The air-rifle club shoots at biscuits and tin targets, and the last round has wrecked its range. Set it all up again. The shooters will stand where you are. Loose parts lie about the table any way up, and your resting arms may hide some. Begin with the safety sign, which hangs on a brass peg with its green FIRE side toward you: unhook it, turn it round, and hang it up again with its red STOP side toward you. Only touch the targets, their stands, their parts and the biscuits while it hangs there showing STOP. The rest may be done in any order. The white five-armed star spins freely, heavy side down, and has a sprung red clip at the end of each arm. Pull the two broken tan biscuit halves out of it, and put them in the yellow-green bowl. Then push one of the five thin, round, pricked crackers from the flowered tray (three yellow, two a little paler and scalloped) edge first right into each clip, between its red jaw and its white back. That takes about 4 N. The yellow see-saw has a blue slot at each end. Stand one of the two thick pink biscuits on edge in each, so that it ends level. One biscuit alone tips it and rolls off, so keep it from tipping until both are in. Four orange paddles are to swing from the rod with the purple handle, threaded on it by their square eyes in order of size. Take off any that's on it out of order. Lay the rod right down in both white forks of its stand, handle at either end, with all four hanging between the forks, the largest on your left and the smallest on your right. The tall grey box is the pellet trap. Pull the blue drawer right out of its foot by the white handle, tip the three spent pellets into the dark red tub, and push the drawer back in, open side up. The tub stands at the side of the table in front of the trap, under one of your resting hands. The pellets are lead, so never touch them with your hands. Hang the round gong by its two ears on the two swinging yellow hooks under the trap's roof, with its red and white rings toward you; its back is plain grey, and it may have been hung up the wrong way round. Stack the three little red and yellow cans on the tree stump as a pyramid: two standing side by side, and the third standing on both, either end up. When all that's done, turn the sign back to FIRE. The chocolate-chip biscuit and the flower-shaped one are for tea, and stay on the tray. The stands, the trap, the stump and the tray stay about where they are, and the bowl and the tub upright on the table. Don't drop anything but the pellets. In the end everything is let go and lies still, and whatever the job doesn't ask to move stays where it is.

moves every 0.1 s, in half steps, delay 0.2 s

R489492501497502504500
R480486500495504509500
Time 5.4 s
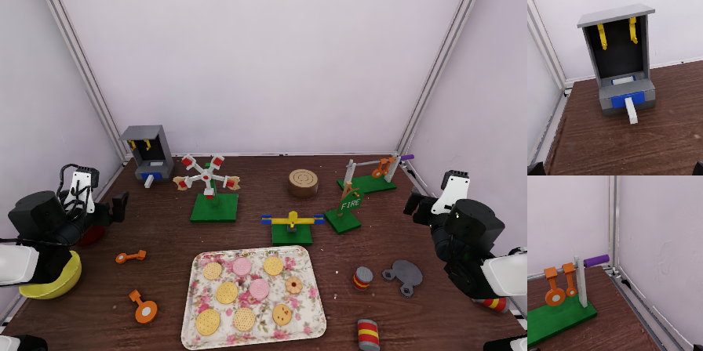C540 R611608362534506594594499466093 L395610363503518598598516494093

R474476501493508512500
R473456504497512517500
R478454504497516517500
R480464500493518519500
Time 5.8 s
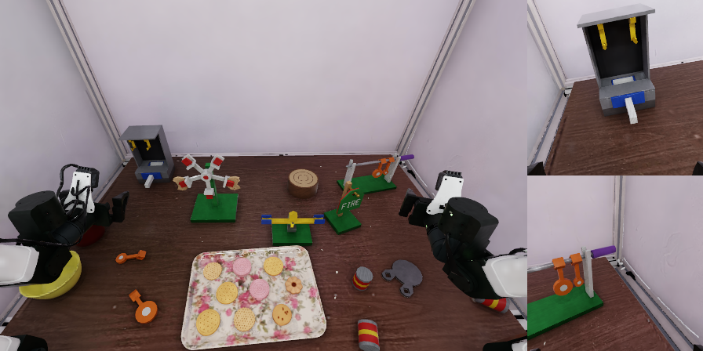C540 R607608361533511594594499467093 L395610363503518598598516494093

R481474498489518519500
R483472497489518519500
R482468495489518519494
R481468493489520519494
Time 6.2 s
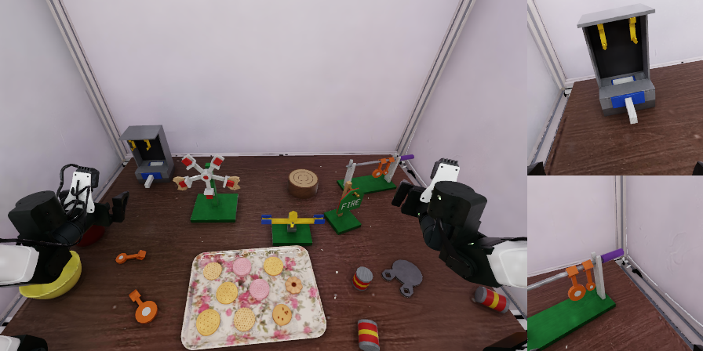C540 R601603362535516592593505463093 L395610363503518598598516494093

R479470492489520519492
R480472492489520519495
R480476492489520519493
R482480491488522517495
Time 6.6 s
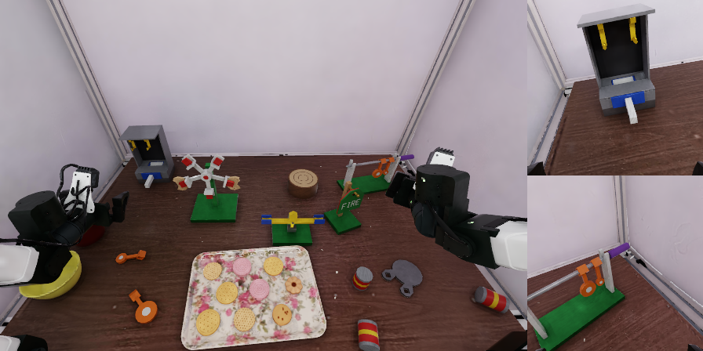C540 R595599363538525589590512459084 L395610363503518598598516494093

R478486491486522518492
R478490491485522516495
R477490489486522518492
R479488488486522518495
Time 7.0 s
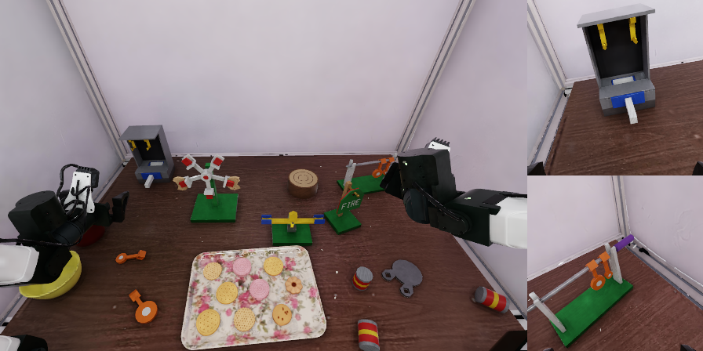C540 R591596363539532586587517454077 L395610363503518598598516494093

R476488487486522518492
R476488487486522518495
R473492486484524518491
R471494485483524519494
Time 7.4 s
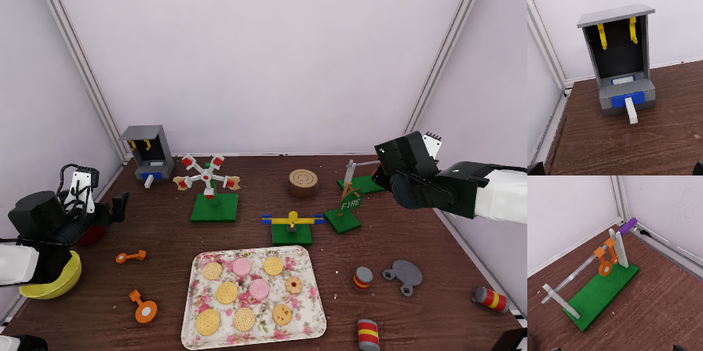C540 R583594363540544580581524446067 L395610363503518598598516494093

R464496484481524520490
R458500482480522523493
R450504479475524527488
R446508479474524530492
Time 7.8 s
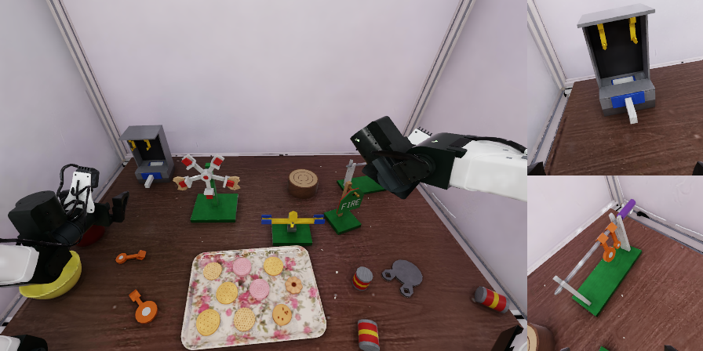C540 R576593364542553573573528438055 L395610363503518598598516494093

R441512479472526533487
R440518475470526534491
R437522475468528535486
R435524471468528535491
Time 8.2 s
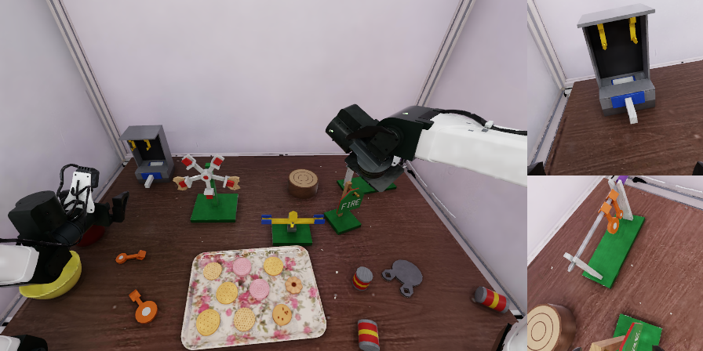C540 R565593364539567564562533428040 L395610363503518598598516494093

R437526470468526535492
R442526470469524532500
R451522472472522529500
R457518474476520525500
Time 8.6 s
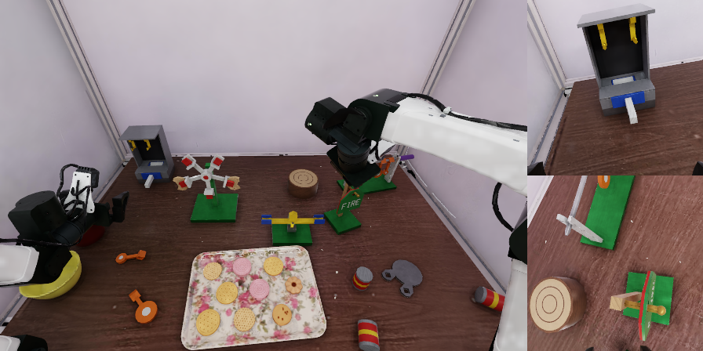C540 R553597364531581551547534418028 L395610363503518598598516494093

R475512474480514514500
R489504477487508506500
R501498479491504500500
R505496482495502498500
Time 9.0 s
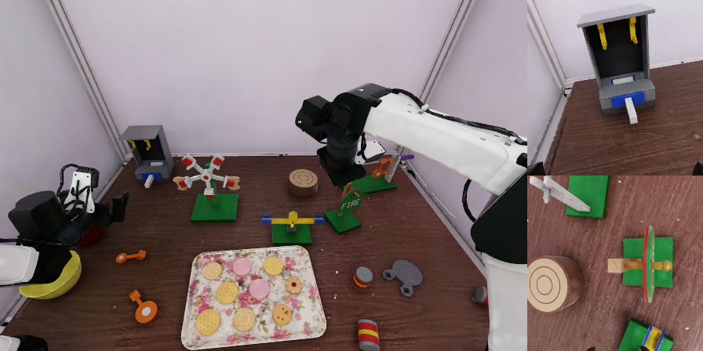C540 R546600363524588541535531412027 L395610363503518598598516494093

R505494487
R505494487
R506494488
R506494488
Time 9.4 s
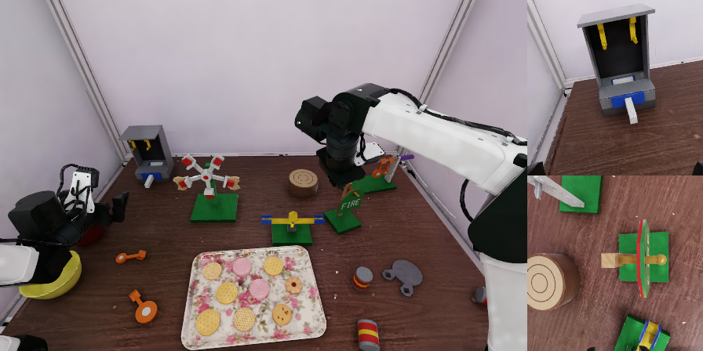C540 R546601362523589539534530411027 L395610363503518598598516494093

R506494488
R506494488
R506494488
R506494488
R503492492
R503492496
R502492499
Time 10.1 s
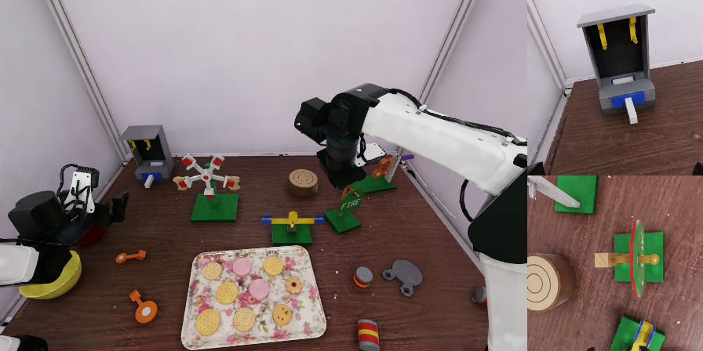C540 R546601361524590537534528410027 L395610363503518598598516494093

R501492502
R501492502
R501492502
R501494502
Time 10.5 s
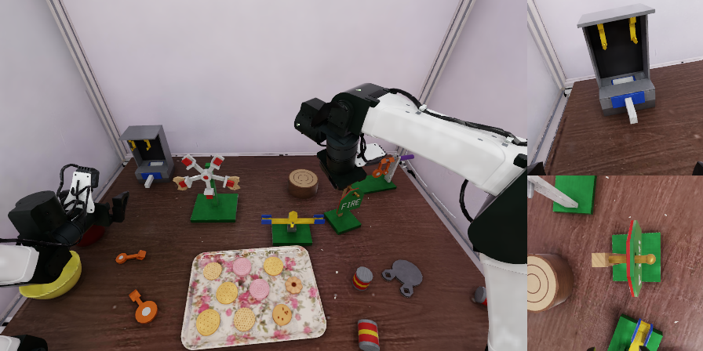C540 R546601360524590537534528410027 L395610363503518598598516494093

R501494502
R501494502
R501494502
R501494502
R501494502
R501494502
R501496502
hold
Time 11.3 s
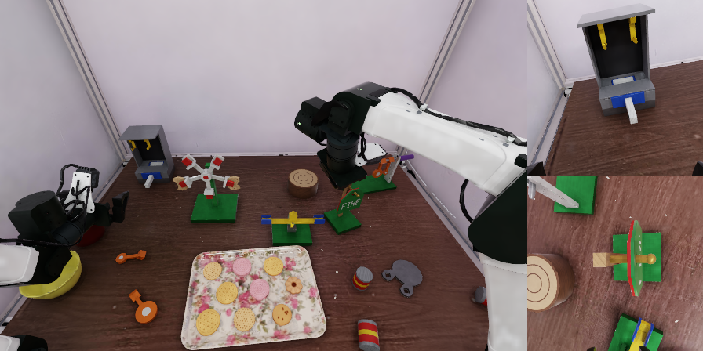C540 R546600360524590537534528410027 L395610363503518598598516494093

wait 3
R506510504496502497500
R511516504494502496500
R514522507492502497500
R512526506491502495500
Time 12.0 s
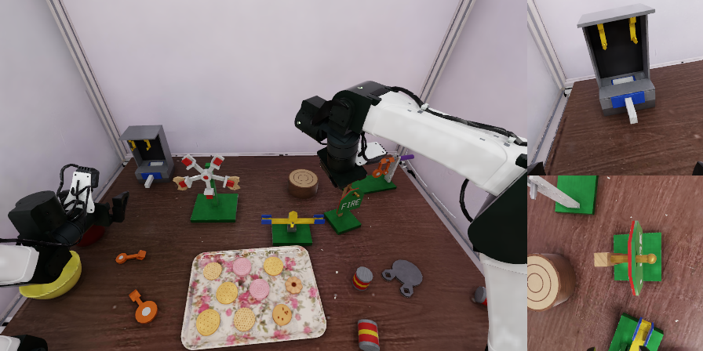C540 R546600360524590537534528410027 L395610363503518598598516494093

R513530505491502495500
R513532505489500496500
R512534503489500496500
R512536503487500495500
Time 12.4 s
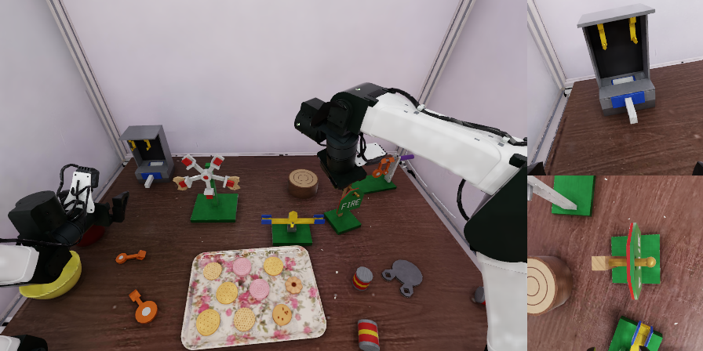C540 R547601361525590536534527410027 L395610363503518598598516494093

R510534502487498495500
R507532501489498496500
R506524499490498498500
R505516497493498499500
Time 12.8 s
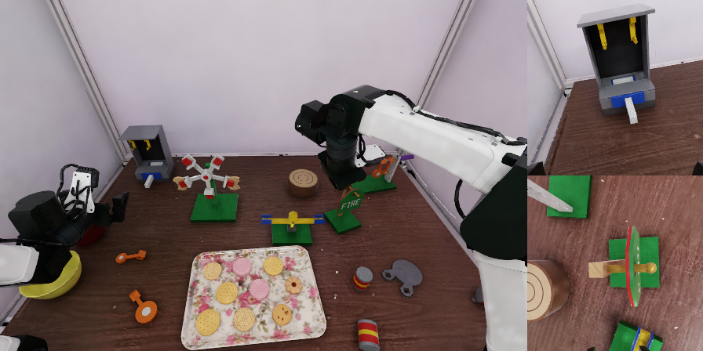C540 R548603361527590534533525409027 L395610363503518598598516494093

R507516497493498499500
R507516497493498499500
R507516497493498499500
R507516497493498499500
R507516497492498497500
R506514499495498498500
R504510500
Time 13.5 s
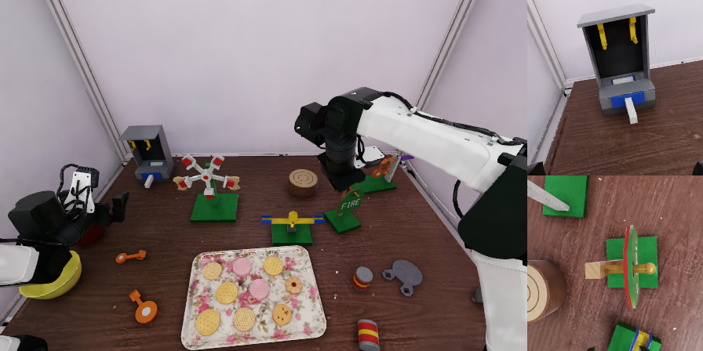C540 R548604361527591533533523409027 L395610363503518598598516494093

R502510499
R502508499
R500506500
R500506500
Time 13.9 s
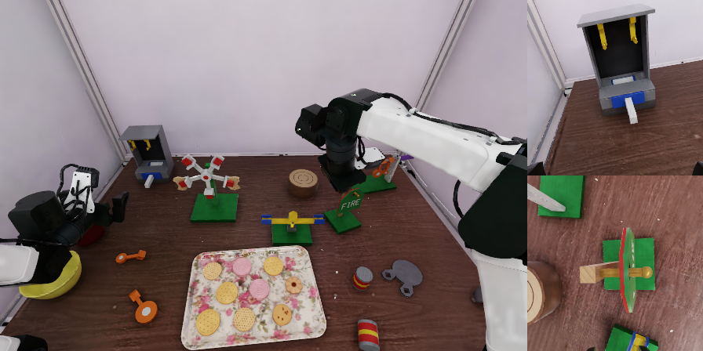C540 R548605361527591532533522408027 L395610363503518598598516494093

R500506500
R501506502
R500504500
R501504502
R501504502
R501504502
R501504502
R501504502
R505520502488498497500
R510534502479498492500
R515546504471498490500
R516548501470498488500
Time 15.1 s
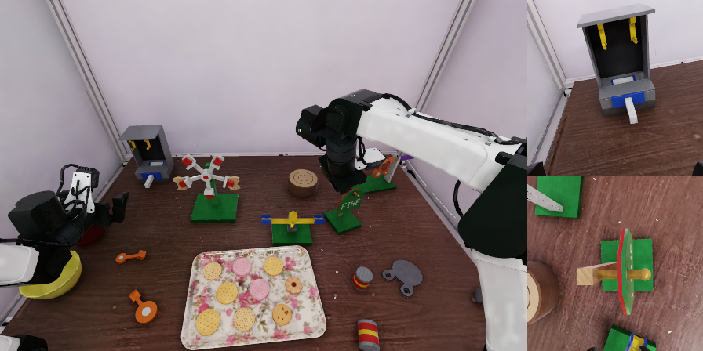C540 R549606361528591530534520408027 L395610363503518598598516494093

R514532493476498491500
R511520490484498494500
R509512491489498496500
R509514496492498497500
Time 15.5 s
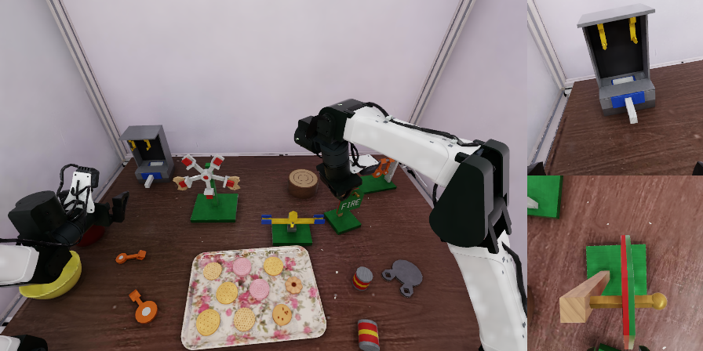C540 R551614363532593518535507406027 L395610363503518598598516494093

R509516496494500496500
R509522496494500496500
R505522497
R505522502
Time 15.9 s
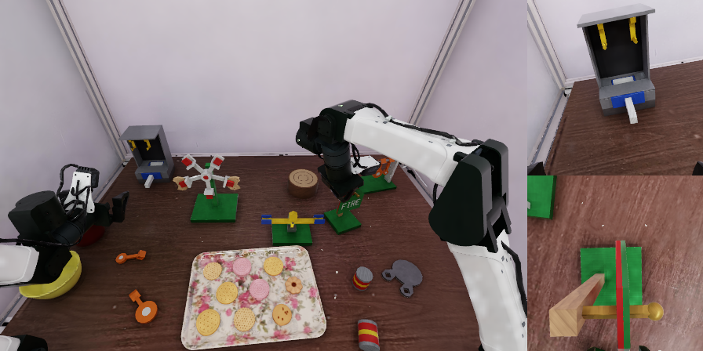C540 R552615362533593516535504406027 L395610363503518598598516494093

R504518503
R502512504
R499504503
R497498504
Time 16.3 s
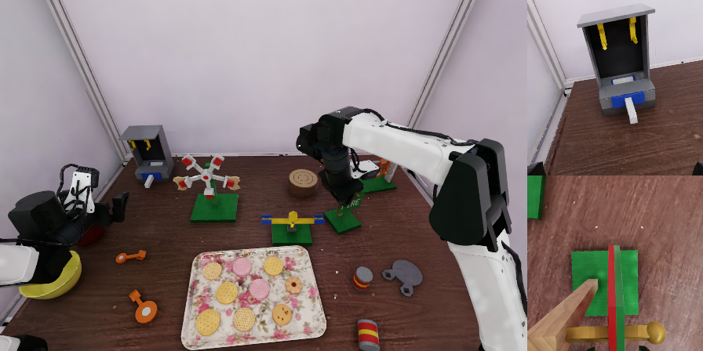C540 R554619362534593514535501406027 L395610363503518598598516494093

hold
hold
R500498500501500502495
R500496500501500502495
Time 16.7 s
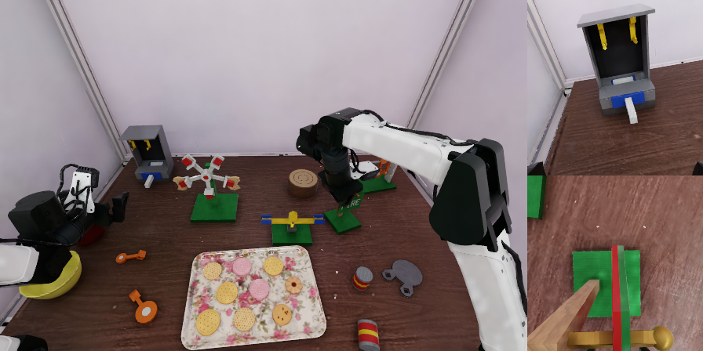C540 R553619362534593514535502406027 L395610363503518598598516494093

R500496500501500502490
R500494500501500502490
R500494500501500502490
R499494498501500502493
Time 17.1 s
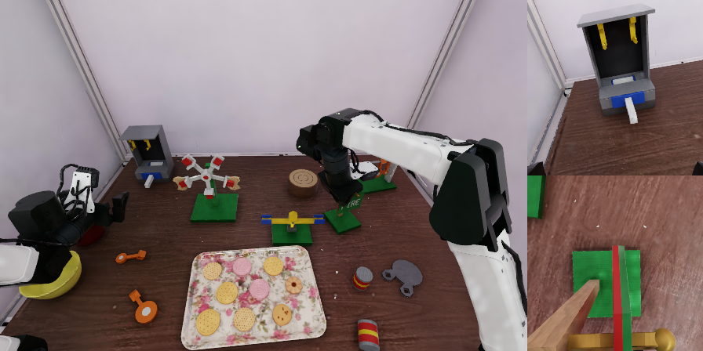C540 R553620362533593514535501406017 L395610363503518598598516494093

R499494498503500501494
R499494498503500501495
R499494498503500501495
R501494497502500499495
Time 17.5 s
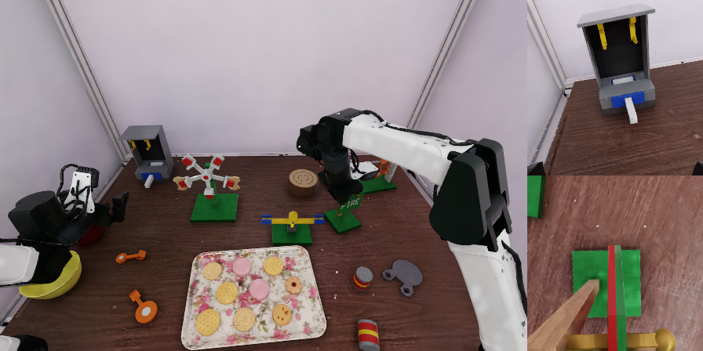C540 R553620362533593514535501406006 L395610363503518598598516494093

R501494497500500500495
R501494497500500500505
R500494500
R500494500
R500494500
R500494500
R500494500
R500494500
R499494498
R500494500
R500494500
R500494500
R500494500
R500494500
R500492496
R501488493
R501490488
R503492483
R503492483
R504492485
R500492491
R501492493
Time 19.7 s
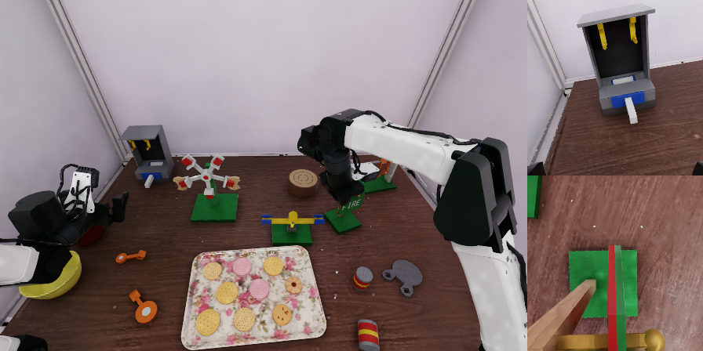C540 R554620361533593514535501407006 L395610363503518598598516494093

R501492493
R501494497
R499494498
R500494500
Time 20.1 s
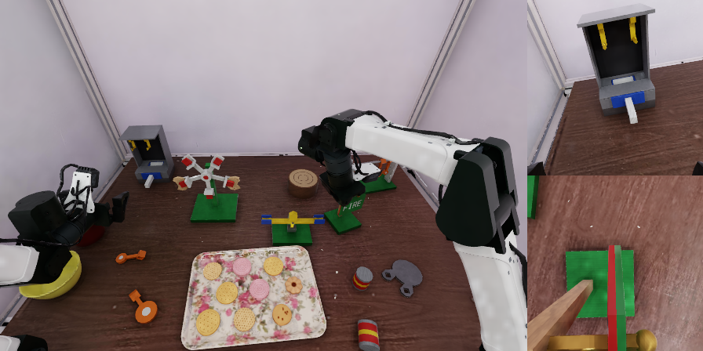C540 R554620361533593514536501407006 L395610363503518598598516494093

R500494500
R500494500
R499494498
R499494498
R500494500
R500494500
R500494500
R499494498
R499492498
R499494498
R499494498
R499494498
R499494498
R499494498
R499494498
R499494498
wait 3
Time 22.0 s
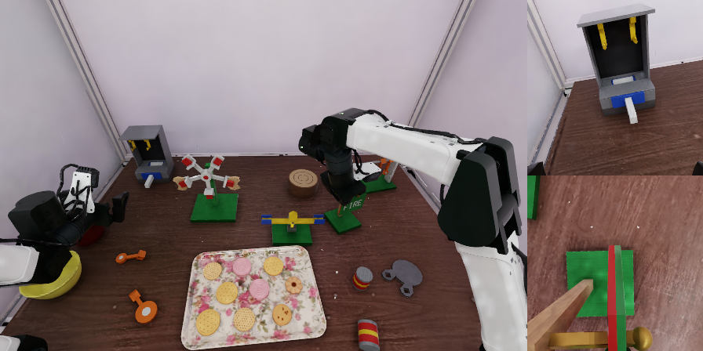C540 R554619360533593514535502406006 L395610363503518598598516494093

hold
R502500495
R502500490
R505500487
R504498489
R503498492
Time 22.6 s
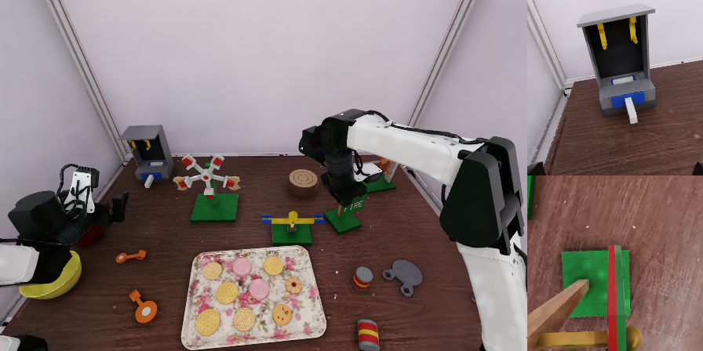C540 R555619359533593513535501406006 L395610363503518598598516494093

R500500496
hold
R495502504
R494502507
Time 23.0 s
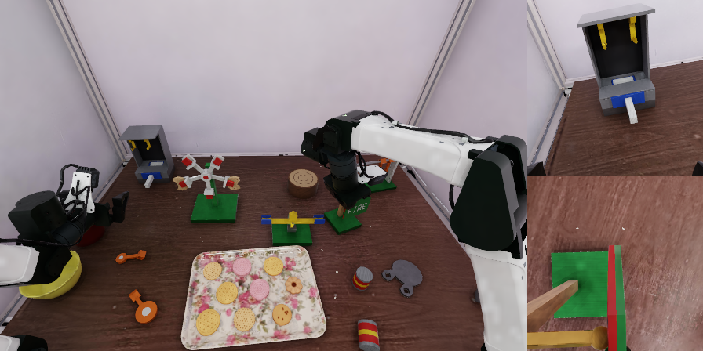C540 R556618356534593513535500406006 L395610363503518598598516494093

R496502506
R496502506
R496502506
R496500506
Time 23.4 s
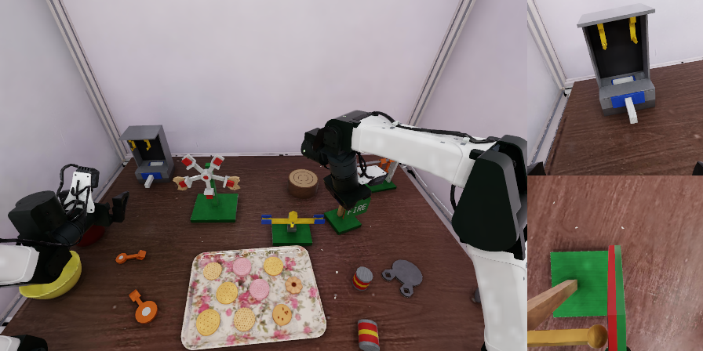C540 R556618356534593513535500406006 L395610363503518598598516494093

R496502506
R496500506
R496500506
R496500506
R496500506
R496500506
R494502496
R492502484
R494496465498492501500
R496490455496484502500
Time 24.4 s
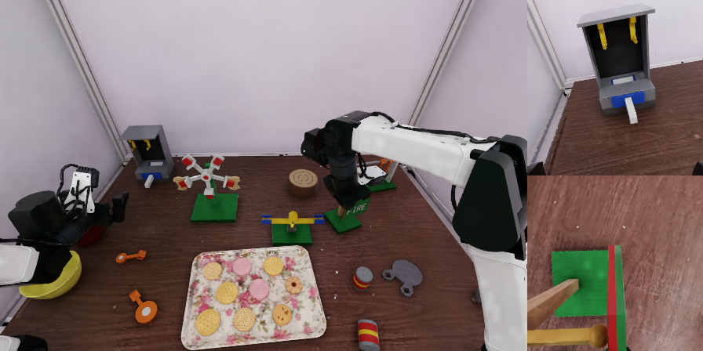C540 R556619356533593514535501406006 L395610363503518598598516494093

R512482450491472504500
R524480449486462507500
R533478449481454507500
R534480446478448506500
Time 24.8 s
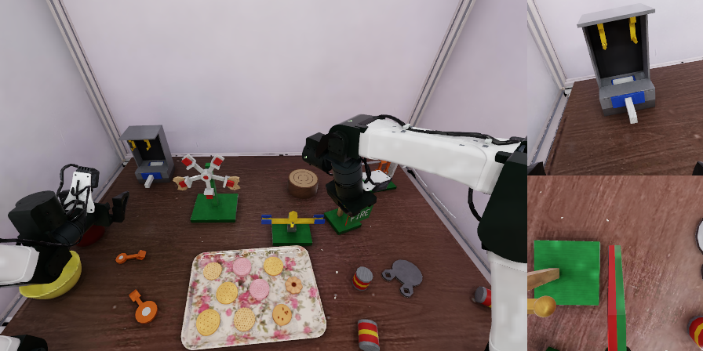C540 R556617348532594514541500409006 L395610363503518598598516494093

R534482446476446505500
R536486445474444506500
R536486445474444506500
R539486442473444504500
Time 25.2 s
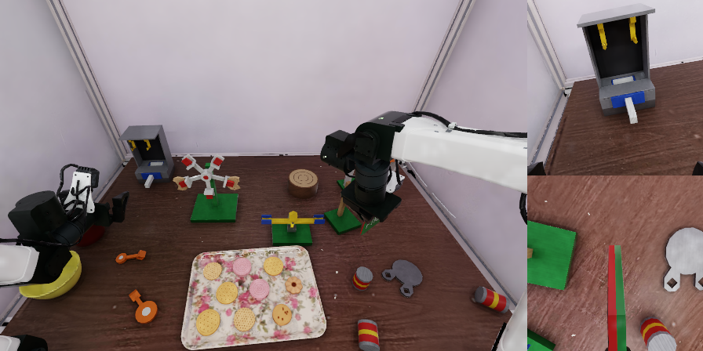C540 R562612339526596514561495421006 L395610363503518598598516494093

R540486439472444502500
R541486436470442501500
R540488439470442501500
R537490443470442503500
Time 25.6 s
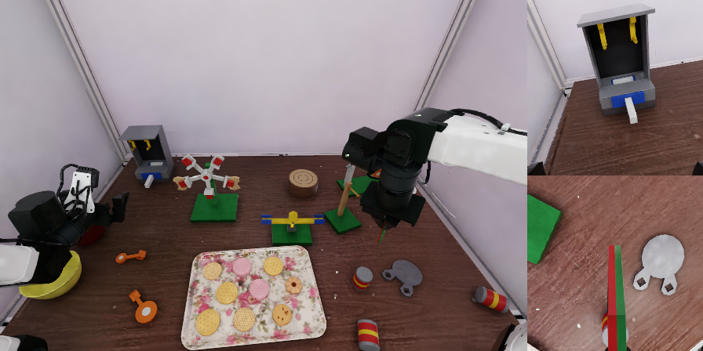C540 R567608331520597512578492438006 L395610363503518598598516494093

R533492449472442502500
R531494454473440504500
R527498463476440505500
R525500468477440507500
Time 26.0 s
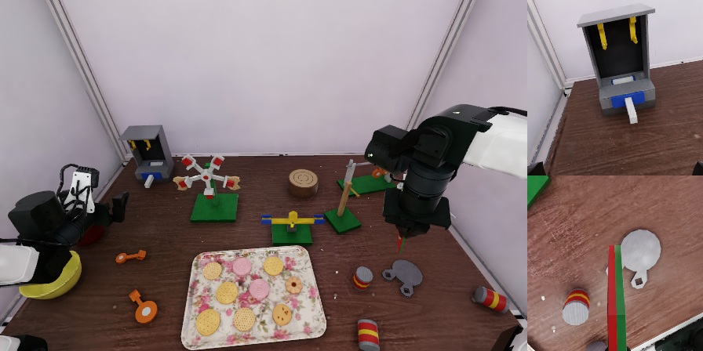C540 R573604323516598508591489460006 L395610363503518598598516494093

R520504477479440508500
R515506484480440509500
R511508490482438509500
R507508497483438510500
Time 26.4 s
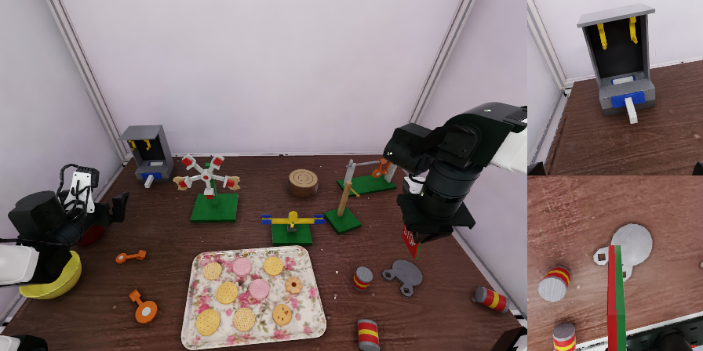C540 R577602320511599505598490485006 L395610363503518598598516494093

R506508499484438512500
R506508499484438514500
R506510499487438515500
R504510500487438515500
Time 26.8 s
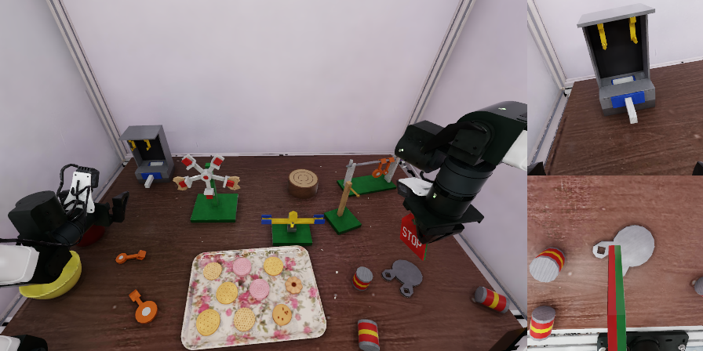C540 R580602319506600503599494511006 L395610363503518598598516494093

R503508501487438515500
R502508504488438517500
R502508504488438517500
R502508504486436518500
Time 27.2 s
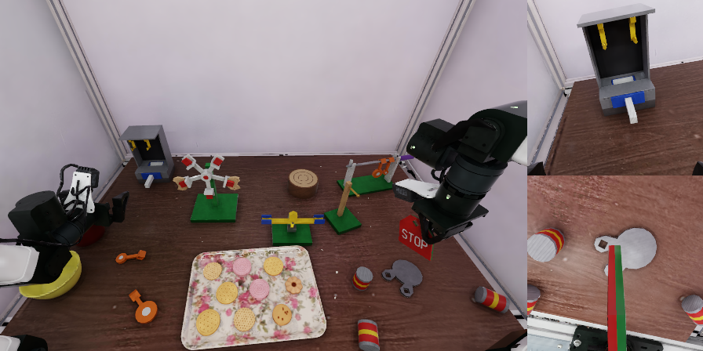C540 R582602319501600500593499536006 L395610363503518598598516494093

R498508505486436518500
R496510506486436518500
R494512516489438519500
R491514524490438520500
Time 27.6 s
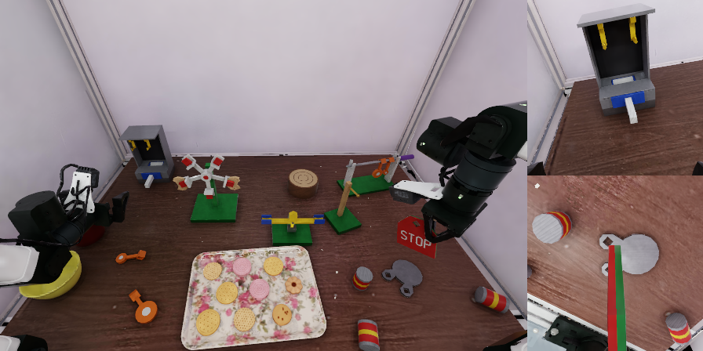C540 R584603320496600497581505559006 L395610363503518598598516494093

R488516535492438521500
R483516543495438522500
R478518552498438523500
R476520562502440523500
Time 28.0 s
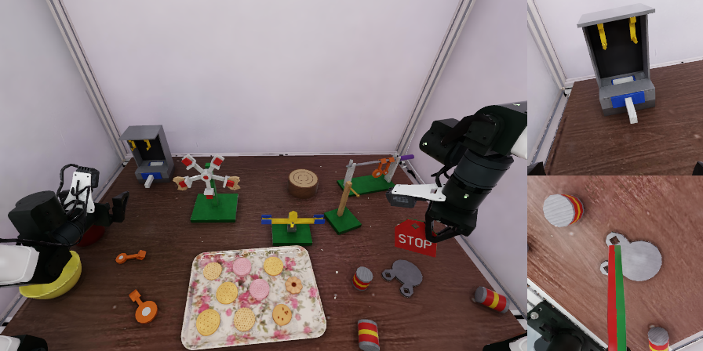C540 R585604322492599492562512577006 L395610363503518598598516494093

R473524573506440526500
R470526581508442527500
R469528588508442527500
R468528591511442528500
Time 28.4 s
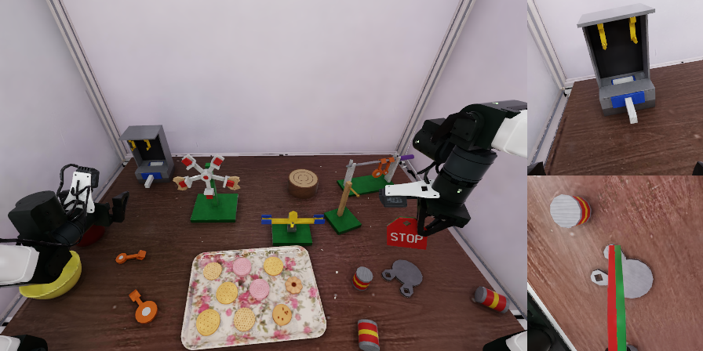C540 R584607328488599488539515591006 L395610363503518598598516494093

R466530591511442528500
R467530589512442530500
R467530589510442531500
R468532586510442531500
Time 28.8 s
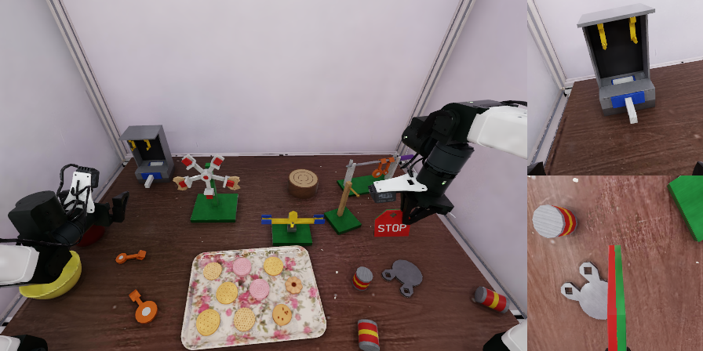C540 R581611339483598488514514598006 L395610363503518598598516494093

R469532583509444529500
R469530574508448527500
R474526561507458523500
R472522549504464522500
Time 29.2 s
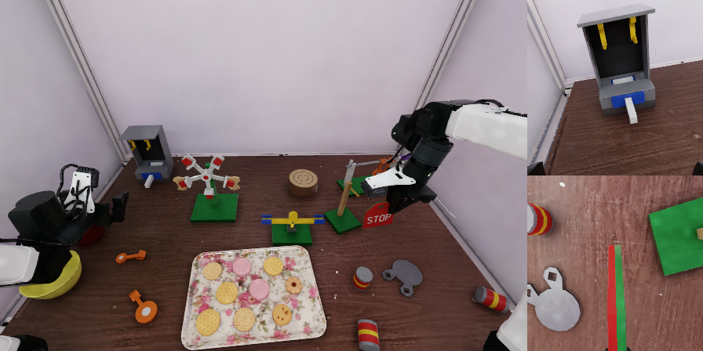C540 R578614351477597488488510599006 L395610363503518598598516494093

R471520538503472521500
R470518534500476520500
R471518527500480518500
R469516524499484516500
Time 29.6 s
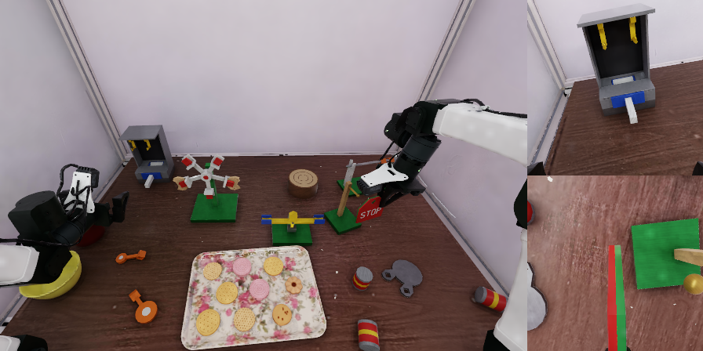C540 R576616357474596488472504596006 L395610363503518598598516494093

R467516515495490513500
R465514514495492513500
R462514514494494512500
R468516511494494512500
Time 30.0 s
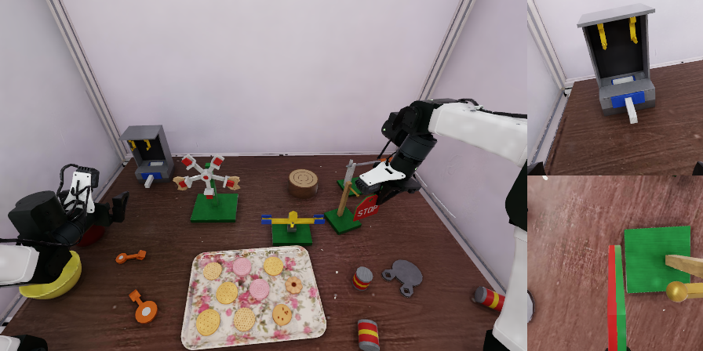C540 R574617360473596488467502594006 L395610363503518598598516494093

R476516509493496512500
R479516508493498512500
R482516509493498512500
R482516509492498511500
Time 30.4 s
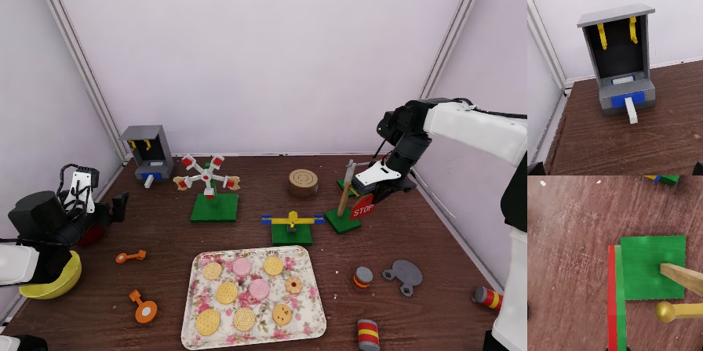C540 R572616360473596488465502594006 L395610363503518598598516494093

R484516508494498510500
R484516508494498510500
R483516506492498511500
R483516506492498511500
R483516506492498511500
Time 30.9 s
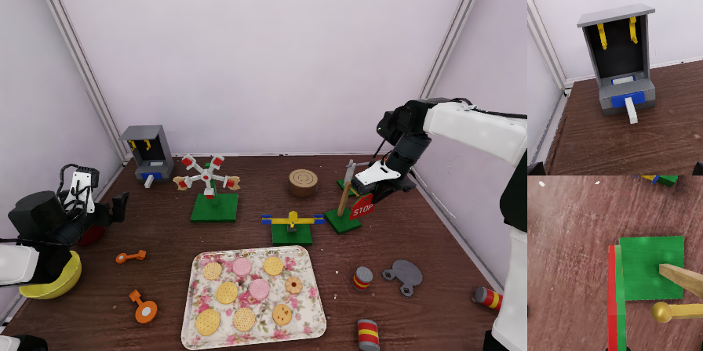C540 R572616360473596489465501594006 L395610363503518598598516494093

R483516506492498511500
R483516506492498511500
R486514502494498510500
R491508500496498506500
R495500498
hold
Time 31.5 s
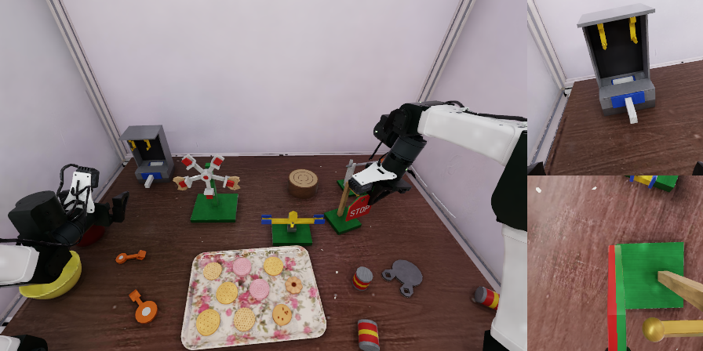C540 R570619361470594486465503594006 L395610363503518598598516494093

hold
hold
R497498499500498504500
R496498500
R496498502
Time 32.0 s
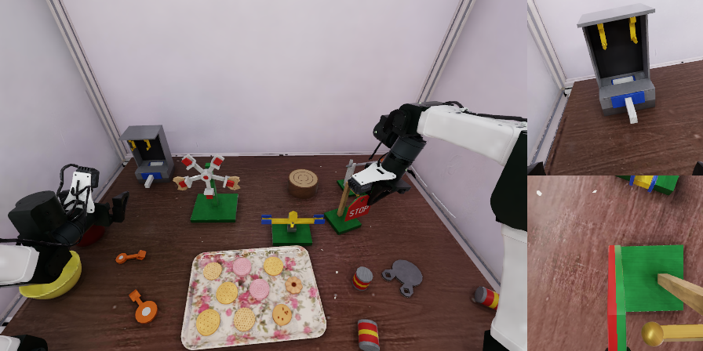C540 R570619361469594485465503594006 L395610363503518598598516494093

hold
hold
hold
R499500507
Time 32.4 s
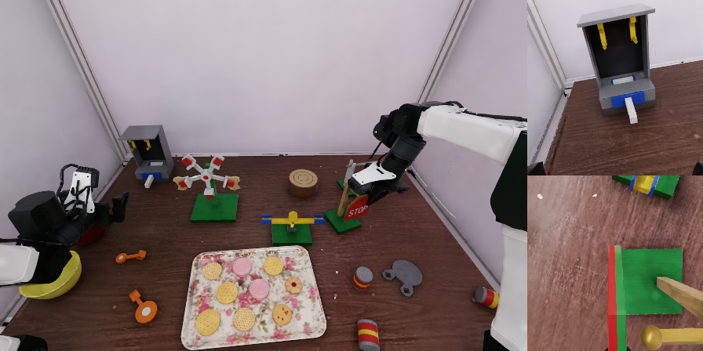C540 R569619361468593485464502593006 L395610363503518598598516494093

R496500511
R495502513
R495502513
R494502512
R494500512
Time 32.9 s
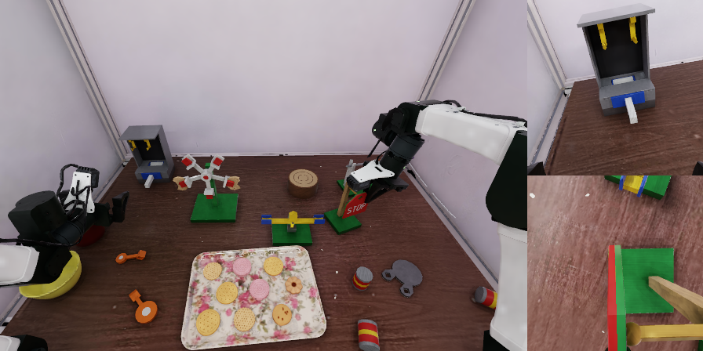C540 R568618364467593486464501593006 L395610363503518598598516494093

R495500504
hold
R497502495
R497500495
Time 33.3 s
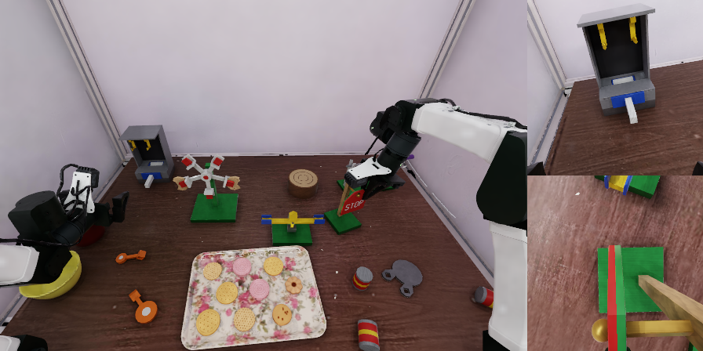C540 R568618366467593486464501593006 L395610363503518598598516494093

R497502495
R497500495
R497502495
R497502495
R497502495
R497502495
R497502495
R500502496
R500502496
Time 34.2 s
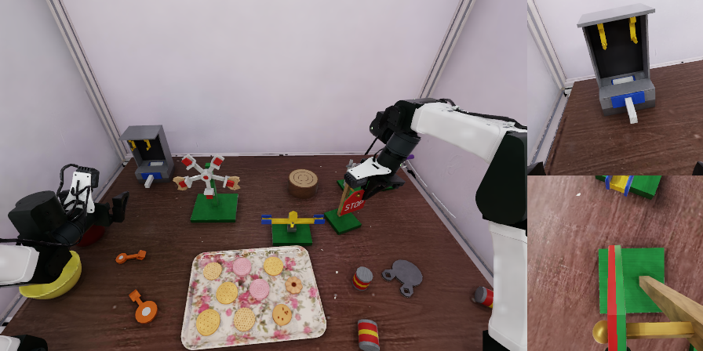C540 R567618366467593486464501593006 L395610363503518598598516494093

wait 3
R500502504
R496502511
R495500513
R495502513
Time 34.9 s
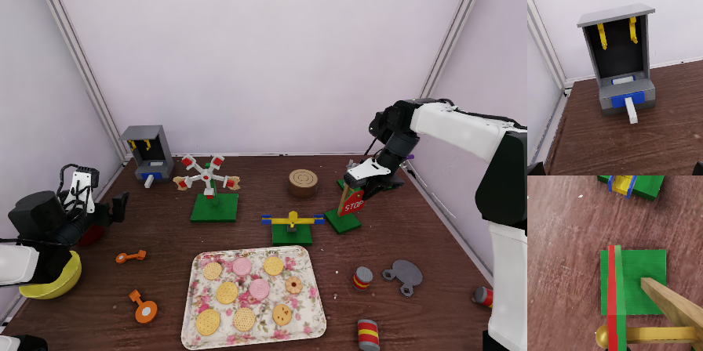C540 R567619366467593485464502593006 L395610363503518598598516494093

R494502512
R497502508
R498500505
hold
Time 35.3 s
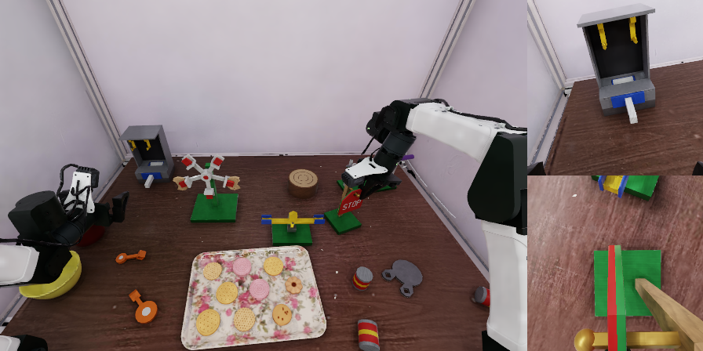C540 R566619367467593485463502593006 L395610363503518598598516494093

hold
hold
hold
hold
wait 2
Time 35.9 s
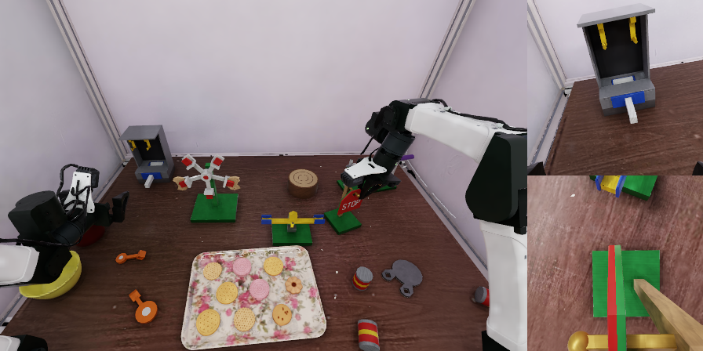C540 R566619368467593485464503593006 L395610363503518598598516494093

hold
hold
hold
R501500502500500500521
R501500502500500500521
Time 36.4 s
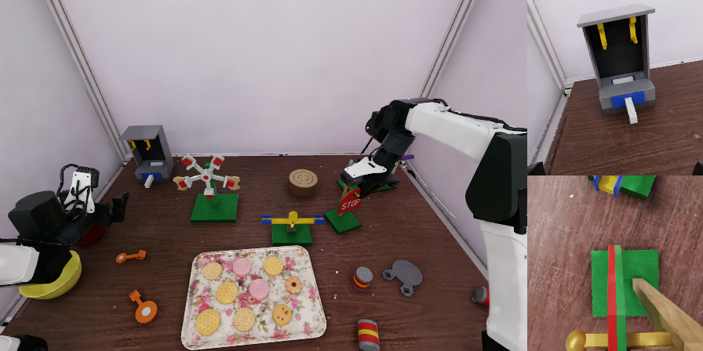C540 R566619368467593485464502593006 L395610363503518598598516494093

R500500500500500500515
hold
R502504499
R502504499
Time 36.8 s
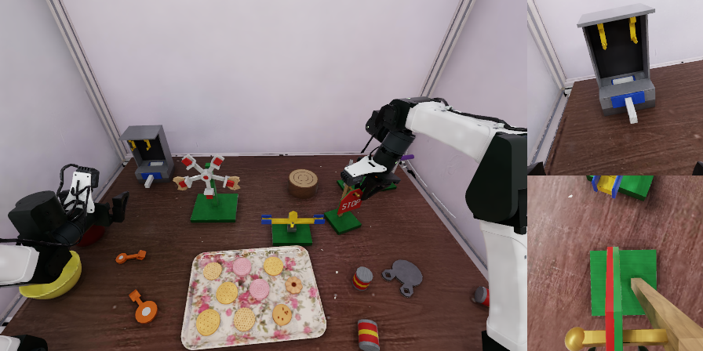C540 R566619368467593485464502593025 L395610363503518598598516494093

R502504499
R502504499
R502504499
R502504499
R502504499
R502504499
R502504499
R502504499
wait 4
R510482502 L525498492501500497500
R519460507503502501500 L551494487
R520448508513502505500 L576492477504500494494
R522442509524500509500 L581488470505496491494
R518452505524500509500 L552494473502490490500
R511442508534498511500 L546494476502486490500
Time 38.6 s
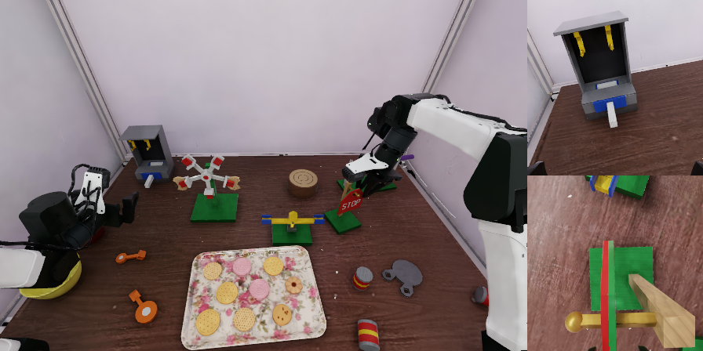C540 R567617369467593485465502594025 L405609362507517598598516490089

R505436515540498514500 L548496475500486491500
R501446517537496513500 L535502477498486492500
R503448521536498511500 L545502474498488492493
R502454523536498511500 L543502473500486491493
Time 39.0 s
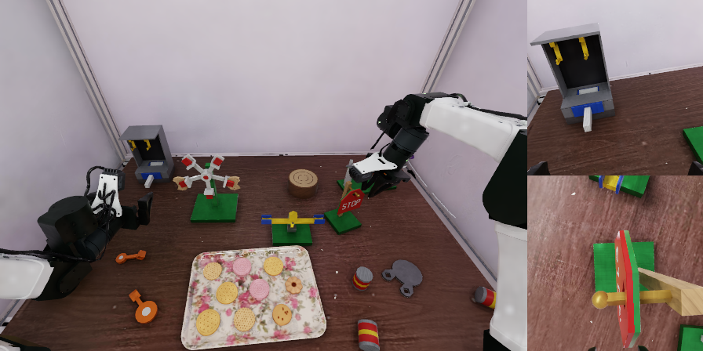C540 R569615367465593490466497594025 L415607359507514599599514491088

R502458519531498510500 L535502477499486494500
R501458517526496508500 L544500477501488493500
R500458520523496507500 L546498480500486491500
R499464516520496504500 L541498485500486491500
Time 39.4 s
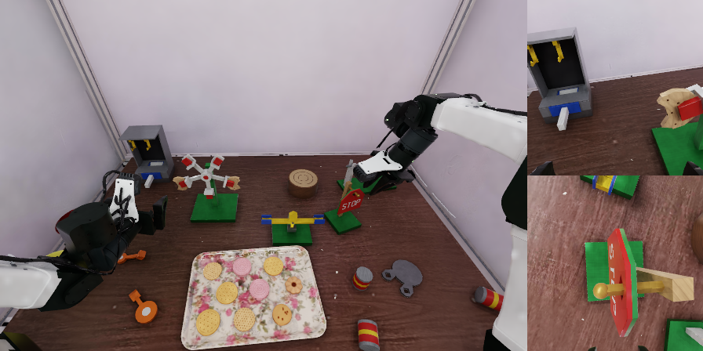C540 R570612368461592499467487593025 L427606355508513599599511490081

R500464513518498505500 L555490485502488490493
R500466513517498503500 L556484487504486489493
R502466513517498503500 L548488488503486492495
R501466511517498503500 L558488483503488492500
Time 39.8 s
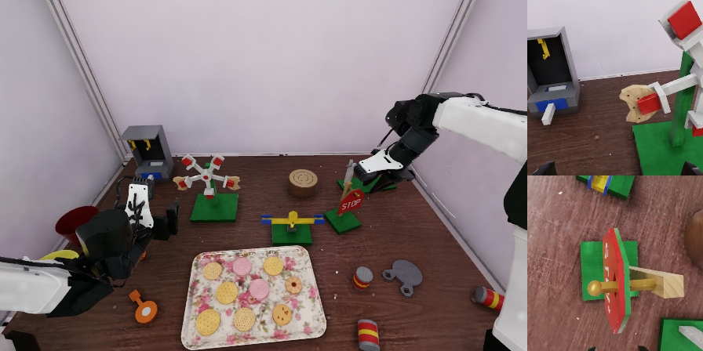C540 R570612369460592500466485593025 L437606351507513599599509492077

R501466511517498503500 L552490484503486492500
R501466511517498503500 L545490488503486492500
R501466511517498503500 L543492488503488492494
R501466511517498503500 L533494491501488493494
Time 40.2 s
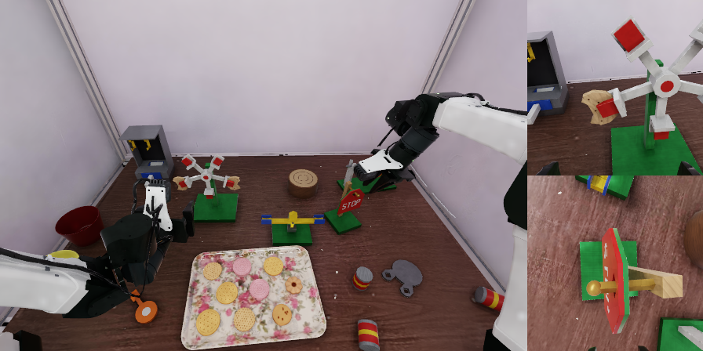C540 R570612369460592500466485593025 L448604348506511599600506493074

R500468509515498504500 L533494491501490493500
R501474506512500503500 L531496490502492495500
R501478506510500502500 L515500495499492498500
R501478506510500502500 L512504497499494498500
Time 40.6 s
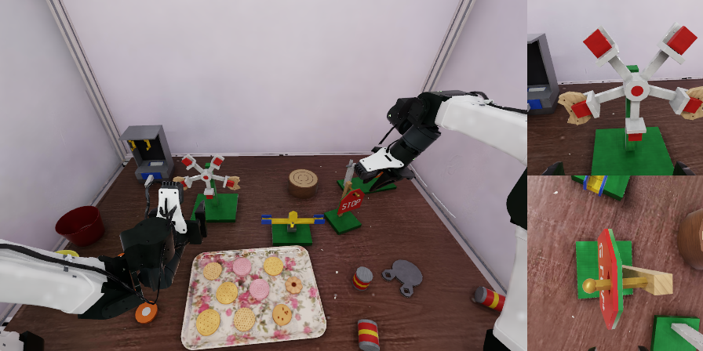C540 R570610369460591503466482592025 L455603346504509600600503496069

R503478505510500502500 L513500498
R503478505510500502500 L518500496
R503478505510500502500 L522502496
R503478505510500502500 L520502495
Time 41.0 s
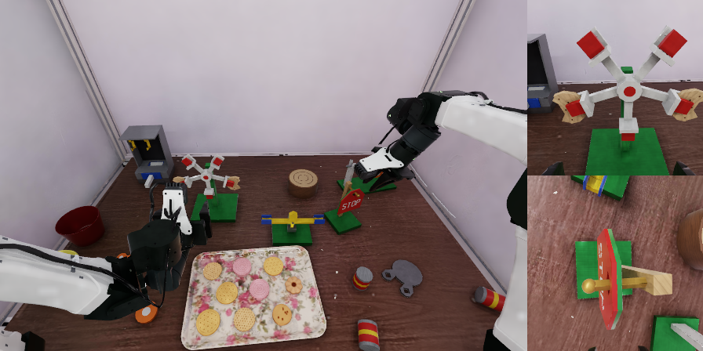C540 R570610369460591503466482592025 L457602345502508600600502497069

R503478505510500502500 L520504495
R503480505510500502500 L513506498
R500486504507498501500 L508506498
R499494503 L503508501
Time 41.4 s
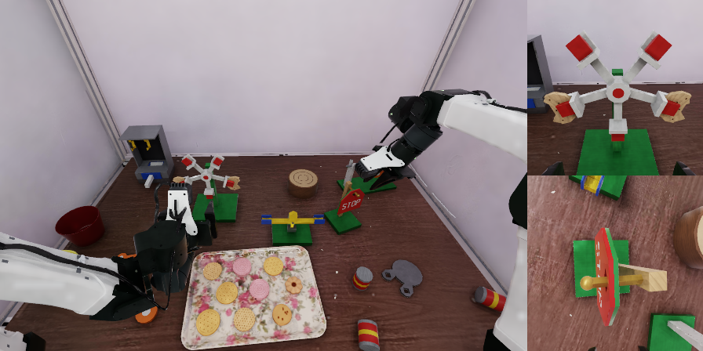C540 R570609370459591505466480592025 L460601344503507600600500497069

L503508501
L503508501
L503508501
L504508500
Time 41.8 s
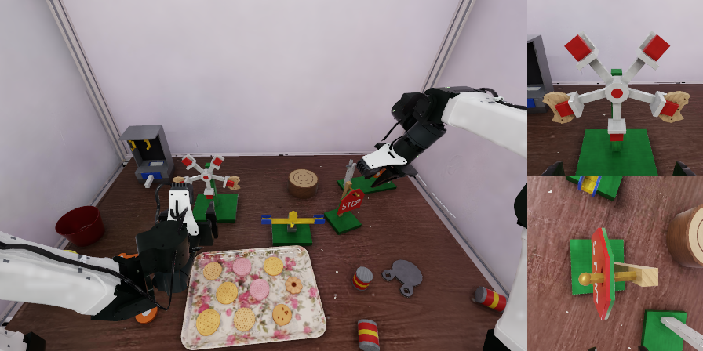C540 R570607370459591507466477591025 L460601344502507600600500498069

L504508500
L504508500
L504508500
L504508500
L503508501
L501504502
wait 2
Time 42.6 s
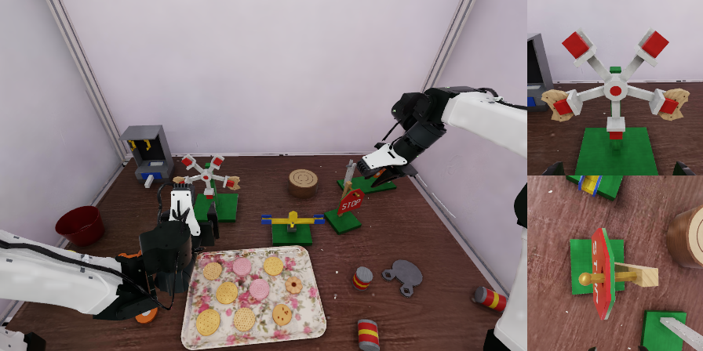C540 R570607370459591507465477591025 L461602344502508600600501498069

hold
hold
hold
R498504501
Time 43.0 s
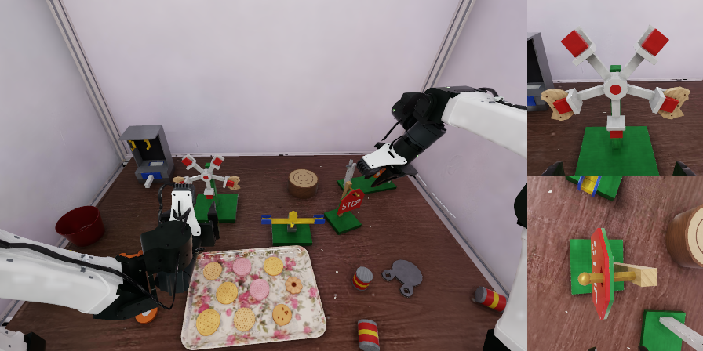C540 R570607370459591507465477591025 L461602344502509600600502498069

R499506498
R499504498
R499506498 L504502509501498484500
R499506498 L510504517502496471500
R499506498 L517506523504496458500
R499506498 L521504525506496448500
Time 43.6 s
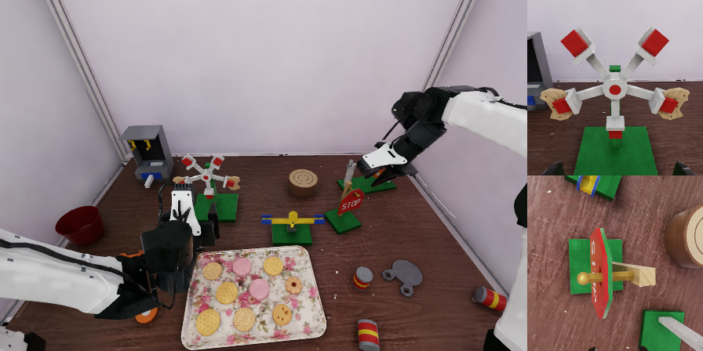C540 R570607370459591508465477591025 L462603345501509600600499499069

R499506498 L520500528508496443500
R499506498 L519494531508498438500
R499504498 L520490533508498438500
R499506498 L522492532508500437500
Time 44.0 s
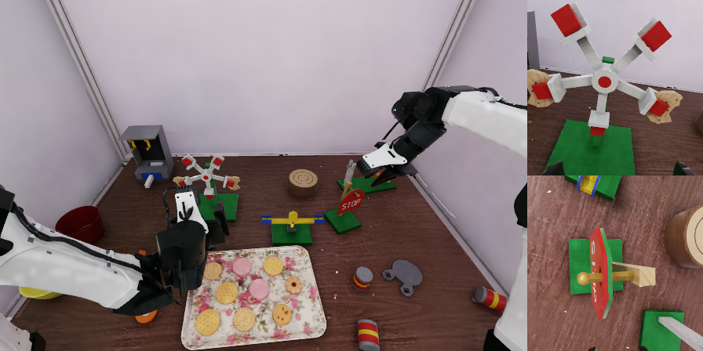C540 R570607370459591508465477591025 L465606347501508600598481501069

R500504500 L524494531508500438500
R500504500 L525498530508502438500
R500504500 L525498530508502438500
R500504500 L525496530508502438500
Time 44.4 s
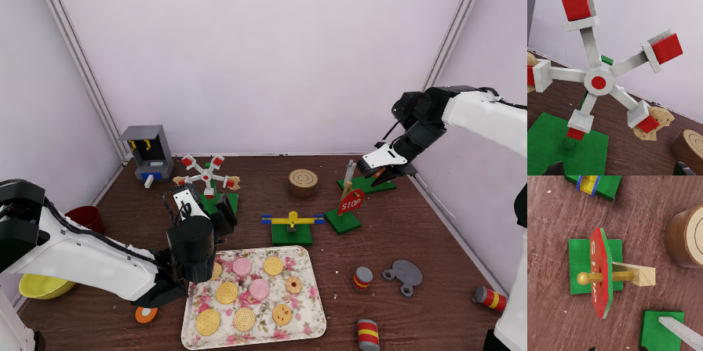C540 R570607370459591508465477591025 L469606352500505600590456503069

R500504500 L524494531508502438500
R500504500 L524496531508502438500
L524498531507502439500
L524500531507502441500
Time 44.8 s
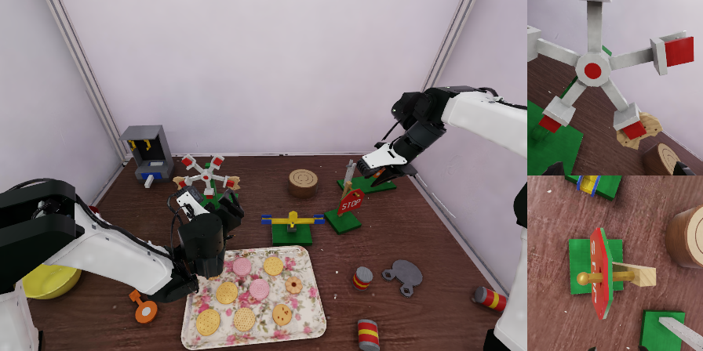C540 R570607370459591507465477591025 L473607355499503600575434502069

L523498529507502441500
L524500531507502441500
L519500535506502446500
L516498539506502453500
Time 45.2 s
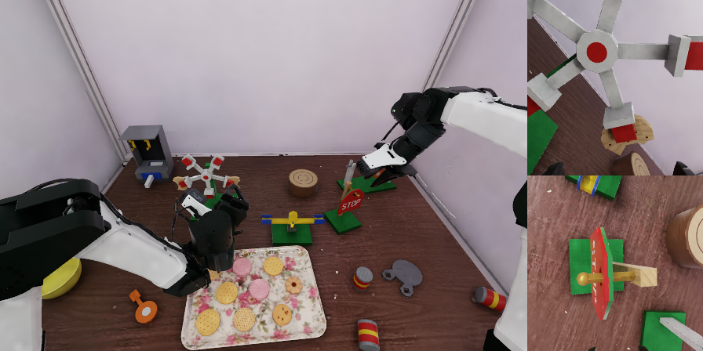C540 R570607370459591507465477591025 L477608359498500600555416501069

L508496531504504467500
L506496531503504479500
L504498527503506488500
L505498529503504492500
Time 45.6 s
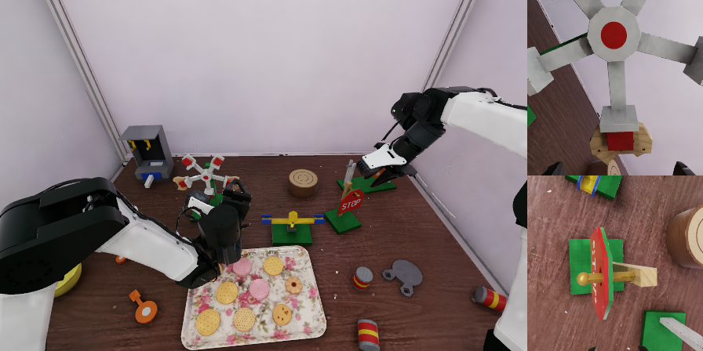C540 R570607370459591507465477591025 L479608364497499600536407500069

L502504523503506496500
L501502521
L501500521
L502496523
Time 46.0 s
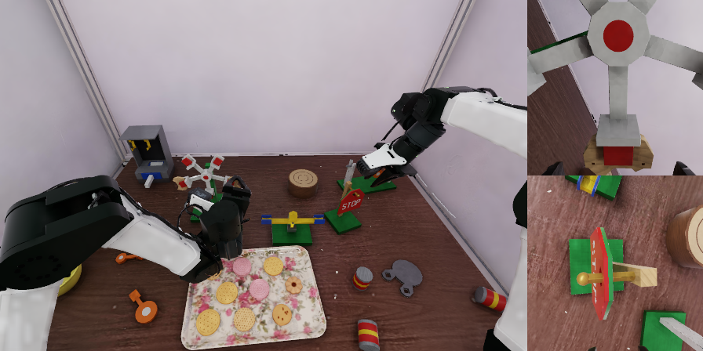C540 R570607370459591507465477591025 L479608367496498600532405499069

L503496525
L502498519
L502502513
L502504508
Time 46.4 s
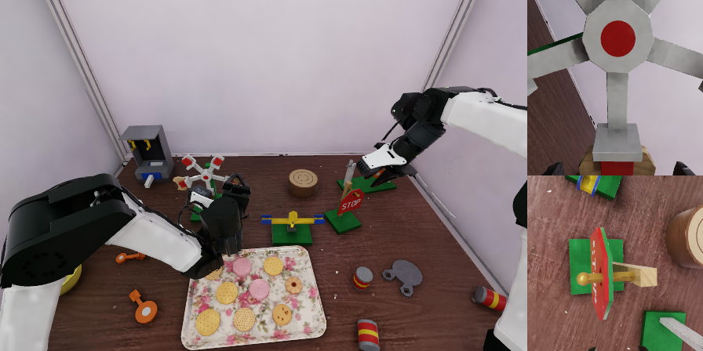C540 R570607370459591507465477591025 L479608369497497600531405499069

L502504508
L502504508
L502504508
L501504506
L501502506
L501502506
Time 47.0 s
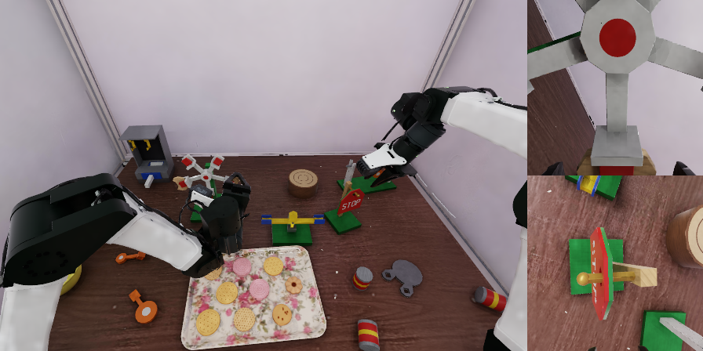C540 R570607370459591507465477591025 L479608370497497600531405498069

L500500504
L500500504
L500500504
L500500504
L500500504
L500500504
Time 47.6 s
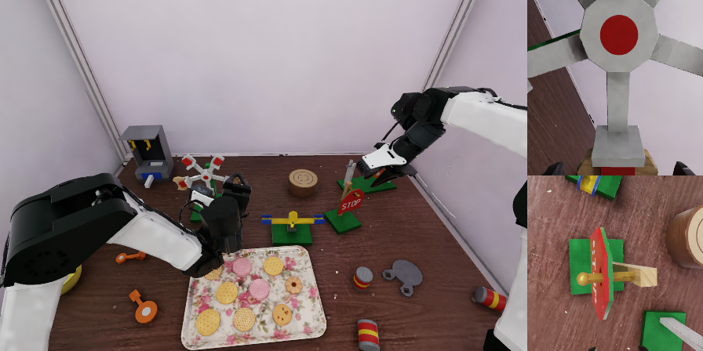C540 R570607370459591507465477591025 L480608370498498600531405498069

hold
hold
hold
L500500500500500500495
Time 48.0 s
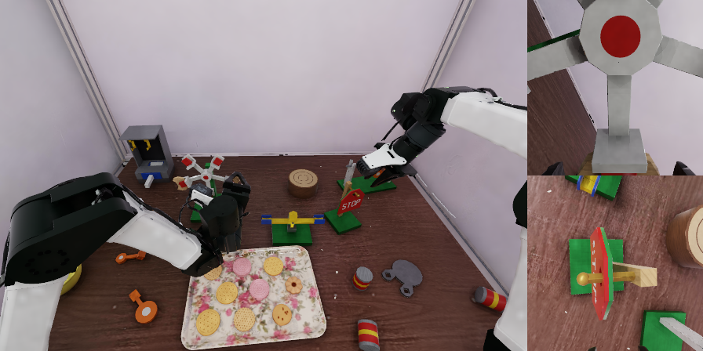C540 R570607370459591507465477591025 L479608371499498600531405498069

L500500500500500500495
L498500501500500500492
L498500501500500500492
L498500501500498500492
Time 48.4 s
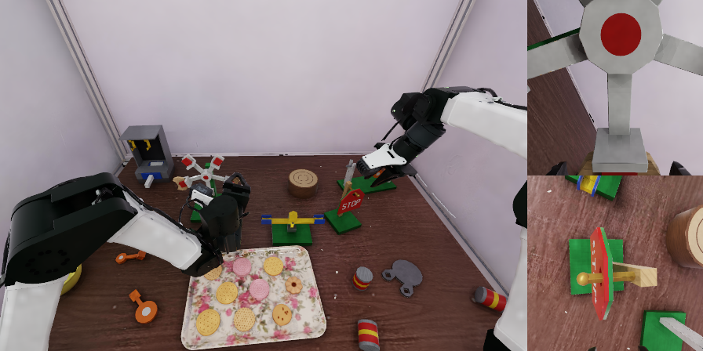C540 R570607370459591507465477591025 L480608371499498600531405498063

L499500498500498500492
L499500498500500500492
L499498498500498500492
L499498498500498500492
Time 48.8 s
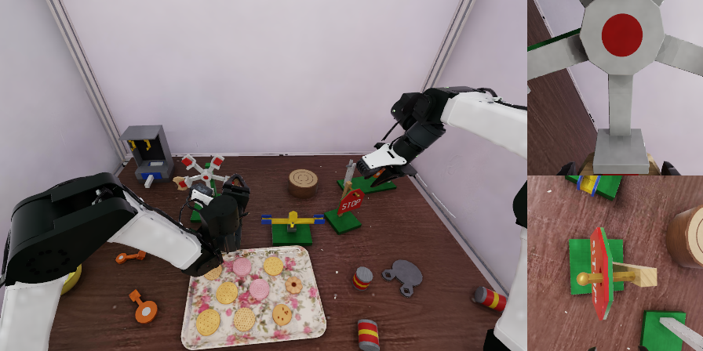C540 R570607370459591507465477591025 L479608371499498600531405498052

L499498498500500500492
L499498498500500500492
L499498498500498500495
L499498498500498500495
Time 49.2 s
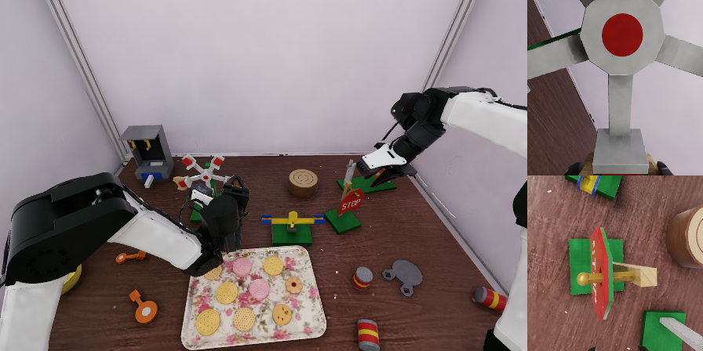C540 R570607370459591507465477591025 L479608371499498600531405498046

L499498498500498500506
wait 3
L510502498
L521504497500500500500
L522504496
L527508496
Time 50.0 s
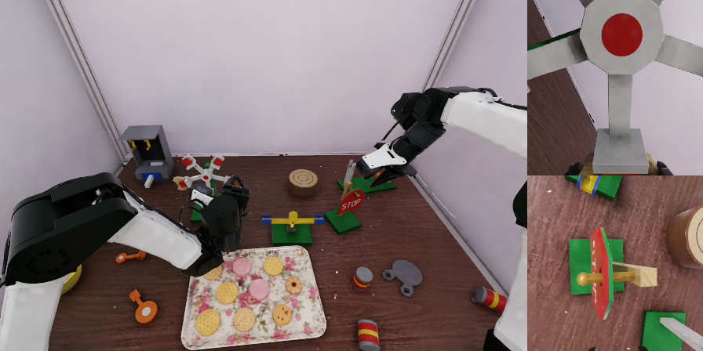C540 R570607370459591507465477591025 L480608371498497600531405498046

L529510495
L533512495499506503500
L535512494499508503500
L538512495497510504500
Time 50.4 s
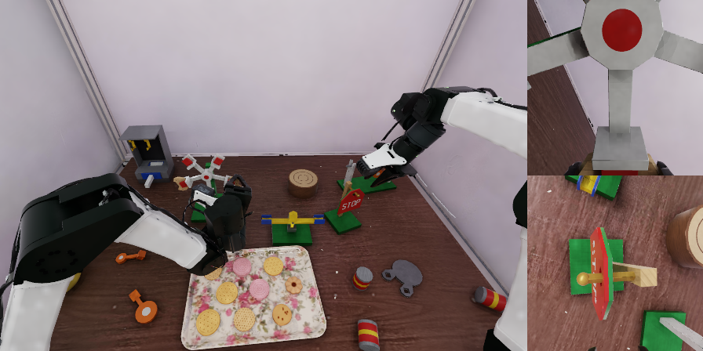C540 R570607370459591507465477591025 L480608371495497600530405498046

L539512495497510504500
L537510494497510504500
L532514494498510505500
L525516492496510506500
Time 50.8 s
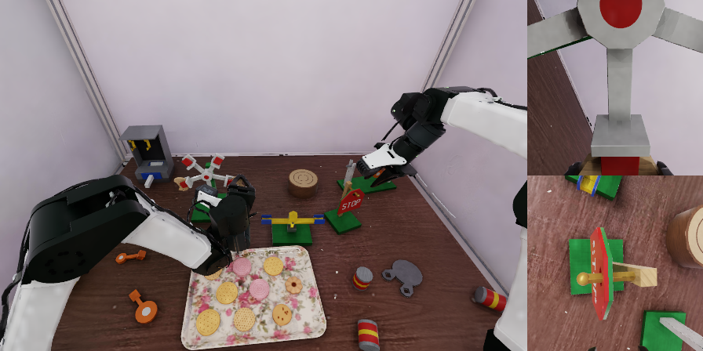C540 R570607370459591507465477591025 L483608372494496600529404498046

L521516492496508506500
L518510491496508506500
L518508491498508505500
L516508492497508504500
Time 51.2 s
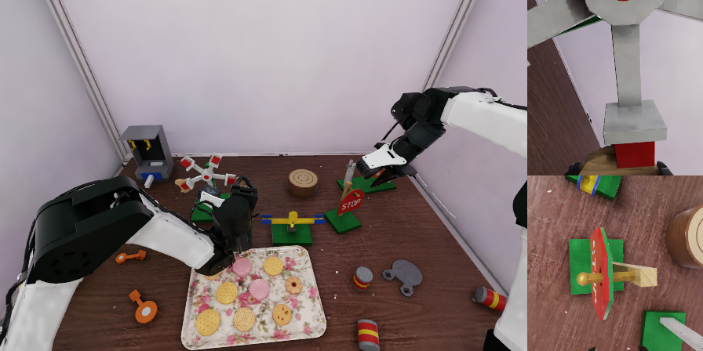C540 R570607370459591507465477591025 L484609372496496600530405498046

L516508492497506504500
L516508492497506504500
L516508492497506504500
L516508492497506504500
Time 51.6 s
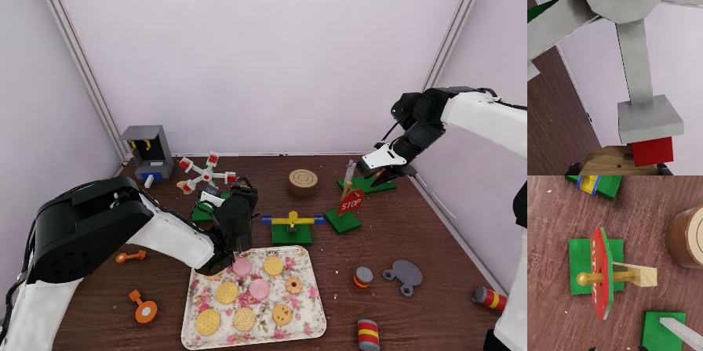C540 R570607370459591507465477591025 L484609372496497600530405498046

L516508492497506504500
L516508492497506504500
L516508492497506504500
L515508490497506504500
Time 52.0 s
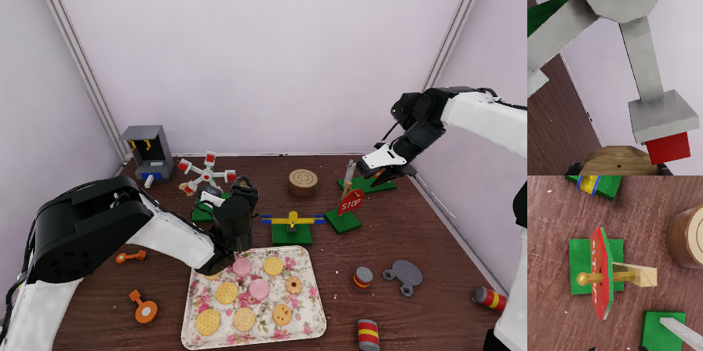C540 R570607370459591507465477591025 L484609372496497600530405498046

L514506491499506503500
L509504496
L504504498
L504504498
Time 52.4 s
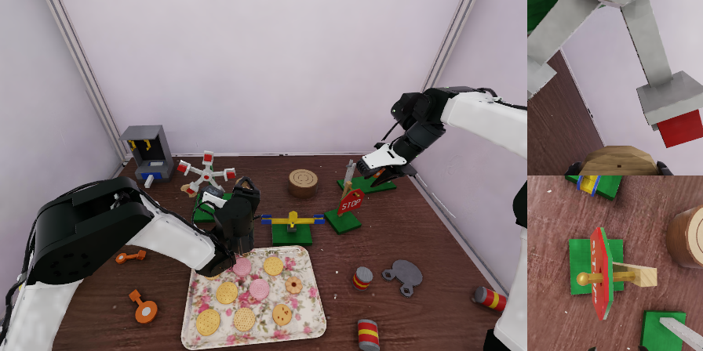C540 R570607370459591507465477591025 L486610371498497600531405498046

L502504499
hold
hold
hold
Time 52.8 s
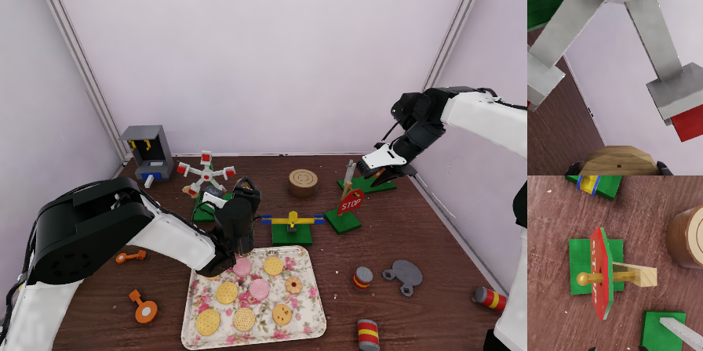C540 R570607370459591507465477591025 L486610371498497600531405498046

hold
hold
L501494473
L500486449
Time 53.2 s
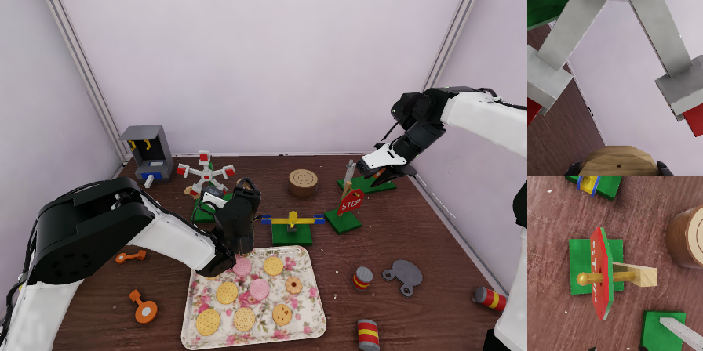C540 R570607370459591507465477591025 L486610371499498600531405498046

L480486430494506507500
L459476422491510513500
L424462443488514517500
L411462462486518518500
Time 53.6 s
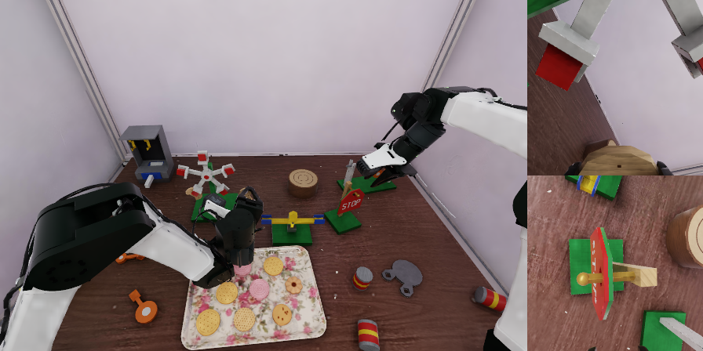C540 R570607370459591507465477591025 L487614363504501600536407500046

L409482472481524525500
L408506479477526531500
L415516474475530536500
L419518470473534537500
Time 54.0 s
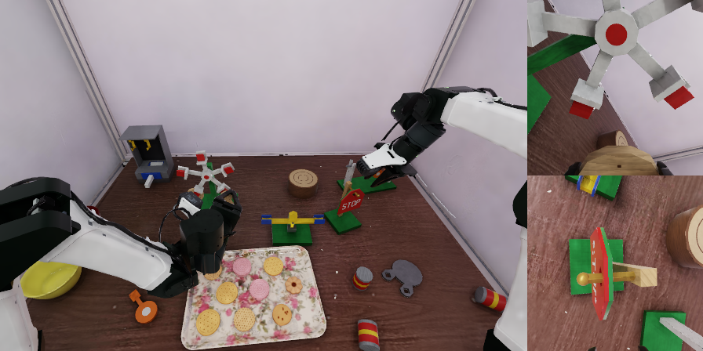C540 R570607370459591507465477591025 L477608356511507599542409501046

L420520467474534539500
L419522465472536540500
L420530463473536541500
L421536460471536542500
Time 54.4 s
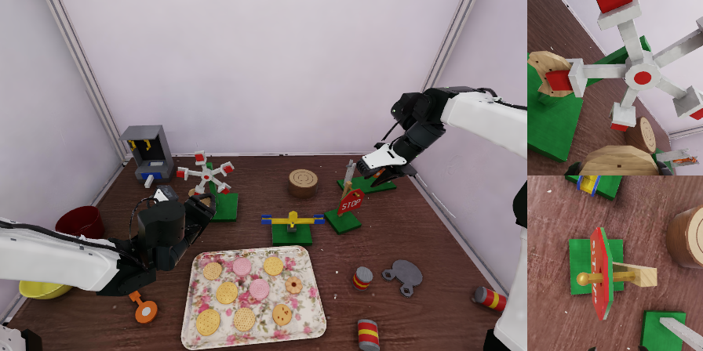C540 R570607370459591507465477591025 L462608353524522595556417504046

L425540458471536542500
L426542456471536541500
L427544453471536541500
L426546451471538541500
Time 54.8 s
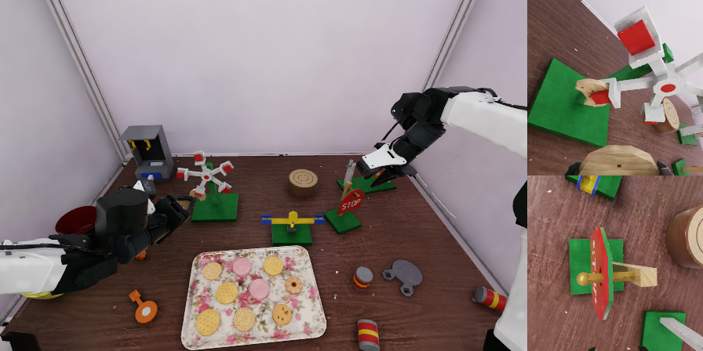C540 R570607370459591507465477591025 L451608350532534588567426504046

L427546448470538539500
L429540449471538538500
L434528449472540535500
L437514455476542533500
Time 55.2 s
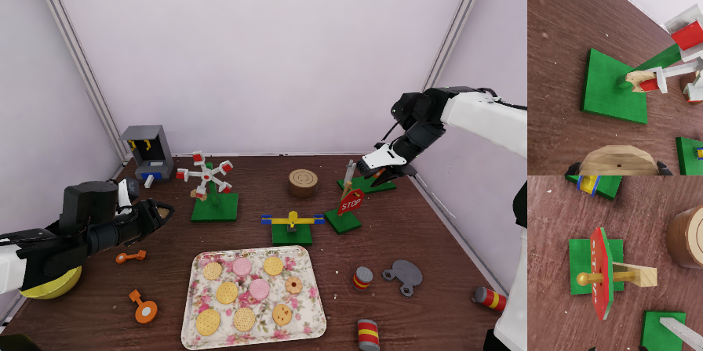C540 R570607370459591507465477591025 L437612345537553577580440503046

L434510454478542533500
L432512450478542533500
L432514446476544533500
L430516445473544533500
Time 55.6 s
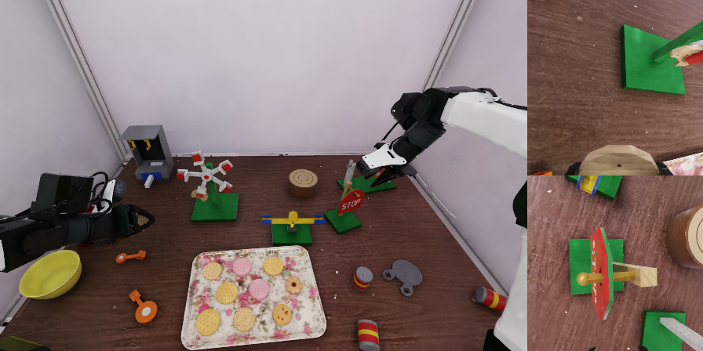C540 R570607370459591507465477591025 L425614341537568564589454497046

L428518446472546533500
L426522442470546534500
L427520439472546533500
L427518439471546532500
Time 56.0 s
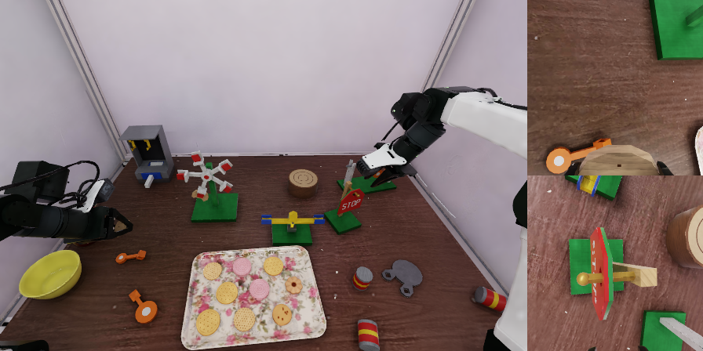C540 R570607370459591507465477591025 L412615337534580549594468488046

L425516440471544532500
L422516442472544533500
L416516440471542536500
L414514439469540537500
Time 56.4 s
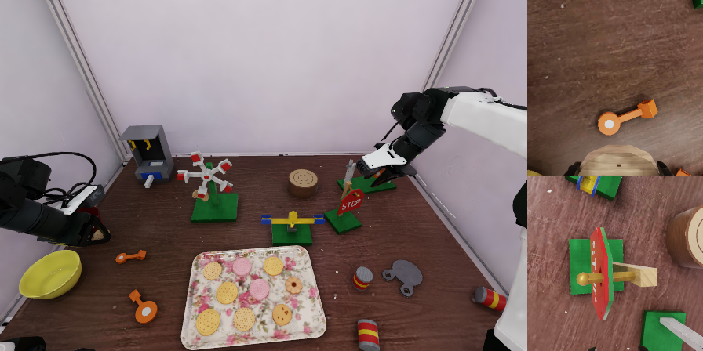C540 R570607370459591507465477591025 L400617333529590533594479474046

L412512440469540537500
L409512439469540537500
L414518439468538535500
L417526442470536534500
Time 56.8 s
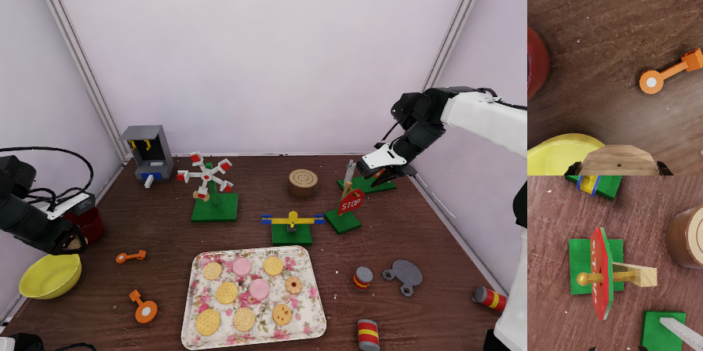C540 R570607370459591507465477591025 L388619328518597518591490460046

L437542450473528526500
L450554460479522521500
L469566468484514514500
L481574474488508508500
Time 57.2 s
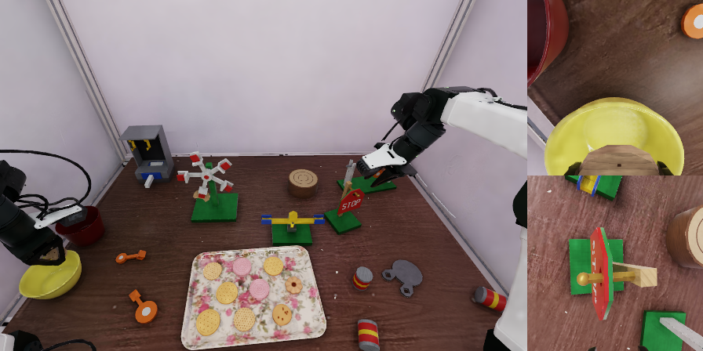C540 R570607370459591507465477591025 L378623324506600506585498448046

L487566482492504506500
L488558488496500506500
L488538488498500505500
L490522487
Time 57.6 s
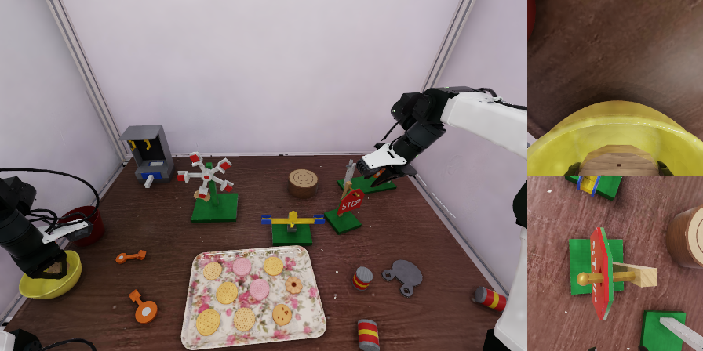C540 R570607370459591507465477591025 L376633321504600501582497443046

L491510486
L494508483495498503500
L496508478492498502500
L497508479492498502500
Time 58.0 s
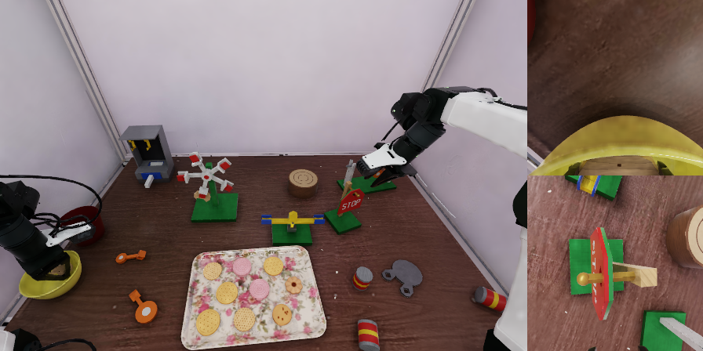C540 R570607370459591507465477591025 L375636323502600503582500443046

L498506481494498501500
L498506481494498501500
L498506481494498501500
L498506481494498501500
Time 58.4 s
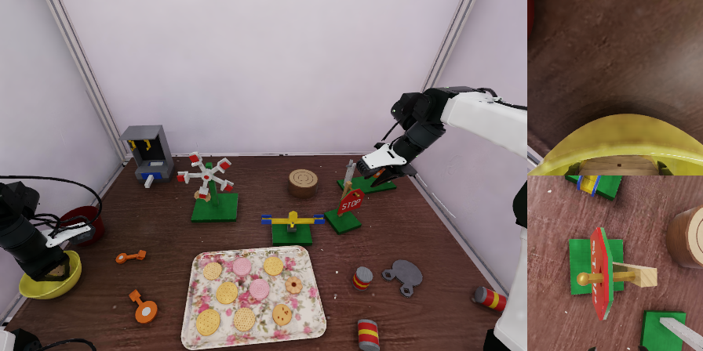C540 R570607370459591507465477591025 L375636322501600502582500443046

L498506481494498501500
L500506480494498501500
L500506482494498501500
L499504485
L498502487
L499502489
L499502489
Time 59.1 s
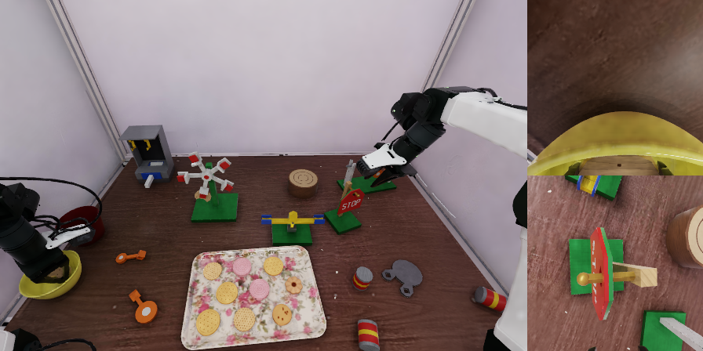C540 R570607370459591507465477591025 L375637321501600501582500443046

L499502489
L499502489
L499502489
L501502488
L502502490
L502500495
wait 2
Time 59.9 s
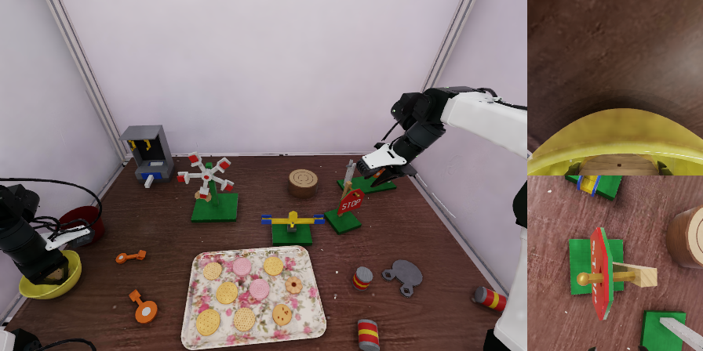C540 R570607370459591507465477591025 L375637321501600500583500444046

hold
L499498498500500500514
L499498498500500500513
L499498498500500500510
hold
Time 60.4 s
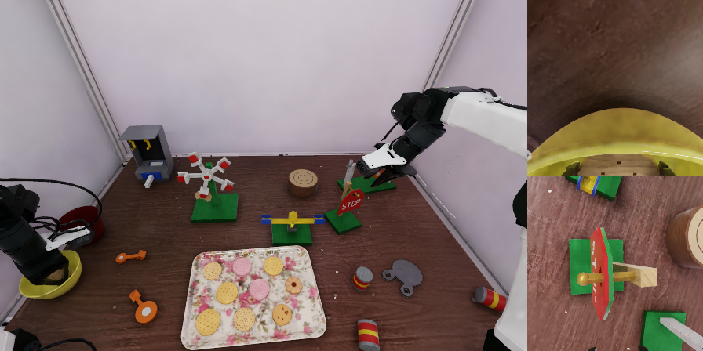C540 R570607370459591507465477591025 L375637320501600500583500444053

hold
hold
L502472499
L502444499
L505416502504500498500
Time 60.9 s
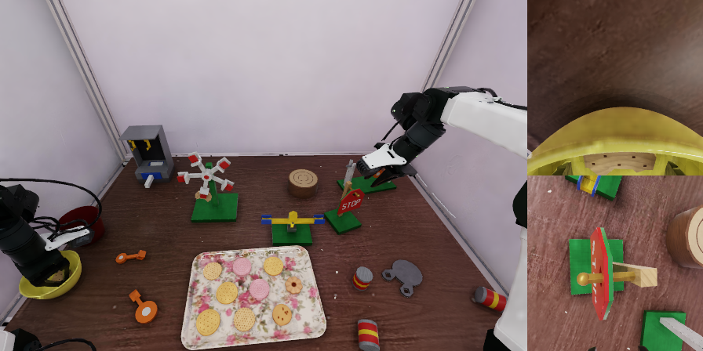C540 R570607370459591507465477591025 L375637320501600500583499444058

L509396509508500498500
L540410514519496493500
L573430514527492487500
L601452521537488480500
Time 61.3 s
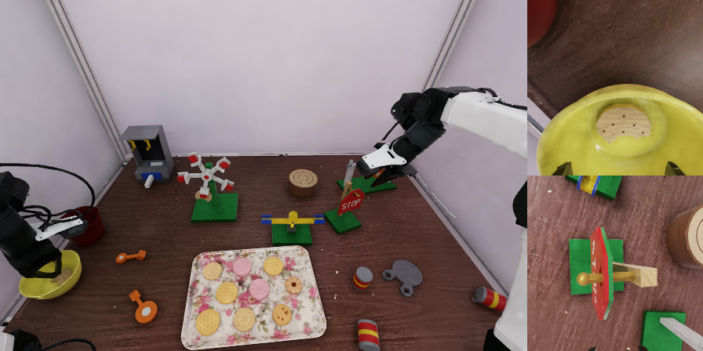C540 R570607370459591507465477591025 L374627321499600503583502444058

L615464527544484477500
L615474532545480474500
L611474543549476472500
L605470554553474472500
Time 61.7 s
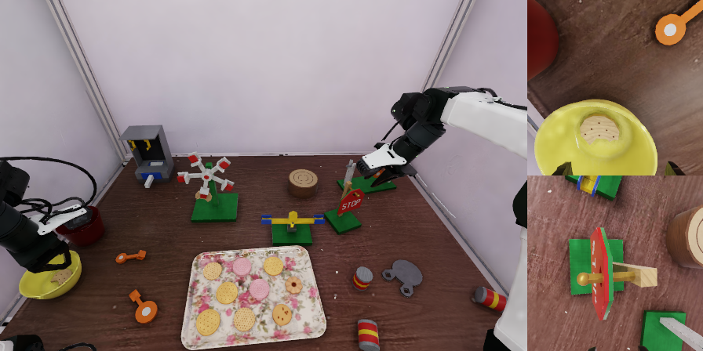C540 R570607370459591507465477591025 L386619321503598519584508446058

L604466557555472472500
L603462559558472473500
L600458561558470473500
L593456565559468474500
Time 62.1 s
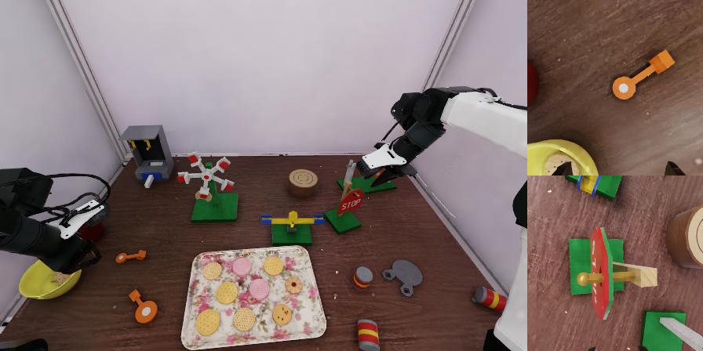C540 R570607370459591507465477591025 L402617324510591540587511452058

L589452566560466474500
L587448567560464472500
L585444568561462471500
L583438567563462470505
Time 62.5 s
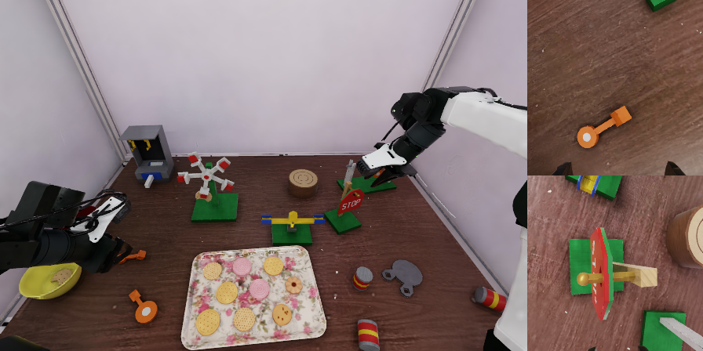C540 R570607370459591507465477591025 L418616327514580559590514459058

L582438565562462468505
L577438561562464468500
L575434560562466466500
L570432555559468465500
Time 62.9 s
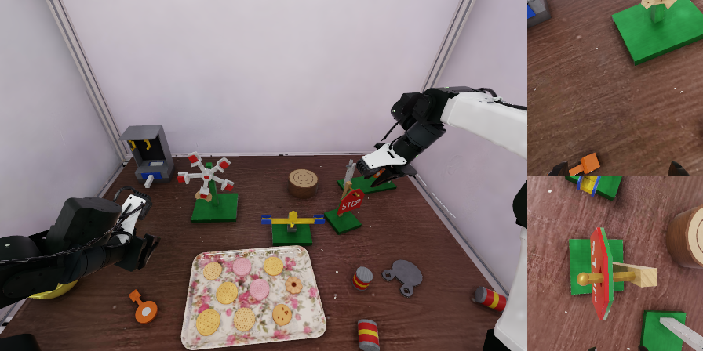C540 R570607370459591507465477591025 L432614332513564575594516469063

L568430550556470464500
L564430543554472465500
L564434536553476466500
L559436532549478468500
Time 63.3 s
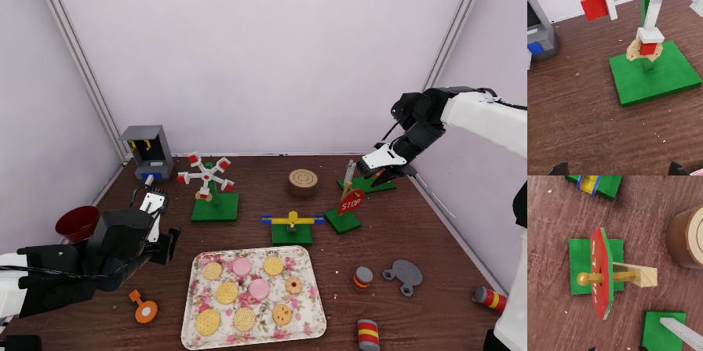C540 R570607370459591507465477591025 L443612337509547588597516481063

L558436528546480467500
L551436524543482469500
L550434521541484470500
L547432520537486471500
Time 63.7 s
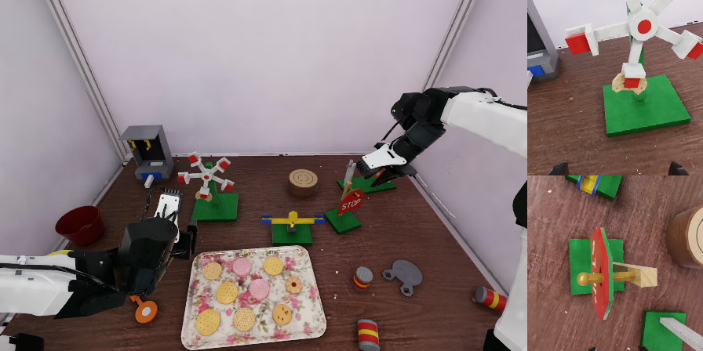C540 R570607370459591507465477591025 L451611341505531595599514490063

L546432518535488472500
L542436513532490474500
L538442511528492476500
L529450506521496479500
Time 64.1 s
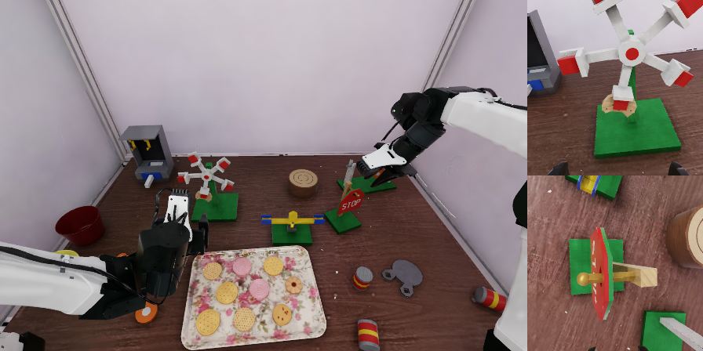C540 R570607370459591507465477591025 L456609343502519598599510496063

L521454503517496481500
L518458500514498482500
L518464500511498486500
L518470500509500487500
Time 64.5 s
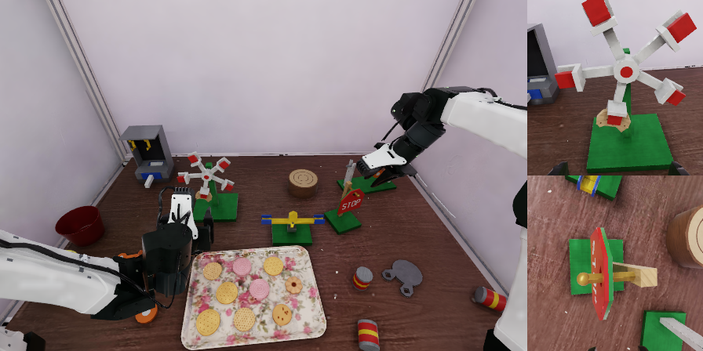C540 R570607370459591507465477591025 L458606344500513599600507499063

L520472500507500488500
L519472498507502488500
L519474498507500488500
L519474498507500488500
L519474498507500488500
L517474499507502488500
L518474500507502488500
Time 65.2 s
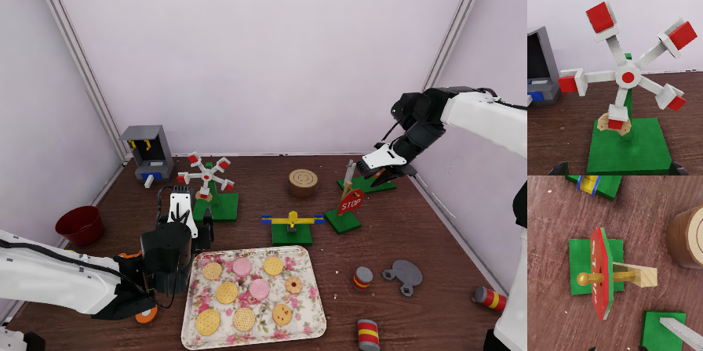C540 R570607370459591507465477591025 L458605345499512599600506500063

L515476499506502488500
L513480500506500490500
L513482500505500491500
L513482500505500491500
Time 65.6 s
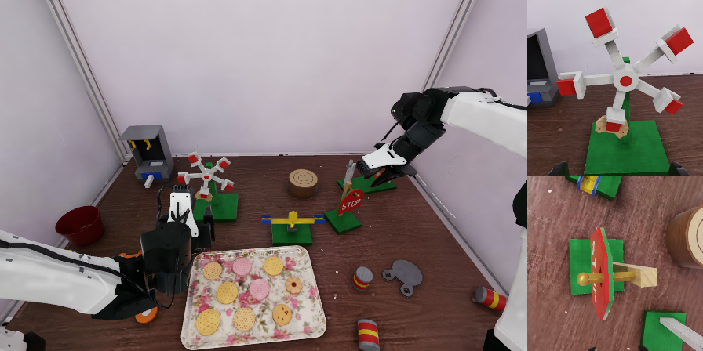C540 R570607370459591507465477591025 L459604344500511599600504500063

L513484498505502491500
L513486498506502493500
L513488498506502493500
L510488498504502494500
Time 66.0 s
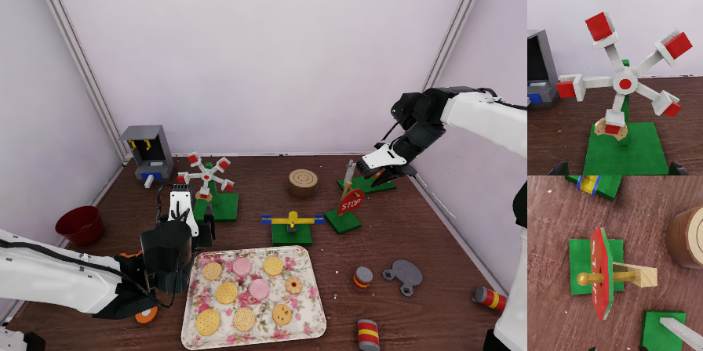C540 R570607370459591507465477591025 L459604345500510599600504500063

L510490498504502494500
L510490498504502494500
L510490498504502494500
L510490498504502494500
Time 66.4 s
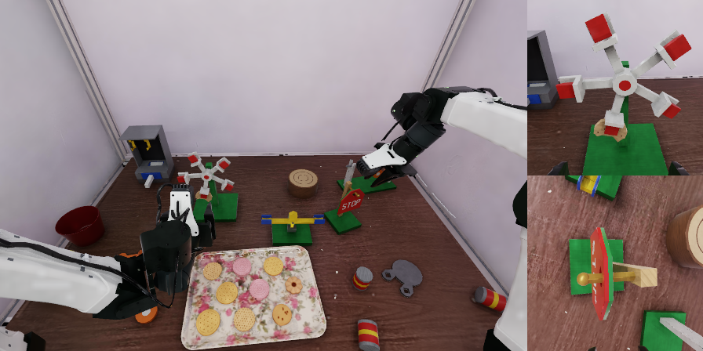C540 R570607370459591507465477591025 L459604345500510600600503500063

L510490498504502494500
L510490498504502494500
L510490498502502495500
L506494499
L504494500
L503494501
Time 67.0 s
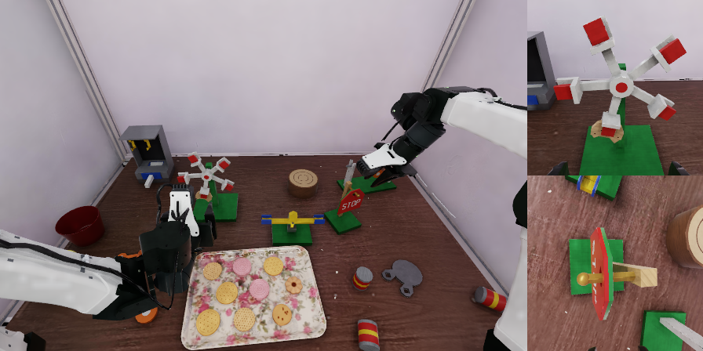C540 R570607370459591507465477591025 L460603344501509600600502499063

L503494501
L503494501
L503494501
L503494501
L503496501
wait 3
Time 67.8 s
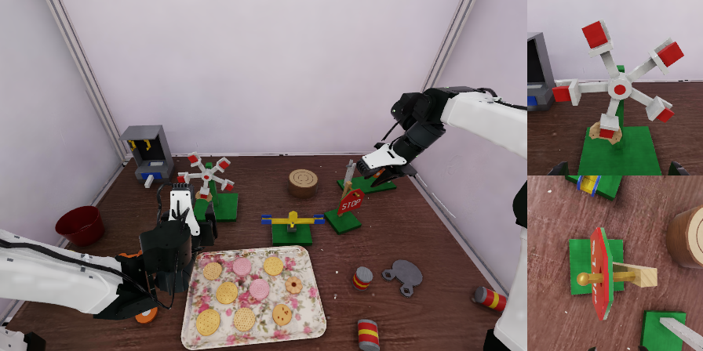C540 R570607370459591507465477591025 L460602344501508600600501499063

hold
L495516518499498507500
L488532535499496512500
L485550552498496519500
L481558562498496523500
L483552566499500525500
L489544565500502522500
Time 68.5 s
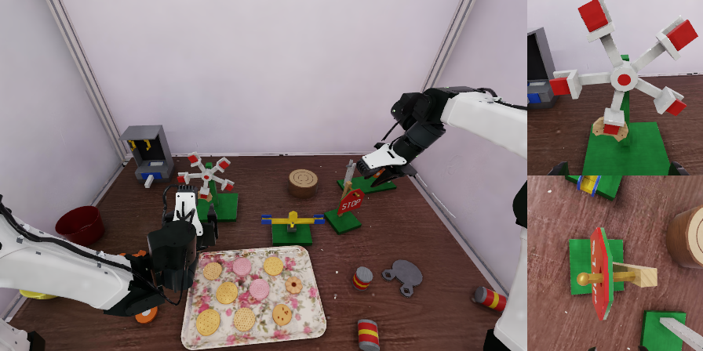C540 R570607370459591507465477591025 L459608348497510599600507502063

L491538564501504521500
L493532561502504519500
L495524546502504514500
L496512542504504509500
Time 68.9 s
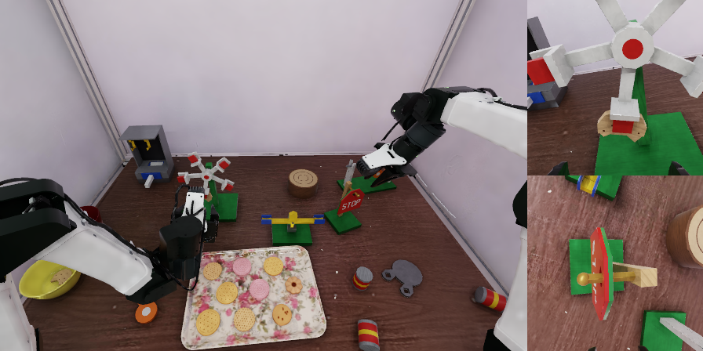C540 R570607370459591507465477591025 L456617358494513599598520504063

L497504537504504505500
L497500530504504503500
L494502529
L495502527
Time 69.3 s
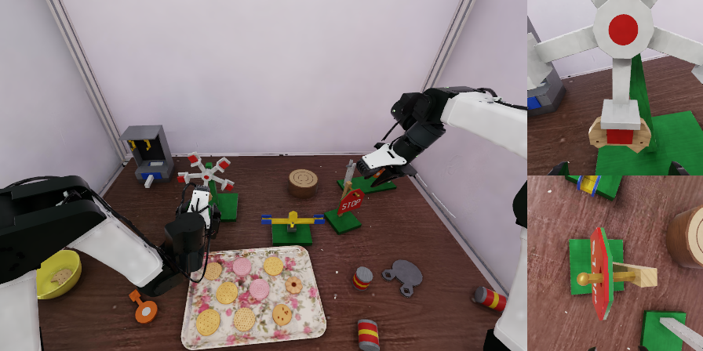C540 R570607370459591507465477591025 L456621363494513599597525503063

L496504529
L495504527
L495502527
L492502526
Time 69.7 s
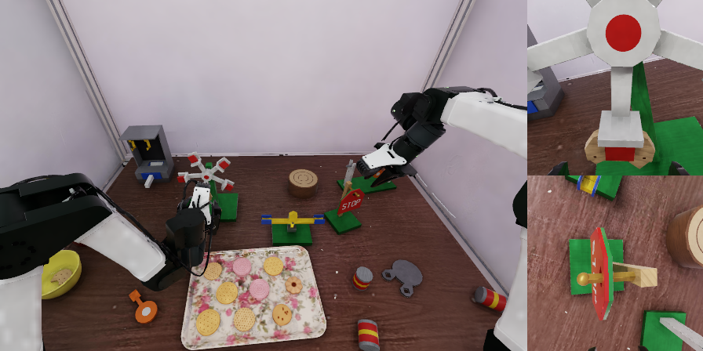C540 R570607370459591507465477591025 L456621366494512599597525503063

L494502525
L493504519
L494504512
L495502509
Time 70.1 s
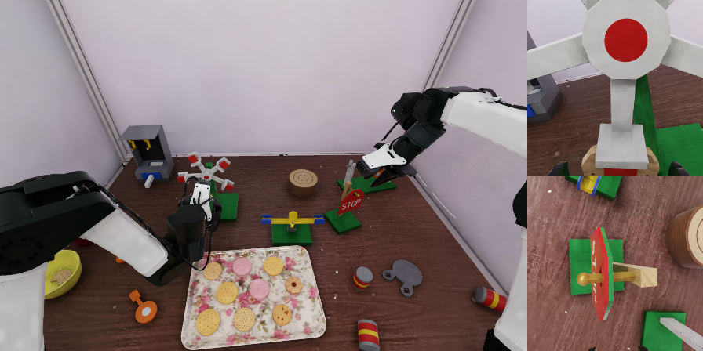C540 R570607370459591507465477591025 L456621369494512599597525503063

L494502507
L493502508
L493502508
L493502508
L493502508
L493502508
L494502507
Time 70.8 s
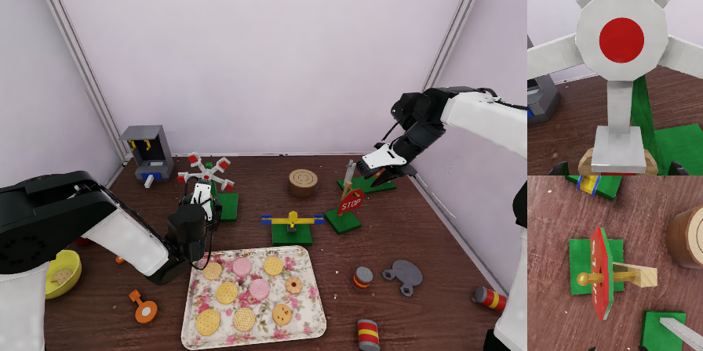C540 R570607370459591507465477591025 L456621370495512599597525502063

L497500504
hold
hold
hold
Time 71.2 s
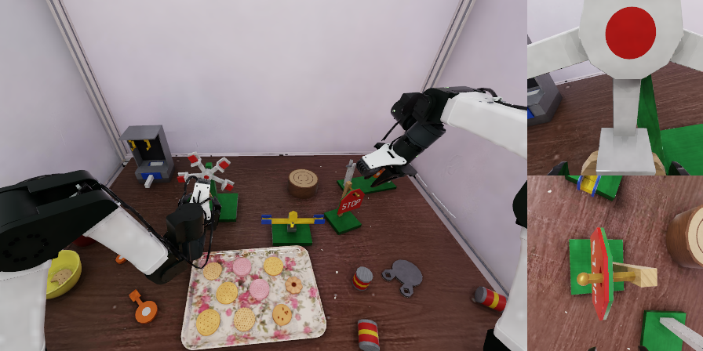C540 R570607370459591507465477591025 L455622370495512599597526502063

hold
L500498500503500501495
L500500500501500502495
L499502498501500502492
L499502498500500500492
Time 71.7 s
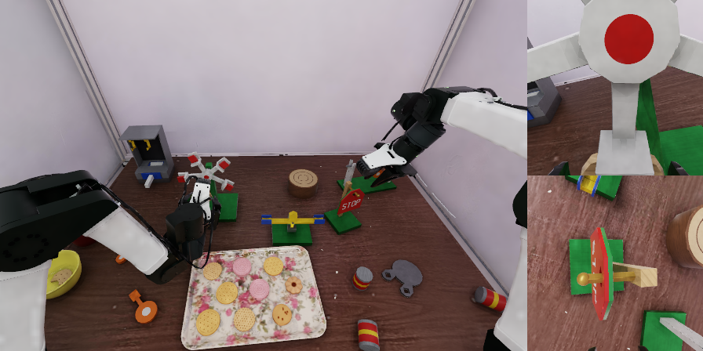C540 R570607370459591507465477591025 L455621371495511599597526502060

L499502498500500500492
L499504498498500501492
L499504498498500501492
L499504498498500501492
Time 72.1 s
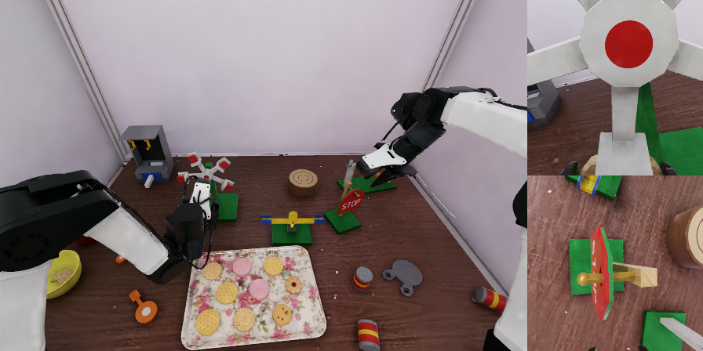C540 R570607370459591507465477591025 L455621371495511599597526502049

L499504498498500501492
L497504499498500501495
L497504499498500501495
L499504498498500501506
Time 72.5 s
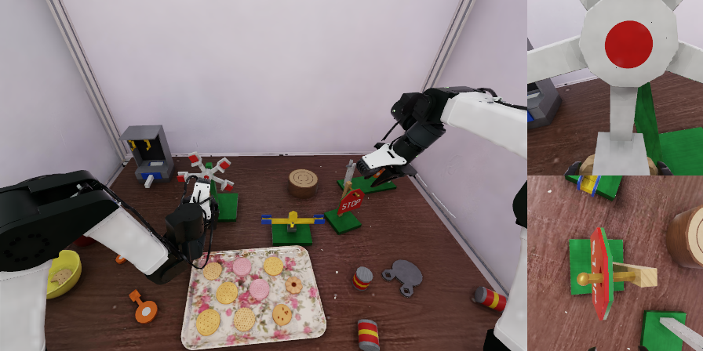C540 R570607370459591507465477591025 L455621371495511599597526502046

L499504498
L499504498
L497504499
L497504499
L499504498
L499504498
L497504499
L497504499
L497504499
L499504498
L499504498
L497504499
L510506498500500487500
L523508498500502471500
L530514497501502464500
L532518498501502460500
L524526500499500470500
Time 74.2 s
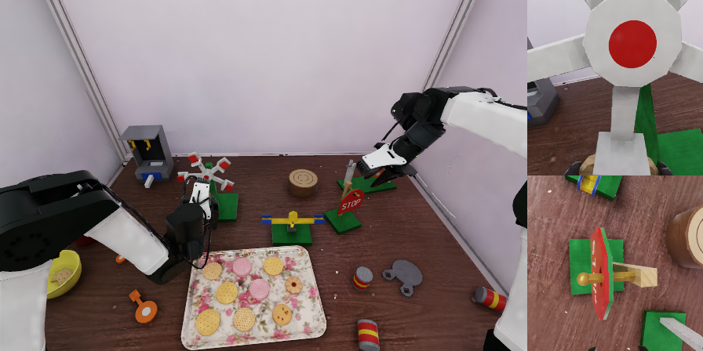C540 R570607370459591507465477591025 L456621371496511599598521502046

L514532498499500479500
L507536497497500488500
L503536496496500495500
L501538497493500499500
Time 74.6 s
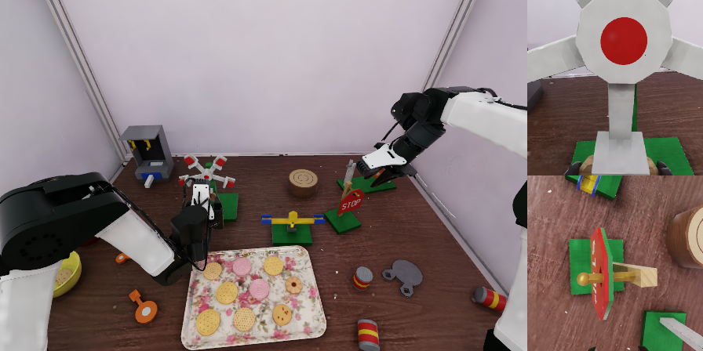C540 R570607370459591507465477591025 L459622371498509600600507501046

L501532497
L501528497
L502526499
L502514499
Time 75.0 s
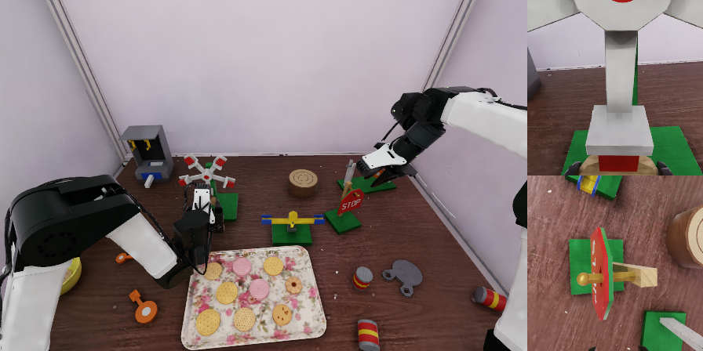C540 R570607370459591507465477591025 L459627371498511599600508501046

L502504499501500493500
L503496501503500492500
L503496501503498492500
L503496501503498492500
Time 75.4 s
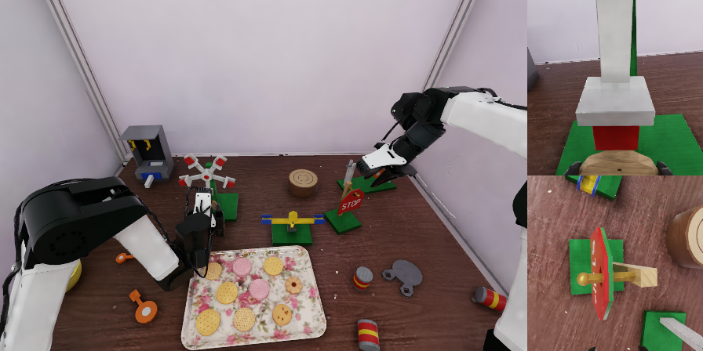C540 R570607370459591507465477591025 L459630370498513599600509501046

L503496501504498494500
L503496501504500494500
L503496501502500495500
L503496501502500495500
L502496499502498495500
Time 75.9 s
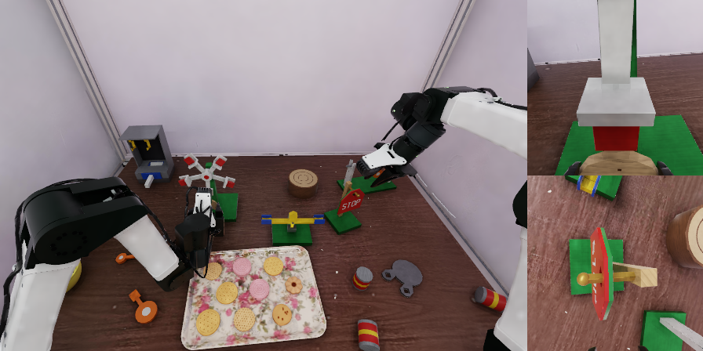C540 R570607370459591507465477591025 L459630370498512599600509501046

L502496499502498495500
L502498499502498495500
L503498501502500495500
L503498501
L503490474
L505484449
L493476428495498494500
L483458422491496491500
L465442441490492487500
L448450460485490487500
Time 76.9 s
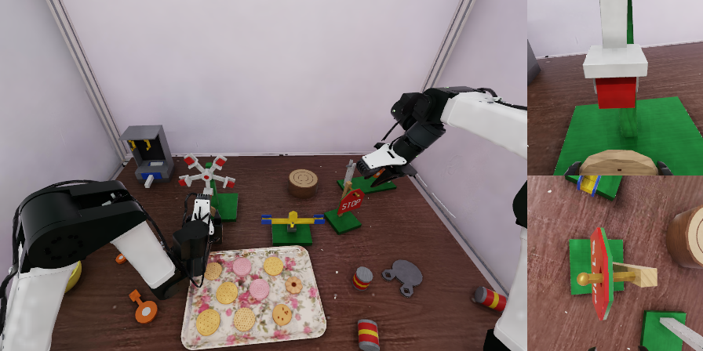C540 R570607370459591507465477591025 L459632366499515599599511499046

L441478468480490494500
L440498467473492499500
L441504468470492501500
L443504467469494499500
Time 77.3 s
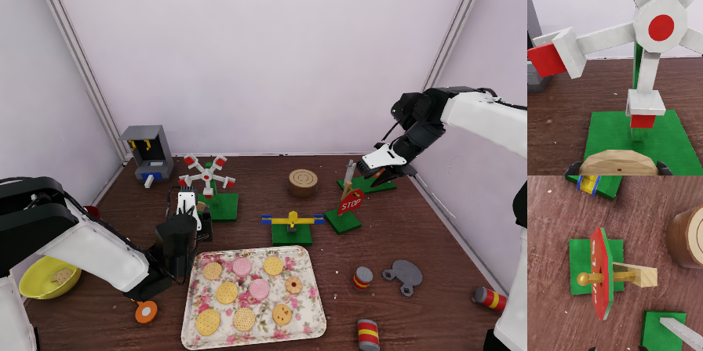C540 R570607370459591507465477591025 L454620358499518598600503501046

L443504465469496499500
L441510464467496500500
L439516460466496503500
L439516460466496503500
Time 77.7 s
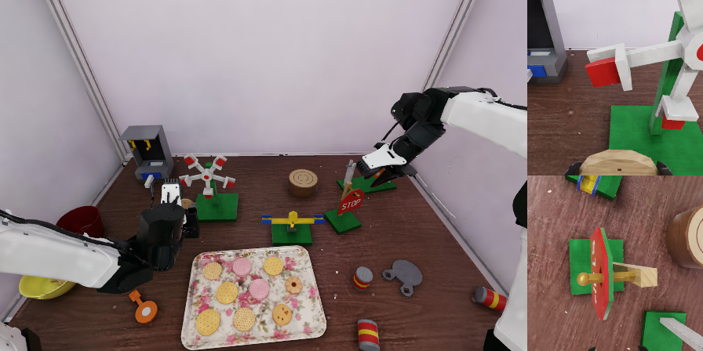C540 R570607370459591507465477591025 L447615356497528596600501503046

L436518457463496502500
L435518456463496502500
L432516455462496500500
L434514454462496498500
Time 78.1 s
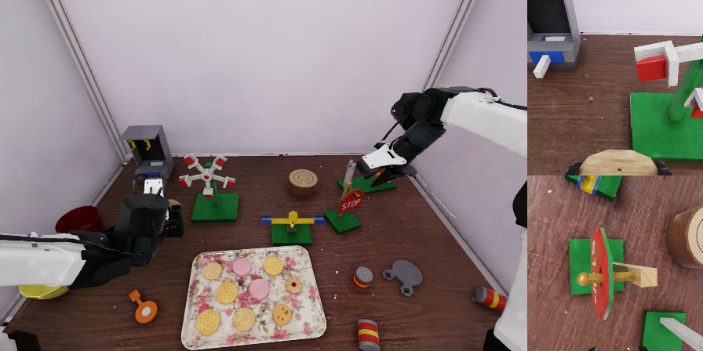C540 R570607370459591507465477591025 L438613352496540592600500504046

L429510452459496497500
L429508452458496496500
L423508446455496495500
L419512441452498496500
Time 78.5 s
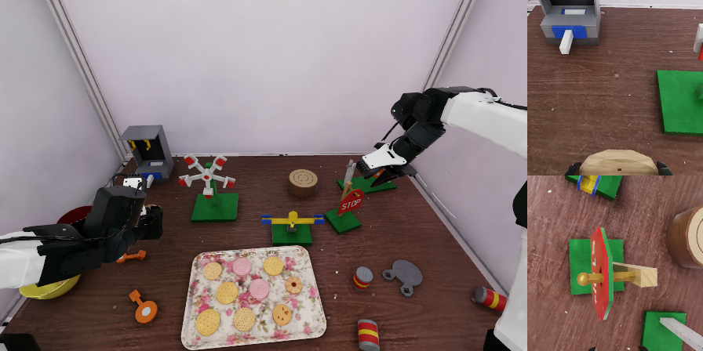C540 R570607370459591507465477591025 L427612347494553584600500507046

L414518435447498496500
L409518430443502496500
L409522424440504495500
L409524419439506493500
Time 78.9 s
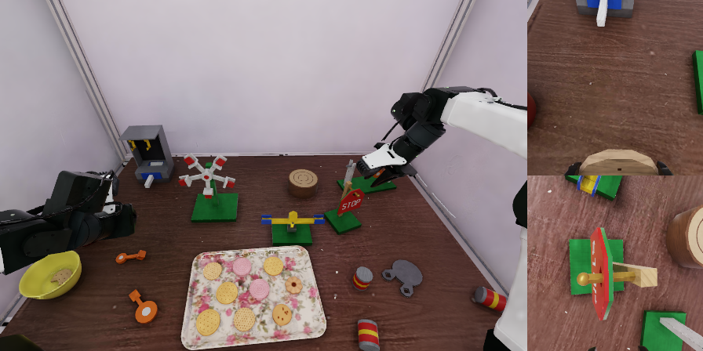C540 R570607370459591507465477591025 L413611342492568572599497514046

L414530417438510492500
L418532415438512490500
L421538418438512490500
L427540420439514487500
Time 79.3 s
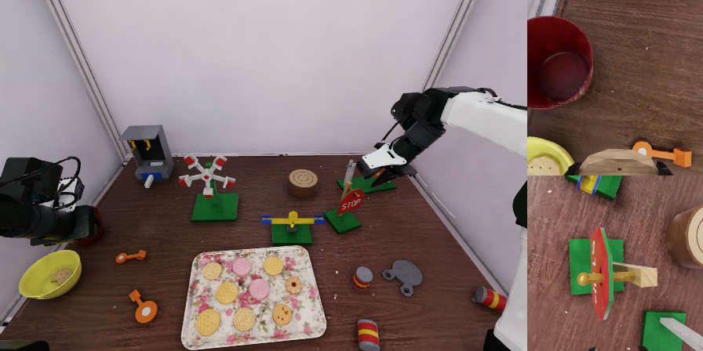C540 R570607370459591507465477591025 L394612335490584553598498521046

L436544426446514488500
L444546434452514487500
L467556449464514490500
L485562463474512492500
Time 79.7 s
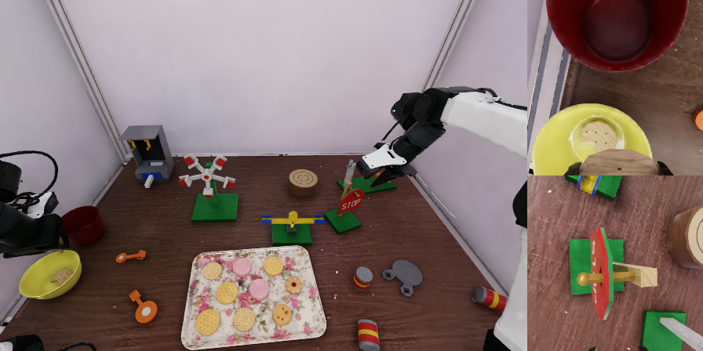C540 R570607370459591507465477591025 L378618326493596528597500524046

L502564477486512493500
L508572483491508495500
L507568488494506496500
L506560495
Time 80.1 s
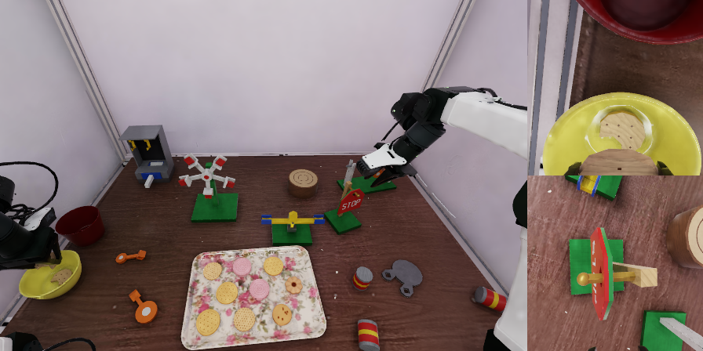C540 R570607370459591507465477591025 L374627322497599516598500520046

L505540497
L505524496
L506512495
L509510491
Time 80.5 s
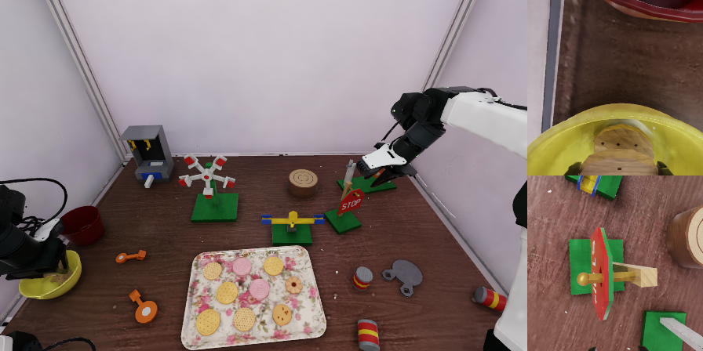C540 R570607370459591507465477591025 L374634321497599515598500519046

L509510487496502495500
L510512484494502496500
L512512483493502494500
L512512483493502494500
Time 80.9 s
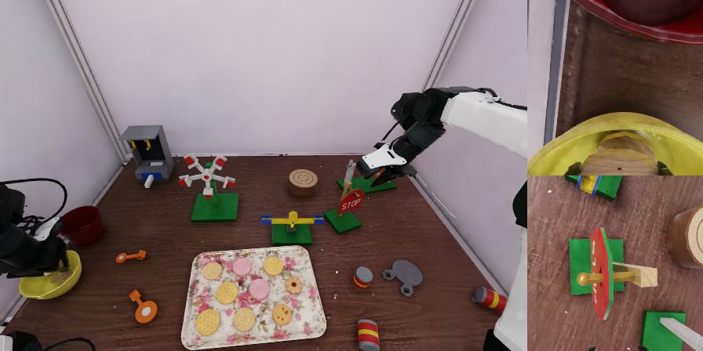C540 R570607370459591507465477591025 L373634322496598517598500519046

L512512483493502494500
L512512483493502494500
L512512483493502494500
L512512483493502494500
L512512483493500494500
L512510483493500494500
L509508487494500496500
L508504489
L508504489
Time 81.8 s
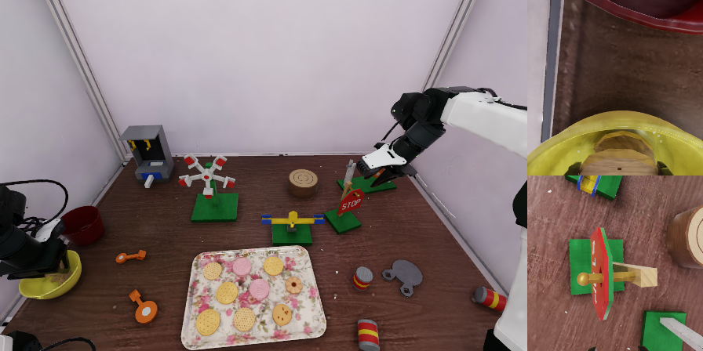C540 R570607370459591507465477591025 L374635322497599516598500518046

L508504489
L508504489
L508504489
L508504489
L508504489
L506504490
L505502496
hold
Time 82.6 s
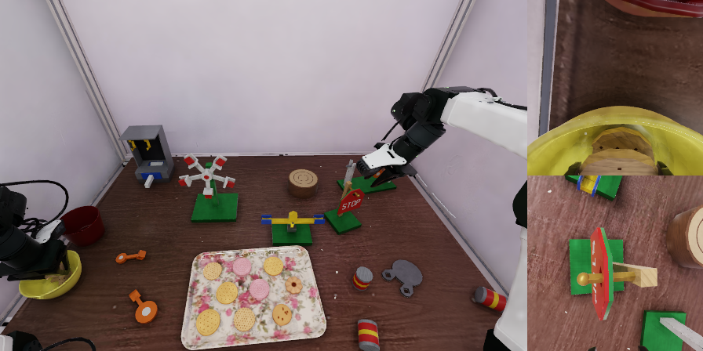C540 R570607370459591507465477591025 L374635321498599515598499518046

hold
hold
L502500499500500500514
L501500502500500500513
L500500500500500500509
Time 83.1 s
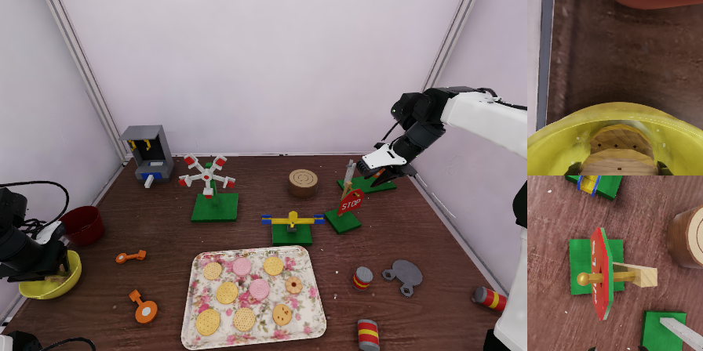C540 R570607370459591507465477591025 L375636320498599514598499518047

hold
hold
hold
L501476502
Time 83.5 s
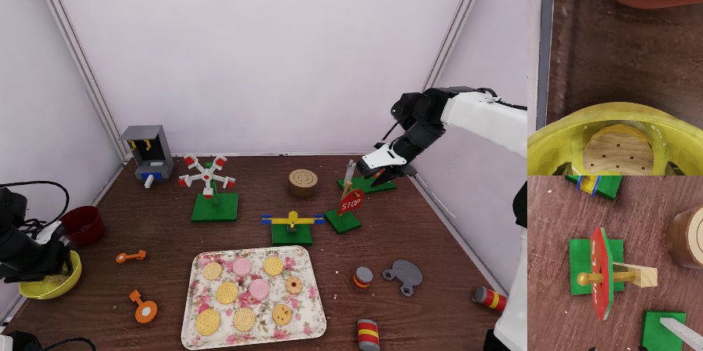C540 R570607370459591507465477591025 L375636320498599514598499518058

L500450500
L504424503
L502402510505502502500
L532414511505504502500
L563436503
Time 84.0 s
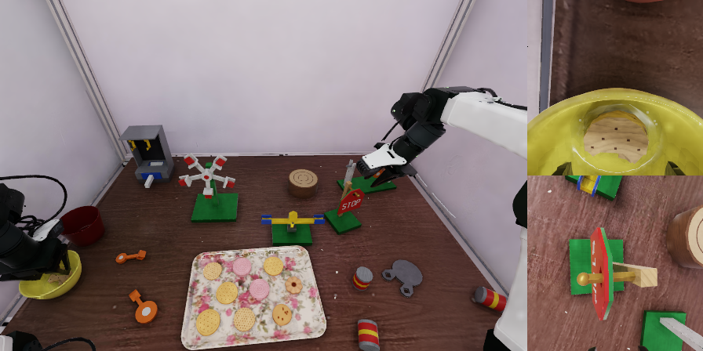C540 R570607370459591507465477591025 L375631320499599512598498518058

L565464498
L567476497497498499500
L564484500498494501500
L566486504499494503500
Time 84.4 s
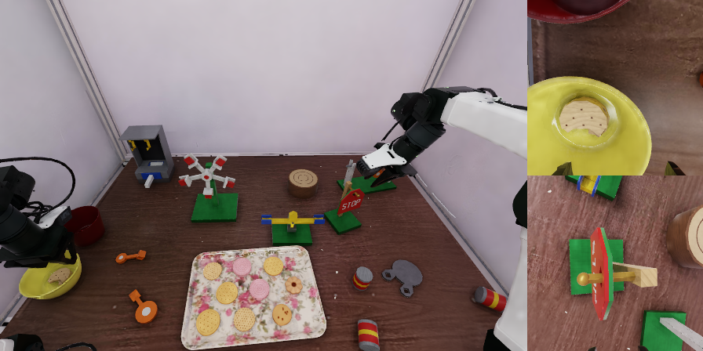C540 R570607370459591507465477591025 L384623321501599513599497512058

L573488505500494504500
L573490505500492504500
L567490506501490506500
L568490508501490506500
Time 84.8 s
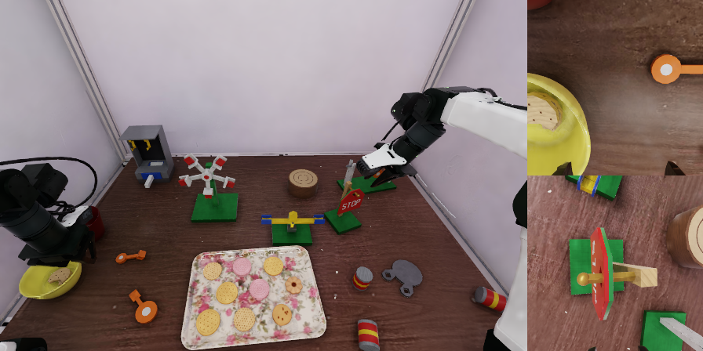C540 R570607370459591507465477591025 L395623321503599510600496509058

L569492509501488506500
L569492514502490504500
L572490517502490504500
L574488520504490503500
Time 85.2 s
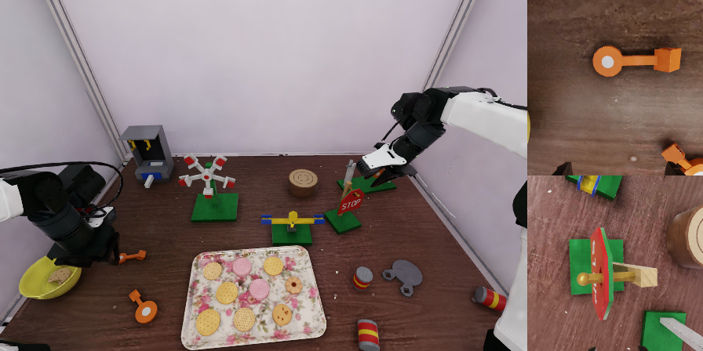C540 R570607370459591507465477591025 L410623321503600507600497505058

L576486521504492505500
L578488520504492503500
L581488521505492502500
L578488520505492502500
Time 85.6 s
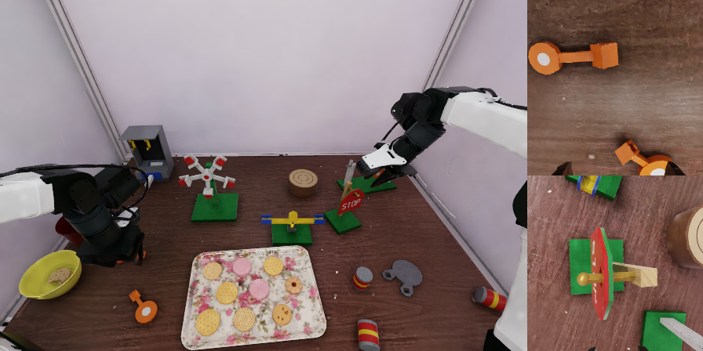C540 R570607370459591507465477591025 L423624321503600504600497503058

L581488521505492502500
L584488522505492502500
L581490521505492502500
L585490520503494501500
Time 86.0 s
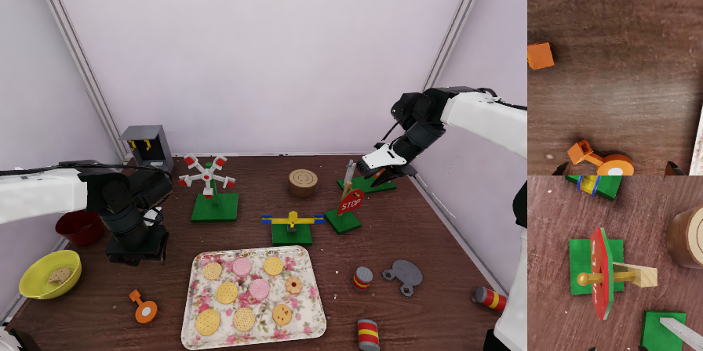C540 R570607370459591507465477591025 L436624322503600503600497502058

L586490517503494501500
L584488518503496501500
L577490512
L562490510503496501500
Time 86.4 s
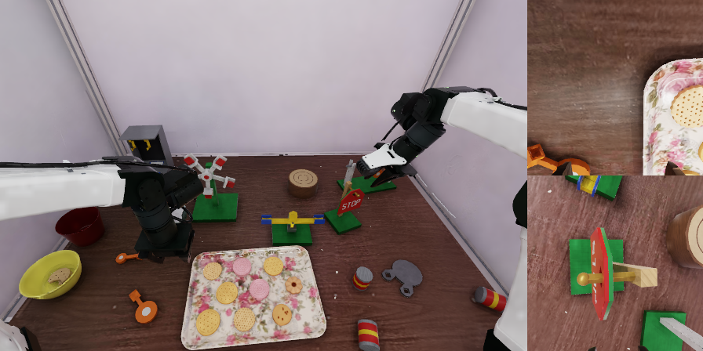C540 R570607370459591507465477591025 L450624324503600501600497501058

L551490509
L542488509
L532488507503496501500
L528488507
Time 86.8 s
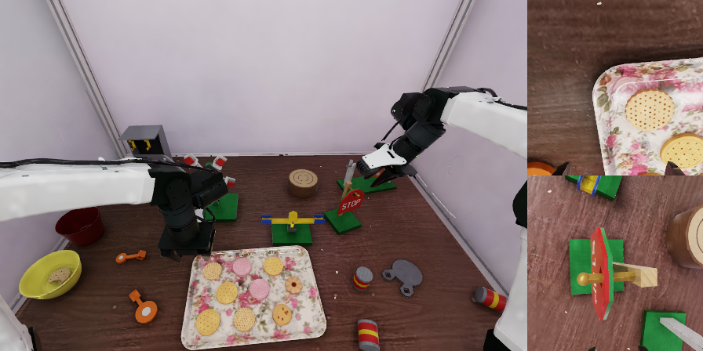C540 R570607370459591507465477591025 L459625325503600501600497500058

L523488507
L523490507
L523490507502498499500
L522490505
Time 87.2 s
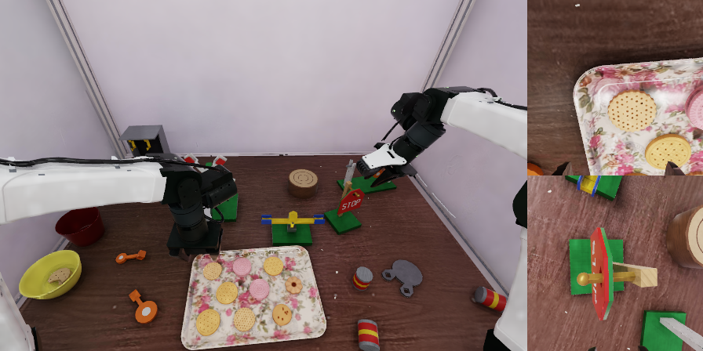C540 R570607370459591507465477591025 L464625325502600501600498500058

L523488507
L520488504
L515488504
L508490503
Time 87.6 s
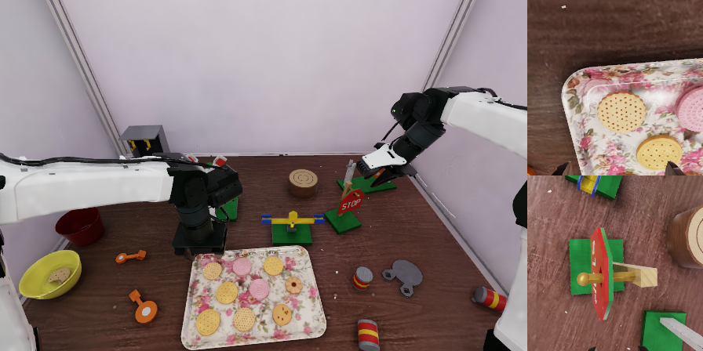C540 R570607370459591507465477591025 L466625325502600500600498500058

L506490504
L507490506
L507490506
L507490506
L507490506
L507490506
L506490504
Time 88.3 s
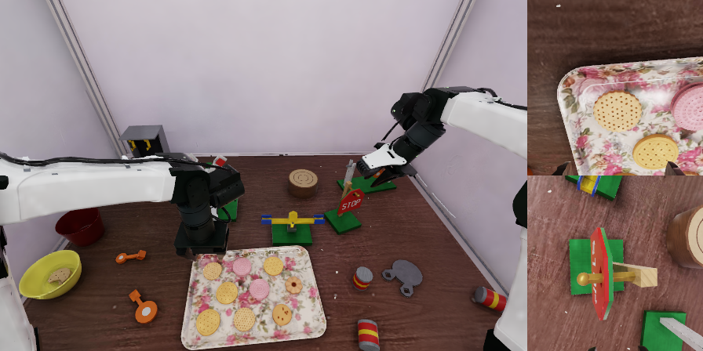C540 R570607370459591507465477591025 L467625325502600500600498500058

L503494501
hold
hold
hold
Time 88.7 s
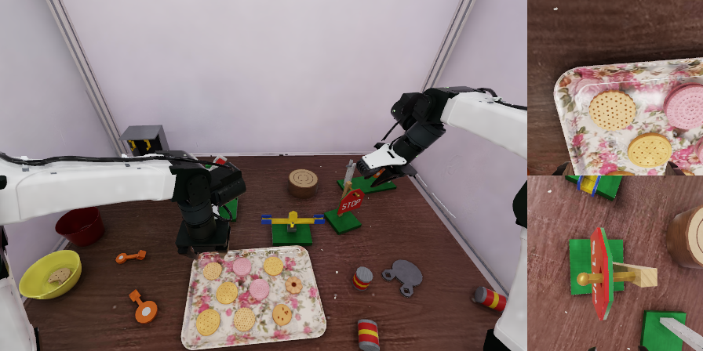C540 R570607370459591507465477591025 L468623326503600501600497501058

hold
L498516501
L496532502
L496550502
L494564501
L497550504
L502544508
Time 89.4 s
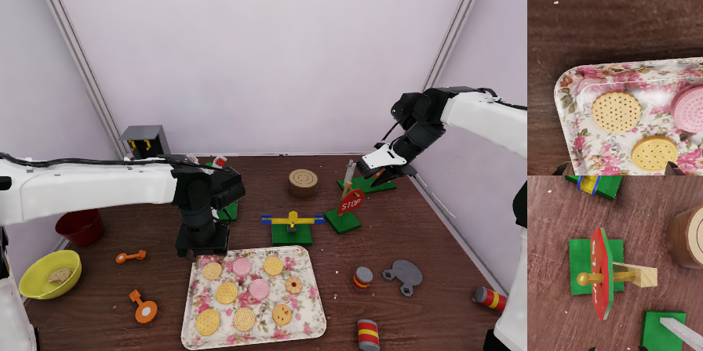C540 R570607370459591507465477591025 L467627325502600500600498501058

L502538510
L499540507
L497536504
L498532505
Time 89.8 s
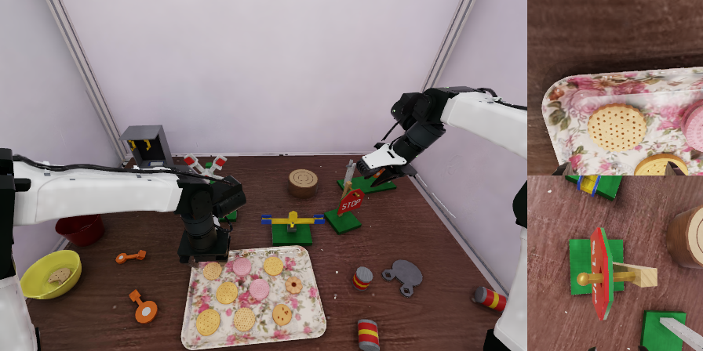C540 R570607370459591507465477591025 L467632325502600500600498501058

L498530505
L495530504
L495534503
L495532503
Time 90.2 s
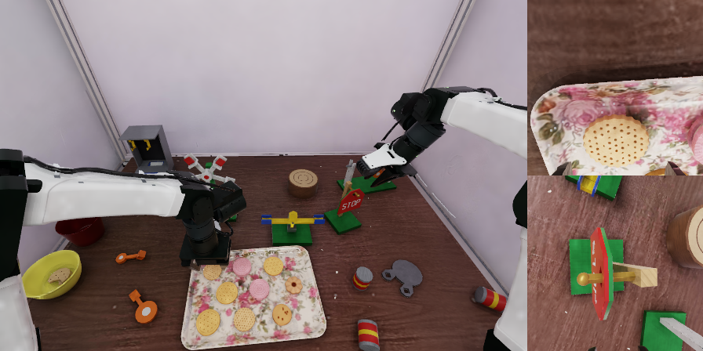C540 R570607370459591507465477591025 L467635325502600500600498501058

L495526504
L495520504
L497516504
L496514502
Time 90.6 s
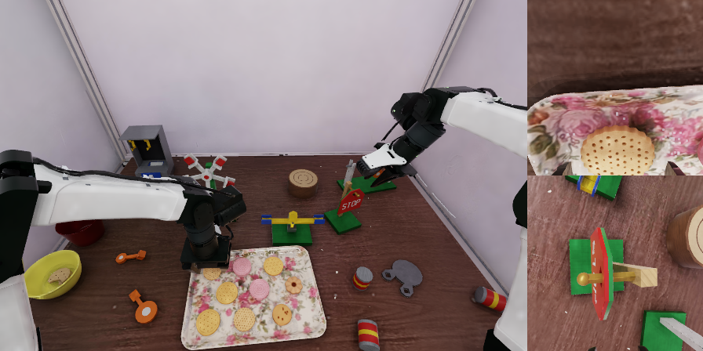C540 R570607370459591507465477591025 L467638325502600500600498501058

L494514501
L494514501
L492514502
L494514501
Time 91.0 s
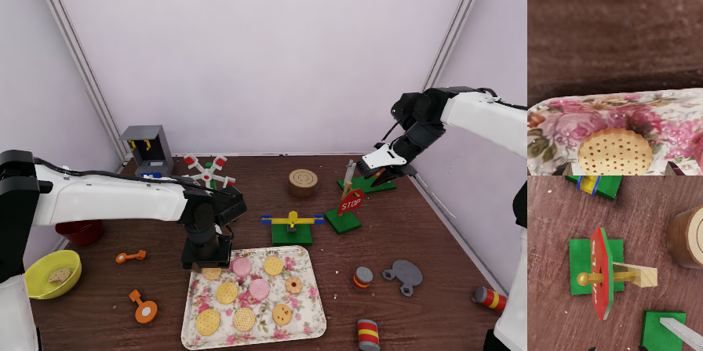C540 R570607370459591507465477591025 L468638325503600501600497501058

L494514501
L493514499
L494512501
L492512502
L492512502
L492512502
L494512501
L493512499
L494510501
L496510500
L496508502
L496508502
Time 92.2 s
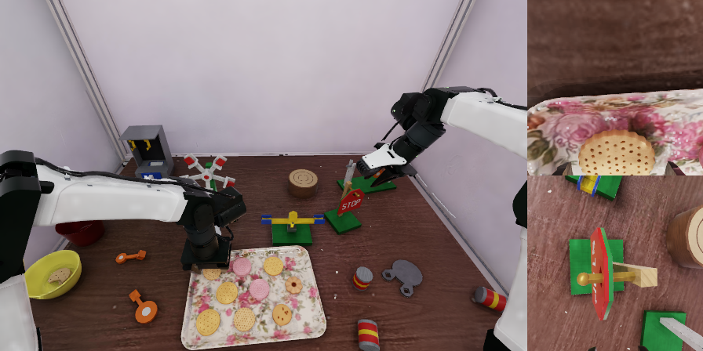C540 R570607370459591507465477591025 L467639325503600500600497501058

L496508500
L496508500
L496508502
L496508502
L496508500
L496508500
L496508502
L495508503
L494508501
L496508500
L496508500
L496508502
L496508502
L496508502
L496508502
L496508502
L496508500
L496506500
L496502502
L496502502
L496502502
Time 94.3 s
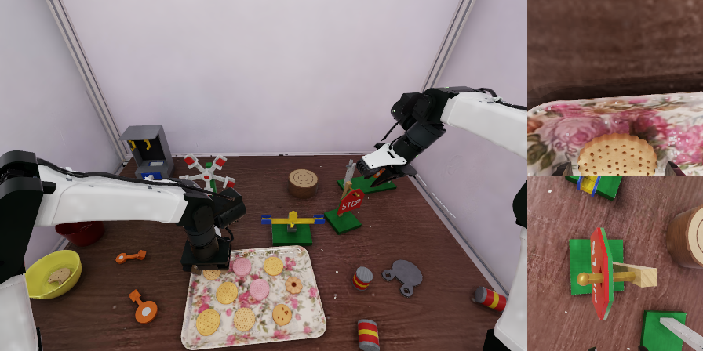C540 R570607370459591507465477591025 L467640325503600500600497501058

L496502502
L496502502
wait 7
L496502502503500501495
L496502502503500501495
L498502501503500501493
L501502502502500499493
L503500501502500499493
L503500501499500498493
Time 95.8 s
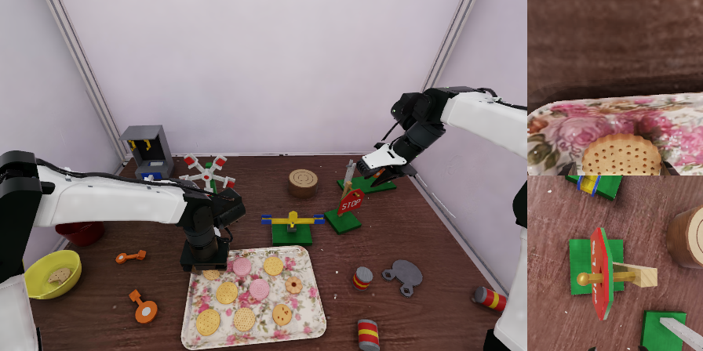C540 R570607370459591507465477591025 L467640325502600501600498501051

L504500500499500498493
L504500500499500498495
L503500501499500498495
L504500500499500498506
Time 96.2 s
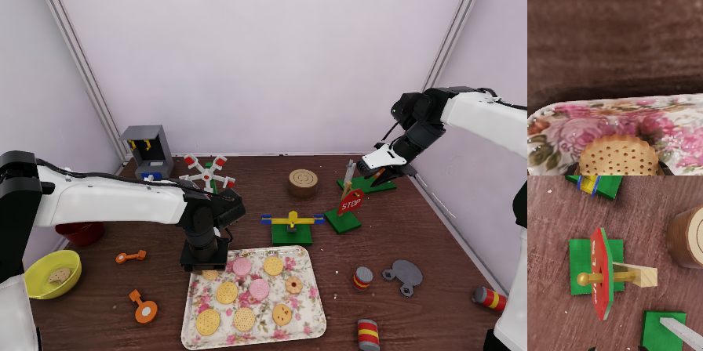C540 R570607370459591507465477591025 L466640325502600501600498501047

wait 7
L503478501
L503456501
L501436506513500498500
L502418513523500498500
L500414518537500498500
L496414524547500500500
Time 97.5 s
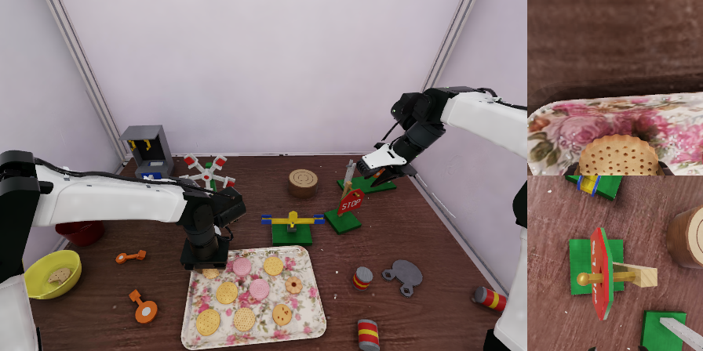C540 R570607370459591507465477591025 L467638325502600502600498501047

L494424525554498501500
L488438526555496503500
L489442532558492501500
L494436538562492500500
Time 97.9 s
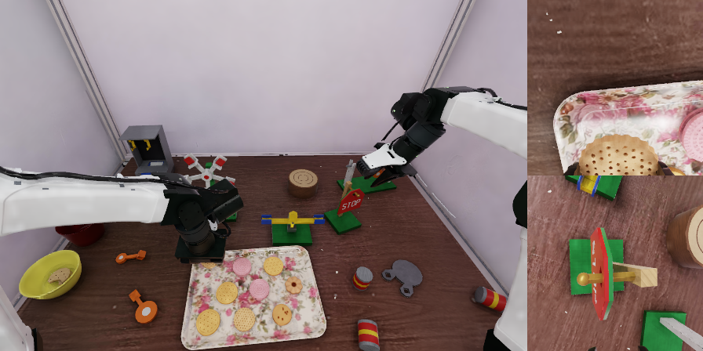C540 R570607370459591507465477591025 L466630327502598520600498497047

L498432543564492496500
L501428544566492495500
L499426545565492493500
L499424545565490493500
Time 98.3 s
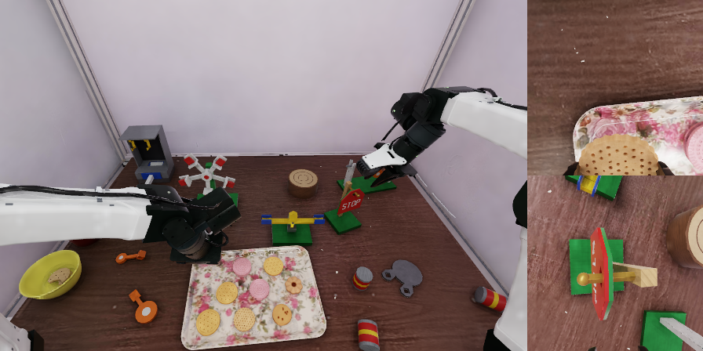C540 R570607370459591507465477591025 L464626329500591541600502496047

L499420545567492492500
L500418542567492492500
L499416540567494492500
L500414542567494492500
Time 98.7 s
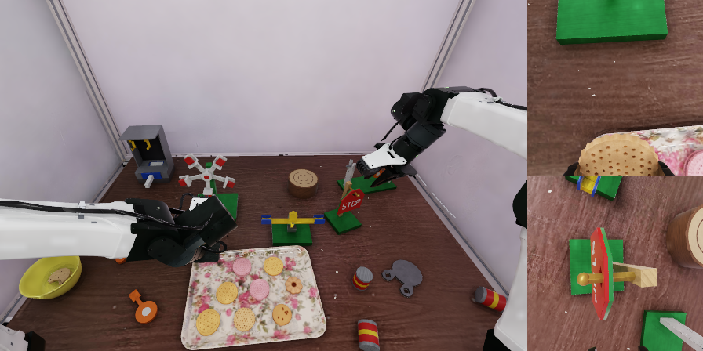C540 R570607370459591507465477591025 L463622333499578562600503498047

L501414539567494492500
L502414537565494493500
L503414534560496491500
L503412530557496490500
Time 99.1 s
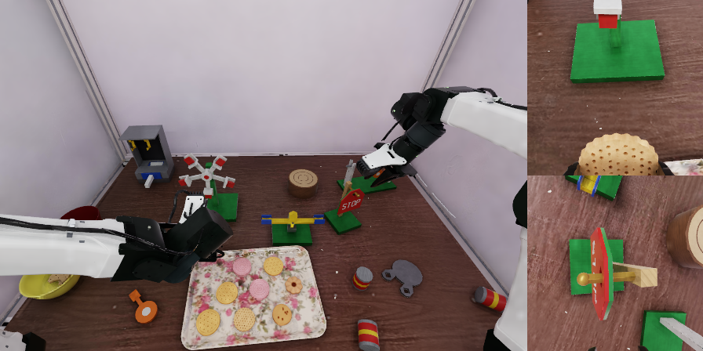C540 R570607370459591507465477591025 L462619337499561580600504499047

L504414527553494490500
L504416522550494489500
L503420521546494489500
L500428518541494489500
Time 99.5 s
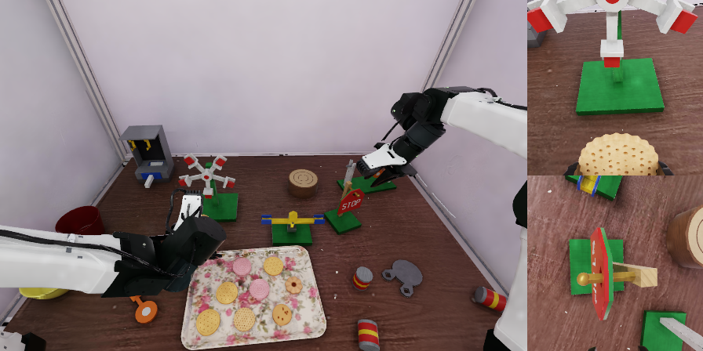C540 R570607370459591507465477591025 L462615340499543590600505498047

L499432516540494490500
L499436516538494491500
L500442513533494491500
L501448511530494493500
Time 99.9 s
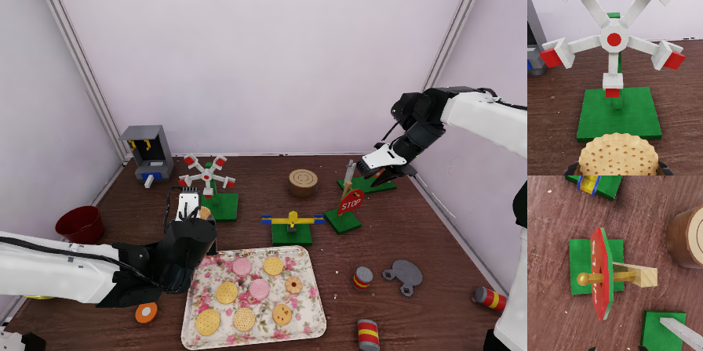C540 R570607370459591507465477591025 L462610342500528596600504498047

L498452510527494492500
L495456509525494492500
L494460507521494492500
L494462507519494493500
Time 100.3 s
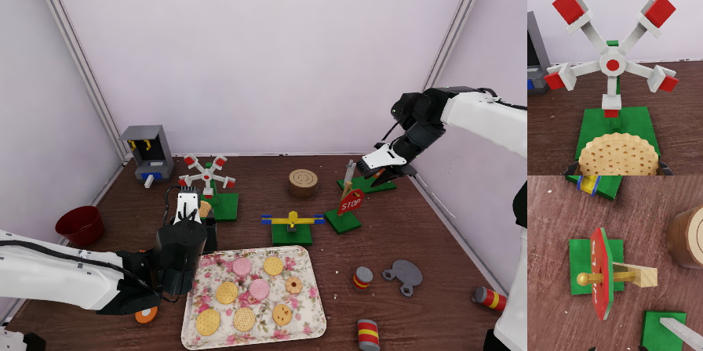C540 R570607370459591507465477591025 L462607344501518598600504498047

L494464507515494490500
L494472505512494492500
L493478503507494492500
L493480503506494493500
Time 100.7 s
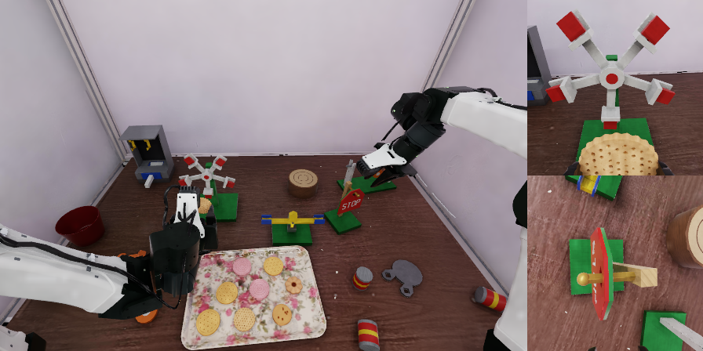C540 R570607370459591507465477591025 L462605344501511599600503498047

L492482502505494496500
L492484502505494496500
L492484502504494494500
L492484502506494493500
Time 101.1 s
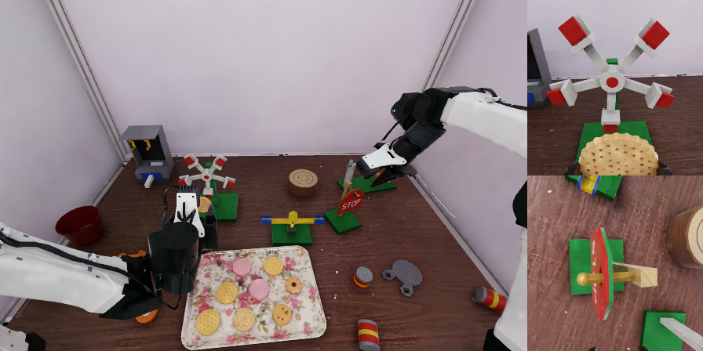C540 R570607370459591507465477591025 L462604344501510599600503499047

L493484503504494494500
L493484503504494494500
L495484503504494494500
L495486503504496494500
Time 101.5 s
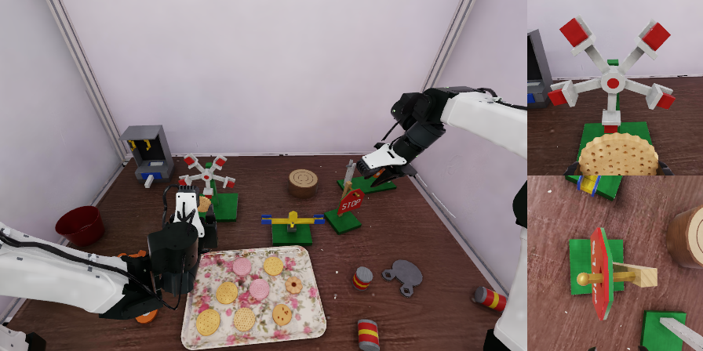C540 R570607370459591507465477591025 L462604344501510599600503499047

L495486503504494494500
L495484503504496494500
L495484503504496494500
L495484503504496494500
L495484503504496494500
L495486503504496494500
L495486503504496494500
L496486500505496496500
L497488499503496496500
L497488499
L498490501
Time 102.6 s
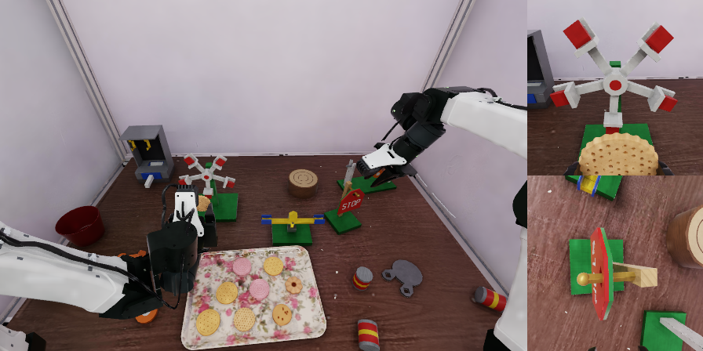C540 R570607370459591507465477591025 L462604345500509600600502500047

L500490500
L500490500
L500490500
L500490500
L500490500
L500490500
L500490500
L500490500
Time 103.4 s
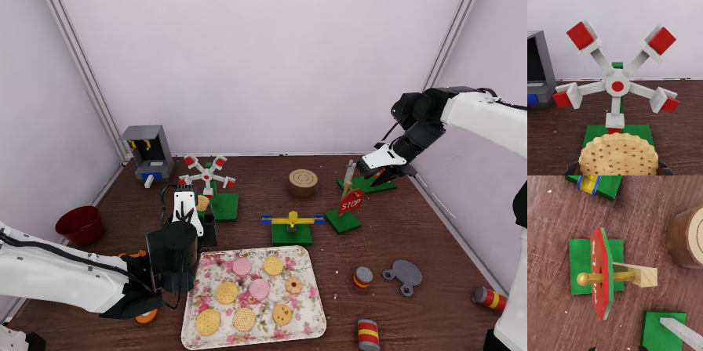C540 R570607370459591507465477591025 L461603345499509600600502501047

L502492499
L503492501
L503492501
L490470511504500485500
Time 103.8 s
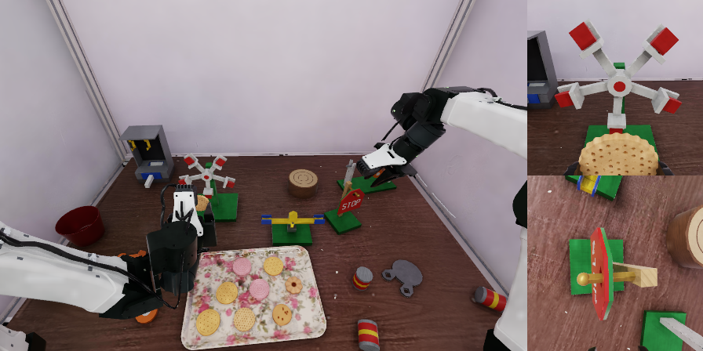C540 R570607370459591507465477591025 L461603345498509600600502502047

L477450522507500472500
L465426534509500458500
L462414540511502448500
L466416540510506447500
L473418541509508445500
L476420542507510446500
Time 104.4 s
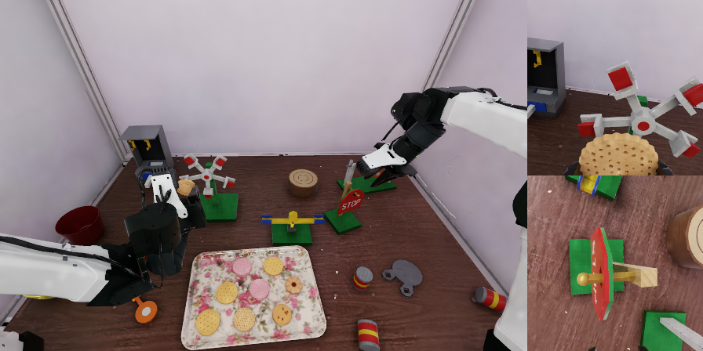C540 R570607370459591507465477591025 L453593350494504600599485507047

L479420543507512446500
L487438553505512455500
L498458556504514467500
L510480544501514479500
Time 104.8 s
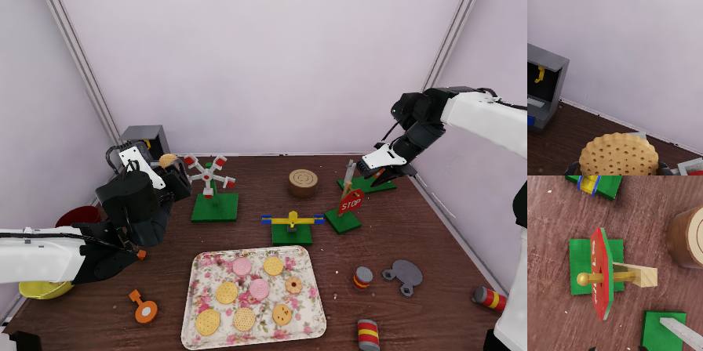C540 R570607370459591507465477591025 L445580357492499600591460507047

L520500542498514487500
L526510541497514495500
L525510543498512496500
L521506534498510496500
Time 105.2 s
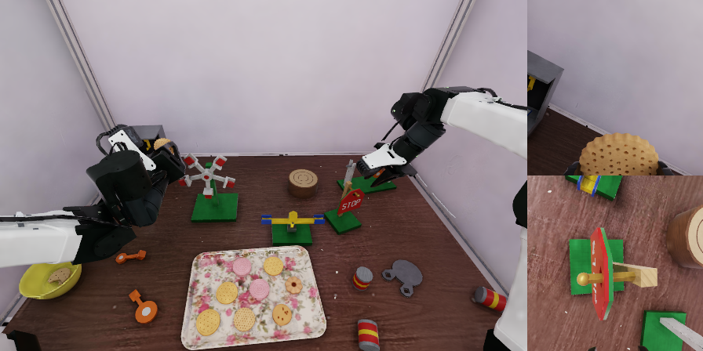C540 R570607370459591507465477591025 L443576363493498600587451505047

L526504521502510495500
L527502511502510495500
L529506510502510495500
L528500509503510492500
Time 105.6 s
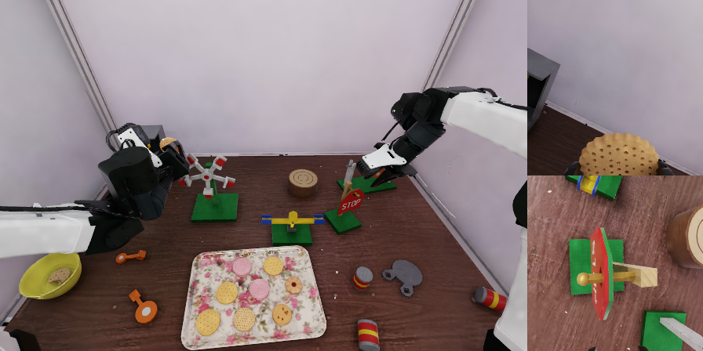C540 R570607370459591507465477591025 L444578367494500600587452505047

L529498506505510491500
L530498503505510491500
L532500502506510490500
L529500504505510491500
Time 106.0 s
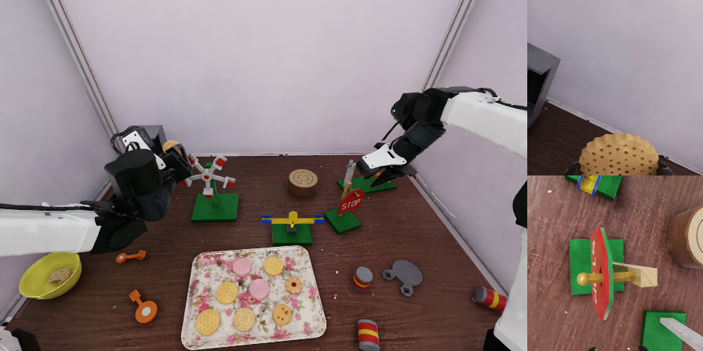C540 R570607370459591507465477591025 L445580368494501600588453506047

L526498503506508493500
L524496500506508493500
L524494500506508493500
L524496500504508494500
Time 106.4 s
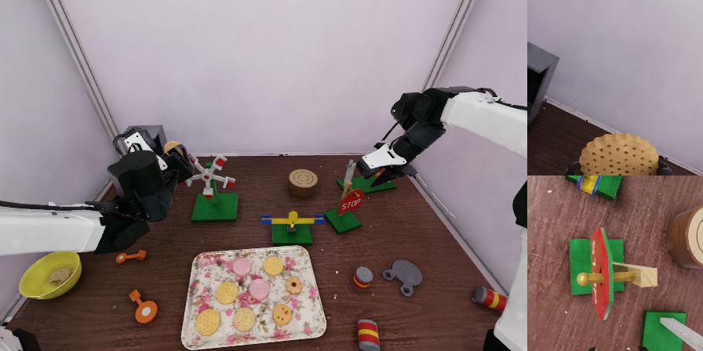C540 R570607370459591507465477591025 L445581369494501600587452506047

L522496500502508495500
L521498499502508495500
L522498500502508495500
L522498500502508495500
L522498500502508495500
L522498500502508495500
L522498500502508495500
L520498500502508495500
L515494499503506496500
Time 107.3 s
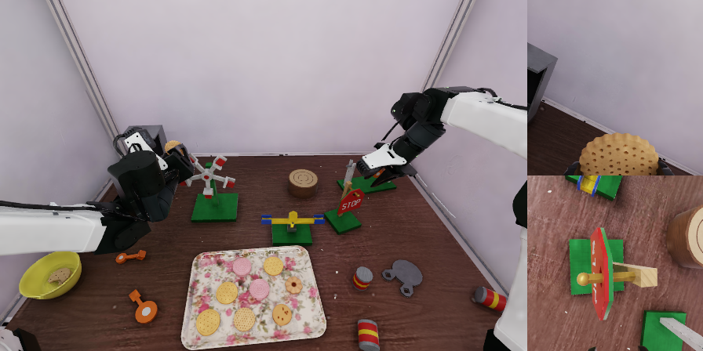C540 R570607370459591507465477591025 L446581369494500600587451505047

L509490500503504496500
L507490501
L507492501
L507492501
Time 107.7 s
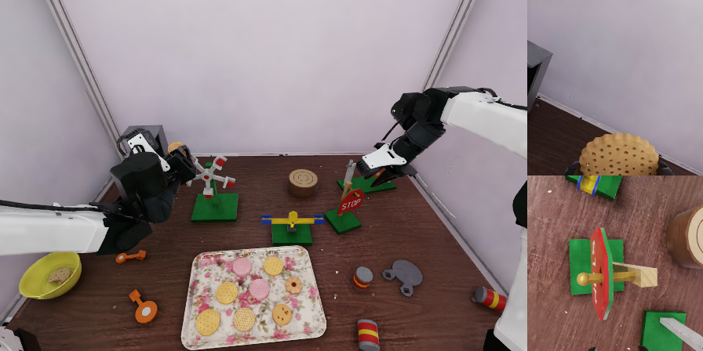C540 R570607370459591507465477591025 L447581369497500600587450503047

L504492500
L504492500
L504492500
L504492500
L504492500
L504492500
L504494500
L503494501
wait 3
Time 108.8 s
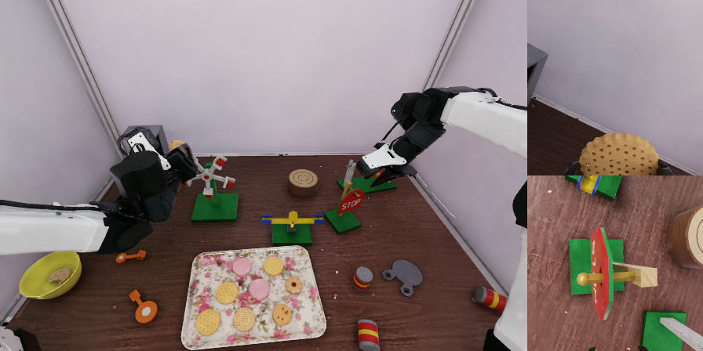C540 R570607370459591507465477591025 L448580369497499600586449502047

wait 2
L503508501
L506514499
L509520500
L511524499
L509526500
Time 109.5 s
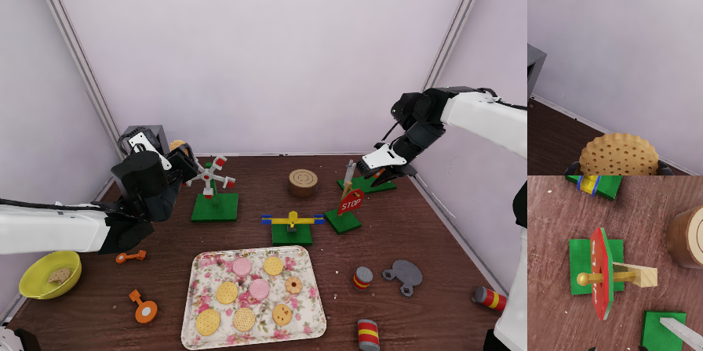C540 R570607370459591507465477591025 L449581369498499600586449501047

L506528499
L505528497
L505534497
L504540498495498504500
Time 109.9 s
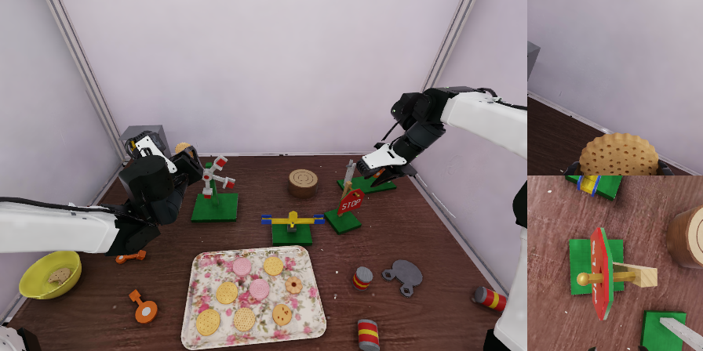C540 R570607370459591507465477591025 L451582369499498600585448500047

L506546499494498505500
L504546498493500508500
L502548499491500509500
L489536501487500510500
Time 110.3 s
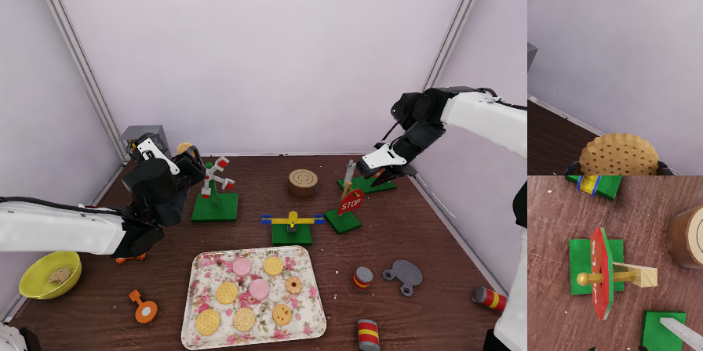C540 R570607370459591507465477591025 L453582369498494600584445499047

L479526501488498512500
L480526500488500512500
L484526499488500512500
L484526499487500510500
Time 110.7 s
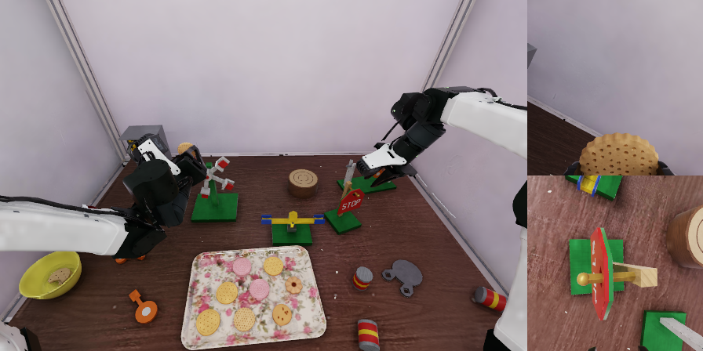C540 R570607370459591507465477591025 L453582369498494600583445498047

L484526499489498510500
L484526499489498510500
L486526498489498510500
L484526499489498510500
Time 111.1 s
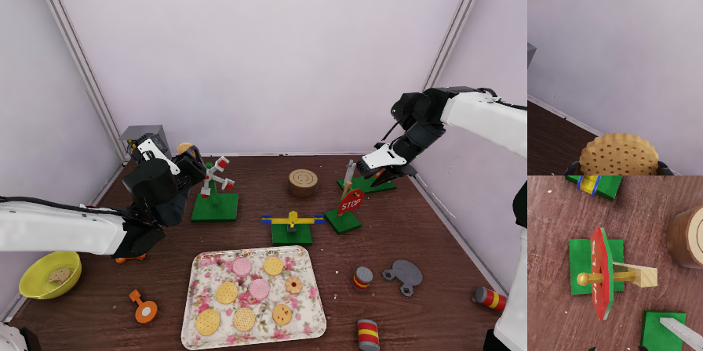C540 R570607370459591507465477591025 L453582369498494600584445498047

L486526498489498510500
L486526498489498510500
L486524498489498510500
L486526498489498510500
L486526498489498510500
L486524498489498510500
L492532497489500510500
L498538496490500511500
L502544499490500511500
L504550500489500510500
L502550499489500510500
L500550500490500511500
L489536501488500512500
L479524501486498513500
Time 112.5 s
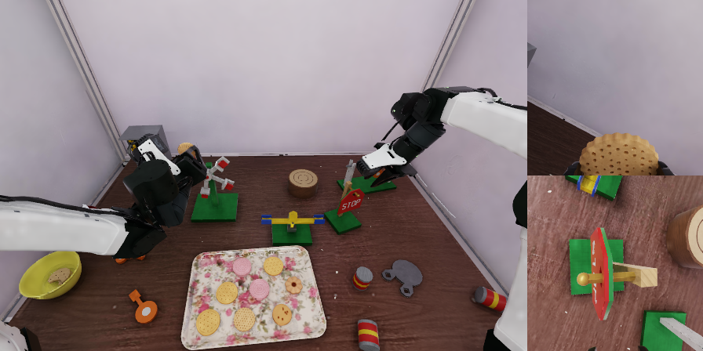C540 R570607370459591507465477591025 L453582369498493600583444498047

L480526500486498513500
L484526499486500513500
L486522498490500511500
L486518498491500509500
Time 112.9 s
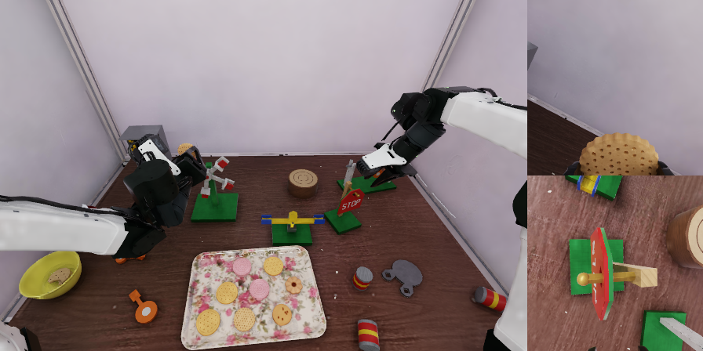C540 R570607370459591507465477591025 L453583369498495600584445499047

L486518498491500509500
L486518498491500509500
L486518498491500509500
L486518498491500509500
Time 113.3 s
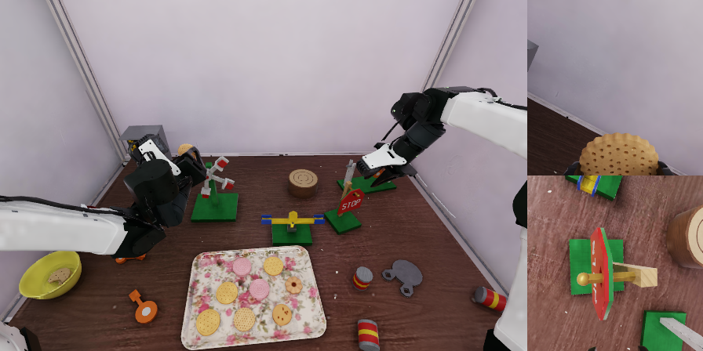C540 R570607370459591507465477591025 L453583369498495600584446499047

L486516498493500508500
L486516498493500508500
L486516498493498508500
L486516498493500508500
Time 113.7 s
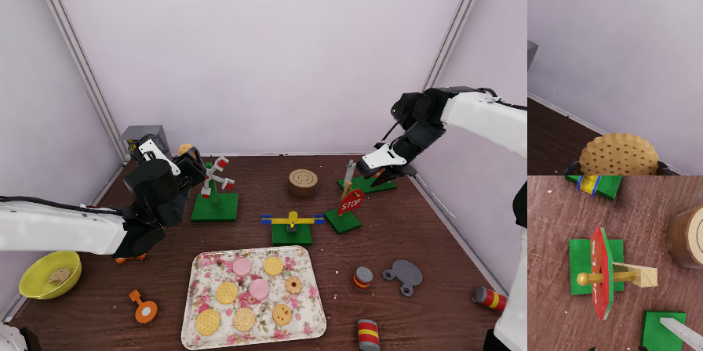C540 R570607370459591507465477591025 L453583369498496600584446499047

L486516498493500508500
L494524496493500508500
L500532496493500508500
L505538496493500508500
L507546497493500508500
L504546498493500508500
L502544499491500509500
L489536501489498510500
L480528500488498512500
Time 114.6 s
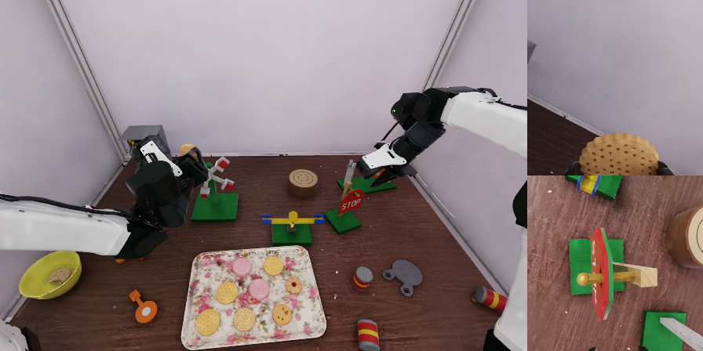C540 R570607370459591507465477591025 L454584369498494600583445498047

L478522500488498512500
L477516498488498512500
L478516500488498512500
L479516499489498510500
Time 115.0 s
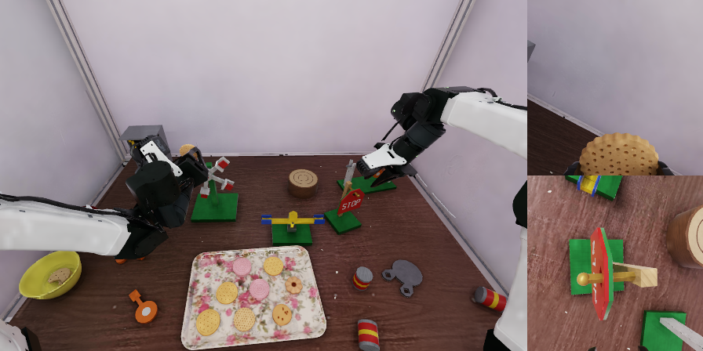C540 R570607370459591507465477591025 L454584369498494600584445498047

L481514498493498508500
L481514498493498508500
L483514497493498508500
L483514497493498508500
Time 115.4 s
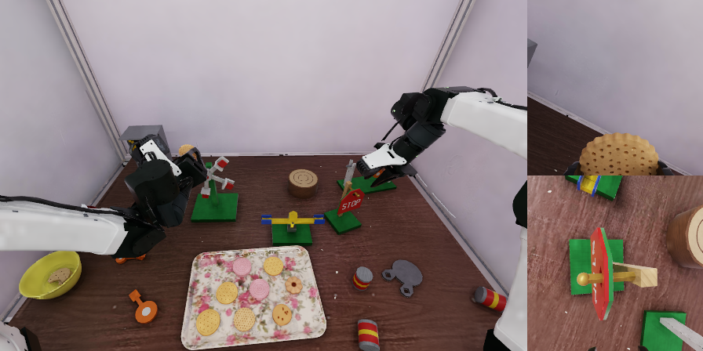C540 R570607370459591507465477591025 L453584369499496600584446499047

L483514497493498508500
L483514497494498507500
L483514497494498507500
L484514499494498505500
L484514499494498505500
L484514499494498505500
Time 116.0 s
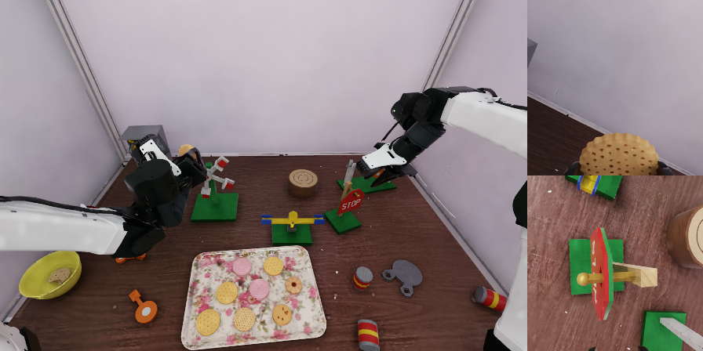C540 R570607370459591507465477591025 L453584369499496600585447499047

L486512498494498505500
L486512498495498504500
L486512498495498504500
L486512498495498504500
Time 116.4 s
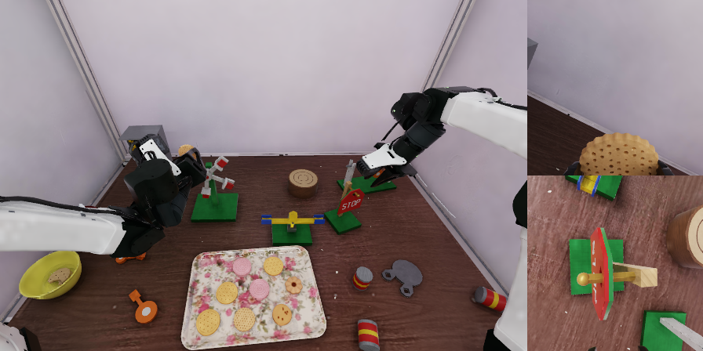C540 R570607370459591507465477591025 L453584369499497600585447499047

L486512498495498504500
L486512498495498504500
L486512498495498504500
L486512498495498504500
L488512497495498504500
L490510498
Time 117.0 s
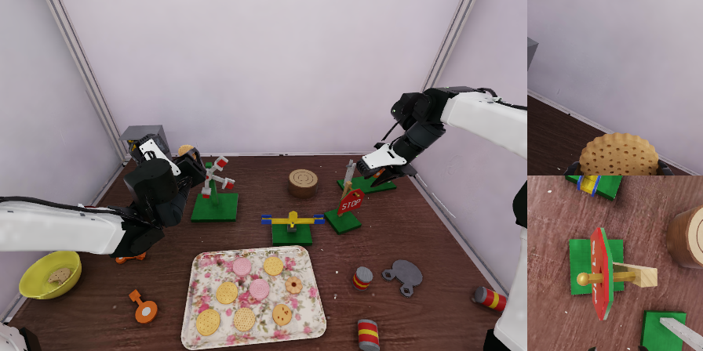C540 R570607370459591507465477591025 L452584369499498600585448500047

L496504497
hold
L499504498
hold
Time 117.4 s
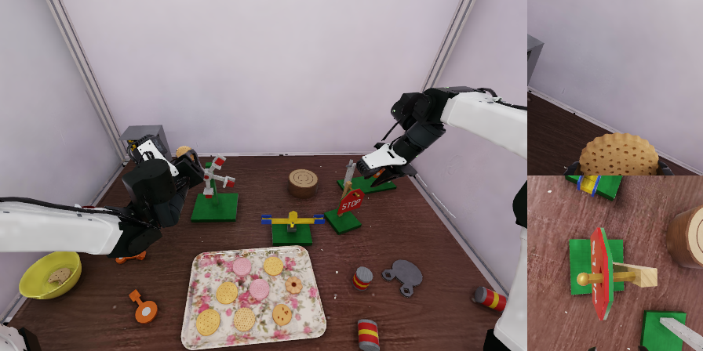C540 R570607370459591507465477591025 L451585369498499600586449501047

hold
hold
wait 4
L499496498500500500514
L496490497
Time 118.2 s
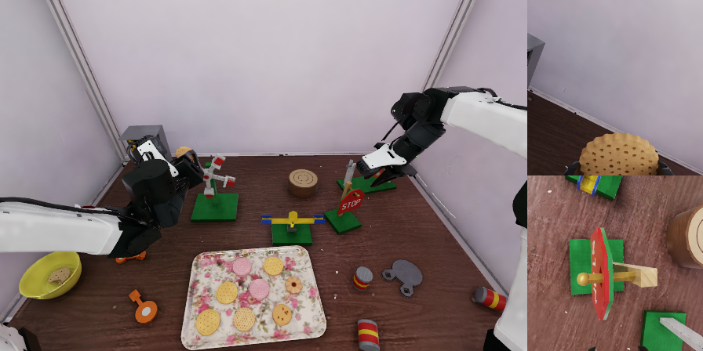C540 R570607370459591507465477591026 L451586369498499600586449501047

L496490497502500499515
L497488499502500499505
L498492501
L499494503
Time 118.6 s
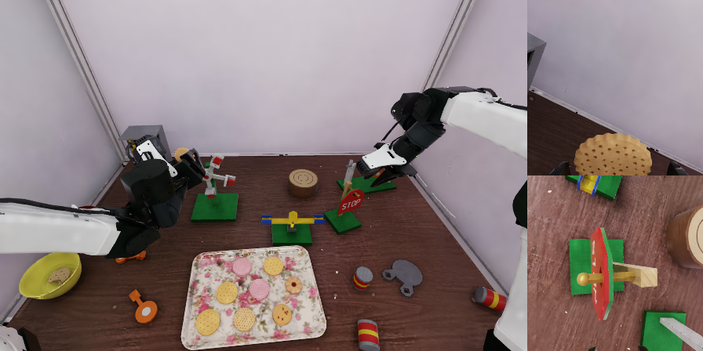C540 R570607370459591507465477591026 L450585369498500600586449502062

L499492503
L499492503
L499492503
L499492503
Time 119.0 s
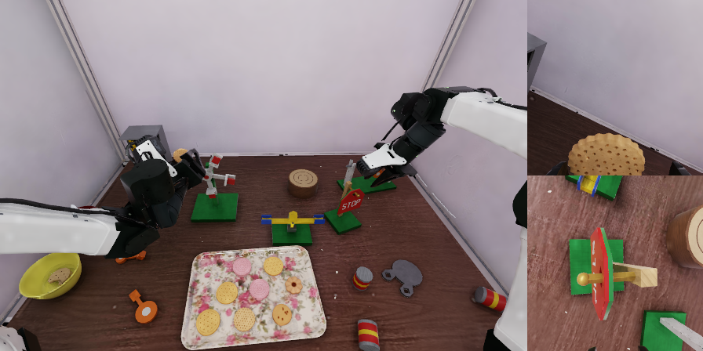C540 R570607370459591507465477591026 L450585369498500600586450502064

L501490502
L499492503
L499492503
L499492503
L501492502
L501492502
L501492502
L501492502
L501492502
L501492502
L501492502
L505494473
L510498447
L515508429496502500500
L518518421487502502500
L513528439478500504500
L508544452470498507500
L508558461465498510500
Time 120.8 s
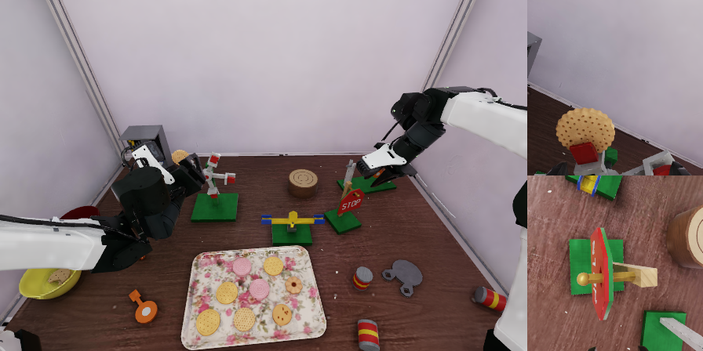C540 R570607370459591507465477591026 L453583360502500600586448498064

L511560464464500513500
L514552465463502511500
L514544465465502510500
L515542462464502508500
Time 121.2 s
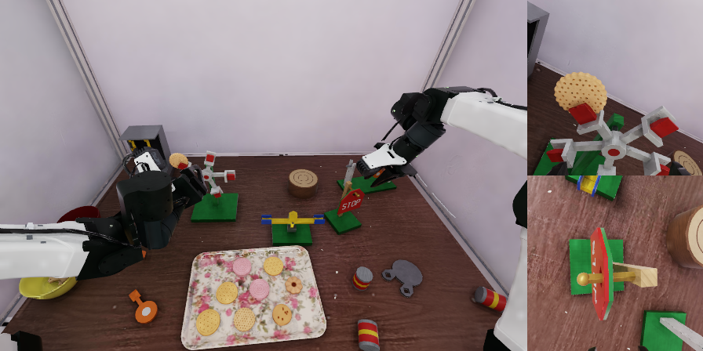C540 R570607370459591507465477591026 L455588354504514599587451504064

L519546460463504511500
L519550456459506513500
L520552453459506511500
L520554449455506512500
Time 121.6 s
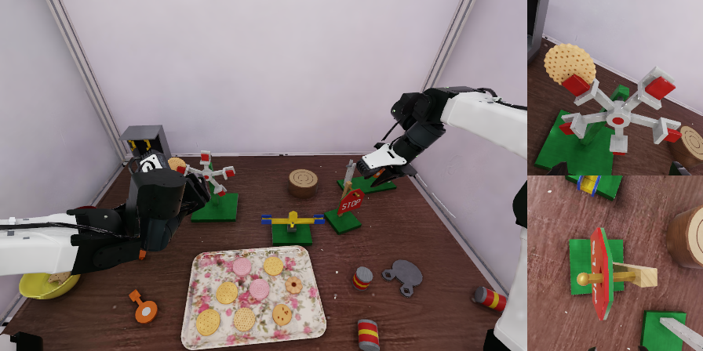C540 R570607370459591507465477591026 L457591350505529596588454509064

L521558446453508513500
L522566443450508515500
L522578439444508518500
L524584433441510521500
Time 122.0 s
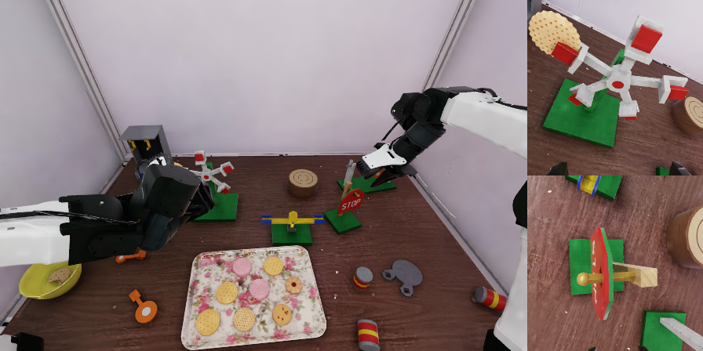C540 R570607370459591507465477591026 L461594345509545589589457513064

L522582430441510521500
L521578428441510521500
L519576427441510519500
L519574427441510519500
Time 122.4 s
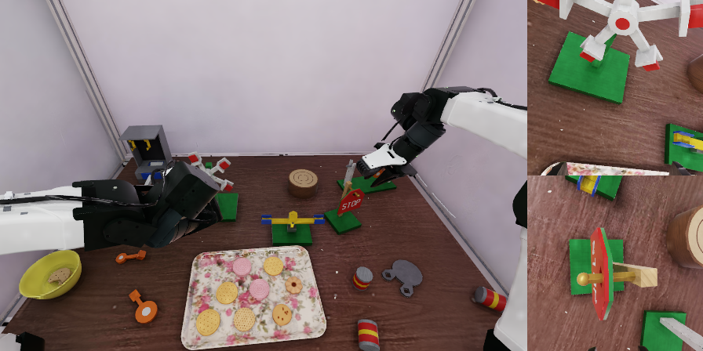C540 R570607370459591507465477591026 L466601338511566574592465517064

L518572425442512518500
L517570423443512520500
L518568421443512520500
L519566423441512521500
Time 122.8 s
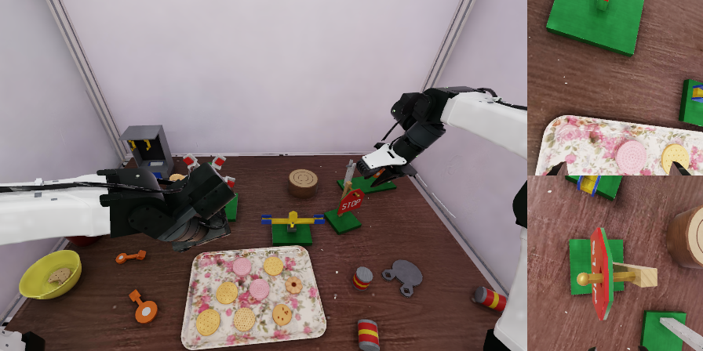C540 R570607370459591507465477591026 L470608331512583555594473520064

L518566421441512519500
L515564420441512519500
L512562419443512520500
L511554424448512520500
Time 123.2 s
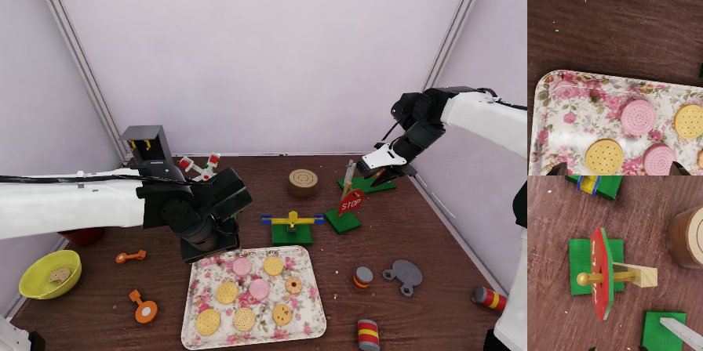C540 R570607370459591507465477591026 L475615323510594531596483520064

L508550428451512519500
L499536443464510517500
L493524457476508514500
L486516467486508513500
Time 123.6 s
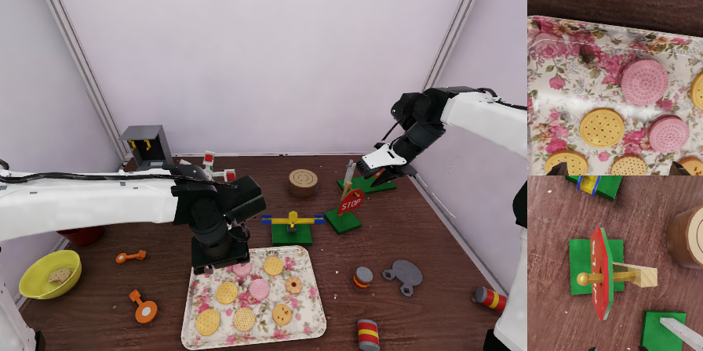C540 R570607370459591507465477591026 L479621317509599510597490520064

L486512476491508513500
L486512480493508512500
L486512480493508514500
L487512482495506513500
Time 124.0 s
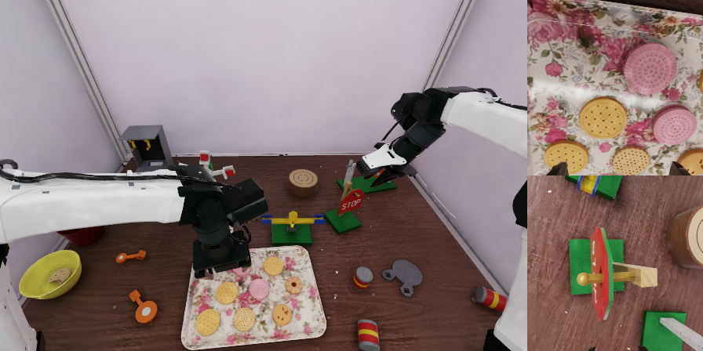C540 R570607370459591507465477591026 L480622315508600505598491520064

L487512482495506513500
L487514482495506513500
L487514482495506513500
L487514482495506513500
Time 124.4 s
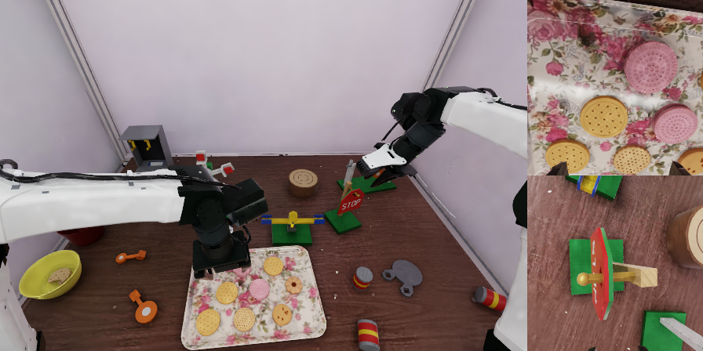C540 R570607370459591507465477591026 L480622315508600504598491519064

L487514482495506513500
L487512482495506513500
L488512484494506512500
L490510489495504509500
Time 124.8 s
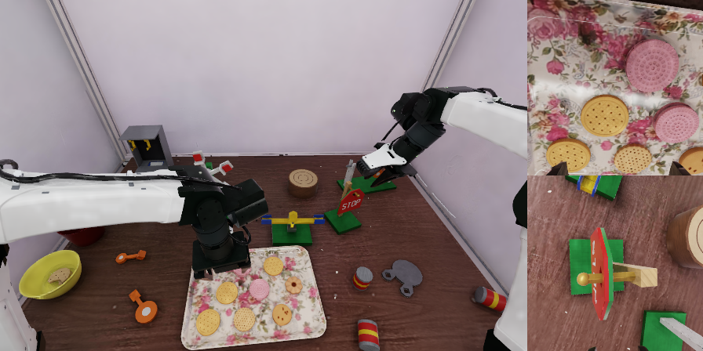C540 R570607370459591507465477591026 L479622314507600504598492519064

L493506494496504506500
L494506496498502505500
L495506498498502505500
L495506498
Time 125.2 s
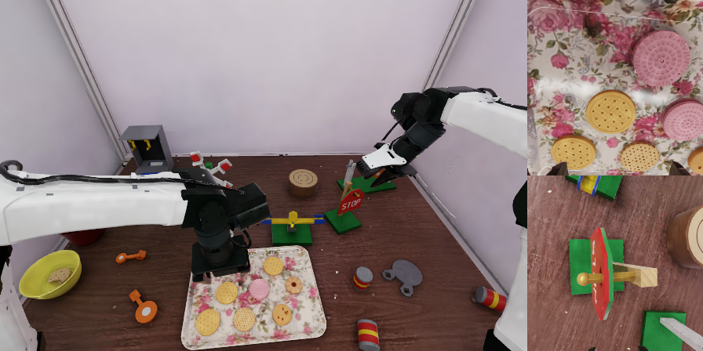C540 R570607370459591507465477591026 L479623313505600502598495518064

L495506498
L495506498
L495506498
L495504498
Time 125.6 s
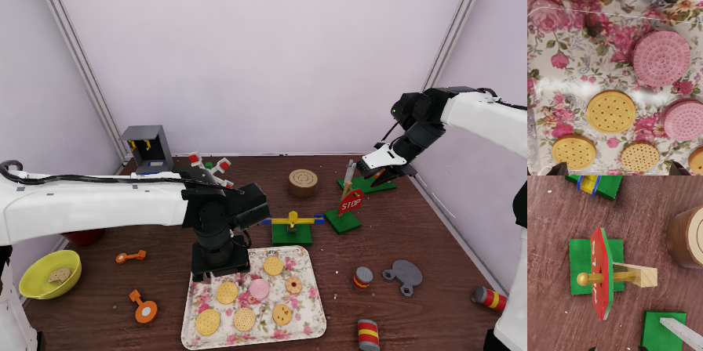C540 R570607370459591507465477591026 L479623313505600502598495518064

L496502497
hold
hold
hold
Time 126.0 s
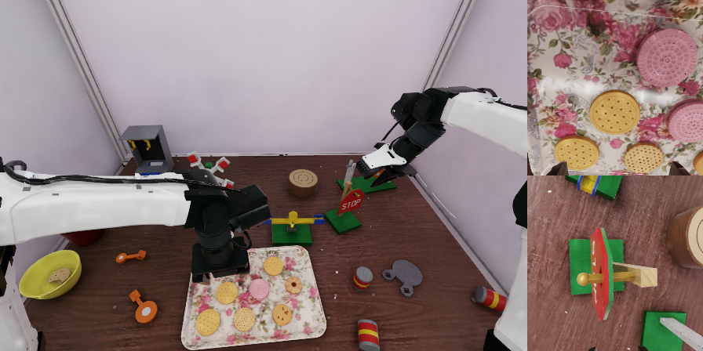C540 R570607370459591507465477591026 L478624313503600501598497517064

hold
hold
hold
hold
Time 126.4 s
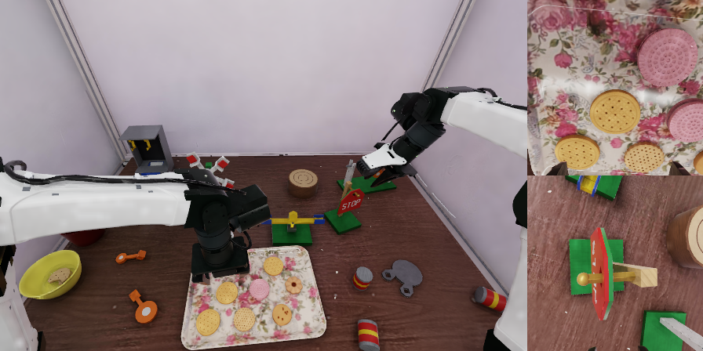C540 R570607370459591507465477591026 L478624312503600501598497517064

L500518500
L498534501
L498550501
L497562499
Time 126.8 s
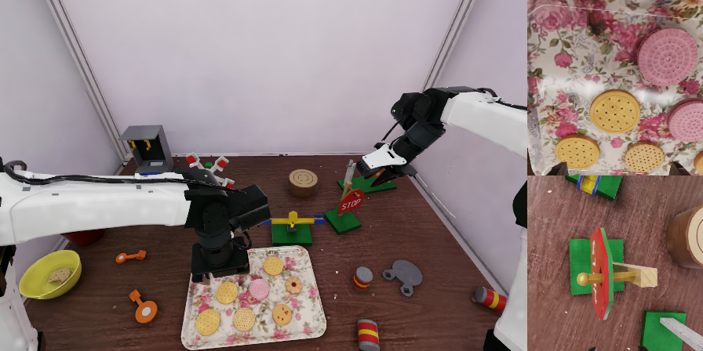C540 R570607370459591507465477591026 L478624312503600501598497517064

L500550500
L504544503
L504540503
L501540502
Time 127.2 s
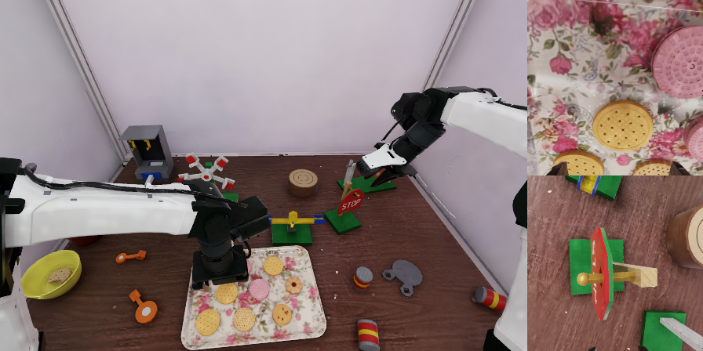C540 R570607370459591507465477591026 L477631312501600500599499517064

L498536501
L499532503
L501528502
L498530501
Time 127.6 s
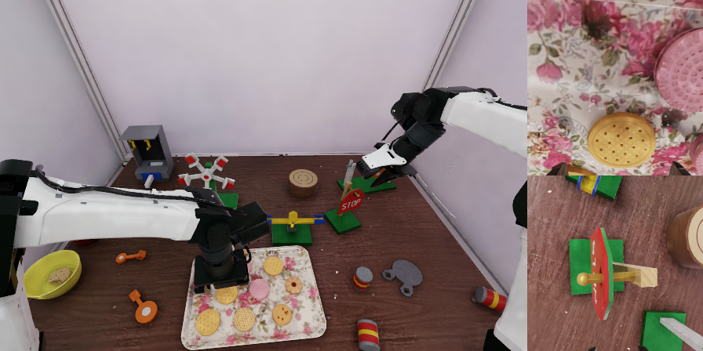C540 R570607370459591507465477591026 L477634312501600500599499517064

L496532500
L496534500502500499500
L496528500
L498520501
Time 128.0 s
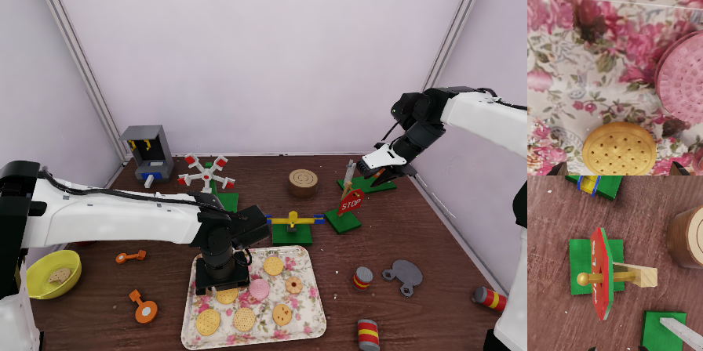C540 R570607370459591507465477591026 L478637312502600500599498517064

L498514501
L498514501
L496512500
L496512500
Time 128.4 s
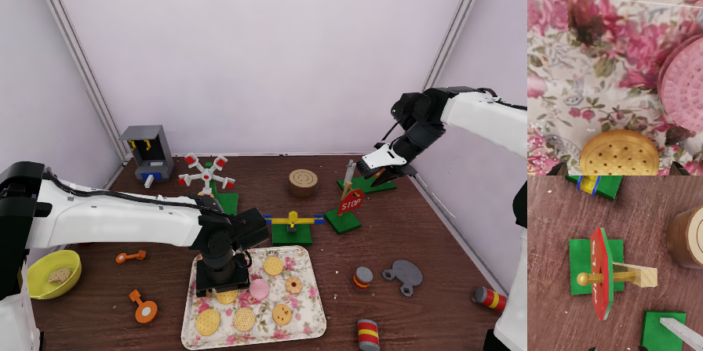C540 R570607370459591507465477591026 L478638312502600501599498517064

L495512498
L495512498
L495512498
L496512500
L495512498
L496510500
L496510500
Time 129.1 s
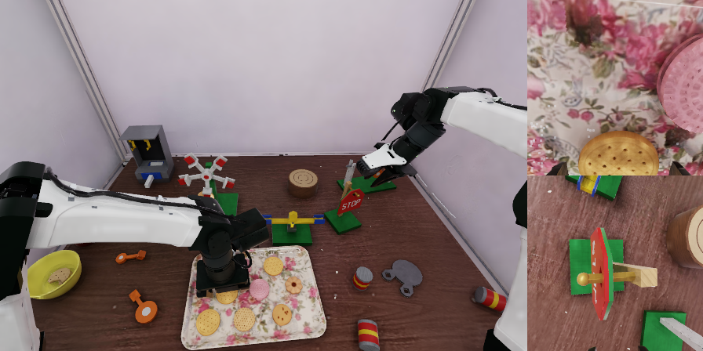C540 R570607370459591507465477591026 L478639312503600501599497517064

L496508500
L496508500
L496508500
L496508500
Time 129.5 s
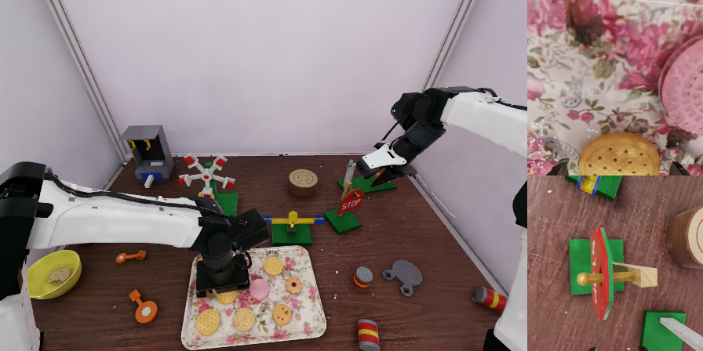C540 R570607370459591507465477591026 L478639312503600501599497517064

L496508500
L496508500
L496508500
L496506500
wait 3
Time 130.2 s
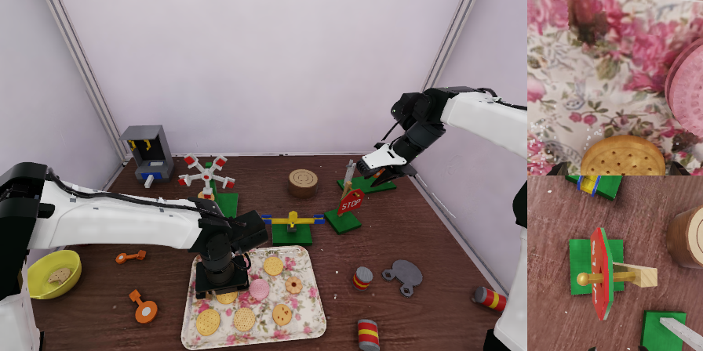C540 R570607370459591507465477591026 L477640312502600501599497517064

hold
L499500503502500499495
L499500503502500499495
L501500502502500499493
L504500503502500499493
L504500503502500499493
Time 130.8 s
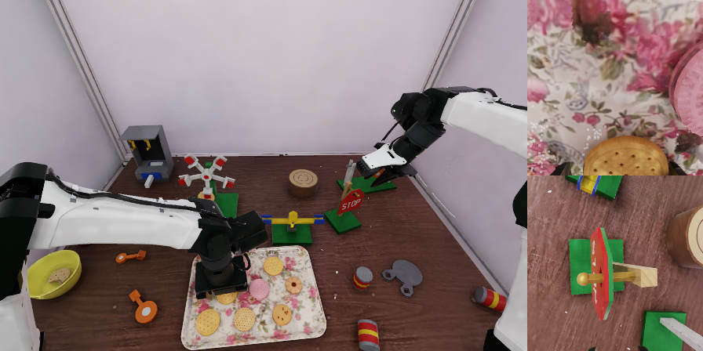C540 R570607370459591507465477591026 L477640312502600501599498517059

L504500503502500499493
L504500503502500499493
L504500503502500499493
L503500501502500499493
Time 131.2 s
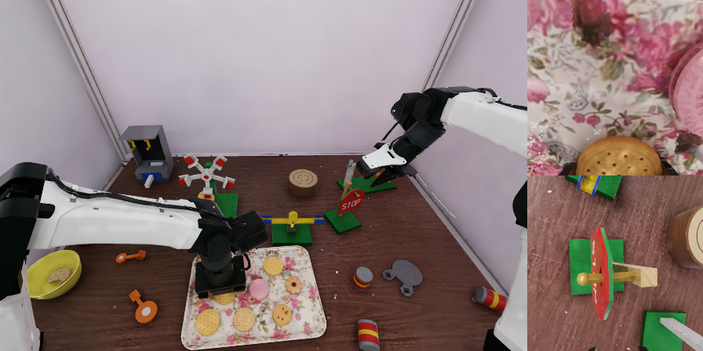C540 R570607370459591507465477591026 L477640312502600501599498517051

L503500501502500499495
L503500501502500499506
hold
hold
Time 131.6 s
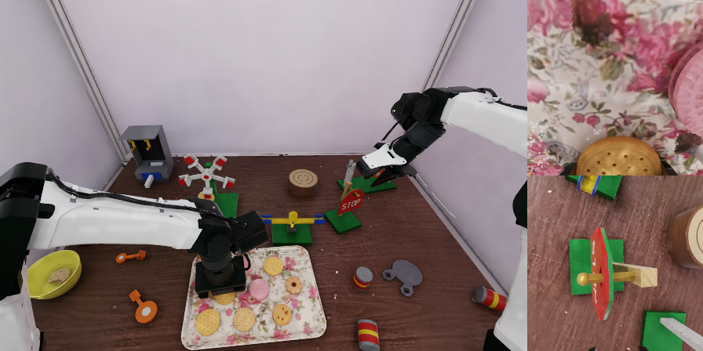C540 R570607370459591507465477591026 L477640312502600501599498516051

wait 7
L501478502
L501454502
L497434512513500498500
L495416522524500500500
L487412533538502500500
L481414540547502502500
L478424548553500504500
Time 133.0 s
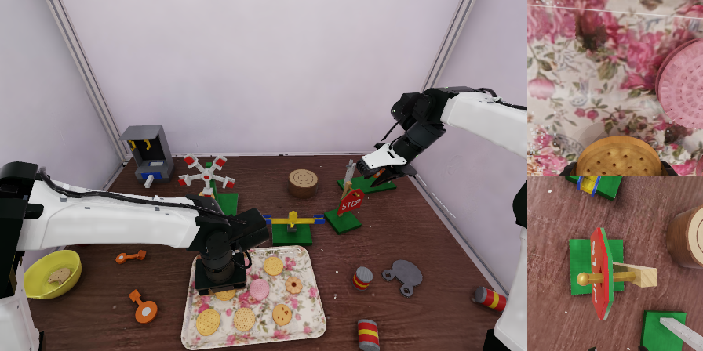C540 R570607370459591507465477591026 L477636313501600507599498515051

L471436551554500506500
L467444551554498507500
L470444554558498506500
L476436558561500502500
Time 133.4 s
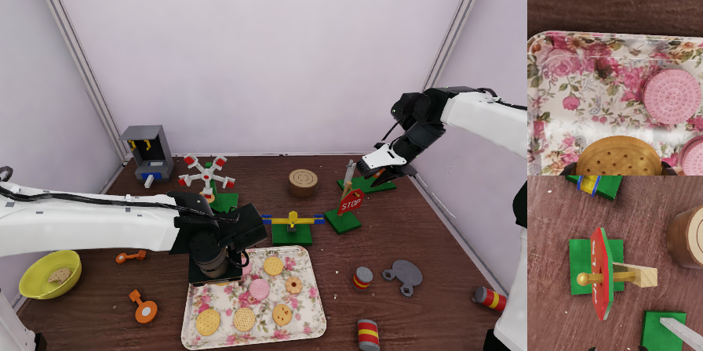C540 R570607370459591507465477591026 L475628317500596529599497512051

L479432559563502501500
L481430562563502501500
L481428562563502501500
L483428561564502500500
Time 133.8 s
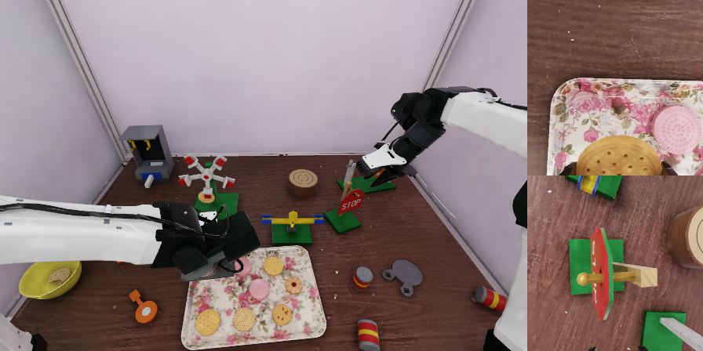C540 R570607370459591507465477591026 L471624322497586551600498509051

L482426560564502500500
L482424560564500500500
L483422561564500499500
L485422558559498499500
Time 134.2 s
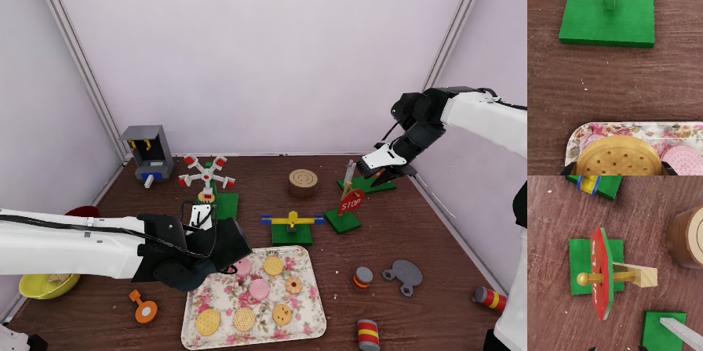C540 R570607370459591507465477591026 L468620328496572569600499506051

L485424553556498498500
L491424546551498496500
L487428544548498495500
L487430542544496495500
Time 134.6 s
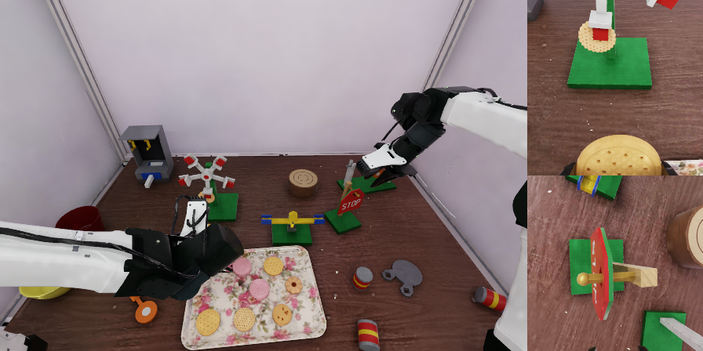C540 R570607370459591507465477591026 L466616334498551586600501502051

L487432542541494494500
L486434540539494493500
L487436537537494494500
L485440534534494493500
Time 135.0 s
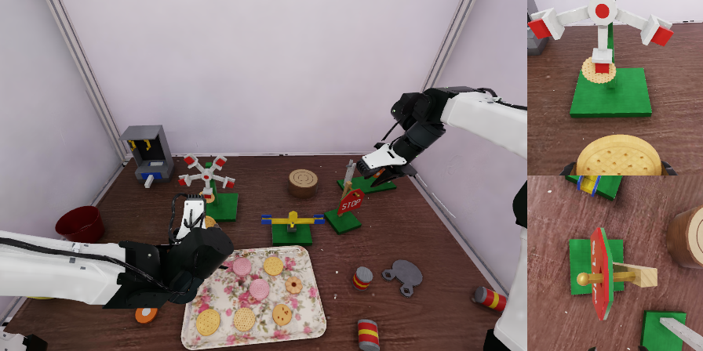C540 R570607370459591507465477591026 L465613337499536593600503500051

L486440531531494492500
L485446529530494493500
L487452528526496494500
L486460527524496495500
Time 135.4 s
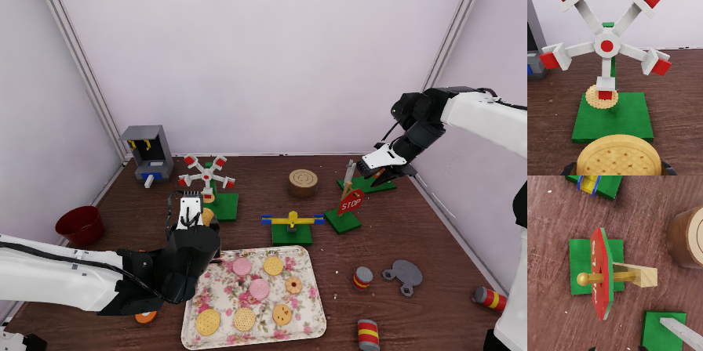C540 R570607370459591507465477591026 L464608340500524597600502499051

L490464525521496497500
L488468521518496496500
L490468520518496496500
L488474517514496496500
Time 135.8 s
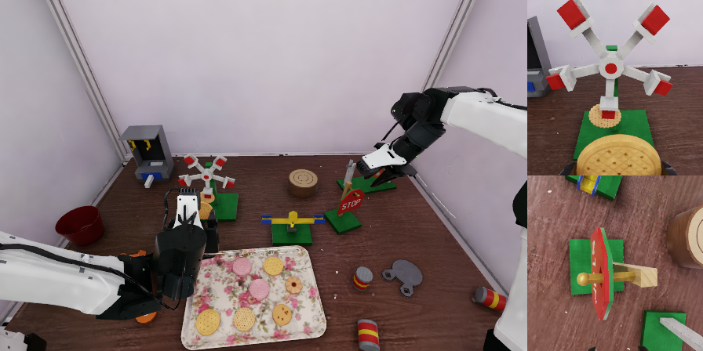C540 R570607370459591507465477591026 L463606342500515599600503499051

L492478515509496496500
L493480512506496495500
L492484511505496496500
L490486511505496496500
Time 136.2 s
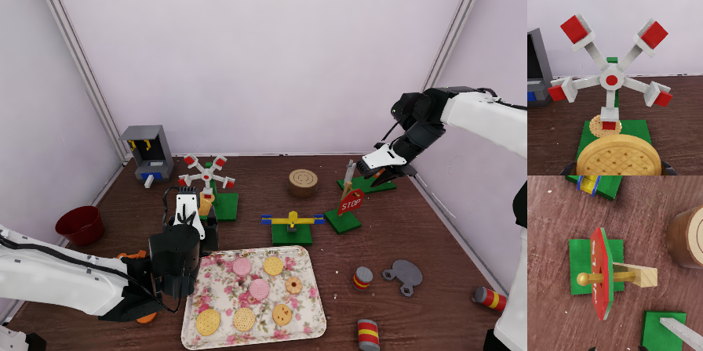C540 R570607370459591507465477591026 L463604343500510599600503499051

L492488511505496496500
L490488511503496496500
L490490511503496496500
L490492511
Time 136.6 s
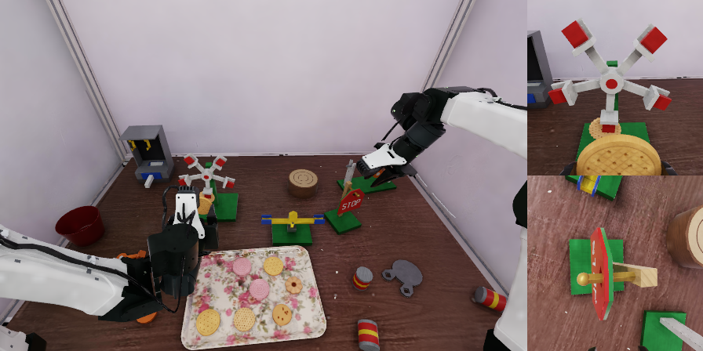C540 R570607370459591507465477591026 L463603343500509600600502499051

L490492511
L492492511
L492492511
L492492511
L492492511
L492492511
L493492508
L496494506
L499494503
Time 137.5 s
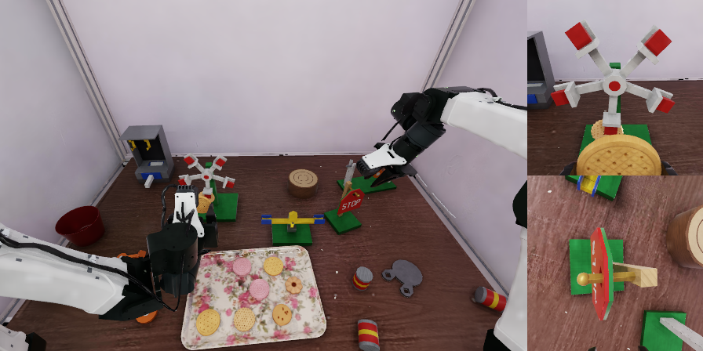C540 R570607370459591507465477591026 L462603344499509600600502501051

L499496503
L501496502
L501496502
hold
L501496502
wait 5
L488476512503500488500
L475454523506500475500
L463428535508500461500
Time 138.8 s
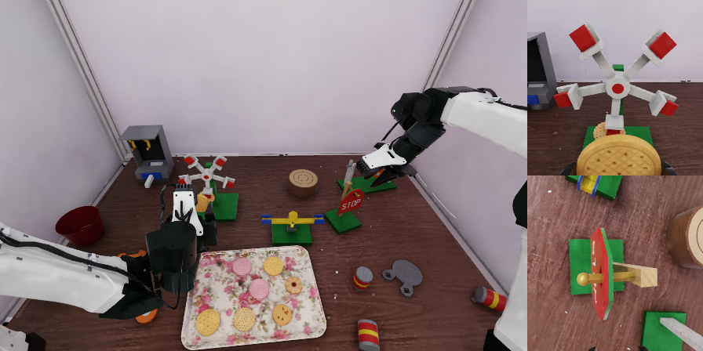C540 R570607370459591507465477591026 L461603344499508600600501501051

L461408539511504448500
L463404539511506444500
L469406541511510444500
L473412541510512447500
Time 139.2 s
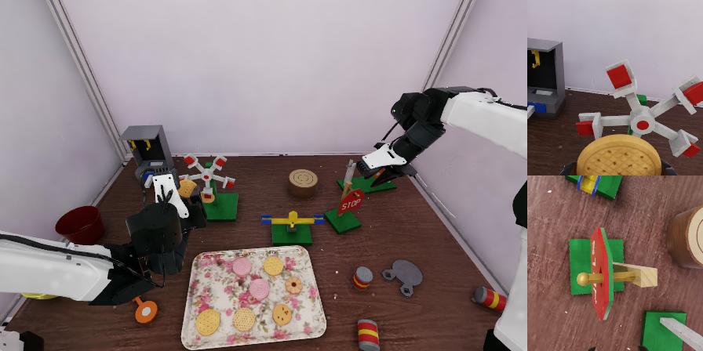C540 R570607370459591507465477591026 L453593350494504600599486507051

L473416541508512447500
L484434550506514457500
L496452553504514467500
L510476540500514478500
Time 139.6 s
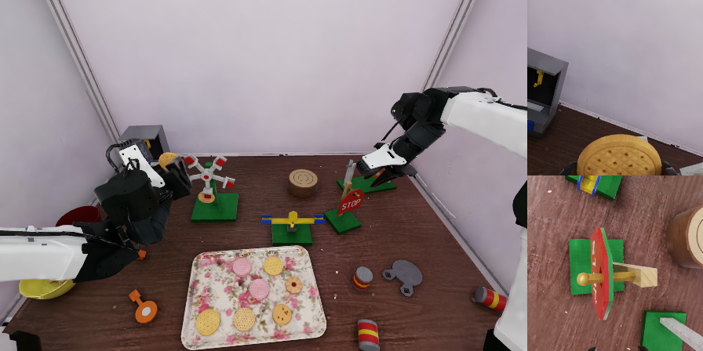C540 R570607370459591507465477591026 L445580358492498600592462506051

L520496537498514487500
L525508535497514493500
L522508538496512495500
L520502528497510495500
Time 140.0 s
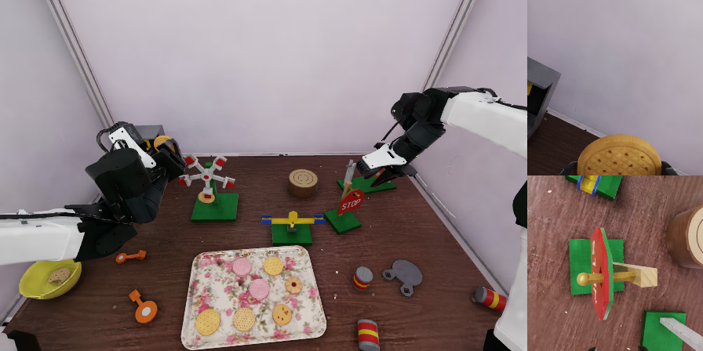C540 R570607370459591507465477591026 L443575364494496600588452504051

L523500516499510494500
L526506508499510494500
L529510506500510496500
L526504503502510495500
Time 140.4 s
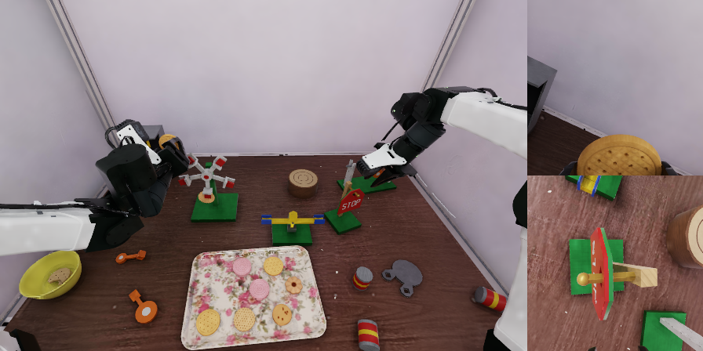C540 R570607370459591507465477591026 L444576368495498600588453504051

L527500501503510492500
L528498498505510491500
L528502498503510492500
L526504499503508492500
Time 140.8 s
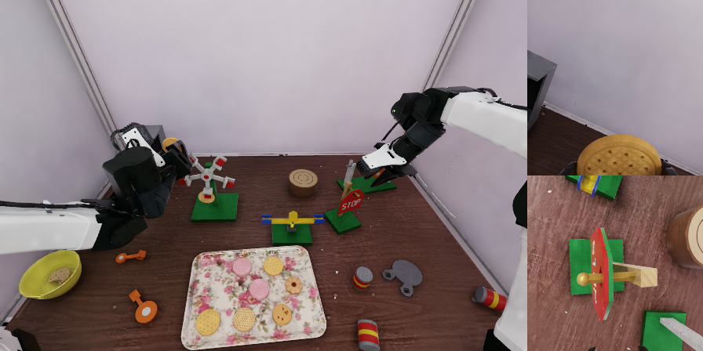C540 R570607370459591507465477591026 L444579369495499600588453504051

L523500498503508492500
L522496496503508492500
L520496495503508492500
L520496495503508492500
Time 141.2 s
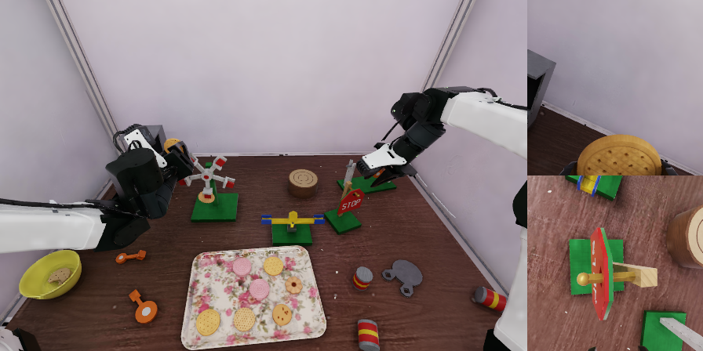C540 R570607370459591507465477591026 L445580370495499600588453504051

L520496495503508492500
L520496495501508493500
L520498495502508495500
L520498495502508495500
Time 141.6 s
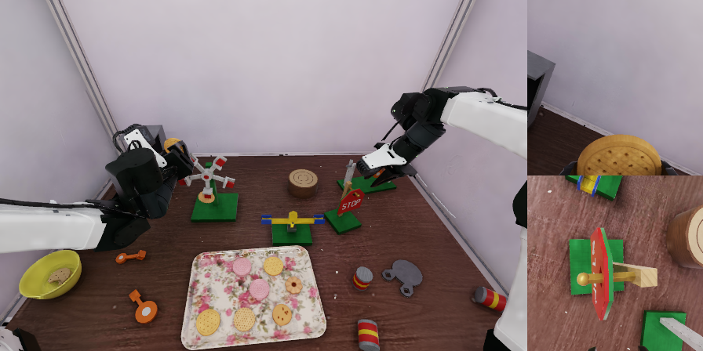C540 R570607370459591507465477591026 L445580370495499600588453504051

L520498495502508495500
L520498495502508495500
L520498495501508493500
L520500495502508495500
L518500496500508496500
L518500496500508496500
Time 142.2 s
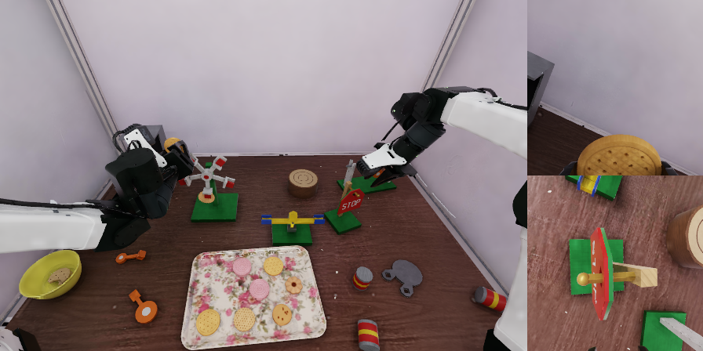C540 R570607370459591507465477591026 L445579370495498600588452503051

L518500496500508496500
L518500496500508496500
L518500496500508496500
L518500496500508496500
L518500496500508496500
L515500495501506497500
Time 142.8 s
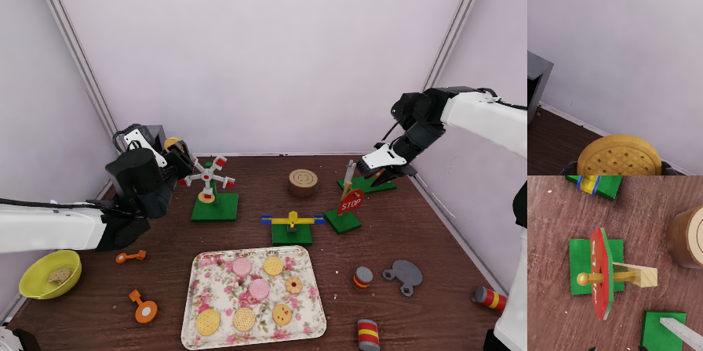C540 R570607370459591507465477591026 L445579370495498600588452503051

L510500498
hold
hold
hold
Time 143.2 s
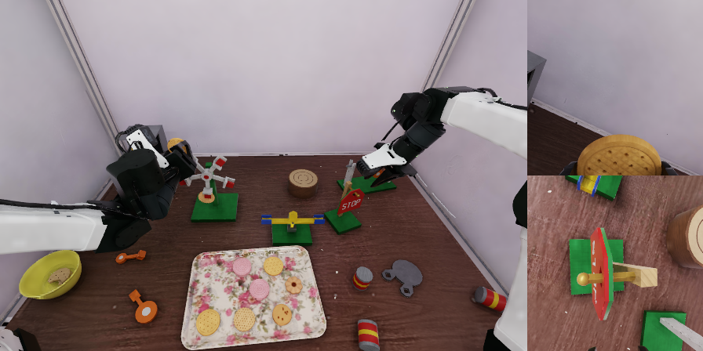C540 R570607370459591507465477591026 L447579369498498600587451500051

L503508501
L507514501
L509520500
L511522499
L508522498
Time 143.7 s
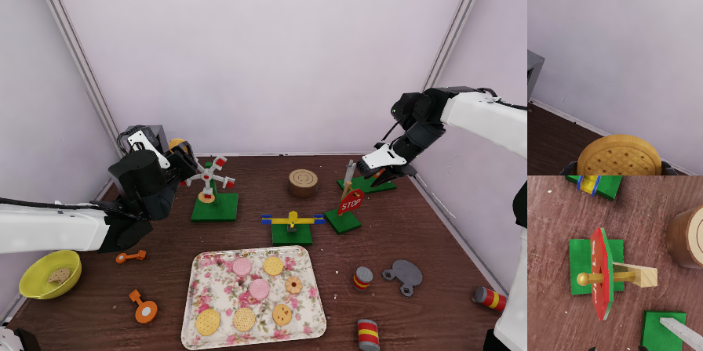C540 R570607370459591507465477591026 L448580370499498600587450500051

L505524497
L504532498
L504540498495496504500
L504548500492496506500
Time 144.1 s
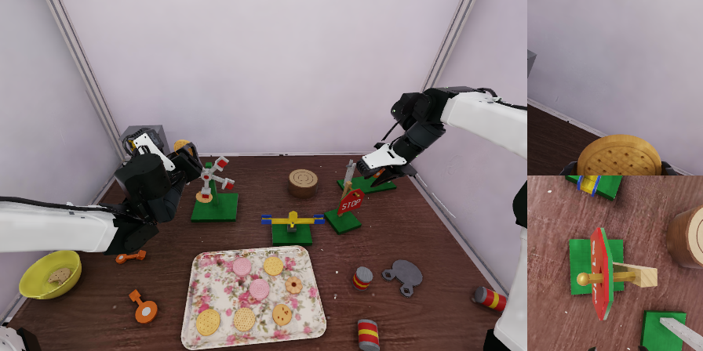C540 R570607370459591507465477591026 L451581370500495600586448497051

L504554500490496507500
L499550503489496510500
L499550503487498510500
L490538502485498511500
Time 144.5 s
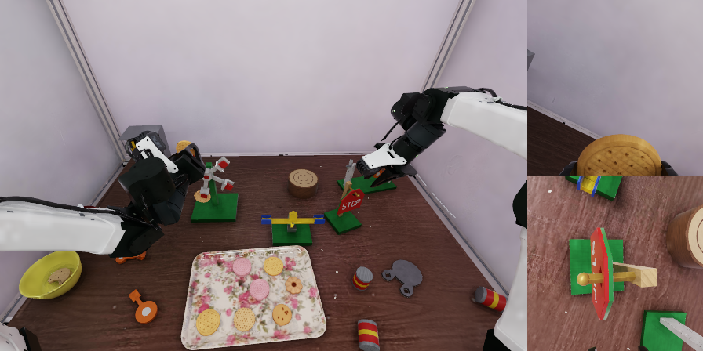C540 R570607370459591507465477591026 L452581369499492600584446497051

L479526503486498513500
L479526503486498513500
L485526501486500513500
L487526502487500510500
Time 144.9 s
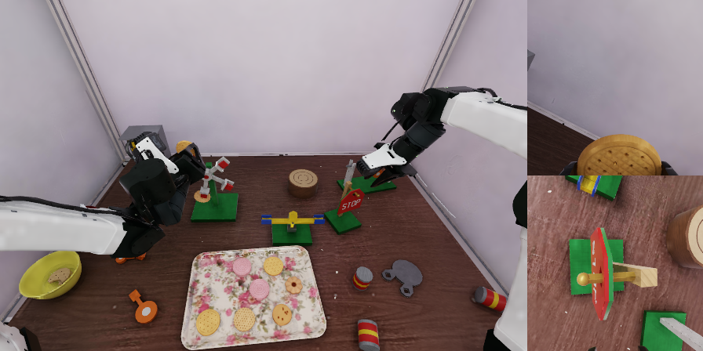C540 R570607370459591507465477591026 L452581369498492600584446497051

L487524502487500510500
L487524502487500510500
L487524502487500510500
L487524502489500510500
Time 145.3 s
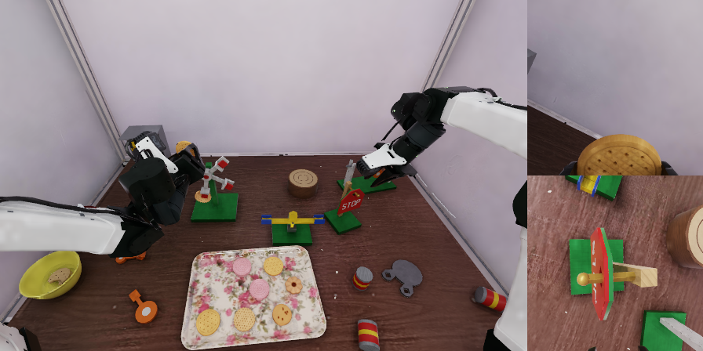C540 R570607370459591507465477591026 L452581370498493600584447498051

L489524501489500510500
L489522501489500510500
L489522501489500510500
L489522501491500509500
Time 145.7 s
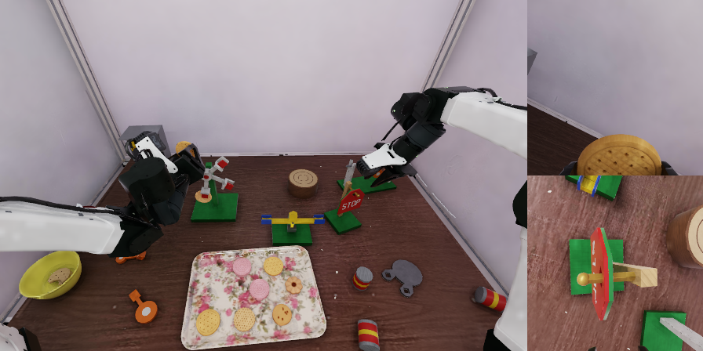C540 R570607370459591507465477591026 L452582370498494600585447498051

L489522501491500509500
L489522501491500509500
L489522501491500509500
L489520501491500509500
L489522501491500509500
L489522501491500509500
L489520501491498509500
L496528500491500509500
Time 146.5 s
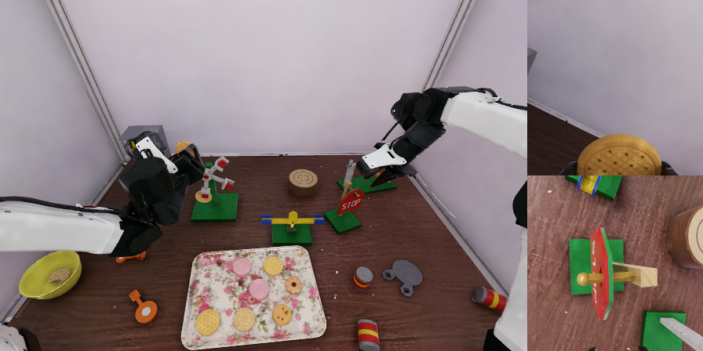C540 R570607370459591507465477591026 L452582370499494600585447498051

L502534499491500509500
L504538500493500508500
L509544500493500508500
L507544501493500508500
L505544502491500509500
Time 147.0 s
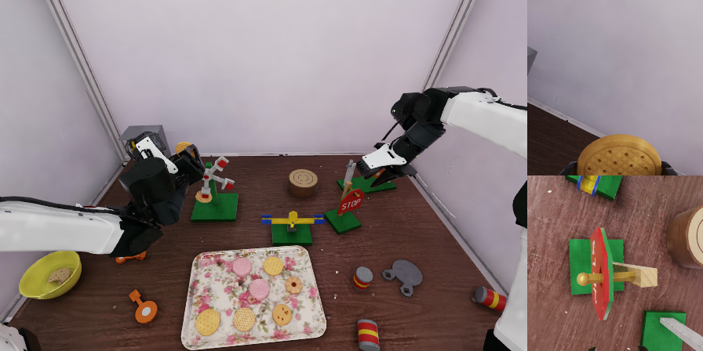C540 R570607370459591507465477591026 L452582370498494600585447498051

L495530503489500510500
L484514503489498510500
L484512503489500510500
L488508499491500509500
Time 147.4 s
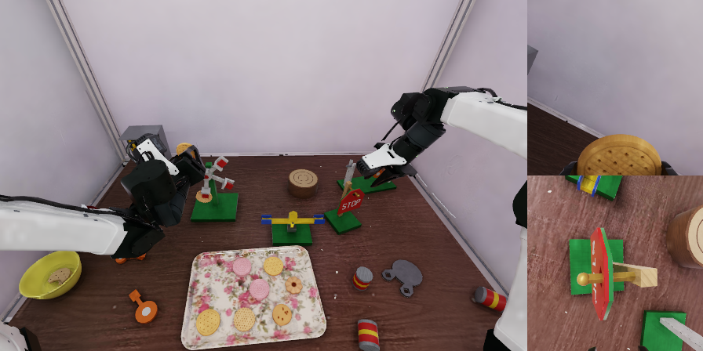C540 R570607370459591507465477591026 L452583370498494600585447498051

L489508501493500508500
L491506500494498505500
L491506500495498504500
L491506500495498504500
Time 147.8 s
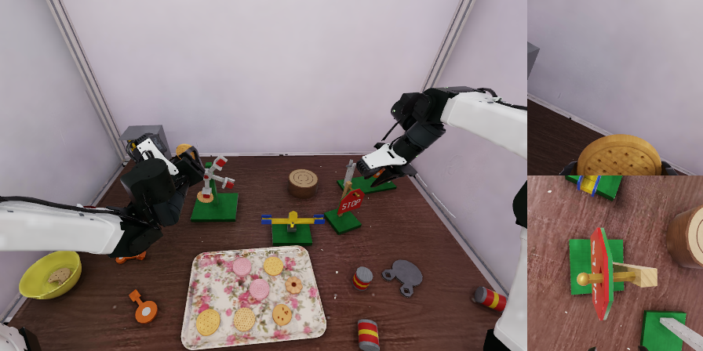C540 R570607370459591507465477591026 L451584370499496600586448499051

L491504500
L491502500
L491502500
L491502500
L493500499
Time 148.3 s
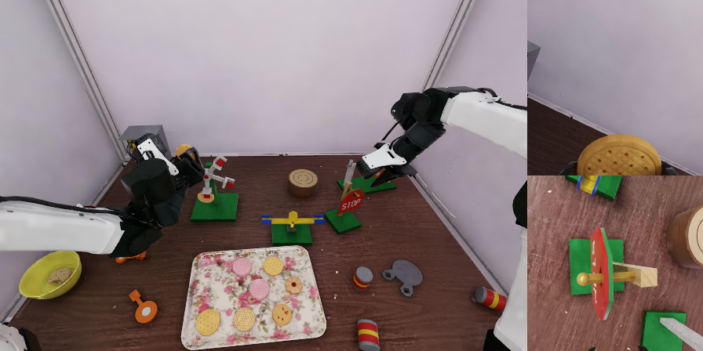C540 R570607370459591507465477591026 L451584370499497600586449500051

L493500499
L493500499
L493500499
L493498499
L493498499
L491496500499500503514
L490494498
L490494498498500501515
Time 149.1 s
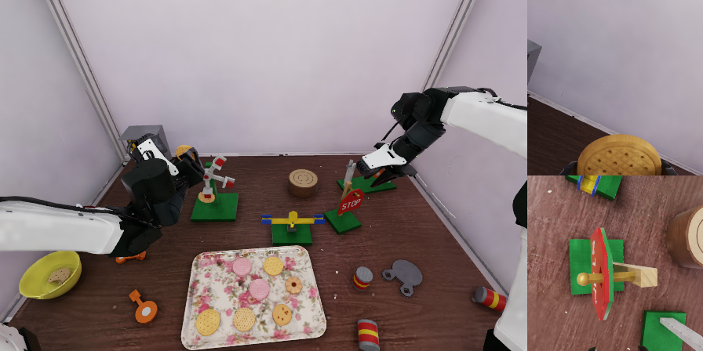C540 R570607370459591507465477591026 L451585370499498600586450500052

L490490498502498499505
L490490498
L491490500
L491492500
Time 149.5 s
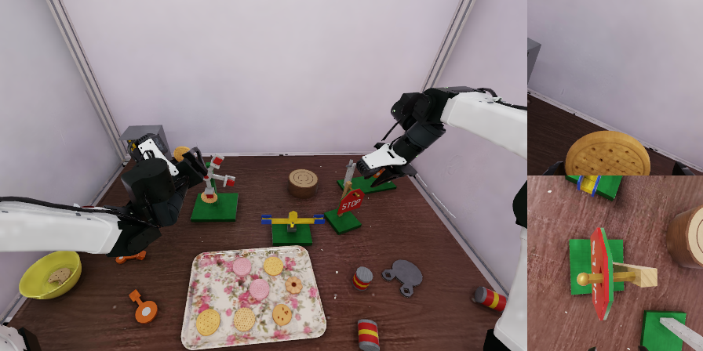C540 R570607370459591507465477591026 L451585370500499600587451500068

L491490500
L491490500
L491490500
L491490500
L491490500
L491490500
L491490500
L493492499
L495492498
L496494497
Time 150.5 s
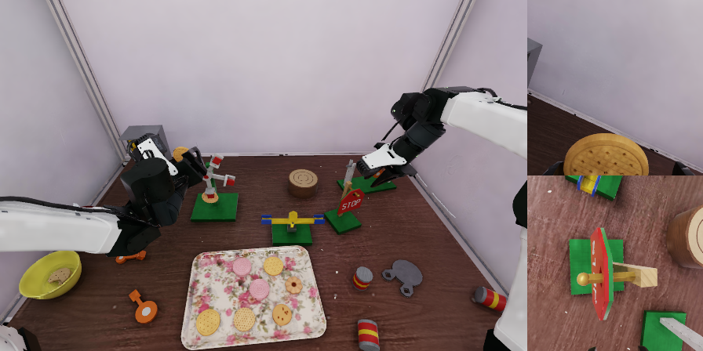C540 R570607370459591507465477591026 L451585370499499600587451500068

L497494499
L497494499
L497494499
L499494498
L497494499
L497496499
L497496499
L497496499
L500496500
L500494500
L503498474
L508502447500500500500
L514510427494502501500
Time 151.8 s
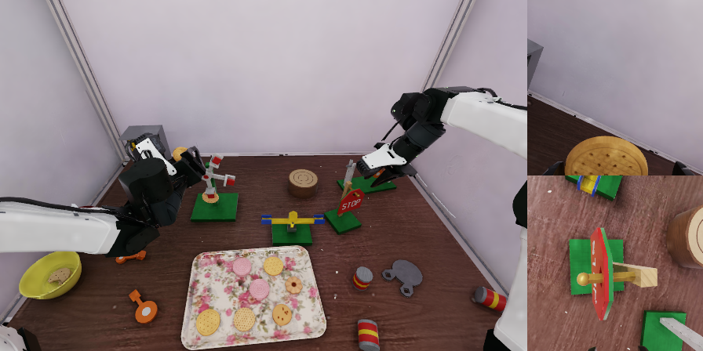C540 R570607370459591507465477591026 L450584370499498600587450500068

L520512420487502502500
L517520434479502503500
L513536447472500507500
L511552457467500509500
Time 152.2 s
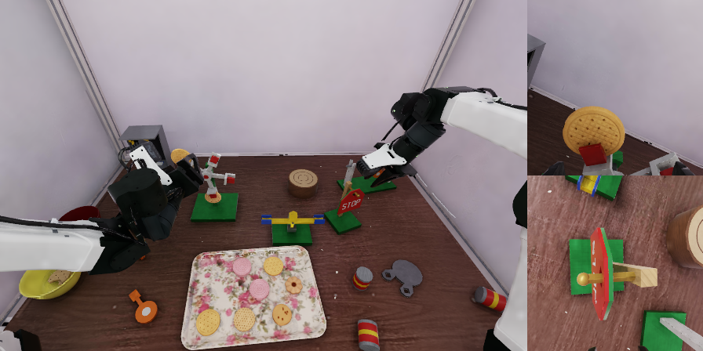C540 R570607370459591507465477591026 L451583360501499600586449498068

L512560461463500511500
L514556460463502511500
L515544462465502510500
L516534459467502509500
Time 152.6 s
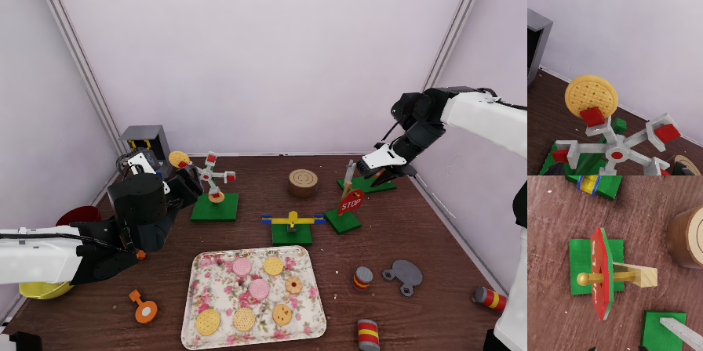C540 R570607370459591507465477591026 L453587353503512599587451503068

L516532459467502509500
L514536456467502509500
L513540454465502510500
L514542449462504509500
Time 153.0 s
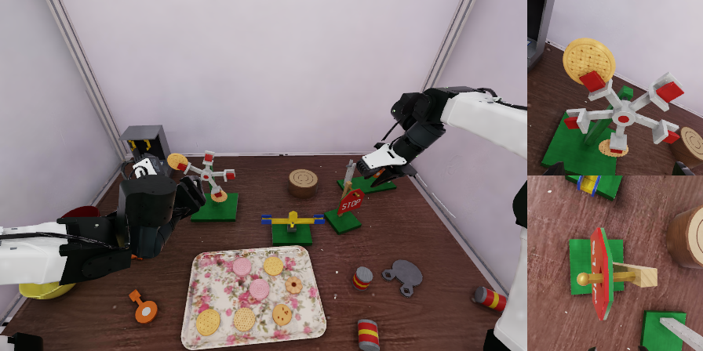C540 R570607370459591507465477591026 L455591348505526596588454508068

L515540447460504510500
L516544441458506509500
L517546437456506510500
L516554431451508512500
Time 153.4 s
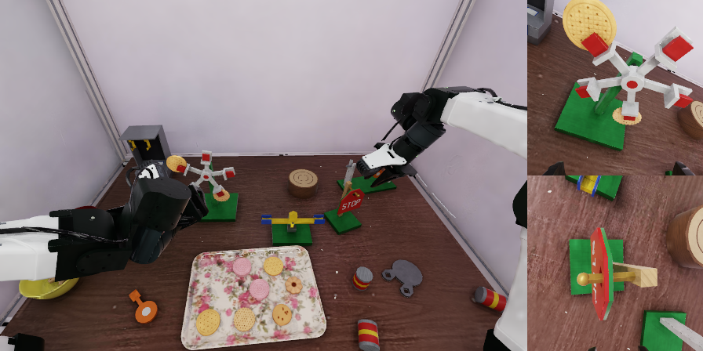C540 R570607370459591507465477591026 L457595342506541591590457513068

L518562425447508514500
L518568421443508516500
L516572417442508518500
L514570414441508519500
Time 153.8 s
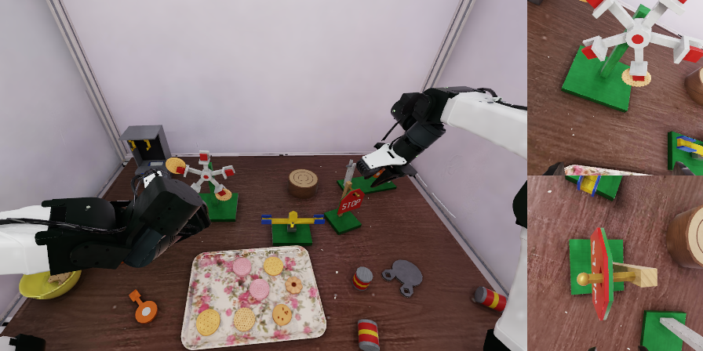C540 R570607370459591507465477591026 L460599334510558581591461517068

L513566414442508518500
L512564413442508517500
L512562413442508517500
L513560410442510517500
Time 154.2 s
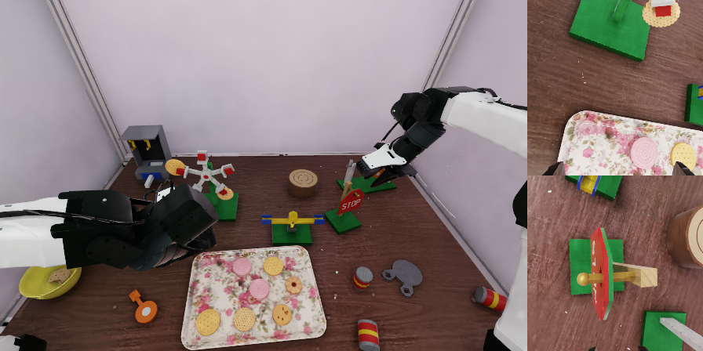C540 R570607370459591507465477591026 L463606325510575566593469521068

L514556409442510517500
L514556407442510518500
L514554407442510518500
L512552408444510518500
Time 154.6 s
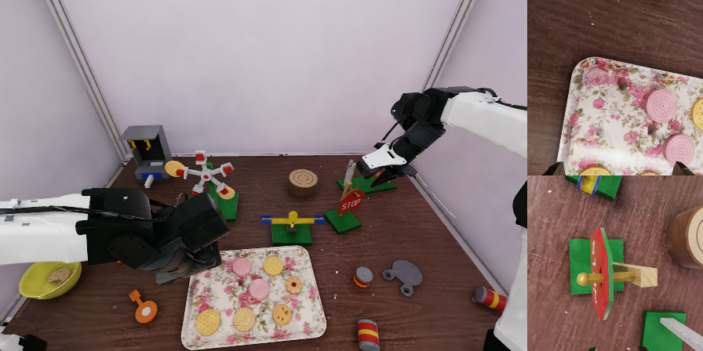C540 R570607370459591507465477591026 L467614314510590542595479523068

L508548410444510518500
L505542418450510515500
L506536424454508515500
L501524442467506514500
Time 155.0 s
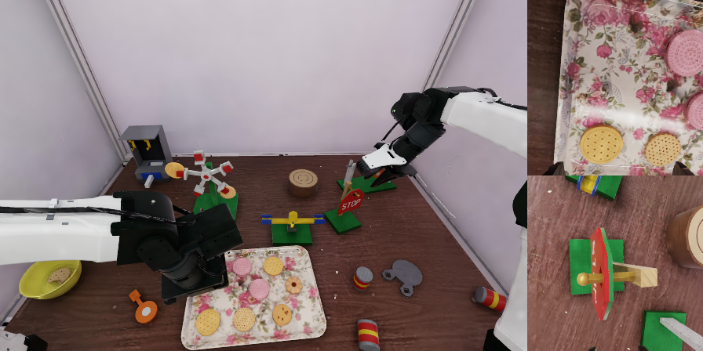C540 R570607370459591507465477591026 L470620306508597521596487523068

L497514457477506513500
L493506470485504511500
L492504477490504511500
L491504480493504512500
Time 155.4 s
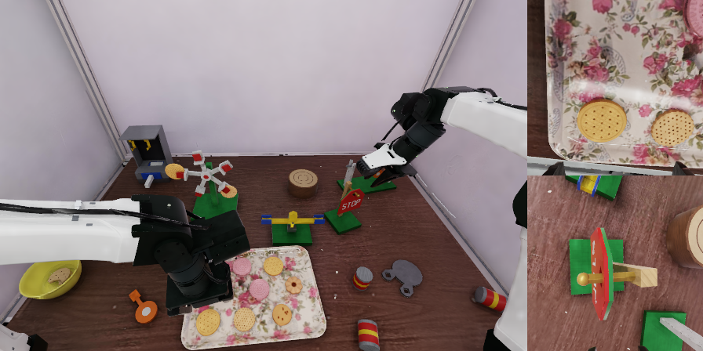C540 R570607370459591507465477591026 L472623300508600505597491522068

L490504483493504512500
L490504483495504513500
L490504483495504513500
L490504485495504513500
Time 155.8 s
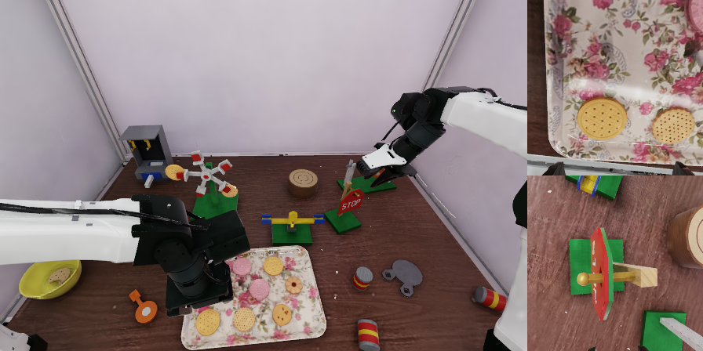C540 R570607370459591507465477591026 L472624299508600504597491522068

L490504485494502512500
L490504485494502512500
L489504485495502513500
L489504485495504513500
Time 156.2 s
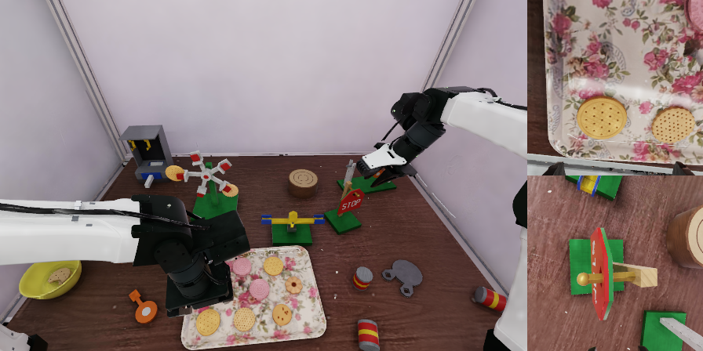C540 R570607370459591507465477591026 L472623299508600504597491522068

L489504485495504513500
L489504485494504512500
L490504485494502512500
L490504485494502512500
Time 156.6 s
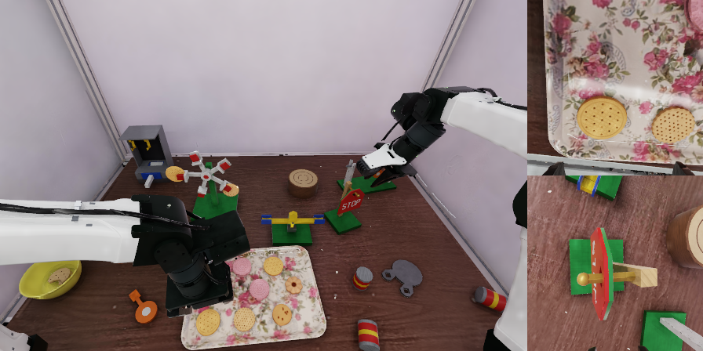C540 R570607370459591507465477591026 L472623299508600504597491522068

L489504485495502513500
L489504485495504513500
L489504485495504513500
L490504485495504513500
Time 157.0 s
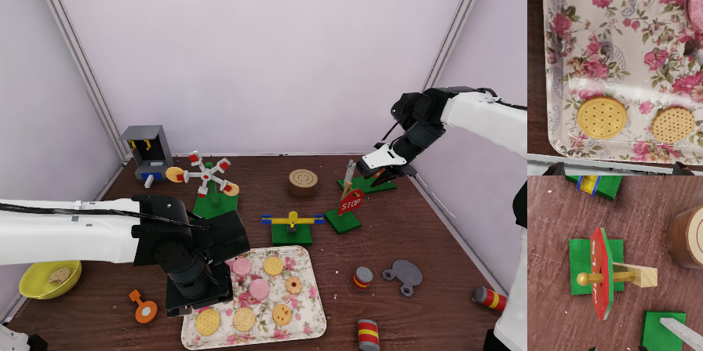C540 R570607370459591507465477591026 L472623299508600504597491522068

L490504485494502512500
L490504485494502512500
L489504485494502512500
L489504485495504513500
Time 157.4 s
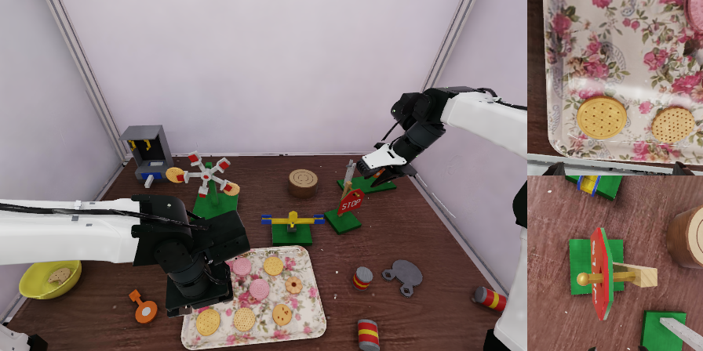C540 R570607370459591507465477591026 L472623299508600504597491522068

L489504485495504513500
L489504485495504513500
L489504485495502513500
L489504485494502512500
L489506485494502512500
L490506487494502512500
L490506487494502512500
L490506487496502511500
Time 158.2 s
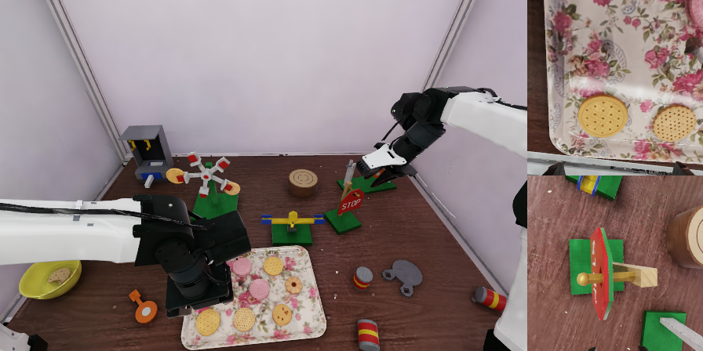C540 R570607370459591507465477591026 L472623299507600504597492522068

L490504489495502509500
L490504489495502509500
L490504489495502509500
L490504489495502509500
L490504489495502509500
L490504489495502509500
L491504491497502508500
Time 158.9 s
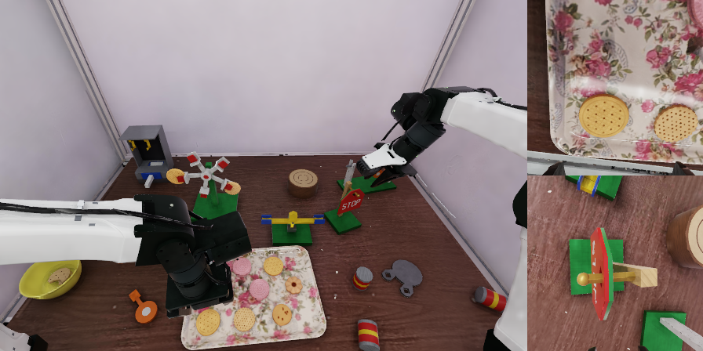C540 R570607370459591507465477591026 L472623299506600503597493522068

L494504492498502505500
L496502495
hold
hold
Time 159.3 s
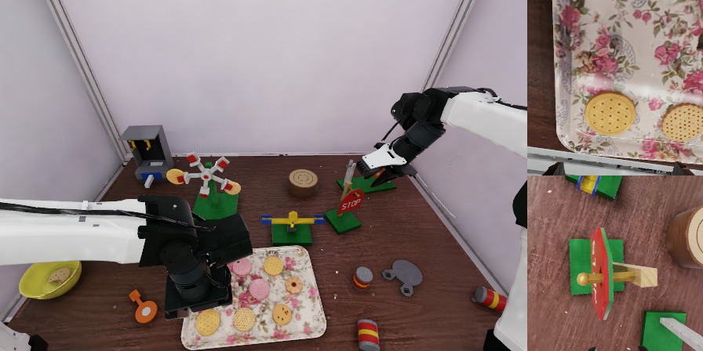C540 R570607370459591507465477591026 L471624298504600502598496521068

hold
L496518497
L496534497
L495550498499500503500
L495562498
L500548500
L503544501
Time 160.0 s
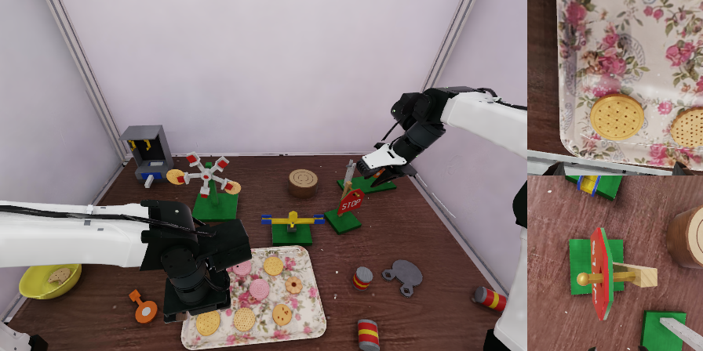C540 R570607370459591507465477591026 L469627297501600501598499521068

L504538503
L501540502
L498534501
L501530502
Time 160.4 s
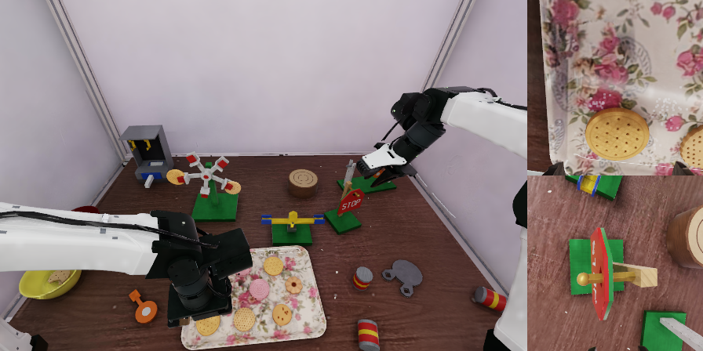C540 R570607370459591507465477591026 L470633297502600501598498521068

L501528502
L499530503
L498532501
L496532502
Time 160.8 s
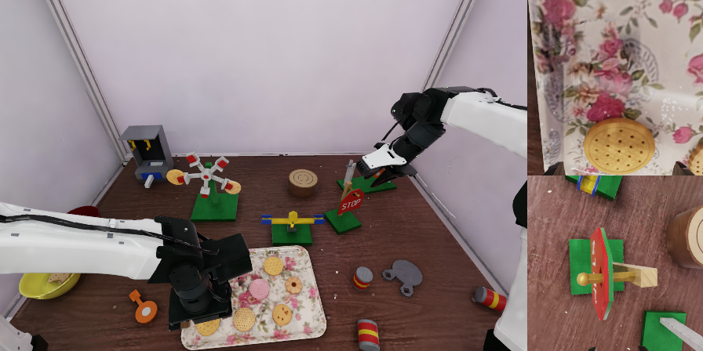C540 R570607370459591507465477591026 L470636297502600501598498521068

L496526502
L496520502
L498514501
L496512502
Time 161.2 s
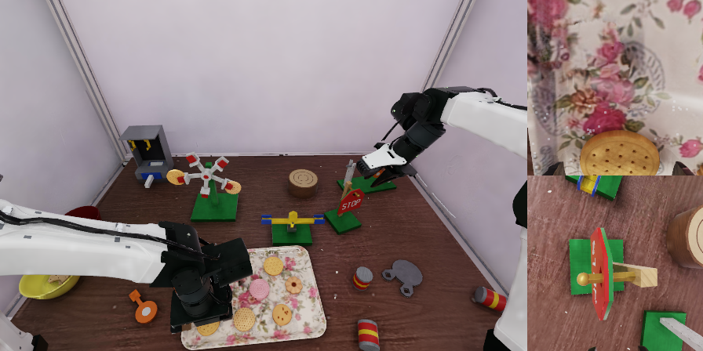C540 R570607370459591507465477591026 L469638297501600501598498521068

L496512500
L496512500
L496512500
L494512501
L494512501
L494512501
L496512500
L496512500
L496510500
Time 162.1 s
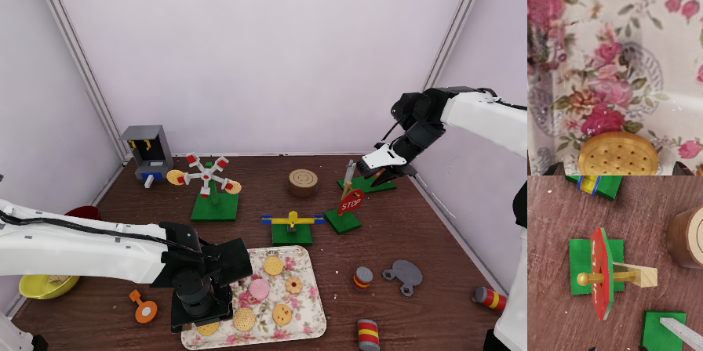C540 R570607370459591507465477591026 L470639297502600501598498521068

L496508500
L496508500
L496508500
L496508500
L496508500
L496506500
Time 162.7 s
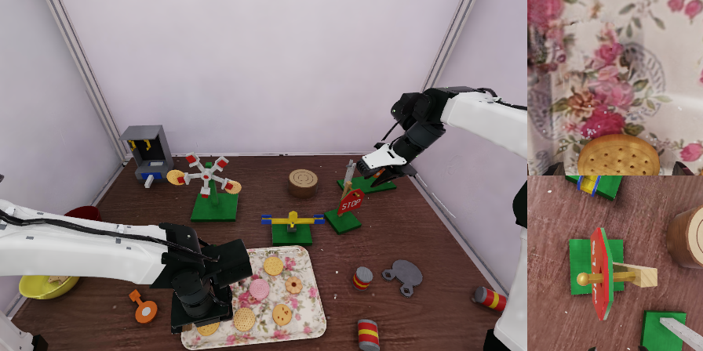C540 R570607370459591507465477591026 L470639297502600501598498521068

L496506500
L497506499
L496506497
L496506497
L496506500
L496506500
L496506500
L496506497
L497506499
L497506499
L496506500
L496506500
L496506500
L496506497
L496506497
L496506497
L496506500
L496506500
L496506500
L496506497
L496506497
L496506497
L496506500
L496506500
L496506500
L496506497
L496506497
L497506499
L496506500
L496506500
L497506499
L496506497
L496506497
L496506500
L496506500
L496506500
L496506497
L496506497
L496506497
L496506500
L496506500
L496506500
L496506497
L496506497
L497506499501500502495
L496506500501500502495
L496506500501500502493
L497506499501500502493
L497506499501500502493
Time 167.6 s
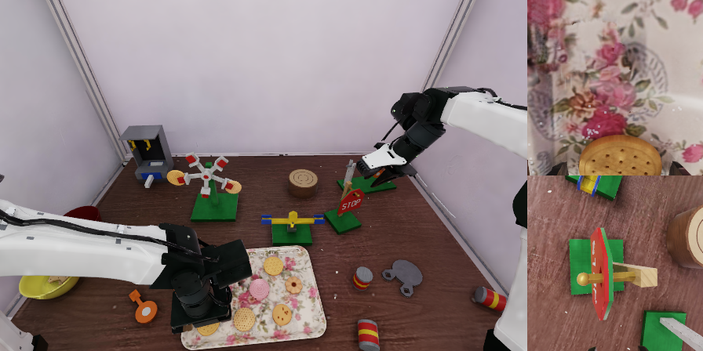C540 R570607370459591507465477591026 L469639297502600501598498521063

L500504500500500500493
L500504500500500500493
L500504500500500500493
L500504500500500500493
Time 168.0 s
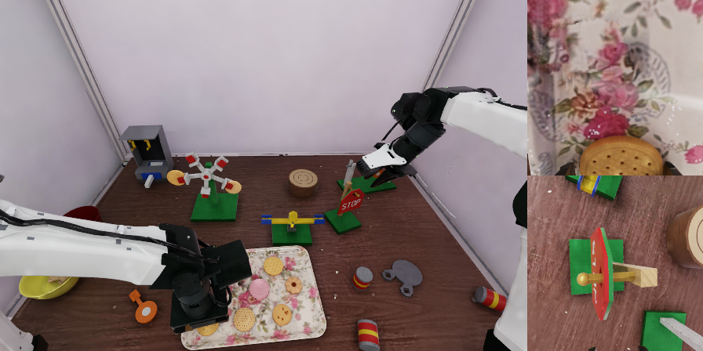C540 R570607370459591507465477591026 L469640297502600501598498521053

L500504500500500500493
L500504500500500500495
L500504500500500500495
L500502500500500500506
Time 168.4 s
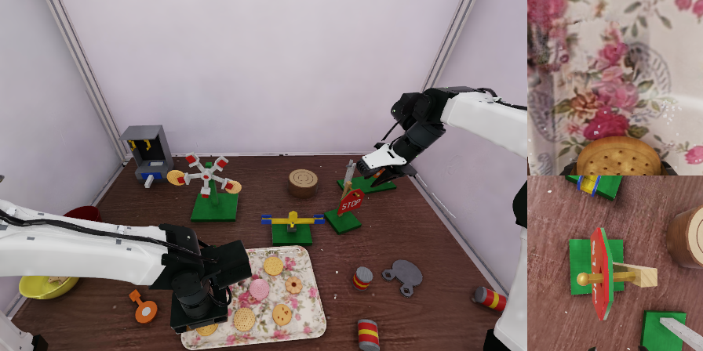C540 R570607370459591507465477591026 L469640297502600501598498521050

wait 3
L498480501
L498458501
L497438512512500501500
L499418525523502502500
L499414545537504503500
L495416560547504502500
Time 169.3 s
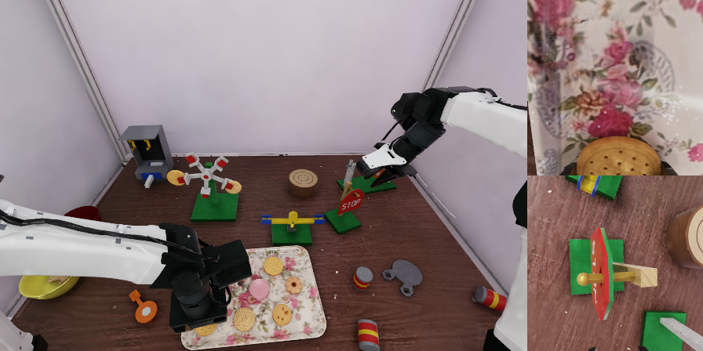C540 R570607370459591507465477591026 L469638297500600501598499521050

L490426567555504505500
L485430571558504506500
L489428574561506507500
L489426576562506504500
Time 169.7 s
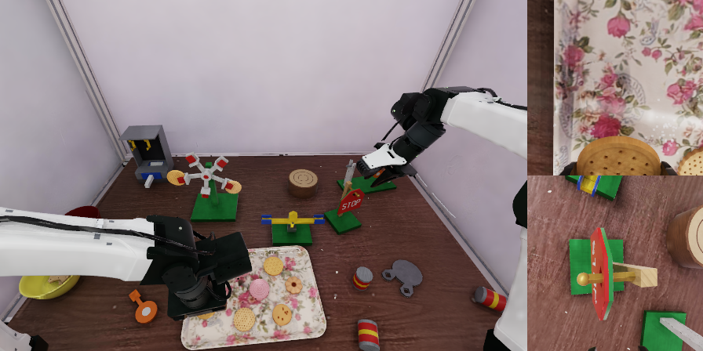C540 R570607370459591507465477591026 L468631303499598519598497519050

L490426578563506503500
L489428578566506504500
L489428580566506504500
L491426579566506504500
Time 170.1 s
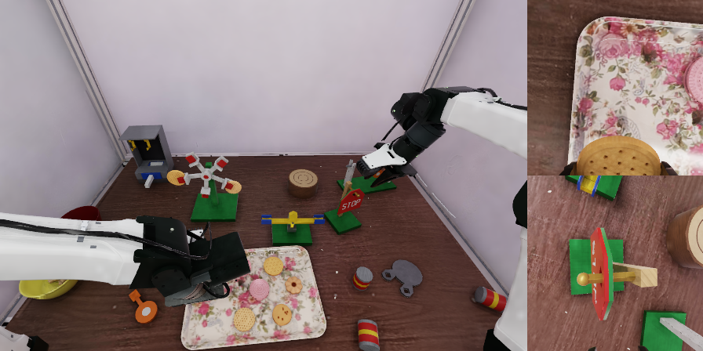C540 R570607370459591507465477591026 L466626310496591541599498515050

L492422581567506501500
L493418583567506501500
L495416582569504501500
L498414580569504501500
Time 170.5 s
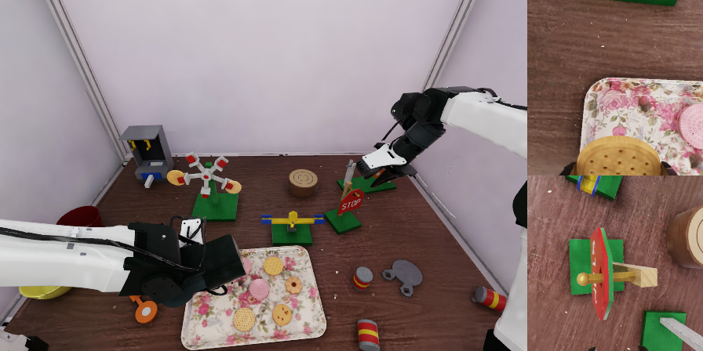C540 R570607370459591507465477591026 L464622318495578562599499510050

L497414577564502500500
L493414574562500500500
L495414569556498496500
L496416562553498495500
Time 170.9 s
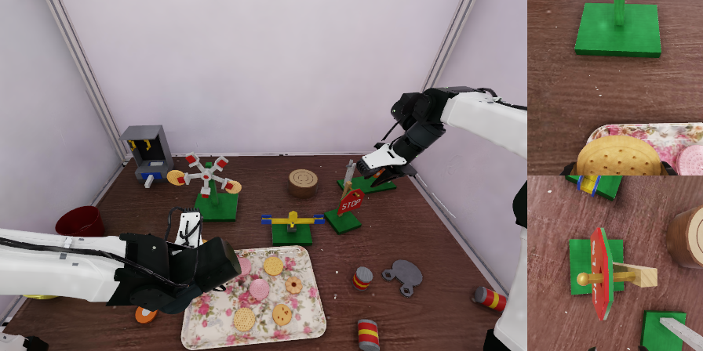C540 R570607370459591507465477591026 L463619326496561579600500504050

L498418556548498495500
L497420550546496494500
L496420548543496493500
L495422545542494491500
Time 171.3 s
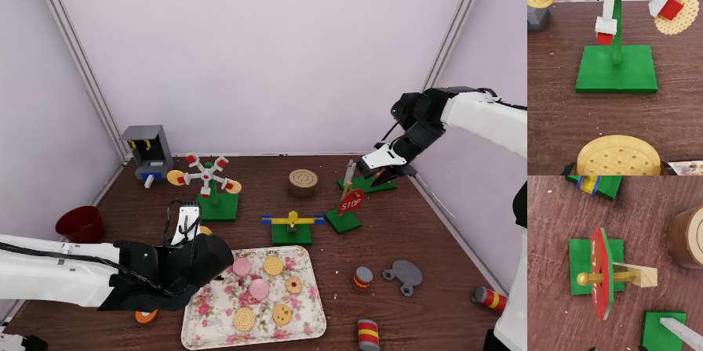C540 R570607370459591507465477591026 L463616332498546589600502501050

L494424543540494492500
L495424540538494491500
L496426537535494490500
L495432536533494491500
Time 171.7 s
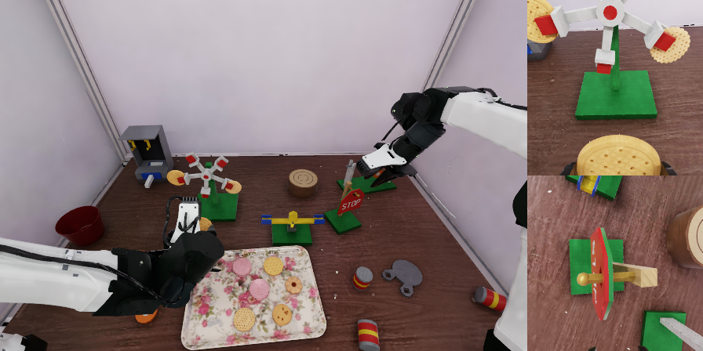C540 R570607370459591507465477591026 L462613337500533594600503499050

L493440532531494492500
L492448530528494493500
L491450528526494494500
L490450527525492492500
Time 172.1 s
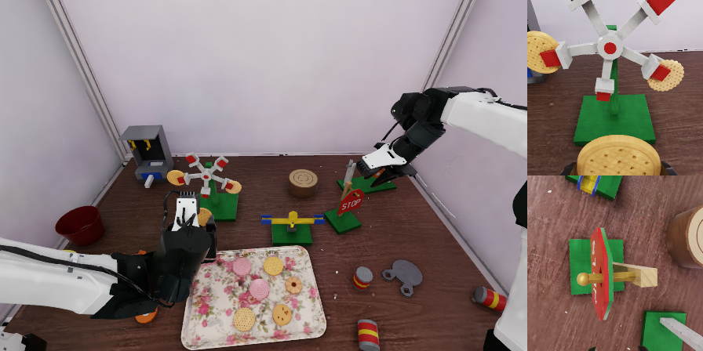C540 R570607370459591507465477591026 L462609340502522597600503497050

L491452524523494492500
L492456521521494492500
L492458517516494492500
L495462513514494491500
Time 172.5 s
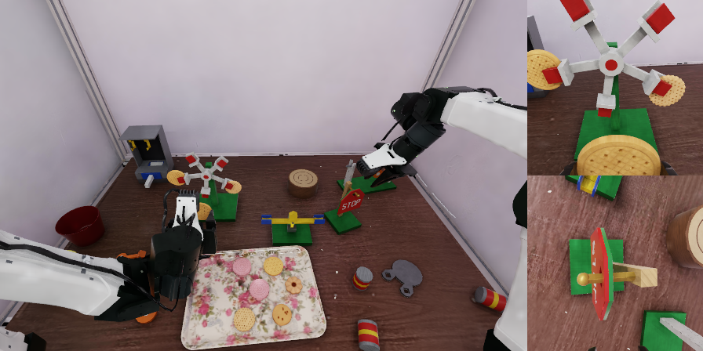C540 R570607370459591507465477591026 L462607343502515599600504497050

L494466512509494491500
L494472510507494492500
L494476510506494493500
L494476510506494493500
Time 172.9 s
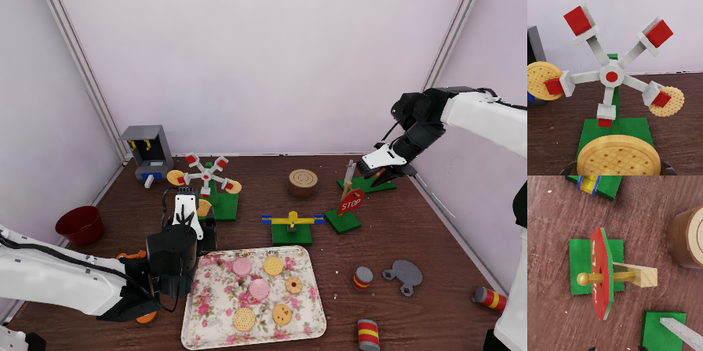C540 R570607370459591507465477591026 L462605344502511599600503498050

L494476510506494493500
L494476510506494493500
L494476510506494493500
L494476510506494493500
L496478506506496493500
L500480504506498493500
L504482503505498496500
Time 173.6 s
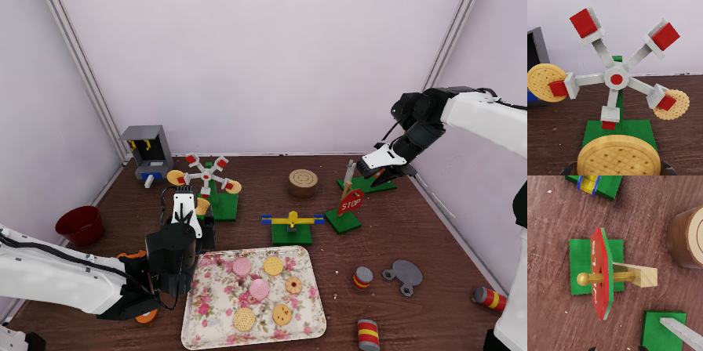C540 R570607370459591507465477591026 L461605344501511599600503499050

L504484503505498496500
L502486504
L504488503
L504488503
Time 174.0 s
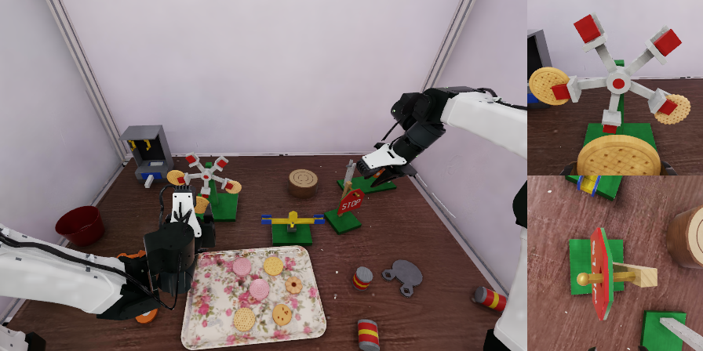C540 R570607370459591507465477591026 L461604345500509600600502500050

L504490503
L504490503
L504492503
L504490503
L504490503
L504492503
L504492503
L504490503
L504492503
L504492503
L493470512503500488500
L483448524506500480500
L471418538508500465500
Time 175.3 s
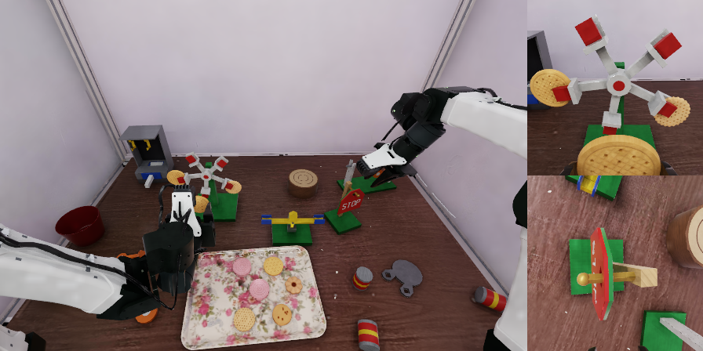C540 R570607370459591507465477591026 L460603345500509600600502500050

L468394544512504455500
L469382548511506448500
L471386547511510448500
L478400548508512452500
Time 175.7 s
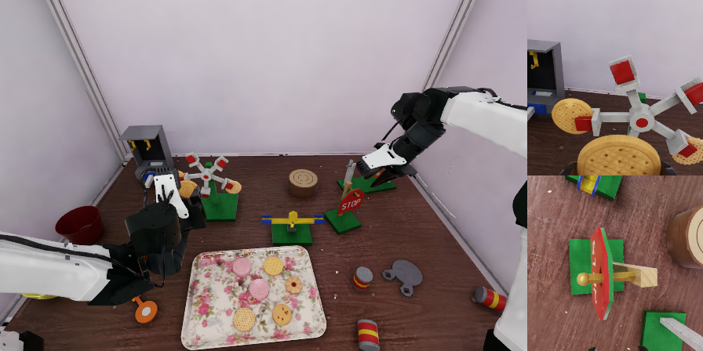C540 R570607370459591507465477591026 L453593351495504600599489505050

L482410551507514455500
L495438555503514465500
L506458555501514475500
L516478539499514485500
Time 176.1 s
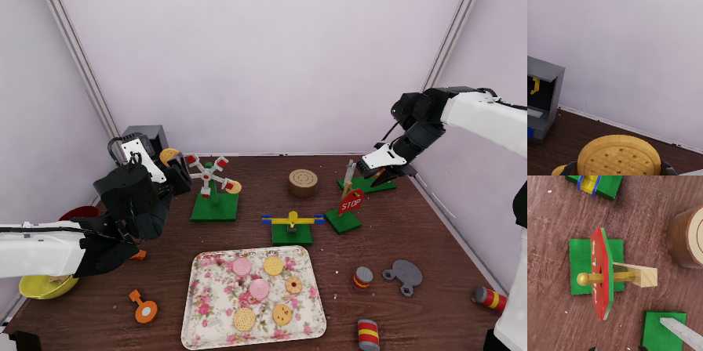C540 R570607370459591507465477591026 L447579358494499600595468505050

L524496537498514492500
L527506534497514495500
L523504534497512495500
L525500524499510494500
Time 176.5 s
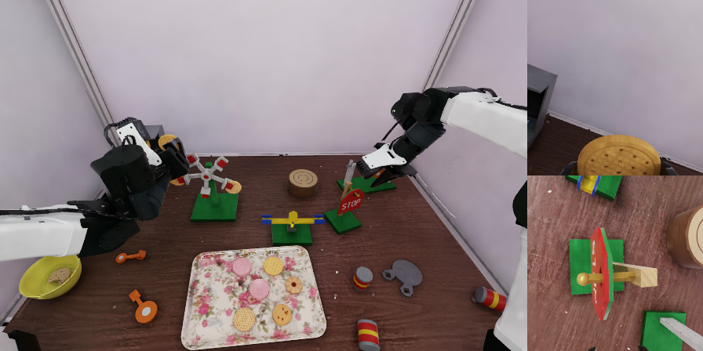C540 R570607370459591507465477591026 L445575366496498600592461503050

L526496512501510493500
L528498507503510492500
L529500504503510492500
L528500502505508491500
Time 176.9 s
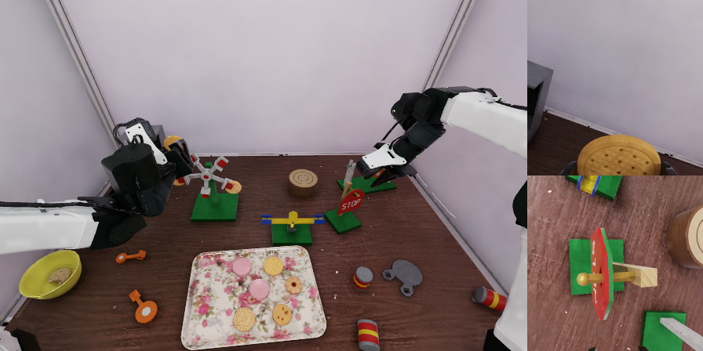C540 R570607370459591507465477591026 L446577369497500600592462503050

L529500500505508491500
L526494499505508491500
L521492497505508491500
L518490496505508491500
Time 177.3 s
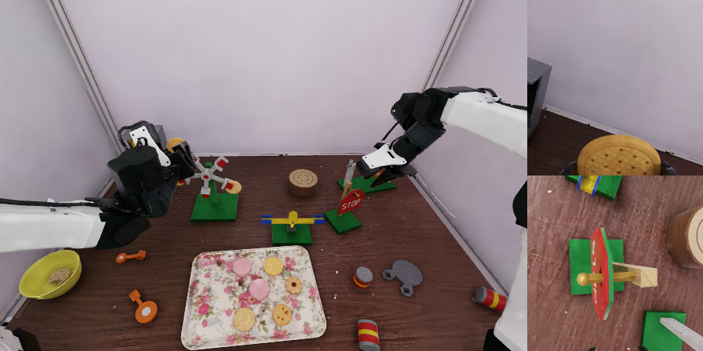C540 R570607370459591507465477591026 L447579370497500600592462503050

L518490496503508492500
L520492495503508492500
L518494496503508492500
L518494496503508492500
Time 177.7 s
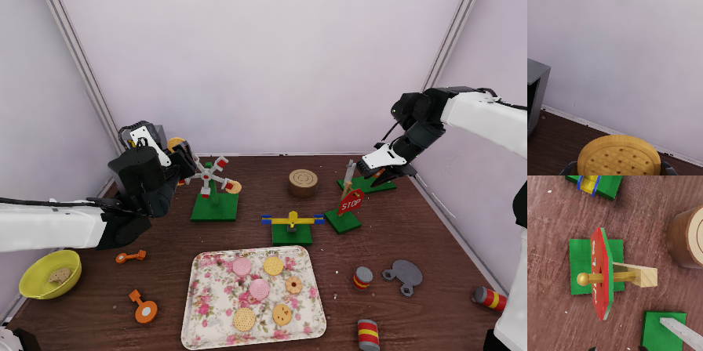C540 R570607370459591507465477591026 L447579370497500600592461503050

L520494495503508492500
L518494496501508493500
L518494496501508493500
L518494496501508493500
L520494495502508495500
L518494496502508495500
L520494495502508495500
L518494496501508493500
L518496496501508493500
L518494496502508495500
L518494496502508495500
L518494496502508495500
L520494495502508495500
L518494496501508493500
L518494496502508495500
L518494496502506495500
L518496496502506495500
L518494496502506495500
L516494497502506495500
L516494497502506495500
L516494497502506495500
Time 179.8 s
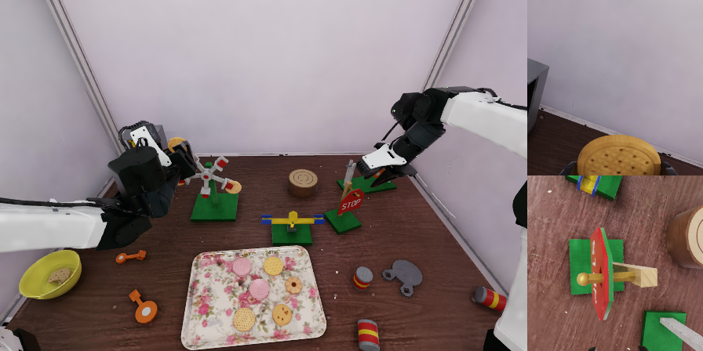C540 R570607370459591507465477591026 L447579370498499600592460502050

L514496498502506495500
L514494498502506495500
L514494498502506495500
L513496498502506495500
L513496498501506497500
L513496498501504497500
L513496498
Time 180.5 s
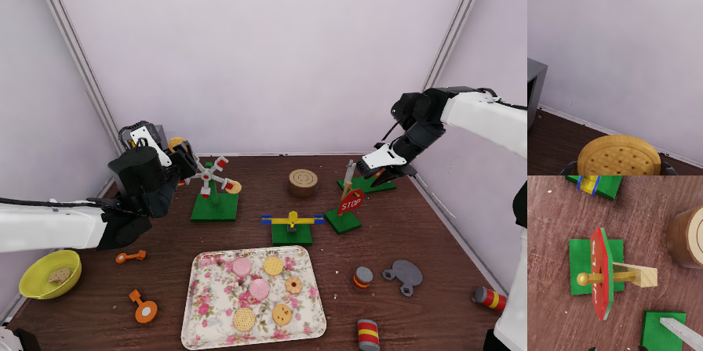C540 R570607370459591507465477591026 L448579370498499600591460502050

L513496498
L511496499
L511496499
L509496500
L509496500
L509496500
L511496499
L509496500
L508496498
L508494498
L508494498
L508494498
L506494499
L506494499
L506494499
L504494500
L504494500
L504494500
L504494500
L504494500
L504494500
L503494501
L503494501
L503494501
L503496501
L503496501
L503496501
L503496501
L503496501
L503496501
L503496501
hold
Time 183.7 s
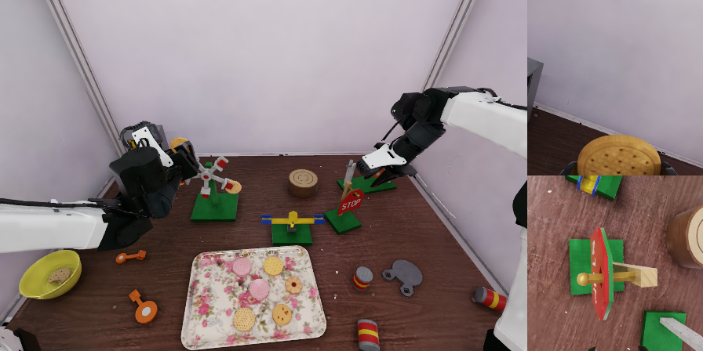C540 R570607370459591507465477591026 L449579369499499600591459500050

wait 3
L503508501
L504514500
L509520500
L509522500
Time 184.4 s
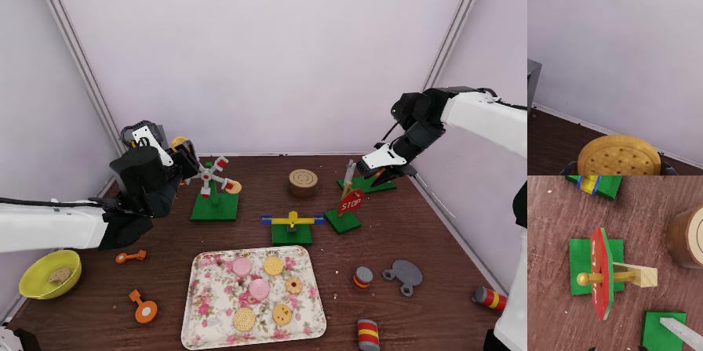C540 R570607370459591507465477591026 L449578369500499600591459500050

L506524499
L504528498
L500536500
L498546501495496504500
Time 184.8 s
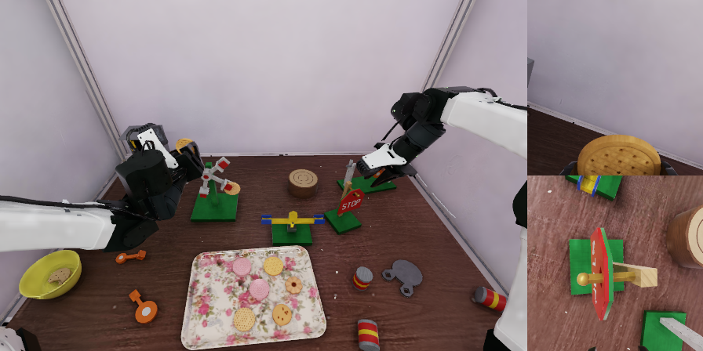C540 R570607370459591507465477591026 L452579370501497600590457497050

L498552501494496505500
L498560501490496507500
L494562501489496510500
L489560501487496510500
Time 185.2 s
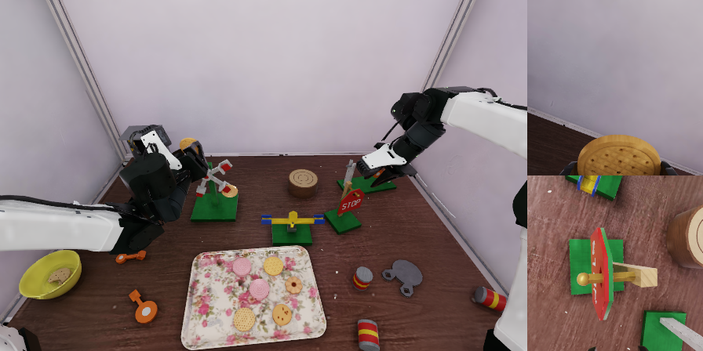C540 R570607370459591507465477591026 L455579369502493600589454495050

L477546502486494513500
L468534502484494514500
L468534502484494514500
L470534503484494514500
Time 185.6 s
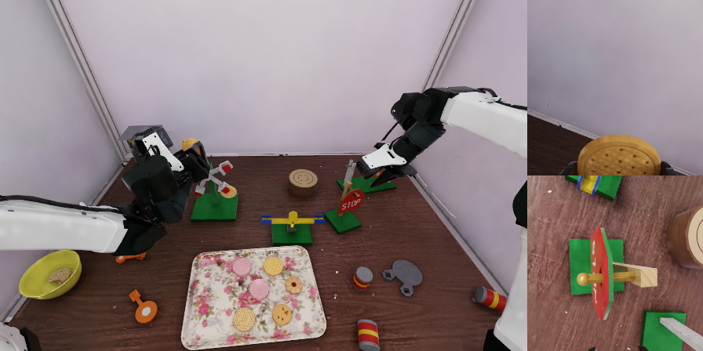C540 R570607370459591507465477591026 L456579369502492600588453494050

L472534502486494513500
L475534503487494510500
L475532503487496510500
L475534503487496510500
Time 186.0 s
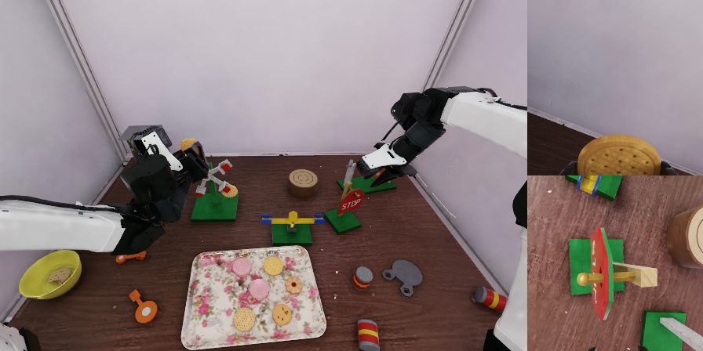C540 R570607370459591507465477591026 L455579369502493600589454495050

L475534503487496510500
L477532502488494512500
L477532502488496512500
L477532502488496512500
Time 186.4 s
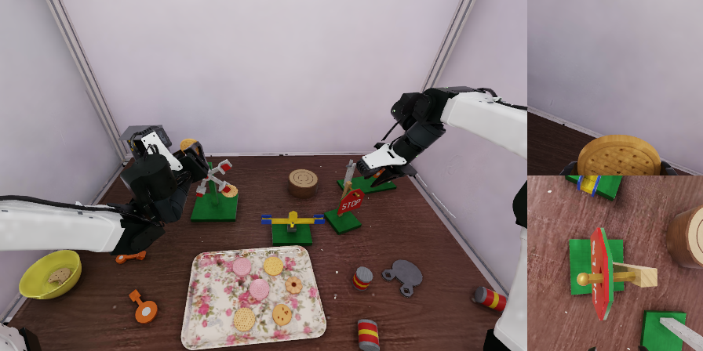C540 R570607370459591507465477591026 L455579369502493600588454495050

L477532502488496512500
L477532502488496512500
L477534502488496512500
L477532502489496510500
L483530501491496509500
L489528501491498509500
L491526500493498508500
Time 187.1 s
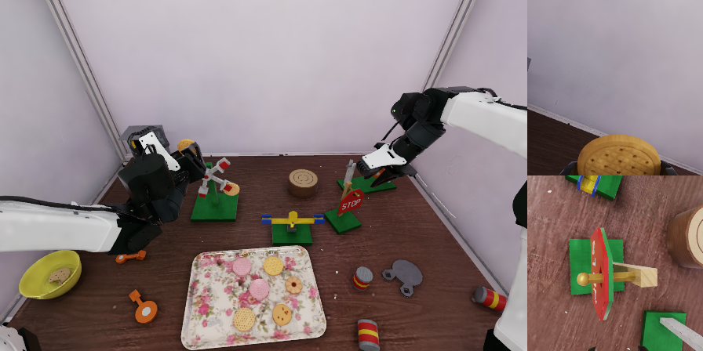C540 R570607370459591507465477591026 L453580369501495600589455497050

L492526502493498508500
L492526502493498508500
L492526502493498508500
L492526502493498508500
L492526502493498508500
L492526502493498508500
L492526502493498508500
L494524501493498508500
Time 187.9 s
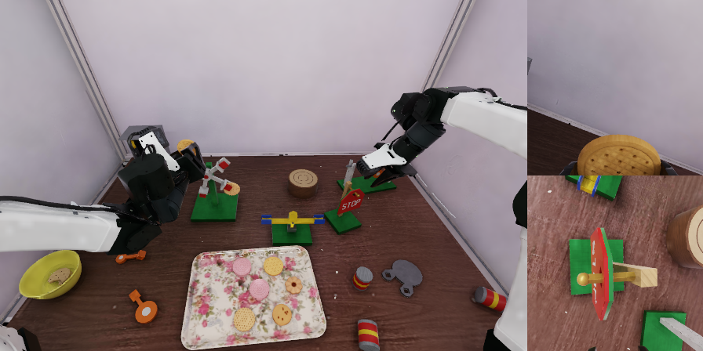C540 R570607370459591507465477591026 L453580370501495600589455497050

L498522501492498506500
L500520500494500505500
L504514500495500504500
L504506498
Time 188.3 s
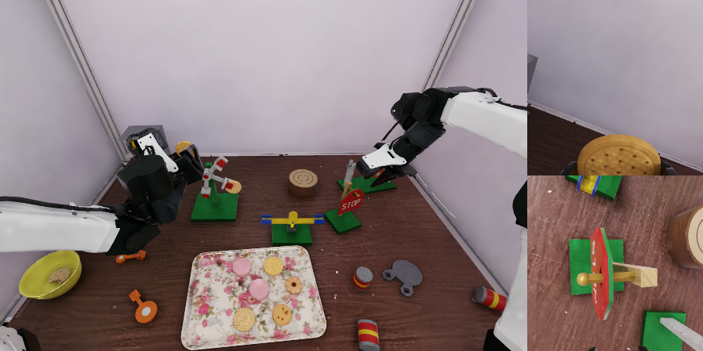C540 R570607370459591507465477591026 L451582370500497600590457499050

L508498498
L508496498
L508496498
L508494498
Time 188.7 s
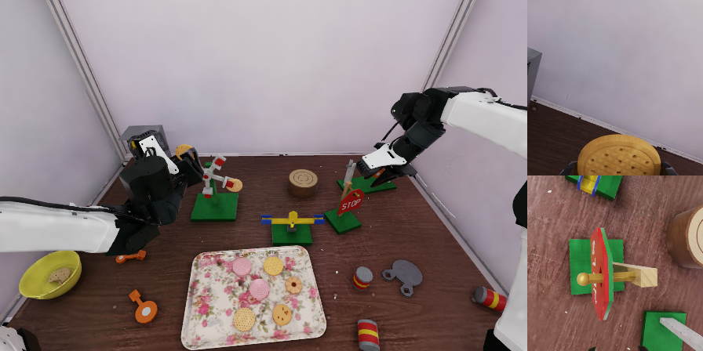C540 R570607370459591507465477591026 L451584370499499600591458500050

L508494498
L508494498
L508494498
L508492498
L508494498
L506490499504502498514
L504488498
L504486498504502498515
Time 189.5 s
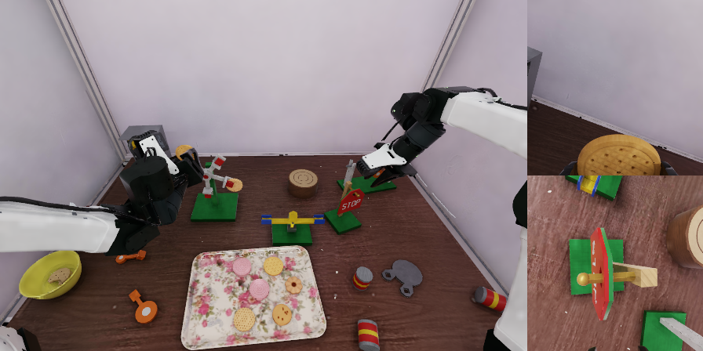C540 R570607370459591507465477591026 L451584370499500600591459500052

L504482498505500496505
L504476500508500494500
L504472500508500494500
L504470500510500493500
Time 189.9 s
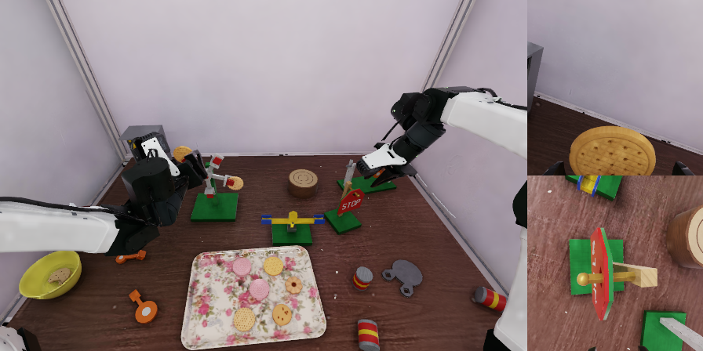C540 R570607370459591507465477591026 L451586370500503600592461501068

L504470498510500493500
L504468500509500491500
L504468500509500491500
L504468500509500491500
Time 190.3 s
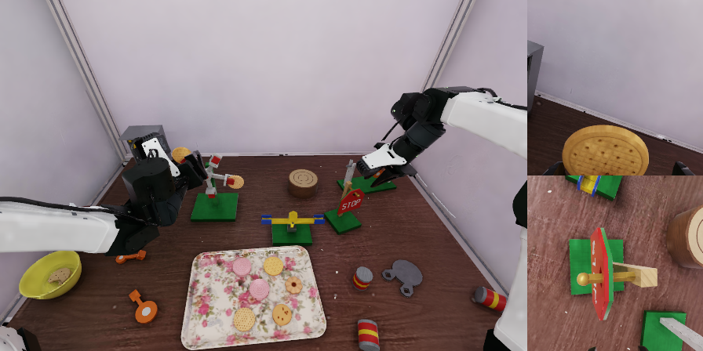C540 R570607370459591507465477591026 L451587370500503600592461501068

L504466500511500490500
L504464500513500490500
L504464500513500490500
L504464500511500490500
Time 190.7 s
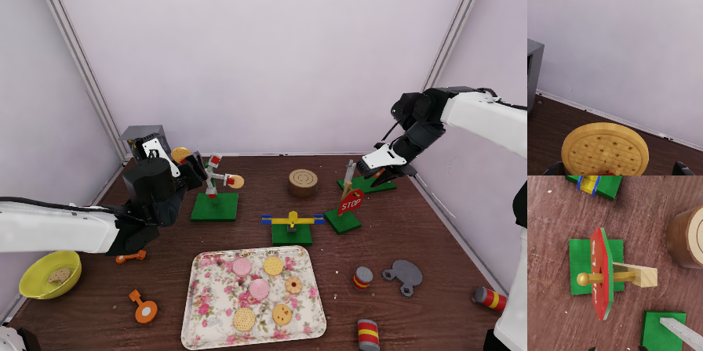C540 R570607370459591507465477591026 L451587370500504600592462502068

L504464500511500490500
L504464500511500490500
L504464500511500490500
L504464500513500490500
L504466500511500490500
L504468500511500490500
L504472500510500493500
L504472498508500494500
L504474498508500494500
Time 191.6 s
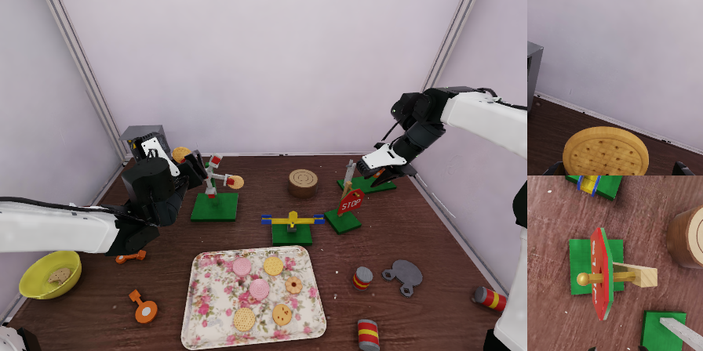C540 R570607370459591507465477591026 L451586370500502600592461501068

L504476498506500495500
L504476498506500495500
L504476498506500495500
L504476500506500495500
L504476498506500495500
L504476498506500495500
L504478498506500495500
L504478498506500495500
L504478500506500495500
L504478498506500495500
L507480472506500495500
L512484446506502495500
L514492427500502496500
L517502414492502497500
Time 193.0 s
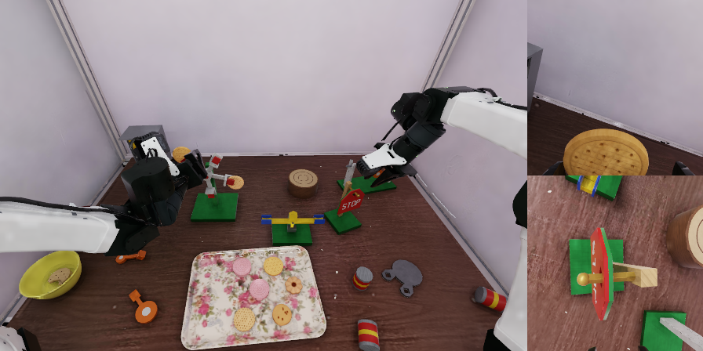C540 R570607370459591507465477591026 L451586369500502600592460500068

L511510430484498499500
L508528443475498503500
L506544453469496506500
L509548458468498506500
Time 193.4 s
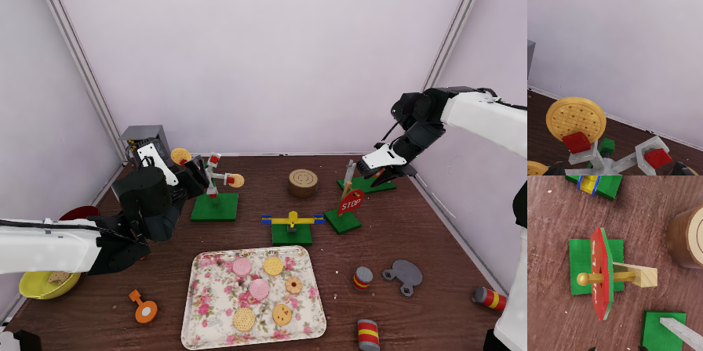C540 R570607370459591507465477591026 L455583358505503600591458497068

L513538458468498506500
L513528458470498503500
L513526456470498503500
L510530455469498504500
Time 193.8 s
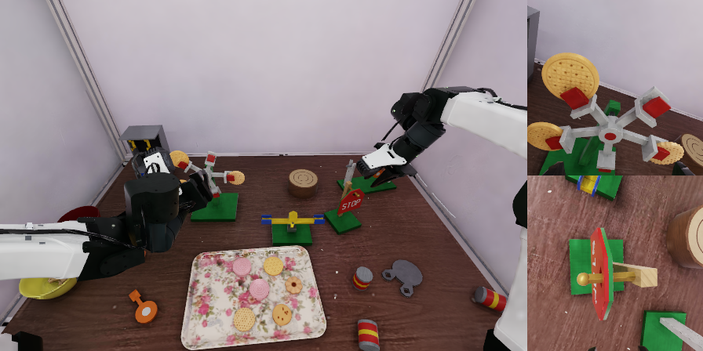C540 R570607370459591507465477591026 L458589353506516599592461501068

L509532454468498506500
L511532453468498506500
L514536449466500507500
L515540447464500508500
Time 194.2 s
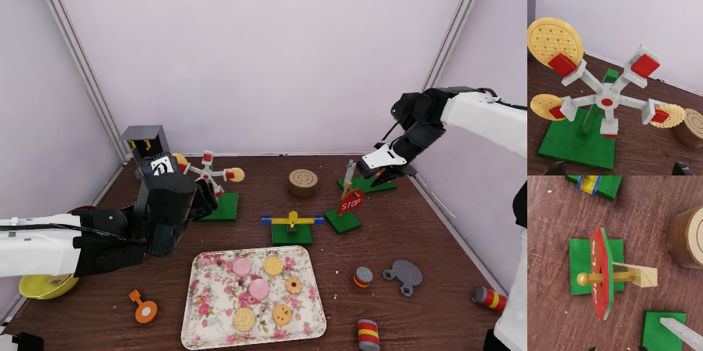C540 R570607370459591507465477591026 L462592347507532595593463505068

L519550442460502510500
L522558439457502512500
L523566432451504512500
L523566427449504513500
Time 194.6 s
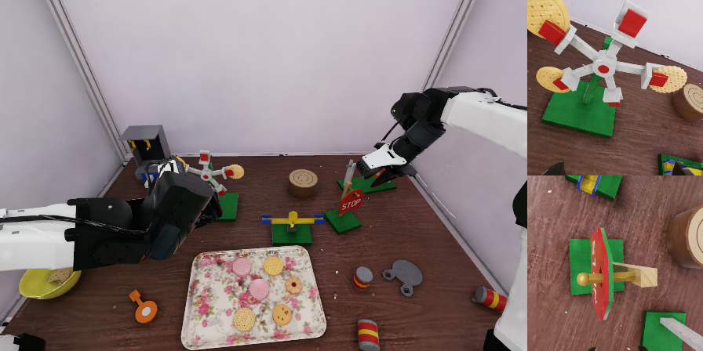C540 R570607370459591507465477591026 L466594341509546589593465509068

L524566420447504514500
L523566418445504515500
L522566416445504515495
L520564415443504516495
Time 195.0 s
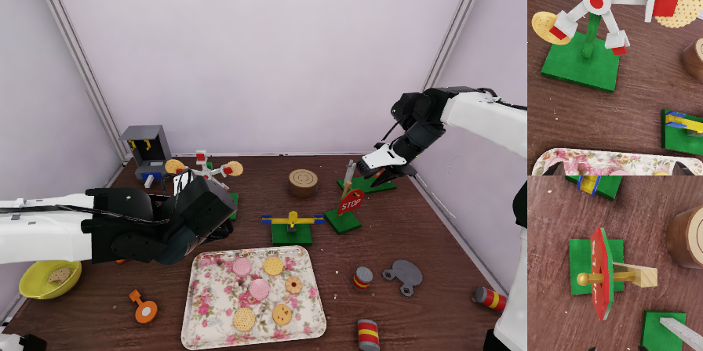C540 R570607370459591507465477591026 L472601332511564576595470512068

L519564414443506516500
L521560413443506516500
L520560411445506515500
L522558410445506515500
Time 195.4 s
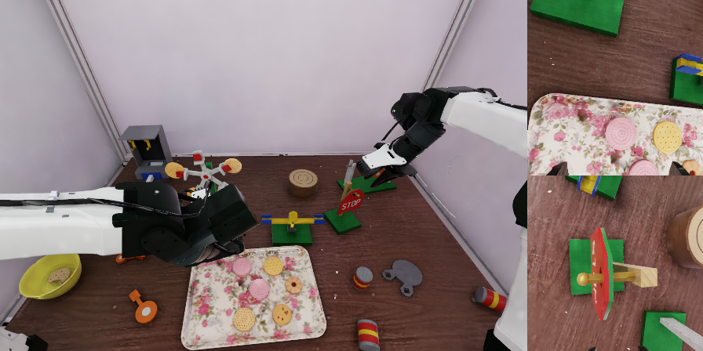C540 R570607370459591507465477591026 L478608322510582557596477515063

L522556410445506515500
L522554410443506516500
L521550413445506515500
L518548412447506514500
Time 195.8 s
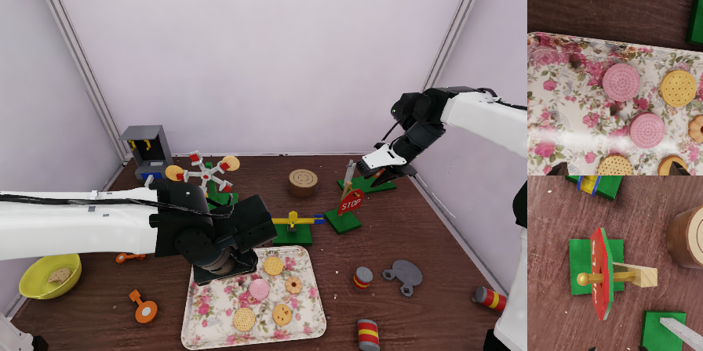C540 R570607370459591507465477591026 L484615313509594534597484516063

L512542419453506513500
L509536425458506513500
L499524443471504514500
L492514460481502511500
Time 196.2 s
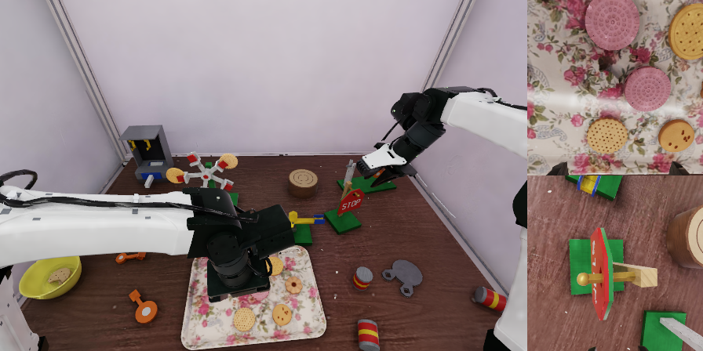C540 R570607370459591507465477591026 L489621305509599514598489515063

L486506471488502512500
L483504479492500511500
L485504483494500512500
L484506485496500511500
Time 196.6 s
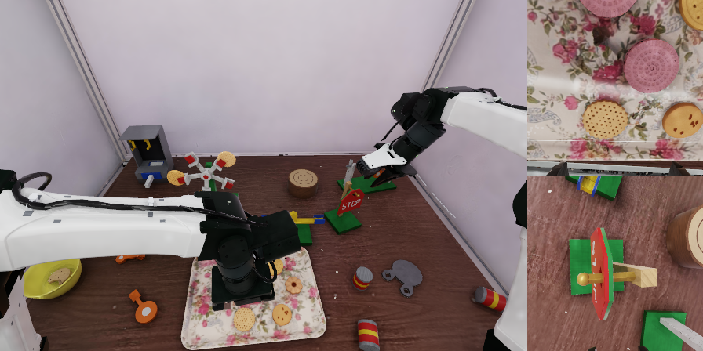C540 R570607370459591507465477591026 L491623301508600504599492515063

L484506485496500511500
L484506485496500511500
L484506485496500511500
L484506485496500511500
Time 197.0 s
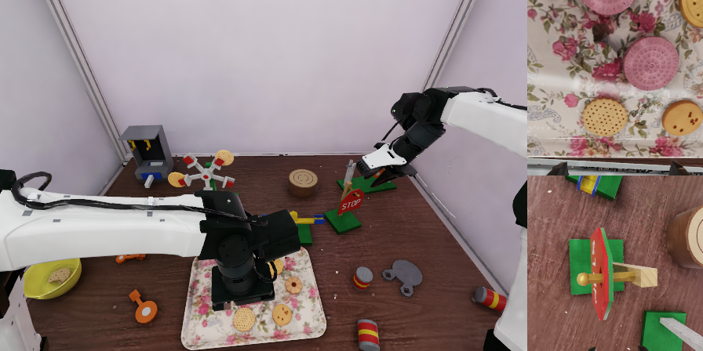C540 R570607370459591507465477591026 L491623300508600503599492515063

L484506485496500511500
L485506487496500511500
L489506492497500508500
L494502496
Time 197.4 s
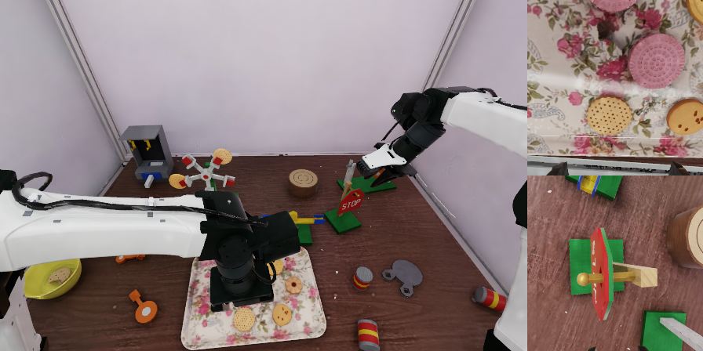C540 R570607370459591507465477591026 L490623299506600502599494514063

hold
hold
hold
hold
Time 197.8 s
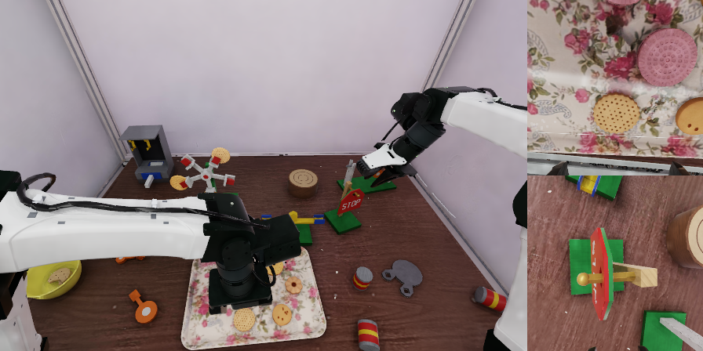C540 R570607370459591507465477591026 L489624299503600501599497514063

hold
hold
hold
L501518497
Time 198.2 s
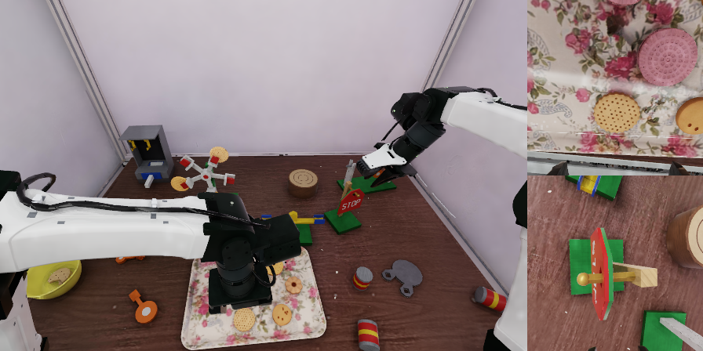C540 R570607370459591507465477591026 L489624299503600501599497514063

L501536497
L500552496
L498564496503500501500
L501550497
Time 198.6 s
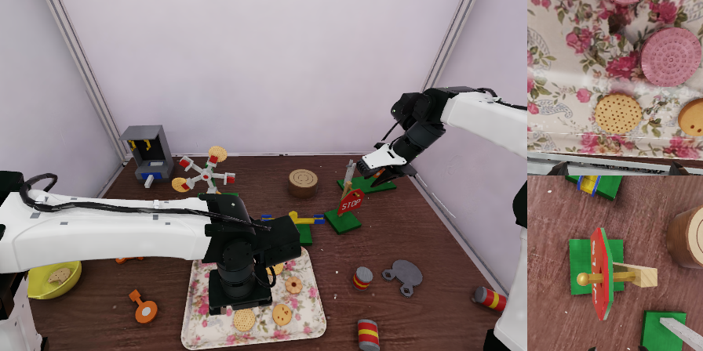C540 R570607370459591507465477591026 L489625298502600501599498515063

L506544499
L509538500504500494500
L504540500
L503536501
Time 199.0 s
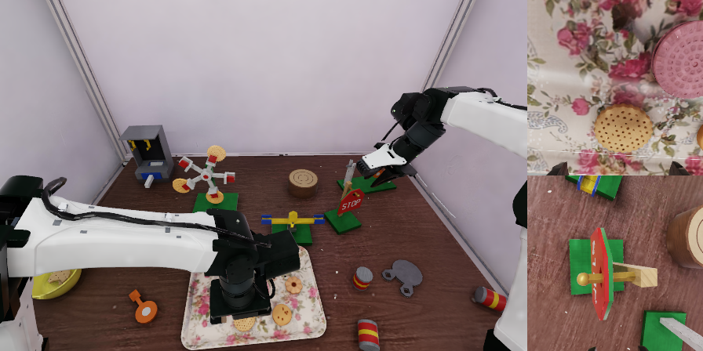C540 R570607370459591507465477591026 L488632297501600501599499515063

L503532501
L503530501
L500530500
L498532501
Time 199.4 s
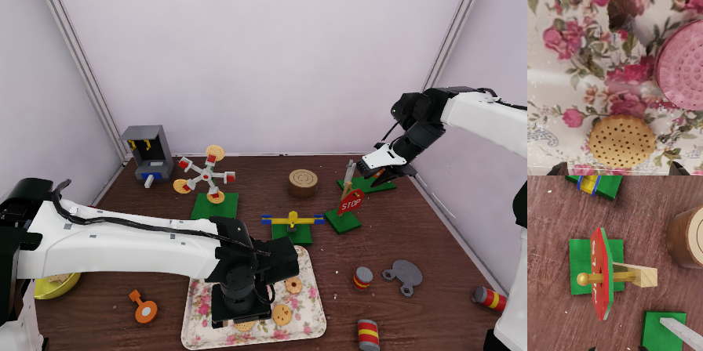C540 R570607370459591507465477591026 L489636297502600501599498515063

L497532499
L498528501
L498520501
L498514501
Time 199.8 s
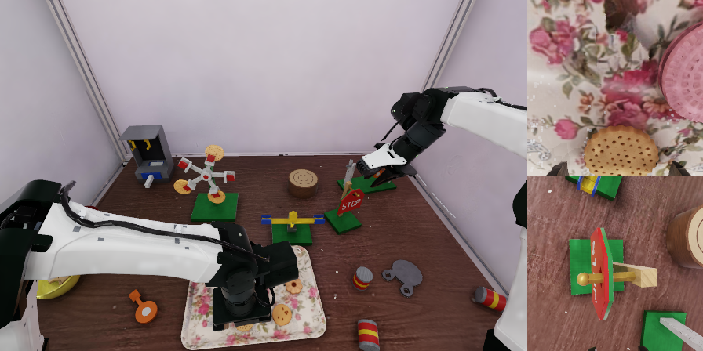C540 R570607370459591507465477591026 L489639297502600501599498515063

L497512499
L496512500
L496512500
L496512500
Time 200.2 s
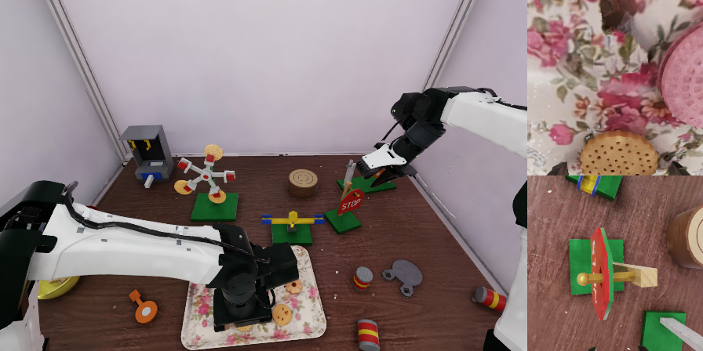C540 R570607370459591507465477591026 L489639297503600501599497515063

L496512500
L496512500
L496512500
L496510500
L496506502
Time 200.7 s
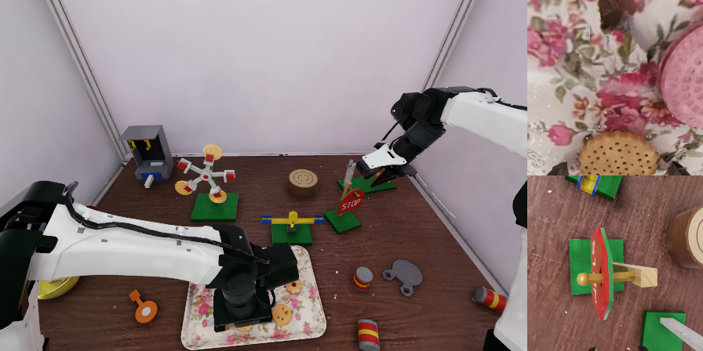C540 R570607370459591507465477591026 L489640297503600501599497515063

L496506500
L496506500
L496506500
L496506500
L496506500
L496506502
L496506502
L496506500
L496506500
L496506500
L496506500
L496506500
L496506500
L496506500
L496506500
L496506500
L496506500
L496506500
L496506500
L496506500
L496506500
L496506500
L496506502
L496506500
L496506500
L496506500
L496506500
L496506500
L496506500
L496506502
L496506500
L496506500
L496506500
L496506500
L496506502
L496506500
L496506500
L496506500
L496506500
L496506500
L496506500
L496506500
L496506500
L496506500
L496506500
L496506500503500501495
L496506500503500501495
L498506501503500501493
L498506501503500501493
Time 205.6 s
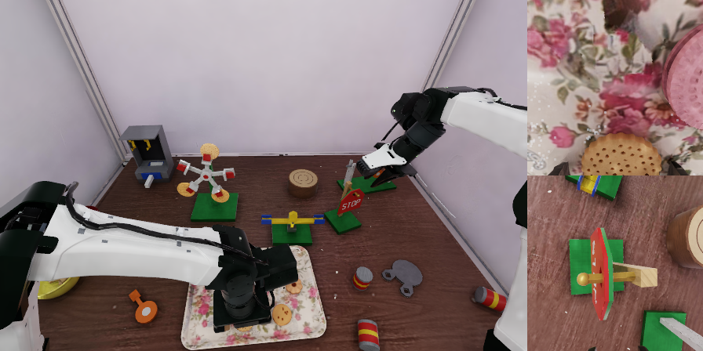C540 R570607370459591507465477591026 L489640297503600501599497515061

L498506501500500500493
L498506501500500500493
L501506502502500499493
L501506502502500499493
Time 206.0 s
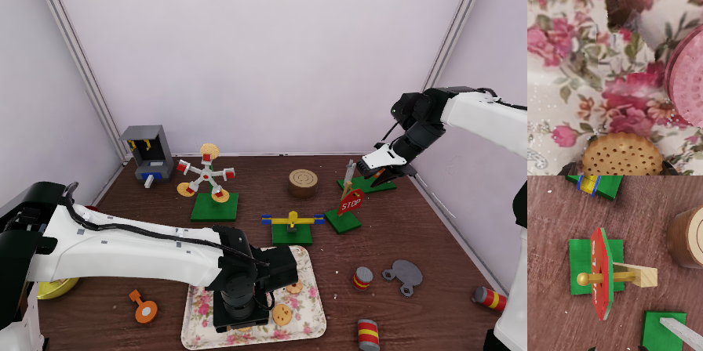C540 R570607370459591507465477591026 L488640297502600502599498515051

L501506502502500499493
L503506501502500499495
L504506503501500497495
L503506501502500499506
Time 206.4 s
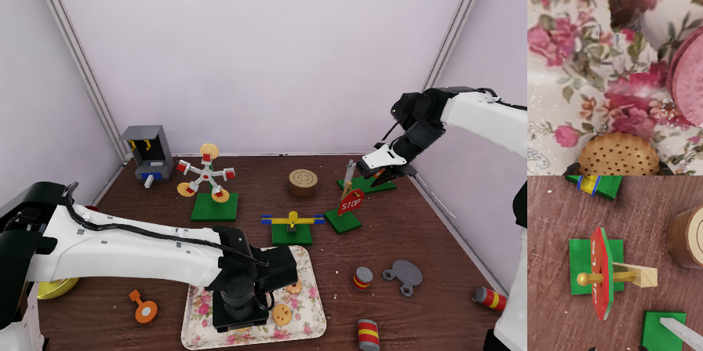C540 R570607370459591507465477591026 L488640297502600502599498515047

L503506501
L504506503
L504506503
L504506503
L503506501
L503506501
L504506503
L503506501
L503506501
L503506501
L501506502
L503506501
L501484502
L502462504
L494442516511500499500
L491422528521502499500
L479416545536502501500
L474410557547504500500
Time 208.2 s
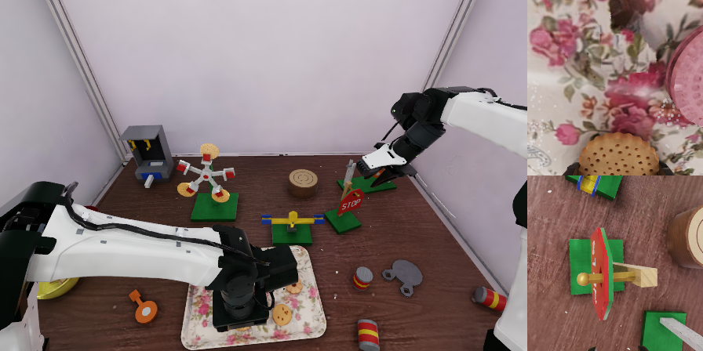C540 R570607370459591507465477591026 L488639297501600503599499515047

L470414567555504498500
L463422571558504501500
L456432574558504506500
L461434576560506505500
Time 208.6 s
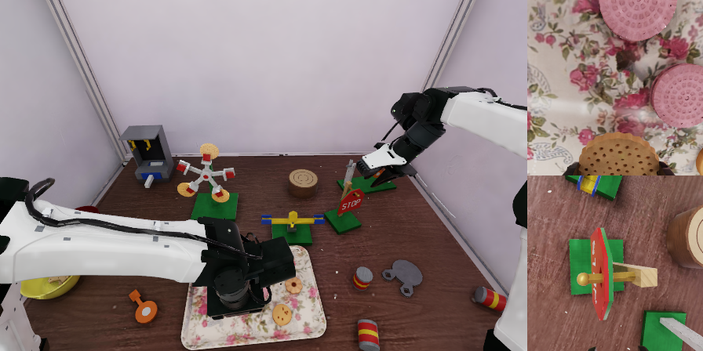C540 R570607370459591507465477591026 L485631303501598521599496514047

L467432580561508502500
L466428582563508501500
L469424583564508500500
L470420585564506500500
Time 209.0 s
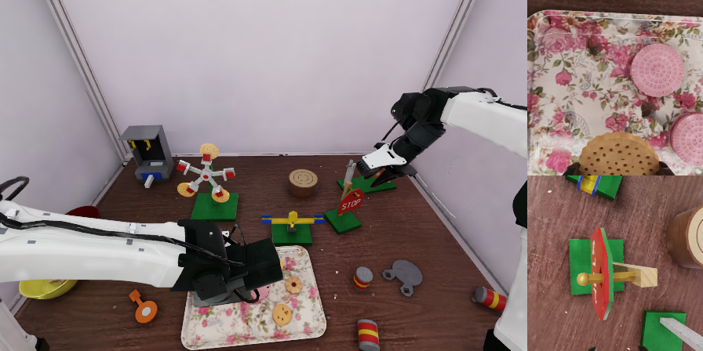C540 R570607370459591507465477591026 L479627310497590543599498512047

L471420584565506502500
L471418584565504502500
L470418585565504502500
L468416586564502500500
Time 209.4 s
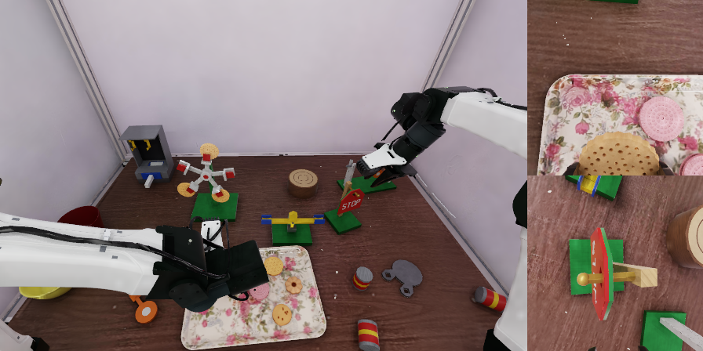C540 R570607370459591507465477591026 L474623318498577564600498507047

L471416580562502500500
L476414576559500499500
L481418567555500498500
L483420561550498498500
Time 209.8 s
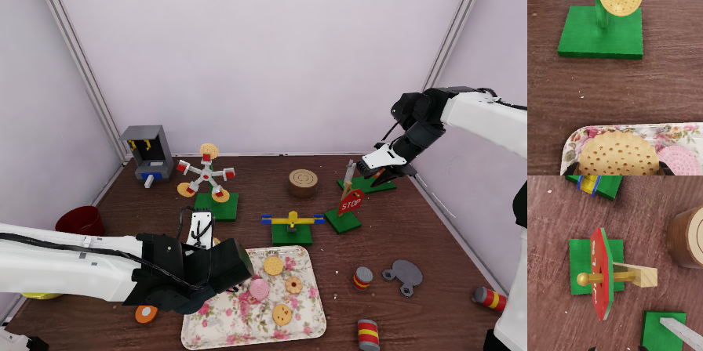C540 R570607370459591507465477591026 L469619326498559580600499503047

L482424555546498498500
L483424552543498497500
L483426548540496496500
L484426545538496495500
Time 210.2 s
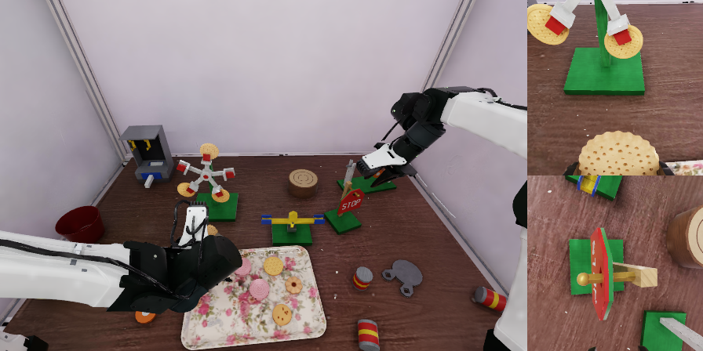C540 R570607370459591507465477591026 L466615332500544590600501500047

L485426543535496494500
L482430542535496494500
L481430540532496494500
L482432537532496494500
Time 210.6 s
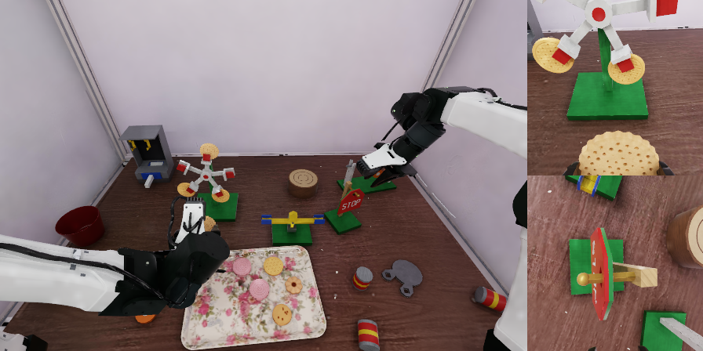C540 R570607370459591507465477591026 L465613337501533594600502498047

L483432535531494494500
L484438532531494494500
L483444530527494496500
L484454527525494497500
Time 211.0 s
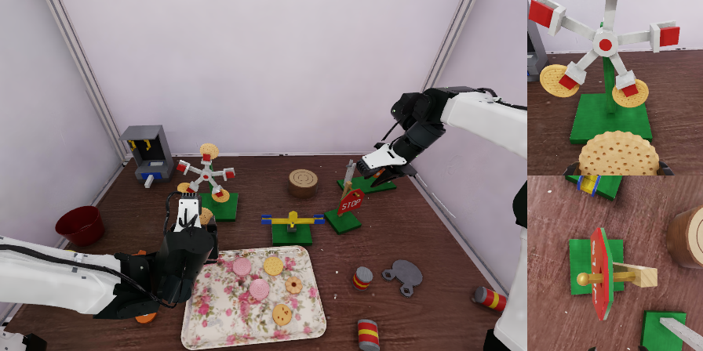C540 R570607370459591507465477591026 L463609340502522597600502497047

L483458526521496497500
L484460523521496497500
L487462519516496497500
L492468515512498497500
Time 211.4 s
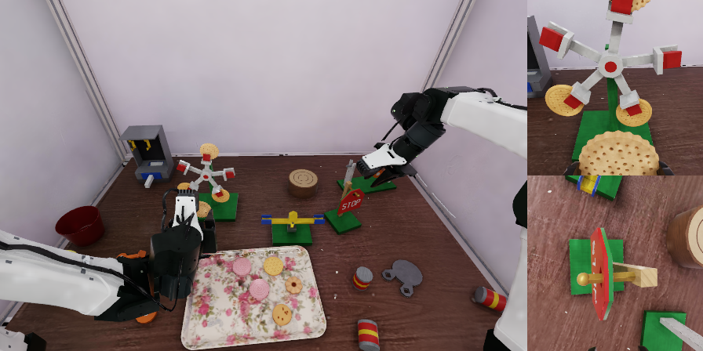C540 R570607370459591507465477591026 L462607343502514599600502498047

L494472512507498497500
L494476512505498497500
L494478512505498497500
L494478510505498497500
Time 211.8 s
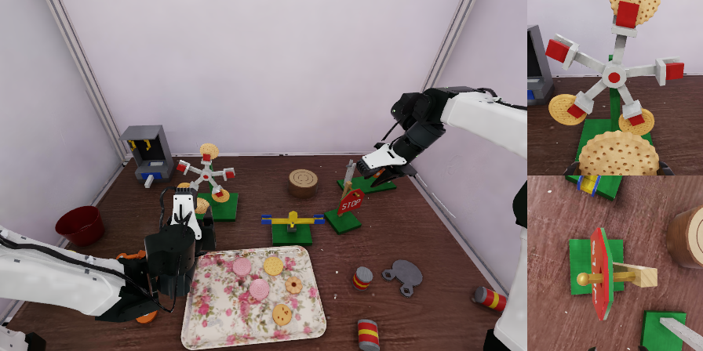C540 R570607370459591507465477591026 L461605344502511599600501498047

L494478510505498497500
L494478510505498497500
L494480510
L494480510
L494480510
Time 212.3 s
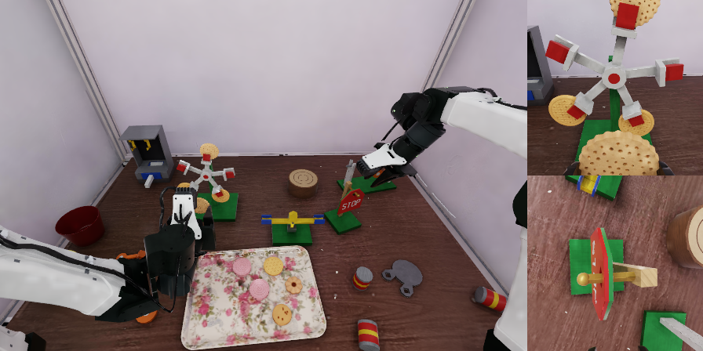C540 R570607370459591507465477591026 L461605344502510599600501498047

L494480510
L494482510
L494482510
L494480510
L494482510
L494482510
L494482510
L494482510
L494482510
L494482510
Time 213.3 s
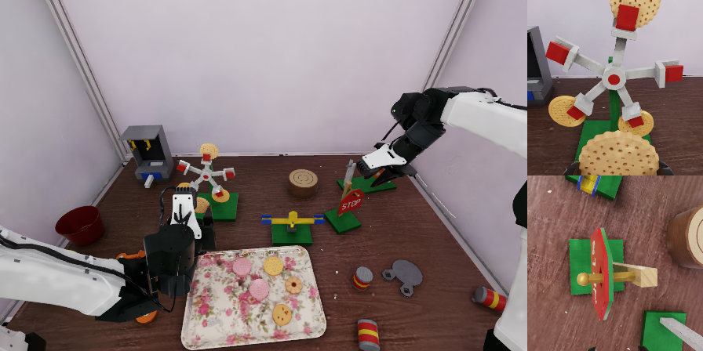C540 R570607370459591507465477591026 L461605344502510599600501498047

L496484506
L502488504
L503488501
L503488501
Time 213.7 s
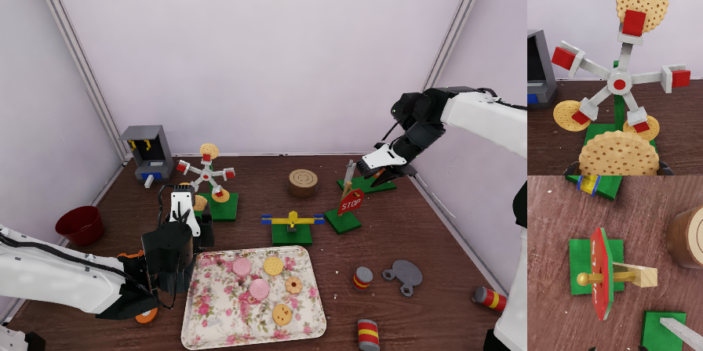C540 R570607370459591507465477591026 L460604345500509600600502500047

L503490501
L503490501
L503490501
L503490501
L503490501
L503490501
L501490502
L501490502
L501490502
L501490502
L501490502
L501490502
L490484507501500484500
L480478514503500470500
L467474520504498458500
L465480519504500452500
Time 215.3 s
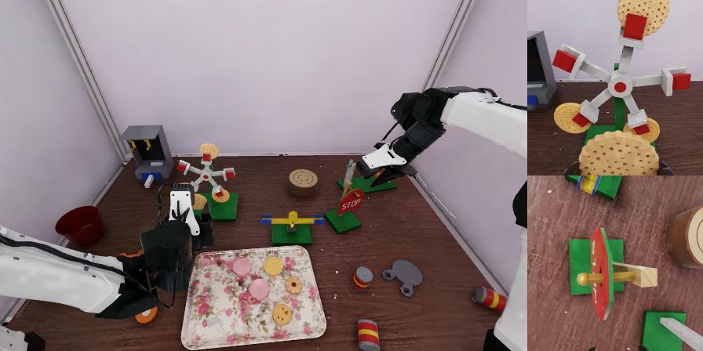C540 R570607370459591507465477591026 L459602346500508600600500500047

L464488517502502448500
L467488518503504445500
L468486517502504444500
L469488519502504444500
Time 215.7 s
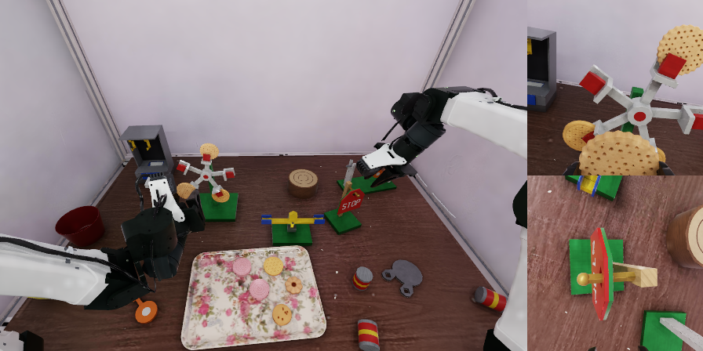C540 R570607370459591507465477591026 L453597349499505600598479502047

L470488516502504444500
L470492516500506445500
L470496516500506445500
L470498516500506445500
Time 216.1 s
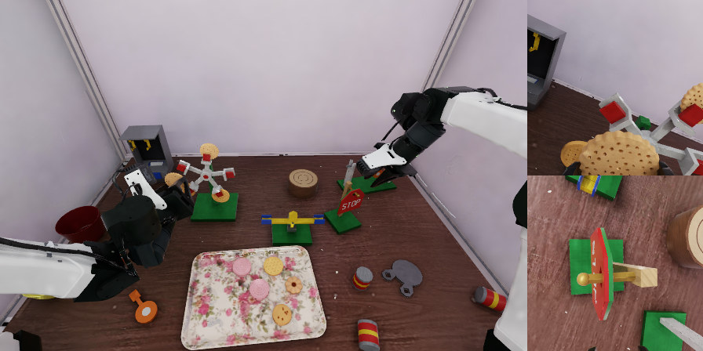C540 R570607370459591507465477591026 L447593353499501600589454502047

L471500518499506447500
L473502517498508448500
L474500519498508448500
L475500521498508448500
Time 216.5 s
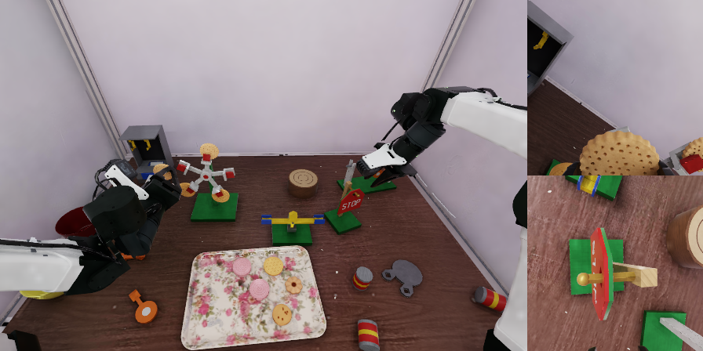C540 R570607370459591507465477591026 L440589357498498600574433500047

L483504535496508455500
L491508546494508465500
L504508540495508476500
L516512543495508485500
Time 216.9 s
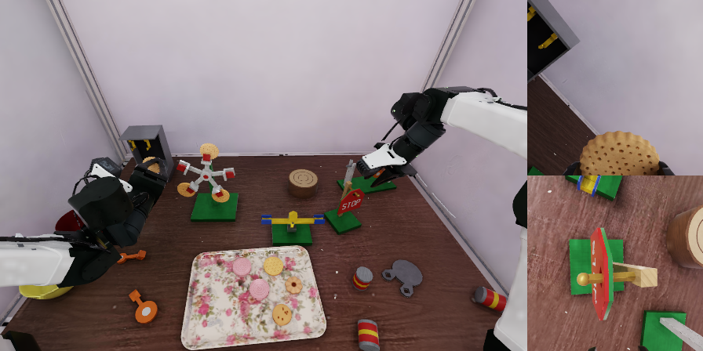C540 R570607370459591507465477591026 L434586361497496600557418499047

L523520540494508492500
L522518541496506495500
L516514530496504495500
L520510519498504496500
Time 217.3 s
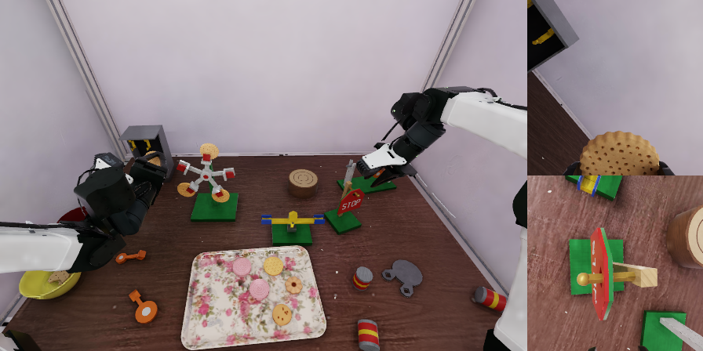C540 R570607370459591507465477591026 L434586367498497600551414498047

L523508511500504496500
L527512511500504496500
L526510508500504496500
L526506508500504496500
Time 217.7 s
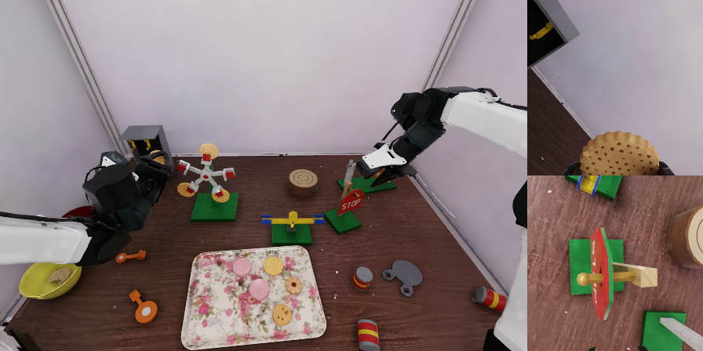C540 R570607370459591507465477591026 L435588369499498600552414499047

L529504504502504495500
L532506502502504495500
L528506502502502495500
L521504503
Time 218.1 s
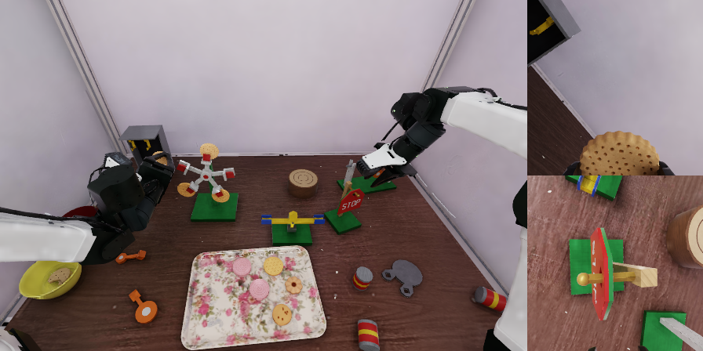C540 R570607370459591507465477591026 L436589370499499600552414499047

L515500504
L512500503
L514500502
L514502502
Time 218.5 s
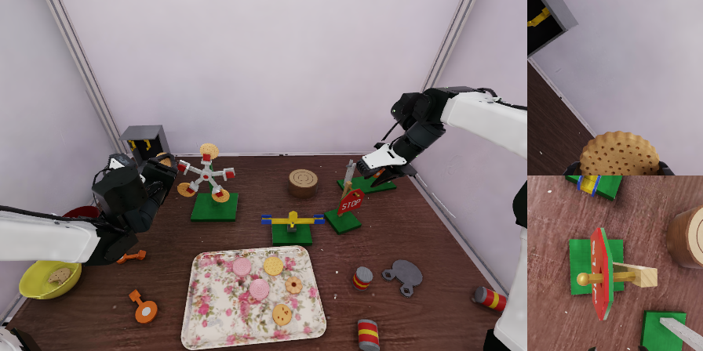C540 R570607370459591507465477591026 L438590370501498600552414498047

L514502502
L514502502
L514502502
L514502502
L515502504
L512502503
L505502502
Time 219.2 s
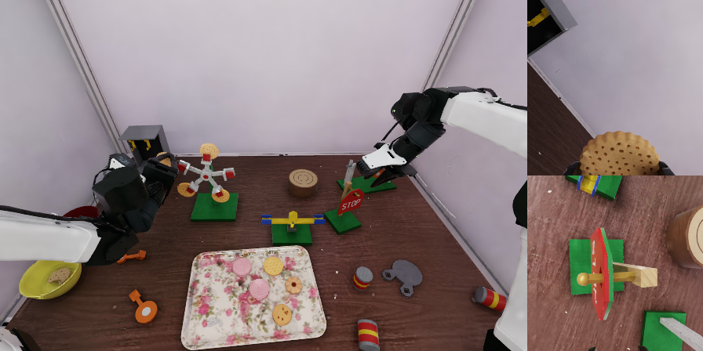C540 R570607370459591507465477591026 L438589370500498600551414498047

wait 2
L505504502
L509506500
L512508501
L513506500
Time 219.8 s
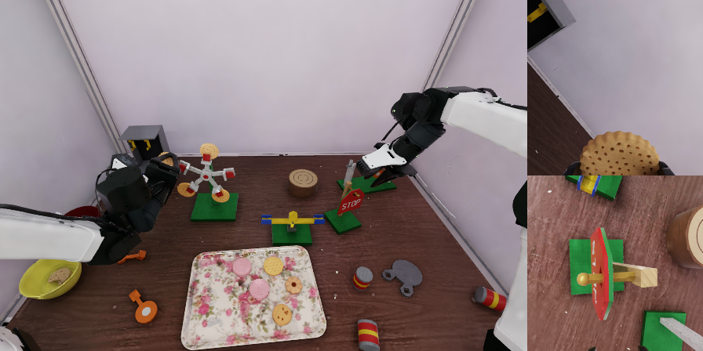C540 R570607370459591507465477591026 L439590370500498600550414498047

L510502502
L505500502
hold
hold
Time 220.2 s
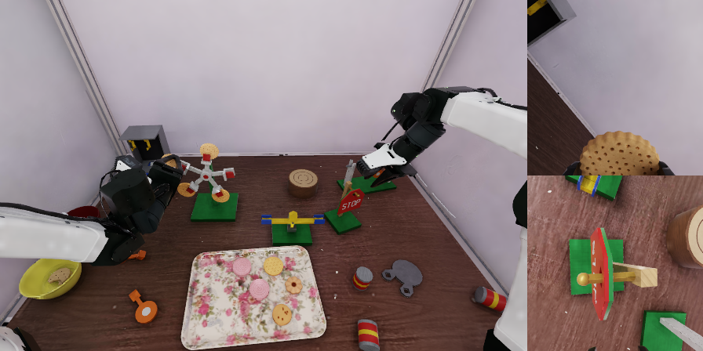C540 R570607370459591507465477591026 L441591370501498600550414498047

hold
hold
L509506500
L515508499
L520510500
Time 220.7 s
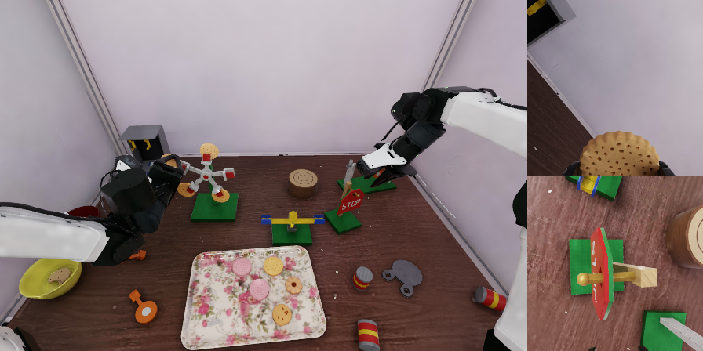C540 R570607370459591507465477591026 L441591370500498600550413498047

L520510500
L522512500
L527514501
L531518501496506502500
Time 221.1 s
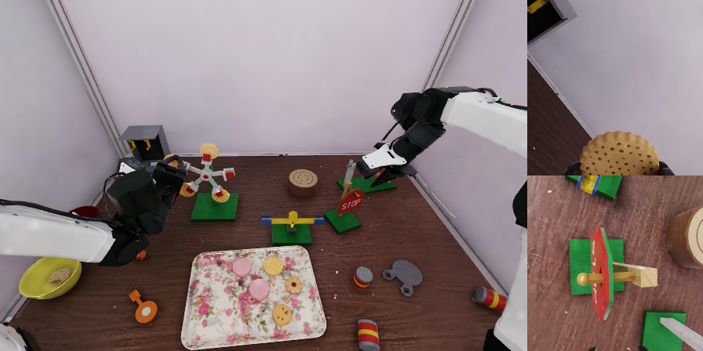C540 R570607370459591507465477591026 L442591370498497600549413498047

L531520501495508503500
L527520501495508503500
L522518500495508503500
L518516500493510503500
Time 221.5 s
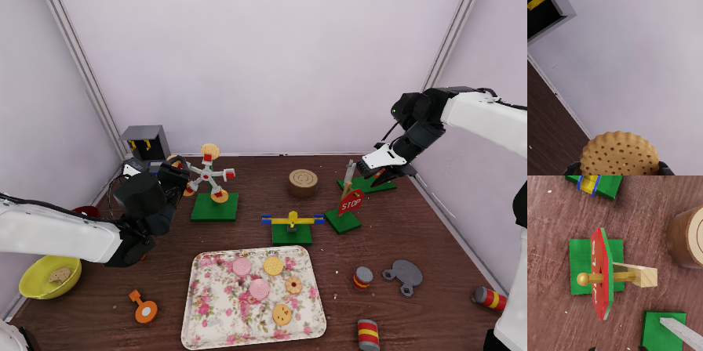C540 R570607370459591507465477591026 L444592370496496600548412498047

L512514501494510505500
L507512501494510505500
L502508504494510505500
L499506503494510505500
L501506502494512505500
L501506502494512505500
L501506502494510505500
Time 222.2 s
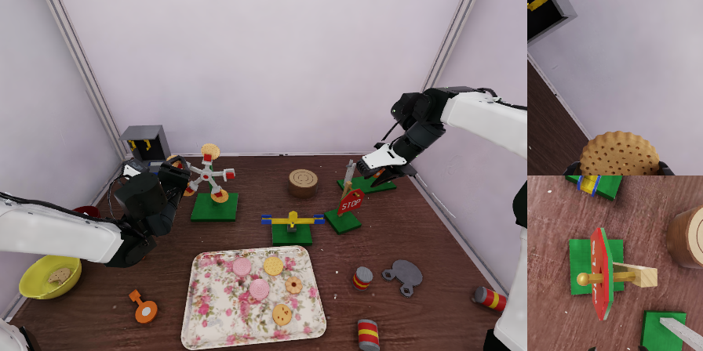C540 R570607370459591507465477591026 L444592370495496600548412498047

L502508499494510505500
L502508499495508504500
L502508499495508504500
L500508500495508504500
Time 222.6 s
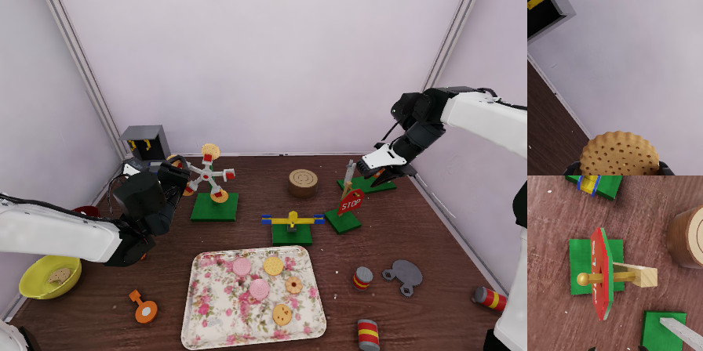C540 R570607370459591507465477591026 L444592370497496600548412498047

L500508500495508503500
L502508499495508503500
L500508500495508504500
L500508500495508504500
L500508500495508504500
L502508499495508504500
L502508499495508504500
L508510498495508504500
L516514497495510504500
L520516500495510503500
L524518500495510503500
L521518501495508504500
L520518500495508504500
L514514502494508505500
L510512502494510505500
L504510503494510505500
L499508503494508505500
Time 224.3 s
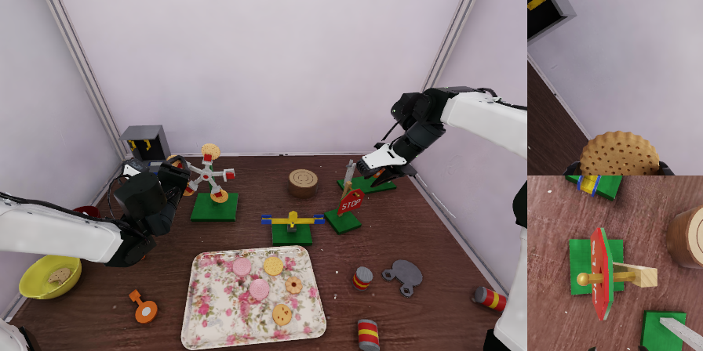C540 R570607370459591507465477591026 L444592370496496600548412498047

L501508502494510505500
L501508502494510505500
L501508502494510505500
L500508500494510505500
L502508499494510505500
L502508499494508505500
L500510500495506503500
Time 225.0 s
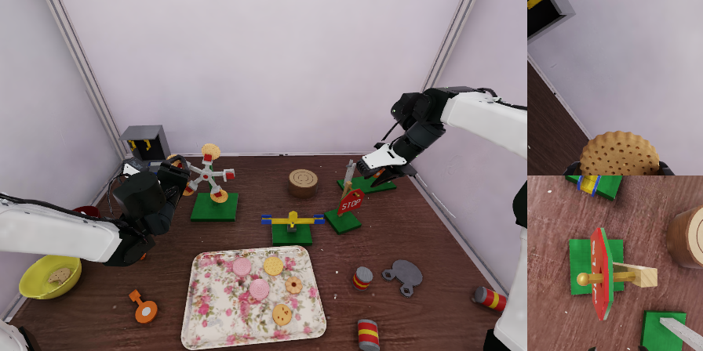C540 R570607370459591507465477591026 L444591370497496600548412498047

L500510500495504503500
L500510500495504503500
L500510500495504504500
L500510500495504504500
L500510500495504504500
L500510500495504504500
L500510500495504504500
L508512498495506504500
L516516497495506504500
L522518496495506504500
L527522496495506504500
L521522499495504504500
L521522499495504504500
L517518499495504504500
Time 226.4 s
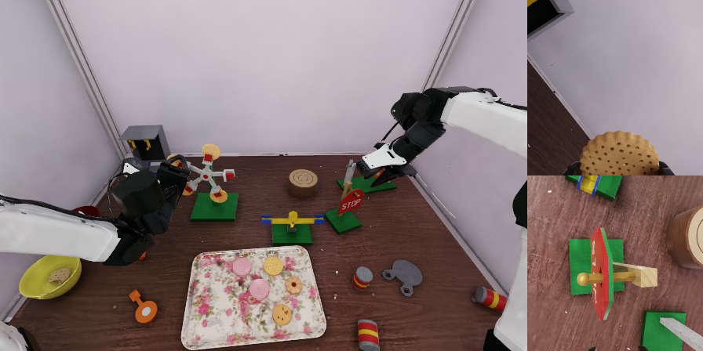C540 R570607370459591507465477591026 L444591370498496600548412498047

L511516499495506504500
L506514499495506504500
L501510502495504504500
L498508501495506504500
L500508500495506504500
L500508500495506504500
L501510497495504504500
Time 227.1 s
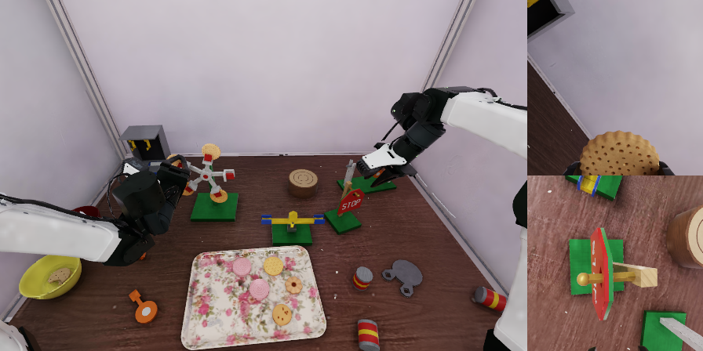C540 R570607370459591507465477591026 L444591370498496600548412498047

L501510497495504504500
L501510497495504504500
L499510498495504504500
L499510498495504504500
L501510497495504504500
L501510497495504504500
L499510498495504504500
L499510498495504504500
L501510497495504504500
L501510497495504504500
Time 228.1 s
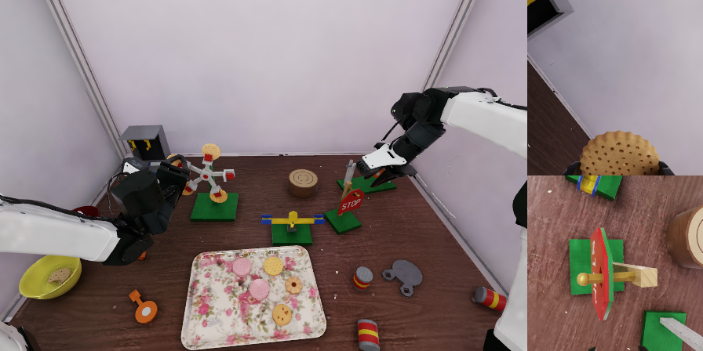C540 R570607370459591507465477591026 L444591371499497600548412498047

L499510498
L507514497495504504500
L516516497496504502500
L516516497496504502500
L521518497496504502500
L521522499
L523522498
L521522499495504504500
L521520499495504504500
L517518499494506505500
L511516499494504505500
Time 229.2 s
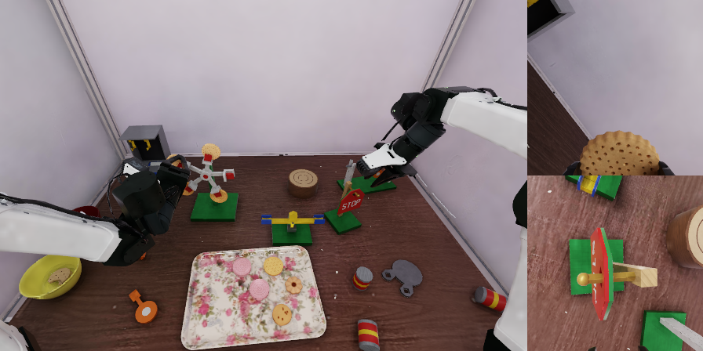C540 R570607370459591507465477591026 L444591370498496600548412498047

L506514499494504505500
L503512501494504505500
L504512500494504505500
L508512498494506505500
L508512498495506504500
L508512498495506504500
L508510498495506504500
L506510499495504504500
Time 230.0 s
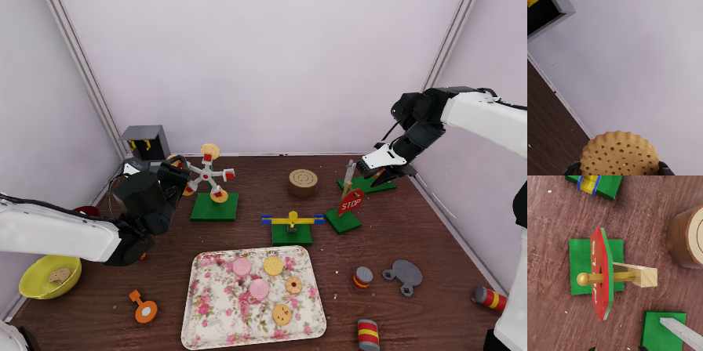C540 R570607370459591507465477591026 L444592370498497600548412498047

L504510498495504504500
L504508498
L504508498
L504508498
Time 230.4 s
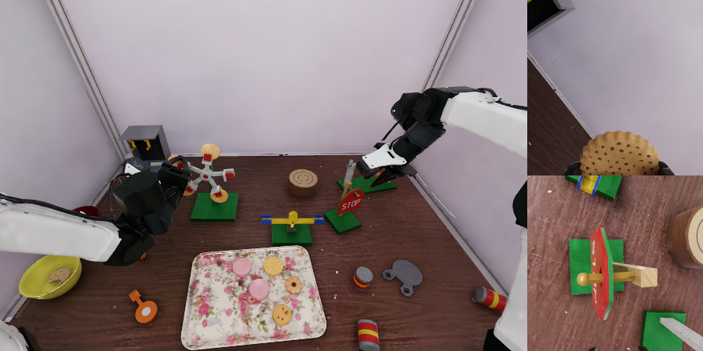C540 R570607370459591507465477591026 L445592371499497600548412498047

L504508498
L504508498
L504508498
L504508498
L504508498
L504508498
L504506498
L499504498499502503514
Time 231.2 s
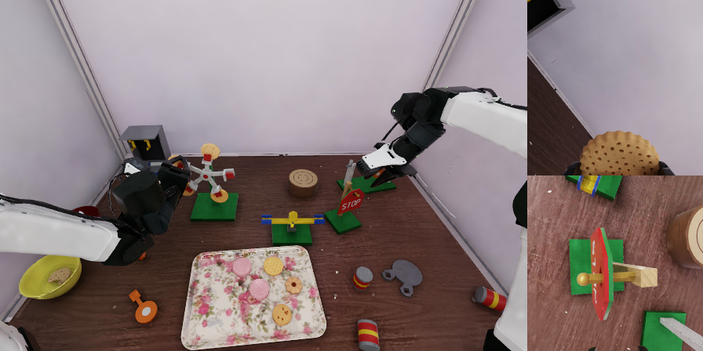C540 R570607370459591507465477591026 L445592371499498600549413498047

L496502500
L495500498498500501514
L488492499
L482488500505492497500
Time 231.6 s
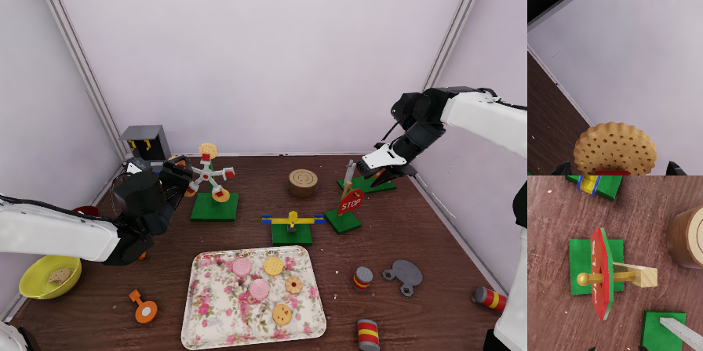C540 R570607370459591507465477591026 L446594371503500600550414499061

L482482500507492497500
L482480500508492494500
L482480500508492494500
L480480500508490494500
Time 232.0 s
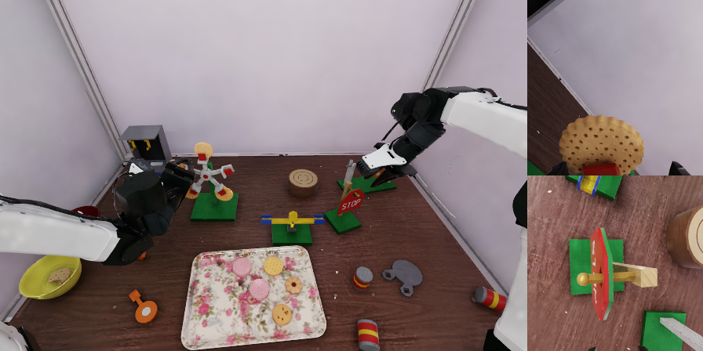C540 R570607370459591507465477591026 L447595370504502600551414500064

L479480499508490494500
L479480499508490494500
L479480499508490494500
L479480499508490494500
L479480499508490494500
L479480499508490494500
L482480500509492496500
L485482501507492497500
L489488501505494497500
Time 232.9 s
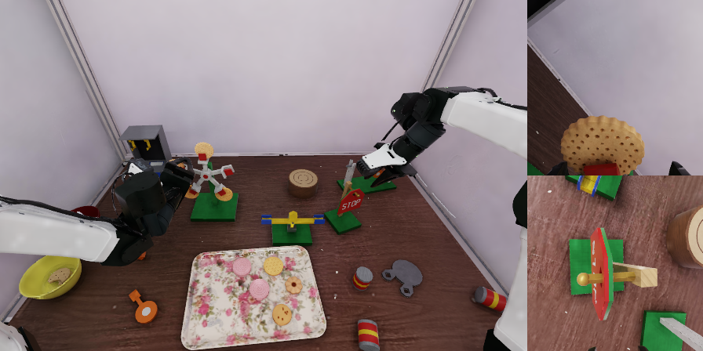C540 R570607370459591507465477591026 L446594370504501600551414499064

L494494501
L496496502
hold
hold
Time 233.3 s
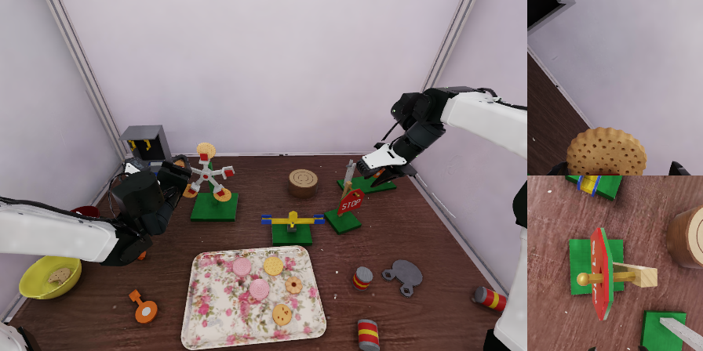C540 R570607370459591507465477591026 L445593370501499600550413498064

hold
hold
hold
L503502474498500501500
L506504448
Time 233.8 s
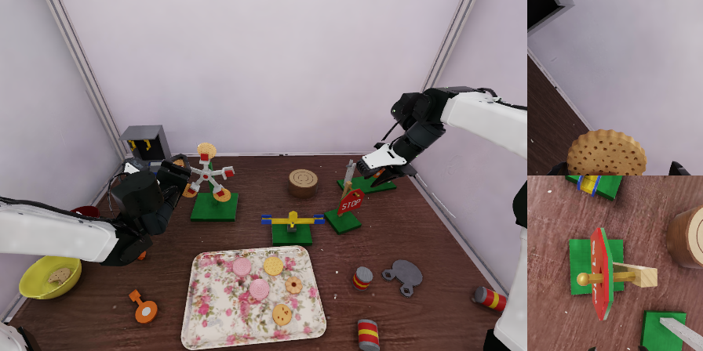C540 R570607370459591507465477591026 L445592370501498600549413498064

L518510432492504502500
L534510426486506502500
L542520445478508504500
L540538459468506506500
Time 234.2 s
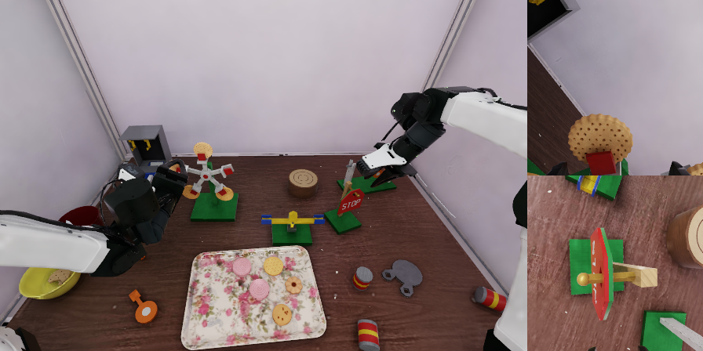C540 R570607370459591507465477591026 L444592364501499600549413498064

L539552470462506509500
L543550475460506508500
L548540475461508507500
L549538472461508507500
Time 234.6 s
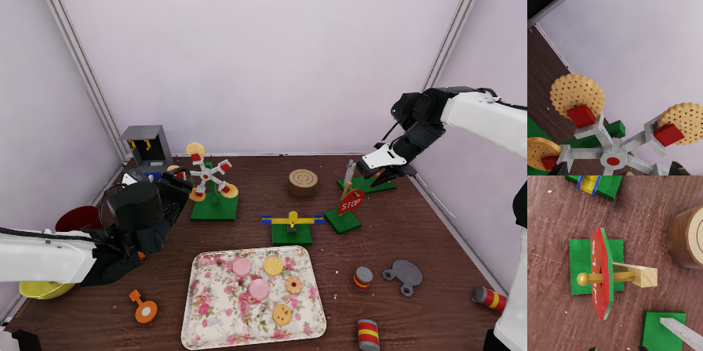C540 R570607370459591507465477591026 L450594358504509599550414506064

L548542471461508507500
L547544469460508508500
L548546466457508507500
L554550464455510508500
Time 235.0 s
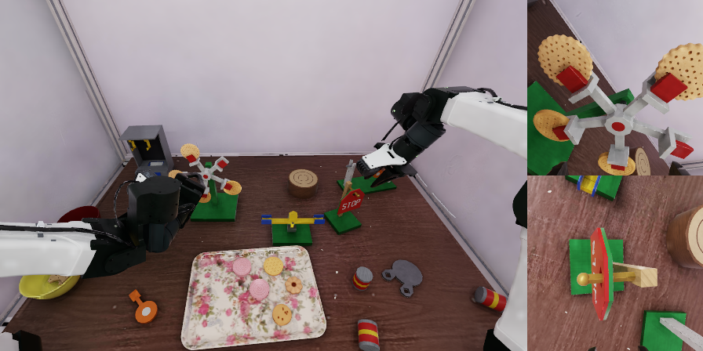C540 R570607370459591507465477591026 L457596355508524597552416516064

L558560459451512510500
L561572456447514514500
L561576451442514514500
L564574448442514514500
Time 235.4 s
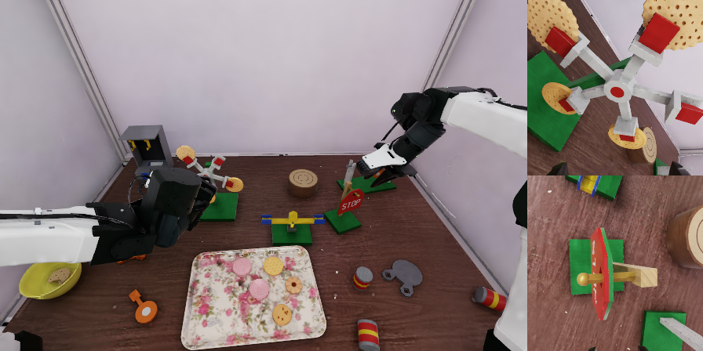C540 R570607370459591507465477591026 L464598352511538592553420527064

L564572443440514513500
L563574437438514514500
L561574433436514515500
L559574432436514515500
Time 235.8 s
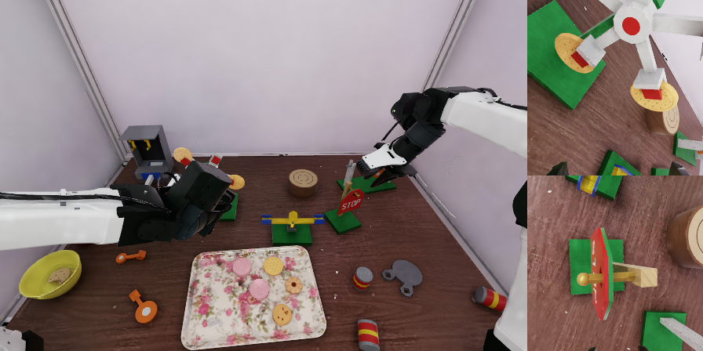C540 R570607370459591507465477591026 L474603348516558580558429540064

L557572429437514517500
L556570427435514517500
L555568425435516517500
L554566423435516517500
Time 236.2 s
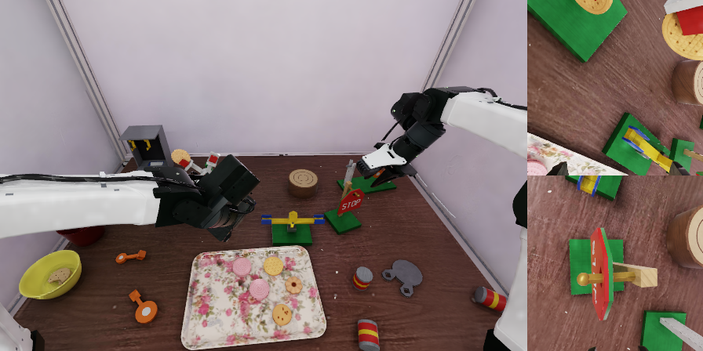C540 R570607370459591507465477591026 L485609344519576562563442552064

L548566420437514517500
L547564418437514517500
L539558419442512517500
L535552424444512518500
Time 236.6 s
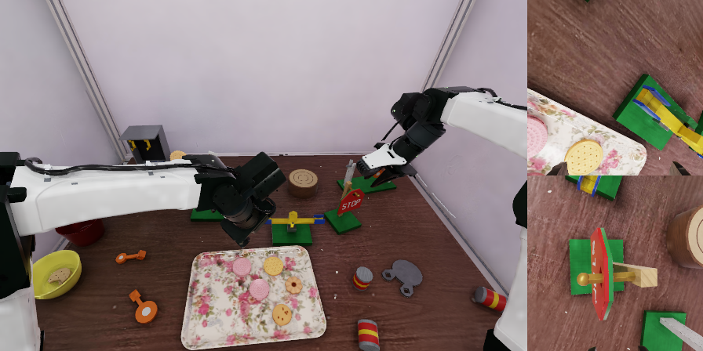C540 R570607370459591507465477591026 L496615340520589541568457559064

L521544428450510517500
L514538431457508516500
L500530440466506516500
L493524448474504515500
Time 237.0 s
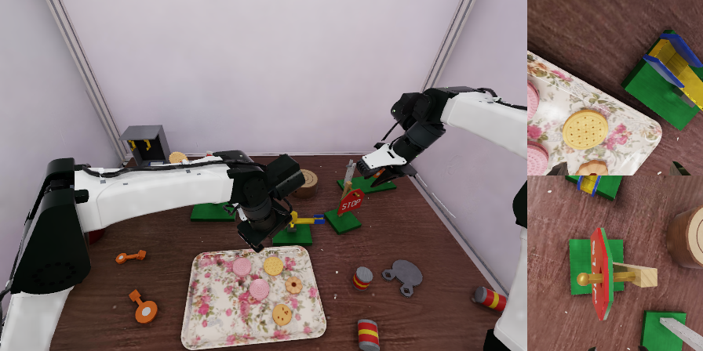C540 R570607370459591507465477591026 L504620335520596522573471562064

L488520455482502513500
L486518460485502511500
L487516464488502512500
L487516464488502512500
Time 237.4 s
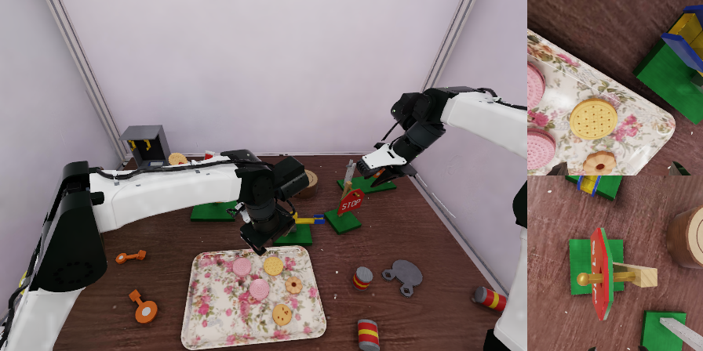C540 R570607370459591507465477591026 L505622333519597515574476563064

L488516466488502512500
L488516466488502512500
L488516466488502512500
L488516466487502510500
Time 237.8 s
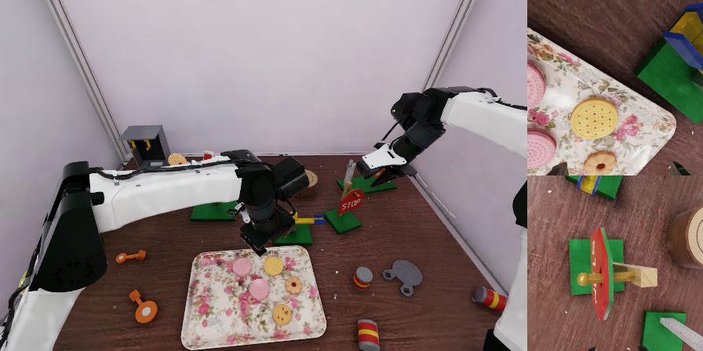C540 R570607370459591507465477591026 L505622333519597515574476563064

L489516468487502510500
L491514471489500510500
L491514476491500509500
L492514477491500509500
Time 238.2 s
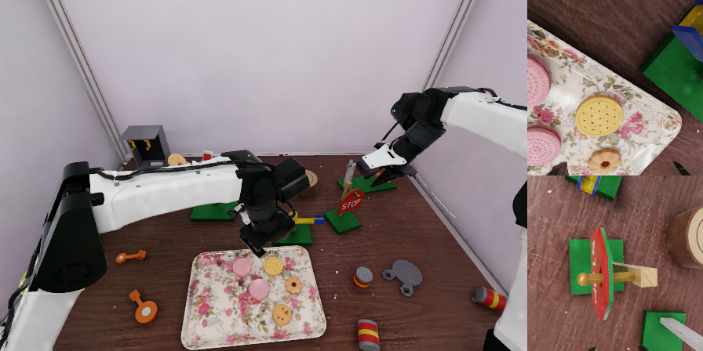C540 R570607370459591507465477591026 L504622332518597513575478563064

L492514477491500509500
L492514477491500509500
L492514479491500509500
L492514479491500509500
L492512479493500508500
L492512479493500508500
L492512479493500508500
L492512479493500508500
L492512479493500508500
L492512479493500508500
L493510481493500508500
L494510487494498505500
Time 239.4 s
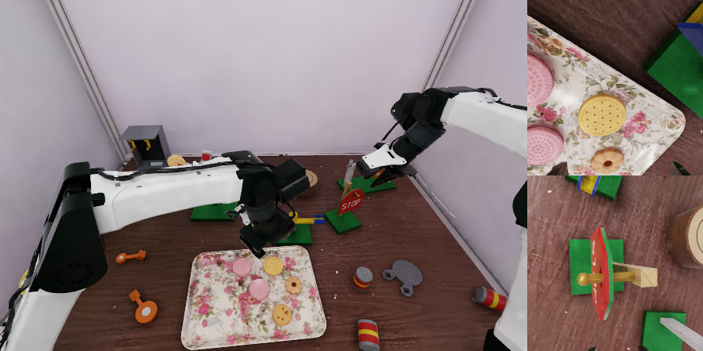C540 R570607370459591507465477591026 L504622331517598512575479563064

L497504495
hold
hold
hold
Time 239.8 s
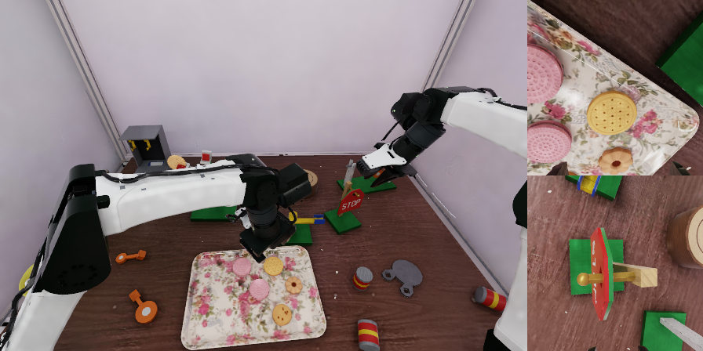C540 R570607370459591507465477591026 L504624329515598510576482563064

L500514500497500504500
L503532501494500507500
L503548501494500512500
L502556499493500512500
L499538498494500510500
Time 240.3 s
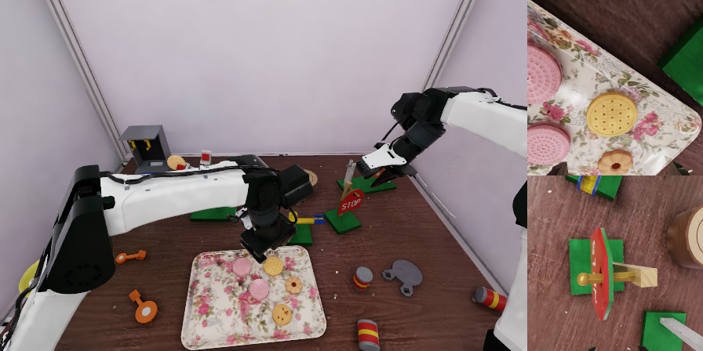C540 R570607370459591507465477591026 L504625329514599509575483564064

L499528498495500509500
L502522499496500506500
L499524498496500506500
L496522495496500506500
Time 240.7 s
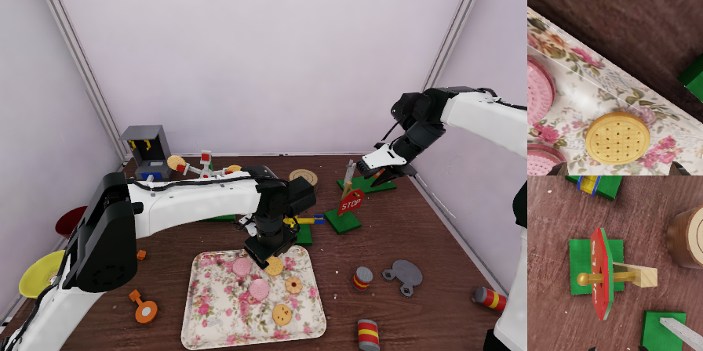C540 R570607370459591507465477591026 L505633330508600505576490564064

L496520495496500506500
L498516496498500505500
L501516497498500505500
L498520496496500506500
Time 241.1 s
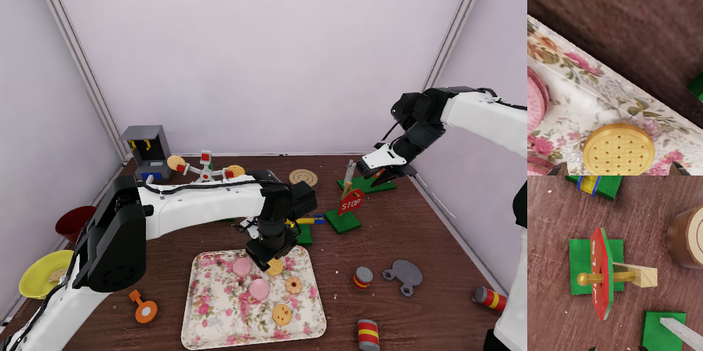C540 R570607370459591507465477591026 L505636330506600504576493564064

L496520497496500506500
L496516497496500506500
L496510497
L496504497
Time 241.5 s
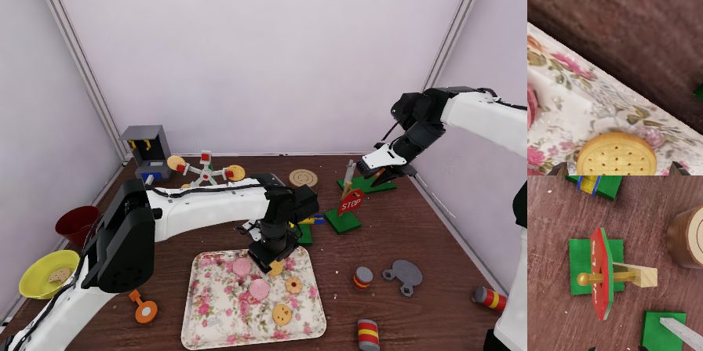C540 R570607370459591507465477591026 L506639330504600503577495564064

L494500496
L494500496
L494500496
L494500496
L494500496
L494500496
L495500498
L496500497
L496500497
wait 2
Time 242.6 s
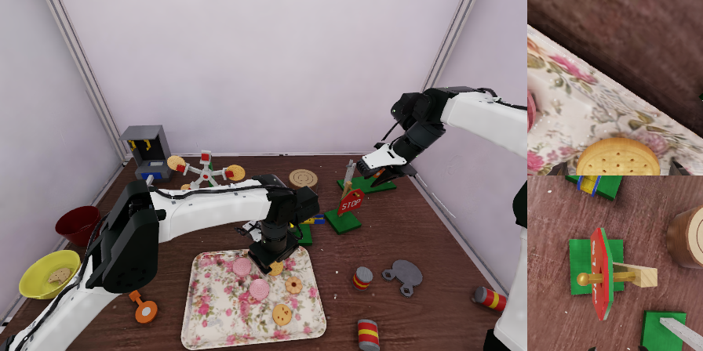C540 R570607370459591507465477591026 L506640329502600502577497564064

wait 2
L497500499500500500495
L497500499500500500495
L497500499500500500493
L497500499500500500493
L497500499500500500493
L497500499500500500493
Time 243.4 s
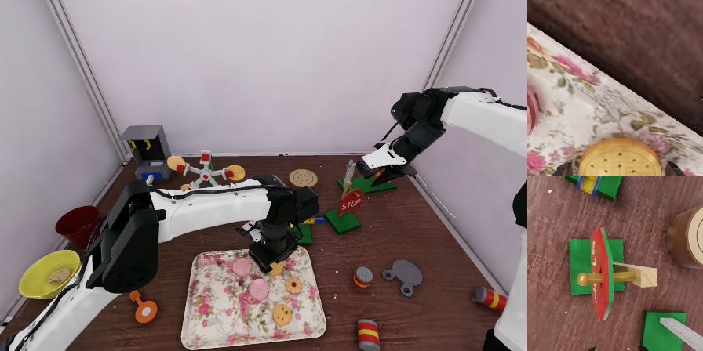C540 R570607370459591507465477591026 L505640329502600502577497564057

L497500499500500500493
L497502499500500500493
L497502499500500500495
L497500499500500500495
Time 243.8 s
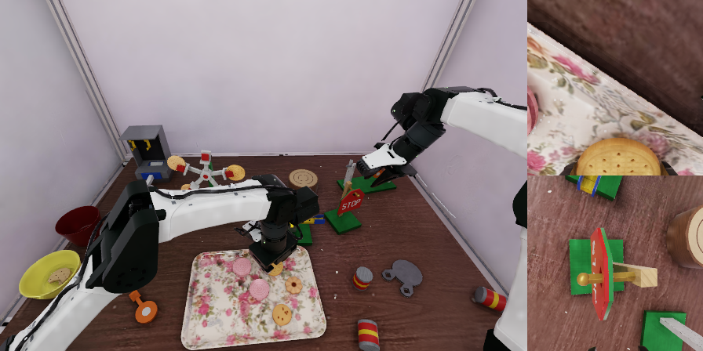C540 R570607370459591507465477591026 L505640329502600502577497564050

L497500499500500500506
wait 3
L497478499
L497456499
L486438504511504504500
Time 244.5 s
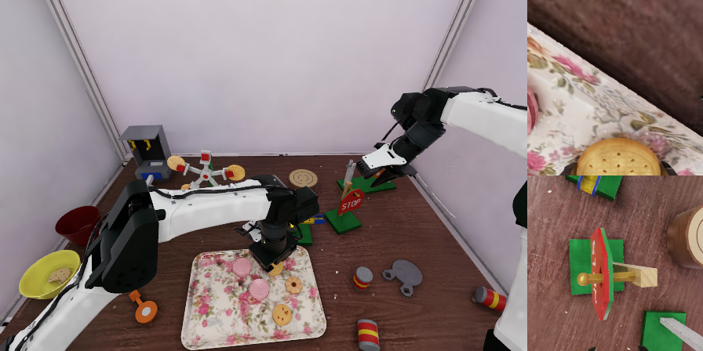C540 R570607370459591507465477591026 L505640329502600502577497564050

L478420510520508506500
L467422515534512511500
L458420524544516513500
L450426530551520514500
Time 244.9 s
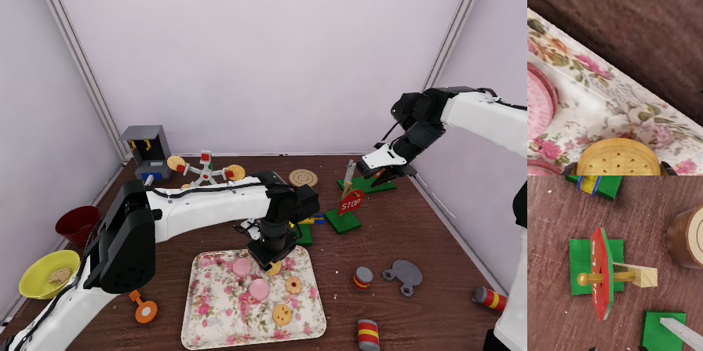C540 R570607370459591507465477591026 L504636329499600504577498564050

L453432540555522514500
L459436548559524512500
L466436554561524511500
L468434555561524511500
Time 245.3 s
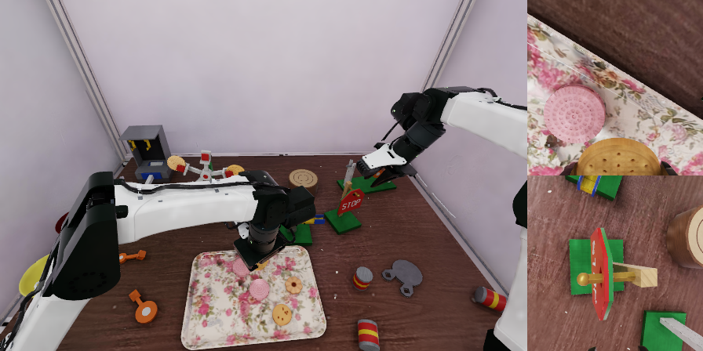C540 R570607370459591507465477591026 L495630328491597521582495557050

L468432555562524510500
L468430555563524512500
L469428552563524512500
L473424555563524512500
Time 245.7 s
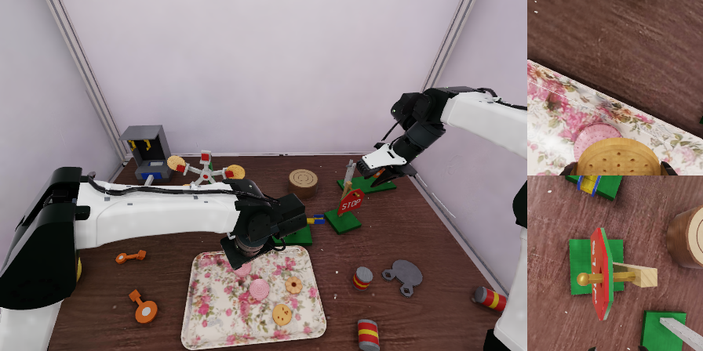C540 R570607370459591507465477591026 L487626331486590542588492547050

L472424553563524512500
L472422553565522511500
L471420551565522511500
L476420551562520510500
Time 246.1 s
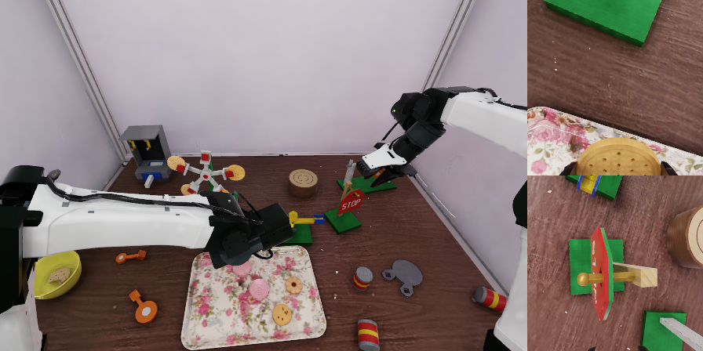C540 R570607370459591507465477591026 L479622333485577562593490534050

L479420550562518510500
L484420550557516508500
L484424545554512507500
L487424544551510505500
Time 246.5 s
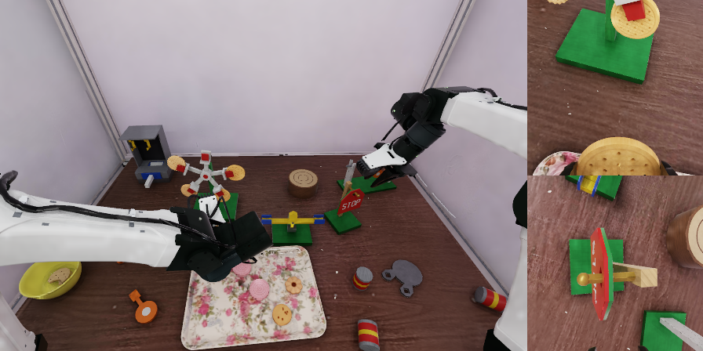C540 R570607370459591507465477591026 L473618336489561578597491521050

L488424539548508504500
L487428537544506504500
L484428536544504504500
L484430536541502503500
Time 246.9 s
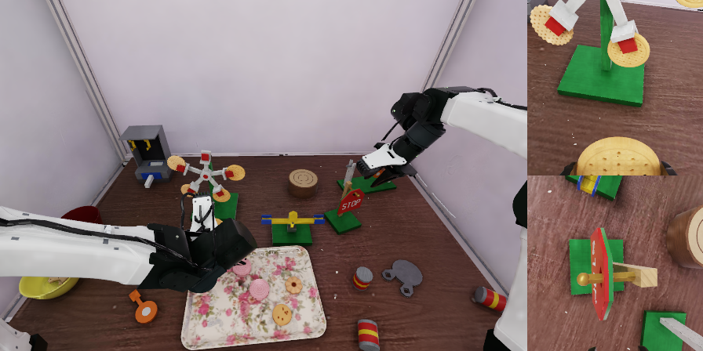C540 R570607370459591507465477591026 L469615338494547588599493510050

L481430535538500502500
L483430535538500500500
L481430531537500498500
L481432529535500499500
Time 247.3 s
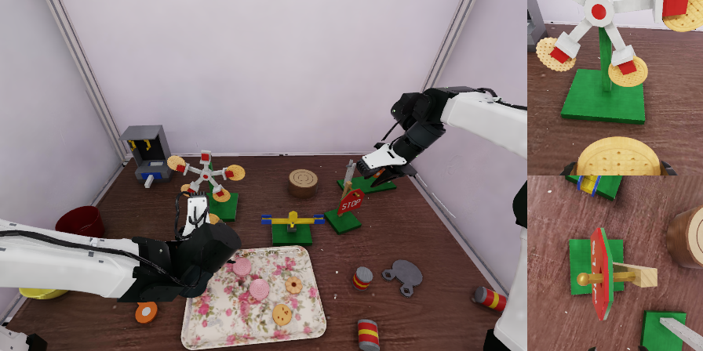C540 R570607370459591507465477591026 L467613340498536593600497504050

L482432526534500497500
L482432526533498495500
L483434526531498496500
L484436523529498495500
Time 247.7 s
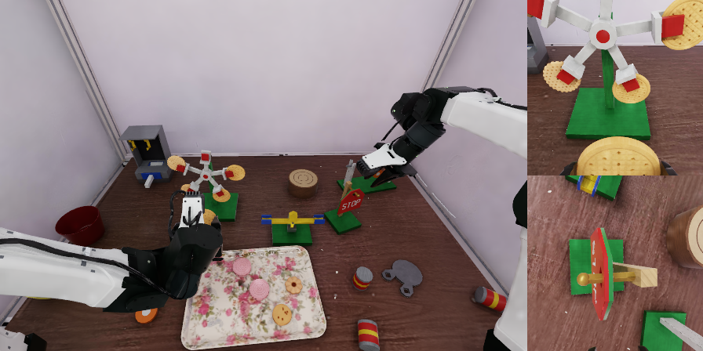C540 R570607370459591507465477591026 L464611341501526597600501499050

L486438522529498495500
L485444520526498494500
L487448519523500493500
L492456517519498493500
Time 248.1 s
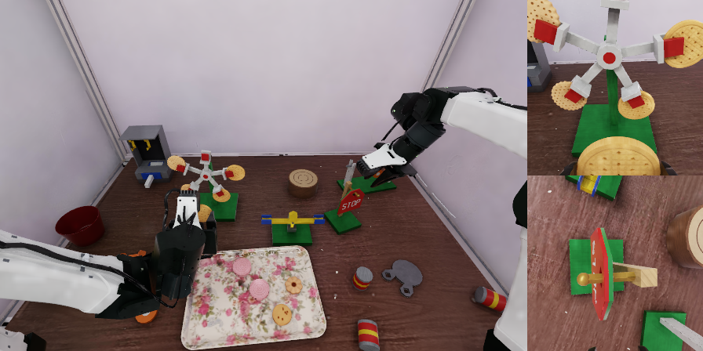C540 R570607370459591507465477591026 L462608343502517598600503497050

L496462515514498493500
L500468513511498495500
L499474512509498496500
L499478512506498495500
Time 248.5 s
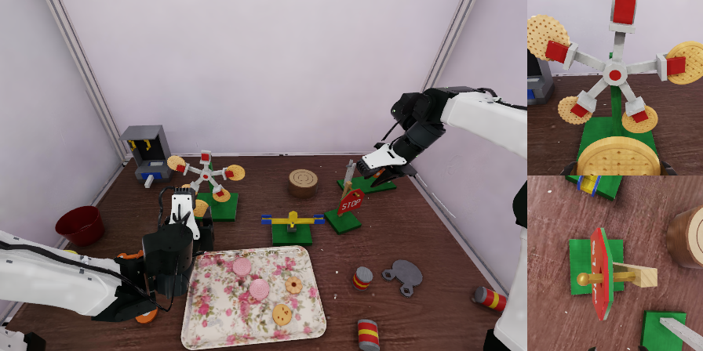C540 R570607370459591507465477591026 L461605344503512599600502497050

L499480512506498495500
L499480512506498495500
L497480512506498495500
L497480512506498495500
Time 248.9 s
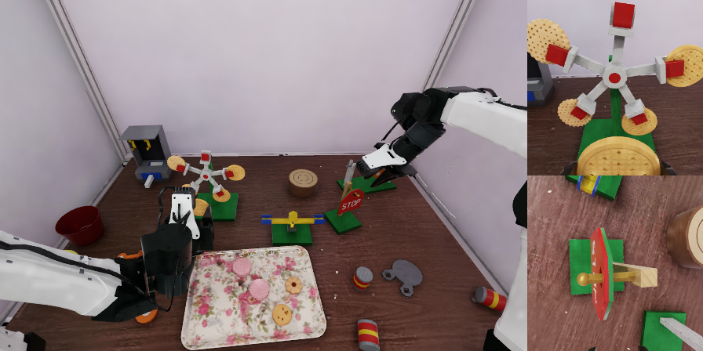C540 R570607370459591507465477591026 L461605344503511599600503497050

L497480512506496495500
L497480512506496495500
L499478512506496495500
L499478512506498495500
L499480512506498495500
L499480512506498495500
L499480512506498495500
L499478512506496495500
L499480512506496495500
L499480512506496495500
L499480512506498495500
L499478512506498495500
L499480512506498495500
L499480512506498495500
L499480512506498495500
L499480512506496495500
L497478512506496495500
L497480512506496495500
L499480512506498495500
L499480512506498495500
L499480512506498495500
L499480512506498495500
L499480512506496495500
L498480510506498495500
L500482509505498496500
L502484508505498496500
L500484509
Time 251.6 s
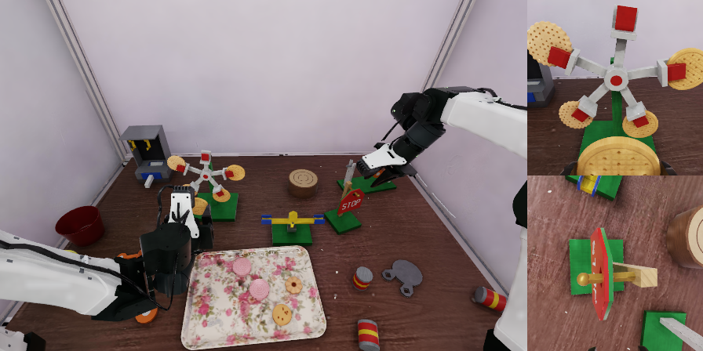C540 R570607370459591507465477591026 L460604344502510599600502497050

L500484509
L500484509
L500484509
L500484509
L502486508
L503486505
L504488505
L506490504
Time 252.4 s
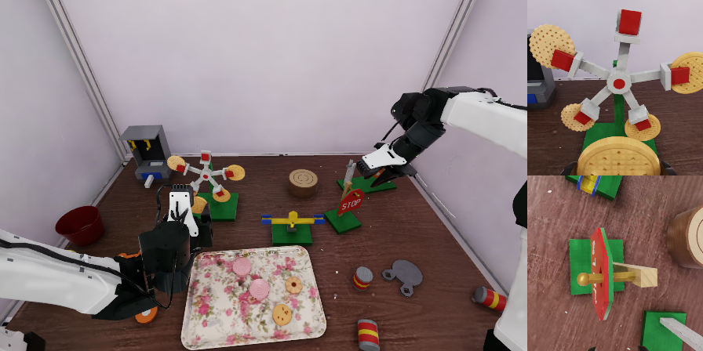C540 R570607370459591507465477591026 L460604345502509600600501498050

L506492504
L505492502
L506492504
L506492504
L506492504
L506492504
L506492504
L506492504
L504494503
L503496501
hold
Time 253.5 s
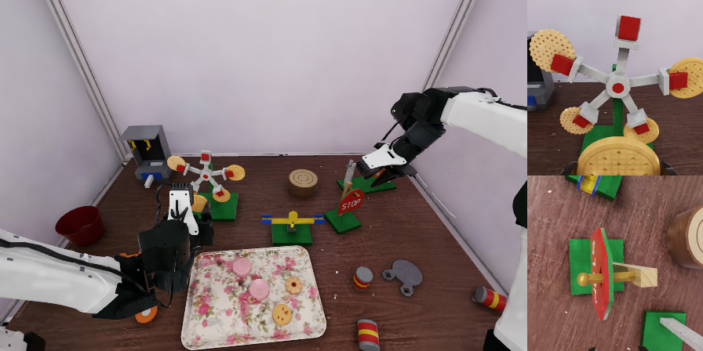C540 R570607370459591507465477591026 L460603345502509600600501498050

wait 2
L503478512502500504500
L508456521503500507500
L511422537506502513500
L512402543508502516500
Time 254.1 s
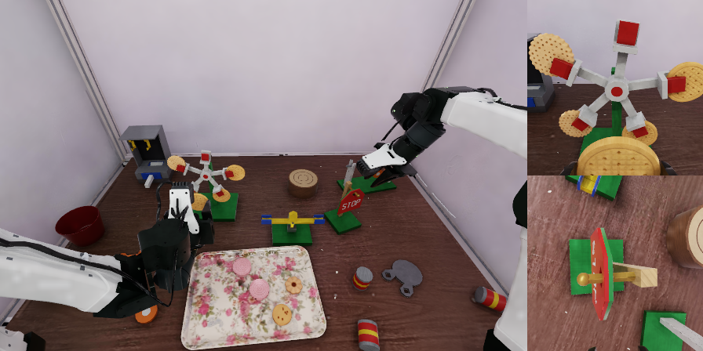C540 R570607370459591507465477591026 L461601346501508600600500499050

L512388545508504521500
L515384546508506523500
L515400546506506526500
L513414547504506527500
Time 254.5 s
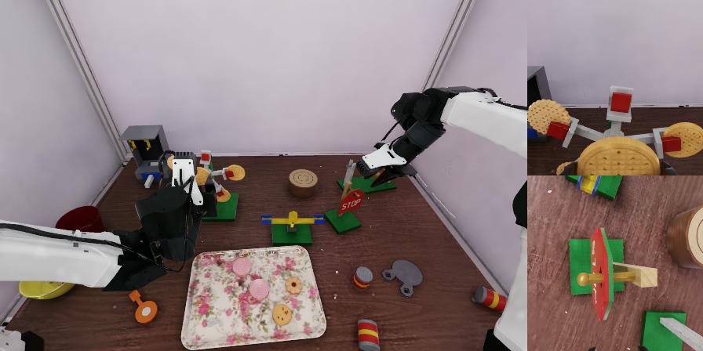C540 R570607370459591507465477591026 L462585354500502600600503500050

L511446550500506522500
L511472550498508519500
L510500540494508516500
L513524536492508515500
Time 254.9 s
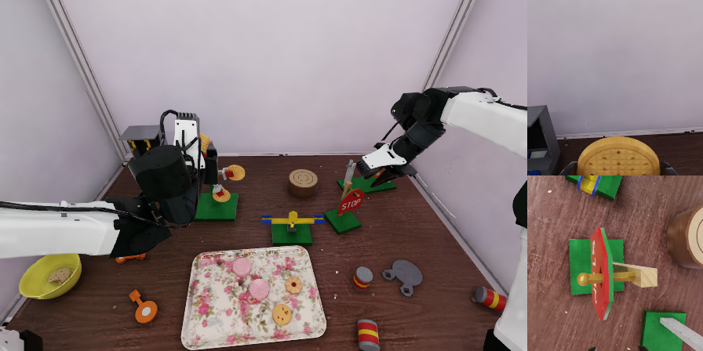C540 R570607370459591507465477591026 L463570362499496600600509501050

L515528531492508511500
L514522529494506507500
L509520520495504504500
L508522512497504504500
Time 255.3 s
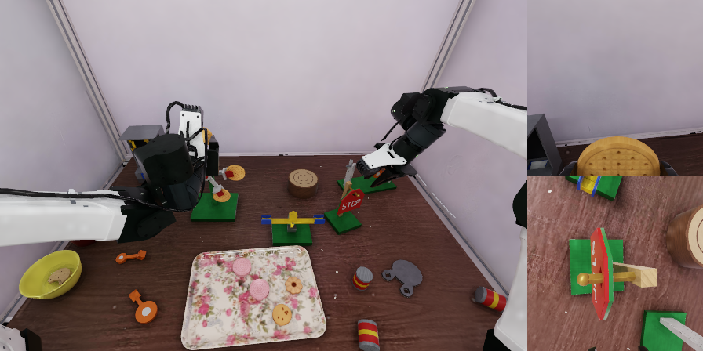C540 R570607370459591507465477591026 L463570368501498600599514500050

L505520506
L504522503
L501522502
L502524499
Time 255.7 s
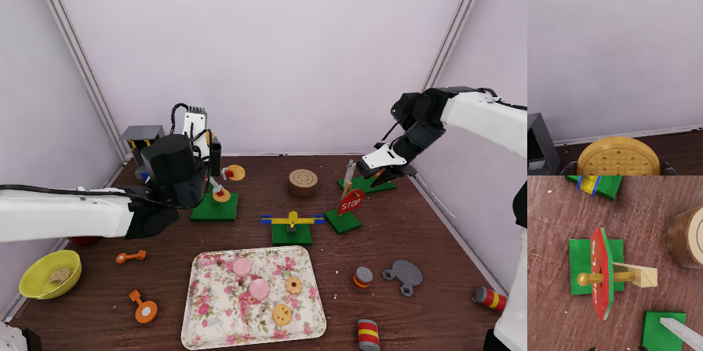C540 R570607370459591507465477591026 L464573370501499600599515499050

L502526499
L502526499
L502524499
L501522497
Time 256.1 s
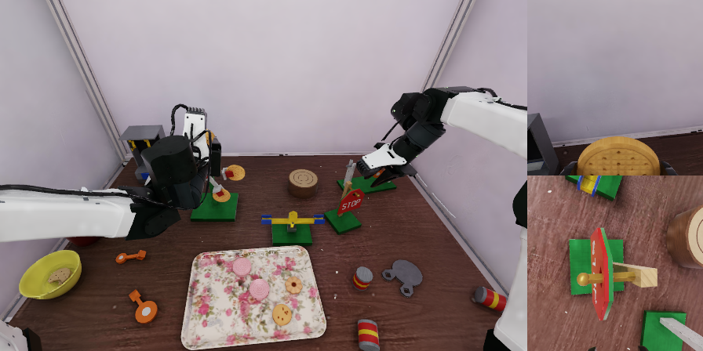C540 R570607370459591507465477591026 L464573370501498600599514499050

L499522498
L499522498
L499522498
L501522497
L501522497
L501522497
L501522497
L501522497
L501520497
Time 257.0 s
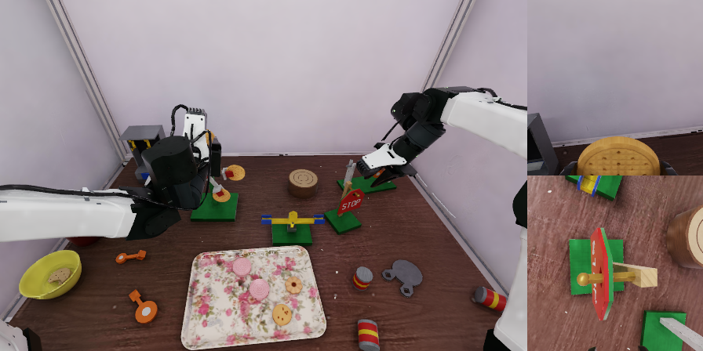C540 R570607370459591507465477591026 L464573370501498600599514499050

L502510499
L500504500
hold
hold
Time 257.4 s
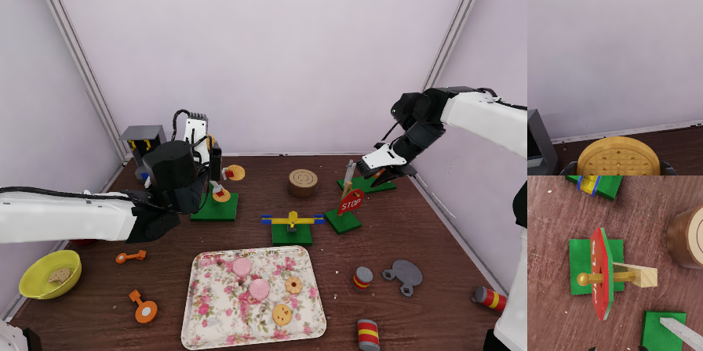C540 R570607370459591507465477591026 L464576370502499600599516498050

L498508501
L498516501
L496522502
L498524501
L496522502
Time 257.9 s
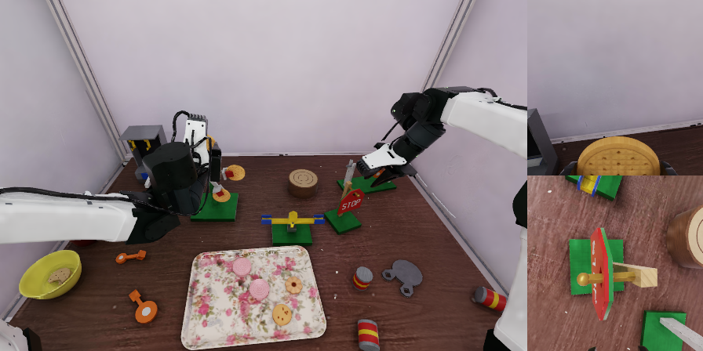C540 R570607370459591507465477591026 L464577370502499600599516498050

L497524499
L497530499
L499534498
L500540500
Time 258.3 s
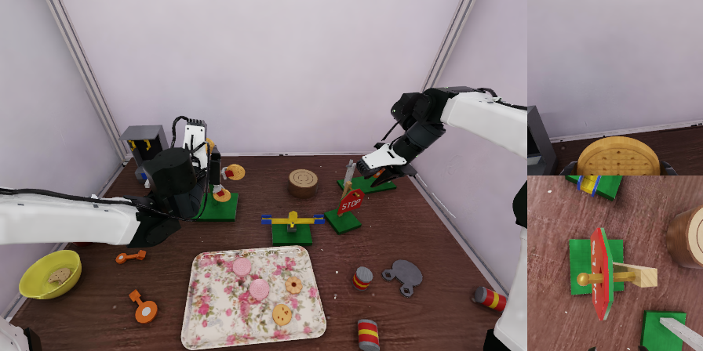C540 R570607370459591507465477591026 L463579370502498600599514498050

L500540500495500504500
L499530498
L500528500494502505500
L500524500494500505500
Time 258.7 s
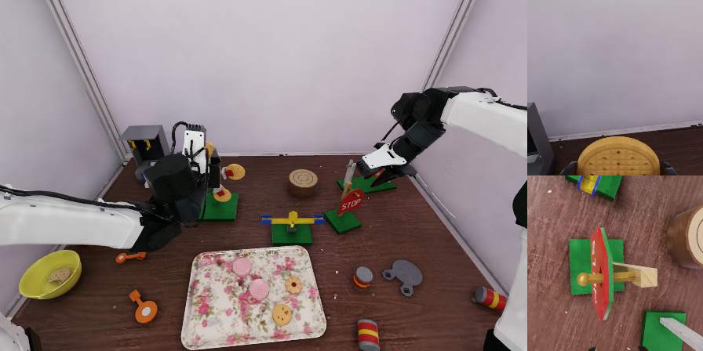C540 R570607370459591507465477591026 L463581370502496600599513498050

L505510497494502507500
L509496496494502507500
L509496496494502507500
L509496496494502505500
L507496497494502505500
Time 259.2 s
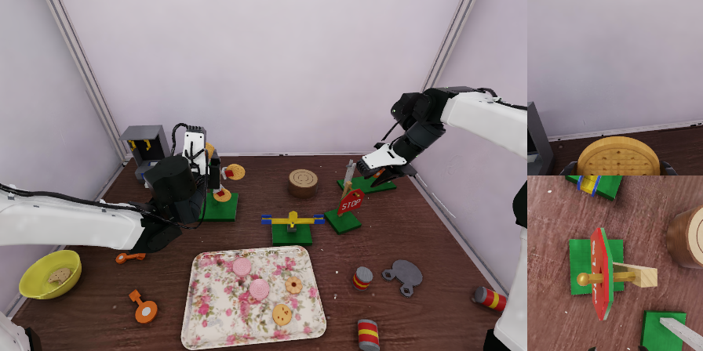C540 R570607370459591507465477591026 L463582370503496600599513498050

L507496497494502505500
L507496497494500505500
L507496497494500505500
L507496497495500504500
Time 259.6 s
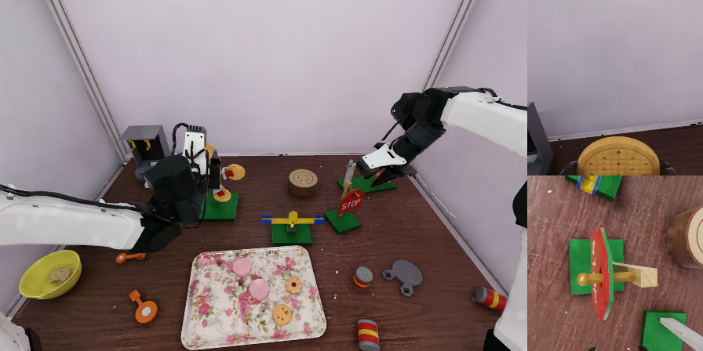C540 R570607370459591507465477591026 L463582370503497600599514498050

L507496497495500504500
L507496497495500504500
L507496497495500504500
L507496497495500504500
L507496497495500504500
L507496497495500504500
L503496496
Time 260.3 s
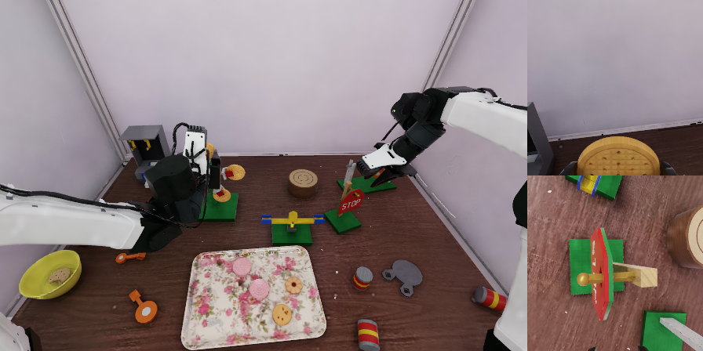C540 R570607370459591507465477591026 L463582370503497600599514498050

L501496497
L498496496
L496496497
L496496497
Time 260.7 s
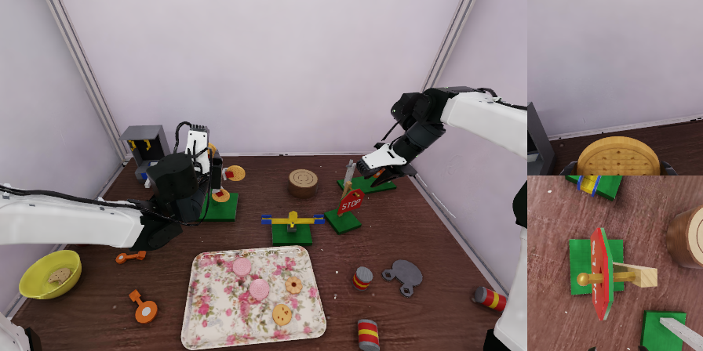C540 R570607370459591507465477591026 L464582370503499600599516497050

L496496497
L498496496
L496496497
L496496497
L497496499
L499494498499500498514
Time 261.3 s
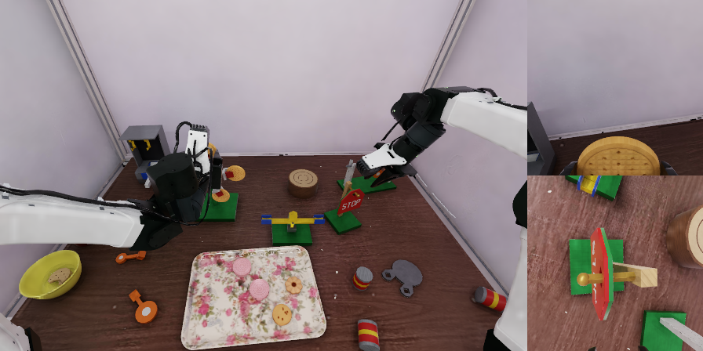C540 R570607370459591507465477591026 L464582370503499600599516497050

L497492499
L499490498501500497515
L499482498504500494505
L499476498506500493500
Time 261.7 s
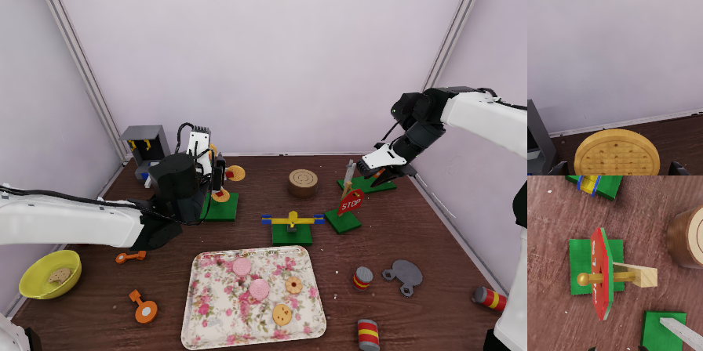C540 R570607370459591507465477591026 L464584370503501600598519497064

L497476499507500492500
L499474498506500490500
L498474496506500490500
L498474496506500490500
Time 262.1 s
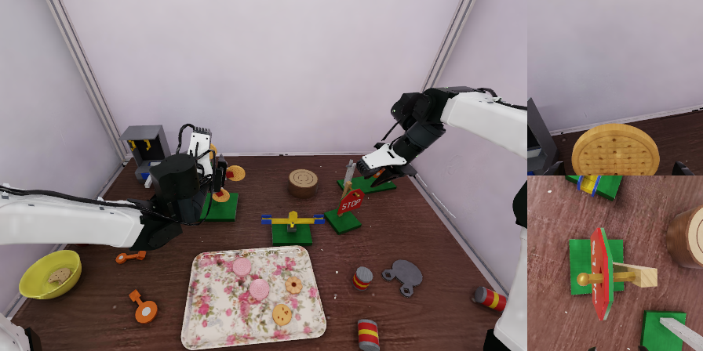C540 R570607370459591507465477591026 L464584370503503600598520496067

L499474498506500490500
L499472498508500489500
L499472498508500489500
L499472498508500489500
L499472498508500489500
L498472496508500489500
L498472496508500489500
L499472498508500489500
L497472499508500489500
L497472499508500489500
L499472498508500489500
L498472496508500489500
L500474476508500489500
L498478454508500489500
L495492434506500488500
L491510420503498488500
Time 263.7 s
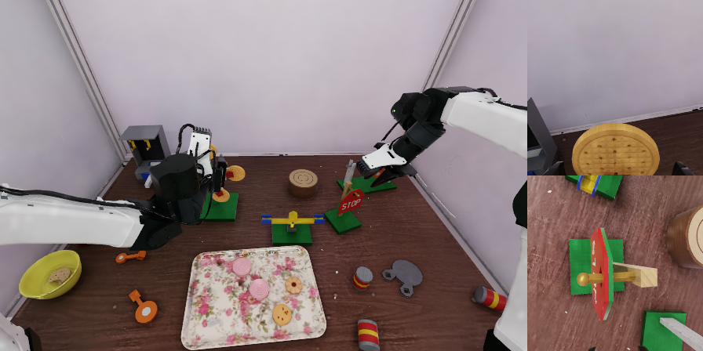C540 R570607370459591507465477591026 L464584369503502600598520496067

L483536426499496485500
L478554435497494479500
L476554449496492478500
L478548457497492475500
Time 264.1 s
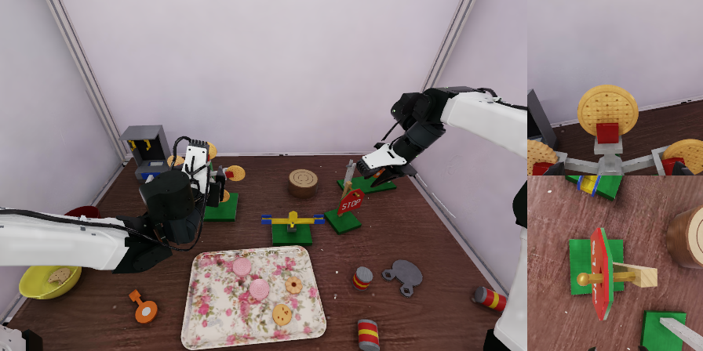C540 R570607370459591507465477591026 L464587358506503600598519494067

L482536462499494474500
L483532464501494473500
L483528468500494476500
L484520476500494478500
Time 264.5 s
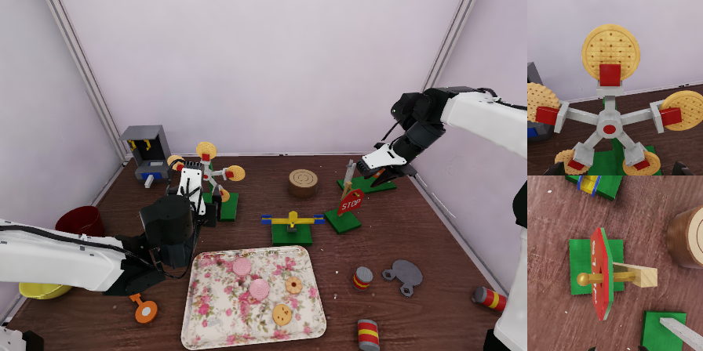C540 R570607370459591507465477591026 L463596352504507600599514495067

L486516480502496481500
L487514482501496484500
L490516483502496486500
L490516483500496487500
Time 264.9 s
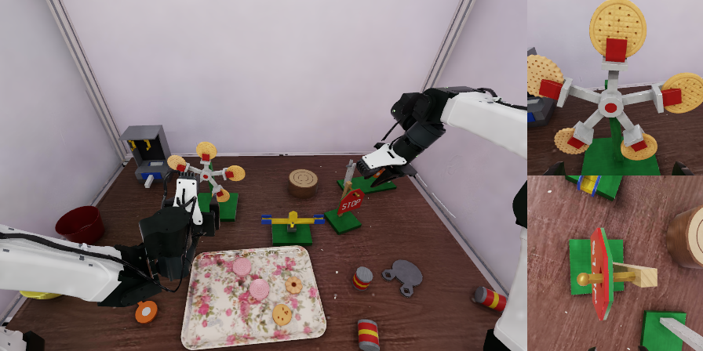C540 R570607370459591507465477591026 L462599349504508600600508495067

L490516483500496487500
L490520483498496487500
L490516487499496489500
L491512491500496491500
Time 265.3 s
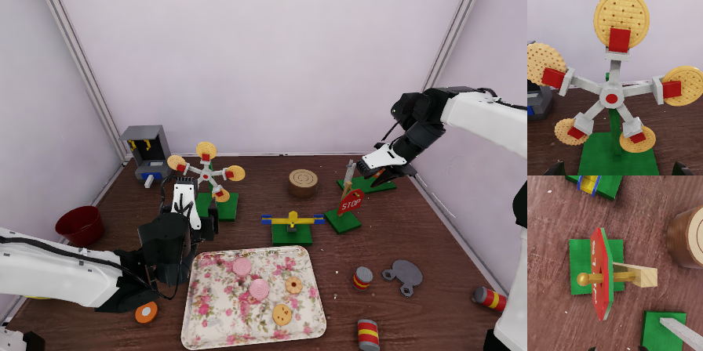C540 R570607370459591507465477591026 L461601347504508600600506496067

L490510494501498493500
L490510494501498493500
L490510494502498495500
L493508494502498495500
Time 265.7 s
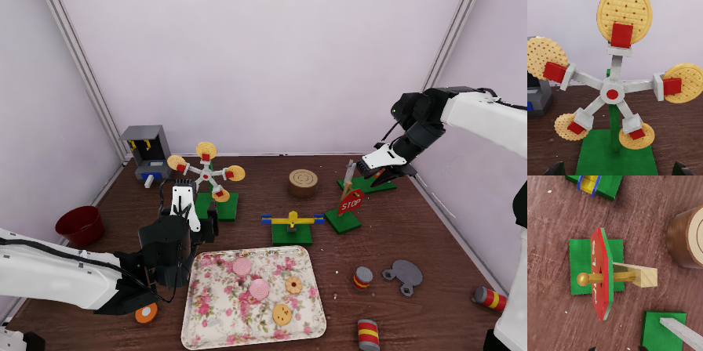C540 R570607370459591507465477591026 L461601346504509600600504496067

L493506494502498495500
L493508494
L493508494
L493510494
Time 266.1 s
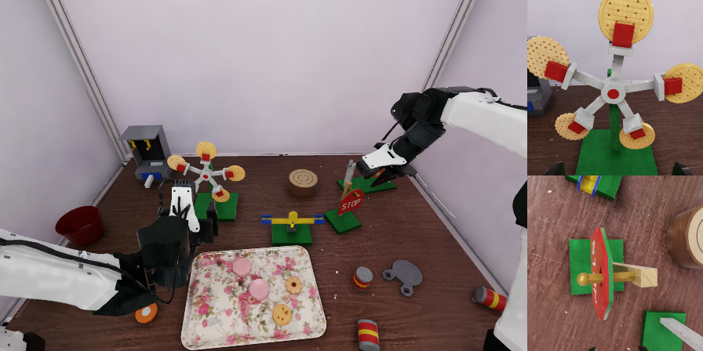C540 R570607370459591507465477591026 L461601346504508600600503496067

L493510494
L493510494
L493510494
L493510494
L494508496
L496506497
L499504498
L500506500
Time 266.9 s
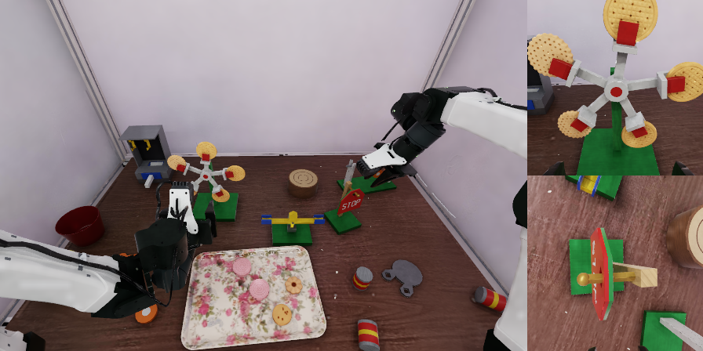C540 R570607370459591507465477591026 L460602345503508600600502497067

L500506500
L500506500
L500508500
L500508500
L500508500
L500508500
L500508500
R522502514508504498500 L500508500
R548502531517508499500 L500506500
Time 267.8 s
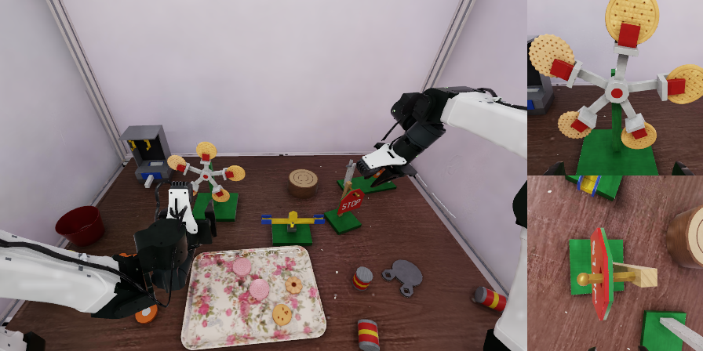C540 R570607370459591507465477591026 L460602345503507600600501497067

R580504553529514495500 L500506500
R607496571541518494500 L500506500
R617486584551518491505 L500506500
R618478590557518490505 L500506500
R618476595560516487505 L500504500
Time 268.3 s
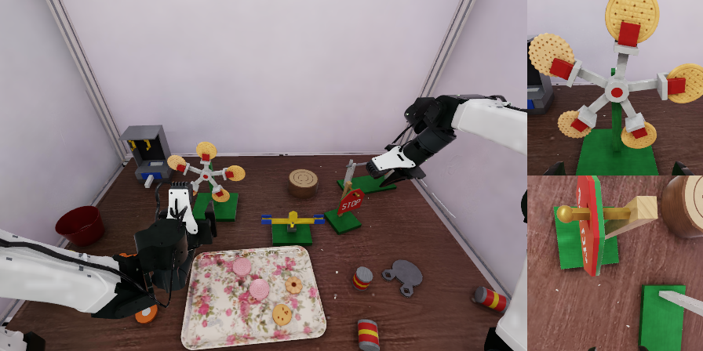C540 R581611376460590517473471592026 L460602345503507600600501497067

R617478597560516487500
R613476595559516485500
R608472593558516486500
R598470586553514486500
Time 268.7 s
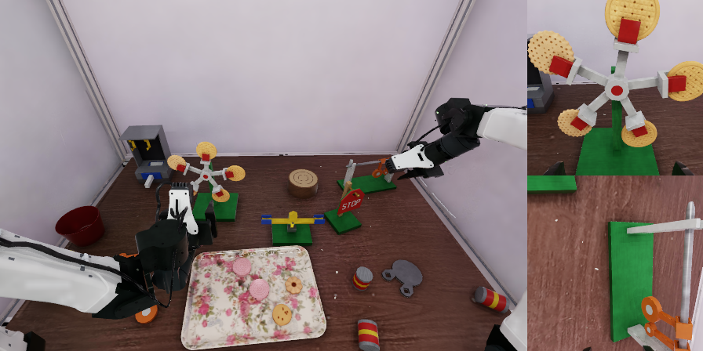C540 R599612387466585540482453586031 L460602345503508600600501497067

R591470581551512487500
R578476571543510488500
R572486563537510489500
R560492556531508492500
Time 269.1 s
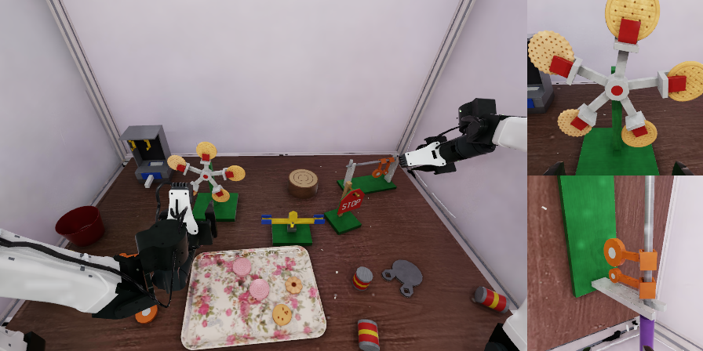C540 R614609397474576559486436576031 L460602345503508600600501497067

R553502550528506493500
R537508536520504495500
R524506526514502498500
R511502519510500498500
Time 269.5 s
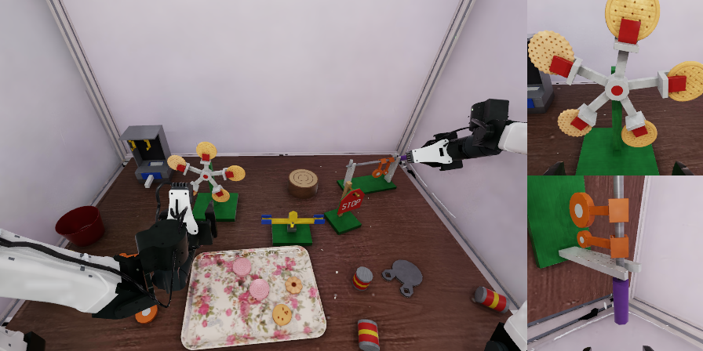C540 R622607403480569570487427568031 L460602345503508600600501497067

R507502514508498498500
R506504513
R506506513504498500505
R505506511
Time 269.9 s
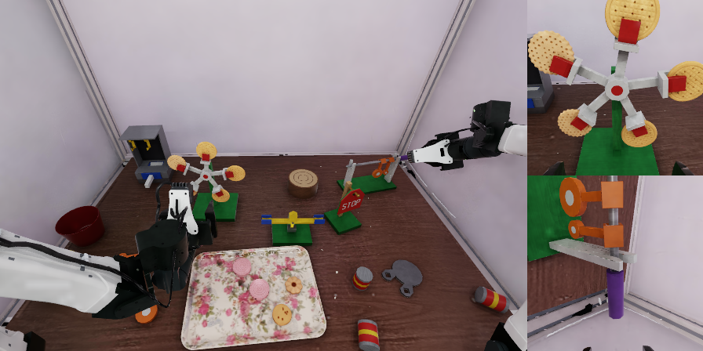C540 R624607405481567572487426566031 L460602345503508600600501497067

R506506513
R506504513
R505504511
R506504513
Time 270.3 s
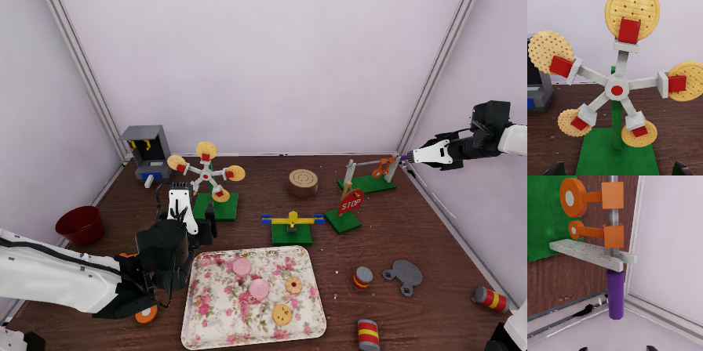C540 R624607405481567572487426566036 L460602345503508600600501497067

R506502513
R508502512
R505502511
R505502511
R508504512
R506502513
R508502512
R507502510
R505502511
R508504512
R508504512
R508502512
R508502512
R505502511
R505502511
R508502512
R508502512
R508504512
R508502512
R508502512
R508502512
R499518527
R494532543
R490542553
R490532558508500498500
R491508551510500498500
R494494549513502498500
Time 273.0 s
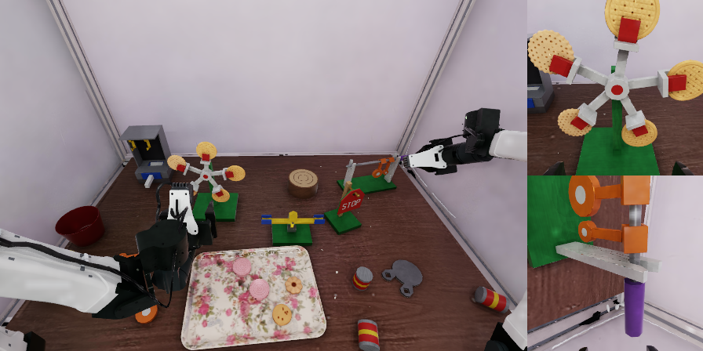C540 R624614407480568570488427567036 L460602345503508600600501497067

R499488545512504497500
R500492542510504498500
R498496534508504498500
R499498531508506498500
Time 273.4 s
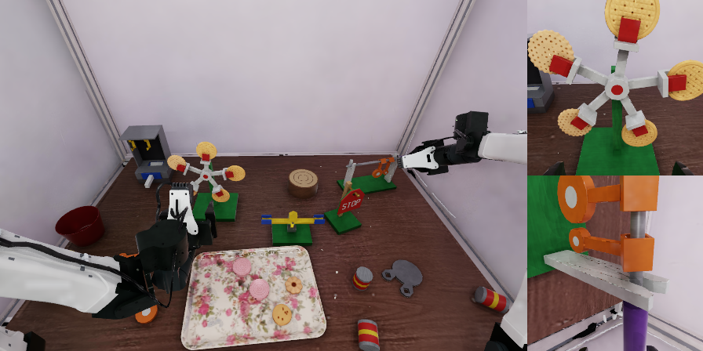C540 R622618412479567571486426566036 L460602345503508600600501497067

R500498529508506498500
R500496533507506497500
R500500533507504497500
R499500531505504497500
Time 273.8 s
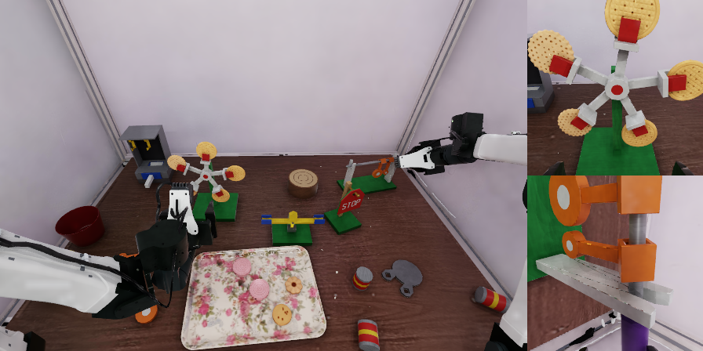C540 R621619414478567571487426566036 L460602345503508600600501497067

R500498524505504497500
R503492521505506497500
R504490518505506497500
R504490518505506497500
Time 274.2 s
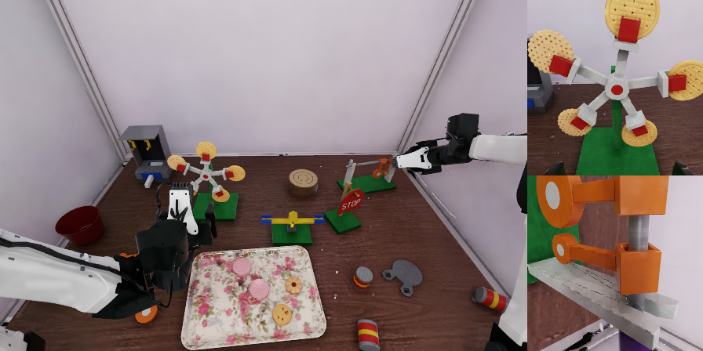C540 R621621416478567571486426566036 L460602345503508600600501497067

R502490519505506497500
R502488519505504497500
R501488517506504499500
R501490517506504499500
R501492515506504499500
R502492514505504497500
R502492514505504497500
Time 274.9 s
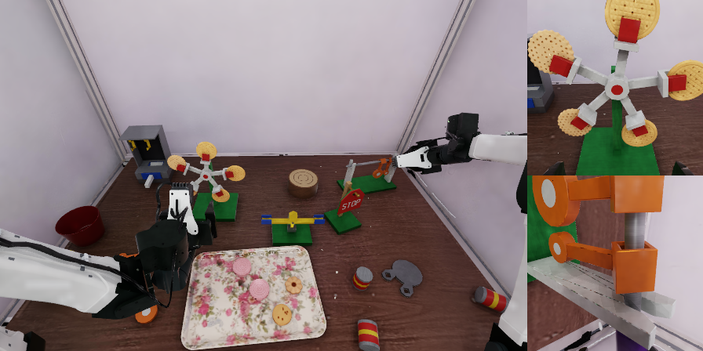C540 R621620417479567572486426565036 L460602345503508600600501497067

R502492514505504497500
R502492514505504497500
R502492514505504497500
R500492513504504500500
R501494511
R502496508
R503496505
R503496505
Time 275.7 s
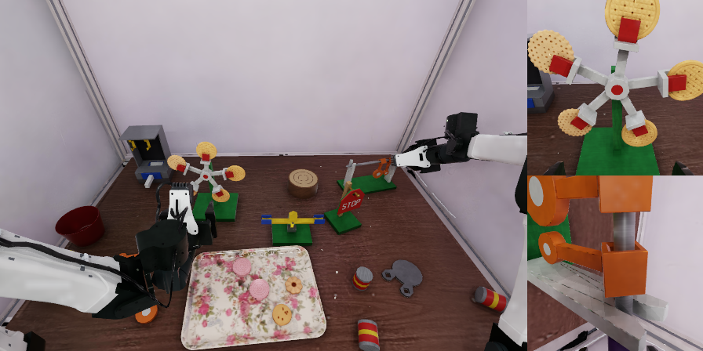C540 R621620418480566573487425565036 L460602345503508600600501497067

R503496505
R503496505
R502498504
hold
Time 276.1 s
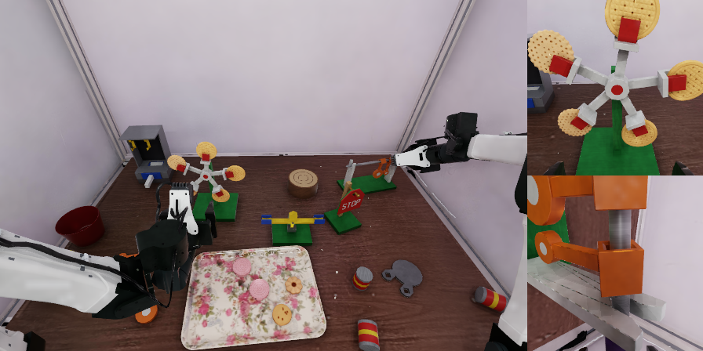C540 R621620418480565573487425564036 L460602345503508600600501497067

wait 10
R500498500500500500464
R500500500500500500464
R500500500500500500481
R499502498499500498485
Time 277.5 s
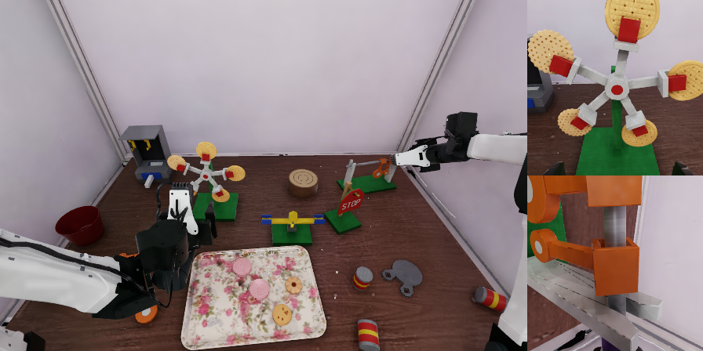C540 R621619419481565573487424564018 L460602345503508600600501497067

R499500498500500500485
R499500498500500500485
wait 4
R499490498
R499480498
R501472497
R501462497
R501452497
R499446498
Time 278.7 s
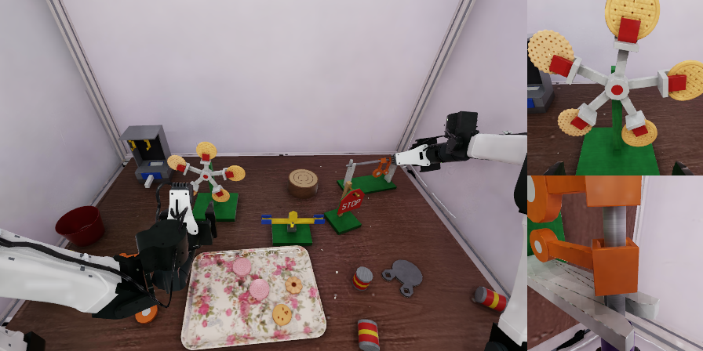C540 R622619419481565573487424564016 L460602345503508600600501497067

R505434491
R508422485
R513434458
R513444434
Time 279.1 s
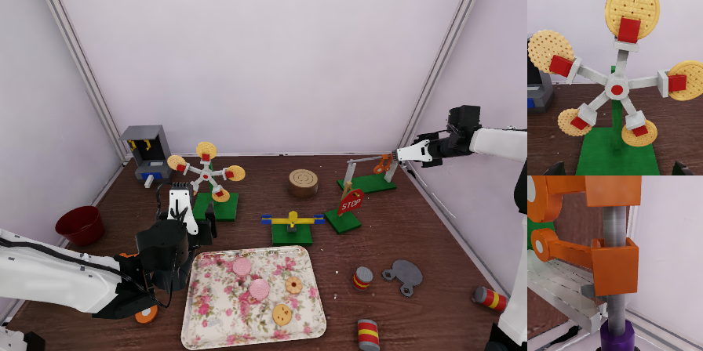C540 R622615419481566573487425564016 L460602345503508600600501497067

R517446414500502500490
R517448406500504500490
R514440403496510500490
R509436398489516501490
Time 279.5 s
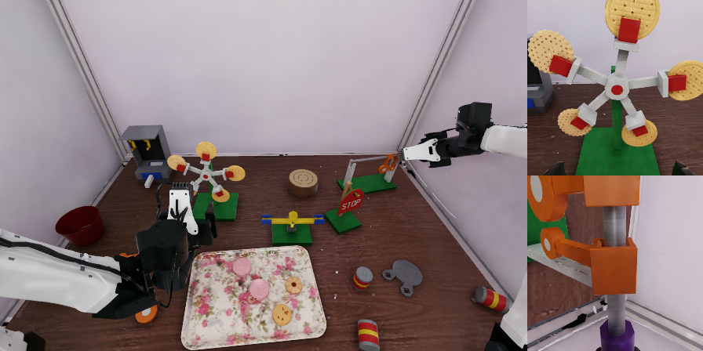C540 R624611412482567572489426566016 L460602345503508600600501497067

R509432394483524501490
R513434388479532503490
R516444380474536506490
R517456372472538507490
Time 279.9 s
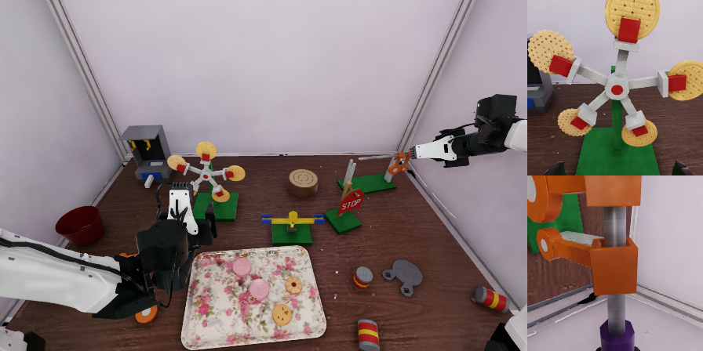C540 R625602401488569572493427568016 L460602345503508600600501497067

R515466369470538507490
R514470365471538509490
R507476361469536510490
R505480361470536512490
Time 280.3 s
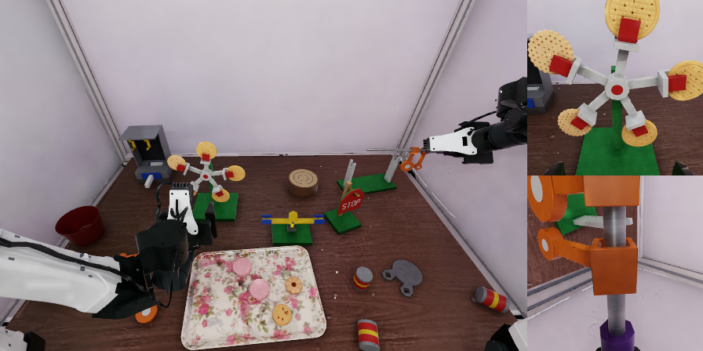C540 R627592387498574567505433574016 L460602345503508600600501497067

R497488358470534512490
R491492356470534512490
R481502356468530513490
R474506357466528512490
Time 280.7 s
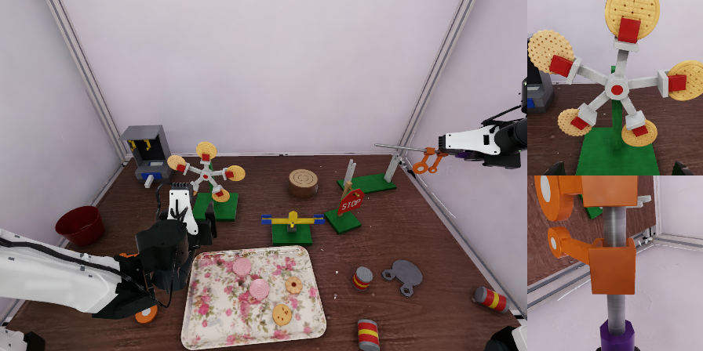C540 R628586371506580560519440578016 L460602345503508600600501497067

R466518359464524513490
R458528360462520514490
R446538364459516515490
R438544370457514516490
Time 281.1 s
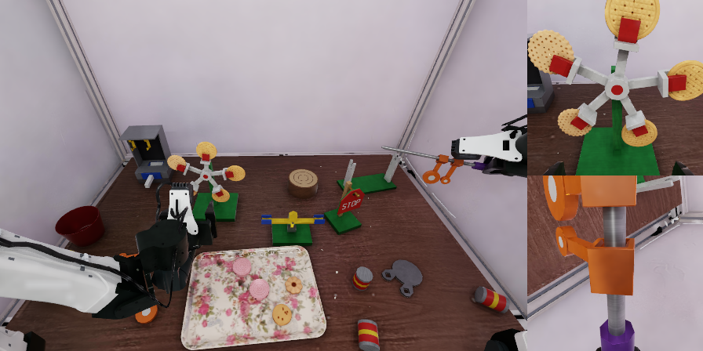C540 R625584354510586550532450580016 L460602345503508600600501497067

R428550381456512519490
R423558388454512520490
R416560398454512520490
R415560405453514518490
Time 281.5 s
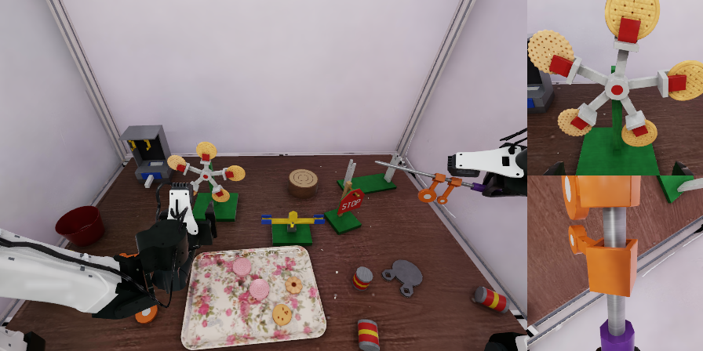C540 R616589340506593536538465585016 L460602345503508600600501497067

R412556413453514518490
R412554418453516518490
R410554421451516519490
R407556425450516521490
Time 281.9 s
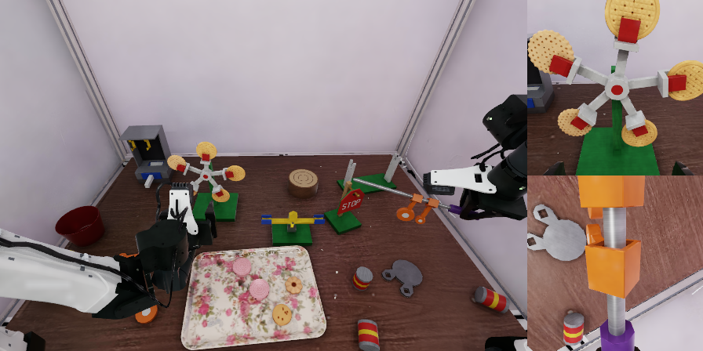C540 R602596331498598520542483589016 L460602345503508600600501497067

R402550429450516521490
R399542431450518521490
R395532432451518523490
R395526432449520522490
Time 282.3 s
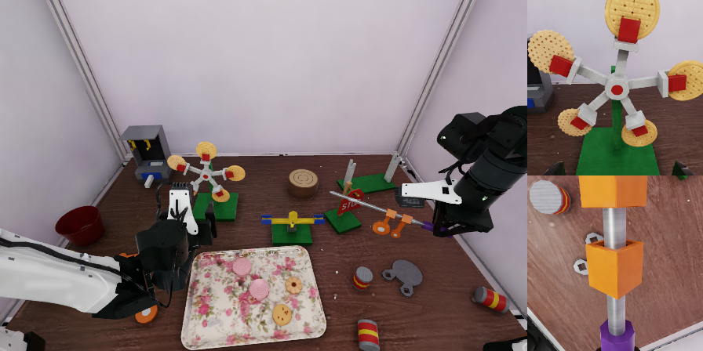C540 R587603325491600504545501589016 L460602345503508600600501497067

R395516432449522522490
R394508435449522522490
R391494439449522524490
R389480444452520525490
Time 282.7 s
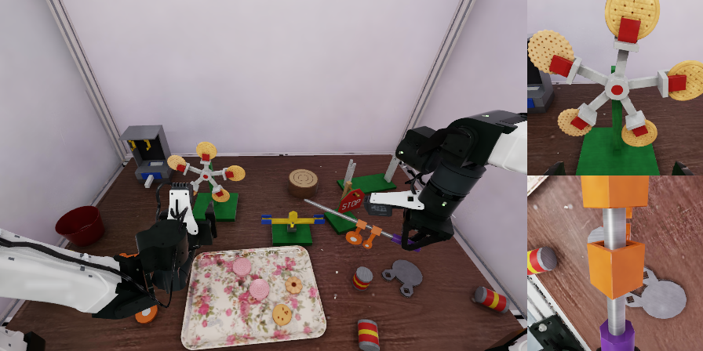C540 R571608319482598487549520585016 L460602345503508600600501497067

R390472446453520527490
R392468445453520527490
R392462445452520525490
R393458447452518525490
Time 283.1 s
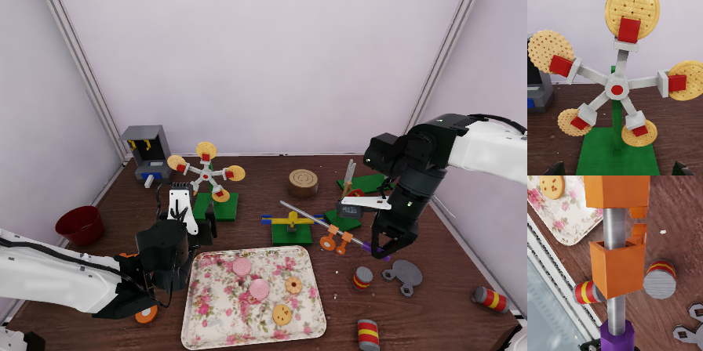C540 R554608315471592472552539576016 L460602345503508600600501497067

R390454450455518526490
R393452451455516526490
R402454458458516524490
R411454462462514522490
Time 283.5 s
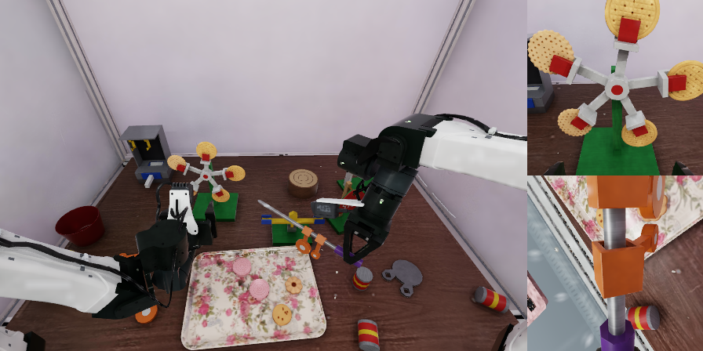C540 R538605309461583461552555565016 L460602345503508600600501497067

R442464472470510516490
R467470478477508513490
R487478482482504509490
R494482483486502507490
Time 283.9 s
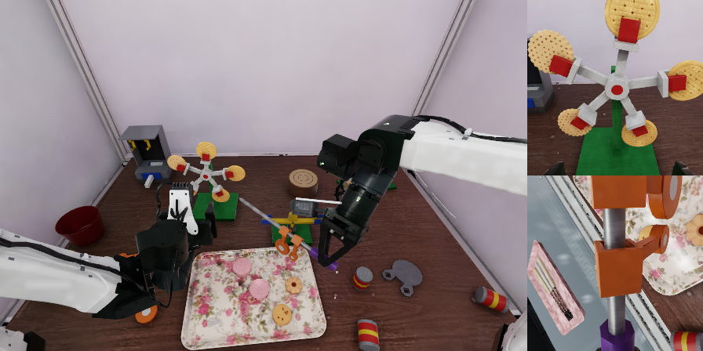C540 R526601306452575454551566555016 L460602345503508600600501497067

R497482484487500506490
R497484484487500506490
R497484484488498508490
R497484484488498508490
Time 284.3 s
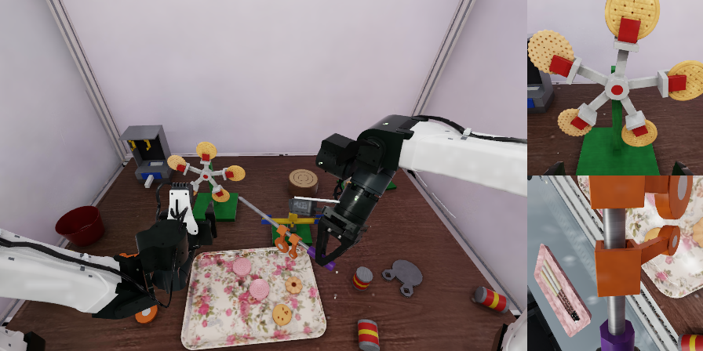C540 R525601306451574454552568552016 L460602345503508600600501497067

R498484486490498507490
R499484485490498507490
R499484485490498507490
R499484485490498507490
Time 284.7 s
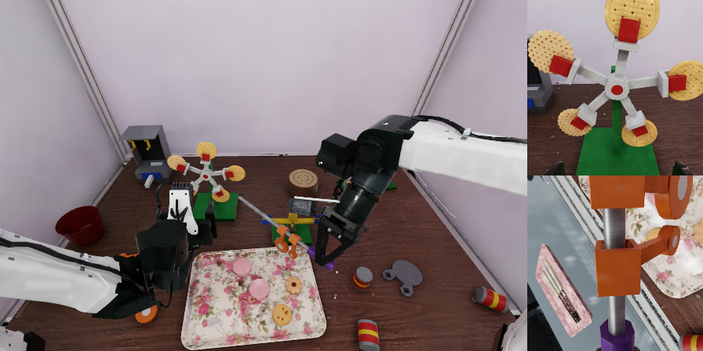C540 R525601306451573453552568552016 L460602345503508600600501497068

R499484485490498507490
R499484485490498507490
R500486487491498504490
R503490488493498503490
R504492489
R503494492
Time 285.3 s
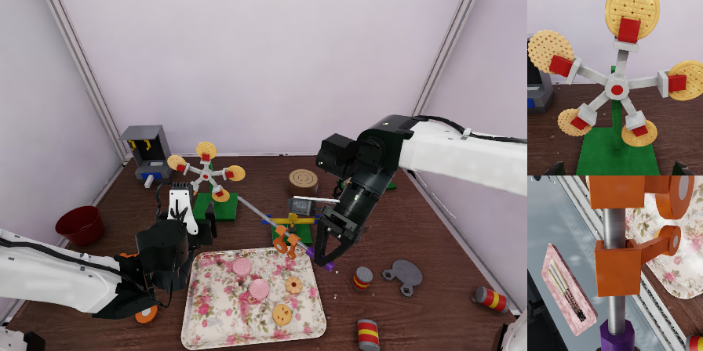C540 R524599305449571451550570550016 L460602345503508600600501497068

R504496494
R504496494
R504496494
R504496494
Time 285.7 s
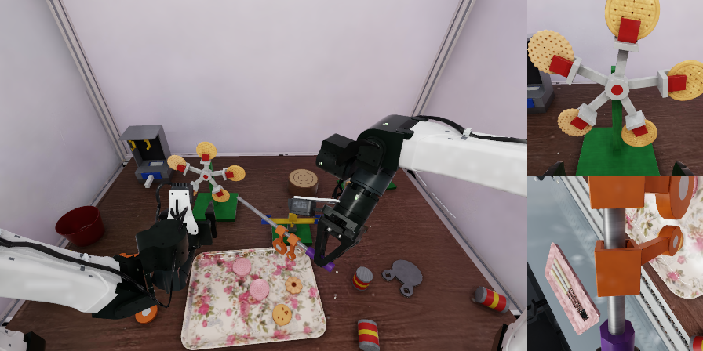C540 R524599305448570451550571549016 L460602345503508600600501497068

R505496496
R505498496
R505496496
R504496494
R504496494
R504498494 L519500484500510500496
R505498496 L536502468502520499500
R505496496 L555502452504530498493
R505496496 L559502443504536498493
R505496496 L563502441504540500493
R505496496 L563502441504540500493
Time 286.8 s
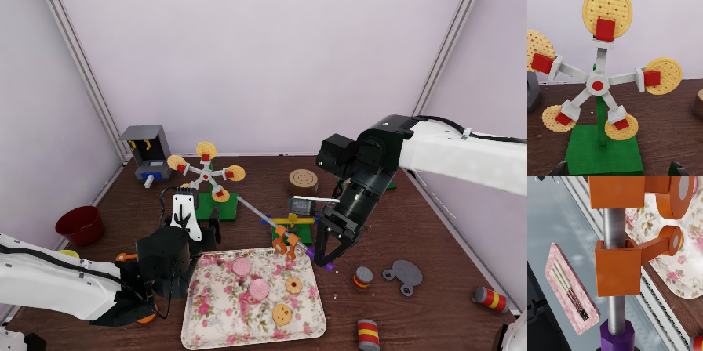C540 R524599305448570451550571549016 L465602341511507599599500489061

R505496496 L565500441506542499493
R504498494 L566500438506542499493
R503498496 L566504438507544501493
L568506437508544503493
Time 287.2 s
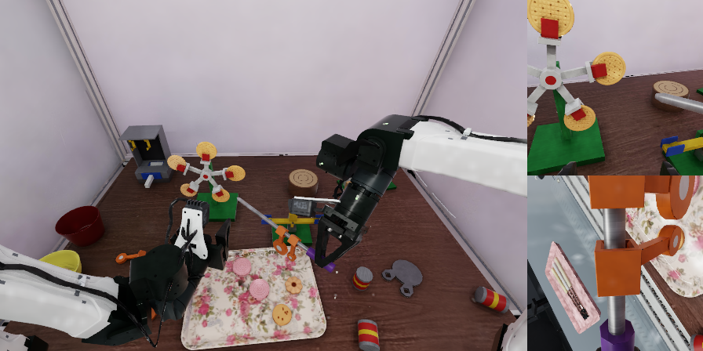C540 R524599304449570450550571549016 L475602332530505595596499470051

L568512437506544504493
L568516439507542506493
L551518454505532506493
L545516459504530505493
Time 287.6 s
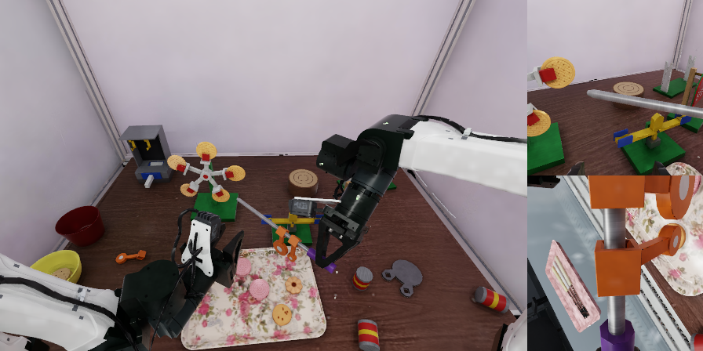C540 R524599304449570450549572549016 L484601323548502588588498452041

L540512463506526504493
L540508463505526502493
L537510465506524504500
L533506471505522502494
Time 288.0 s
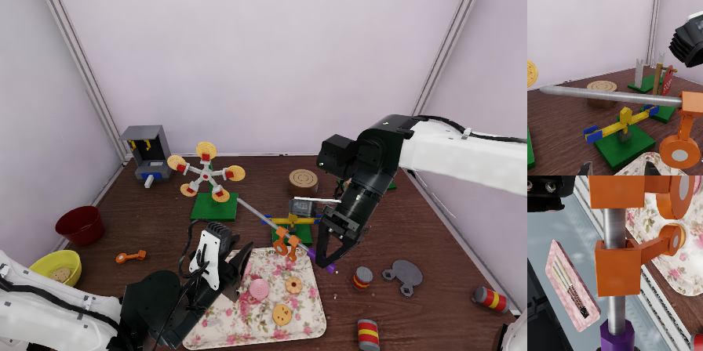C540 R525599304449570450549572549016 L490602318558501581581499442032

L528504476505518502495
L526506476505518502500
L527504478504516500500
L527502478504516500500
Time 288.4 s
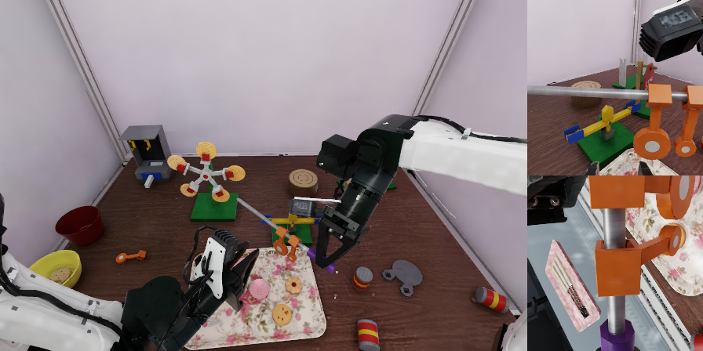C540 R525599304449570450549572549016 L493602315564501576576500436025

L527502478504516500500
L523500483504514500500
L518498487504510500500
L515500490503508501500
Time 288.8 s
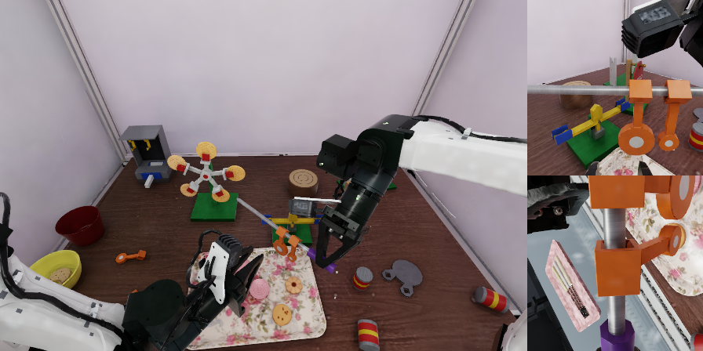C540 R525599304449570450549572549016 L495603312568500573573501432024

L514500491503506501500
L512500492503506501500
L512502492503506501500
L510502493503506501500
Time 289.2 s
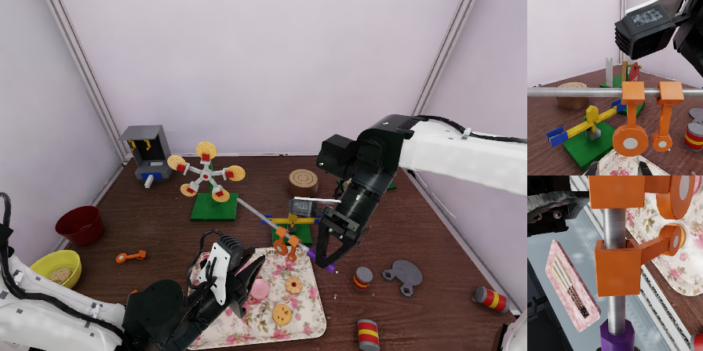C540 R525599304449570450549572549016 L496603312569500572572501431024

L510502493503506501500
L511504495503506501500
L511504495503506501500
L511502495
L511502495
L509504496
L509502496
L509504496
L509504496
L516502506
L523502516503502501500
L532502520
L533504524
L529508528500500504500
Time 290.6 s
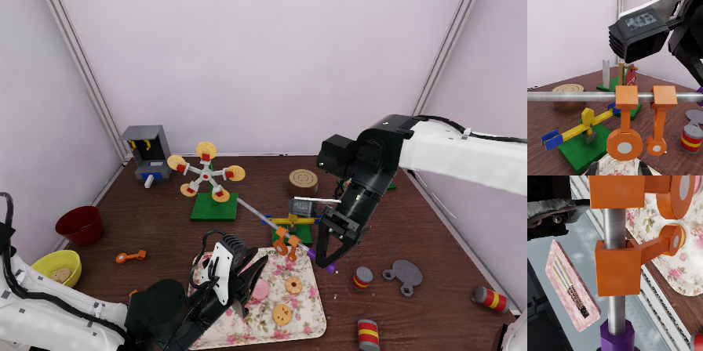C540 R525599304449570450549572549016 L498602312570499571571500430024

L529510528499500507500
L521514521499500507500
L521520521500502509500
L518524520500502509500
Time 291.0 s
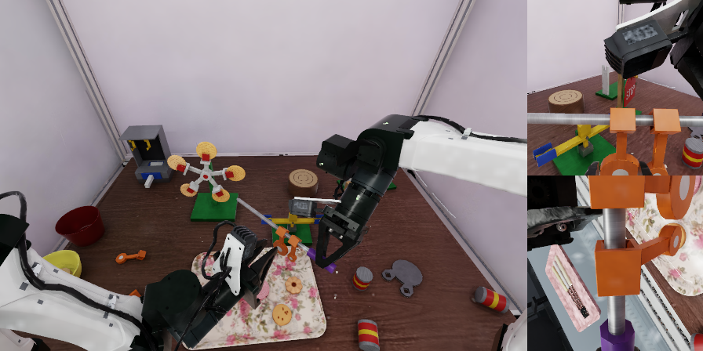C540 R525599304449570450549572549016 L502600315569498572572499431024

L521522521499502507500
L517518516499502507500
L516516515499502507500
L515516517498502505500
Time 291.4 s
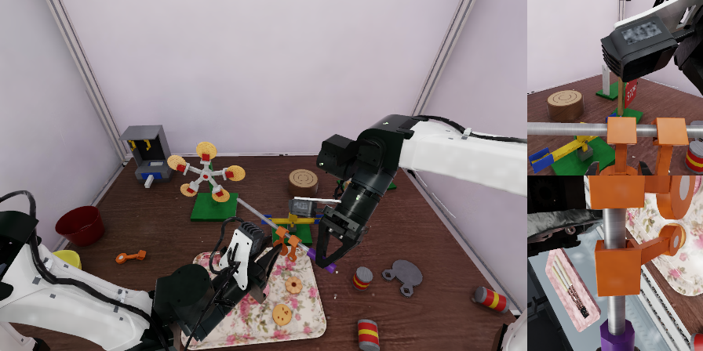C540 R525599304449570450549572549016 L504600317569499572572500431024

L518516520
L518518520
L514520516499502507500
L508520512499502507500
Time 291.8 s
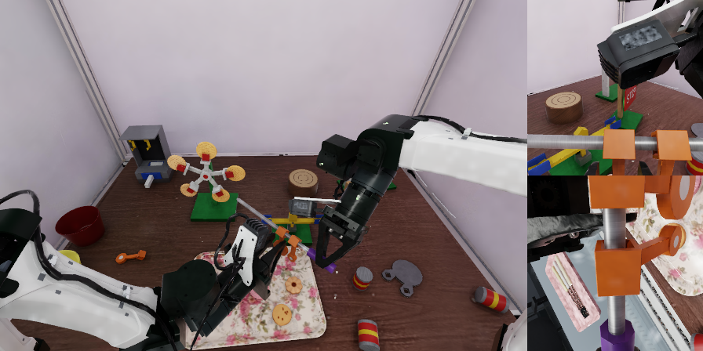C540 R525599304449570450549572549016 L506600318569499572572500431024

L504518509
L504516509
L504516509
L504514509
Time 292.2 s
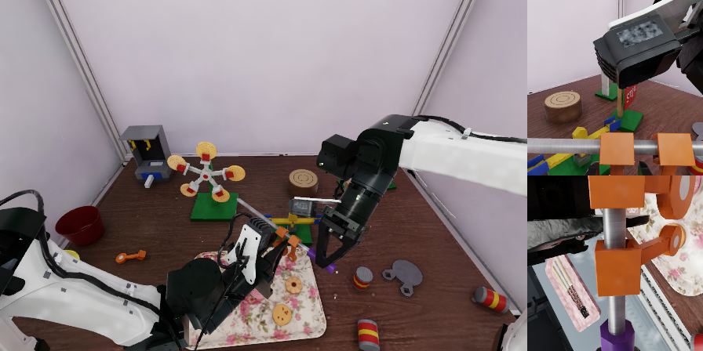C540 R525599304449570450549572549016 L507600319569500572572501431024

L504514509
L504514509
L504514509
L504514509
L504514509
L503512507
L504510503
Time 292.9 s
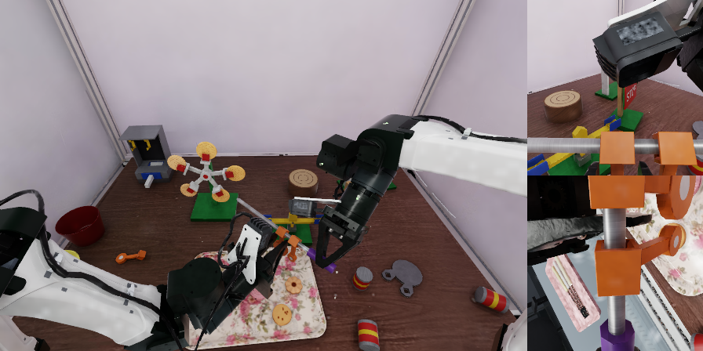C540 R525599304449570450549572549016 L507601319569500572572501431024

L503504501
hold
hold
L500500500500500500495
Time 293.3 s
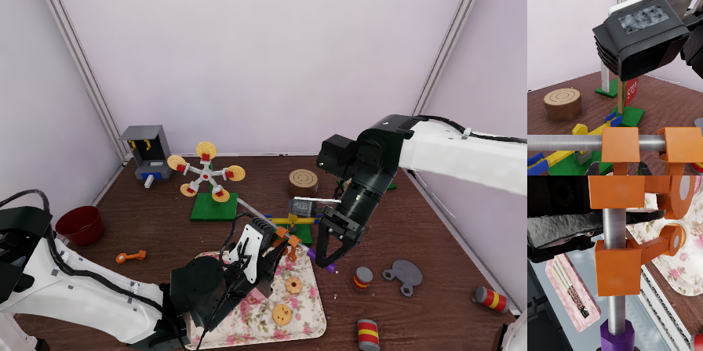C540 R525599304449570450549572549016 L507602320569501572572501431024

L500500500500500500495
L500500500500500500490
L500500500500500500490
L500500500500500500491
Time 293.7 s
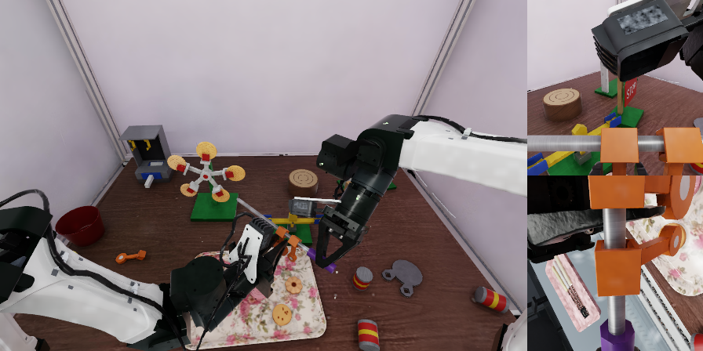C540 R525599304449570450549572549016 L507602320570501572572501430019

L500500500500500500494
L500500500500500500495
L500500500500500500495
L500500500500500500495
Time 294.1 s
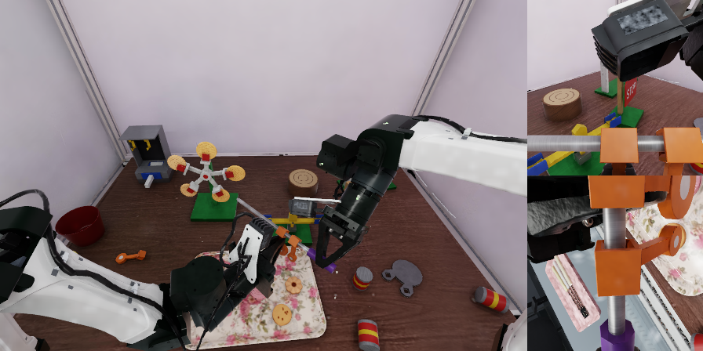C540 R525599304449570450549572549016 L507602320570501572572501430007

L500500500500500500495
L500500500500500500505
hold
hold
hold
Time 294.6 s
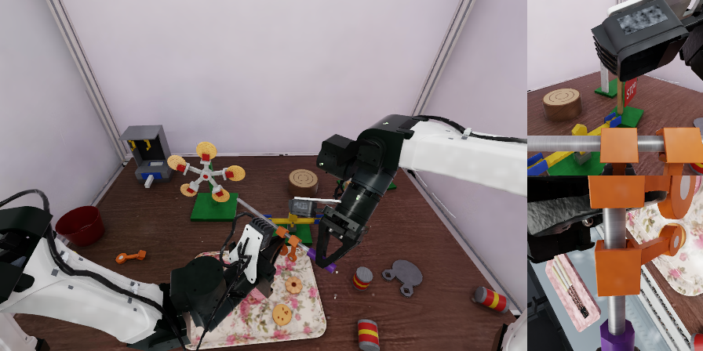C540 R525599304449570450549572549016 L507602320570501572572501430007

L490500511
L478500524
L467500533
L456502538
L449502537
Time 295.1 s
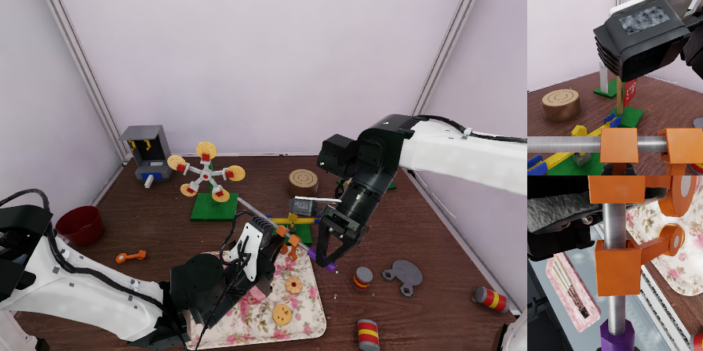C540 R525599304449570450550572549016 L507602321571501571571501429008

R497498495 L446500536
R497498495 L449500533
R497498495 L450498530
R497498495 L452498529
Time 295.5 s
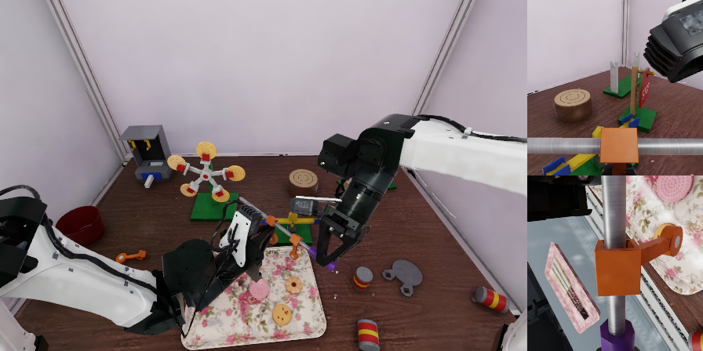C540 R525599305449570451551571548016 L502603328570502572572501430008

R497496495 L450496530
R497496495 L452496529
R497496495 L452496529
R497496495 L452496529
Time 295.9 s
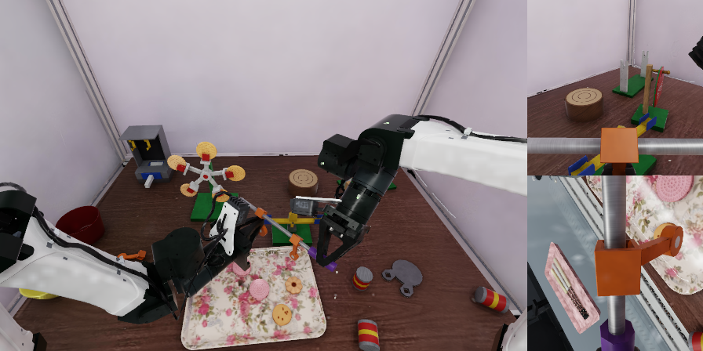C540 R525599305449570451551571548016 L496603334570502572572501430007

R497496495 L452496529
R497496495 L452494529
R498498496 L452494529
R498498496 L450496530
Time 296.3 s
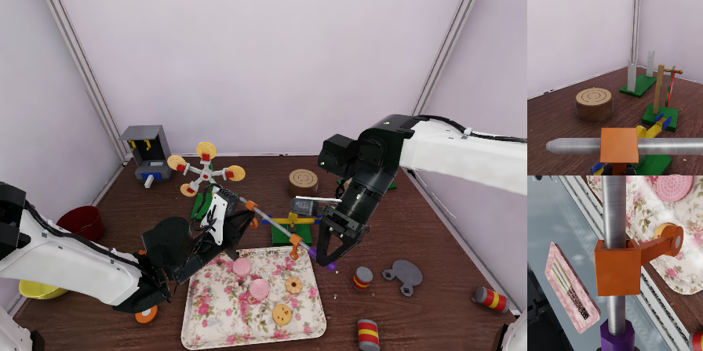C540 R525599305449570450551571548016 L491603339571502571571501429008

R498498496 L449496533502496499500
R498498496 L448498531
R498498496 L449498528
R496498497 L442498512
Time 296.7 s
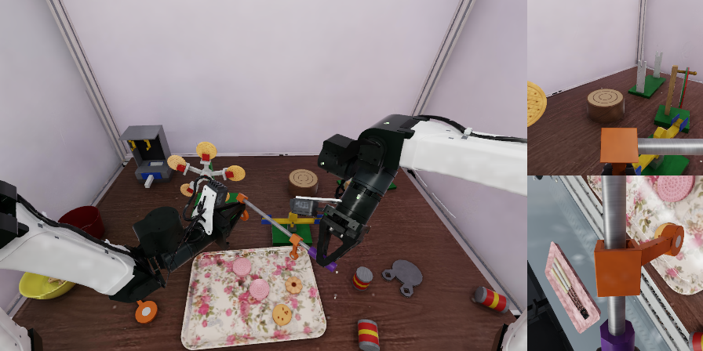C540 R525599305449570450551571548016 L485603345570502571571501430008

R501500506 L438494492
R504506514500506496490 L439494465497504504500
R504506514499508494490 L442490452494504505500
R507508514499508494490 L456498445487502510500
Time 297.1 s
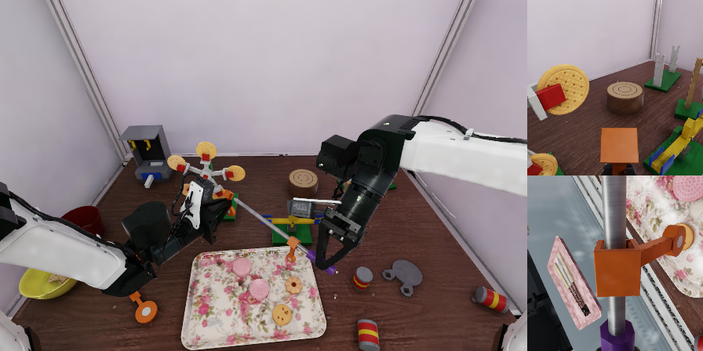C540 R524598302449568448546573551016 L476605349568505574574501432008

R507508514499508494490 L468514442480502514500
R507508514499508494490 L476536445474500519500
R505508515498508492490 L476552445469498524500
R507508514498508492490 L476558445467494524500
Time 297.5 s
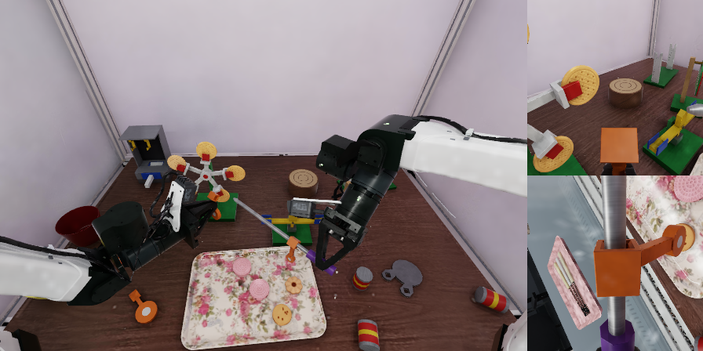C540 R524598302448568448545573551016 L469601343568508573573501432008

R507508514498508492490 L472560447465492525500
R507508514498508492490 L471562447464490526500
R507508514498508492490 L470562450464490526500
R507508514498508492490 L472558451464488526500
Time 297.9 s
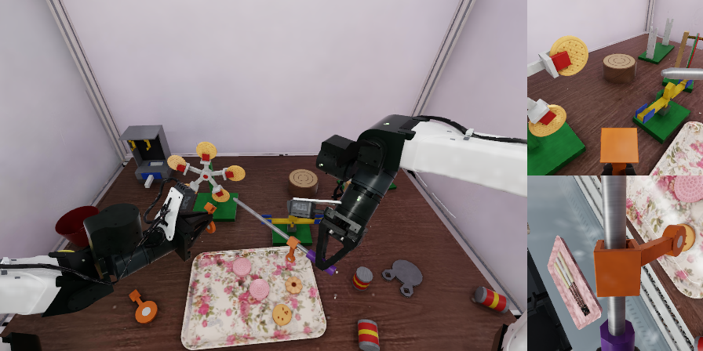C540 R524598302448568448545573551016 L467604335567523570573499431008

R504508514498508492490 L476550454465488525500
R503508512499508494490 L481540456465488525500
R503508512499506494490 L482538458464486526500
R503508512499506494490 L482542458461486530500
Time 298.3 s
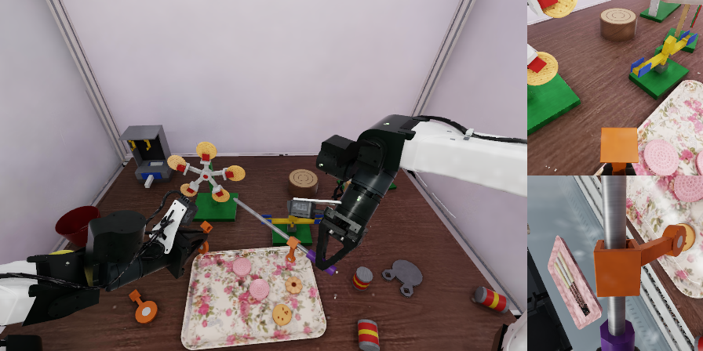C540 R524598302449568448546573551016 L465611328561543566574497433008

R502508510499506494490 L484546457459486530500
R502508510499506494490 L486552456456486534500
R502508510499506494490 L486560456455486537500
R502508510499504494490 L488560457456486538500
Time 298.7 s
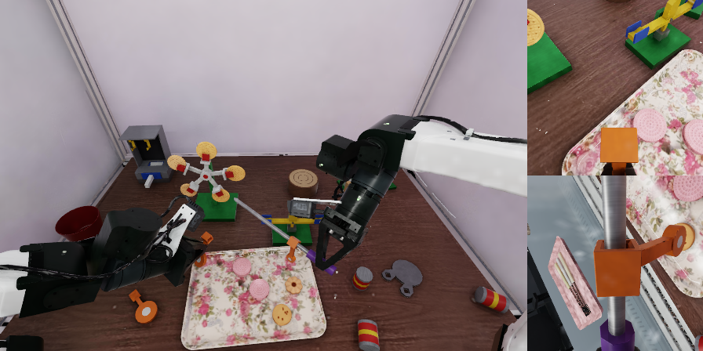C540 R524598302448568448546573550016 L465614323553561558577494436008

R504508509499504494490 L491556458456486538500
R504508509502504495490 L495554462457486536500
R502506510502504495490 L501552464457486536500
R502508510502504495490 L505550464457488536500
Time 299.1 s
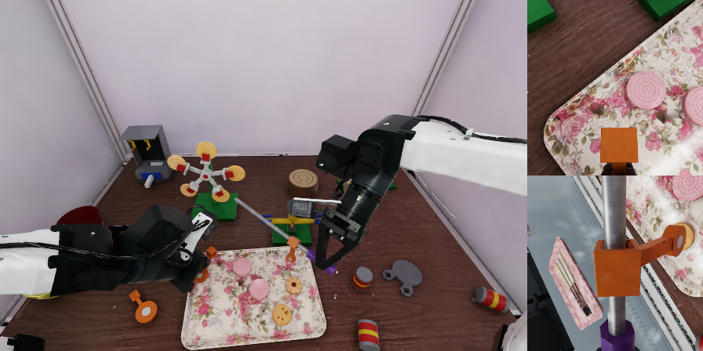C540 R524598302448568448547573550016 L467621318539580545580494441008

R504508509502504495490 L511548462455490535500
R502506510 L511544464456490534500
R502508510 L510540464458492533500
R502508510 L503534465463492529500
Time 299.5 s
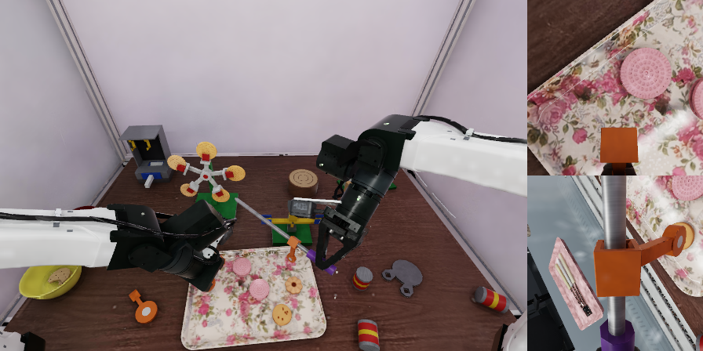C540 R524598302448568448547573549016 L472627317523593529584495446008

R504508509 L500528467468494526500
R504508509 L492518469478496519500
R502508510 L487510473485498516500
R502508510 L482506475492498511500
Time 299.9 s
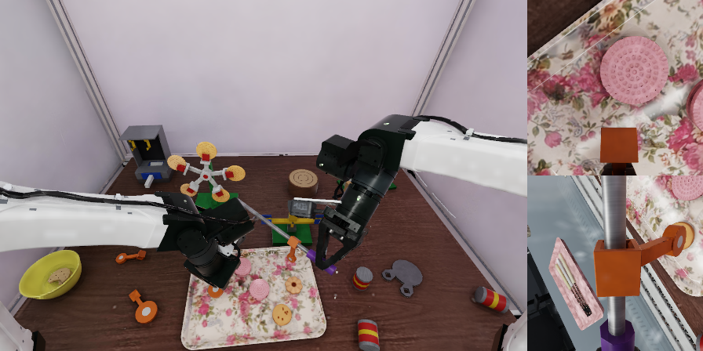C540 R524598302448568448547573549016 L476632316512598514587496450008

R502506510 L483504479494500510500
R504506509 L487504482497500508500
R502506510 L488504484497500508500
R504508509 L488504484496500506500
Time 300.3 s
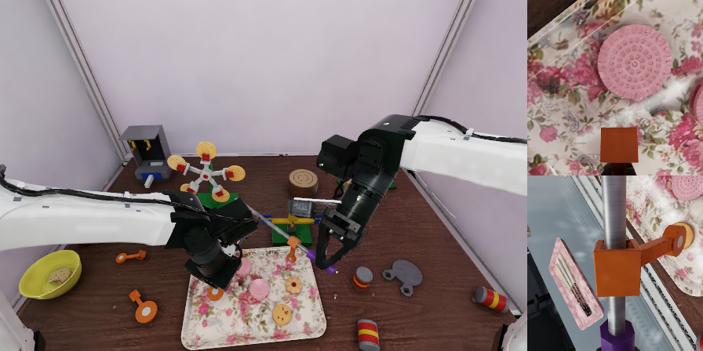C540 R524598302448568448547573549016 L475632315510599511587497451008

R502508510 L488504484497500508500
R502508510 L488504484497500508500
R502508510 L488502484497500508500
R504508509 L489502485497500508500
R502508510 L489502485497500508500
R502508510 L490502485498500505500
R502506508 L490504485498500505500
R502506508 L490504485498500505500
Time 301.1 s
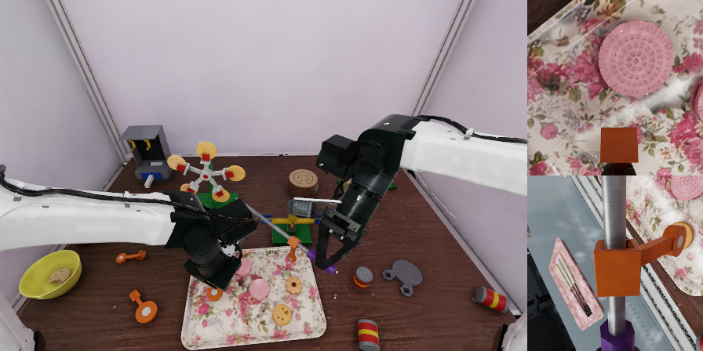C540 R524598303448568449548573549016 L475632315509599510587497451008

R502506508 L490504485498500505500
R502506508 L490504485498500505500
R502506508 L490504485498500505500
R502506508 L490504487498500505500
R501504506 L489504490498500505500
R501504506 L488504493
R500502504 L488504494
R499502503 L489504496
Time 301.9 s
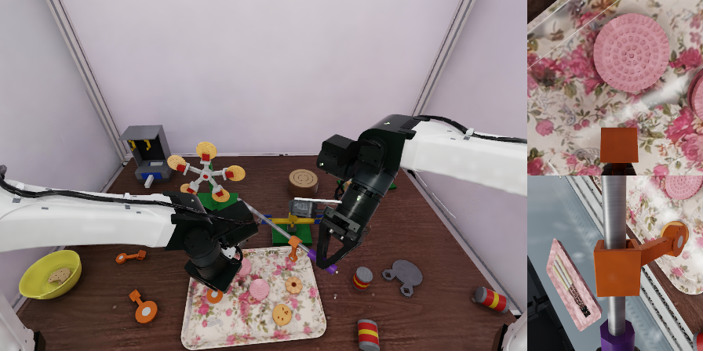C540 R525598303449570449549572549016 L475632314509599510587497451008

L489504496
L489504496
L489504496
L489504496
L491504495
L491502495
L495500498
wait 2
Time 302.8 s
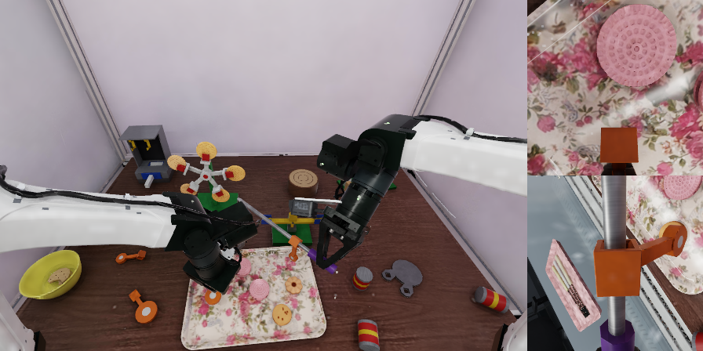C540 R525598303449570450549572549016 L474633313508599509587498451008

hold
L499510498
L499516498
L500522500
L508516503
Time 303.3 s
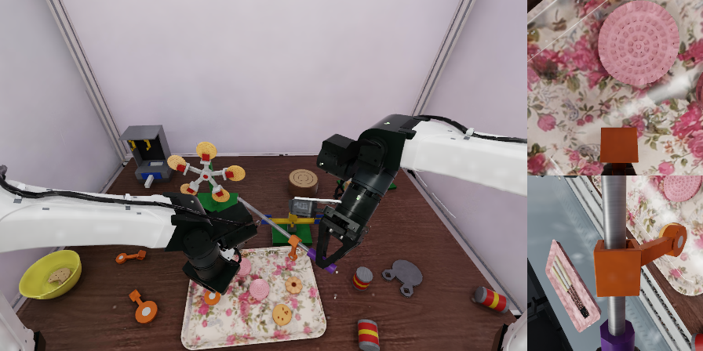C540 R524598304449570450549572550016 L474633313507599508587498451008

L512516506
L512520507
L512524506
L512526506
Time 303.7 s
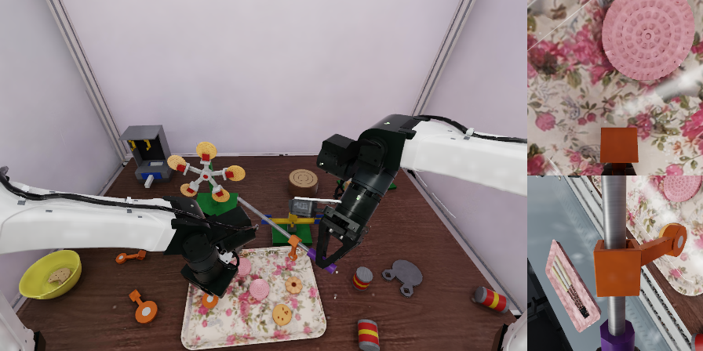C540 R524598304449570450549571550016 L473635312506599508587499451008

L512522506
L512516506
L512510506
L509510505
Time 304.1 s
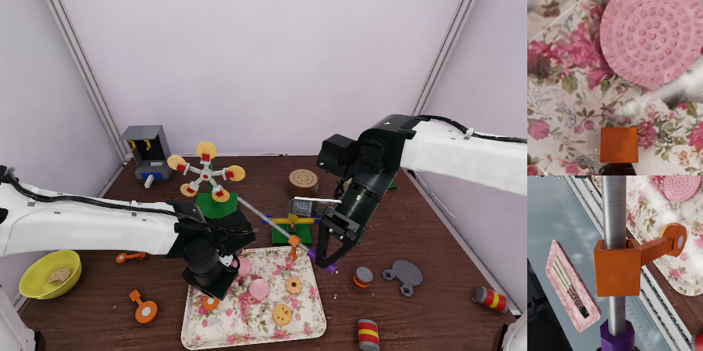C540 R524598304449570450549571550016 L473638312506599508587499451008

L509510505
L509510505
L509508505
L509508505
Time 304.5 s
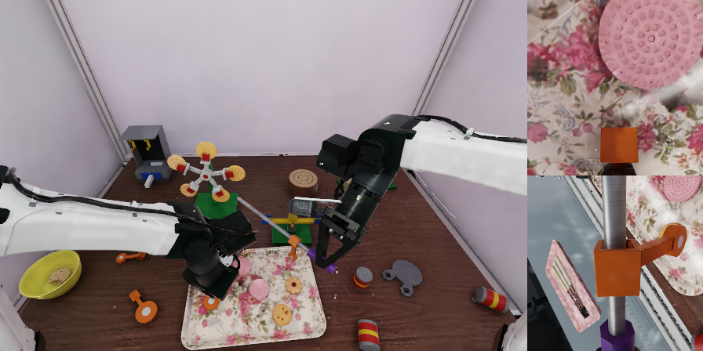C540 R524598304449570450549571550016 L473638312507599508587498451008

L509508505
L509508505
L509508505
L508506503
L506504504
L504500503
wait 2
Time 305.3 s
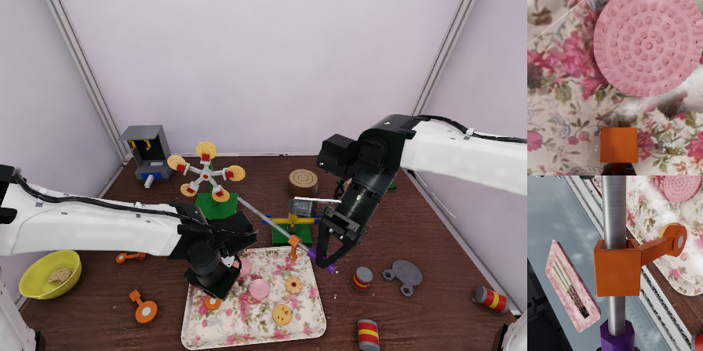C540 R524598304449570450549571550016 L474639313507599509587498451008

hold
L500500500500502500517
L500500500500500500517
L500500500500500500513
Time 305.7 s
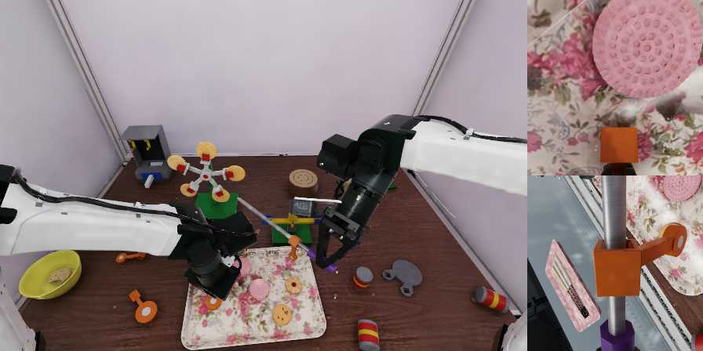C540 R525599303449570450549571550016 L474639313507599509587498451009

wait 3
L498474496
L497448495
L472424502500510500500
L451400512503518496500
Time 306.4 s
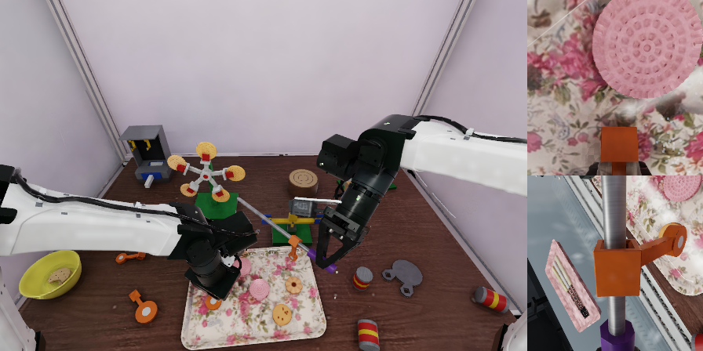C540 R525599303449570450549571550016 L474639313507599509587498451023

L428400521505526496500
L414412528505532496500
L406438525502538499500
L399460517499544503508
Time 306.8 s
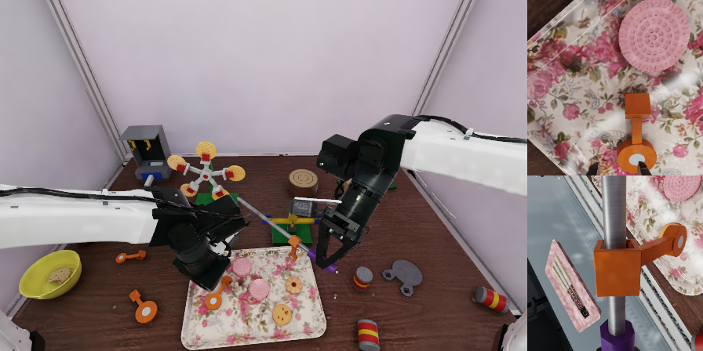C540 R525599303449570450549571550016 L469628315510599511584497446023

L400468514499546503508
L405468514500548500505
L407472513502550499506
L407476513501552497506
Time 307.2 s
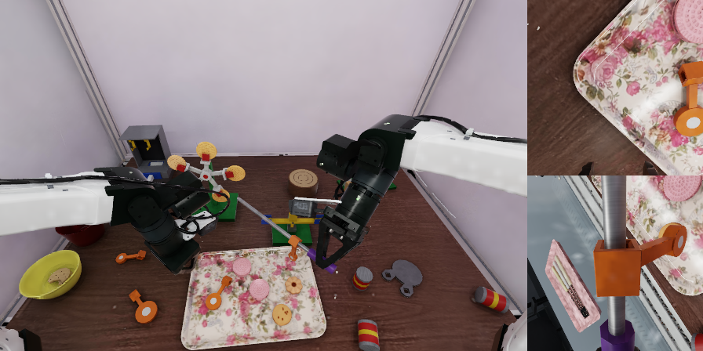C540 R525599303449570450549571550016 L454622320511599510576498435031

L412482511501550497500
L412488511501552497506
L417492511501552497505
L422494508501550497500
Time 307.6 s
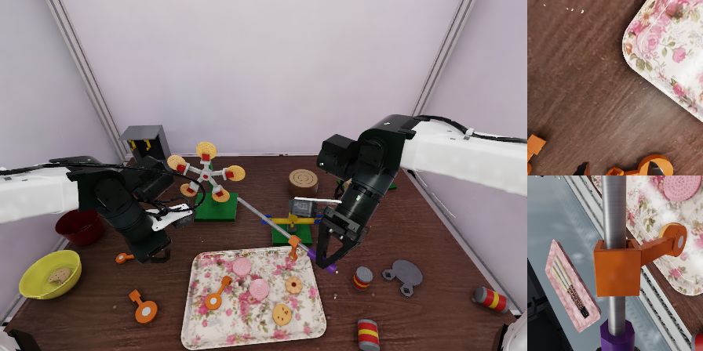C540 R525599303449570450549571550016 L439619325513599509564499423037

L422496508500552496505
L422500508502552495505
L426500506501550493500
L427508506501550493500
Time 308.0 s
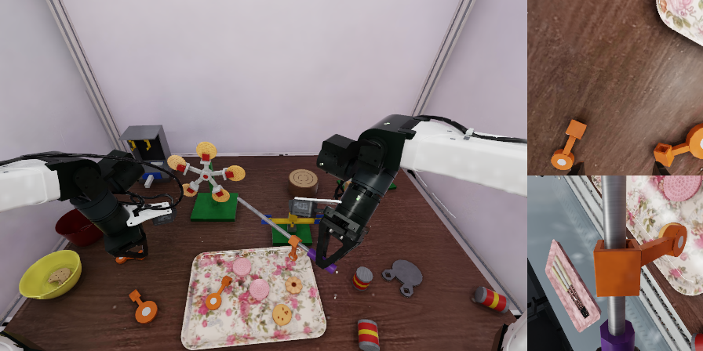C540 R525599303449570450549571550016 L426620329514599508550499413044

L435512507499550494500
L444514504499546494500
L455514504499542494505
L465506506501536493505
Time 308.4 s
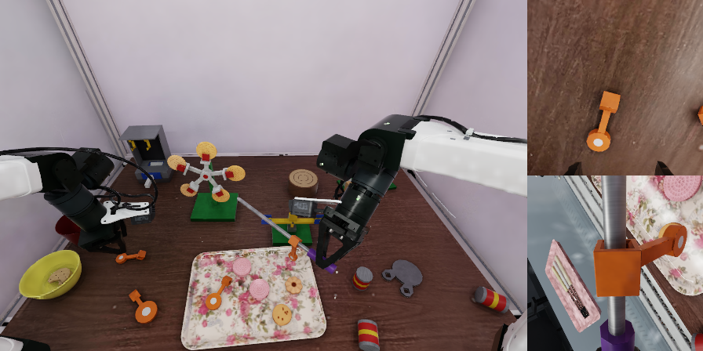C540 R525599303449570450549571550016 L413621332516598507535501406046

L472504507501530493500
L477502508501526493500
L486494509503520492500
L487490510505516491500
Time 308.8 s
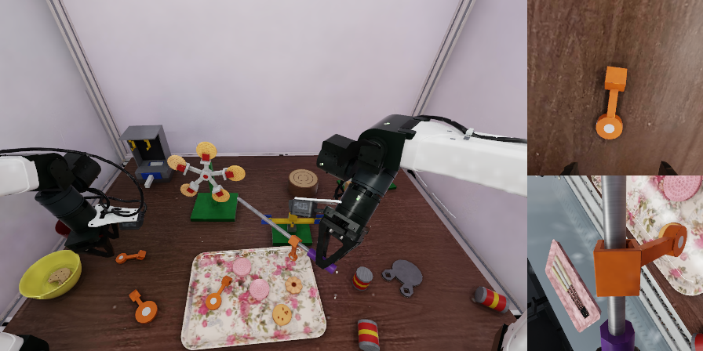C540 R525599303449570450549571550016 L406624333517599503523499403050

L488488512505514491500
L488490512504512494500
L488492512504512494500
L487492510504512494500
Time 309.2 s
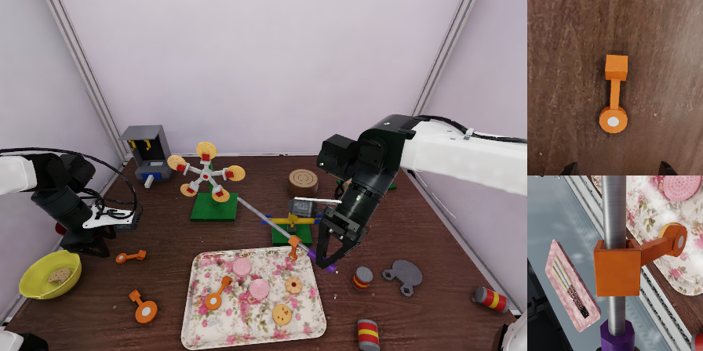C540 R525599303449570450549571550016 L403625334518598502516499401050

L489490510504510494500
L494488510504508494500
L500486509504506494500
L502486508504504494500
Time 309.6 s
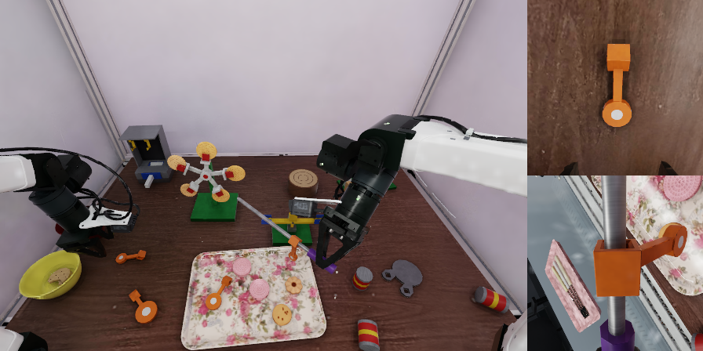C540 R525599303449570450549571550016 L401626334518598501513499401050

L501486506503504492500
L503488505503502492500
L503488505503502492500
L503488505504502494500
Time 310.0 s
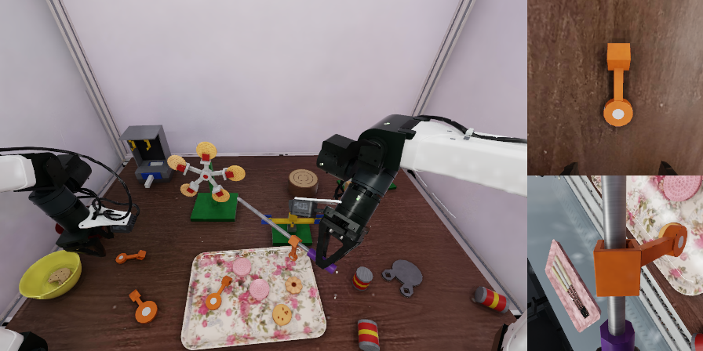C540 R525599303449570450549571550016 L401626334518598501511499401050

L503488505502502495500
L503488505502502495500
L503488505502502495500
L503488505502502495500
L503488505502502495500
L502488504502502495500
L502492499
L502496495
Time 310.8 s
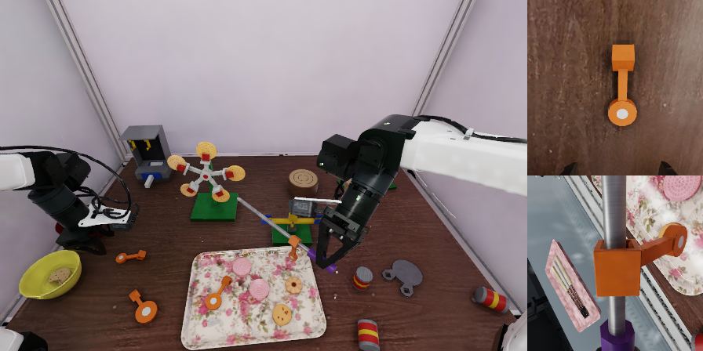C540 R525599303449570450549571550016 L401625335519598503510501401050

L501498493
L501498493
L501498493
L502498495
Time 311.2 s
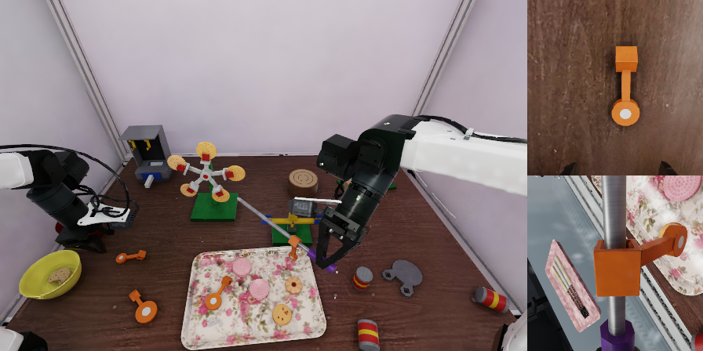C540 R525599303449570450549571550016 L401625336520598503510501400050

L501498493
L502498495
L502498495
L501498493
L502498495
L506516493
L512532492
L516550492
L518560491496500497500
L515546495
L515540499
L515536499
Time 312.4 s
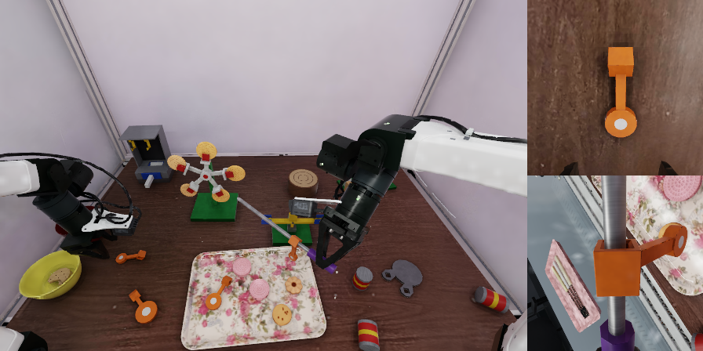C540 R525599303449570450549571550016 L401631335520598501509499400050

L516538497
L515534495
L514528496
L513526494
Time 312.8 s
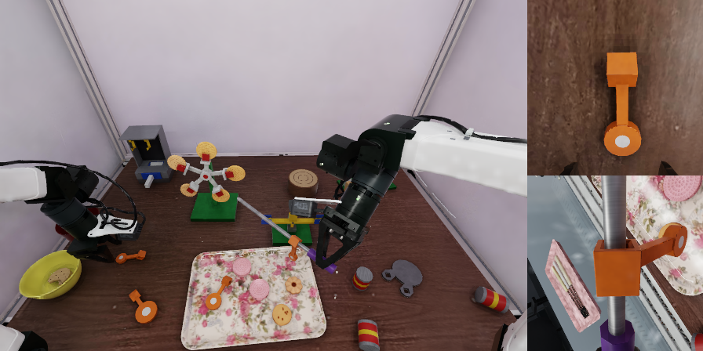C540 R525599303449570450549571550016 L402635335520598502509500400050

L514528491
L515530490
L515528490
L514522491
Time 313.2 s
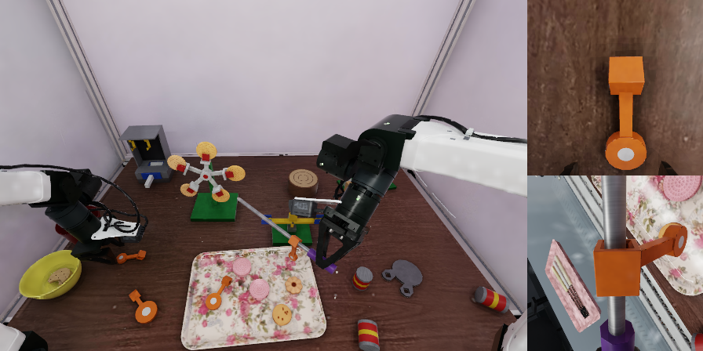C540 R525599303449570450549571550016 L403638336520598503509501400050

L512516492
L509512491
L510512489
L509512487
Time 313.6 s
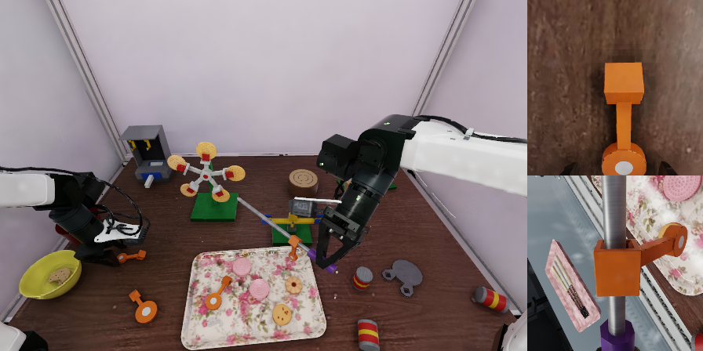C540 R525599303449570450549571550016 L403639336520598503509501400050

L509512487
L509510487
L509510487
L509510487
L509510487
L509510487
L508510489
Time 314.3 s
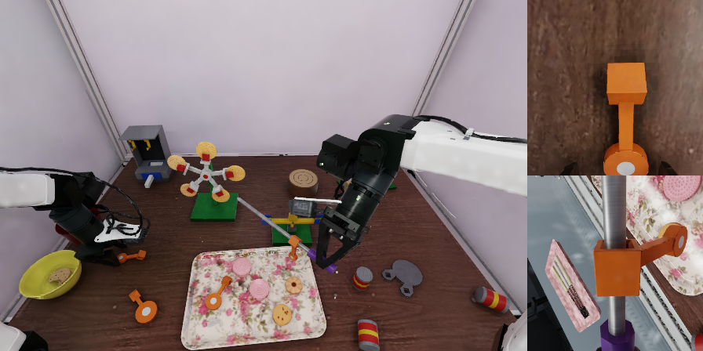C540 R525599303449570450549571550016 L404640336520598503509501400050

L506506495
L504502498
hold
hold
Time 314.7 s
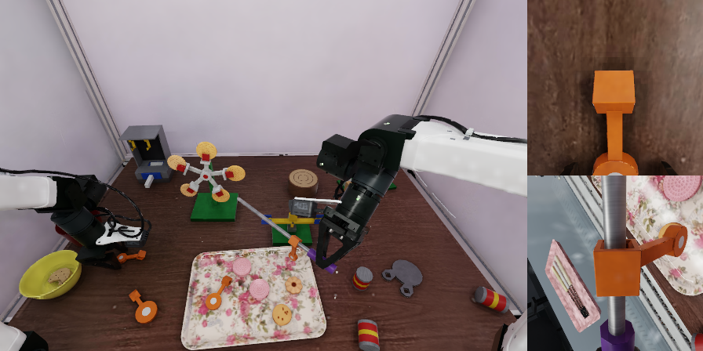C540 R525599303449570450549571550016 L404641334521598501510499400050

L502500499499500498495
L502502499499500498495
L502502499500502500490
L500500500500502500490
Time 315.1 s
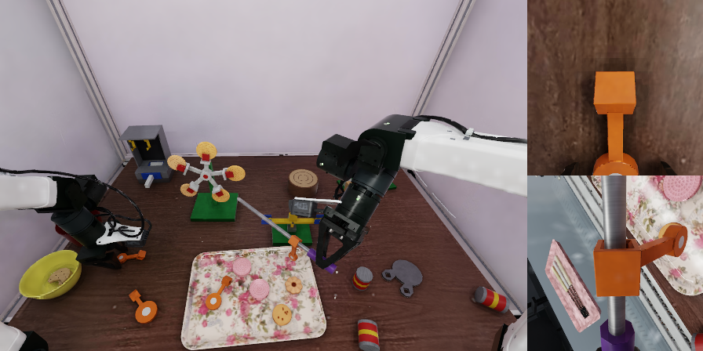C540 R525599303449570450549571550016 L405641334521598502510499401048

L500500500500502500490
L498500501500500500490
L498500501500500500490
L498500501500500500490
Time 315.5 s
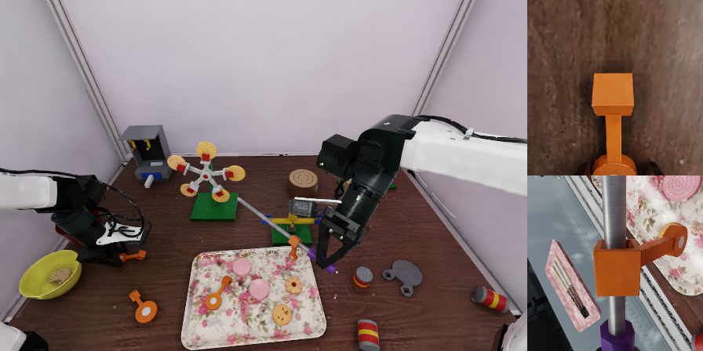C540 R525599303449570450549571550016 L405641334521598501510499401034

L498500501500502500490
L498500501500502500490
L498500501500500500495
L499500503501500502495
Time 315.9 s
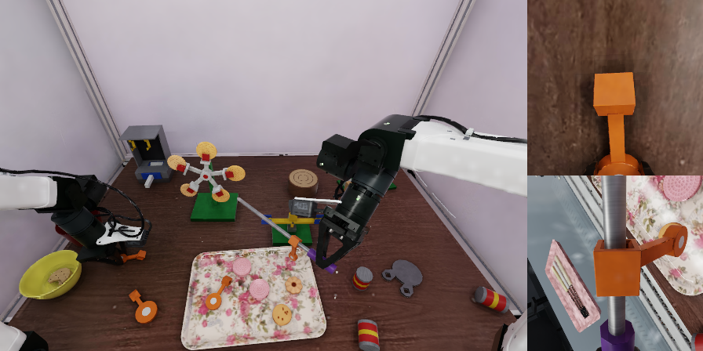C540 R525599303449570450549571550016 L405641334522598501510499401027

L499500503501500502495
L499500503501500502505
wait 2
L498478501
L500456500
L515436504504496494500
L532418507508492489500
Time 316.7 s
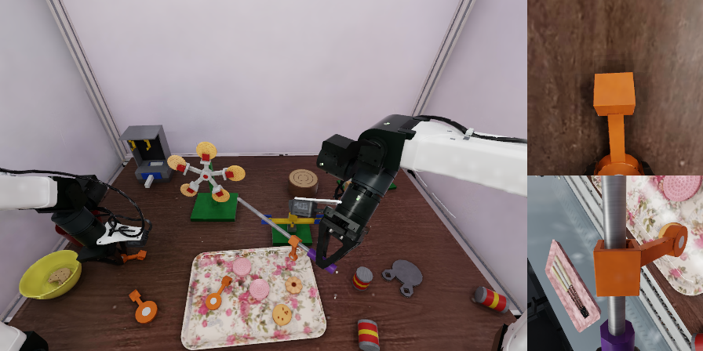C540 R525599303449570450549571550016 L405641334522598501510499401026

L557418508513484481500
L579426507514480473500
L590436508515474466500
L593442509514470465500
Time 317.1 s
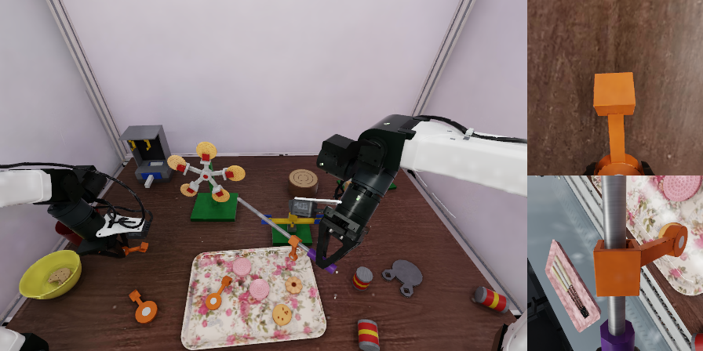C540 R525599303449570450549571550016 L410632335525597505513502401026

L593446509515468462500
L592446516517468461500
L593444523519468460500
L592442527519468460500
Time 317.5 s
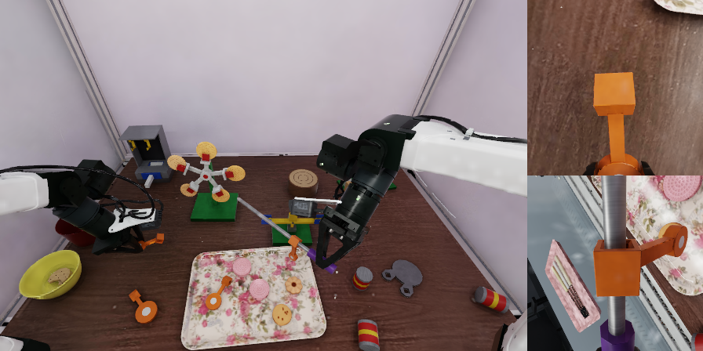C540 R525599303449570450549571550016 L423626334537592513524504403026

L594440531521468459500
L594436531522466458500
L593434533522466458500
L592430536525464459500
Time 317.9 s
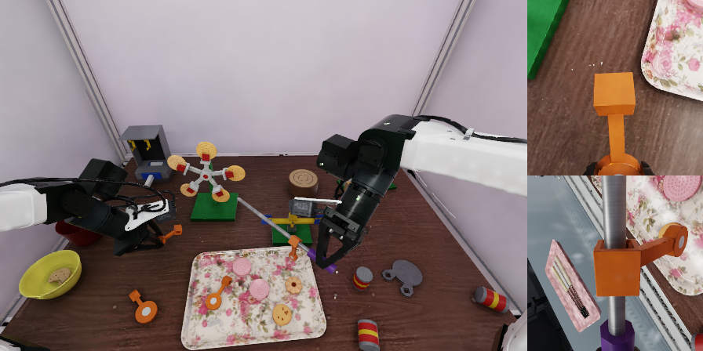C540 R525599303449570450549571550016 L437621334549584524536505407026

L589428542526462461500
L584428546526460461500
L580424548528460460500
L577422550529460459500
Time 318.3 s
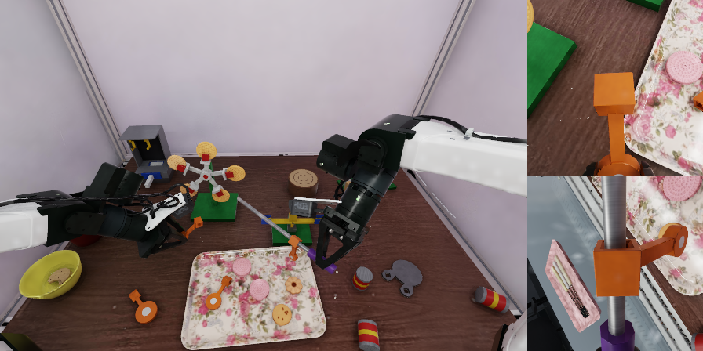C540 R525599303449570450549571550016 L452617334558574533547503412026

L570422549529460462500
L563426550528462465500
L552432548525464468500
L545440547524466471500
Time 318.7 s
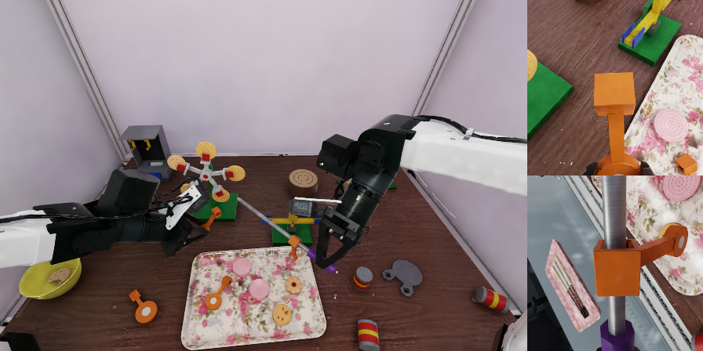C540 R525599303449570450549571550016 L465611335563563545557501418026

L527446543520472477500
L514450538517478481500
L501454535516484486500
L499458531516488488500
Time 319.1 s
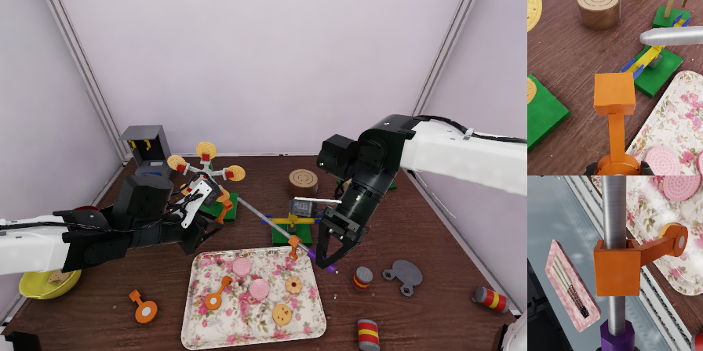C540 R525599303449570450549571550016 L472609336563555554565499424026

L500460529515490490500
L499460527515490490500
L499464525514492491500
L500464524514492491500
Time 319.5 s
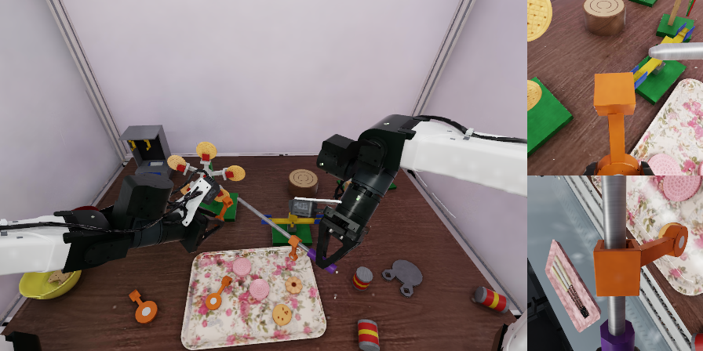C540 R525599303449570450549571550016 L472608337563554556567499426026

L500464524514492491500
L500464524514492491500
L500464524514492491500
L500464524514492491500
L501466521514494491500
L500468520512494492500
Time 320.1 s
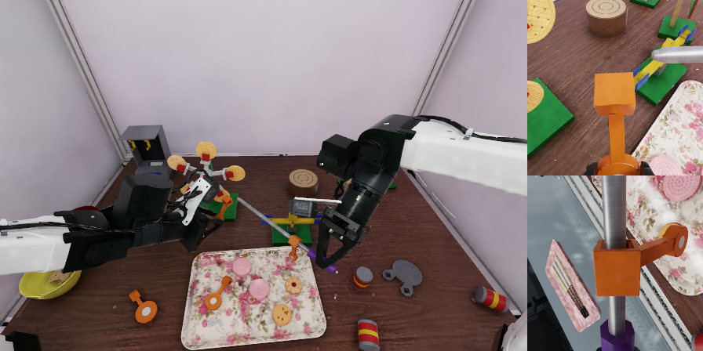C540 R525599303449570450549571550016 L472607338563553557568499426026

L500470518510494493500
L501472515511494495500
L501472515511496495500
L500472518511496495500
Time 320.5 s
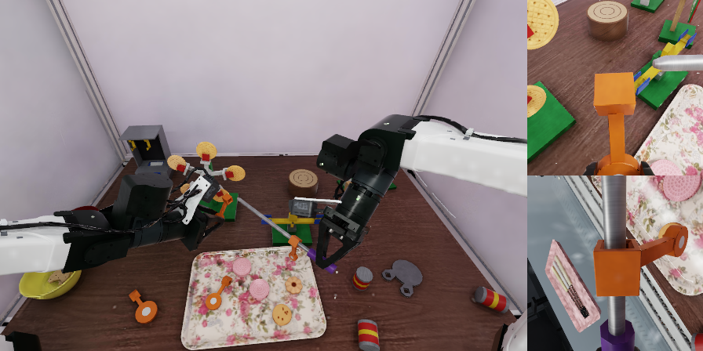C540 R525599303449570450549571550016 L472606338563552558568499427026

L499474516510496493500
L501472515510496493500
L502474514511496495500
L502474514511496495500
L501474515509496496500
L499474516509496496500
L501474515509496496500
L501474515509496496500
L501474515509496496500
L501474515508496494500
L501474515509496496500
L501474515509496496500
L501474515509496496500
L501474515509496496500
L501474515509496496500
L502474513508496494500
L502474513508496494500
L502474513508496494500
L502474513508496494500
L502474513508496494500
L502474513508496494500
L502476513508498494500
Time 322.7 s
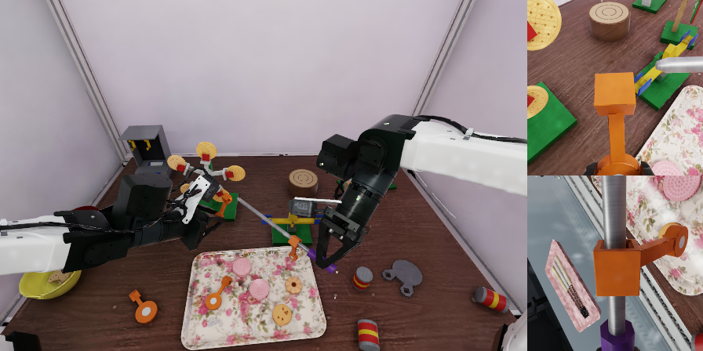C540 R525599303449570450549571550016 L472606339563552558568499427026

L502480510507498497500
L503484505505500497500
L500488504
L502488504
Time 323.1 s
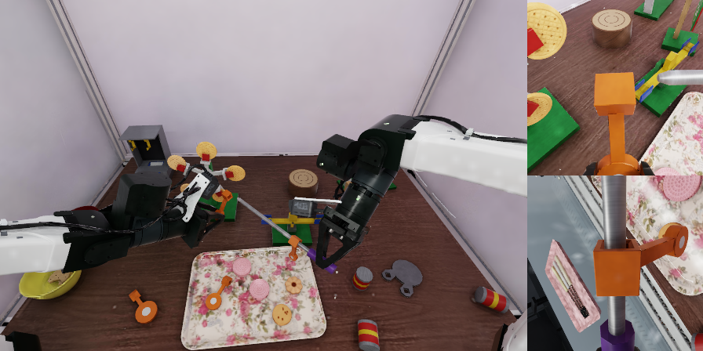C540 R525599303449570450549571550016 L472605340563549560569500428026

L502488504
L502490504
L502488504
L502488504
L502490504
L502488504
L502488504
L501490502
L501490502
L504492505504500500500
L510496506505500502500
L513500509506500504500
L511502510504500505500
L517502503504500505500
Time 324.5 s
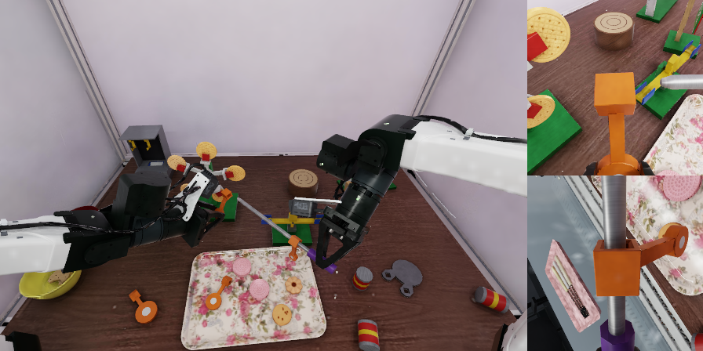C540 R525599303449570450549571550016 L472604340562549561570501428026

L519498498504502505500
L516494497
L511494499
L505496502
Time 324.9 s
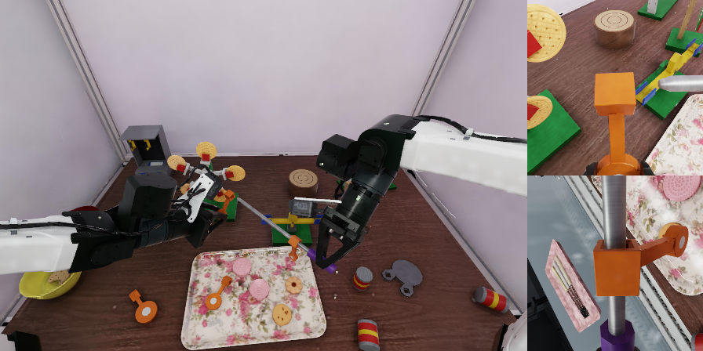C540 R525599303449570450549571550016 L474606340561549562570502429026

L505496502
L505498502
L507498501
L507498501
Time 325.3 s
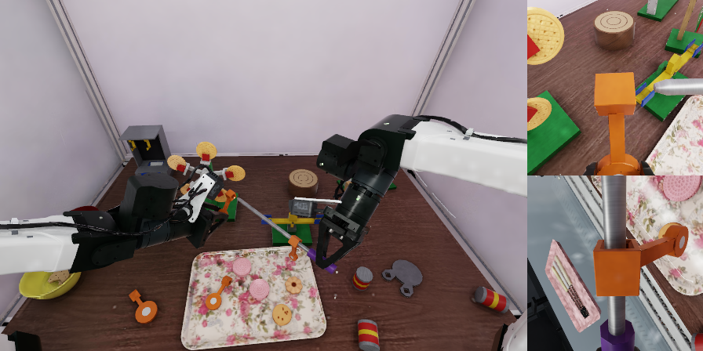C540 R525599303449570450549571550016 L474605340561549562570503429026

L507498501
L507498501
L507496501
L504498500
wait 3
L505500496
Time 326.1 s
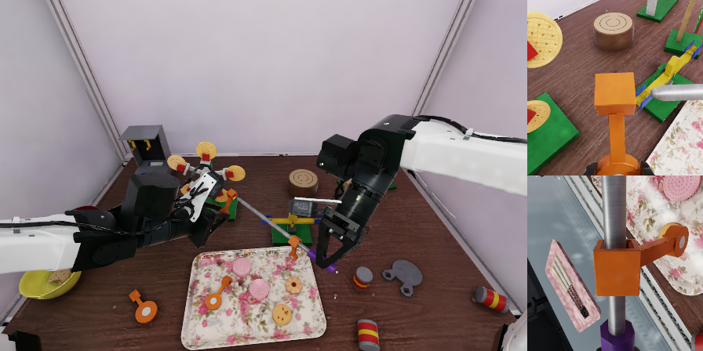C540 R525599303449570450549571550016 L475605340561549562570503429026

L509500491
L512500488
L512500488
L509500491
L509500491
L509500491
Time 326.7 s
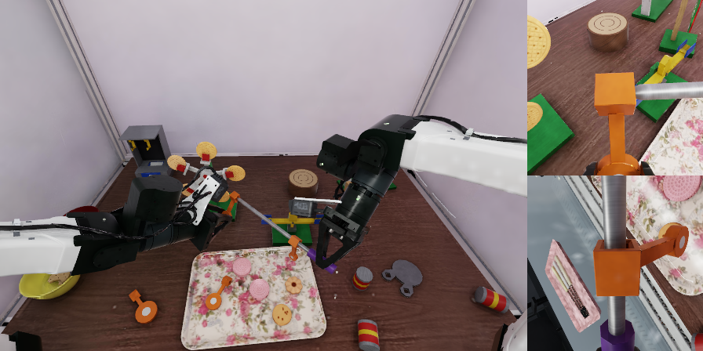C540 R525599303449570450549571550016 L477605338562549562569504428026

L512500488
L510500489
L509500491
L507498492
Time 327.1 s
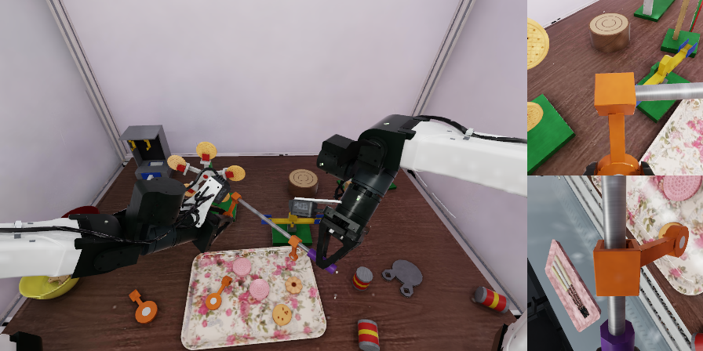C540 R525599303449570450549571550016 L478605338560549564570506429026

L505500496
L503500496
L503500496
L503500496
L503500496
L503498496
L503500496
L503500496
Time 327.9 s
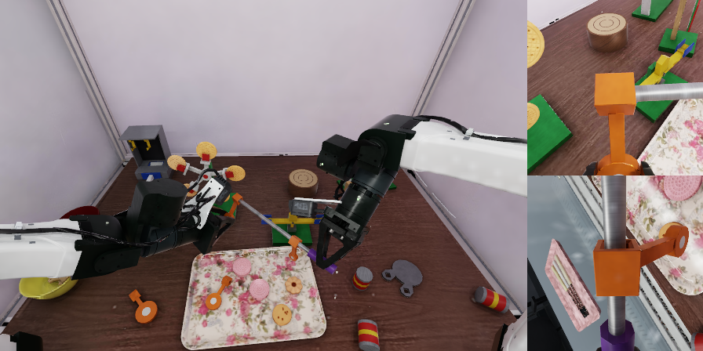C540 R525599303449570450549571550016 L478605337560549563570506429026

hold
hold
L514500487
L524500475
L533500467
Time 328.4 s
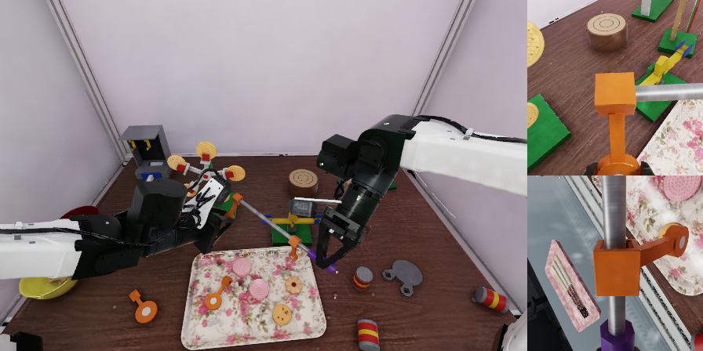C540 R525599303449570450549571550016 L478605337560549563570505429026

L533500467
L528500471
L527502474500494500500
L527502474500492500500
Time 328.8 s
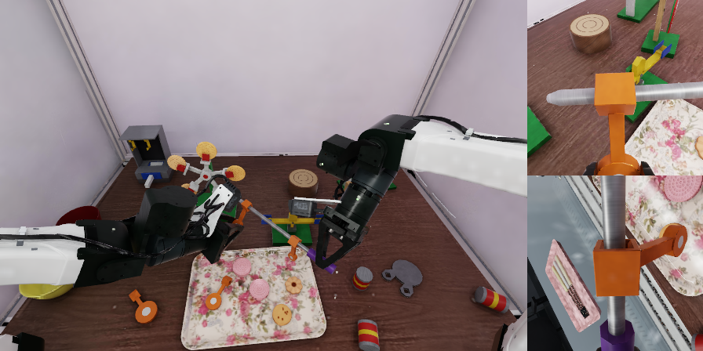C540 R524599303449570450549572550016 L484605331563549561568504427026

L529500473500494500500
L527500474501492502500
L526500475501492502500
L526500475501492502500
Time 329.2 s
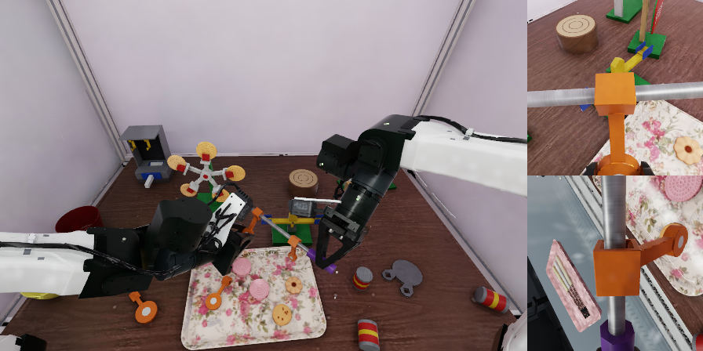C540 R524598303449570450549572549016 L491605325563549560568504426026

L524500475500492500500
L514500487500492500500
L510500489501492502500
L510500489501494502500
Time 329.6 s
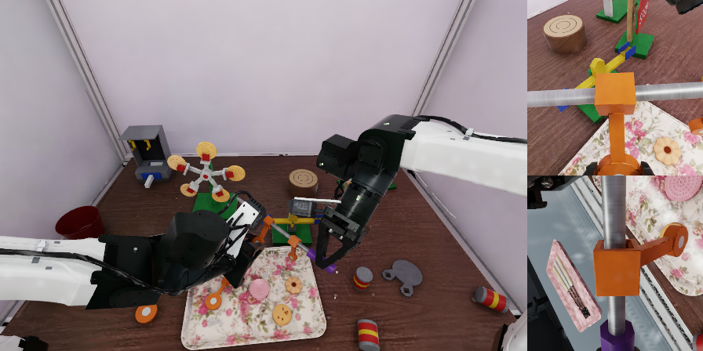C540 R524598303449570450549572549016 L496605320563549560568504427026

L514500487503494501500
L509500491
L506500493
L506500493
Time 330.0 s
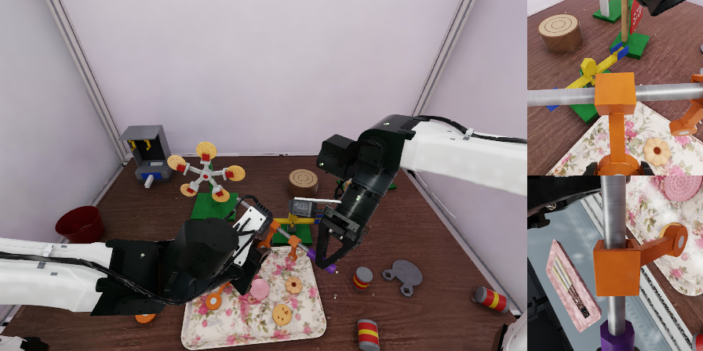C540 R524599303449570450549572549016 L499605317562549561569504427026

L508500489
L512500488
L510498489
L506498493
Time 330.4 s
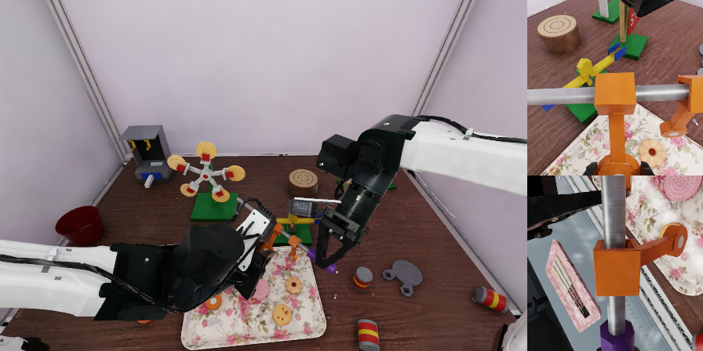C540 R524599303449570450549572549016 L500605316561549562570504428026

hold
hold
hold
hold
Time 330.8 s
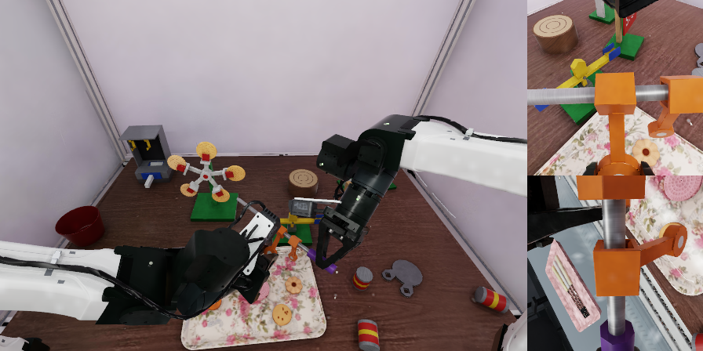C540 R524599303449570450549572550016 L502605315561549562569504428026

L498500501501498502514
L498500501501498502514
L496500502501498502511
L494506505
L492508506
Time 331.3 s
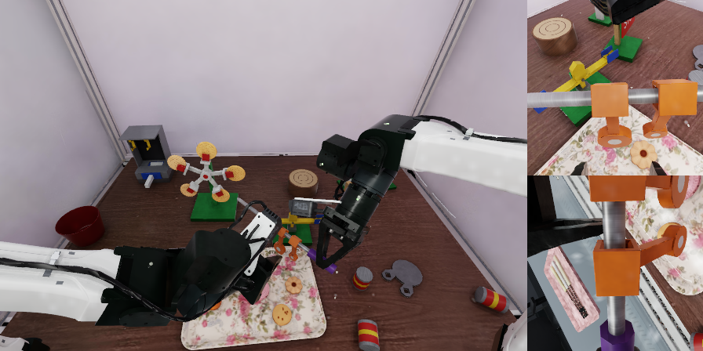C540 R525599304449570450550571550016 L503604314562548562569504428039

L491510504
L491510504
L491510504
L491510504
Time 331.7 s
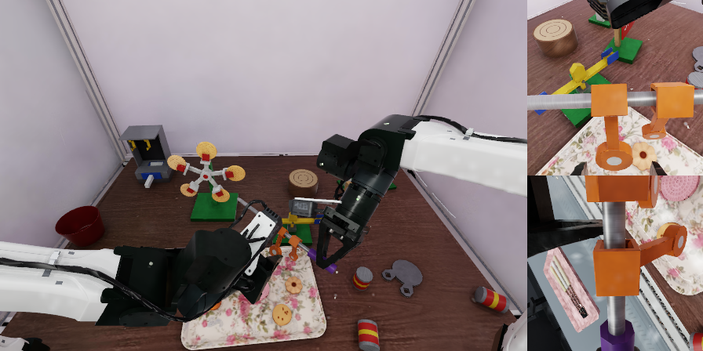C540 R525599304449571450550571550016 L503604314562548562570504428039

L491510504
L491510504
L491510504
L491510504
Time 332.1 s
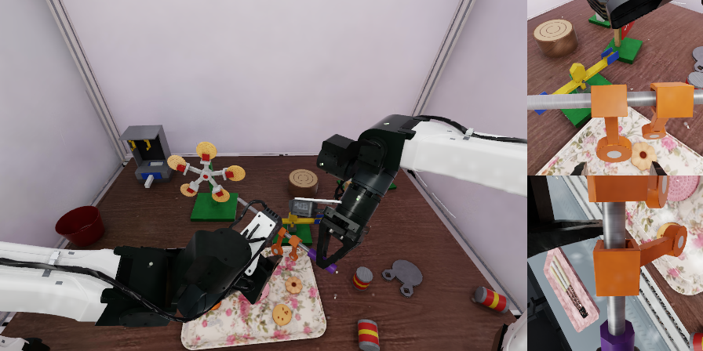C540 R525599304449571450550571550016 L503604314562548562570504428039

L491510504
L493508503
L495508503
L496506502
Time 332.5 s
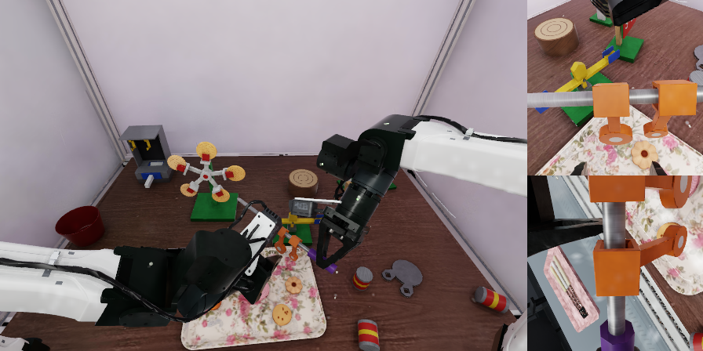C540 R525599304449571450550571550016 L502604314561548563570504429039

L496506502
L496506502
L496506502
L496506502
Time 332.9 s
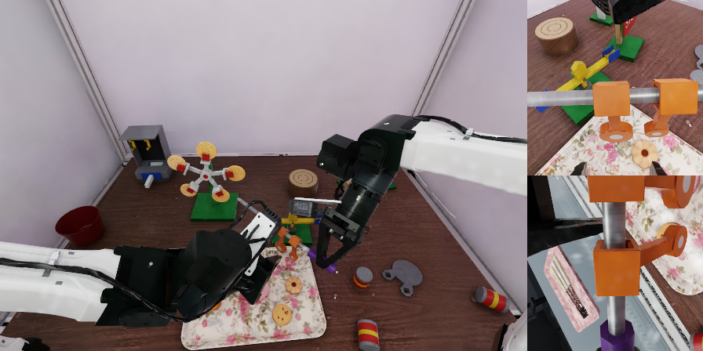C540 R525599304449570450550571550016 L502604314561548563570504429039

L496506502
L496506502
L497506499
L497506499
L497506499
L484496485
L471486472
L455480461495498503500
L445472455493498503500
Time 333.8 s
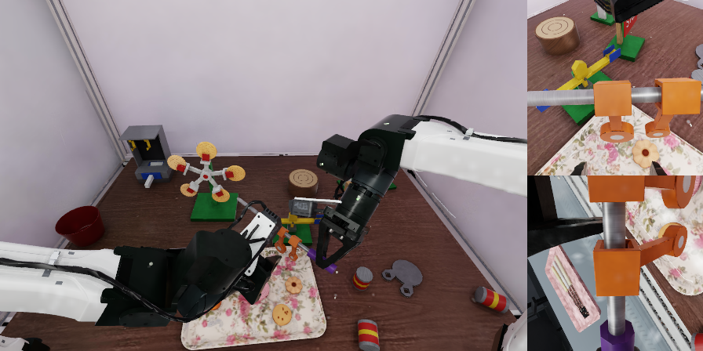C540 R525599304449570450549571550016 L502604314560549563570505429039

L440488467484492508500
L434518478475488518500
L434546487466486527506
L437552488461484530506
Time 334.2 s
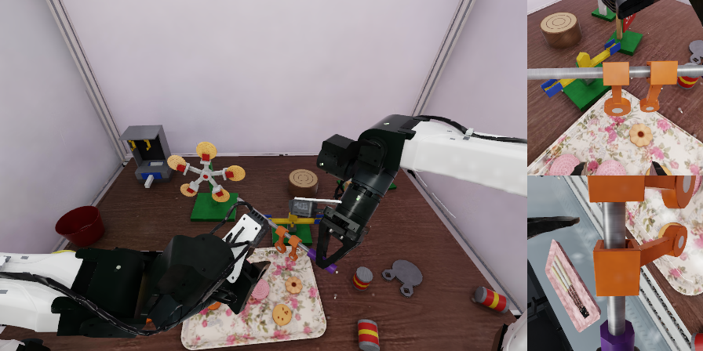C540 R525599304449570450549571550016 L495600308559552562571502430039

L443546487457486525507
L444546489455484526500
L441556488453484527505
L441560484452486529500
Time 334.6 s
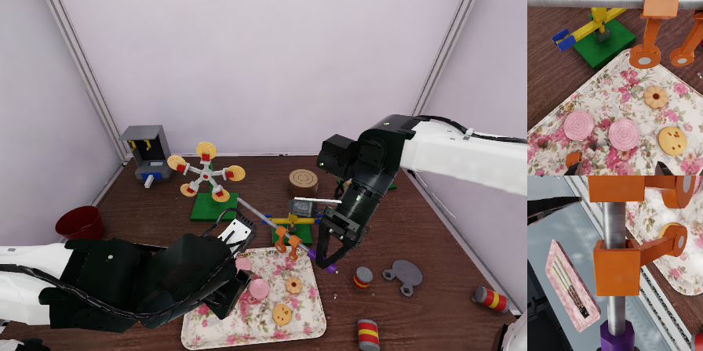C540 R525599304449570450549571550016 L487606307547568556576501435047

L441562479452486529505
L441558479452486529500
L443554478451486528505
L443552478451486528500
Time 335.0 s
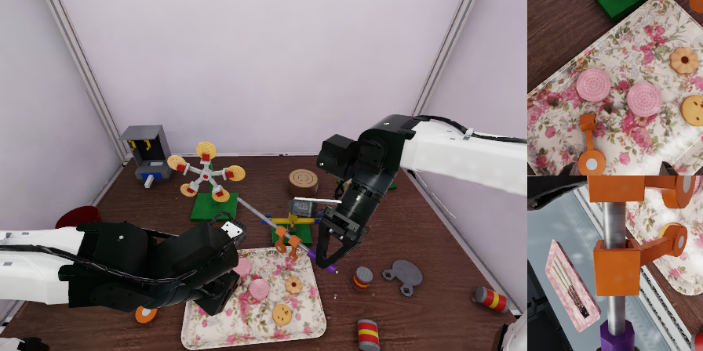C540 R525599303449570450549571550016 L480614307533583544581499442052

L445546477455488526505
L449542476456488523500
L466528479467492515500
L478514482477496508500
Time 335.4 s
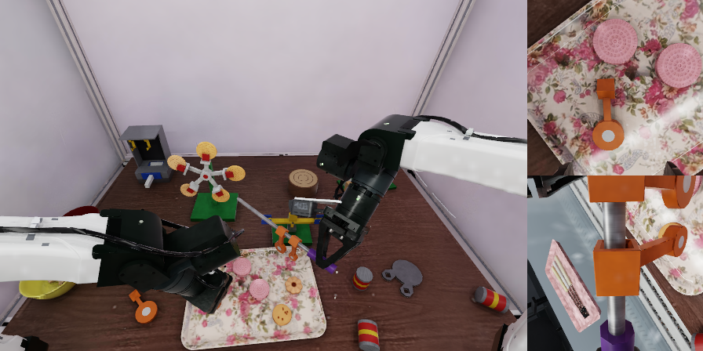C540 R525599303449570450549571550016 L473621306518594529586500448058

L490504485486500504500
L495500489490500502500
L496498491492500502500
L497498493492500502500
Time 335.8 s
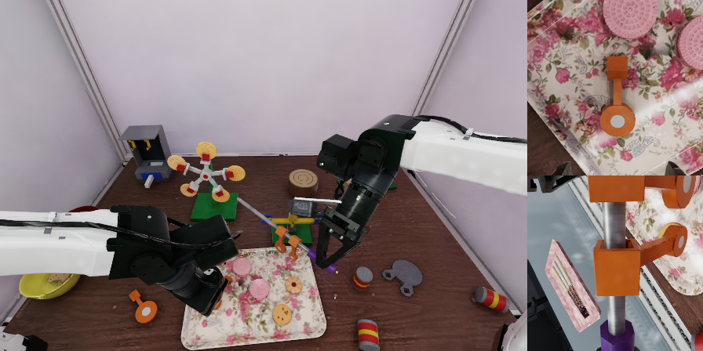C540 R525599303449570450549571550016 L470624305513597522587500450059

L497498493492500502500
L497498495492500502500
L497498495492500502500
L497498495492500502500
L496500495492500502500
L496500495494500501500
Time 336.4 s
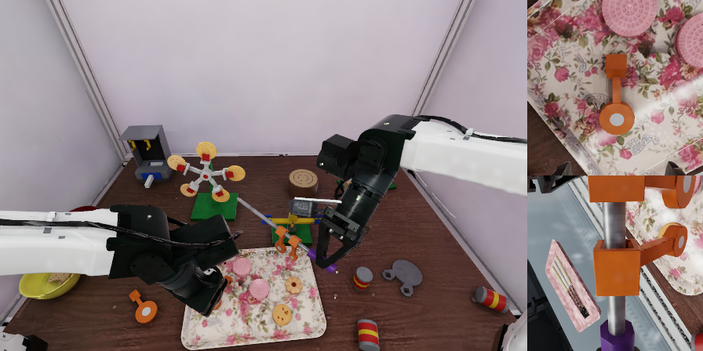C540 R525599303449570450549571550016 L470624304513597521587499450059

L496500495494500501500
L496500495494500501500
L496500495494500501500
L496518497495500503500
L498534501
L500550504
L501562506
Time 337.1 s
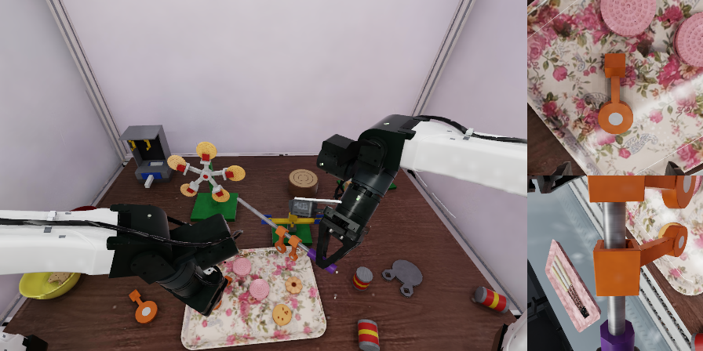C540 R525599303449570450549571550016 L470624304513597520587498450059

L501548506
L505542506
L508536507
L504538505
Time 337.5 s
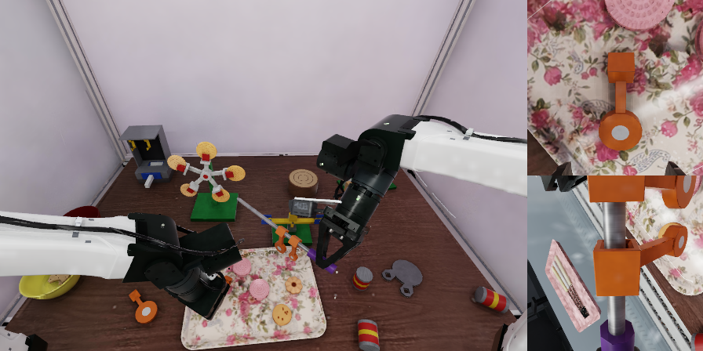C540 R525599303449570450549571550016 L470631305511598519587500452059

L501536502
L501530502
L502528504
L499528503
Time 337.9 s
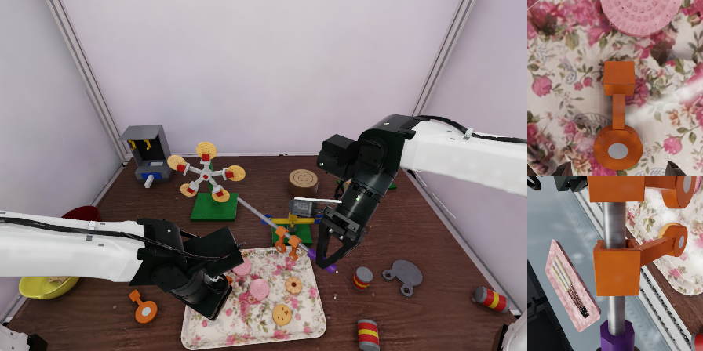C540 R525599303449570450549571550016 L470635306511598519588499452059

L498530501
L498530501
L497524499
L496520500
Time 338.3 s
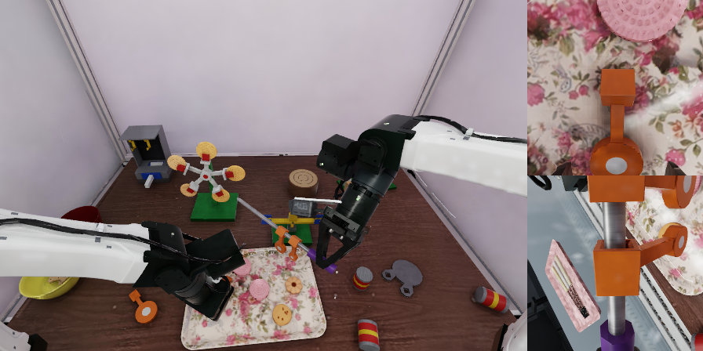C540 R525599303449570450549571550016 L471637307512597519588499452059

L495514498
L495512498
L494512496
L494514496
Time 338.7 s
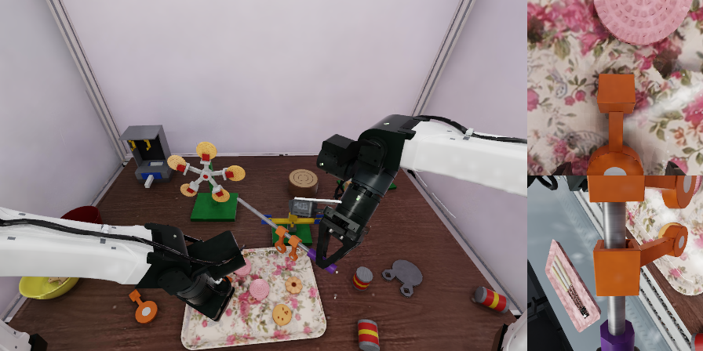C540 R525599303449570450549571550016 L471638307512597519588498453059

L494514496
L494512496
L495508498
L495508498
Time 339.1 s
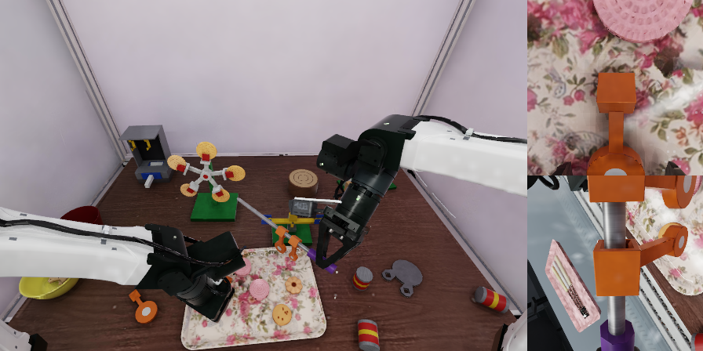C540 R525599303449570450549571550016 L471639307512597519588498452059

L495508498
L495508498
L495508498
L495508498
L495508498
L495508498
L496506497
L499504498
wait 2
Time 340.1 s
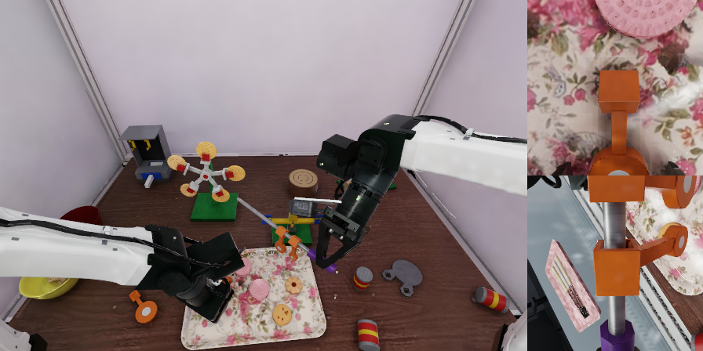C540 R525599303449570450549571550016 L471640307512598518587499451059

hold
L500502500500500500495
L500502500502500499495
L500502500500500500490
L499502498500500500490
L499500498500500500490
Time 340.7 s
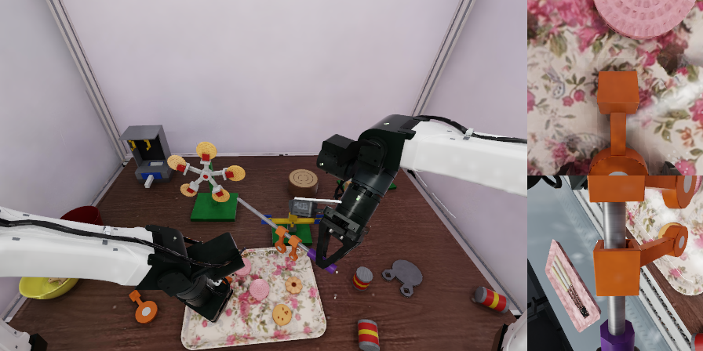C540 R525599303449570450549571550016 L471640307512598519587499451054

L499502498500500500490
L497502499500500500490
L497502499500500500490
L496502497500500500490
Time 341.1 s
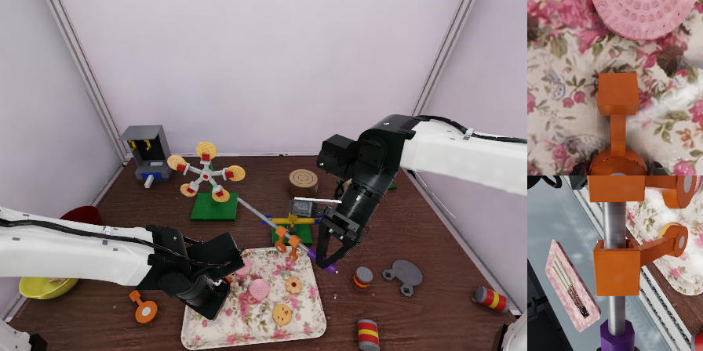C540 R525599303449570450549571550016 L471640307512597519587499451039

L496502497500500500490
L496502497500500500495
L496500497500500500495
L496502497500500500495
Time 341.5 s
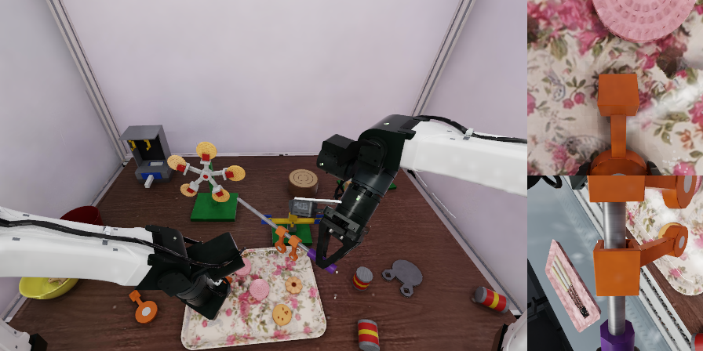C540 R525599303449570450549571550016 L471640307512597519587499451034

L496502497500500500505
L496502497
L496502497
L496502497
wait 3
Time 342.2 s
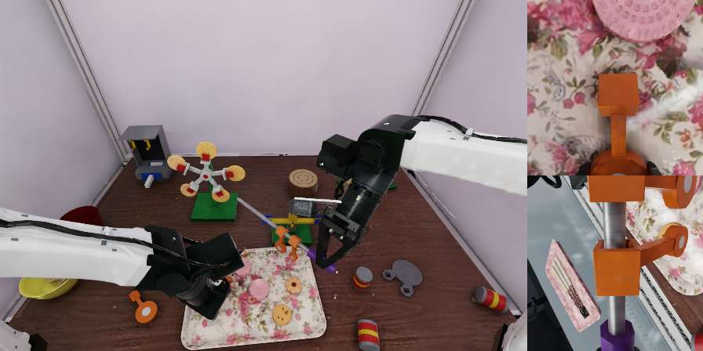C540 R525599303449570450549571550016 L471640307513597519587498451034

hold
L496502497
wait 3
L496480497
L496458497
L489438501504502494500
L487418506510506484500
L489414519519510471500
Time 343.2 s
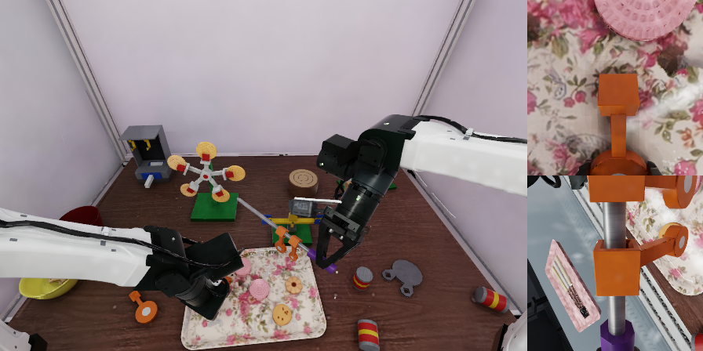C540 R525599303449570450549571550016 L470640306512598519587499450034

L481426525526512466500
L483438535530514466500
L497438546535516461500
L518426562540518459500
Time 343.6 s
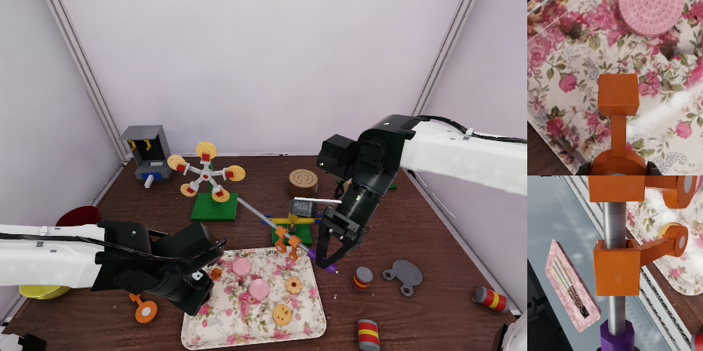C540 R525599303449570450549571550016 L464631307522594524585494447034

L529418570545518459500
L537410578547518460500
L540406580550518461500
L542402584551516463500
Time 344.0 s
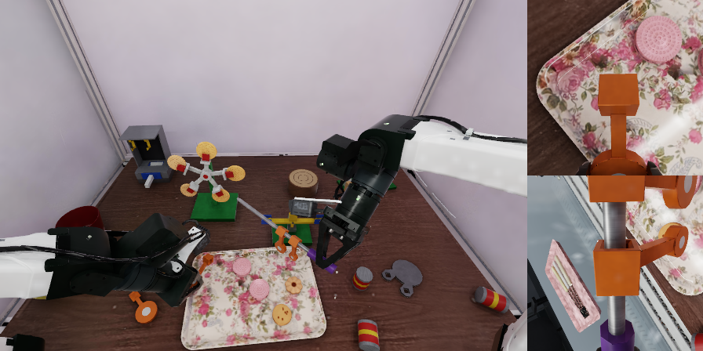C540 R525599303449570450549571550016 L461626313536586536581491441034

L546398587554516464500
L550396587553514466500
L552394586552512469500
L551398580549510472500
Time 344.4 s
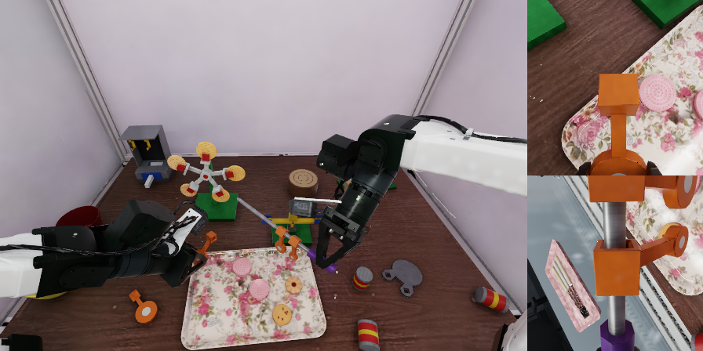C540 R525599303449570450549571550016 L463619323548573549576492435034

L549406574544510477500
L543410568540508477500
L542406564538506478500
L537412551532506478500
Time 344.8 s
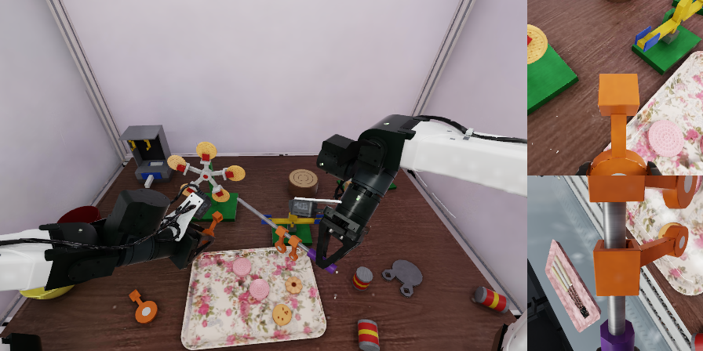C540 R525599303449570450549571550016 L466613332555561557573498432034

L533418537526504481500
L530424530522504481500
L525428526518502482500
L525432524516502483500
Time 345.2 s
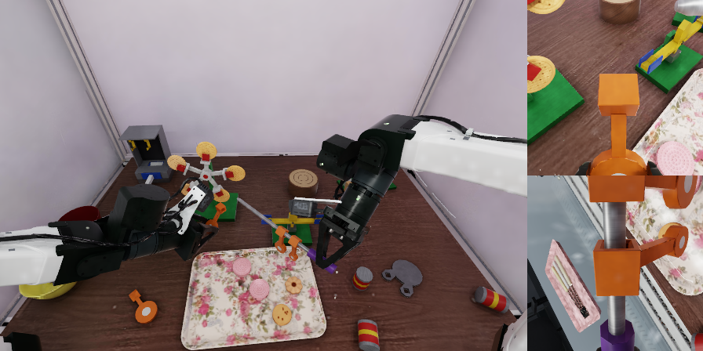C540 R525599303449570450549571550016 L468611336558555561572502430034

L524436522515502484500
L522436523515502484500
L522436523515500484500
L522436523515500484500
L522436523515500484500
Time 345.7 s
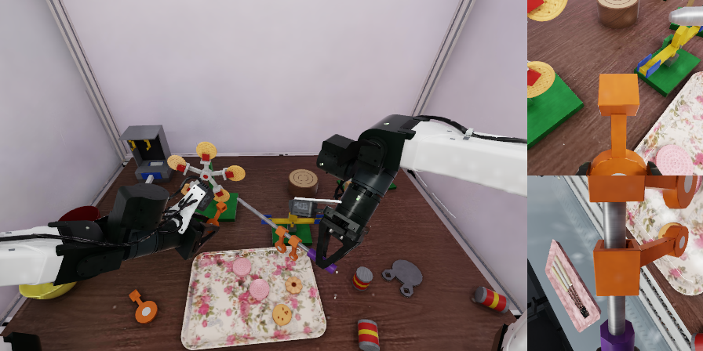C540 R525599303449570450549571550016 L468610336558554561571502430034

L522436523515500484500
L522436523515500484500
L522436523516500486500
L522436523515500484500
L521442521514500487500
L515456517511500490500
L513460514509500491500
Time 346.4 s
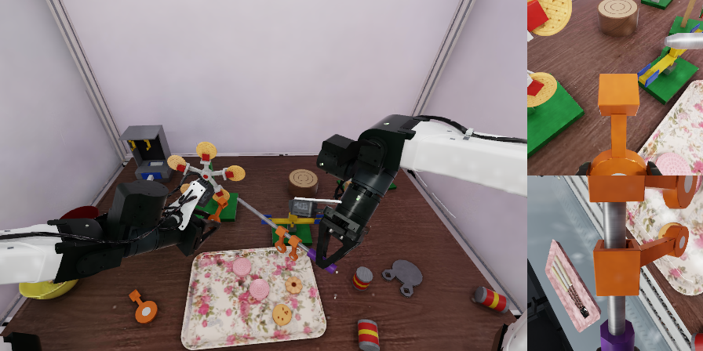C540 R525599303449570450549571550016 L469608337560551562571502430034

L513460514509500491500
L513460514509500491500
L513460514509500491500
L513460514509500491500
L512464512509500491500
L508478507506500495500
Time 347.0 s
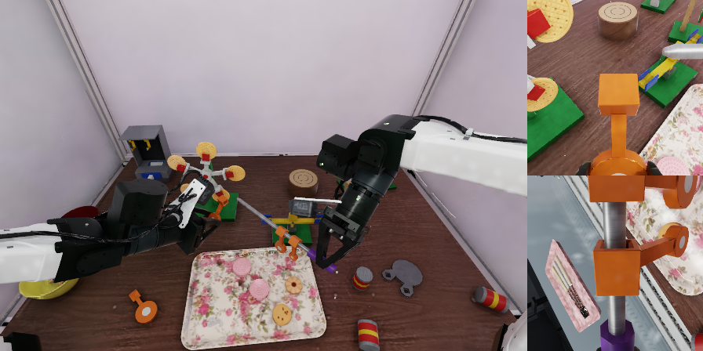C540 R525599303449570450549571550016 L470606338560550562571502430034

L502492504
hold
hold
L509502505
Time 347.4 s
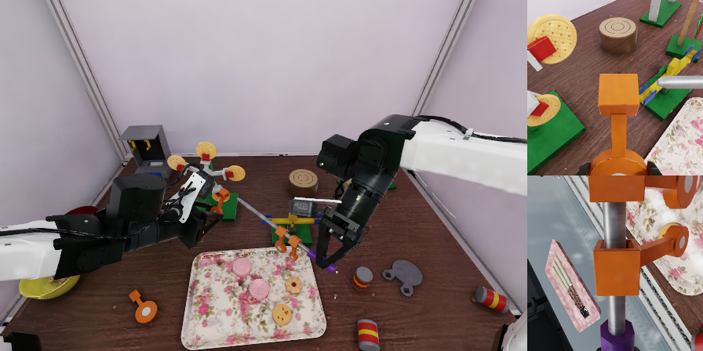C540 R525599303449570450549571550016 L471603339562546564571501430034

L514508507
L519510507498502501500
L518510505
L515502504
L516500497
L519500493
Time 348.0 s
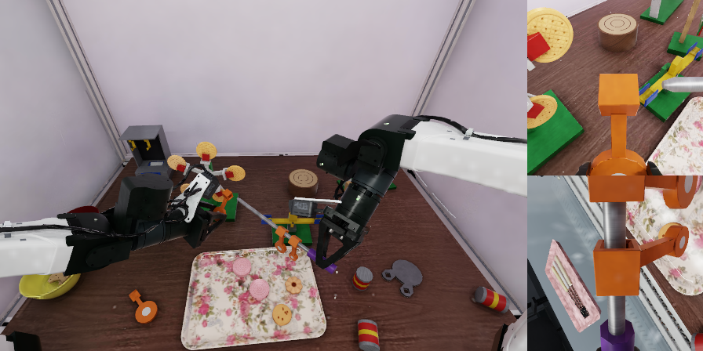C540 R525599303449570450549571550016 L473605340561548563571502430034

L520502491
L517500490
L512500492
L505498497
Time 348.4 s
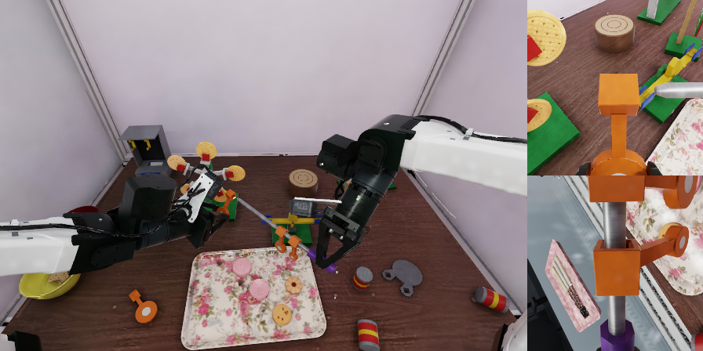C540 R525599303449570450549571550016 L474605340562547563571502429034

L504498498
L504498498
L504498498
L504498498
L504498498
L505500497
L503502496
hold
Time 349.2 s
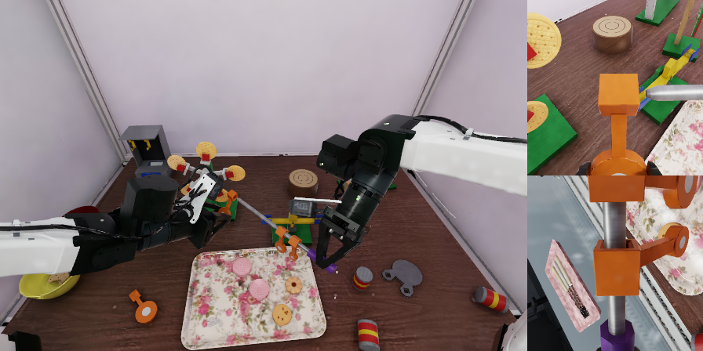C540 R525599303449570450549571550016 L475605340562547563570502429034

hold
hold
L505502496
L509502491
L512502488
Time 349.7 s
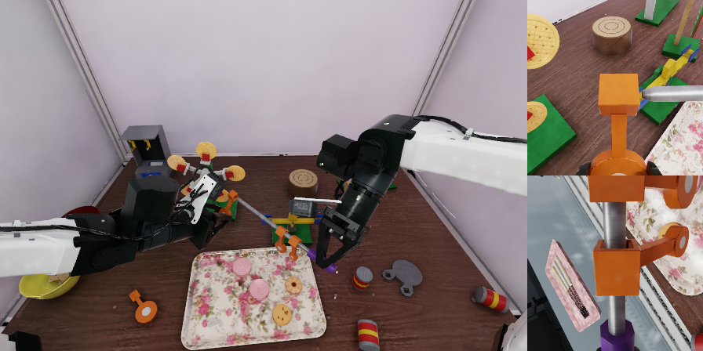C540 R525599303449570450549571550016 L476605340562547563570502429034

L514500487
L507500492
L511500490498498501500
L514500487
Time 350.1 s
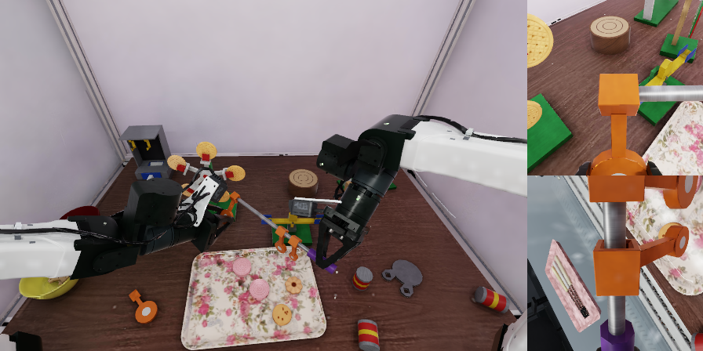C540 R525599303449570450549571550016 L477605338561547564571502430034

L512498488
L509498491
L503500496
hold
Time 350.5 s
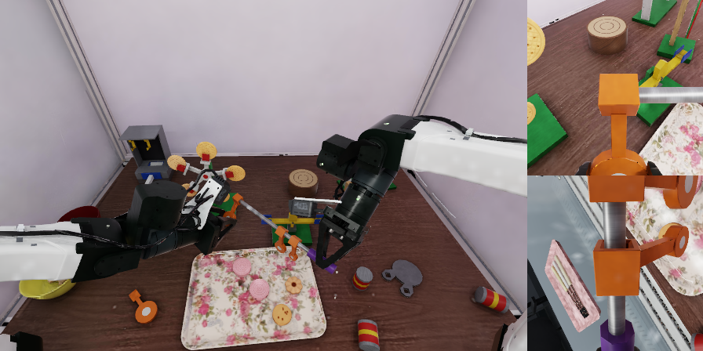C540 R525599303449570450549571550016 L479605337561547564571502430034

hold
L512500488
L522500476
L531500468
L533500467
L528500471
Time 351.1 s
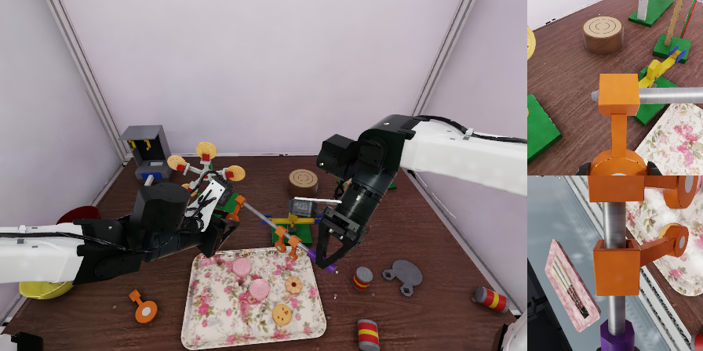C540 R524599304449570450549572550016 L481605334562547563571502429034

L528500471
L527500472498494501500
L527500472498494501500
L516500483498494501500
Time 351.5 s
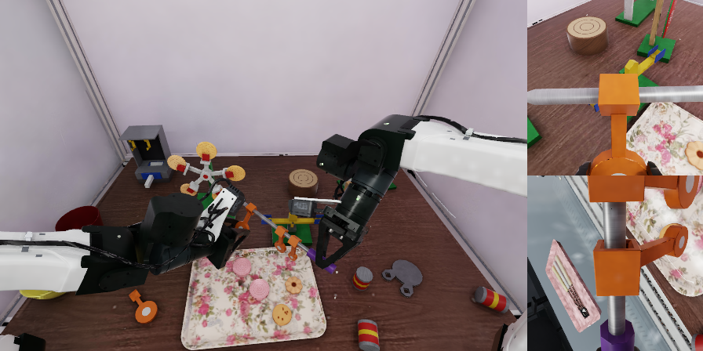C540 R524599303449570450549572550016 L487605329563547562570502428034

L513500485499494503500
L511500486
L515500484
L510500489
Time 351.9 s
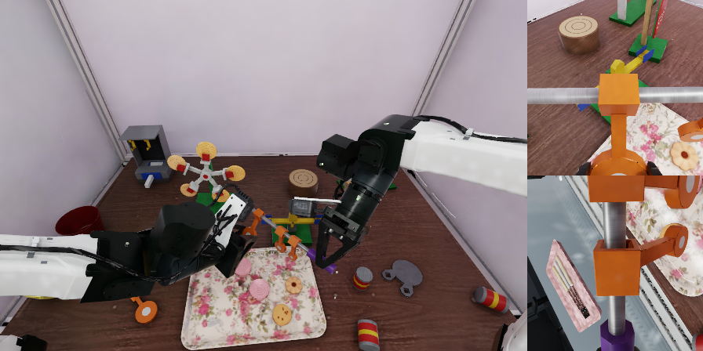C540 R524598303449570450549572549016 L491605325562547563571501429034

L507500492
L506500493
L508500489
L509500487
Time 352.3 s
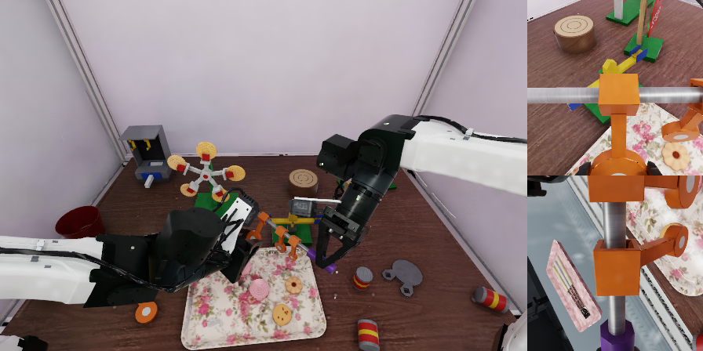C540 R524598303449570450549572549016 L493605323561548563571501430034

L510500489
L506498493
L502500495
hold
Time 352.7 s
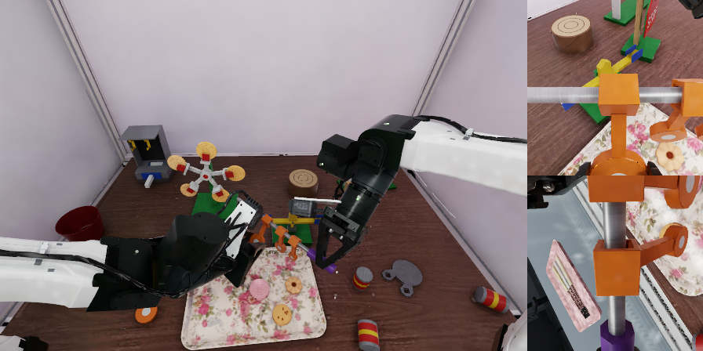C540 R524599303449570450549572549016 L495605321561548563571502430034

hold
hold
hold
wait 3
L498500501500498500514
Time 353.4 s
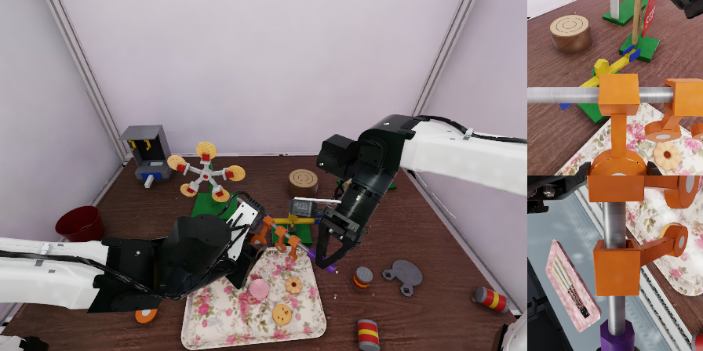C540 R524599303449570450549572550016 L496605320561548563571502430034

L498500501500498500514
L498500501500500500511
hold
L497504499
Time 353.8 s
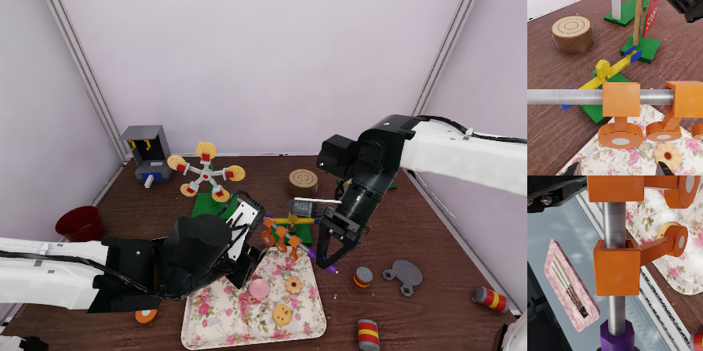C540 R525599304450570450550571550016 L496604321560547564572502431047

L497504499
L497504499
L497504499
L497504499
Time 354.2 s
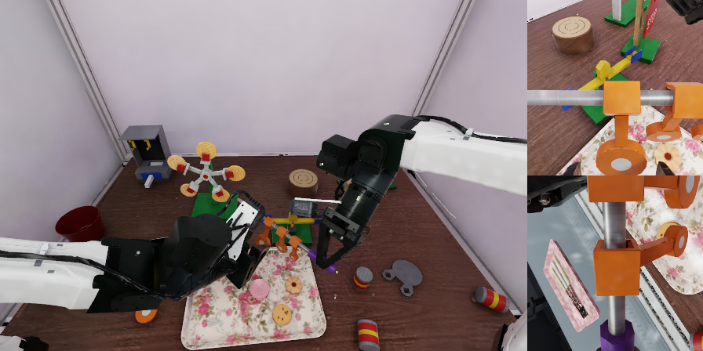C540 R525599304450571450550571550016 L496604321560547564572502431047

L497504499
L497504499
L497504499
L497504499
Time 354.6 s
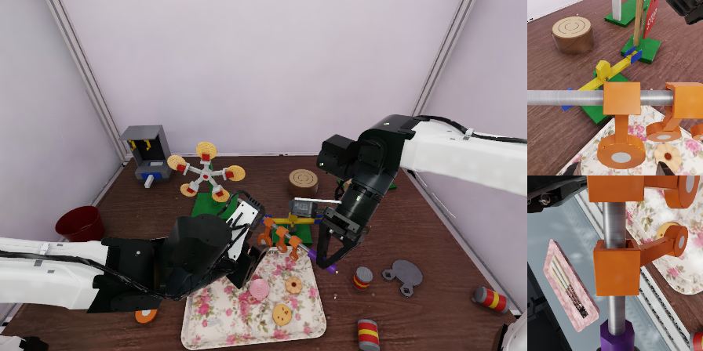C540 R525599304450571450550571550016 L496604321560547564572502431047

L498504496
L498504496
L498504496
L498504496
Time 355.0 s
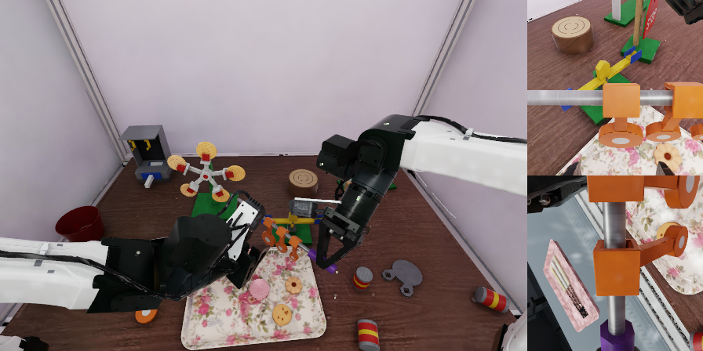C540 R525599304450571450550571550016 L496604321560547564572502431047

L498504496
L498504496
L499504498
L499504498
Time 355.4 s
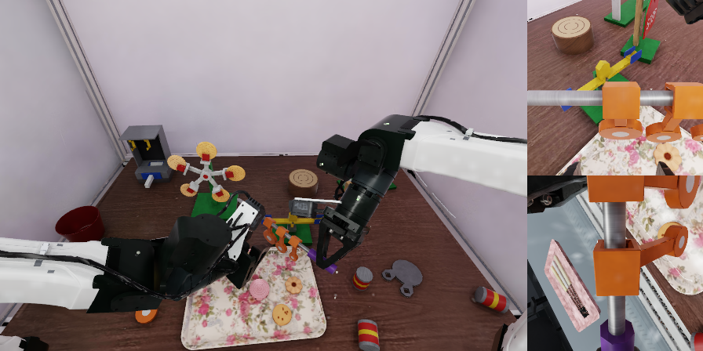C540 R525599303449570450550571550016 L496604321560547564572502431047

L498504496
L498504496
L485492483
L470482470
L453478456496496500500
L441480450492490502500
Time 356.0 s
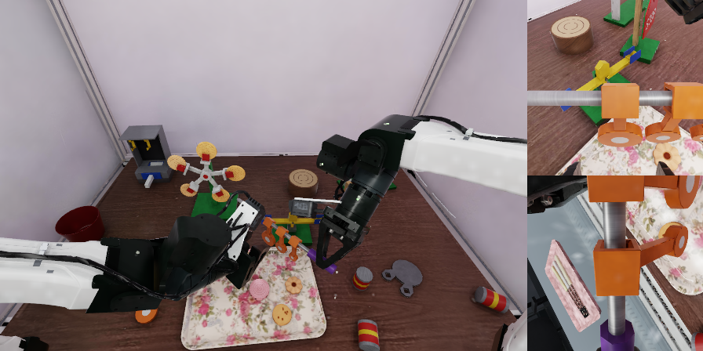C540 R525599303449570450549571549016 L495604320561547564572502430047

L434506463484474503500
L429532476477462507500
L425554487469452510500
L422558490469450510500
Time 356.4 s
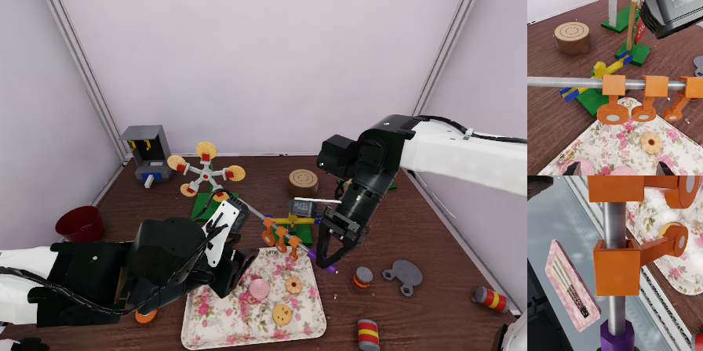C540 R525599303449570450549571549016 L490597313562546564573496432047

L423546492469446506506
L429532494470446503506
L430524493471446500505
L430526493471446500500
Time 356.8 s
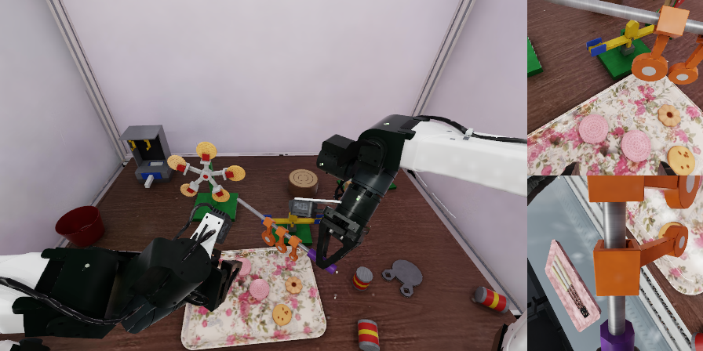C540 R525599303449570450549571549016 L481605310546559566585490449051

L428534492473446504500
L425536491471446505500
L425538491472446507500
L425538491472446507500
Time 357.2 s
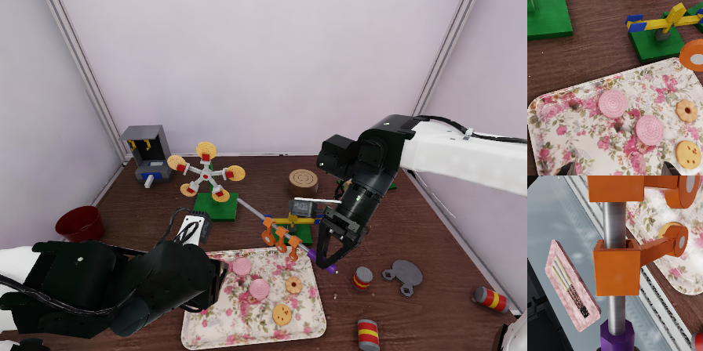C540 R525599303449570450549571549016 L475606308535567566593481469054

L426540489471446509505
L427540486470448507505
L426540484469448508505
L422540486468448506500
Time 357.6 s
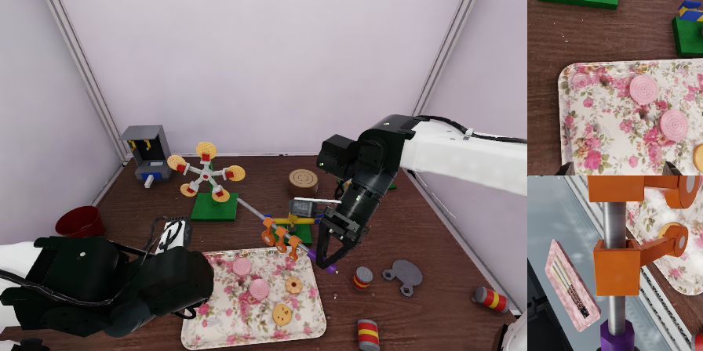C540 R525599303449570450549571550016 L467610307521575563597478493055

L424538485466448507500
L425536482466448507500
L426536480467450509500
L427536477467450509500
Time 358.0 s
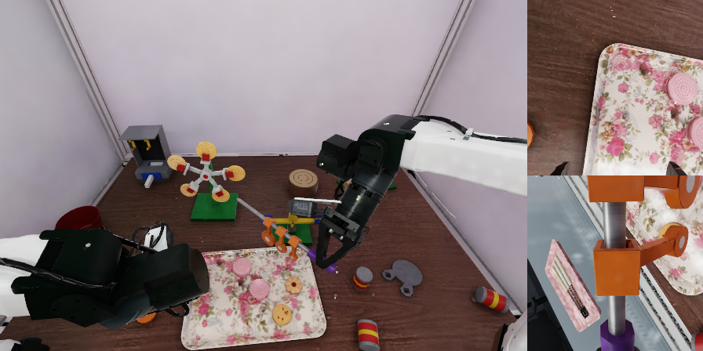C540 R525599303449570450549571550016 L458615305508584553595477522060

L426536475465450510505
L424538474465450510505
L420540471463452511505
L417542471461452512500
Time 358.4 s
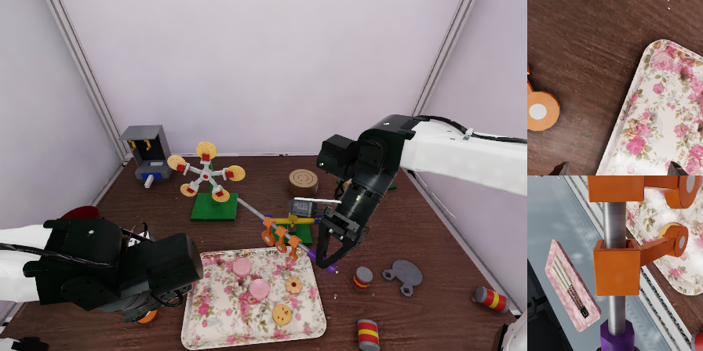C540 R525599303449570450549571550016 L452618304500591541586479546063

L418540466461456512500
L421536464463458511500
L438526467472470511500
L453518471481482511500
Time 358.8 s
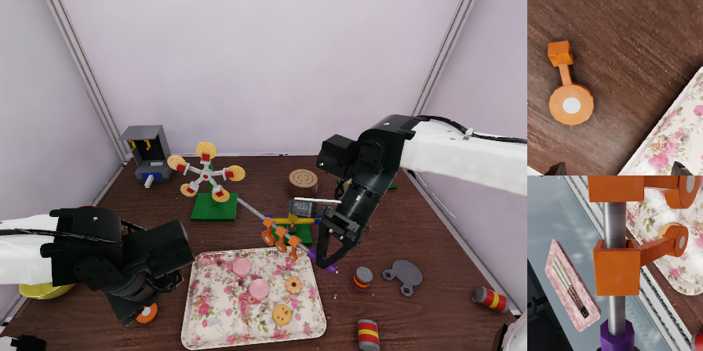C540 R525599303449570450549571550016 L446622303494596528575486564066

L464512475486490513500
L466510479489494514500
L466508481491496513500
L465508481491496513500
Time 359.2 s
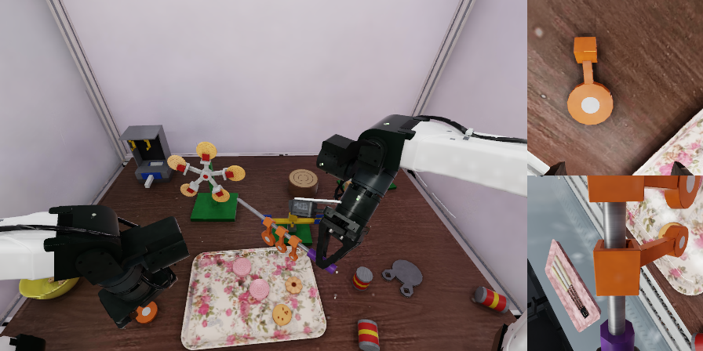C540 R525599303449570450549571550016 L442624302493598520568490573066

L465508481491496513500
L465510481492496515500
L465510483492496515500
L465510483492496515500
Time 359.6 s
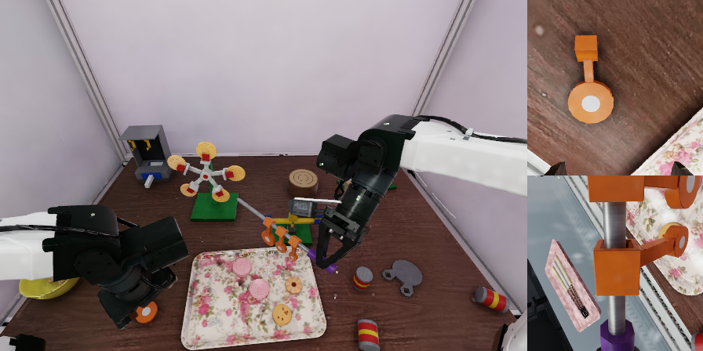C540 R525599303449570450549571550016 L442624302493598520568490573066

L465510483492496515500
L465510483492496515500
L465510483492496515500
L465510483492496515500
L465510483492498515500
L468508484492498515500
L477506489494498512500
L483504492495498509500
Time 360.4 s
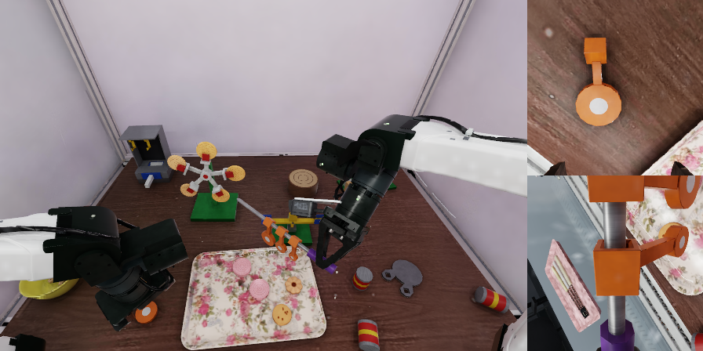C540 R525599303449570450549571550016 L441624301490598518567493574066

L487504495496498506500
L487504495496498506500
L487504495496498506500
L487504495496498506500
L487504495496498506500
L487504495496498506500
L489504496496498506500
L492502497
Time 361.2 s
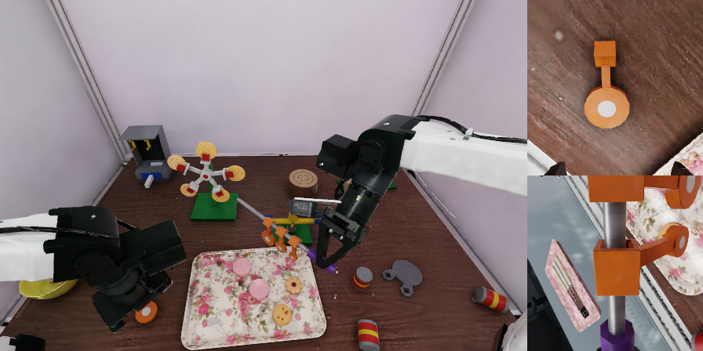C540 R525599303449570450549571550016 L439624300489598517567495574066

L495502498
L497502499
hold
hold
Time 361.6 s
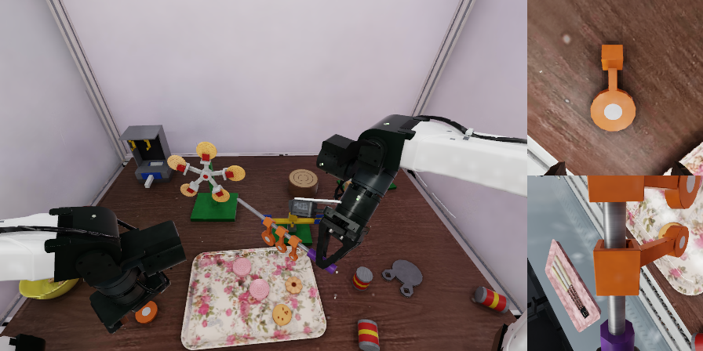C540 R525599303449570450549571550016 L438624300487598516567497574066

hold
L496520502
L493536503
L492550506
L498552510
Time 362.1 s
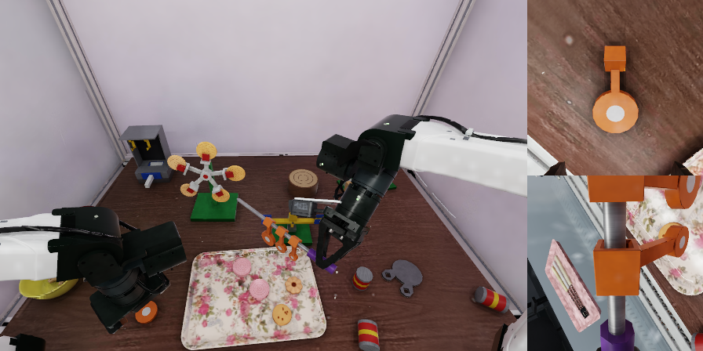C540 R525599303449570450549571550016 L437626299485598515566499575066

L509536514506504493500
L514532516506506493500
L515528517506506493500
L512530516504506494500
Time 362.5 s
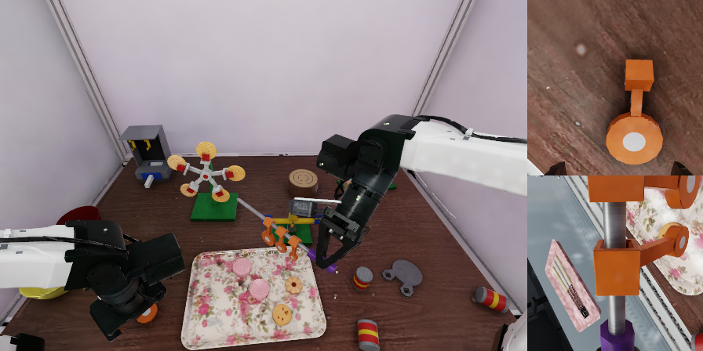C540 R525599303449570450549571550016 L434633299482598513564501576066

L509526514504506494500
L510522513506508493500
L510520513504508494500
L510520513505508496500
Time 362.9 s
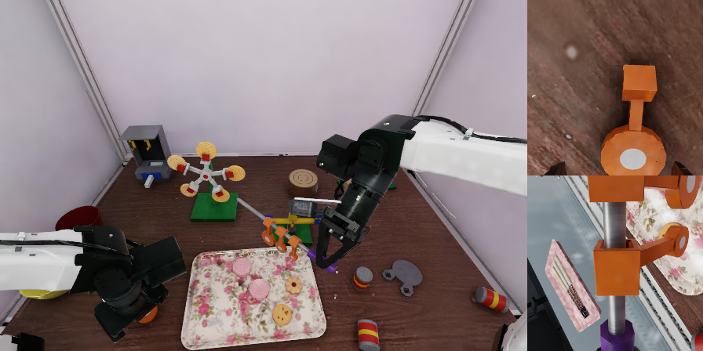C540 R525599303449570450549571550016 L434637300483598513564501577066

L510518513505508496500
L510518511505508496500
L510512511505508496500
L510506513505506496500
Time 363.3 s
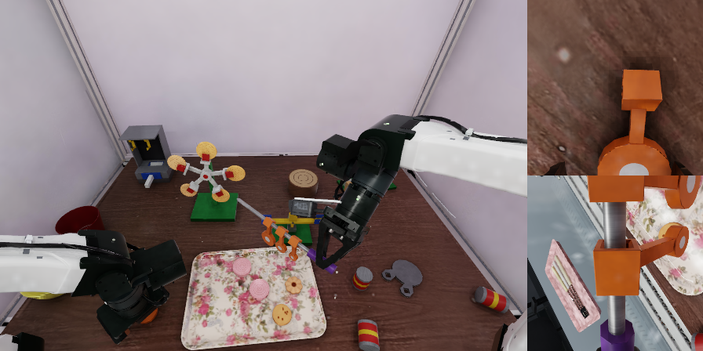C540 R525599303449570450549571550016 L433640300483598513564500577066

L510502513505506496500
L510502513505506496500
L512502512505506496500
L510502513505506496500
L510502513505506496500
L510502513505506496500
L511502510505506496500
L512502512505506496500
L512502512505506496500
L512502512505506496500
L510502513505506496500
L510502513505506496500
L512502512505506496500
L512502512505506496500
L512502512505506496500
L512502512505506496500
L512502512505506496500
L512502512505506496500
L512502512505506496500
L512502512505506496500
L510502513505506496500
L512502512505506496500
L512502512505506496500
L512502512505506496500
L512502512505506496500
L510502513505506496500
L511502510505506496500
L512502512505506496500
L512502512505506496500
L510502511505506496500
L512502512505506496500
L512502512505506496500
L512502512505506496500
L512502512505506496500
L512502512505506496500
L510502511503506496500
L509502509503504496500
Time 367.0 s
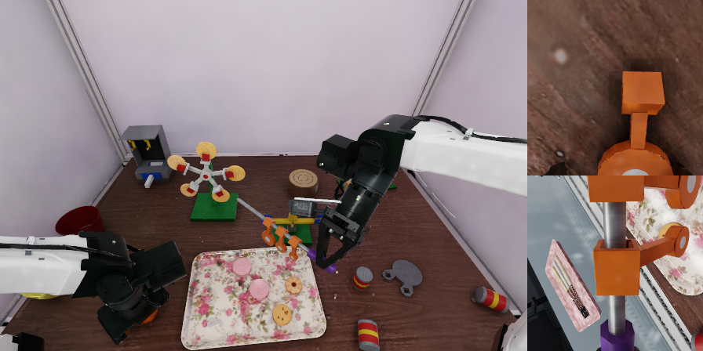C540 R525599303449570450549571550016 L433641300484598514565500576066

L509502509503504496500
L509502509503504496500
L509502509503504496500
L509502509503504496500
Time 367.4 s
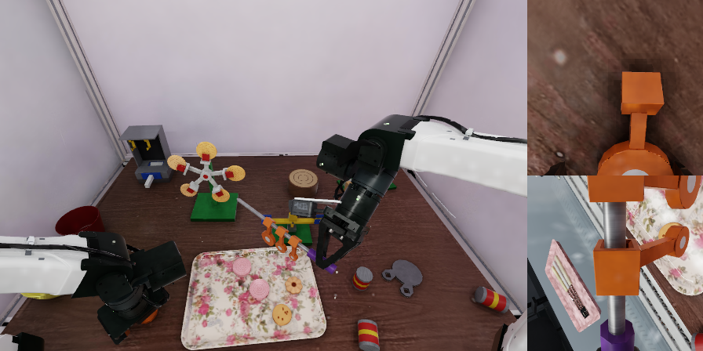C540 R525599303449570450549571550016 L433641300484598514565501576066

L509502509503504496500
L509502509
L509502509
L509502509
L509502509
L509502509503504496500
L509502509503504496495
L509502509503504496495
L509502509503504496490
L507502506504504498490
L506502504502504499490
L504502503502502499490
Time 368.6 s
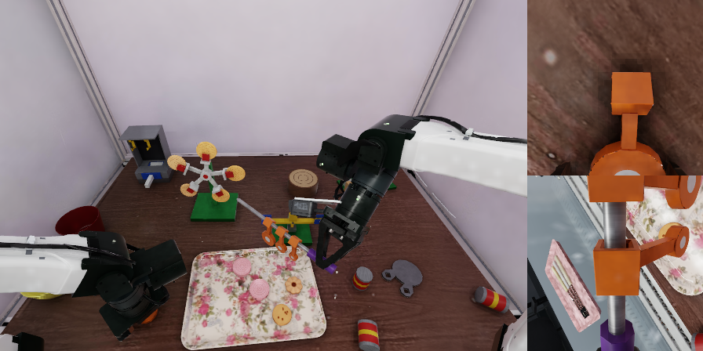C540 R525599303449570450549571550016 L434641301485598515566499575057

L504502503502502499490
L504502503502502499490
L503502501502502499490
L503502501502502499495
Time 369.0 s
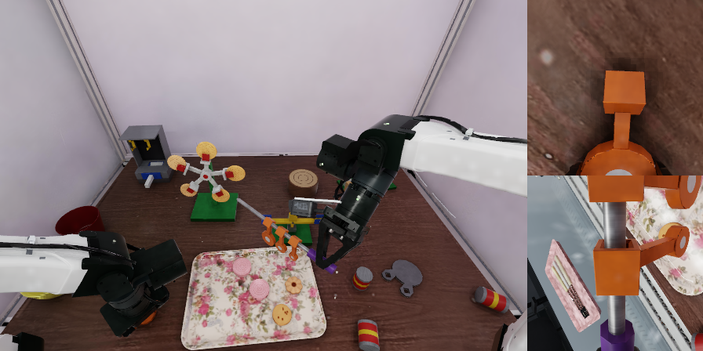C540 R525599303449570450549571550016 L434641301485598515566498575044

L503502501502502499495
L503502501502502499495
L503502501502502499505
hold
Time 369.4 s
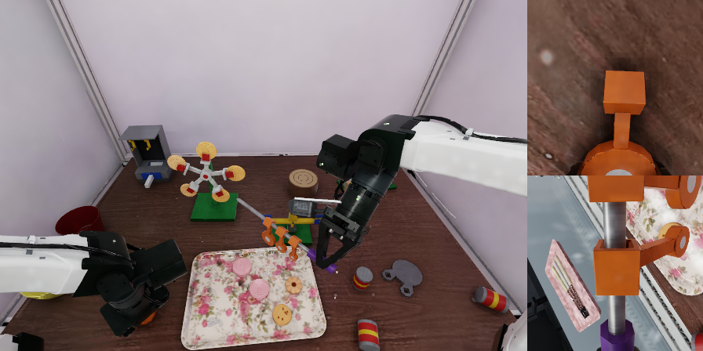C540 R525599303449570450549571550016 L434641301485598515566498575043

hold
L500478500
L500456500
L511436510507512501500
L521420521513522500500
L531424532522534500500
L530436535526540503500
L527446538529544506500
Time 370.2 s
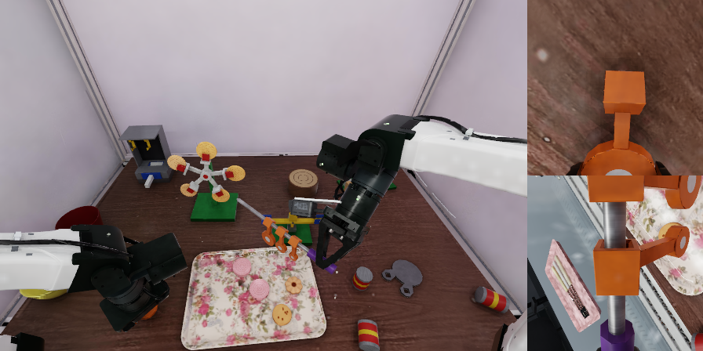C540 R525599303449570450549571550016 L437635303488597519569495572044

L532446545531546505500
L542442551534546502500
L549438556537546498500
L555436560539548497500
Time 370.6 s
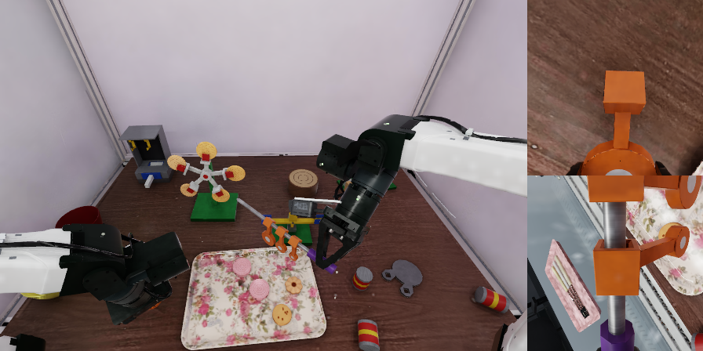C540 R525599303449570450549571550016 L439631305489595530583492556044

L555436560540548496500
L558434561540548496500
L558432561539548495500
L557432559539548495500
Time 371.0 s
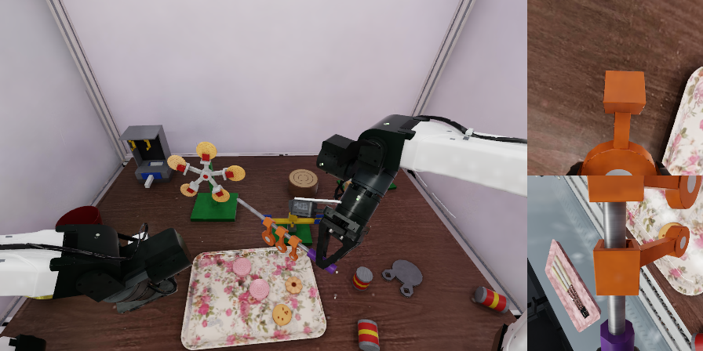C540 R525599303449570450549571550016 L444627311496590544593487535044

L555434560539546495500
L553436557540546496500
L549440556540546496500
L547440557540546496500
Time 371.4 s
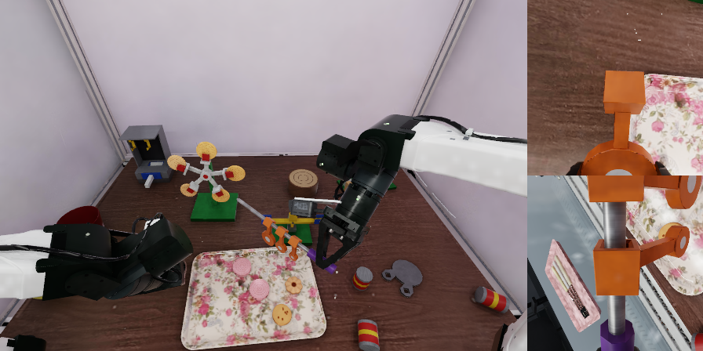C540 R525599303449570450549571550016 L451622317509583555598483510044

L548434559541546494500
L554430558541546494500
L560430556539548493500
L562430552538550491500
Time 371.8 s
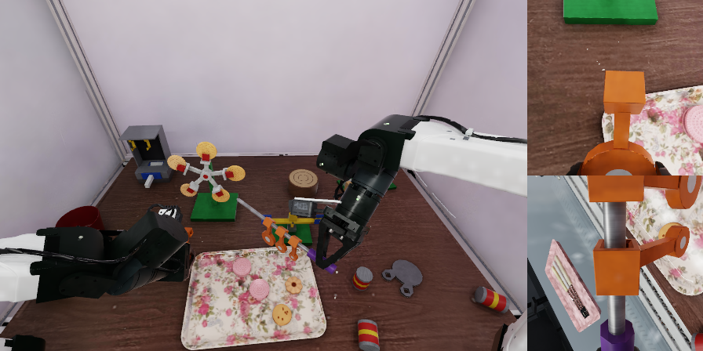C540 R525599303449570450549571550016 L454619322518576562598485489044

L562430550538550491500
L563430550538552491500
L565428549539552488500
L566428546539554488500
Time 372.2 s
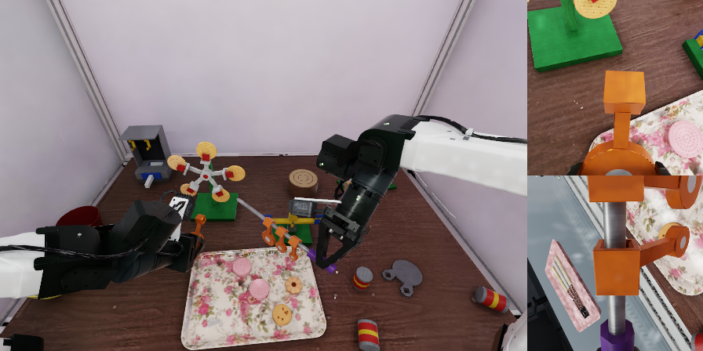C540 R525599303449570450549571550016 L460614329533567567593491464044

L565432544538552491500
L562434537535548490500
L558434534532544489500
L548436526527534487500
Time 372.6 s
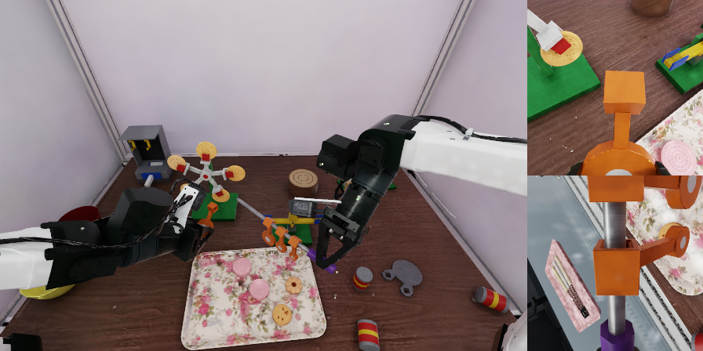C540 R525599303449570450549571550016 L465611335547559566583497444044

L538438520522524485500
L533440513517516485500
L528442513515510484500
L522446514513506485500
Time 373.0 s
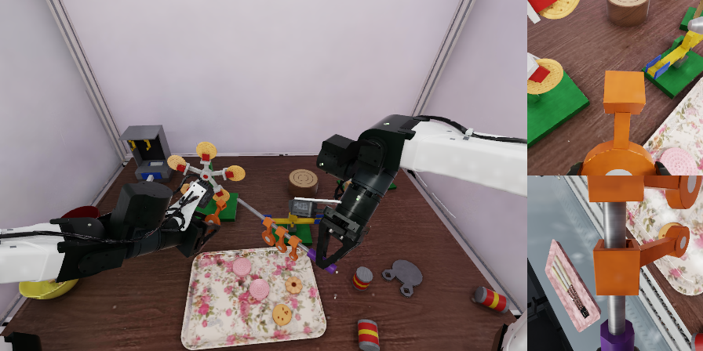C540 R525599303449570450549571550016 L468610337555555563574501433044

L522446514513504485500
L520446515513504485500
L520446515513504485500
L520446515511504486500
L520448515511504486500
L520448515510504484500
L520448515510504484500
L520448515510504484500
L520448515511504486500
L520448515511504486500
L518448516511504486500
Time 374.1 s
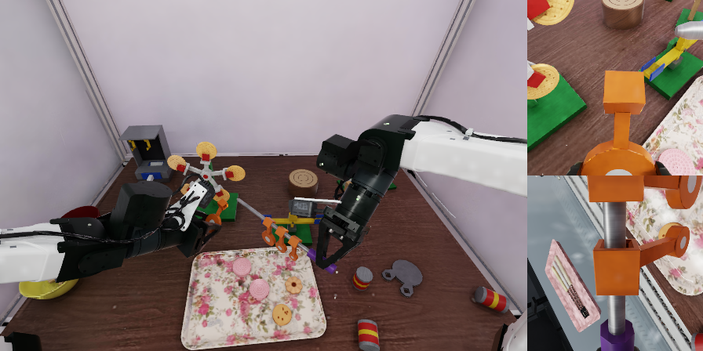C540 R525599303449570450549571550016 L469609337556554562573502432044

L518450514511502486500
L518452514511502486500
L516452515509502487500
L515454513510502489500
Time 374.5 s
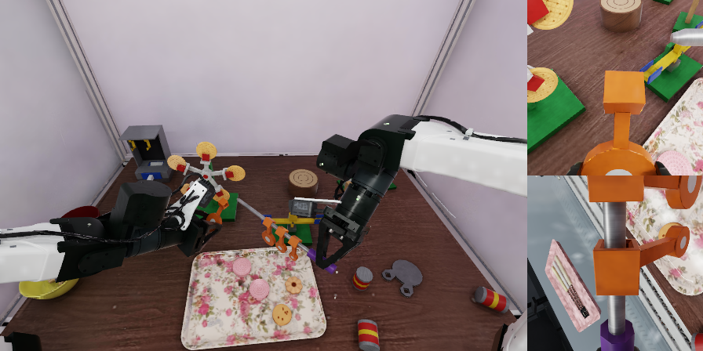C540 R525599303449570450549571550016 L469609337557553562573502431044

L515456513508502489500
L515456513508502489500
L515456513510502489500
L515456513508502489500
L515458513508502489500
L515458513508502489500
L515458513508502489500
L515458513508502489500
L514458511508502489500
L512462512508502489500
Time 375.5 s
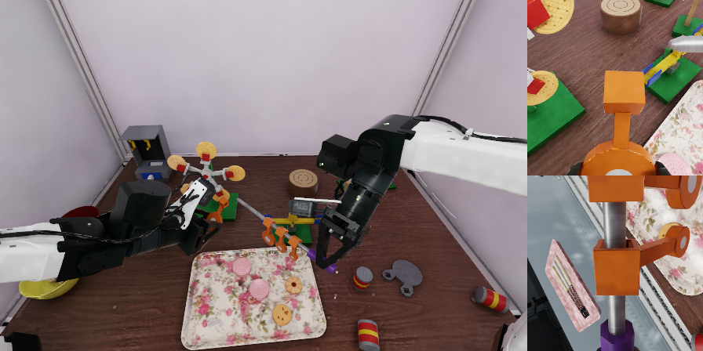C540 R525599303449570450549571550016 L470608337558553562573501431044

L508474507506500493500
L504484505505500496500
L504486503
L504486503
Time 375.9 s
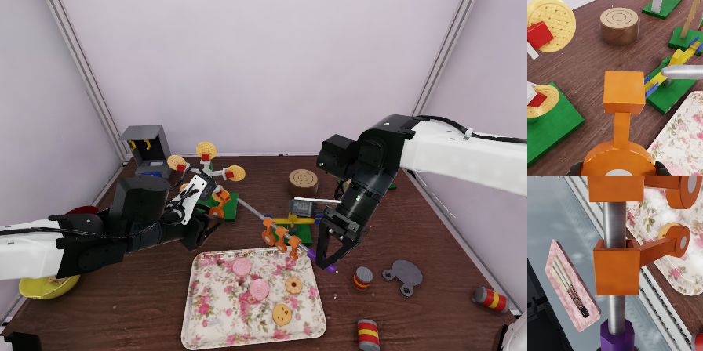C540 R525599303449570450549571550016 L471605338560550563572501431044

L504486503
L504486503
L504486503
L504486503
L502488504
L501490502
L501492502
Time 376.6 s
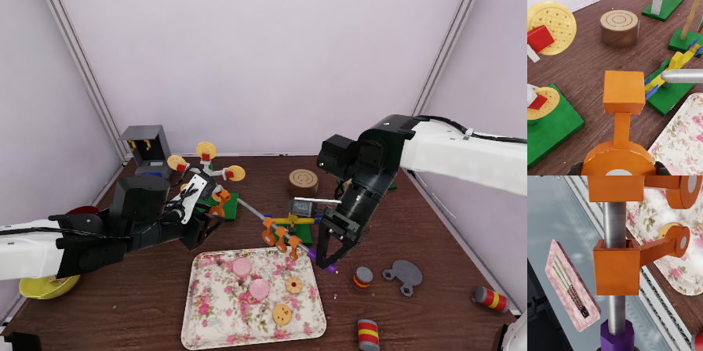C540 R525599303449570450549571550016 L471604339560549563572501431044

L500496500
L500496500
L505500502499500498500
L512506503
L516508506496500497500
L520514506495500498500
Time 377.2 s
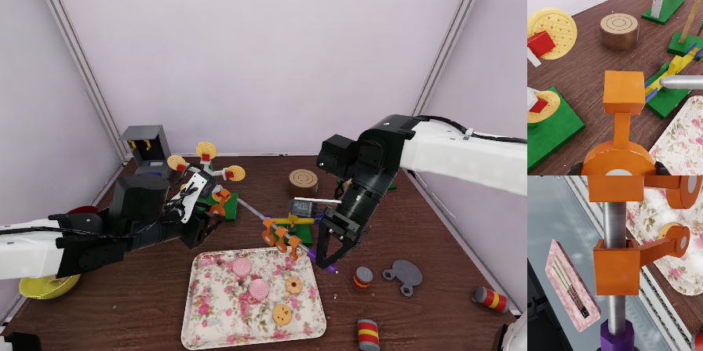C540 R525599303449570450549571550016 L471604339560548564572501431044

L514514502495500498500
L516510497
L516508492495498498500
L519508489494498496500
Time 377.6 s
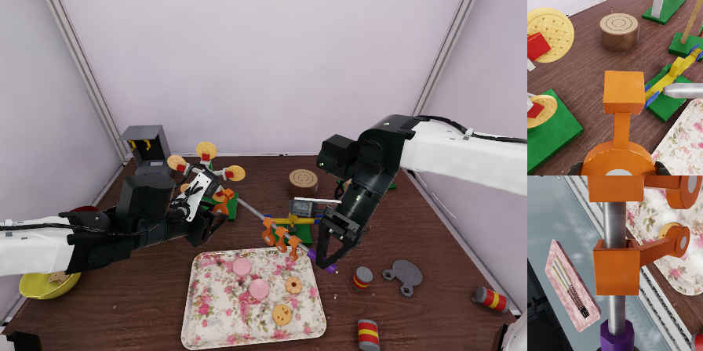C540 R525599303449570450549571550016 L473605340560548564572501431044

L515508490495498498500
L508508494495496498500
L502508499495496498500
L502508499495496498500
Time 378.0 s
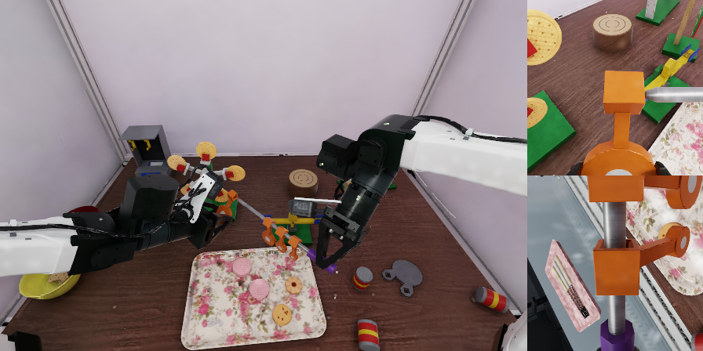C540 R525599303449570450549571550016 L475605339562548562571500430044

L504508498
L504508498
L504508498
L503508496
L503508496
L501508497
L501506497
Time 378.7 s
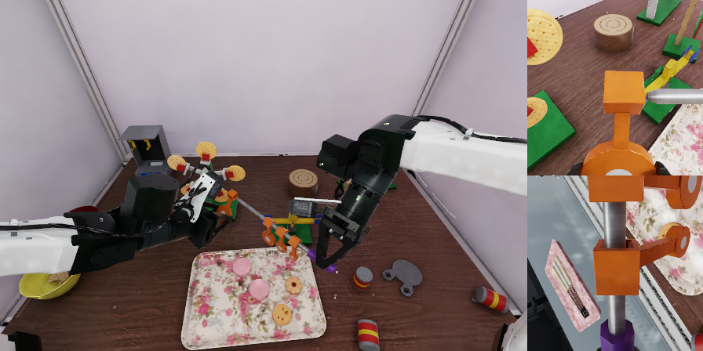C540 R525599303449570450549571550016 L475605339562548563572499430044

L501506497
L501506497
L501508497
L501506497
L501506497
L501506497
L501506497
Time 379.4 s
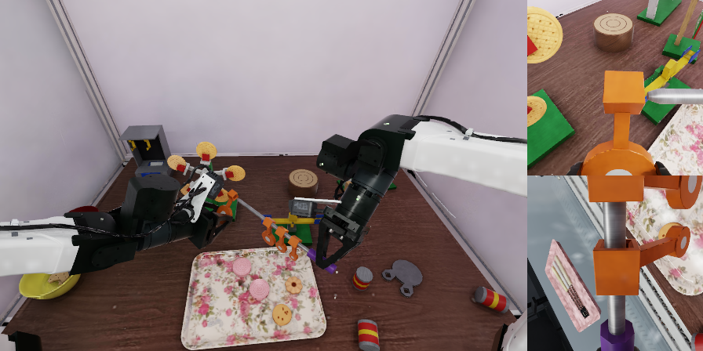C540 R525599303449570450549571550016 L475605339561548563572498431044

L501506497
L501506497
L501506497
L501506497
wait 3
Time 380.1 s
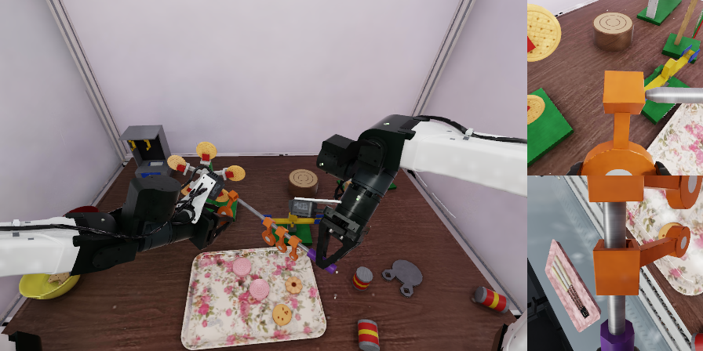C540 R525599303449570450549571550016 L476605339561548562572498431044

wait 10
L503502496
L507502492
L510502489
L512500488
L510500489
L512500488
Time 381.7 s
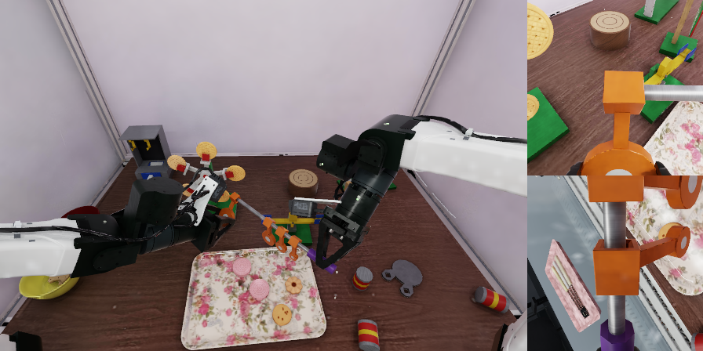C540 R525599303449570450549571550016 L477605338561549562572498431044

L511498490
L509498491
L506498495
L506498495
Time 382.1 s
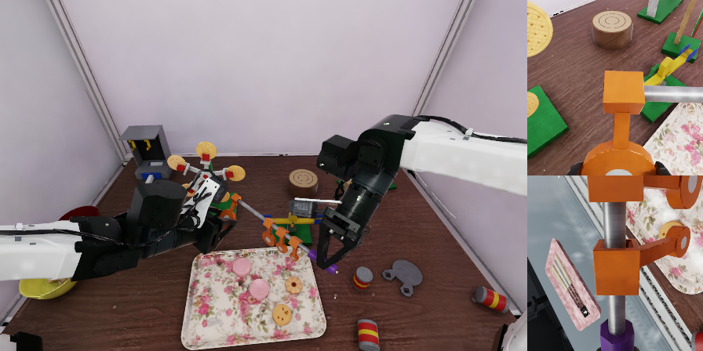C540 R525599303449570449549571549016 L478606337559549564574498433044

L506498495
L506498495
L506498495
L506498495
L506498495
L505498496
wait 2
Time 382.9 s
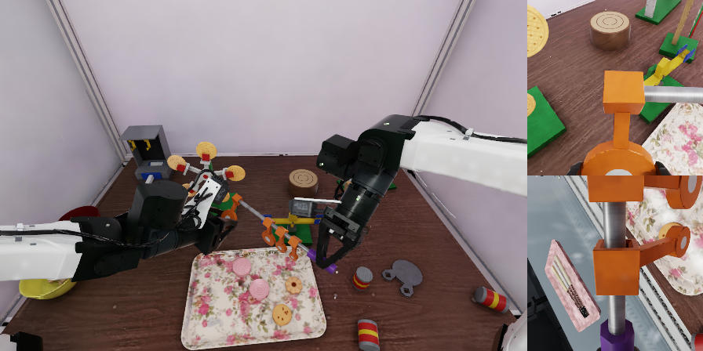C540 R524599303449570450549571550016 L478605337560548564573498432044

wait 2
L508500489
L519500480501498502500
L517500481
L517500481
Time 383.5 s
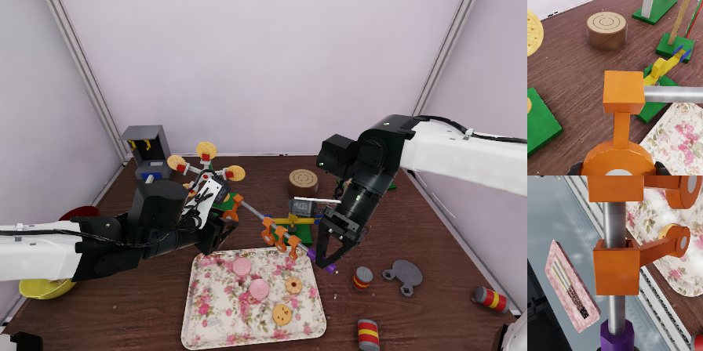C540 R524599304449570450549571550016 L479605335561549562572498431044

L510502489501492502500
L512500488501492502500
L509500491501494502500
L504500494500492500500
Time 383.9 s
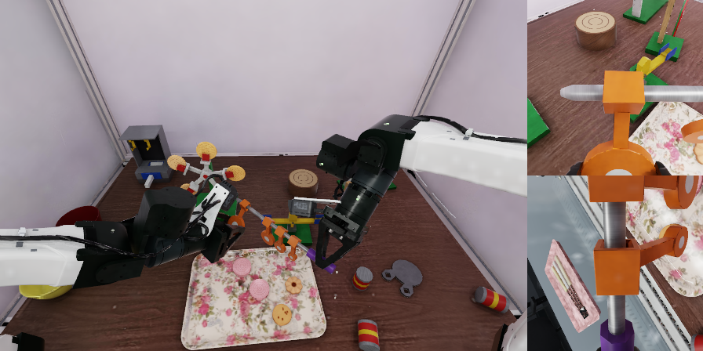C540 R524599304449570450549572550016 L483605331562549562571498430044

L505500496500492500500
L507500492500494500500
L508500489
L507500492503494501500
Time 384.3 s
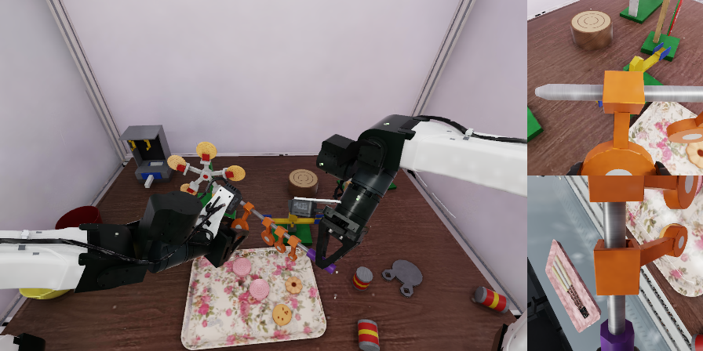C540 R524599303449570450549572550016 L485605330561549562572498430044

L505500496503494501500
L503498496
hold
L496498502
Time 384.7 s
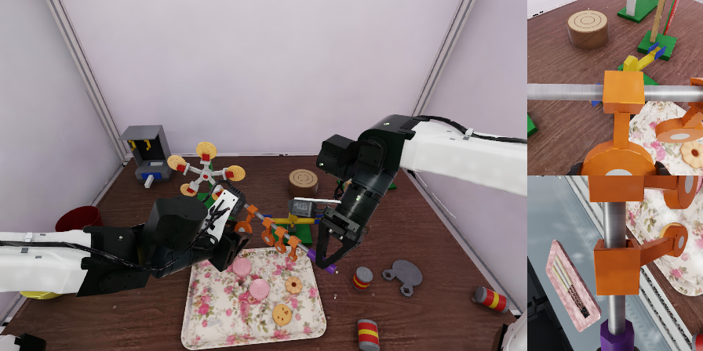C540 R524599303449570450549572550016 L487605328561549562572499431044

L496498502
L496498502
L496498502
L497498504
L496498502
L497498504
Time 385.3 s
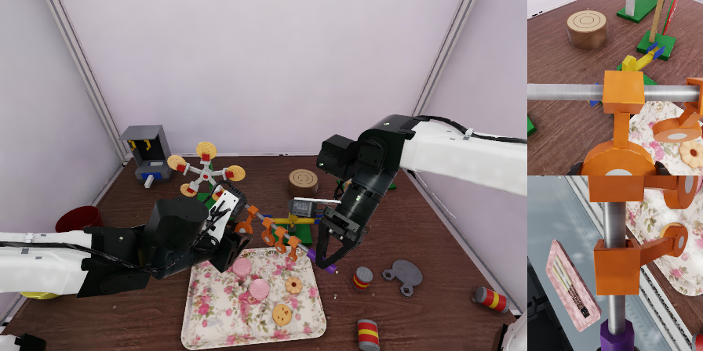C540 R524599303449570450549572550016 L487605328561549563572499431044

L497498504
L497498504
L497498504
L497498504
L497498504500498500514
L497498504500498500514
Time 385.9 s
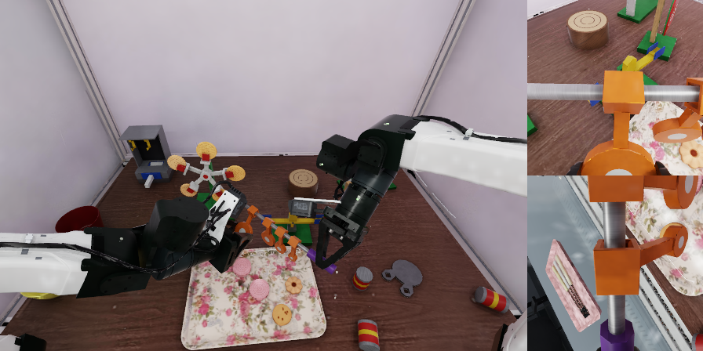C540 R524599303449570450549572550016 L487605328560549563572499431044

L497498504500498500511
L496500502
R496498497 L496502502
R496498497
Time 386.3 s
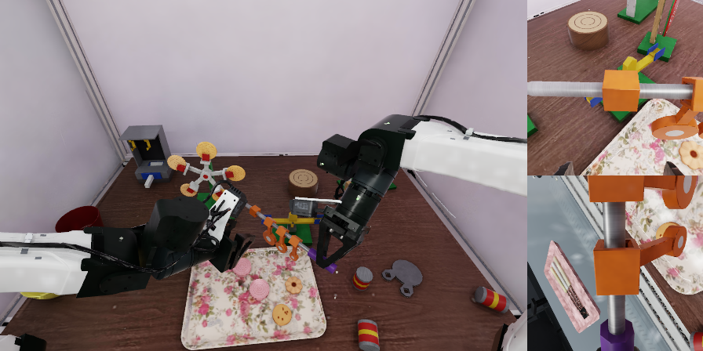C540 R525599304449571450551571549016 L487605328560549563573499431056

R496498497
R496498497
R496498497
R496498497
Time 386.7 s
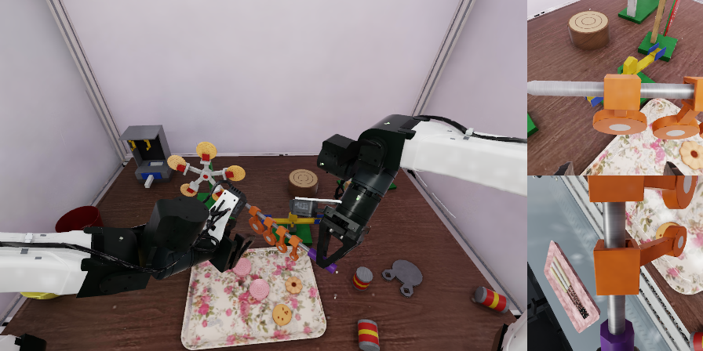C540 R525599304449571450551571549016 L487605328560549563573499431056

R496498497
R496498497
hold
hold
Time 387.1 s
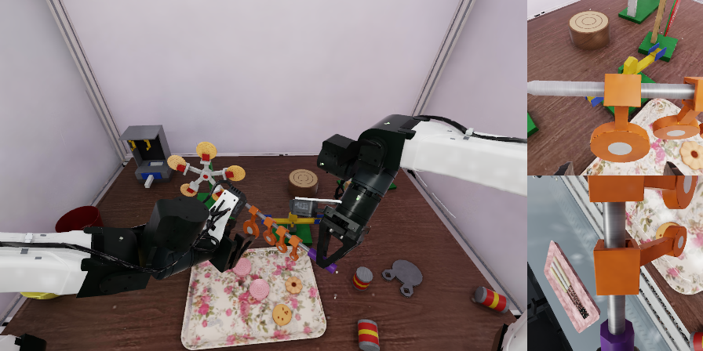C540 R525599304449571450551571549016 L487605328560549563573499432056

L489494490
L480486481
L480486481
L477482475
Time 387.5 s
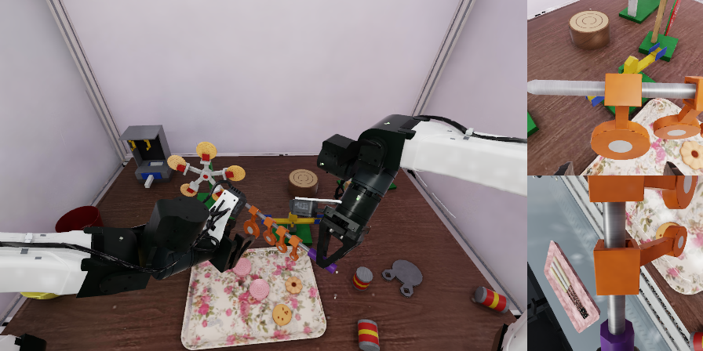C540 R525599304449571450551571549016 L487605328560549563573499432056

L475492476
L475502474
L475506476
L477506480
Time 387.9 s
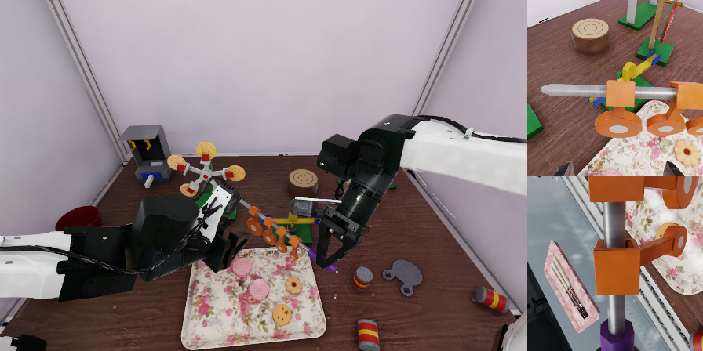C540 R525599304449570450550571550016 L485600325561547564573498432056

L478508482
L478506482
L477506480
L481508483
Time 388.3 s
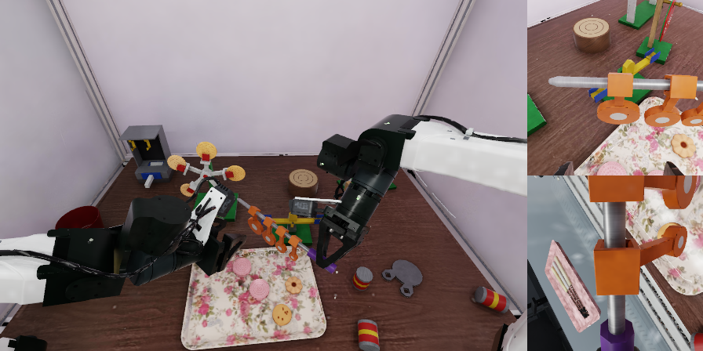C540 R525599304449570450550571549016 L483599323561547564573499432056

L485512487
L489516492
L492518493
L492516493
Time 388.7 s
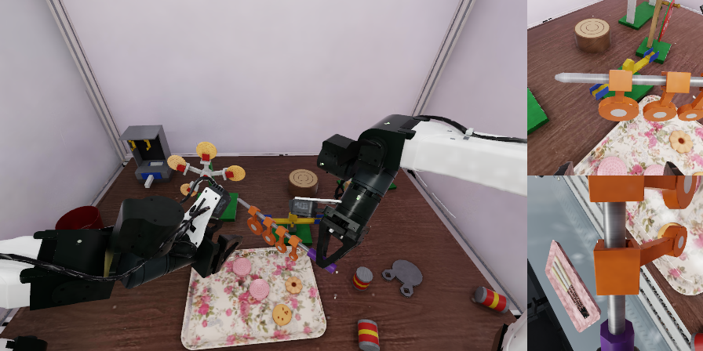C540 R525599304449570450550571549016 L482598322561547564573498432056

L492516493
L492516493
L492516493
L492516493
L493512494
L496506495
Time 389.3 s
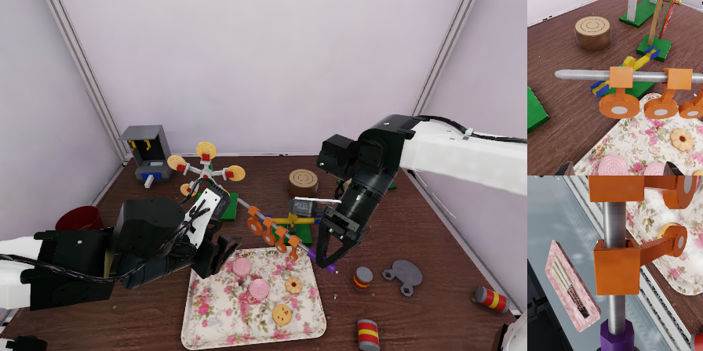C540 R525599304449570450550571549016 L481599321560548564573499432056

L496504495
L496504495
L496504495
L496504495
L496504495
L496504497
L496504497
L496504497
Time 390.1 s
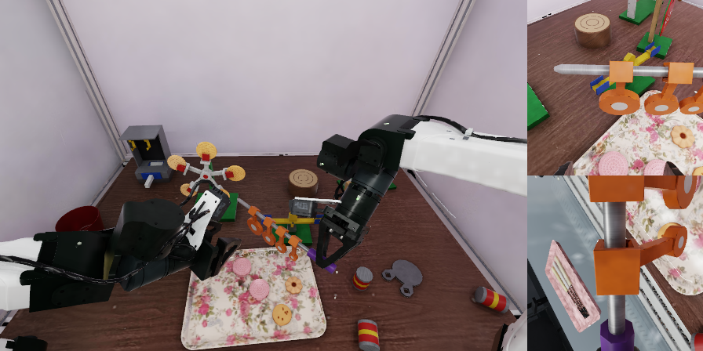C540 R525599304449570450550571549016 L481599321560549564573499432056

L496504497
L496504497
R528508509506498495490 L496504497
R554516516513496490490 L496504497
R585526520521492483490
R611534520526490476490
R628538513531486472490
R632530508533482471490
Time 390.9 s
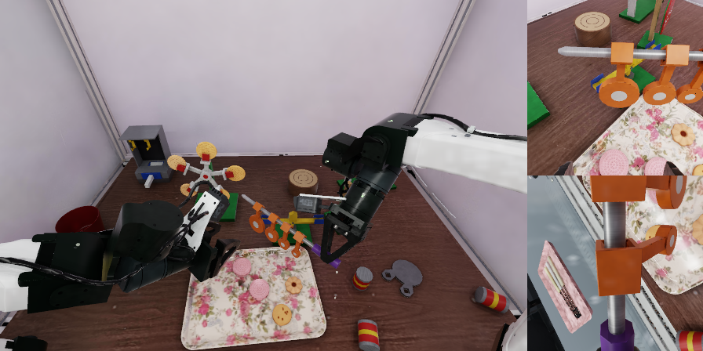C540 R529601308450573453550569553016 L480599321560549564573499432056

R634526507535482470490
R635526509536480469490
R638526510536480468490
R638522510535480466490
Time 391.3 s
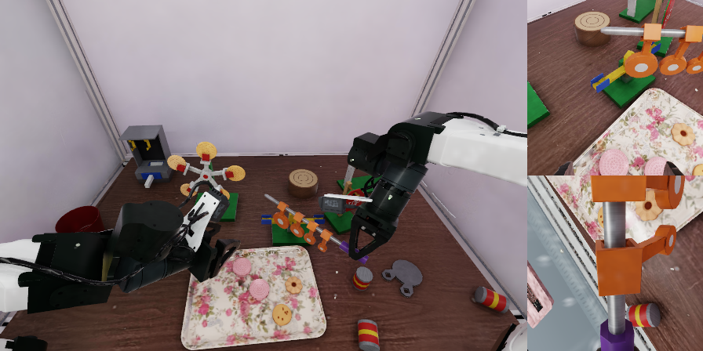C540 R544604312458583463553555565016 L480600321560549563573499432056

R637516513535480466490
R638512510535480466490
R638504510533482467490
R637500508532482465490
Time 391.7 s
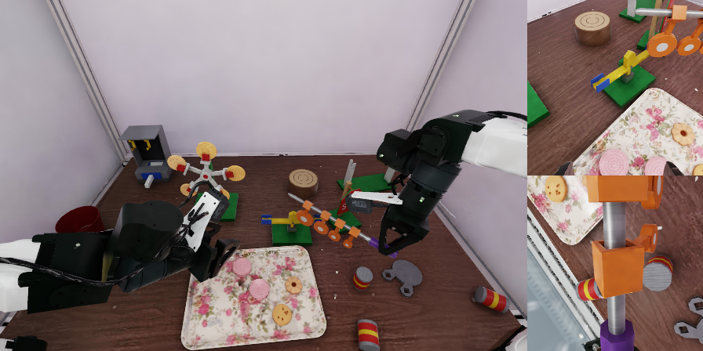C540 R561606317469592476553538576016 L480600321560549563573499432056

R634492507530482466490
R631488506529482464490
R628482508528484465490
R626476509528486465490
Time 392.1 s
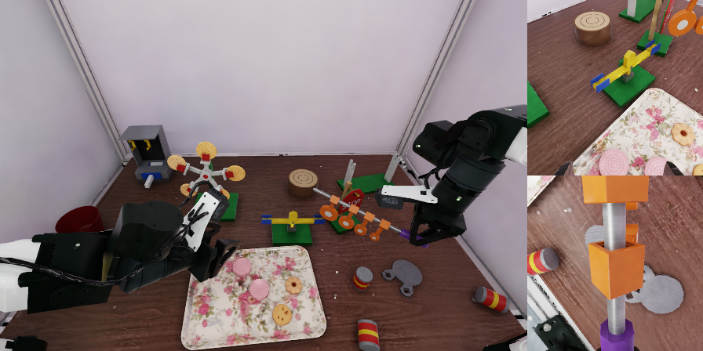C540 R578604321479597492552518583016 L480600321560549563573499432056

R621470513528486467490
R618464519531488468490
R610454532534488469490
R606448542536488469490
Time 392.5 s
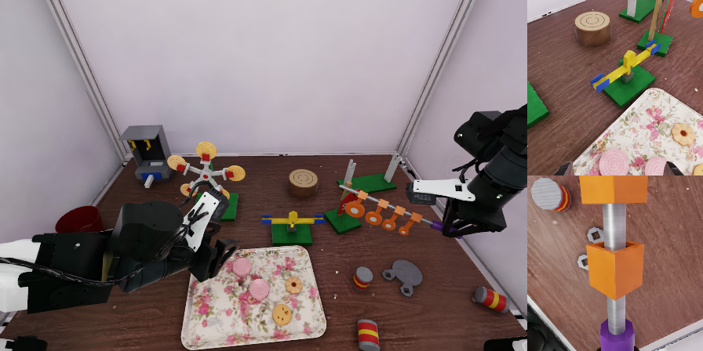C540 R595601324489599505550501586016 L480600321560549563573499432056

R602446551538488469490
R598448558538488469490
R590452568537488471490
R583454578537488471490
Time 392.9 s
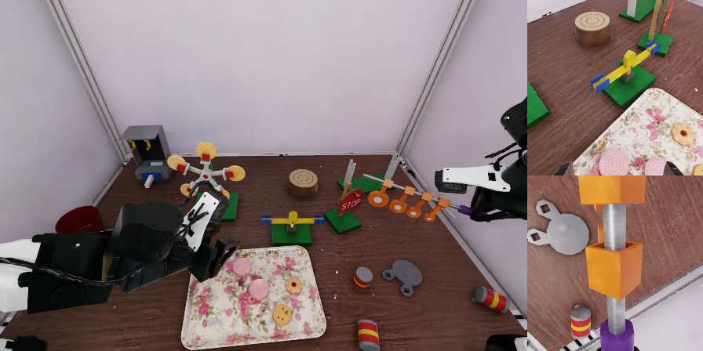C540 R609594331497598521546483587016 L480600321560549563573499432056

R575462593535490475490
R565474604532490478490
R556482613531488481490
R549486616532486483490
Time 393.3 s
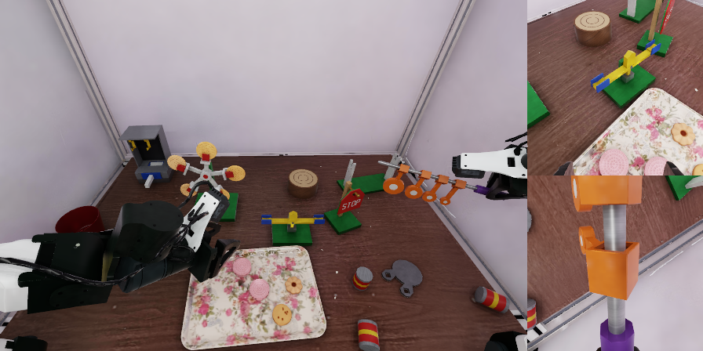C540 R620588341504593536539465585016 L480600321560549563573499432056

R540490618533482485490
R535492621533480485490
R527500622533476486490
R521504623532474487490
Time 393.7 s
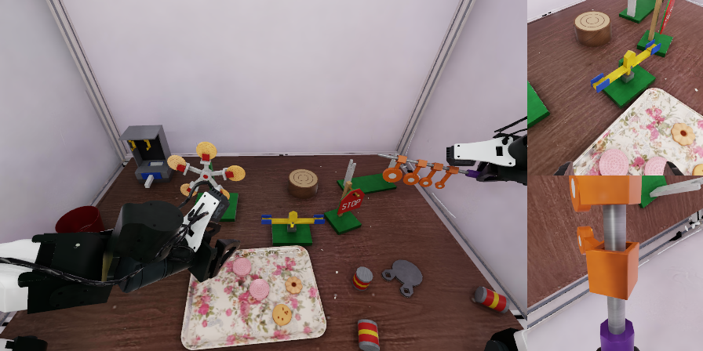C540 R625589357505589546529455584016 L480600321560549563573499432056

R514508622532474489490
R508510620532472489490
R504512620532472489490
R498512618533470491490
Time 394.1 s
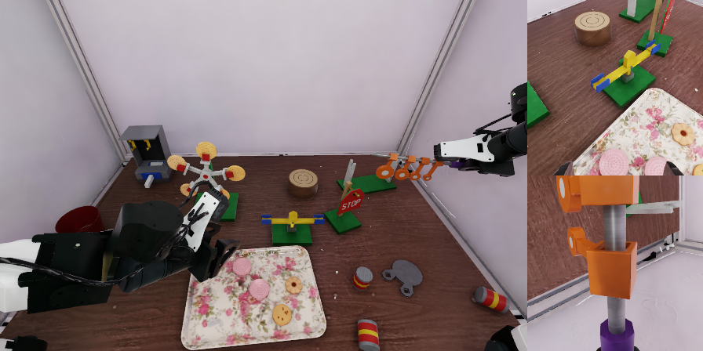C540 R626594373500584554516446583016 L480600321560549563573499432056

R498514616535470490490
R493514616536468492490
R491512608537470494490
R491510602535470494490
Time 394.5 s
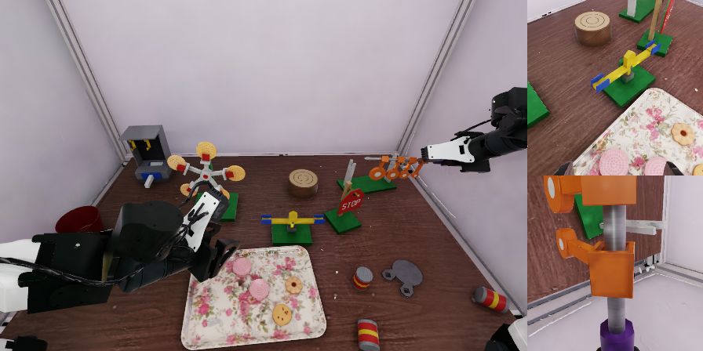C540 R626602388493579561503439579016 L480600321560549563573499432056

R492504590533474495490
R492498581531478496490
R494486558527486496490
R496478539521492497490
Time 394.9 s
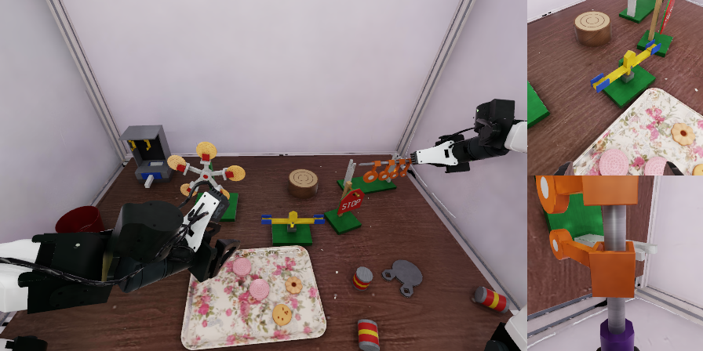C540 R625609400484572567491431572016 L480600321560549563573499432056

R498472523516498497490
R500472518513500498490
R501478515511502499490
R502480513508502498490
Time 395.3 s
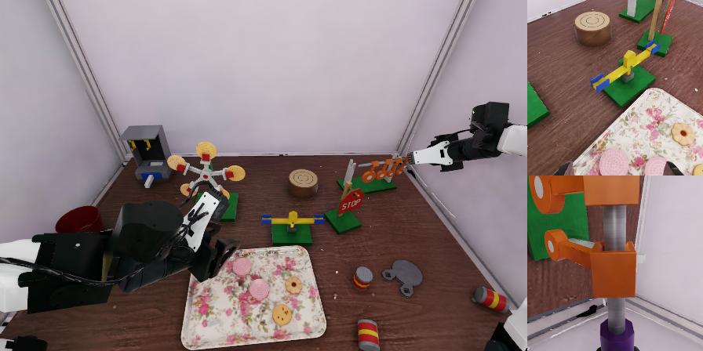C540 R624609405480568571487427567016 L480600321560549563573499432056

R502480513508502498490
R502482513508504498490
R501484511506504499490
R502484510506504499490
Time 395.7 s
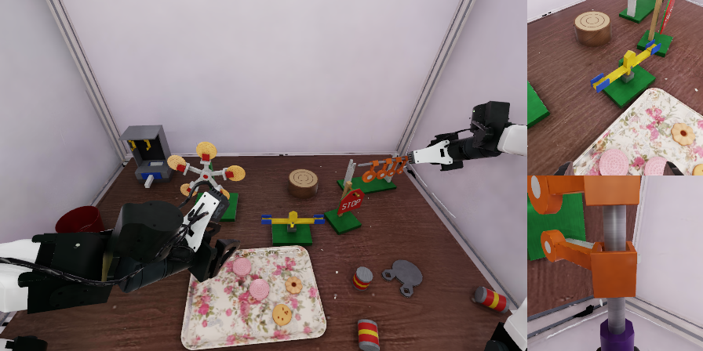C540 R624608405480567571486426566016 L480600321560549563573499432056

R502486510506504499490
R502484510506504499490
R502484510506504499490
R502484510506504499490
R502486510506504499490
R502484510506504499490
R502486510506504499490
R502486508506504499490
R502486508506504499490
R502488508504504500490
R501488506
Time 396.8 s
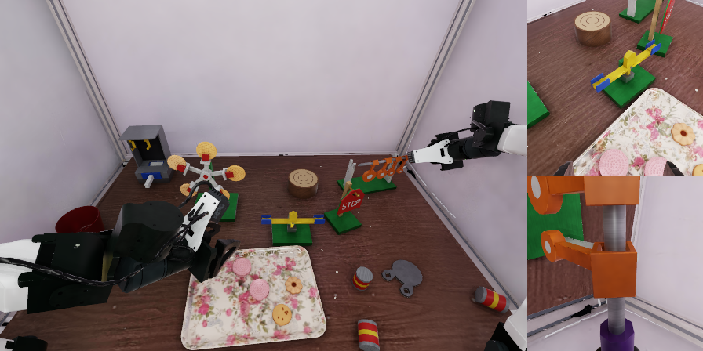C540 R624608406480567572486426565016 L480600321560549563573499432056

R501488506
R501488506
R501488506
R501488506
R501488506
R501490506
R503490505
R504492505
R505494502
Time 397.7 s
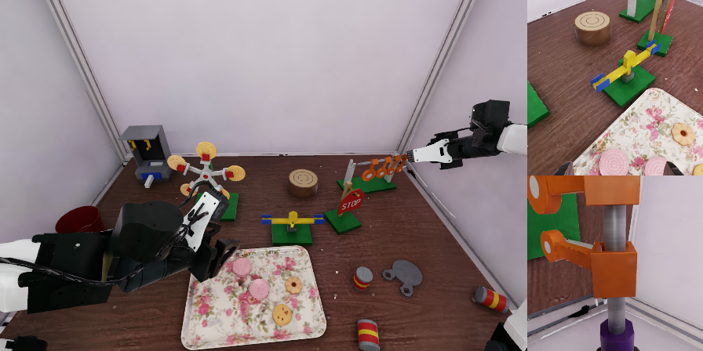C540 R624607406480566572486425565016 L480600321560549563573499432056

R505494502
R505496502
R504496500
R505496502
R504496500
R504496500
R504496500
R504496500
R504496500
R504496500
R504498500
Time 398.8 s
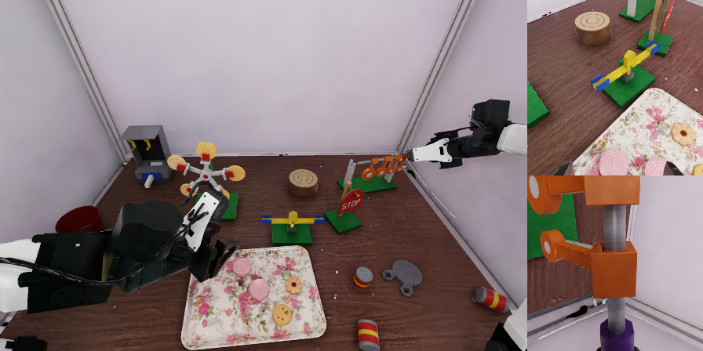C540 R624607406480566573486425564016 L480600321560549563573499432056

R504498500
R504498498
hold
hold
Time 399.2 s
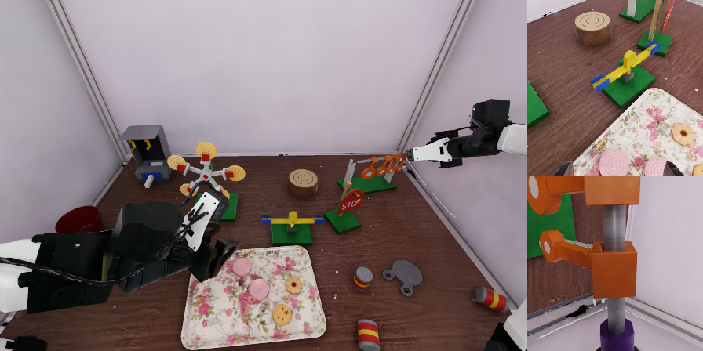C540 R624606407480565573487424564016 L480600321560549563573499432056

R497498517
R491498533502500499490
R486498549
R485512552
R490524536494500501490
R495534527492500502490
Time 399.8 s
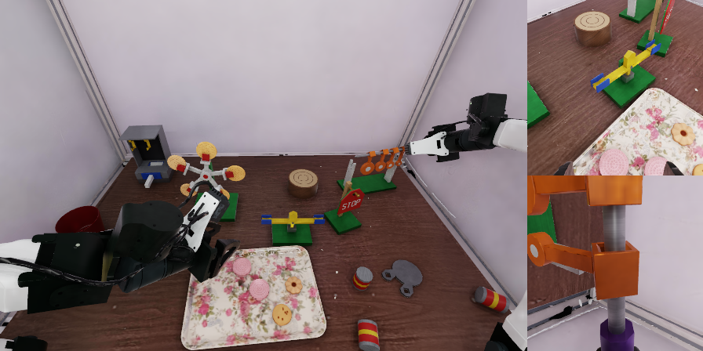C540 R622603412481563576486422561016 L480600321560549563573499432056

R498538519490500502490
R498536514490502502490
R497542508489502501490
R497544499489502501490
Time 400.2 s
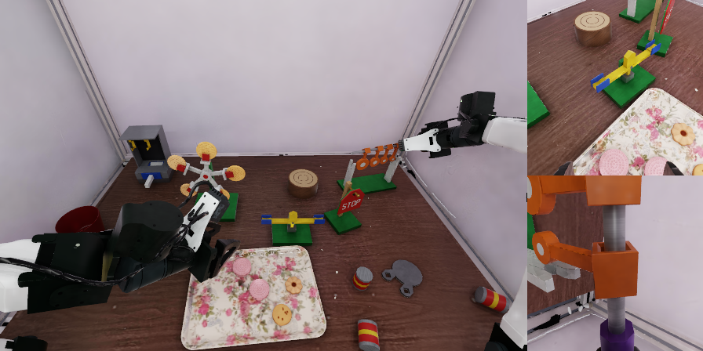C540 R621604418480562576486421560016 L480600321560549563573499432056

R499542498491500500490
R501544497492500502490
R502548499492500502490
R502552499494500501490
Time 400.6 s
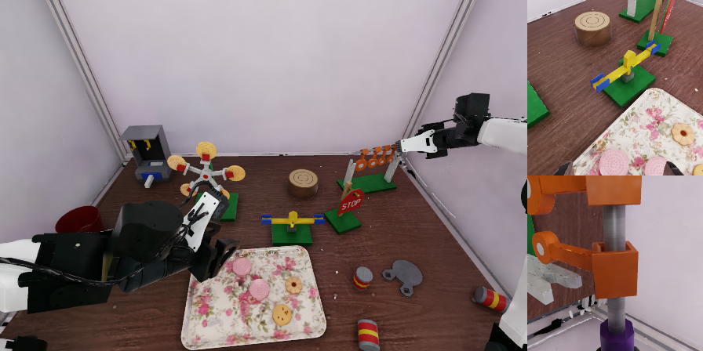C540 R620606419480563575486422561016 L480600321560549563573499432056

R501552497494500501490
R502548495494500501490
R501544493492500502490
R502540495492500502490
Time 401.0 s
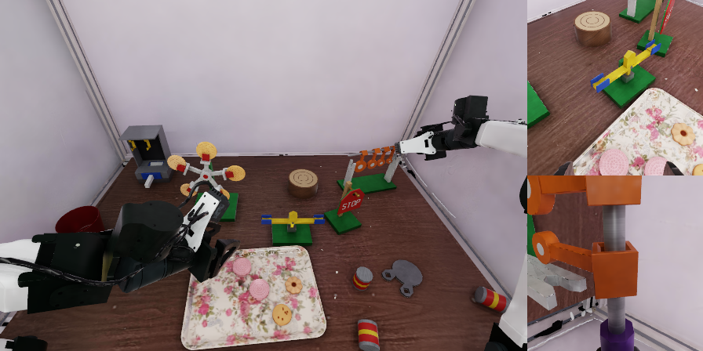C540 R621608419480563575486422561016 L480600321560549563573499432056

R501540493492500502490
R501540493492500502490
R501540493492500502490
R501540493492500502490
R501540493492500502490
R501538493492500502490
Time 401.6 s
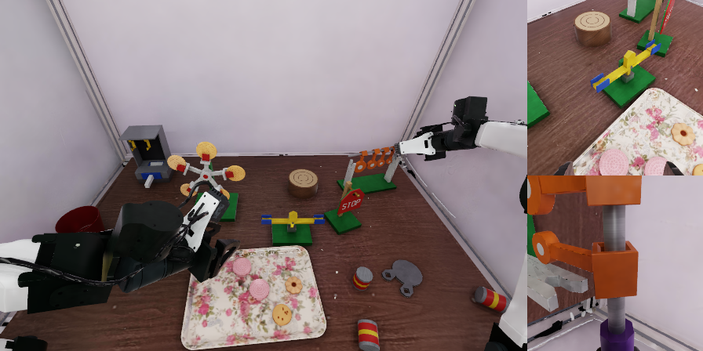C540 R621608419480562576486422561016 L480600321560549563573499432056

R500526496494500501490
R501510497
hold
R502494499
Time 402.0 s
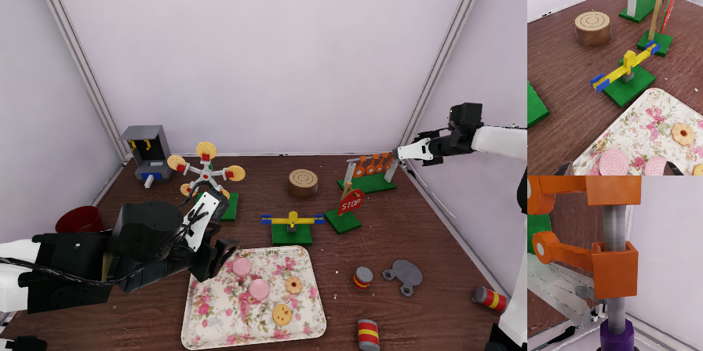C540 R620613418480565573486424564016 L480600321560549563573499432056

R502494499
R500494500
R500494500
R500494500
R502494499
R502494499
R500494500
R500494500
R500494500
R502494499
R500494500
R500494500
R500494500
R500494500
R500494500
R500494500
R502494499
R502494499
R500494500
R500494500
R500494500
R500494500
R500494500
R500494500
R502494499
R500494500
R500494500
R500494500
R500494500
R500494500
R500494500
R500494500
R500494500
R500494500
R500494500
R500494500
R500494500
R500494500
R501494502
R501494502
R499494503
R499494503
R499494503
R501494502
R501494502
R501494502
R500496500
R500496500
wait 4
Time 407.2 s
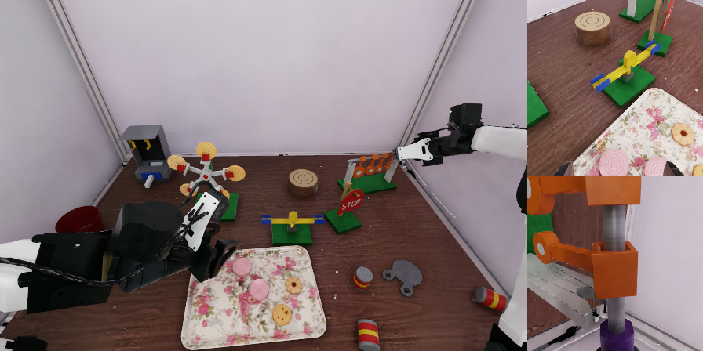C540 R620613418480565573486424564016 L480600321560549563573499432056

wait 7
R501504502
R503510501
R503514501502502499490
R503520501
R503522501
R504524500
R505526502500502500490
R503526501
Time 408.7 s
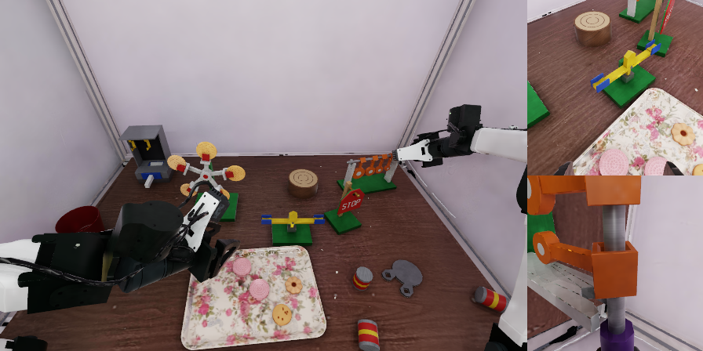C540 R621614418480565573486424564016 L480600321560549563573499432057

R502526499
R500524500
R500524500
R500524500
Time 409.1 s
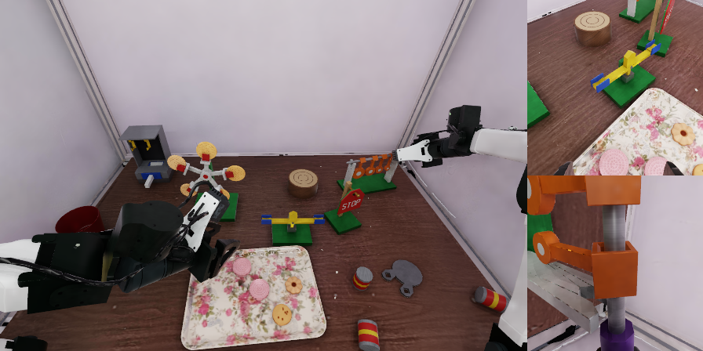C540 R621615419481564574486424563016 L480600321560549563573499432057

R500524500
R502524499
R500524500
R499524498
R499522498
R501522497
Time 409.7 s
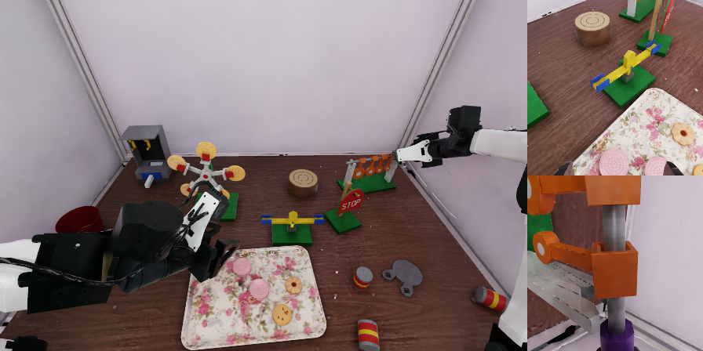C540 R621615419481564574486423563016 L480600321560549563573499432057

R502520499
R500520500
R499520498
R499520498
R500520500
R500520500
R500522500
R500520500
R500520500
R500520500
R502520499
R502520499
R500520500
R499520498
R499520498
R501520497
R500520500
R500520500
R500518500
R500518500
R500518500
R500518500
R502520499
R502518499
R499518498
R497518499
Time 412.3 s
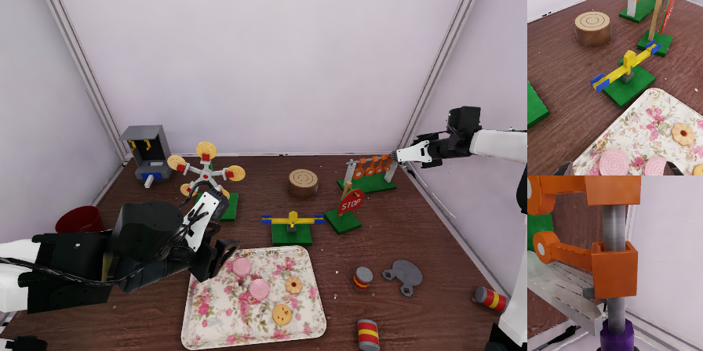C540 R621615419481564574486423563016 L480600321560549563573499432057

R499518498
R500518500
R500516500
R500516500
R500516500
R500516500
R500516500
R500516500
R500516500
R499514498
R499508498
hold
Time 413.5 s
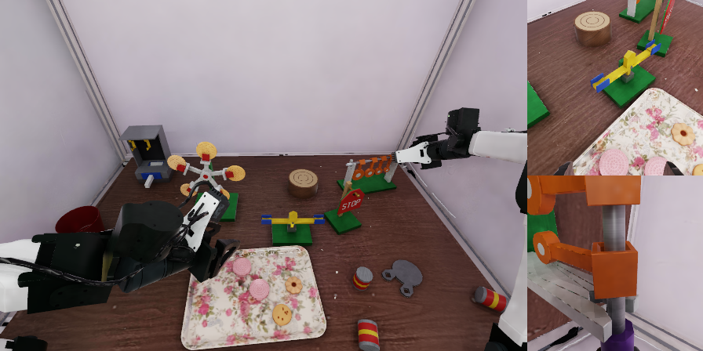C540 R621617419481565574486424563016 L480600321560549563573499432057

hold
hold
R500500500501502502527
R500502500499502503527
R500500500499502503524
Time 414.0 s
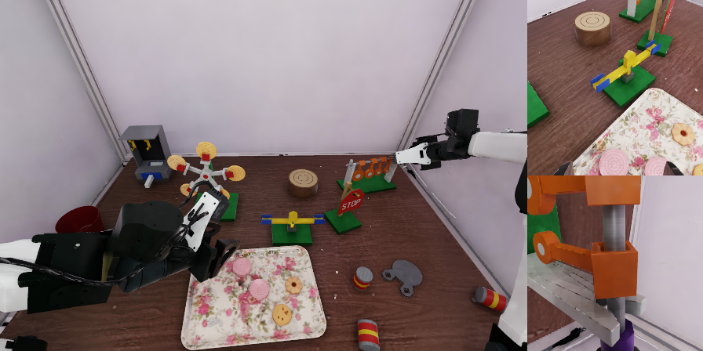C540 R621617419481565574486424563016 L480600321560549563573499432057

hold
hold
hold
hold
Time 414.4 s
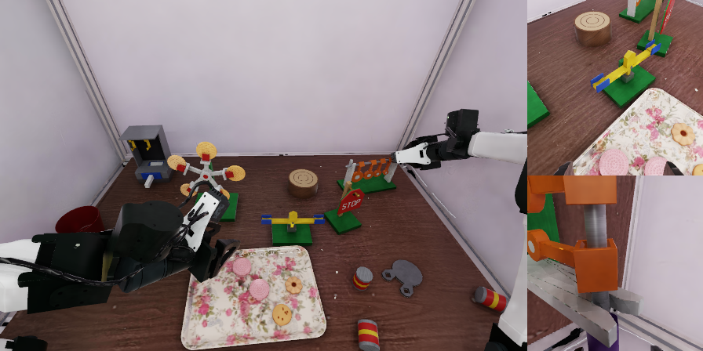C540 R621617419481565574487424563041 L480600321560549563573499432057

R505488487
R510474473
R511462462
R513448452
R511428448
R507412450505496497500
R499428461505496497500
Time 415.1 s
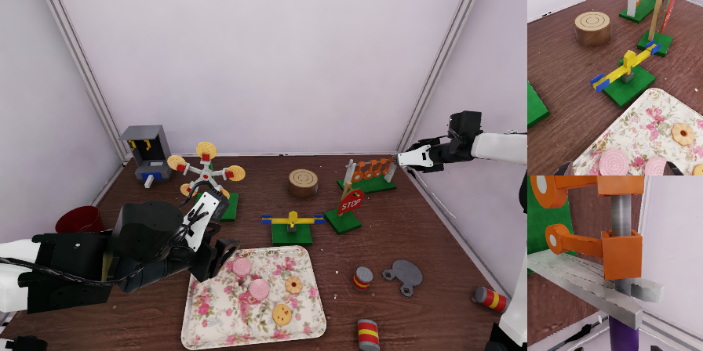C540 R623618416482567572489425566041 L480600321560549563573499432057

R497452470502494499500
R494474478499494498500
R495484480497494499500
R496482482
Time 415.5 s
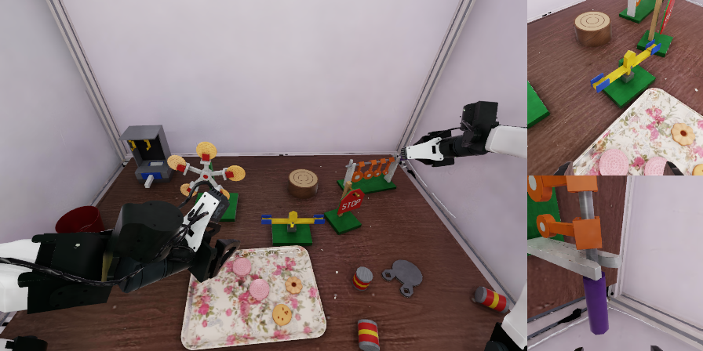C540 R624610412483565574489424564041 L480600321560549563573499432057

R497480484
R498480486
R498478486
R498478486
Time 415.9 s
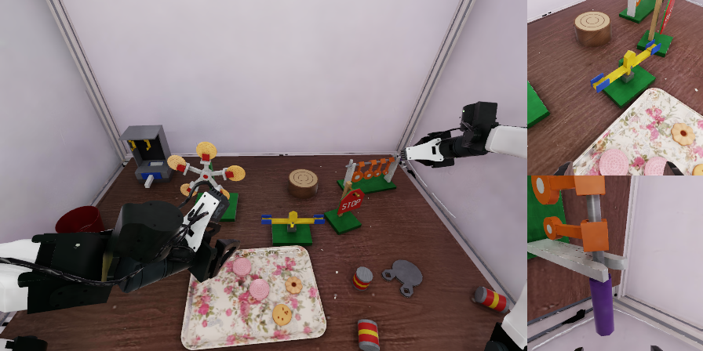C540 R624610412482566573489425565041 L480600321560549563573499432057

R498478486
R498478486
R498478486
R498478486
R498478487
R498478490
R497482495
R496492497
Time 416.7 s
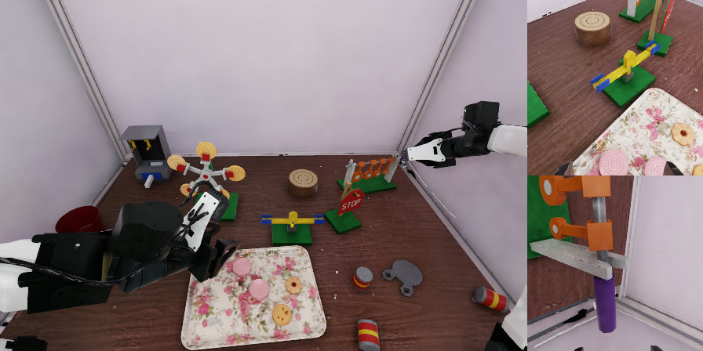C540 R624610411482566573488425565041 L480600321560549563573499432057

R496496497
R498496496
R498496496
R497496499
R499496498
R499496498
R499496498
R497496499
R499496498
R499496498
R495502471493506499500
R492508446486512498500
R491516411475522494500
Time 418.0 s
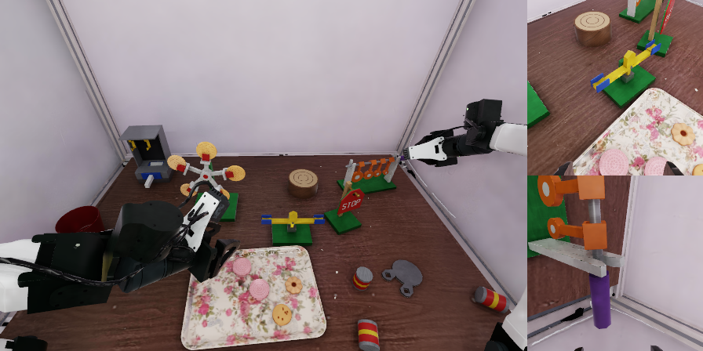C540 R624608410481566573487425564041 L480600321560549563573499432057

R497516395472532491500
R503522386466538489505
R502530382462540489505
R505538380460542490505
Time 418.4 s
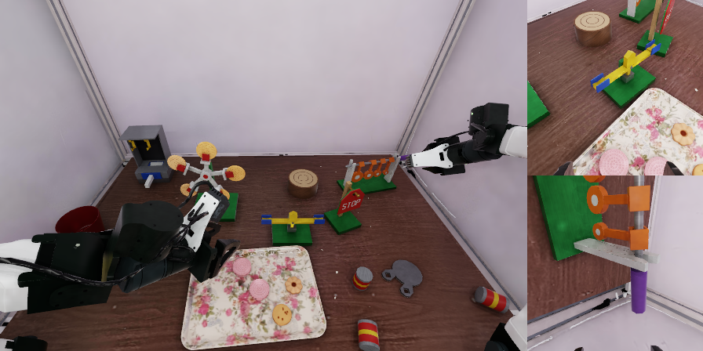C540 R623609397488573567491432572042 L480600321560549563573499432057

R507546375457544489500
R509548370457544489500
R509544370456544487500
R511542369456544487500
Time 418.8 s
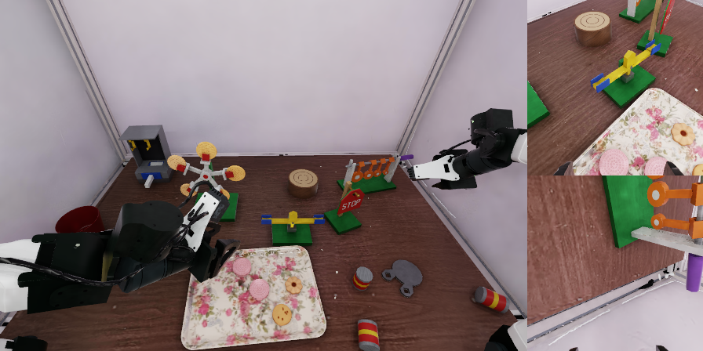C540 R622612379501583555500445583047 L480600321560549563573499432057

R510540367456544487500
R510540362456546487505
R509540361454544487505
R508538359454544487505
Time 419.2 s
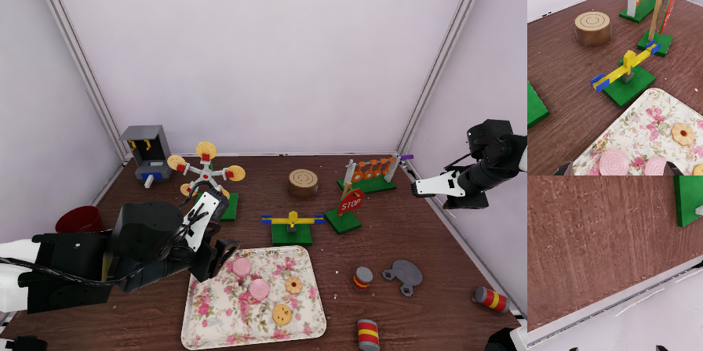C540 R622617361512591539513460591048 L480600321560549563573499432057

R508538359453544485500
R508538354453544485500
R508534354452542483500
R509530356454542482500
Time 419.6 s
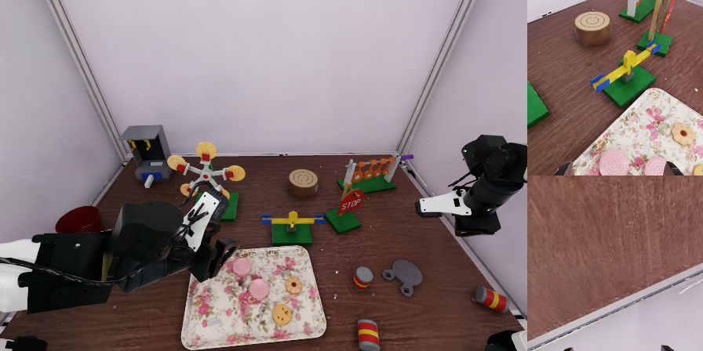C540 R622621342520596518529476593053 L480600321560549563573499432057

R508526359454540482500
R509522374458534482500
R509518387464530484500
R510510422473520486500
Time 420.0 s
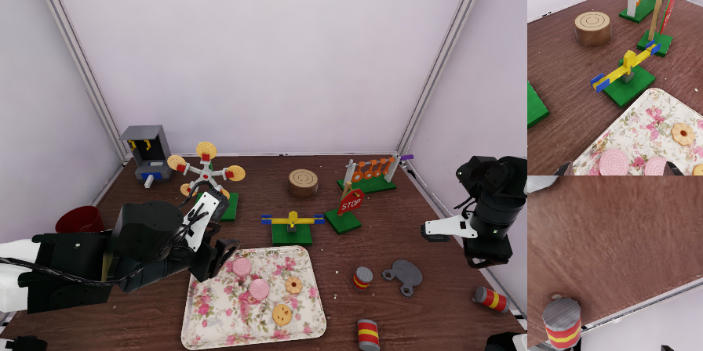C540 R621625323524597497544492589053 L480600321560549563573499432057

R511504448481512487500
R510498471485506487500
R511500477486504489500
R510500480486502489500
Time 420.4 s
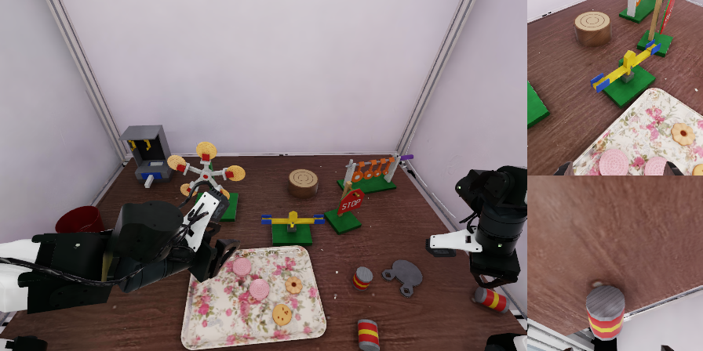C540 R621627315525596487552498585053 L480600321560549563573499432057

R510500480487502491500
R510500480487502491500
R511500481487502491500
R511500481487502491500
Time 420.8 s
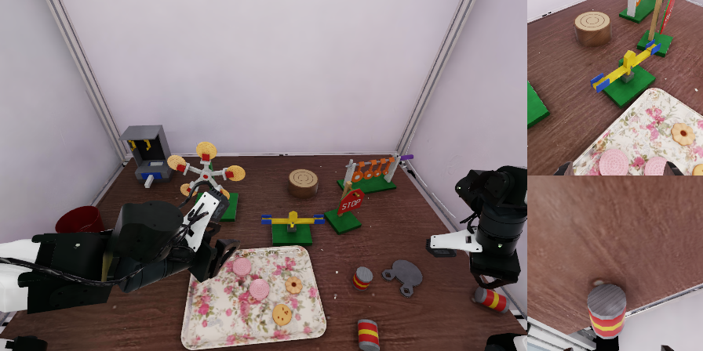C540 R621627314526596486553498585053 L480600321560549563573499432057

R511500481487502491500
R511500481487502491500
R509500482487500491500
R508500485488500493500
R506502488490500494500
R503502492493500494505
R504504494494500496500
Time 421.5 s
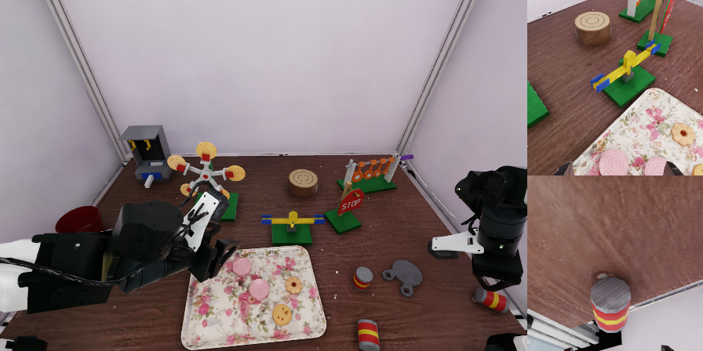C540 R622627313528595484554499584053 L480600321560549563573499432057

R504504494494500496500
R504504494494498496500
R504504494494498496500
R502504495494500496500
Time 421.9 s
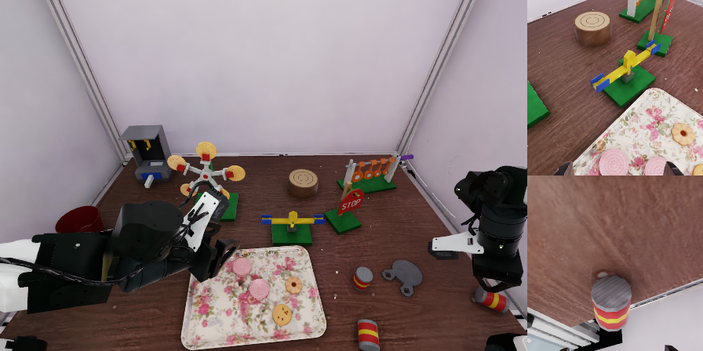C540 R622626312528594483554499584058 L480600321560549563573499432057

R502504495494500496500
R502504495492500497500
R502504495493498499500
R502504495493498499500
R502504495495498498500
R502504495495498498500
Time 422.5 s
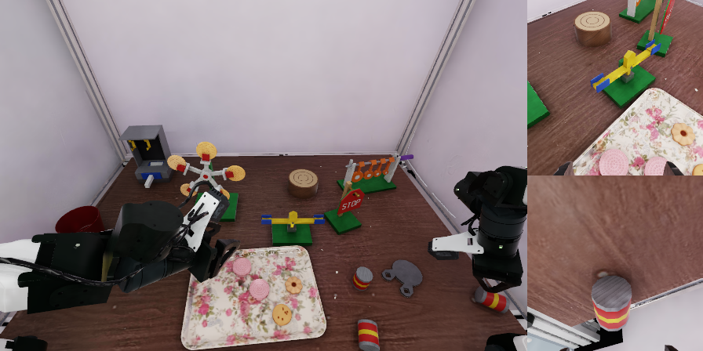C540 R622627312529594483554499584058 L480600321560549563573499432057

R509520491495500498500
R516536488495500498500
R520550486495500498500
R523554492
R519540502
R518536505500494496500
R519532507500494496500
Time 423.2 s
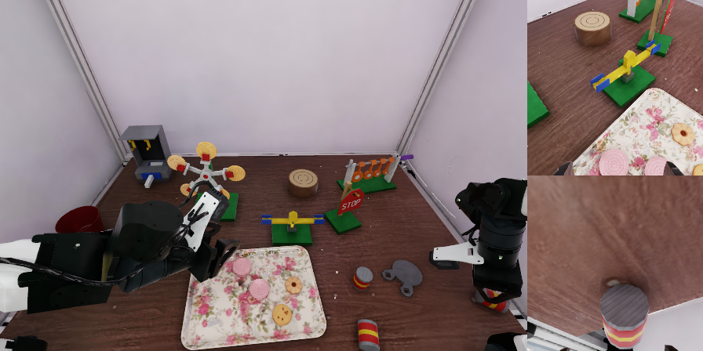C540 R623632309528594480556501583058 L480600321560549563573499432057

R519534502498494496500
R516530501498494496500
R514526502498494496500
R514524502
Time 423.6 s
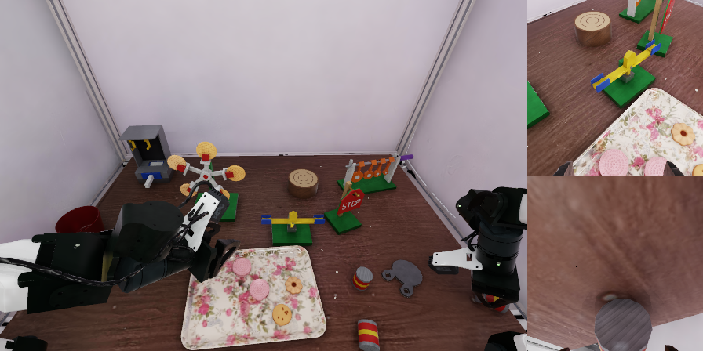C540 R625637308528594480556500583058 L480600321560549563573499432057

R513526500
R515526499
R513522498
R512516501
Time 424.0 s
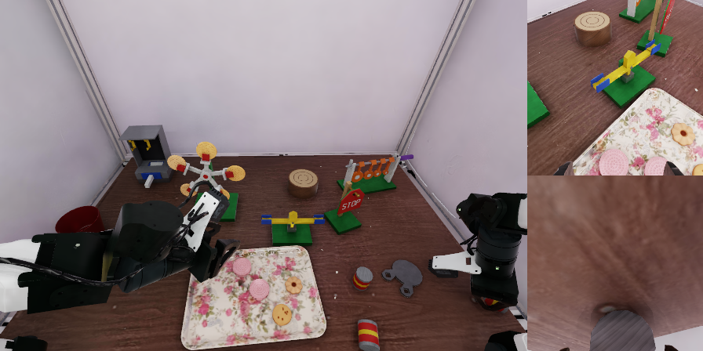C540 R626640308529594481555500583058 L480600321560549563573499432057

R510512502
R507510501
R506508499
R505508497
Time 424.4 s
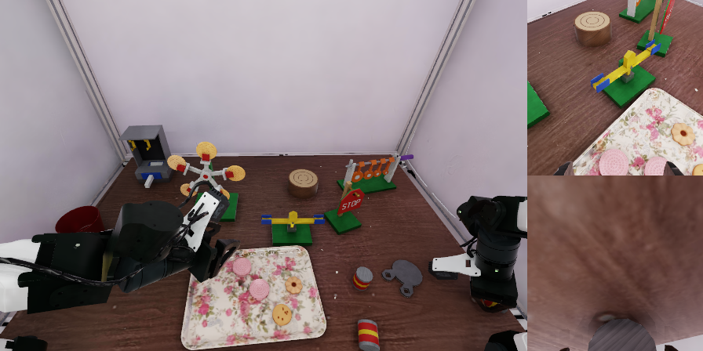C540 R627641308529594481555500583058 L480600321560549563573499432057

R507508497
R507508497
R507508497
R505508497
R505508497
R505506497
R505504497
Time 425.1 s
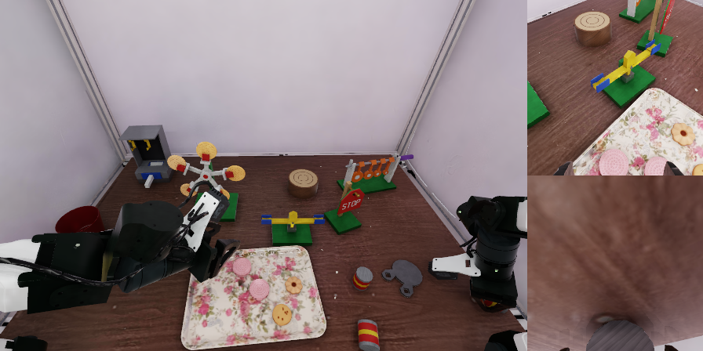C540 R627641308529594481555500584058 L480600321560549563573499432057

R504504498
R504504498
R504504498
R504504498
R504504498
R504504498
R502504499
hold
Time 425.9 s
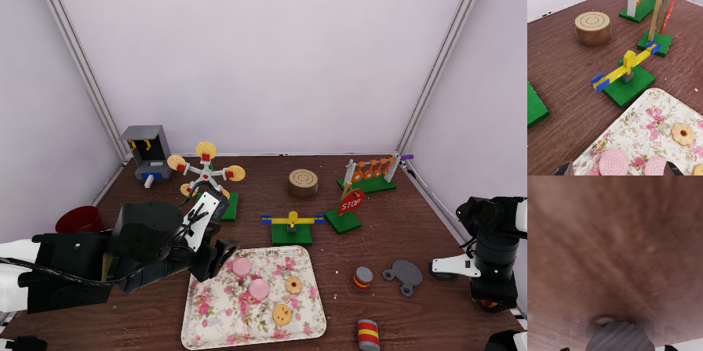C540 R627642308530593480554500584058 L480600321560549563573499432057

hold
hold
hold
hold
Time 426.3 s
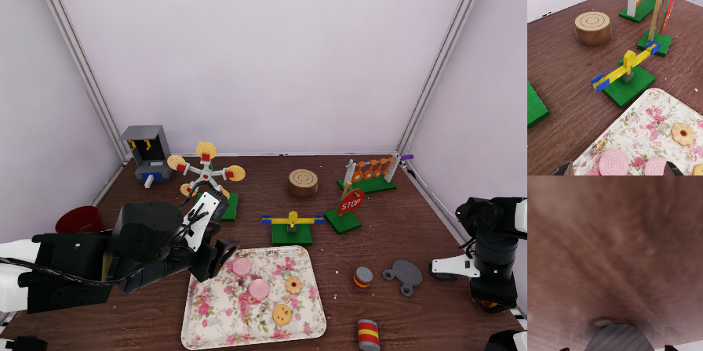C540 R627642308530593480554500584058 L480600321560549563573499432057

R500500500500500500495
R500500500500500500495
R500500500500500500494
R500500500500500500494
R500500500500500500494
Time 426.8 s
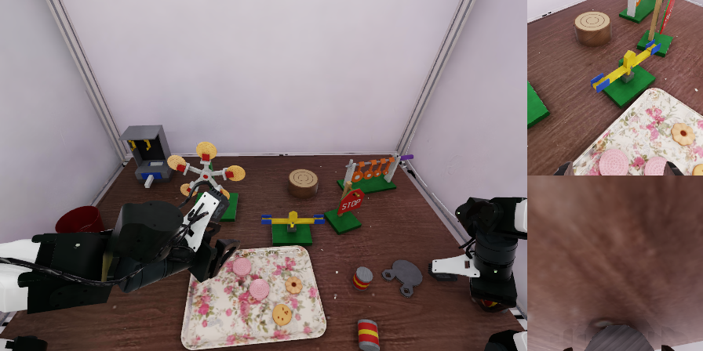C540 R627642308530593480554501584053 L480600321560549563573499432057

R500500500500500500494
R500500500500500500494
R500500500500500500494
R500500500500500500494
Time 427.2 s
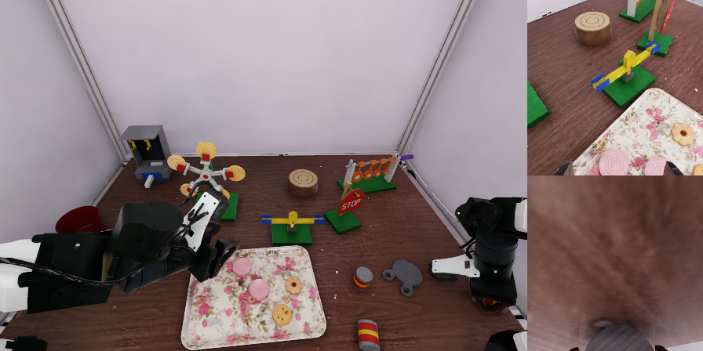C540 R627642308530593480554501584046 L480600321560549563573499432057

R500500500500500500494
R500500500500500500494
R500500500500500500494
R500500500500500500494
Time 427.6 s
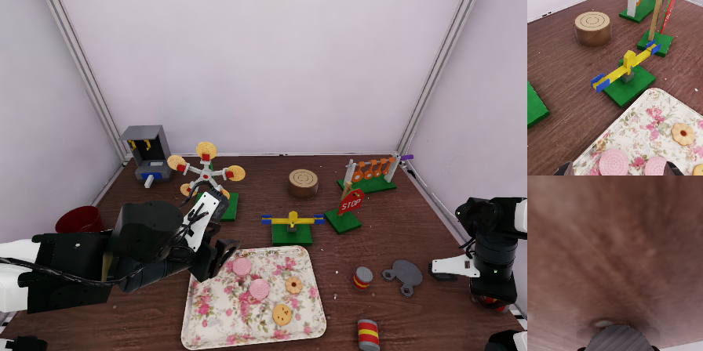C540 R627642308530593480554501584038 L480600321560549563573499432057

R500500500500500500495
R500500500500500500495
R500500500500500500507
hold
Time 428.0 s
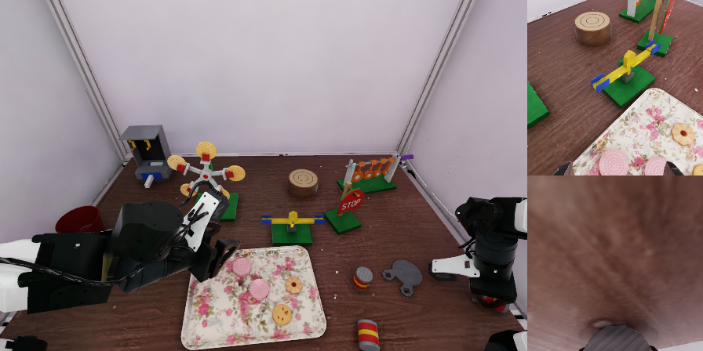C540 R628642308530593480554500584036 L480600321560549563573499432057

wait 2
R500478500
R500456500
R491434513504502503500
R482414528509502505500
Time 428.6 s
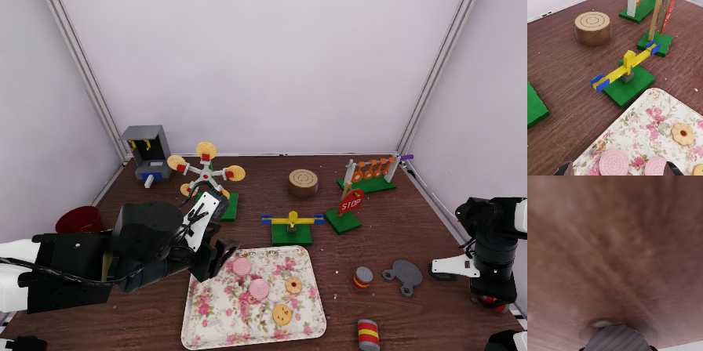C540 R627642308530593480554501584036 L480600321560549563573499432057

R461404554517506508500
R438404565522512514500
R420406573525516519500
R416410575524522522500
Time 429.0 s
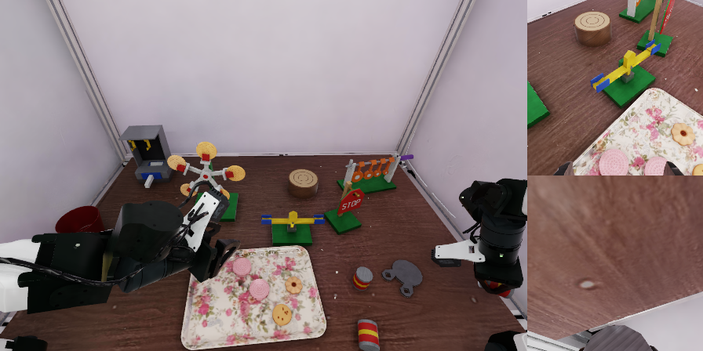C540 R626631314530594484553497585036 L480600321560549563573499432057

R415414573522524523500
R415416573521524525500
R414414572523524525500
R415412573523524525500
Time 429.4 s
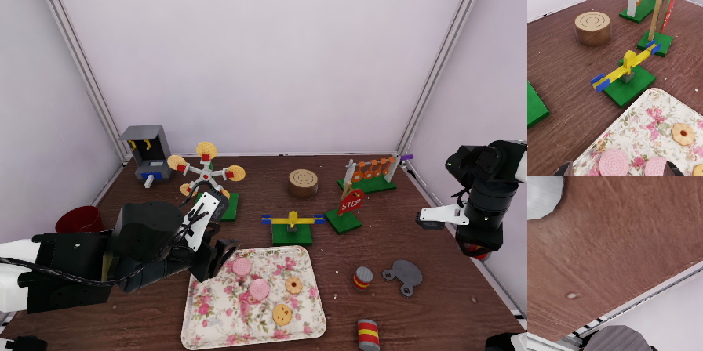C540 R616618328523597497557489582036 L480600321560549563573499432057

R414414576523524525500
R413416577524524526500
R409424579526526527500
R405428580529526528500
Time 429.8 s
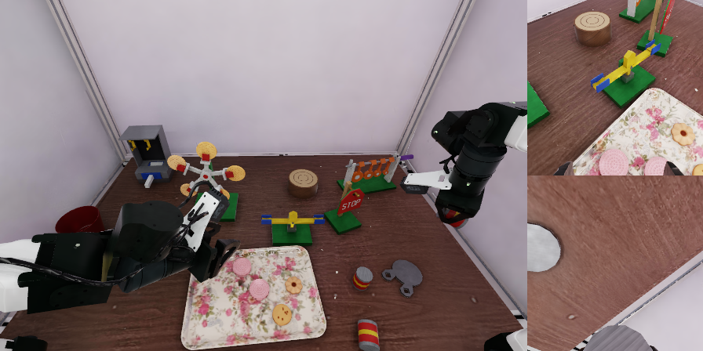C540 R605605342516598508563484576036 L480600321560549563573499432057

R399440586532528531500
R394450590536528534500
R392460593539530535500
R390464603546530536500
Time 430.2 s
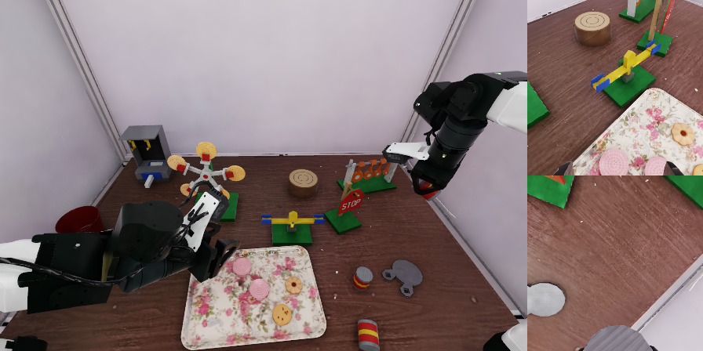C540 R593597354508598520571480567036 L480600321560549563573499432057

R389462610551530538500
R388460618554530539500
R387454622556530540500
R387450626556530540500
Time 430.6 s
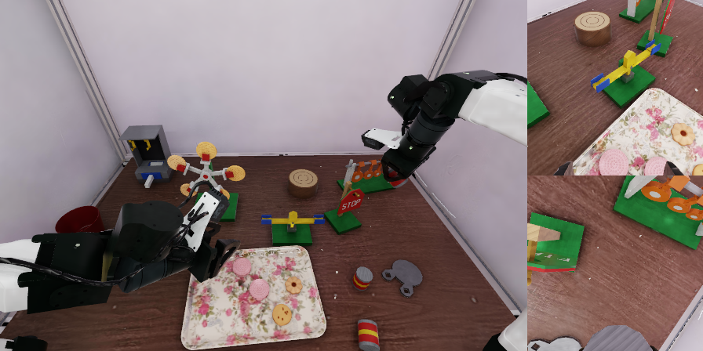C540 R579596366501594533580479556036 L480600321560549563573499432057

R390452623558530539500
R393452619560530538500
R399460610560530538500
R404468601560528538500
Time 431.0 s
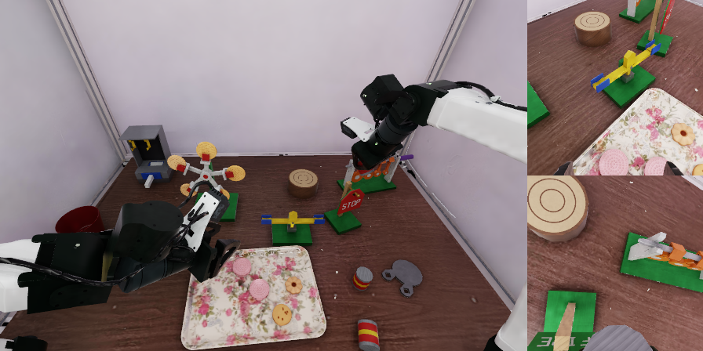C540 R564597379495586550588480543036 L480600321560549563573499432057

R414484589555528536500
R418492583552526535500
R421494577552526535500
R422492570552524535500
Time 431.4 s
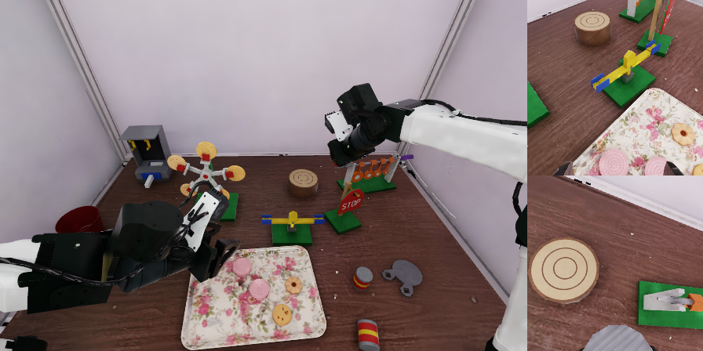C540 R552600390492574566594482530036 L480600321560549563573499432057

R425490566552524535500
R426486564552522535500
R431482559549522534500
R437480554547520533500
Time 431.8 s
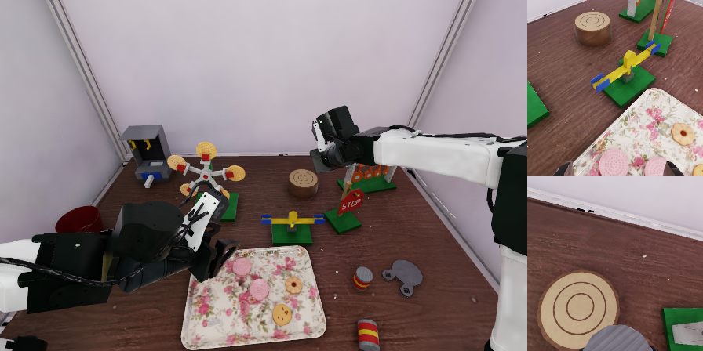C540 R542608397493563577597486520036 L480600321560549563573499432057

R442474550544518532500
R448474545541516531500
R452472538539516530500
R456470534535514528500
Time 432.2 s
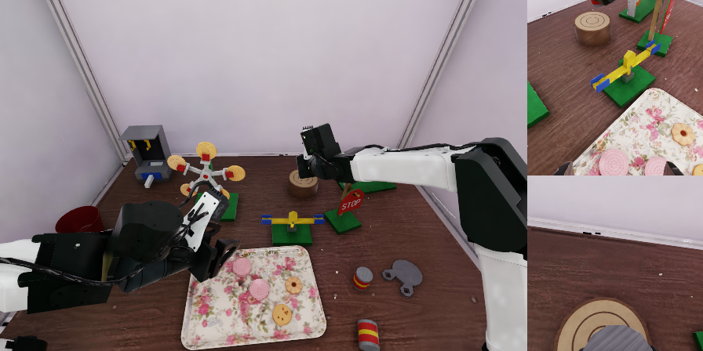C540 R534614403495551586599491511036 L480600321560549563573499432057

R465462525529510524500
R474452519526508521500
R481444516523506520500
R483442515520504519500
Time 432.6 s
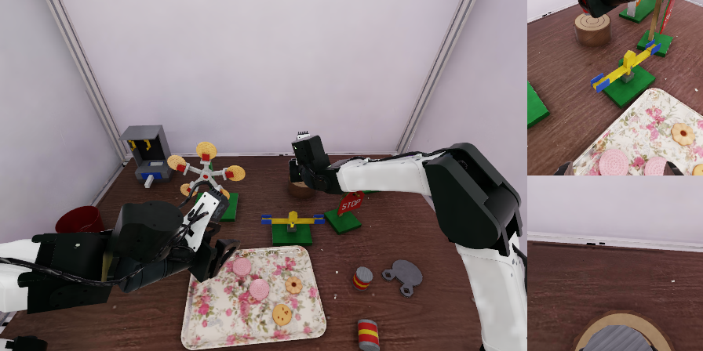C540 R531618405497544590600494506036 L480600321560549563573499432057

R481448511518502518500
R480452509517502516500
R480452509517502516500
R482452509517502516500
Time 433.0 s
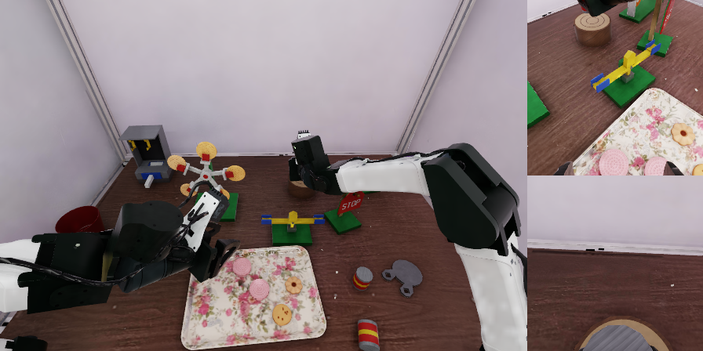C540 R531617406498542591600495505036 L480600321560549563573499432057

R480452509517502516500
R480454509515502517500
R482454509515502517500
R482454509514500516500
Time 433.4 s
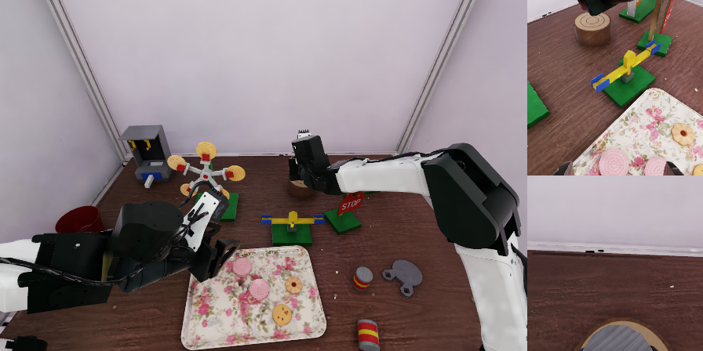C540 R531617406498541591600495504036 L480600321560549563573499432057

R482454509514500516500
R480456509514500516500
R480456509514500516500
R480454509514500516500
R482454509514500516500
R482454509514500516500
R500500500500500500500
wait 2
R493494499
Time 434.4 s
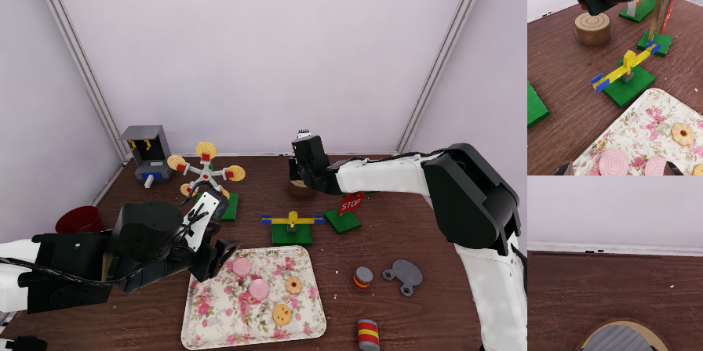C540 R531617406498542591600495504036 L480600321560549563573499432057

R490488502
R492488502504500505500
R489476505508500507500
R479454508516500515500
R476442509520500519500
R477444511520500519500
R478446510518500518500
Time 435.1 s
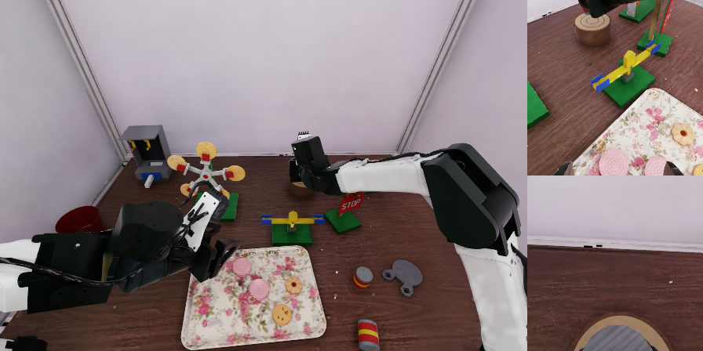C540 R531618406498543590600495504036 L480600321560549563573499432057

R481452507516500515500
R483454506513500514500
R483456506513500514500
R483456506513500514500
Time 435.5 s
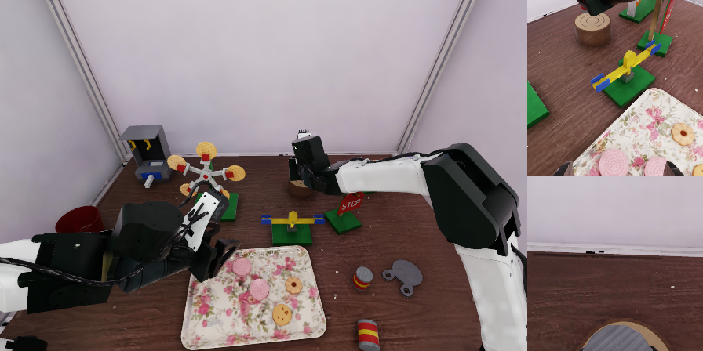C540 R531617406498541591600496504036 L480600321560549563573499432057

R483456506513500514500
R483456506513500514500
R483456506513500514500
R485458505513500514500
R489462505511502510500
R494468505509502509500
R498474505505502506500
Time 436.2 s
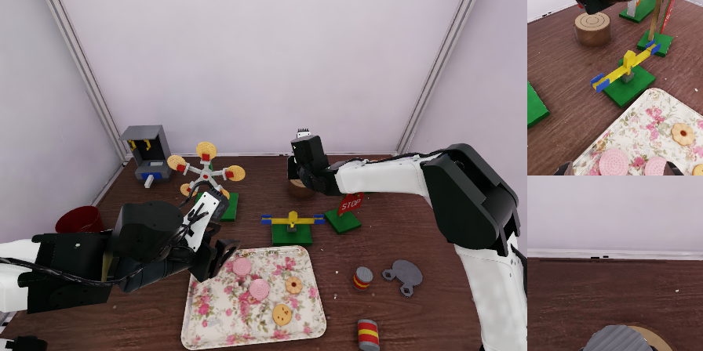C540 R529615407496538592600499505036 L480600321560549563573499432057

R500476504504502505500
R500476504504502505500
R500476504504500505500
R500476504504500505500
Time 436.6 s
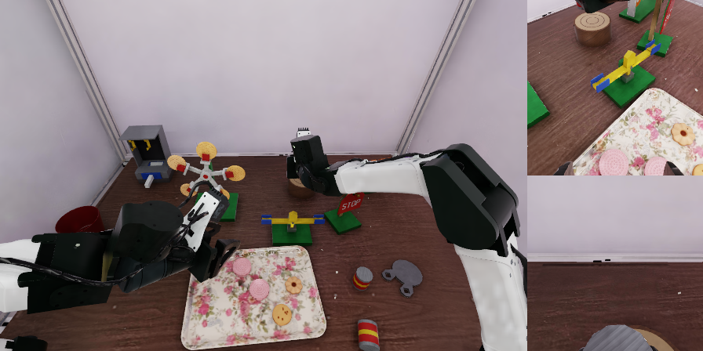C540 R528614407496537593600501504036 L480600321560549563573499432057

R500476504
R500476504
R500476504
R499476503
R499478503
R499478503
R499478503
R499478503
R497480504
R499480503
R499480503
R498480501
R496480502
R498480501
R498480501
R499480503
R498480501
R498480501
R498480501
R499480503
R499480503
R499480503
R498482501
R498482501
R498484501
R498484501
R498484501
R498484501
R498484501
R498484501
R497488499
R497492499
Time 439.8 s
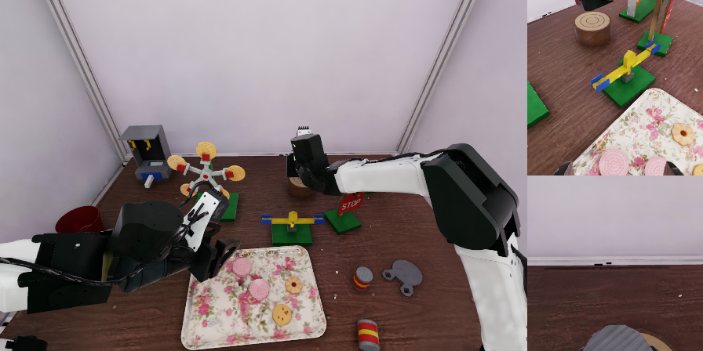C540 R528613407496536593600502504036 L480600321560549563573499432057

R499500498
hold
hold
R500526500
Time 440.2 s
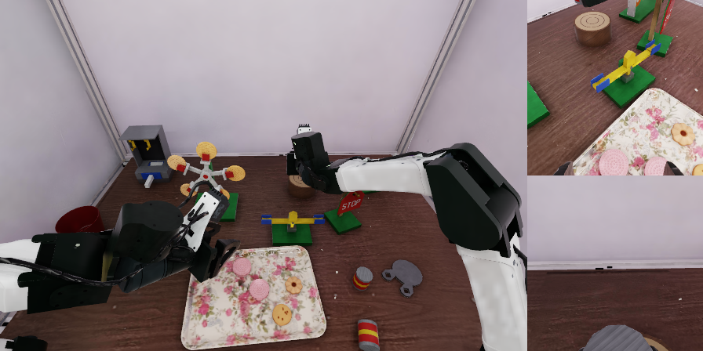C540 R528611407495535594600502504036 L480600321560549563573499432057

R500544500
R500552500
R501570497
R502586495492500493500
R504590494489500492500
R504596494489500490500
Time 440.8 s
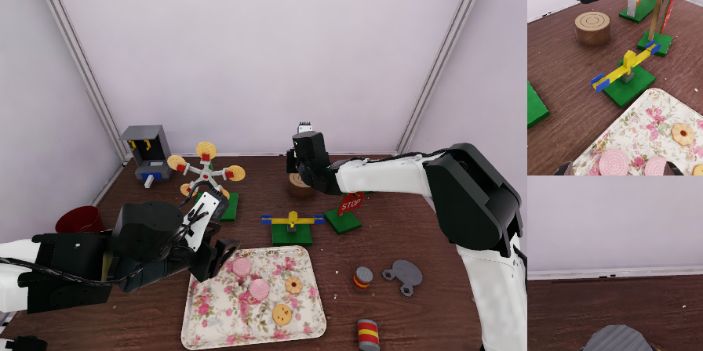C540 R527609408494531595600505504036 L480600321560549563573499432057

R506604495489500490500
R506610495486500489500
R506612495486500489500
R506610493486500489500
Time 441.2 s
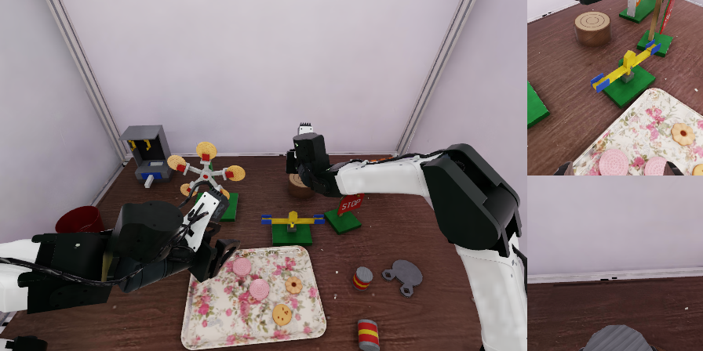C540 R527610408494529596600507504036 L480600321560549563573499432057

R505606491486500489500
R505602491486500489500
R507596492486500489500
R507592492486500489500
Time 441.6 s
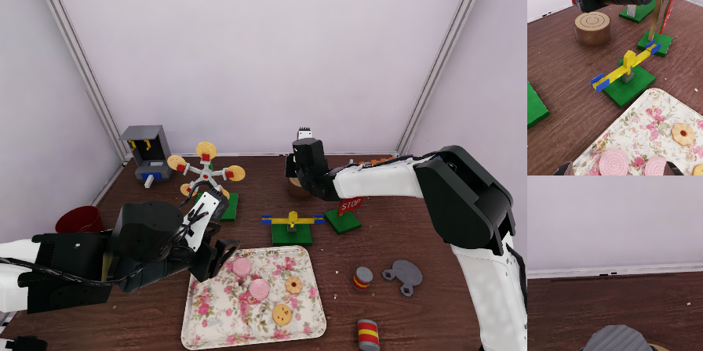C540 R527613409494529595600507504036 L480600321560549563573499432057

R509590491486500489500
R506590490486500489500
R506592490485500487500
R506592490485500487500
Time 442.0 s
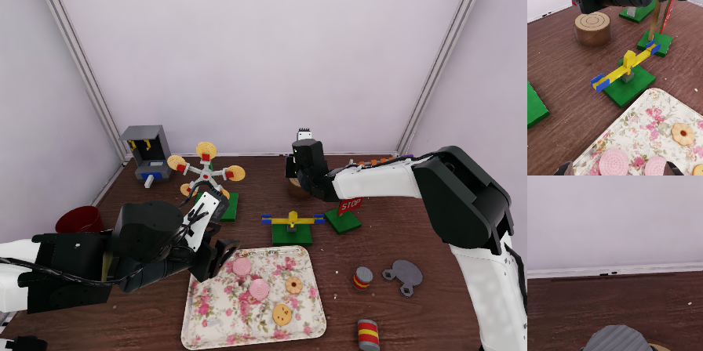C540 R527613409494529596600507504036 L480600321560549563573499432057

R509592491485500487500
R509592491485500487500
R509590491485500487500
R506592490485500487500
R506592490485500487500
R508592489485500487500
R509592491485500487500
R500500500500500500500
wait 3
R504520498496500495500
R506550493489500490500
R509566491485500487500
R508564489485500487500
R509564491485500487500
R508562489485500487500
R506562490486500489500
R506562490486500489500
R507560492486500489500
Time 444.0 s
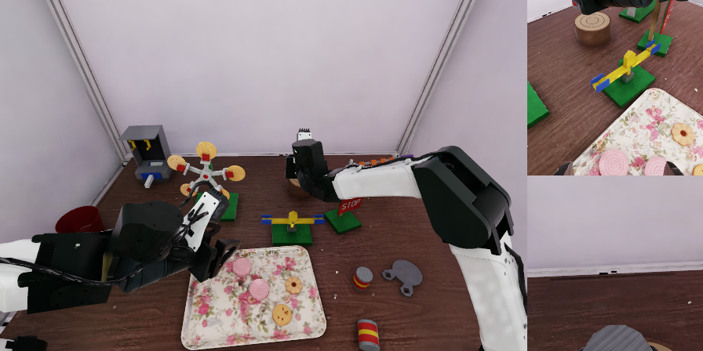C540 R527614409494529595600507504036 L480600321560549563573499432057

R507560492486500489500
R507560492486500489500
R507558492489500490500
R507558492489500490500
R506556493489500490500
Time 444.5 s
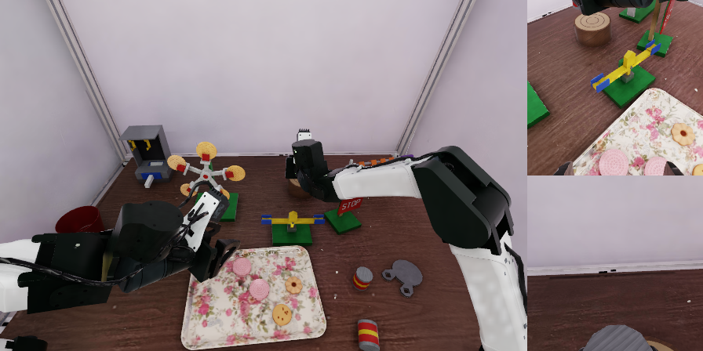C540 R527614408494530595600506504036 L480600321560549563573499432057

R506556493489500490500
R506556493489500490500
R507556492489500490500
R507556492489500490500
R506554493489500490500
R506552493489500492500
R506552493489500492500
R506550495489500492500
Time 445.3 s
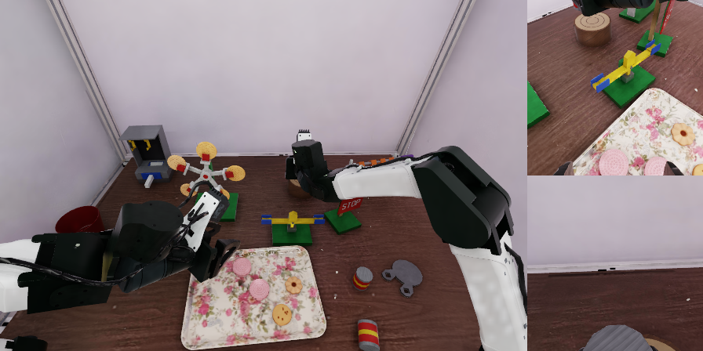C540 R527615408494531595600505504036 L480600321560549563573499432057

R506550495489500492500
R506550493489500492500
R504548494492500493500
R504548494492500493500
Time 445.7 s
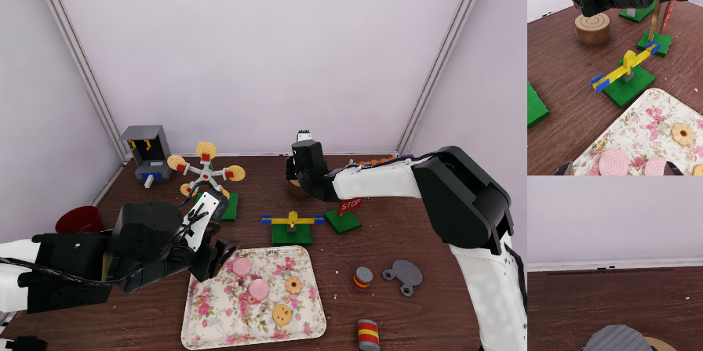C540 R527615408494531595600505504036 L480600321560549563573499432057

R505546496492500493500
R505548496492500493500
R505546496492500493500
R505546496492500493500
R505546496492500493500
R505546496492500493500
R504548494492500493500
R504544494492500493500
R504534494493500494500
R503520496
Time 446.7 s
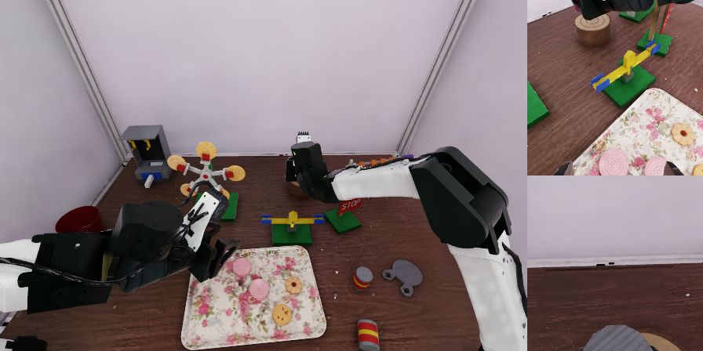C540 R528618408495533594600504504036 L480600321560549563573499432057

R504514498
R504514498
R504514498
R503514496
R503514496
R501514497
R501514497
R501514497
R501518497
R503522496
R504526498
R502526499
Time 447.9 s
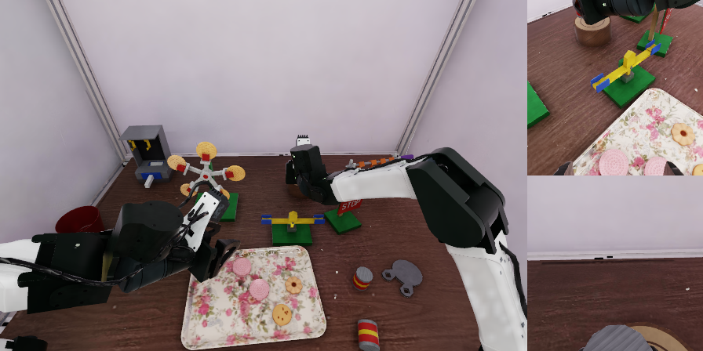C540 R528620408495534594600503504036 L480600321560549563573499432057

R500524500
R499520498
R500512500
hold
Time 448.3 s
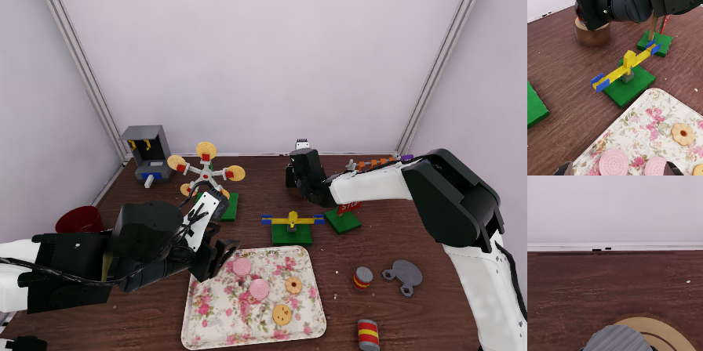C540 R528623407496536593600501504036 L480600321560549563573499432057

R497498504
R496496502506500504500
R496496502
R499496503
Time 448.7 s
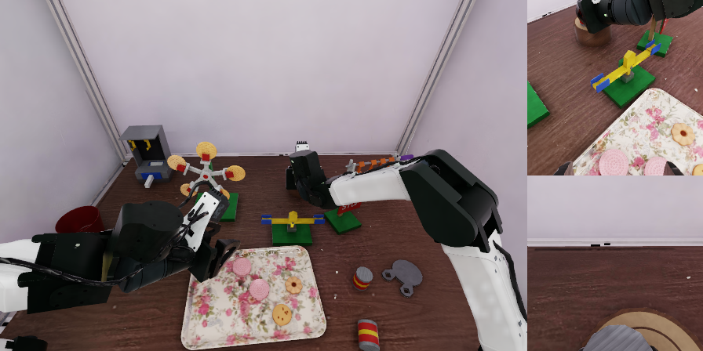C540 R528625407496537593600501504036 L480600321560549563573499432057

hold
hold
hold
hold
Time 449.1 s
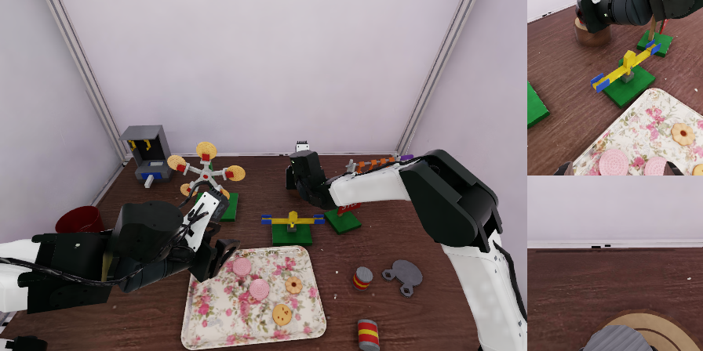C540 R528625407496536593600501504036 L480600321560549563573499432057

R498500501503500501521
R498500501501500502521
R500500500500500500514
hold
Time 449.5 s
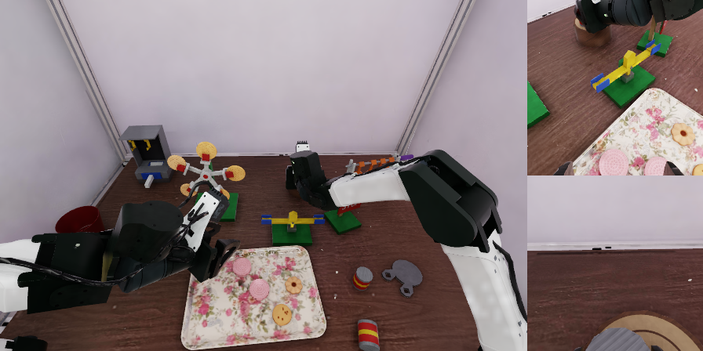C540 R528625407495535594600502504048 L480600321560549563573499432057

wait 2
R500490482
R503478463
R503462445
R500432438
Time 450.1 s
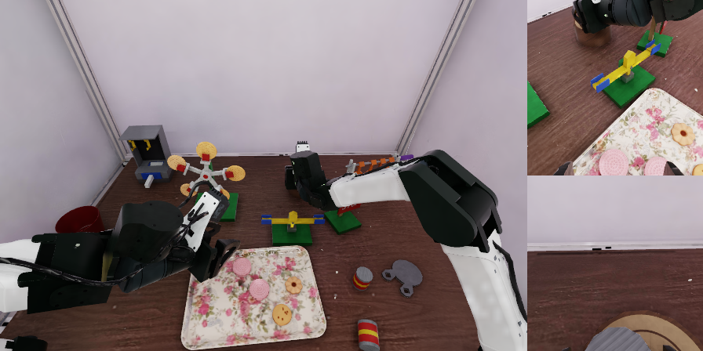C540 R528626407496536593600502504056 L480600321560549563573499432057

R498392426503498505500
R502382415499496507500
R510390396489492505500
R515402382483490501500
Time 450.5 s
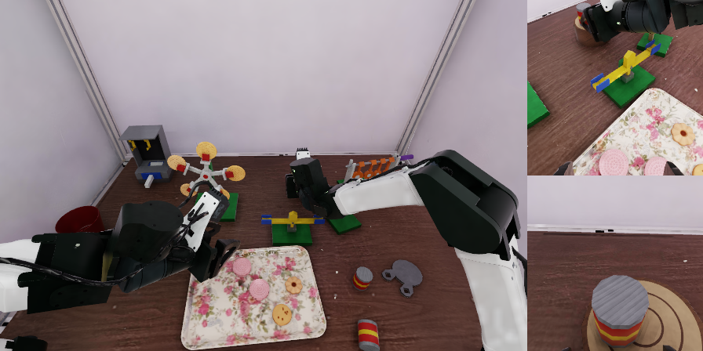C540 R528626398494539592600499506056 L480600321560549563573499432057

R521426371477486498500
R523444363471484496500
R532470358469482495500
R540486355466482494500
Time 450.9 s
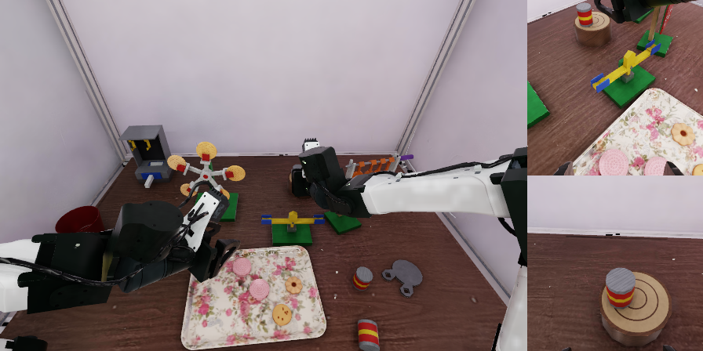C540 R529609381488542590599502512056 L480600321560549563573499432057

R550504353465484492500
R554512353465484492500
R559522355465484492500
R563528357467484491500
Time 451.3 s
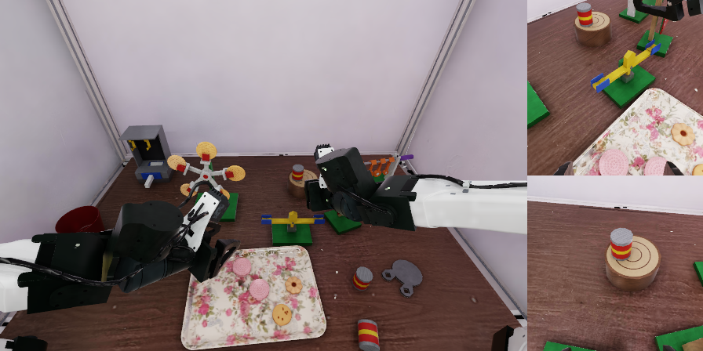C540 R534605361482553583598502520056 L480600321560549563573499432057

R567540362467486491500
R569548365466486489500
R574564372468488489500
R577572377468490489500
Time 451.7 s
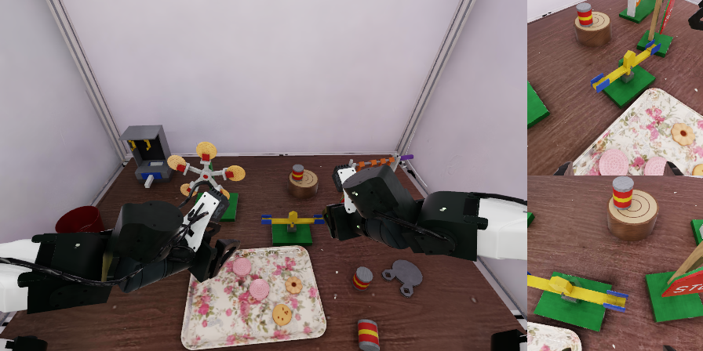C540 R542607341477563574596503528056 L480600321560549563573499432057

R578580384470490488500
R577580391470492488500
R566570407473494489500
R560560421476494491500
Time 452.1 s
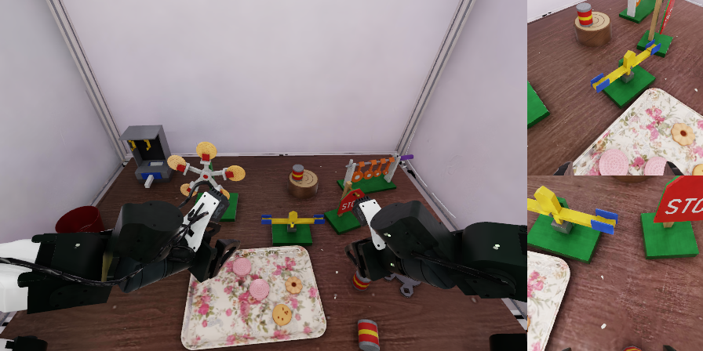C540 R552617323475573564594502534056 L480600321560549563573499432057

R541538447483498492500
R528524465488498494500
R515512480491500495500
R513510485491500495500
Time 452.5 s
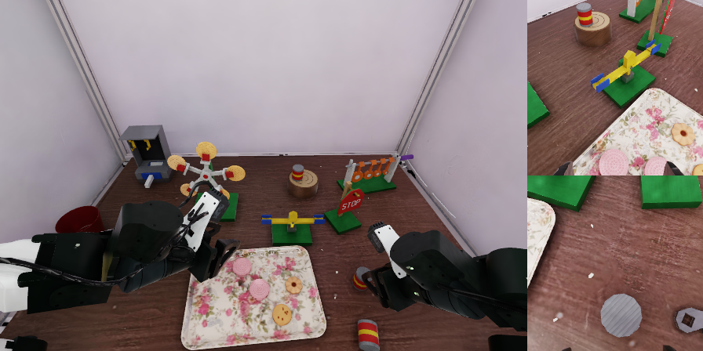C540 R559624314475578558593503536056 L480600321560549563573499432057

R513510485493500494500
R514510487493500494500
R514510487493500494500
R514508487493500494500
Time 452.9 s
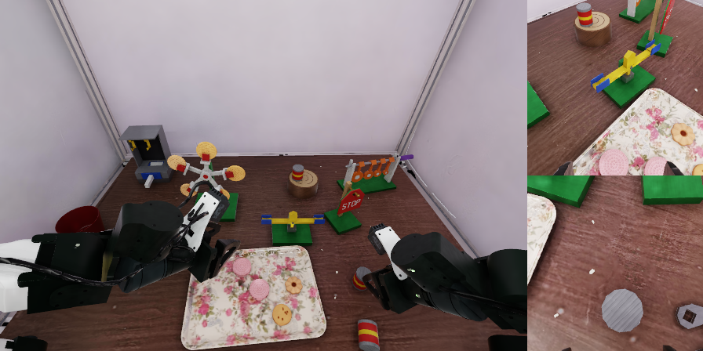C540 R559625313475579557593503537056 L480600321560549563573499432057

R514510487493500494500
R514508487493500494500
R514508487493500494500
R514508487493500494500
R514508487493500494500
R512508488494500496500
R512508488494500496500
R511506490496500495500
R509504491
R509504491
R509504491
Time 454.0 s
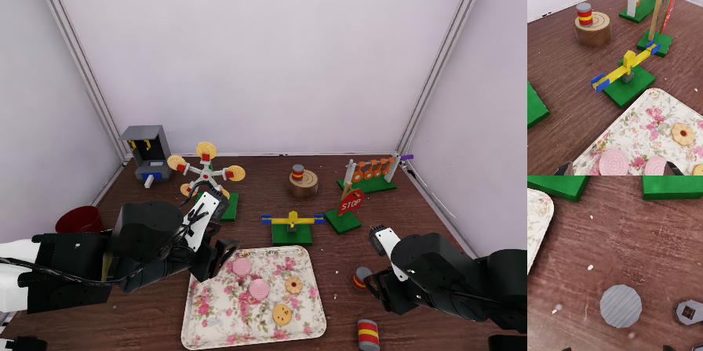C540 R560625313476579556593503537056 L480600321560549563573499432057

R507504492
R508504494
R508504494
R508504494
R508504494
R508502494
R508504494
R508502494
R506502495
R506502495
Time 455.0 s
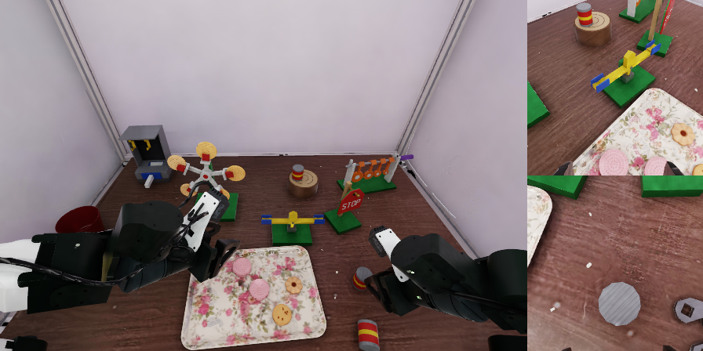C540 R560626312476580555593502537056 L480600321560549563573499432057

R505502496
R505502496
R505502496
R505502496
R505502496
R505500496
R505500496
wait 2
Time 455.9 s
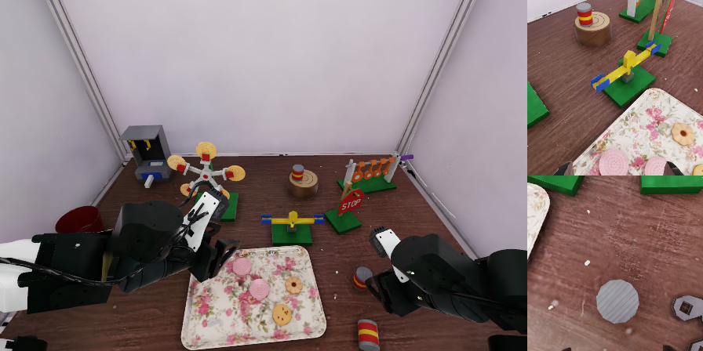C540 R561626312477580555593502536056 L480600321560549563573499432057

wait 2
R498512510
R495524518500502500500
R492534526
R485538534
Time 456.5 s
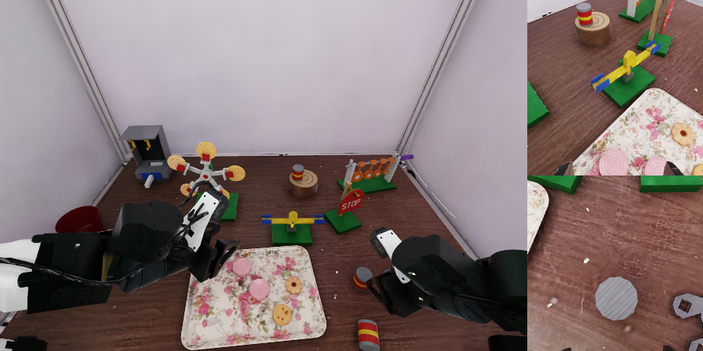C540 R561627311478581554593501536056 L480600321560549563573499432057

R480534536
R475526536505496506500
R475516532505494506500
R476512529506494508500
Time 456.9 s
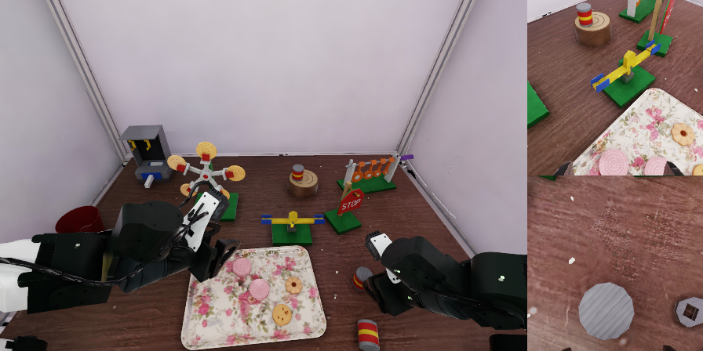C540 R562633314481583553594500534056 L480600321560549563573499432057

R479510526505494506500
R483512524504496505500
R485510520504496503500
R485510520505496502500
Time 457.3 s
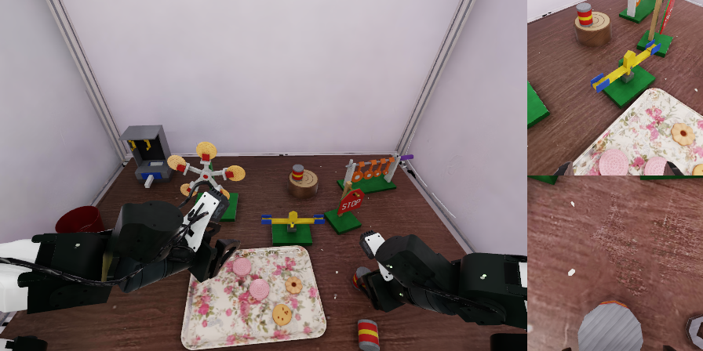C540 R560636317479582553594502534056 L480600321560549563573499432057

R487512519505496502500
R488514521505496502500
R491508518
R490502516504498505500
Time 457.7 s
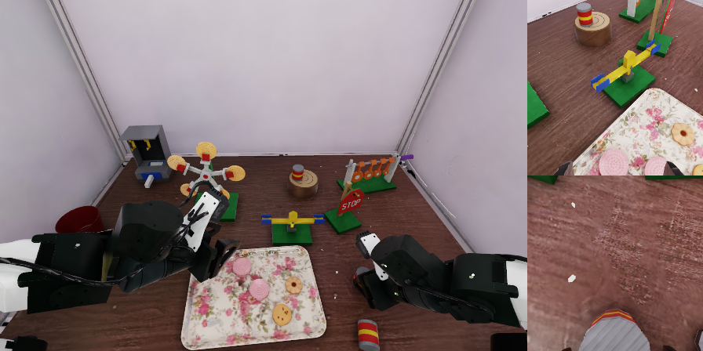C540 R559639318479582553594501535056 L480600321560549563573499432057

R491498513504498505500
R493498512
R496500511
R495500509
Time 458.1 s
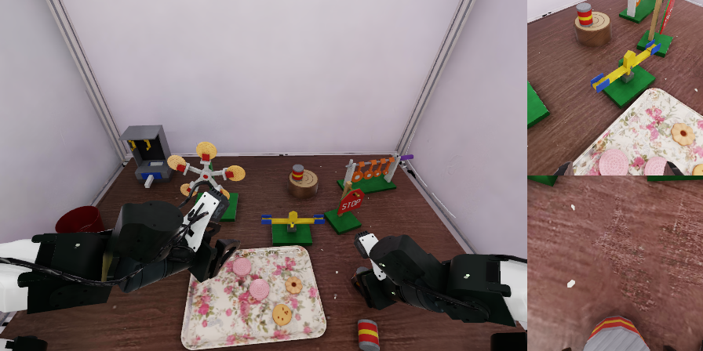C540 R559639319478581554594502535056 L480600321560549563573499432057

R495500509
R495500509
R495500509
R495500509
R495500509
R495500509
R495500509
R496500506
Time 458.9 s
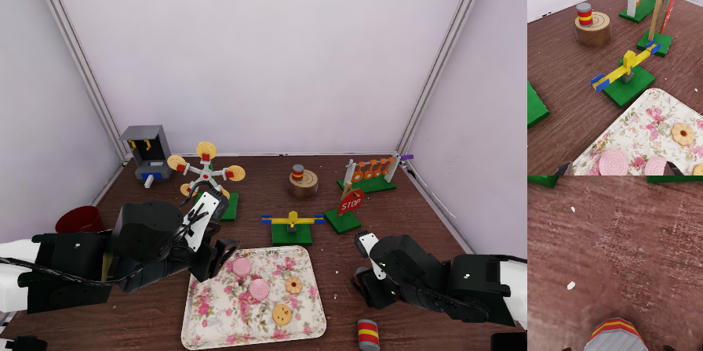C540 R559639319478581554594503535056 L480600321560549563573499432057

hold
hold
hold
hold
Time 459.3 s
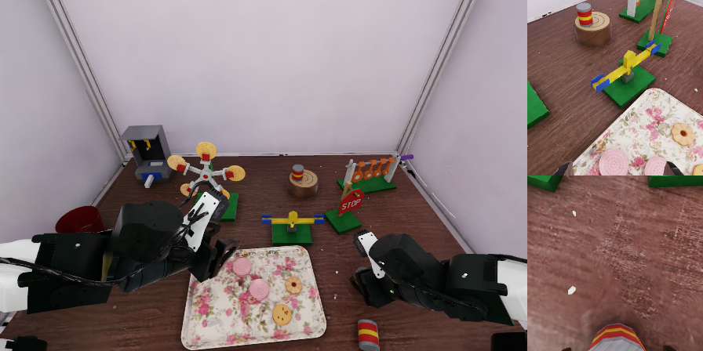C540 R558639320477581555593502535056 L480600321560549563573499432057

R500500500500500500495
R500500500500500500495
R500500500500500500494
R500500500500500500494
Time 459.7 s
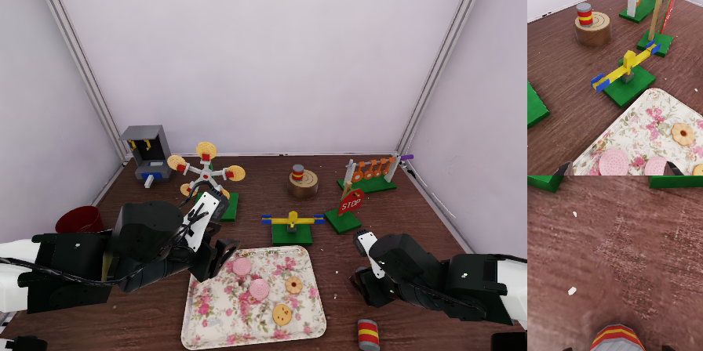C540 R558639320477581555593502536055 L480600321560549563573499432057

R500500500500500500494
R500500500500500500494
R500500500500500500494
R500500500500500500494
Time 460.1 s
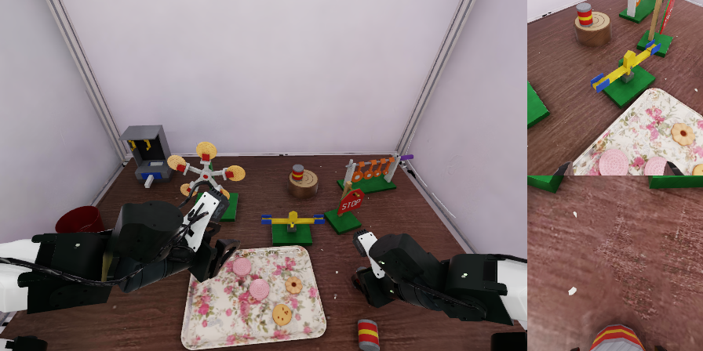C540 R558639320477581555593502536045 L480600321560549563573499432057

R500500500500500500494
R500500500500500500494
R500500500500500500494
R500500500500500500494
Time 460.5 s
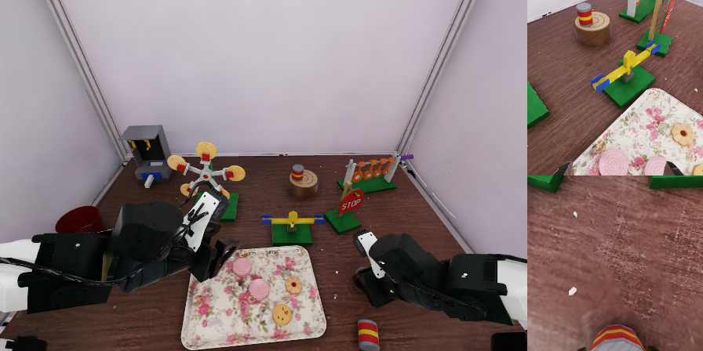C540 R558639320477581555593502536038 L480600321560549563573499432057

R500500500499500498495
R500500500500500500495
R500500500500500500507
hold
hold
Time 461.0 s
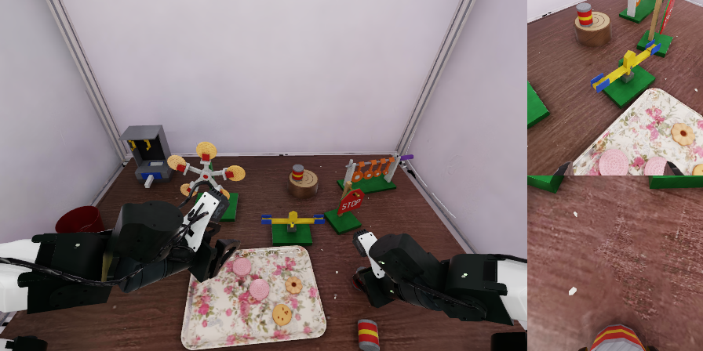C540 R558639320477581555593502536036 L480600321560549563573499432057

hold
R500478500
R500456500
R493434512499498498500
R485414525
R468406555499492498500
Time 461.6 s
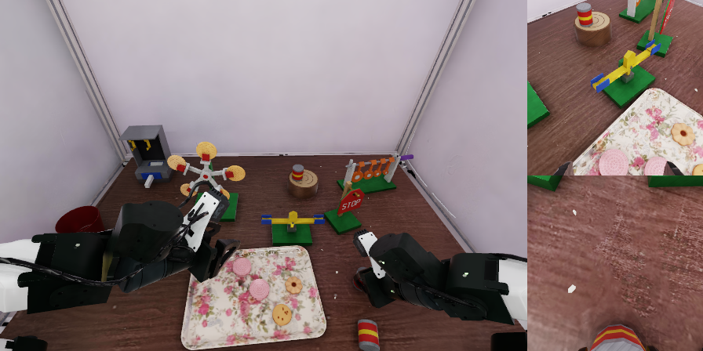C540 R558638320477581554593502536036 L480600321560549563573499432057

R462414569496488495500
R454422581492484493500
R448424582492480493500
R447424580493478494500
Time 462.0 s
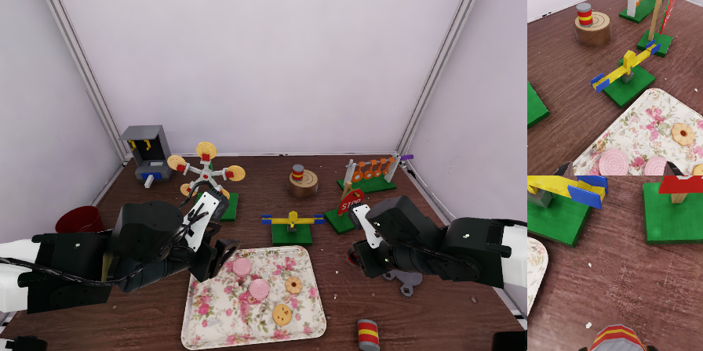C540 R553624330476580555593503537036 L480600321560549563573499432057

R446422579493478494500
R453430582493476494500
R458438584493476494500
R465450590493474494500
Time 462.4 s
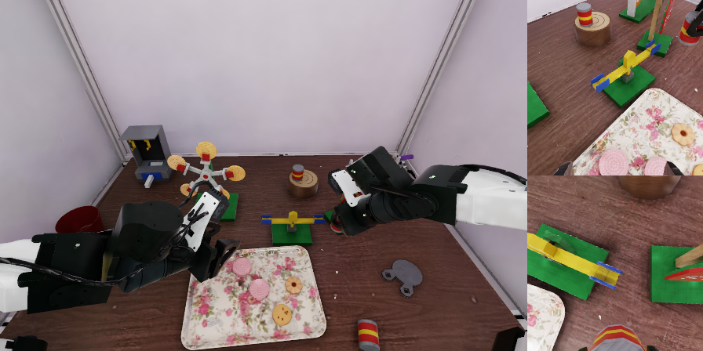C540 R544613346474582551590502543036 L480600321560549563573499432057

R469458592493472494500
R474466594494470496500
R476474593495468498500
R486484586496468500500
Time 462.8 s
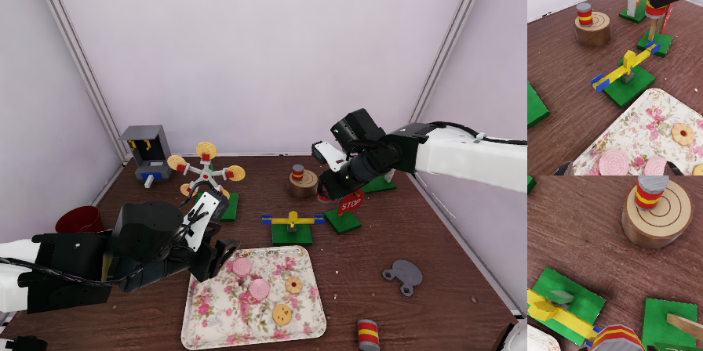C540 R538606364471583548586501551036 L480600321560549563573499432057

R488492583496468502500
R501508572497468504500
R509518566499468503500
R519530553500470504500
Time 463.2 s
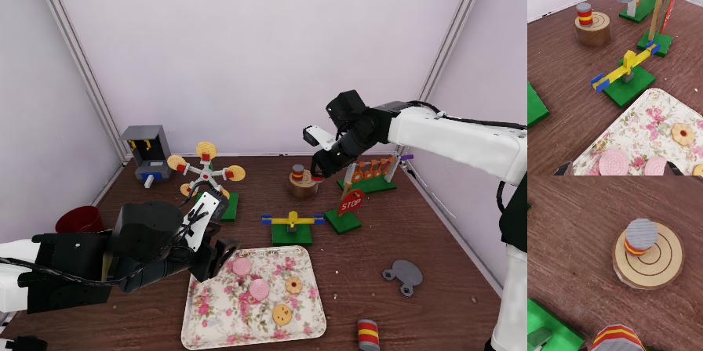C540 R537606382466583543579501561037 L480600321560549563573499432057

R522534547503470505500
R523536540506472508500
R522534543511472510500
R519532540512474512500
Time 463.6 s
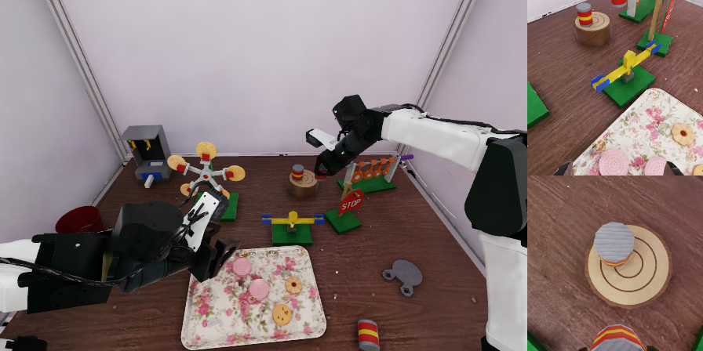C540 R543614391462585537573502569037 L480600321560549563573499432057

R516538534510476511500
R501526521506482508500
R491510509505486506500
R482494500505488506500
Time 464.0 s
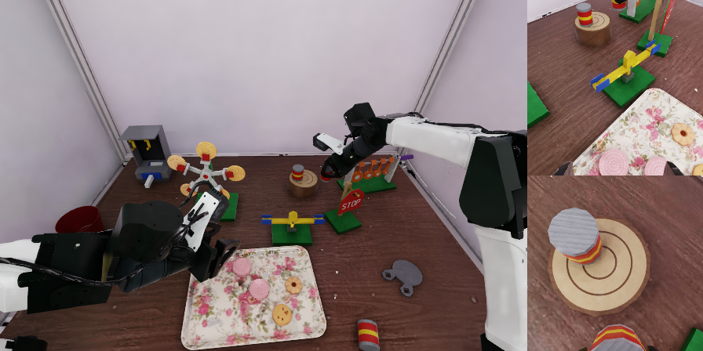C540 R549621398457582537567502575037 L480600321560549563573499432057

R481488498503490507500
R480488496503492507500
R482488495501494506500
R483490497501496506500
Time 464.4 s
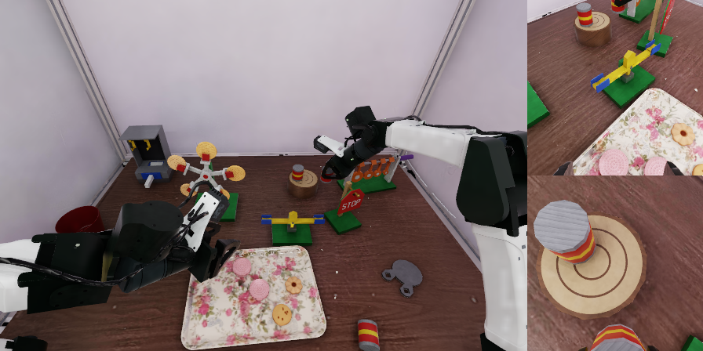C540 R550623399455582537564501577037 L480600321560549563573499432057

R484490494501496506500
R484490494501496506500
R484490494501496506500
R484488494501496506500
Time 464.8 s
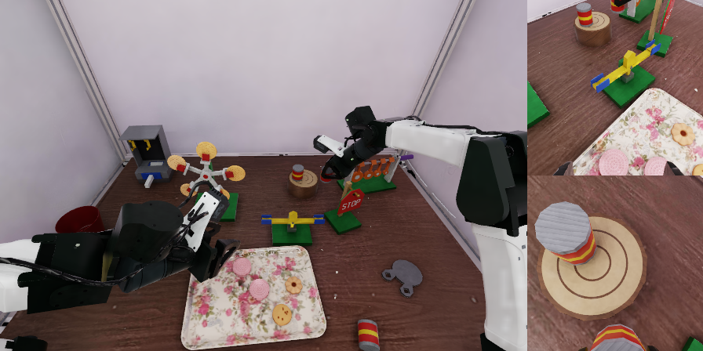C540 R549623399455581537564500577037 L480600321560549563573499432057

R484488494501496506500
R487488495500496504500
R491490495
R494490496
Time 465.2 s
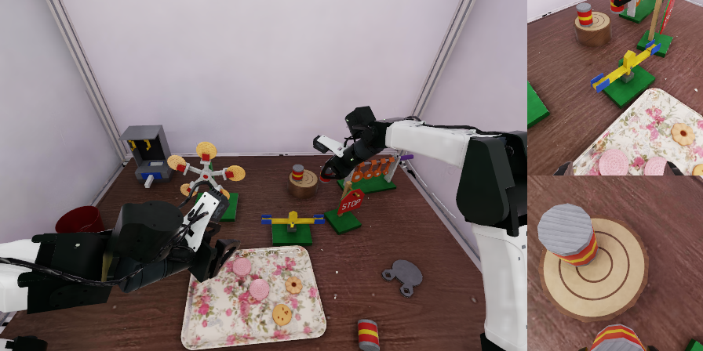C540 R549623399454581537563501577037 L480600321560549563573499432057

R495490498
R495490498
R495490498
R495490498
R495490498
R495490498
R496490497
R497492499
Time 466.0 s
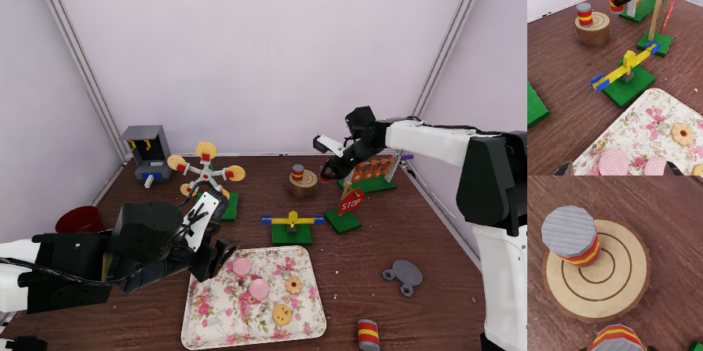C540 R548623399453581536563502578037 L480600321560549563573499432057

R497492499
R497492499
R497492499
R497492499
R497492499
R497492499
R497492499
R498492501
R482492509
R466494516
R454500524
R454520524
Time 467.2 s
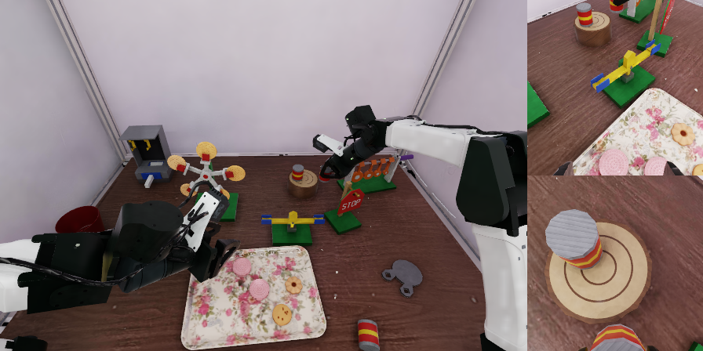C540 R547621399452580537562501578037 L480600321560549563573499432057

R465536519490504498500
R477536517489506496500
R487530515492506497500
R493528512494508496500
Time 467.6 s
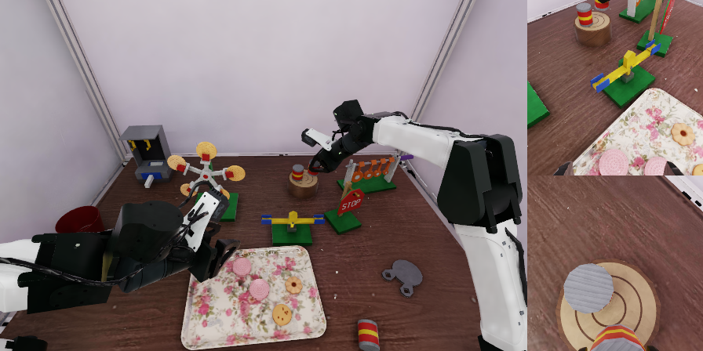C540 R539620403450578537560500580037 L480600321560549563573499432057

R495530509494508496500
R497530508494508496500
R501532506496506495500
R504536505496506495500
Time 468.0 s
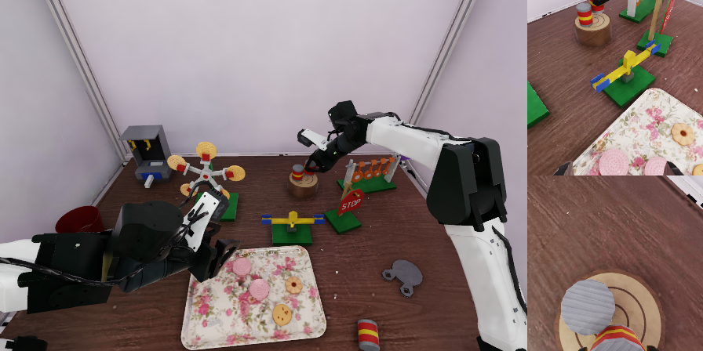C540 R536621405449578536560501580037 L480600321560549563573499432057

R505536506496506495500
R505542506496506495500
R505540506496506495500
R505536506497506495500
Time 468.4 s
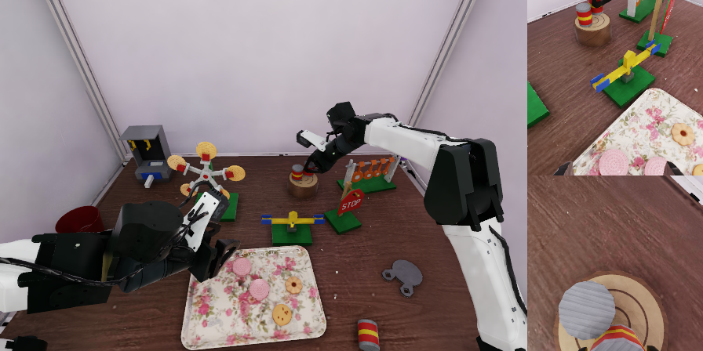C540 R536622405449579536560502580037 L480600321560549563573499432057

R505532506498506496500
R505530506498506496500
R505530506498506496500
R506530504498506496500
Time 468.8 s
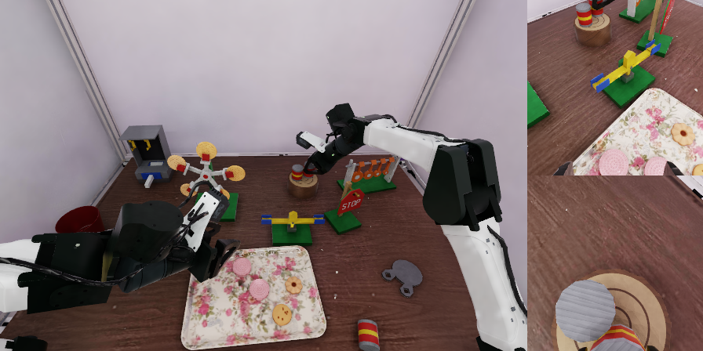C540 R536623405450579535560502580037 L480600321560549563573499432057

R506530504498506496500
R506530504498506496500
R505526506498506496500
R505524506498506496500
R505524506498506496500
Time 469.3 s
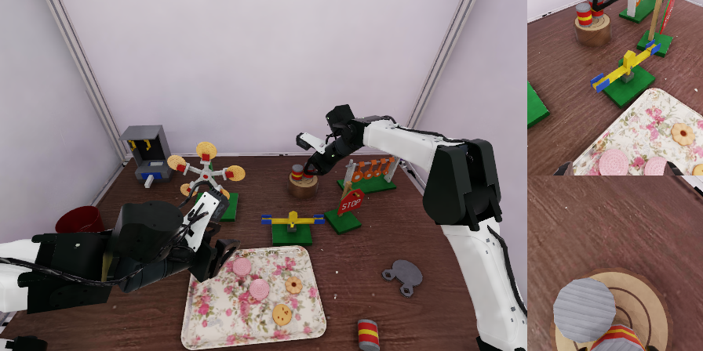C540 R536624405450579535560502580037 L480600321560549563573499432057

R505524506498506496500
R505524506498506496500
R505524506498506496500
R505522506498506496500
R504522505498506496500
R503516501
R502510499
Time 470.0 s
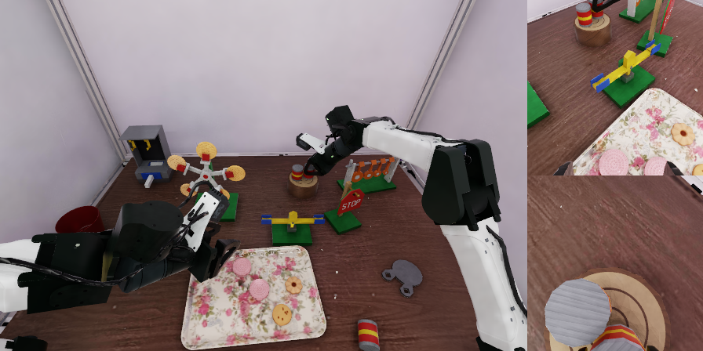C540 R536625406451579536561502579037 L480600321560549563573499432057

R502506499
R502506499
R502506499
R502506499
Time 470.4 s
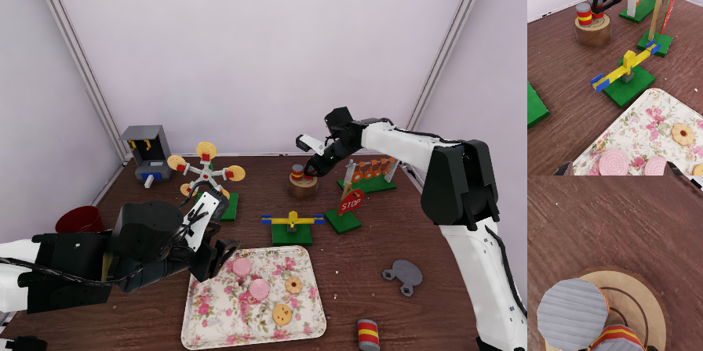C540 R536626406452580536562502579037 L480600321560549563573499432057

R502506499
R502506499
R501506497
hold
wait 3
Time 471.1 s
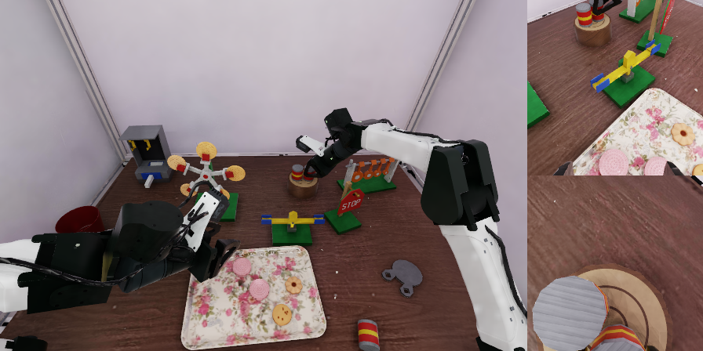C540 R537627406452580536562502578037 L480600321560549563573499432057

R499498498500500500514
R502498499500500500507
hold
hold
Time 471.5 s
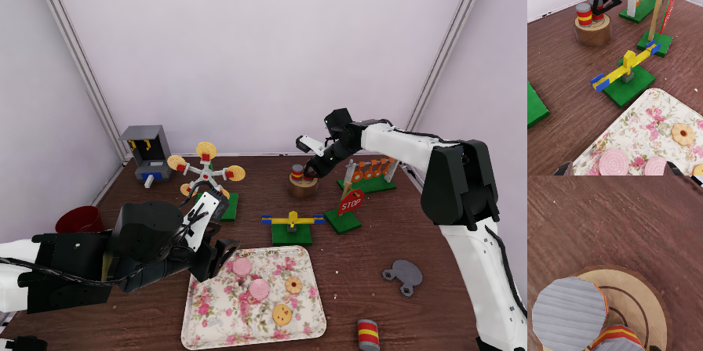C540 R537627406452580536562502578043 L480600321560549563573499432057

R500496500
R500496500
R500496500
R513476494
R523456489
R528436480
R529414468498502501500
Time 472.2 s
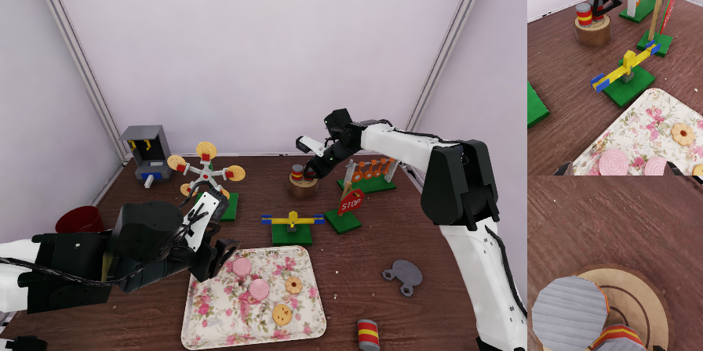C540 R537627405452580536562502578044 L480600321560549563573499432057

R517396439490508502500
R505388413482514504500
R490392385471520505500
R481404367462526505500
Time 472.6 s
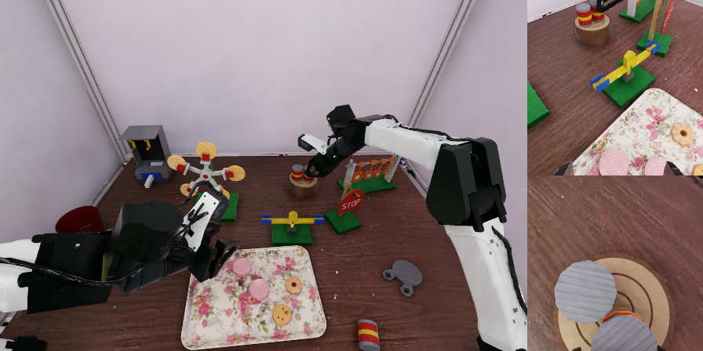C540 R538622402453582534564504577044 L480600321560549563573499432057

R475422355454530502500
R482434349452532501500
R499446348450538497500
R509454347451540494500
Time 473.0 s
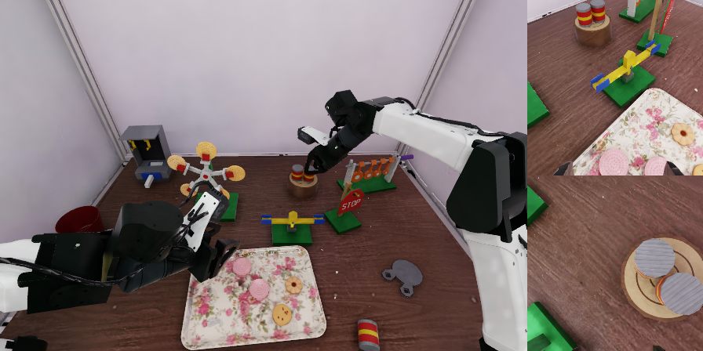C540 R533610385454585526570517569044 L480600321560549563573499432057

R520460347454542491505
R525466347455542490505
R532476348458544487507
R535482350457544485500
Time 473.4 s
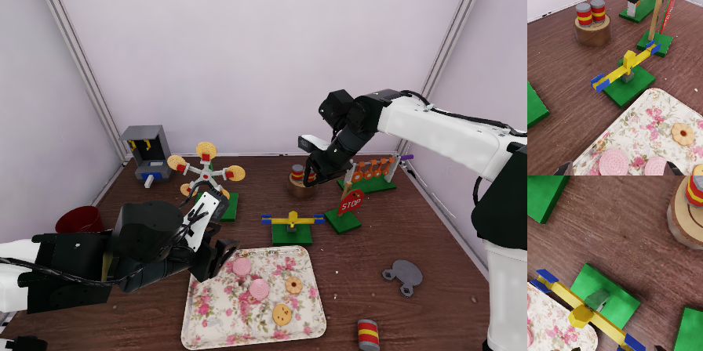C540 R531606364459590514581528552046 L480600321560549563573499432057

R536488352459544484505
R539492353460544481500
R546504354462544480500
R550512357463546478500
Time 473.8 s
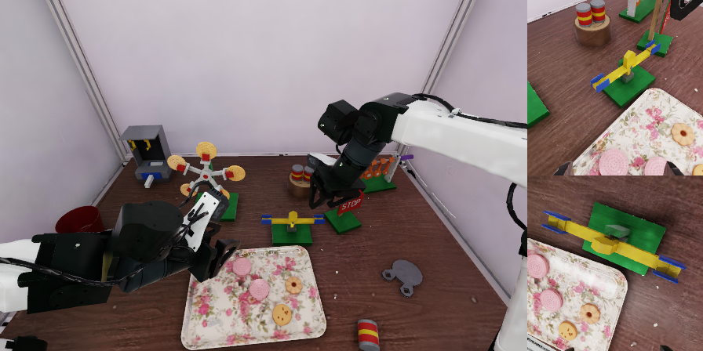C540 R533605342467594503590531530053 L480600321560549563573499432057

R559528363467546476500
R563540371470546474500
R567554380474544473500
R566560391478542473500
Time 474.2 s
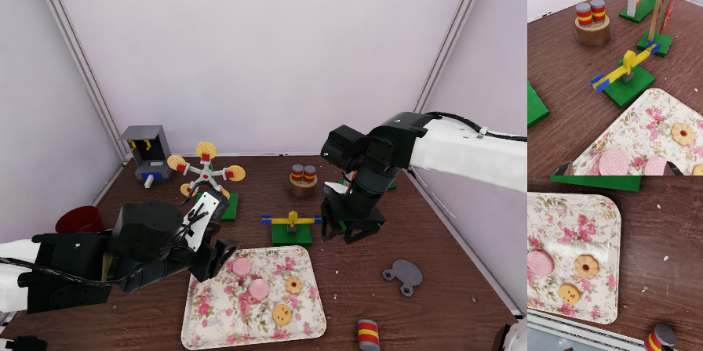C540 R538610321476597491597525508054 L480600321560549563573499432057

R558558408484540475500
R554554417487536477500
R543542433489532481500
R536534445490528485500
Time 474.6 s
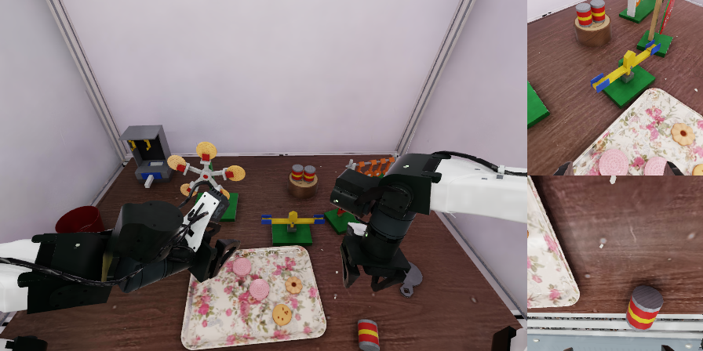C540 R548621302488598482599510489054 L480600321560549563573499432057

R525516468495520489500
R516504482497512495500
R509492491498508496500
R510490493
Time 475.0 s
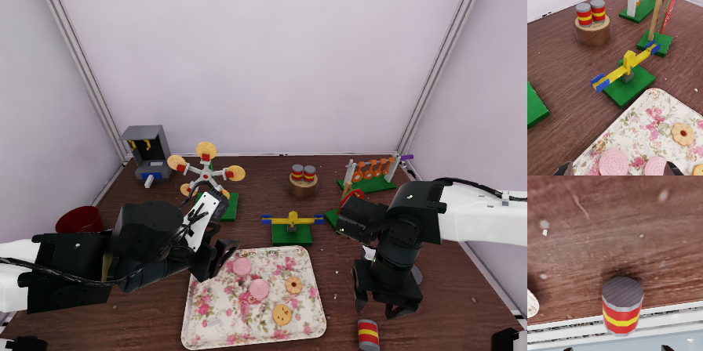C540 R552627295493597479597502477054 L480600321560549563573499432057

R514490491
R513490490
R514490491
R513490490
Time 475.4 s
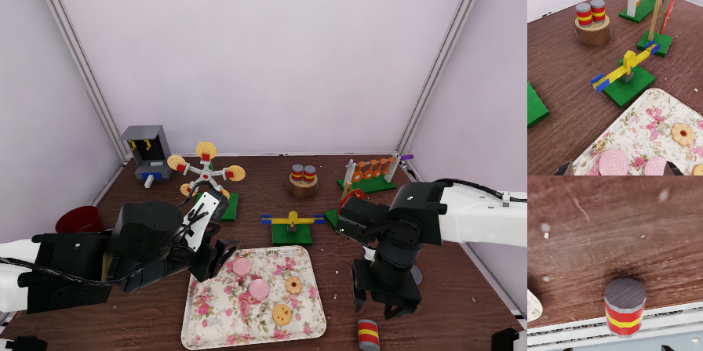C540 R552628295492597479597503475054 L480600321560549563573499432057

R513490490
R513490490
R514490491
R513490490
R512490492
R510490493
R510492493
R512492492
R512492492
R510492493
R512492492
R510492493
R512492492
R512492492
R512492492
R510492493
R512492492
R512492492
R512492492
R512494492
R512494492
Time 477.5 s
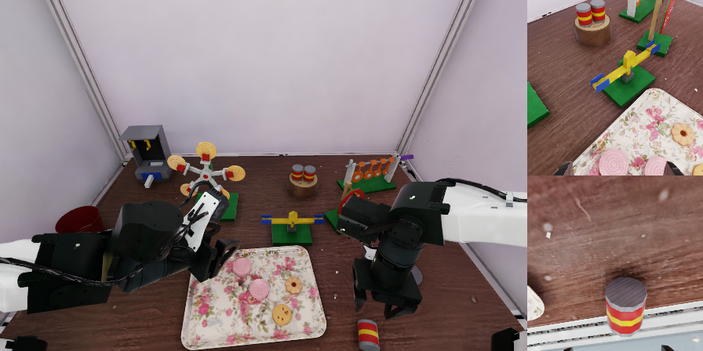C540 R552627295491598480597504475054 L480600321560549563573499432057

R512494492
R512494492
R512494492
R512494492
R510494493
R506496495
R504498498
hold
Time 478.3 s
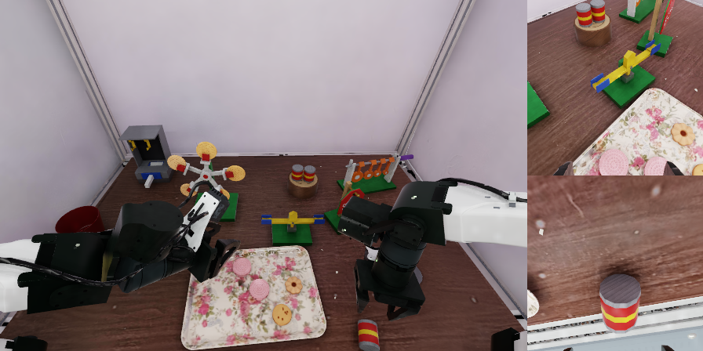C540 R553627294493597479597502475054 L480600321560549563573499432057

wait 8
R497514499
R497532495
R498548490
R496558486
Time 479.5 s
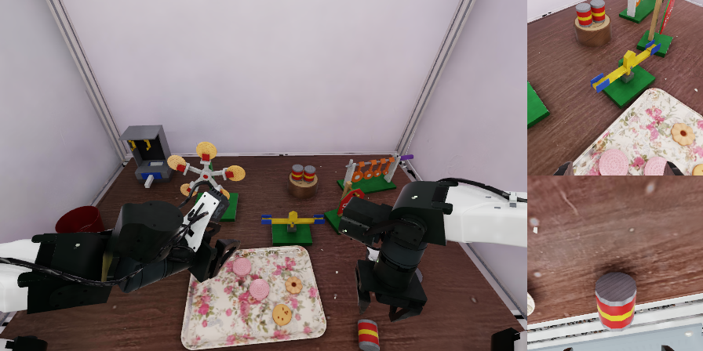C540 R554627294493597478597501475054 L480600321560549563573499432057

R492544493
R489542496
R490540498
R495544494
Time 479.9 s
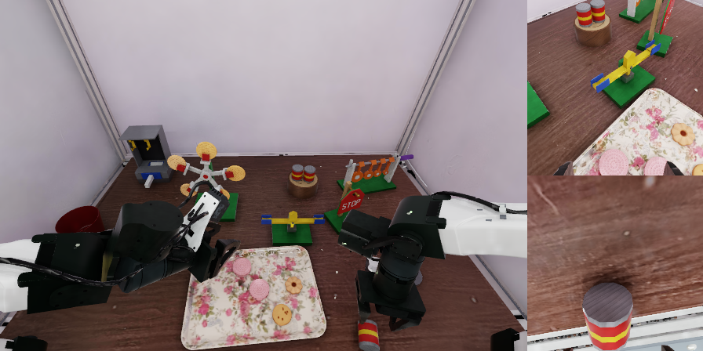C540 R554632292494597478597500475054 L480600321560549563573499432057

R495538494
R495536494
R495534494
R497536493
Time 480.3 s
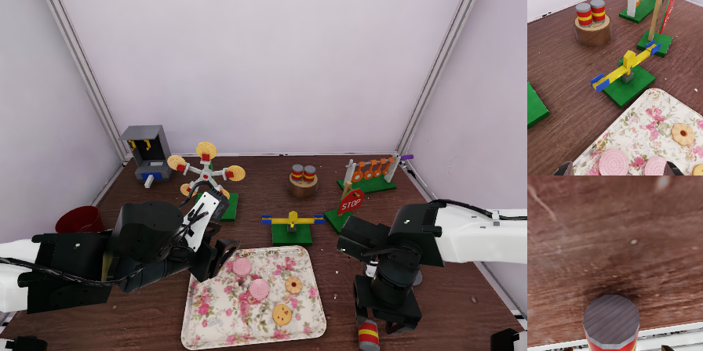C540 R554636291493597479597502475054 L480600321560549563573499432057

R498536492
R499534494
R499526494
R500522496
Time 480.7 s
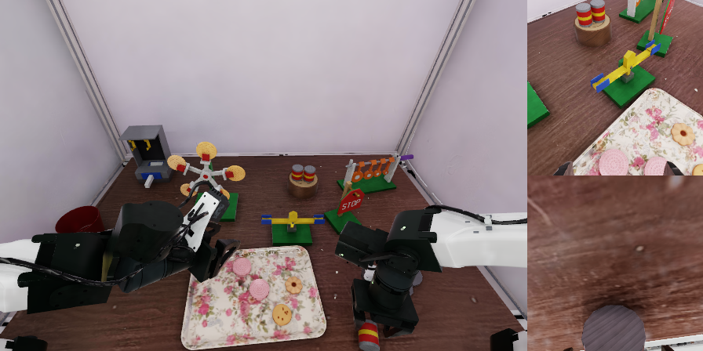C540 R553639291493598479597502475054 L480600321560549563573499432057

R500518496
R502518495
R504518494
R504518494
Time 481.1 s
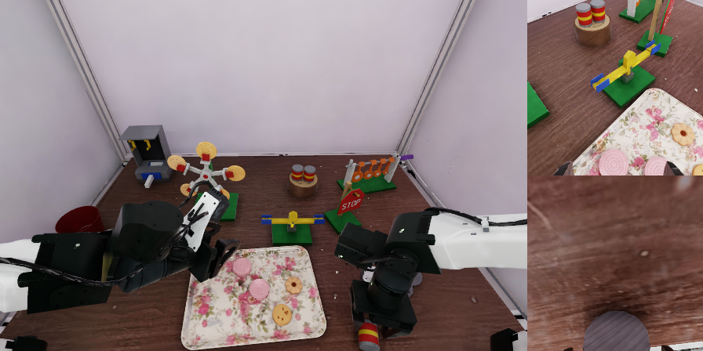C540 R553640291492598480597503475054 L480600321560549563573499432057

R504518494
R504518494
R504518494
R504514494
R500508496
hold
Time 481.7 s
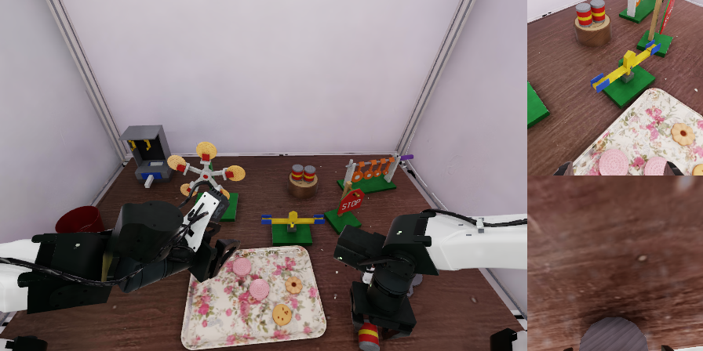C540 R553641290493597479597501475054 L480600321560549563573499432057

hold
hold
hold
hold
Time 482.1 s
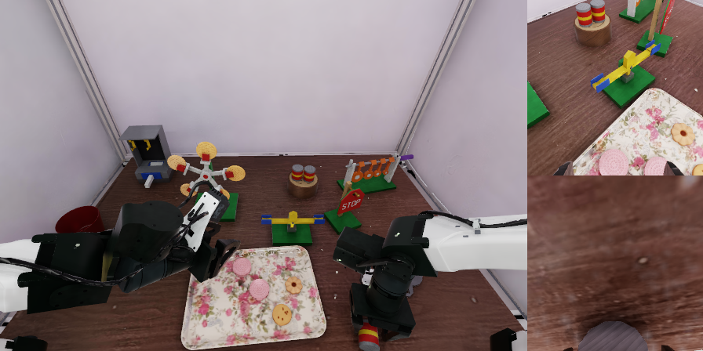C540 R553642290493597479597501475054 L480600321560549563573499432057

R502500499500500500495
R500500500500500500495
R500500500500500500494
R500500500500500500494
R500500500501500502494
R500500500501500502494
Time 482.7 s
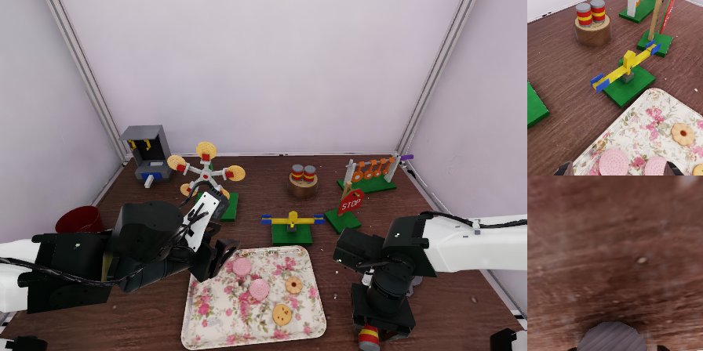C540 R553642290494597479597501475047 L480600321560549563573499432057

R500498500500500500494
R498496501501500502494
R498496501501500502494
R498496501501500502494
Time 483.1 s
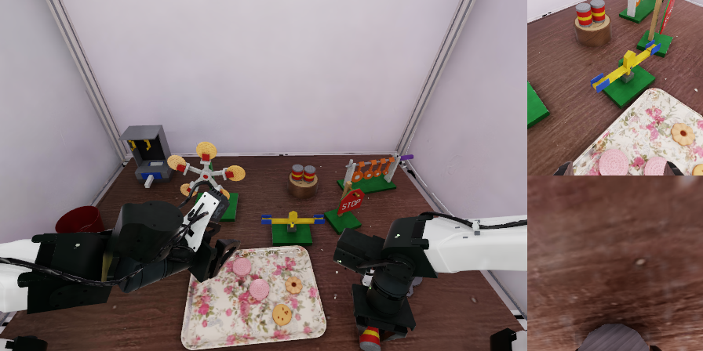C540 R554642290494597479597501474039 L480600321560549563573499432057

R498496501500500500494
R498496501500500500495
R498496501501500502495
R497496504501500502507
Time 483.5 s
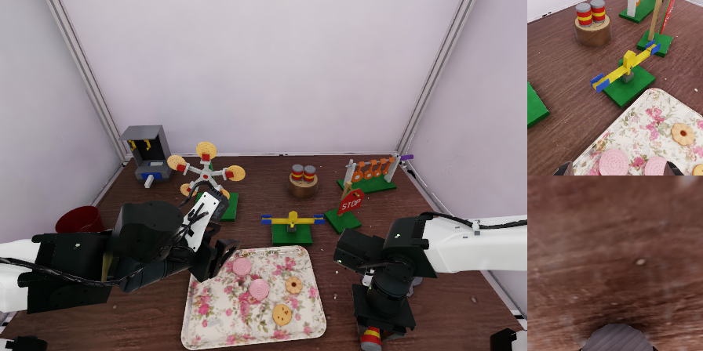C540 R554642290494597479597501474036 L480600321560549563573499432057

R497496504
R498496501
R498496501
R498496501
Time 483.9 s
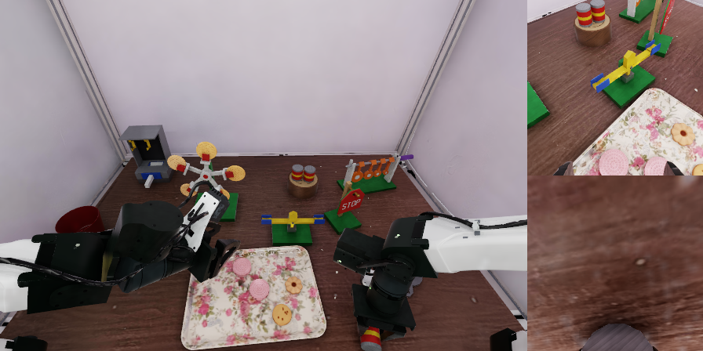C540 R554642290494597479597501474036 L480600321560549563573499432057

R498496501
hold
R498496501
R498496501
R499496503
R497496504
R497496504
R497498504
R497474504
R497452504
R492428517509500500500
R490412531513498500500
R490404558527498496500
R495402578537498489500
R498400594547498487500
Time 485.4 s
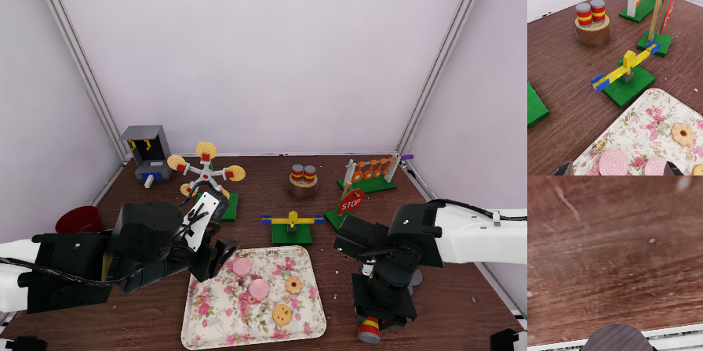C540 R551633293491598483597505475036 L480600321560549563573499432057

R498400603550498485500
R501412606551496482500
R500422608552496480500
R501442606550496479500
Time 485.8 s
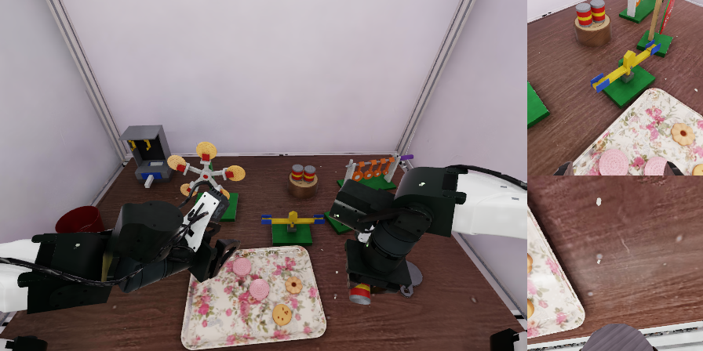C540 R546618306491600504597509476036 L480600321560549563573499432057

R501454601548496480500
R500462598547496482500
R495466597546496485500
R489468603548496488500
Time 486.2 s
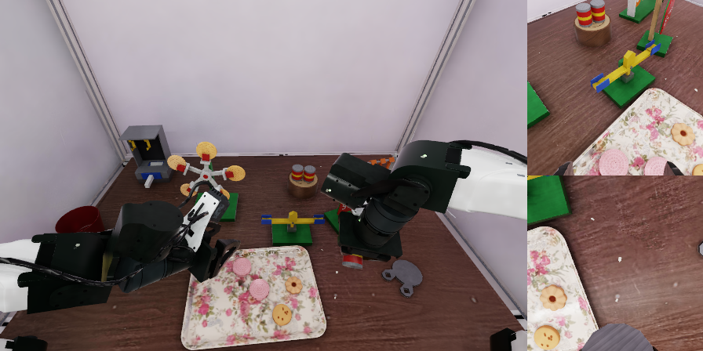C540 R545610318497597525597508479036 L480600321560549563573499432057

R484470607549496490500
R481472609551496491500
R479470610552496493500
R477468610552496493500
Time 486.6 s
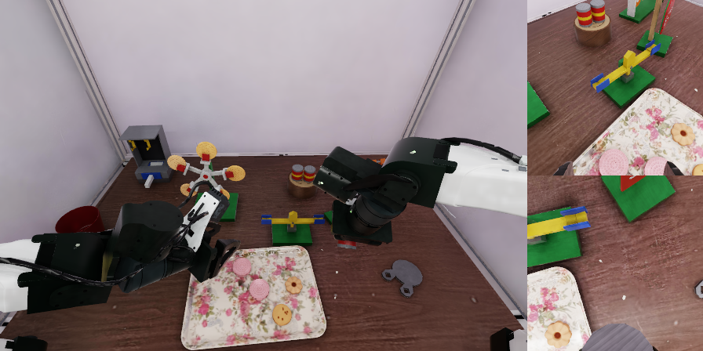C540 R544608328502592540598506482036 L480600321560549563573499432057

R480468611552498493500
R482472611551498491500
R481474609553498490500
R483478608553498490500
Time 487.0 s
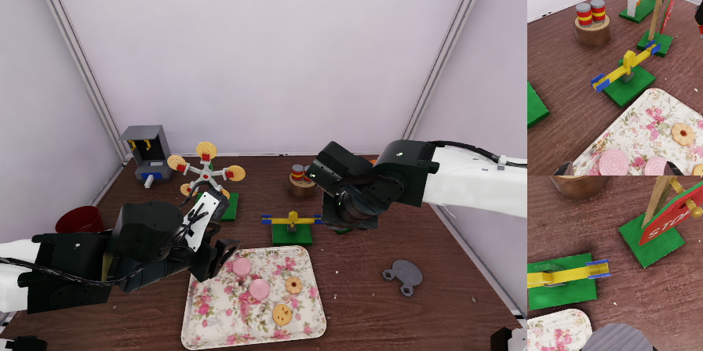C540 R541606340502582556599507486036 L480600321560549563573499432057

R485482604553500490500
R485484604551500491500
R485480604551502491500
R484478601551502491500
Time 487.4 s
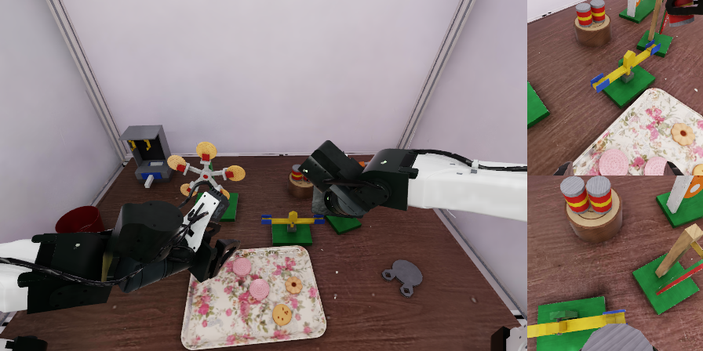C540 R538605352503570571599507490036 L480600321560549563573499432057

R486478597550502494500
R488478592550502494500
R489478589548502495500
R490476587547504496500
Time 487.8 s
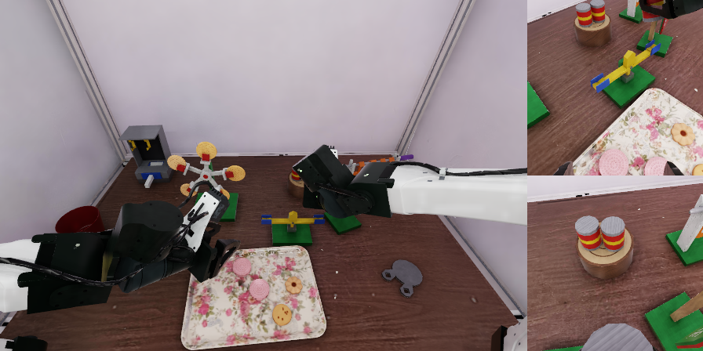C540 R535607363503557582600505493036 L480600321560549563573499432057

R490474582545504496500
R493474574542506496500
R497472568539506497500
R500472560537506498500
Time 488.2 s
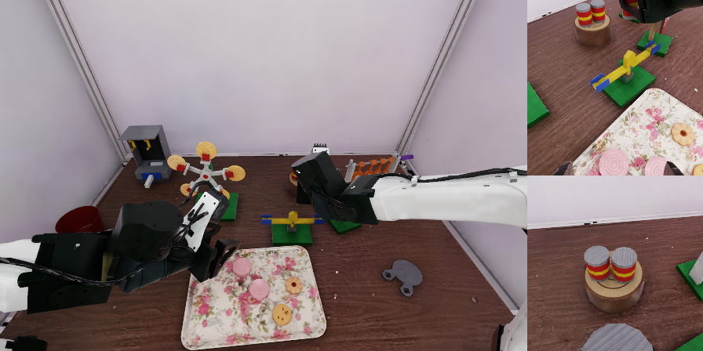C540 R533608373502544590600504496036 L480600321560549563573499432057

R502474555533506500500
R505476548530506499500
R505478544528506498500
R507478534521506499500
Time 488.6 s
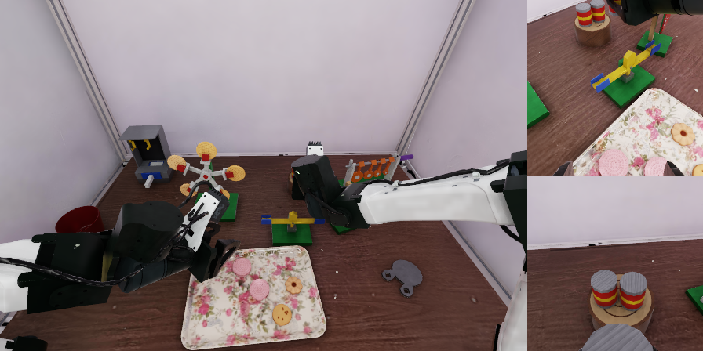C540 R531608380502533594600503497036 L480600321560549563573499432057

R510478526518508500500
R513480518513508500500
R514482516512508501500
R513486514512508501500
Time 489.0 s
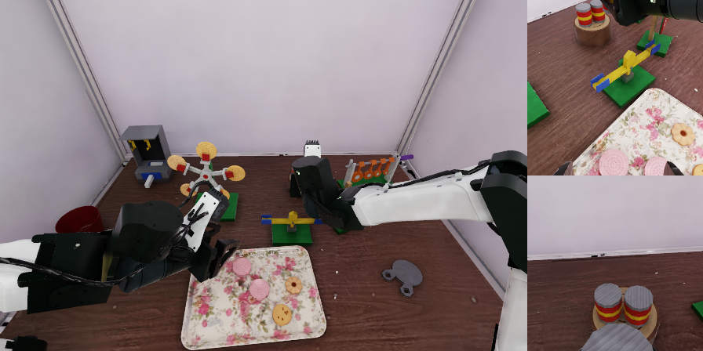C540 R530607383501527596600502498036 L480600321560549563573499432057

R513486514509508500500
R513488514509508500500
R513490514509508500500
R513490514509508500500
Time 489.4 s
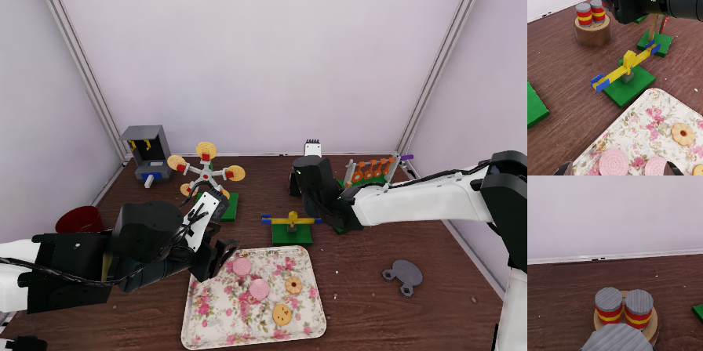C540 R530606383501526597600503498036 L480600321560549563573499432057

R513490514509506500500
R513490514509506500500
R513490514509506500500
R513492514508506498500
R515492513508508498500
R515492513506508499500
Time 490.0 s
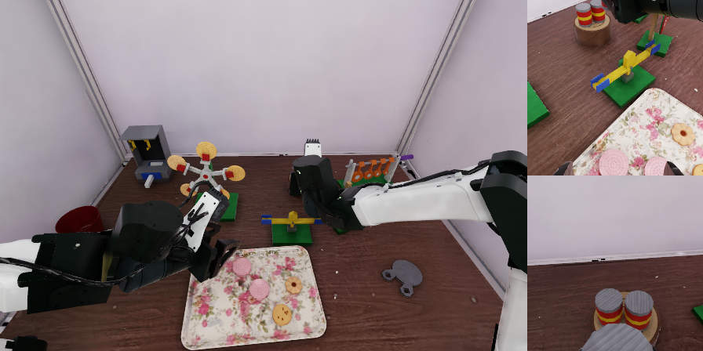C540 R530606383501526597600503498036 L480600321560549563573499432057

R515492513507508501500
R515492513507508501500
R515492513507508501500
R515492513507508501500
R513492514507508501500
R512492512506506499500
R508494507506504499500
R503492505
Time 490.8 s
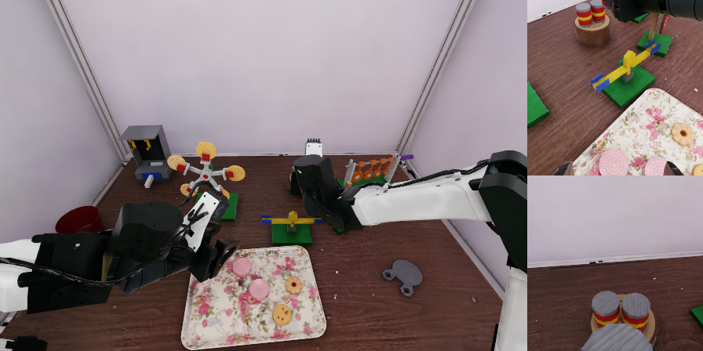C540 R531606384503525597600503496036 L480600321560549563573499432057

R502492504
R504496503
R504498503
R504498503
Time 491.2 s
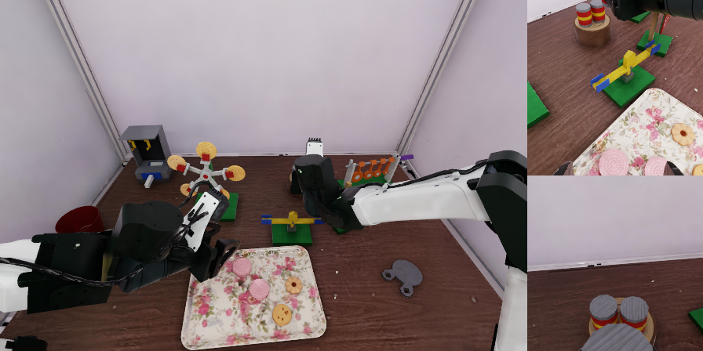C540 R531605384504523597600503495036 L480600321560549563573499432057

R504498503
R504500503
hold
hold
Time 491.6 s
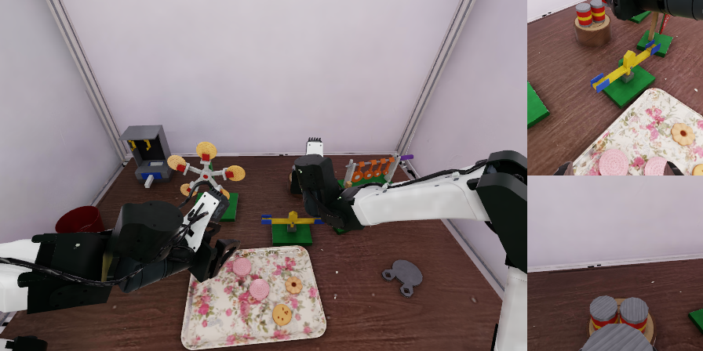C540 R531605384504523597600503495036 L480600321560549563573499432057

hold
hold
R502504519
R504506536
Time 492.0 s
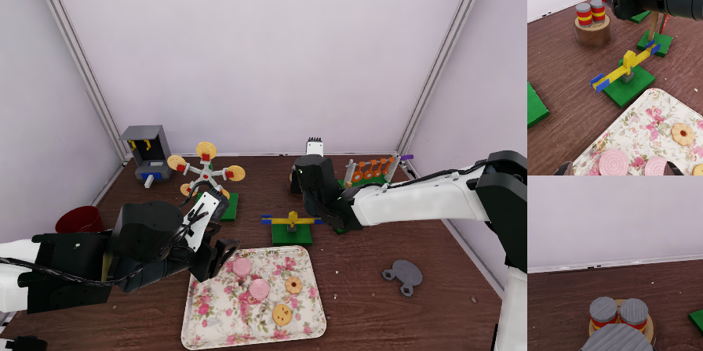C540 R531605384504522597600503495036 L480600321560549563573499432057

R504506551
R498496561
R488482563505494506500
R483476561506492508500
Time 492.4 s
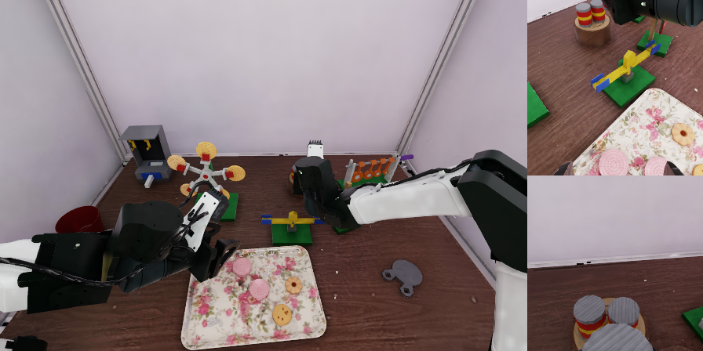C540 R534610389508524597600500492036 L480600321560549563573499432057

R480480560505492506500
R482484560503490507500
R480482543503490505500
R480484538503490505500
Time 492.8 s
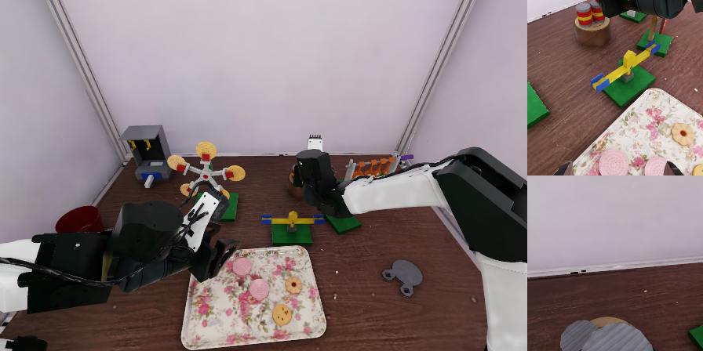C540 R535611398509523597600500491036 L480600321560549563573499432057

R479484534503492505500
R477484535503492505500
R482490528503492505500
R485494520502492504500
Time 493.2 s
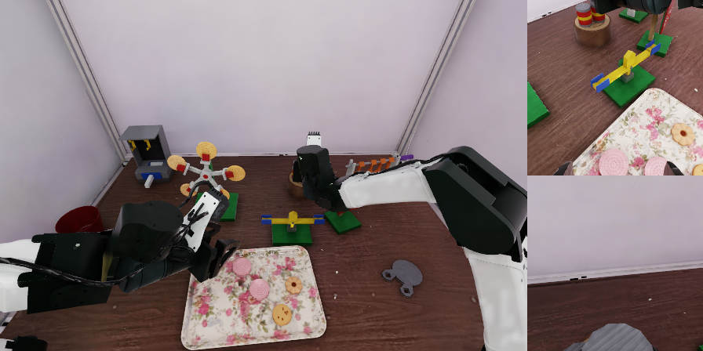C540 R535611403508523597600501491036 L480600321560549563573499432057

R483494515502492504500
R479492512503492505500
R478490510505492506500
R480490509505492506500
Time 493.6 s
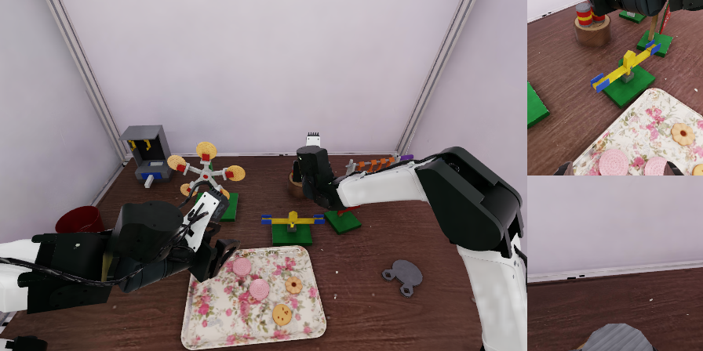C540 R536614405509524597600500491036 L480600321560549563573499432057

R480494509504492505500
R481498507503492505500
R481498507502492504500
R483498506500492504500
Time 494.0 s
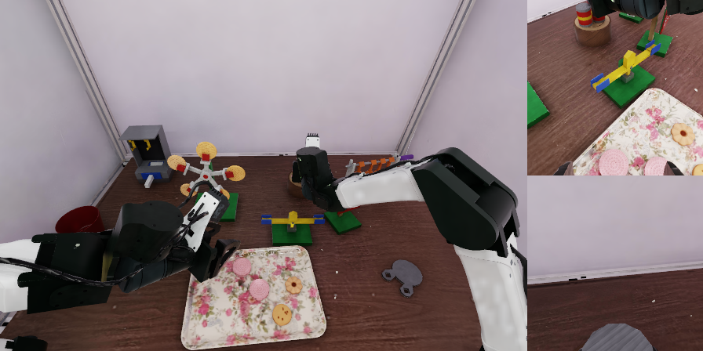C540 R535614406508522597600501491036 L480600321560549563573499432057

R484498503499492503500
R484498503499492503500
R485498505499492503500
R484498503499492503500
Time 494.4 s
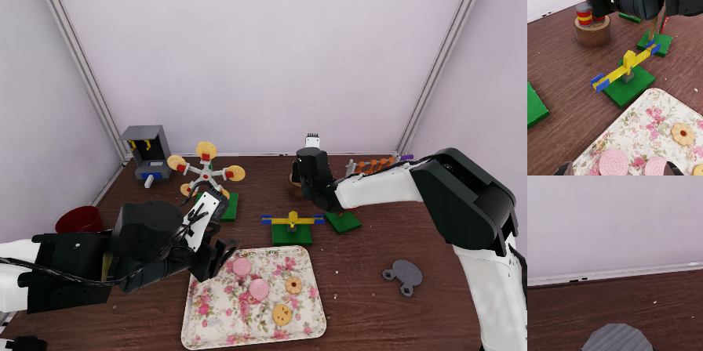C540 R535614406508522597600502492036 L480600321560549563573499432057

R484498503499492503500
R484498503499492503500
R484498503499492503500
R484498503499492503500
R486498504499494503500
R488498503
R490498502
R493498503
R493498503
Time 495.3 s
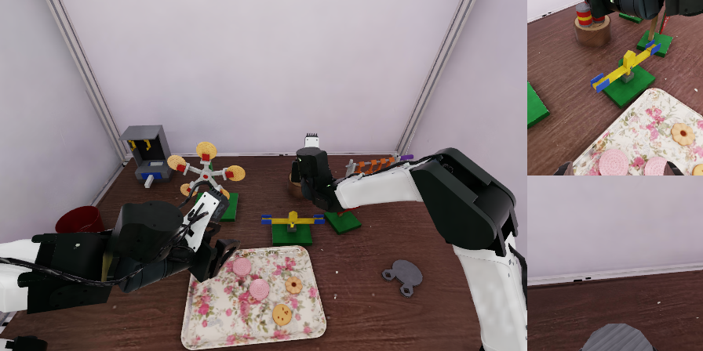C540 R534614406506522597600503493036 L480600321560549563573499432057

R495498503
hold
hold
hold
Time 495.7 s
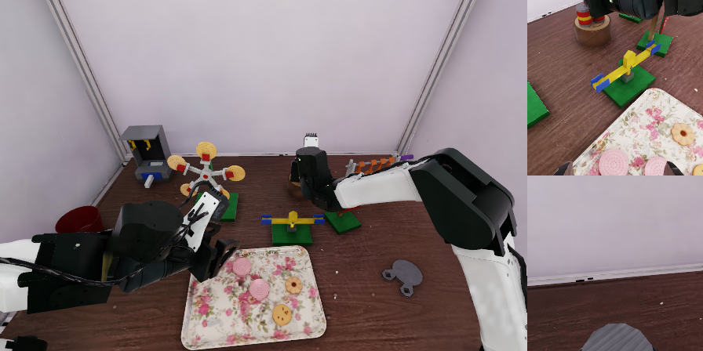C540 R534614407505522597600503494036 L480600321560549563573499432057

hold
hold
hold
R499498498500500500521 L472508511500490500500
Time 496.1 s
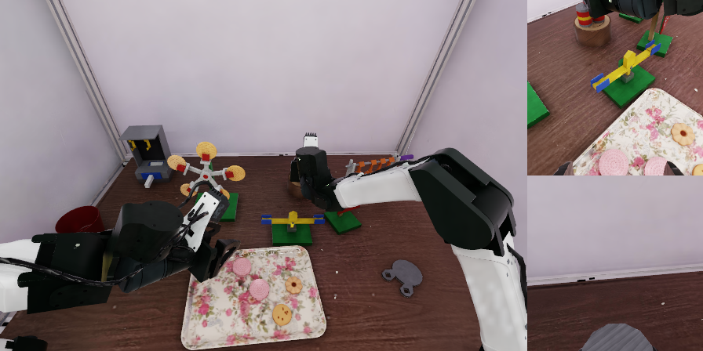C540 R533614407504522597600503495036 L480600321560549563573499432057

R499498498500500500521 L443518520501482497500
R499498498500500500514 L406530531503470496500
L377534543505460496500
L371528559507456492495
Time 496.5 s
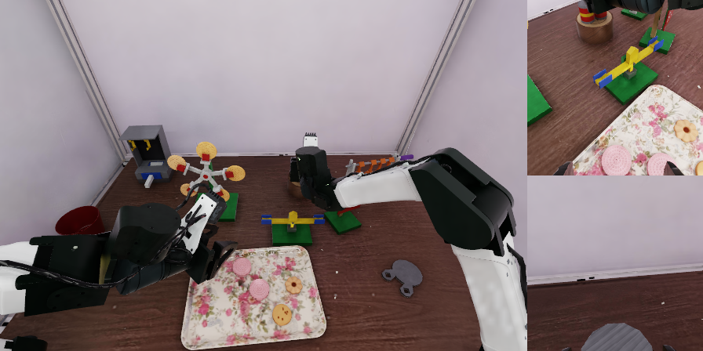C540 R533614407505523597600503495056 L477602321558550565575500433057

L373526569507456492495
R496486478 L381526581507460492494
R491476458 L387526584508464494500
R497466442500500500500 L397524586510472493493
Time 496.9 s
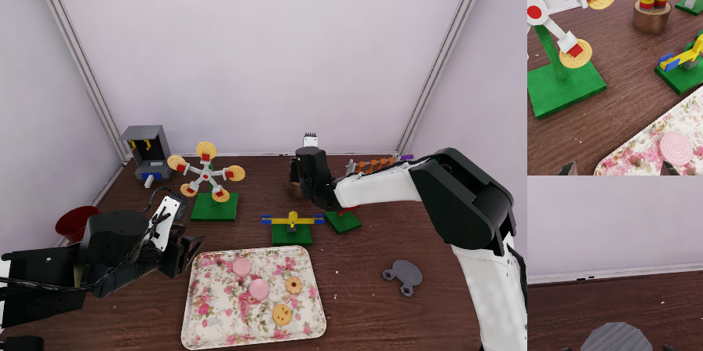C540 R533614407505523597600502495056 L457608329543548576587500451052

R503450428499500498500 L408520586511478495494
R522424425496500495500 L414522589512482497493
R540406430491500491500 L419524591511484499500
R557410438485500487500 L421520595513486498495
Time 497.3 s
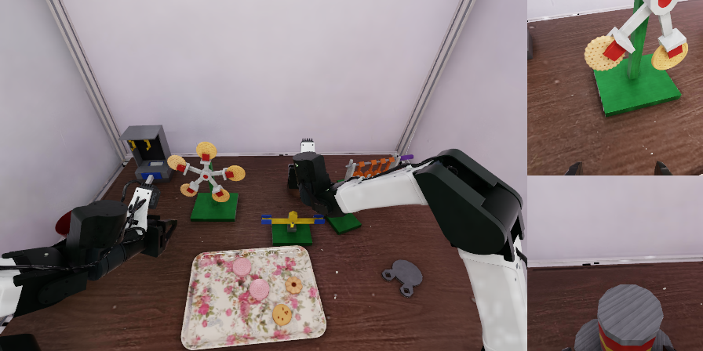C540 R531615400502526596600499498056 L438613343526546585596499472044

R563426441480500481500 L424516596515488499500
R560448440474498477500 L427508603517488499495
R557466438469494473500 L431498612520488500500
R557470438467492472500 L435484624523488498500
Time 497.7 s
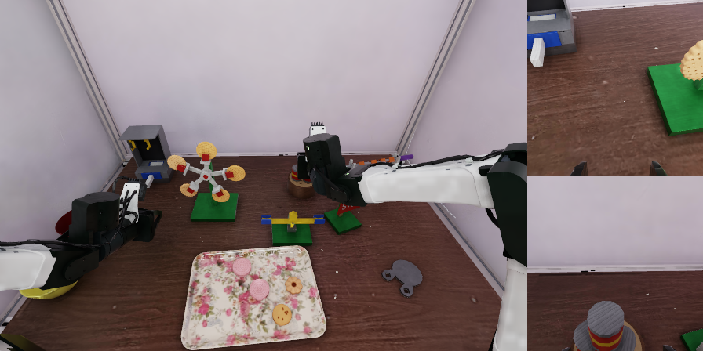C540 R536600392502530595600496499056 L423622356513548587599499486039

R558460439469492473500 L432480627524486500500
R558450439470490474505 L430484624522486500500
R557448438471490476505 L428490618521486501500
R561456433469488477506 L439490600519488502500
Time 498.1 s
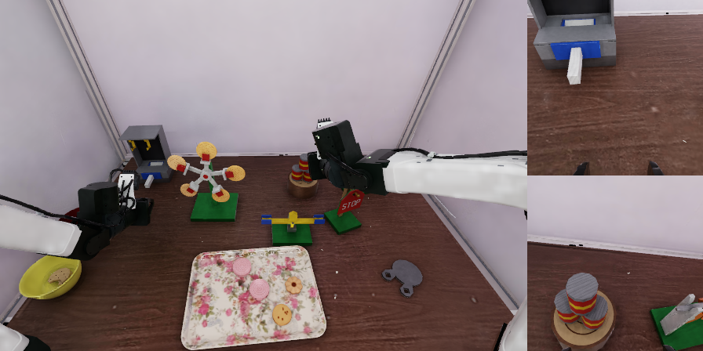C540 R542596384503544590599485504056 L411626373503545589600500497036

R564466430467488476500 L449490584515490504500
R568478424462486476500 L472486553512496503500
R568482419458484478500 L484482532510500502500
R572490413457484479507 L490484516508500503500
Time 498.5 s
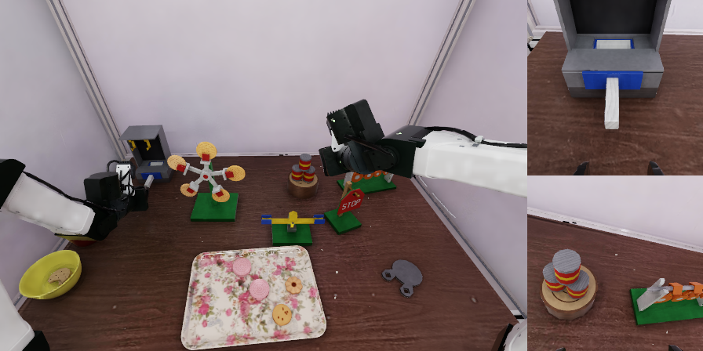C540 R549590377503556583597477512063 L402629387496541591600500505036

R574496408453482480507 L492486511506502504500
R575504402451482481508 L494486510506502504500
R576508400449480482500 L494488510505502502500
R575518396450480484506 L494486510505502502500
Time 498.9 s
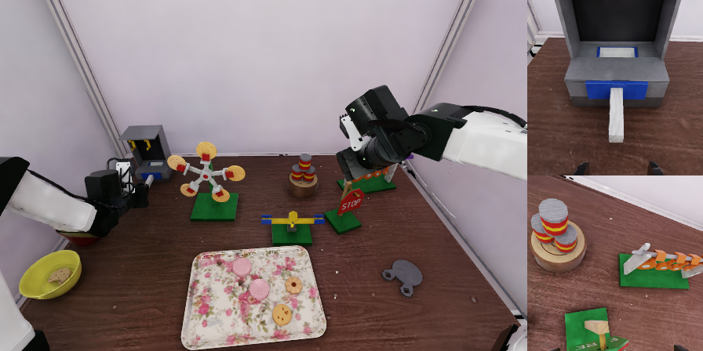C540 R557589368504569572594472522069 L401628388495539592600500505036

R574526394448478485500 L494488510505502502500
R572542395448478489507 L494486510505502502500
R573562392447480492505 L494488510505502502500
R569590394449480495505 L494488510505502502500
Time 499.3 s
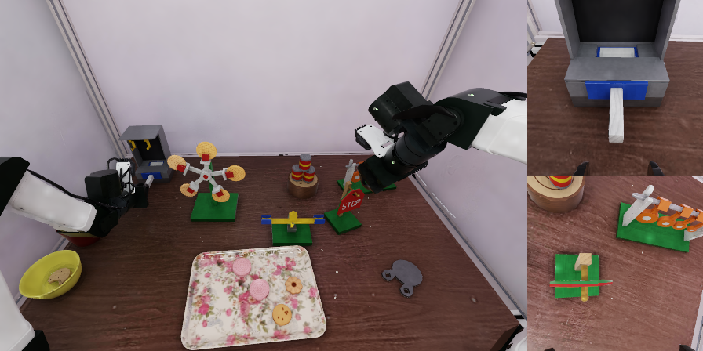C540 R568592355505585552589473536077 L401628388495539592600500505036

R564608397448480498500 L494486510505502502500
R555612405453482503500 L494488510505502502500
R550610414457482507500 L494488512505502502500
R544606420462482509500 L494488510505502502500
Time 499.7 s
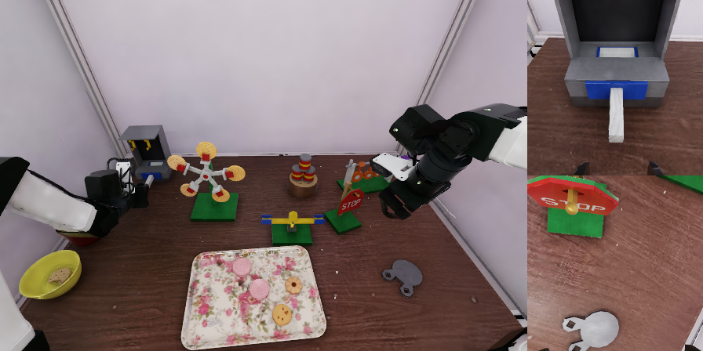C540 R580604342504595530587482547082 L401628388495539592600500505036

R539600428468484511500 L494488510505502502500
R529582444476484509500 L494486510505502502500
R522568454480486509500 L494486512505502502500
R510542471488488508500 L494488510505502502500
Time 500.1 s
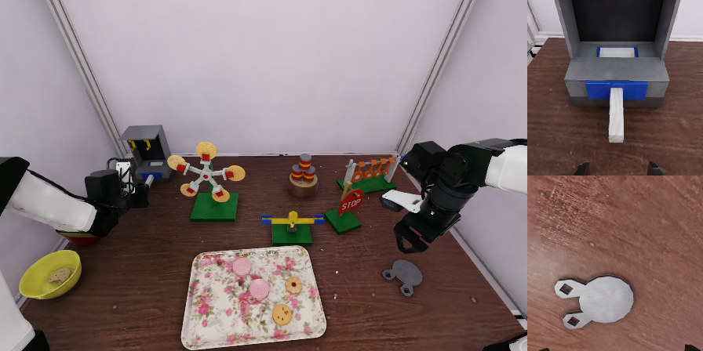C540 R588621330502600508585494552082 L401628388495539592600500505036

R504526480494490505500 L494488510505502502500
R499514485495492504500 L494486510505502502500
R501512484495494503500 L494488512505502502500
R502512481495496503500 L494488510505502502500
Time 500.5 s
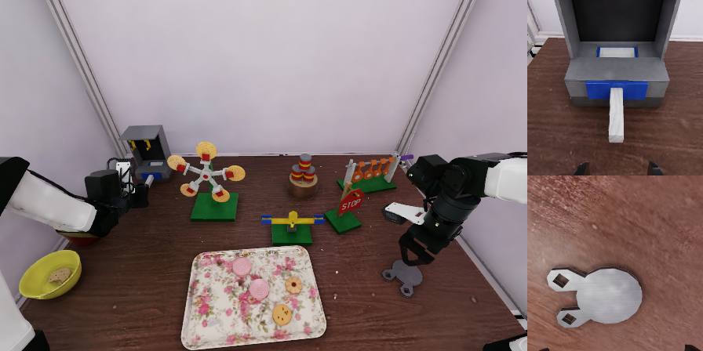C540 R590627327499600503583499555082 L401628388495539592600500505036

R502512481494496501500 L494488510505502502500
R502512481494496501500 L494486510505502502500
R504512480494498501500 L494488510505502502500
R504512480494498501500 L494486512505502502500
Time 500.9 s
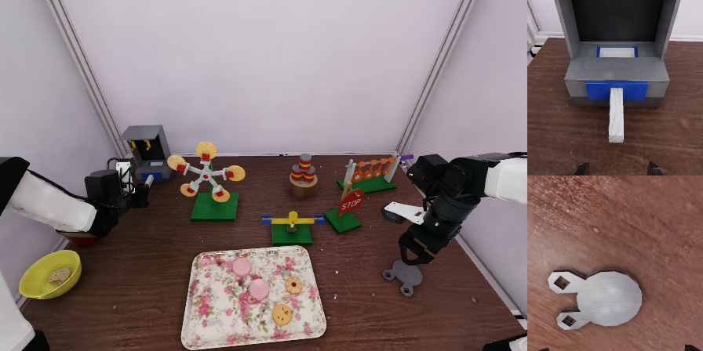C540 R590627328498600503582499557082 L401628388495539592600500505036

R504512480494498501500 L494488512505502502500
R503512479494498501500 L494486510505502502500
R503512479494498501500 L494488510505502502500
R502510481 L494486512505502502500
R502506486 L494488510505502502500
R502506486 L494486510505502502500
R501504488 L494486510507502501500
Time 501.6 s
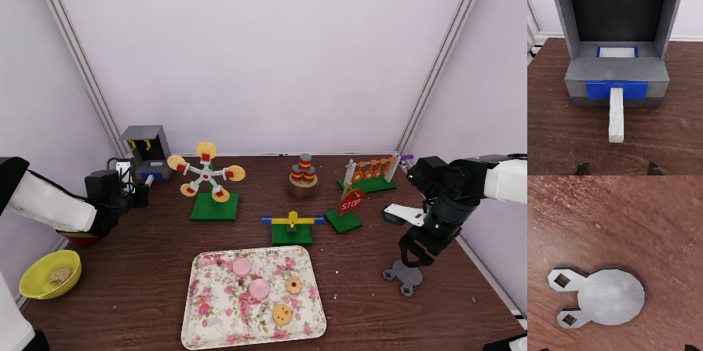C540 R590628327498600502582500557082 L401628388495539592600500505036

R501502493 L494488510505502502500
R501502493 L494488510505502502500
R501502493 L494488510505502502500
R501502493 L494488510505502502500
R501502493 L494488510505502502500
R501502493 L494488510505502502500
R502500495 L494488510505502502500
R500498496 L494488510
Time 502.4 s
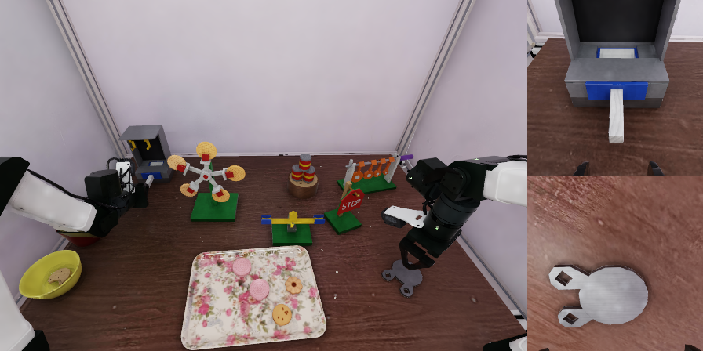C540 R590628326498600501582501557082 L401628388495539592600500505036

L498490510
L501496506
hold
hold
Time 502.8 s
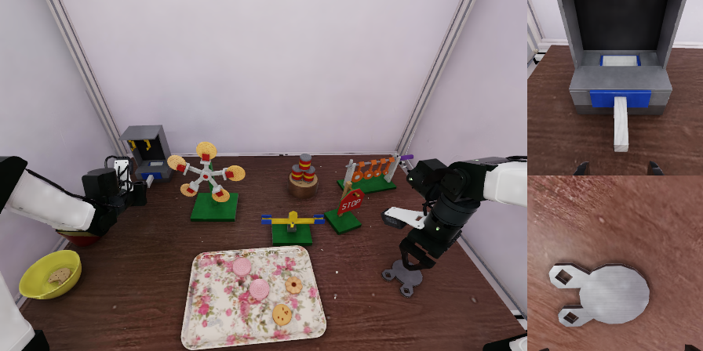C540 R590628326498600500582501557082 L400626389495537593600500505036

hold
hold
hold
hold
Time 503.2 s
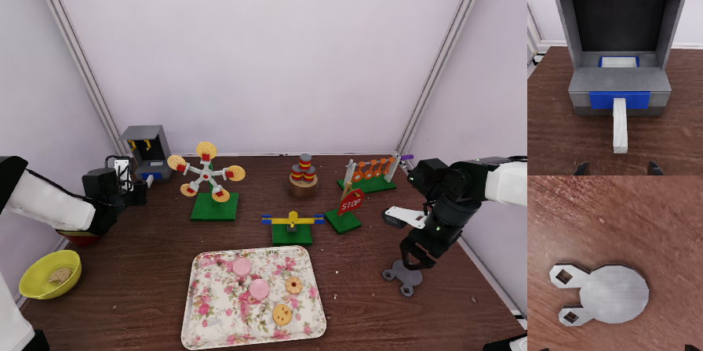C540 R590628326498600501582501557082 L400626390496537593600500505036

hold
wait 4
L501508511
L499514521
L499520531
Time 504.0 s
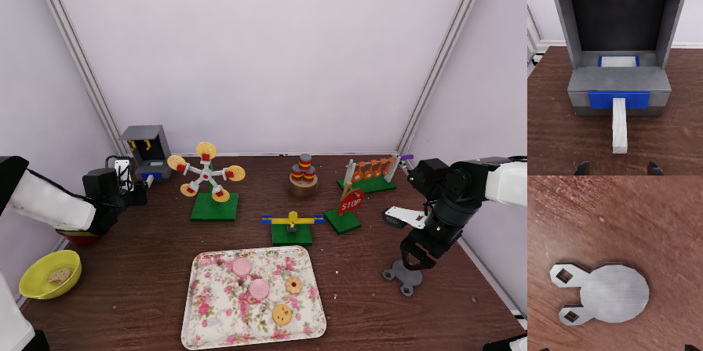C540 R590628326498600501582501557082 L400627390496537593600501504036

L498522532
L498520532
L498518532
L499512521
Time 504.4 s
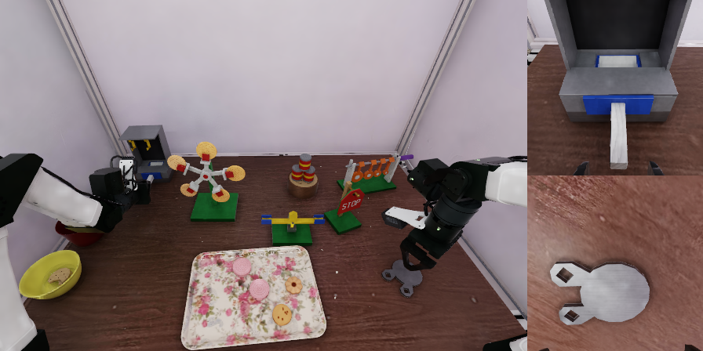C540 R590628325498600501582501557082 L400630395496537593600501504036

L498512519
L497510517
L497510521
L498508514
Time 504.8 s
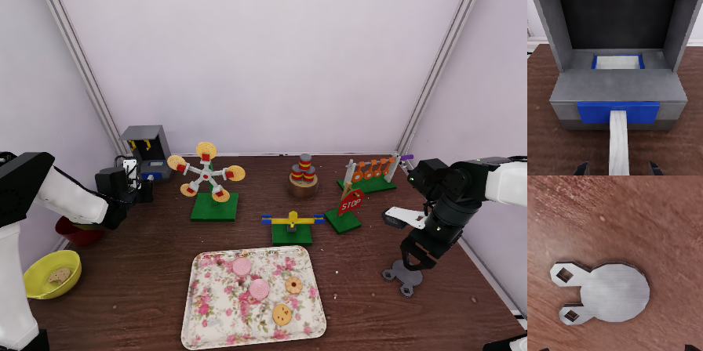C540 R590628325498600501582501557082 L400632399496537593600501504036

L501508511
L501508511
L500510513
L498512514
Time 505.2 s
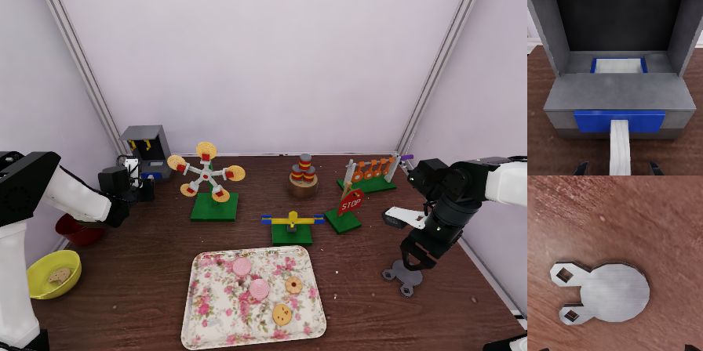C540 R590628325498600501582501557082 L400634401496537593600501504036

L498510510
L499506507
hold
hold
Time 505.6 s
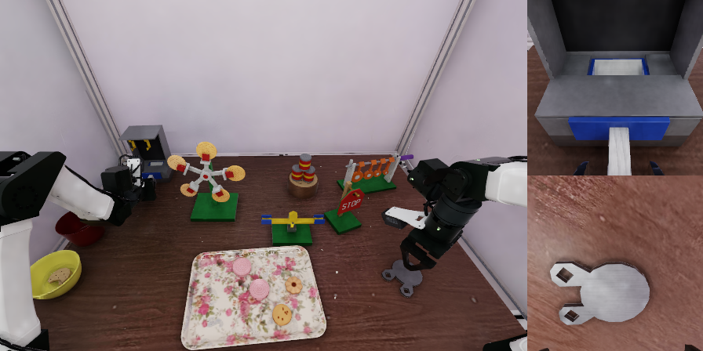C540 R590628325498600501582501557082 L399635403496537593600501504036

hold
hold
L499502498498500501493
L499502498498500501493
L499502498498500501486
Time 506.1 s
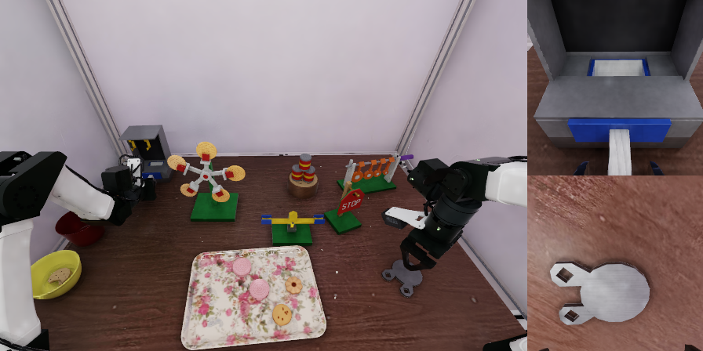C540 R590628325498600501582501557082 L399635404496537593600501504035

L499502498497500499486
L499502498499500498486
L499502498499500498489
L499502498497500499491
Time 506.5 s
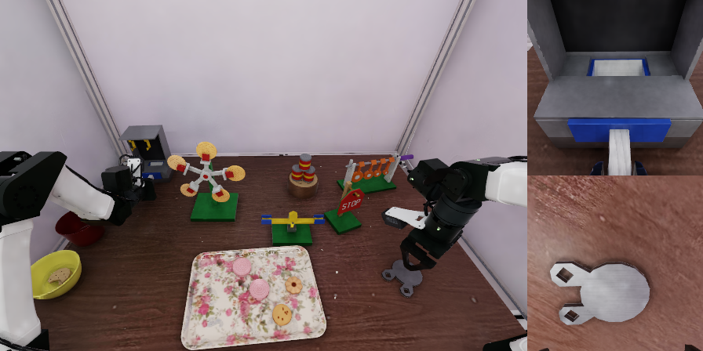C540 R590628325498600501582501557082 L399635404496537593600501504017

L499502498497500499492
L499502498497500499495
L499502498497500499495
hold
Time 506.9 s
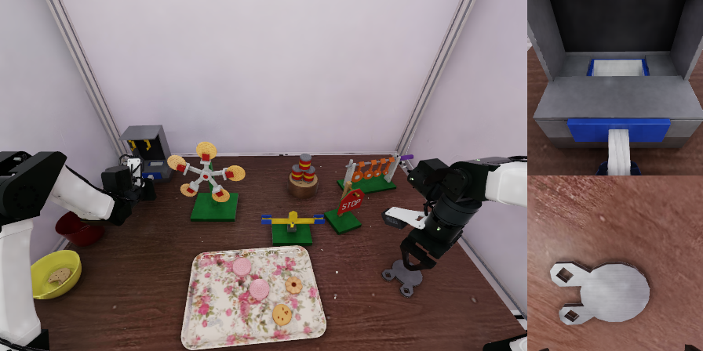C540 R590628325498600501582501557082 L399635404496537593600501504013

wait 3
L501502484
L504502471
L506502457
L509502445
L509504440
L509504440
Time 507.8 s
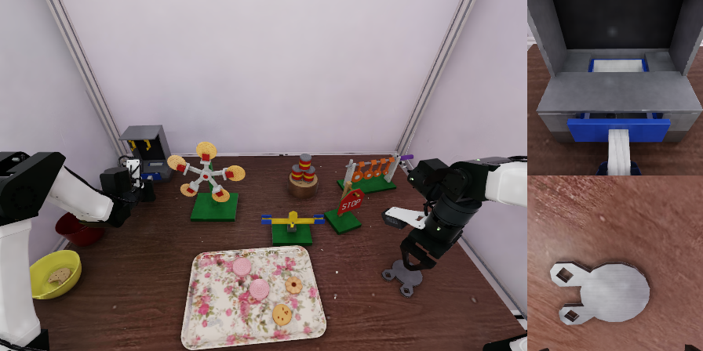C540 R590628325498600501582501557082 L399635402496537593600501504013

L509502440
L511502439
L512502441
L510502442
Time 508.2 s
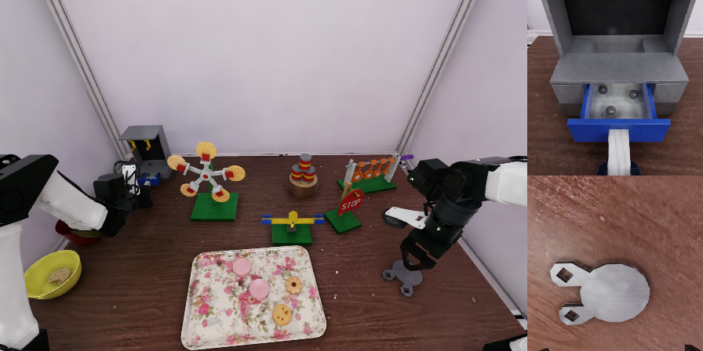C540 R590628325498600501582501557082 L400635394497537593600500503013

L508500443
L507488446
L507460455
L507430463509498500490
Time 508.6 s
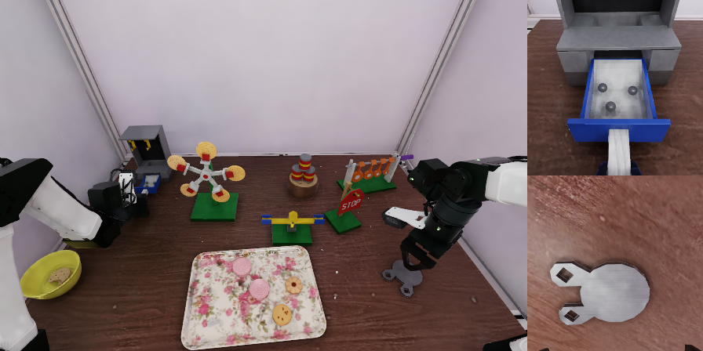C540 R590628325498600501582501557082 L400638386497541591600500503013

L500404462511496499490
L492398455509494500490
L483410435502490499490
L478424420493488499490
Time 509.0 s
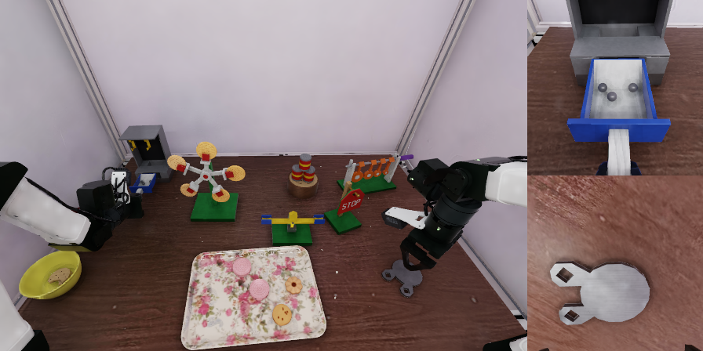C540 R590628325498600501582501557082 L400629381497538592600500503013

L470440408488484499490
L460452402486482498490
L452476390483478497490
L449496378479476497490
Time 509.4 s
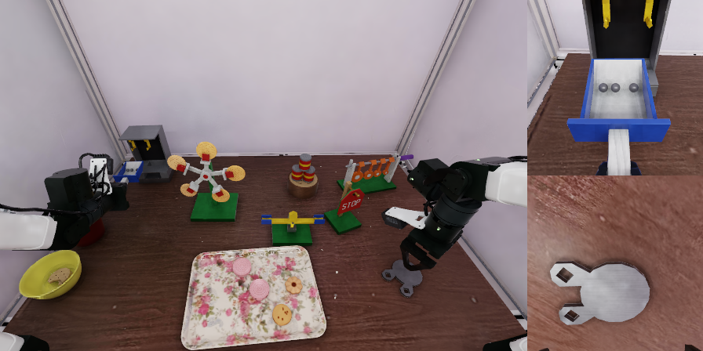C540 R590628325498600501582501557082 L398611372495535594600501505013

L447520370478476495490
L448530367478476495490
L449546374478476495490
L455556382477480493490
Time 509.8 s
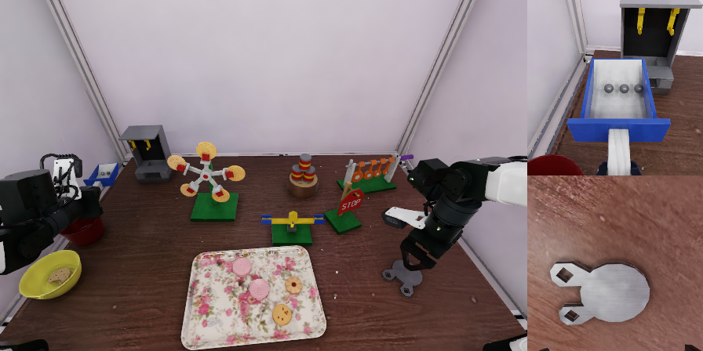C540 R590628325498600501582501557082 L391603356486537592599501514013

L464564395480482494490
L471570405480486494490
L483566422481492493490
L487560435484494494490
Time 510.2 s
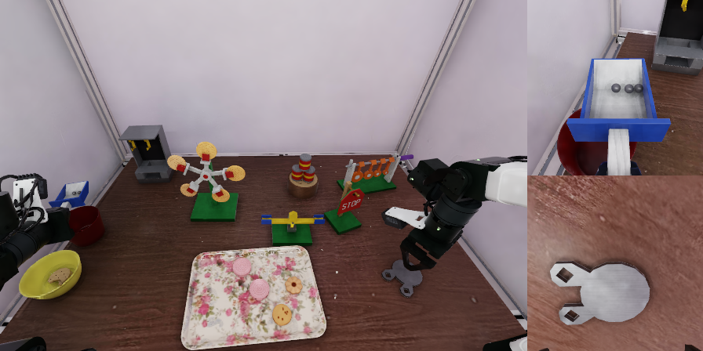C540 R590628325498600501582501557082 L383604340476541588597501526013

L496548460488498497490
L504540480490502498490
L508530494490504498490
L505526497493504499490
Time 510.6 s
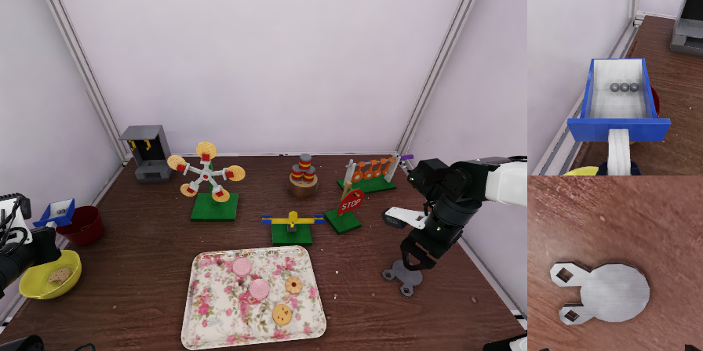C540 R590628325498600501582501557082 L379609330471545584595500532013

L504522498496504500490
L502516499
L502516499
L503516501
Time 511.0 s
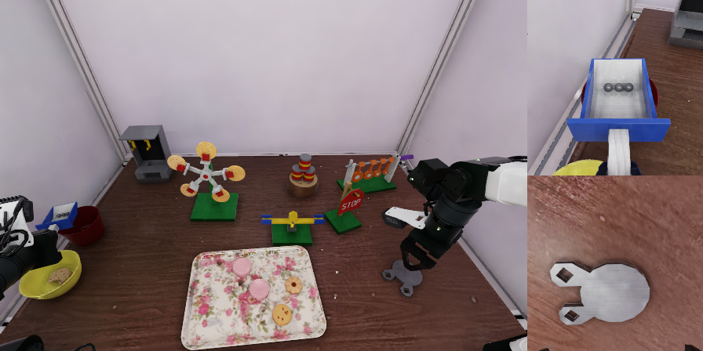C540 R590628325498600501582501557082 L380610329473547584595500531013

L503514501
L503514501
L503514501
L503516501
L503516501
L503516501
L503516501
L503514501
L503510501
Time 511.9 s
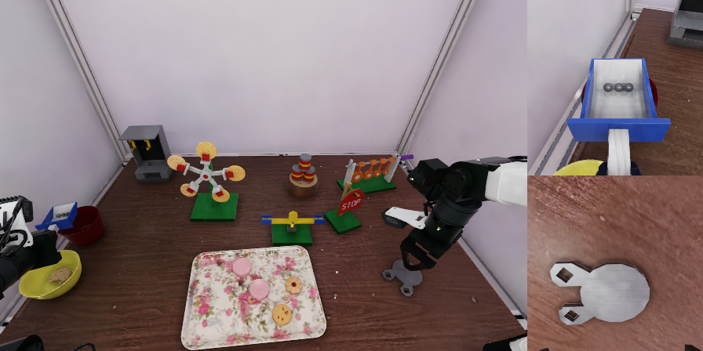C540 R590628325498600501582501557082 L380611329473548584595500531013

hold
L500498504
L500498504
L502498504
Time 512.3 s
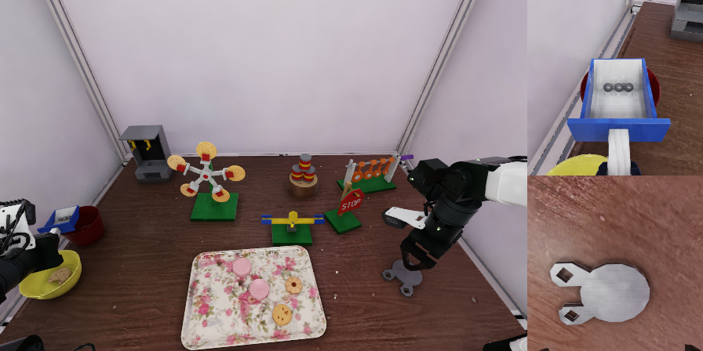C540 R590628325498600501582501557082 L380613328473549583595500530013

L500496504
L500496504
L500496504
L500496504
L500496504
L500496504
L500496504
L502496504
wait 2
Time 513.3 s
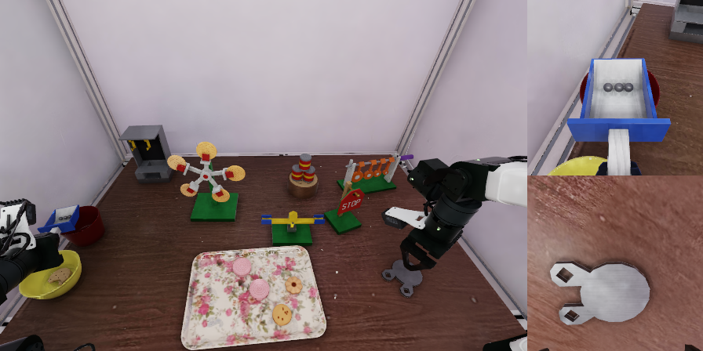C540 R590628325498600501582501557082 L380612329473548584595500530013

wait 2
L499496503488498497490
L496490506477498493490
L495482509468498489490
L494470507465498488490
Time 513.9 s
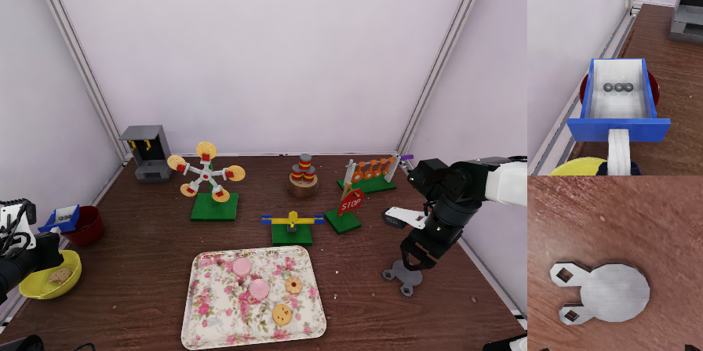C540 R590628325498600501582501557082 L380613329474550583595500530013

L496472502463498487490
L498480496458498487490
L501486493456498486490
L502488490456498486490
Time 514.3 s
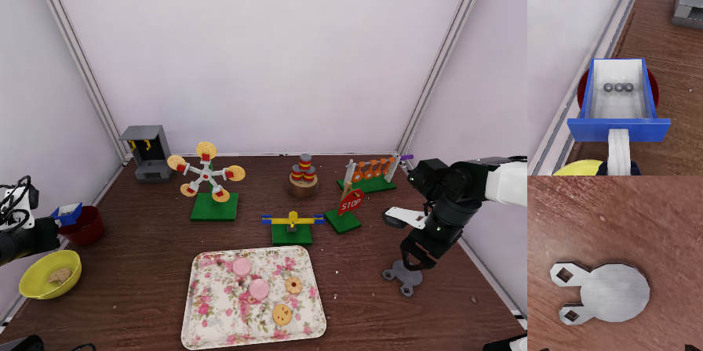C540 R590628325498600501582501557082 L379609333477564573596500530013

L501490488456498486490
L499492489453498485490
L499492489453498485490
L501490488453498485490
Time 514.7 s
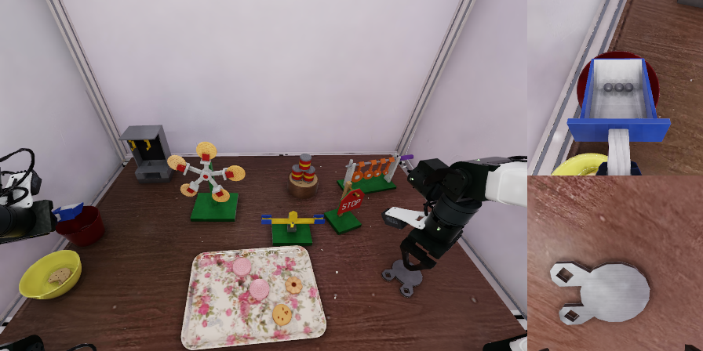C540 R590628325498600501582501557082 L378606335481576562596499530013

L503490488453498485490
L502490486451500486490
L502492486451498486490
L503494483451498486490
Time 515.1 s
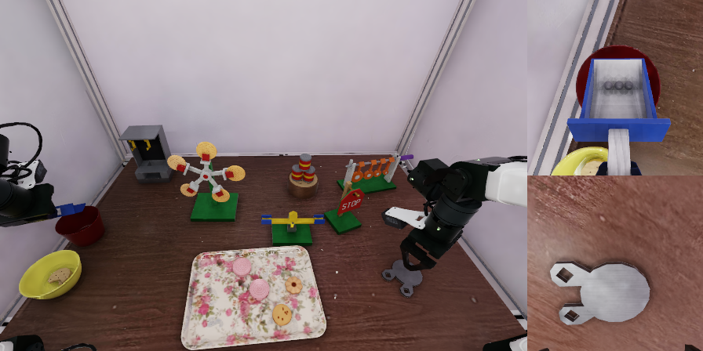C540 R590628325498600501582501557082 L377603340487588545595499530013

L506494480454500487490
L504492476456498487490
L506492471459498488490
L505492469462498489490
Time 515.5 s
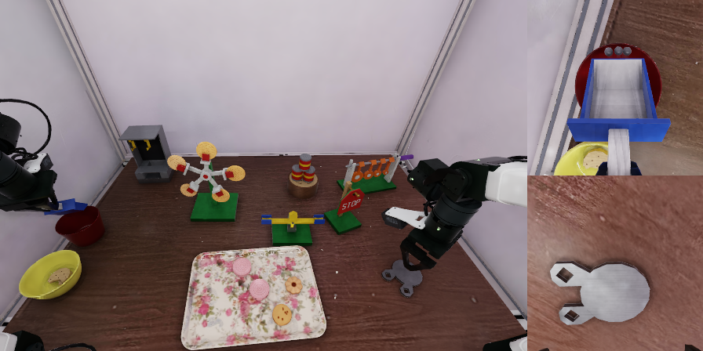C540 R590628325498600501582501557082 L375602344492595529595498530013

L508494465470500492490
L509494463475500494490
L511494462480500496490
L510492464485500496490
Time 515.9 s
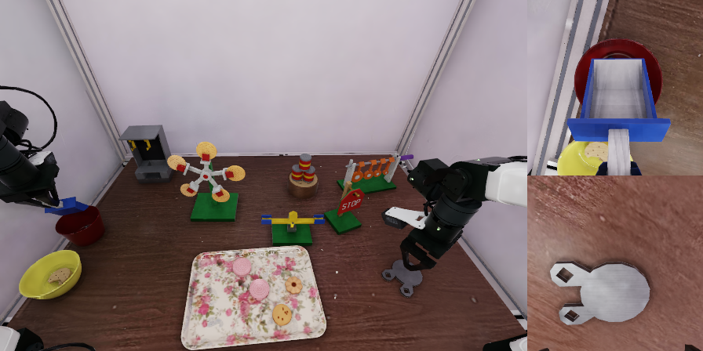C540 R590628325498600501582501557082 L375601346496598519595498530013

L508494470486500498490
L506494471488500497490
L507494472488500497490
L507494472488500497490
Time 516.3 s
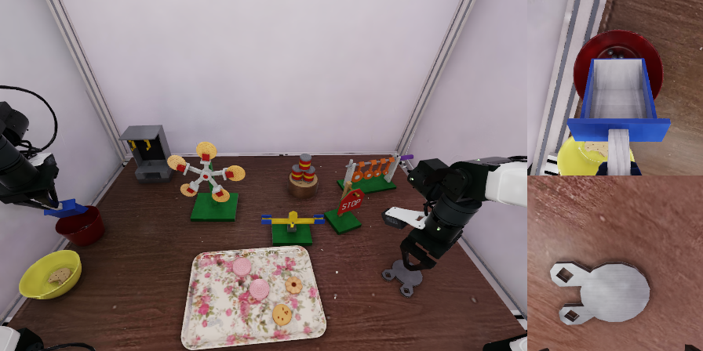C540 R590628325498600501582501557082 L375601345497598517595498530013

L509494472488500497490
L509494472488500497490
L507494472488500497490
L509494472488500497490
L509494472488500497490
L509494472488500497490
L507494472488500497490
L507494472488500497490
L508494474488500499490
L507494477490500498490
L506494480490500498490
L505494478490500498490
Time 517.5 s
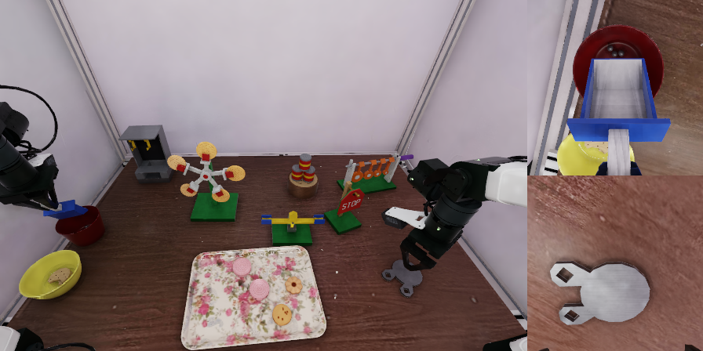C540 R590628325498600501582501557082 L375601344497599516595498530013

L506494480490500498490
L506494480490500498490
L506494480491500500490
L504494480491500500490
L503496479490500498490
L503494479490498498490
L503496479490500498490
L506494480491500500490
L506496480491500500490
L506496480491500500490
L503496479490500498490
L503496479490498498490
L503496479490500498490
L506496480491500500490
L507496472504500505490
L510494464517500508490
L511494457532498511490
L511482462543498517490
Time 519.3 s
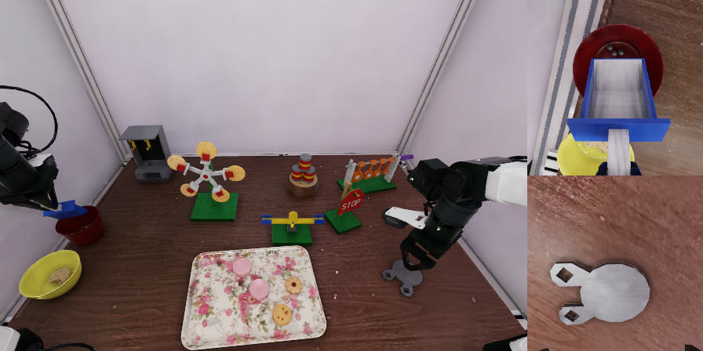C540 R590628325498600501582501557082 L375601344497599516595498530013

L507480472551500518490
L502484481551498520490
L502488490551500518490
L506486495551502518490
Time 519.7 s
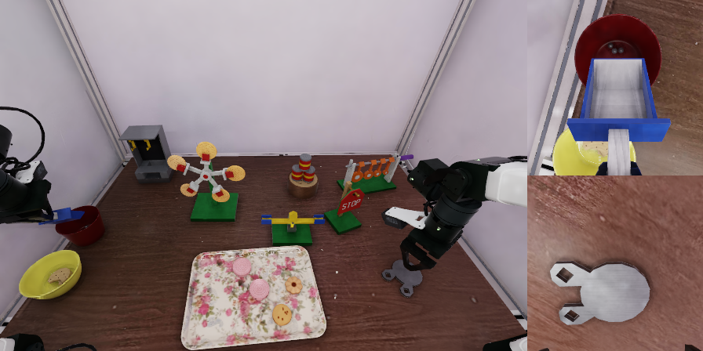C540 R590628325498600501582501557082 L378601335490593535595498530013

L508474516551506518490
L512464534548508517490
L519458564545514516490
L525462581542516513490
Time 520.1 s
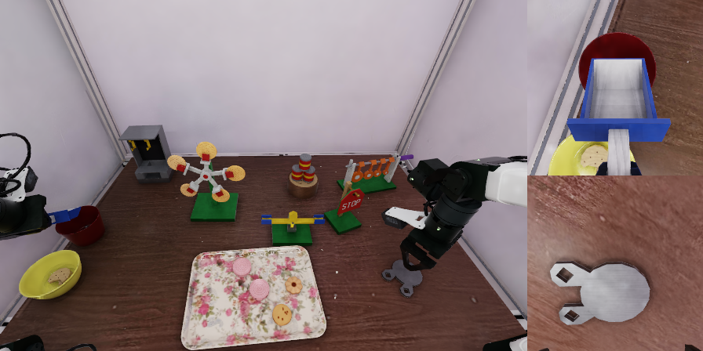C540 R590628325498600501582501557082 L380601332484581556596499529013

L529476590539514512490
L532486596538512511490
L532500596535510508490
L528502593536506505490
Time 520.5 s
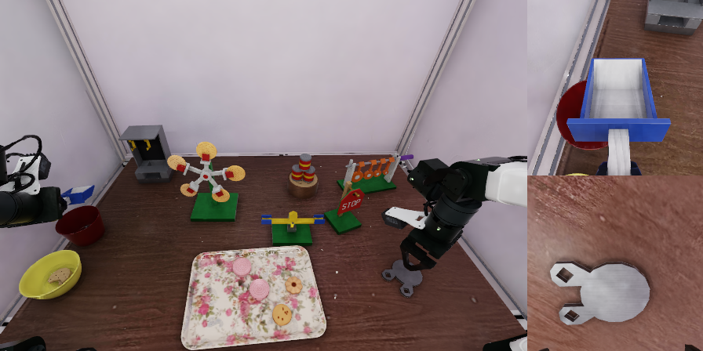C540 R590628325498600501582501557082 L386598342487568572598500518013

L524502588535504503490
L524504584537502503490
L522508578534502502490
L522514574533500500490
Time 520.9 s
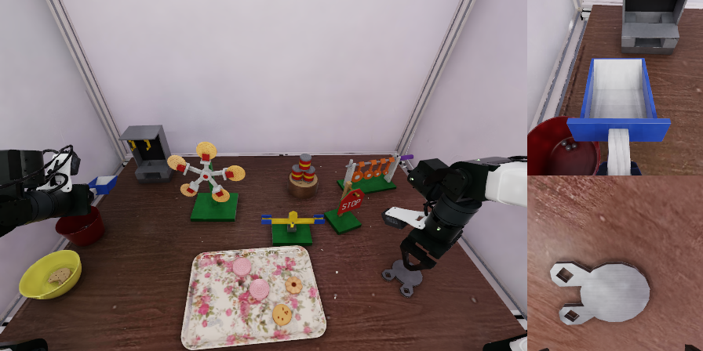C540 R590628325498600501582501557082 L391603354491560580599502510013

L519520568530500499490
L519522564530500499490
L518522560528500498490
L516520557528498498490
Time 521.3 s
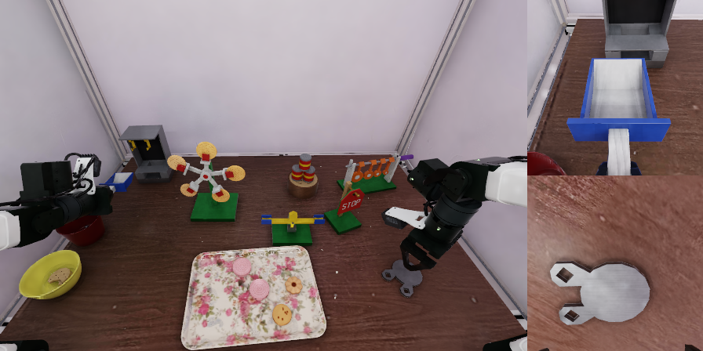C540 R590628325498600501582501557082 L396611363494553585600503506013

L514512553527498496490
L514510549527498496490
L512506543525498497490
L510506540524498495490
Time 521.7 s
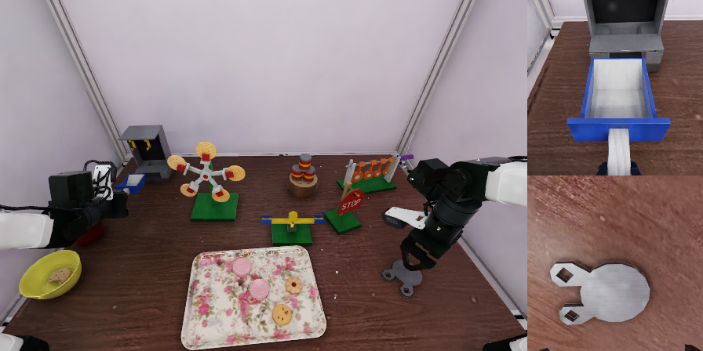C540 R590628325498600501582501557082 L399620370496548588600503503013

L509504533521498497490
L507502530518498496490
L506492522516498497490
L502484514514496496490
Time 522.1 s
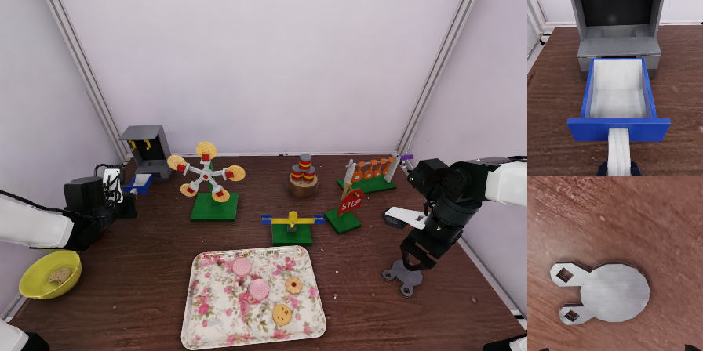C540 R590628325498600501582501557082 L400625375497543590600502502013

L501478511512496497490
L501480506509496496490
L500484504507496497490
L500486504507496497490
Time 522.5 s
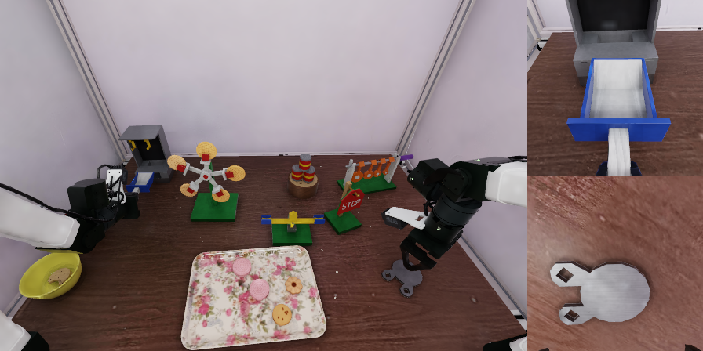C540 R590628325498600501582501557082 L401626377498540592600502502013

L500486504507496497490
L500488504507496497490
L499490503505496496490
L499492503505496496490
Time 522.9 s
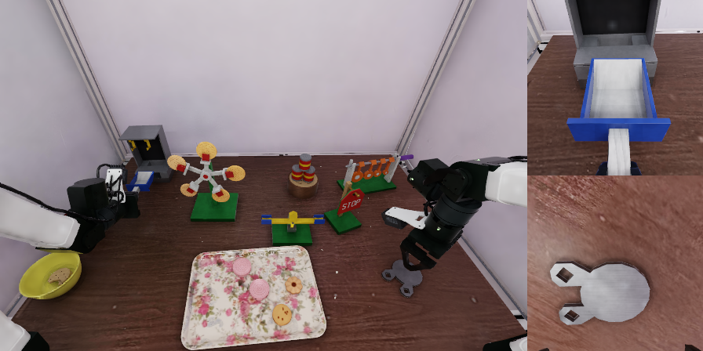C540 R590628325498600501582501557082 L401625377498539592600502502013

L499494503503496496490
L499494503503496496490
L499494503503496496490
L499494503503496496490
L499494503503496496490
L499494503
L499494503
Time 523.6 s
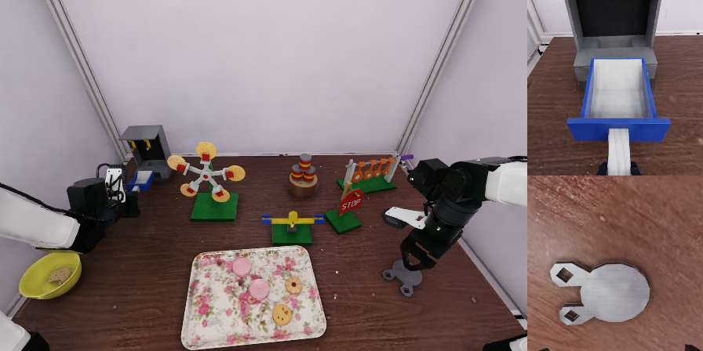C540 R590628325498600501582501557082 L401625377497538592600502502013

L499494503
L499494503
L501494502
L501494502
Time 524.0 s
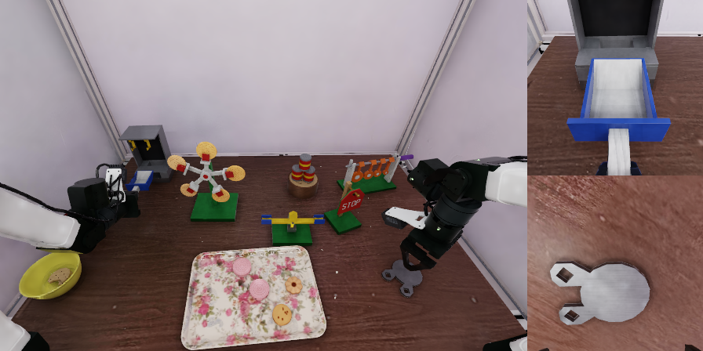C540 R590628325498600501582501557082 L401625377497538592600501503013

L501494502
L498496501
L499516507
L499536512
L499536512
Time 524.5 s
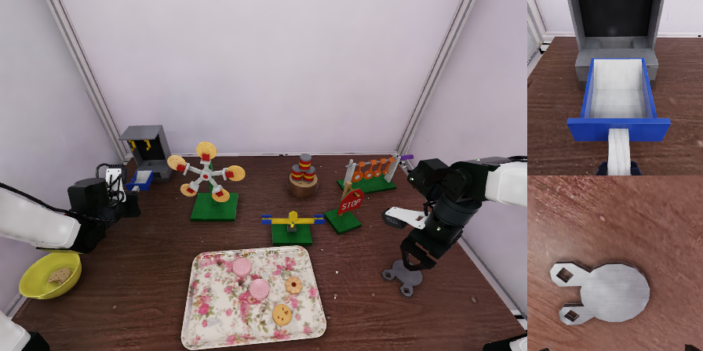C540 R590628325498600501582501557082 L401625377497538593600501503013

L499536512503498501490
L499518516506496499490
L499514516507496501490
L500514518
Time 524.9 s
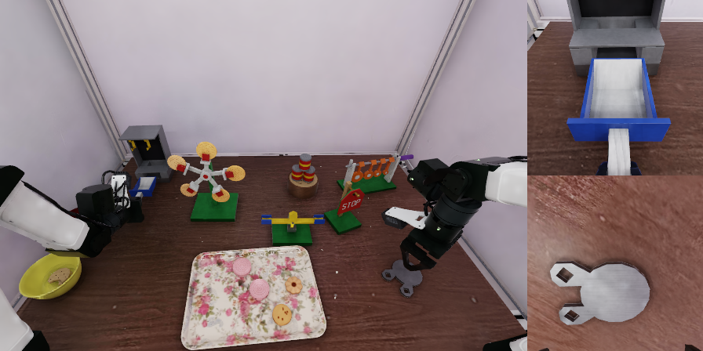C540 R590628325498600501582501557082 L401632378496540592600501504013

L499504521507498501490
L499498525509498500490
L500496522506500499490
L498496523506500499490
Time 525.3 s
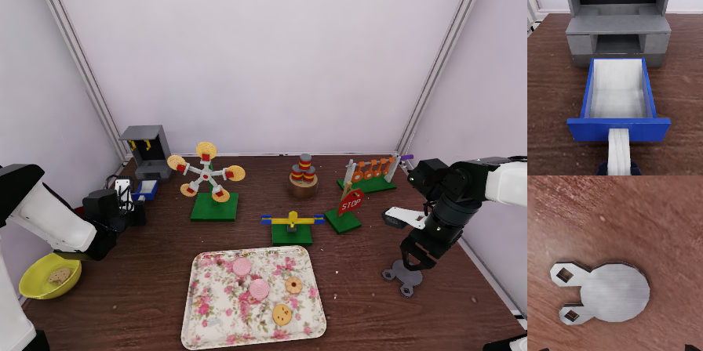C540 R590628325498600501582501557082 L401636379495540591600501505013

L496496524
L497496526
L496498520
L498494514
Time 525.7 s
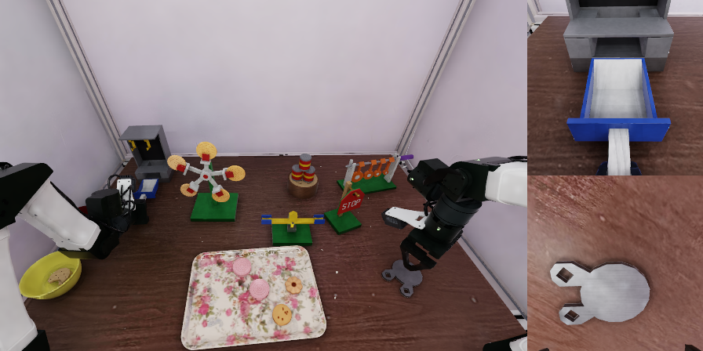C540 R590628325498600501582501557082 L401638382495539592600501505013

L498492510
L500492509
L500492509
L500492509
L500492509
L499494507
L498496505
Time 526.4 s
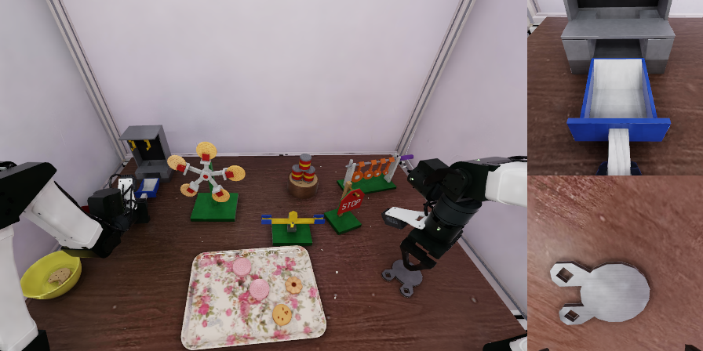C540 R590628325498600501582501557082 L401638383495538592600501505013

hold
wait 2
L496502511
L494502520
L493500528
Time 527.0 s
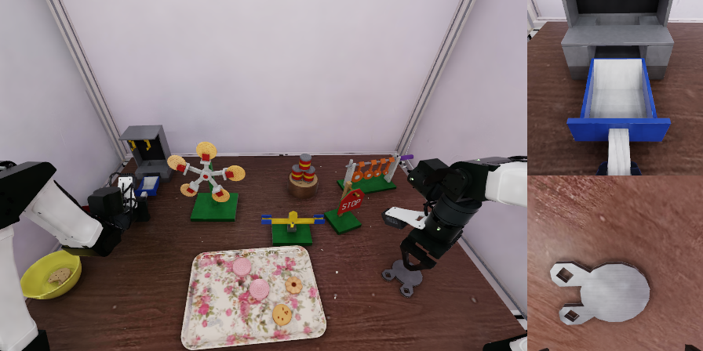C540 R590628325498600501582501557082 L401637384495537593600501505013

L493500528
L492502526
L494502525
L493500528
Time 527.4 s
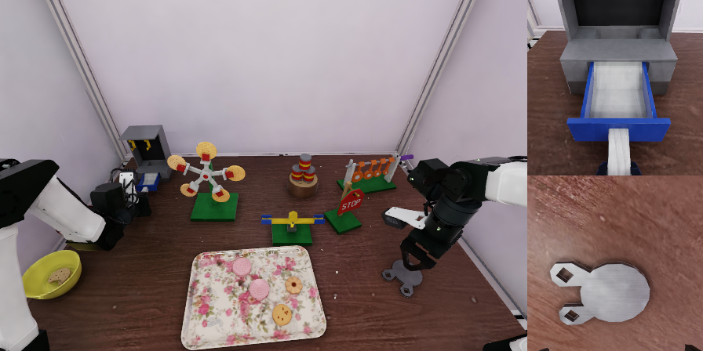C540 R590628325498600501582501557082 L401635388494535594600501506013

L492500530
L492500535
L491500537
L492502526
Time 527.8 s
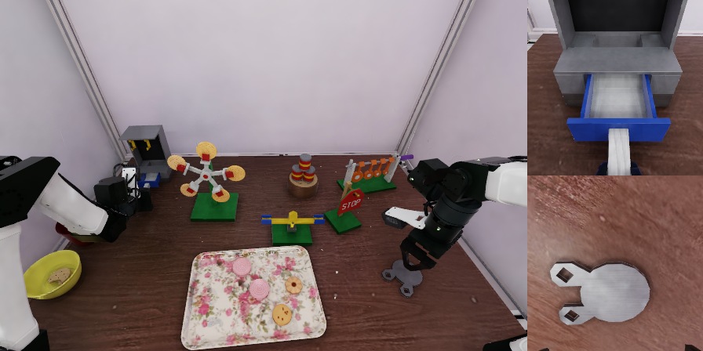C540 R590628325498600501582501557082 L401635393495536593600501506013

L492502526
L493502523
L492502526
L492502517
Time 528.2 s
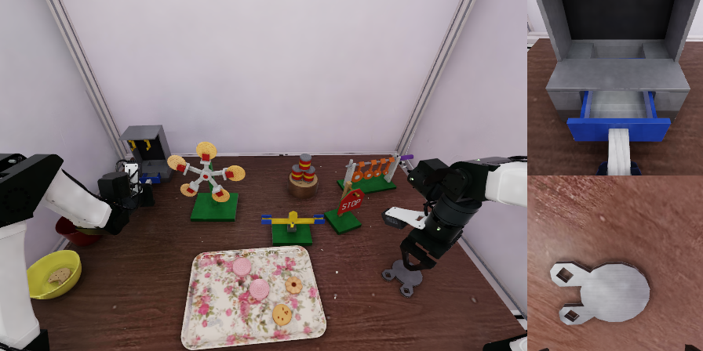C540 R590628325498600501582501557082 L400635398495536593600500506013

L493502514
L493502514
L492500517
L493500519
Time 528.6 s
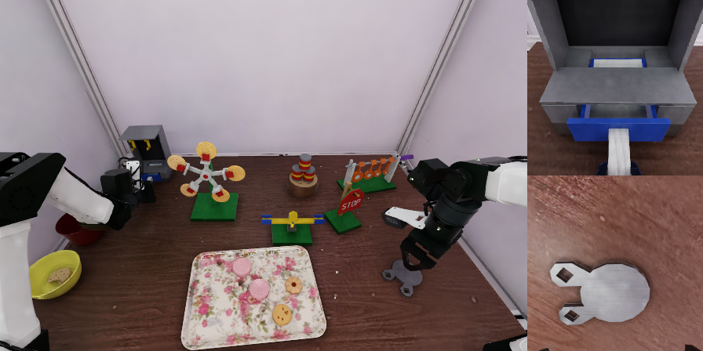C540 R590628325498600501582501557082 L400635401495536593600500506013

L492502517
L494502510
L494502505
L495502503
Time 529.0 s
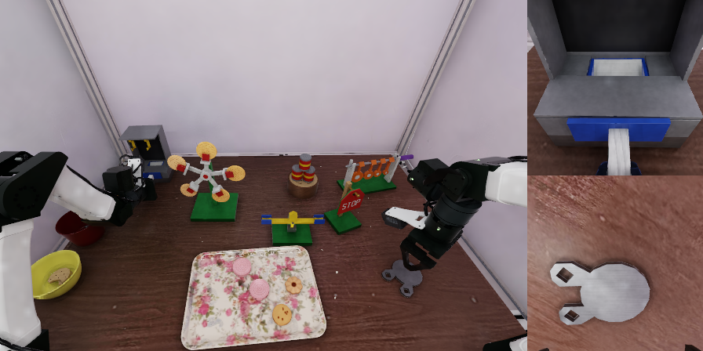C540 R590628325498600501582501557082 L400635404495536593600500506013

L495502503
L495502503
L495502503
L495502503
L495502503
L494502501
L494500501
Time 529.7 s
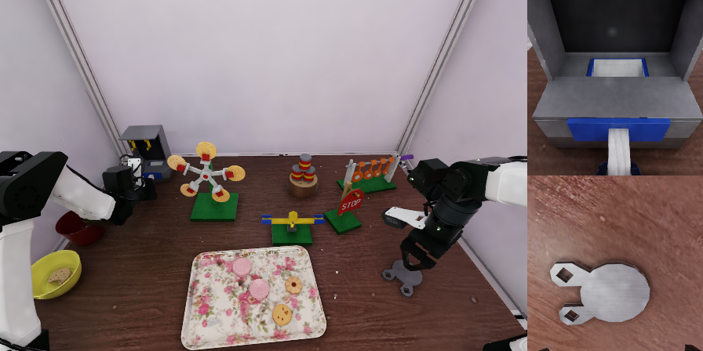C540 R590628325498600501582501557082 L400635404495537593600500505013

L496500500
L496500500
L496500500
R500518500 L494500501
R500536500 L496500500
R498552501 L496500500
R498558501 L496500500
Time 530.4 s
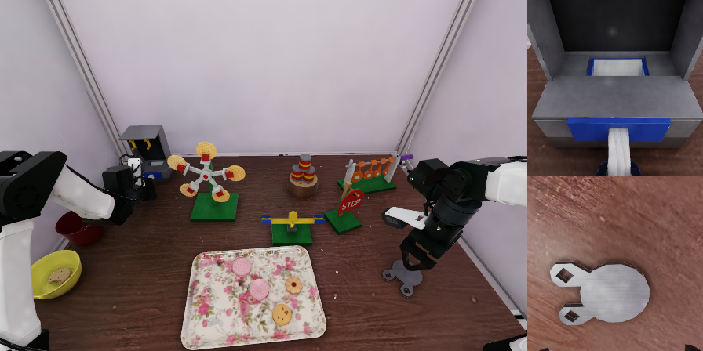C540 R590629325498600501582501557082 L400635404496537593600500505013

R496544506 L496500500
R498538510 L496500500
R496534511 L496500500
R496538506503498501500 L496500500
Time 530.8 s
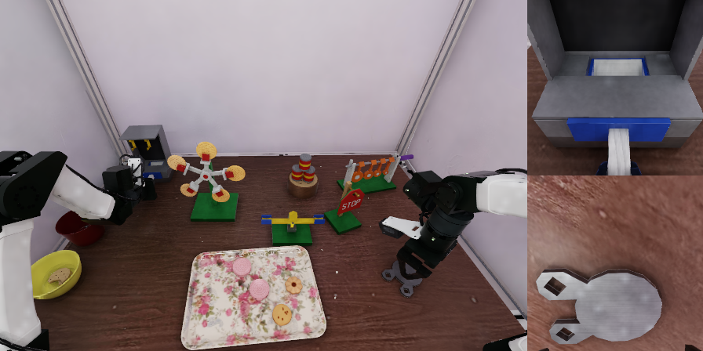C540 R591636324498600499582502557082 L400635404496537593600500505013

R497532504 L496500500
R497528504
R496524506
R496526502
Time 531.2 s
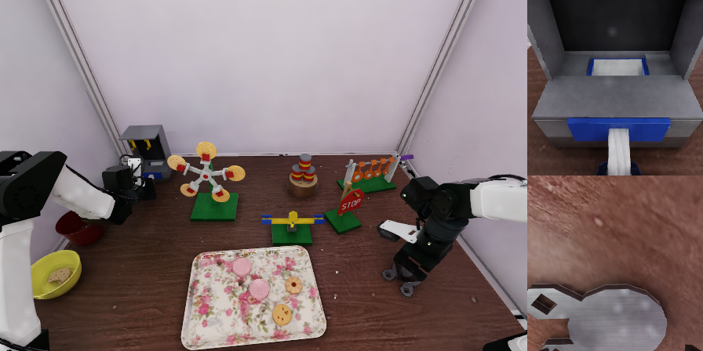C540 R591640325498600500582501557082 L400635404496537593600500504013

R498528501
R497526499
R497520499
R497514499
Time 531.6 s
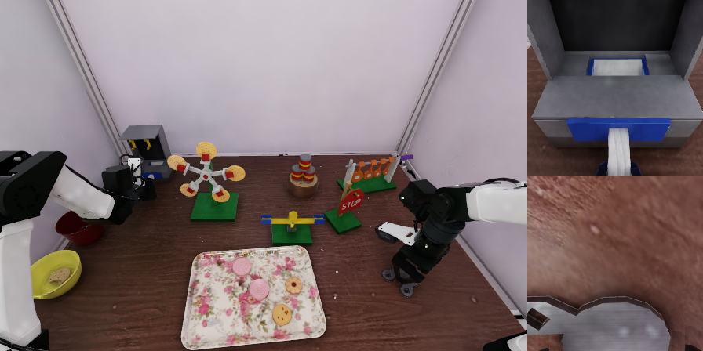C540 R590643325498600501582501557082 L400635404496537593600500504013

R497510499
R497510499
R498510496
R498508496
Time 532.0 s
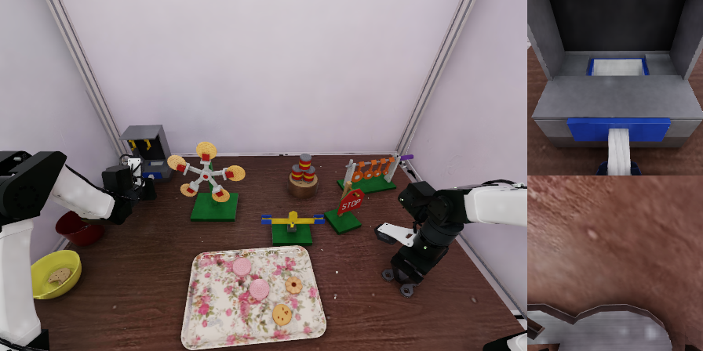C540 R590644326498600502582501557082 L400635404496537593600500504013

R498506496
R496504497
R496504497
R498504496
R499504498
R499504498
R499506498
R499504498
R499504498
R499504498
R499504498
R499504498
R499504498
hold
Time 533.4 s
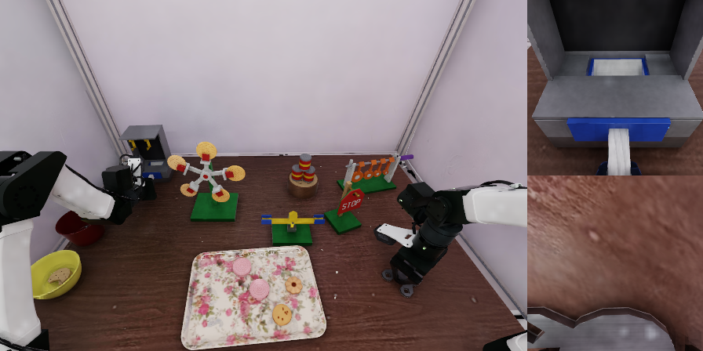C540 R590644326498600501582501558082 L400635404496537593600500504013

hold
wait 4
R499502498500500500495
R499502498500500500495
R499502498500500500490
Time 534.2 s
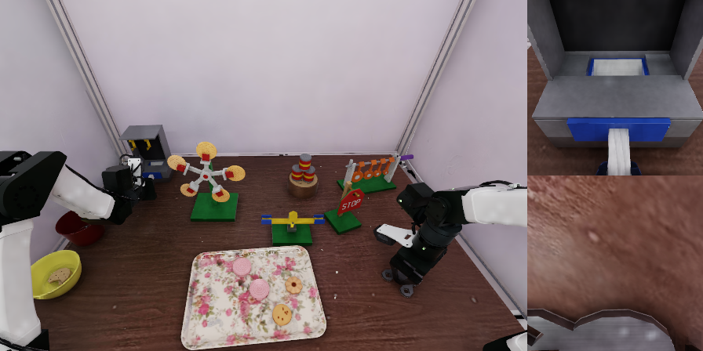C540 R590645326498600501582501558082 L400635404496537593600501504013

R502500499499500498490
R502500499499500498490
R504500500499500498490
R504500500499502498490
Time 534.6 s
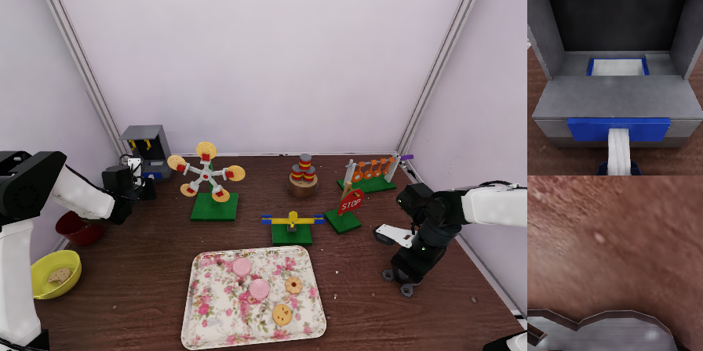C540 R590645325497600501581502558070 L400635404496537593600501504013

R504500500499502498495
R504500500499502498495
R504500500499502498495
R504500500499502498505
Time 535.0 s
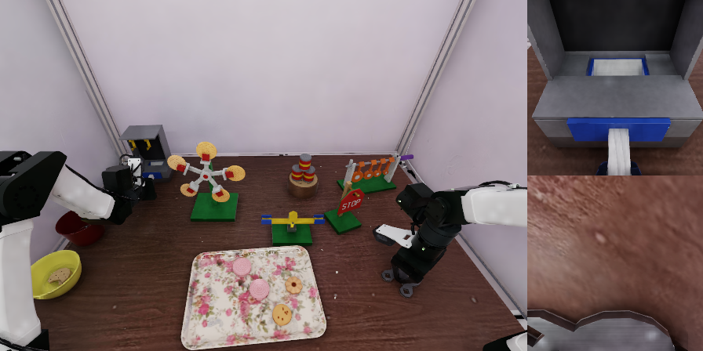C540 R590645325497600501581502558068 L400635404496537593600501504013

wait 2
R502478499 L500500500500498500524
R500456500 L500500500500498500524
R488430499498502505500 L506486480500498500521
R478406504499504512500 L521472459
R450384502498508523500 L535462435501512497500
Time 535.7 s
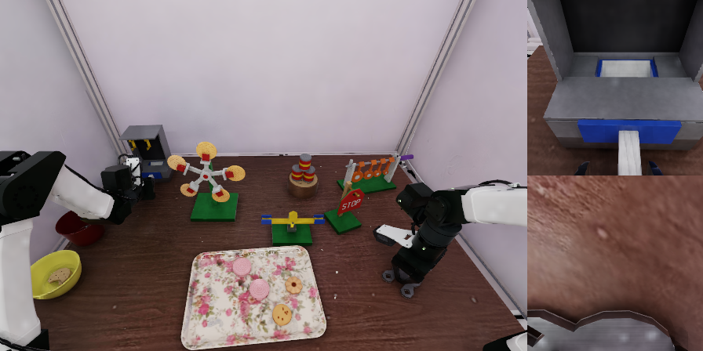C540 R590643325498600499581502558068 L398635404493537593600502507036

R424372494494510534500 L544446420503518496500
R406366483489512543500 L561444409507532492500
R399366473485514547500 L575452402509542491500
R397366469482516551500 L591464397510554489500
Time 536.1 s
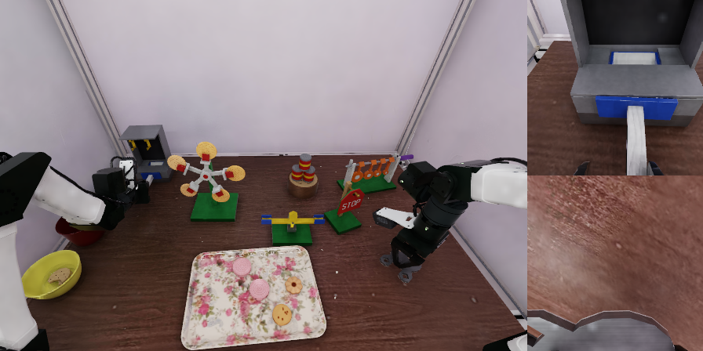C540 R584630328490599499582509556068 L397631395492538592600502508036

R392366469481516553500 L598468398512560488500
R390378473479516554500 L603462400514564487506
R387390476477516555500 L603456400516566486506
R389410482475516554500 L609454402516568486509
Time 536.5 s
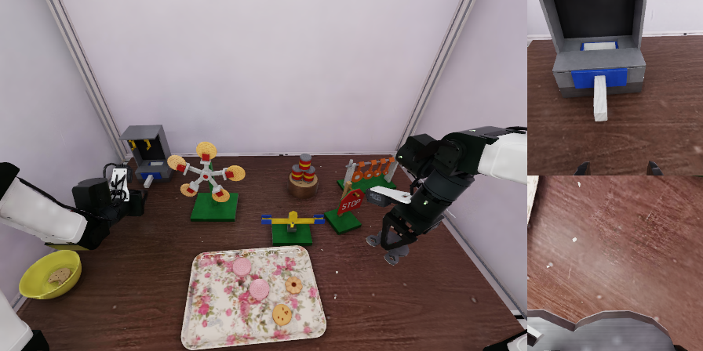C540 R569613327470595495582529550068 L404628380509536593600499491037

R393424489475516554500 L611454403516568486506
R394432495479516554500 L614458404514568487509
R393434502482516555500 L616462403514568487506
R389434513487514557500 L618462404511570486511
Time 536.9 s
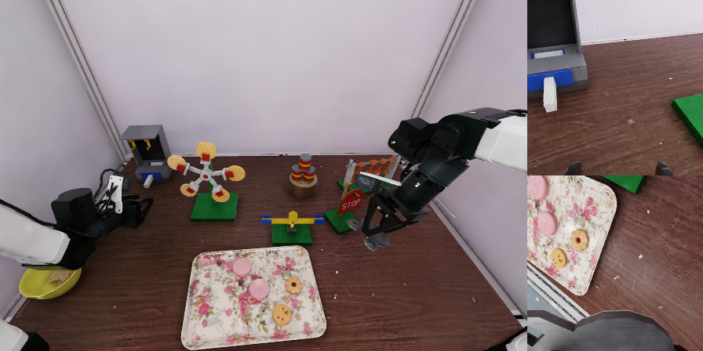C540 R555603325450586488577550540068 L413622368532530590595496468047

R388436520490514558500 L620464403511570486508
R389438522490514558500 L622464402509572487515
R390440521490512558500 L620468399507572488510
R399446515491510555500 L618470400507570488511
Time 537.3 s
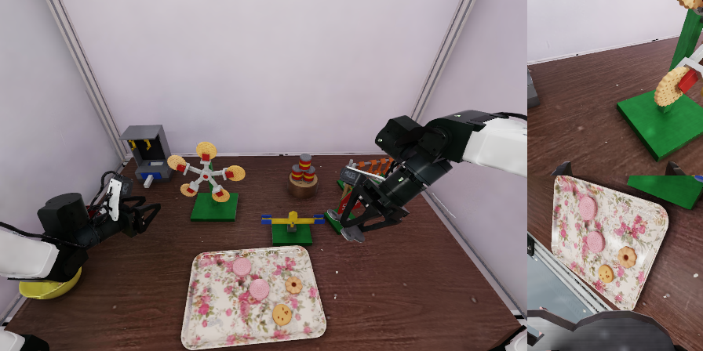C540 R544600325436576486570565530068 L422617360551523583586495449059

R405450514492510553500 L616474399506570488505
R414454514493508550500 L614476400504570489509
R420450514496506548500 L611474403504568489506
R426448513498504547500 L611470407506568488509
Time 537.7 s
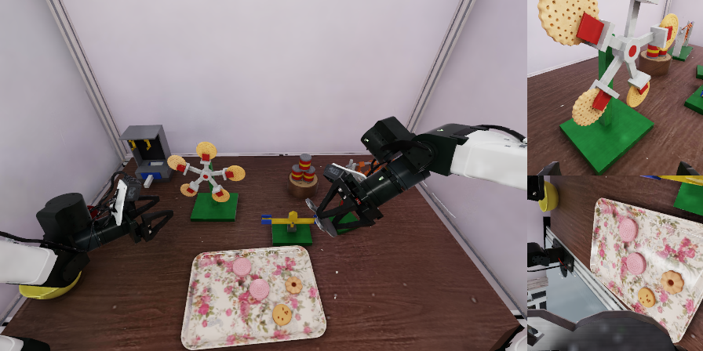C540 R529598328421560488558579519068 L437610351573515566567496426074

R430448511501504544500 L610466415507568488505
R434450509501502544500 L609460426507568488507
R435450508502502541500 L608462433506566488500
R440452509504500540500 L608468433502566490500
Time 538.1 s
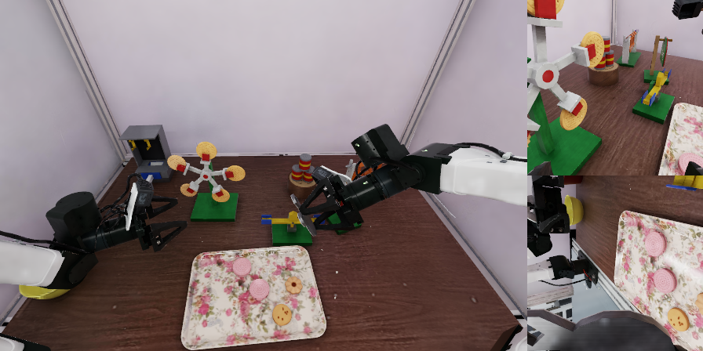C540 R521598329414550490549586512068 L448607343587510549549498413084

R442456508504500540500 L605470432500566491500
R443458507505500538500 L595476435498562492500
R444458504505500538500 L585480437497558493500
R444456504506500537500 L558492444493544494500
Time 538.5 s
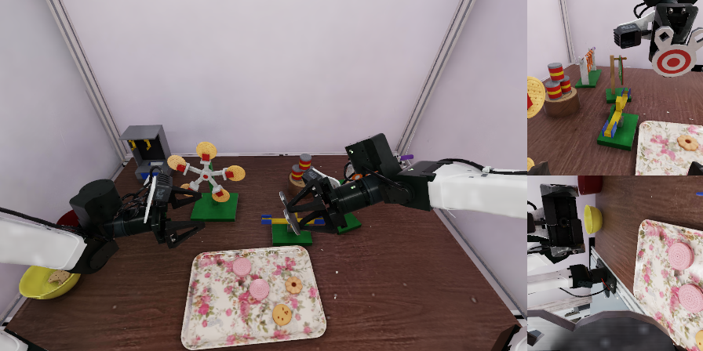C540 R514598330408540493539592507068 L463600339597503526526504403087

R447456505507500539500 L536502450490532498500
R450458506509500538500 L519508456489524501500
R451458508509502538500 L514510460489520501500
R451456508509504538500 L514510460489520501500
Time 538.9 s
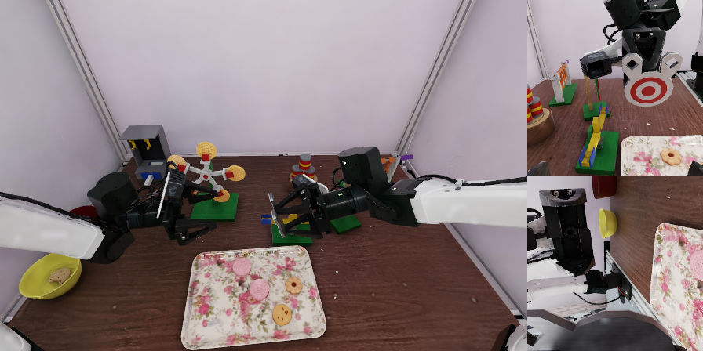C540 R506601330404529493529596501068 L472597337600499510510507401087

R451454508511506537500 L515510462489518501500
R453452509511506537500 L515512462487518502500
R456452510511506537500 L513514463487518502500
R460452510512508534500 L513514463487518502500
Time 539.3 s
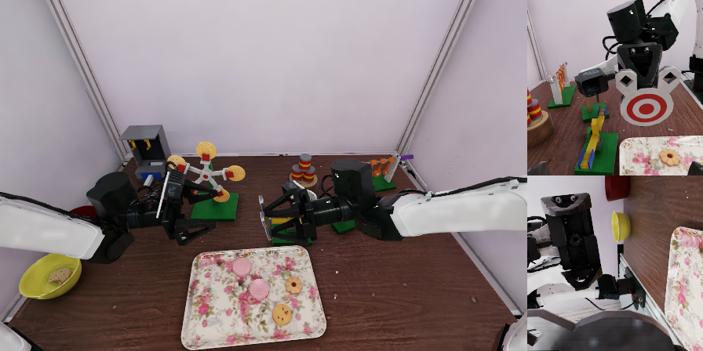C540 R499603331402519495519598497068 L472596337600499509509507401087

R464452508512508534500 L513514463487518502500
R469450506513506532500 L513516463486518502500
R471448505513506532500 L514516465486518502500
R482446504515504526500 L514518465486518502500
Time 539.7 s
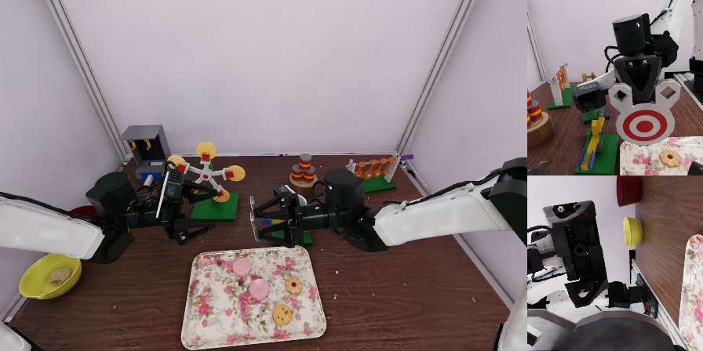C540 R493605331401511497511599494068 L472596337600498509509508401087

R488444503515504522500 L514516465486518502500
R495442503516502519500 L514516465486518504500
R496444502515502517500 L514516465486518504500
R496448502515502517500 L514516465486516504500
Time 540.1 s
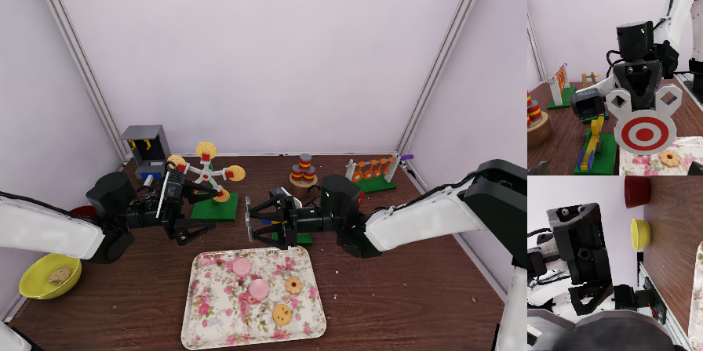C540 R491605332400506498506600493068 L472596337600498508509508401087

R496448502515502517500 L514516465486516504500
R496450502516502515500 L514516465486516504500
R497452499516500515500 L514516465486516502500
R497454499516500515500 L514516465486516502500
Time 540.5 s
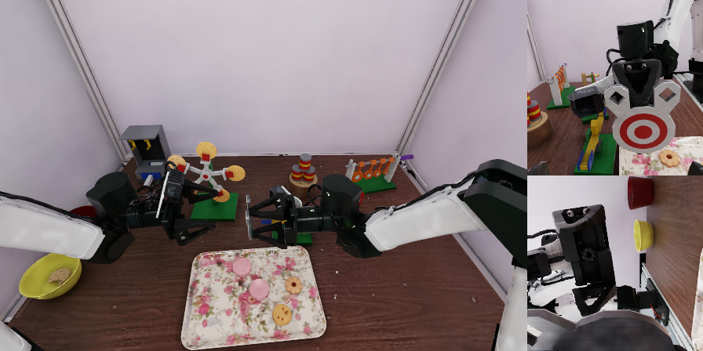C540 R491604332400505499505600493068 L472596337600498508508507401087

R497454499516500515500 L511514468488516503500
R497454499516500515500 L509514472488514503500
R497454499516500515500 L508514474488512503500
R497454499513500514500 L508514474488512503500
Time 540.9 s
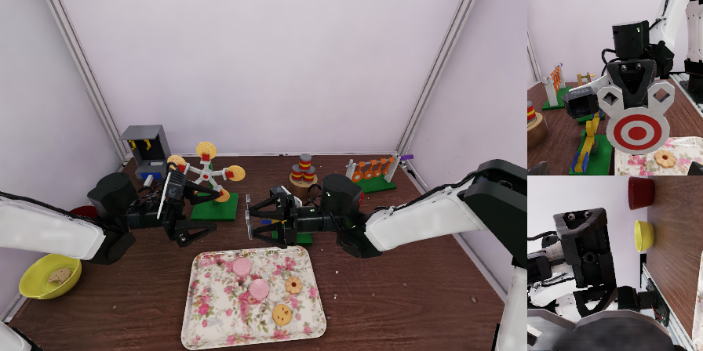C540 R491604332400505499505600493068 L472596335600498506506507400087

R497456499513500514500 L508514474488512503500
R497462499511500510500 L508514474488512503500
R497466499509500509500 L509514476490512502500
R497466499509500509500 L509514476490512502500
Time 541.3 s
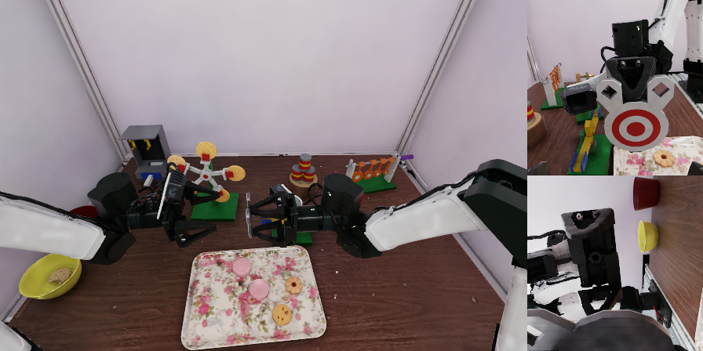C540 R490602332400503499503600495068 L472596335600498506506507400087

R497466499509500509500 L506512480490510502500
R497468499509500509500 L505512482490508502500
R497468499509500509500 L503512483490506502500
R497468499509500509500 L504512485490506502500
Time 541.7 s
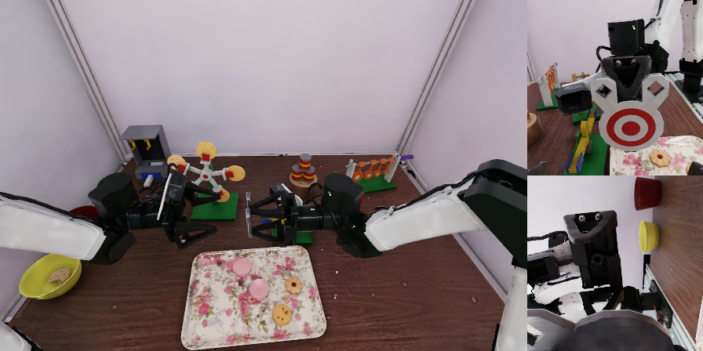C540 R490602332400502499502600496068 L473596334600499504504506400087

R497470499508500507500 L504512485490506502500
R497470499508500507500 L504512485490506502500
R497470499508500507500 L504512485490506502500
R497470499508500507500 L504512485490506502500
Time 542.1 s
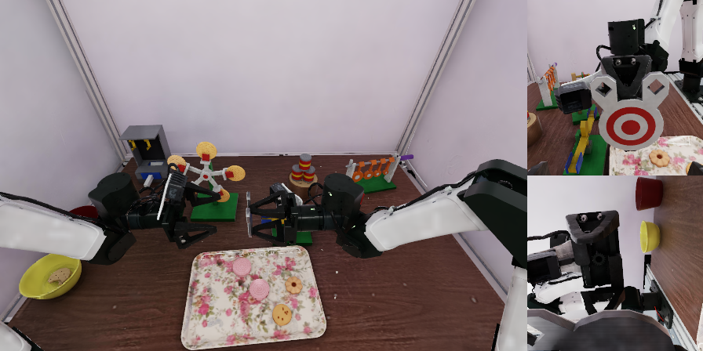C540 R490602332400502499502600496068 L473596334600499504504506400087

R497470499508500507500 L504512485492506502500
R497470499508500507500 L503510488494506501500
R498470501508500507500 L500508491
R498472501508502507500 L499508494
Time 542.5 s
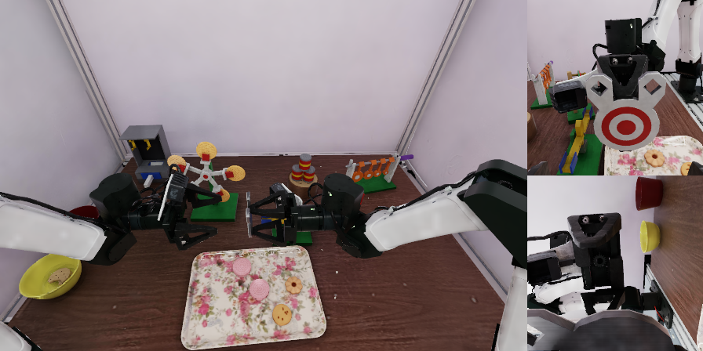C540 R490602332400502499502600496068 L473597333600499502502503400087

R499474503507502506500 L498508496
R501476502505502506500 L498508496
R501478502504500505500 L498508496
R501478502504500505500 L498508496
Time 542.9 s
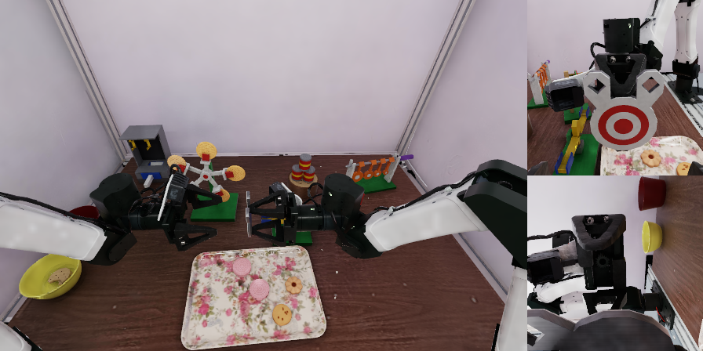C540 R490601332400501499501600497068 L474597333600499501501502400087

R501480502504500505500 L498508496
R500480500 L499508498
R501480502 L499508498
R501480502 L500506500
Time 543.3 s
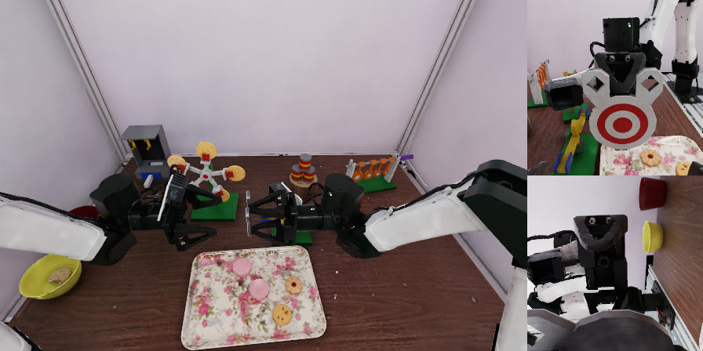C540 R490601332400501499501600497068 L473597332600499501501502400087

R501480502
R501480502
R501480502
R501480502
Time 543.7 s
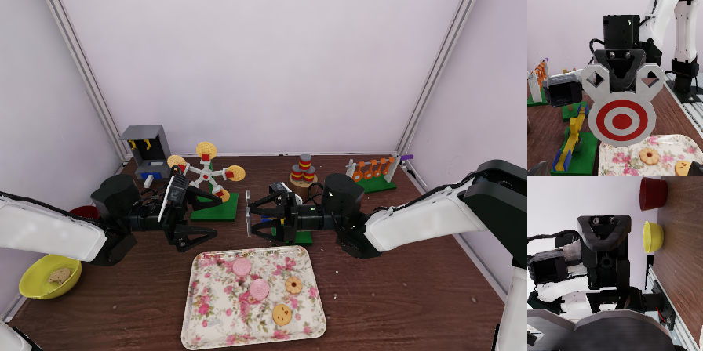C540 R490601332400500499500600498068 L473598332600500501501501400087

R501480502
R501480502
R501482502
R501482502
R500484500
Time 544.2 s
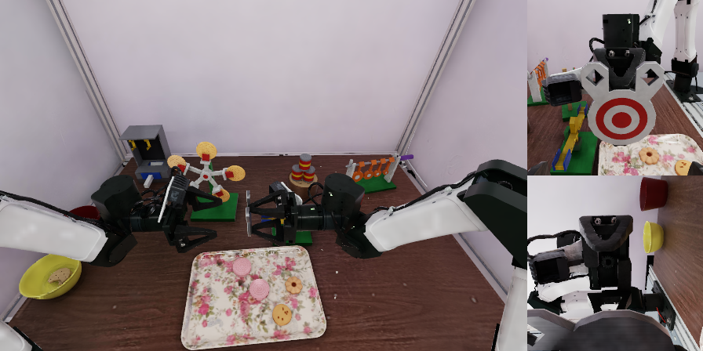C540 R490600332400500499500600498068 L473598332600499501501501400087

R500488500
R501492502
R501492502
R500492500
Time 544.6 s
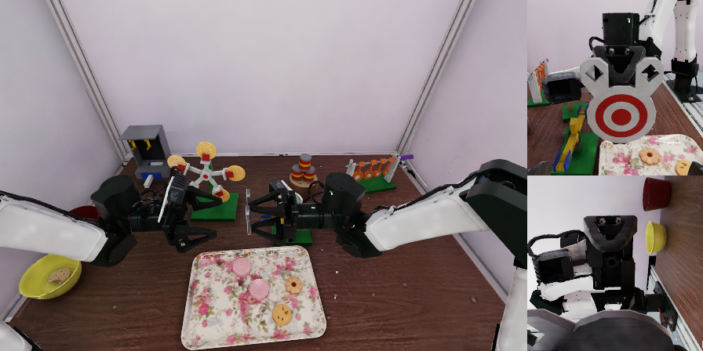C540 R490599332400499499499600499068 L473598332600499501501502400087

R501492502
R500492500
R500492500
R500492500
R500492500
R501492502
R501492502
R500494500
R500496500
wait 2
L517500499
L534500497
L552500498503500501500
L557494504
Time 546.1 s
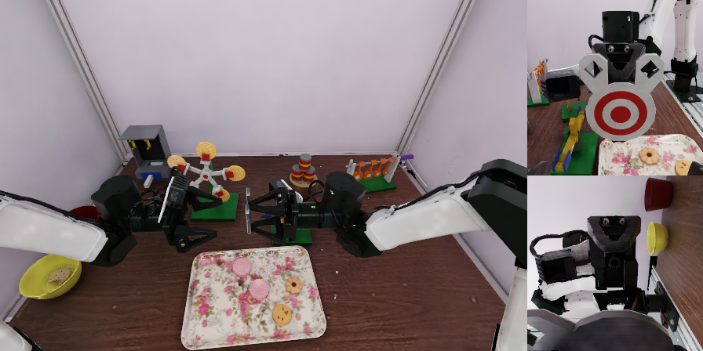C540 R490599332400499499499600499068 L474598332600499500500501400087

L543488515506492499500
L536486520506490499500
L532488520506490499500
L530488521506492499500
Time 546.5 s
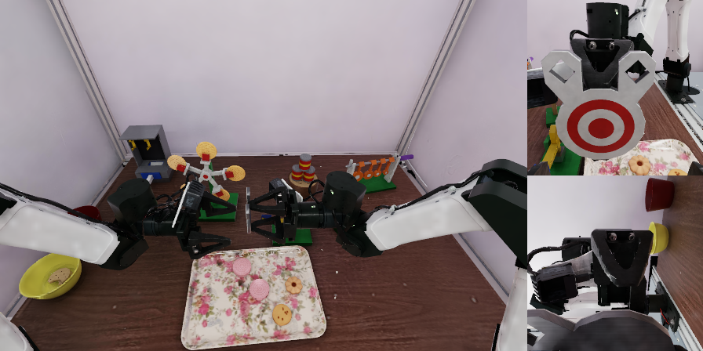C540 R490598332400499499499600499068 L481599329600500496496500400087

L529488519506494499500
L526488518506494499500
L526486517508494498500
L525486515508494498500
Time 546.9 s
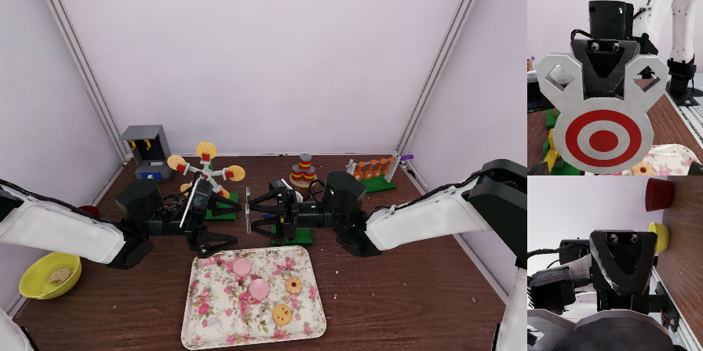C540 R490598332400499499499600499068 L485599329600501498498499400087

L525486515508494498500
L526486517508494498500
L521486517508494498500
L514486516508496498500
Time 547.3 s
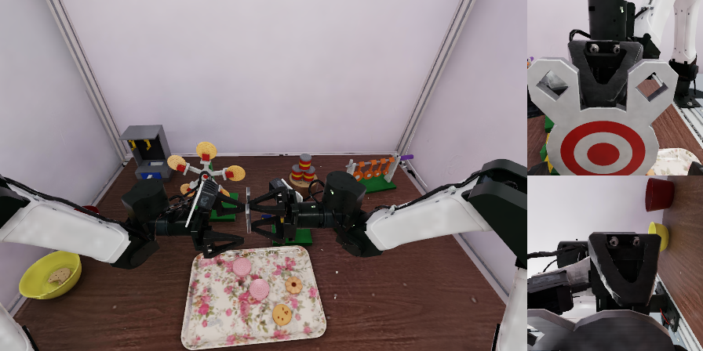C540 R490598332400499499499600499068 L487599329600501498498499400087

L510486515508494498500
L507486514508496498500
L507486514508496498500
L509486514508496498500
L509486514508496498500
L507486514508496498500
L507484514508496498500
L509484514508496498500
L509484514508496498500
L509484514510496498500
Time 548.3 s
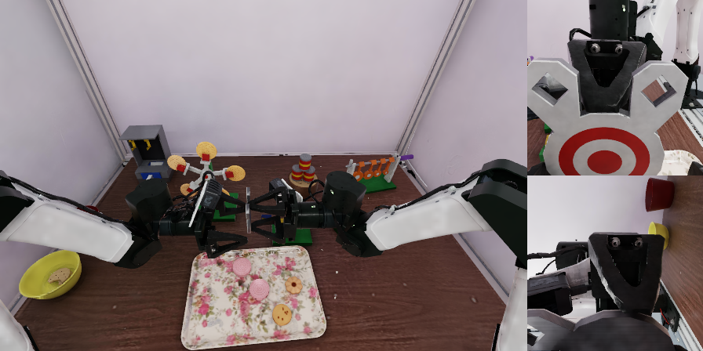C540 R490598332400499499499600499068 L489600330600501498498499400087

L506484513510496498500
L506484513510496498500
L506484513510496498500
L506484513510496498500
L508484512510496498500
L506486513507496497500
L504490509
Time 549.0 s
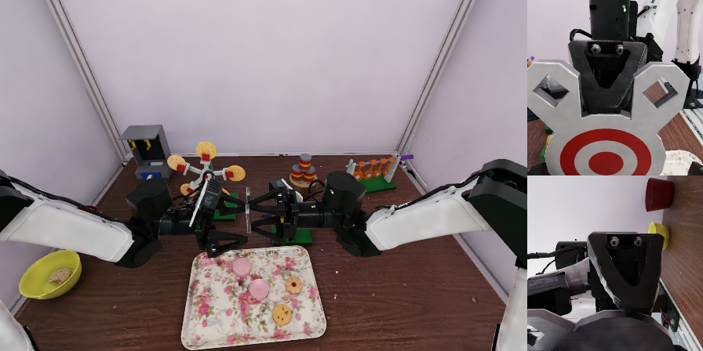C540 R490598332400499499499600499068 L489600330600501498498499400087

L504494505
L504494505
L504492503
L504492503
L504492503
L504492503
L504492503
L504492503
L503494501
L501496502
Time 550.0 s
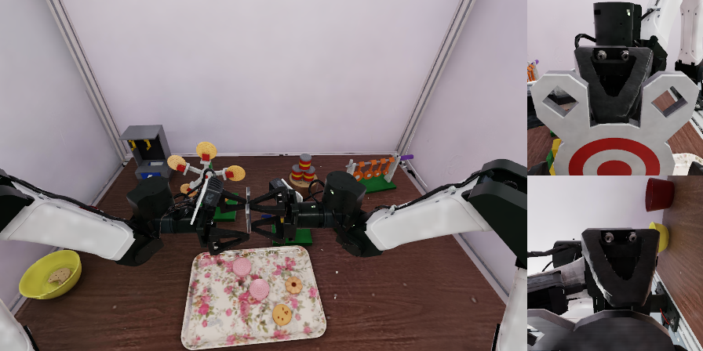C540 R490598332400499499499600499068 L490598331600500500500502400087

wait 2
L500498500502500499495
L500498500502500499495
L500498500502500499490
L500498500502500499490
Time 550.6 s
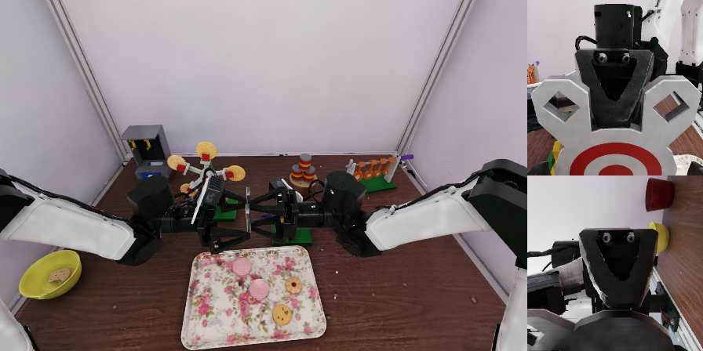C540 R490598332400499499499600499068 L490598331600500500500502400085

L500498500502500499490
L500498500502500499490
L500498500502500499490
L500498500502500499490
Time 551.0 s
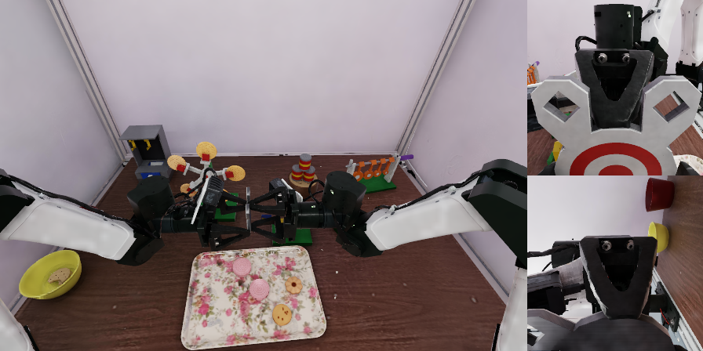C540 R490598332400499499499600499068 L490598332600500500500502400071

L499498498500500500490
L499498498500500500495
L499498498500500500495
L499498498500502500495
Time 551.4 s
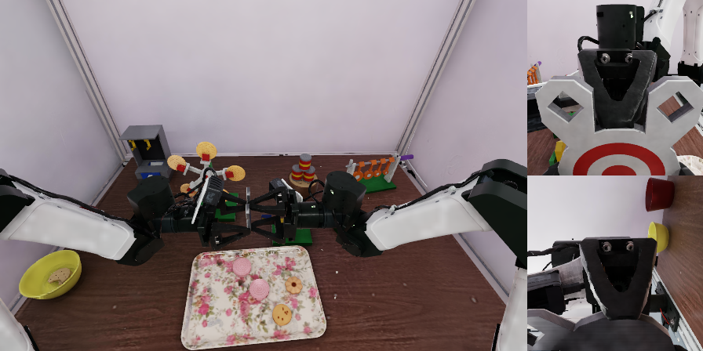C540 R490598332400499499499600499068 L490598332600500501501502400068

L499498498500502500505
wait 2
R500500500500500500517
R500500500500500500517
R500500500500500500513
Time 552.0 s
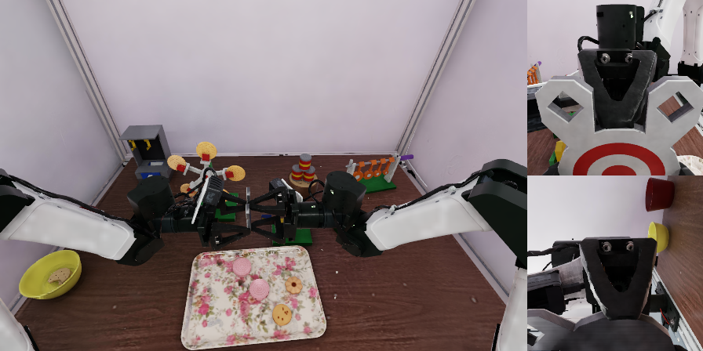C540 R490598332400499499499600499069 L490598332600500501501502400068

hold
hold
hold
hold
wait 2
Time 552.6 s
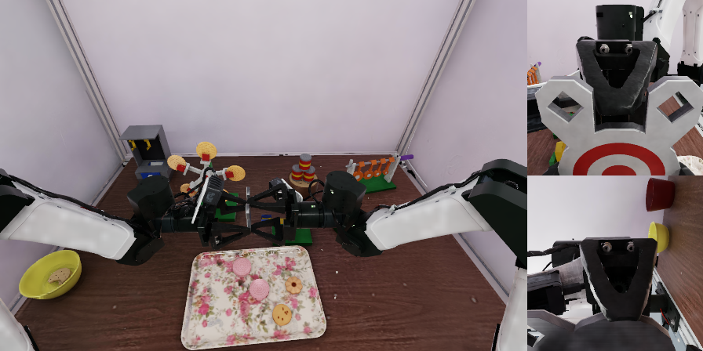C540 R490598332400498499498600500084 L490598332600500501501502400068

hold
R520502504 L479500501
R538502506499502498500 L460500504502498499500
R553504504 L440498500500494500500
R564512500 L423498497500488500500
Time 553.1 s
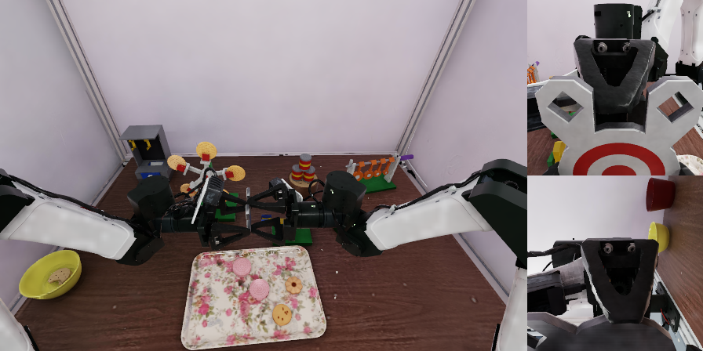C540 R490597332400498499498600500084 L490598332600500500500502400068

R563518497 L404486488504476498500
R557524490496496495500 L394478486504466498500
R539522488496494497500 L381478488504456498500
R523520487496494497500 L380480495502450499500
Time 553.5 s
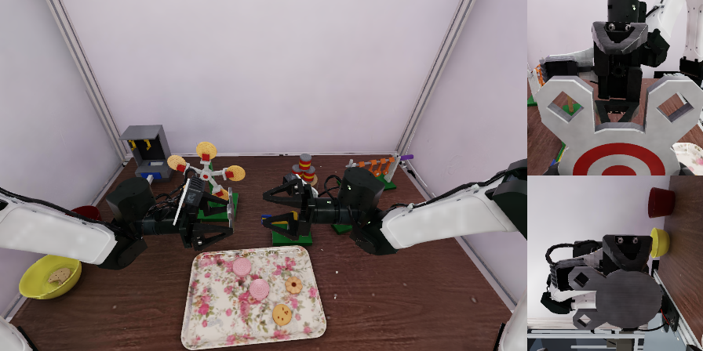C540 R499596334400497502497600501084 L479598331600501506506501400068

R510518489496494497500 L379492506497446499500
R508522489496496495500 L381504514494444501500
R509524491496496495500 L387516527489444501500
R507524492496498495500 L388522535487444502500
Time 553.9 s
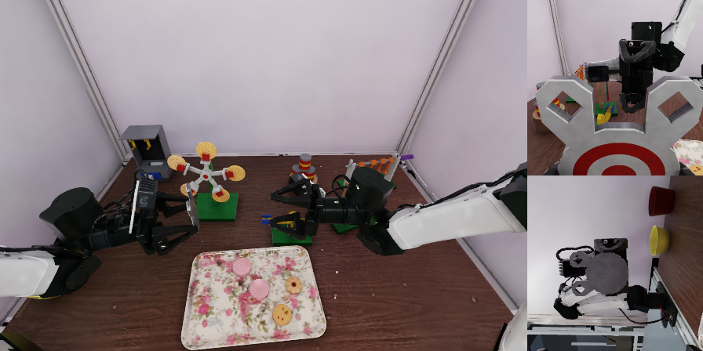C540 R502595334400497501497600502084 L461591328596497527527506404068

R507524492496498495500 L394530548485444501500
R508524494496498495500 L396536556484444499500
R507524492496498495500 L402538564486446498500
R508524494496498495500 L402538569488444497500
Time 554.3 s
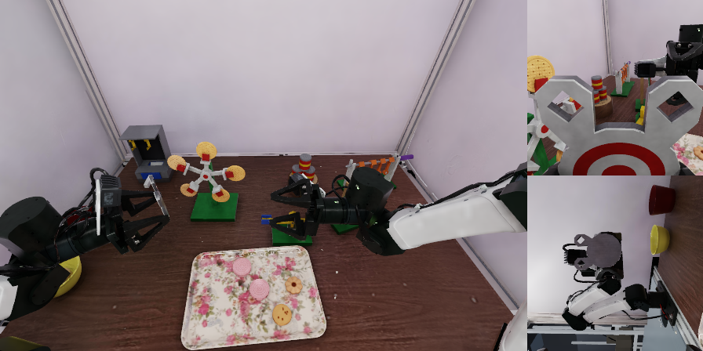C540 R502595334400497501497600502084 L445590332586496551551507414068

R508524494495498494500 L402534573489444496500
R507524492495498494500 L400528574494444496500
R507524492495498494500 L400522578497442495500
R508524494495498494500 L402516582502442495500
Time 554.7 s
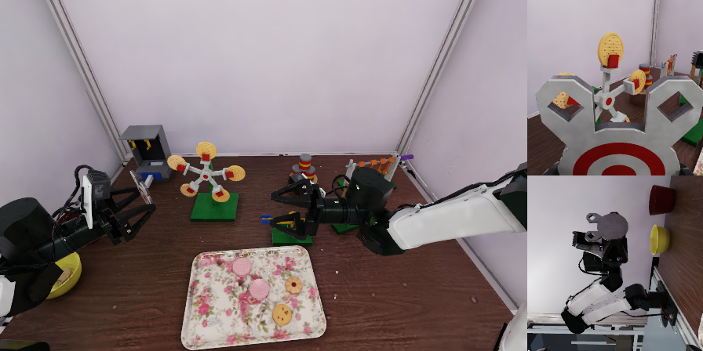C540 R502595334400496501497600502084 L432594342571500571571503429068

R508526494493498494500 L406512591506442495500
R508528494493498494500 L406504600512442497500
R508528494493498494500 L415500606516446497500
R508528494493498494500 L426498606519448498500
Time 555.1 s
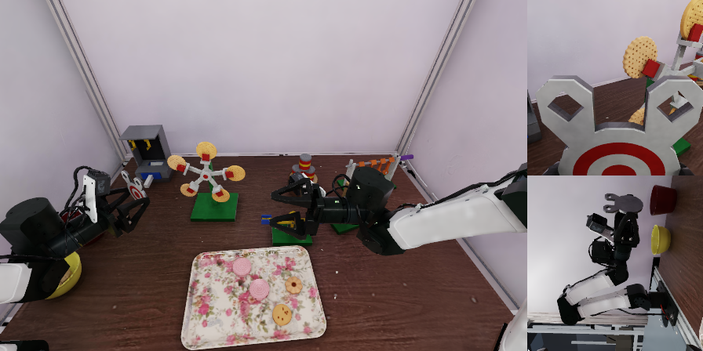C540 R502595334400496501496600502084 L421602353552506585585499448068

R508528494495498494500 L433502607519450498500
R508528494495498494500 L438504607521450497500
R506524495495498494500 L440506611521452497500
R505522496496500495500 L440510611521452497500
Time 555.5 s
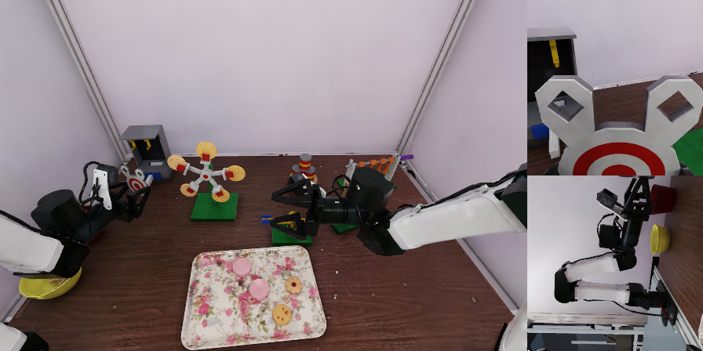C540 R502595333400497501497600502084 L412610370532508595595500468068

R505522497496500495500 L442508603518454496500
R505522497496500495500 L444506593518456496500
R505520497 L453502573515462495500
R504520498 L459500559514466496500
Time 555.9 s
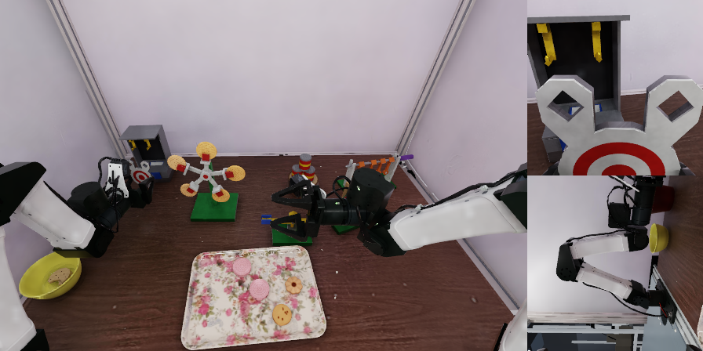C540 R502596333400497500497600501084 L406617388513505599599502487068

R504520498 L471494532511474495500
R504520498 L479488512511482495500
R504518498 L487486500509488496500
R504518498 L490486498509492496500
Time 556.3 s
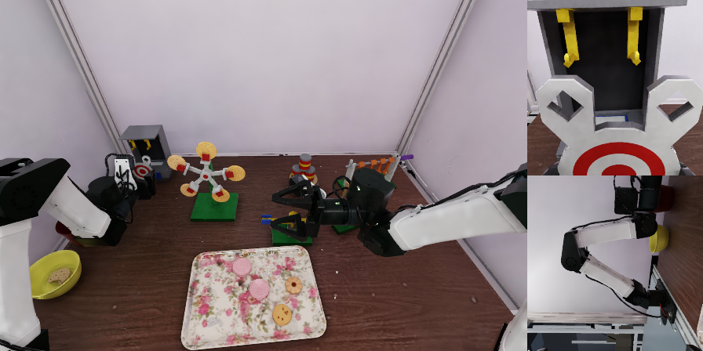C540 R502596333400497500497600501084 L402620397500503600600503500068

R504518498 L492486497509494496500
R504516498 L495486498509494496500
R504516498 L495486498509494496500
R504516498 L495486498509494496500
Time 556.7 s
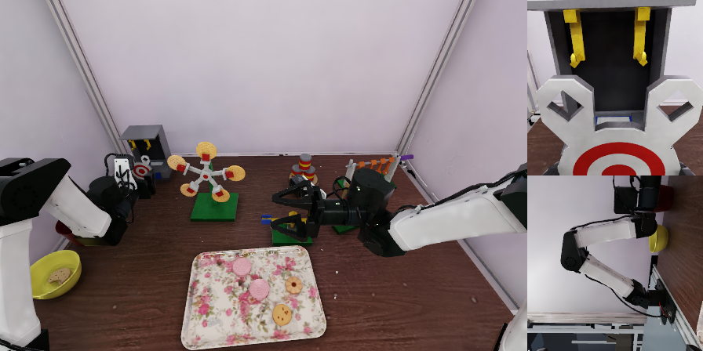C540 R502596333400497500497600501084 L401620398498503600600503502068

R504516498 L495486498509496496500
R504516498 L495486498509496496500
R504516498 L496486497508496494500
R504516498 L496486497506496495500
R502512499 L496488497506496495500
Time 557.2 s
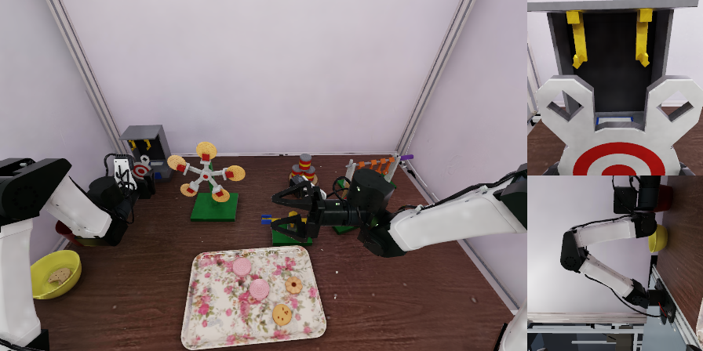C540 R502596333400497500497600501084 L401620398498502600600503502068

R501508502 L496488497506498495500
R501506502 L497488499506498495500
R501506502 L497488499506498495500
R500506500 L497488499506498495500
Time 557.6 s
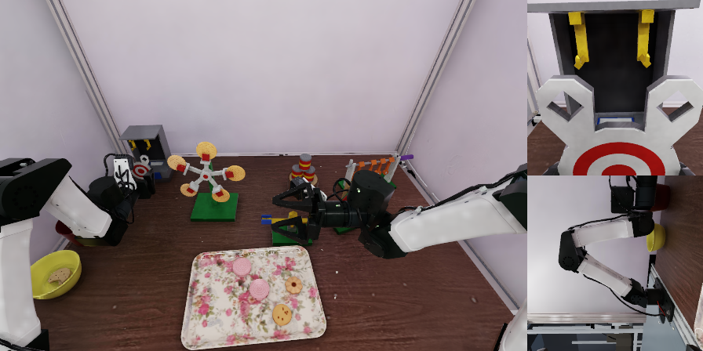C540 R503597333400498501498600500084 L400620398497502600600503503068

R500506500 L497488499506498495500
R500506500 L499488498506498495500
R500506500 L497490499507498497500
R500506500 L499492498505498497500
R500506500 L499496498
R500506500 L499496498
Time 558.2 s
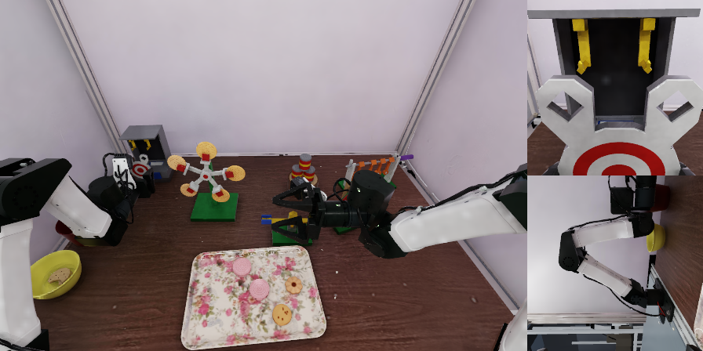C540 R503597333400498501498600500084 L400619398497500600600501503068

R500506500
R500506500
R500506500
R498506501 L497498508
R498506501 L495498518
R498504501 L495498527
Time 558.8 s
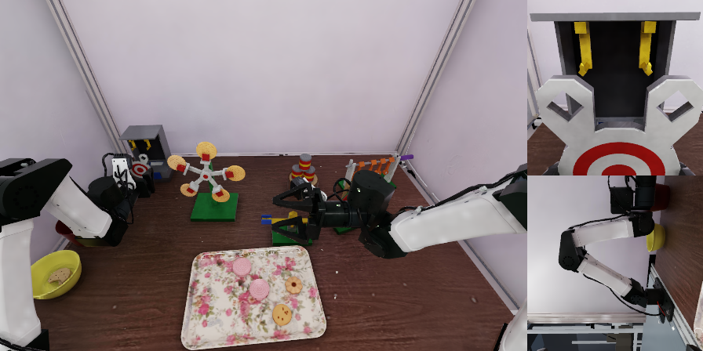C540 R503597332400498500498600500084 L400618398496499600600501504068

R498504501 L492498530499496498500
R499504503 L492506520
R498504501 L491514518493496499500
L490520516491498500500
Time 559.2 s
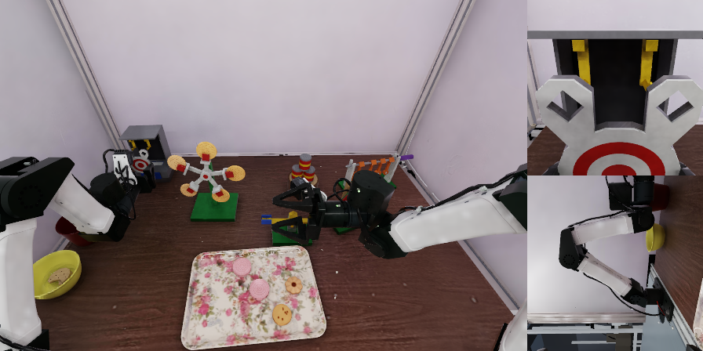C540 R503598332400498500498600500084 L400616401496495600600500504068

R498504501 L492522520491498500500
L492520521493498499500
L494518520493498499500
L492518520491498500500
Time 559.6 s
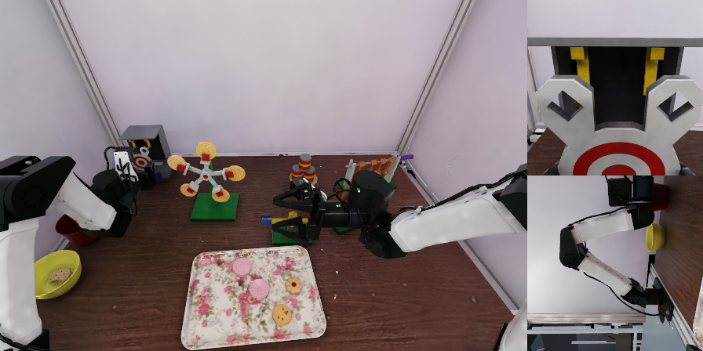C540 R503598332400498500498600500084 L400615404495495600600500505068

L492518515491498500500
L494518510491498500500
L494520505491498500500
L495522503491498500500
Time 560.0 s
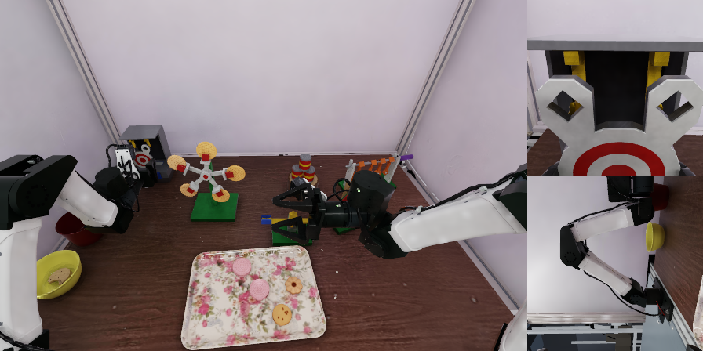C540 R503598332400498500498600500084 L400615406495495600600500505068

L495520503494498501500
L495518503494500501500
L494516501494500501500
L495512503
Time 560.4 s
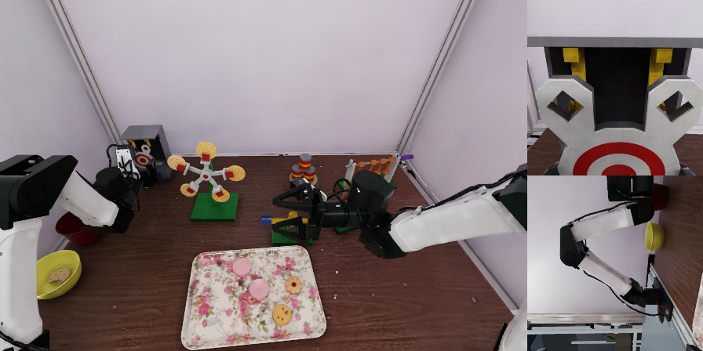C540 R503598332400499500499600500084 L400616407495496600600500505068

L495510503
L494510501
L494510501
L494510501
L494510501
L494510501
L494510501
L494508501
L494506501
L494504501
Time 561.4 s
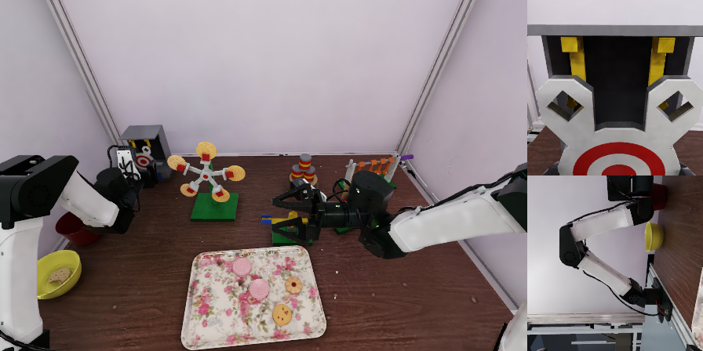C540 R503598333400499500499600499084 L400617407495497600600500505068

L494500501
L494500501
L494498501
L494498501
L494498501
L494498501
L494498501
L496498500
hold
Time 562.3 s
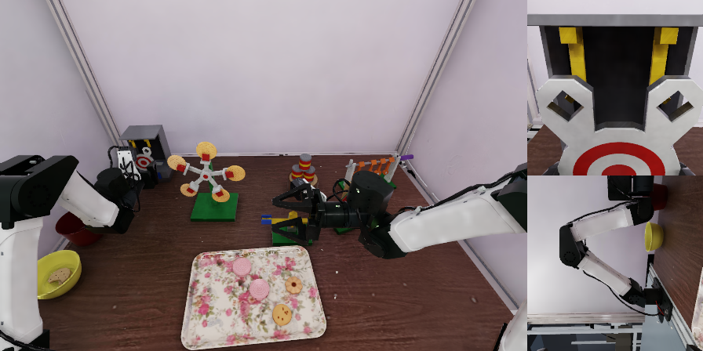C540 R503598333400499500499600499084 L399618407495498600600500505068

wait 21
L501500502
hold
hold
hold
hold
hold
hold
hold
hold
hold
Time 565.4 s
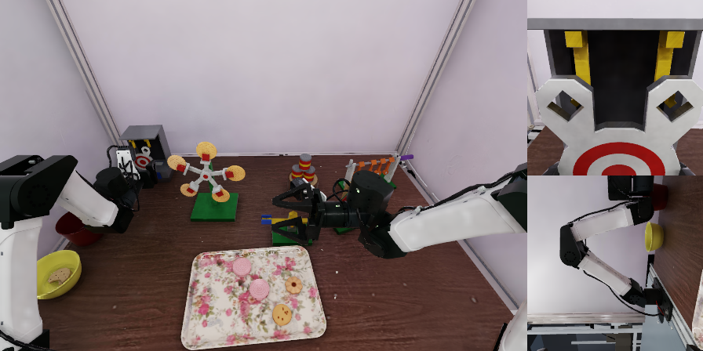C540 R503598333400499500499600500084 L399618407495498600600500505068

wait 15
L504500500
L507500501
L507500501
hold
hold
hold
hold
hold
hold
hold
hold
hold
hold
hold
hold
L498500505
L498500510
L497500512
L497502512
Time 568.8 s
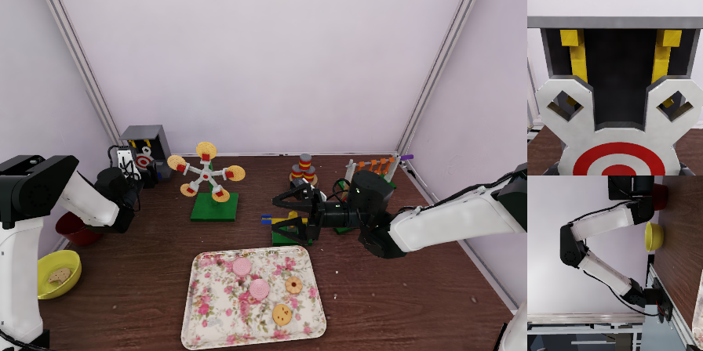C540 R503598333400499500499600500084 L399617407495498600600500505068

L497504508
L497504504
L498504501
hold
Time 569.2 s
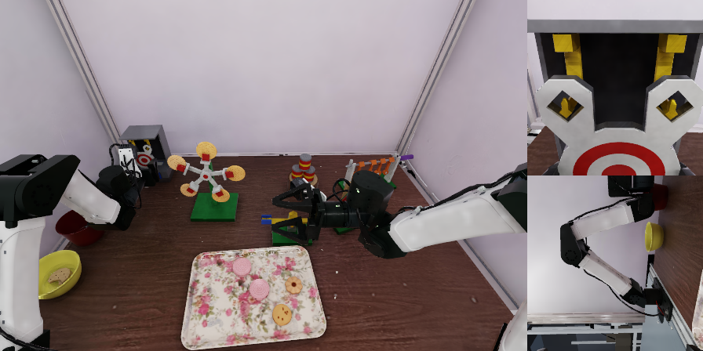C540 R503598333400499500499600500084 L399617409495497600600500505068

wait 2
L495500504
L495500509
L494500512
L497500512
L497502508
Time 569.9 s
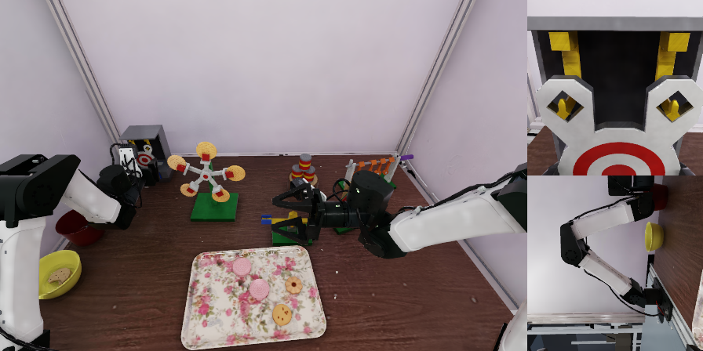C540 R503598333400499500499600500084 L399617410495498600600500505068

L498502505
hold
hold
hold
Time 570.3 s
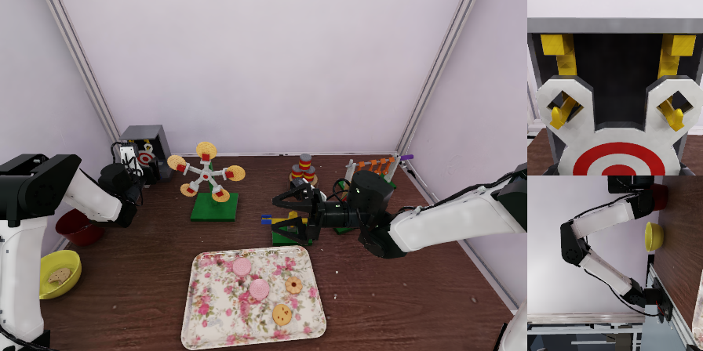C540 R503598333400499500499600500084 L399617411495498600600500505068

hold
L497504499
L497510499
L497510499
L497504499
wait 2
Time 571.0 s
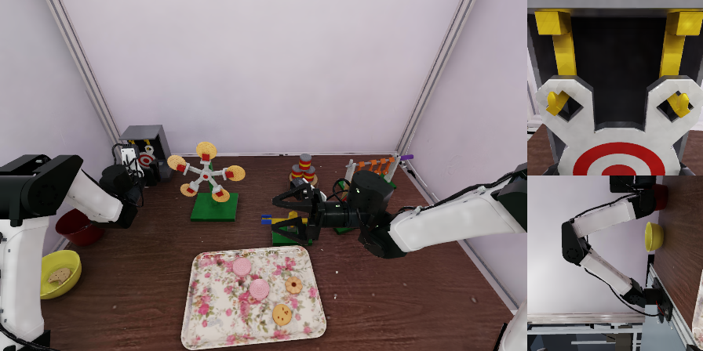C540 R503598333400499500499600500084 L399619412494499600600500506068

hold
hold
hold
hold
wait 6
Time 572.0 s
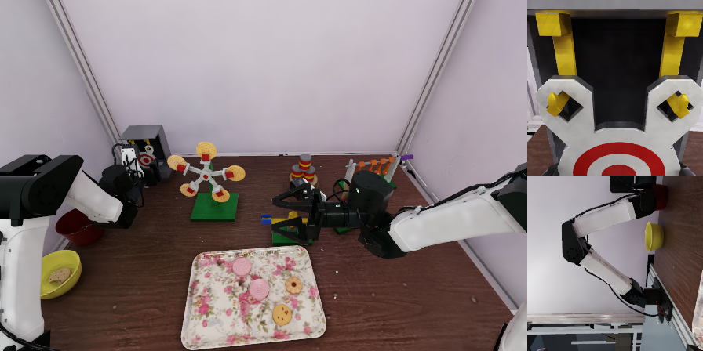C540 R503598333400499500499600500084 L399619412494498600600500506068

hold
hold
hold
L502502499498500501521
L500502500498500501521
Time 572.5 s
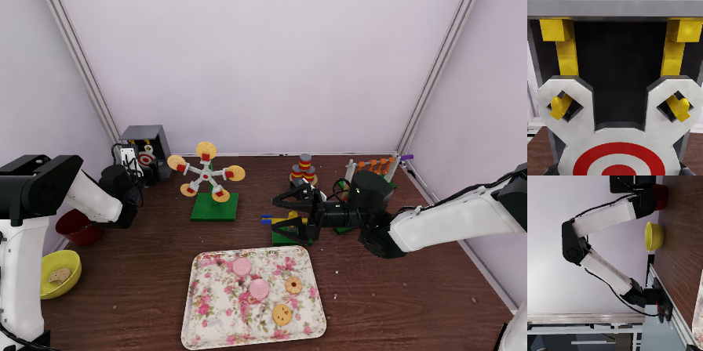C540 R503598333400499500499600500084 L399619412495498600600500505068

L500502500498500501515
L500506500
L500506500
L500508500
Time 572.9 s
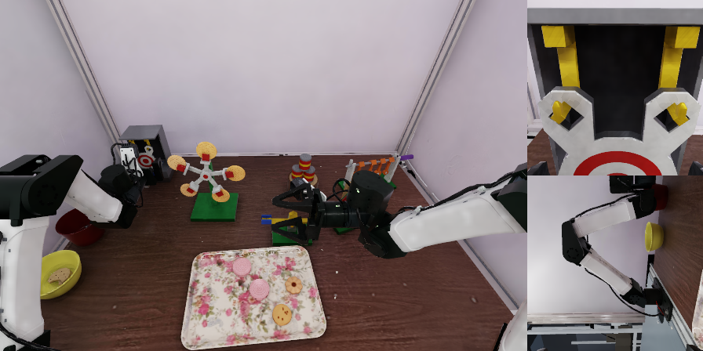C540 R503598333400499500499600500084 L399618412495497600600500505088

L500508500
L500508500
L500508500
L500508500
L500508500
L500508500
L500508500
L500508500
L500508500
L500508500
L500506500
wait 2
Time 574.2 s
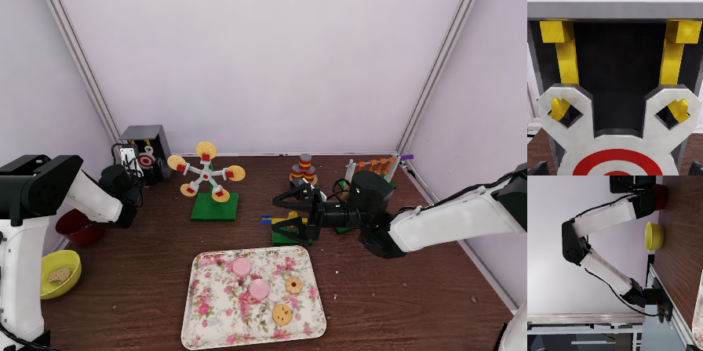C540 R503598333400499500499600500084 L399619412495498600600500505088

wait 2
R497504495498498492500 L505500482
R495510489497498484500 L507500463
R494514487496500478500 L510500447
R496510486497500475500 L512480441507500501500
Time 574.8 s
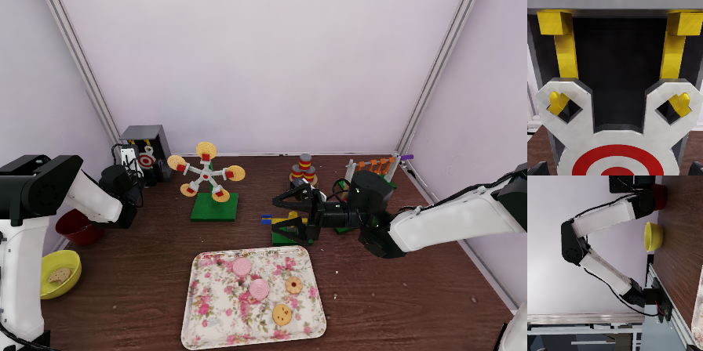C540 R502599333400500500500600499084 L399621411495500600600500505088

R494504483498500472500 L513450447515500499500
R495506485497502470500 L512436455520500500500
R496512486496504469496 L509438472520500500500
R499520485494504465500 L508446485518500500500
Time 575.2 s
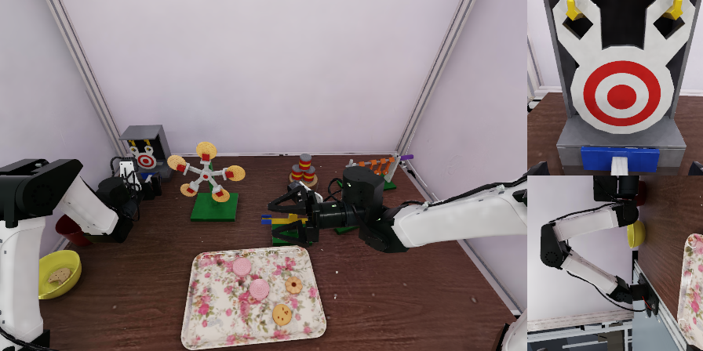C540 R501601331401512499512599496084 L399627402495507600600501505088

R499524485494504463495 L509454496515500499500
R500524482495502461500 L509458496515500499500
R501522479495502461500 L507460497513500500500
R505522478494502459500 L507460497513500500500
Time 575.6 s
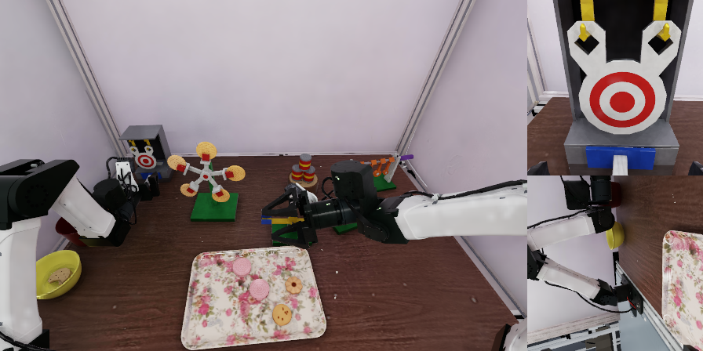C540 R500604331403525500524597493080 L399624399495504600600501505088

R507524477493504457500 L509464496511500499500
R509526476494504454500 L509464496511500499500
R508528474492504451495 L509464496511500499500
R508536474491502449495 L507464497511500499500
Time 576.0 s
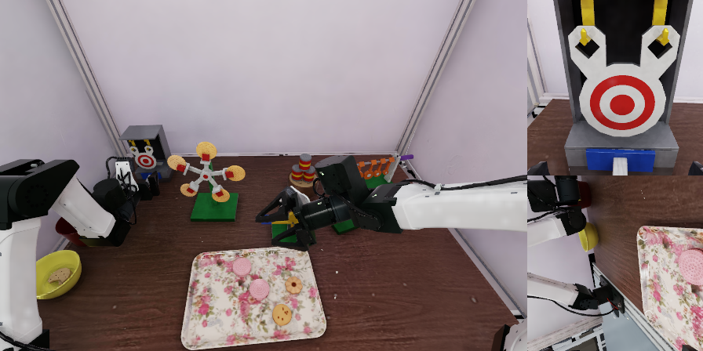C540 R498607328410543499543590490079 L399624399495503600600501505088

R510546475489504443495 L509464496511500499500
R514562473484504439500 L509464496511500499500
R518572472483504435500 L509464496511500499500
R521568470483504435500 L509464496511500499500
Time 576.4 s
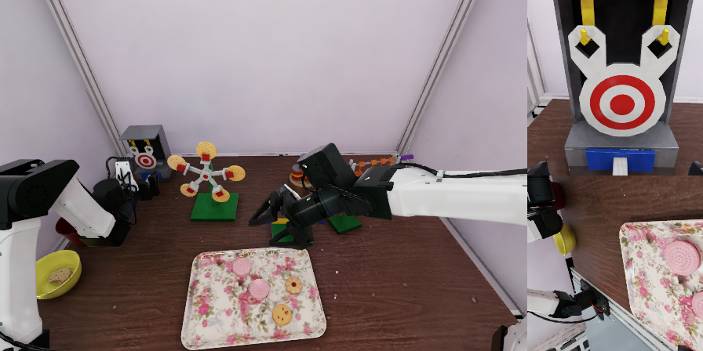C540 R496607326420560500559580488073 L399624399495503600600501505088

R523564469484504434495 L509464496511500499500
R525560468484504434495 L508466498511500499500
R528558467484506434495 L506474499509500500500
R530556466484506434500 L504486500
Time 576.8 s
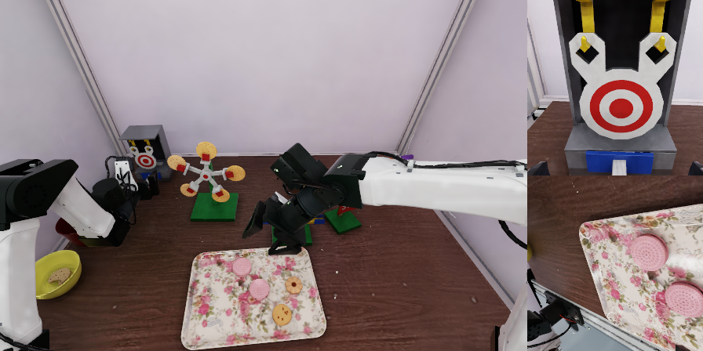C540 R494614324437578497577561484070 L400622399495501600600500505088

R535554466484508434500
R537550465484508434500
R539546466484510439500
R542542467485510441500
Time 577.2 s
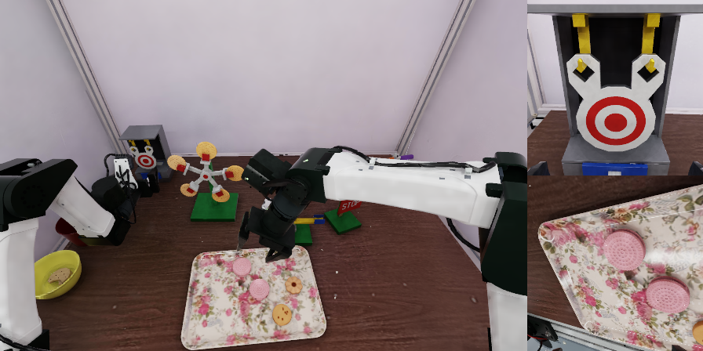C540 R492619321457590493590541482066 L400619399496499600600500504088

R545536470486508447495
R544530472488508451495
R544526472488508455500
R543522473489508459500
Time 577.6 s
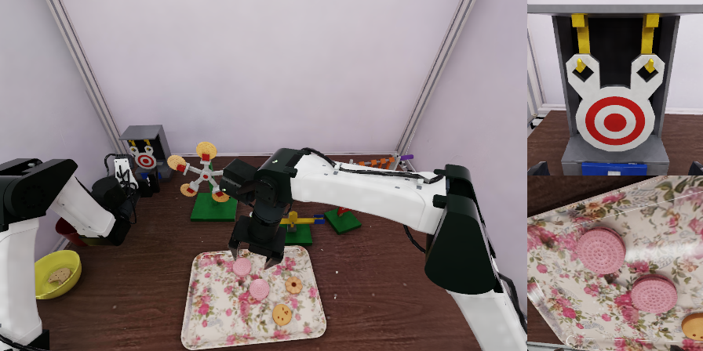C540 R492624319476596490595522479063 L400619399495499600600500505088

R542518476491506467500
R543512478493504472500
R540508481494504478500
R533506486496504482500
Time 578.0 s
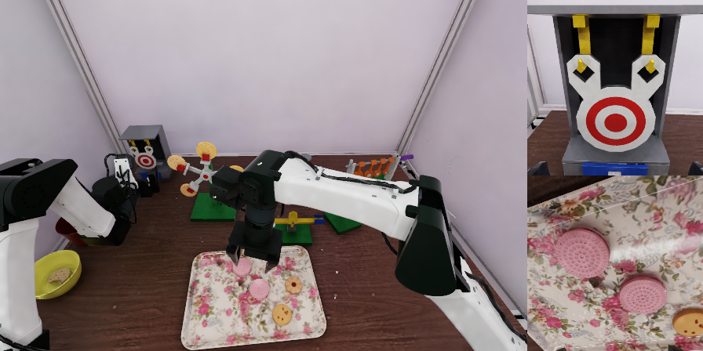C540 R493626318485598488597512478062 L400619399495499600600500505088

R529506486495504485500
R527504487495504485500
R527504487495504485500
R527504487495504485500
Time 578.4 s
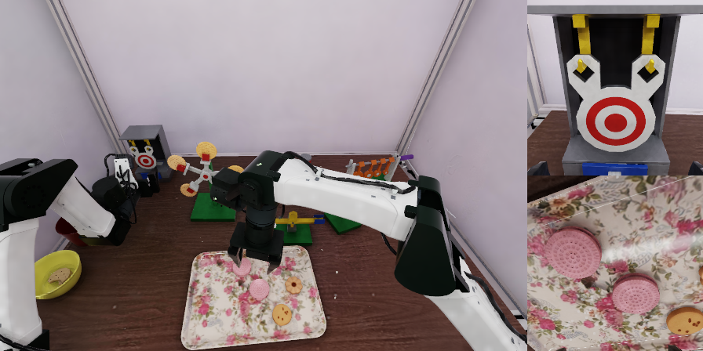C540 R494626317488598488597509478062 L400619399495499600600500505088

R525508488496504486500
R525508488495504485500
R523508489496504486500
R522508490497504488500
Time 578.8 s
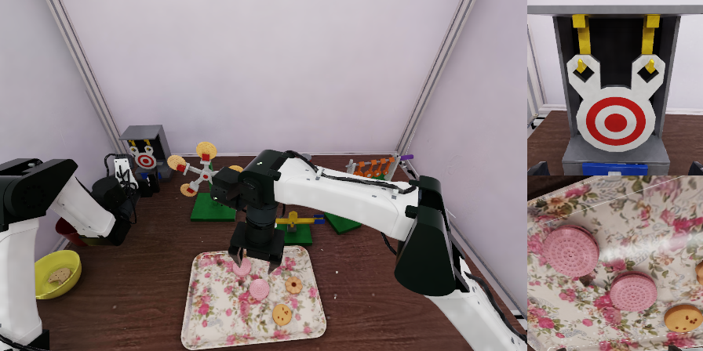C540 R494625317489599487597508478062 L400619399495499600600500505088

R520508491497504488500
R520508491497502488500
R520508491497502488500
R518508491498502490500
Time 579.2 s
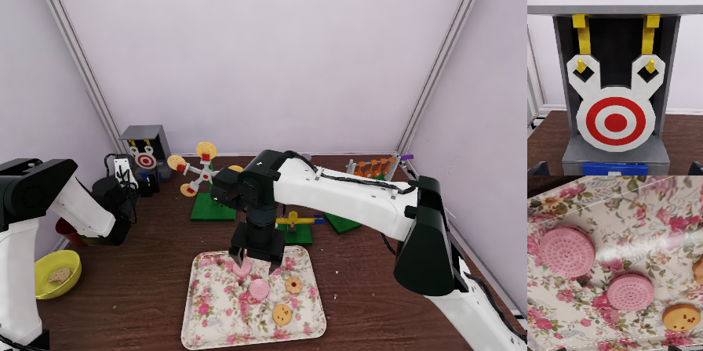C540 R495626317490599487597507477062 L400619399495499600600500505088

R518508491498502490500
R518508491498502490500
R518508491498502490500
R520508491498502490500
R520508491497502488500
R520508491497502488500
R520508491497502488500
R518508491498502490500
R518508491498502490500
R518508491498502490500
R518508491498502490500
R518508491498502490500
R518508491498502490500
R517508490498502490500
R517508490498502490500
R517508490498502490500
R517508490498500490500
R517508490498500490500
R515506490497500493500
R514506493497502493500
R513506494497502493500
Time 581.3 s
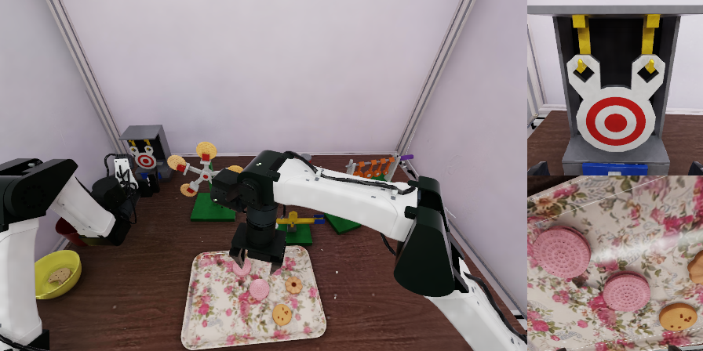C540 R496626316491599487597506476062 L400619399495498600600500505088

R511504495497502495500
R511504495497500495500
R509504496
R509506496
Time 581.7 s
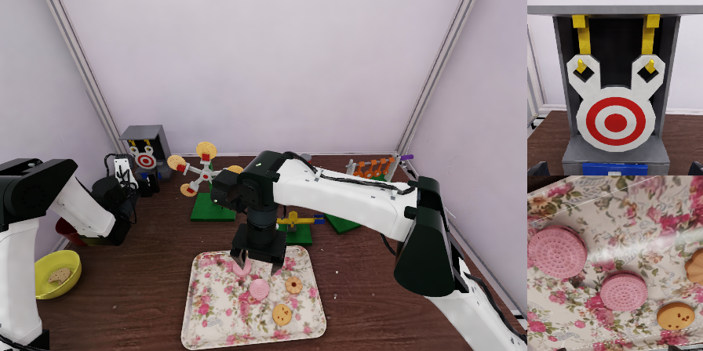C540 R496626316492599487597505476062 L400619399495498600600500505088

R509504496
R509504496
R509504496
R509504496
R509504496
R509504496
R507504497
R505504497
R504504498
R502504499
R502504499
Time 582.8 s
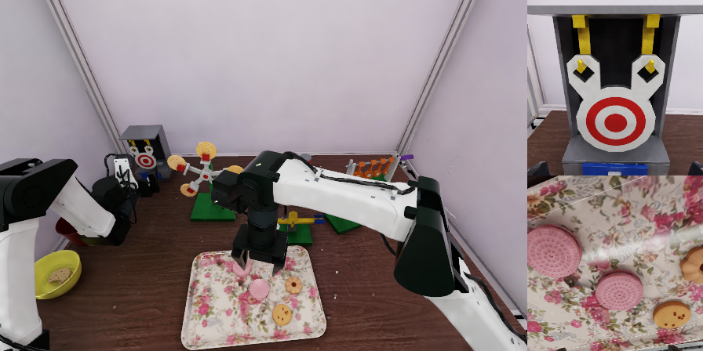C540 R497626316493599486597503476062 L400619399495498600600500505088

R502504499
R502504499
R502504499
R502504499
R502504499
R502504499
R502504499
R501522497
R500538496
R499552494
R488546497503500505500
R481524502507500510500
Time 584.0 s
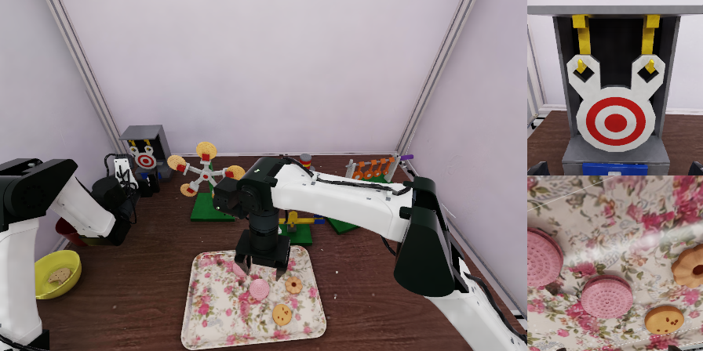C540 R499629315497599484597499476062 L400619399495498600600500505088

R478514506508502512500
R478512506508502512500
R482512504505502511500
R482502504505502511500
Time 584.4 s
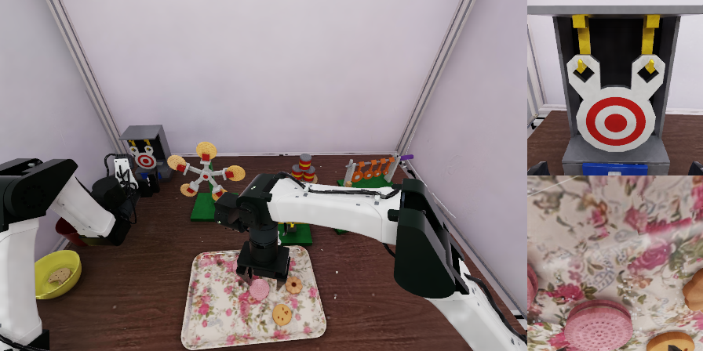C540 R500638313500599483597496477062 L400619399495498600600500505088

R482498504505502511500
R486502502505502511500
R486508502504502509500
R486514502504502509500
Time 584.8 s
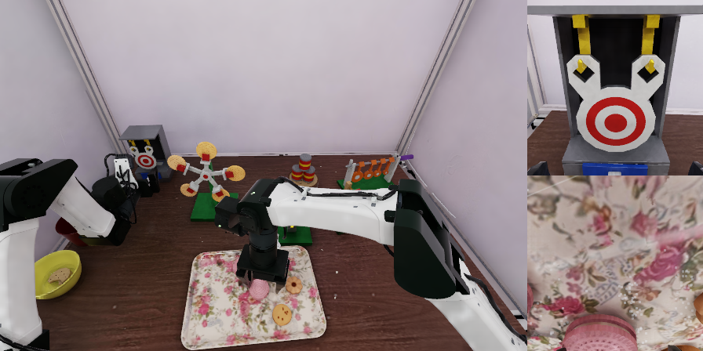C540 R499640313499599484597497476062 L400619399495498600600500505088

R485518501503502507500
R485518501503500507500
R487518500503500505500
R487518500
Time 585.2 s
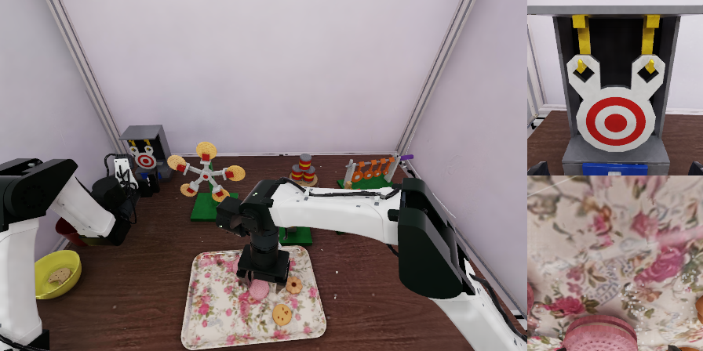C540 R499640313497599484597499476062 L400619399495498600600500505088

R487518500
R487518500
R487518500
R487518500
R487518500
R487518500
R487518500
R487518500
R487518500
R487518500
R487518500
R487518500
R487518500
R487518500
R487518500
R487518500
R487518500
R487518500
R487518500
R487518500
R487518500
R487518500
R487518500
R487518500
R487518500
R487518500
R487518500
R487518500
R487518500
R487518500
R487518500
R487518500
R487518500
R487518500
R487518500
R487518500
R487518500
R487518500
R487518500
R487518500
R487518500
R487518500
R487518500
R487518500
R487518500
R487518500
R487518500
R489498505
R493478512503502505500
R502460510503502505500
R515442508503502505500
R538440495503502505500
R557436484503502507500
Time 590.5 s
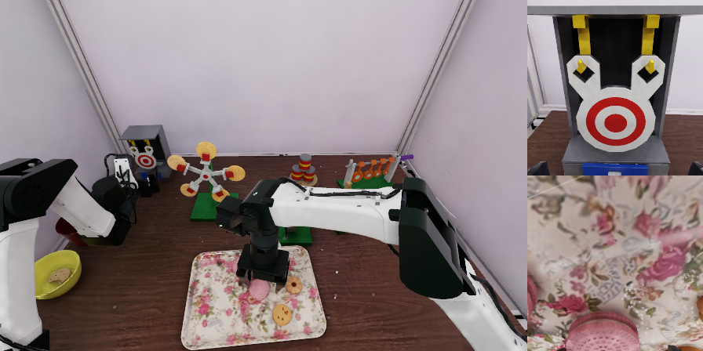C540 R499640313497599484597499476062 L400619399495498600600500505088

R548438488504502509500
R519432507507502514500
R496436520508502516500
R481450525505500511500
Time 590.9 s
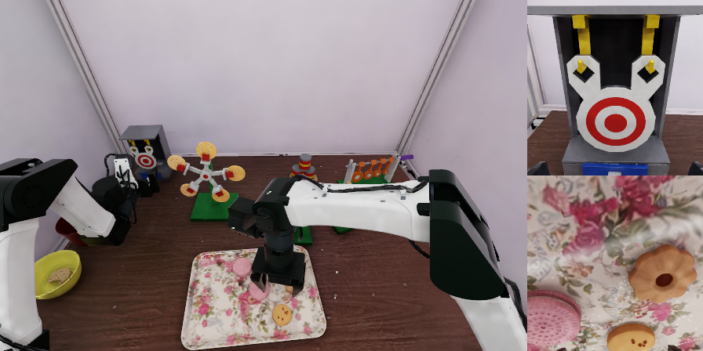C540 R508635309500598483597495476062 L400619399495498600600500505088

R467452529505500511500
R458454529505500511500
R477482517
R490498511
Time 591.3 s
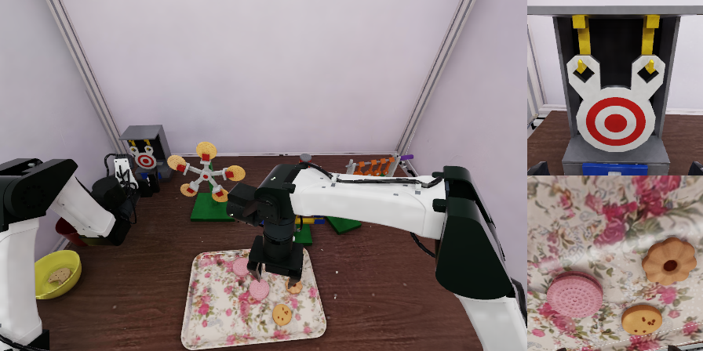C540 R504629312494599486597502475062 L400619399495498600600500505088

R491498509
R482490513
R484488512
R485488511
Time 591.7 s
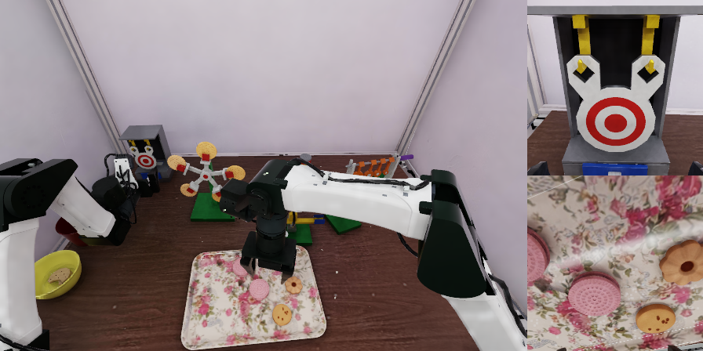C540 R501629313495599486597501475062 L400619399495498600600500505088

R485488511
R485490511
R490492507
R497492504
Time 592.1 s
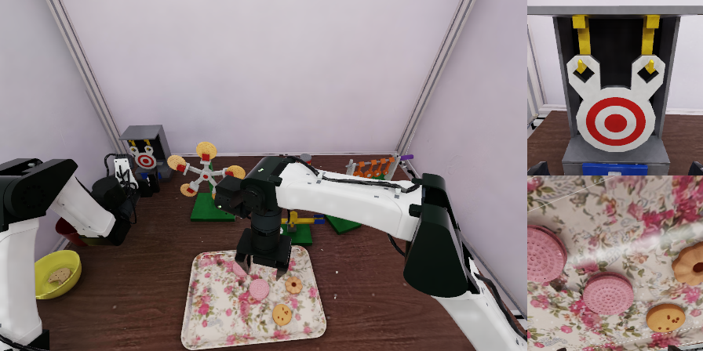C540 R498628315494599486597502475062 L400619399495498600600500505088

R500492504
R498492505
R496492506
R494492507
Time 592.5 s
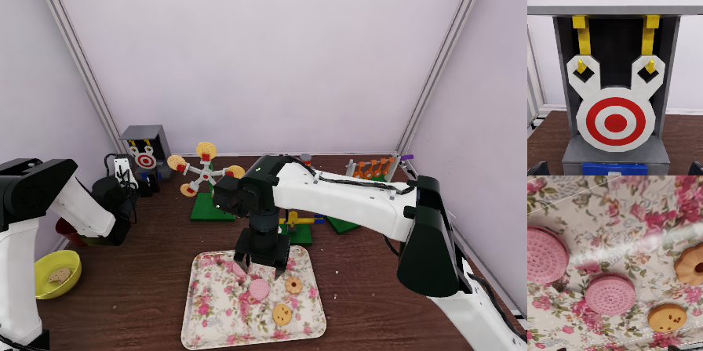C540 R498628315495599485597501475062 L400619399495498600600500505088

R496492506
R494492507
R494492507
R496492506
R496492506
R496492506
R496492506
R495510503
R493524499
R492540497
R489546501
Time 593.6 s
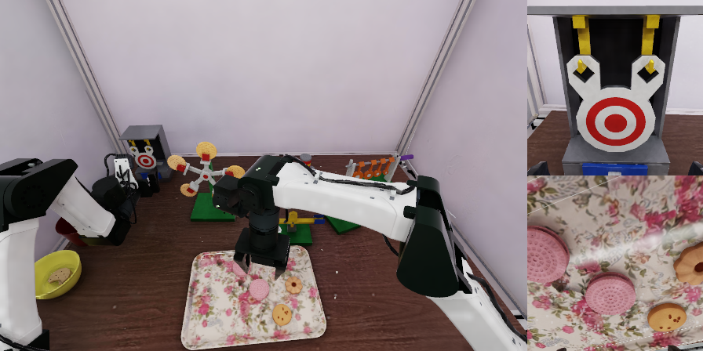C540 R499628315496599485597500475062 L400619399495498600600500505088

R482526504504500509500
R480520505505500511500
R478516504505500511500
R483520501504500509500
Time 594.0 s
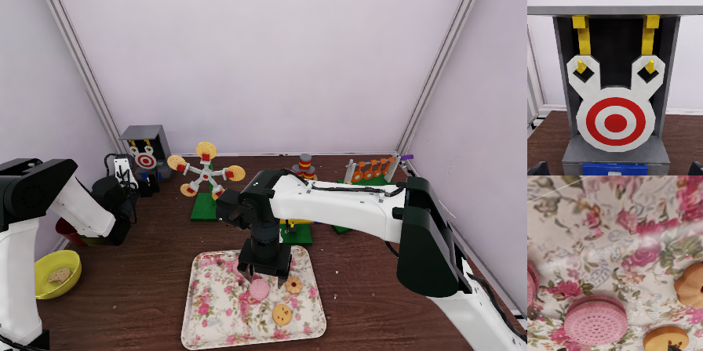C540 R500636314499599483597497475062 L400619399495498600600500505088

R483512501504500509500
R484510503504500509500
R484506503504500509500
R486508502503500507500
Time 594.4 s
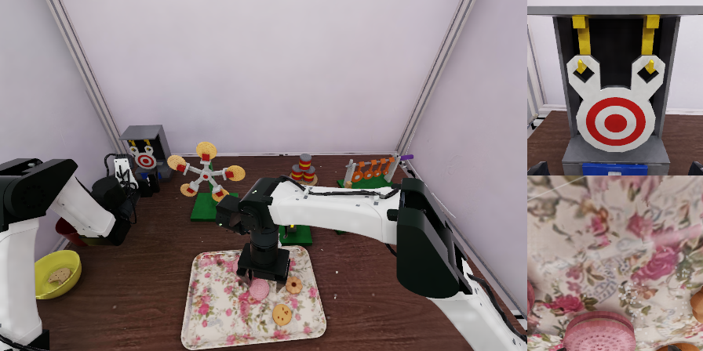C540 R500640313498599484597498476062 L400619399495498600600500505088

R489512501503500507500
R488518499503500505500
R488518499503502505500
R488516499
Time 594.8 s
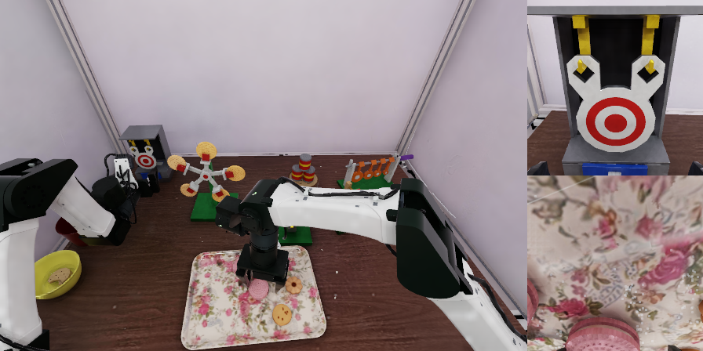C540 R499641313497599485597499476062 L400619399495498600600500505088

R491516500
R491510500
R491506504
R493506503
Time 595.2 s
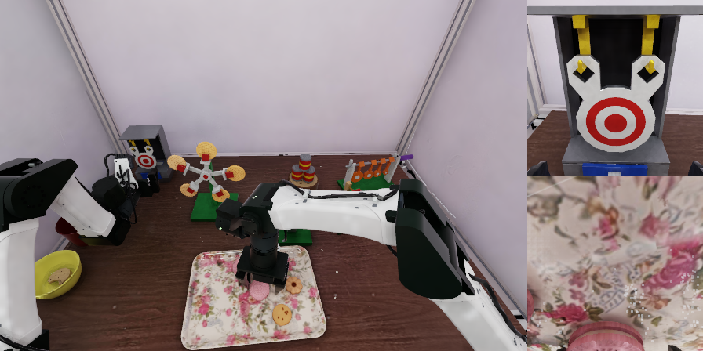C540 R499642313496599485597500476062 L400619399495498600600500505088

R495504503
R495504503
R495504503
R493504503
R493504503
R493504503
R493504503
R493504503
R495504503
R496502502
hold
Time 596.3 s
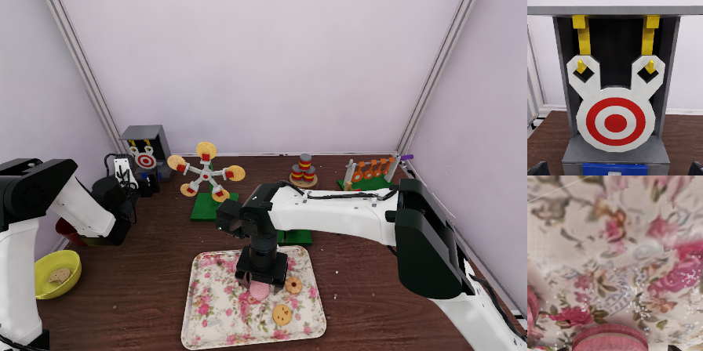C540 R498642313495599485597501476062 L400619399495498600600500505088

hold
hold
R499500498500500500495
R499500498500500500495
R499500498500500500493
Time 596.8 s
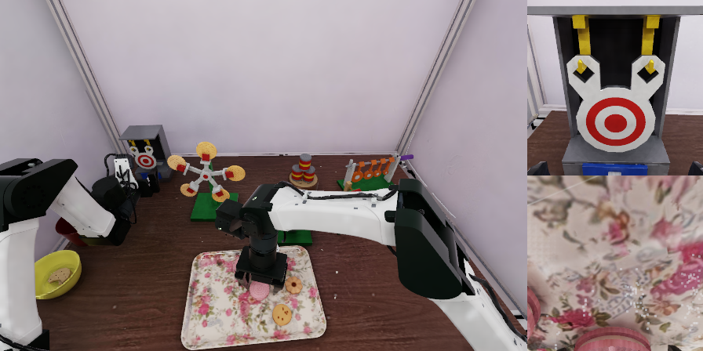C540 R498643313495599486597501475062 L400619399495498600600500505088

R500500500500498500493
R500500500500498500493
R500500500500498500493
R500500500500498500493
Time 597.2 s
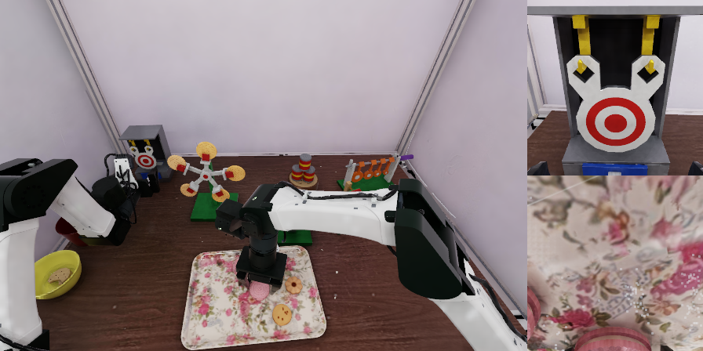C540 R498643313495599486597501475051 L400619399495498600600500505088

R500500500500498500493
R500500500500500500493
R499500498500500500495
R500500500500500500495
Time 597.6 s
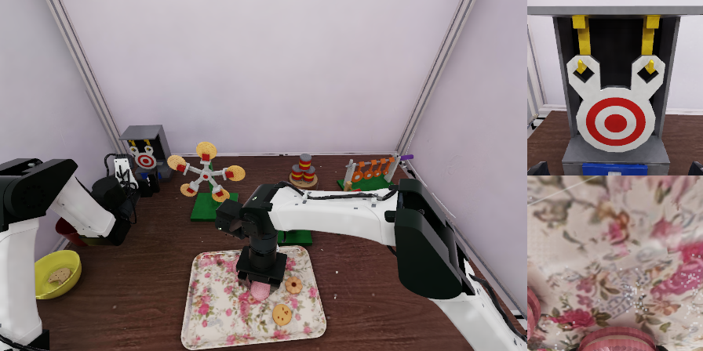C540 R498643313495599486597501475047 L400619399495498600600500505088

R500500500500500500506
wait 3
R500478500 L507494472493500499500
R500456500 L514488445484500499500
R509440505511498499500 L521482417474500497500
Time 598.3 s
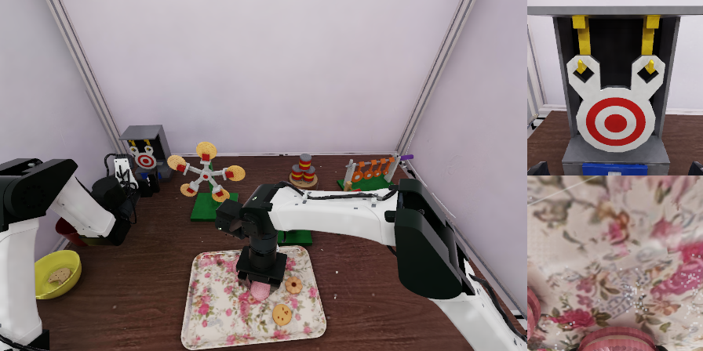C540 R498643313495599486597501475047 L400619399495498600600500505088

R519428511521498499500 L526478406468500498500
R535438514531496496500 L523492409463498497500
R543434517541496498500 L520516411458496496500
R544432523547496502500 L516538417454496495500
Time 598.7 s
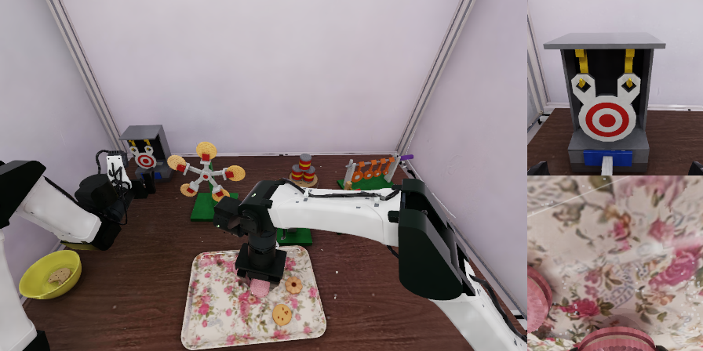C540 R498641314496599488597501476047 L403612389496503600600501504088

R534434535553496504500 L512552419452496496500
R528442540554496506500 L511554422453496498500
R527448543555498505500 L510554422454496497500
R530450544555498505500 L511552424454496497500
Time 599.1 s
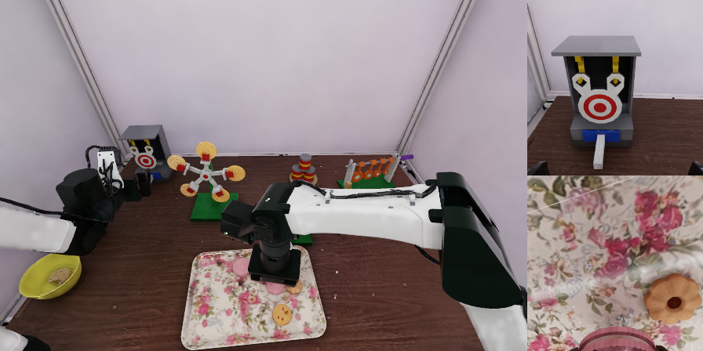C540 R507636315502600507598499480047 L408603376497514599600500503088

R528444544556498507500 L509554425455496499500
R526440545557498508500 L509556425455494499500
R526440545559496507500 L510558427453494500500
R528440544559496507500 L513558430453494500500
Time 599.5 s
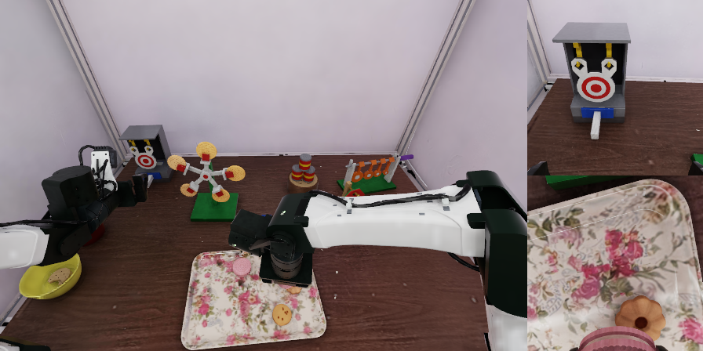C540 R513634318505596527599500484047 L411600367498524597600498503088

R528440544559496507500 L515552433453494500500
R529440546559496507500 L521542437455494499495
R527438547559496507500 L523532441456494501495
R526436545560494505500 L526530439456492501494
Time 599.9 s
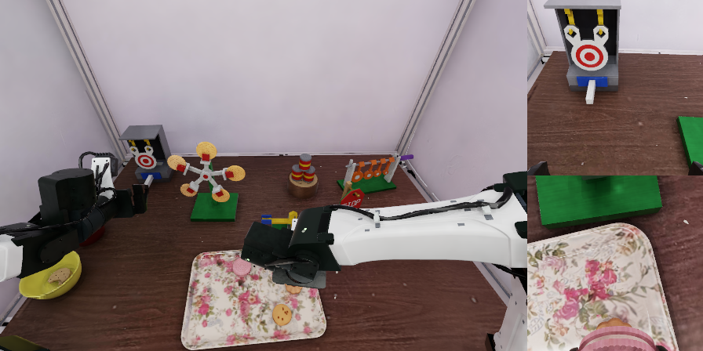C540 R519632321505588547599501487047 L415602357499539592600498502087

R526436545560494505500 L526534439454492502500
R525434543560494505500 L533538438450490502500
R527434543560496505500 L533538438448490502500
R527432543561496507500 L540540439446488503495
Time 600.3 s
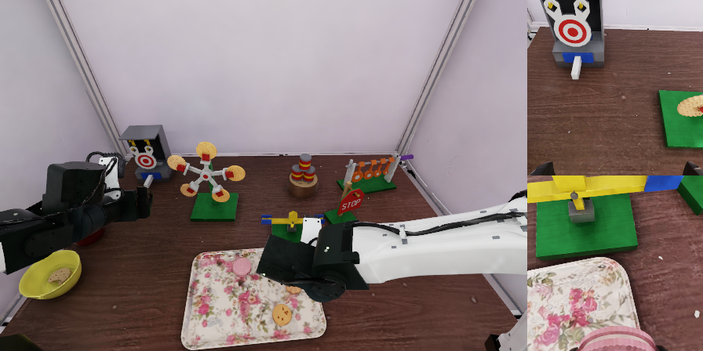C540 R526629324505576565600502491047 L422601350501551586600496501081

R526430541563496506500 L543548437443488505495
R528430540560496505500 L548552433439488507491
R522428538558496506500 L551550429437488508494
R520430537554498507500 L554546428435488508493
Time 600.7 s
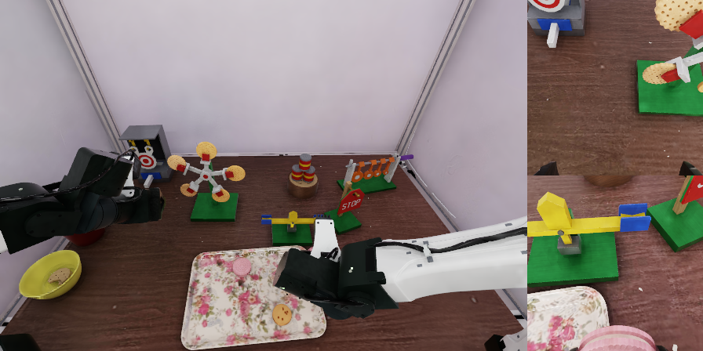C540 R532627328503560580600501495047 L433600344504567574600493500075

R519432535550500507500 L558548426433490508500
R515434533546502509500 L565554427431490508495
R516434528542502509500 L569560430431492508500
R514436524540502510500 L575568438429492509495
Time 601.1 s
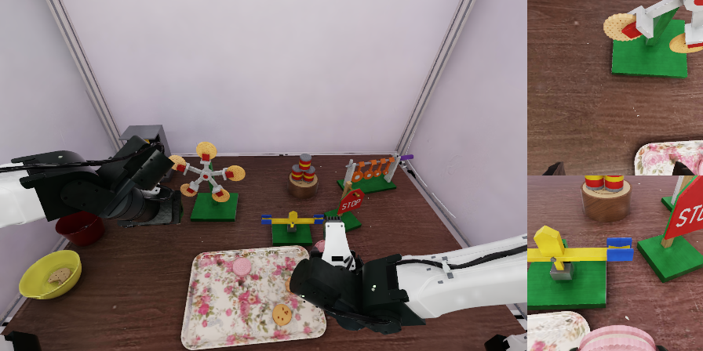C540 R536625331500544590600499500047 L446601338505583556600493502067

R516438524537504509500 L578572445428492507500
R516440524534506511500 L583576456430494507500
R516442524532506511500 L588580461430494507500
R517444521527506511500 L584578462433496508500
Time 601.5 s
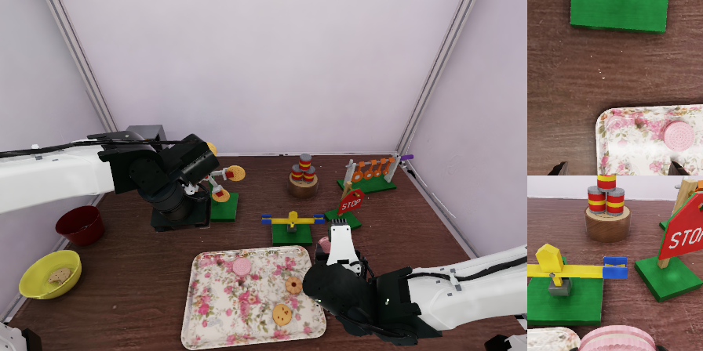C540 R538623332498532595600498503047 L462607334506594532600493504062

R515446517525506510500 L580576462434498509500
R512448516523506511500 L561566460440498509500
R513452514521506512500 L547556458445498510500
R513458514519508511500 L527546454452498512500
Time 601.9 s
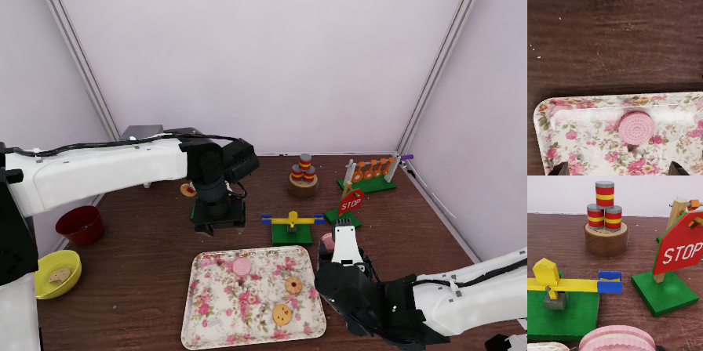C540 R540620334496524597600497504047 L479615336509599509599491506062

R512462512513508509500 L517540457458498513500
R510466511511508508500 L499534456465498514500
R511472510508508507500 L487528458472496516500
R511474508508508507500 L477526460476496516500
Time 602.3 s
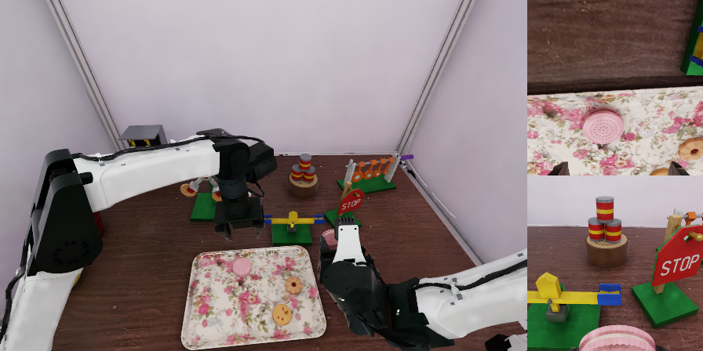C540 R540618335496519598600499504047 L488620336511599495599489506062

R511476508508508507500 L477522465481496516500
R511476508508506507500 L478522468481498516500
R511476508507506506500 L478522468481498516500
R511478508507506506500 L478522468483498515500
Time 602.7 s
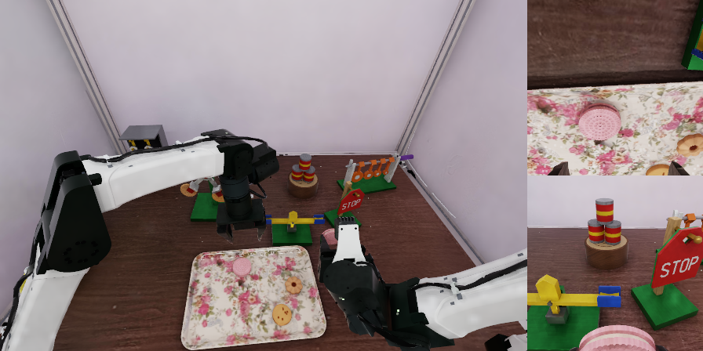C540 R540618335496518598600499504047 L488620335511599492599490507062

R511478508505506506500 L479522470483498515500
R511480508505508506500 L479524470483498515500
R511480508505508506500 L479524470483498515500
R511480508505506506500 L479524470483498515500
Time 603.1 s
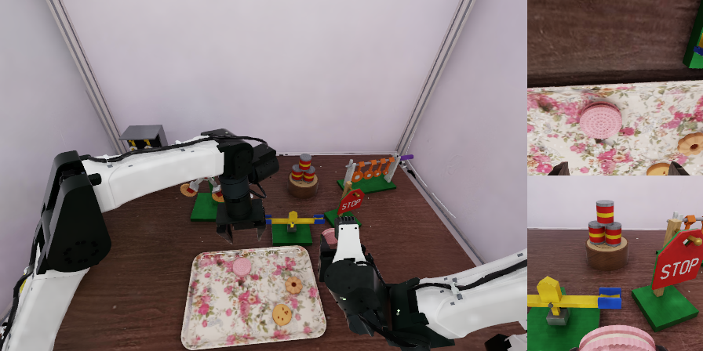C540 R540617335496518598600499504047 L488620335510599491599490507062

R511480508505506506500 L479524470483498515500
R510480506505506506500 L479524470483498515500
R510480506505506506500 L480522472484498514500
R510480506505506506500 L483518479487498510500
R510480506505506506500 L489510485493498508500
R510480506505506506500 L491504491495498504500
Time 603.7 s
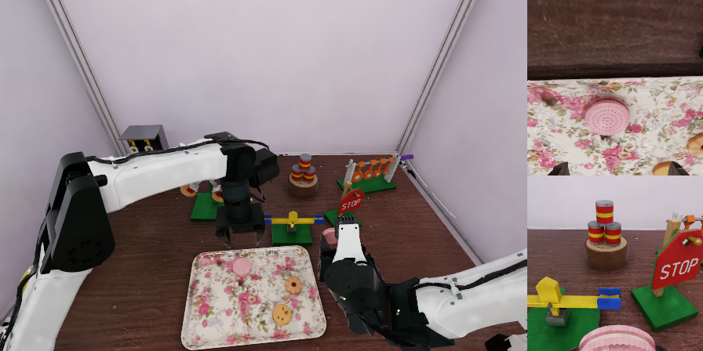C540 R540617335496518598600499504047 L487622333507599487600494507062

R510480506505506506500 L492504493495498504500
R507482506505506506500 L493504494
R504486503504504505500 L493504494
R503490501 L493504494
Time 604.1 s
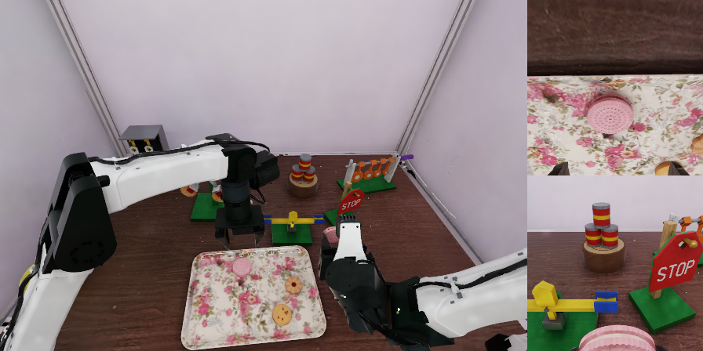C540 R541616336498516599600500502047 L487622332506599486600495508062

R500496500 L494504496
L494504496
L494504496
L494504496
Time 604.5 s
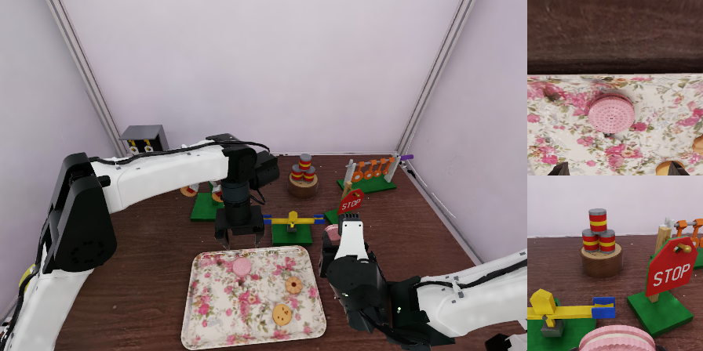C540 R541615336499515599600502501047 L486623332505599485600496508062

L494504496
L494504496
L494504496
L494504496
L494504496
L495504498
L496504497
L497502499
hold
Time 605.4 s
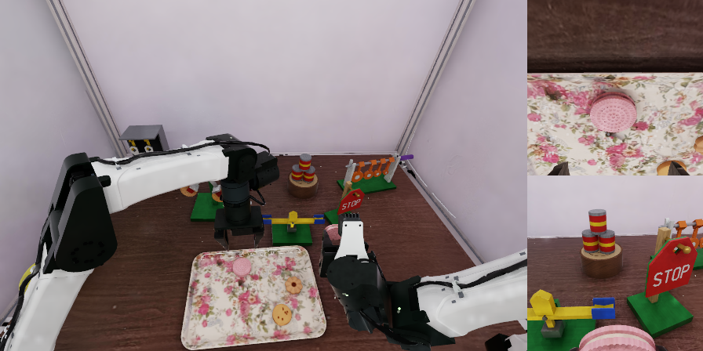C540 R541615336499515599600502501047 L486623332505599484600497508062

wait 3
L499512498
L498522496
L499532494
L503536496
L509532500504500494500
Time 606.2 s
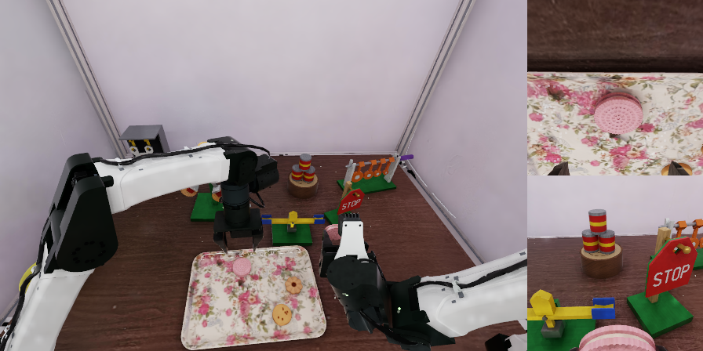C540 R541615336499515599600502501047 L485625331502598483600499509062

L513530500506500493500
L515528499507502492505
L515526499507502492505
L514514502507502492500
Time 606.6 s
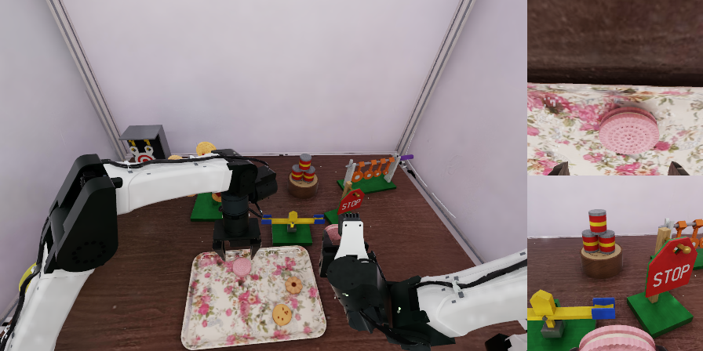C540 R541615336499515599600502501047 L484631329501598481600501509063

L513510505507500492500
L513510505507500492500
L510514502506500493500
L510506502506500493500
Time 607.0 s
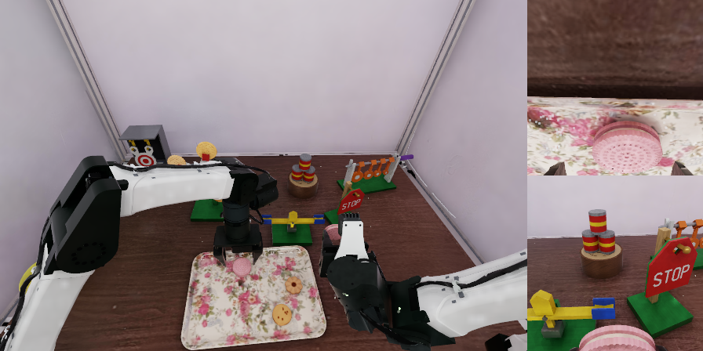C540 R541615336499515599600502501047 L484635328501598481600501509066

L512504501506500493500
L512506501506500493500
L511510499506502493500
L509510500506502493500
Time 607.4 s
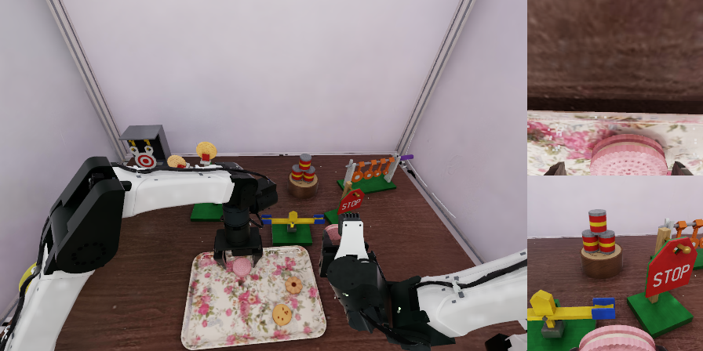C540 R541615336499515599600502501047 L484638328501598482600500509066

L510502502506502493500
L510500502506502493500
L508500503505500496500
L507500501505502496500
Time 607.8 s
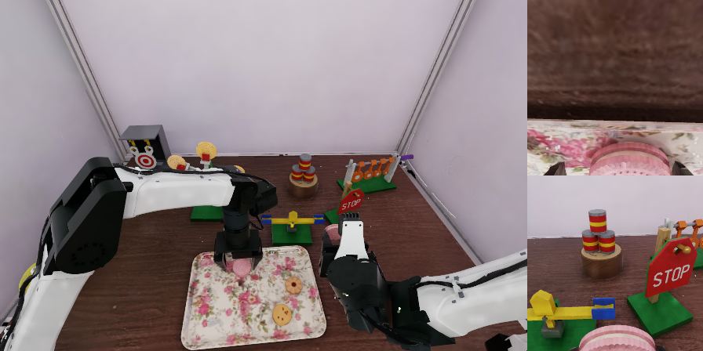C540 R541615336499515599600502501047 L484640328501598482600500509066

L507500501505502496500
L510500502505502496500
L510500502505502496500
L510500502505500496500
L510500502506502493500
L511500504506502493500
L510500502505502496500
L508500503505502496500
L508500503505502496500
L511500504504502494500
L511500504506502493500
L511500504505502496500
L510500502505502496500
L510500502505502496500
L511500504504502494500
L511500504505502496500
L511500504506502495500
L511500504506502495500
L511500504505502496500
L510500502505502496500
L510500502505502496500
L511500504506502493500
L510500502505502496500
L511500504505502496500
L510500502505502496500
L511500504506502493500
L511500504504502494500
L510500502505502496500
L510500502505502496500
L511500504505502496500
L510500502505502496500
L511500504506502495500
L511500504506502493500
L511500504505502496500
L510500502505502496500
L510500502505502496500
L511500504506502495500
L511500504506502495500
L511500504505502496500
L510500502505502496500
L510500502505502496500
L511500504506502495500
L511500504505502496500
L511500504505502496500
L511500504505502496500
L511500504506502495500
L511500504506502493495
L510500502505502496495
L507500501505502496493
L505498502503502496493
L504498503505500496493
L501498502504500498493
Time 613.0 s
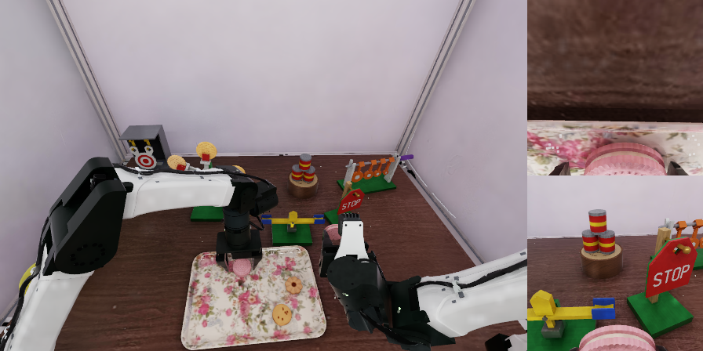C540 R541615336499515599600502501047 L485640328503598482600499509059

L501498502504500498493
L498498501504500498493
L498498501504500498493
L498498501504500500493
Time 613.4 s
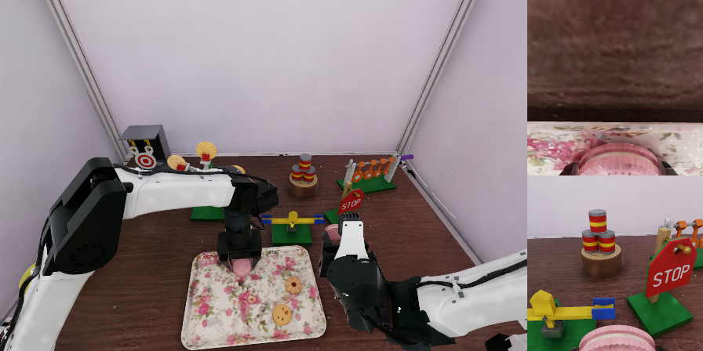C540 R541615336499515599600502501047 L486640328504598482600498509050

L498498501504500500493
L498498501504500500495
L498498501504502498495
L499498503504502498506
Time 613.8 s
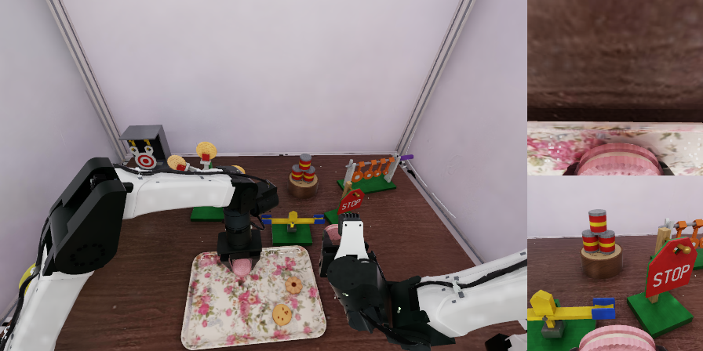C540 R541615336499515599600502501047 L486640328504598482600498509047

hold
hold
hold
hold
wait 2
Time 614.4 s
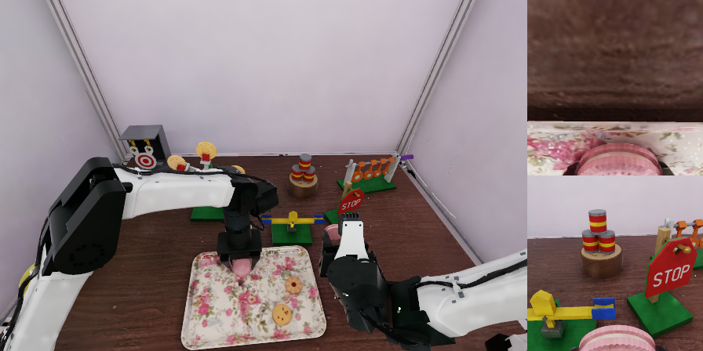C540 R541615336499515599600502501047 L486640328504598482600498509047

hold
hold
hold
L498476501
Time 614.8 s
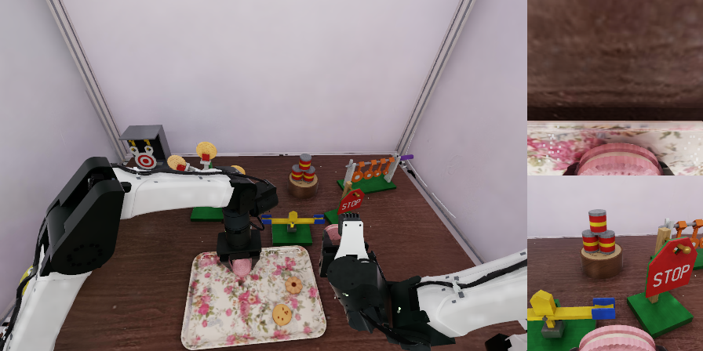C540 R541615336499515599600502501047 L486640328505598483600497509047

L498452501
L502436504513502500500
L506420508524502500500
L510422513539504497500
L513430518545502496500
L508448523550500498500
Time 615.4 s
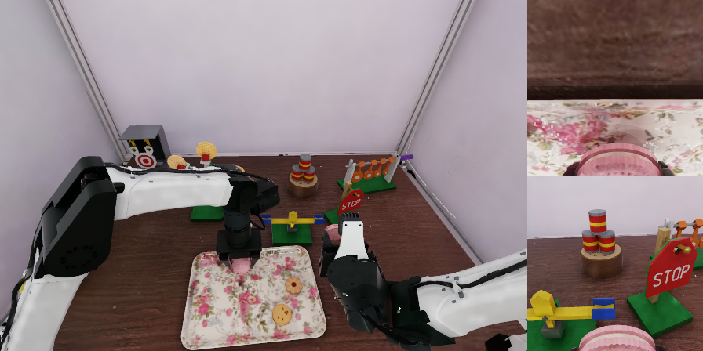C540 R541615336499515599600502501047 L486636327503599488600498506047

L509464529552498498500
L512468534554496497500
L516464539555496494500
L522456543558496492500
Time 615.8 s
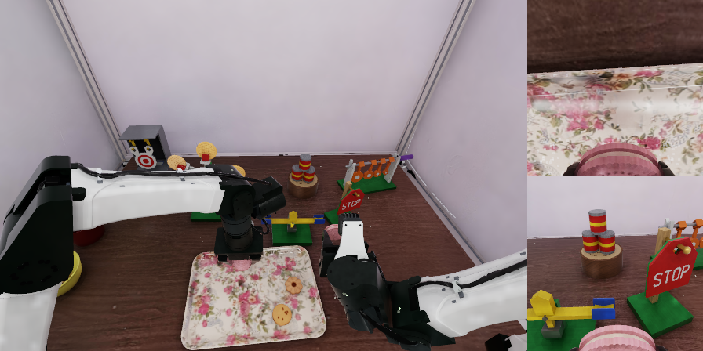C540 R541615336499515599600502501047 L486630326502600508600498501047

L522454543559498490500
L522452543559498490500
L522452543559496490500
L523448544559496490500
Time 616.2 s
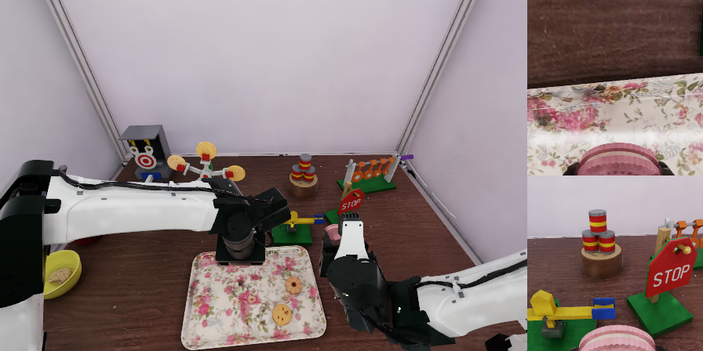C540 R541615336499515599600502501047 L488629327502595530600498497047

L523446544561496489500
L522444543561496489500
L522442543561498489500
L522438543563498488500
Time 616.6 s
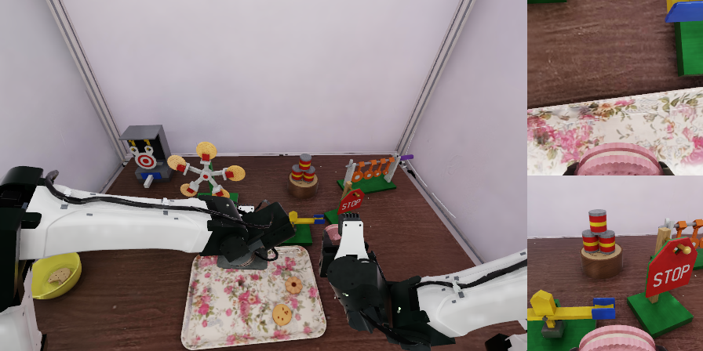C540 R541615336499515599600502501047 L489627328504588548600499494047

L522436543563500488500
L523434540563500488500
L525430539563500488500
L525430539561500489500
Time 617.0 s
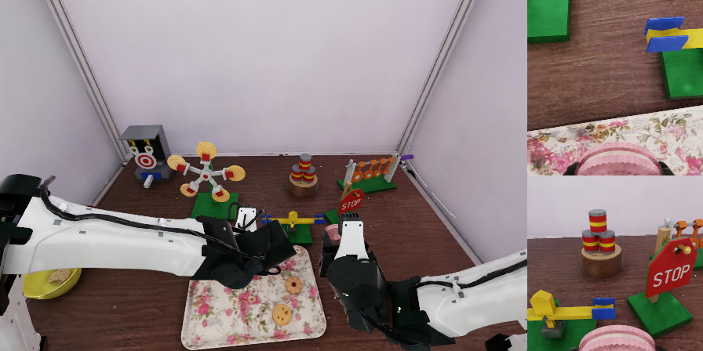C540 R541615336499515599600502501047 L491625330506572569600499491047

L524430537560500487500
L523428534556498487500
L521428530554498488500
L522428527549498486500
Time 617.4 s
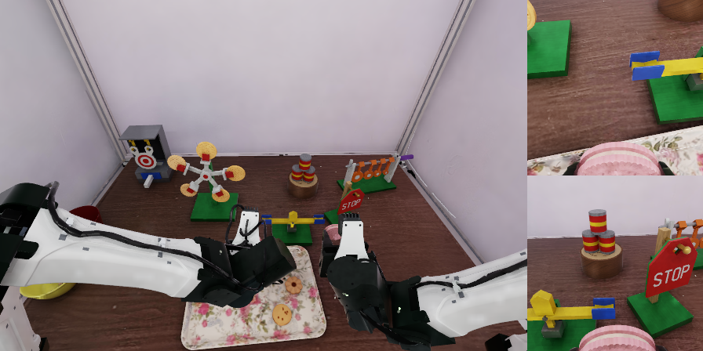C540 R541615336499515599600502501047 L492624332510554583599501487047

L518436525545496488500
L516442524539496488500
L515448522537496489500
L513458518531496492500
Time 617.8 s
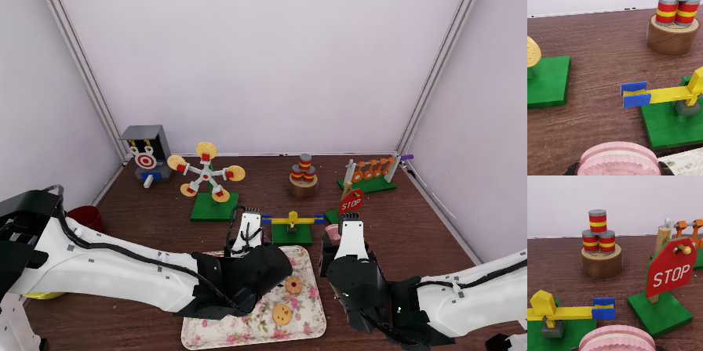C540 R541615336499515599600502501047 L494619334513537592599501485047

L511468515528496493500
L510476513522496496500
L509480509521496497500
L507484510516496497500
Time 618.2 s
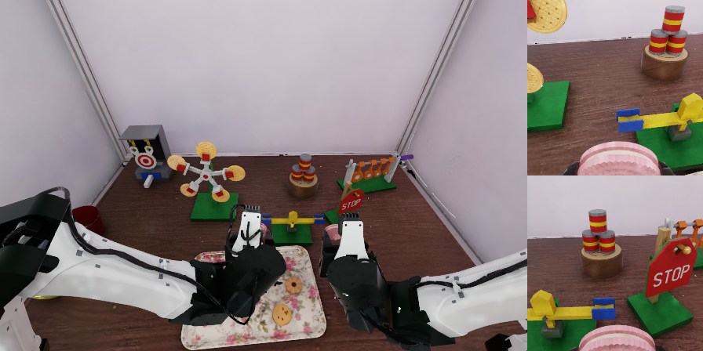C540 R541615336499515599600502501047 L495615336515525596599501485047

L506488508512496497500
L505490506507496497500
L503494507505496497500
L503496505504496498500
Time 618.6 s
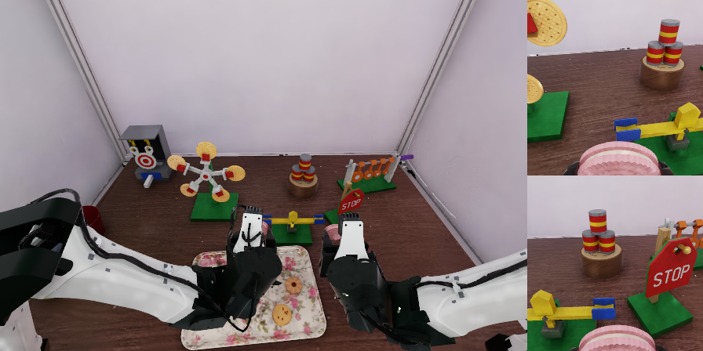C540 R541615336499515599600502501047 L496614336515520597599501484047

L503498505
L503498505
L503498505
L503498505
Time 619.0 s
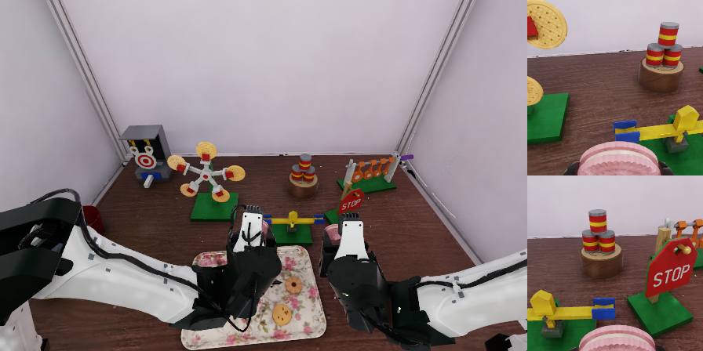C540 R541615336499515599600502501047 L496613336515519597599501484047

L503498505
L503498505
L503498505
L504496505
L504492505
L504490505
L506490504
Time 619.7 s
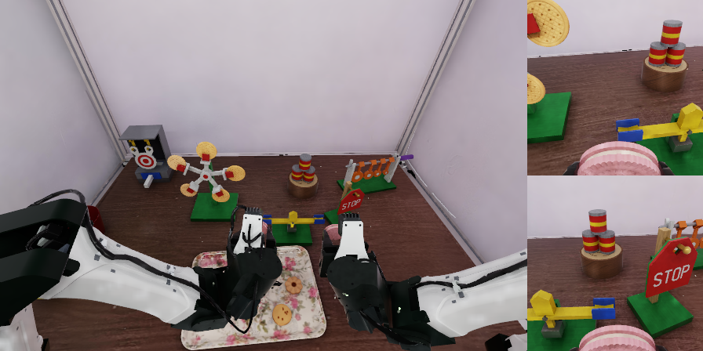C540 R541615336499515599600502501047 L496614336514519597599502486047

R496496524 L509490529503494496500
R492494548503498501500 L514488553503488496500
R489490574 L520486575503484496500
R481492582 L516482585501482497500
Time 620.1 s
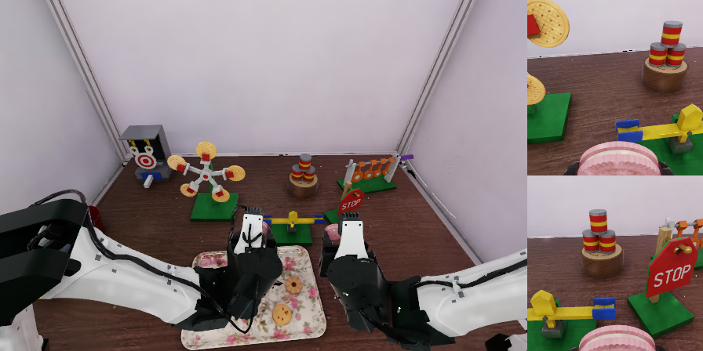C540 R541615337499515599600502501047 L497614337513518597599502486047

R475494560504494498500 L506486568501484502500
R473494550504494498500 L502494552500488504500
R477500544504494498500 L503504539498492505500
R482502546504496498500 L503506539498492505500
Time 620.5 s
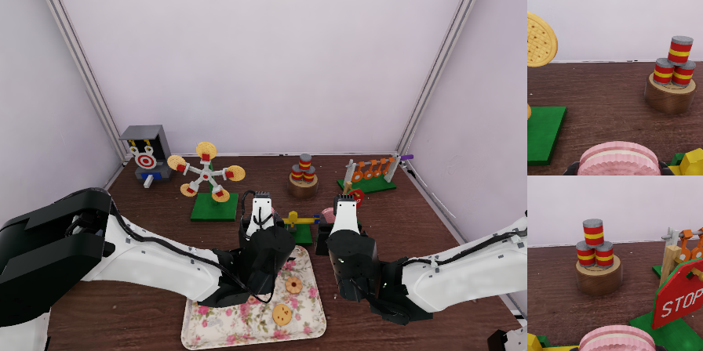C540 R541613348500514599600503499047 L500612347507516598600498493047

R488502541 L500502538498492505500
R487508528 L498506532499492503500
R487512519 L497508526499494503500
R488516517 L495512522
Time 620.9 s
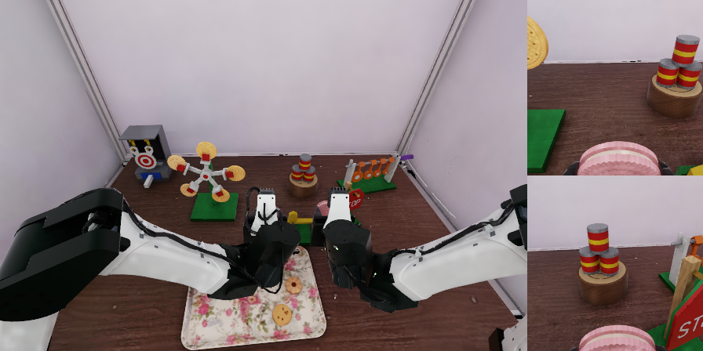C540 R539613354500513599600502500047 L502614350504516599600500496047

R493520514 L496512520
R494520512 L496510520
R495520509 L498508519
R497516508 L497504517
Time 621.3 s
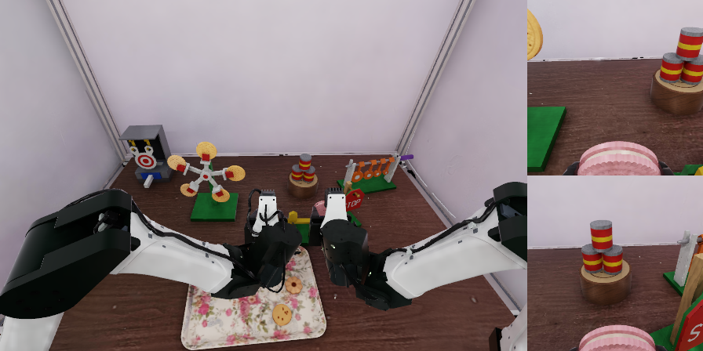C540 R538616355499513599600502501047 L502617351503517598600502497047

R496510506 L497496517
R498506505 L497490517502496495500
R500506504 L497490517502496495500
R500508504 L495490518
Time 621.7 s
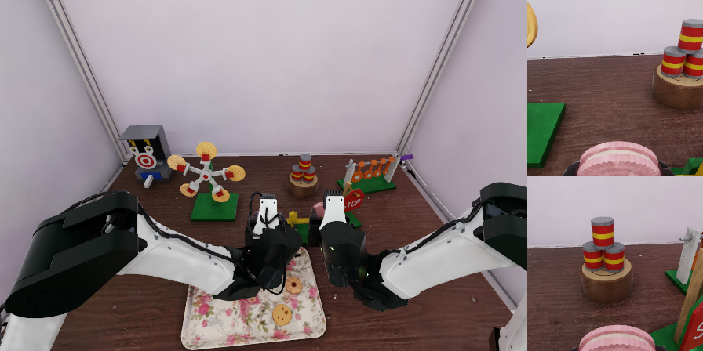C540 R538617356498513599600503501047 L502619351503518598600503497047

R500508504 L495490518
R500508504 L495490518
R500510504 L495490518
R500510504 L495490518
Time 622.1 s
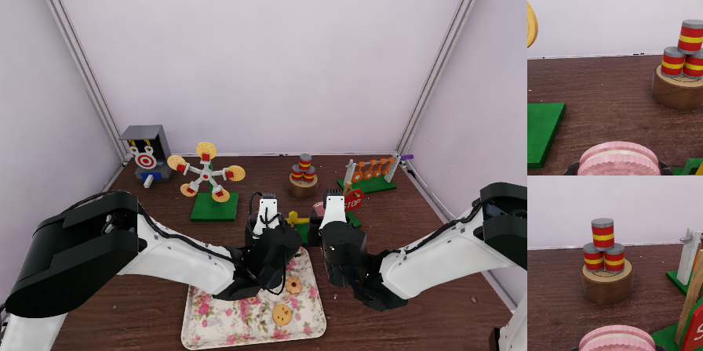C540 R538617356498512599600503501047 L502618352503518598600503497047

R500510504 L498490514
R500510504 L500492509
R500510504 L504498503
R500508504
R500504504
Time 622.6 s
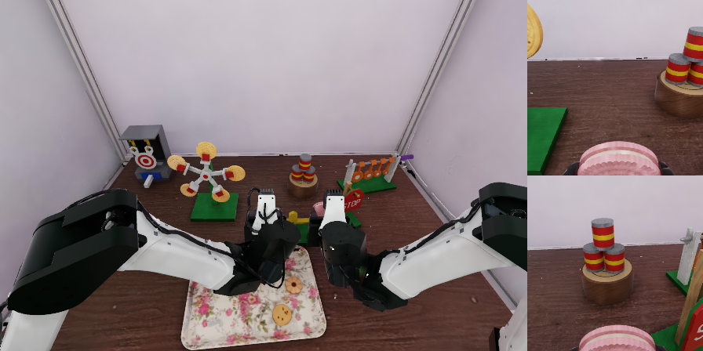C540 R538617356498512599600503501047 L501617354501517599600501499047

hold
hold
hold
hold
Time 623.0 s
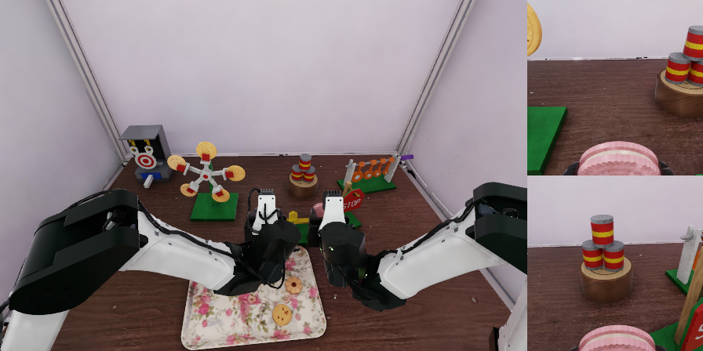C540 R538618356498512599600502501047 L501618354501517599600501499047

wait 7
R500504500 L500504500
R500510500 L500510500
R499516498 L500516500
R500518500 L500518500
R501516497 L499518498
R501516497 L499520498
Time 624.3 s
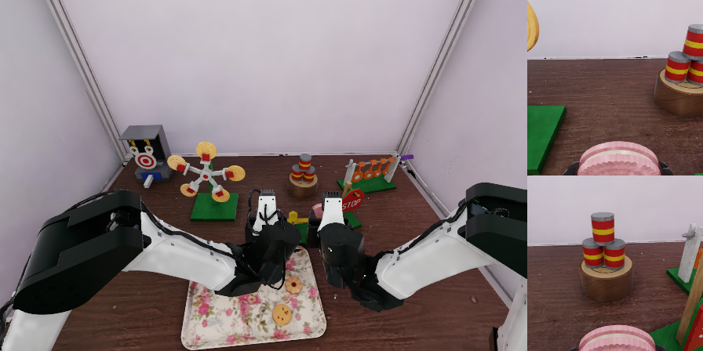C540 R537620357498512599600502501047 L501619354501517599600501499047

R503512496 L499518498
R503510496 L499516498
R503508496 L498512496
R505510496 L498512496
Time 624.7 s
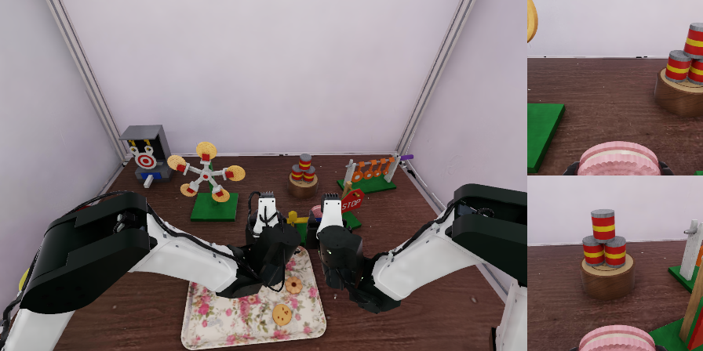C540 R537621357498512599600503501047 L501620354501516599600500499047

R505510496 L498512496
R505510496 L498512496
R505510496 L498512496
R505508496 L498512496
R505508496 L498512496
R505510496 L498512496
R505508496 L498512496
R505508496 L499512498
R505510496 L499510498
R505510496 L499508498
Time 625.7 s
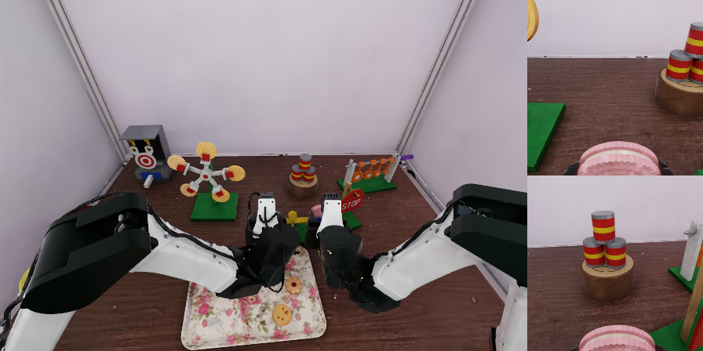C540 R537621357498511599600504501047 L501620354501516599600500499047

R505510496 L499508498
R505512496 L499508498
R505512496 L499508498
R505512496 L499508498
R505512496 L502506499
R505512496 L502506499
R505512496
R505510496
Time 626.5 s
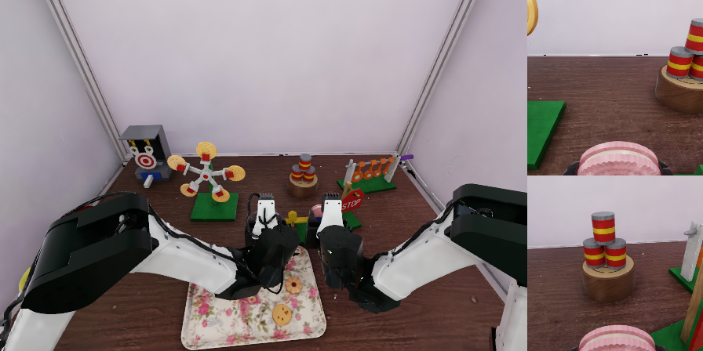C540 R537621357498511599600504501047 L501621354501516599600500499047

R503504496 L501492502
R501504497 L501492502
R501504497 L501492502
R501504497 L500492500
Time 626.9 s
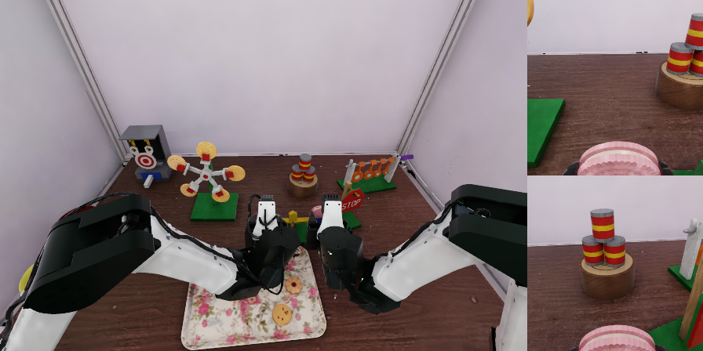C540 R537621357498511599600503501047 L501622354501517599600501499047

R503504496 L501492502
R501504497 L501492502
R503504496 L500492500
R501504497 L501492502
R504504498 L501492502
R504504498 L501492502
R501504497 L501492502
R501504497 L500492500
R501504497 L500492500
R503504496 L500494500
R503504496 L501492502
R504504498 L501494502
R504504498 L501492502
R504504498 L500492500
R501504497 L500494500
R501504497 L500494500
R501504497 L501494502
R504504498 L500494500
R504504498 L500494500
R504504498 L501494502
R501504497 L500494500
R501504497 L500494500
R504504498 L500494500
R504504498 L500494500
R504504498 L501492502
R502504499 L501494502
R504504498 L500494500
R504504498 L500494500
R501504497 L500494500
R502504499 L500494500
R504504498 L501494502
R504504498 L500494500
R501504497 L500494500
R501504497 L500494500
R502504499 L500494500
R504504498 L500494500
R504504498 L501494502
R504504498 L500494500
R504504498 L500494500
R504504498 L500494500
R501504497 L501494502
R502504499 L500494500
R502504499499500498518 L500494500500500500518
R502504499499500498518 L501494502500500500518
R500500500499498498514 L501494502502500499514
R495490503 L503488501
R495488503503500505500 L504486503504500494500
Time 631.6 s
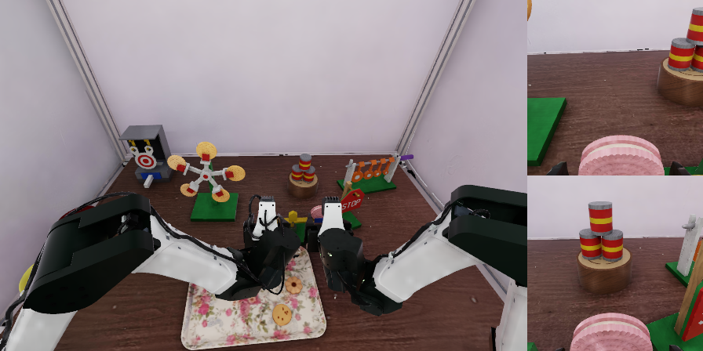C540 R538623356499513599600500501064 L501623353501518598600504498064

R493484503505500506500 L504486503504500494500
R492476488505500506500 L504480485504500494500
R493470477506498508500 L504474471504502494500
R495468476506500508500 L504474471504500494500
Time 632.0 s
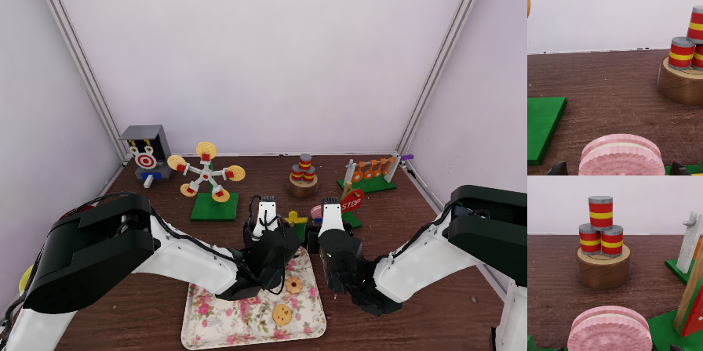C540 R539624356498515599600499502064 L501623353501518598600504498064

R495456476508502512500 L502466466503500492500
R497448479509504514500 L501460469504498489500
R501448479509506514500 L495460471506496490500
R504454480509506514500 L492462475506494490500
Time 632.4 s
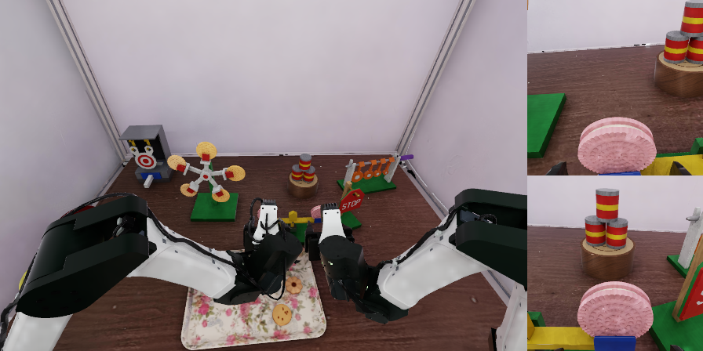C540 R538625352496516599600496505064 L501623350503520598600506496064

R504458485509508514500 L493468477506494490500
R505460487509508514500 L492470477505494491500
R502460486507506514500 L492468477506494490500
R504456485507506514500 L492466477506494490500
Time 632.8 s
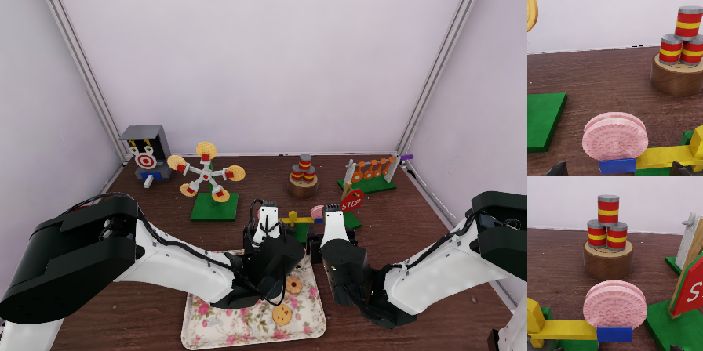C540 R538623349496516599600496505064 L501621347503520598600505495064

R502458490507506514500 L492468484506494490500
R503462496509506514500 L492472488506494490500
R502468499509506514500 L492476493506494490500
R501470502509506514500 L493476494506494490500
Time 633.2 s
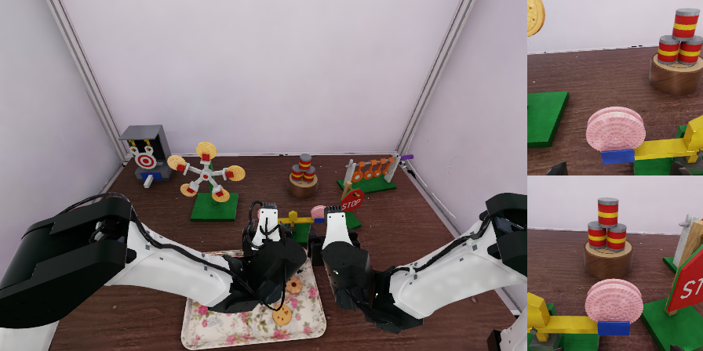C540 R538621346496516599600496505064 L501620345504520598600505495064

R499468503509506514500 L495476494506494490500
R499468503509506514500 L495474494506494490500
R498468501509506514500 L495476494506494490500
R498468501509506514500 L495474494506494490500
R498468501507506514500 L496474495506494490500
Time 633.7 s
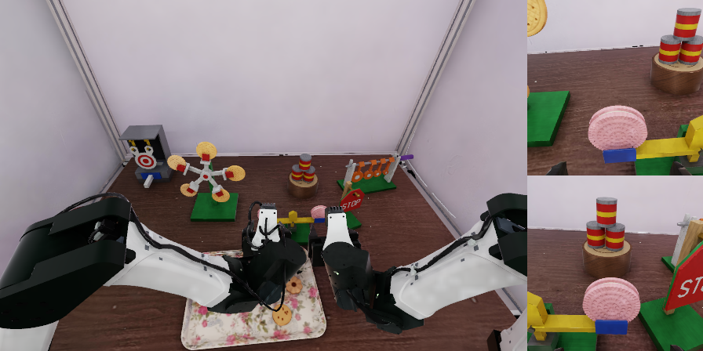C540 R539621346496516599600496505064 L501620344503520598600505496064

R498468501507506514500 L496474495506494490500
R497468504507506514500 L497474495506494490500
R497466504510506515500 L497474495506494490500
R497464504510504515500 L497474495506496490500
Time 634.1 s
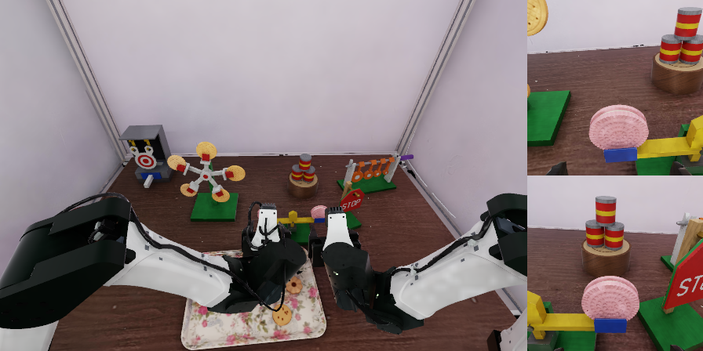C540 R539622346497516599600495504064 L501620344503520598600505496064

R496464502510504515500 L497472495506496490500
R495464503510504515500 L497472495506496490500
R503460501503506521500 L497472495506496490500
R510456498499508525500 L497472495506496490500
R517452494494510529500 L497472495506496490500
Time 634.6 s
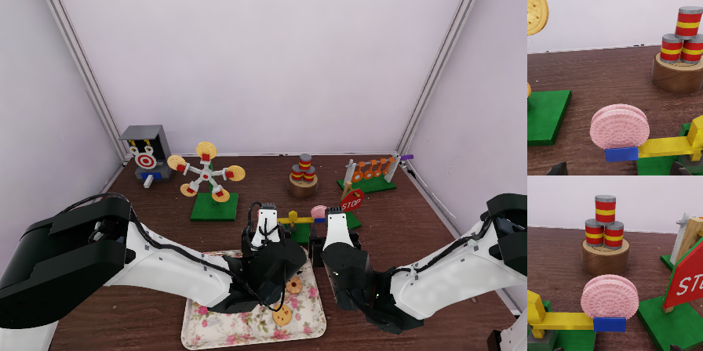C540 R539622346497517599600495504064 L501620344503520598600506496064

R522452494490512531500 L498474496506496490500
R520462495488512530495 L499482498505496491500
R516468497487512528495 L500492500504496494500
R510468498485510529494
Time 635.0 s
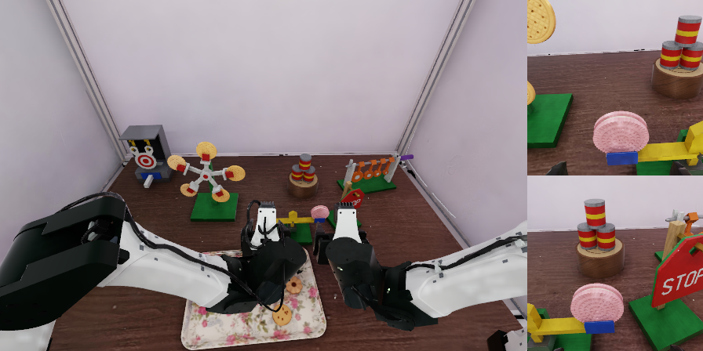C540 R542618344499521598600503501064 L501617344502518598600504497064

R511464499485512529500
R512462501484514532500
R512460503484514532500
R512462503482516533495
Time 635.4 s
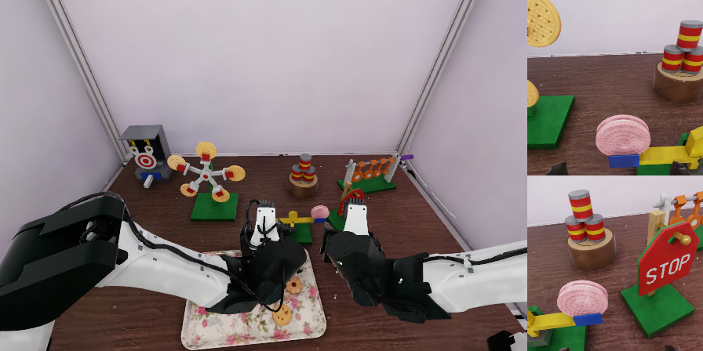C540 R545617343501530596599510496058 L500617344501517598600503498064

R515462504481518534495
R512458506479520534493
R512458507477522535495
R513458509475526536493
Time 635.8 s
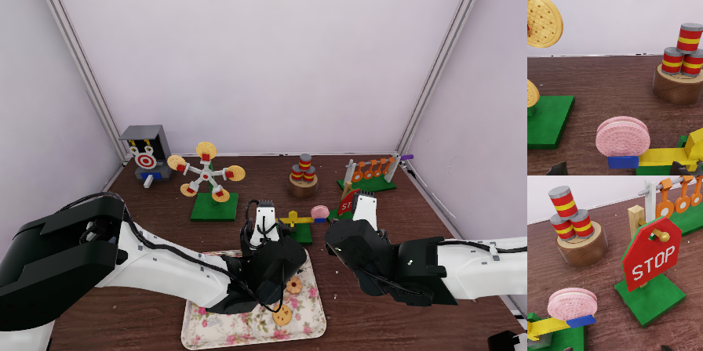C540 R548615342504540592597520487053 L500616344501517599600502499064

R511458510473528537500
R510460513473532537493
R507462514472534535495
R507470519471536532493
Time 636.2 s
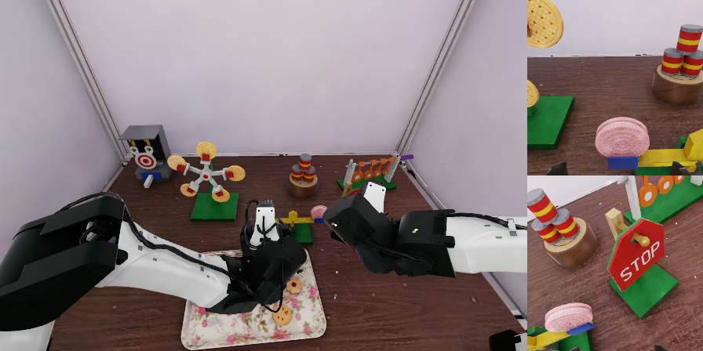C540 R550611344508552585592530473045 L500616344501517599600501499064

R505478520467536529500
R502480523469538528493
R500476524471540527495 L500504500
R497476526473542526493 L500506500
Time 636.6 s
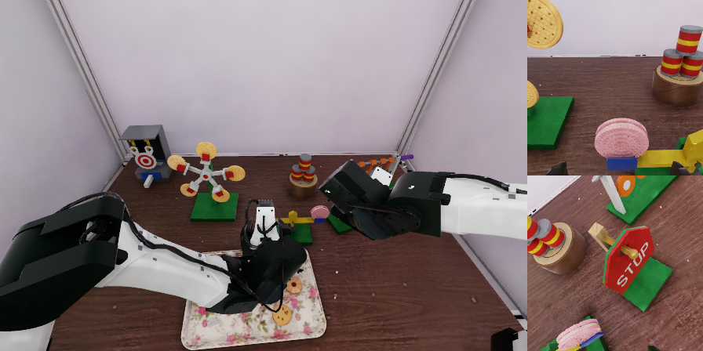C540 R551607347513566574581536454037 L500616344501517599600501499064

R495476527472542524495 L500506500
R494476529474544524495 L500506500
R494478529475544521500 L500506500
R495480527477542517500 L500506500
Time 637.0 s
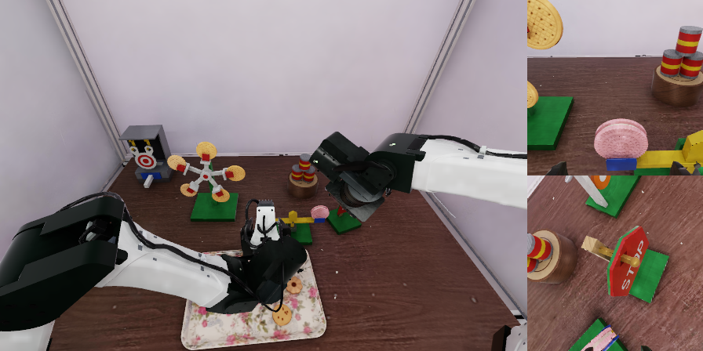C540 R549604352518577561566536434029 L501616344501517599600501499064

R498480523478540515500 L500504500
R500482518480536514500
R501482515484532512500
R502484510485528510500
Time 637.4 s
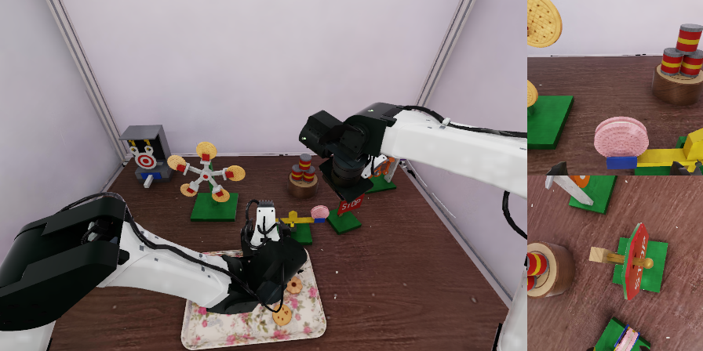C540 R547602357522585547549532419027 L501617344501517599600501499064

R502484510488524508500
R504486505492516506500
R506490499497512504500
R506490499499508503500
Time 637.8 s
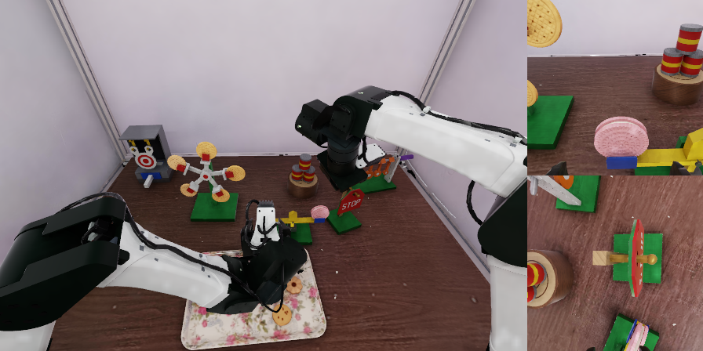C540 R546601360524589538538528412027 L501617344501517599600501499064

R502488504504506503500
R501486506504504503500
R500486509504504503500
R498486510504504503500
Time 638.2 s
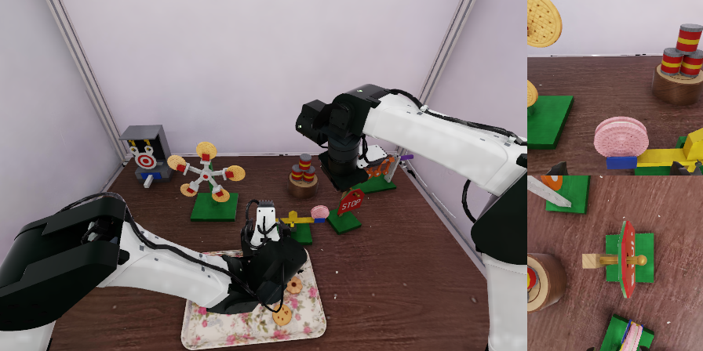C540 R547601359525590535535525410027 L501617344501517599600501499064

R498486510506504504500
R498488510506504504500
R498488510506504504500
R500490509505504502500
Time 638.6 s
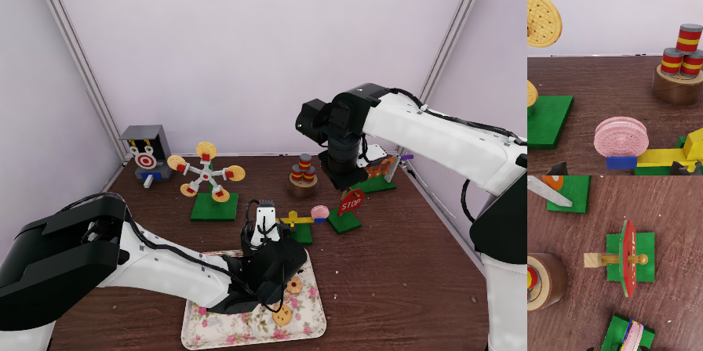C540 R547601359525590535535525410027 L501617344501517599600501499064

R501490506
R501490506
R501490506
R502490508
R501490506
R501490506
R501490506
R502490508
R502490508
R502490508
R501490506
R501490506
R501490506
R501490506
R502490508
R501490506
R499490507
R501490506
R501490506
R501492506
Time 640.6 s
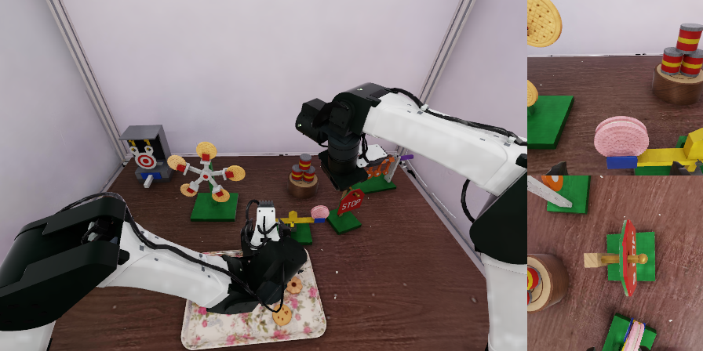C540 R547601359524590535534526410027 L500617344501517599600501499064

R501492506
R501492506
R501492506
R503496505
R502498504
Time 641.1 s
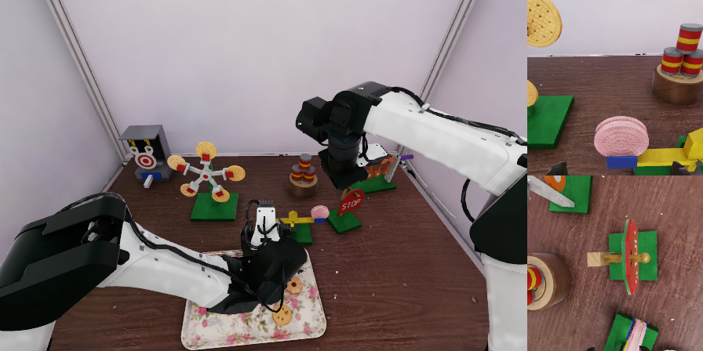C540 R546600359524590536534527410027 L500617344501517599600501499064

R504500503
R504500503
R504500503
R504502503
R504502503
R504502503
R504502503
R504502503
R506512504496500497500
R509518505494500496500
R512524506491500495500
R508526503491498495500
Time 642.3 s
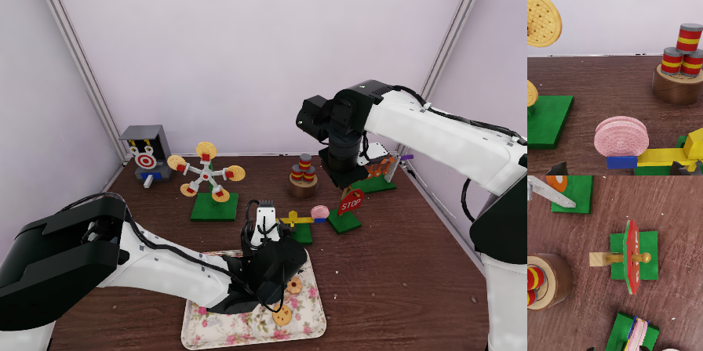C540 R547600360524590536533527410027 L500617344501517599600501499064

R504524500491498495500
R504524498491496495500
R505526496489496496500
R505528497489496496500
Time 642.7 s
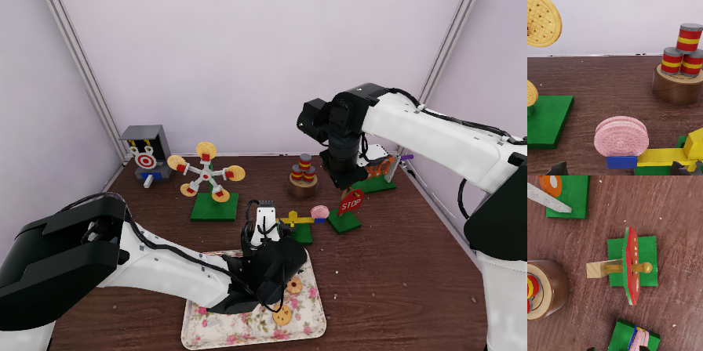C540 R548602361526591534532525409027 L500617344501517599600501499065

R505524496489494496500
R504522494489494496500
R500520491490494498500
R500518491490494498500
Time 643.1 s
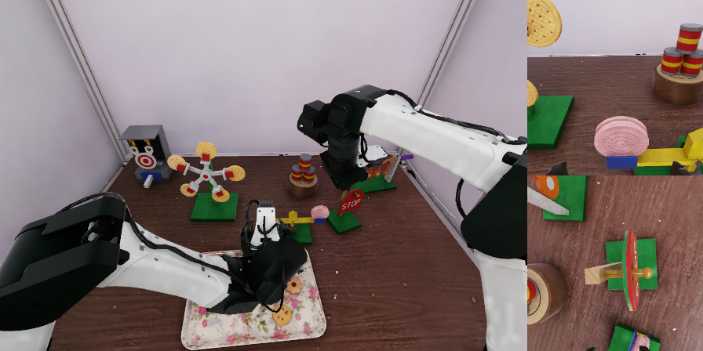C540 R549603361527591533532524408027 L500617344501517599600501499065

R500518491490494498500
R500518491490494498500
R498518492491494500500
R498518492491494500500
R498518492491494500500
R499518489491496500500
R498518490491496500500
R497514493493496499500
R497510495496496500500
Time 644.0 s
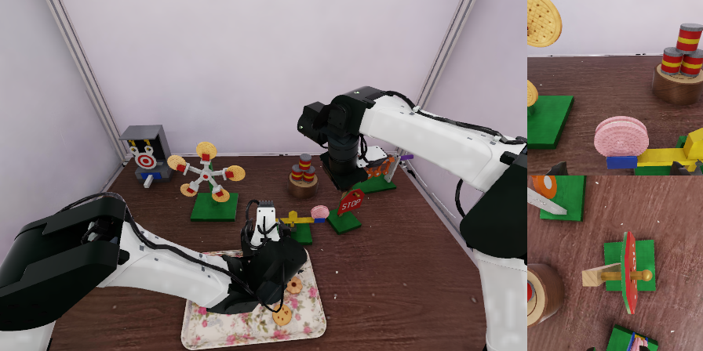C540 R549604361527591532532523408027 L500617344501517599600501499065

R497510495496496500500
R497510495496496500500
R497508495496496500500
R496508495
R496506497
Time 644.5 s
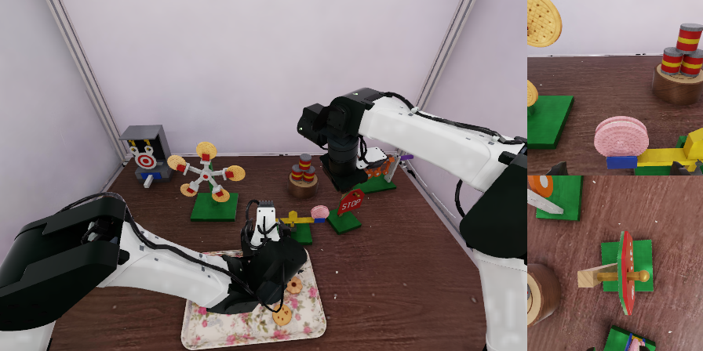C540 R549605361528591531533521408027 L500617344501517599600501499065

R496506497
R496506497
R496506497
R496506497
R496506497
R496506497
R496504497
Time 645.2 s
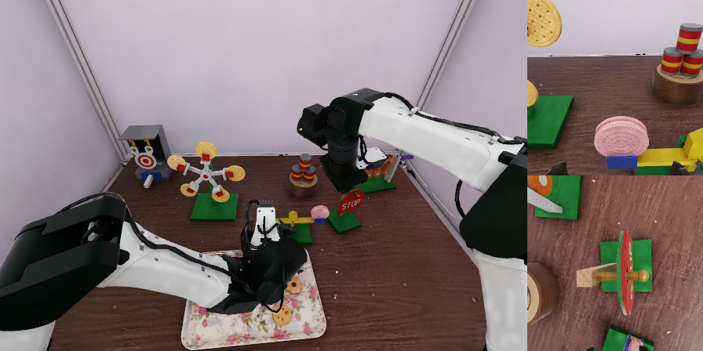C540 R549605361527591530534521408027 L500617344501517599600501499065

hold
hold
hold
R504516503491500495500
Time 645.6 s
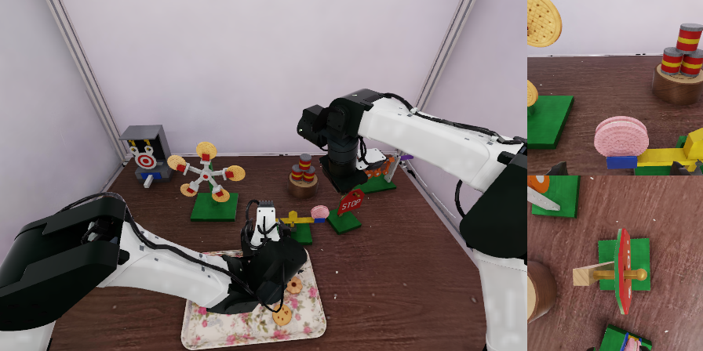C540 R549605360527592530534520408027 L500617344501517599600501499065

R509530505480498492500
R513544505475498490500
R520540504475500490500
R519522498480500492500
R514508498489500496500
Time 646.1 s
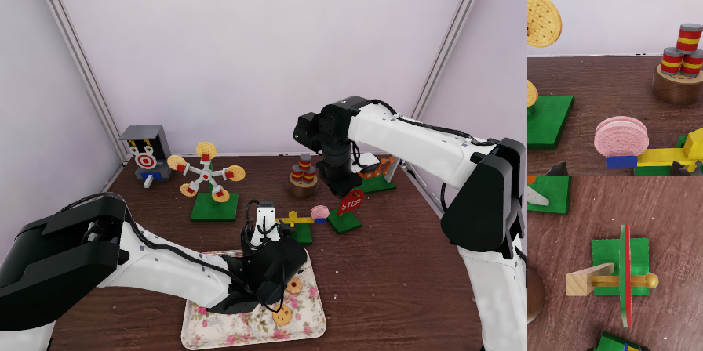C540 R550612362530593522535511407027 L500617344501517599600501499065

R512502497493498499500
R512504497
R512506497
R511508499
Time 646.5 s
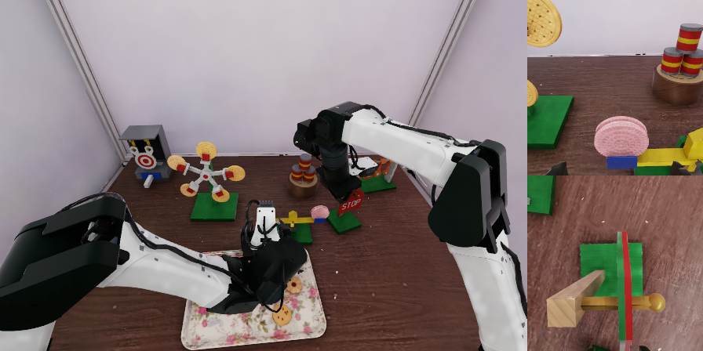C540 R551616362533593516536504407027 L500617344501517599600501499065

R508506503
R507506506
R505500506
R503490507506502504500
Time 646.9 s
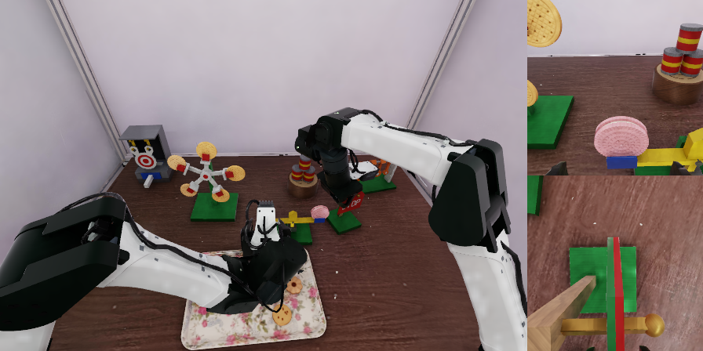C540 R553619361534593513536500407027 L501617344501517599600501499065

R501482506506502504500
R502478504506502504500
R502478504506502504500
R502478504506502504500
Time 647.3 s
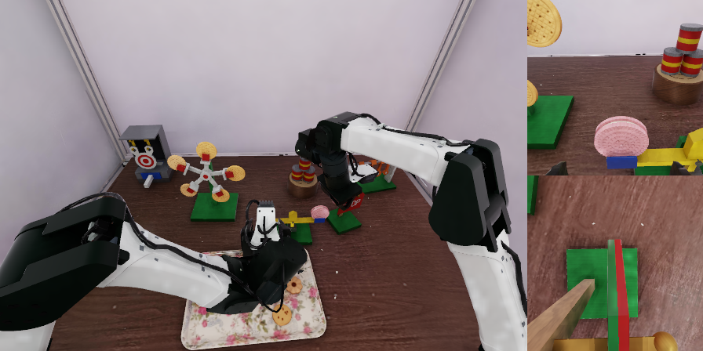C540 R553621361534593513536500407027 L501617344501517599600501499065

R502478504506502504500
R502478504505502502500
R502478504505502502500
R502478504505502502500
R502478504505502502500
R502478504505502502500
R502480504505502502500
R503482501
R504484500
R504486500
R504486498
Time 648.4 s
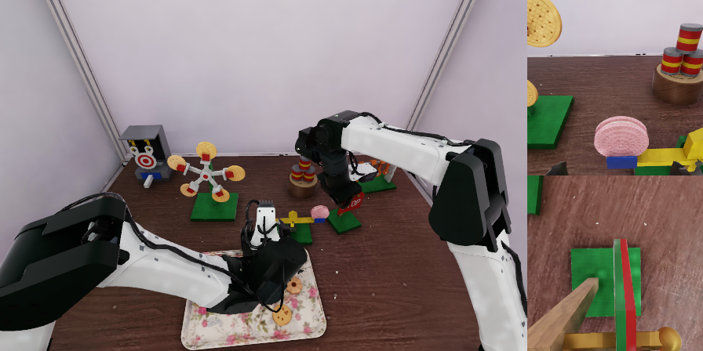C540 R553621362534593514536501407027 L501617344501517599600501499065

R504486498
R504486498
R504486498
R504486498
R504486498
R504488498
R504492498
R503498501
hold
R503504501
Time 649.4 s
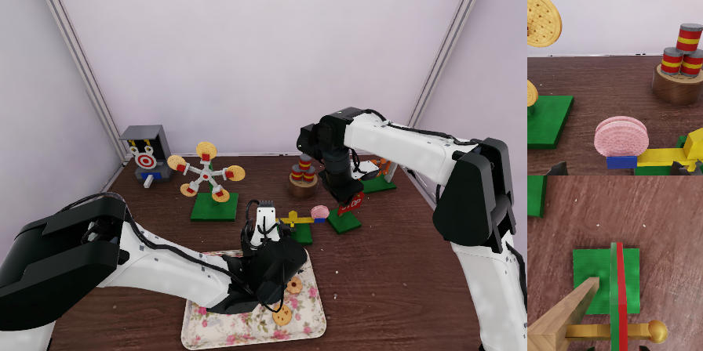C540 R553619362533593515536502407027 L501617344501517599600501499065

R501504502
R501504502
R501504502
R501504502
R501504502
R501504502
R501504502
R501504502500500500495
R501504502500500500495
R501504502500500500490
R501504502500500500490
R501504502500500500490
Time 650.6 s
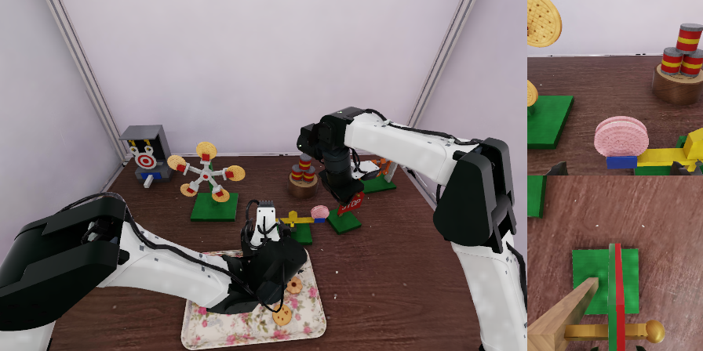C540 R553618362533593515536502407023 L501617344501517599600501499065

R501504502500500500493
R498504501500500500494
R498504501500500500495
R498504501500500500495
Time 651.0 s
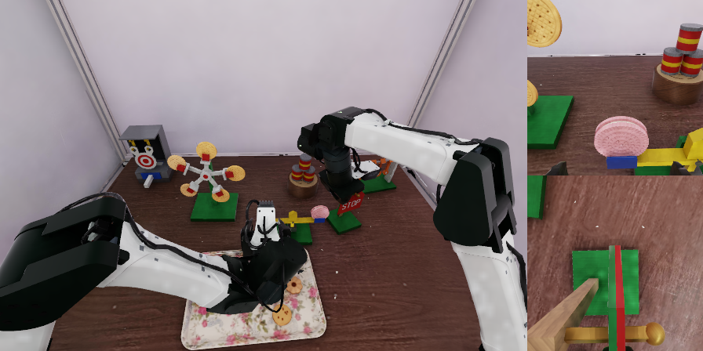C540 R554618362533593515536502407007 L501617344501517599600501499065

R498504501500500500495
R498504501500500500495
R498504501500500500505
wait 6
R499498498
R500494496
R502492490
R500492487
R500492487
R503492488
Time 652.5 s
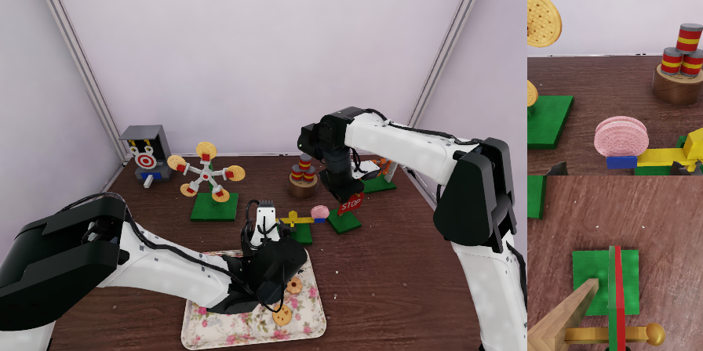C540 R554618362533593515536502407006 L501617344501517599600501499065

R502492490
R503492492
R502492490
R503492492
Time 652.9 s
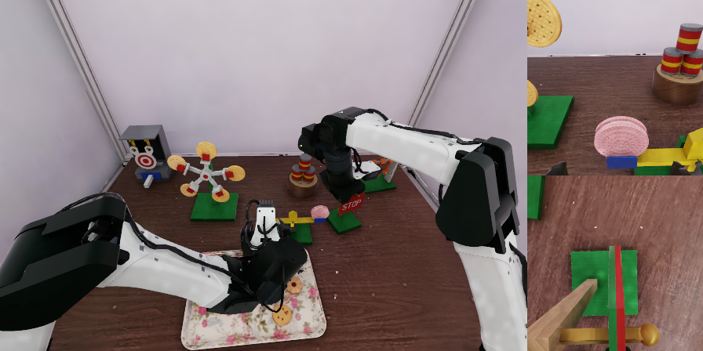C540 R554618361533593515535502406006 L501617344501517599600501499065

R503492492
R503492492
R500492491
R500492491
R501492493
R503492492
R503492492
R503492492
R501492493
R501492493
R501492493
R503494492
R503494492
R501494493
R499494494
R499494494
R499494494
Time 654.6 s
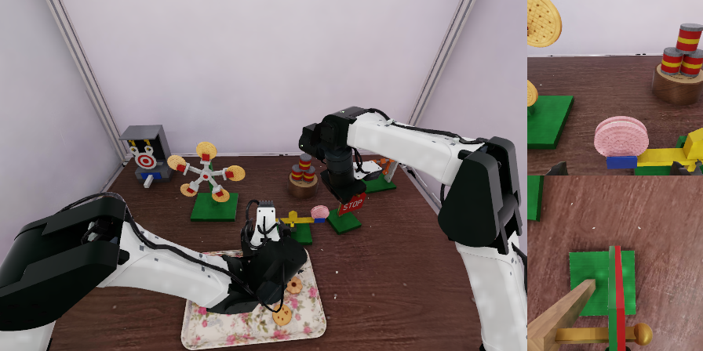C540 R554618361533593515535503406006 L501617344501517599600501499065

R499494494
R499494494
R500496496
R501496497
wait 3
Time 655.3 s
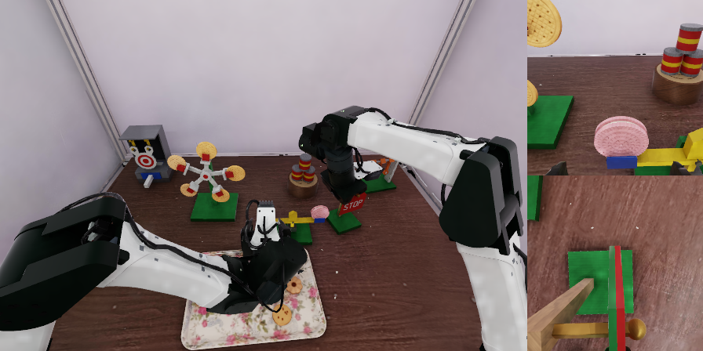C540 R554617360533593515535502406006 L501617344501517599600501499065

R502500495
R502500490
R505500487
R503502488
R502504490
R501504493
R499504498
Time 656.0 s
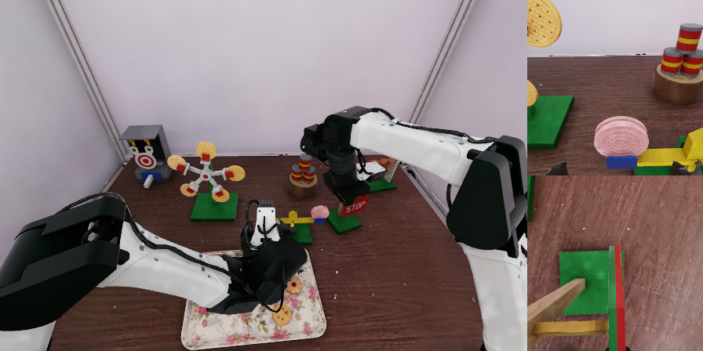C540 R555617357534593514535501406006 L501617344501517599600501499065

R496504502
R494506505
R494508505
R493508508
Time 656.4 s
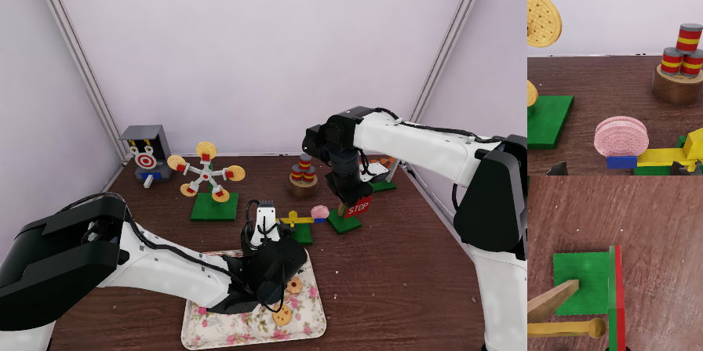C540 R556616356534593513535501406006 L501617344501517599600501499065

R493508508
R494508507
R494508507
R494508507
R494508507
R494508507
R494506507
R495504504
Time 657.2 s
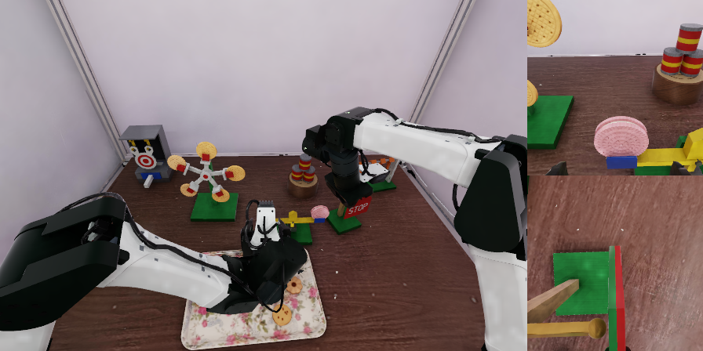C540 R556617356534593514535501406006 L501617344501517599600501499065

R497502504
hold
hold
R499504489
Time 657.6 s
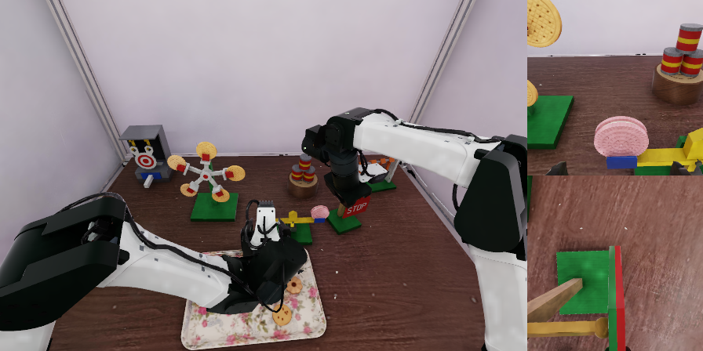C540 R556617357533593515535502406006 L501617344501517599600501499065

R500504478
R497502461497494499500
R491494453498492501500
R500488458495480504500
R515488462489470505500
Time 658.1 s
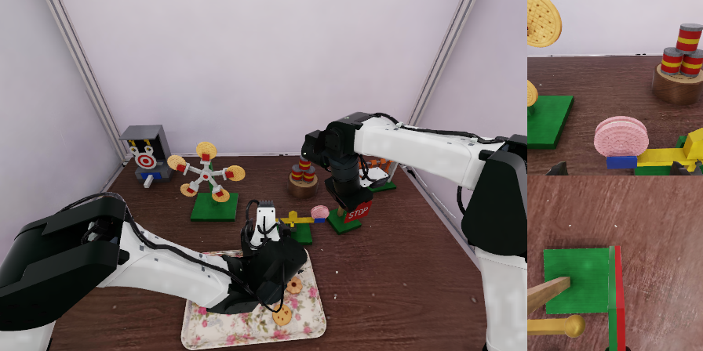C540 R556618353534593514536500407006 L501617344501517599600501499065

R524490467483460506500
R525490468479452508500
R525492468477448507500
R524494467477446507500
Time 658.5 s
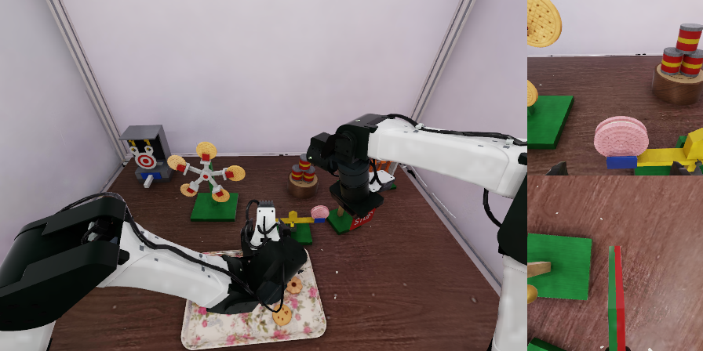C540 R558615345531594515548498412006 L501617344501517599600501499065

R524494467475444508500
R523494465475442508500
R523494465475442508500
R525494464475442508500
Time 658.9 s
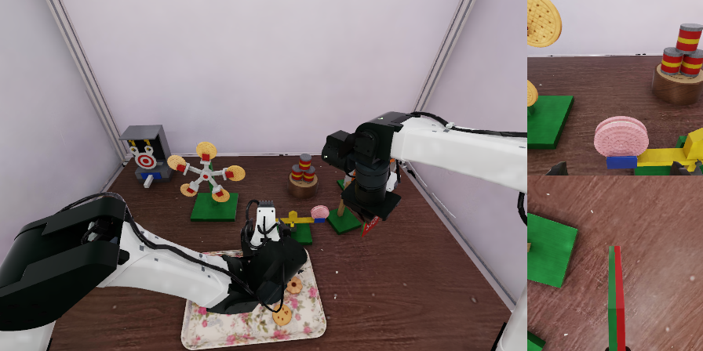C540 R562613340526596512567491426006 L501617344501517599600501499065

R523496465475442508500
R522496467475442508500
R520498468475440508500
R521500470477440507500
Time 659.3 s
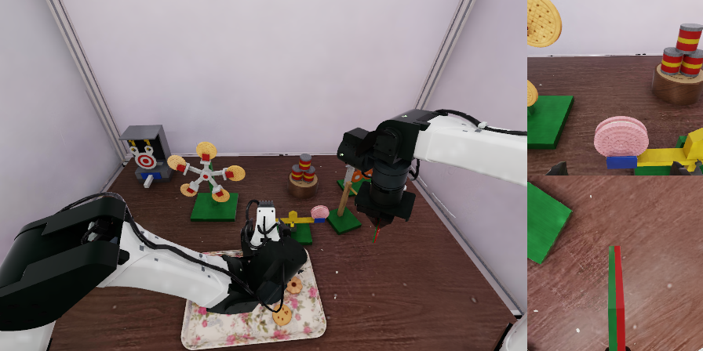C540 R566611335520598510583489446006 L501617344501517599600501499065

R520502473477440507500
R519500475479440508500
R516502482480440509500
R513504485481438511500
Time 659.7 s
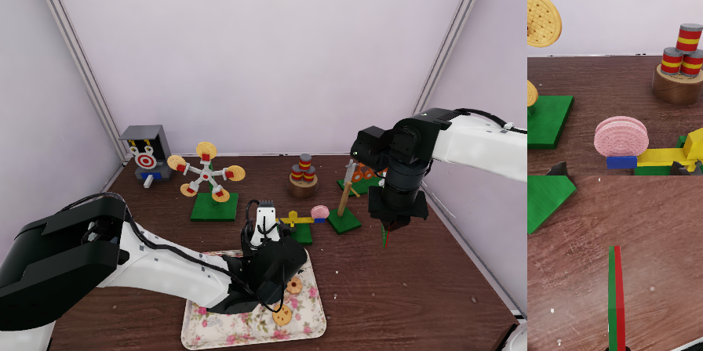C540 R570609332515599507594488470006 L501617344501517599600501499065

R510504489484438512500
R507506492484438512500
R505506496486438513500
R504506498487438515500
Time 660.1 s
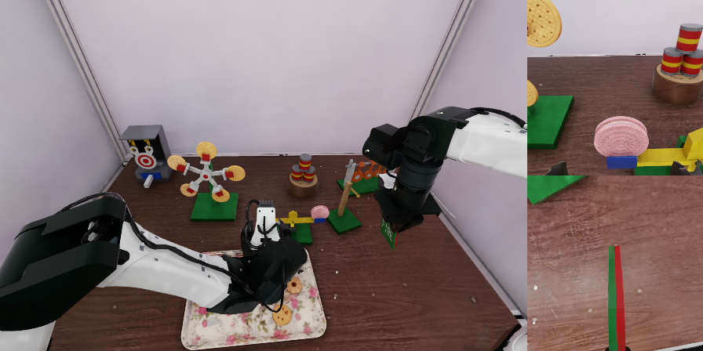C540 R572609331511599505599490492006 L501617344501517599600501499065

R504508498487438515500
R503506501488438517500
R501506502489438519500
R499506503491438518500
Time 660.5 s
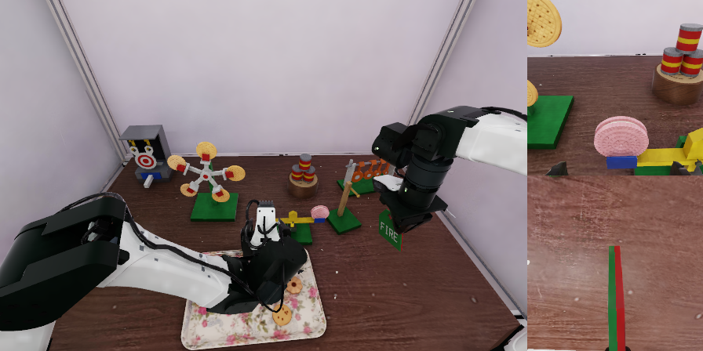C540 R575609330505600501597495522006 L501617344501517599600501499065

R499506503492438520500
R497506504492438520500
R497506504492438520500
R498506505492438520500
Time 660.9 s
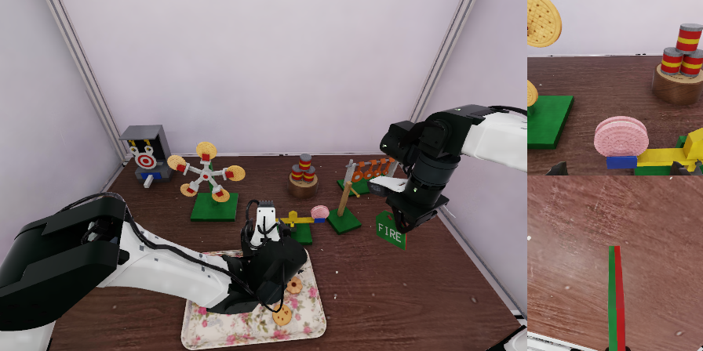C540 R577609331500600498589501546006 L501617344501517599600501499065

R494506507492438520500
R494508512492438521500
R490510516492438521500
R489512523492438521500
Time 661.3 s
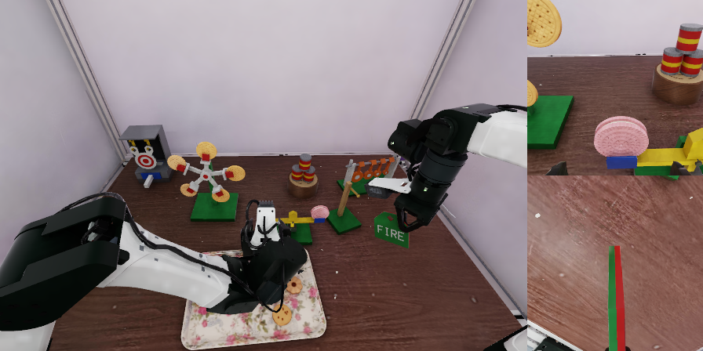C540 R578609332495600496573507568006 L501617344501517599600501499065

R485514529495438522500
R483514535498438523500
R481514540500440524500
R478514546503440525500
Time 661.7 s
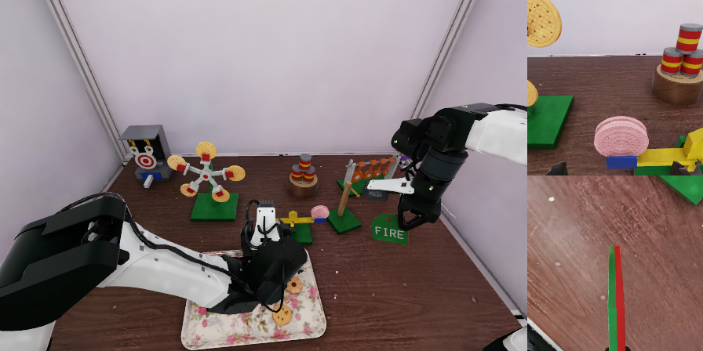C540 R579610333491599493555511582006 L501617344501517599600501499065

R474516552507440528500
R474518557507440528500
R474518557509442529500
R473518559509442529500
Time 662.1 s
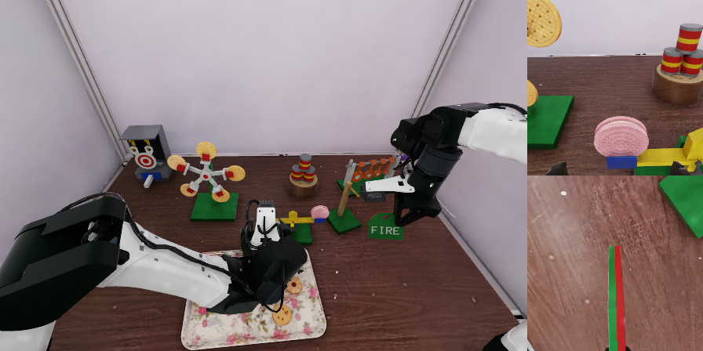C540 R578612338486599490528514595006 L501617344501517599600501499065

R474518557509442529500
R472518558509440529500
R474518557509442529500
R474520557508442531500
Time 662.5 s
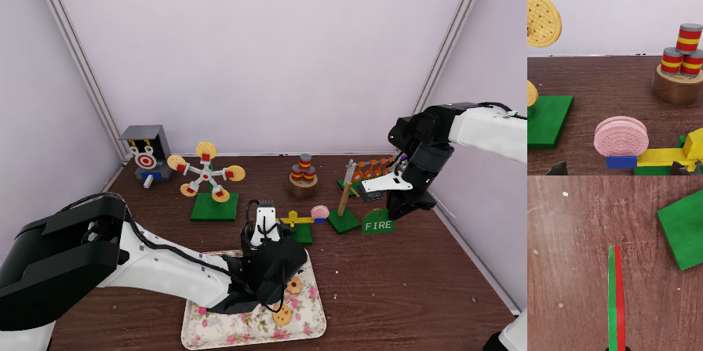C540 R576614345481598489503511599006 L501617344501517599600501499065

R474518552507446530500
R475516550507450528500
R473512541504464522500
R471510536500476520500
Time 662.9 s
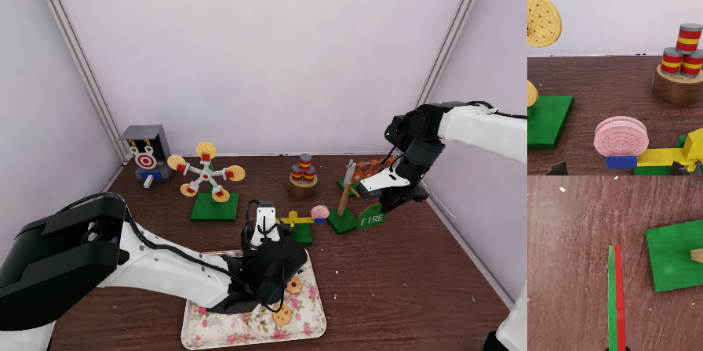C540 R575616352476596488477506597006 L501617344501517599600501499065

R473508531499484516500
R476508520496490515500
R476510516493492514500
R478510515493494512500
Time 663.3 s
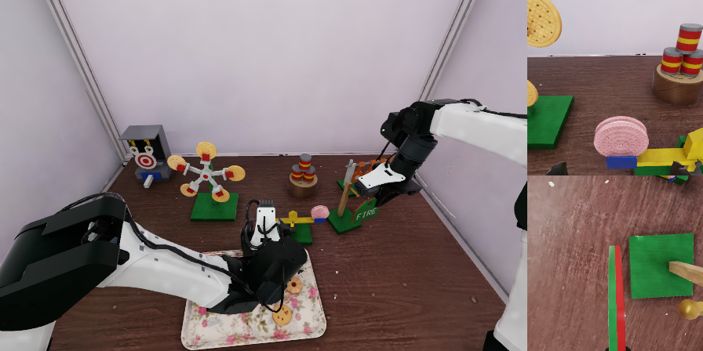C540 R573616358474596490467501594006 L501617344501517599600501499065

R475510518493496512500
R477512517490496511500
R478512510490496511500
R480512505490496511500
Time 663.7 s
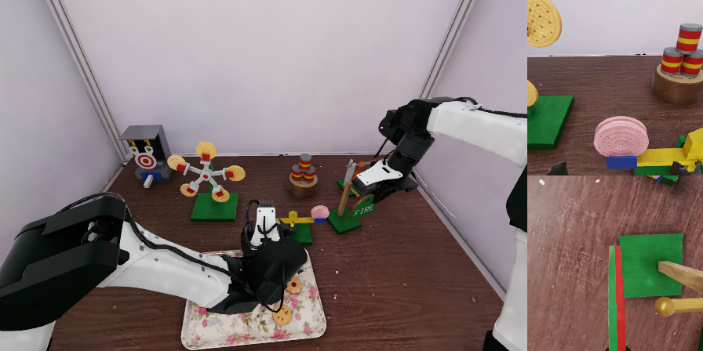C540 R572615360473596491466500594006 L501617344501517599600501499065

R482512500490496511500
R481512498490496511500
R481510498490496511500
R482510500490496511500
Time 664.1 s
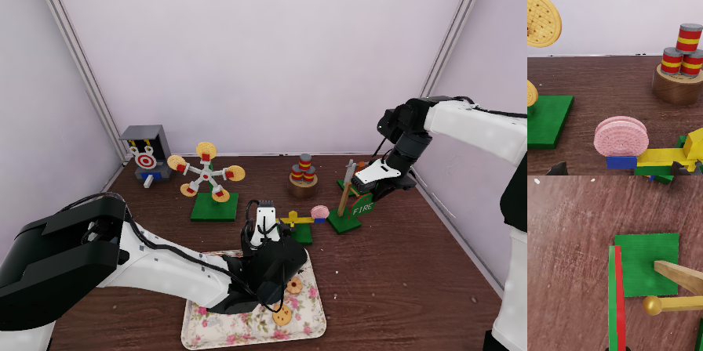C540 R572616361473596490466500594006 L501617344501517599600501499065

R482510500492496511500
R482512500492496511500
R482514500492496511500
R482514500492496511500
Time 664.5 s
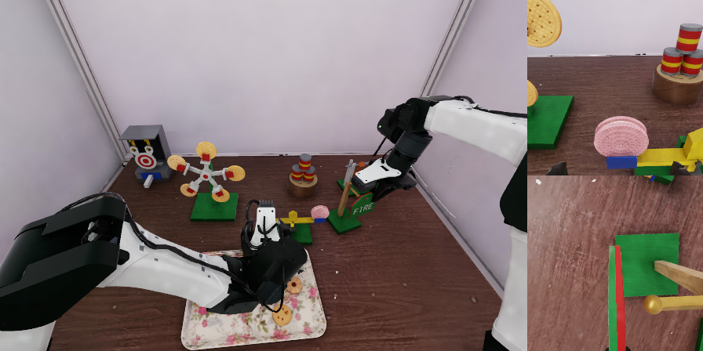C540 R572615361473596490466500594006 L501617344501517599600501499065

R482514500492496511500
R482514500492496511500
R482512500492496511500
R484512499492498511500
R487506500495498509500
R491500500497498508500
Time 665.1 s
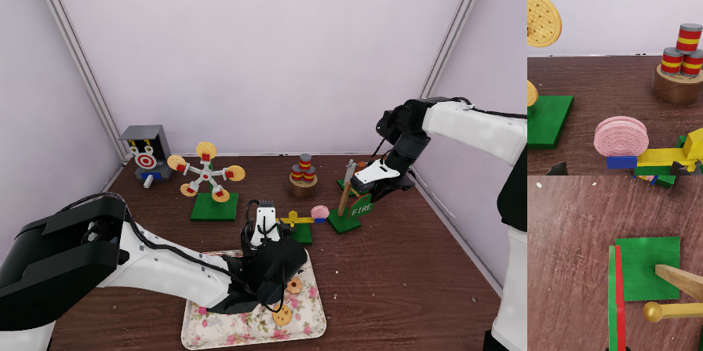C540 R571617361472595488465501594006 L501617344501517599600501499065

R491498500498498505500
R493500499498498505500
R494500501
R494500501
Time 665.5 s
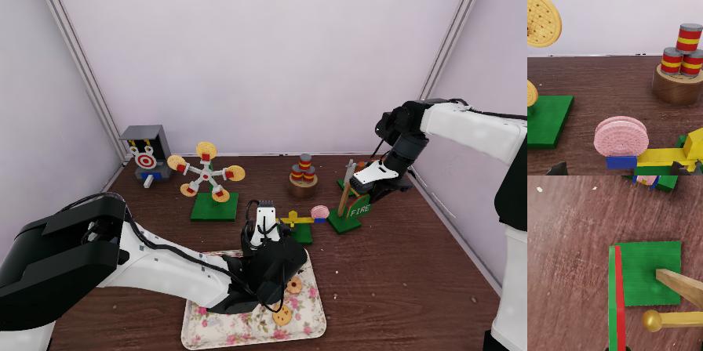C540 R570617361470595487465502594006 L501617344501517599600501499065

R494500501
R494500501
R494500501
R496500500
R496500500
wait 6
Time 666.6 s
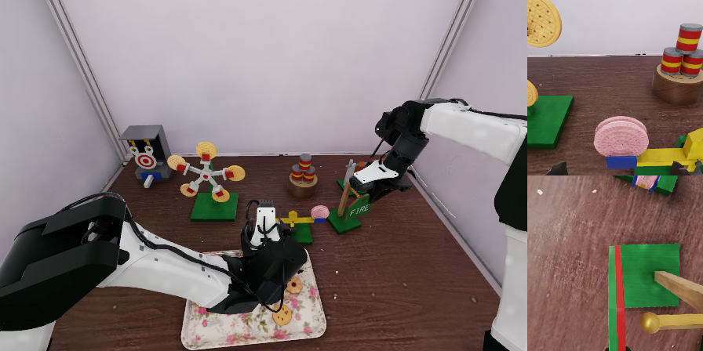C540 R570617361469594487465501593006 L501617344501517599600501499065

hold
hold
hold
hold
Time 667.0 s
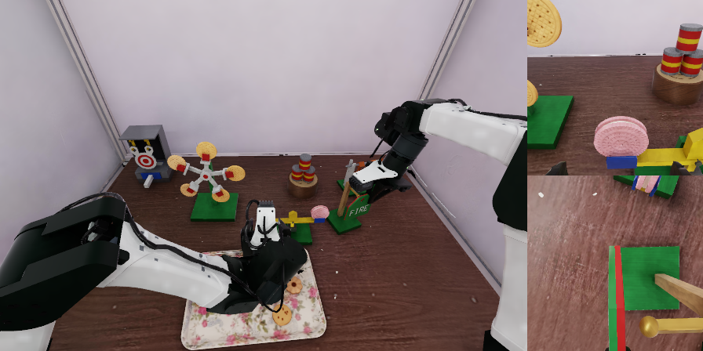C540 R569617361469594486464502593006 L501617344501517599600501499065

R498500505
R496500511
R494500516
R492502515
R494502510
R493500508498500501500
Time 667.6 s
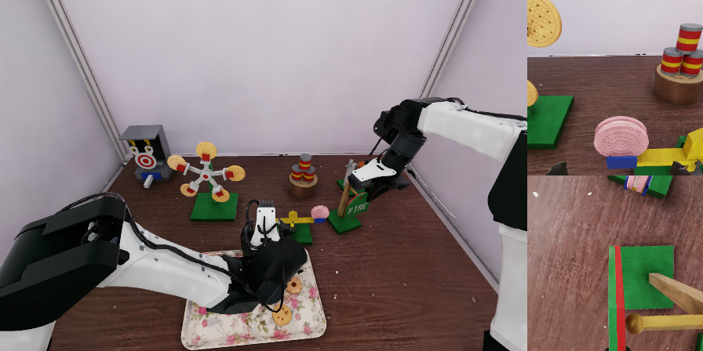C540 R569617363468594487464501593006 L501617344501517599600501499065

R492500511
R493500508
R495502503
R496500497
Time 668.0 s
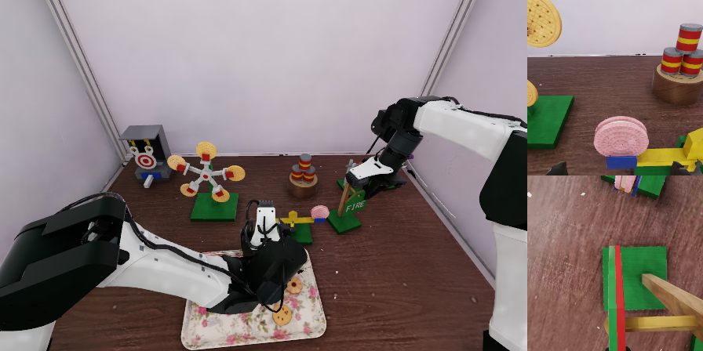C540 R568617365468594486464501593006 L501617344501517599600501499065

R496498497
R496498497
hold
hold
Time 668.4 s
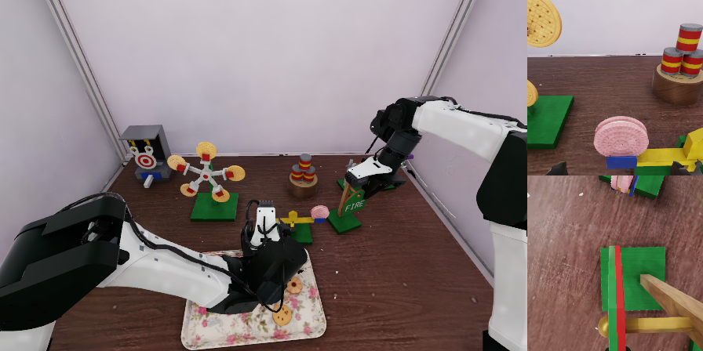C540 R568617366468594486464501593006 L501617344501517599600501499065

hold
R495500504
R494500510
R493500512
R494506512
R495508509
R496506506
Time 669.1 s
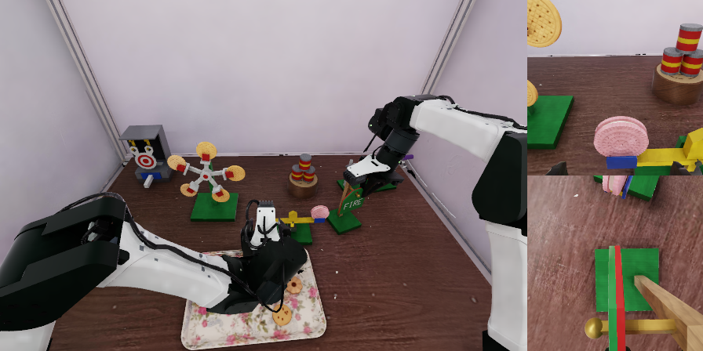C540 R567617367468594487463501593006 L501617344501517599600501499065

R497504504
hold
hold
hold
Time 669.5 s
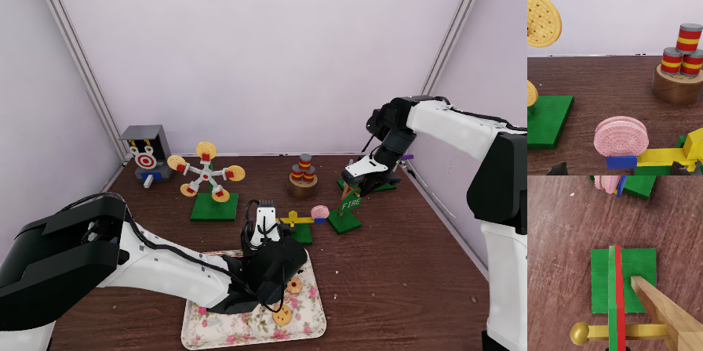C540 R566618368468594486463501593006 L501617344501517599600501499065

R500500500498502501521
R500500500498502501521
R500500500498502501515
hold
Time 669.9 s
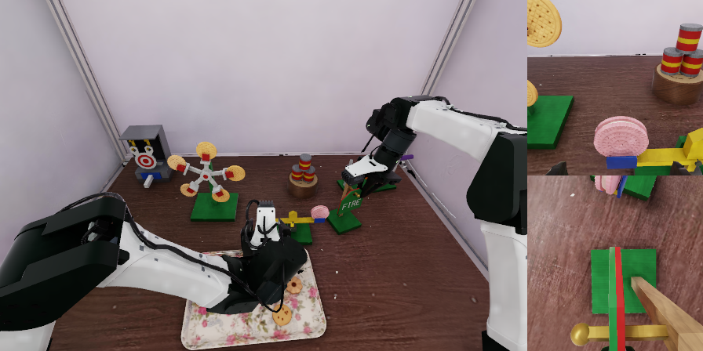C540 R566618368468594486463501593018 L501617344501517599600501499065

R503504501
R503504501
hold
hold
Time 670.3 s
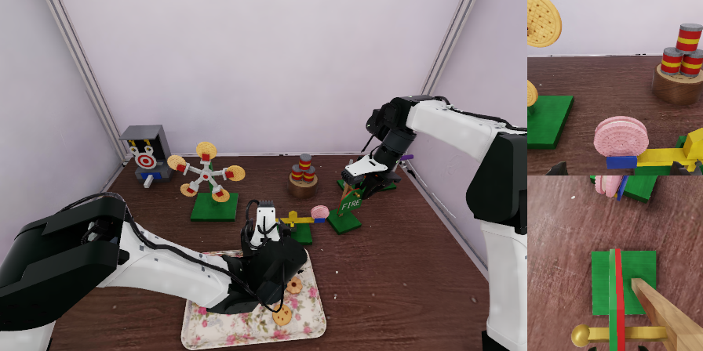C540 R566618368467593485463502593025 L501617344501517599600501499065

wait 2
R512478506502502499500
R520458508504502500500
R522446509515502504500
R525450506524502509500
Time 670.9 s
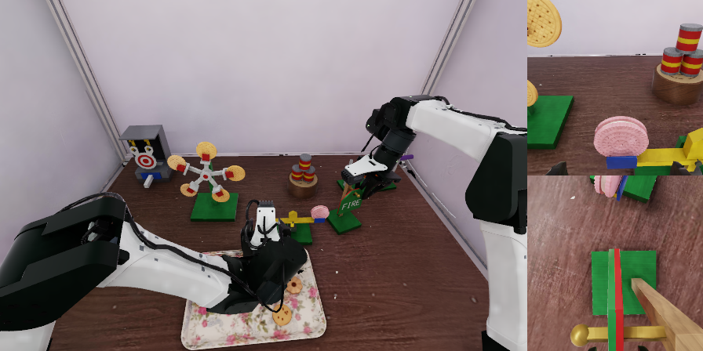C540 R566617368467593486463501593025 L501617344501517599600501499065

R524458500527500511500
R517446503539498512500
R512434501544496513500
R512434492544496513500
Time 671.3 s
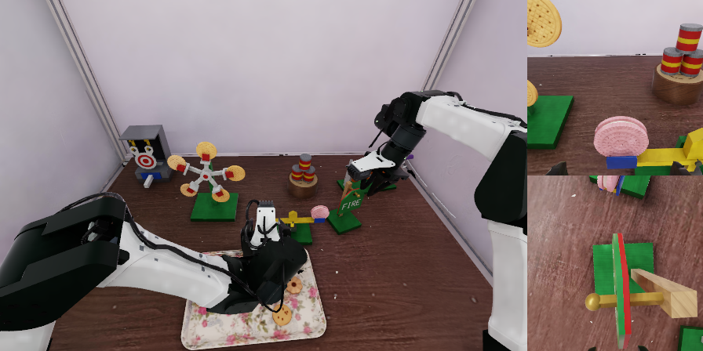C540 R569613368465593489466498594025 L501617344501517599600501499065

R513446490533496509500
R511458490525496506500
R507468497520496504500
R507480492514494502500
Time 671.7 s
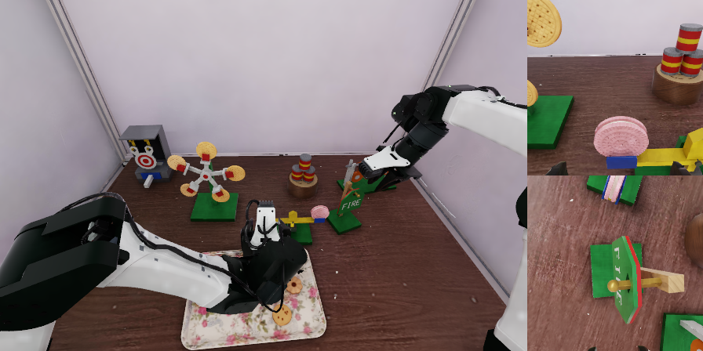C540 R571606365460592502467484593025 L501617344501517599600501499065

R508480489512496501500
R510474489514496502500
R509472487514496502500
R508474489514496502500
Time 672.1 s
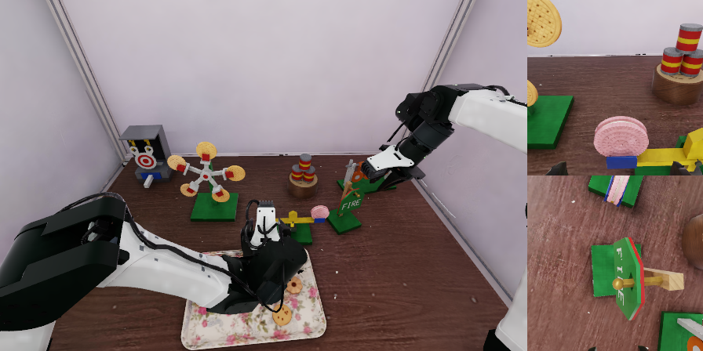C540 R571605364460592503467482593025 L501617344501517599600501499065

R506476495513496500500
R506482499512496501500
R506486499512496501500
R506486499509496500500
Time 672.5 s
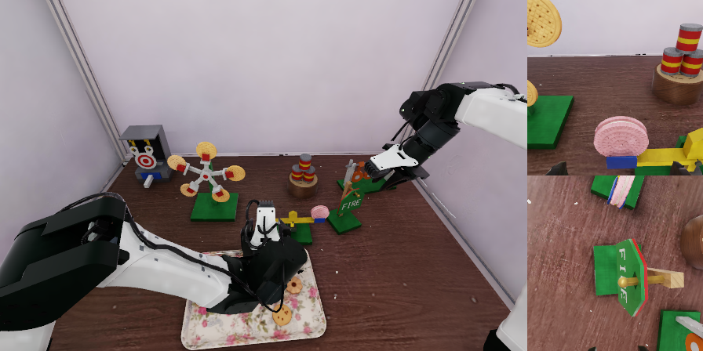C540 R572603362459591504467481592025 L501617344501517599600501499065

R506486499509498500500
R504484500511498499500
R504484500509498500500
R504486500509498500500
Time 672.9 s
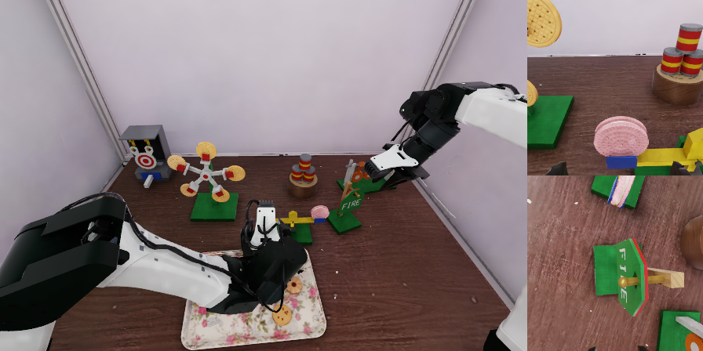C540 R572603362459591504466481592025 L501617344501517599600501499065

R504484500511498499500
R504484500511498499500
R506484499509498500500
R506484499509498500500
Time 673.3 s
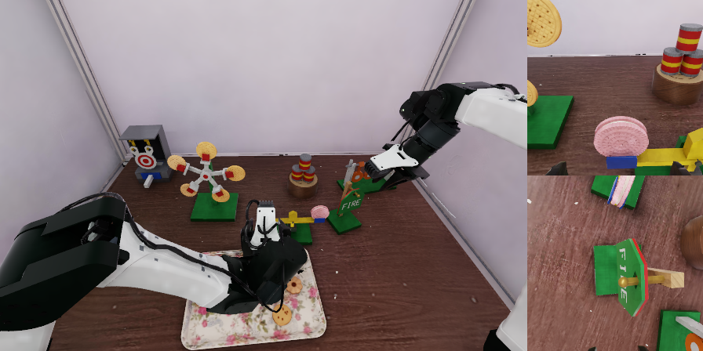C540 R572603362459591504466481592025 L501617344501517599600501499065

R504486500509498500500
R504484500511498499500
R504484500509498500500
R506486499509498500500
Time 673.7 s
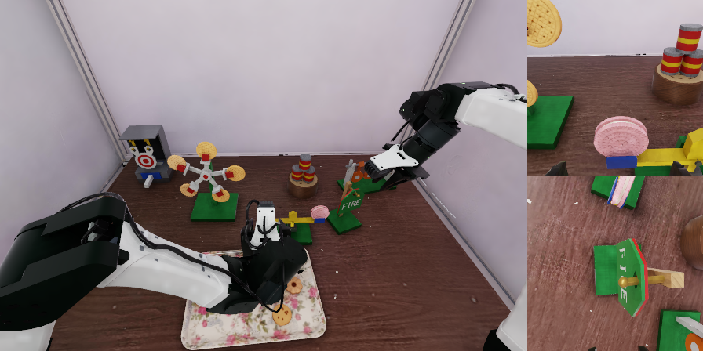C540 R572603362459591504466481592025 L501617344501517599600501499065

R504486500509498500500
R504484500511498499500
R504484500511498499500
R506484499509498500500
R504486500509498500500
R504484500509498500500
done
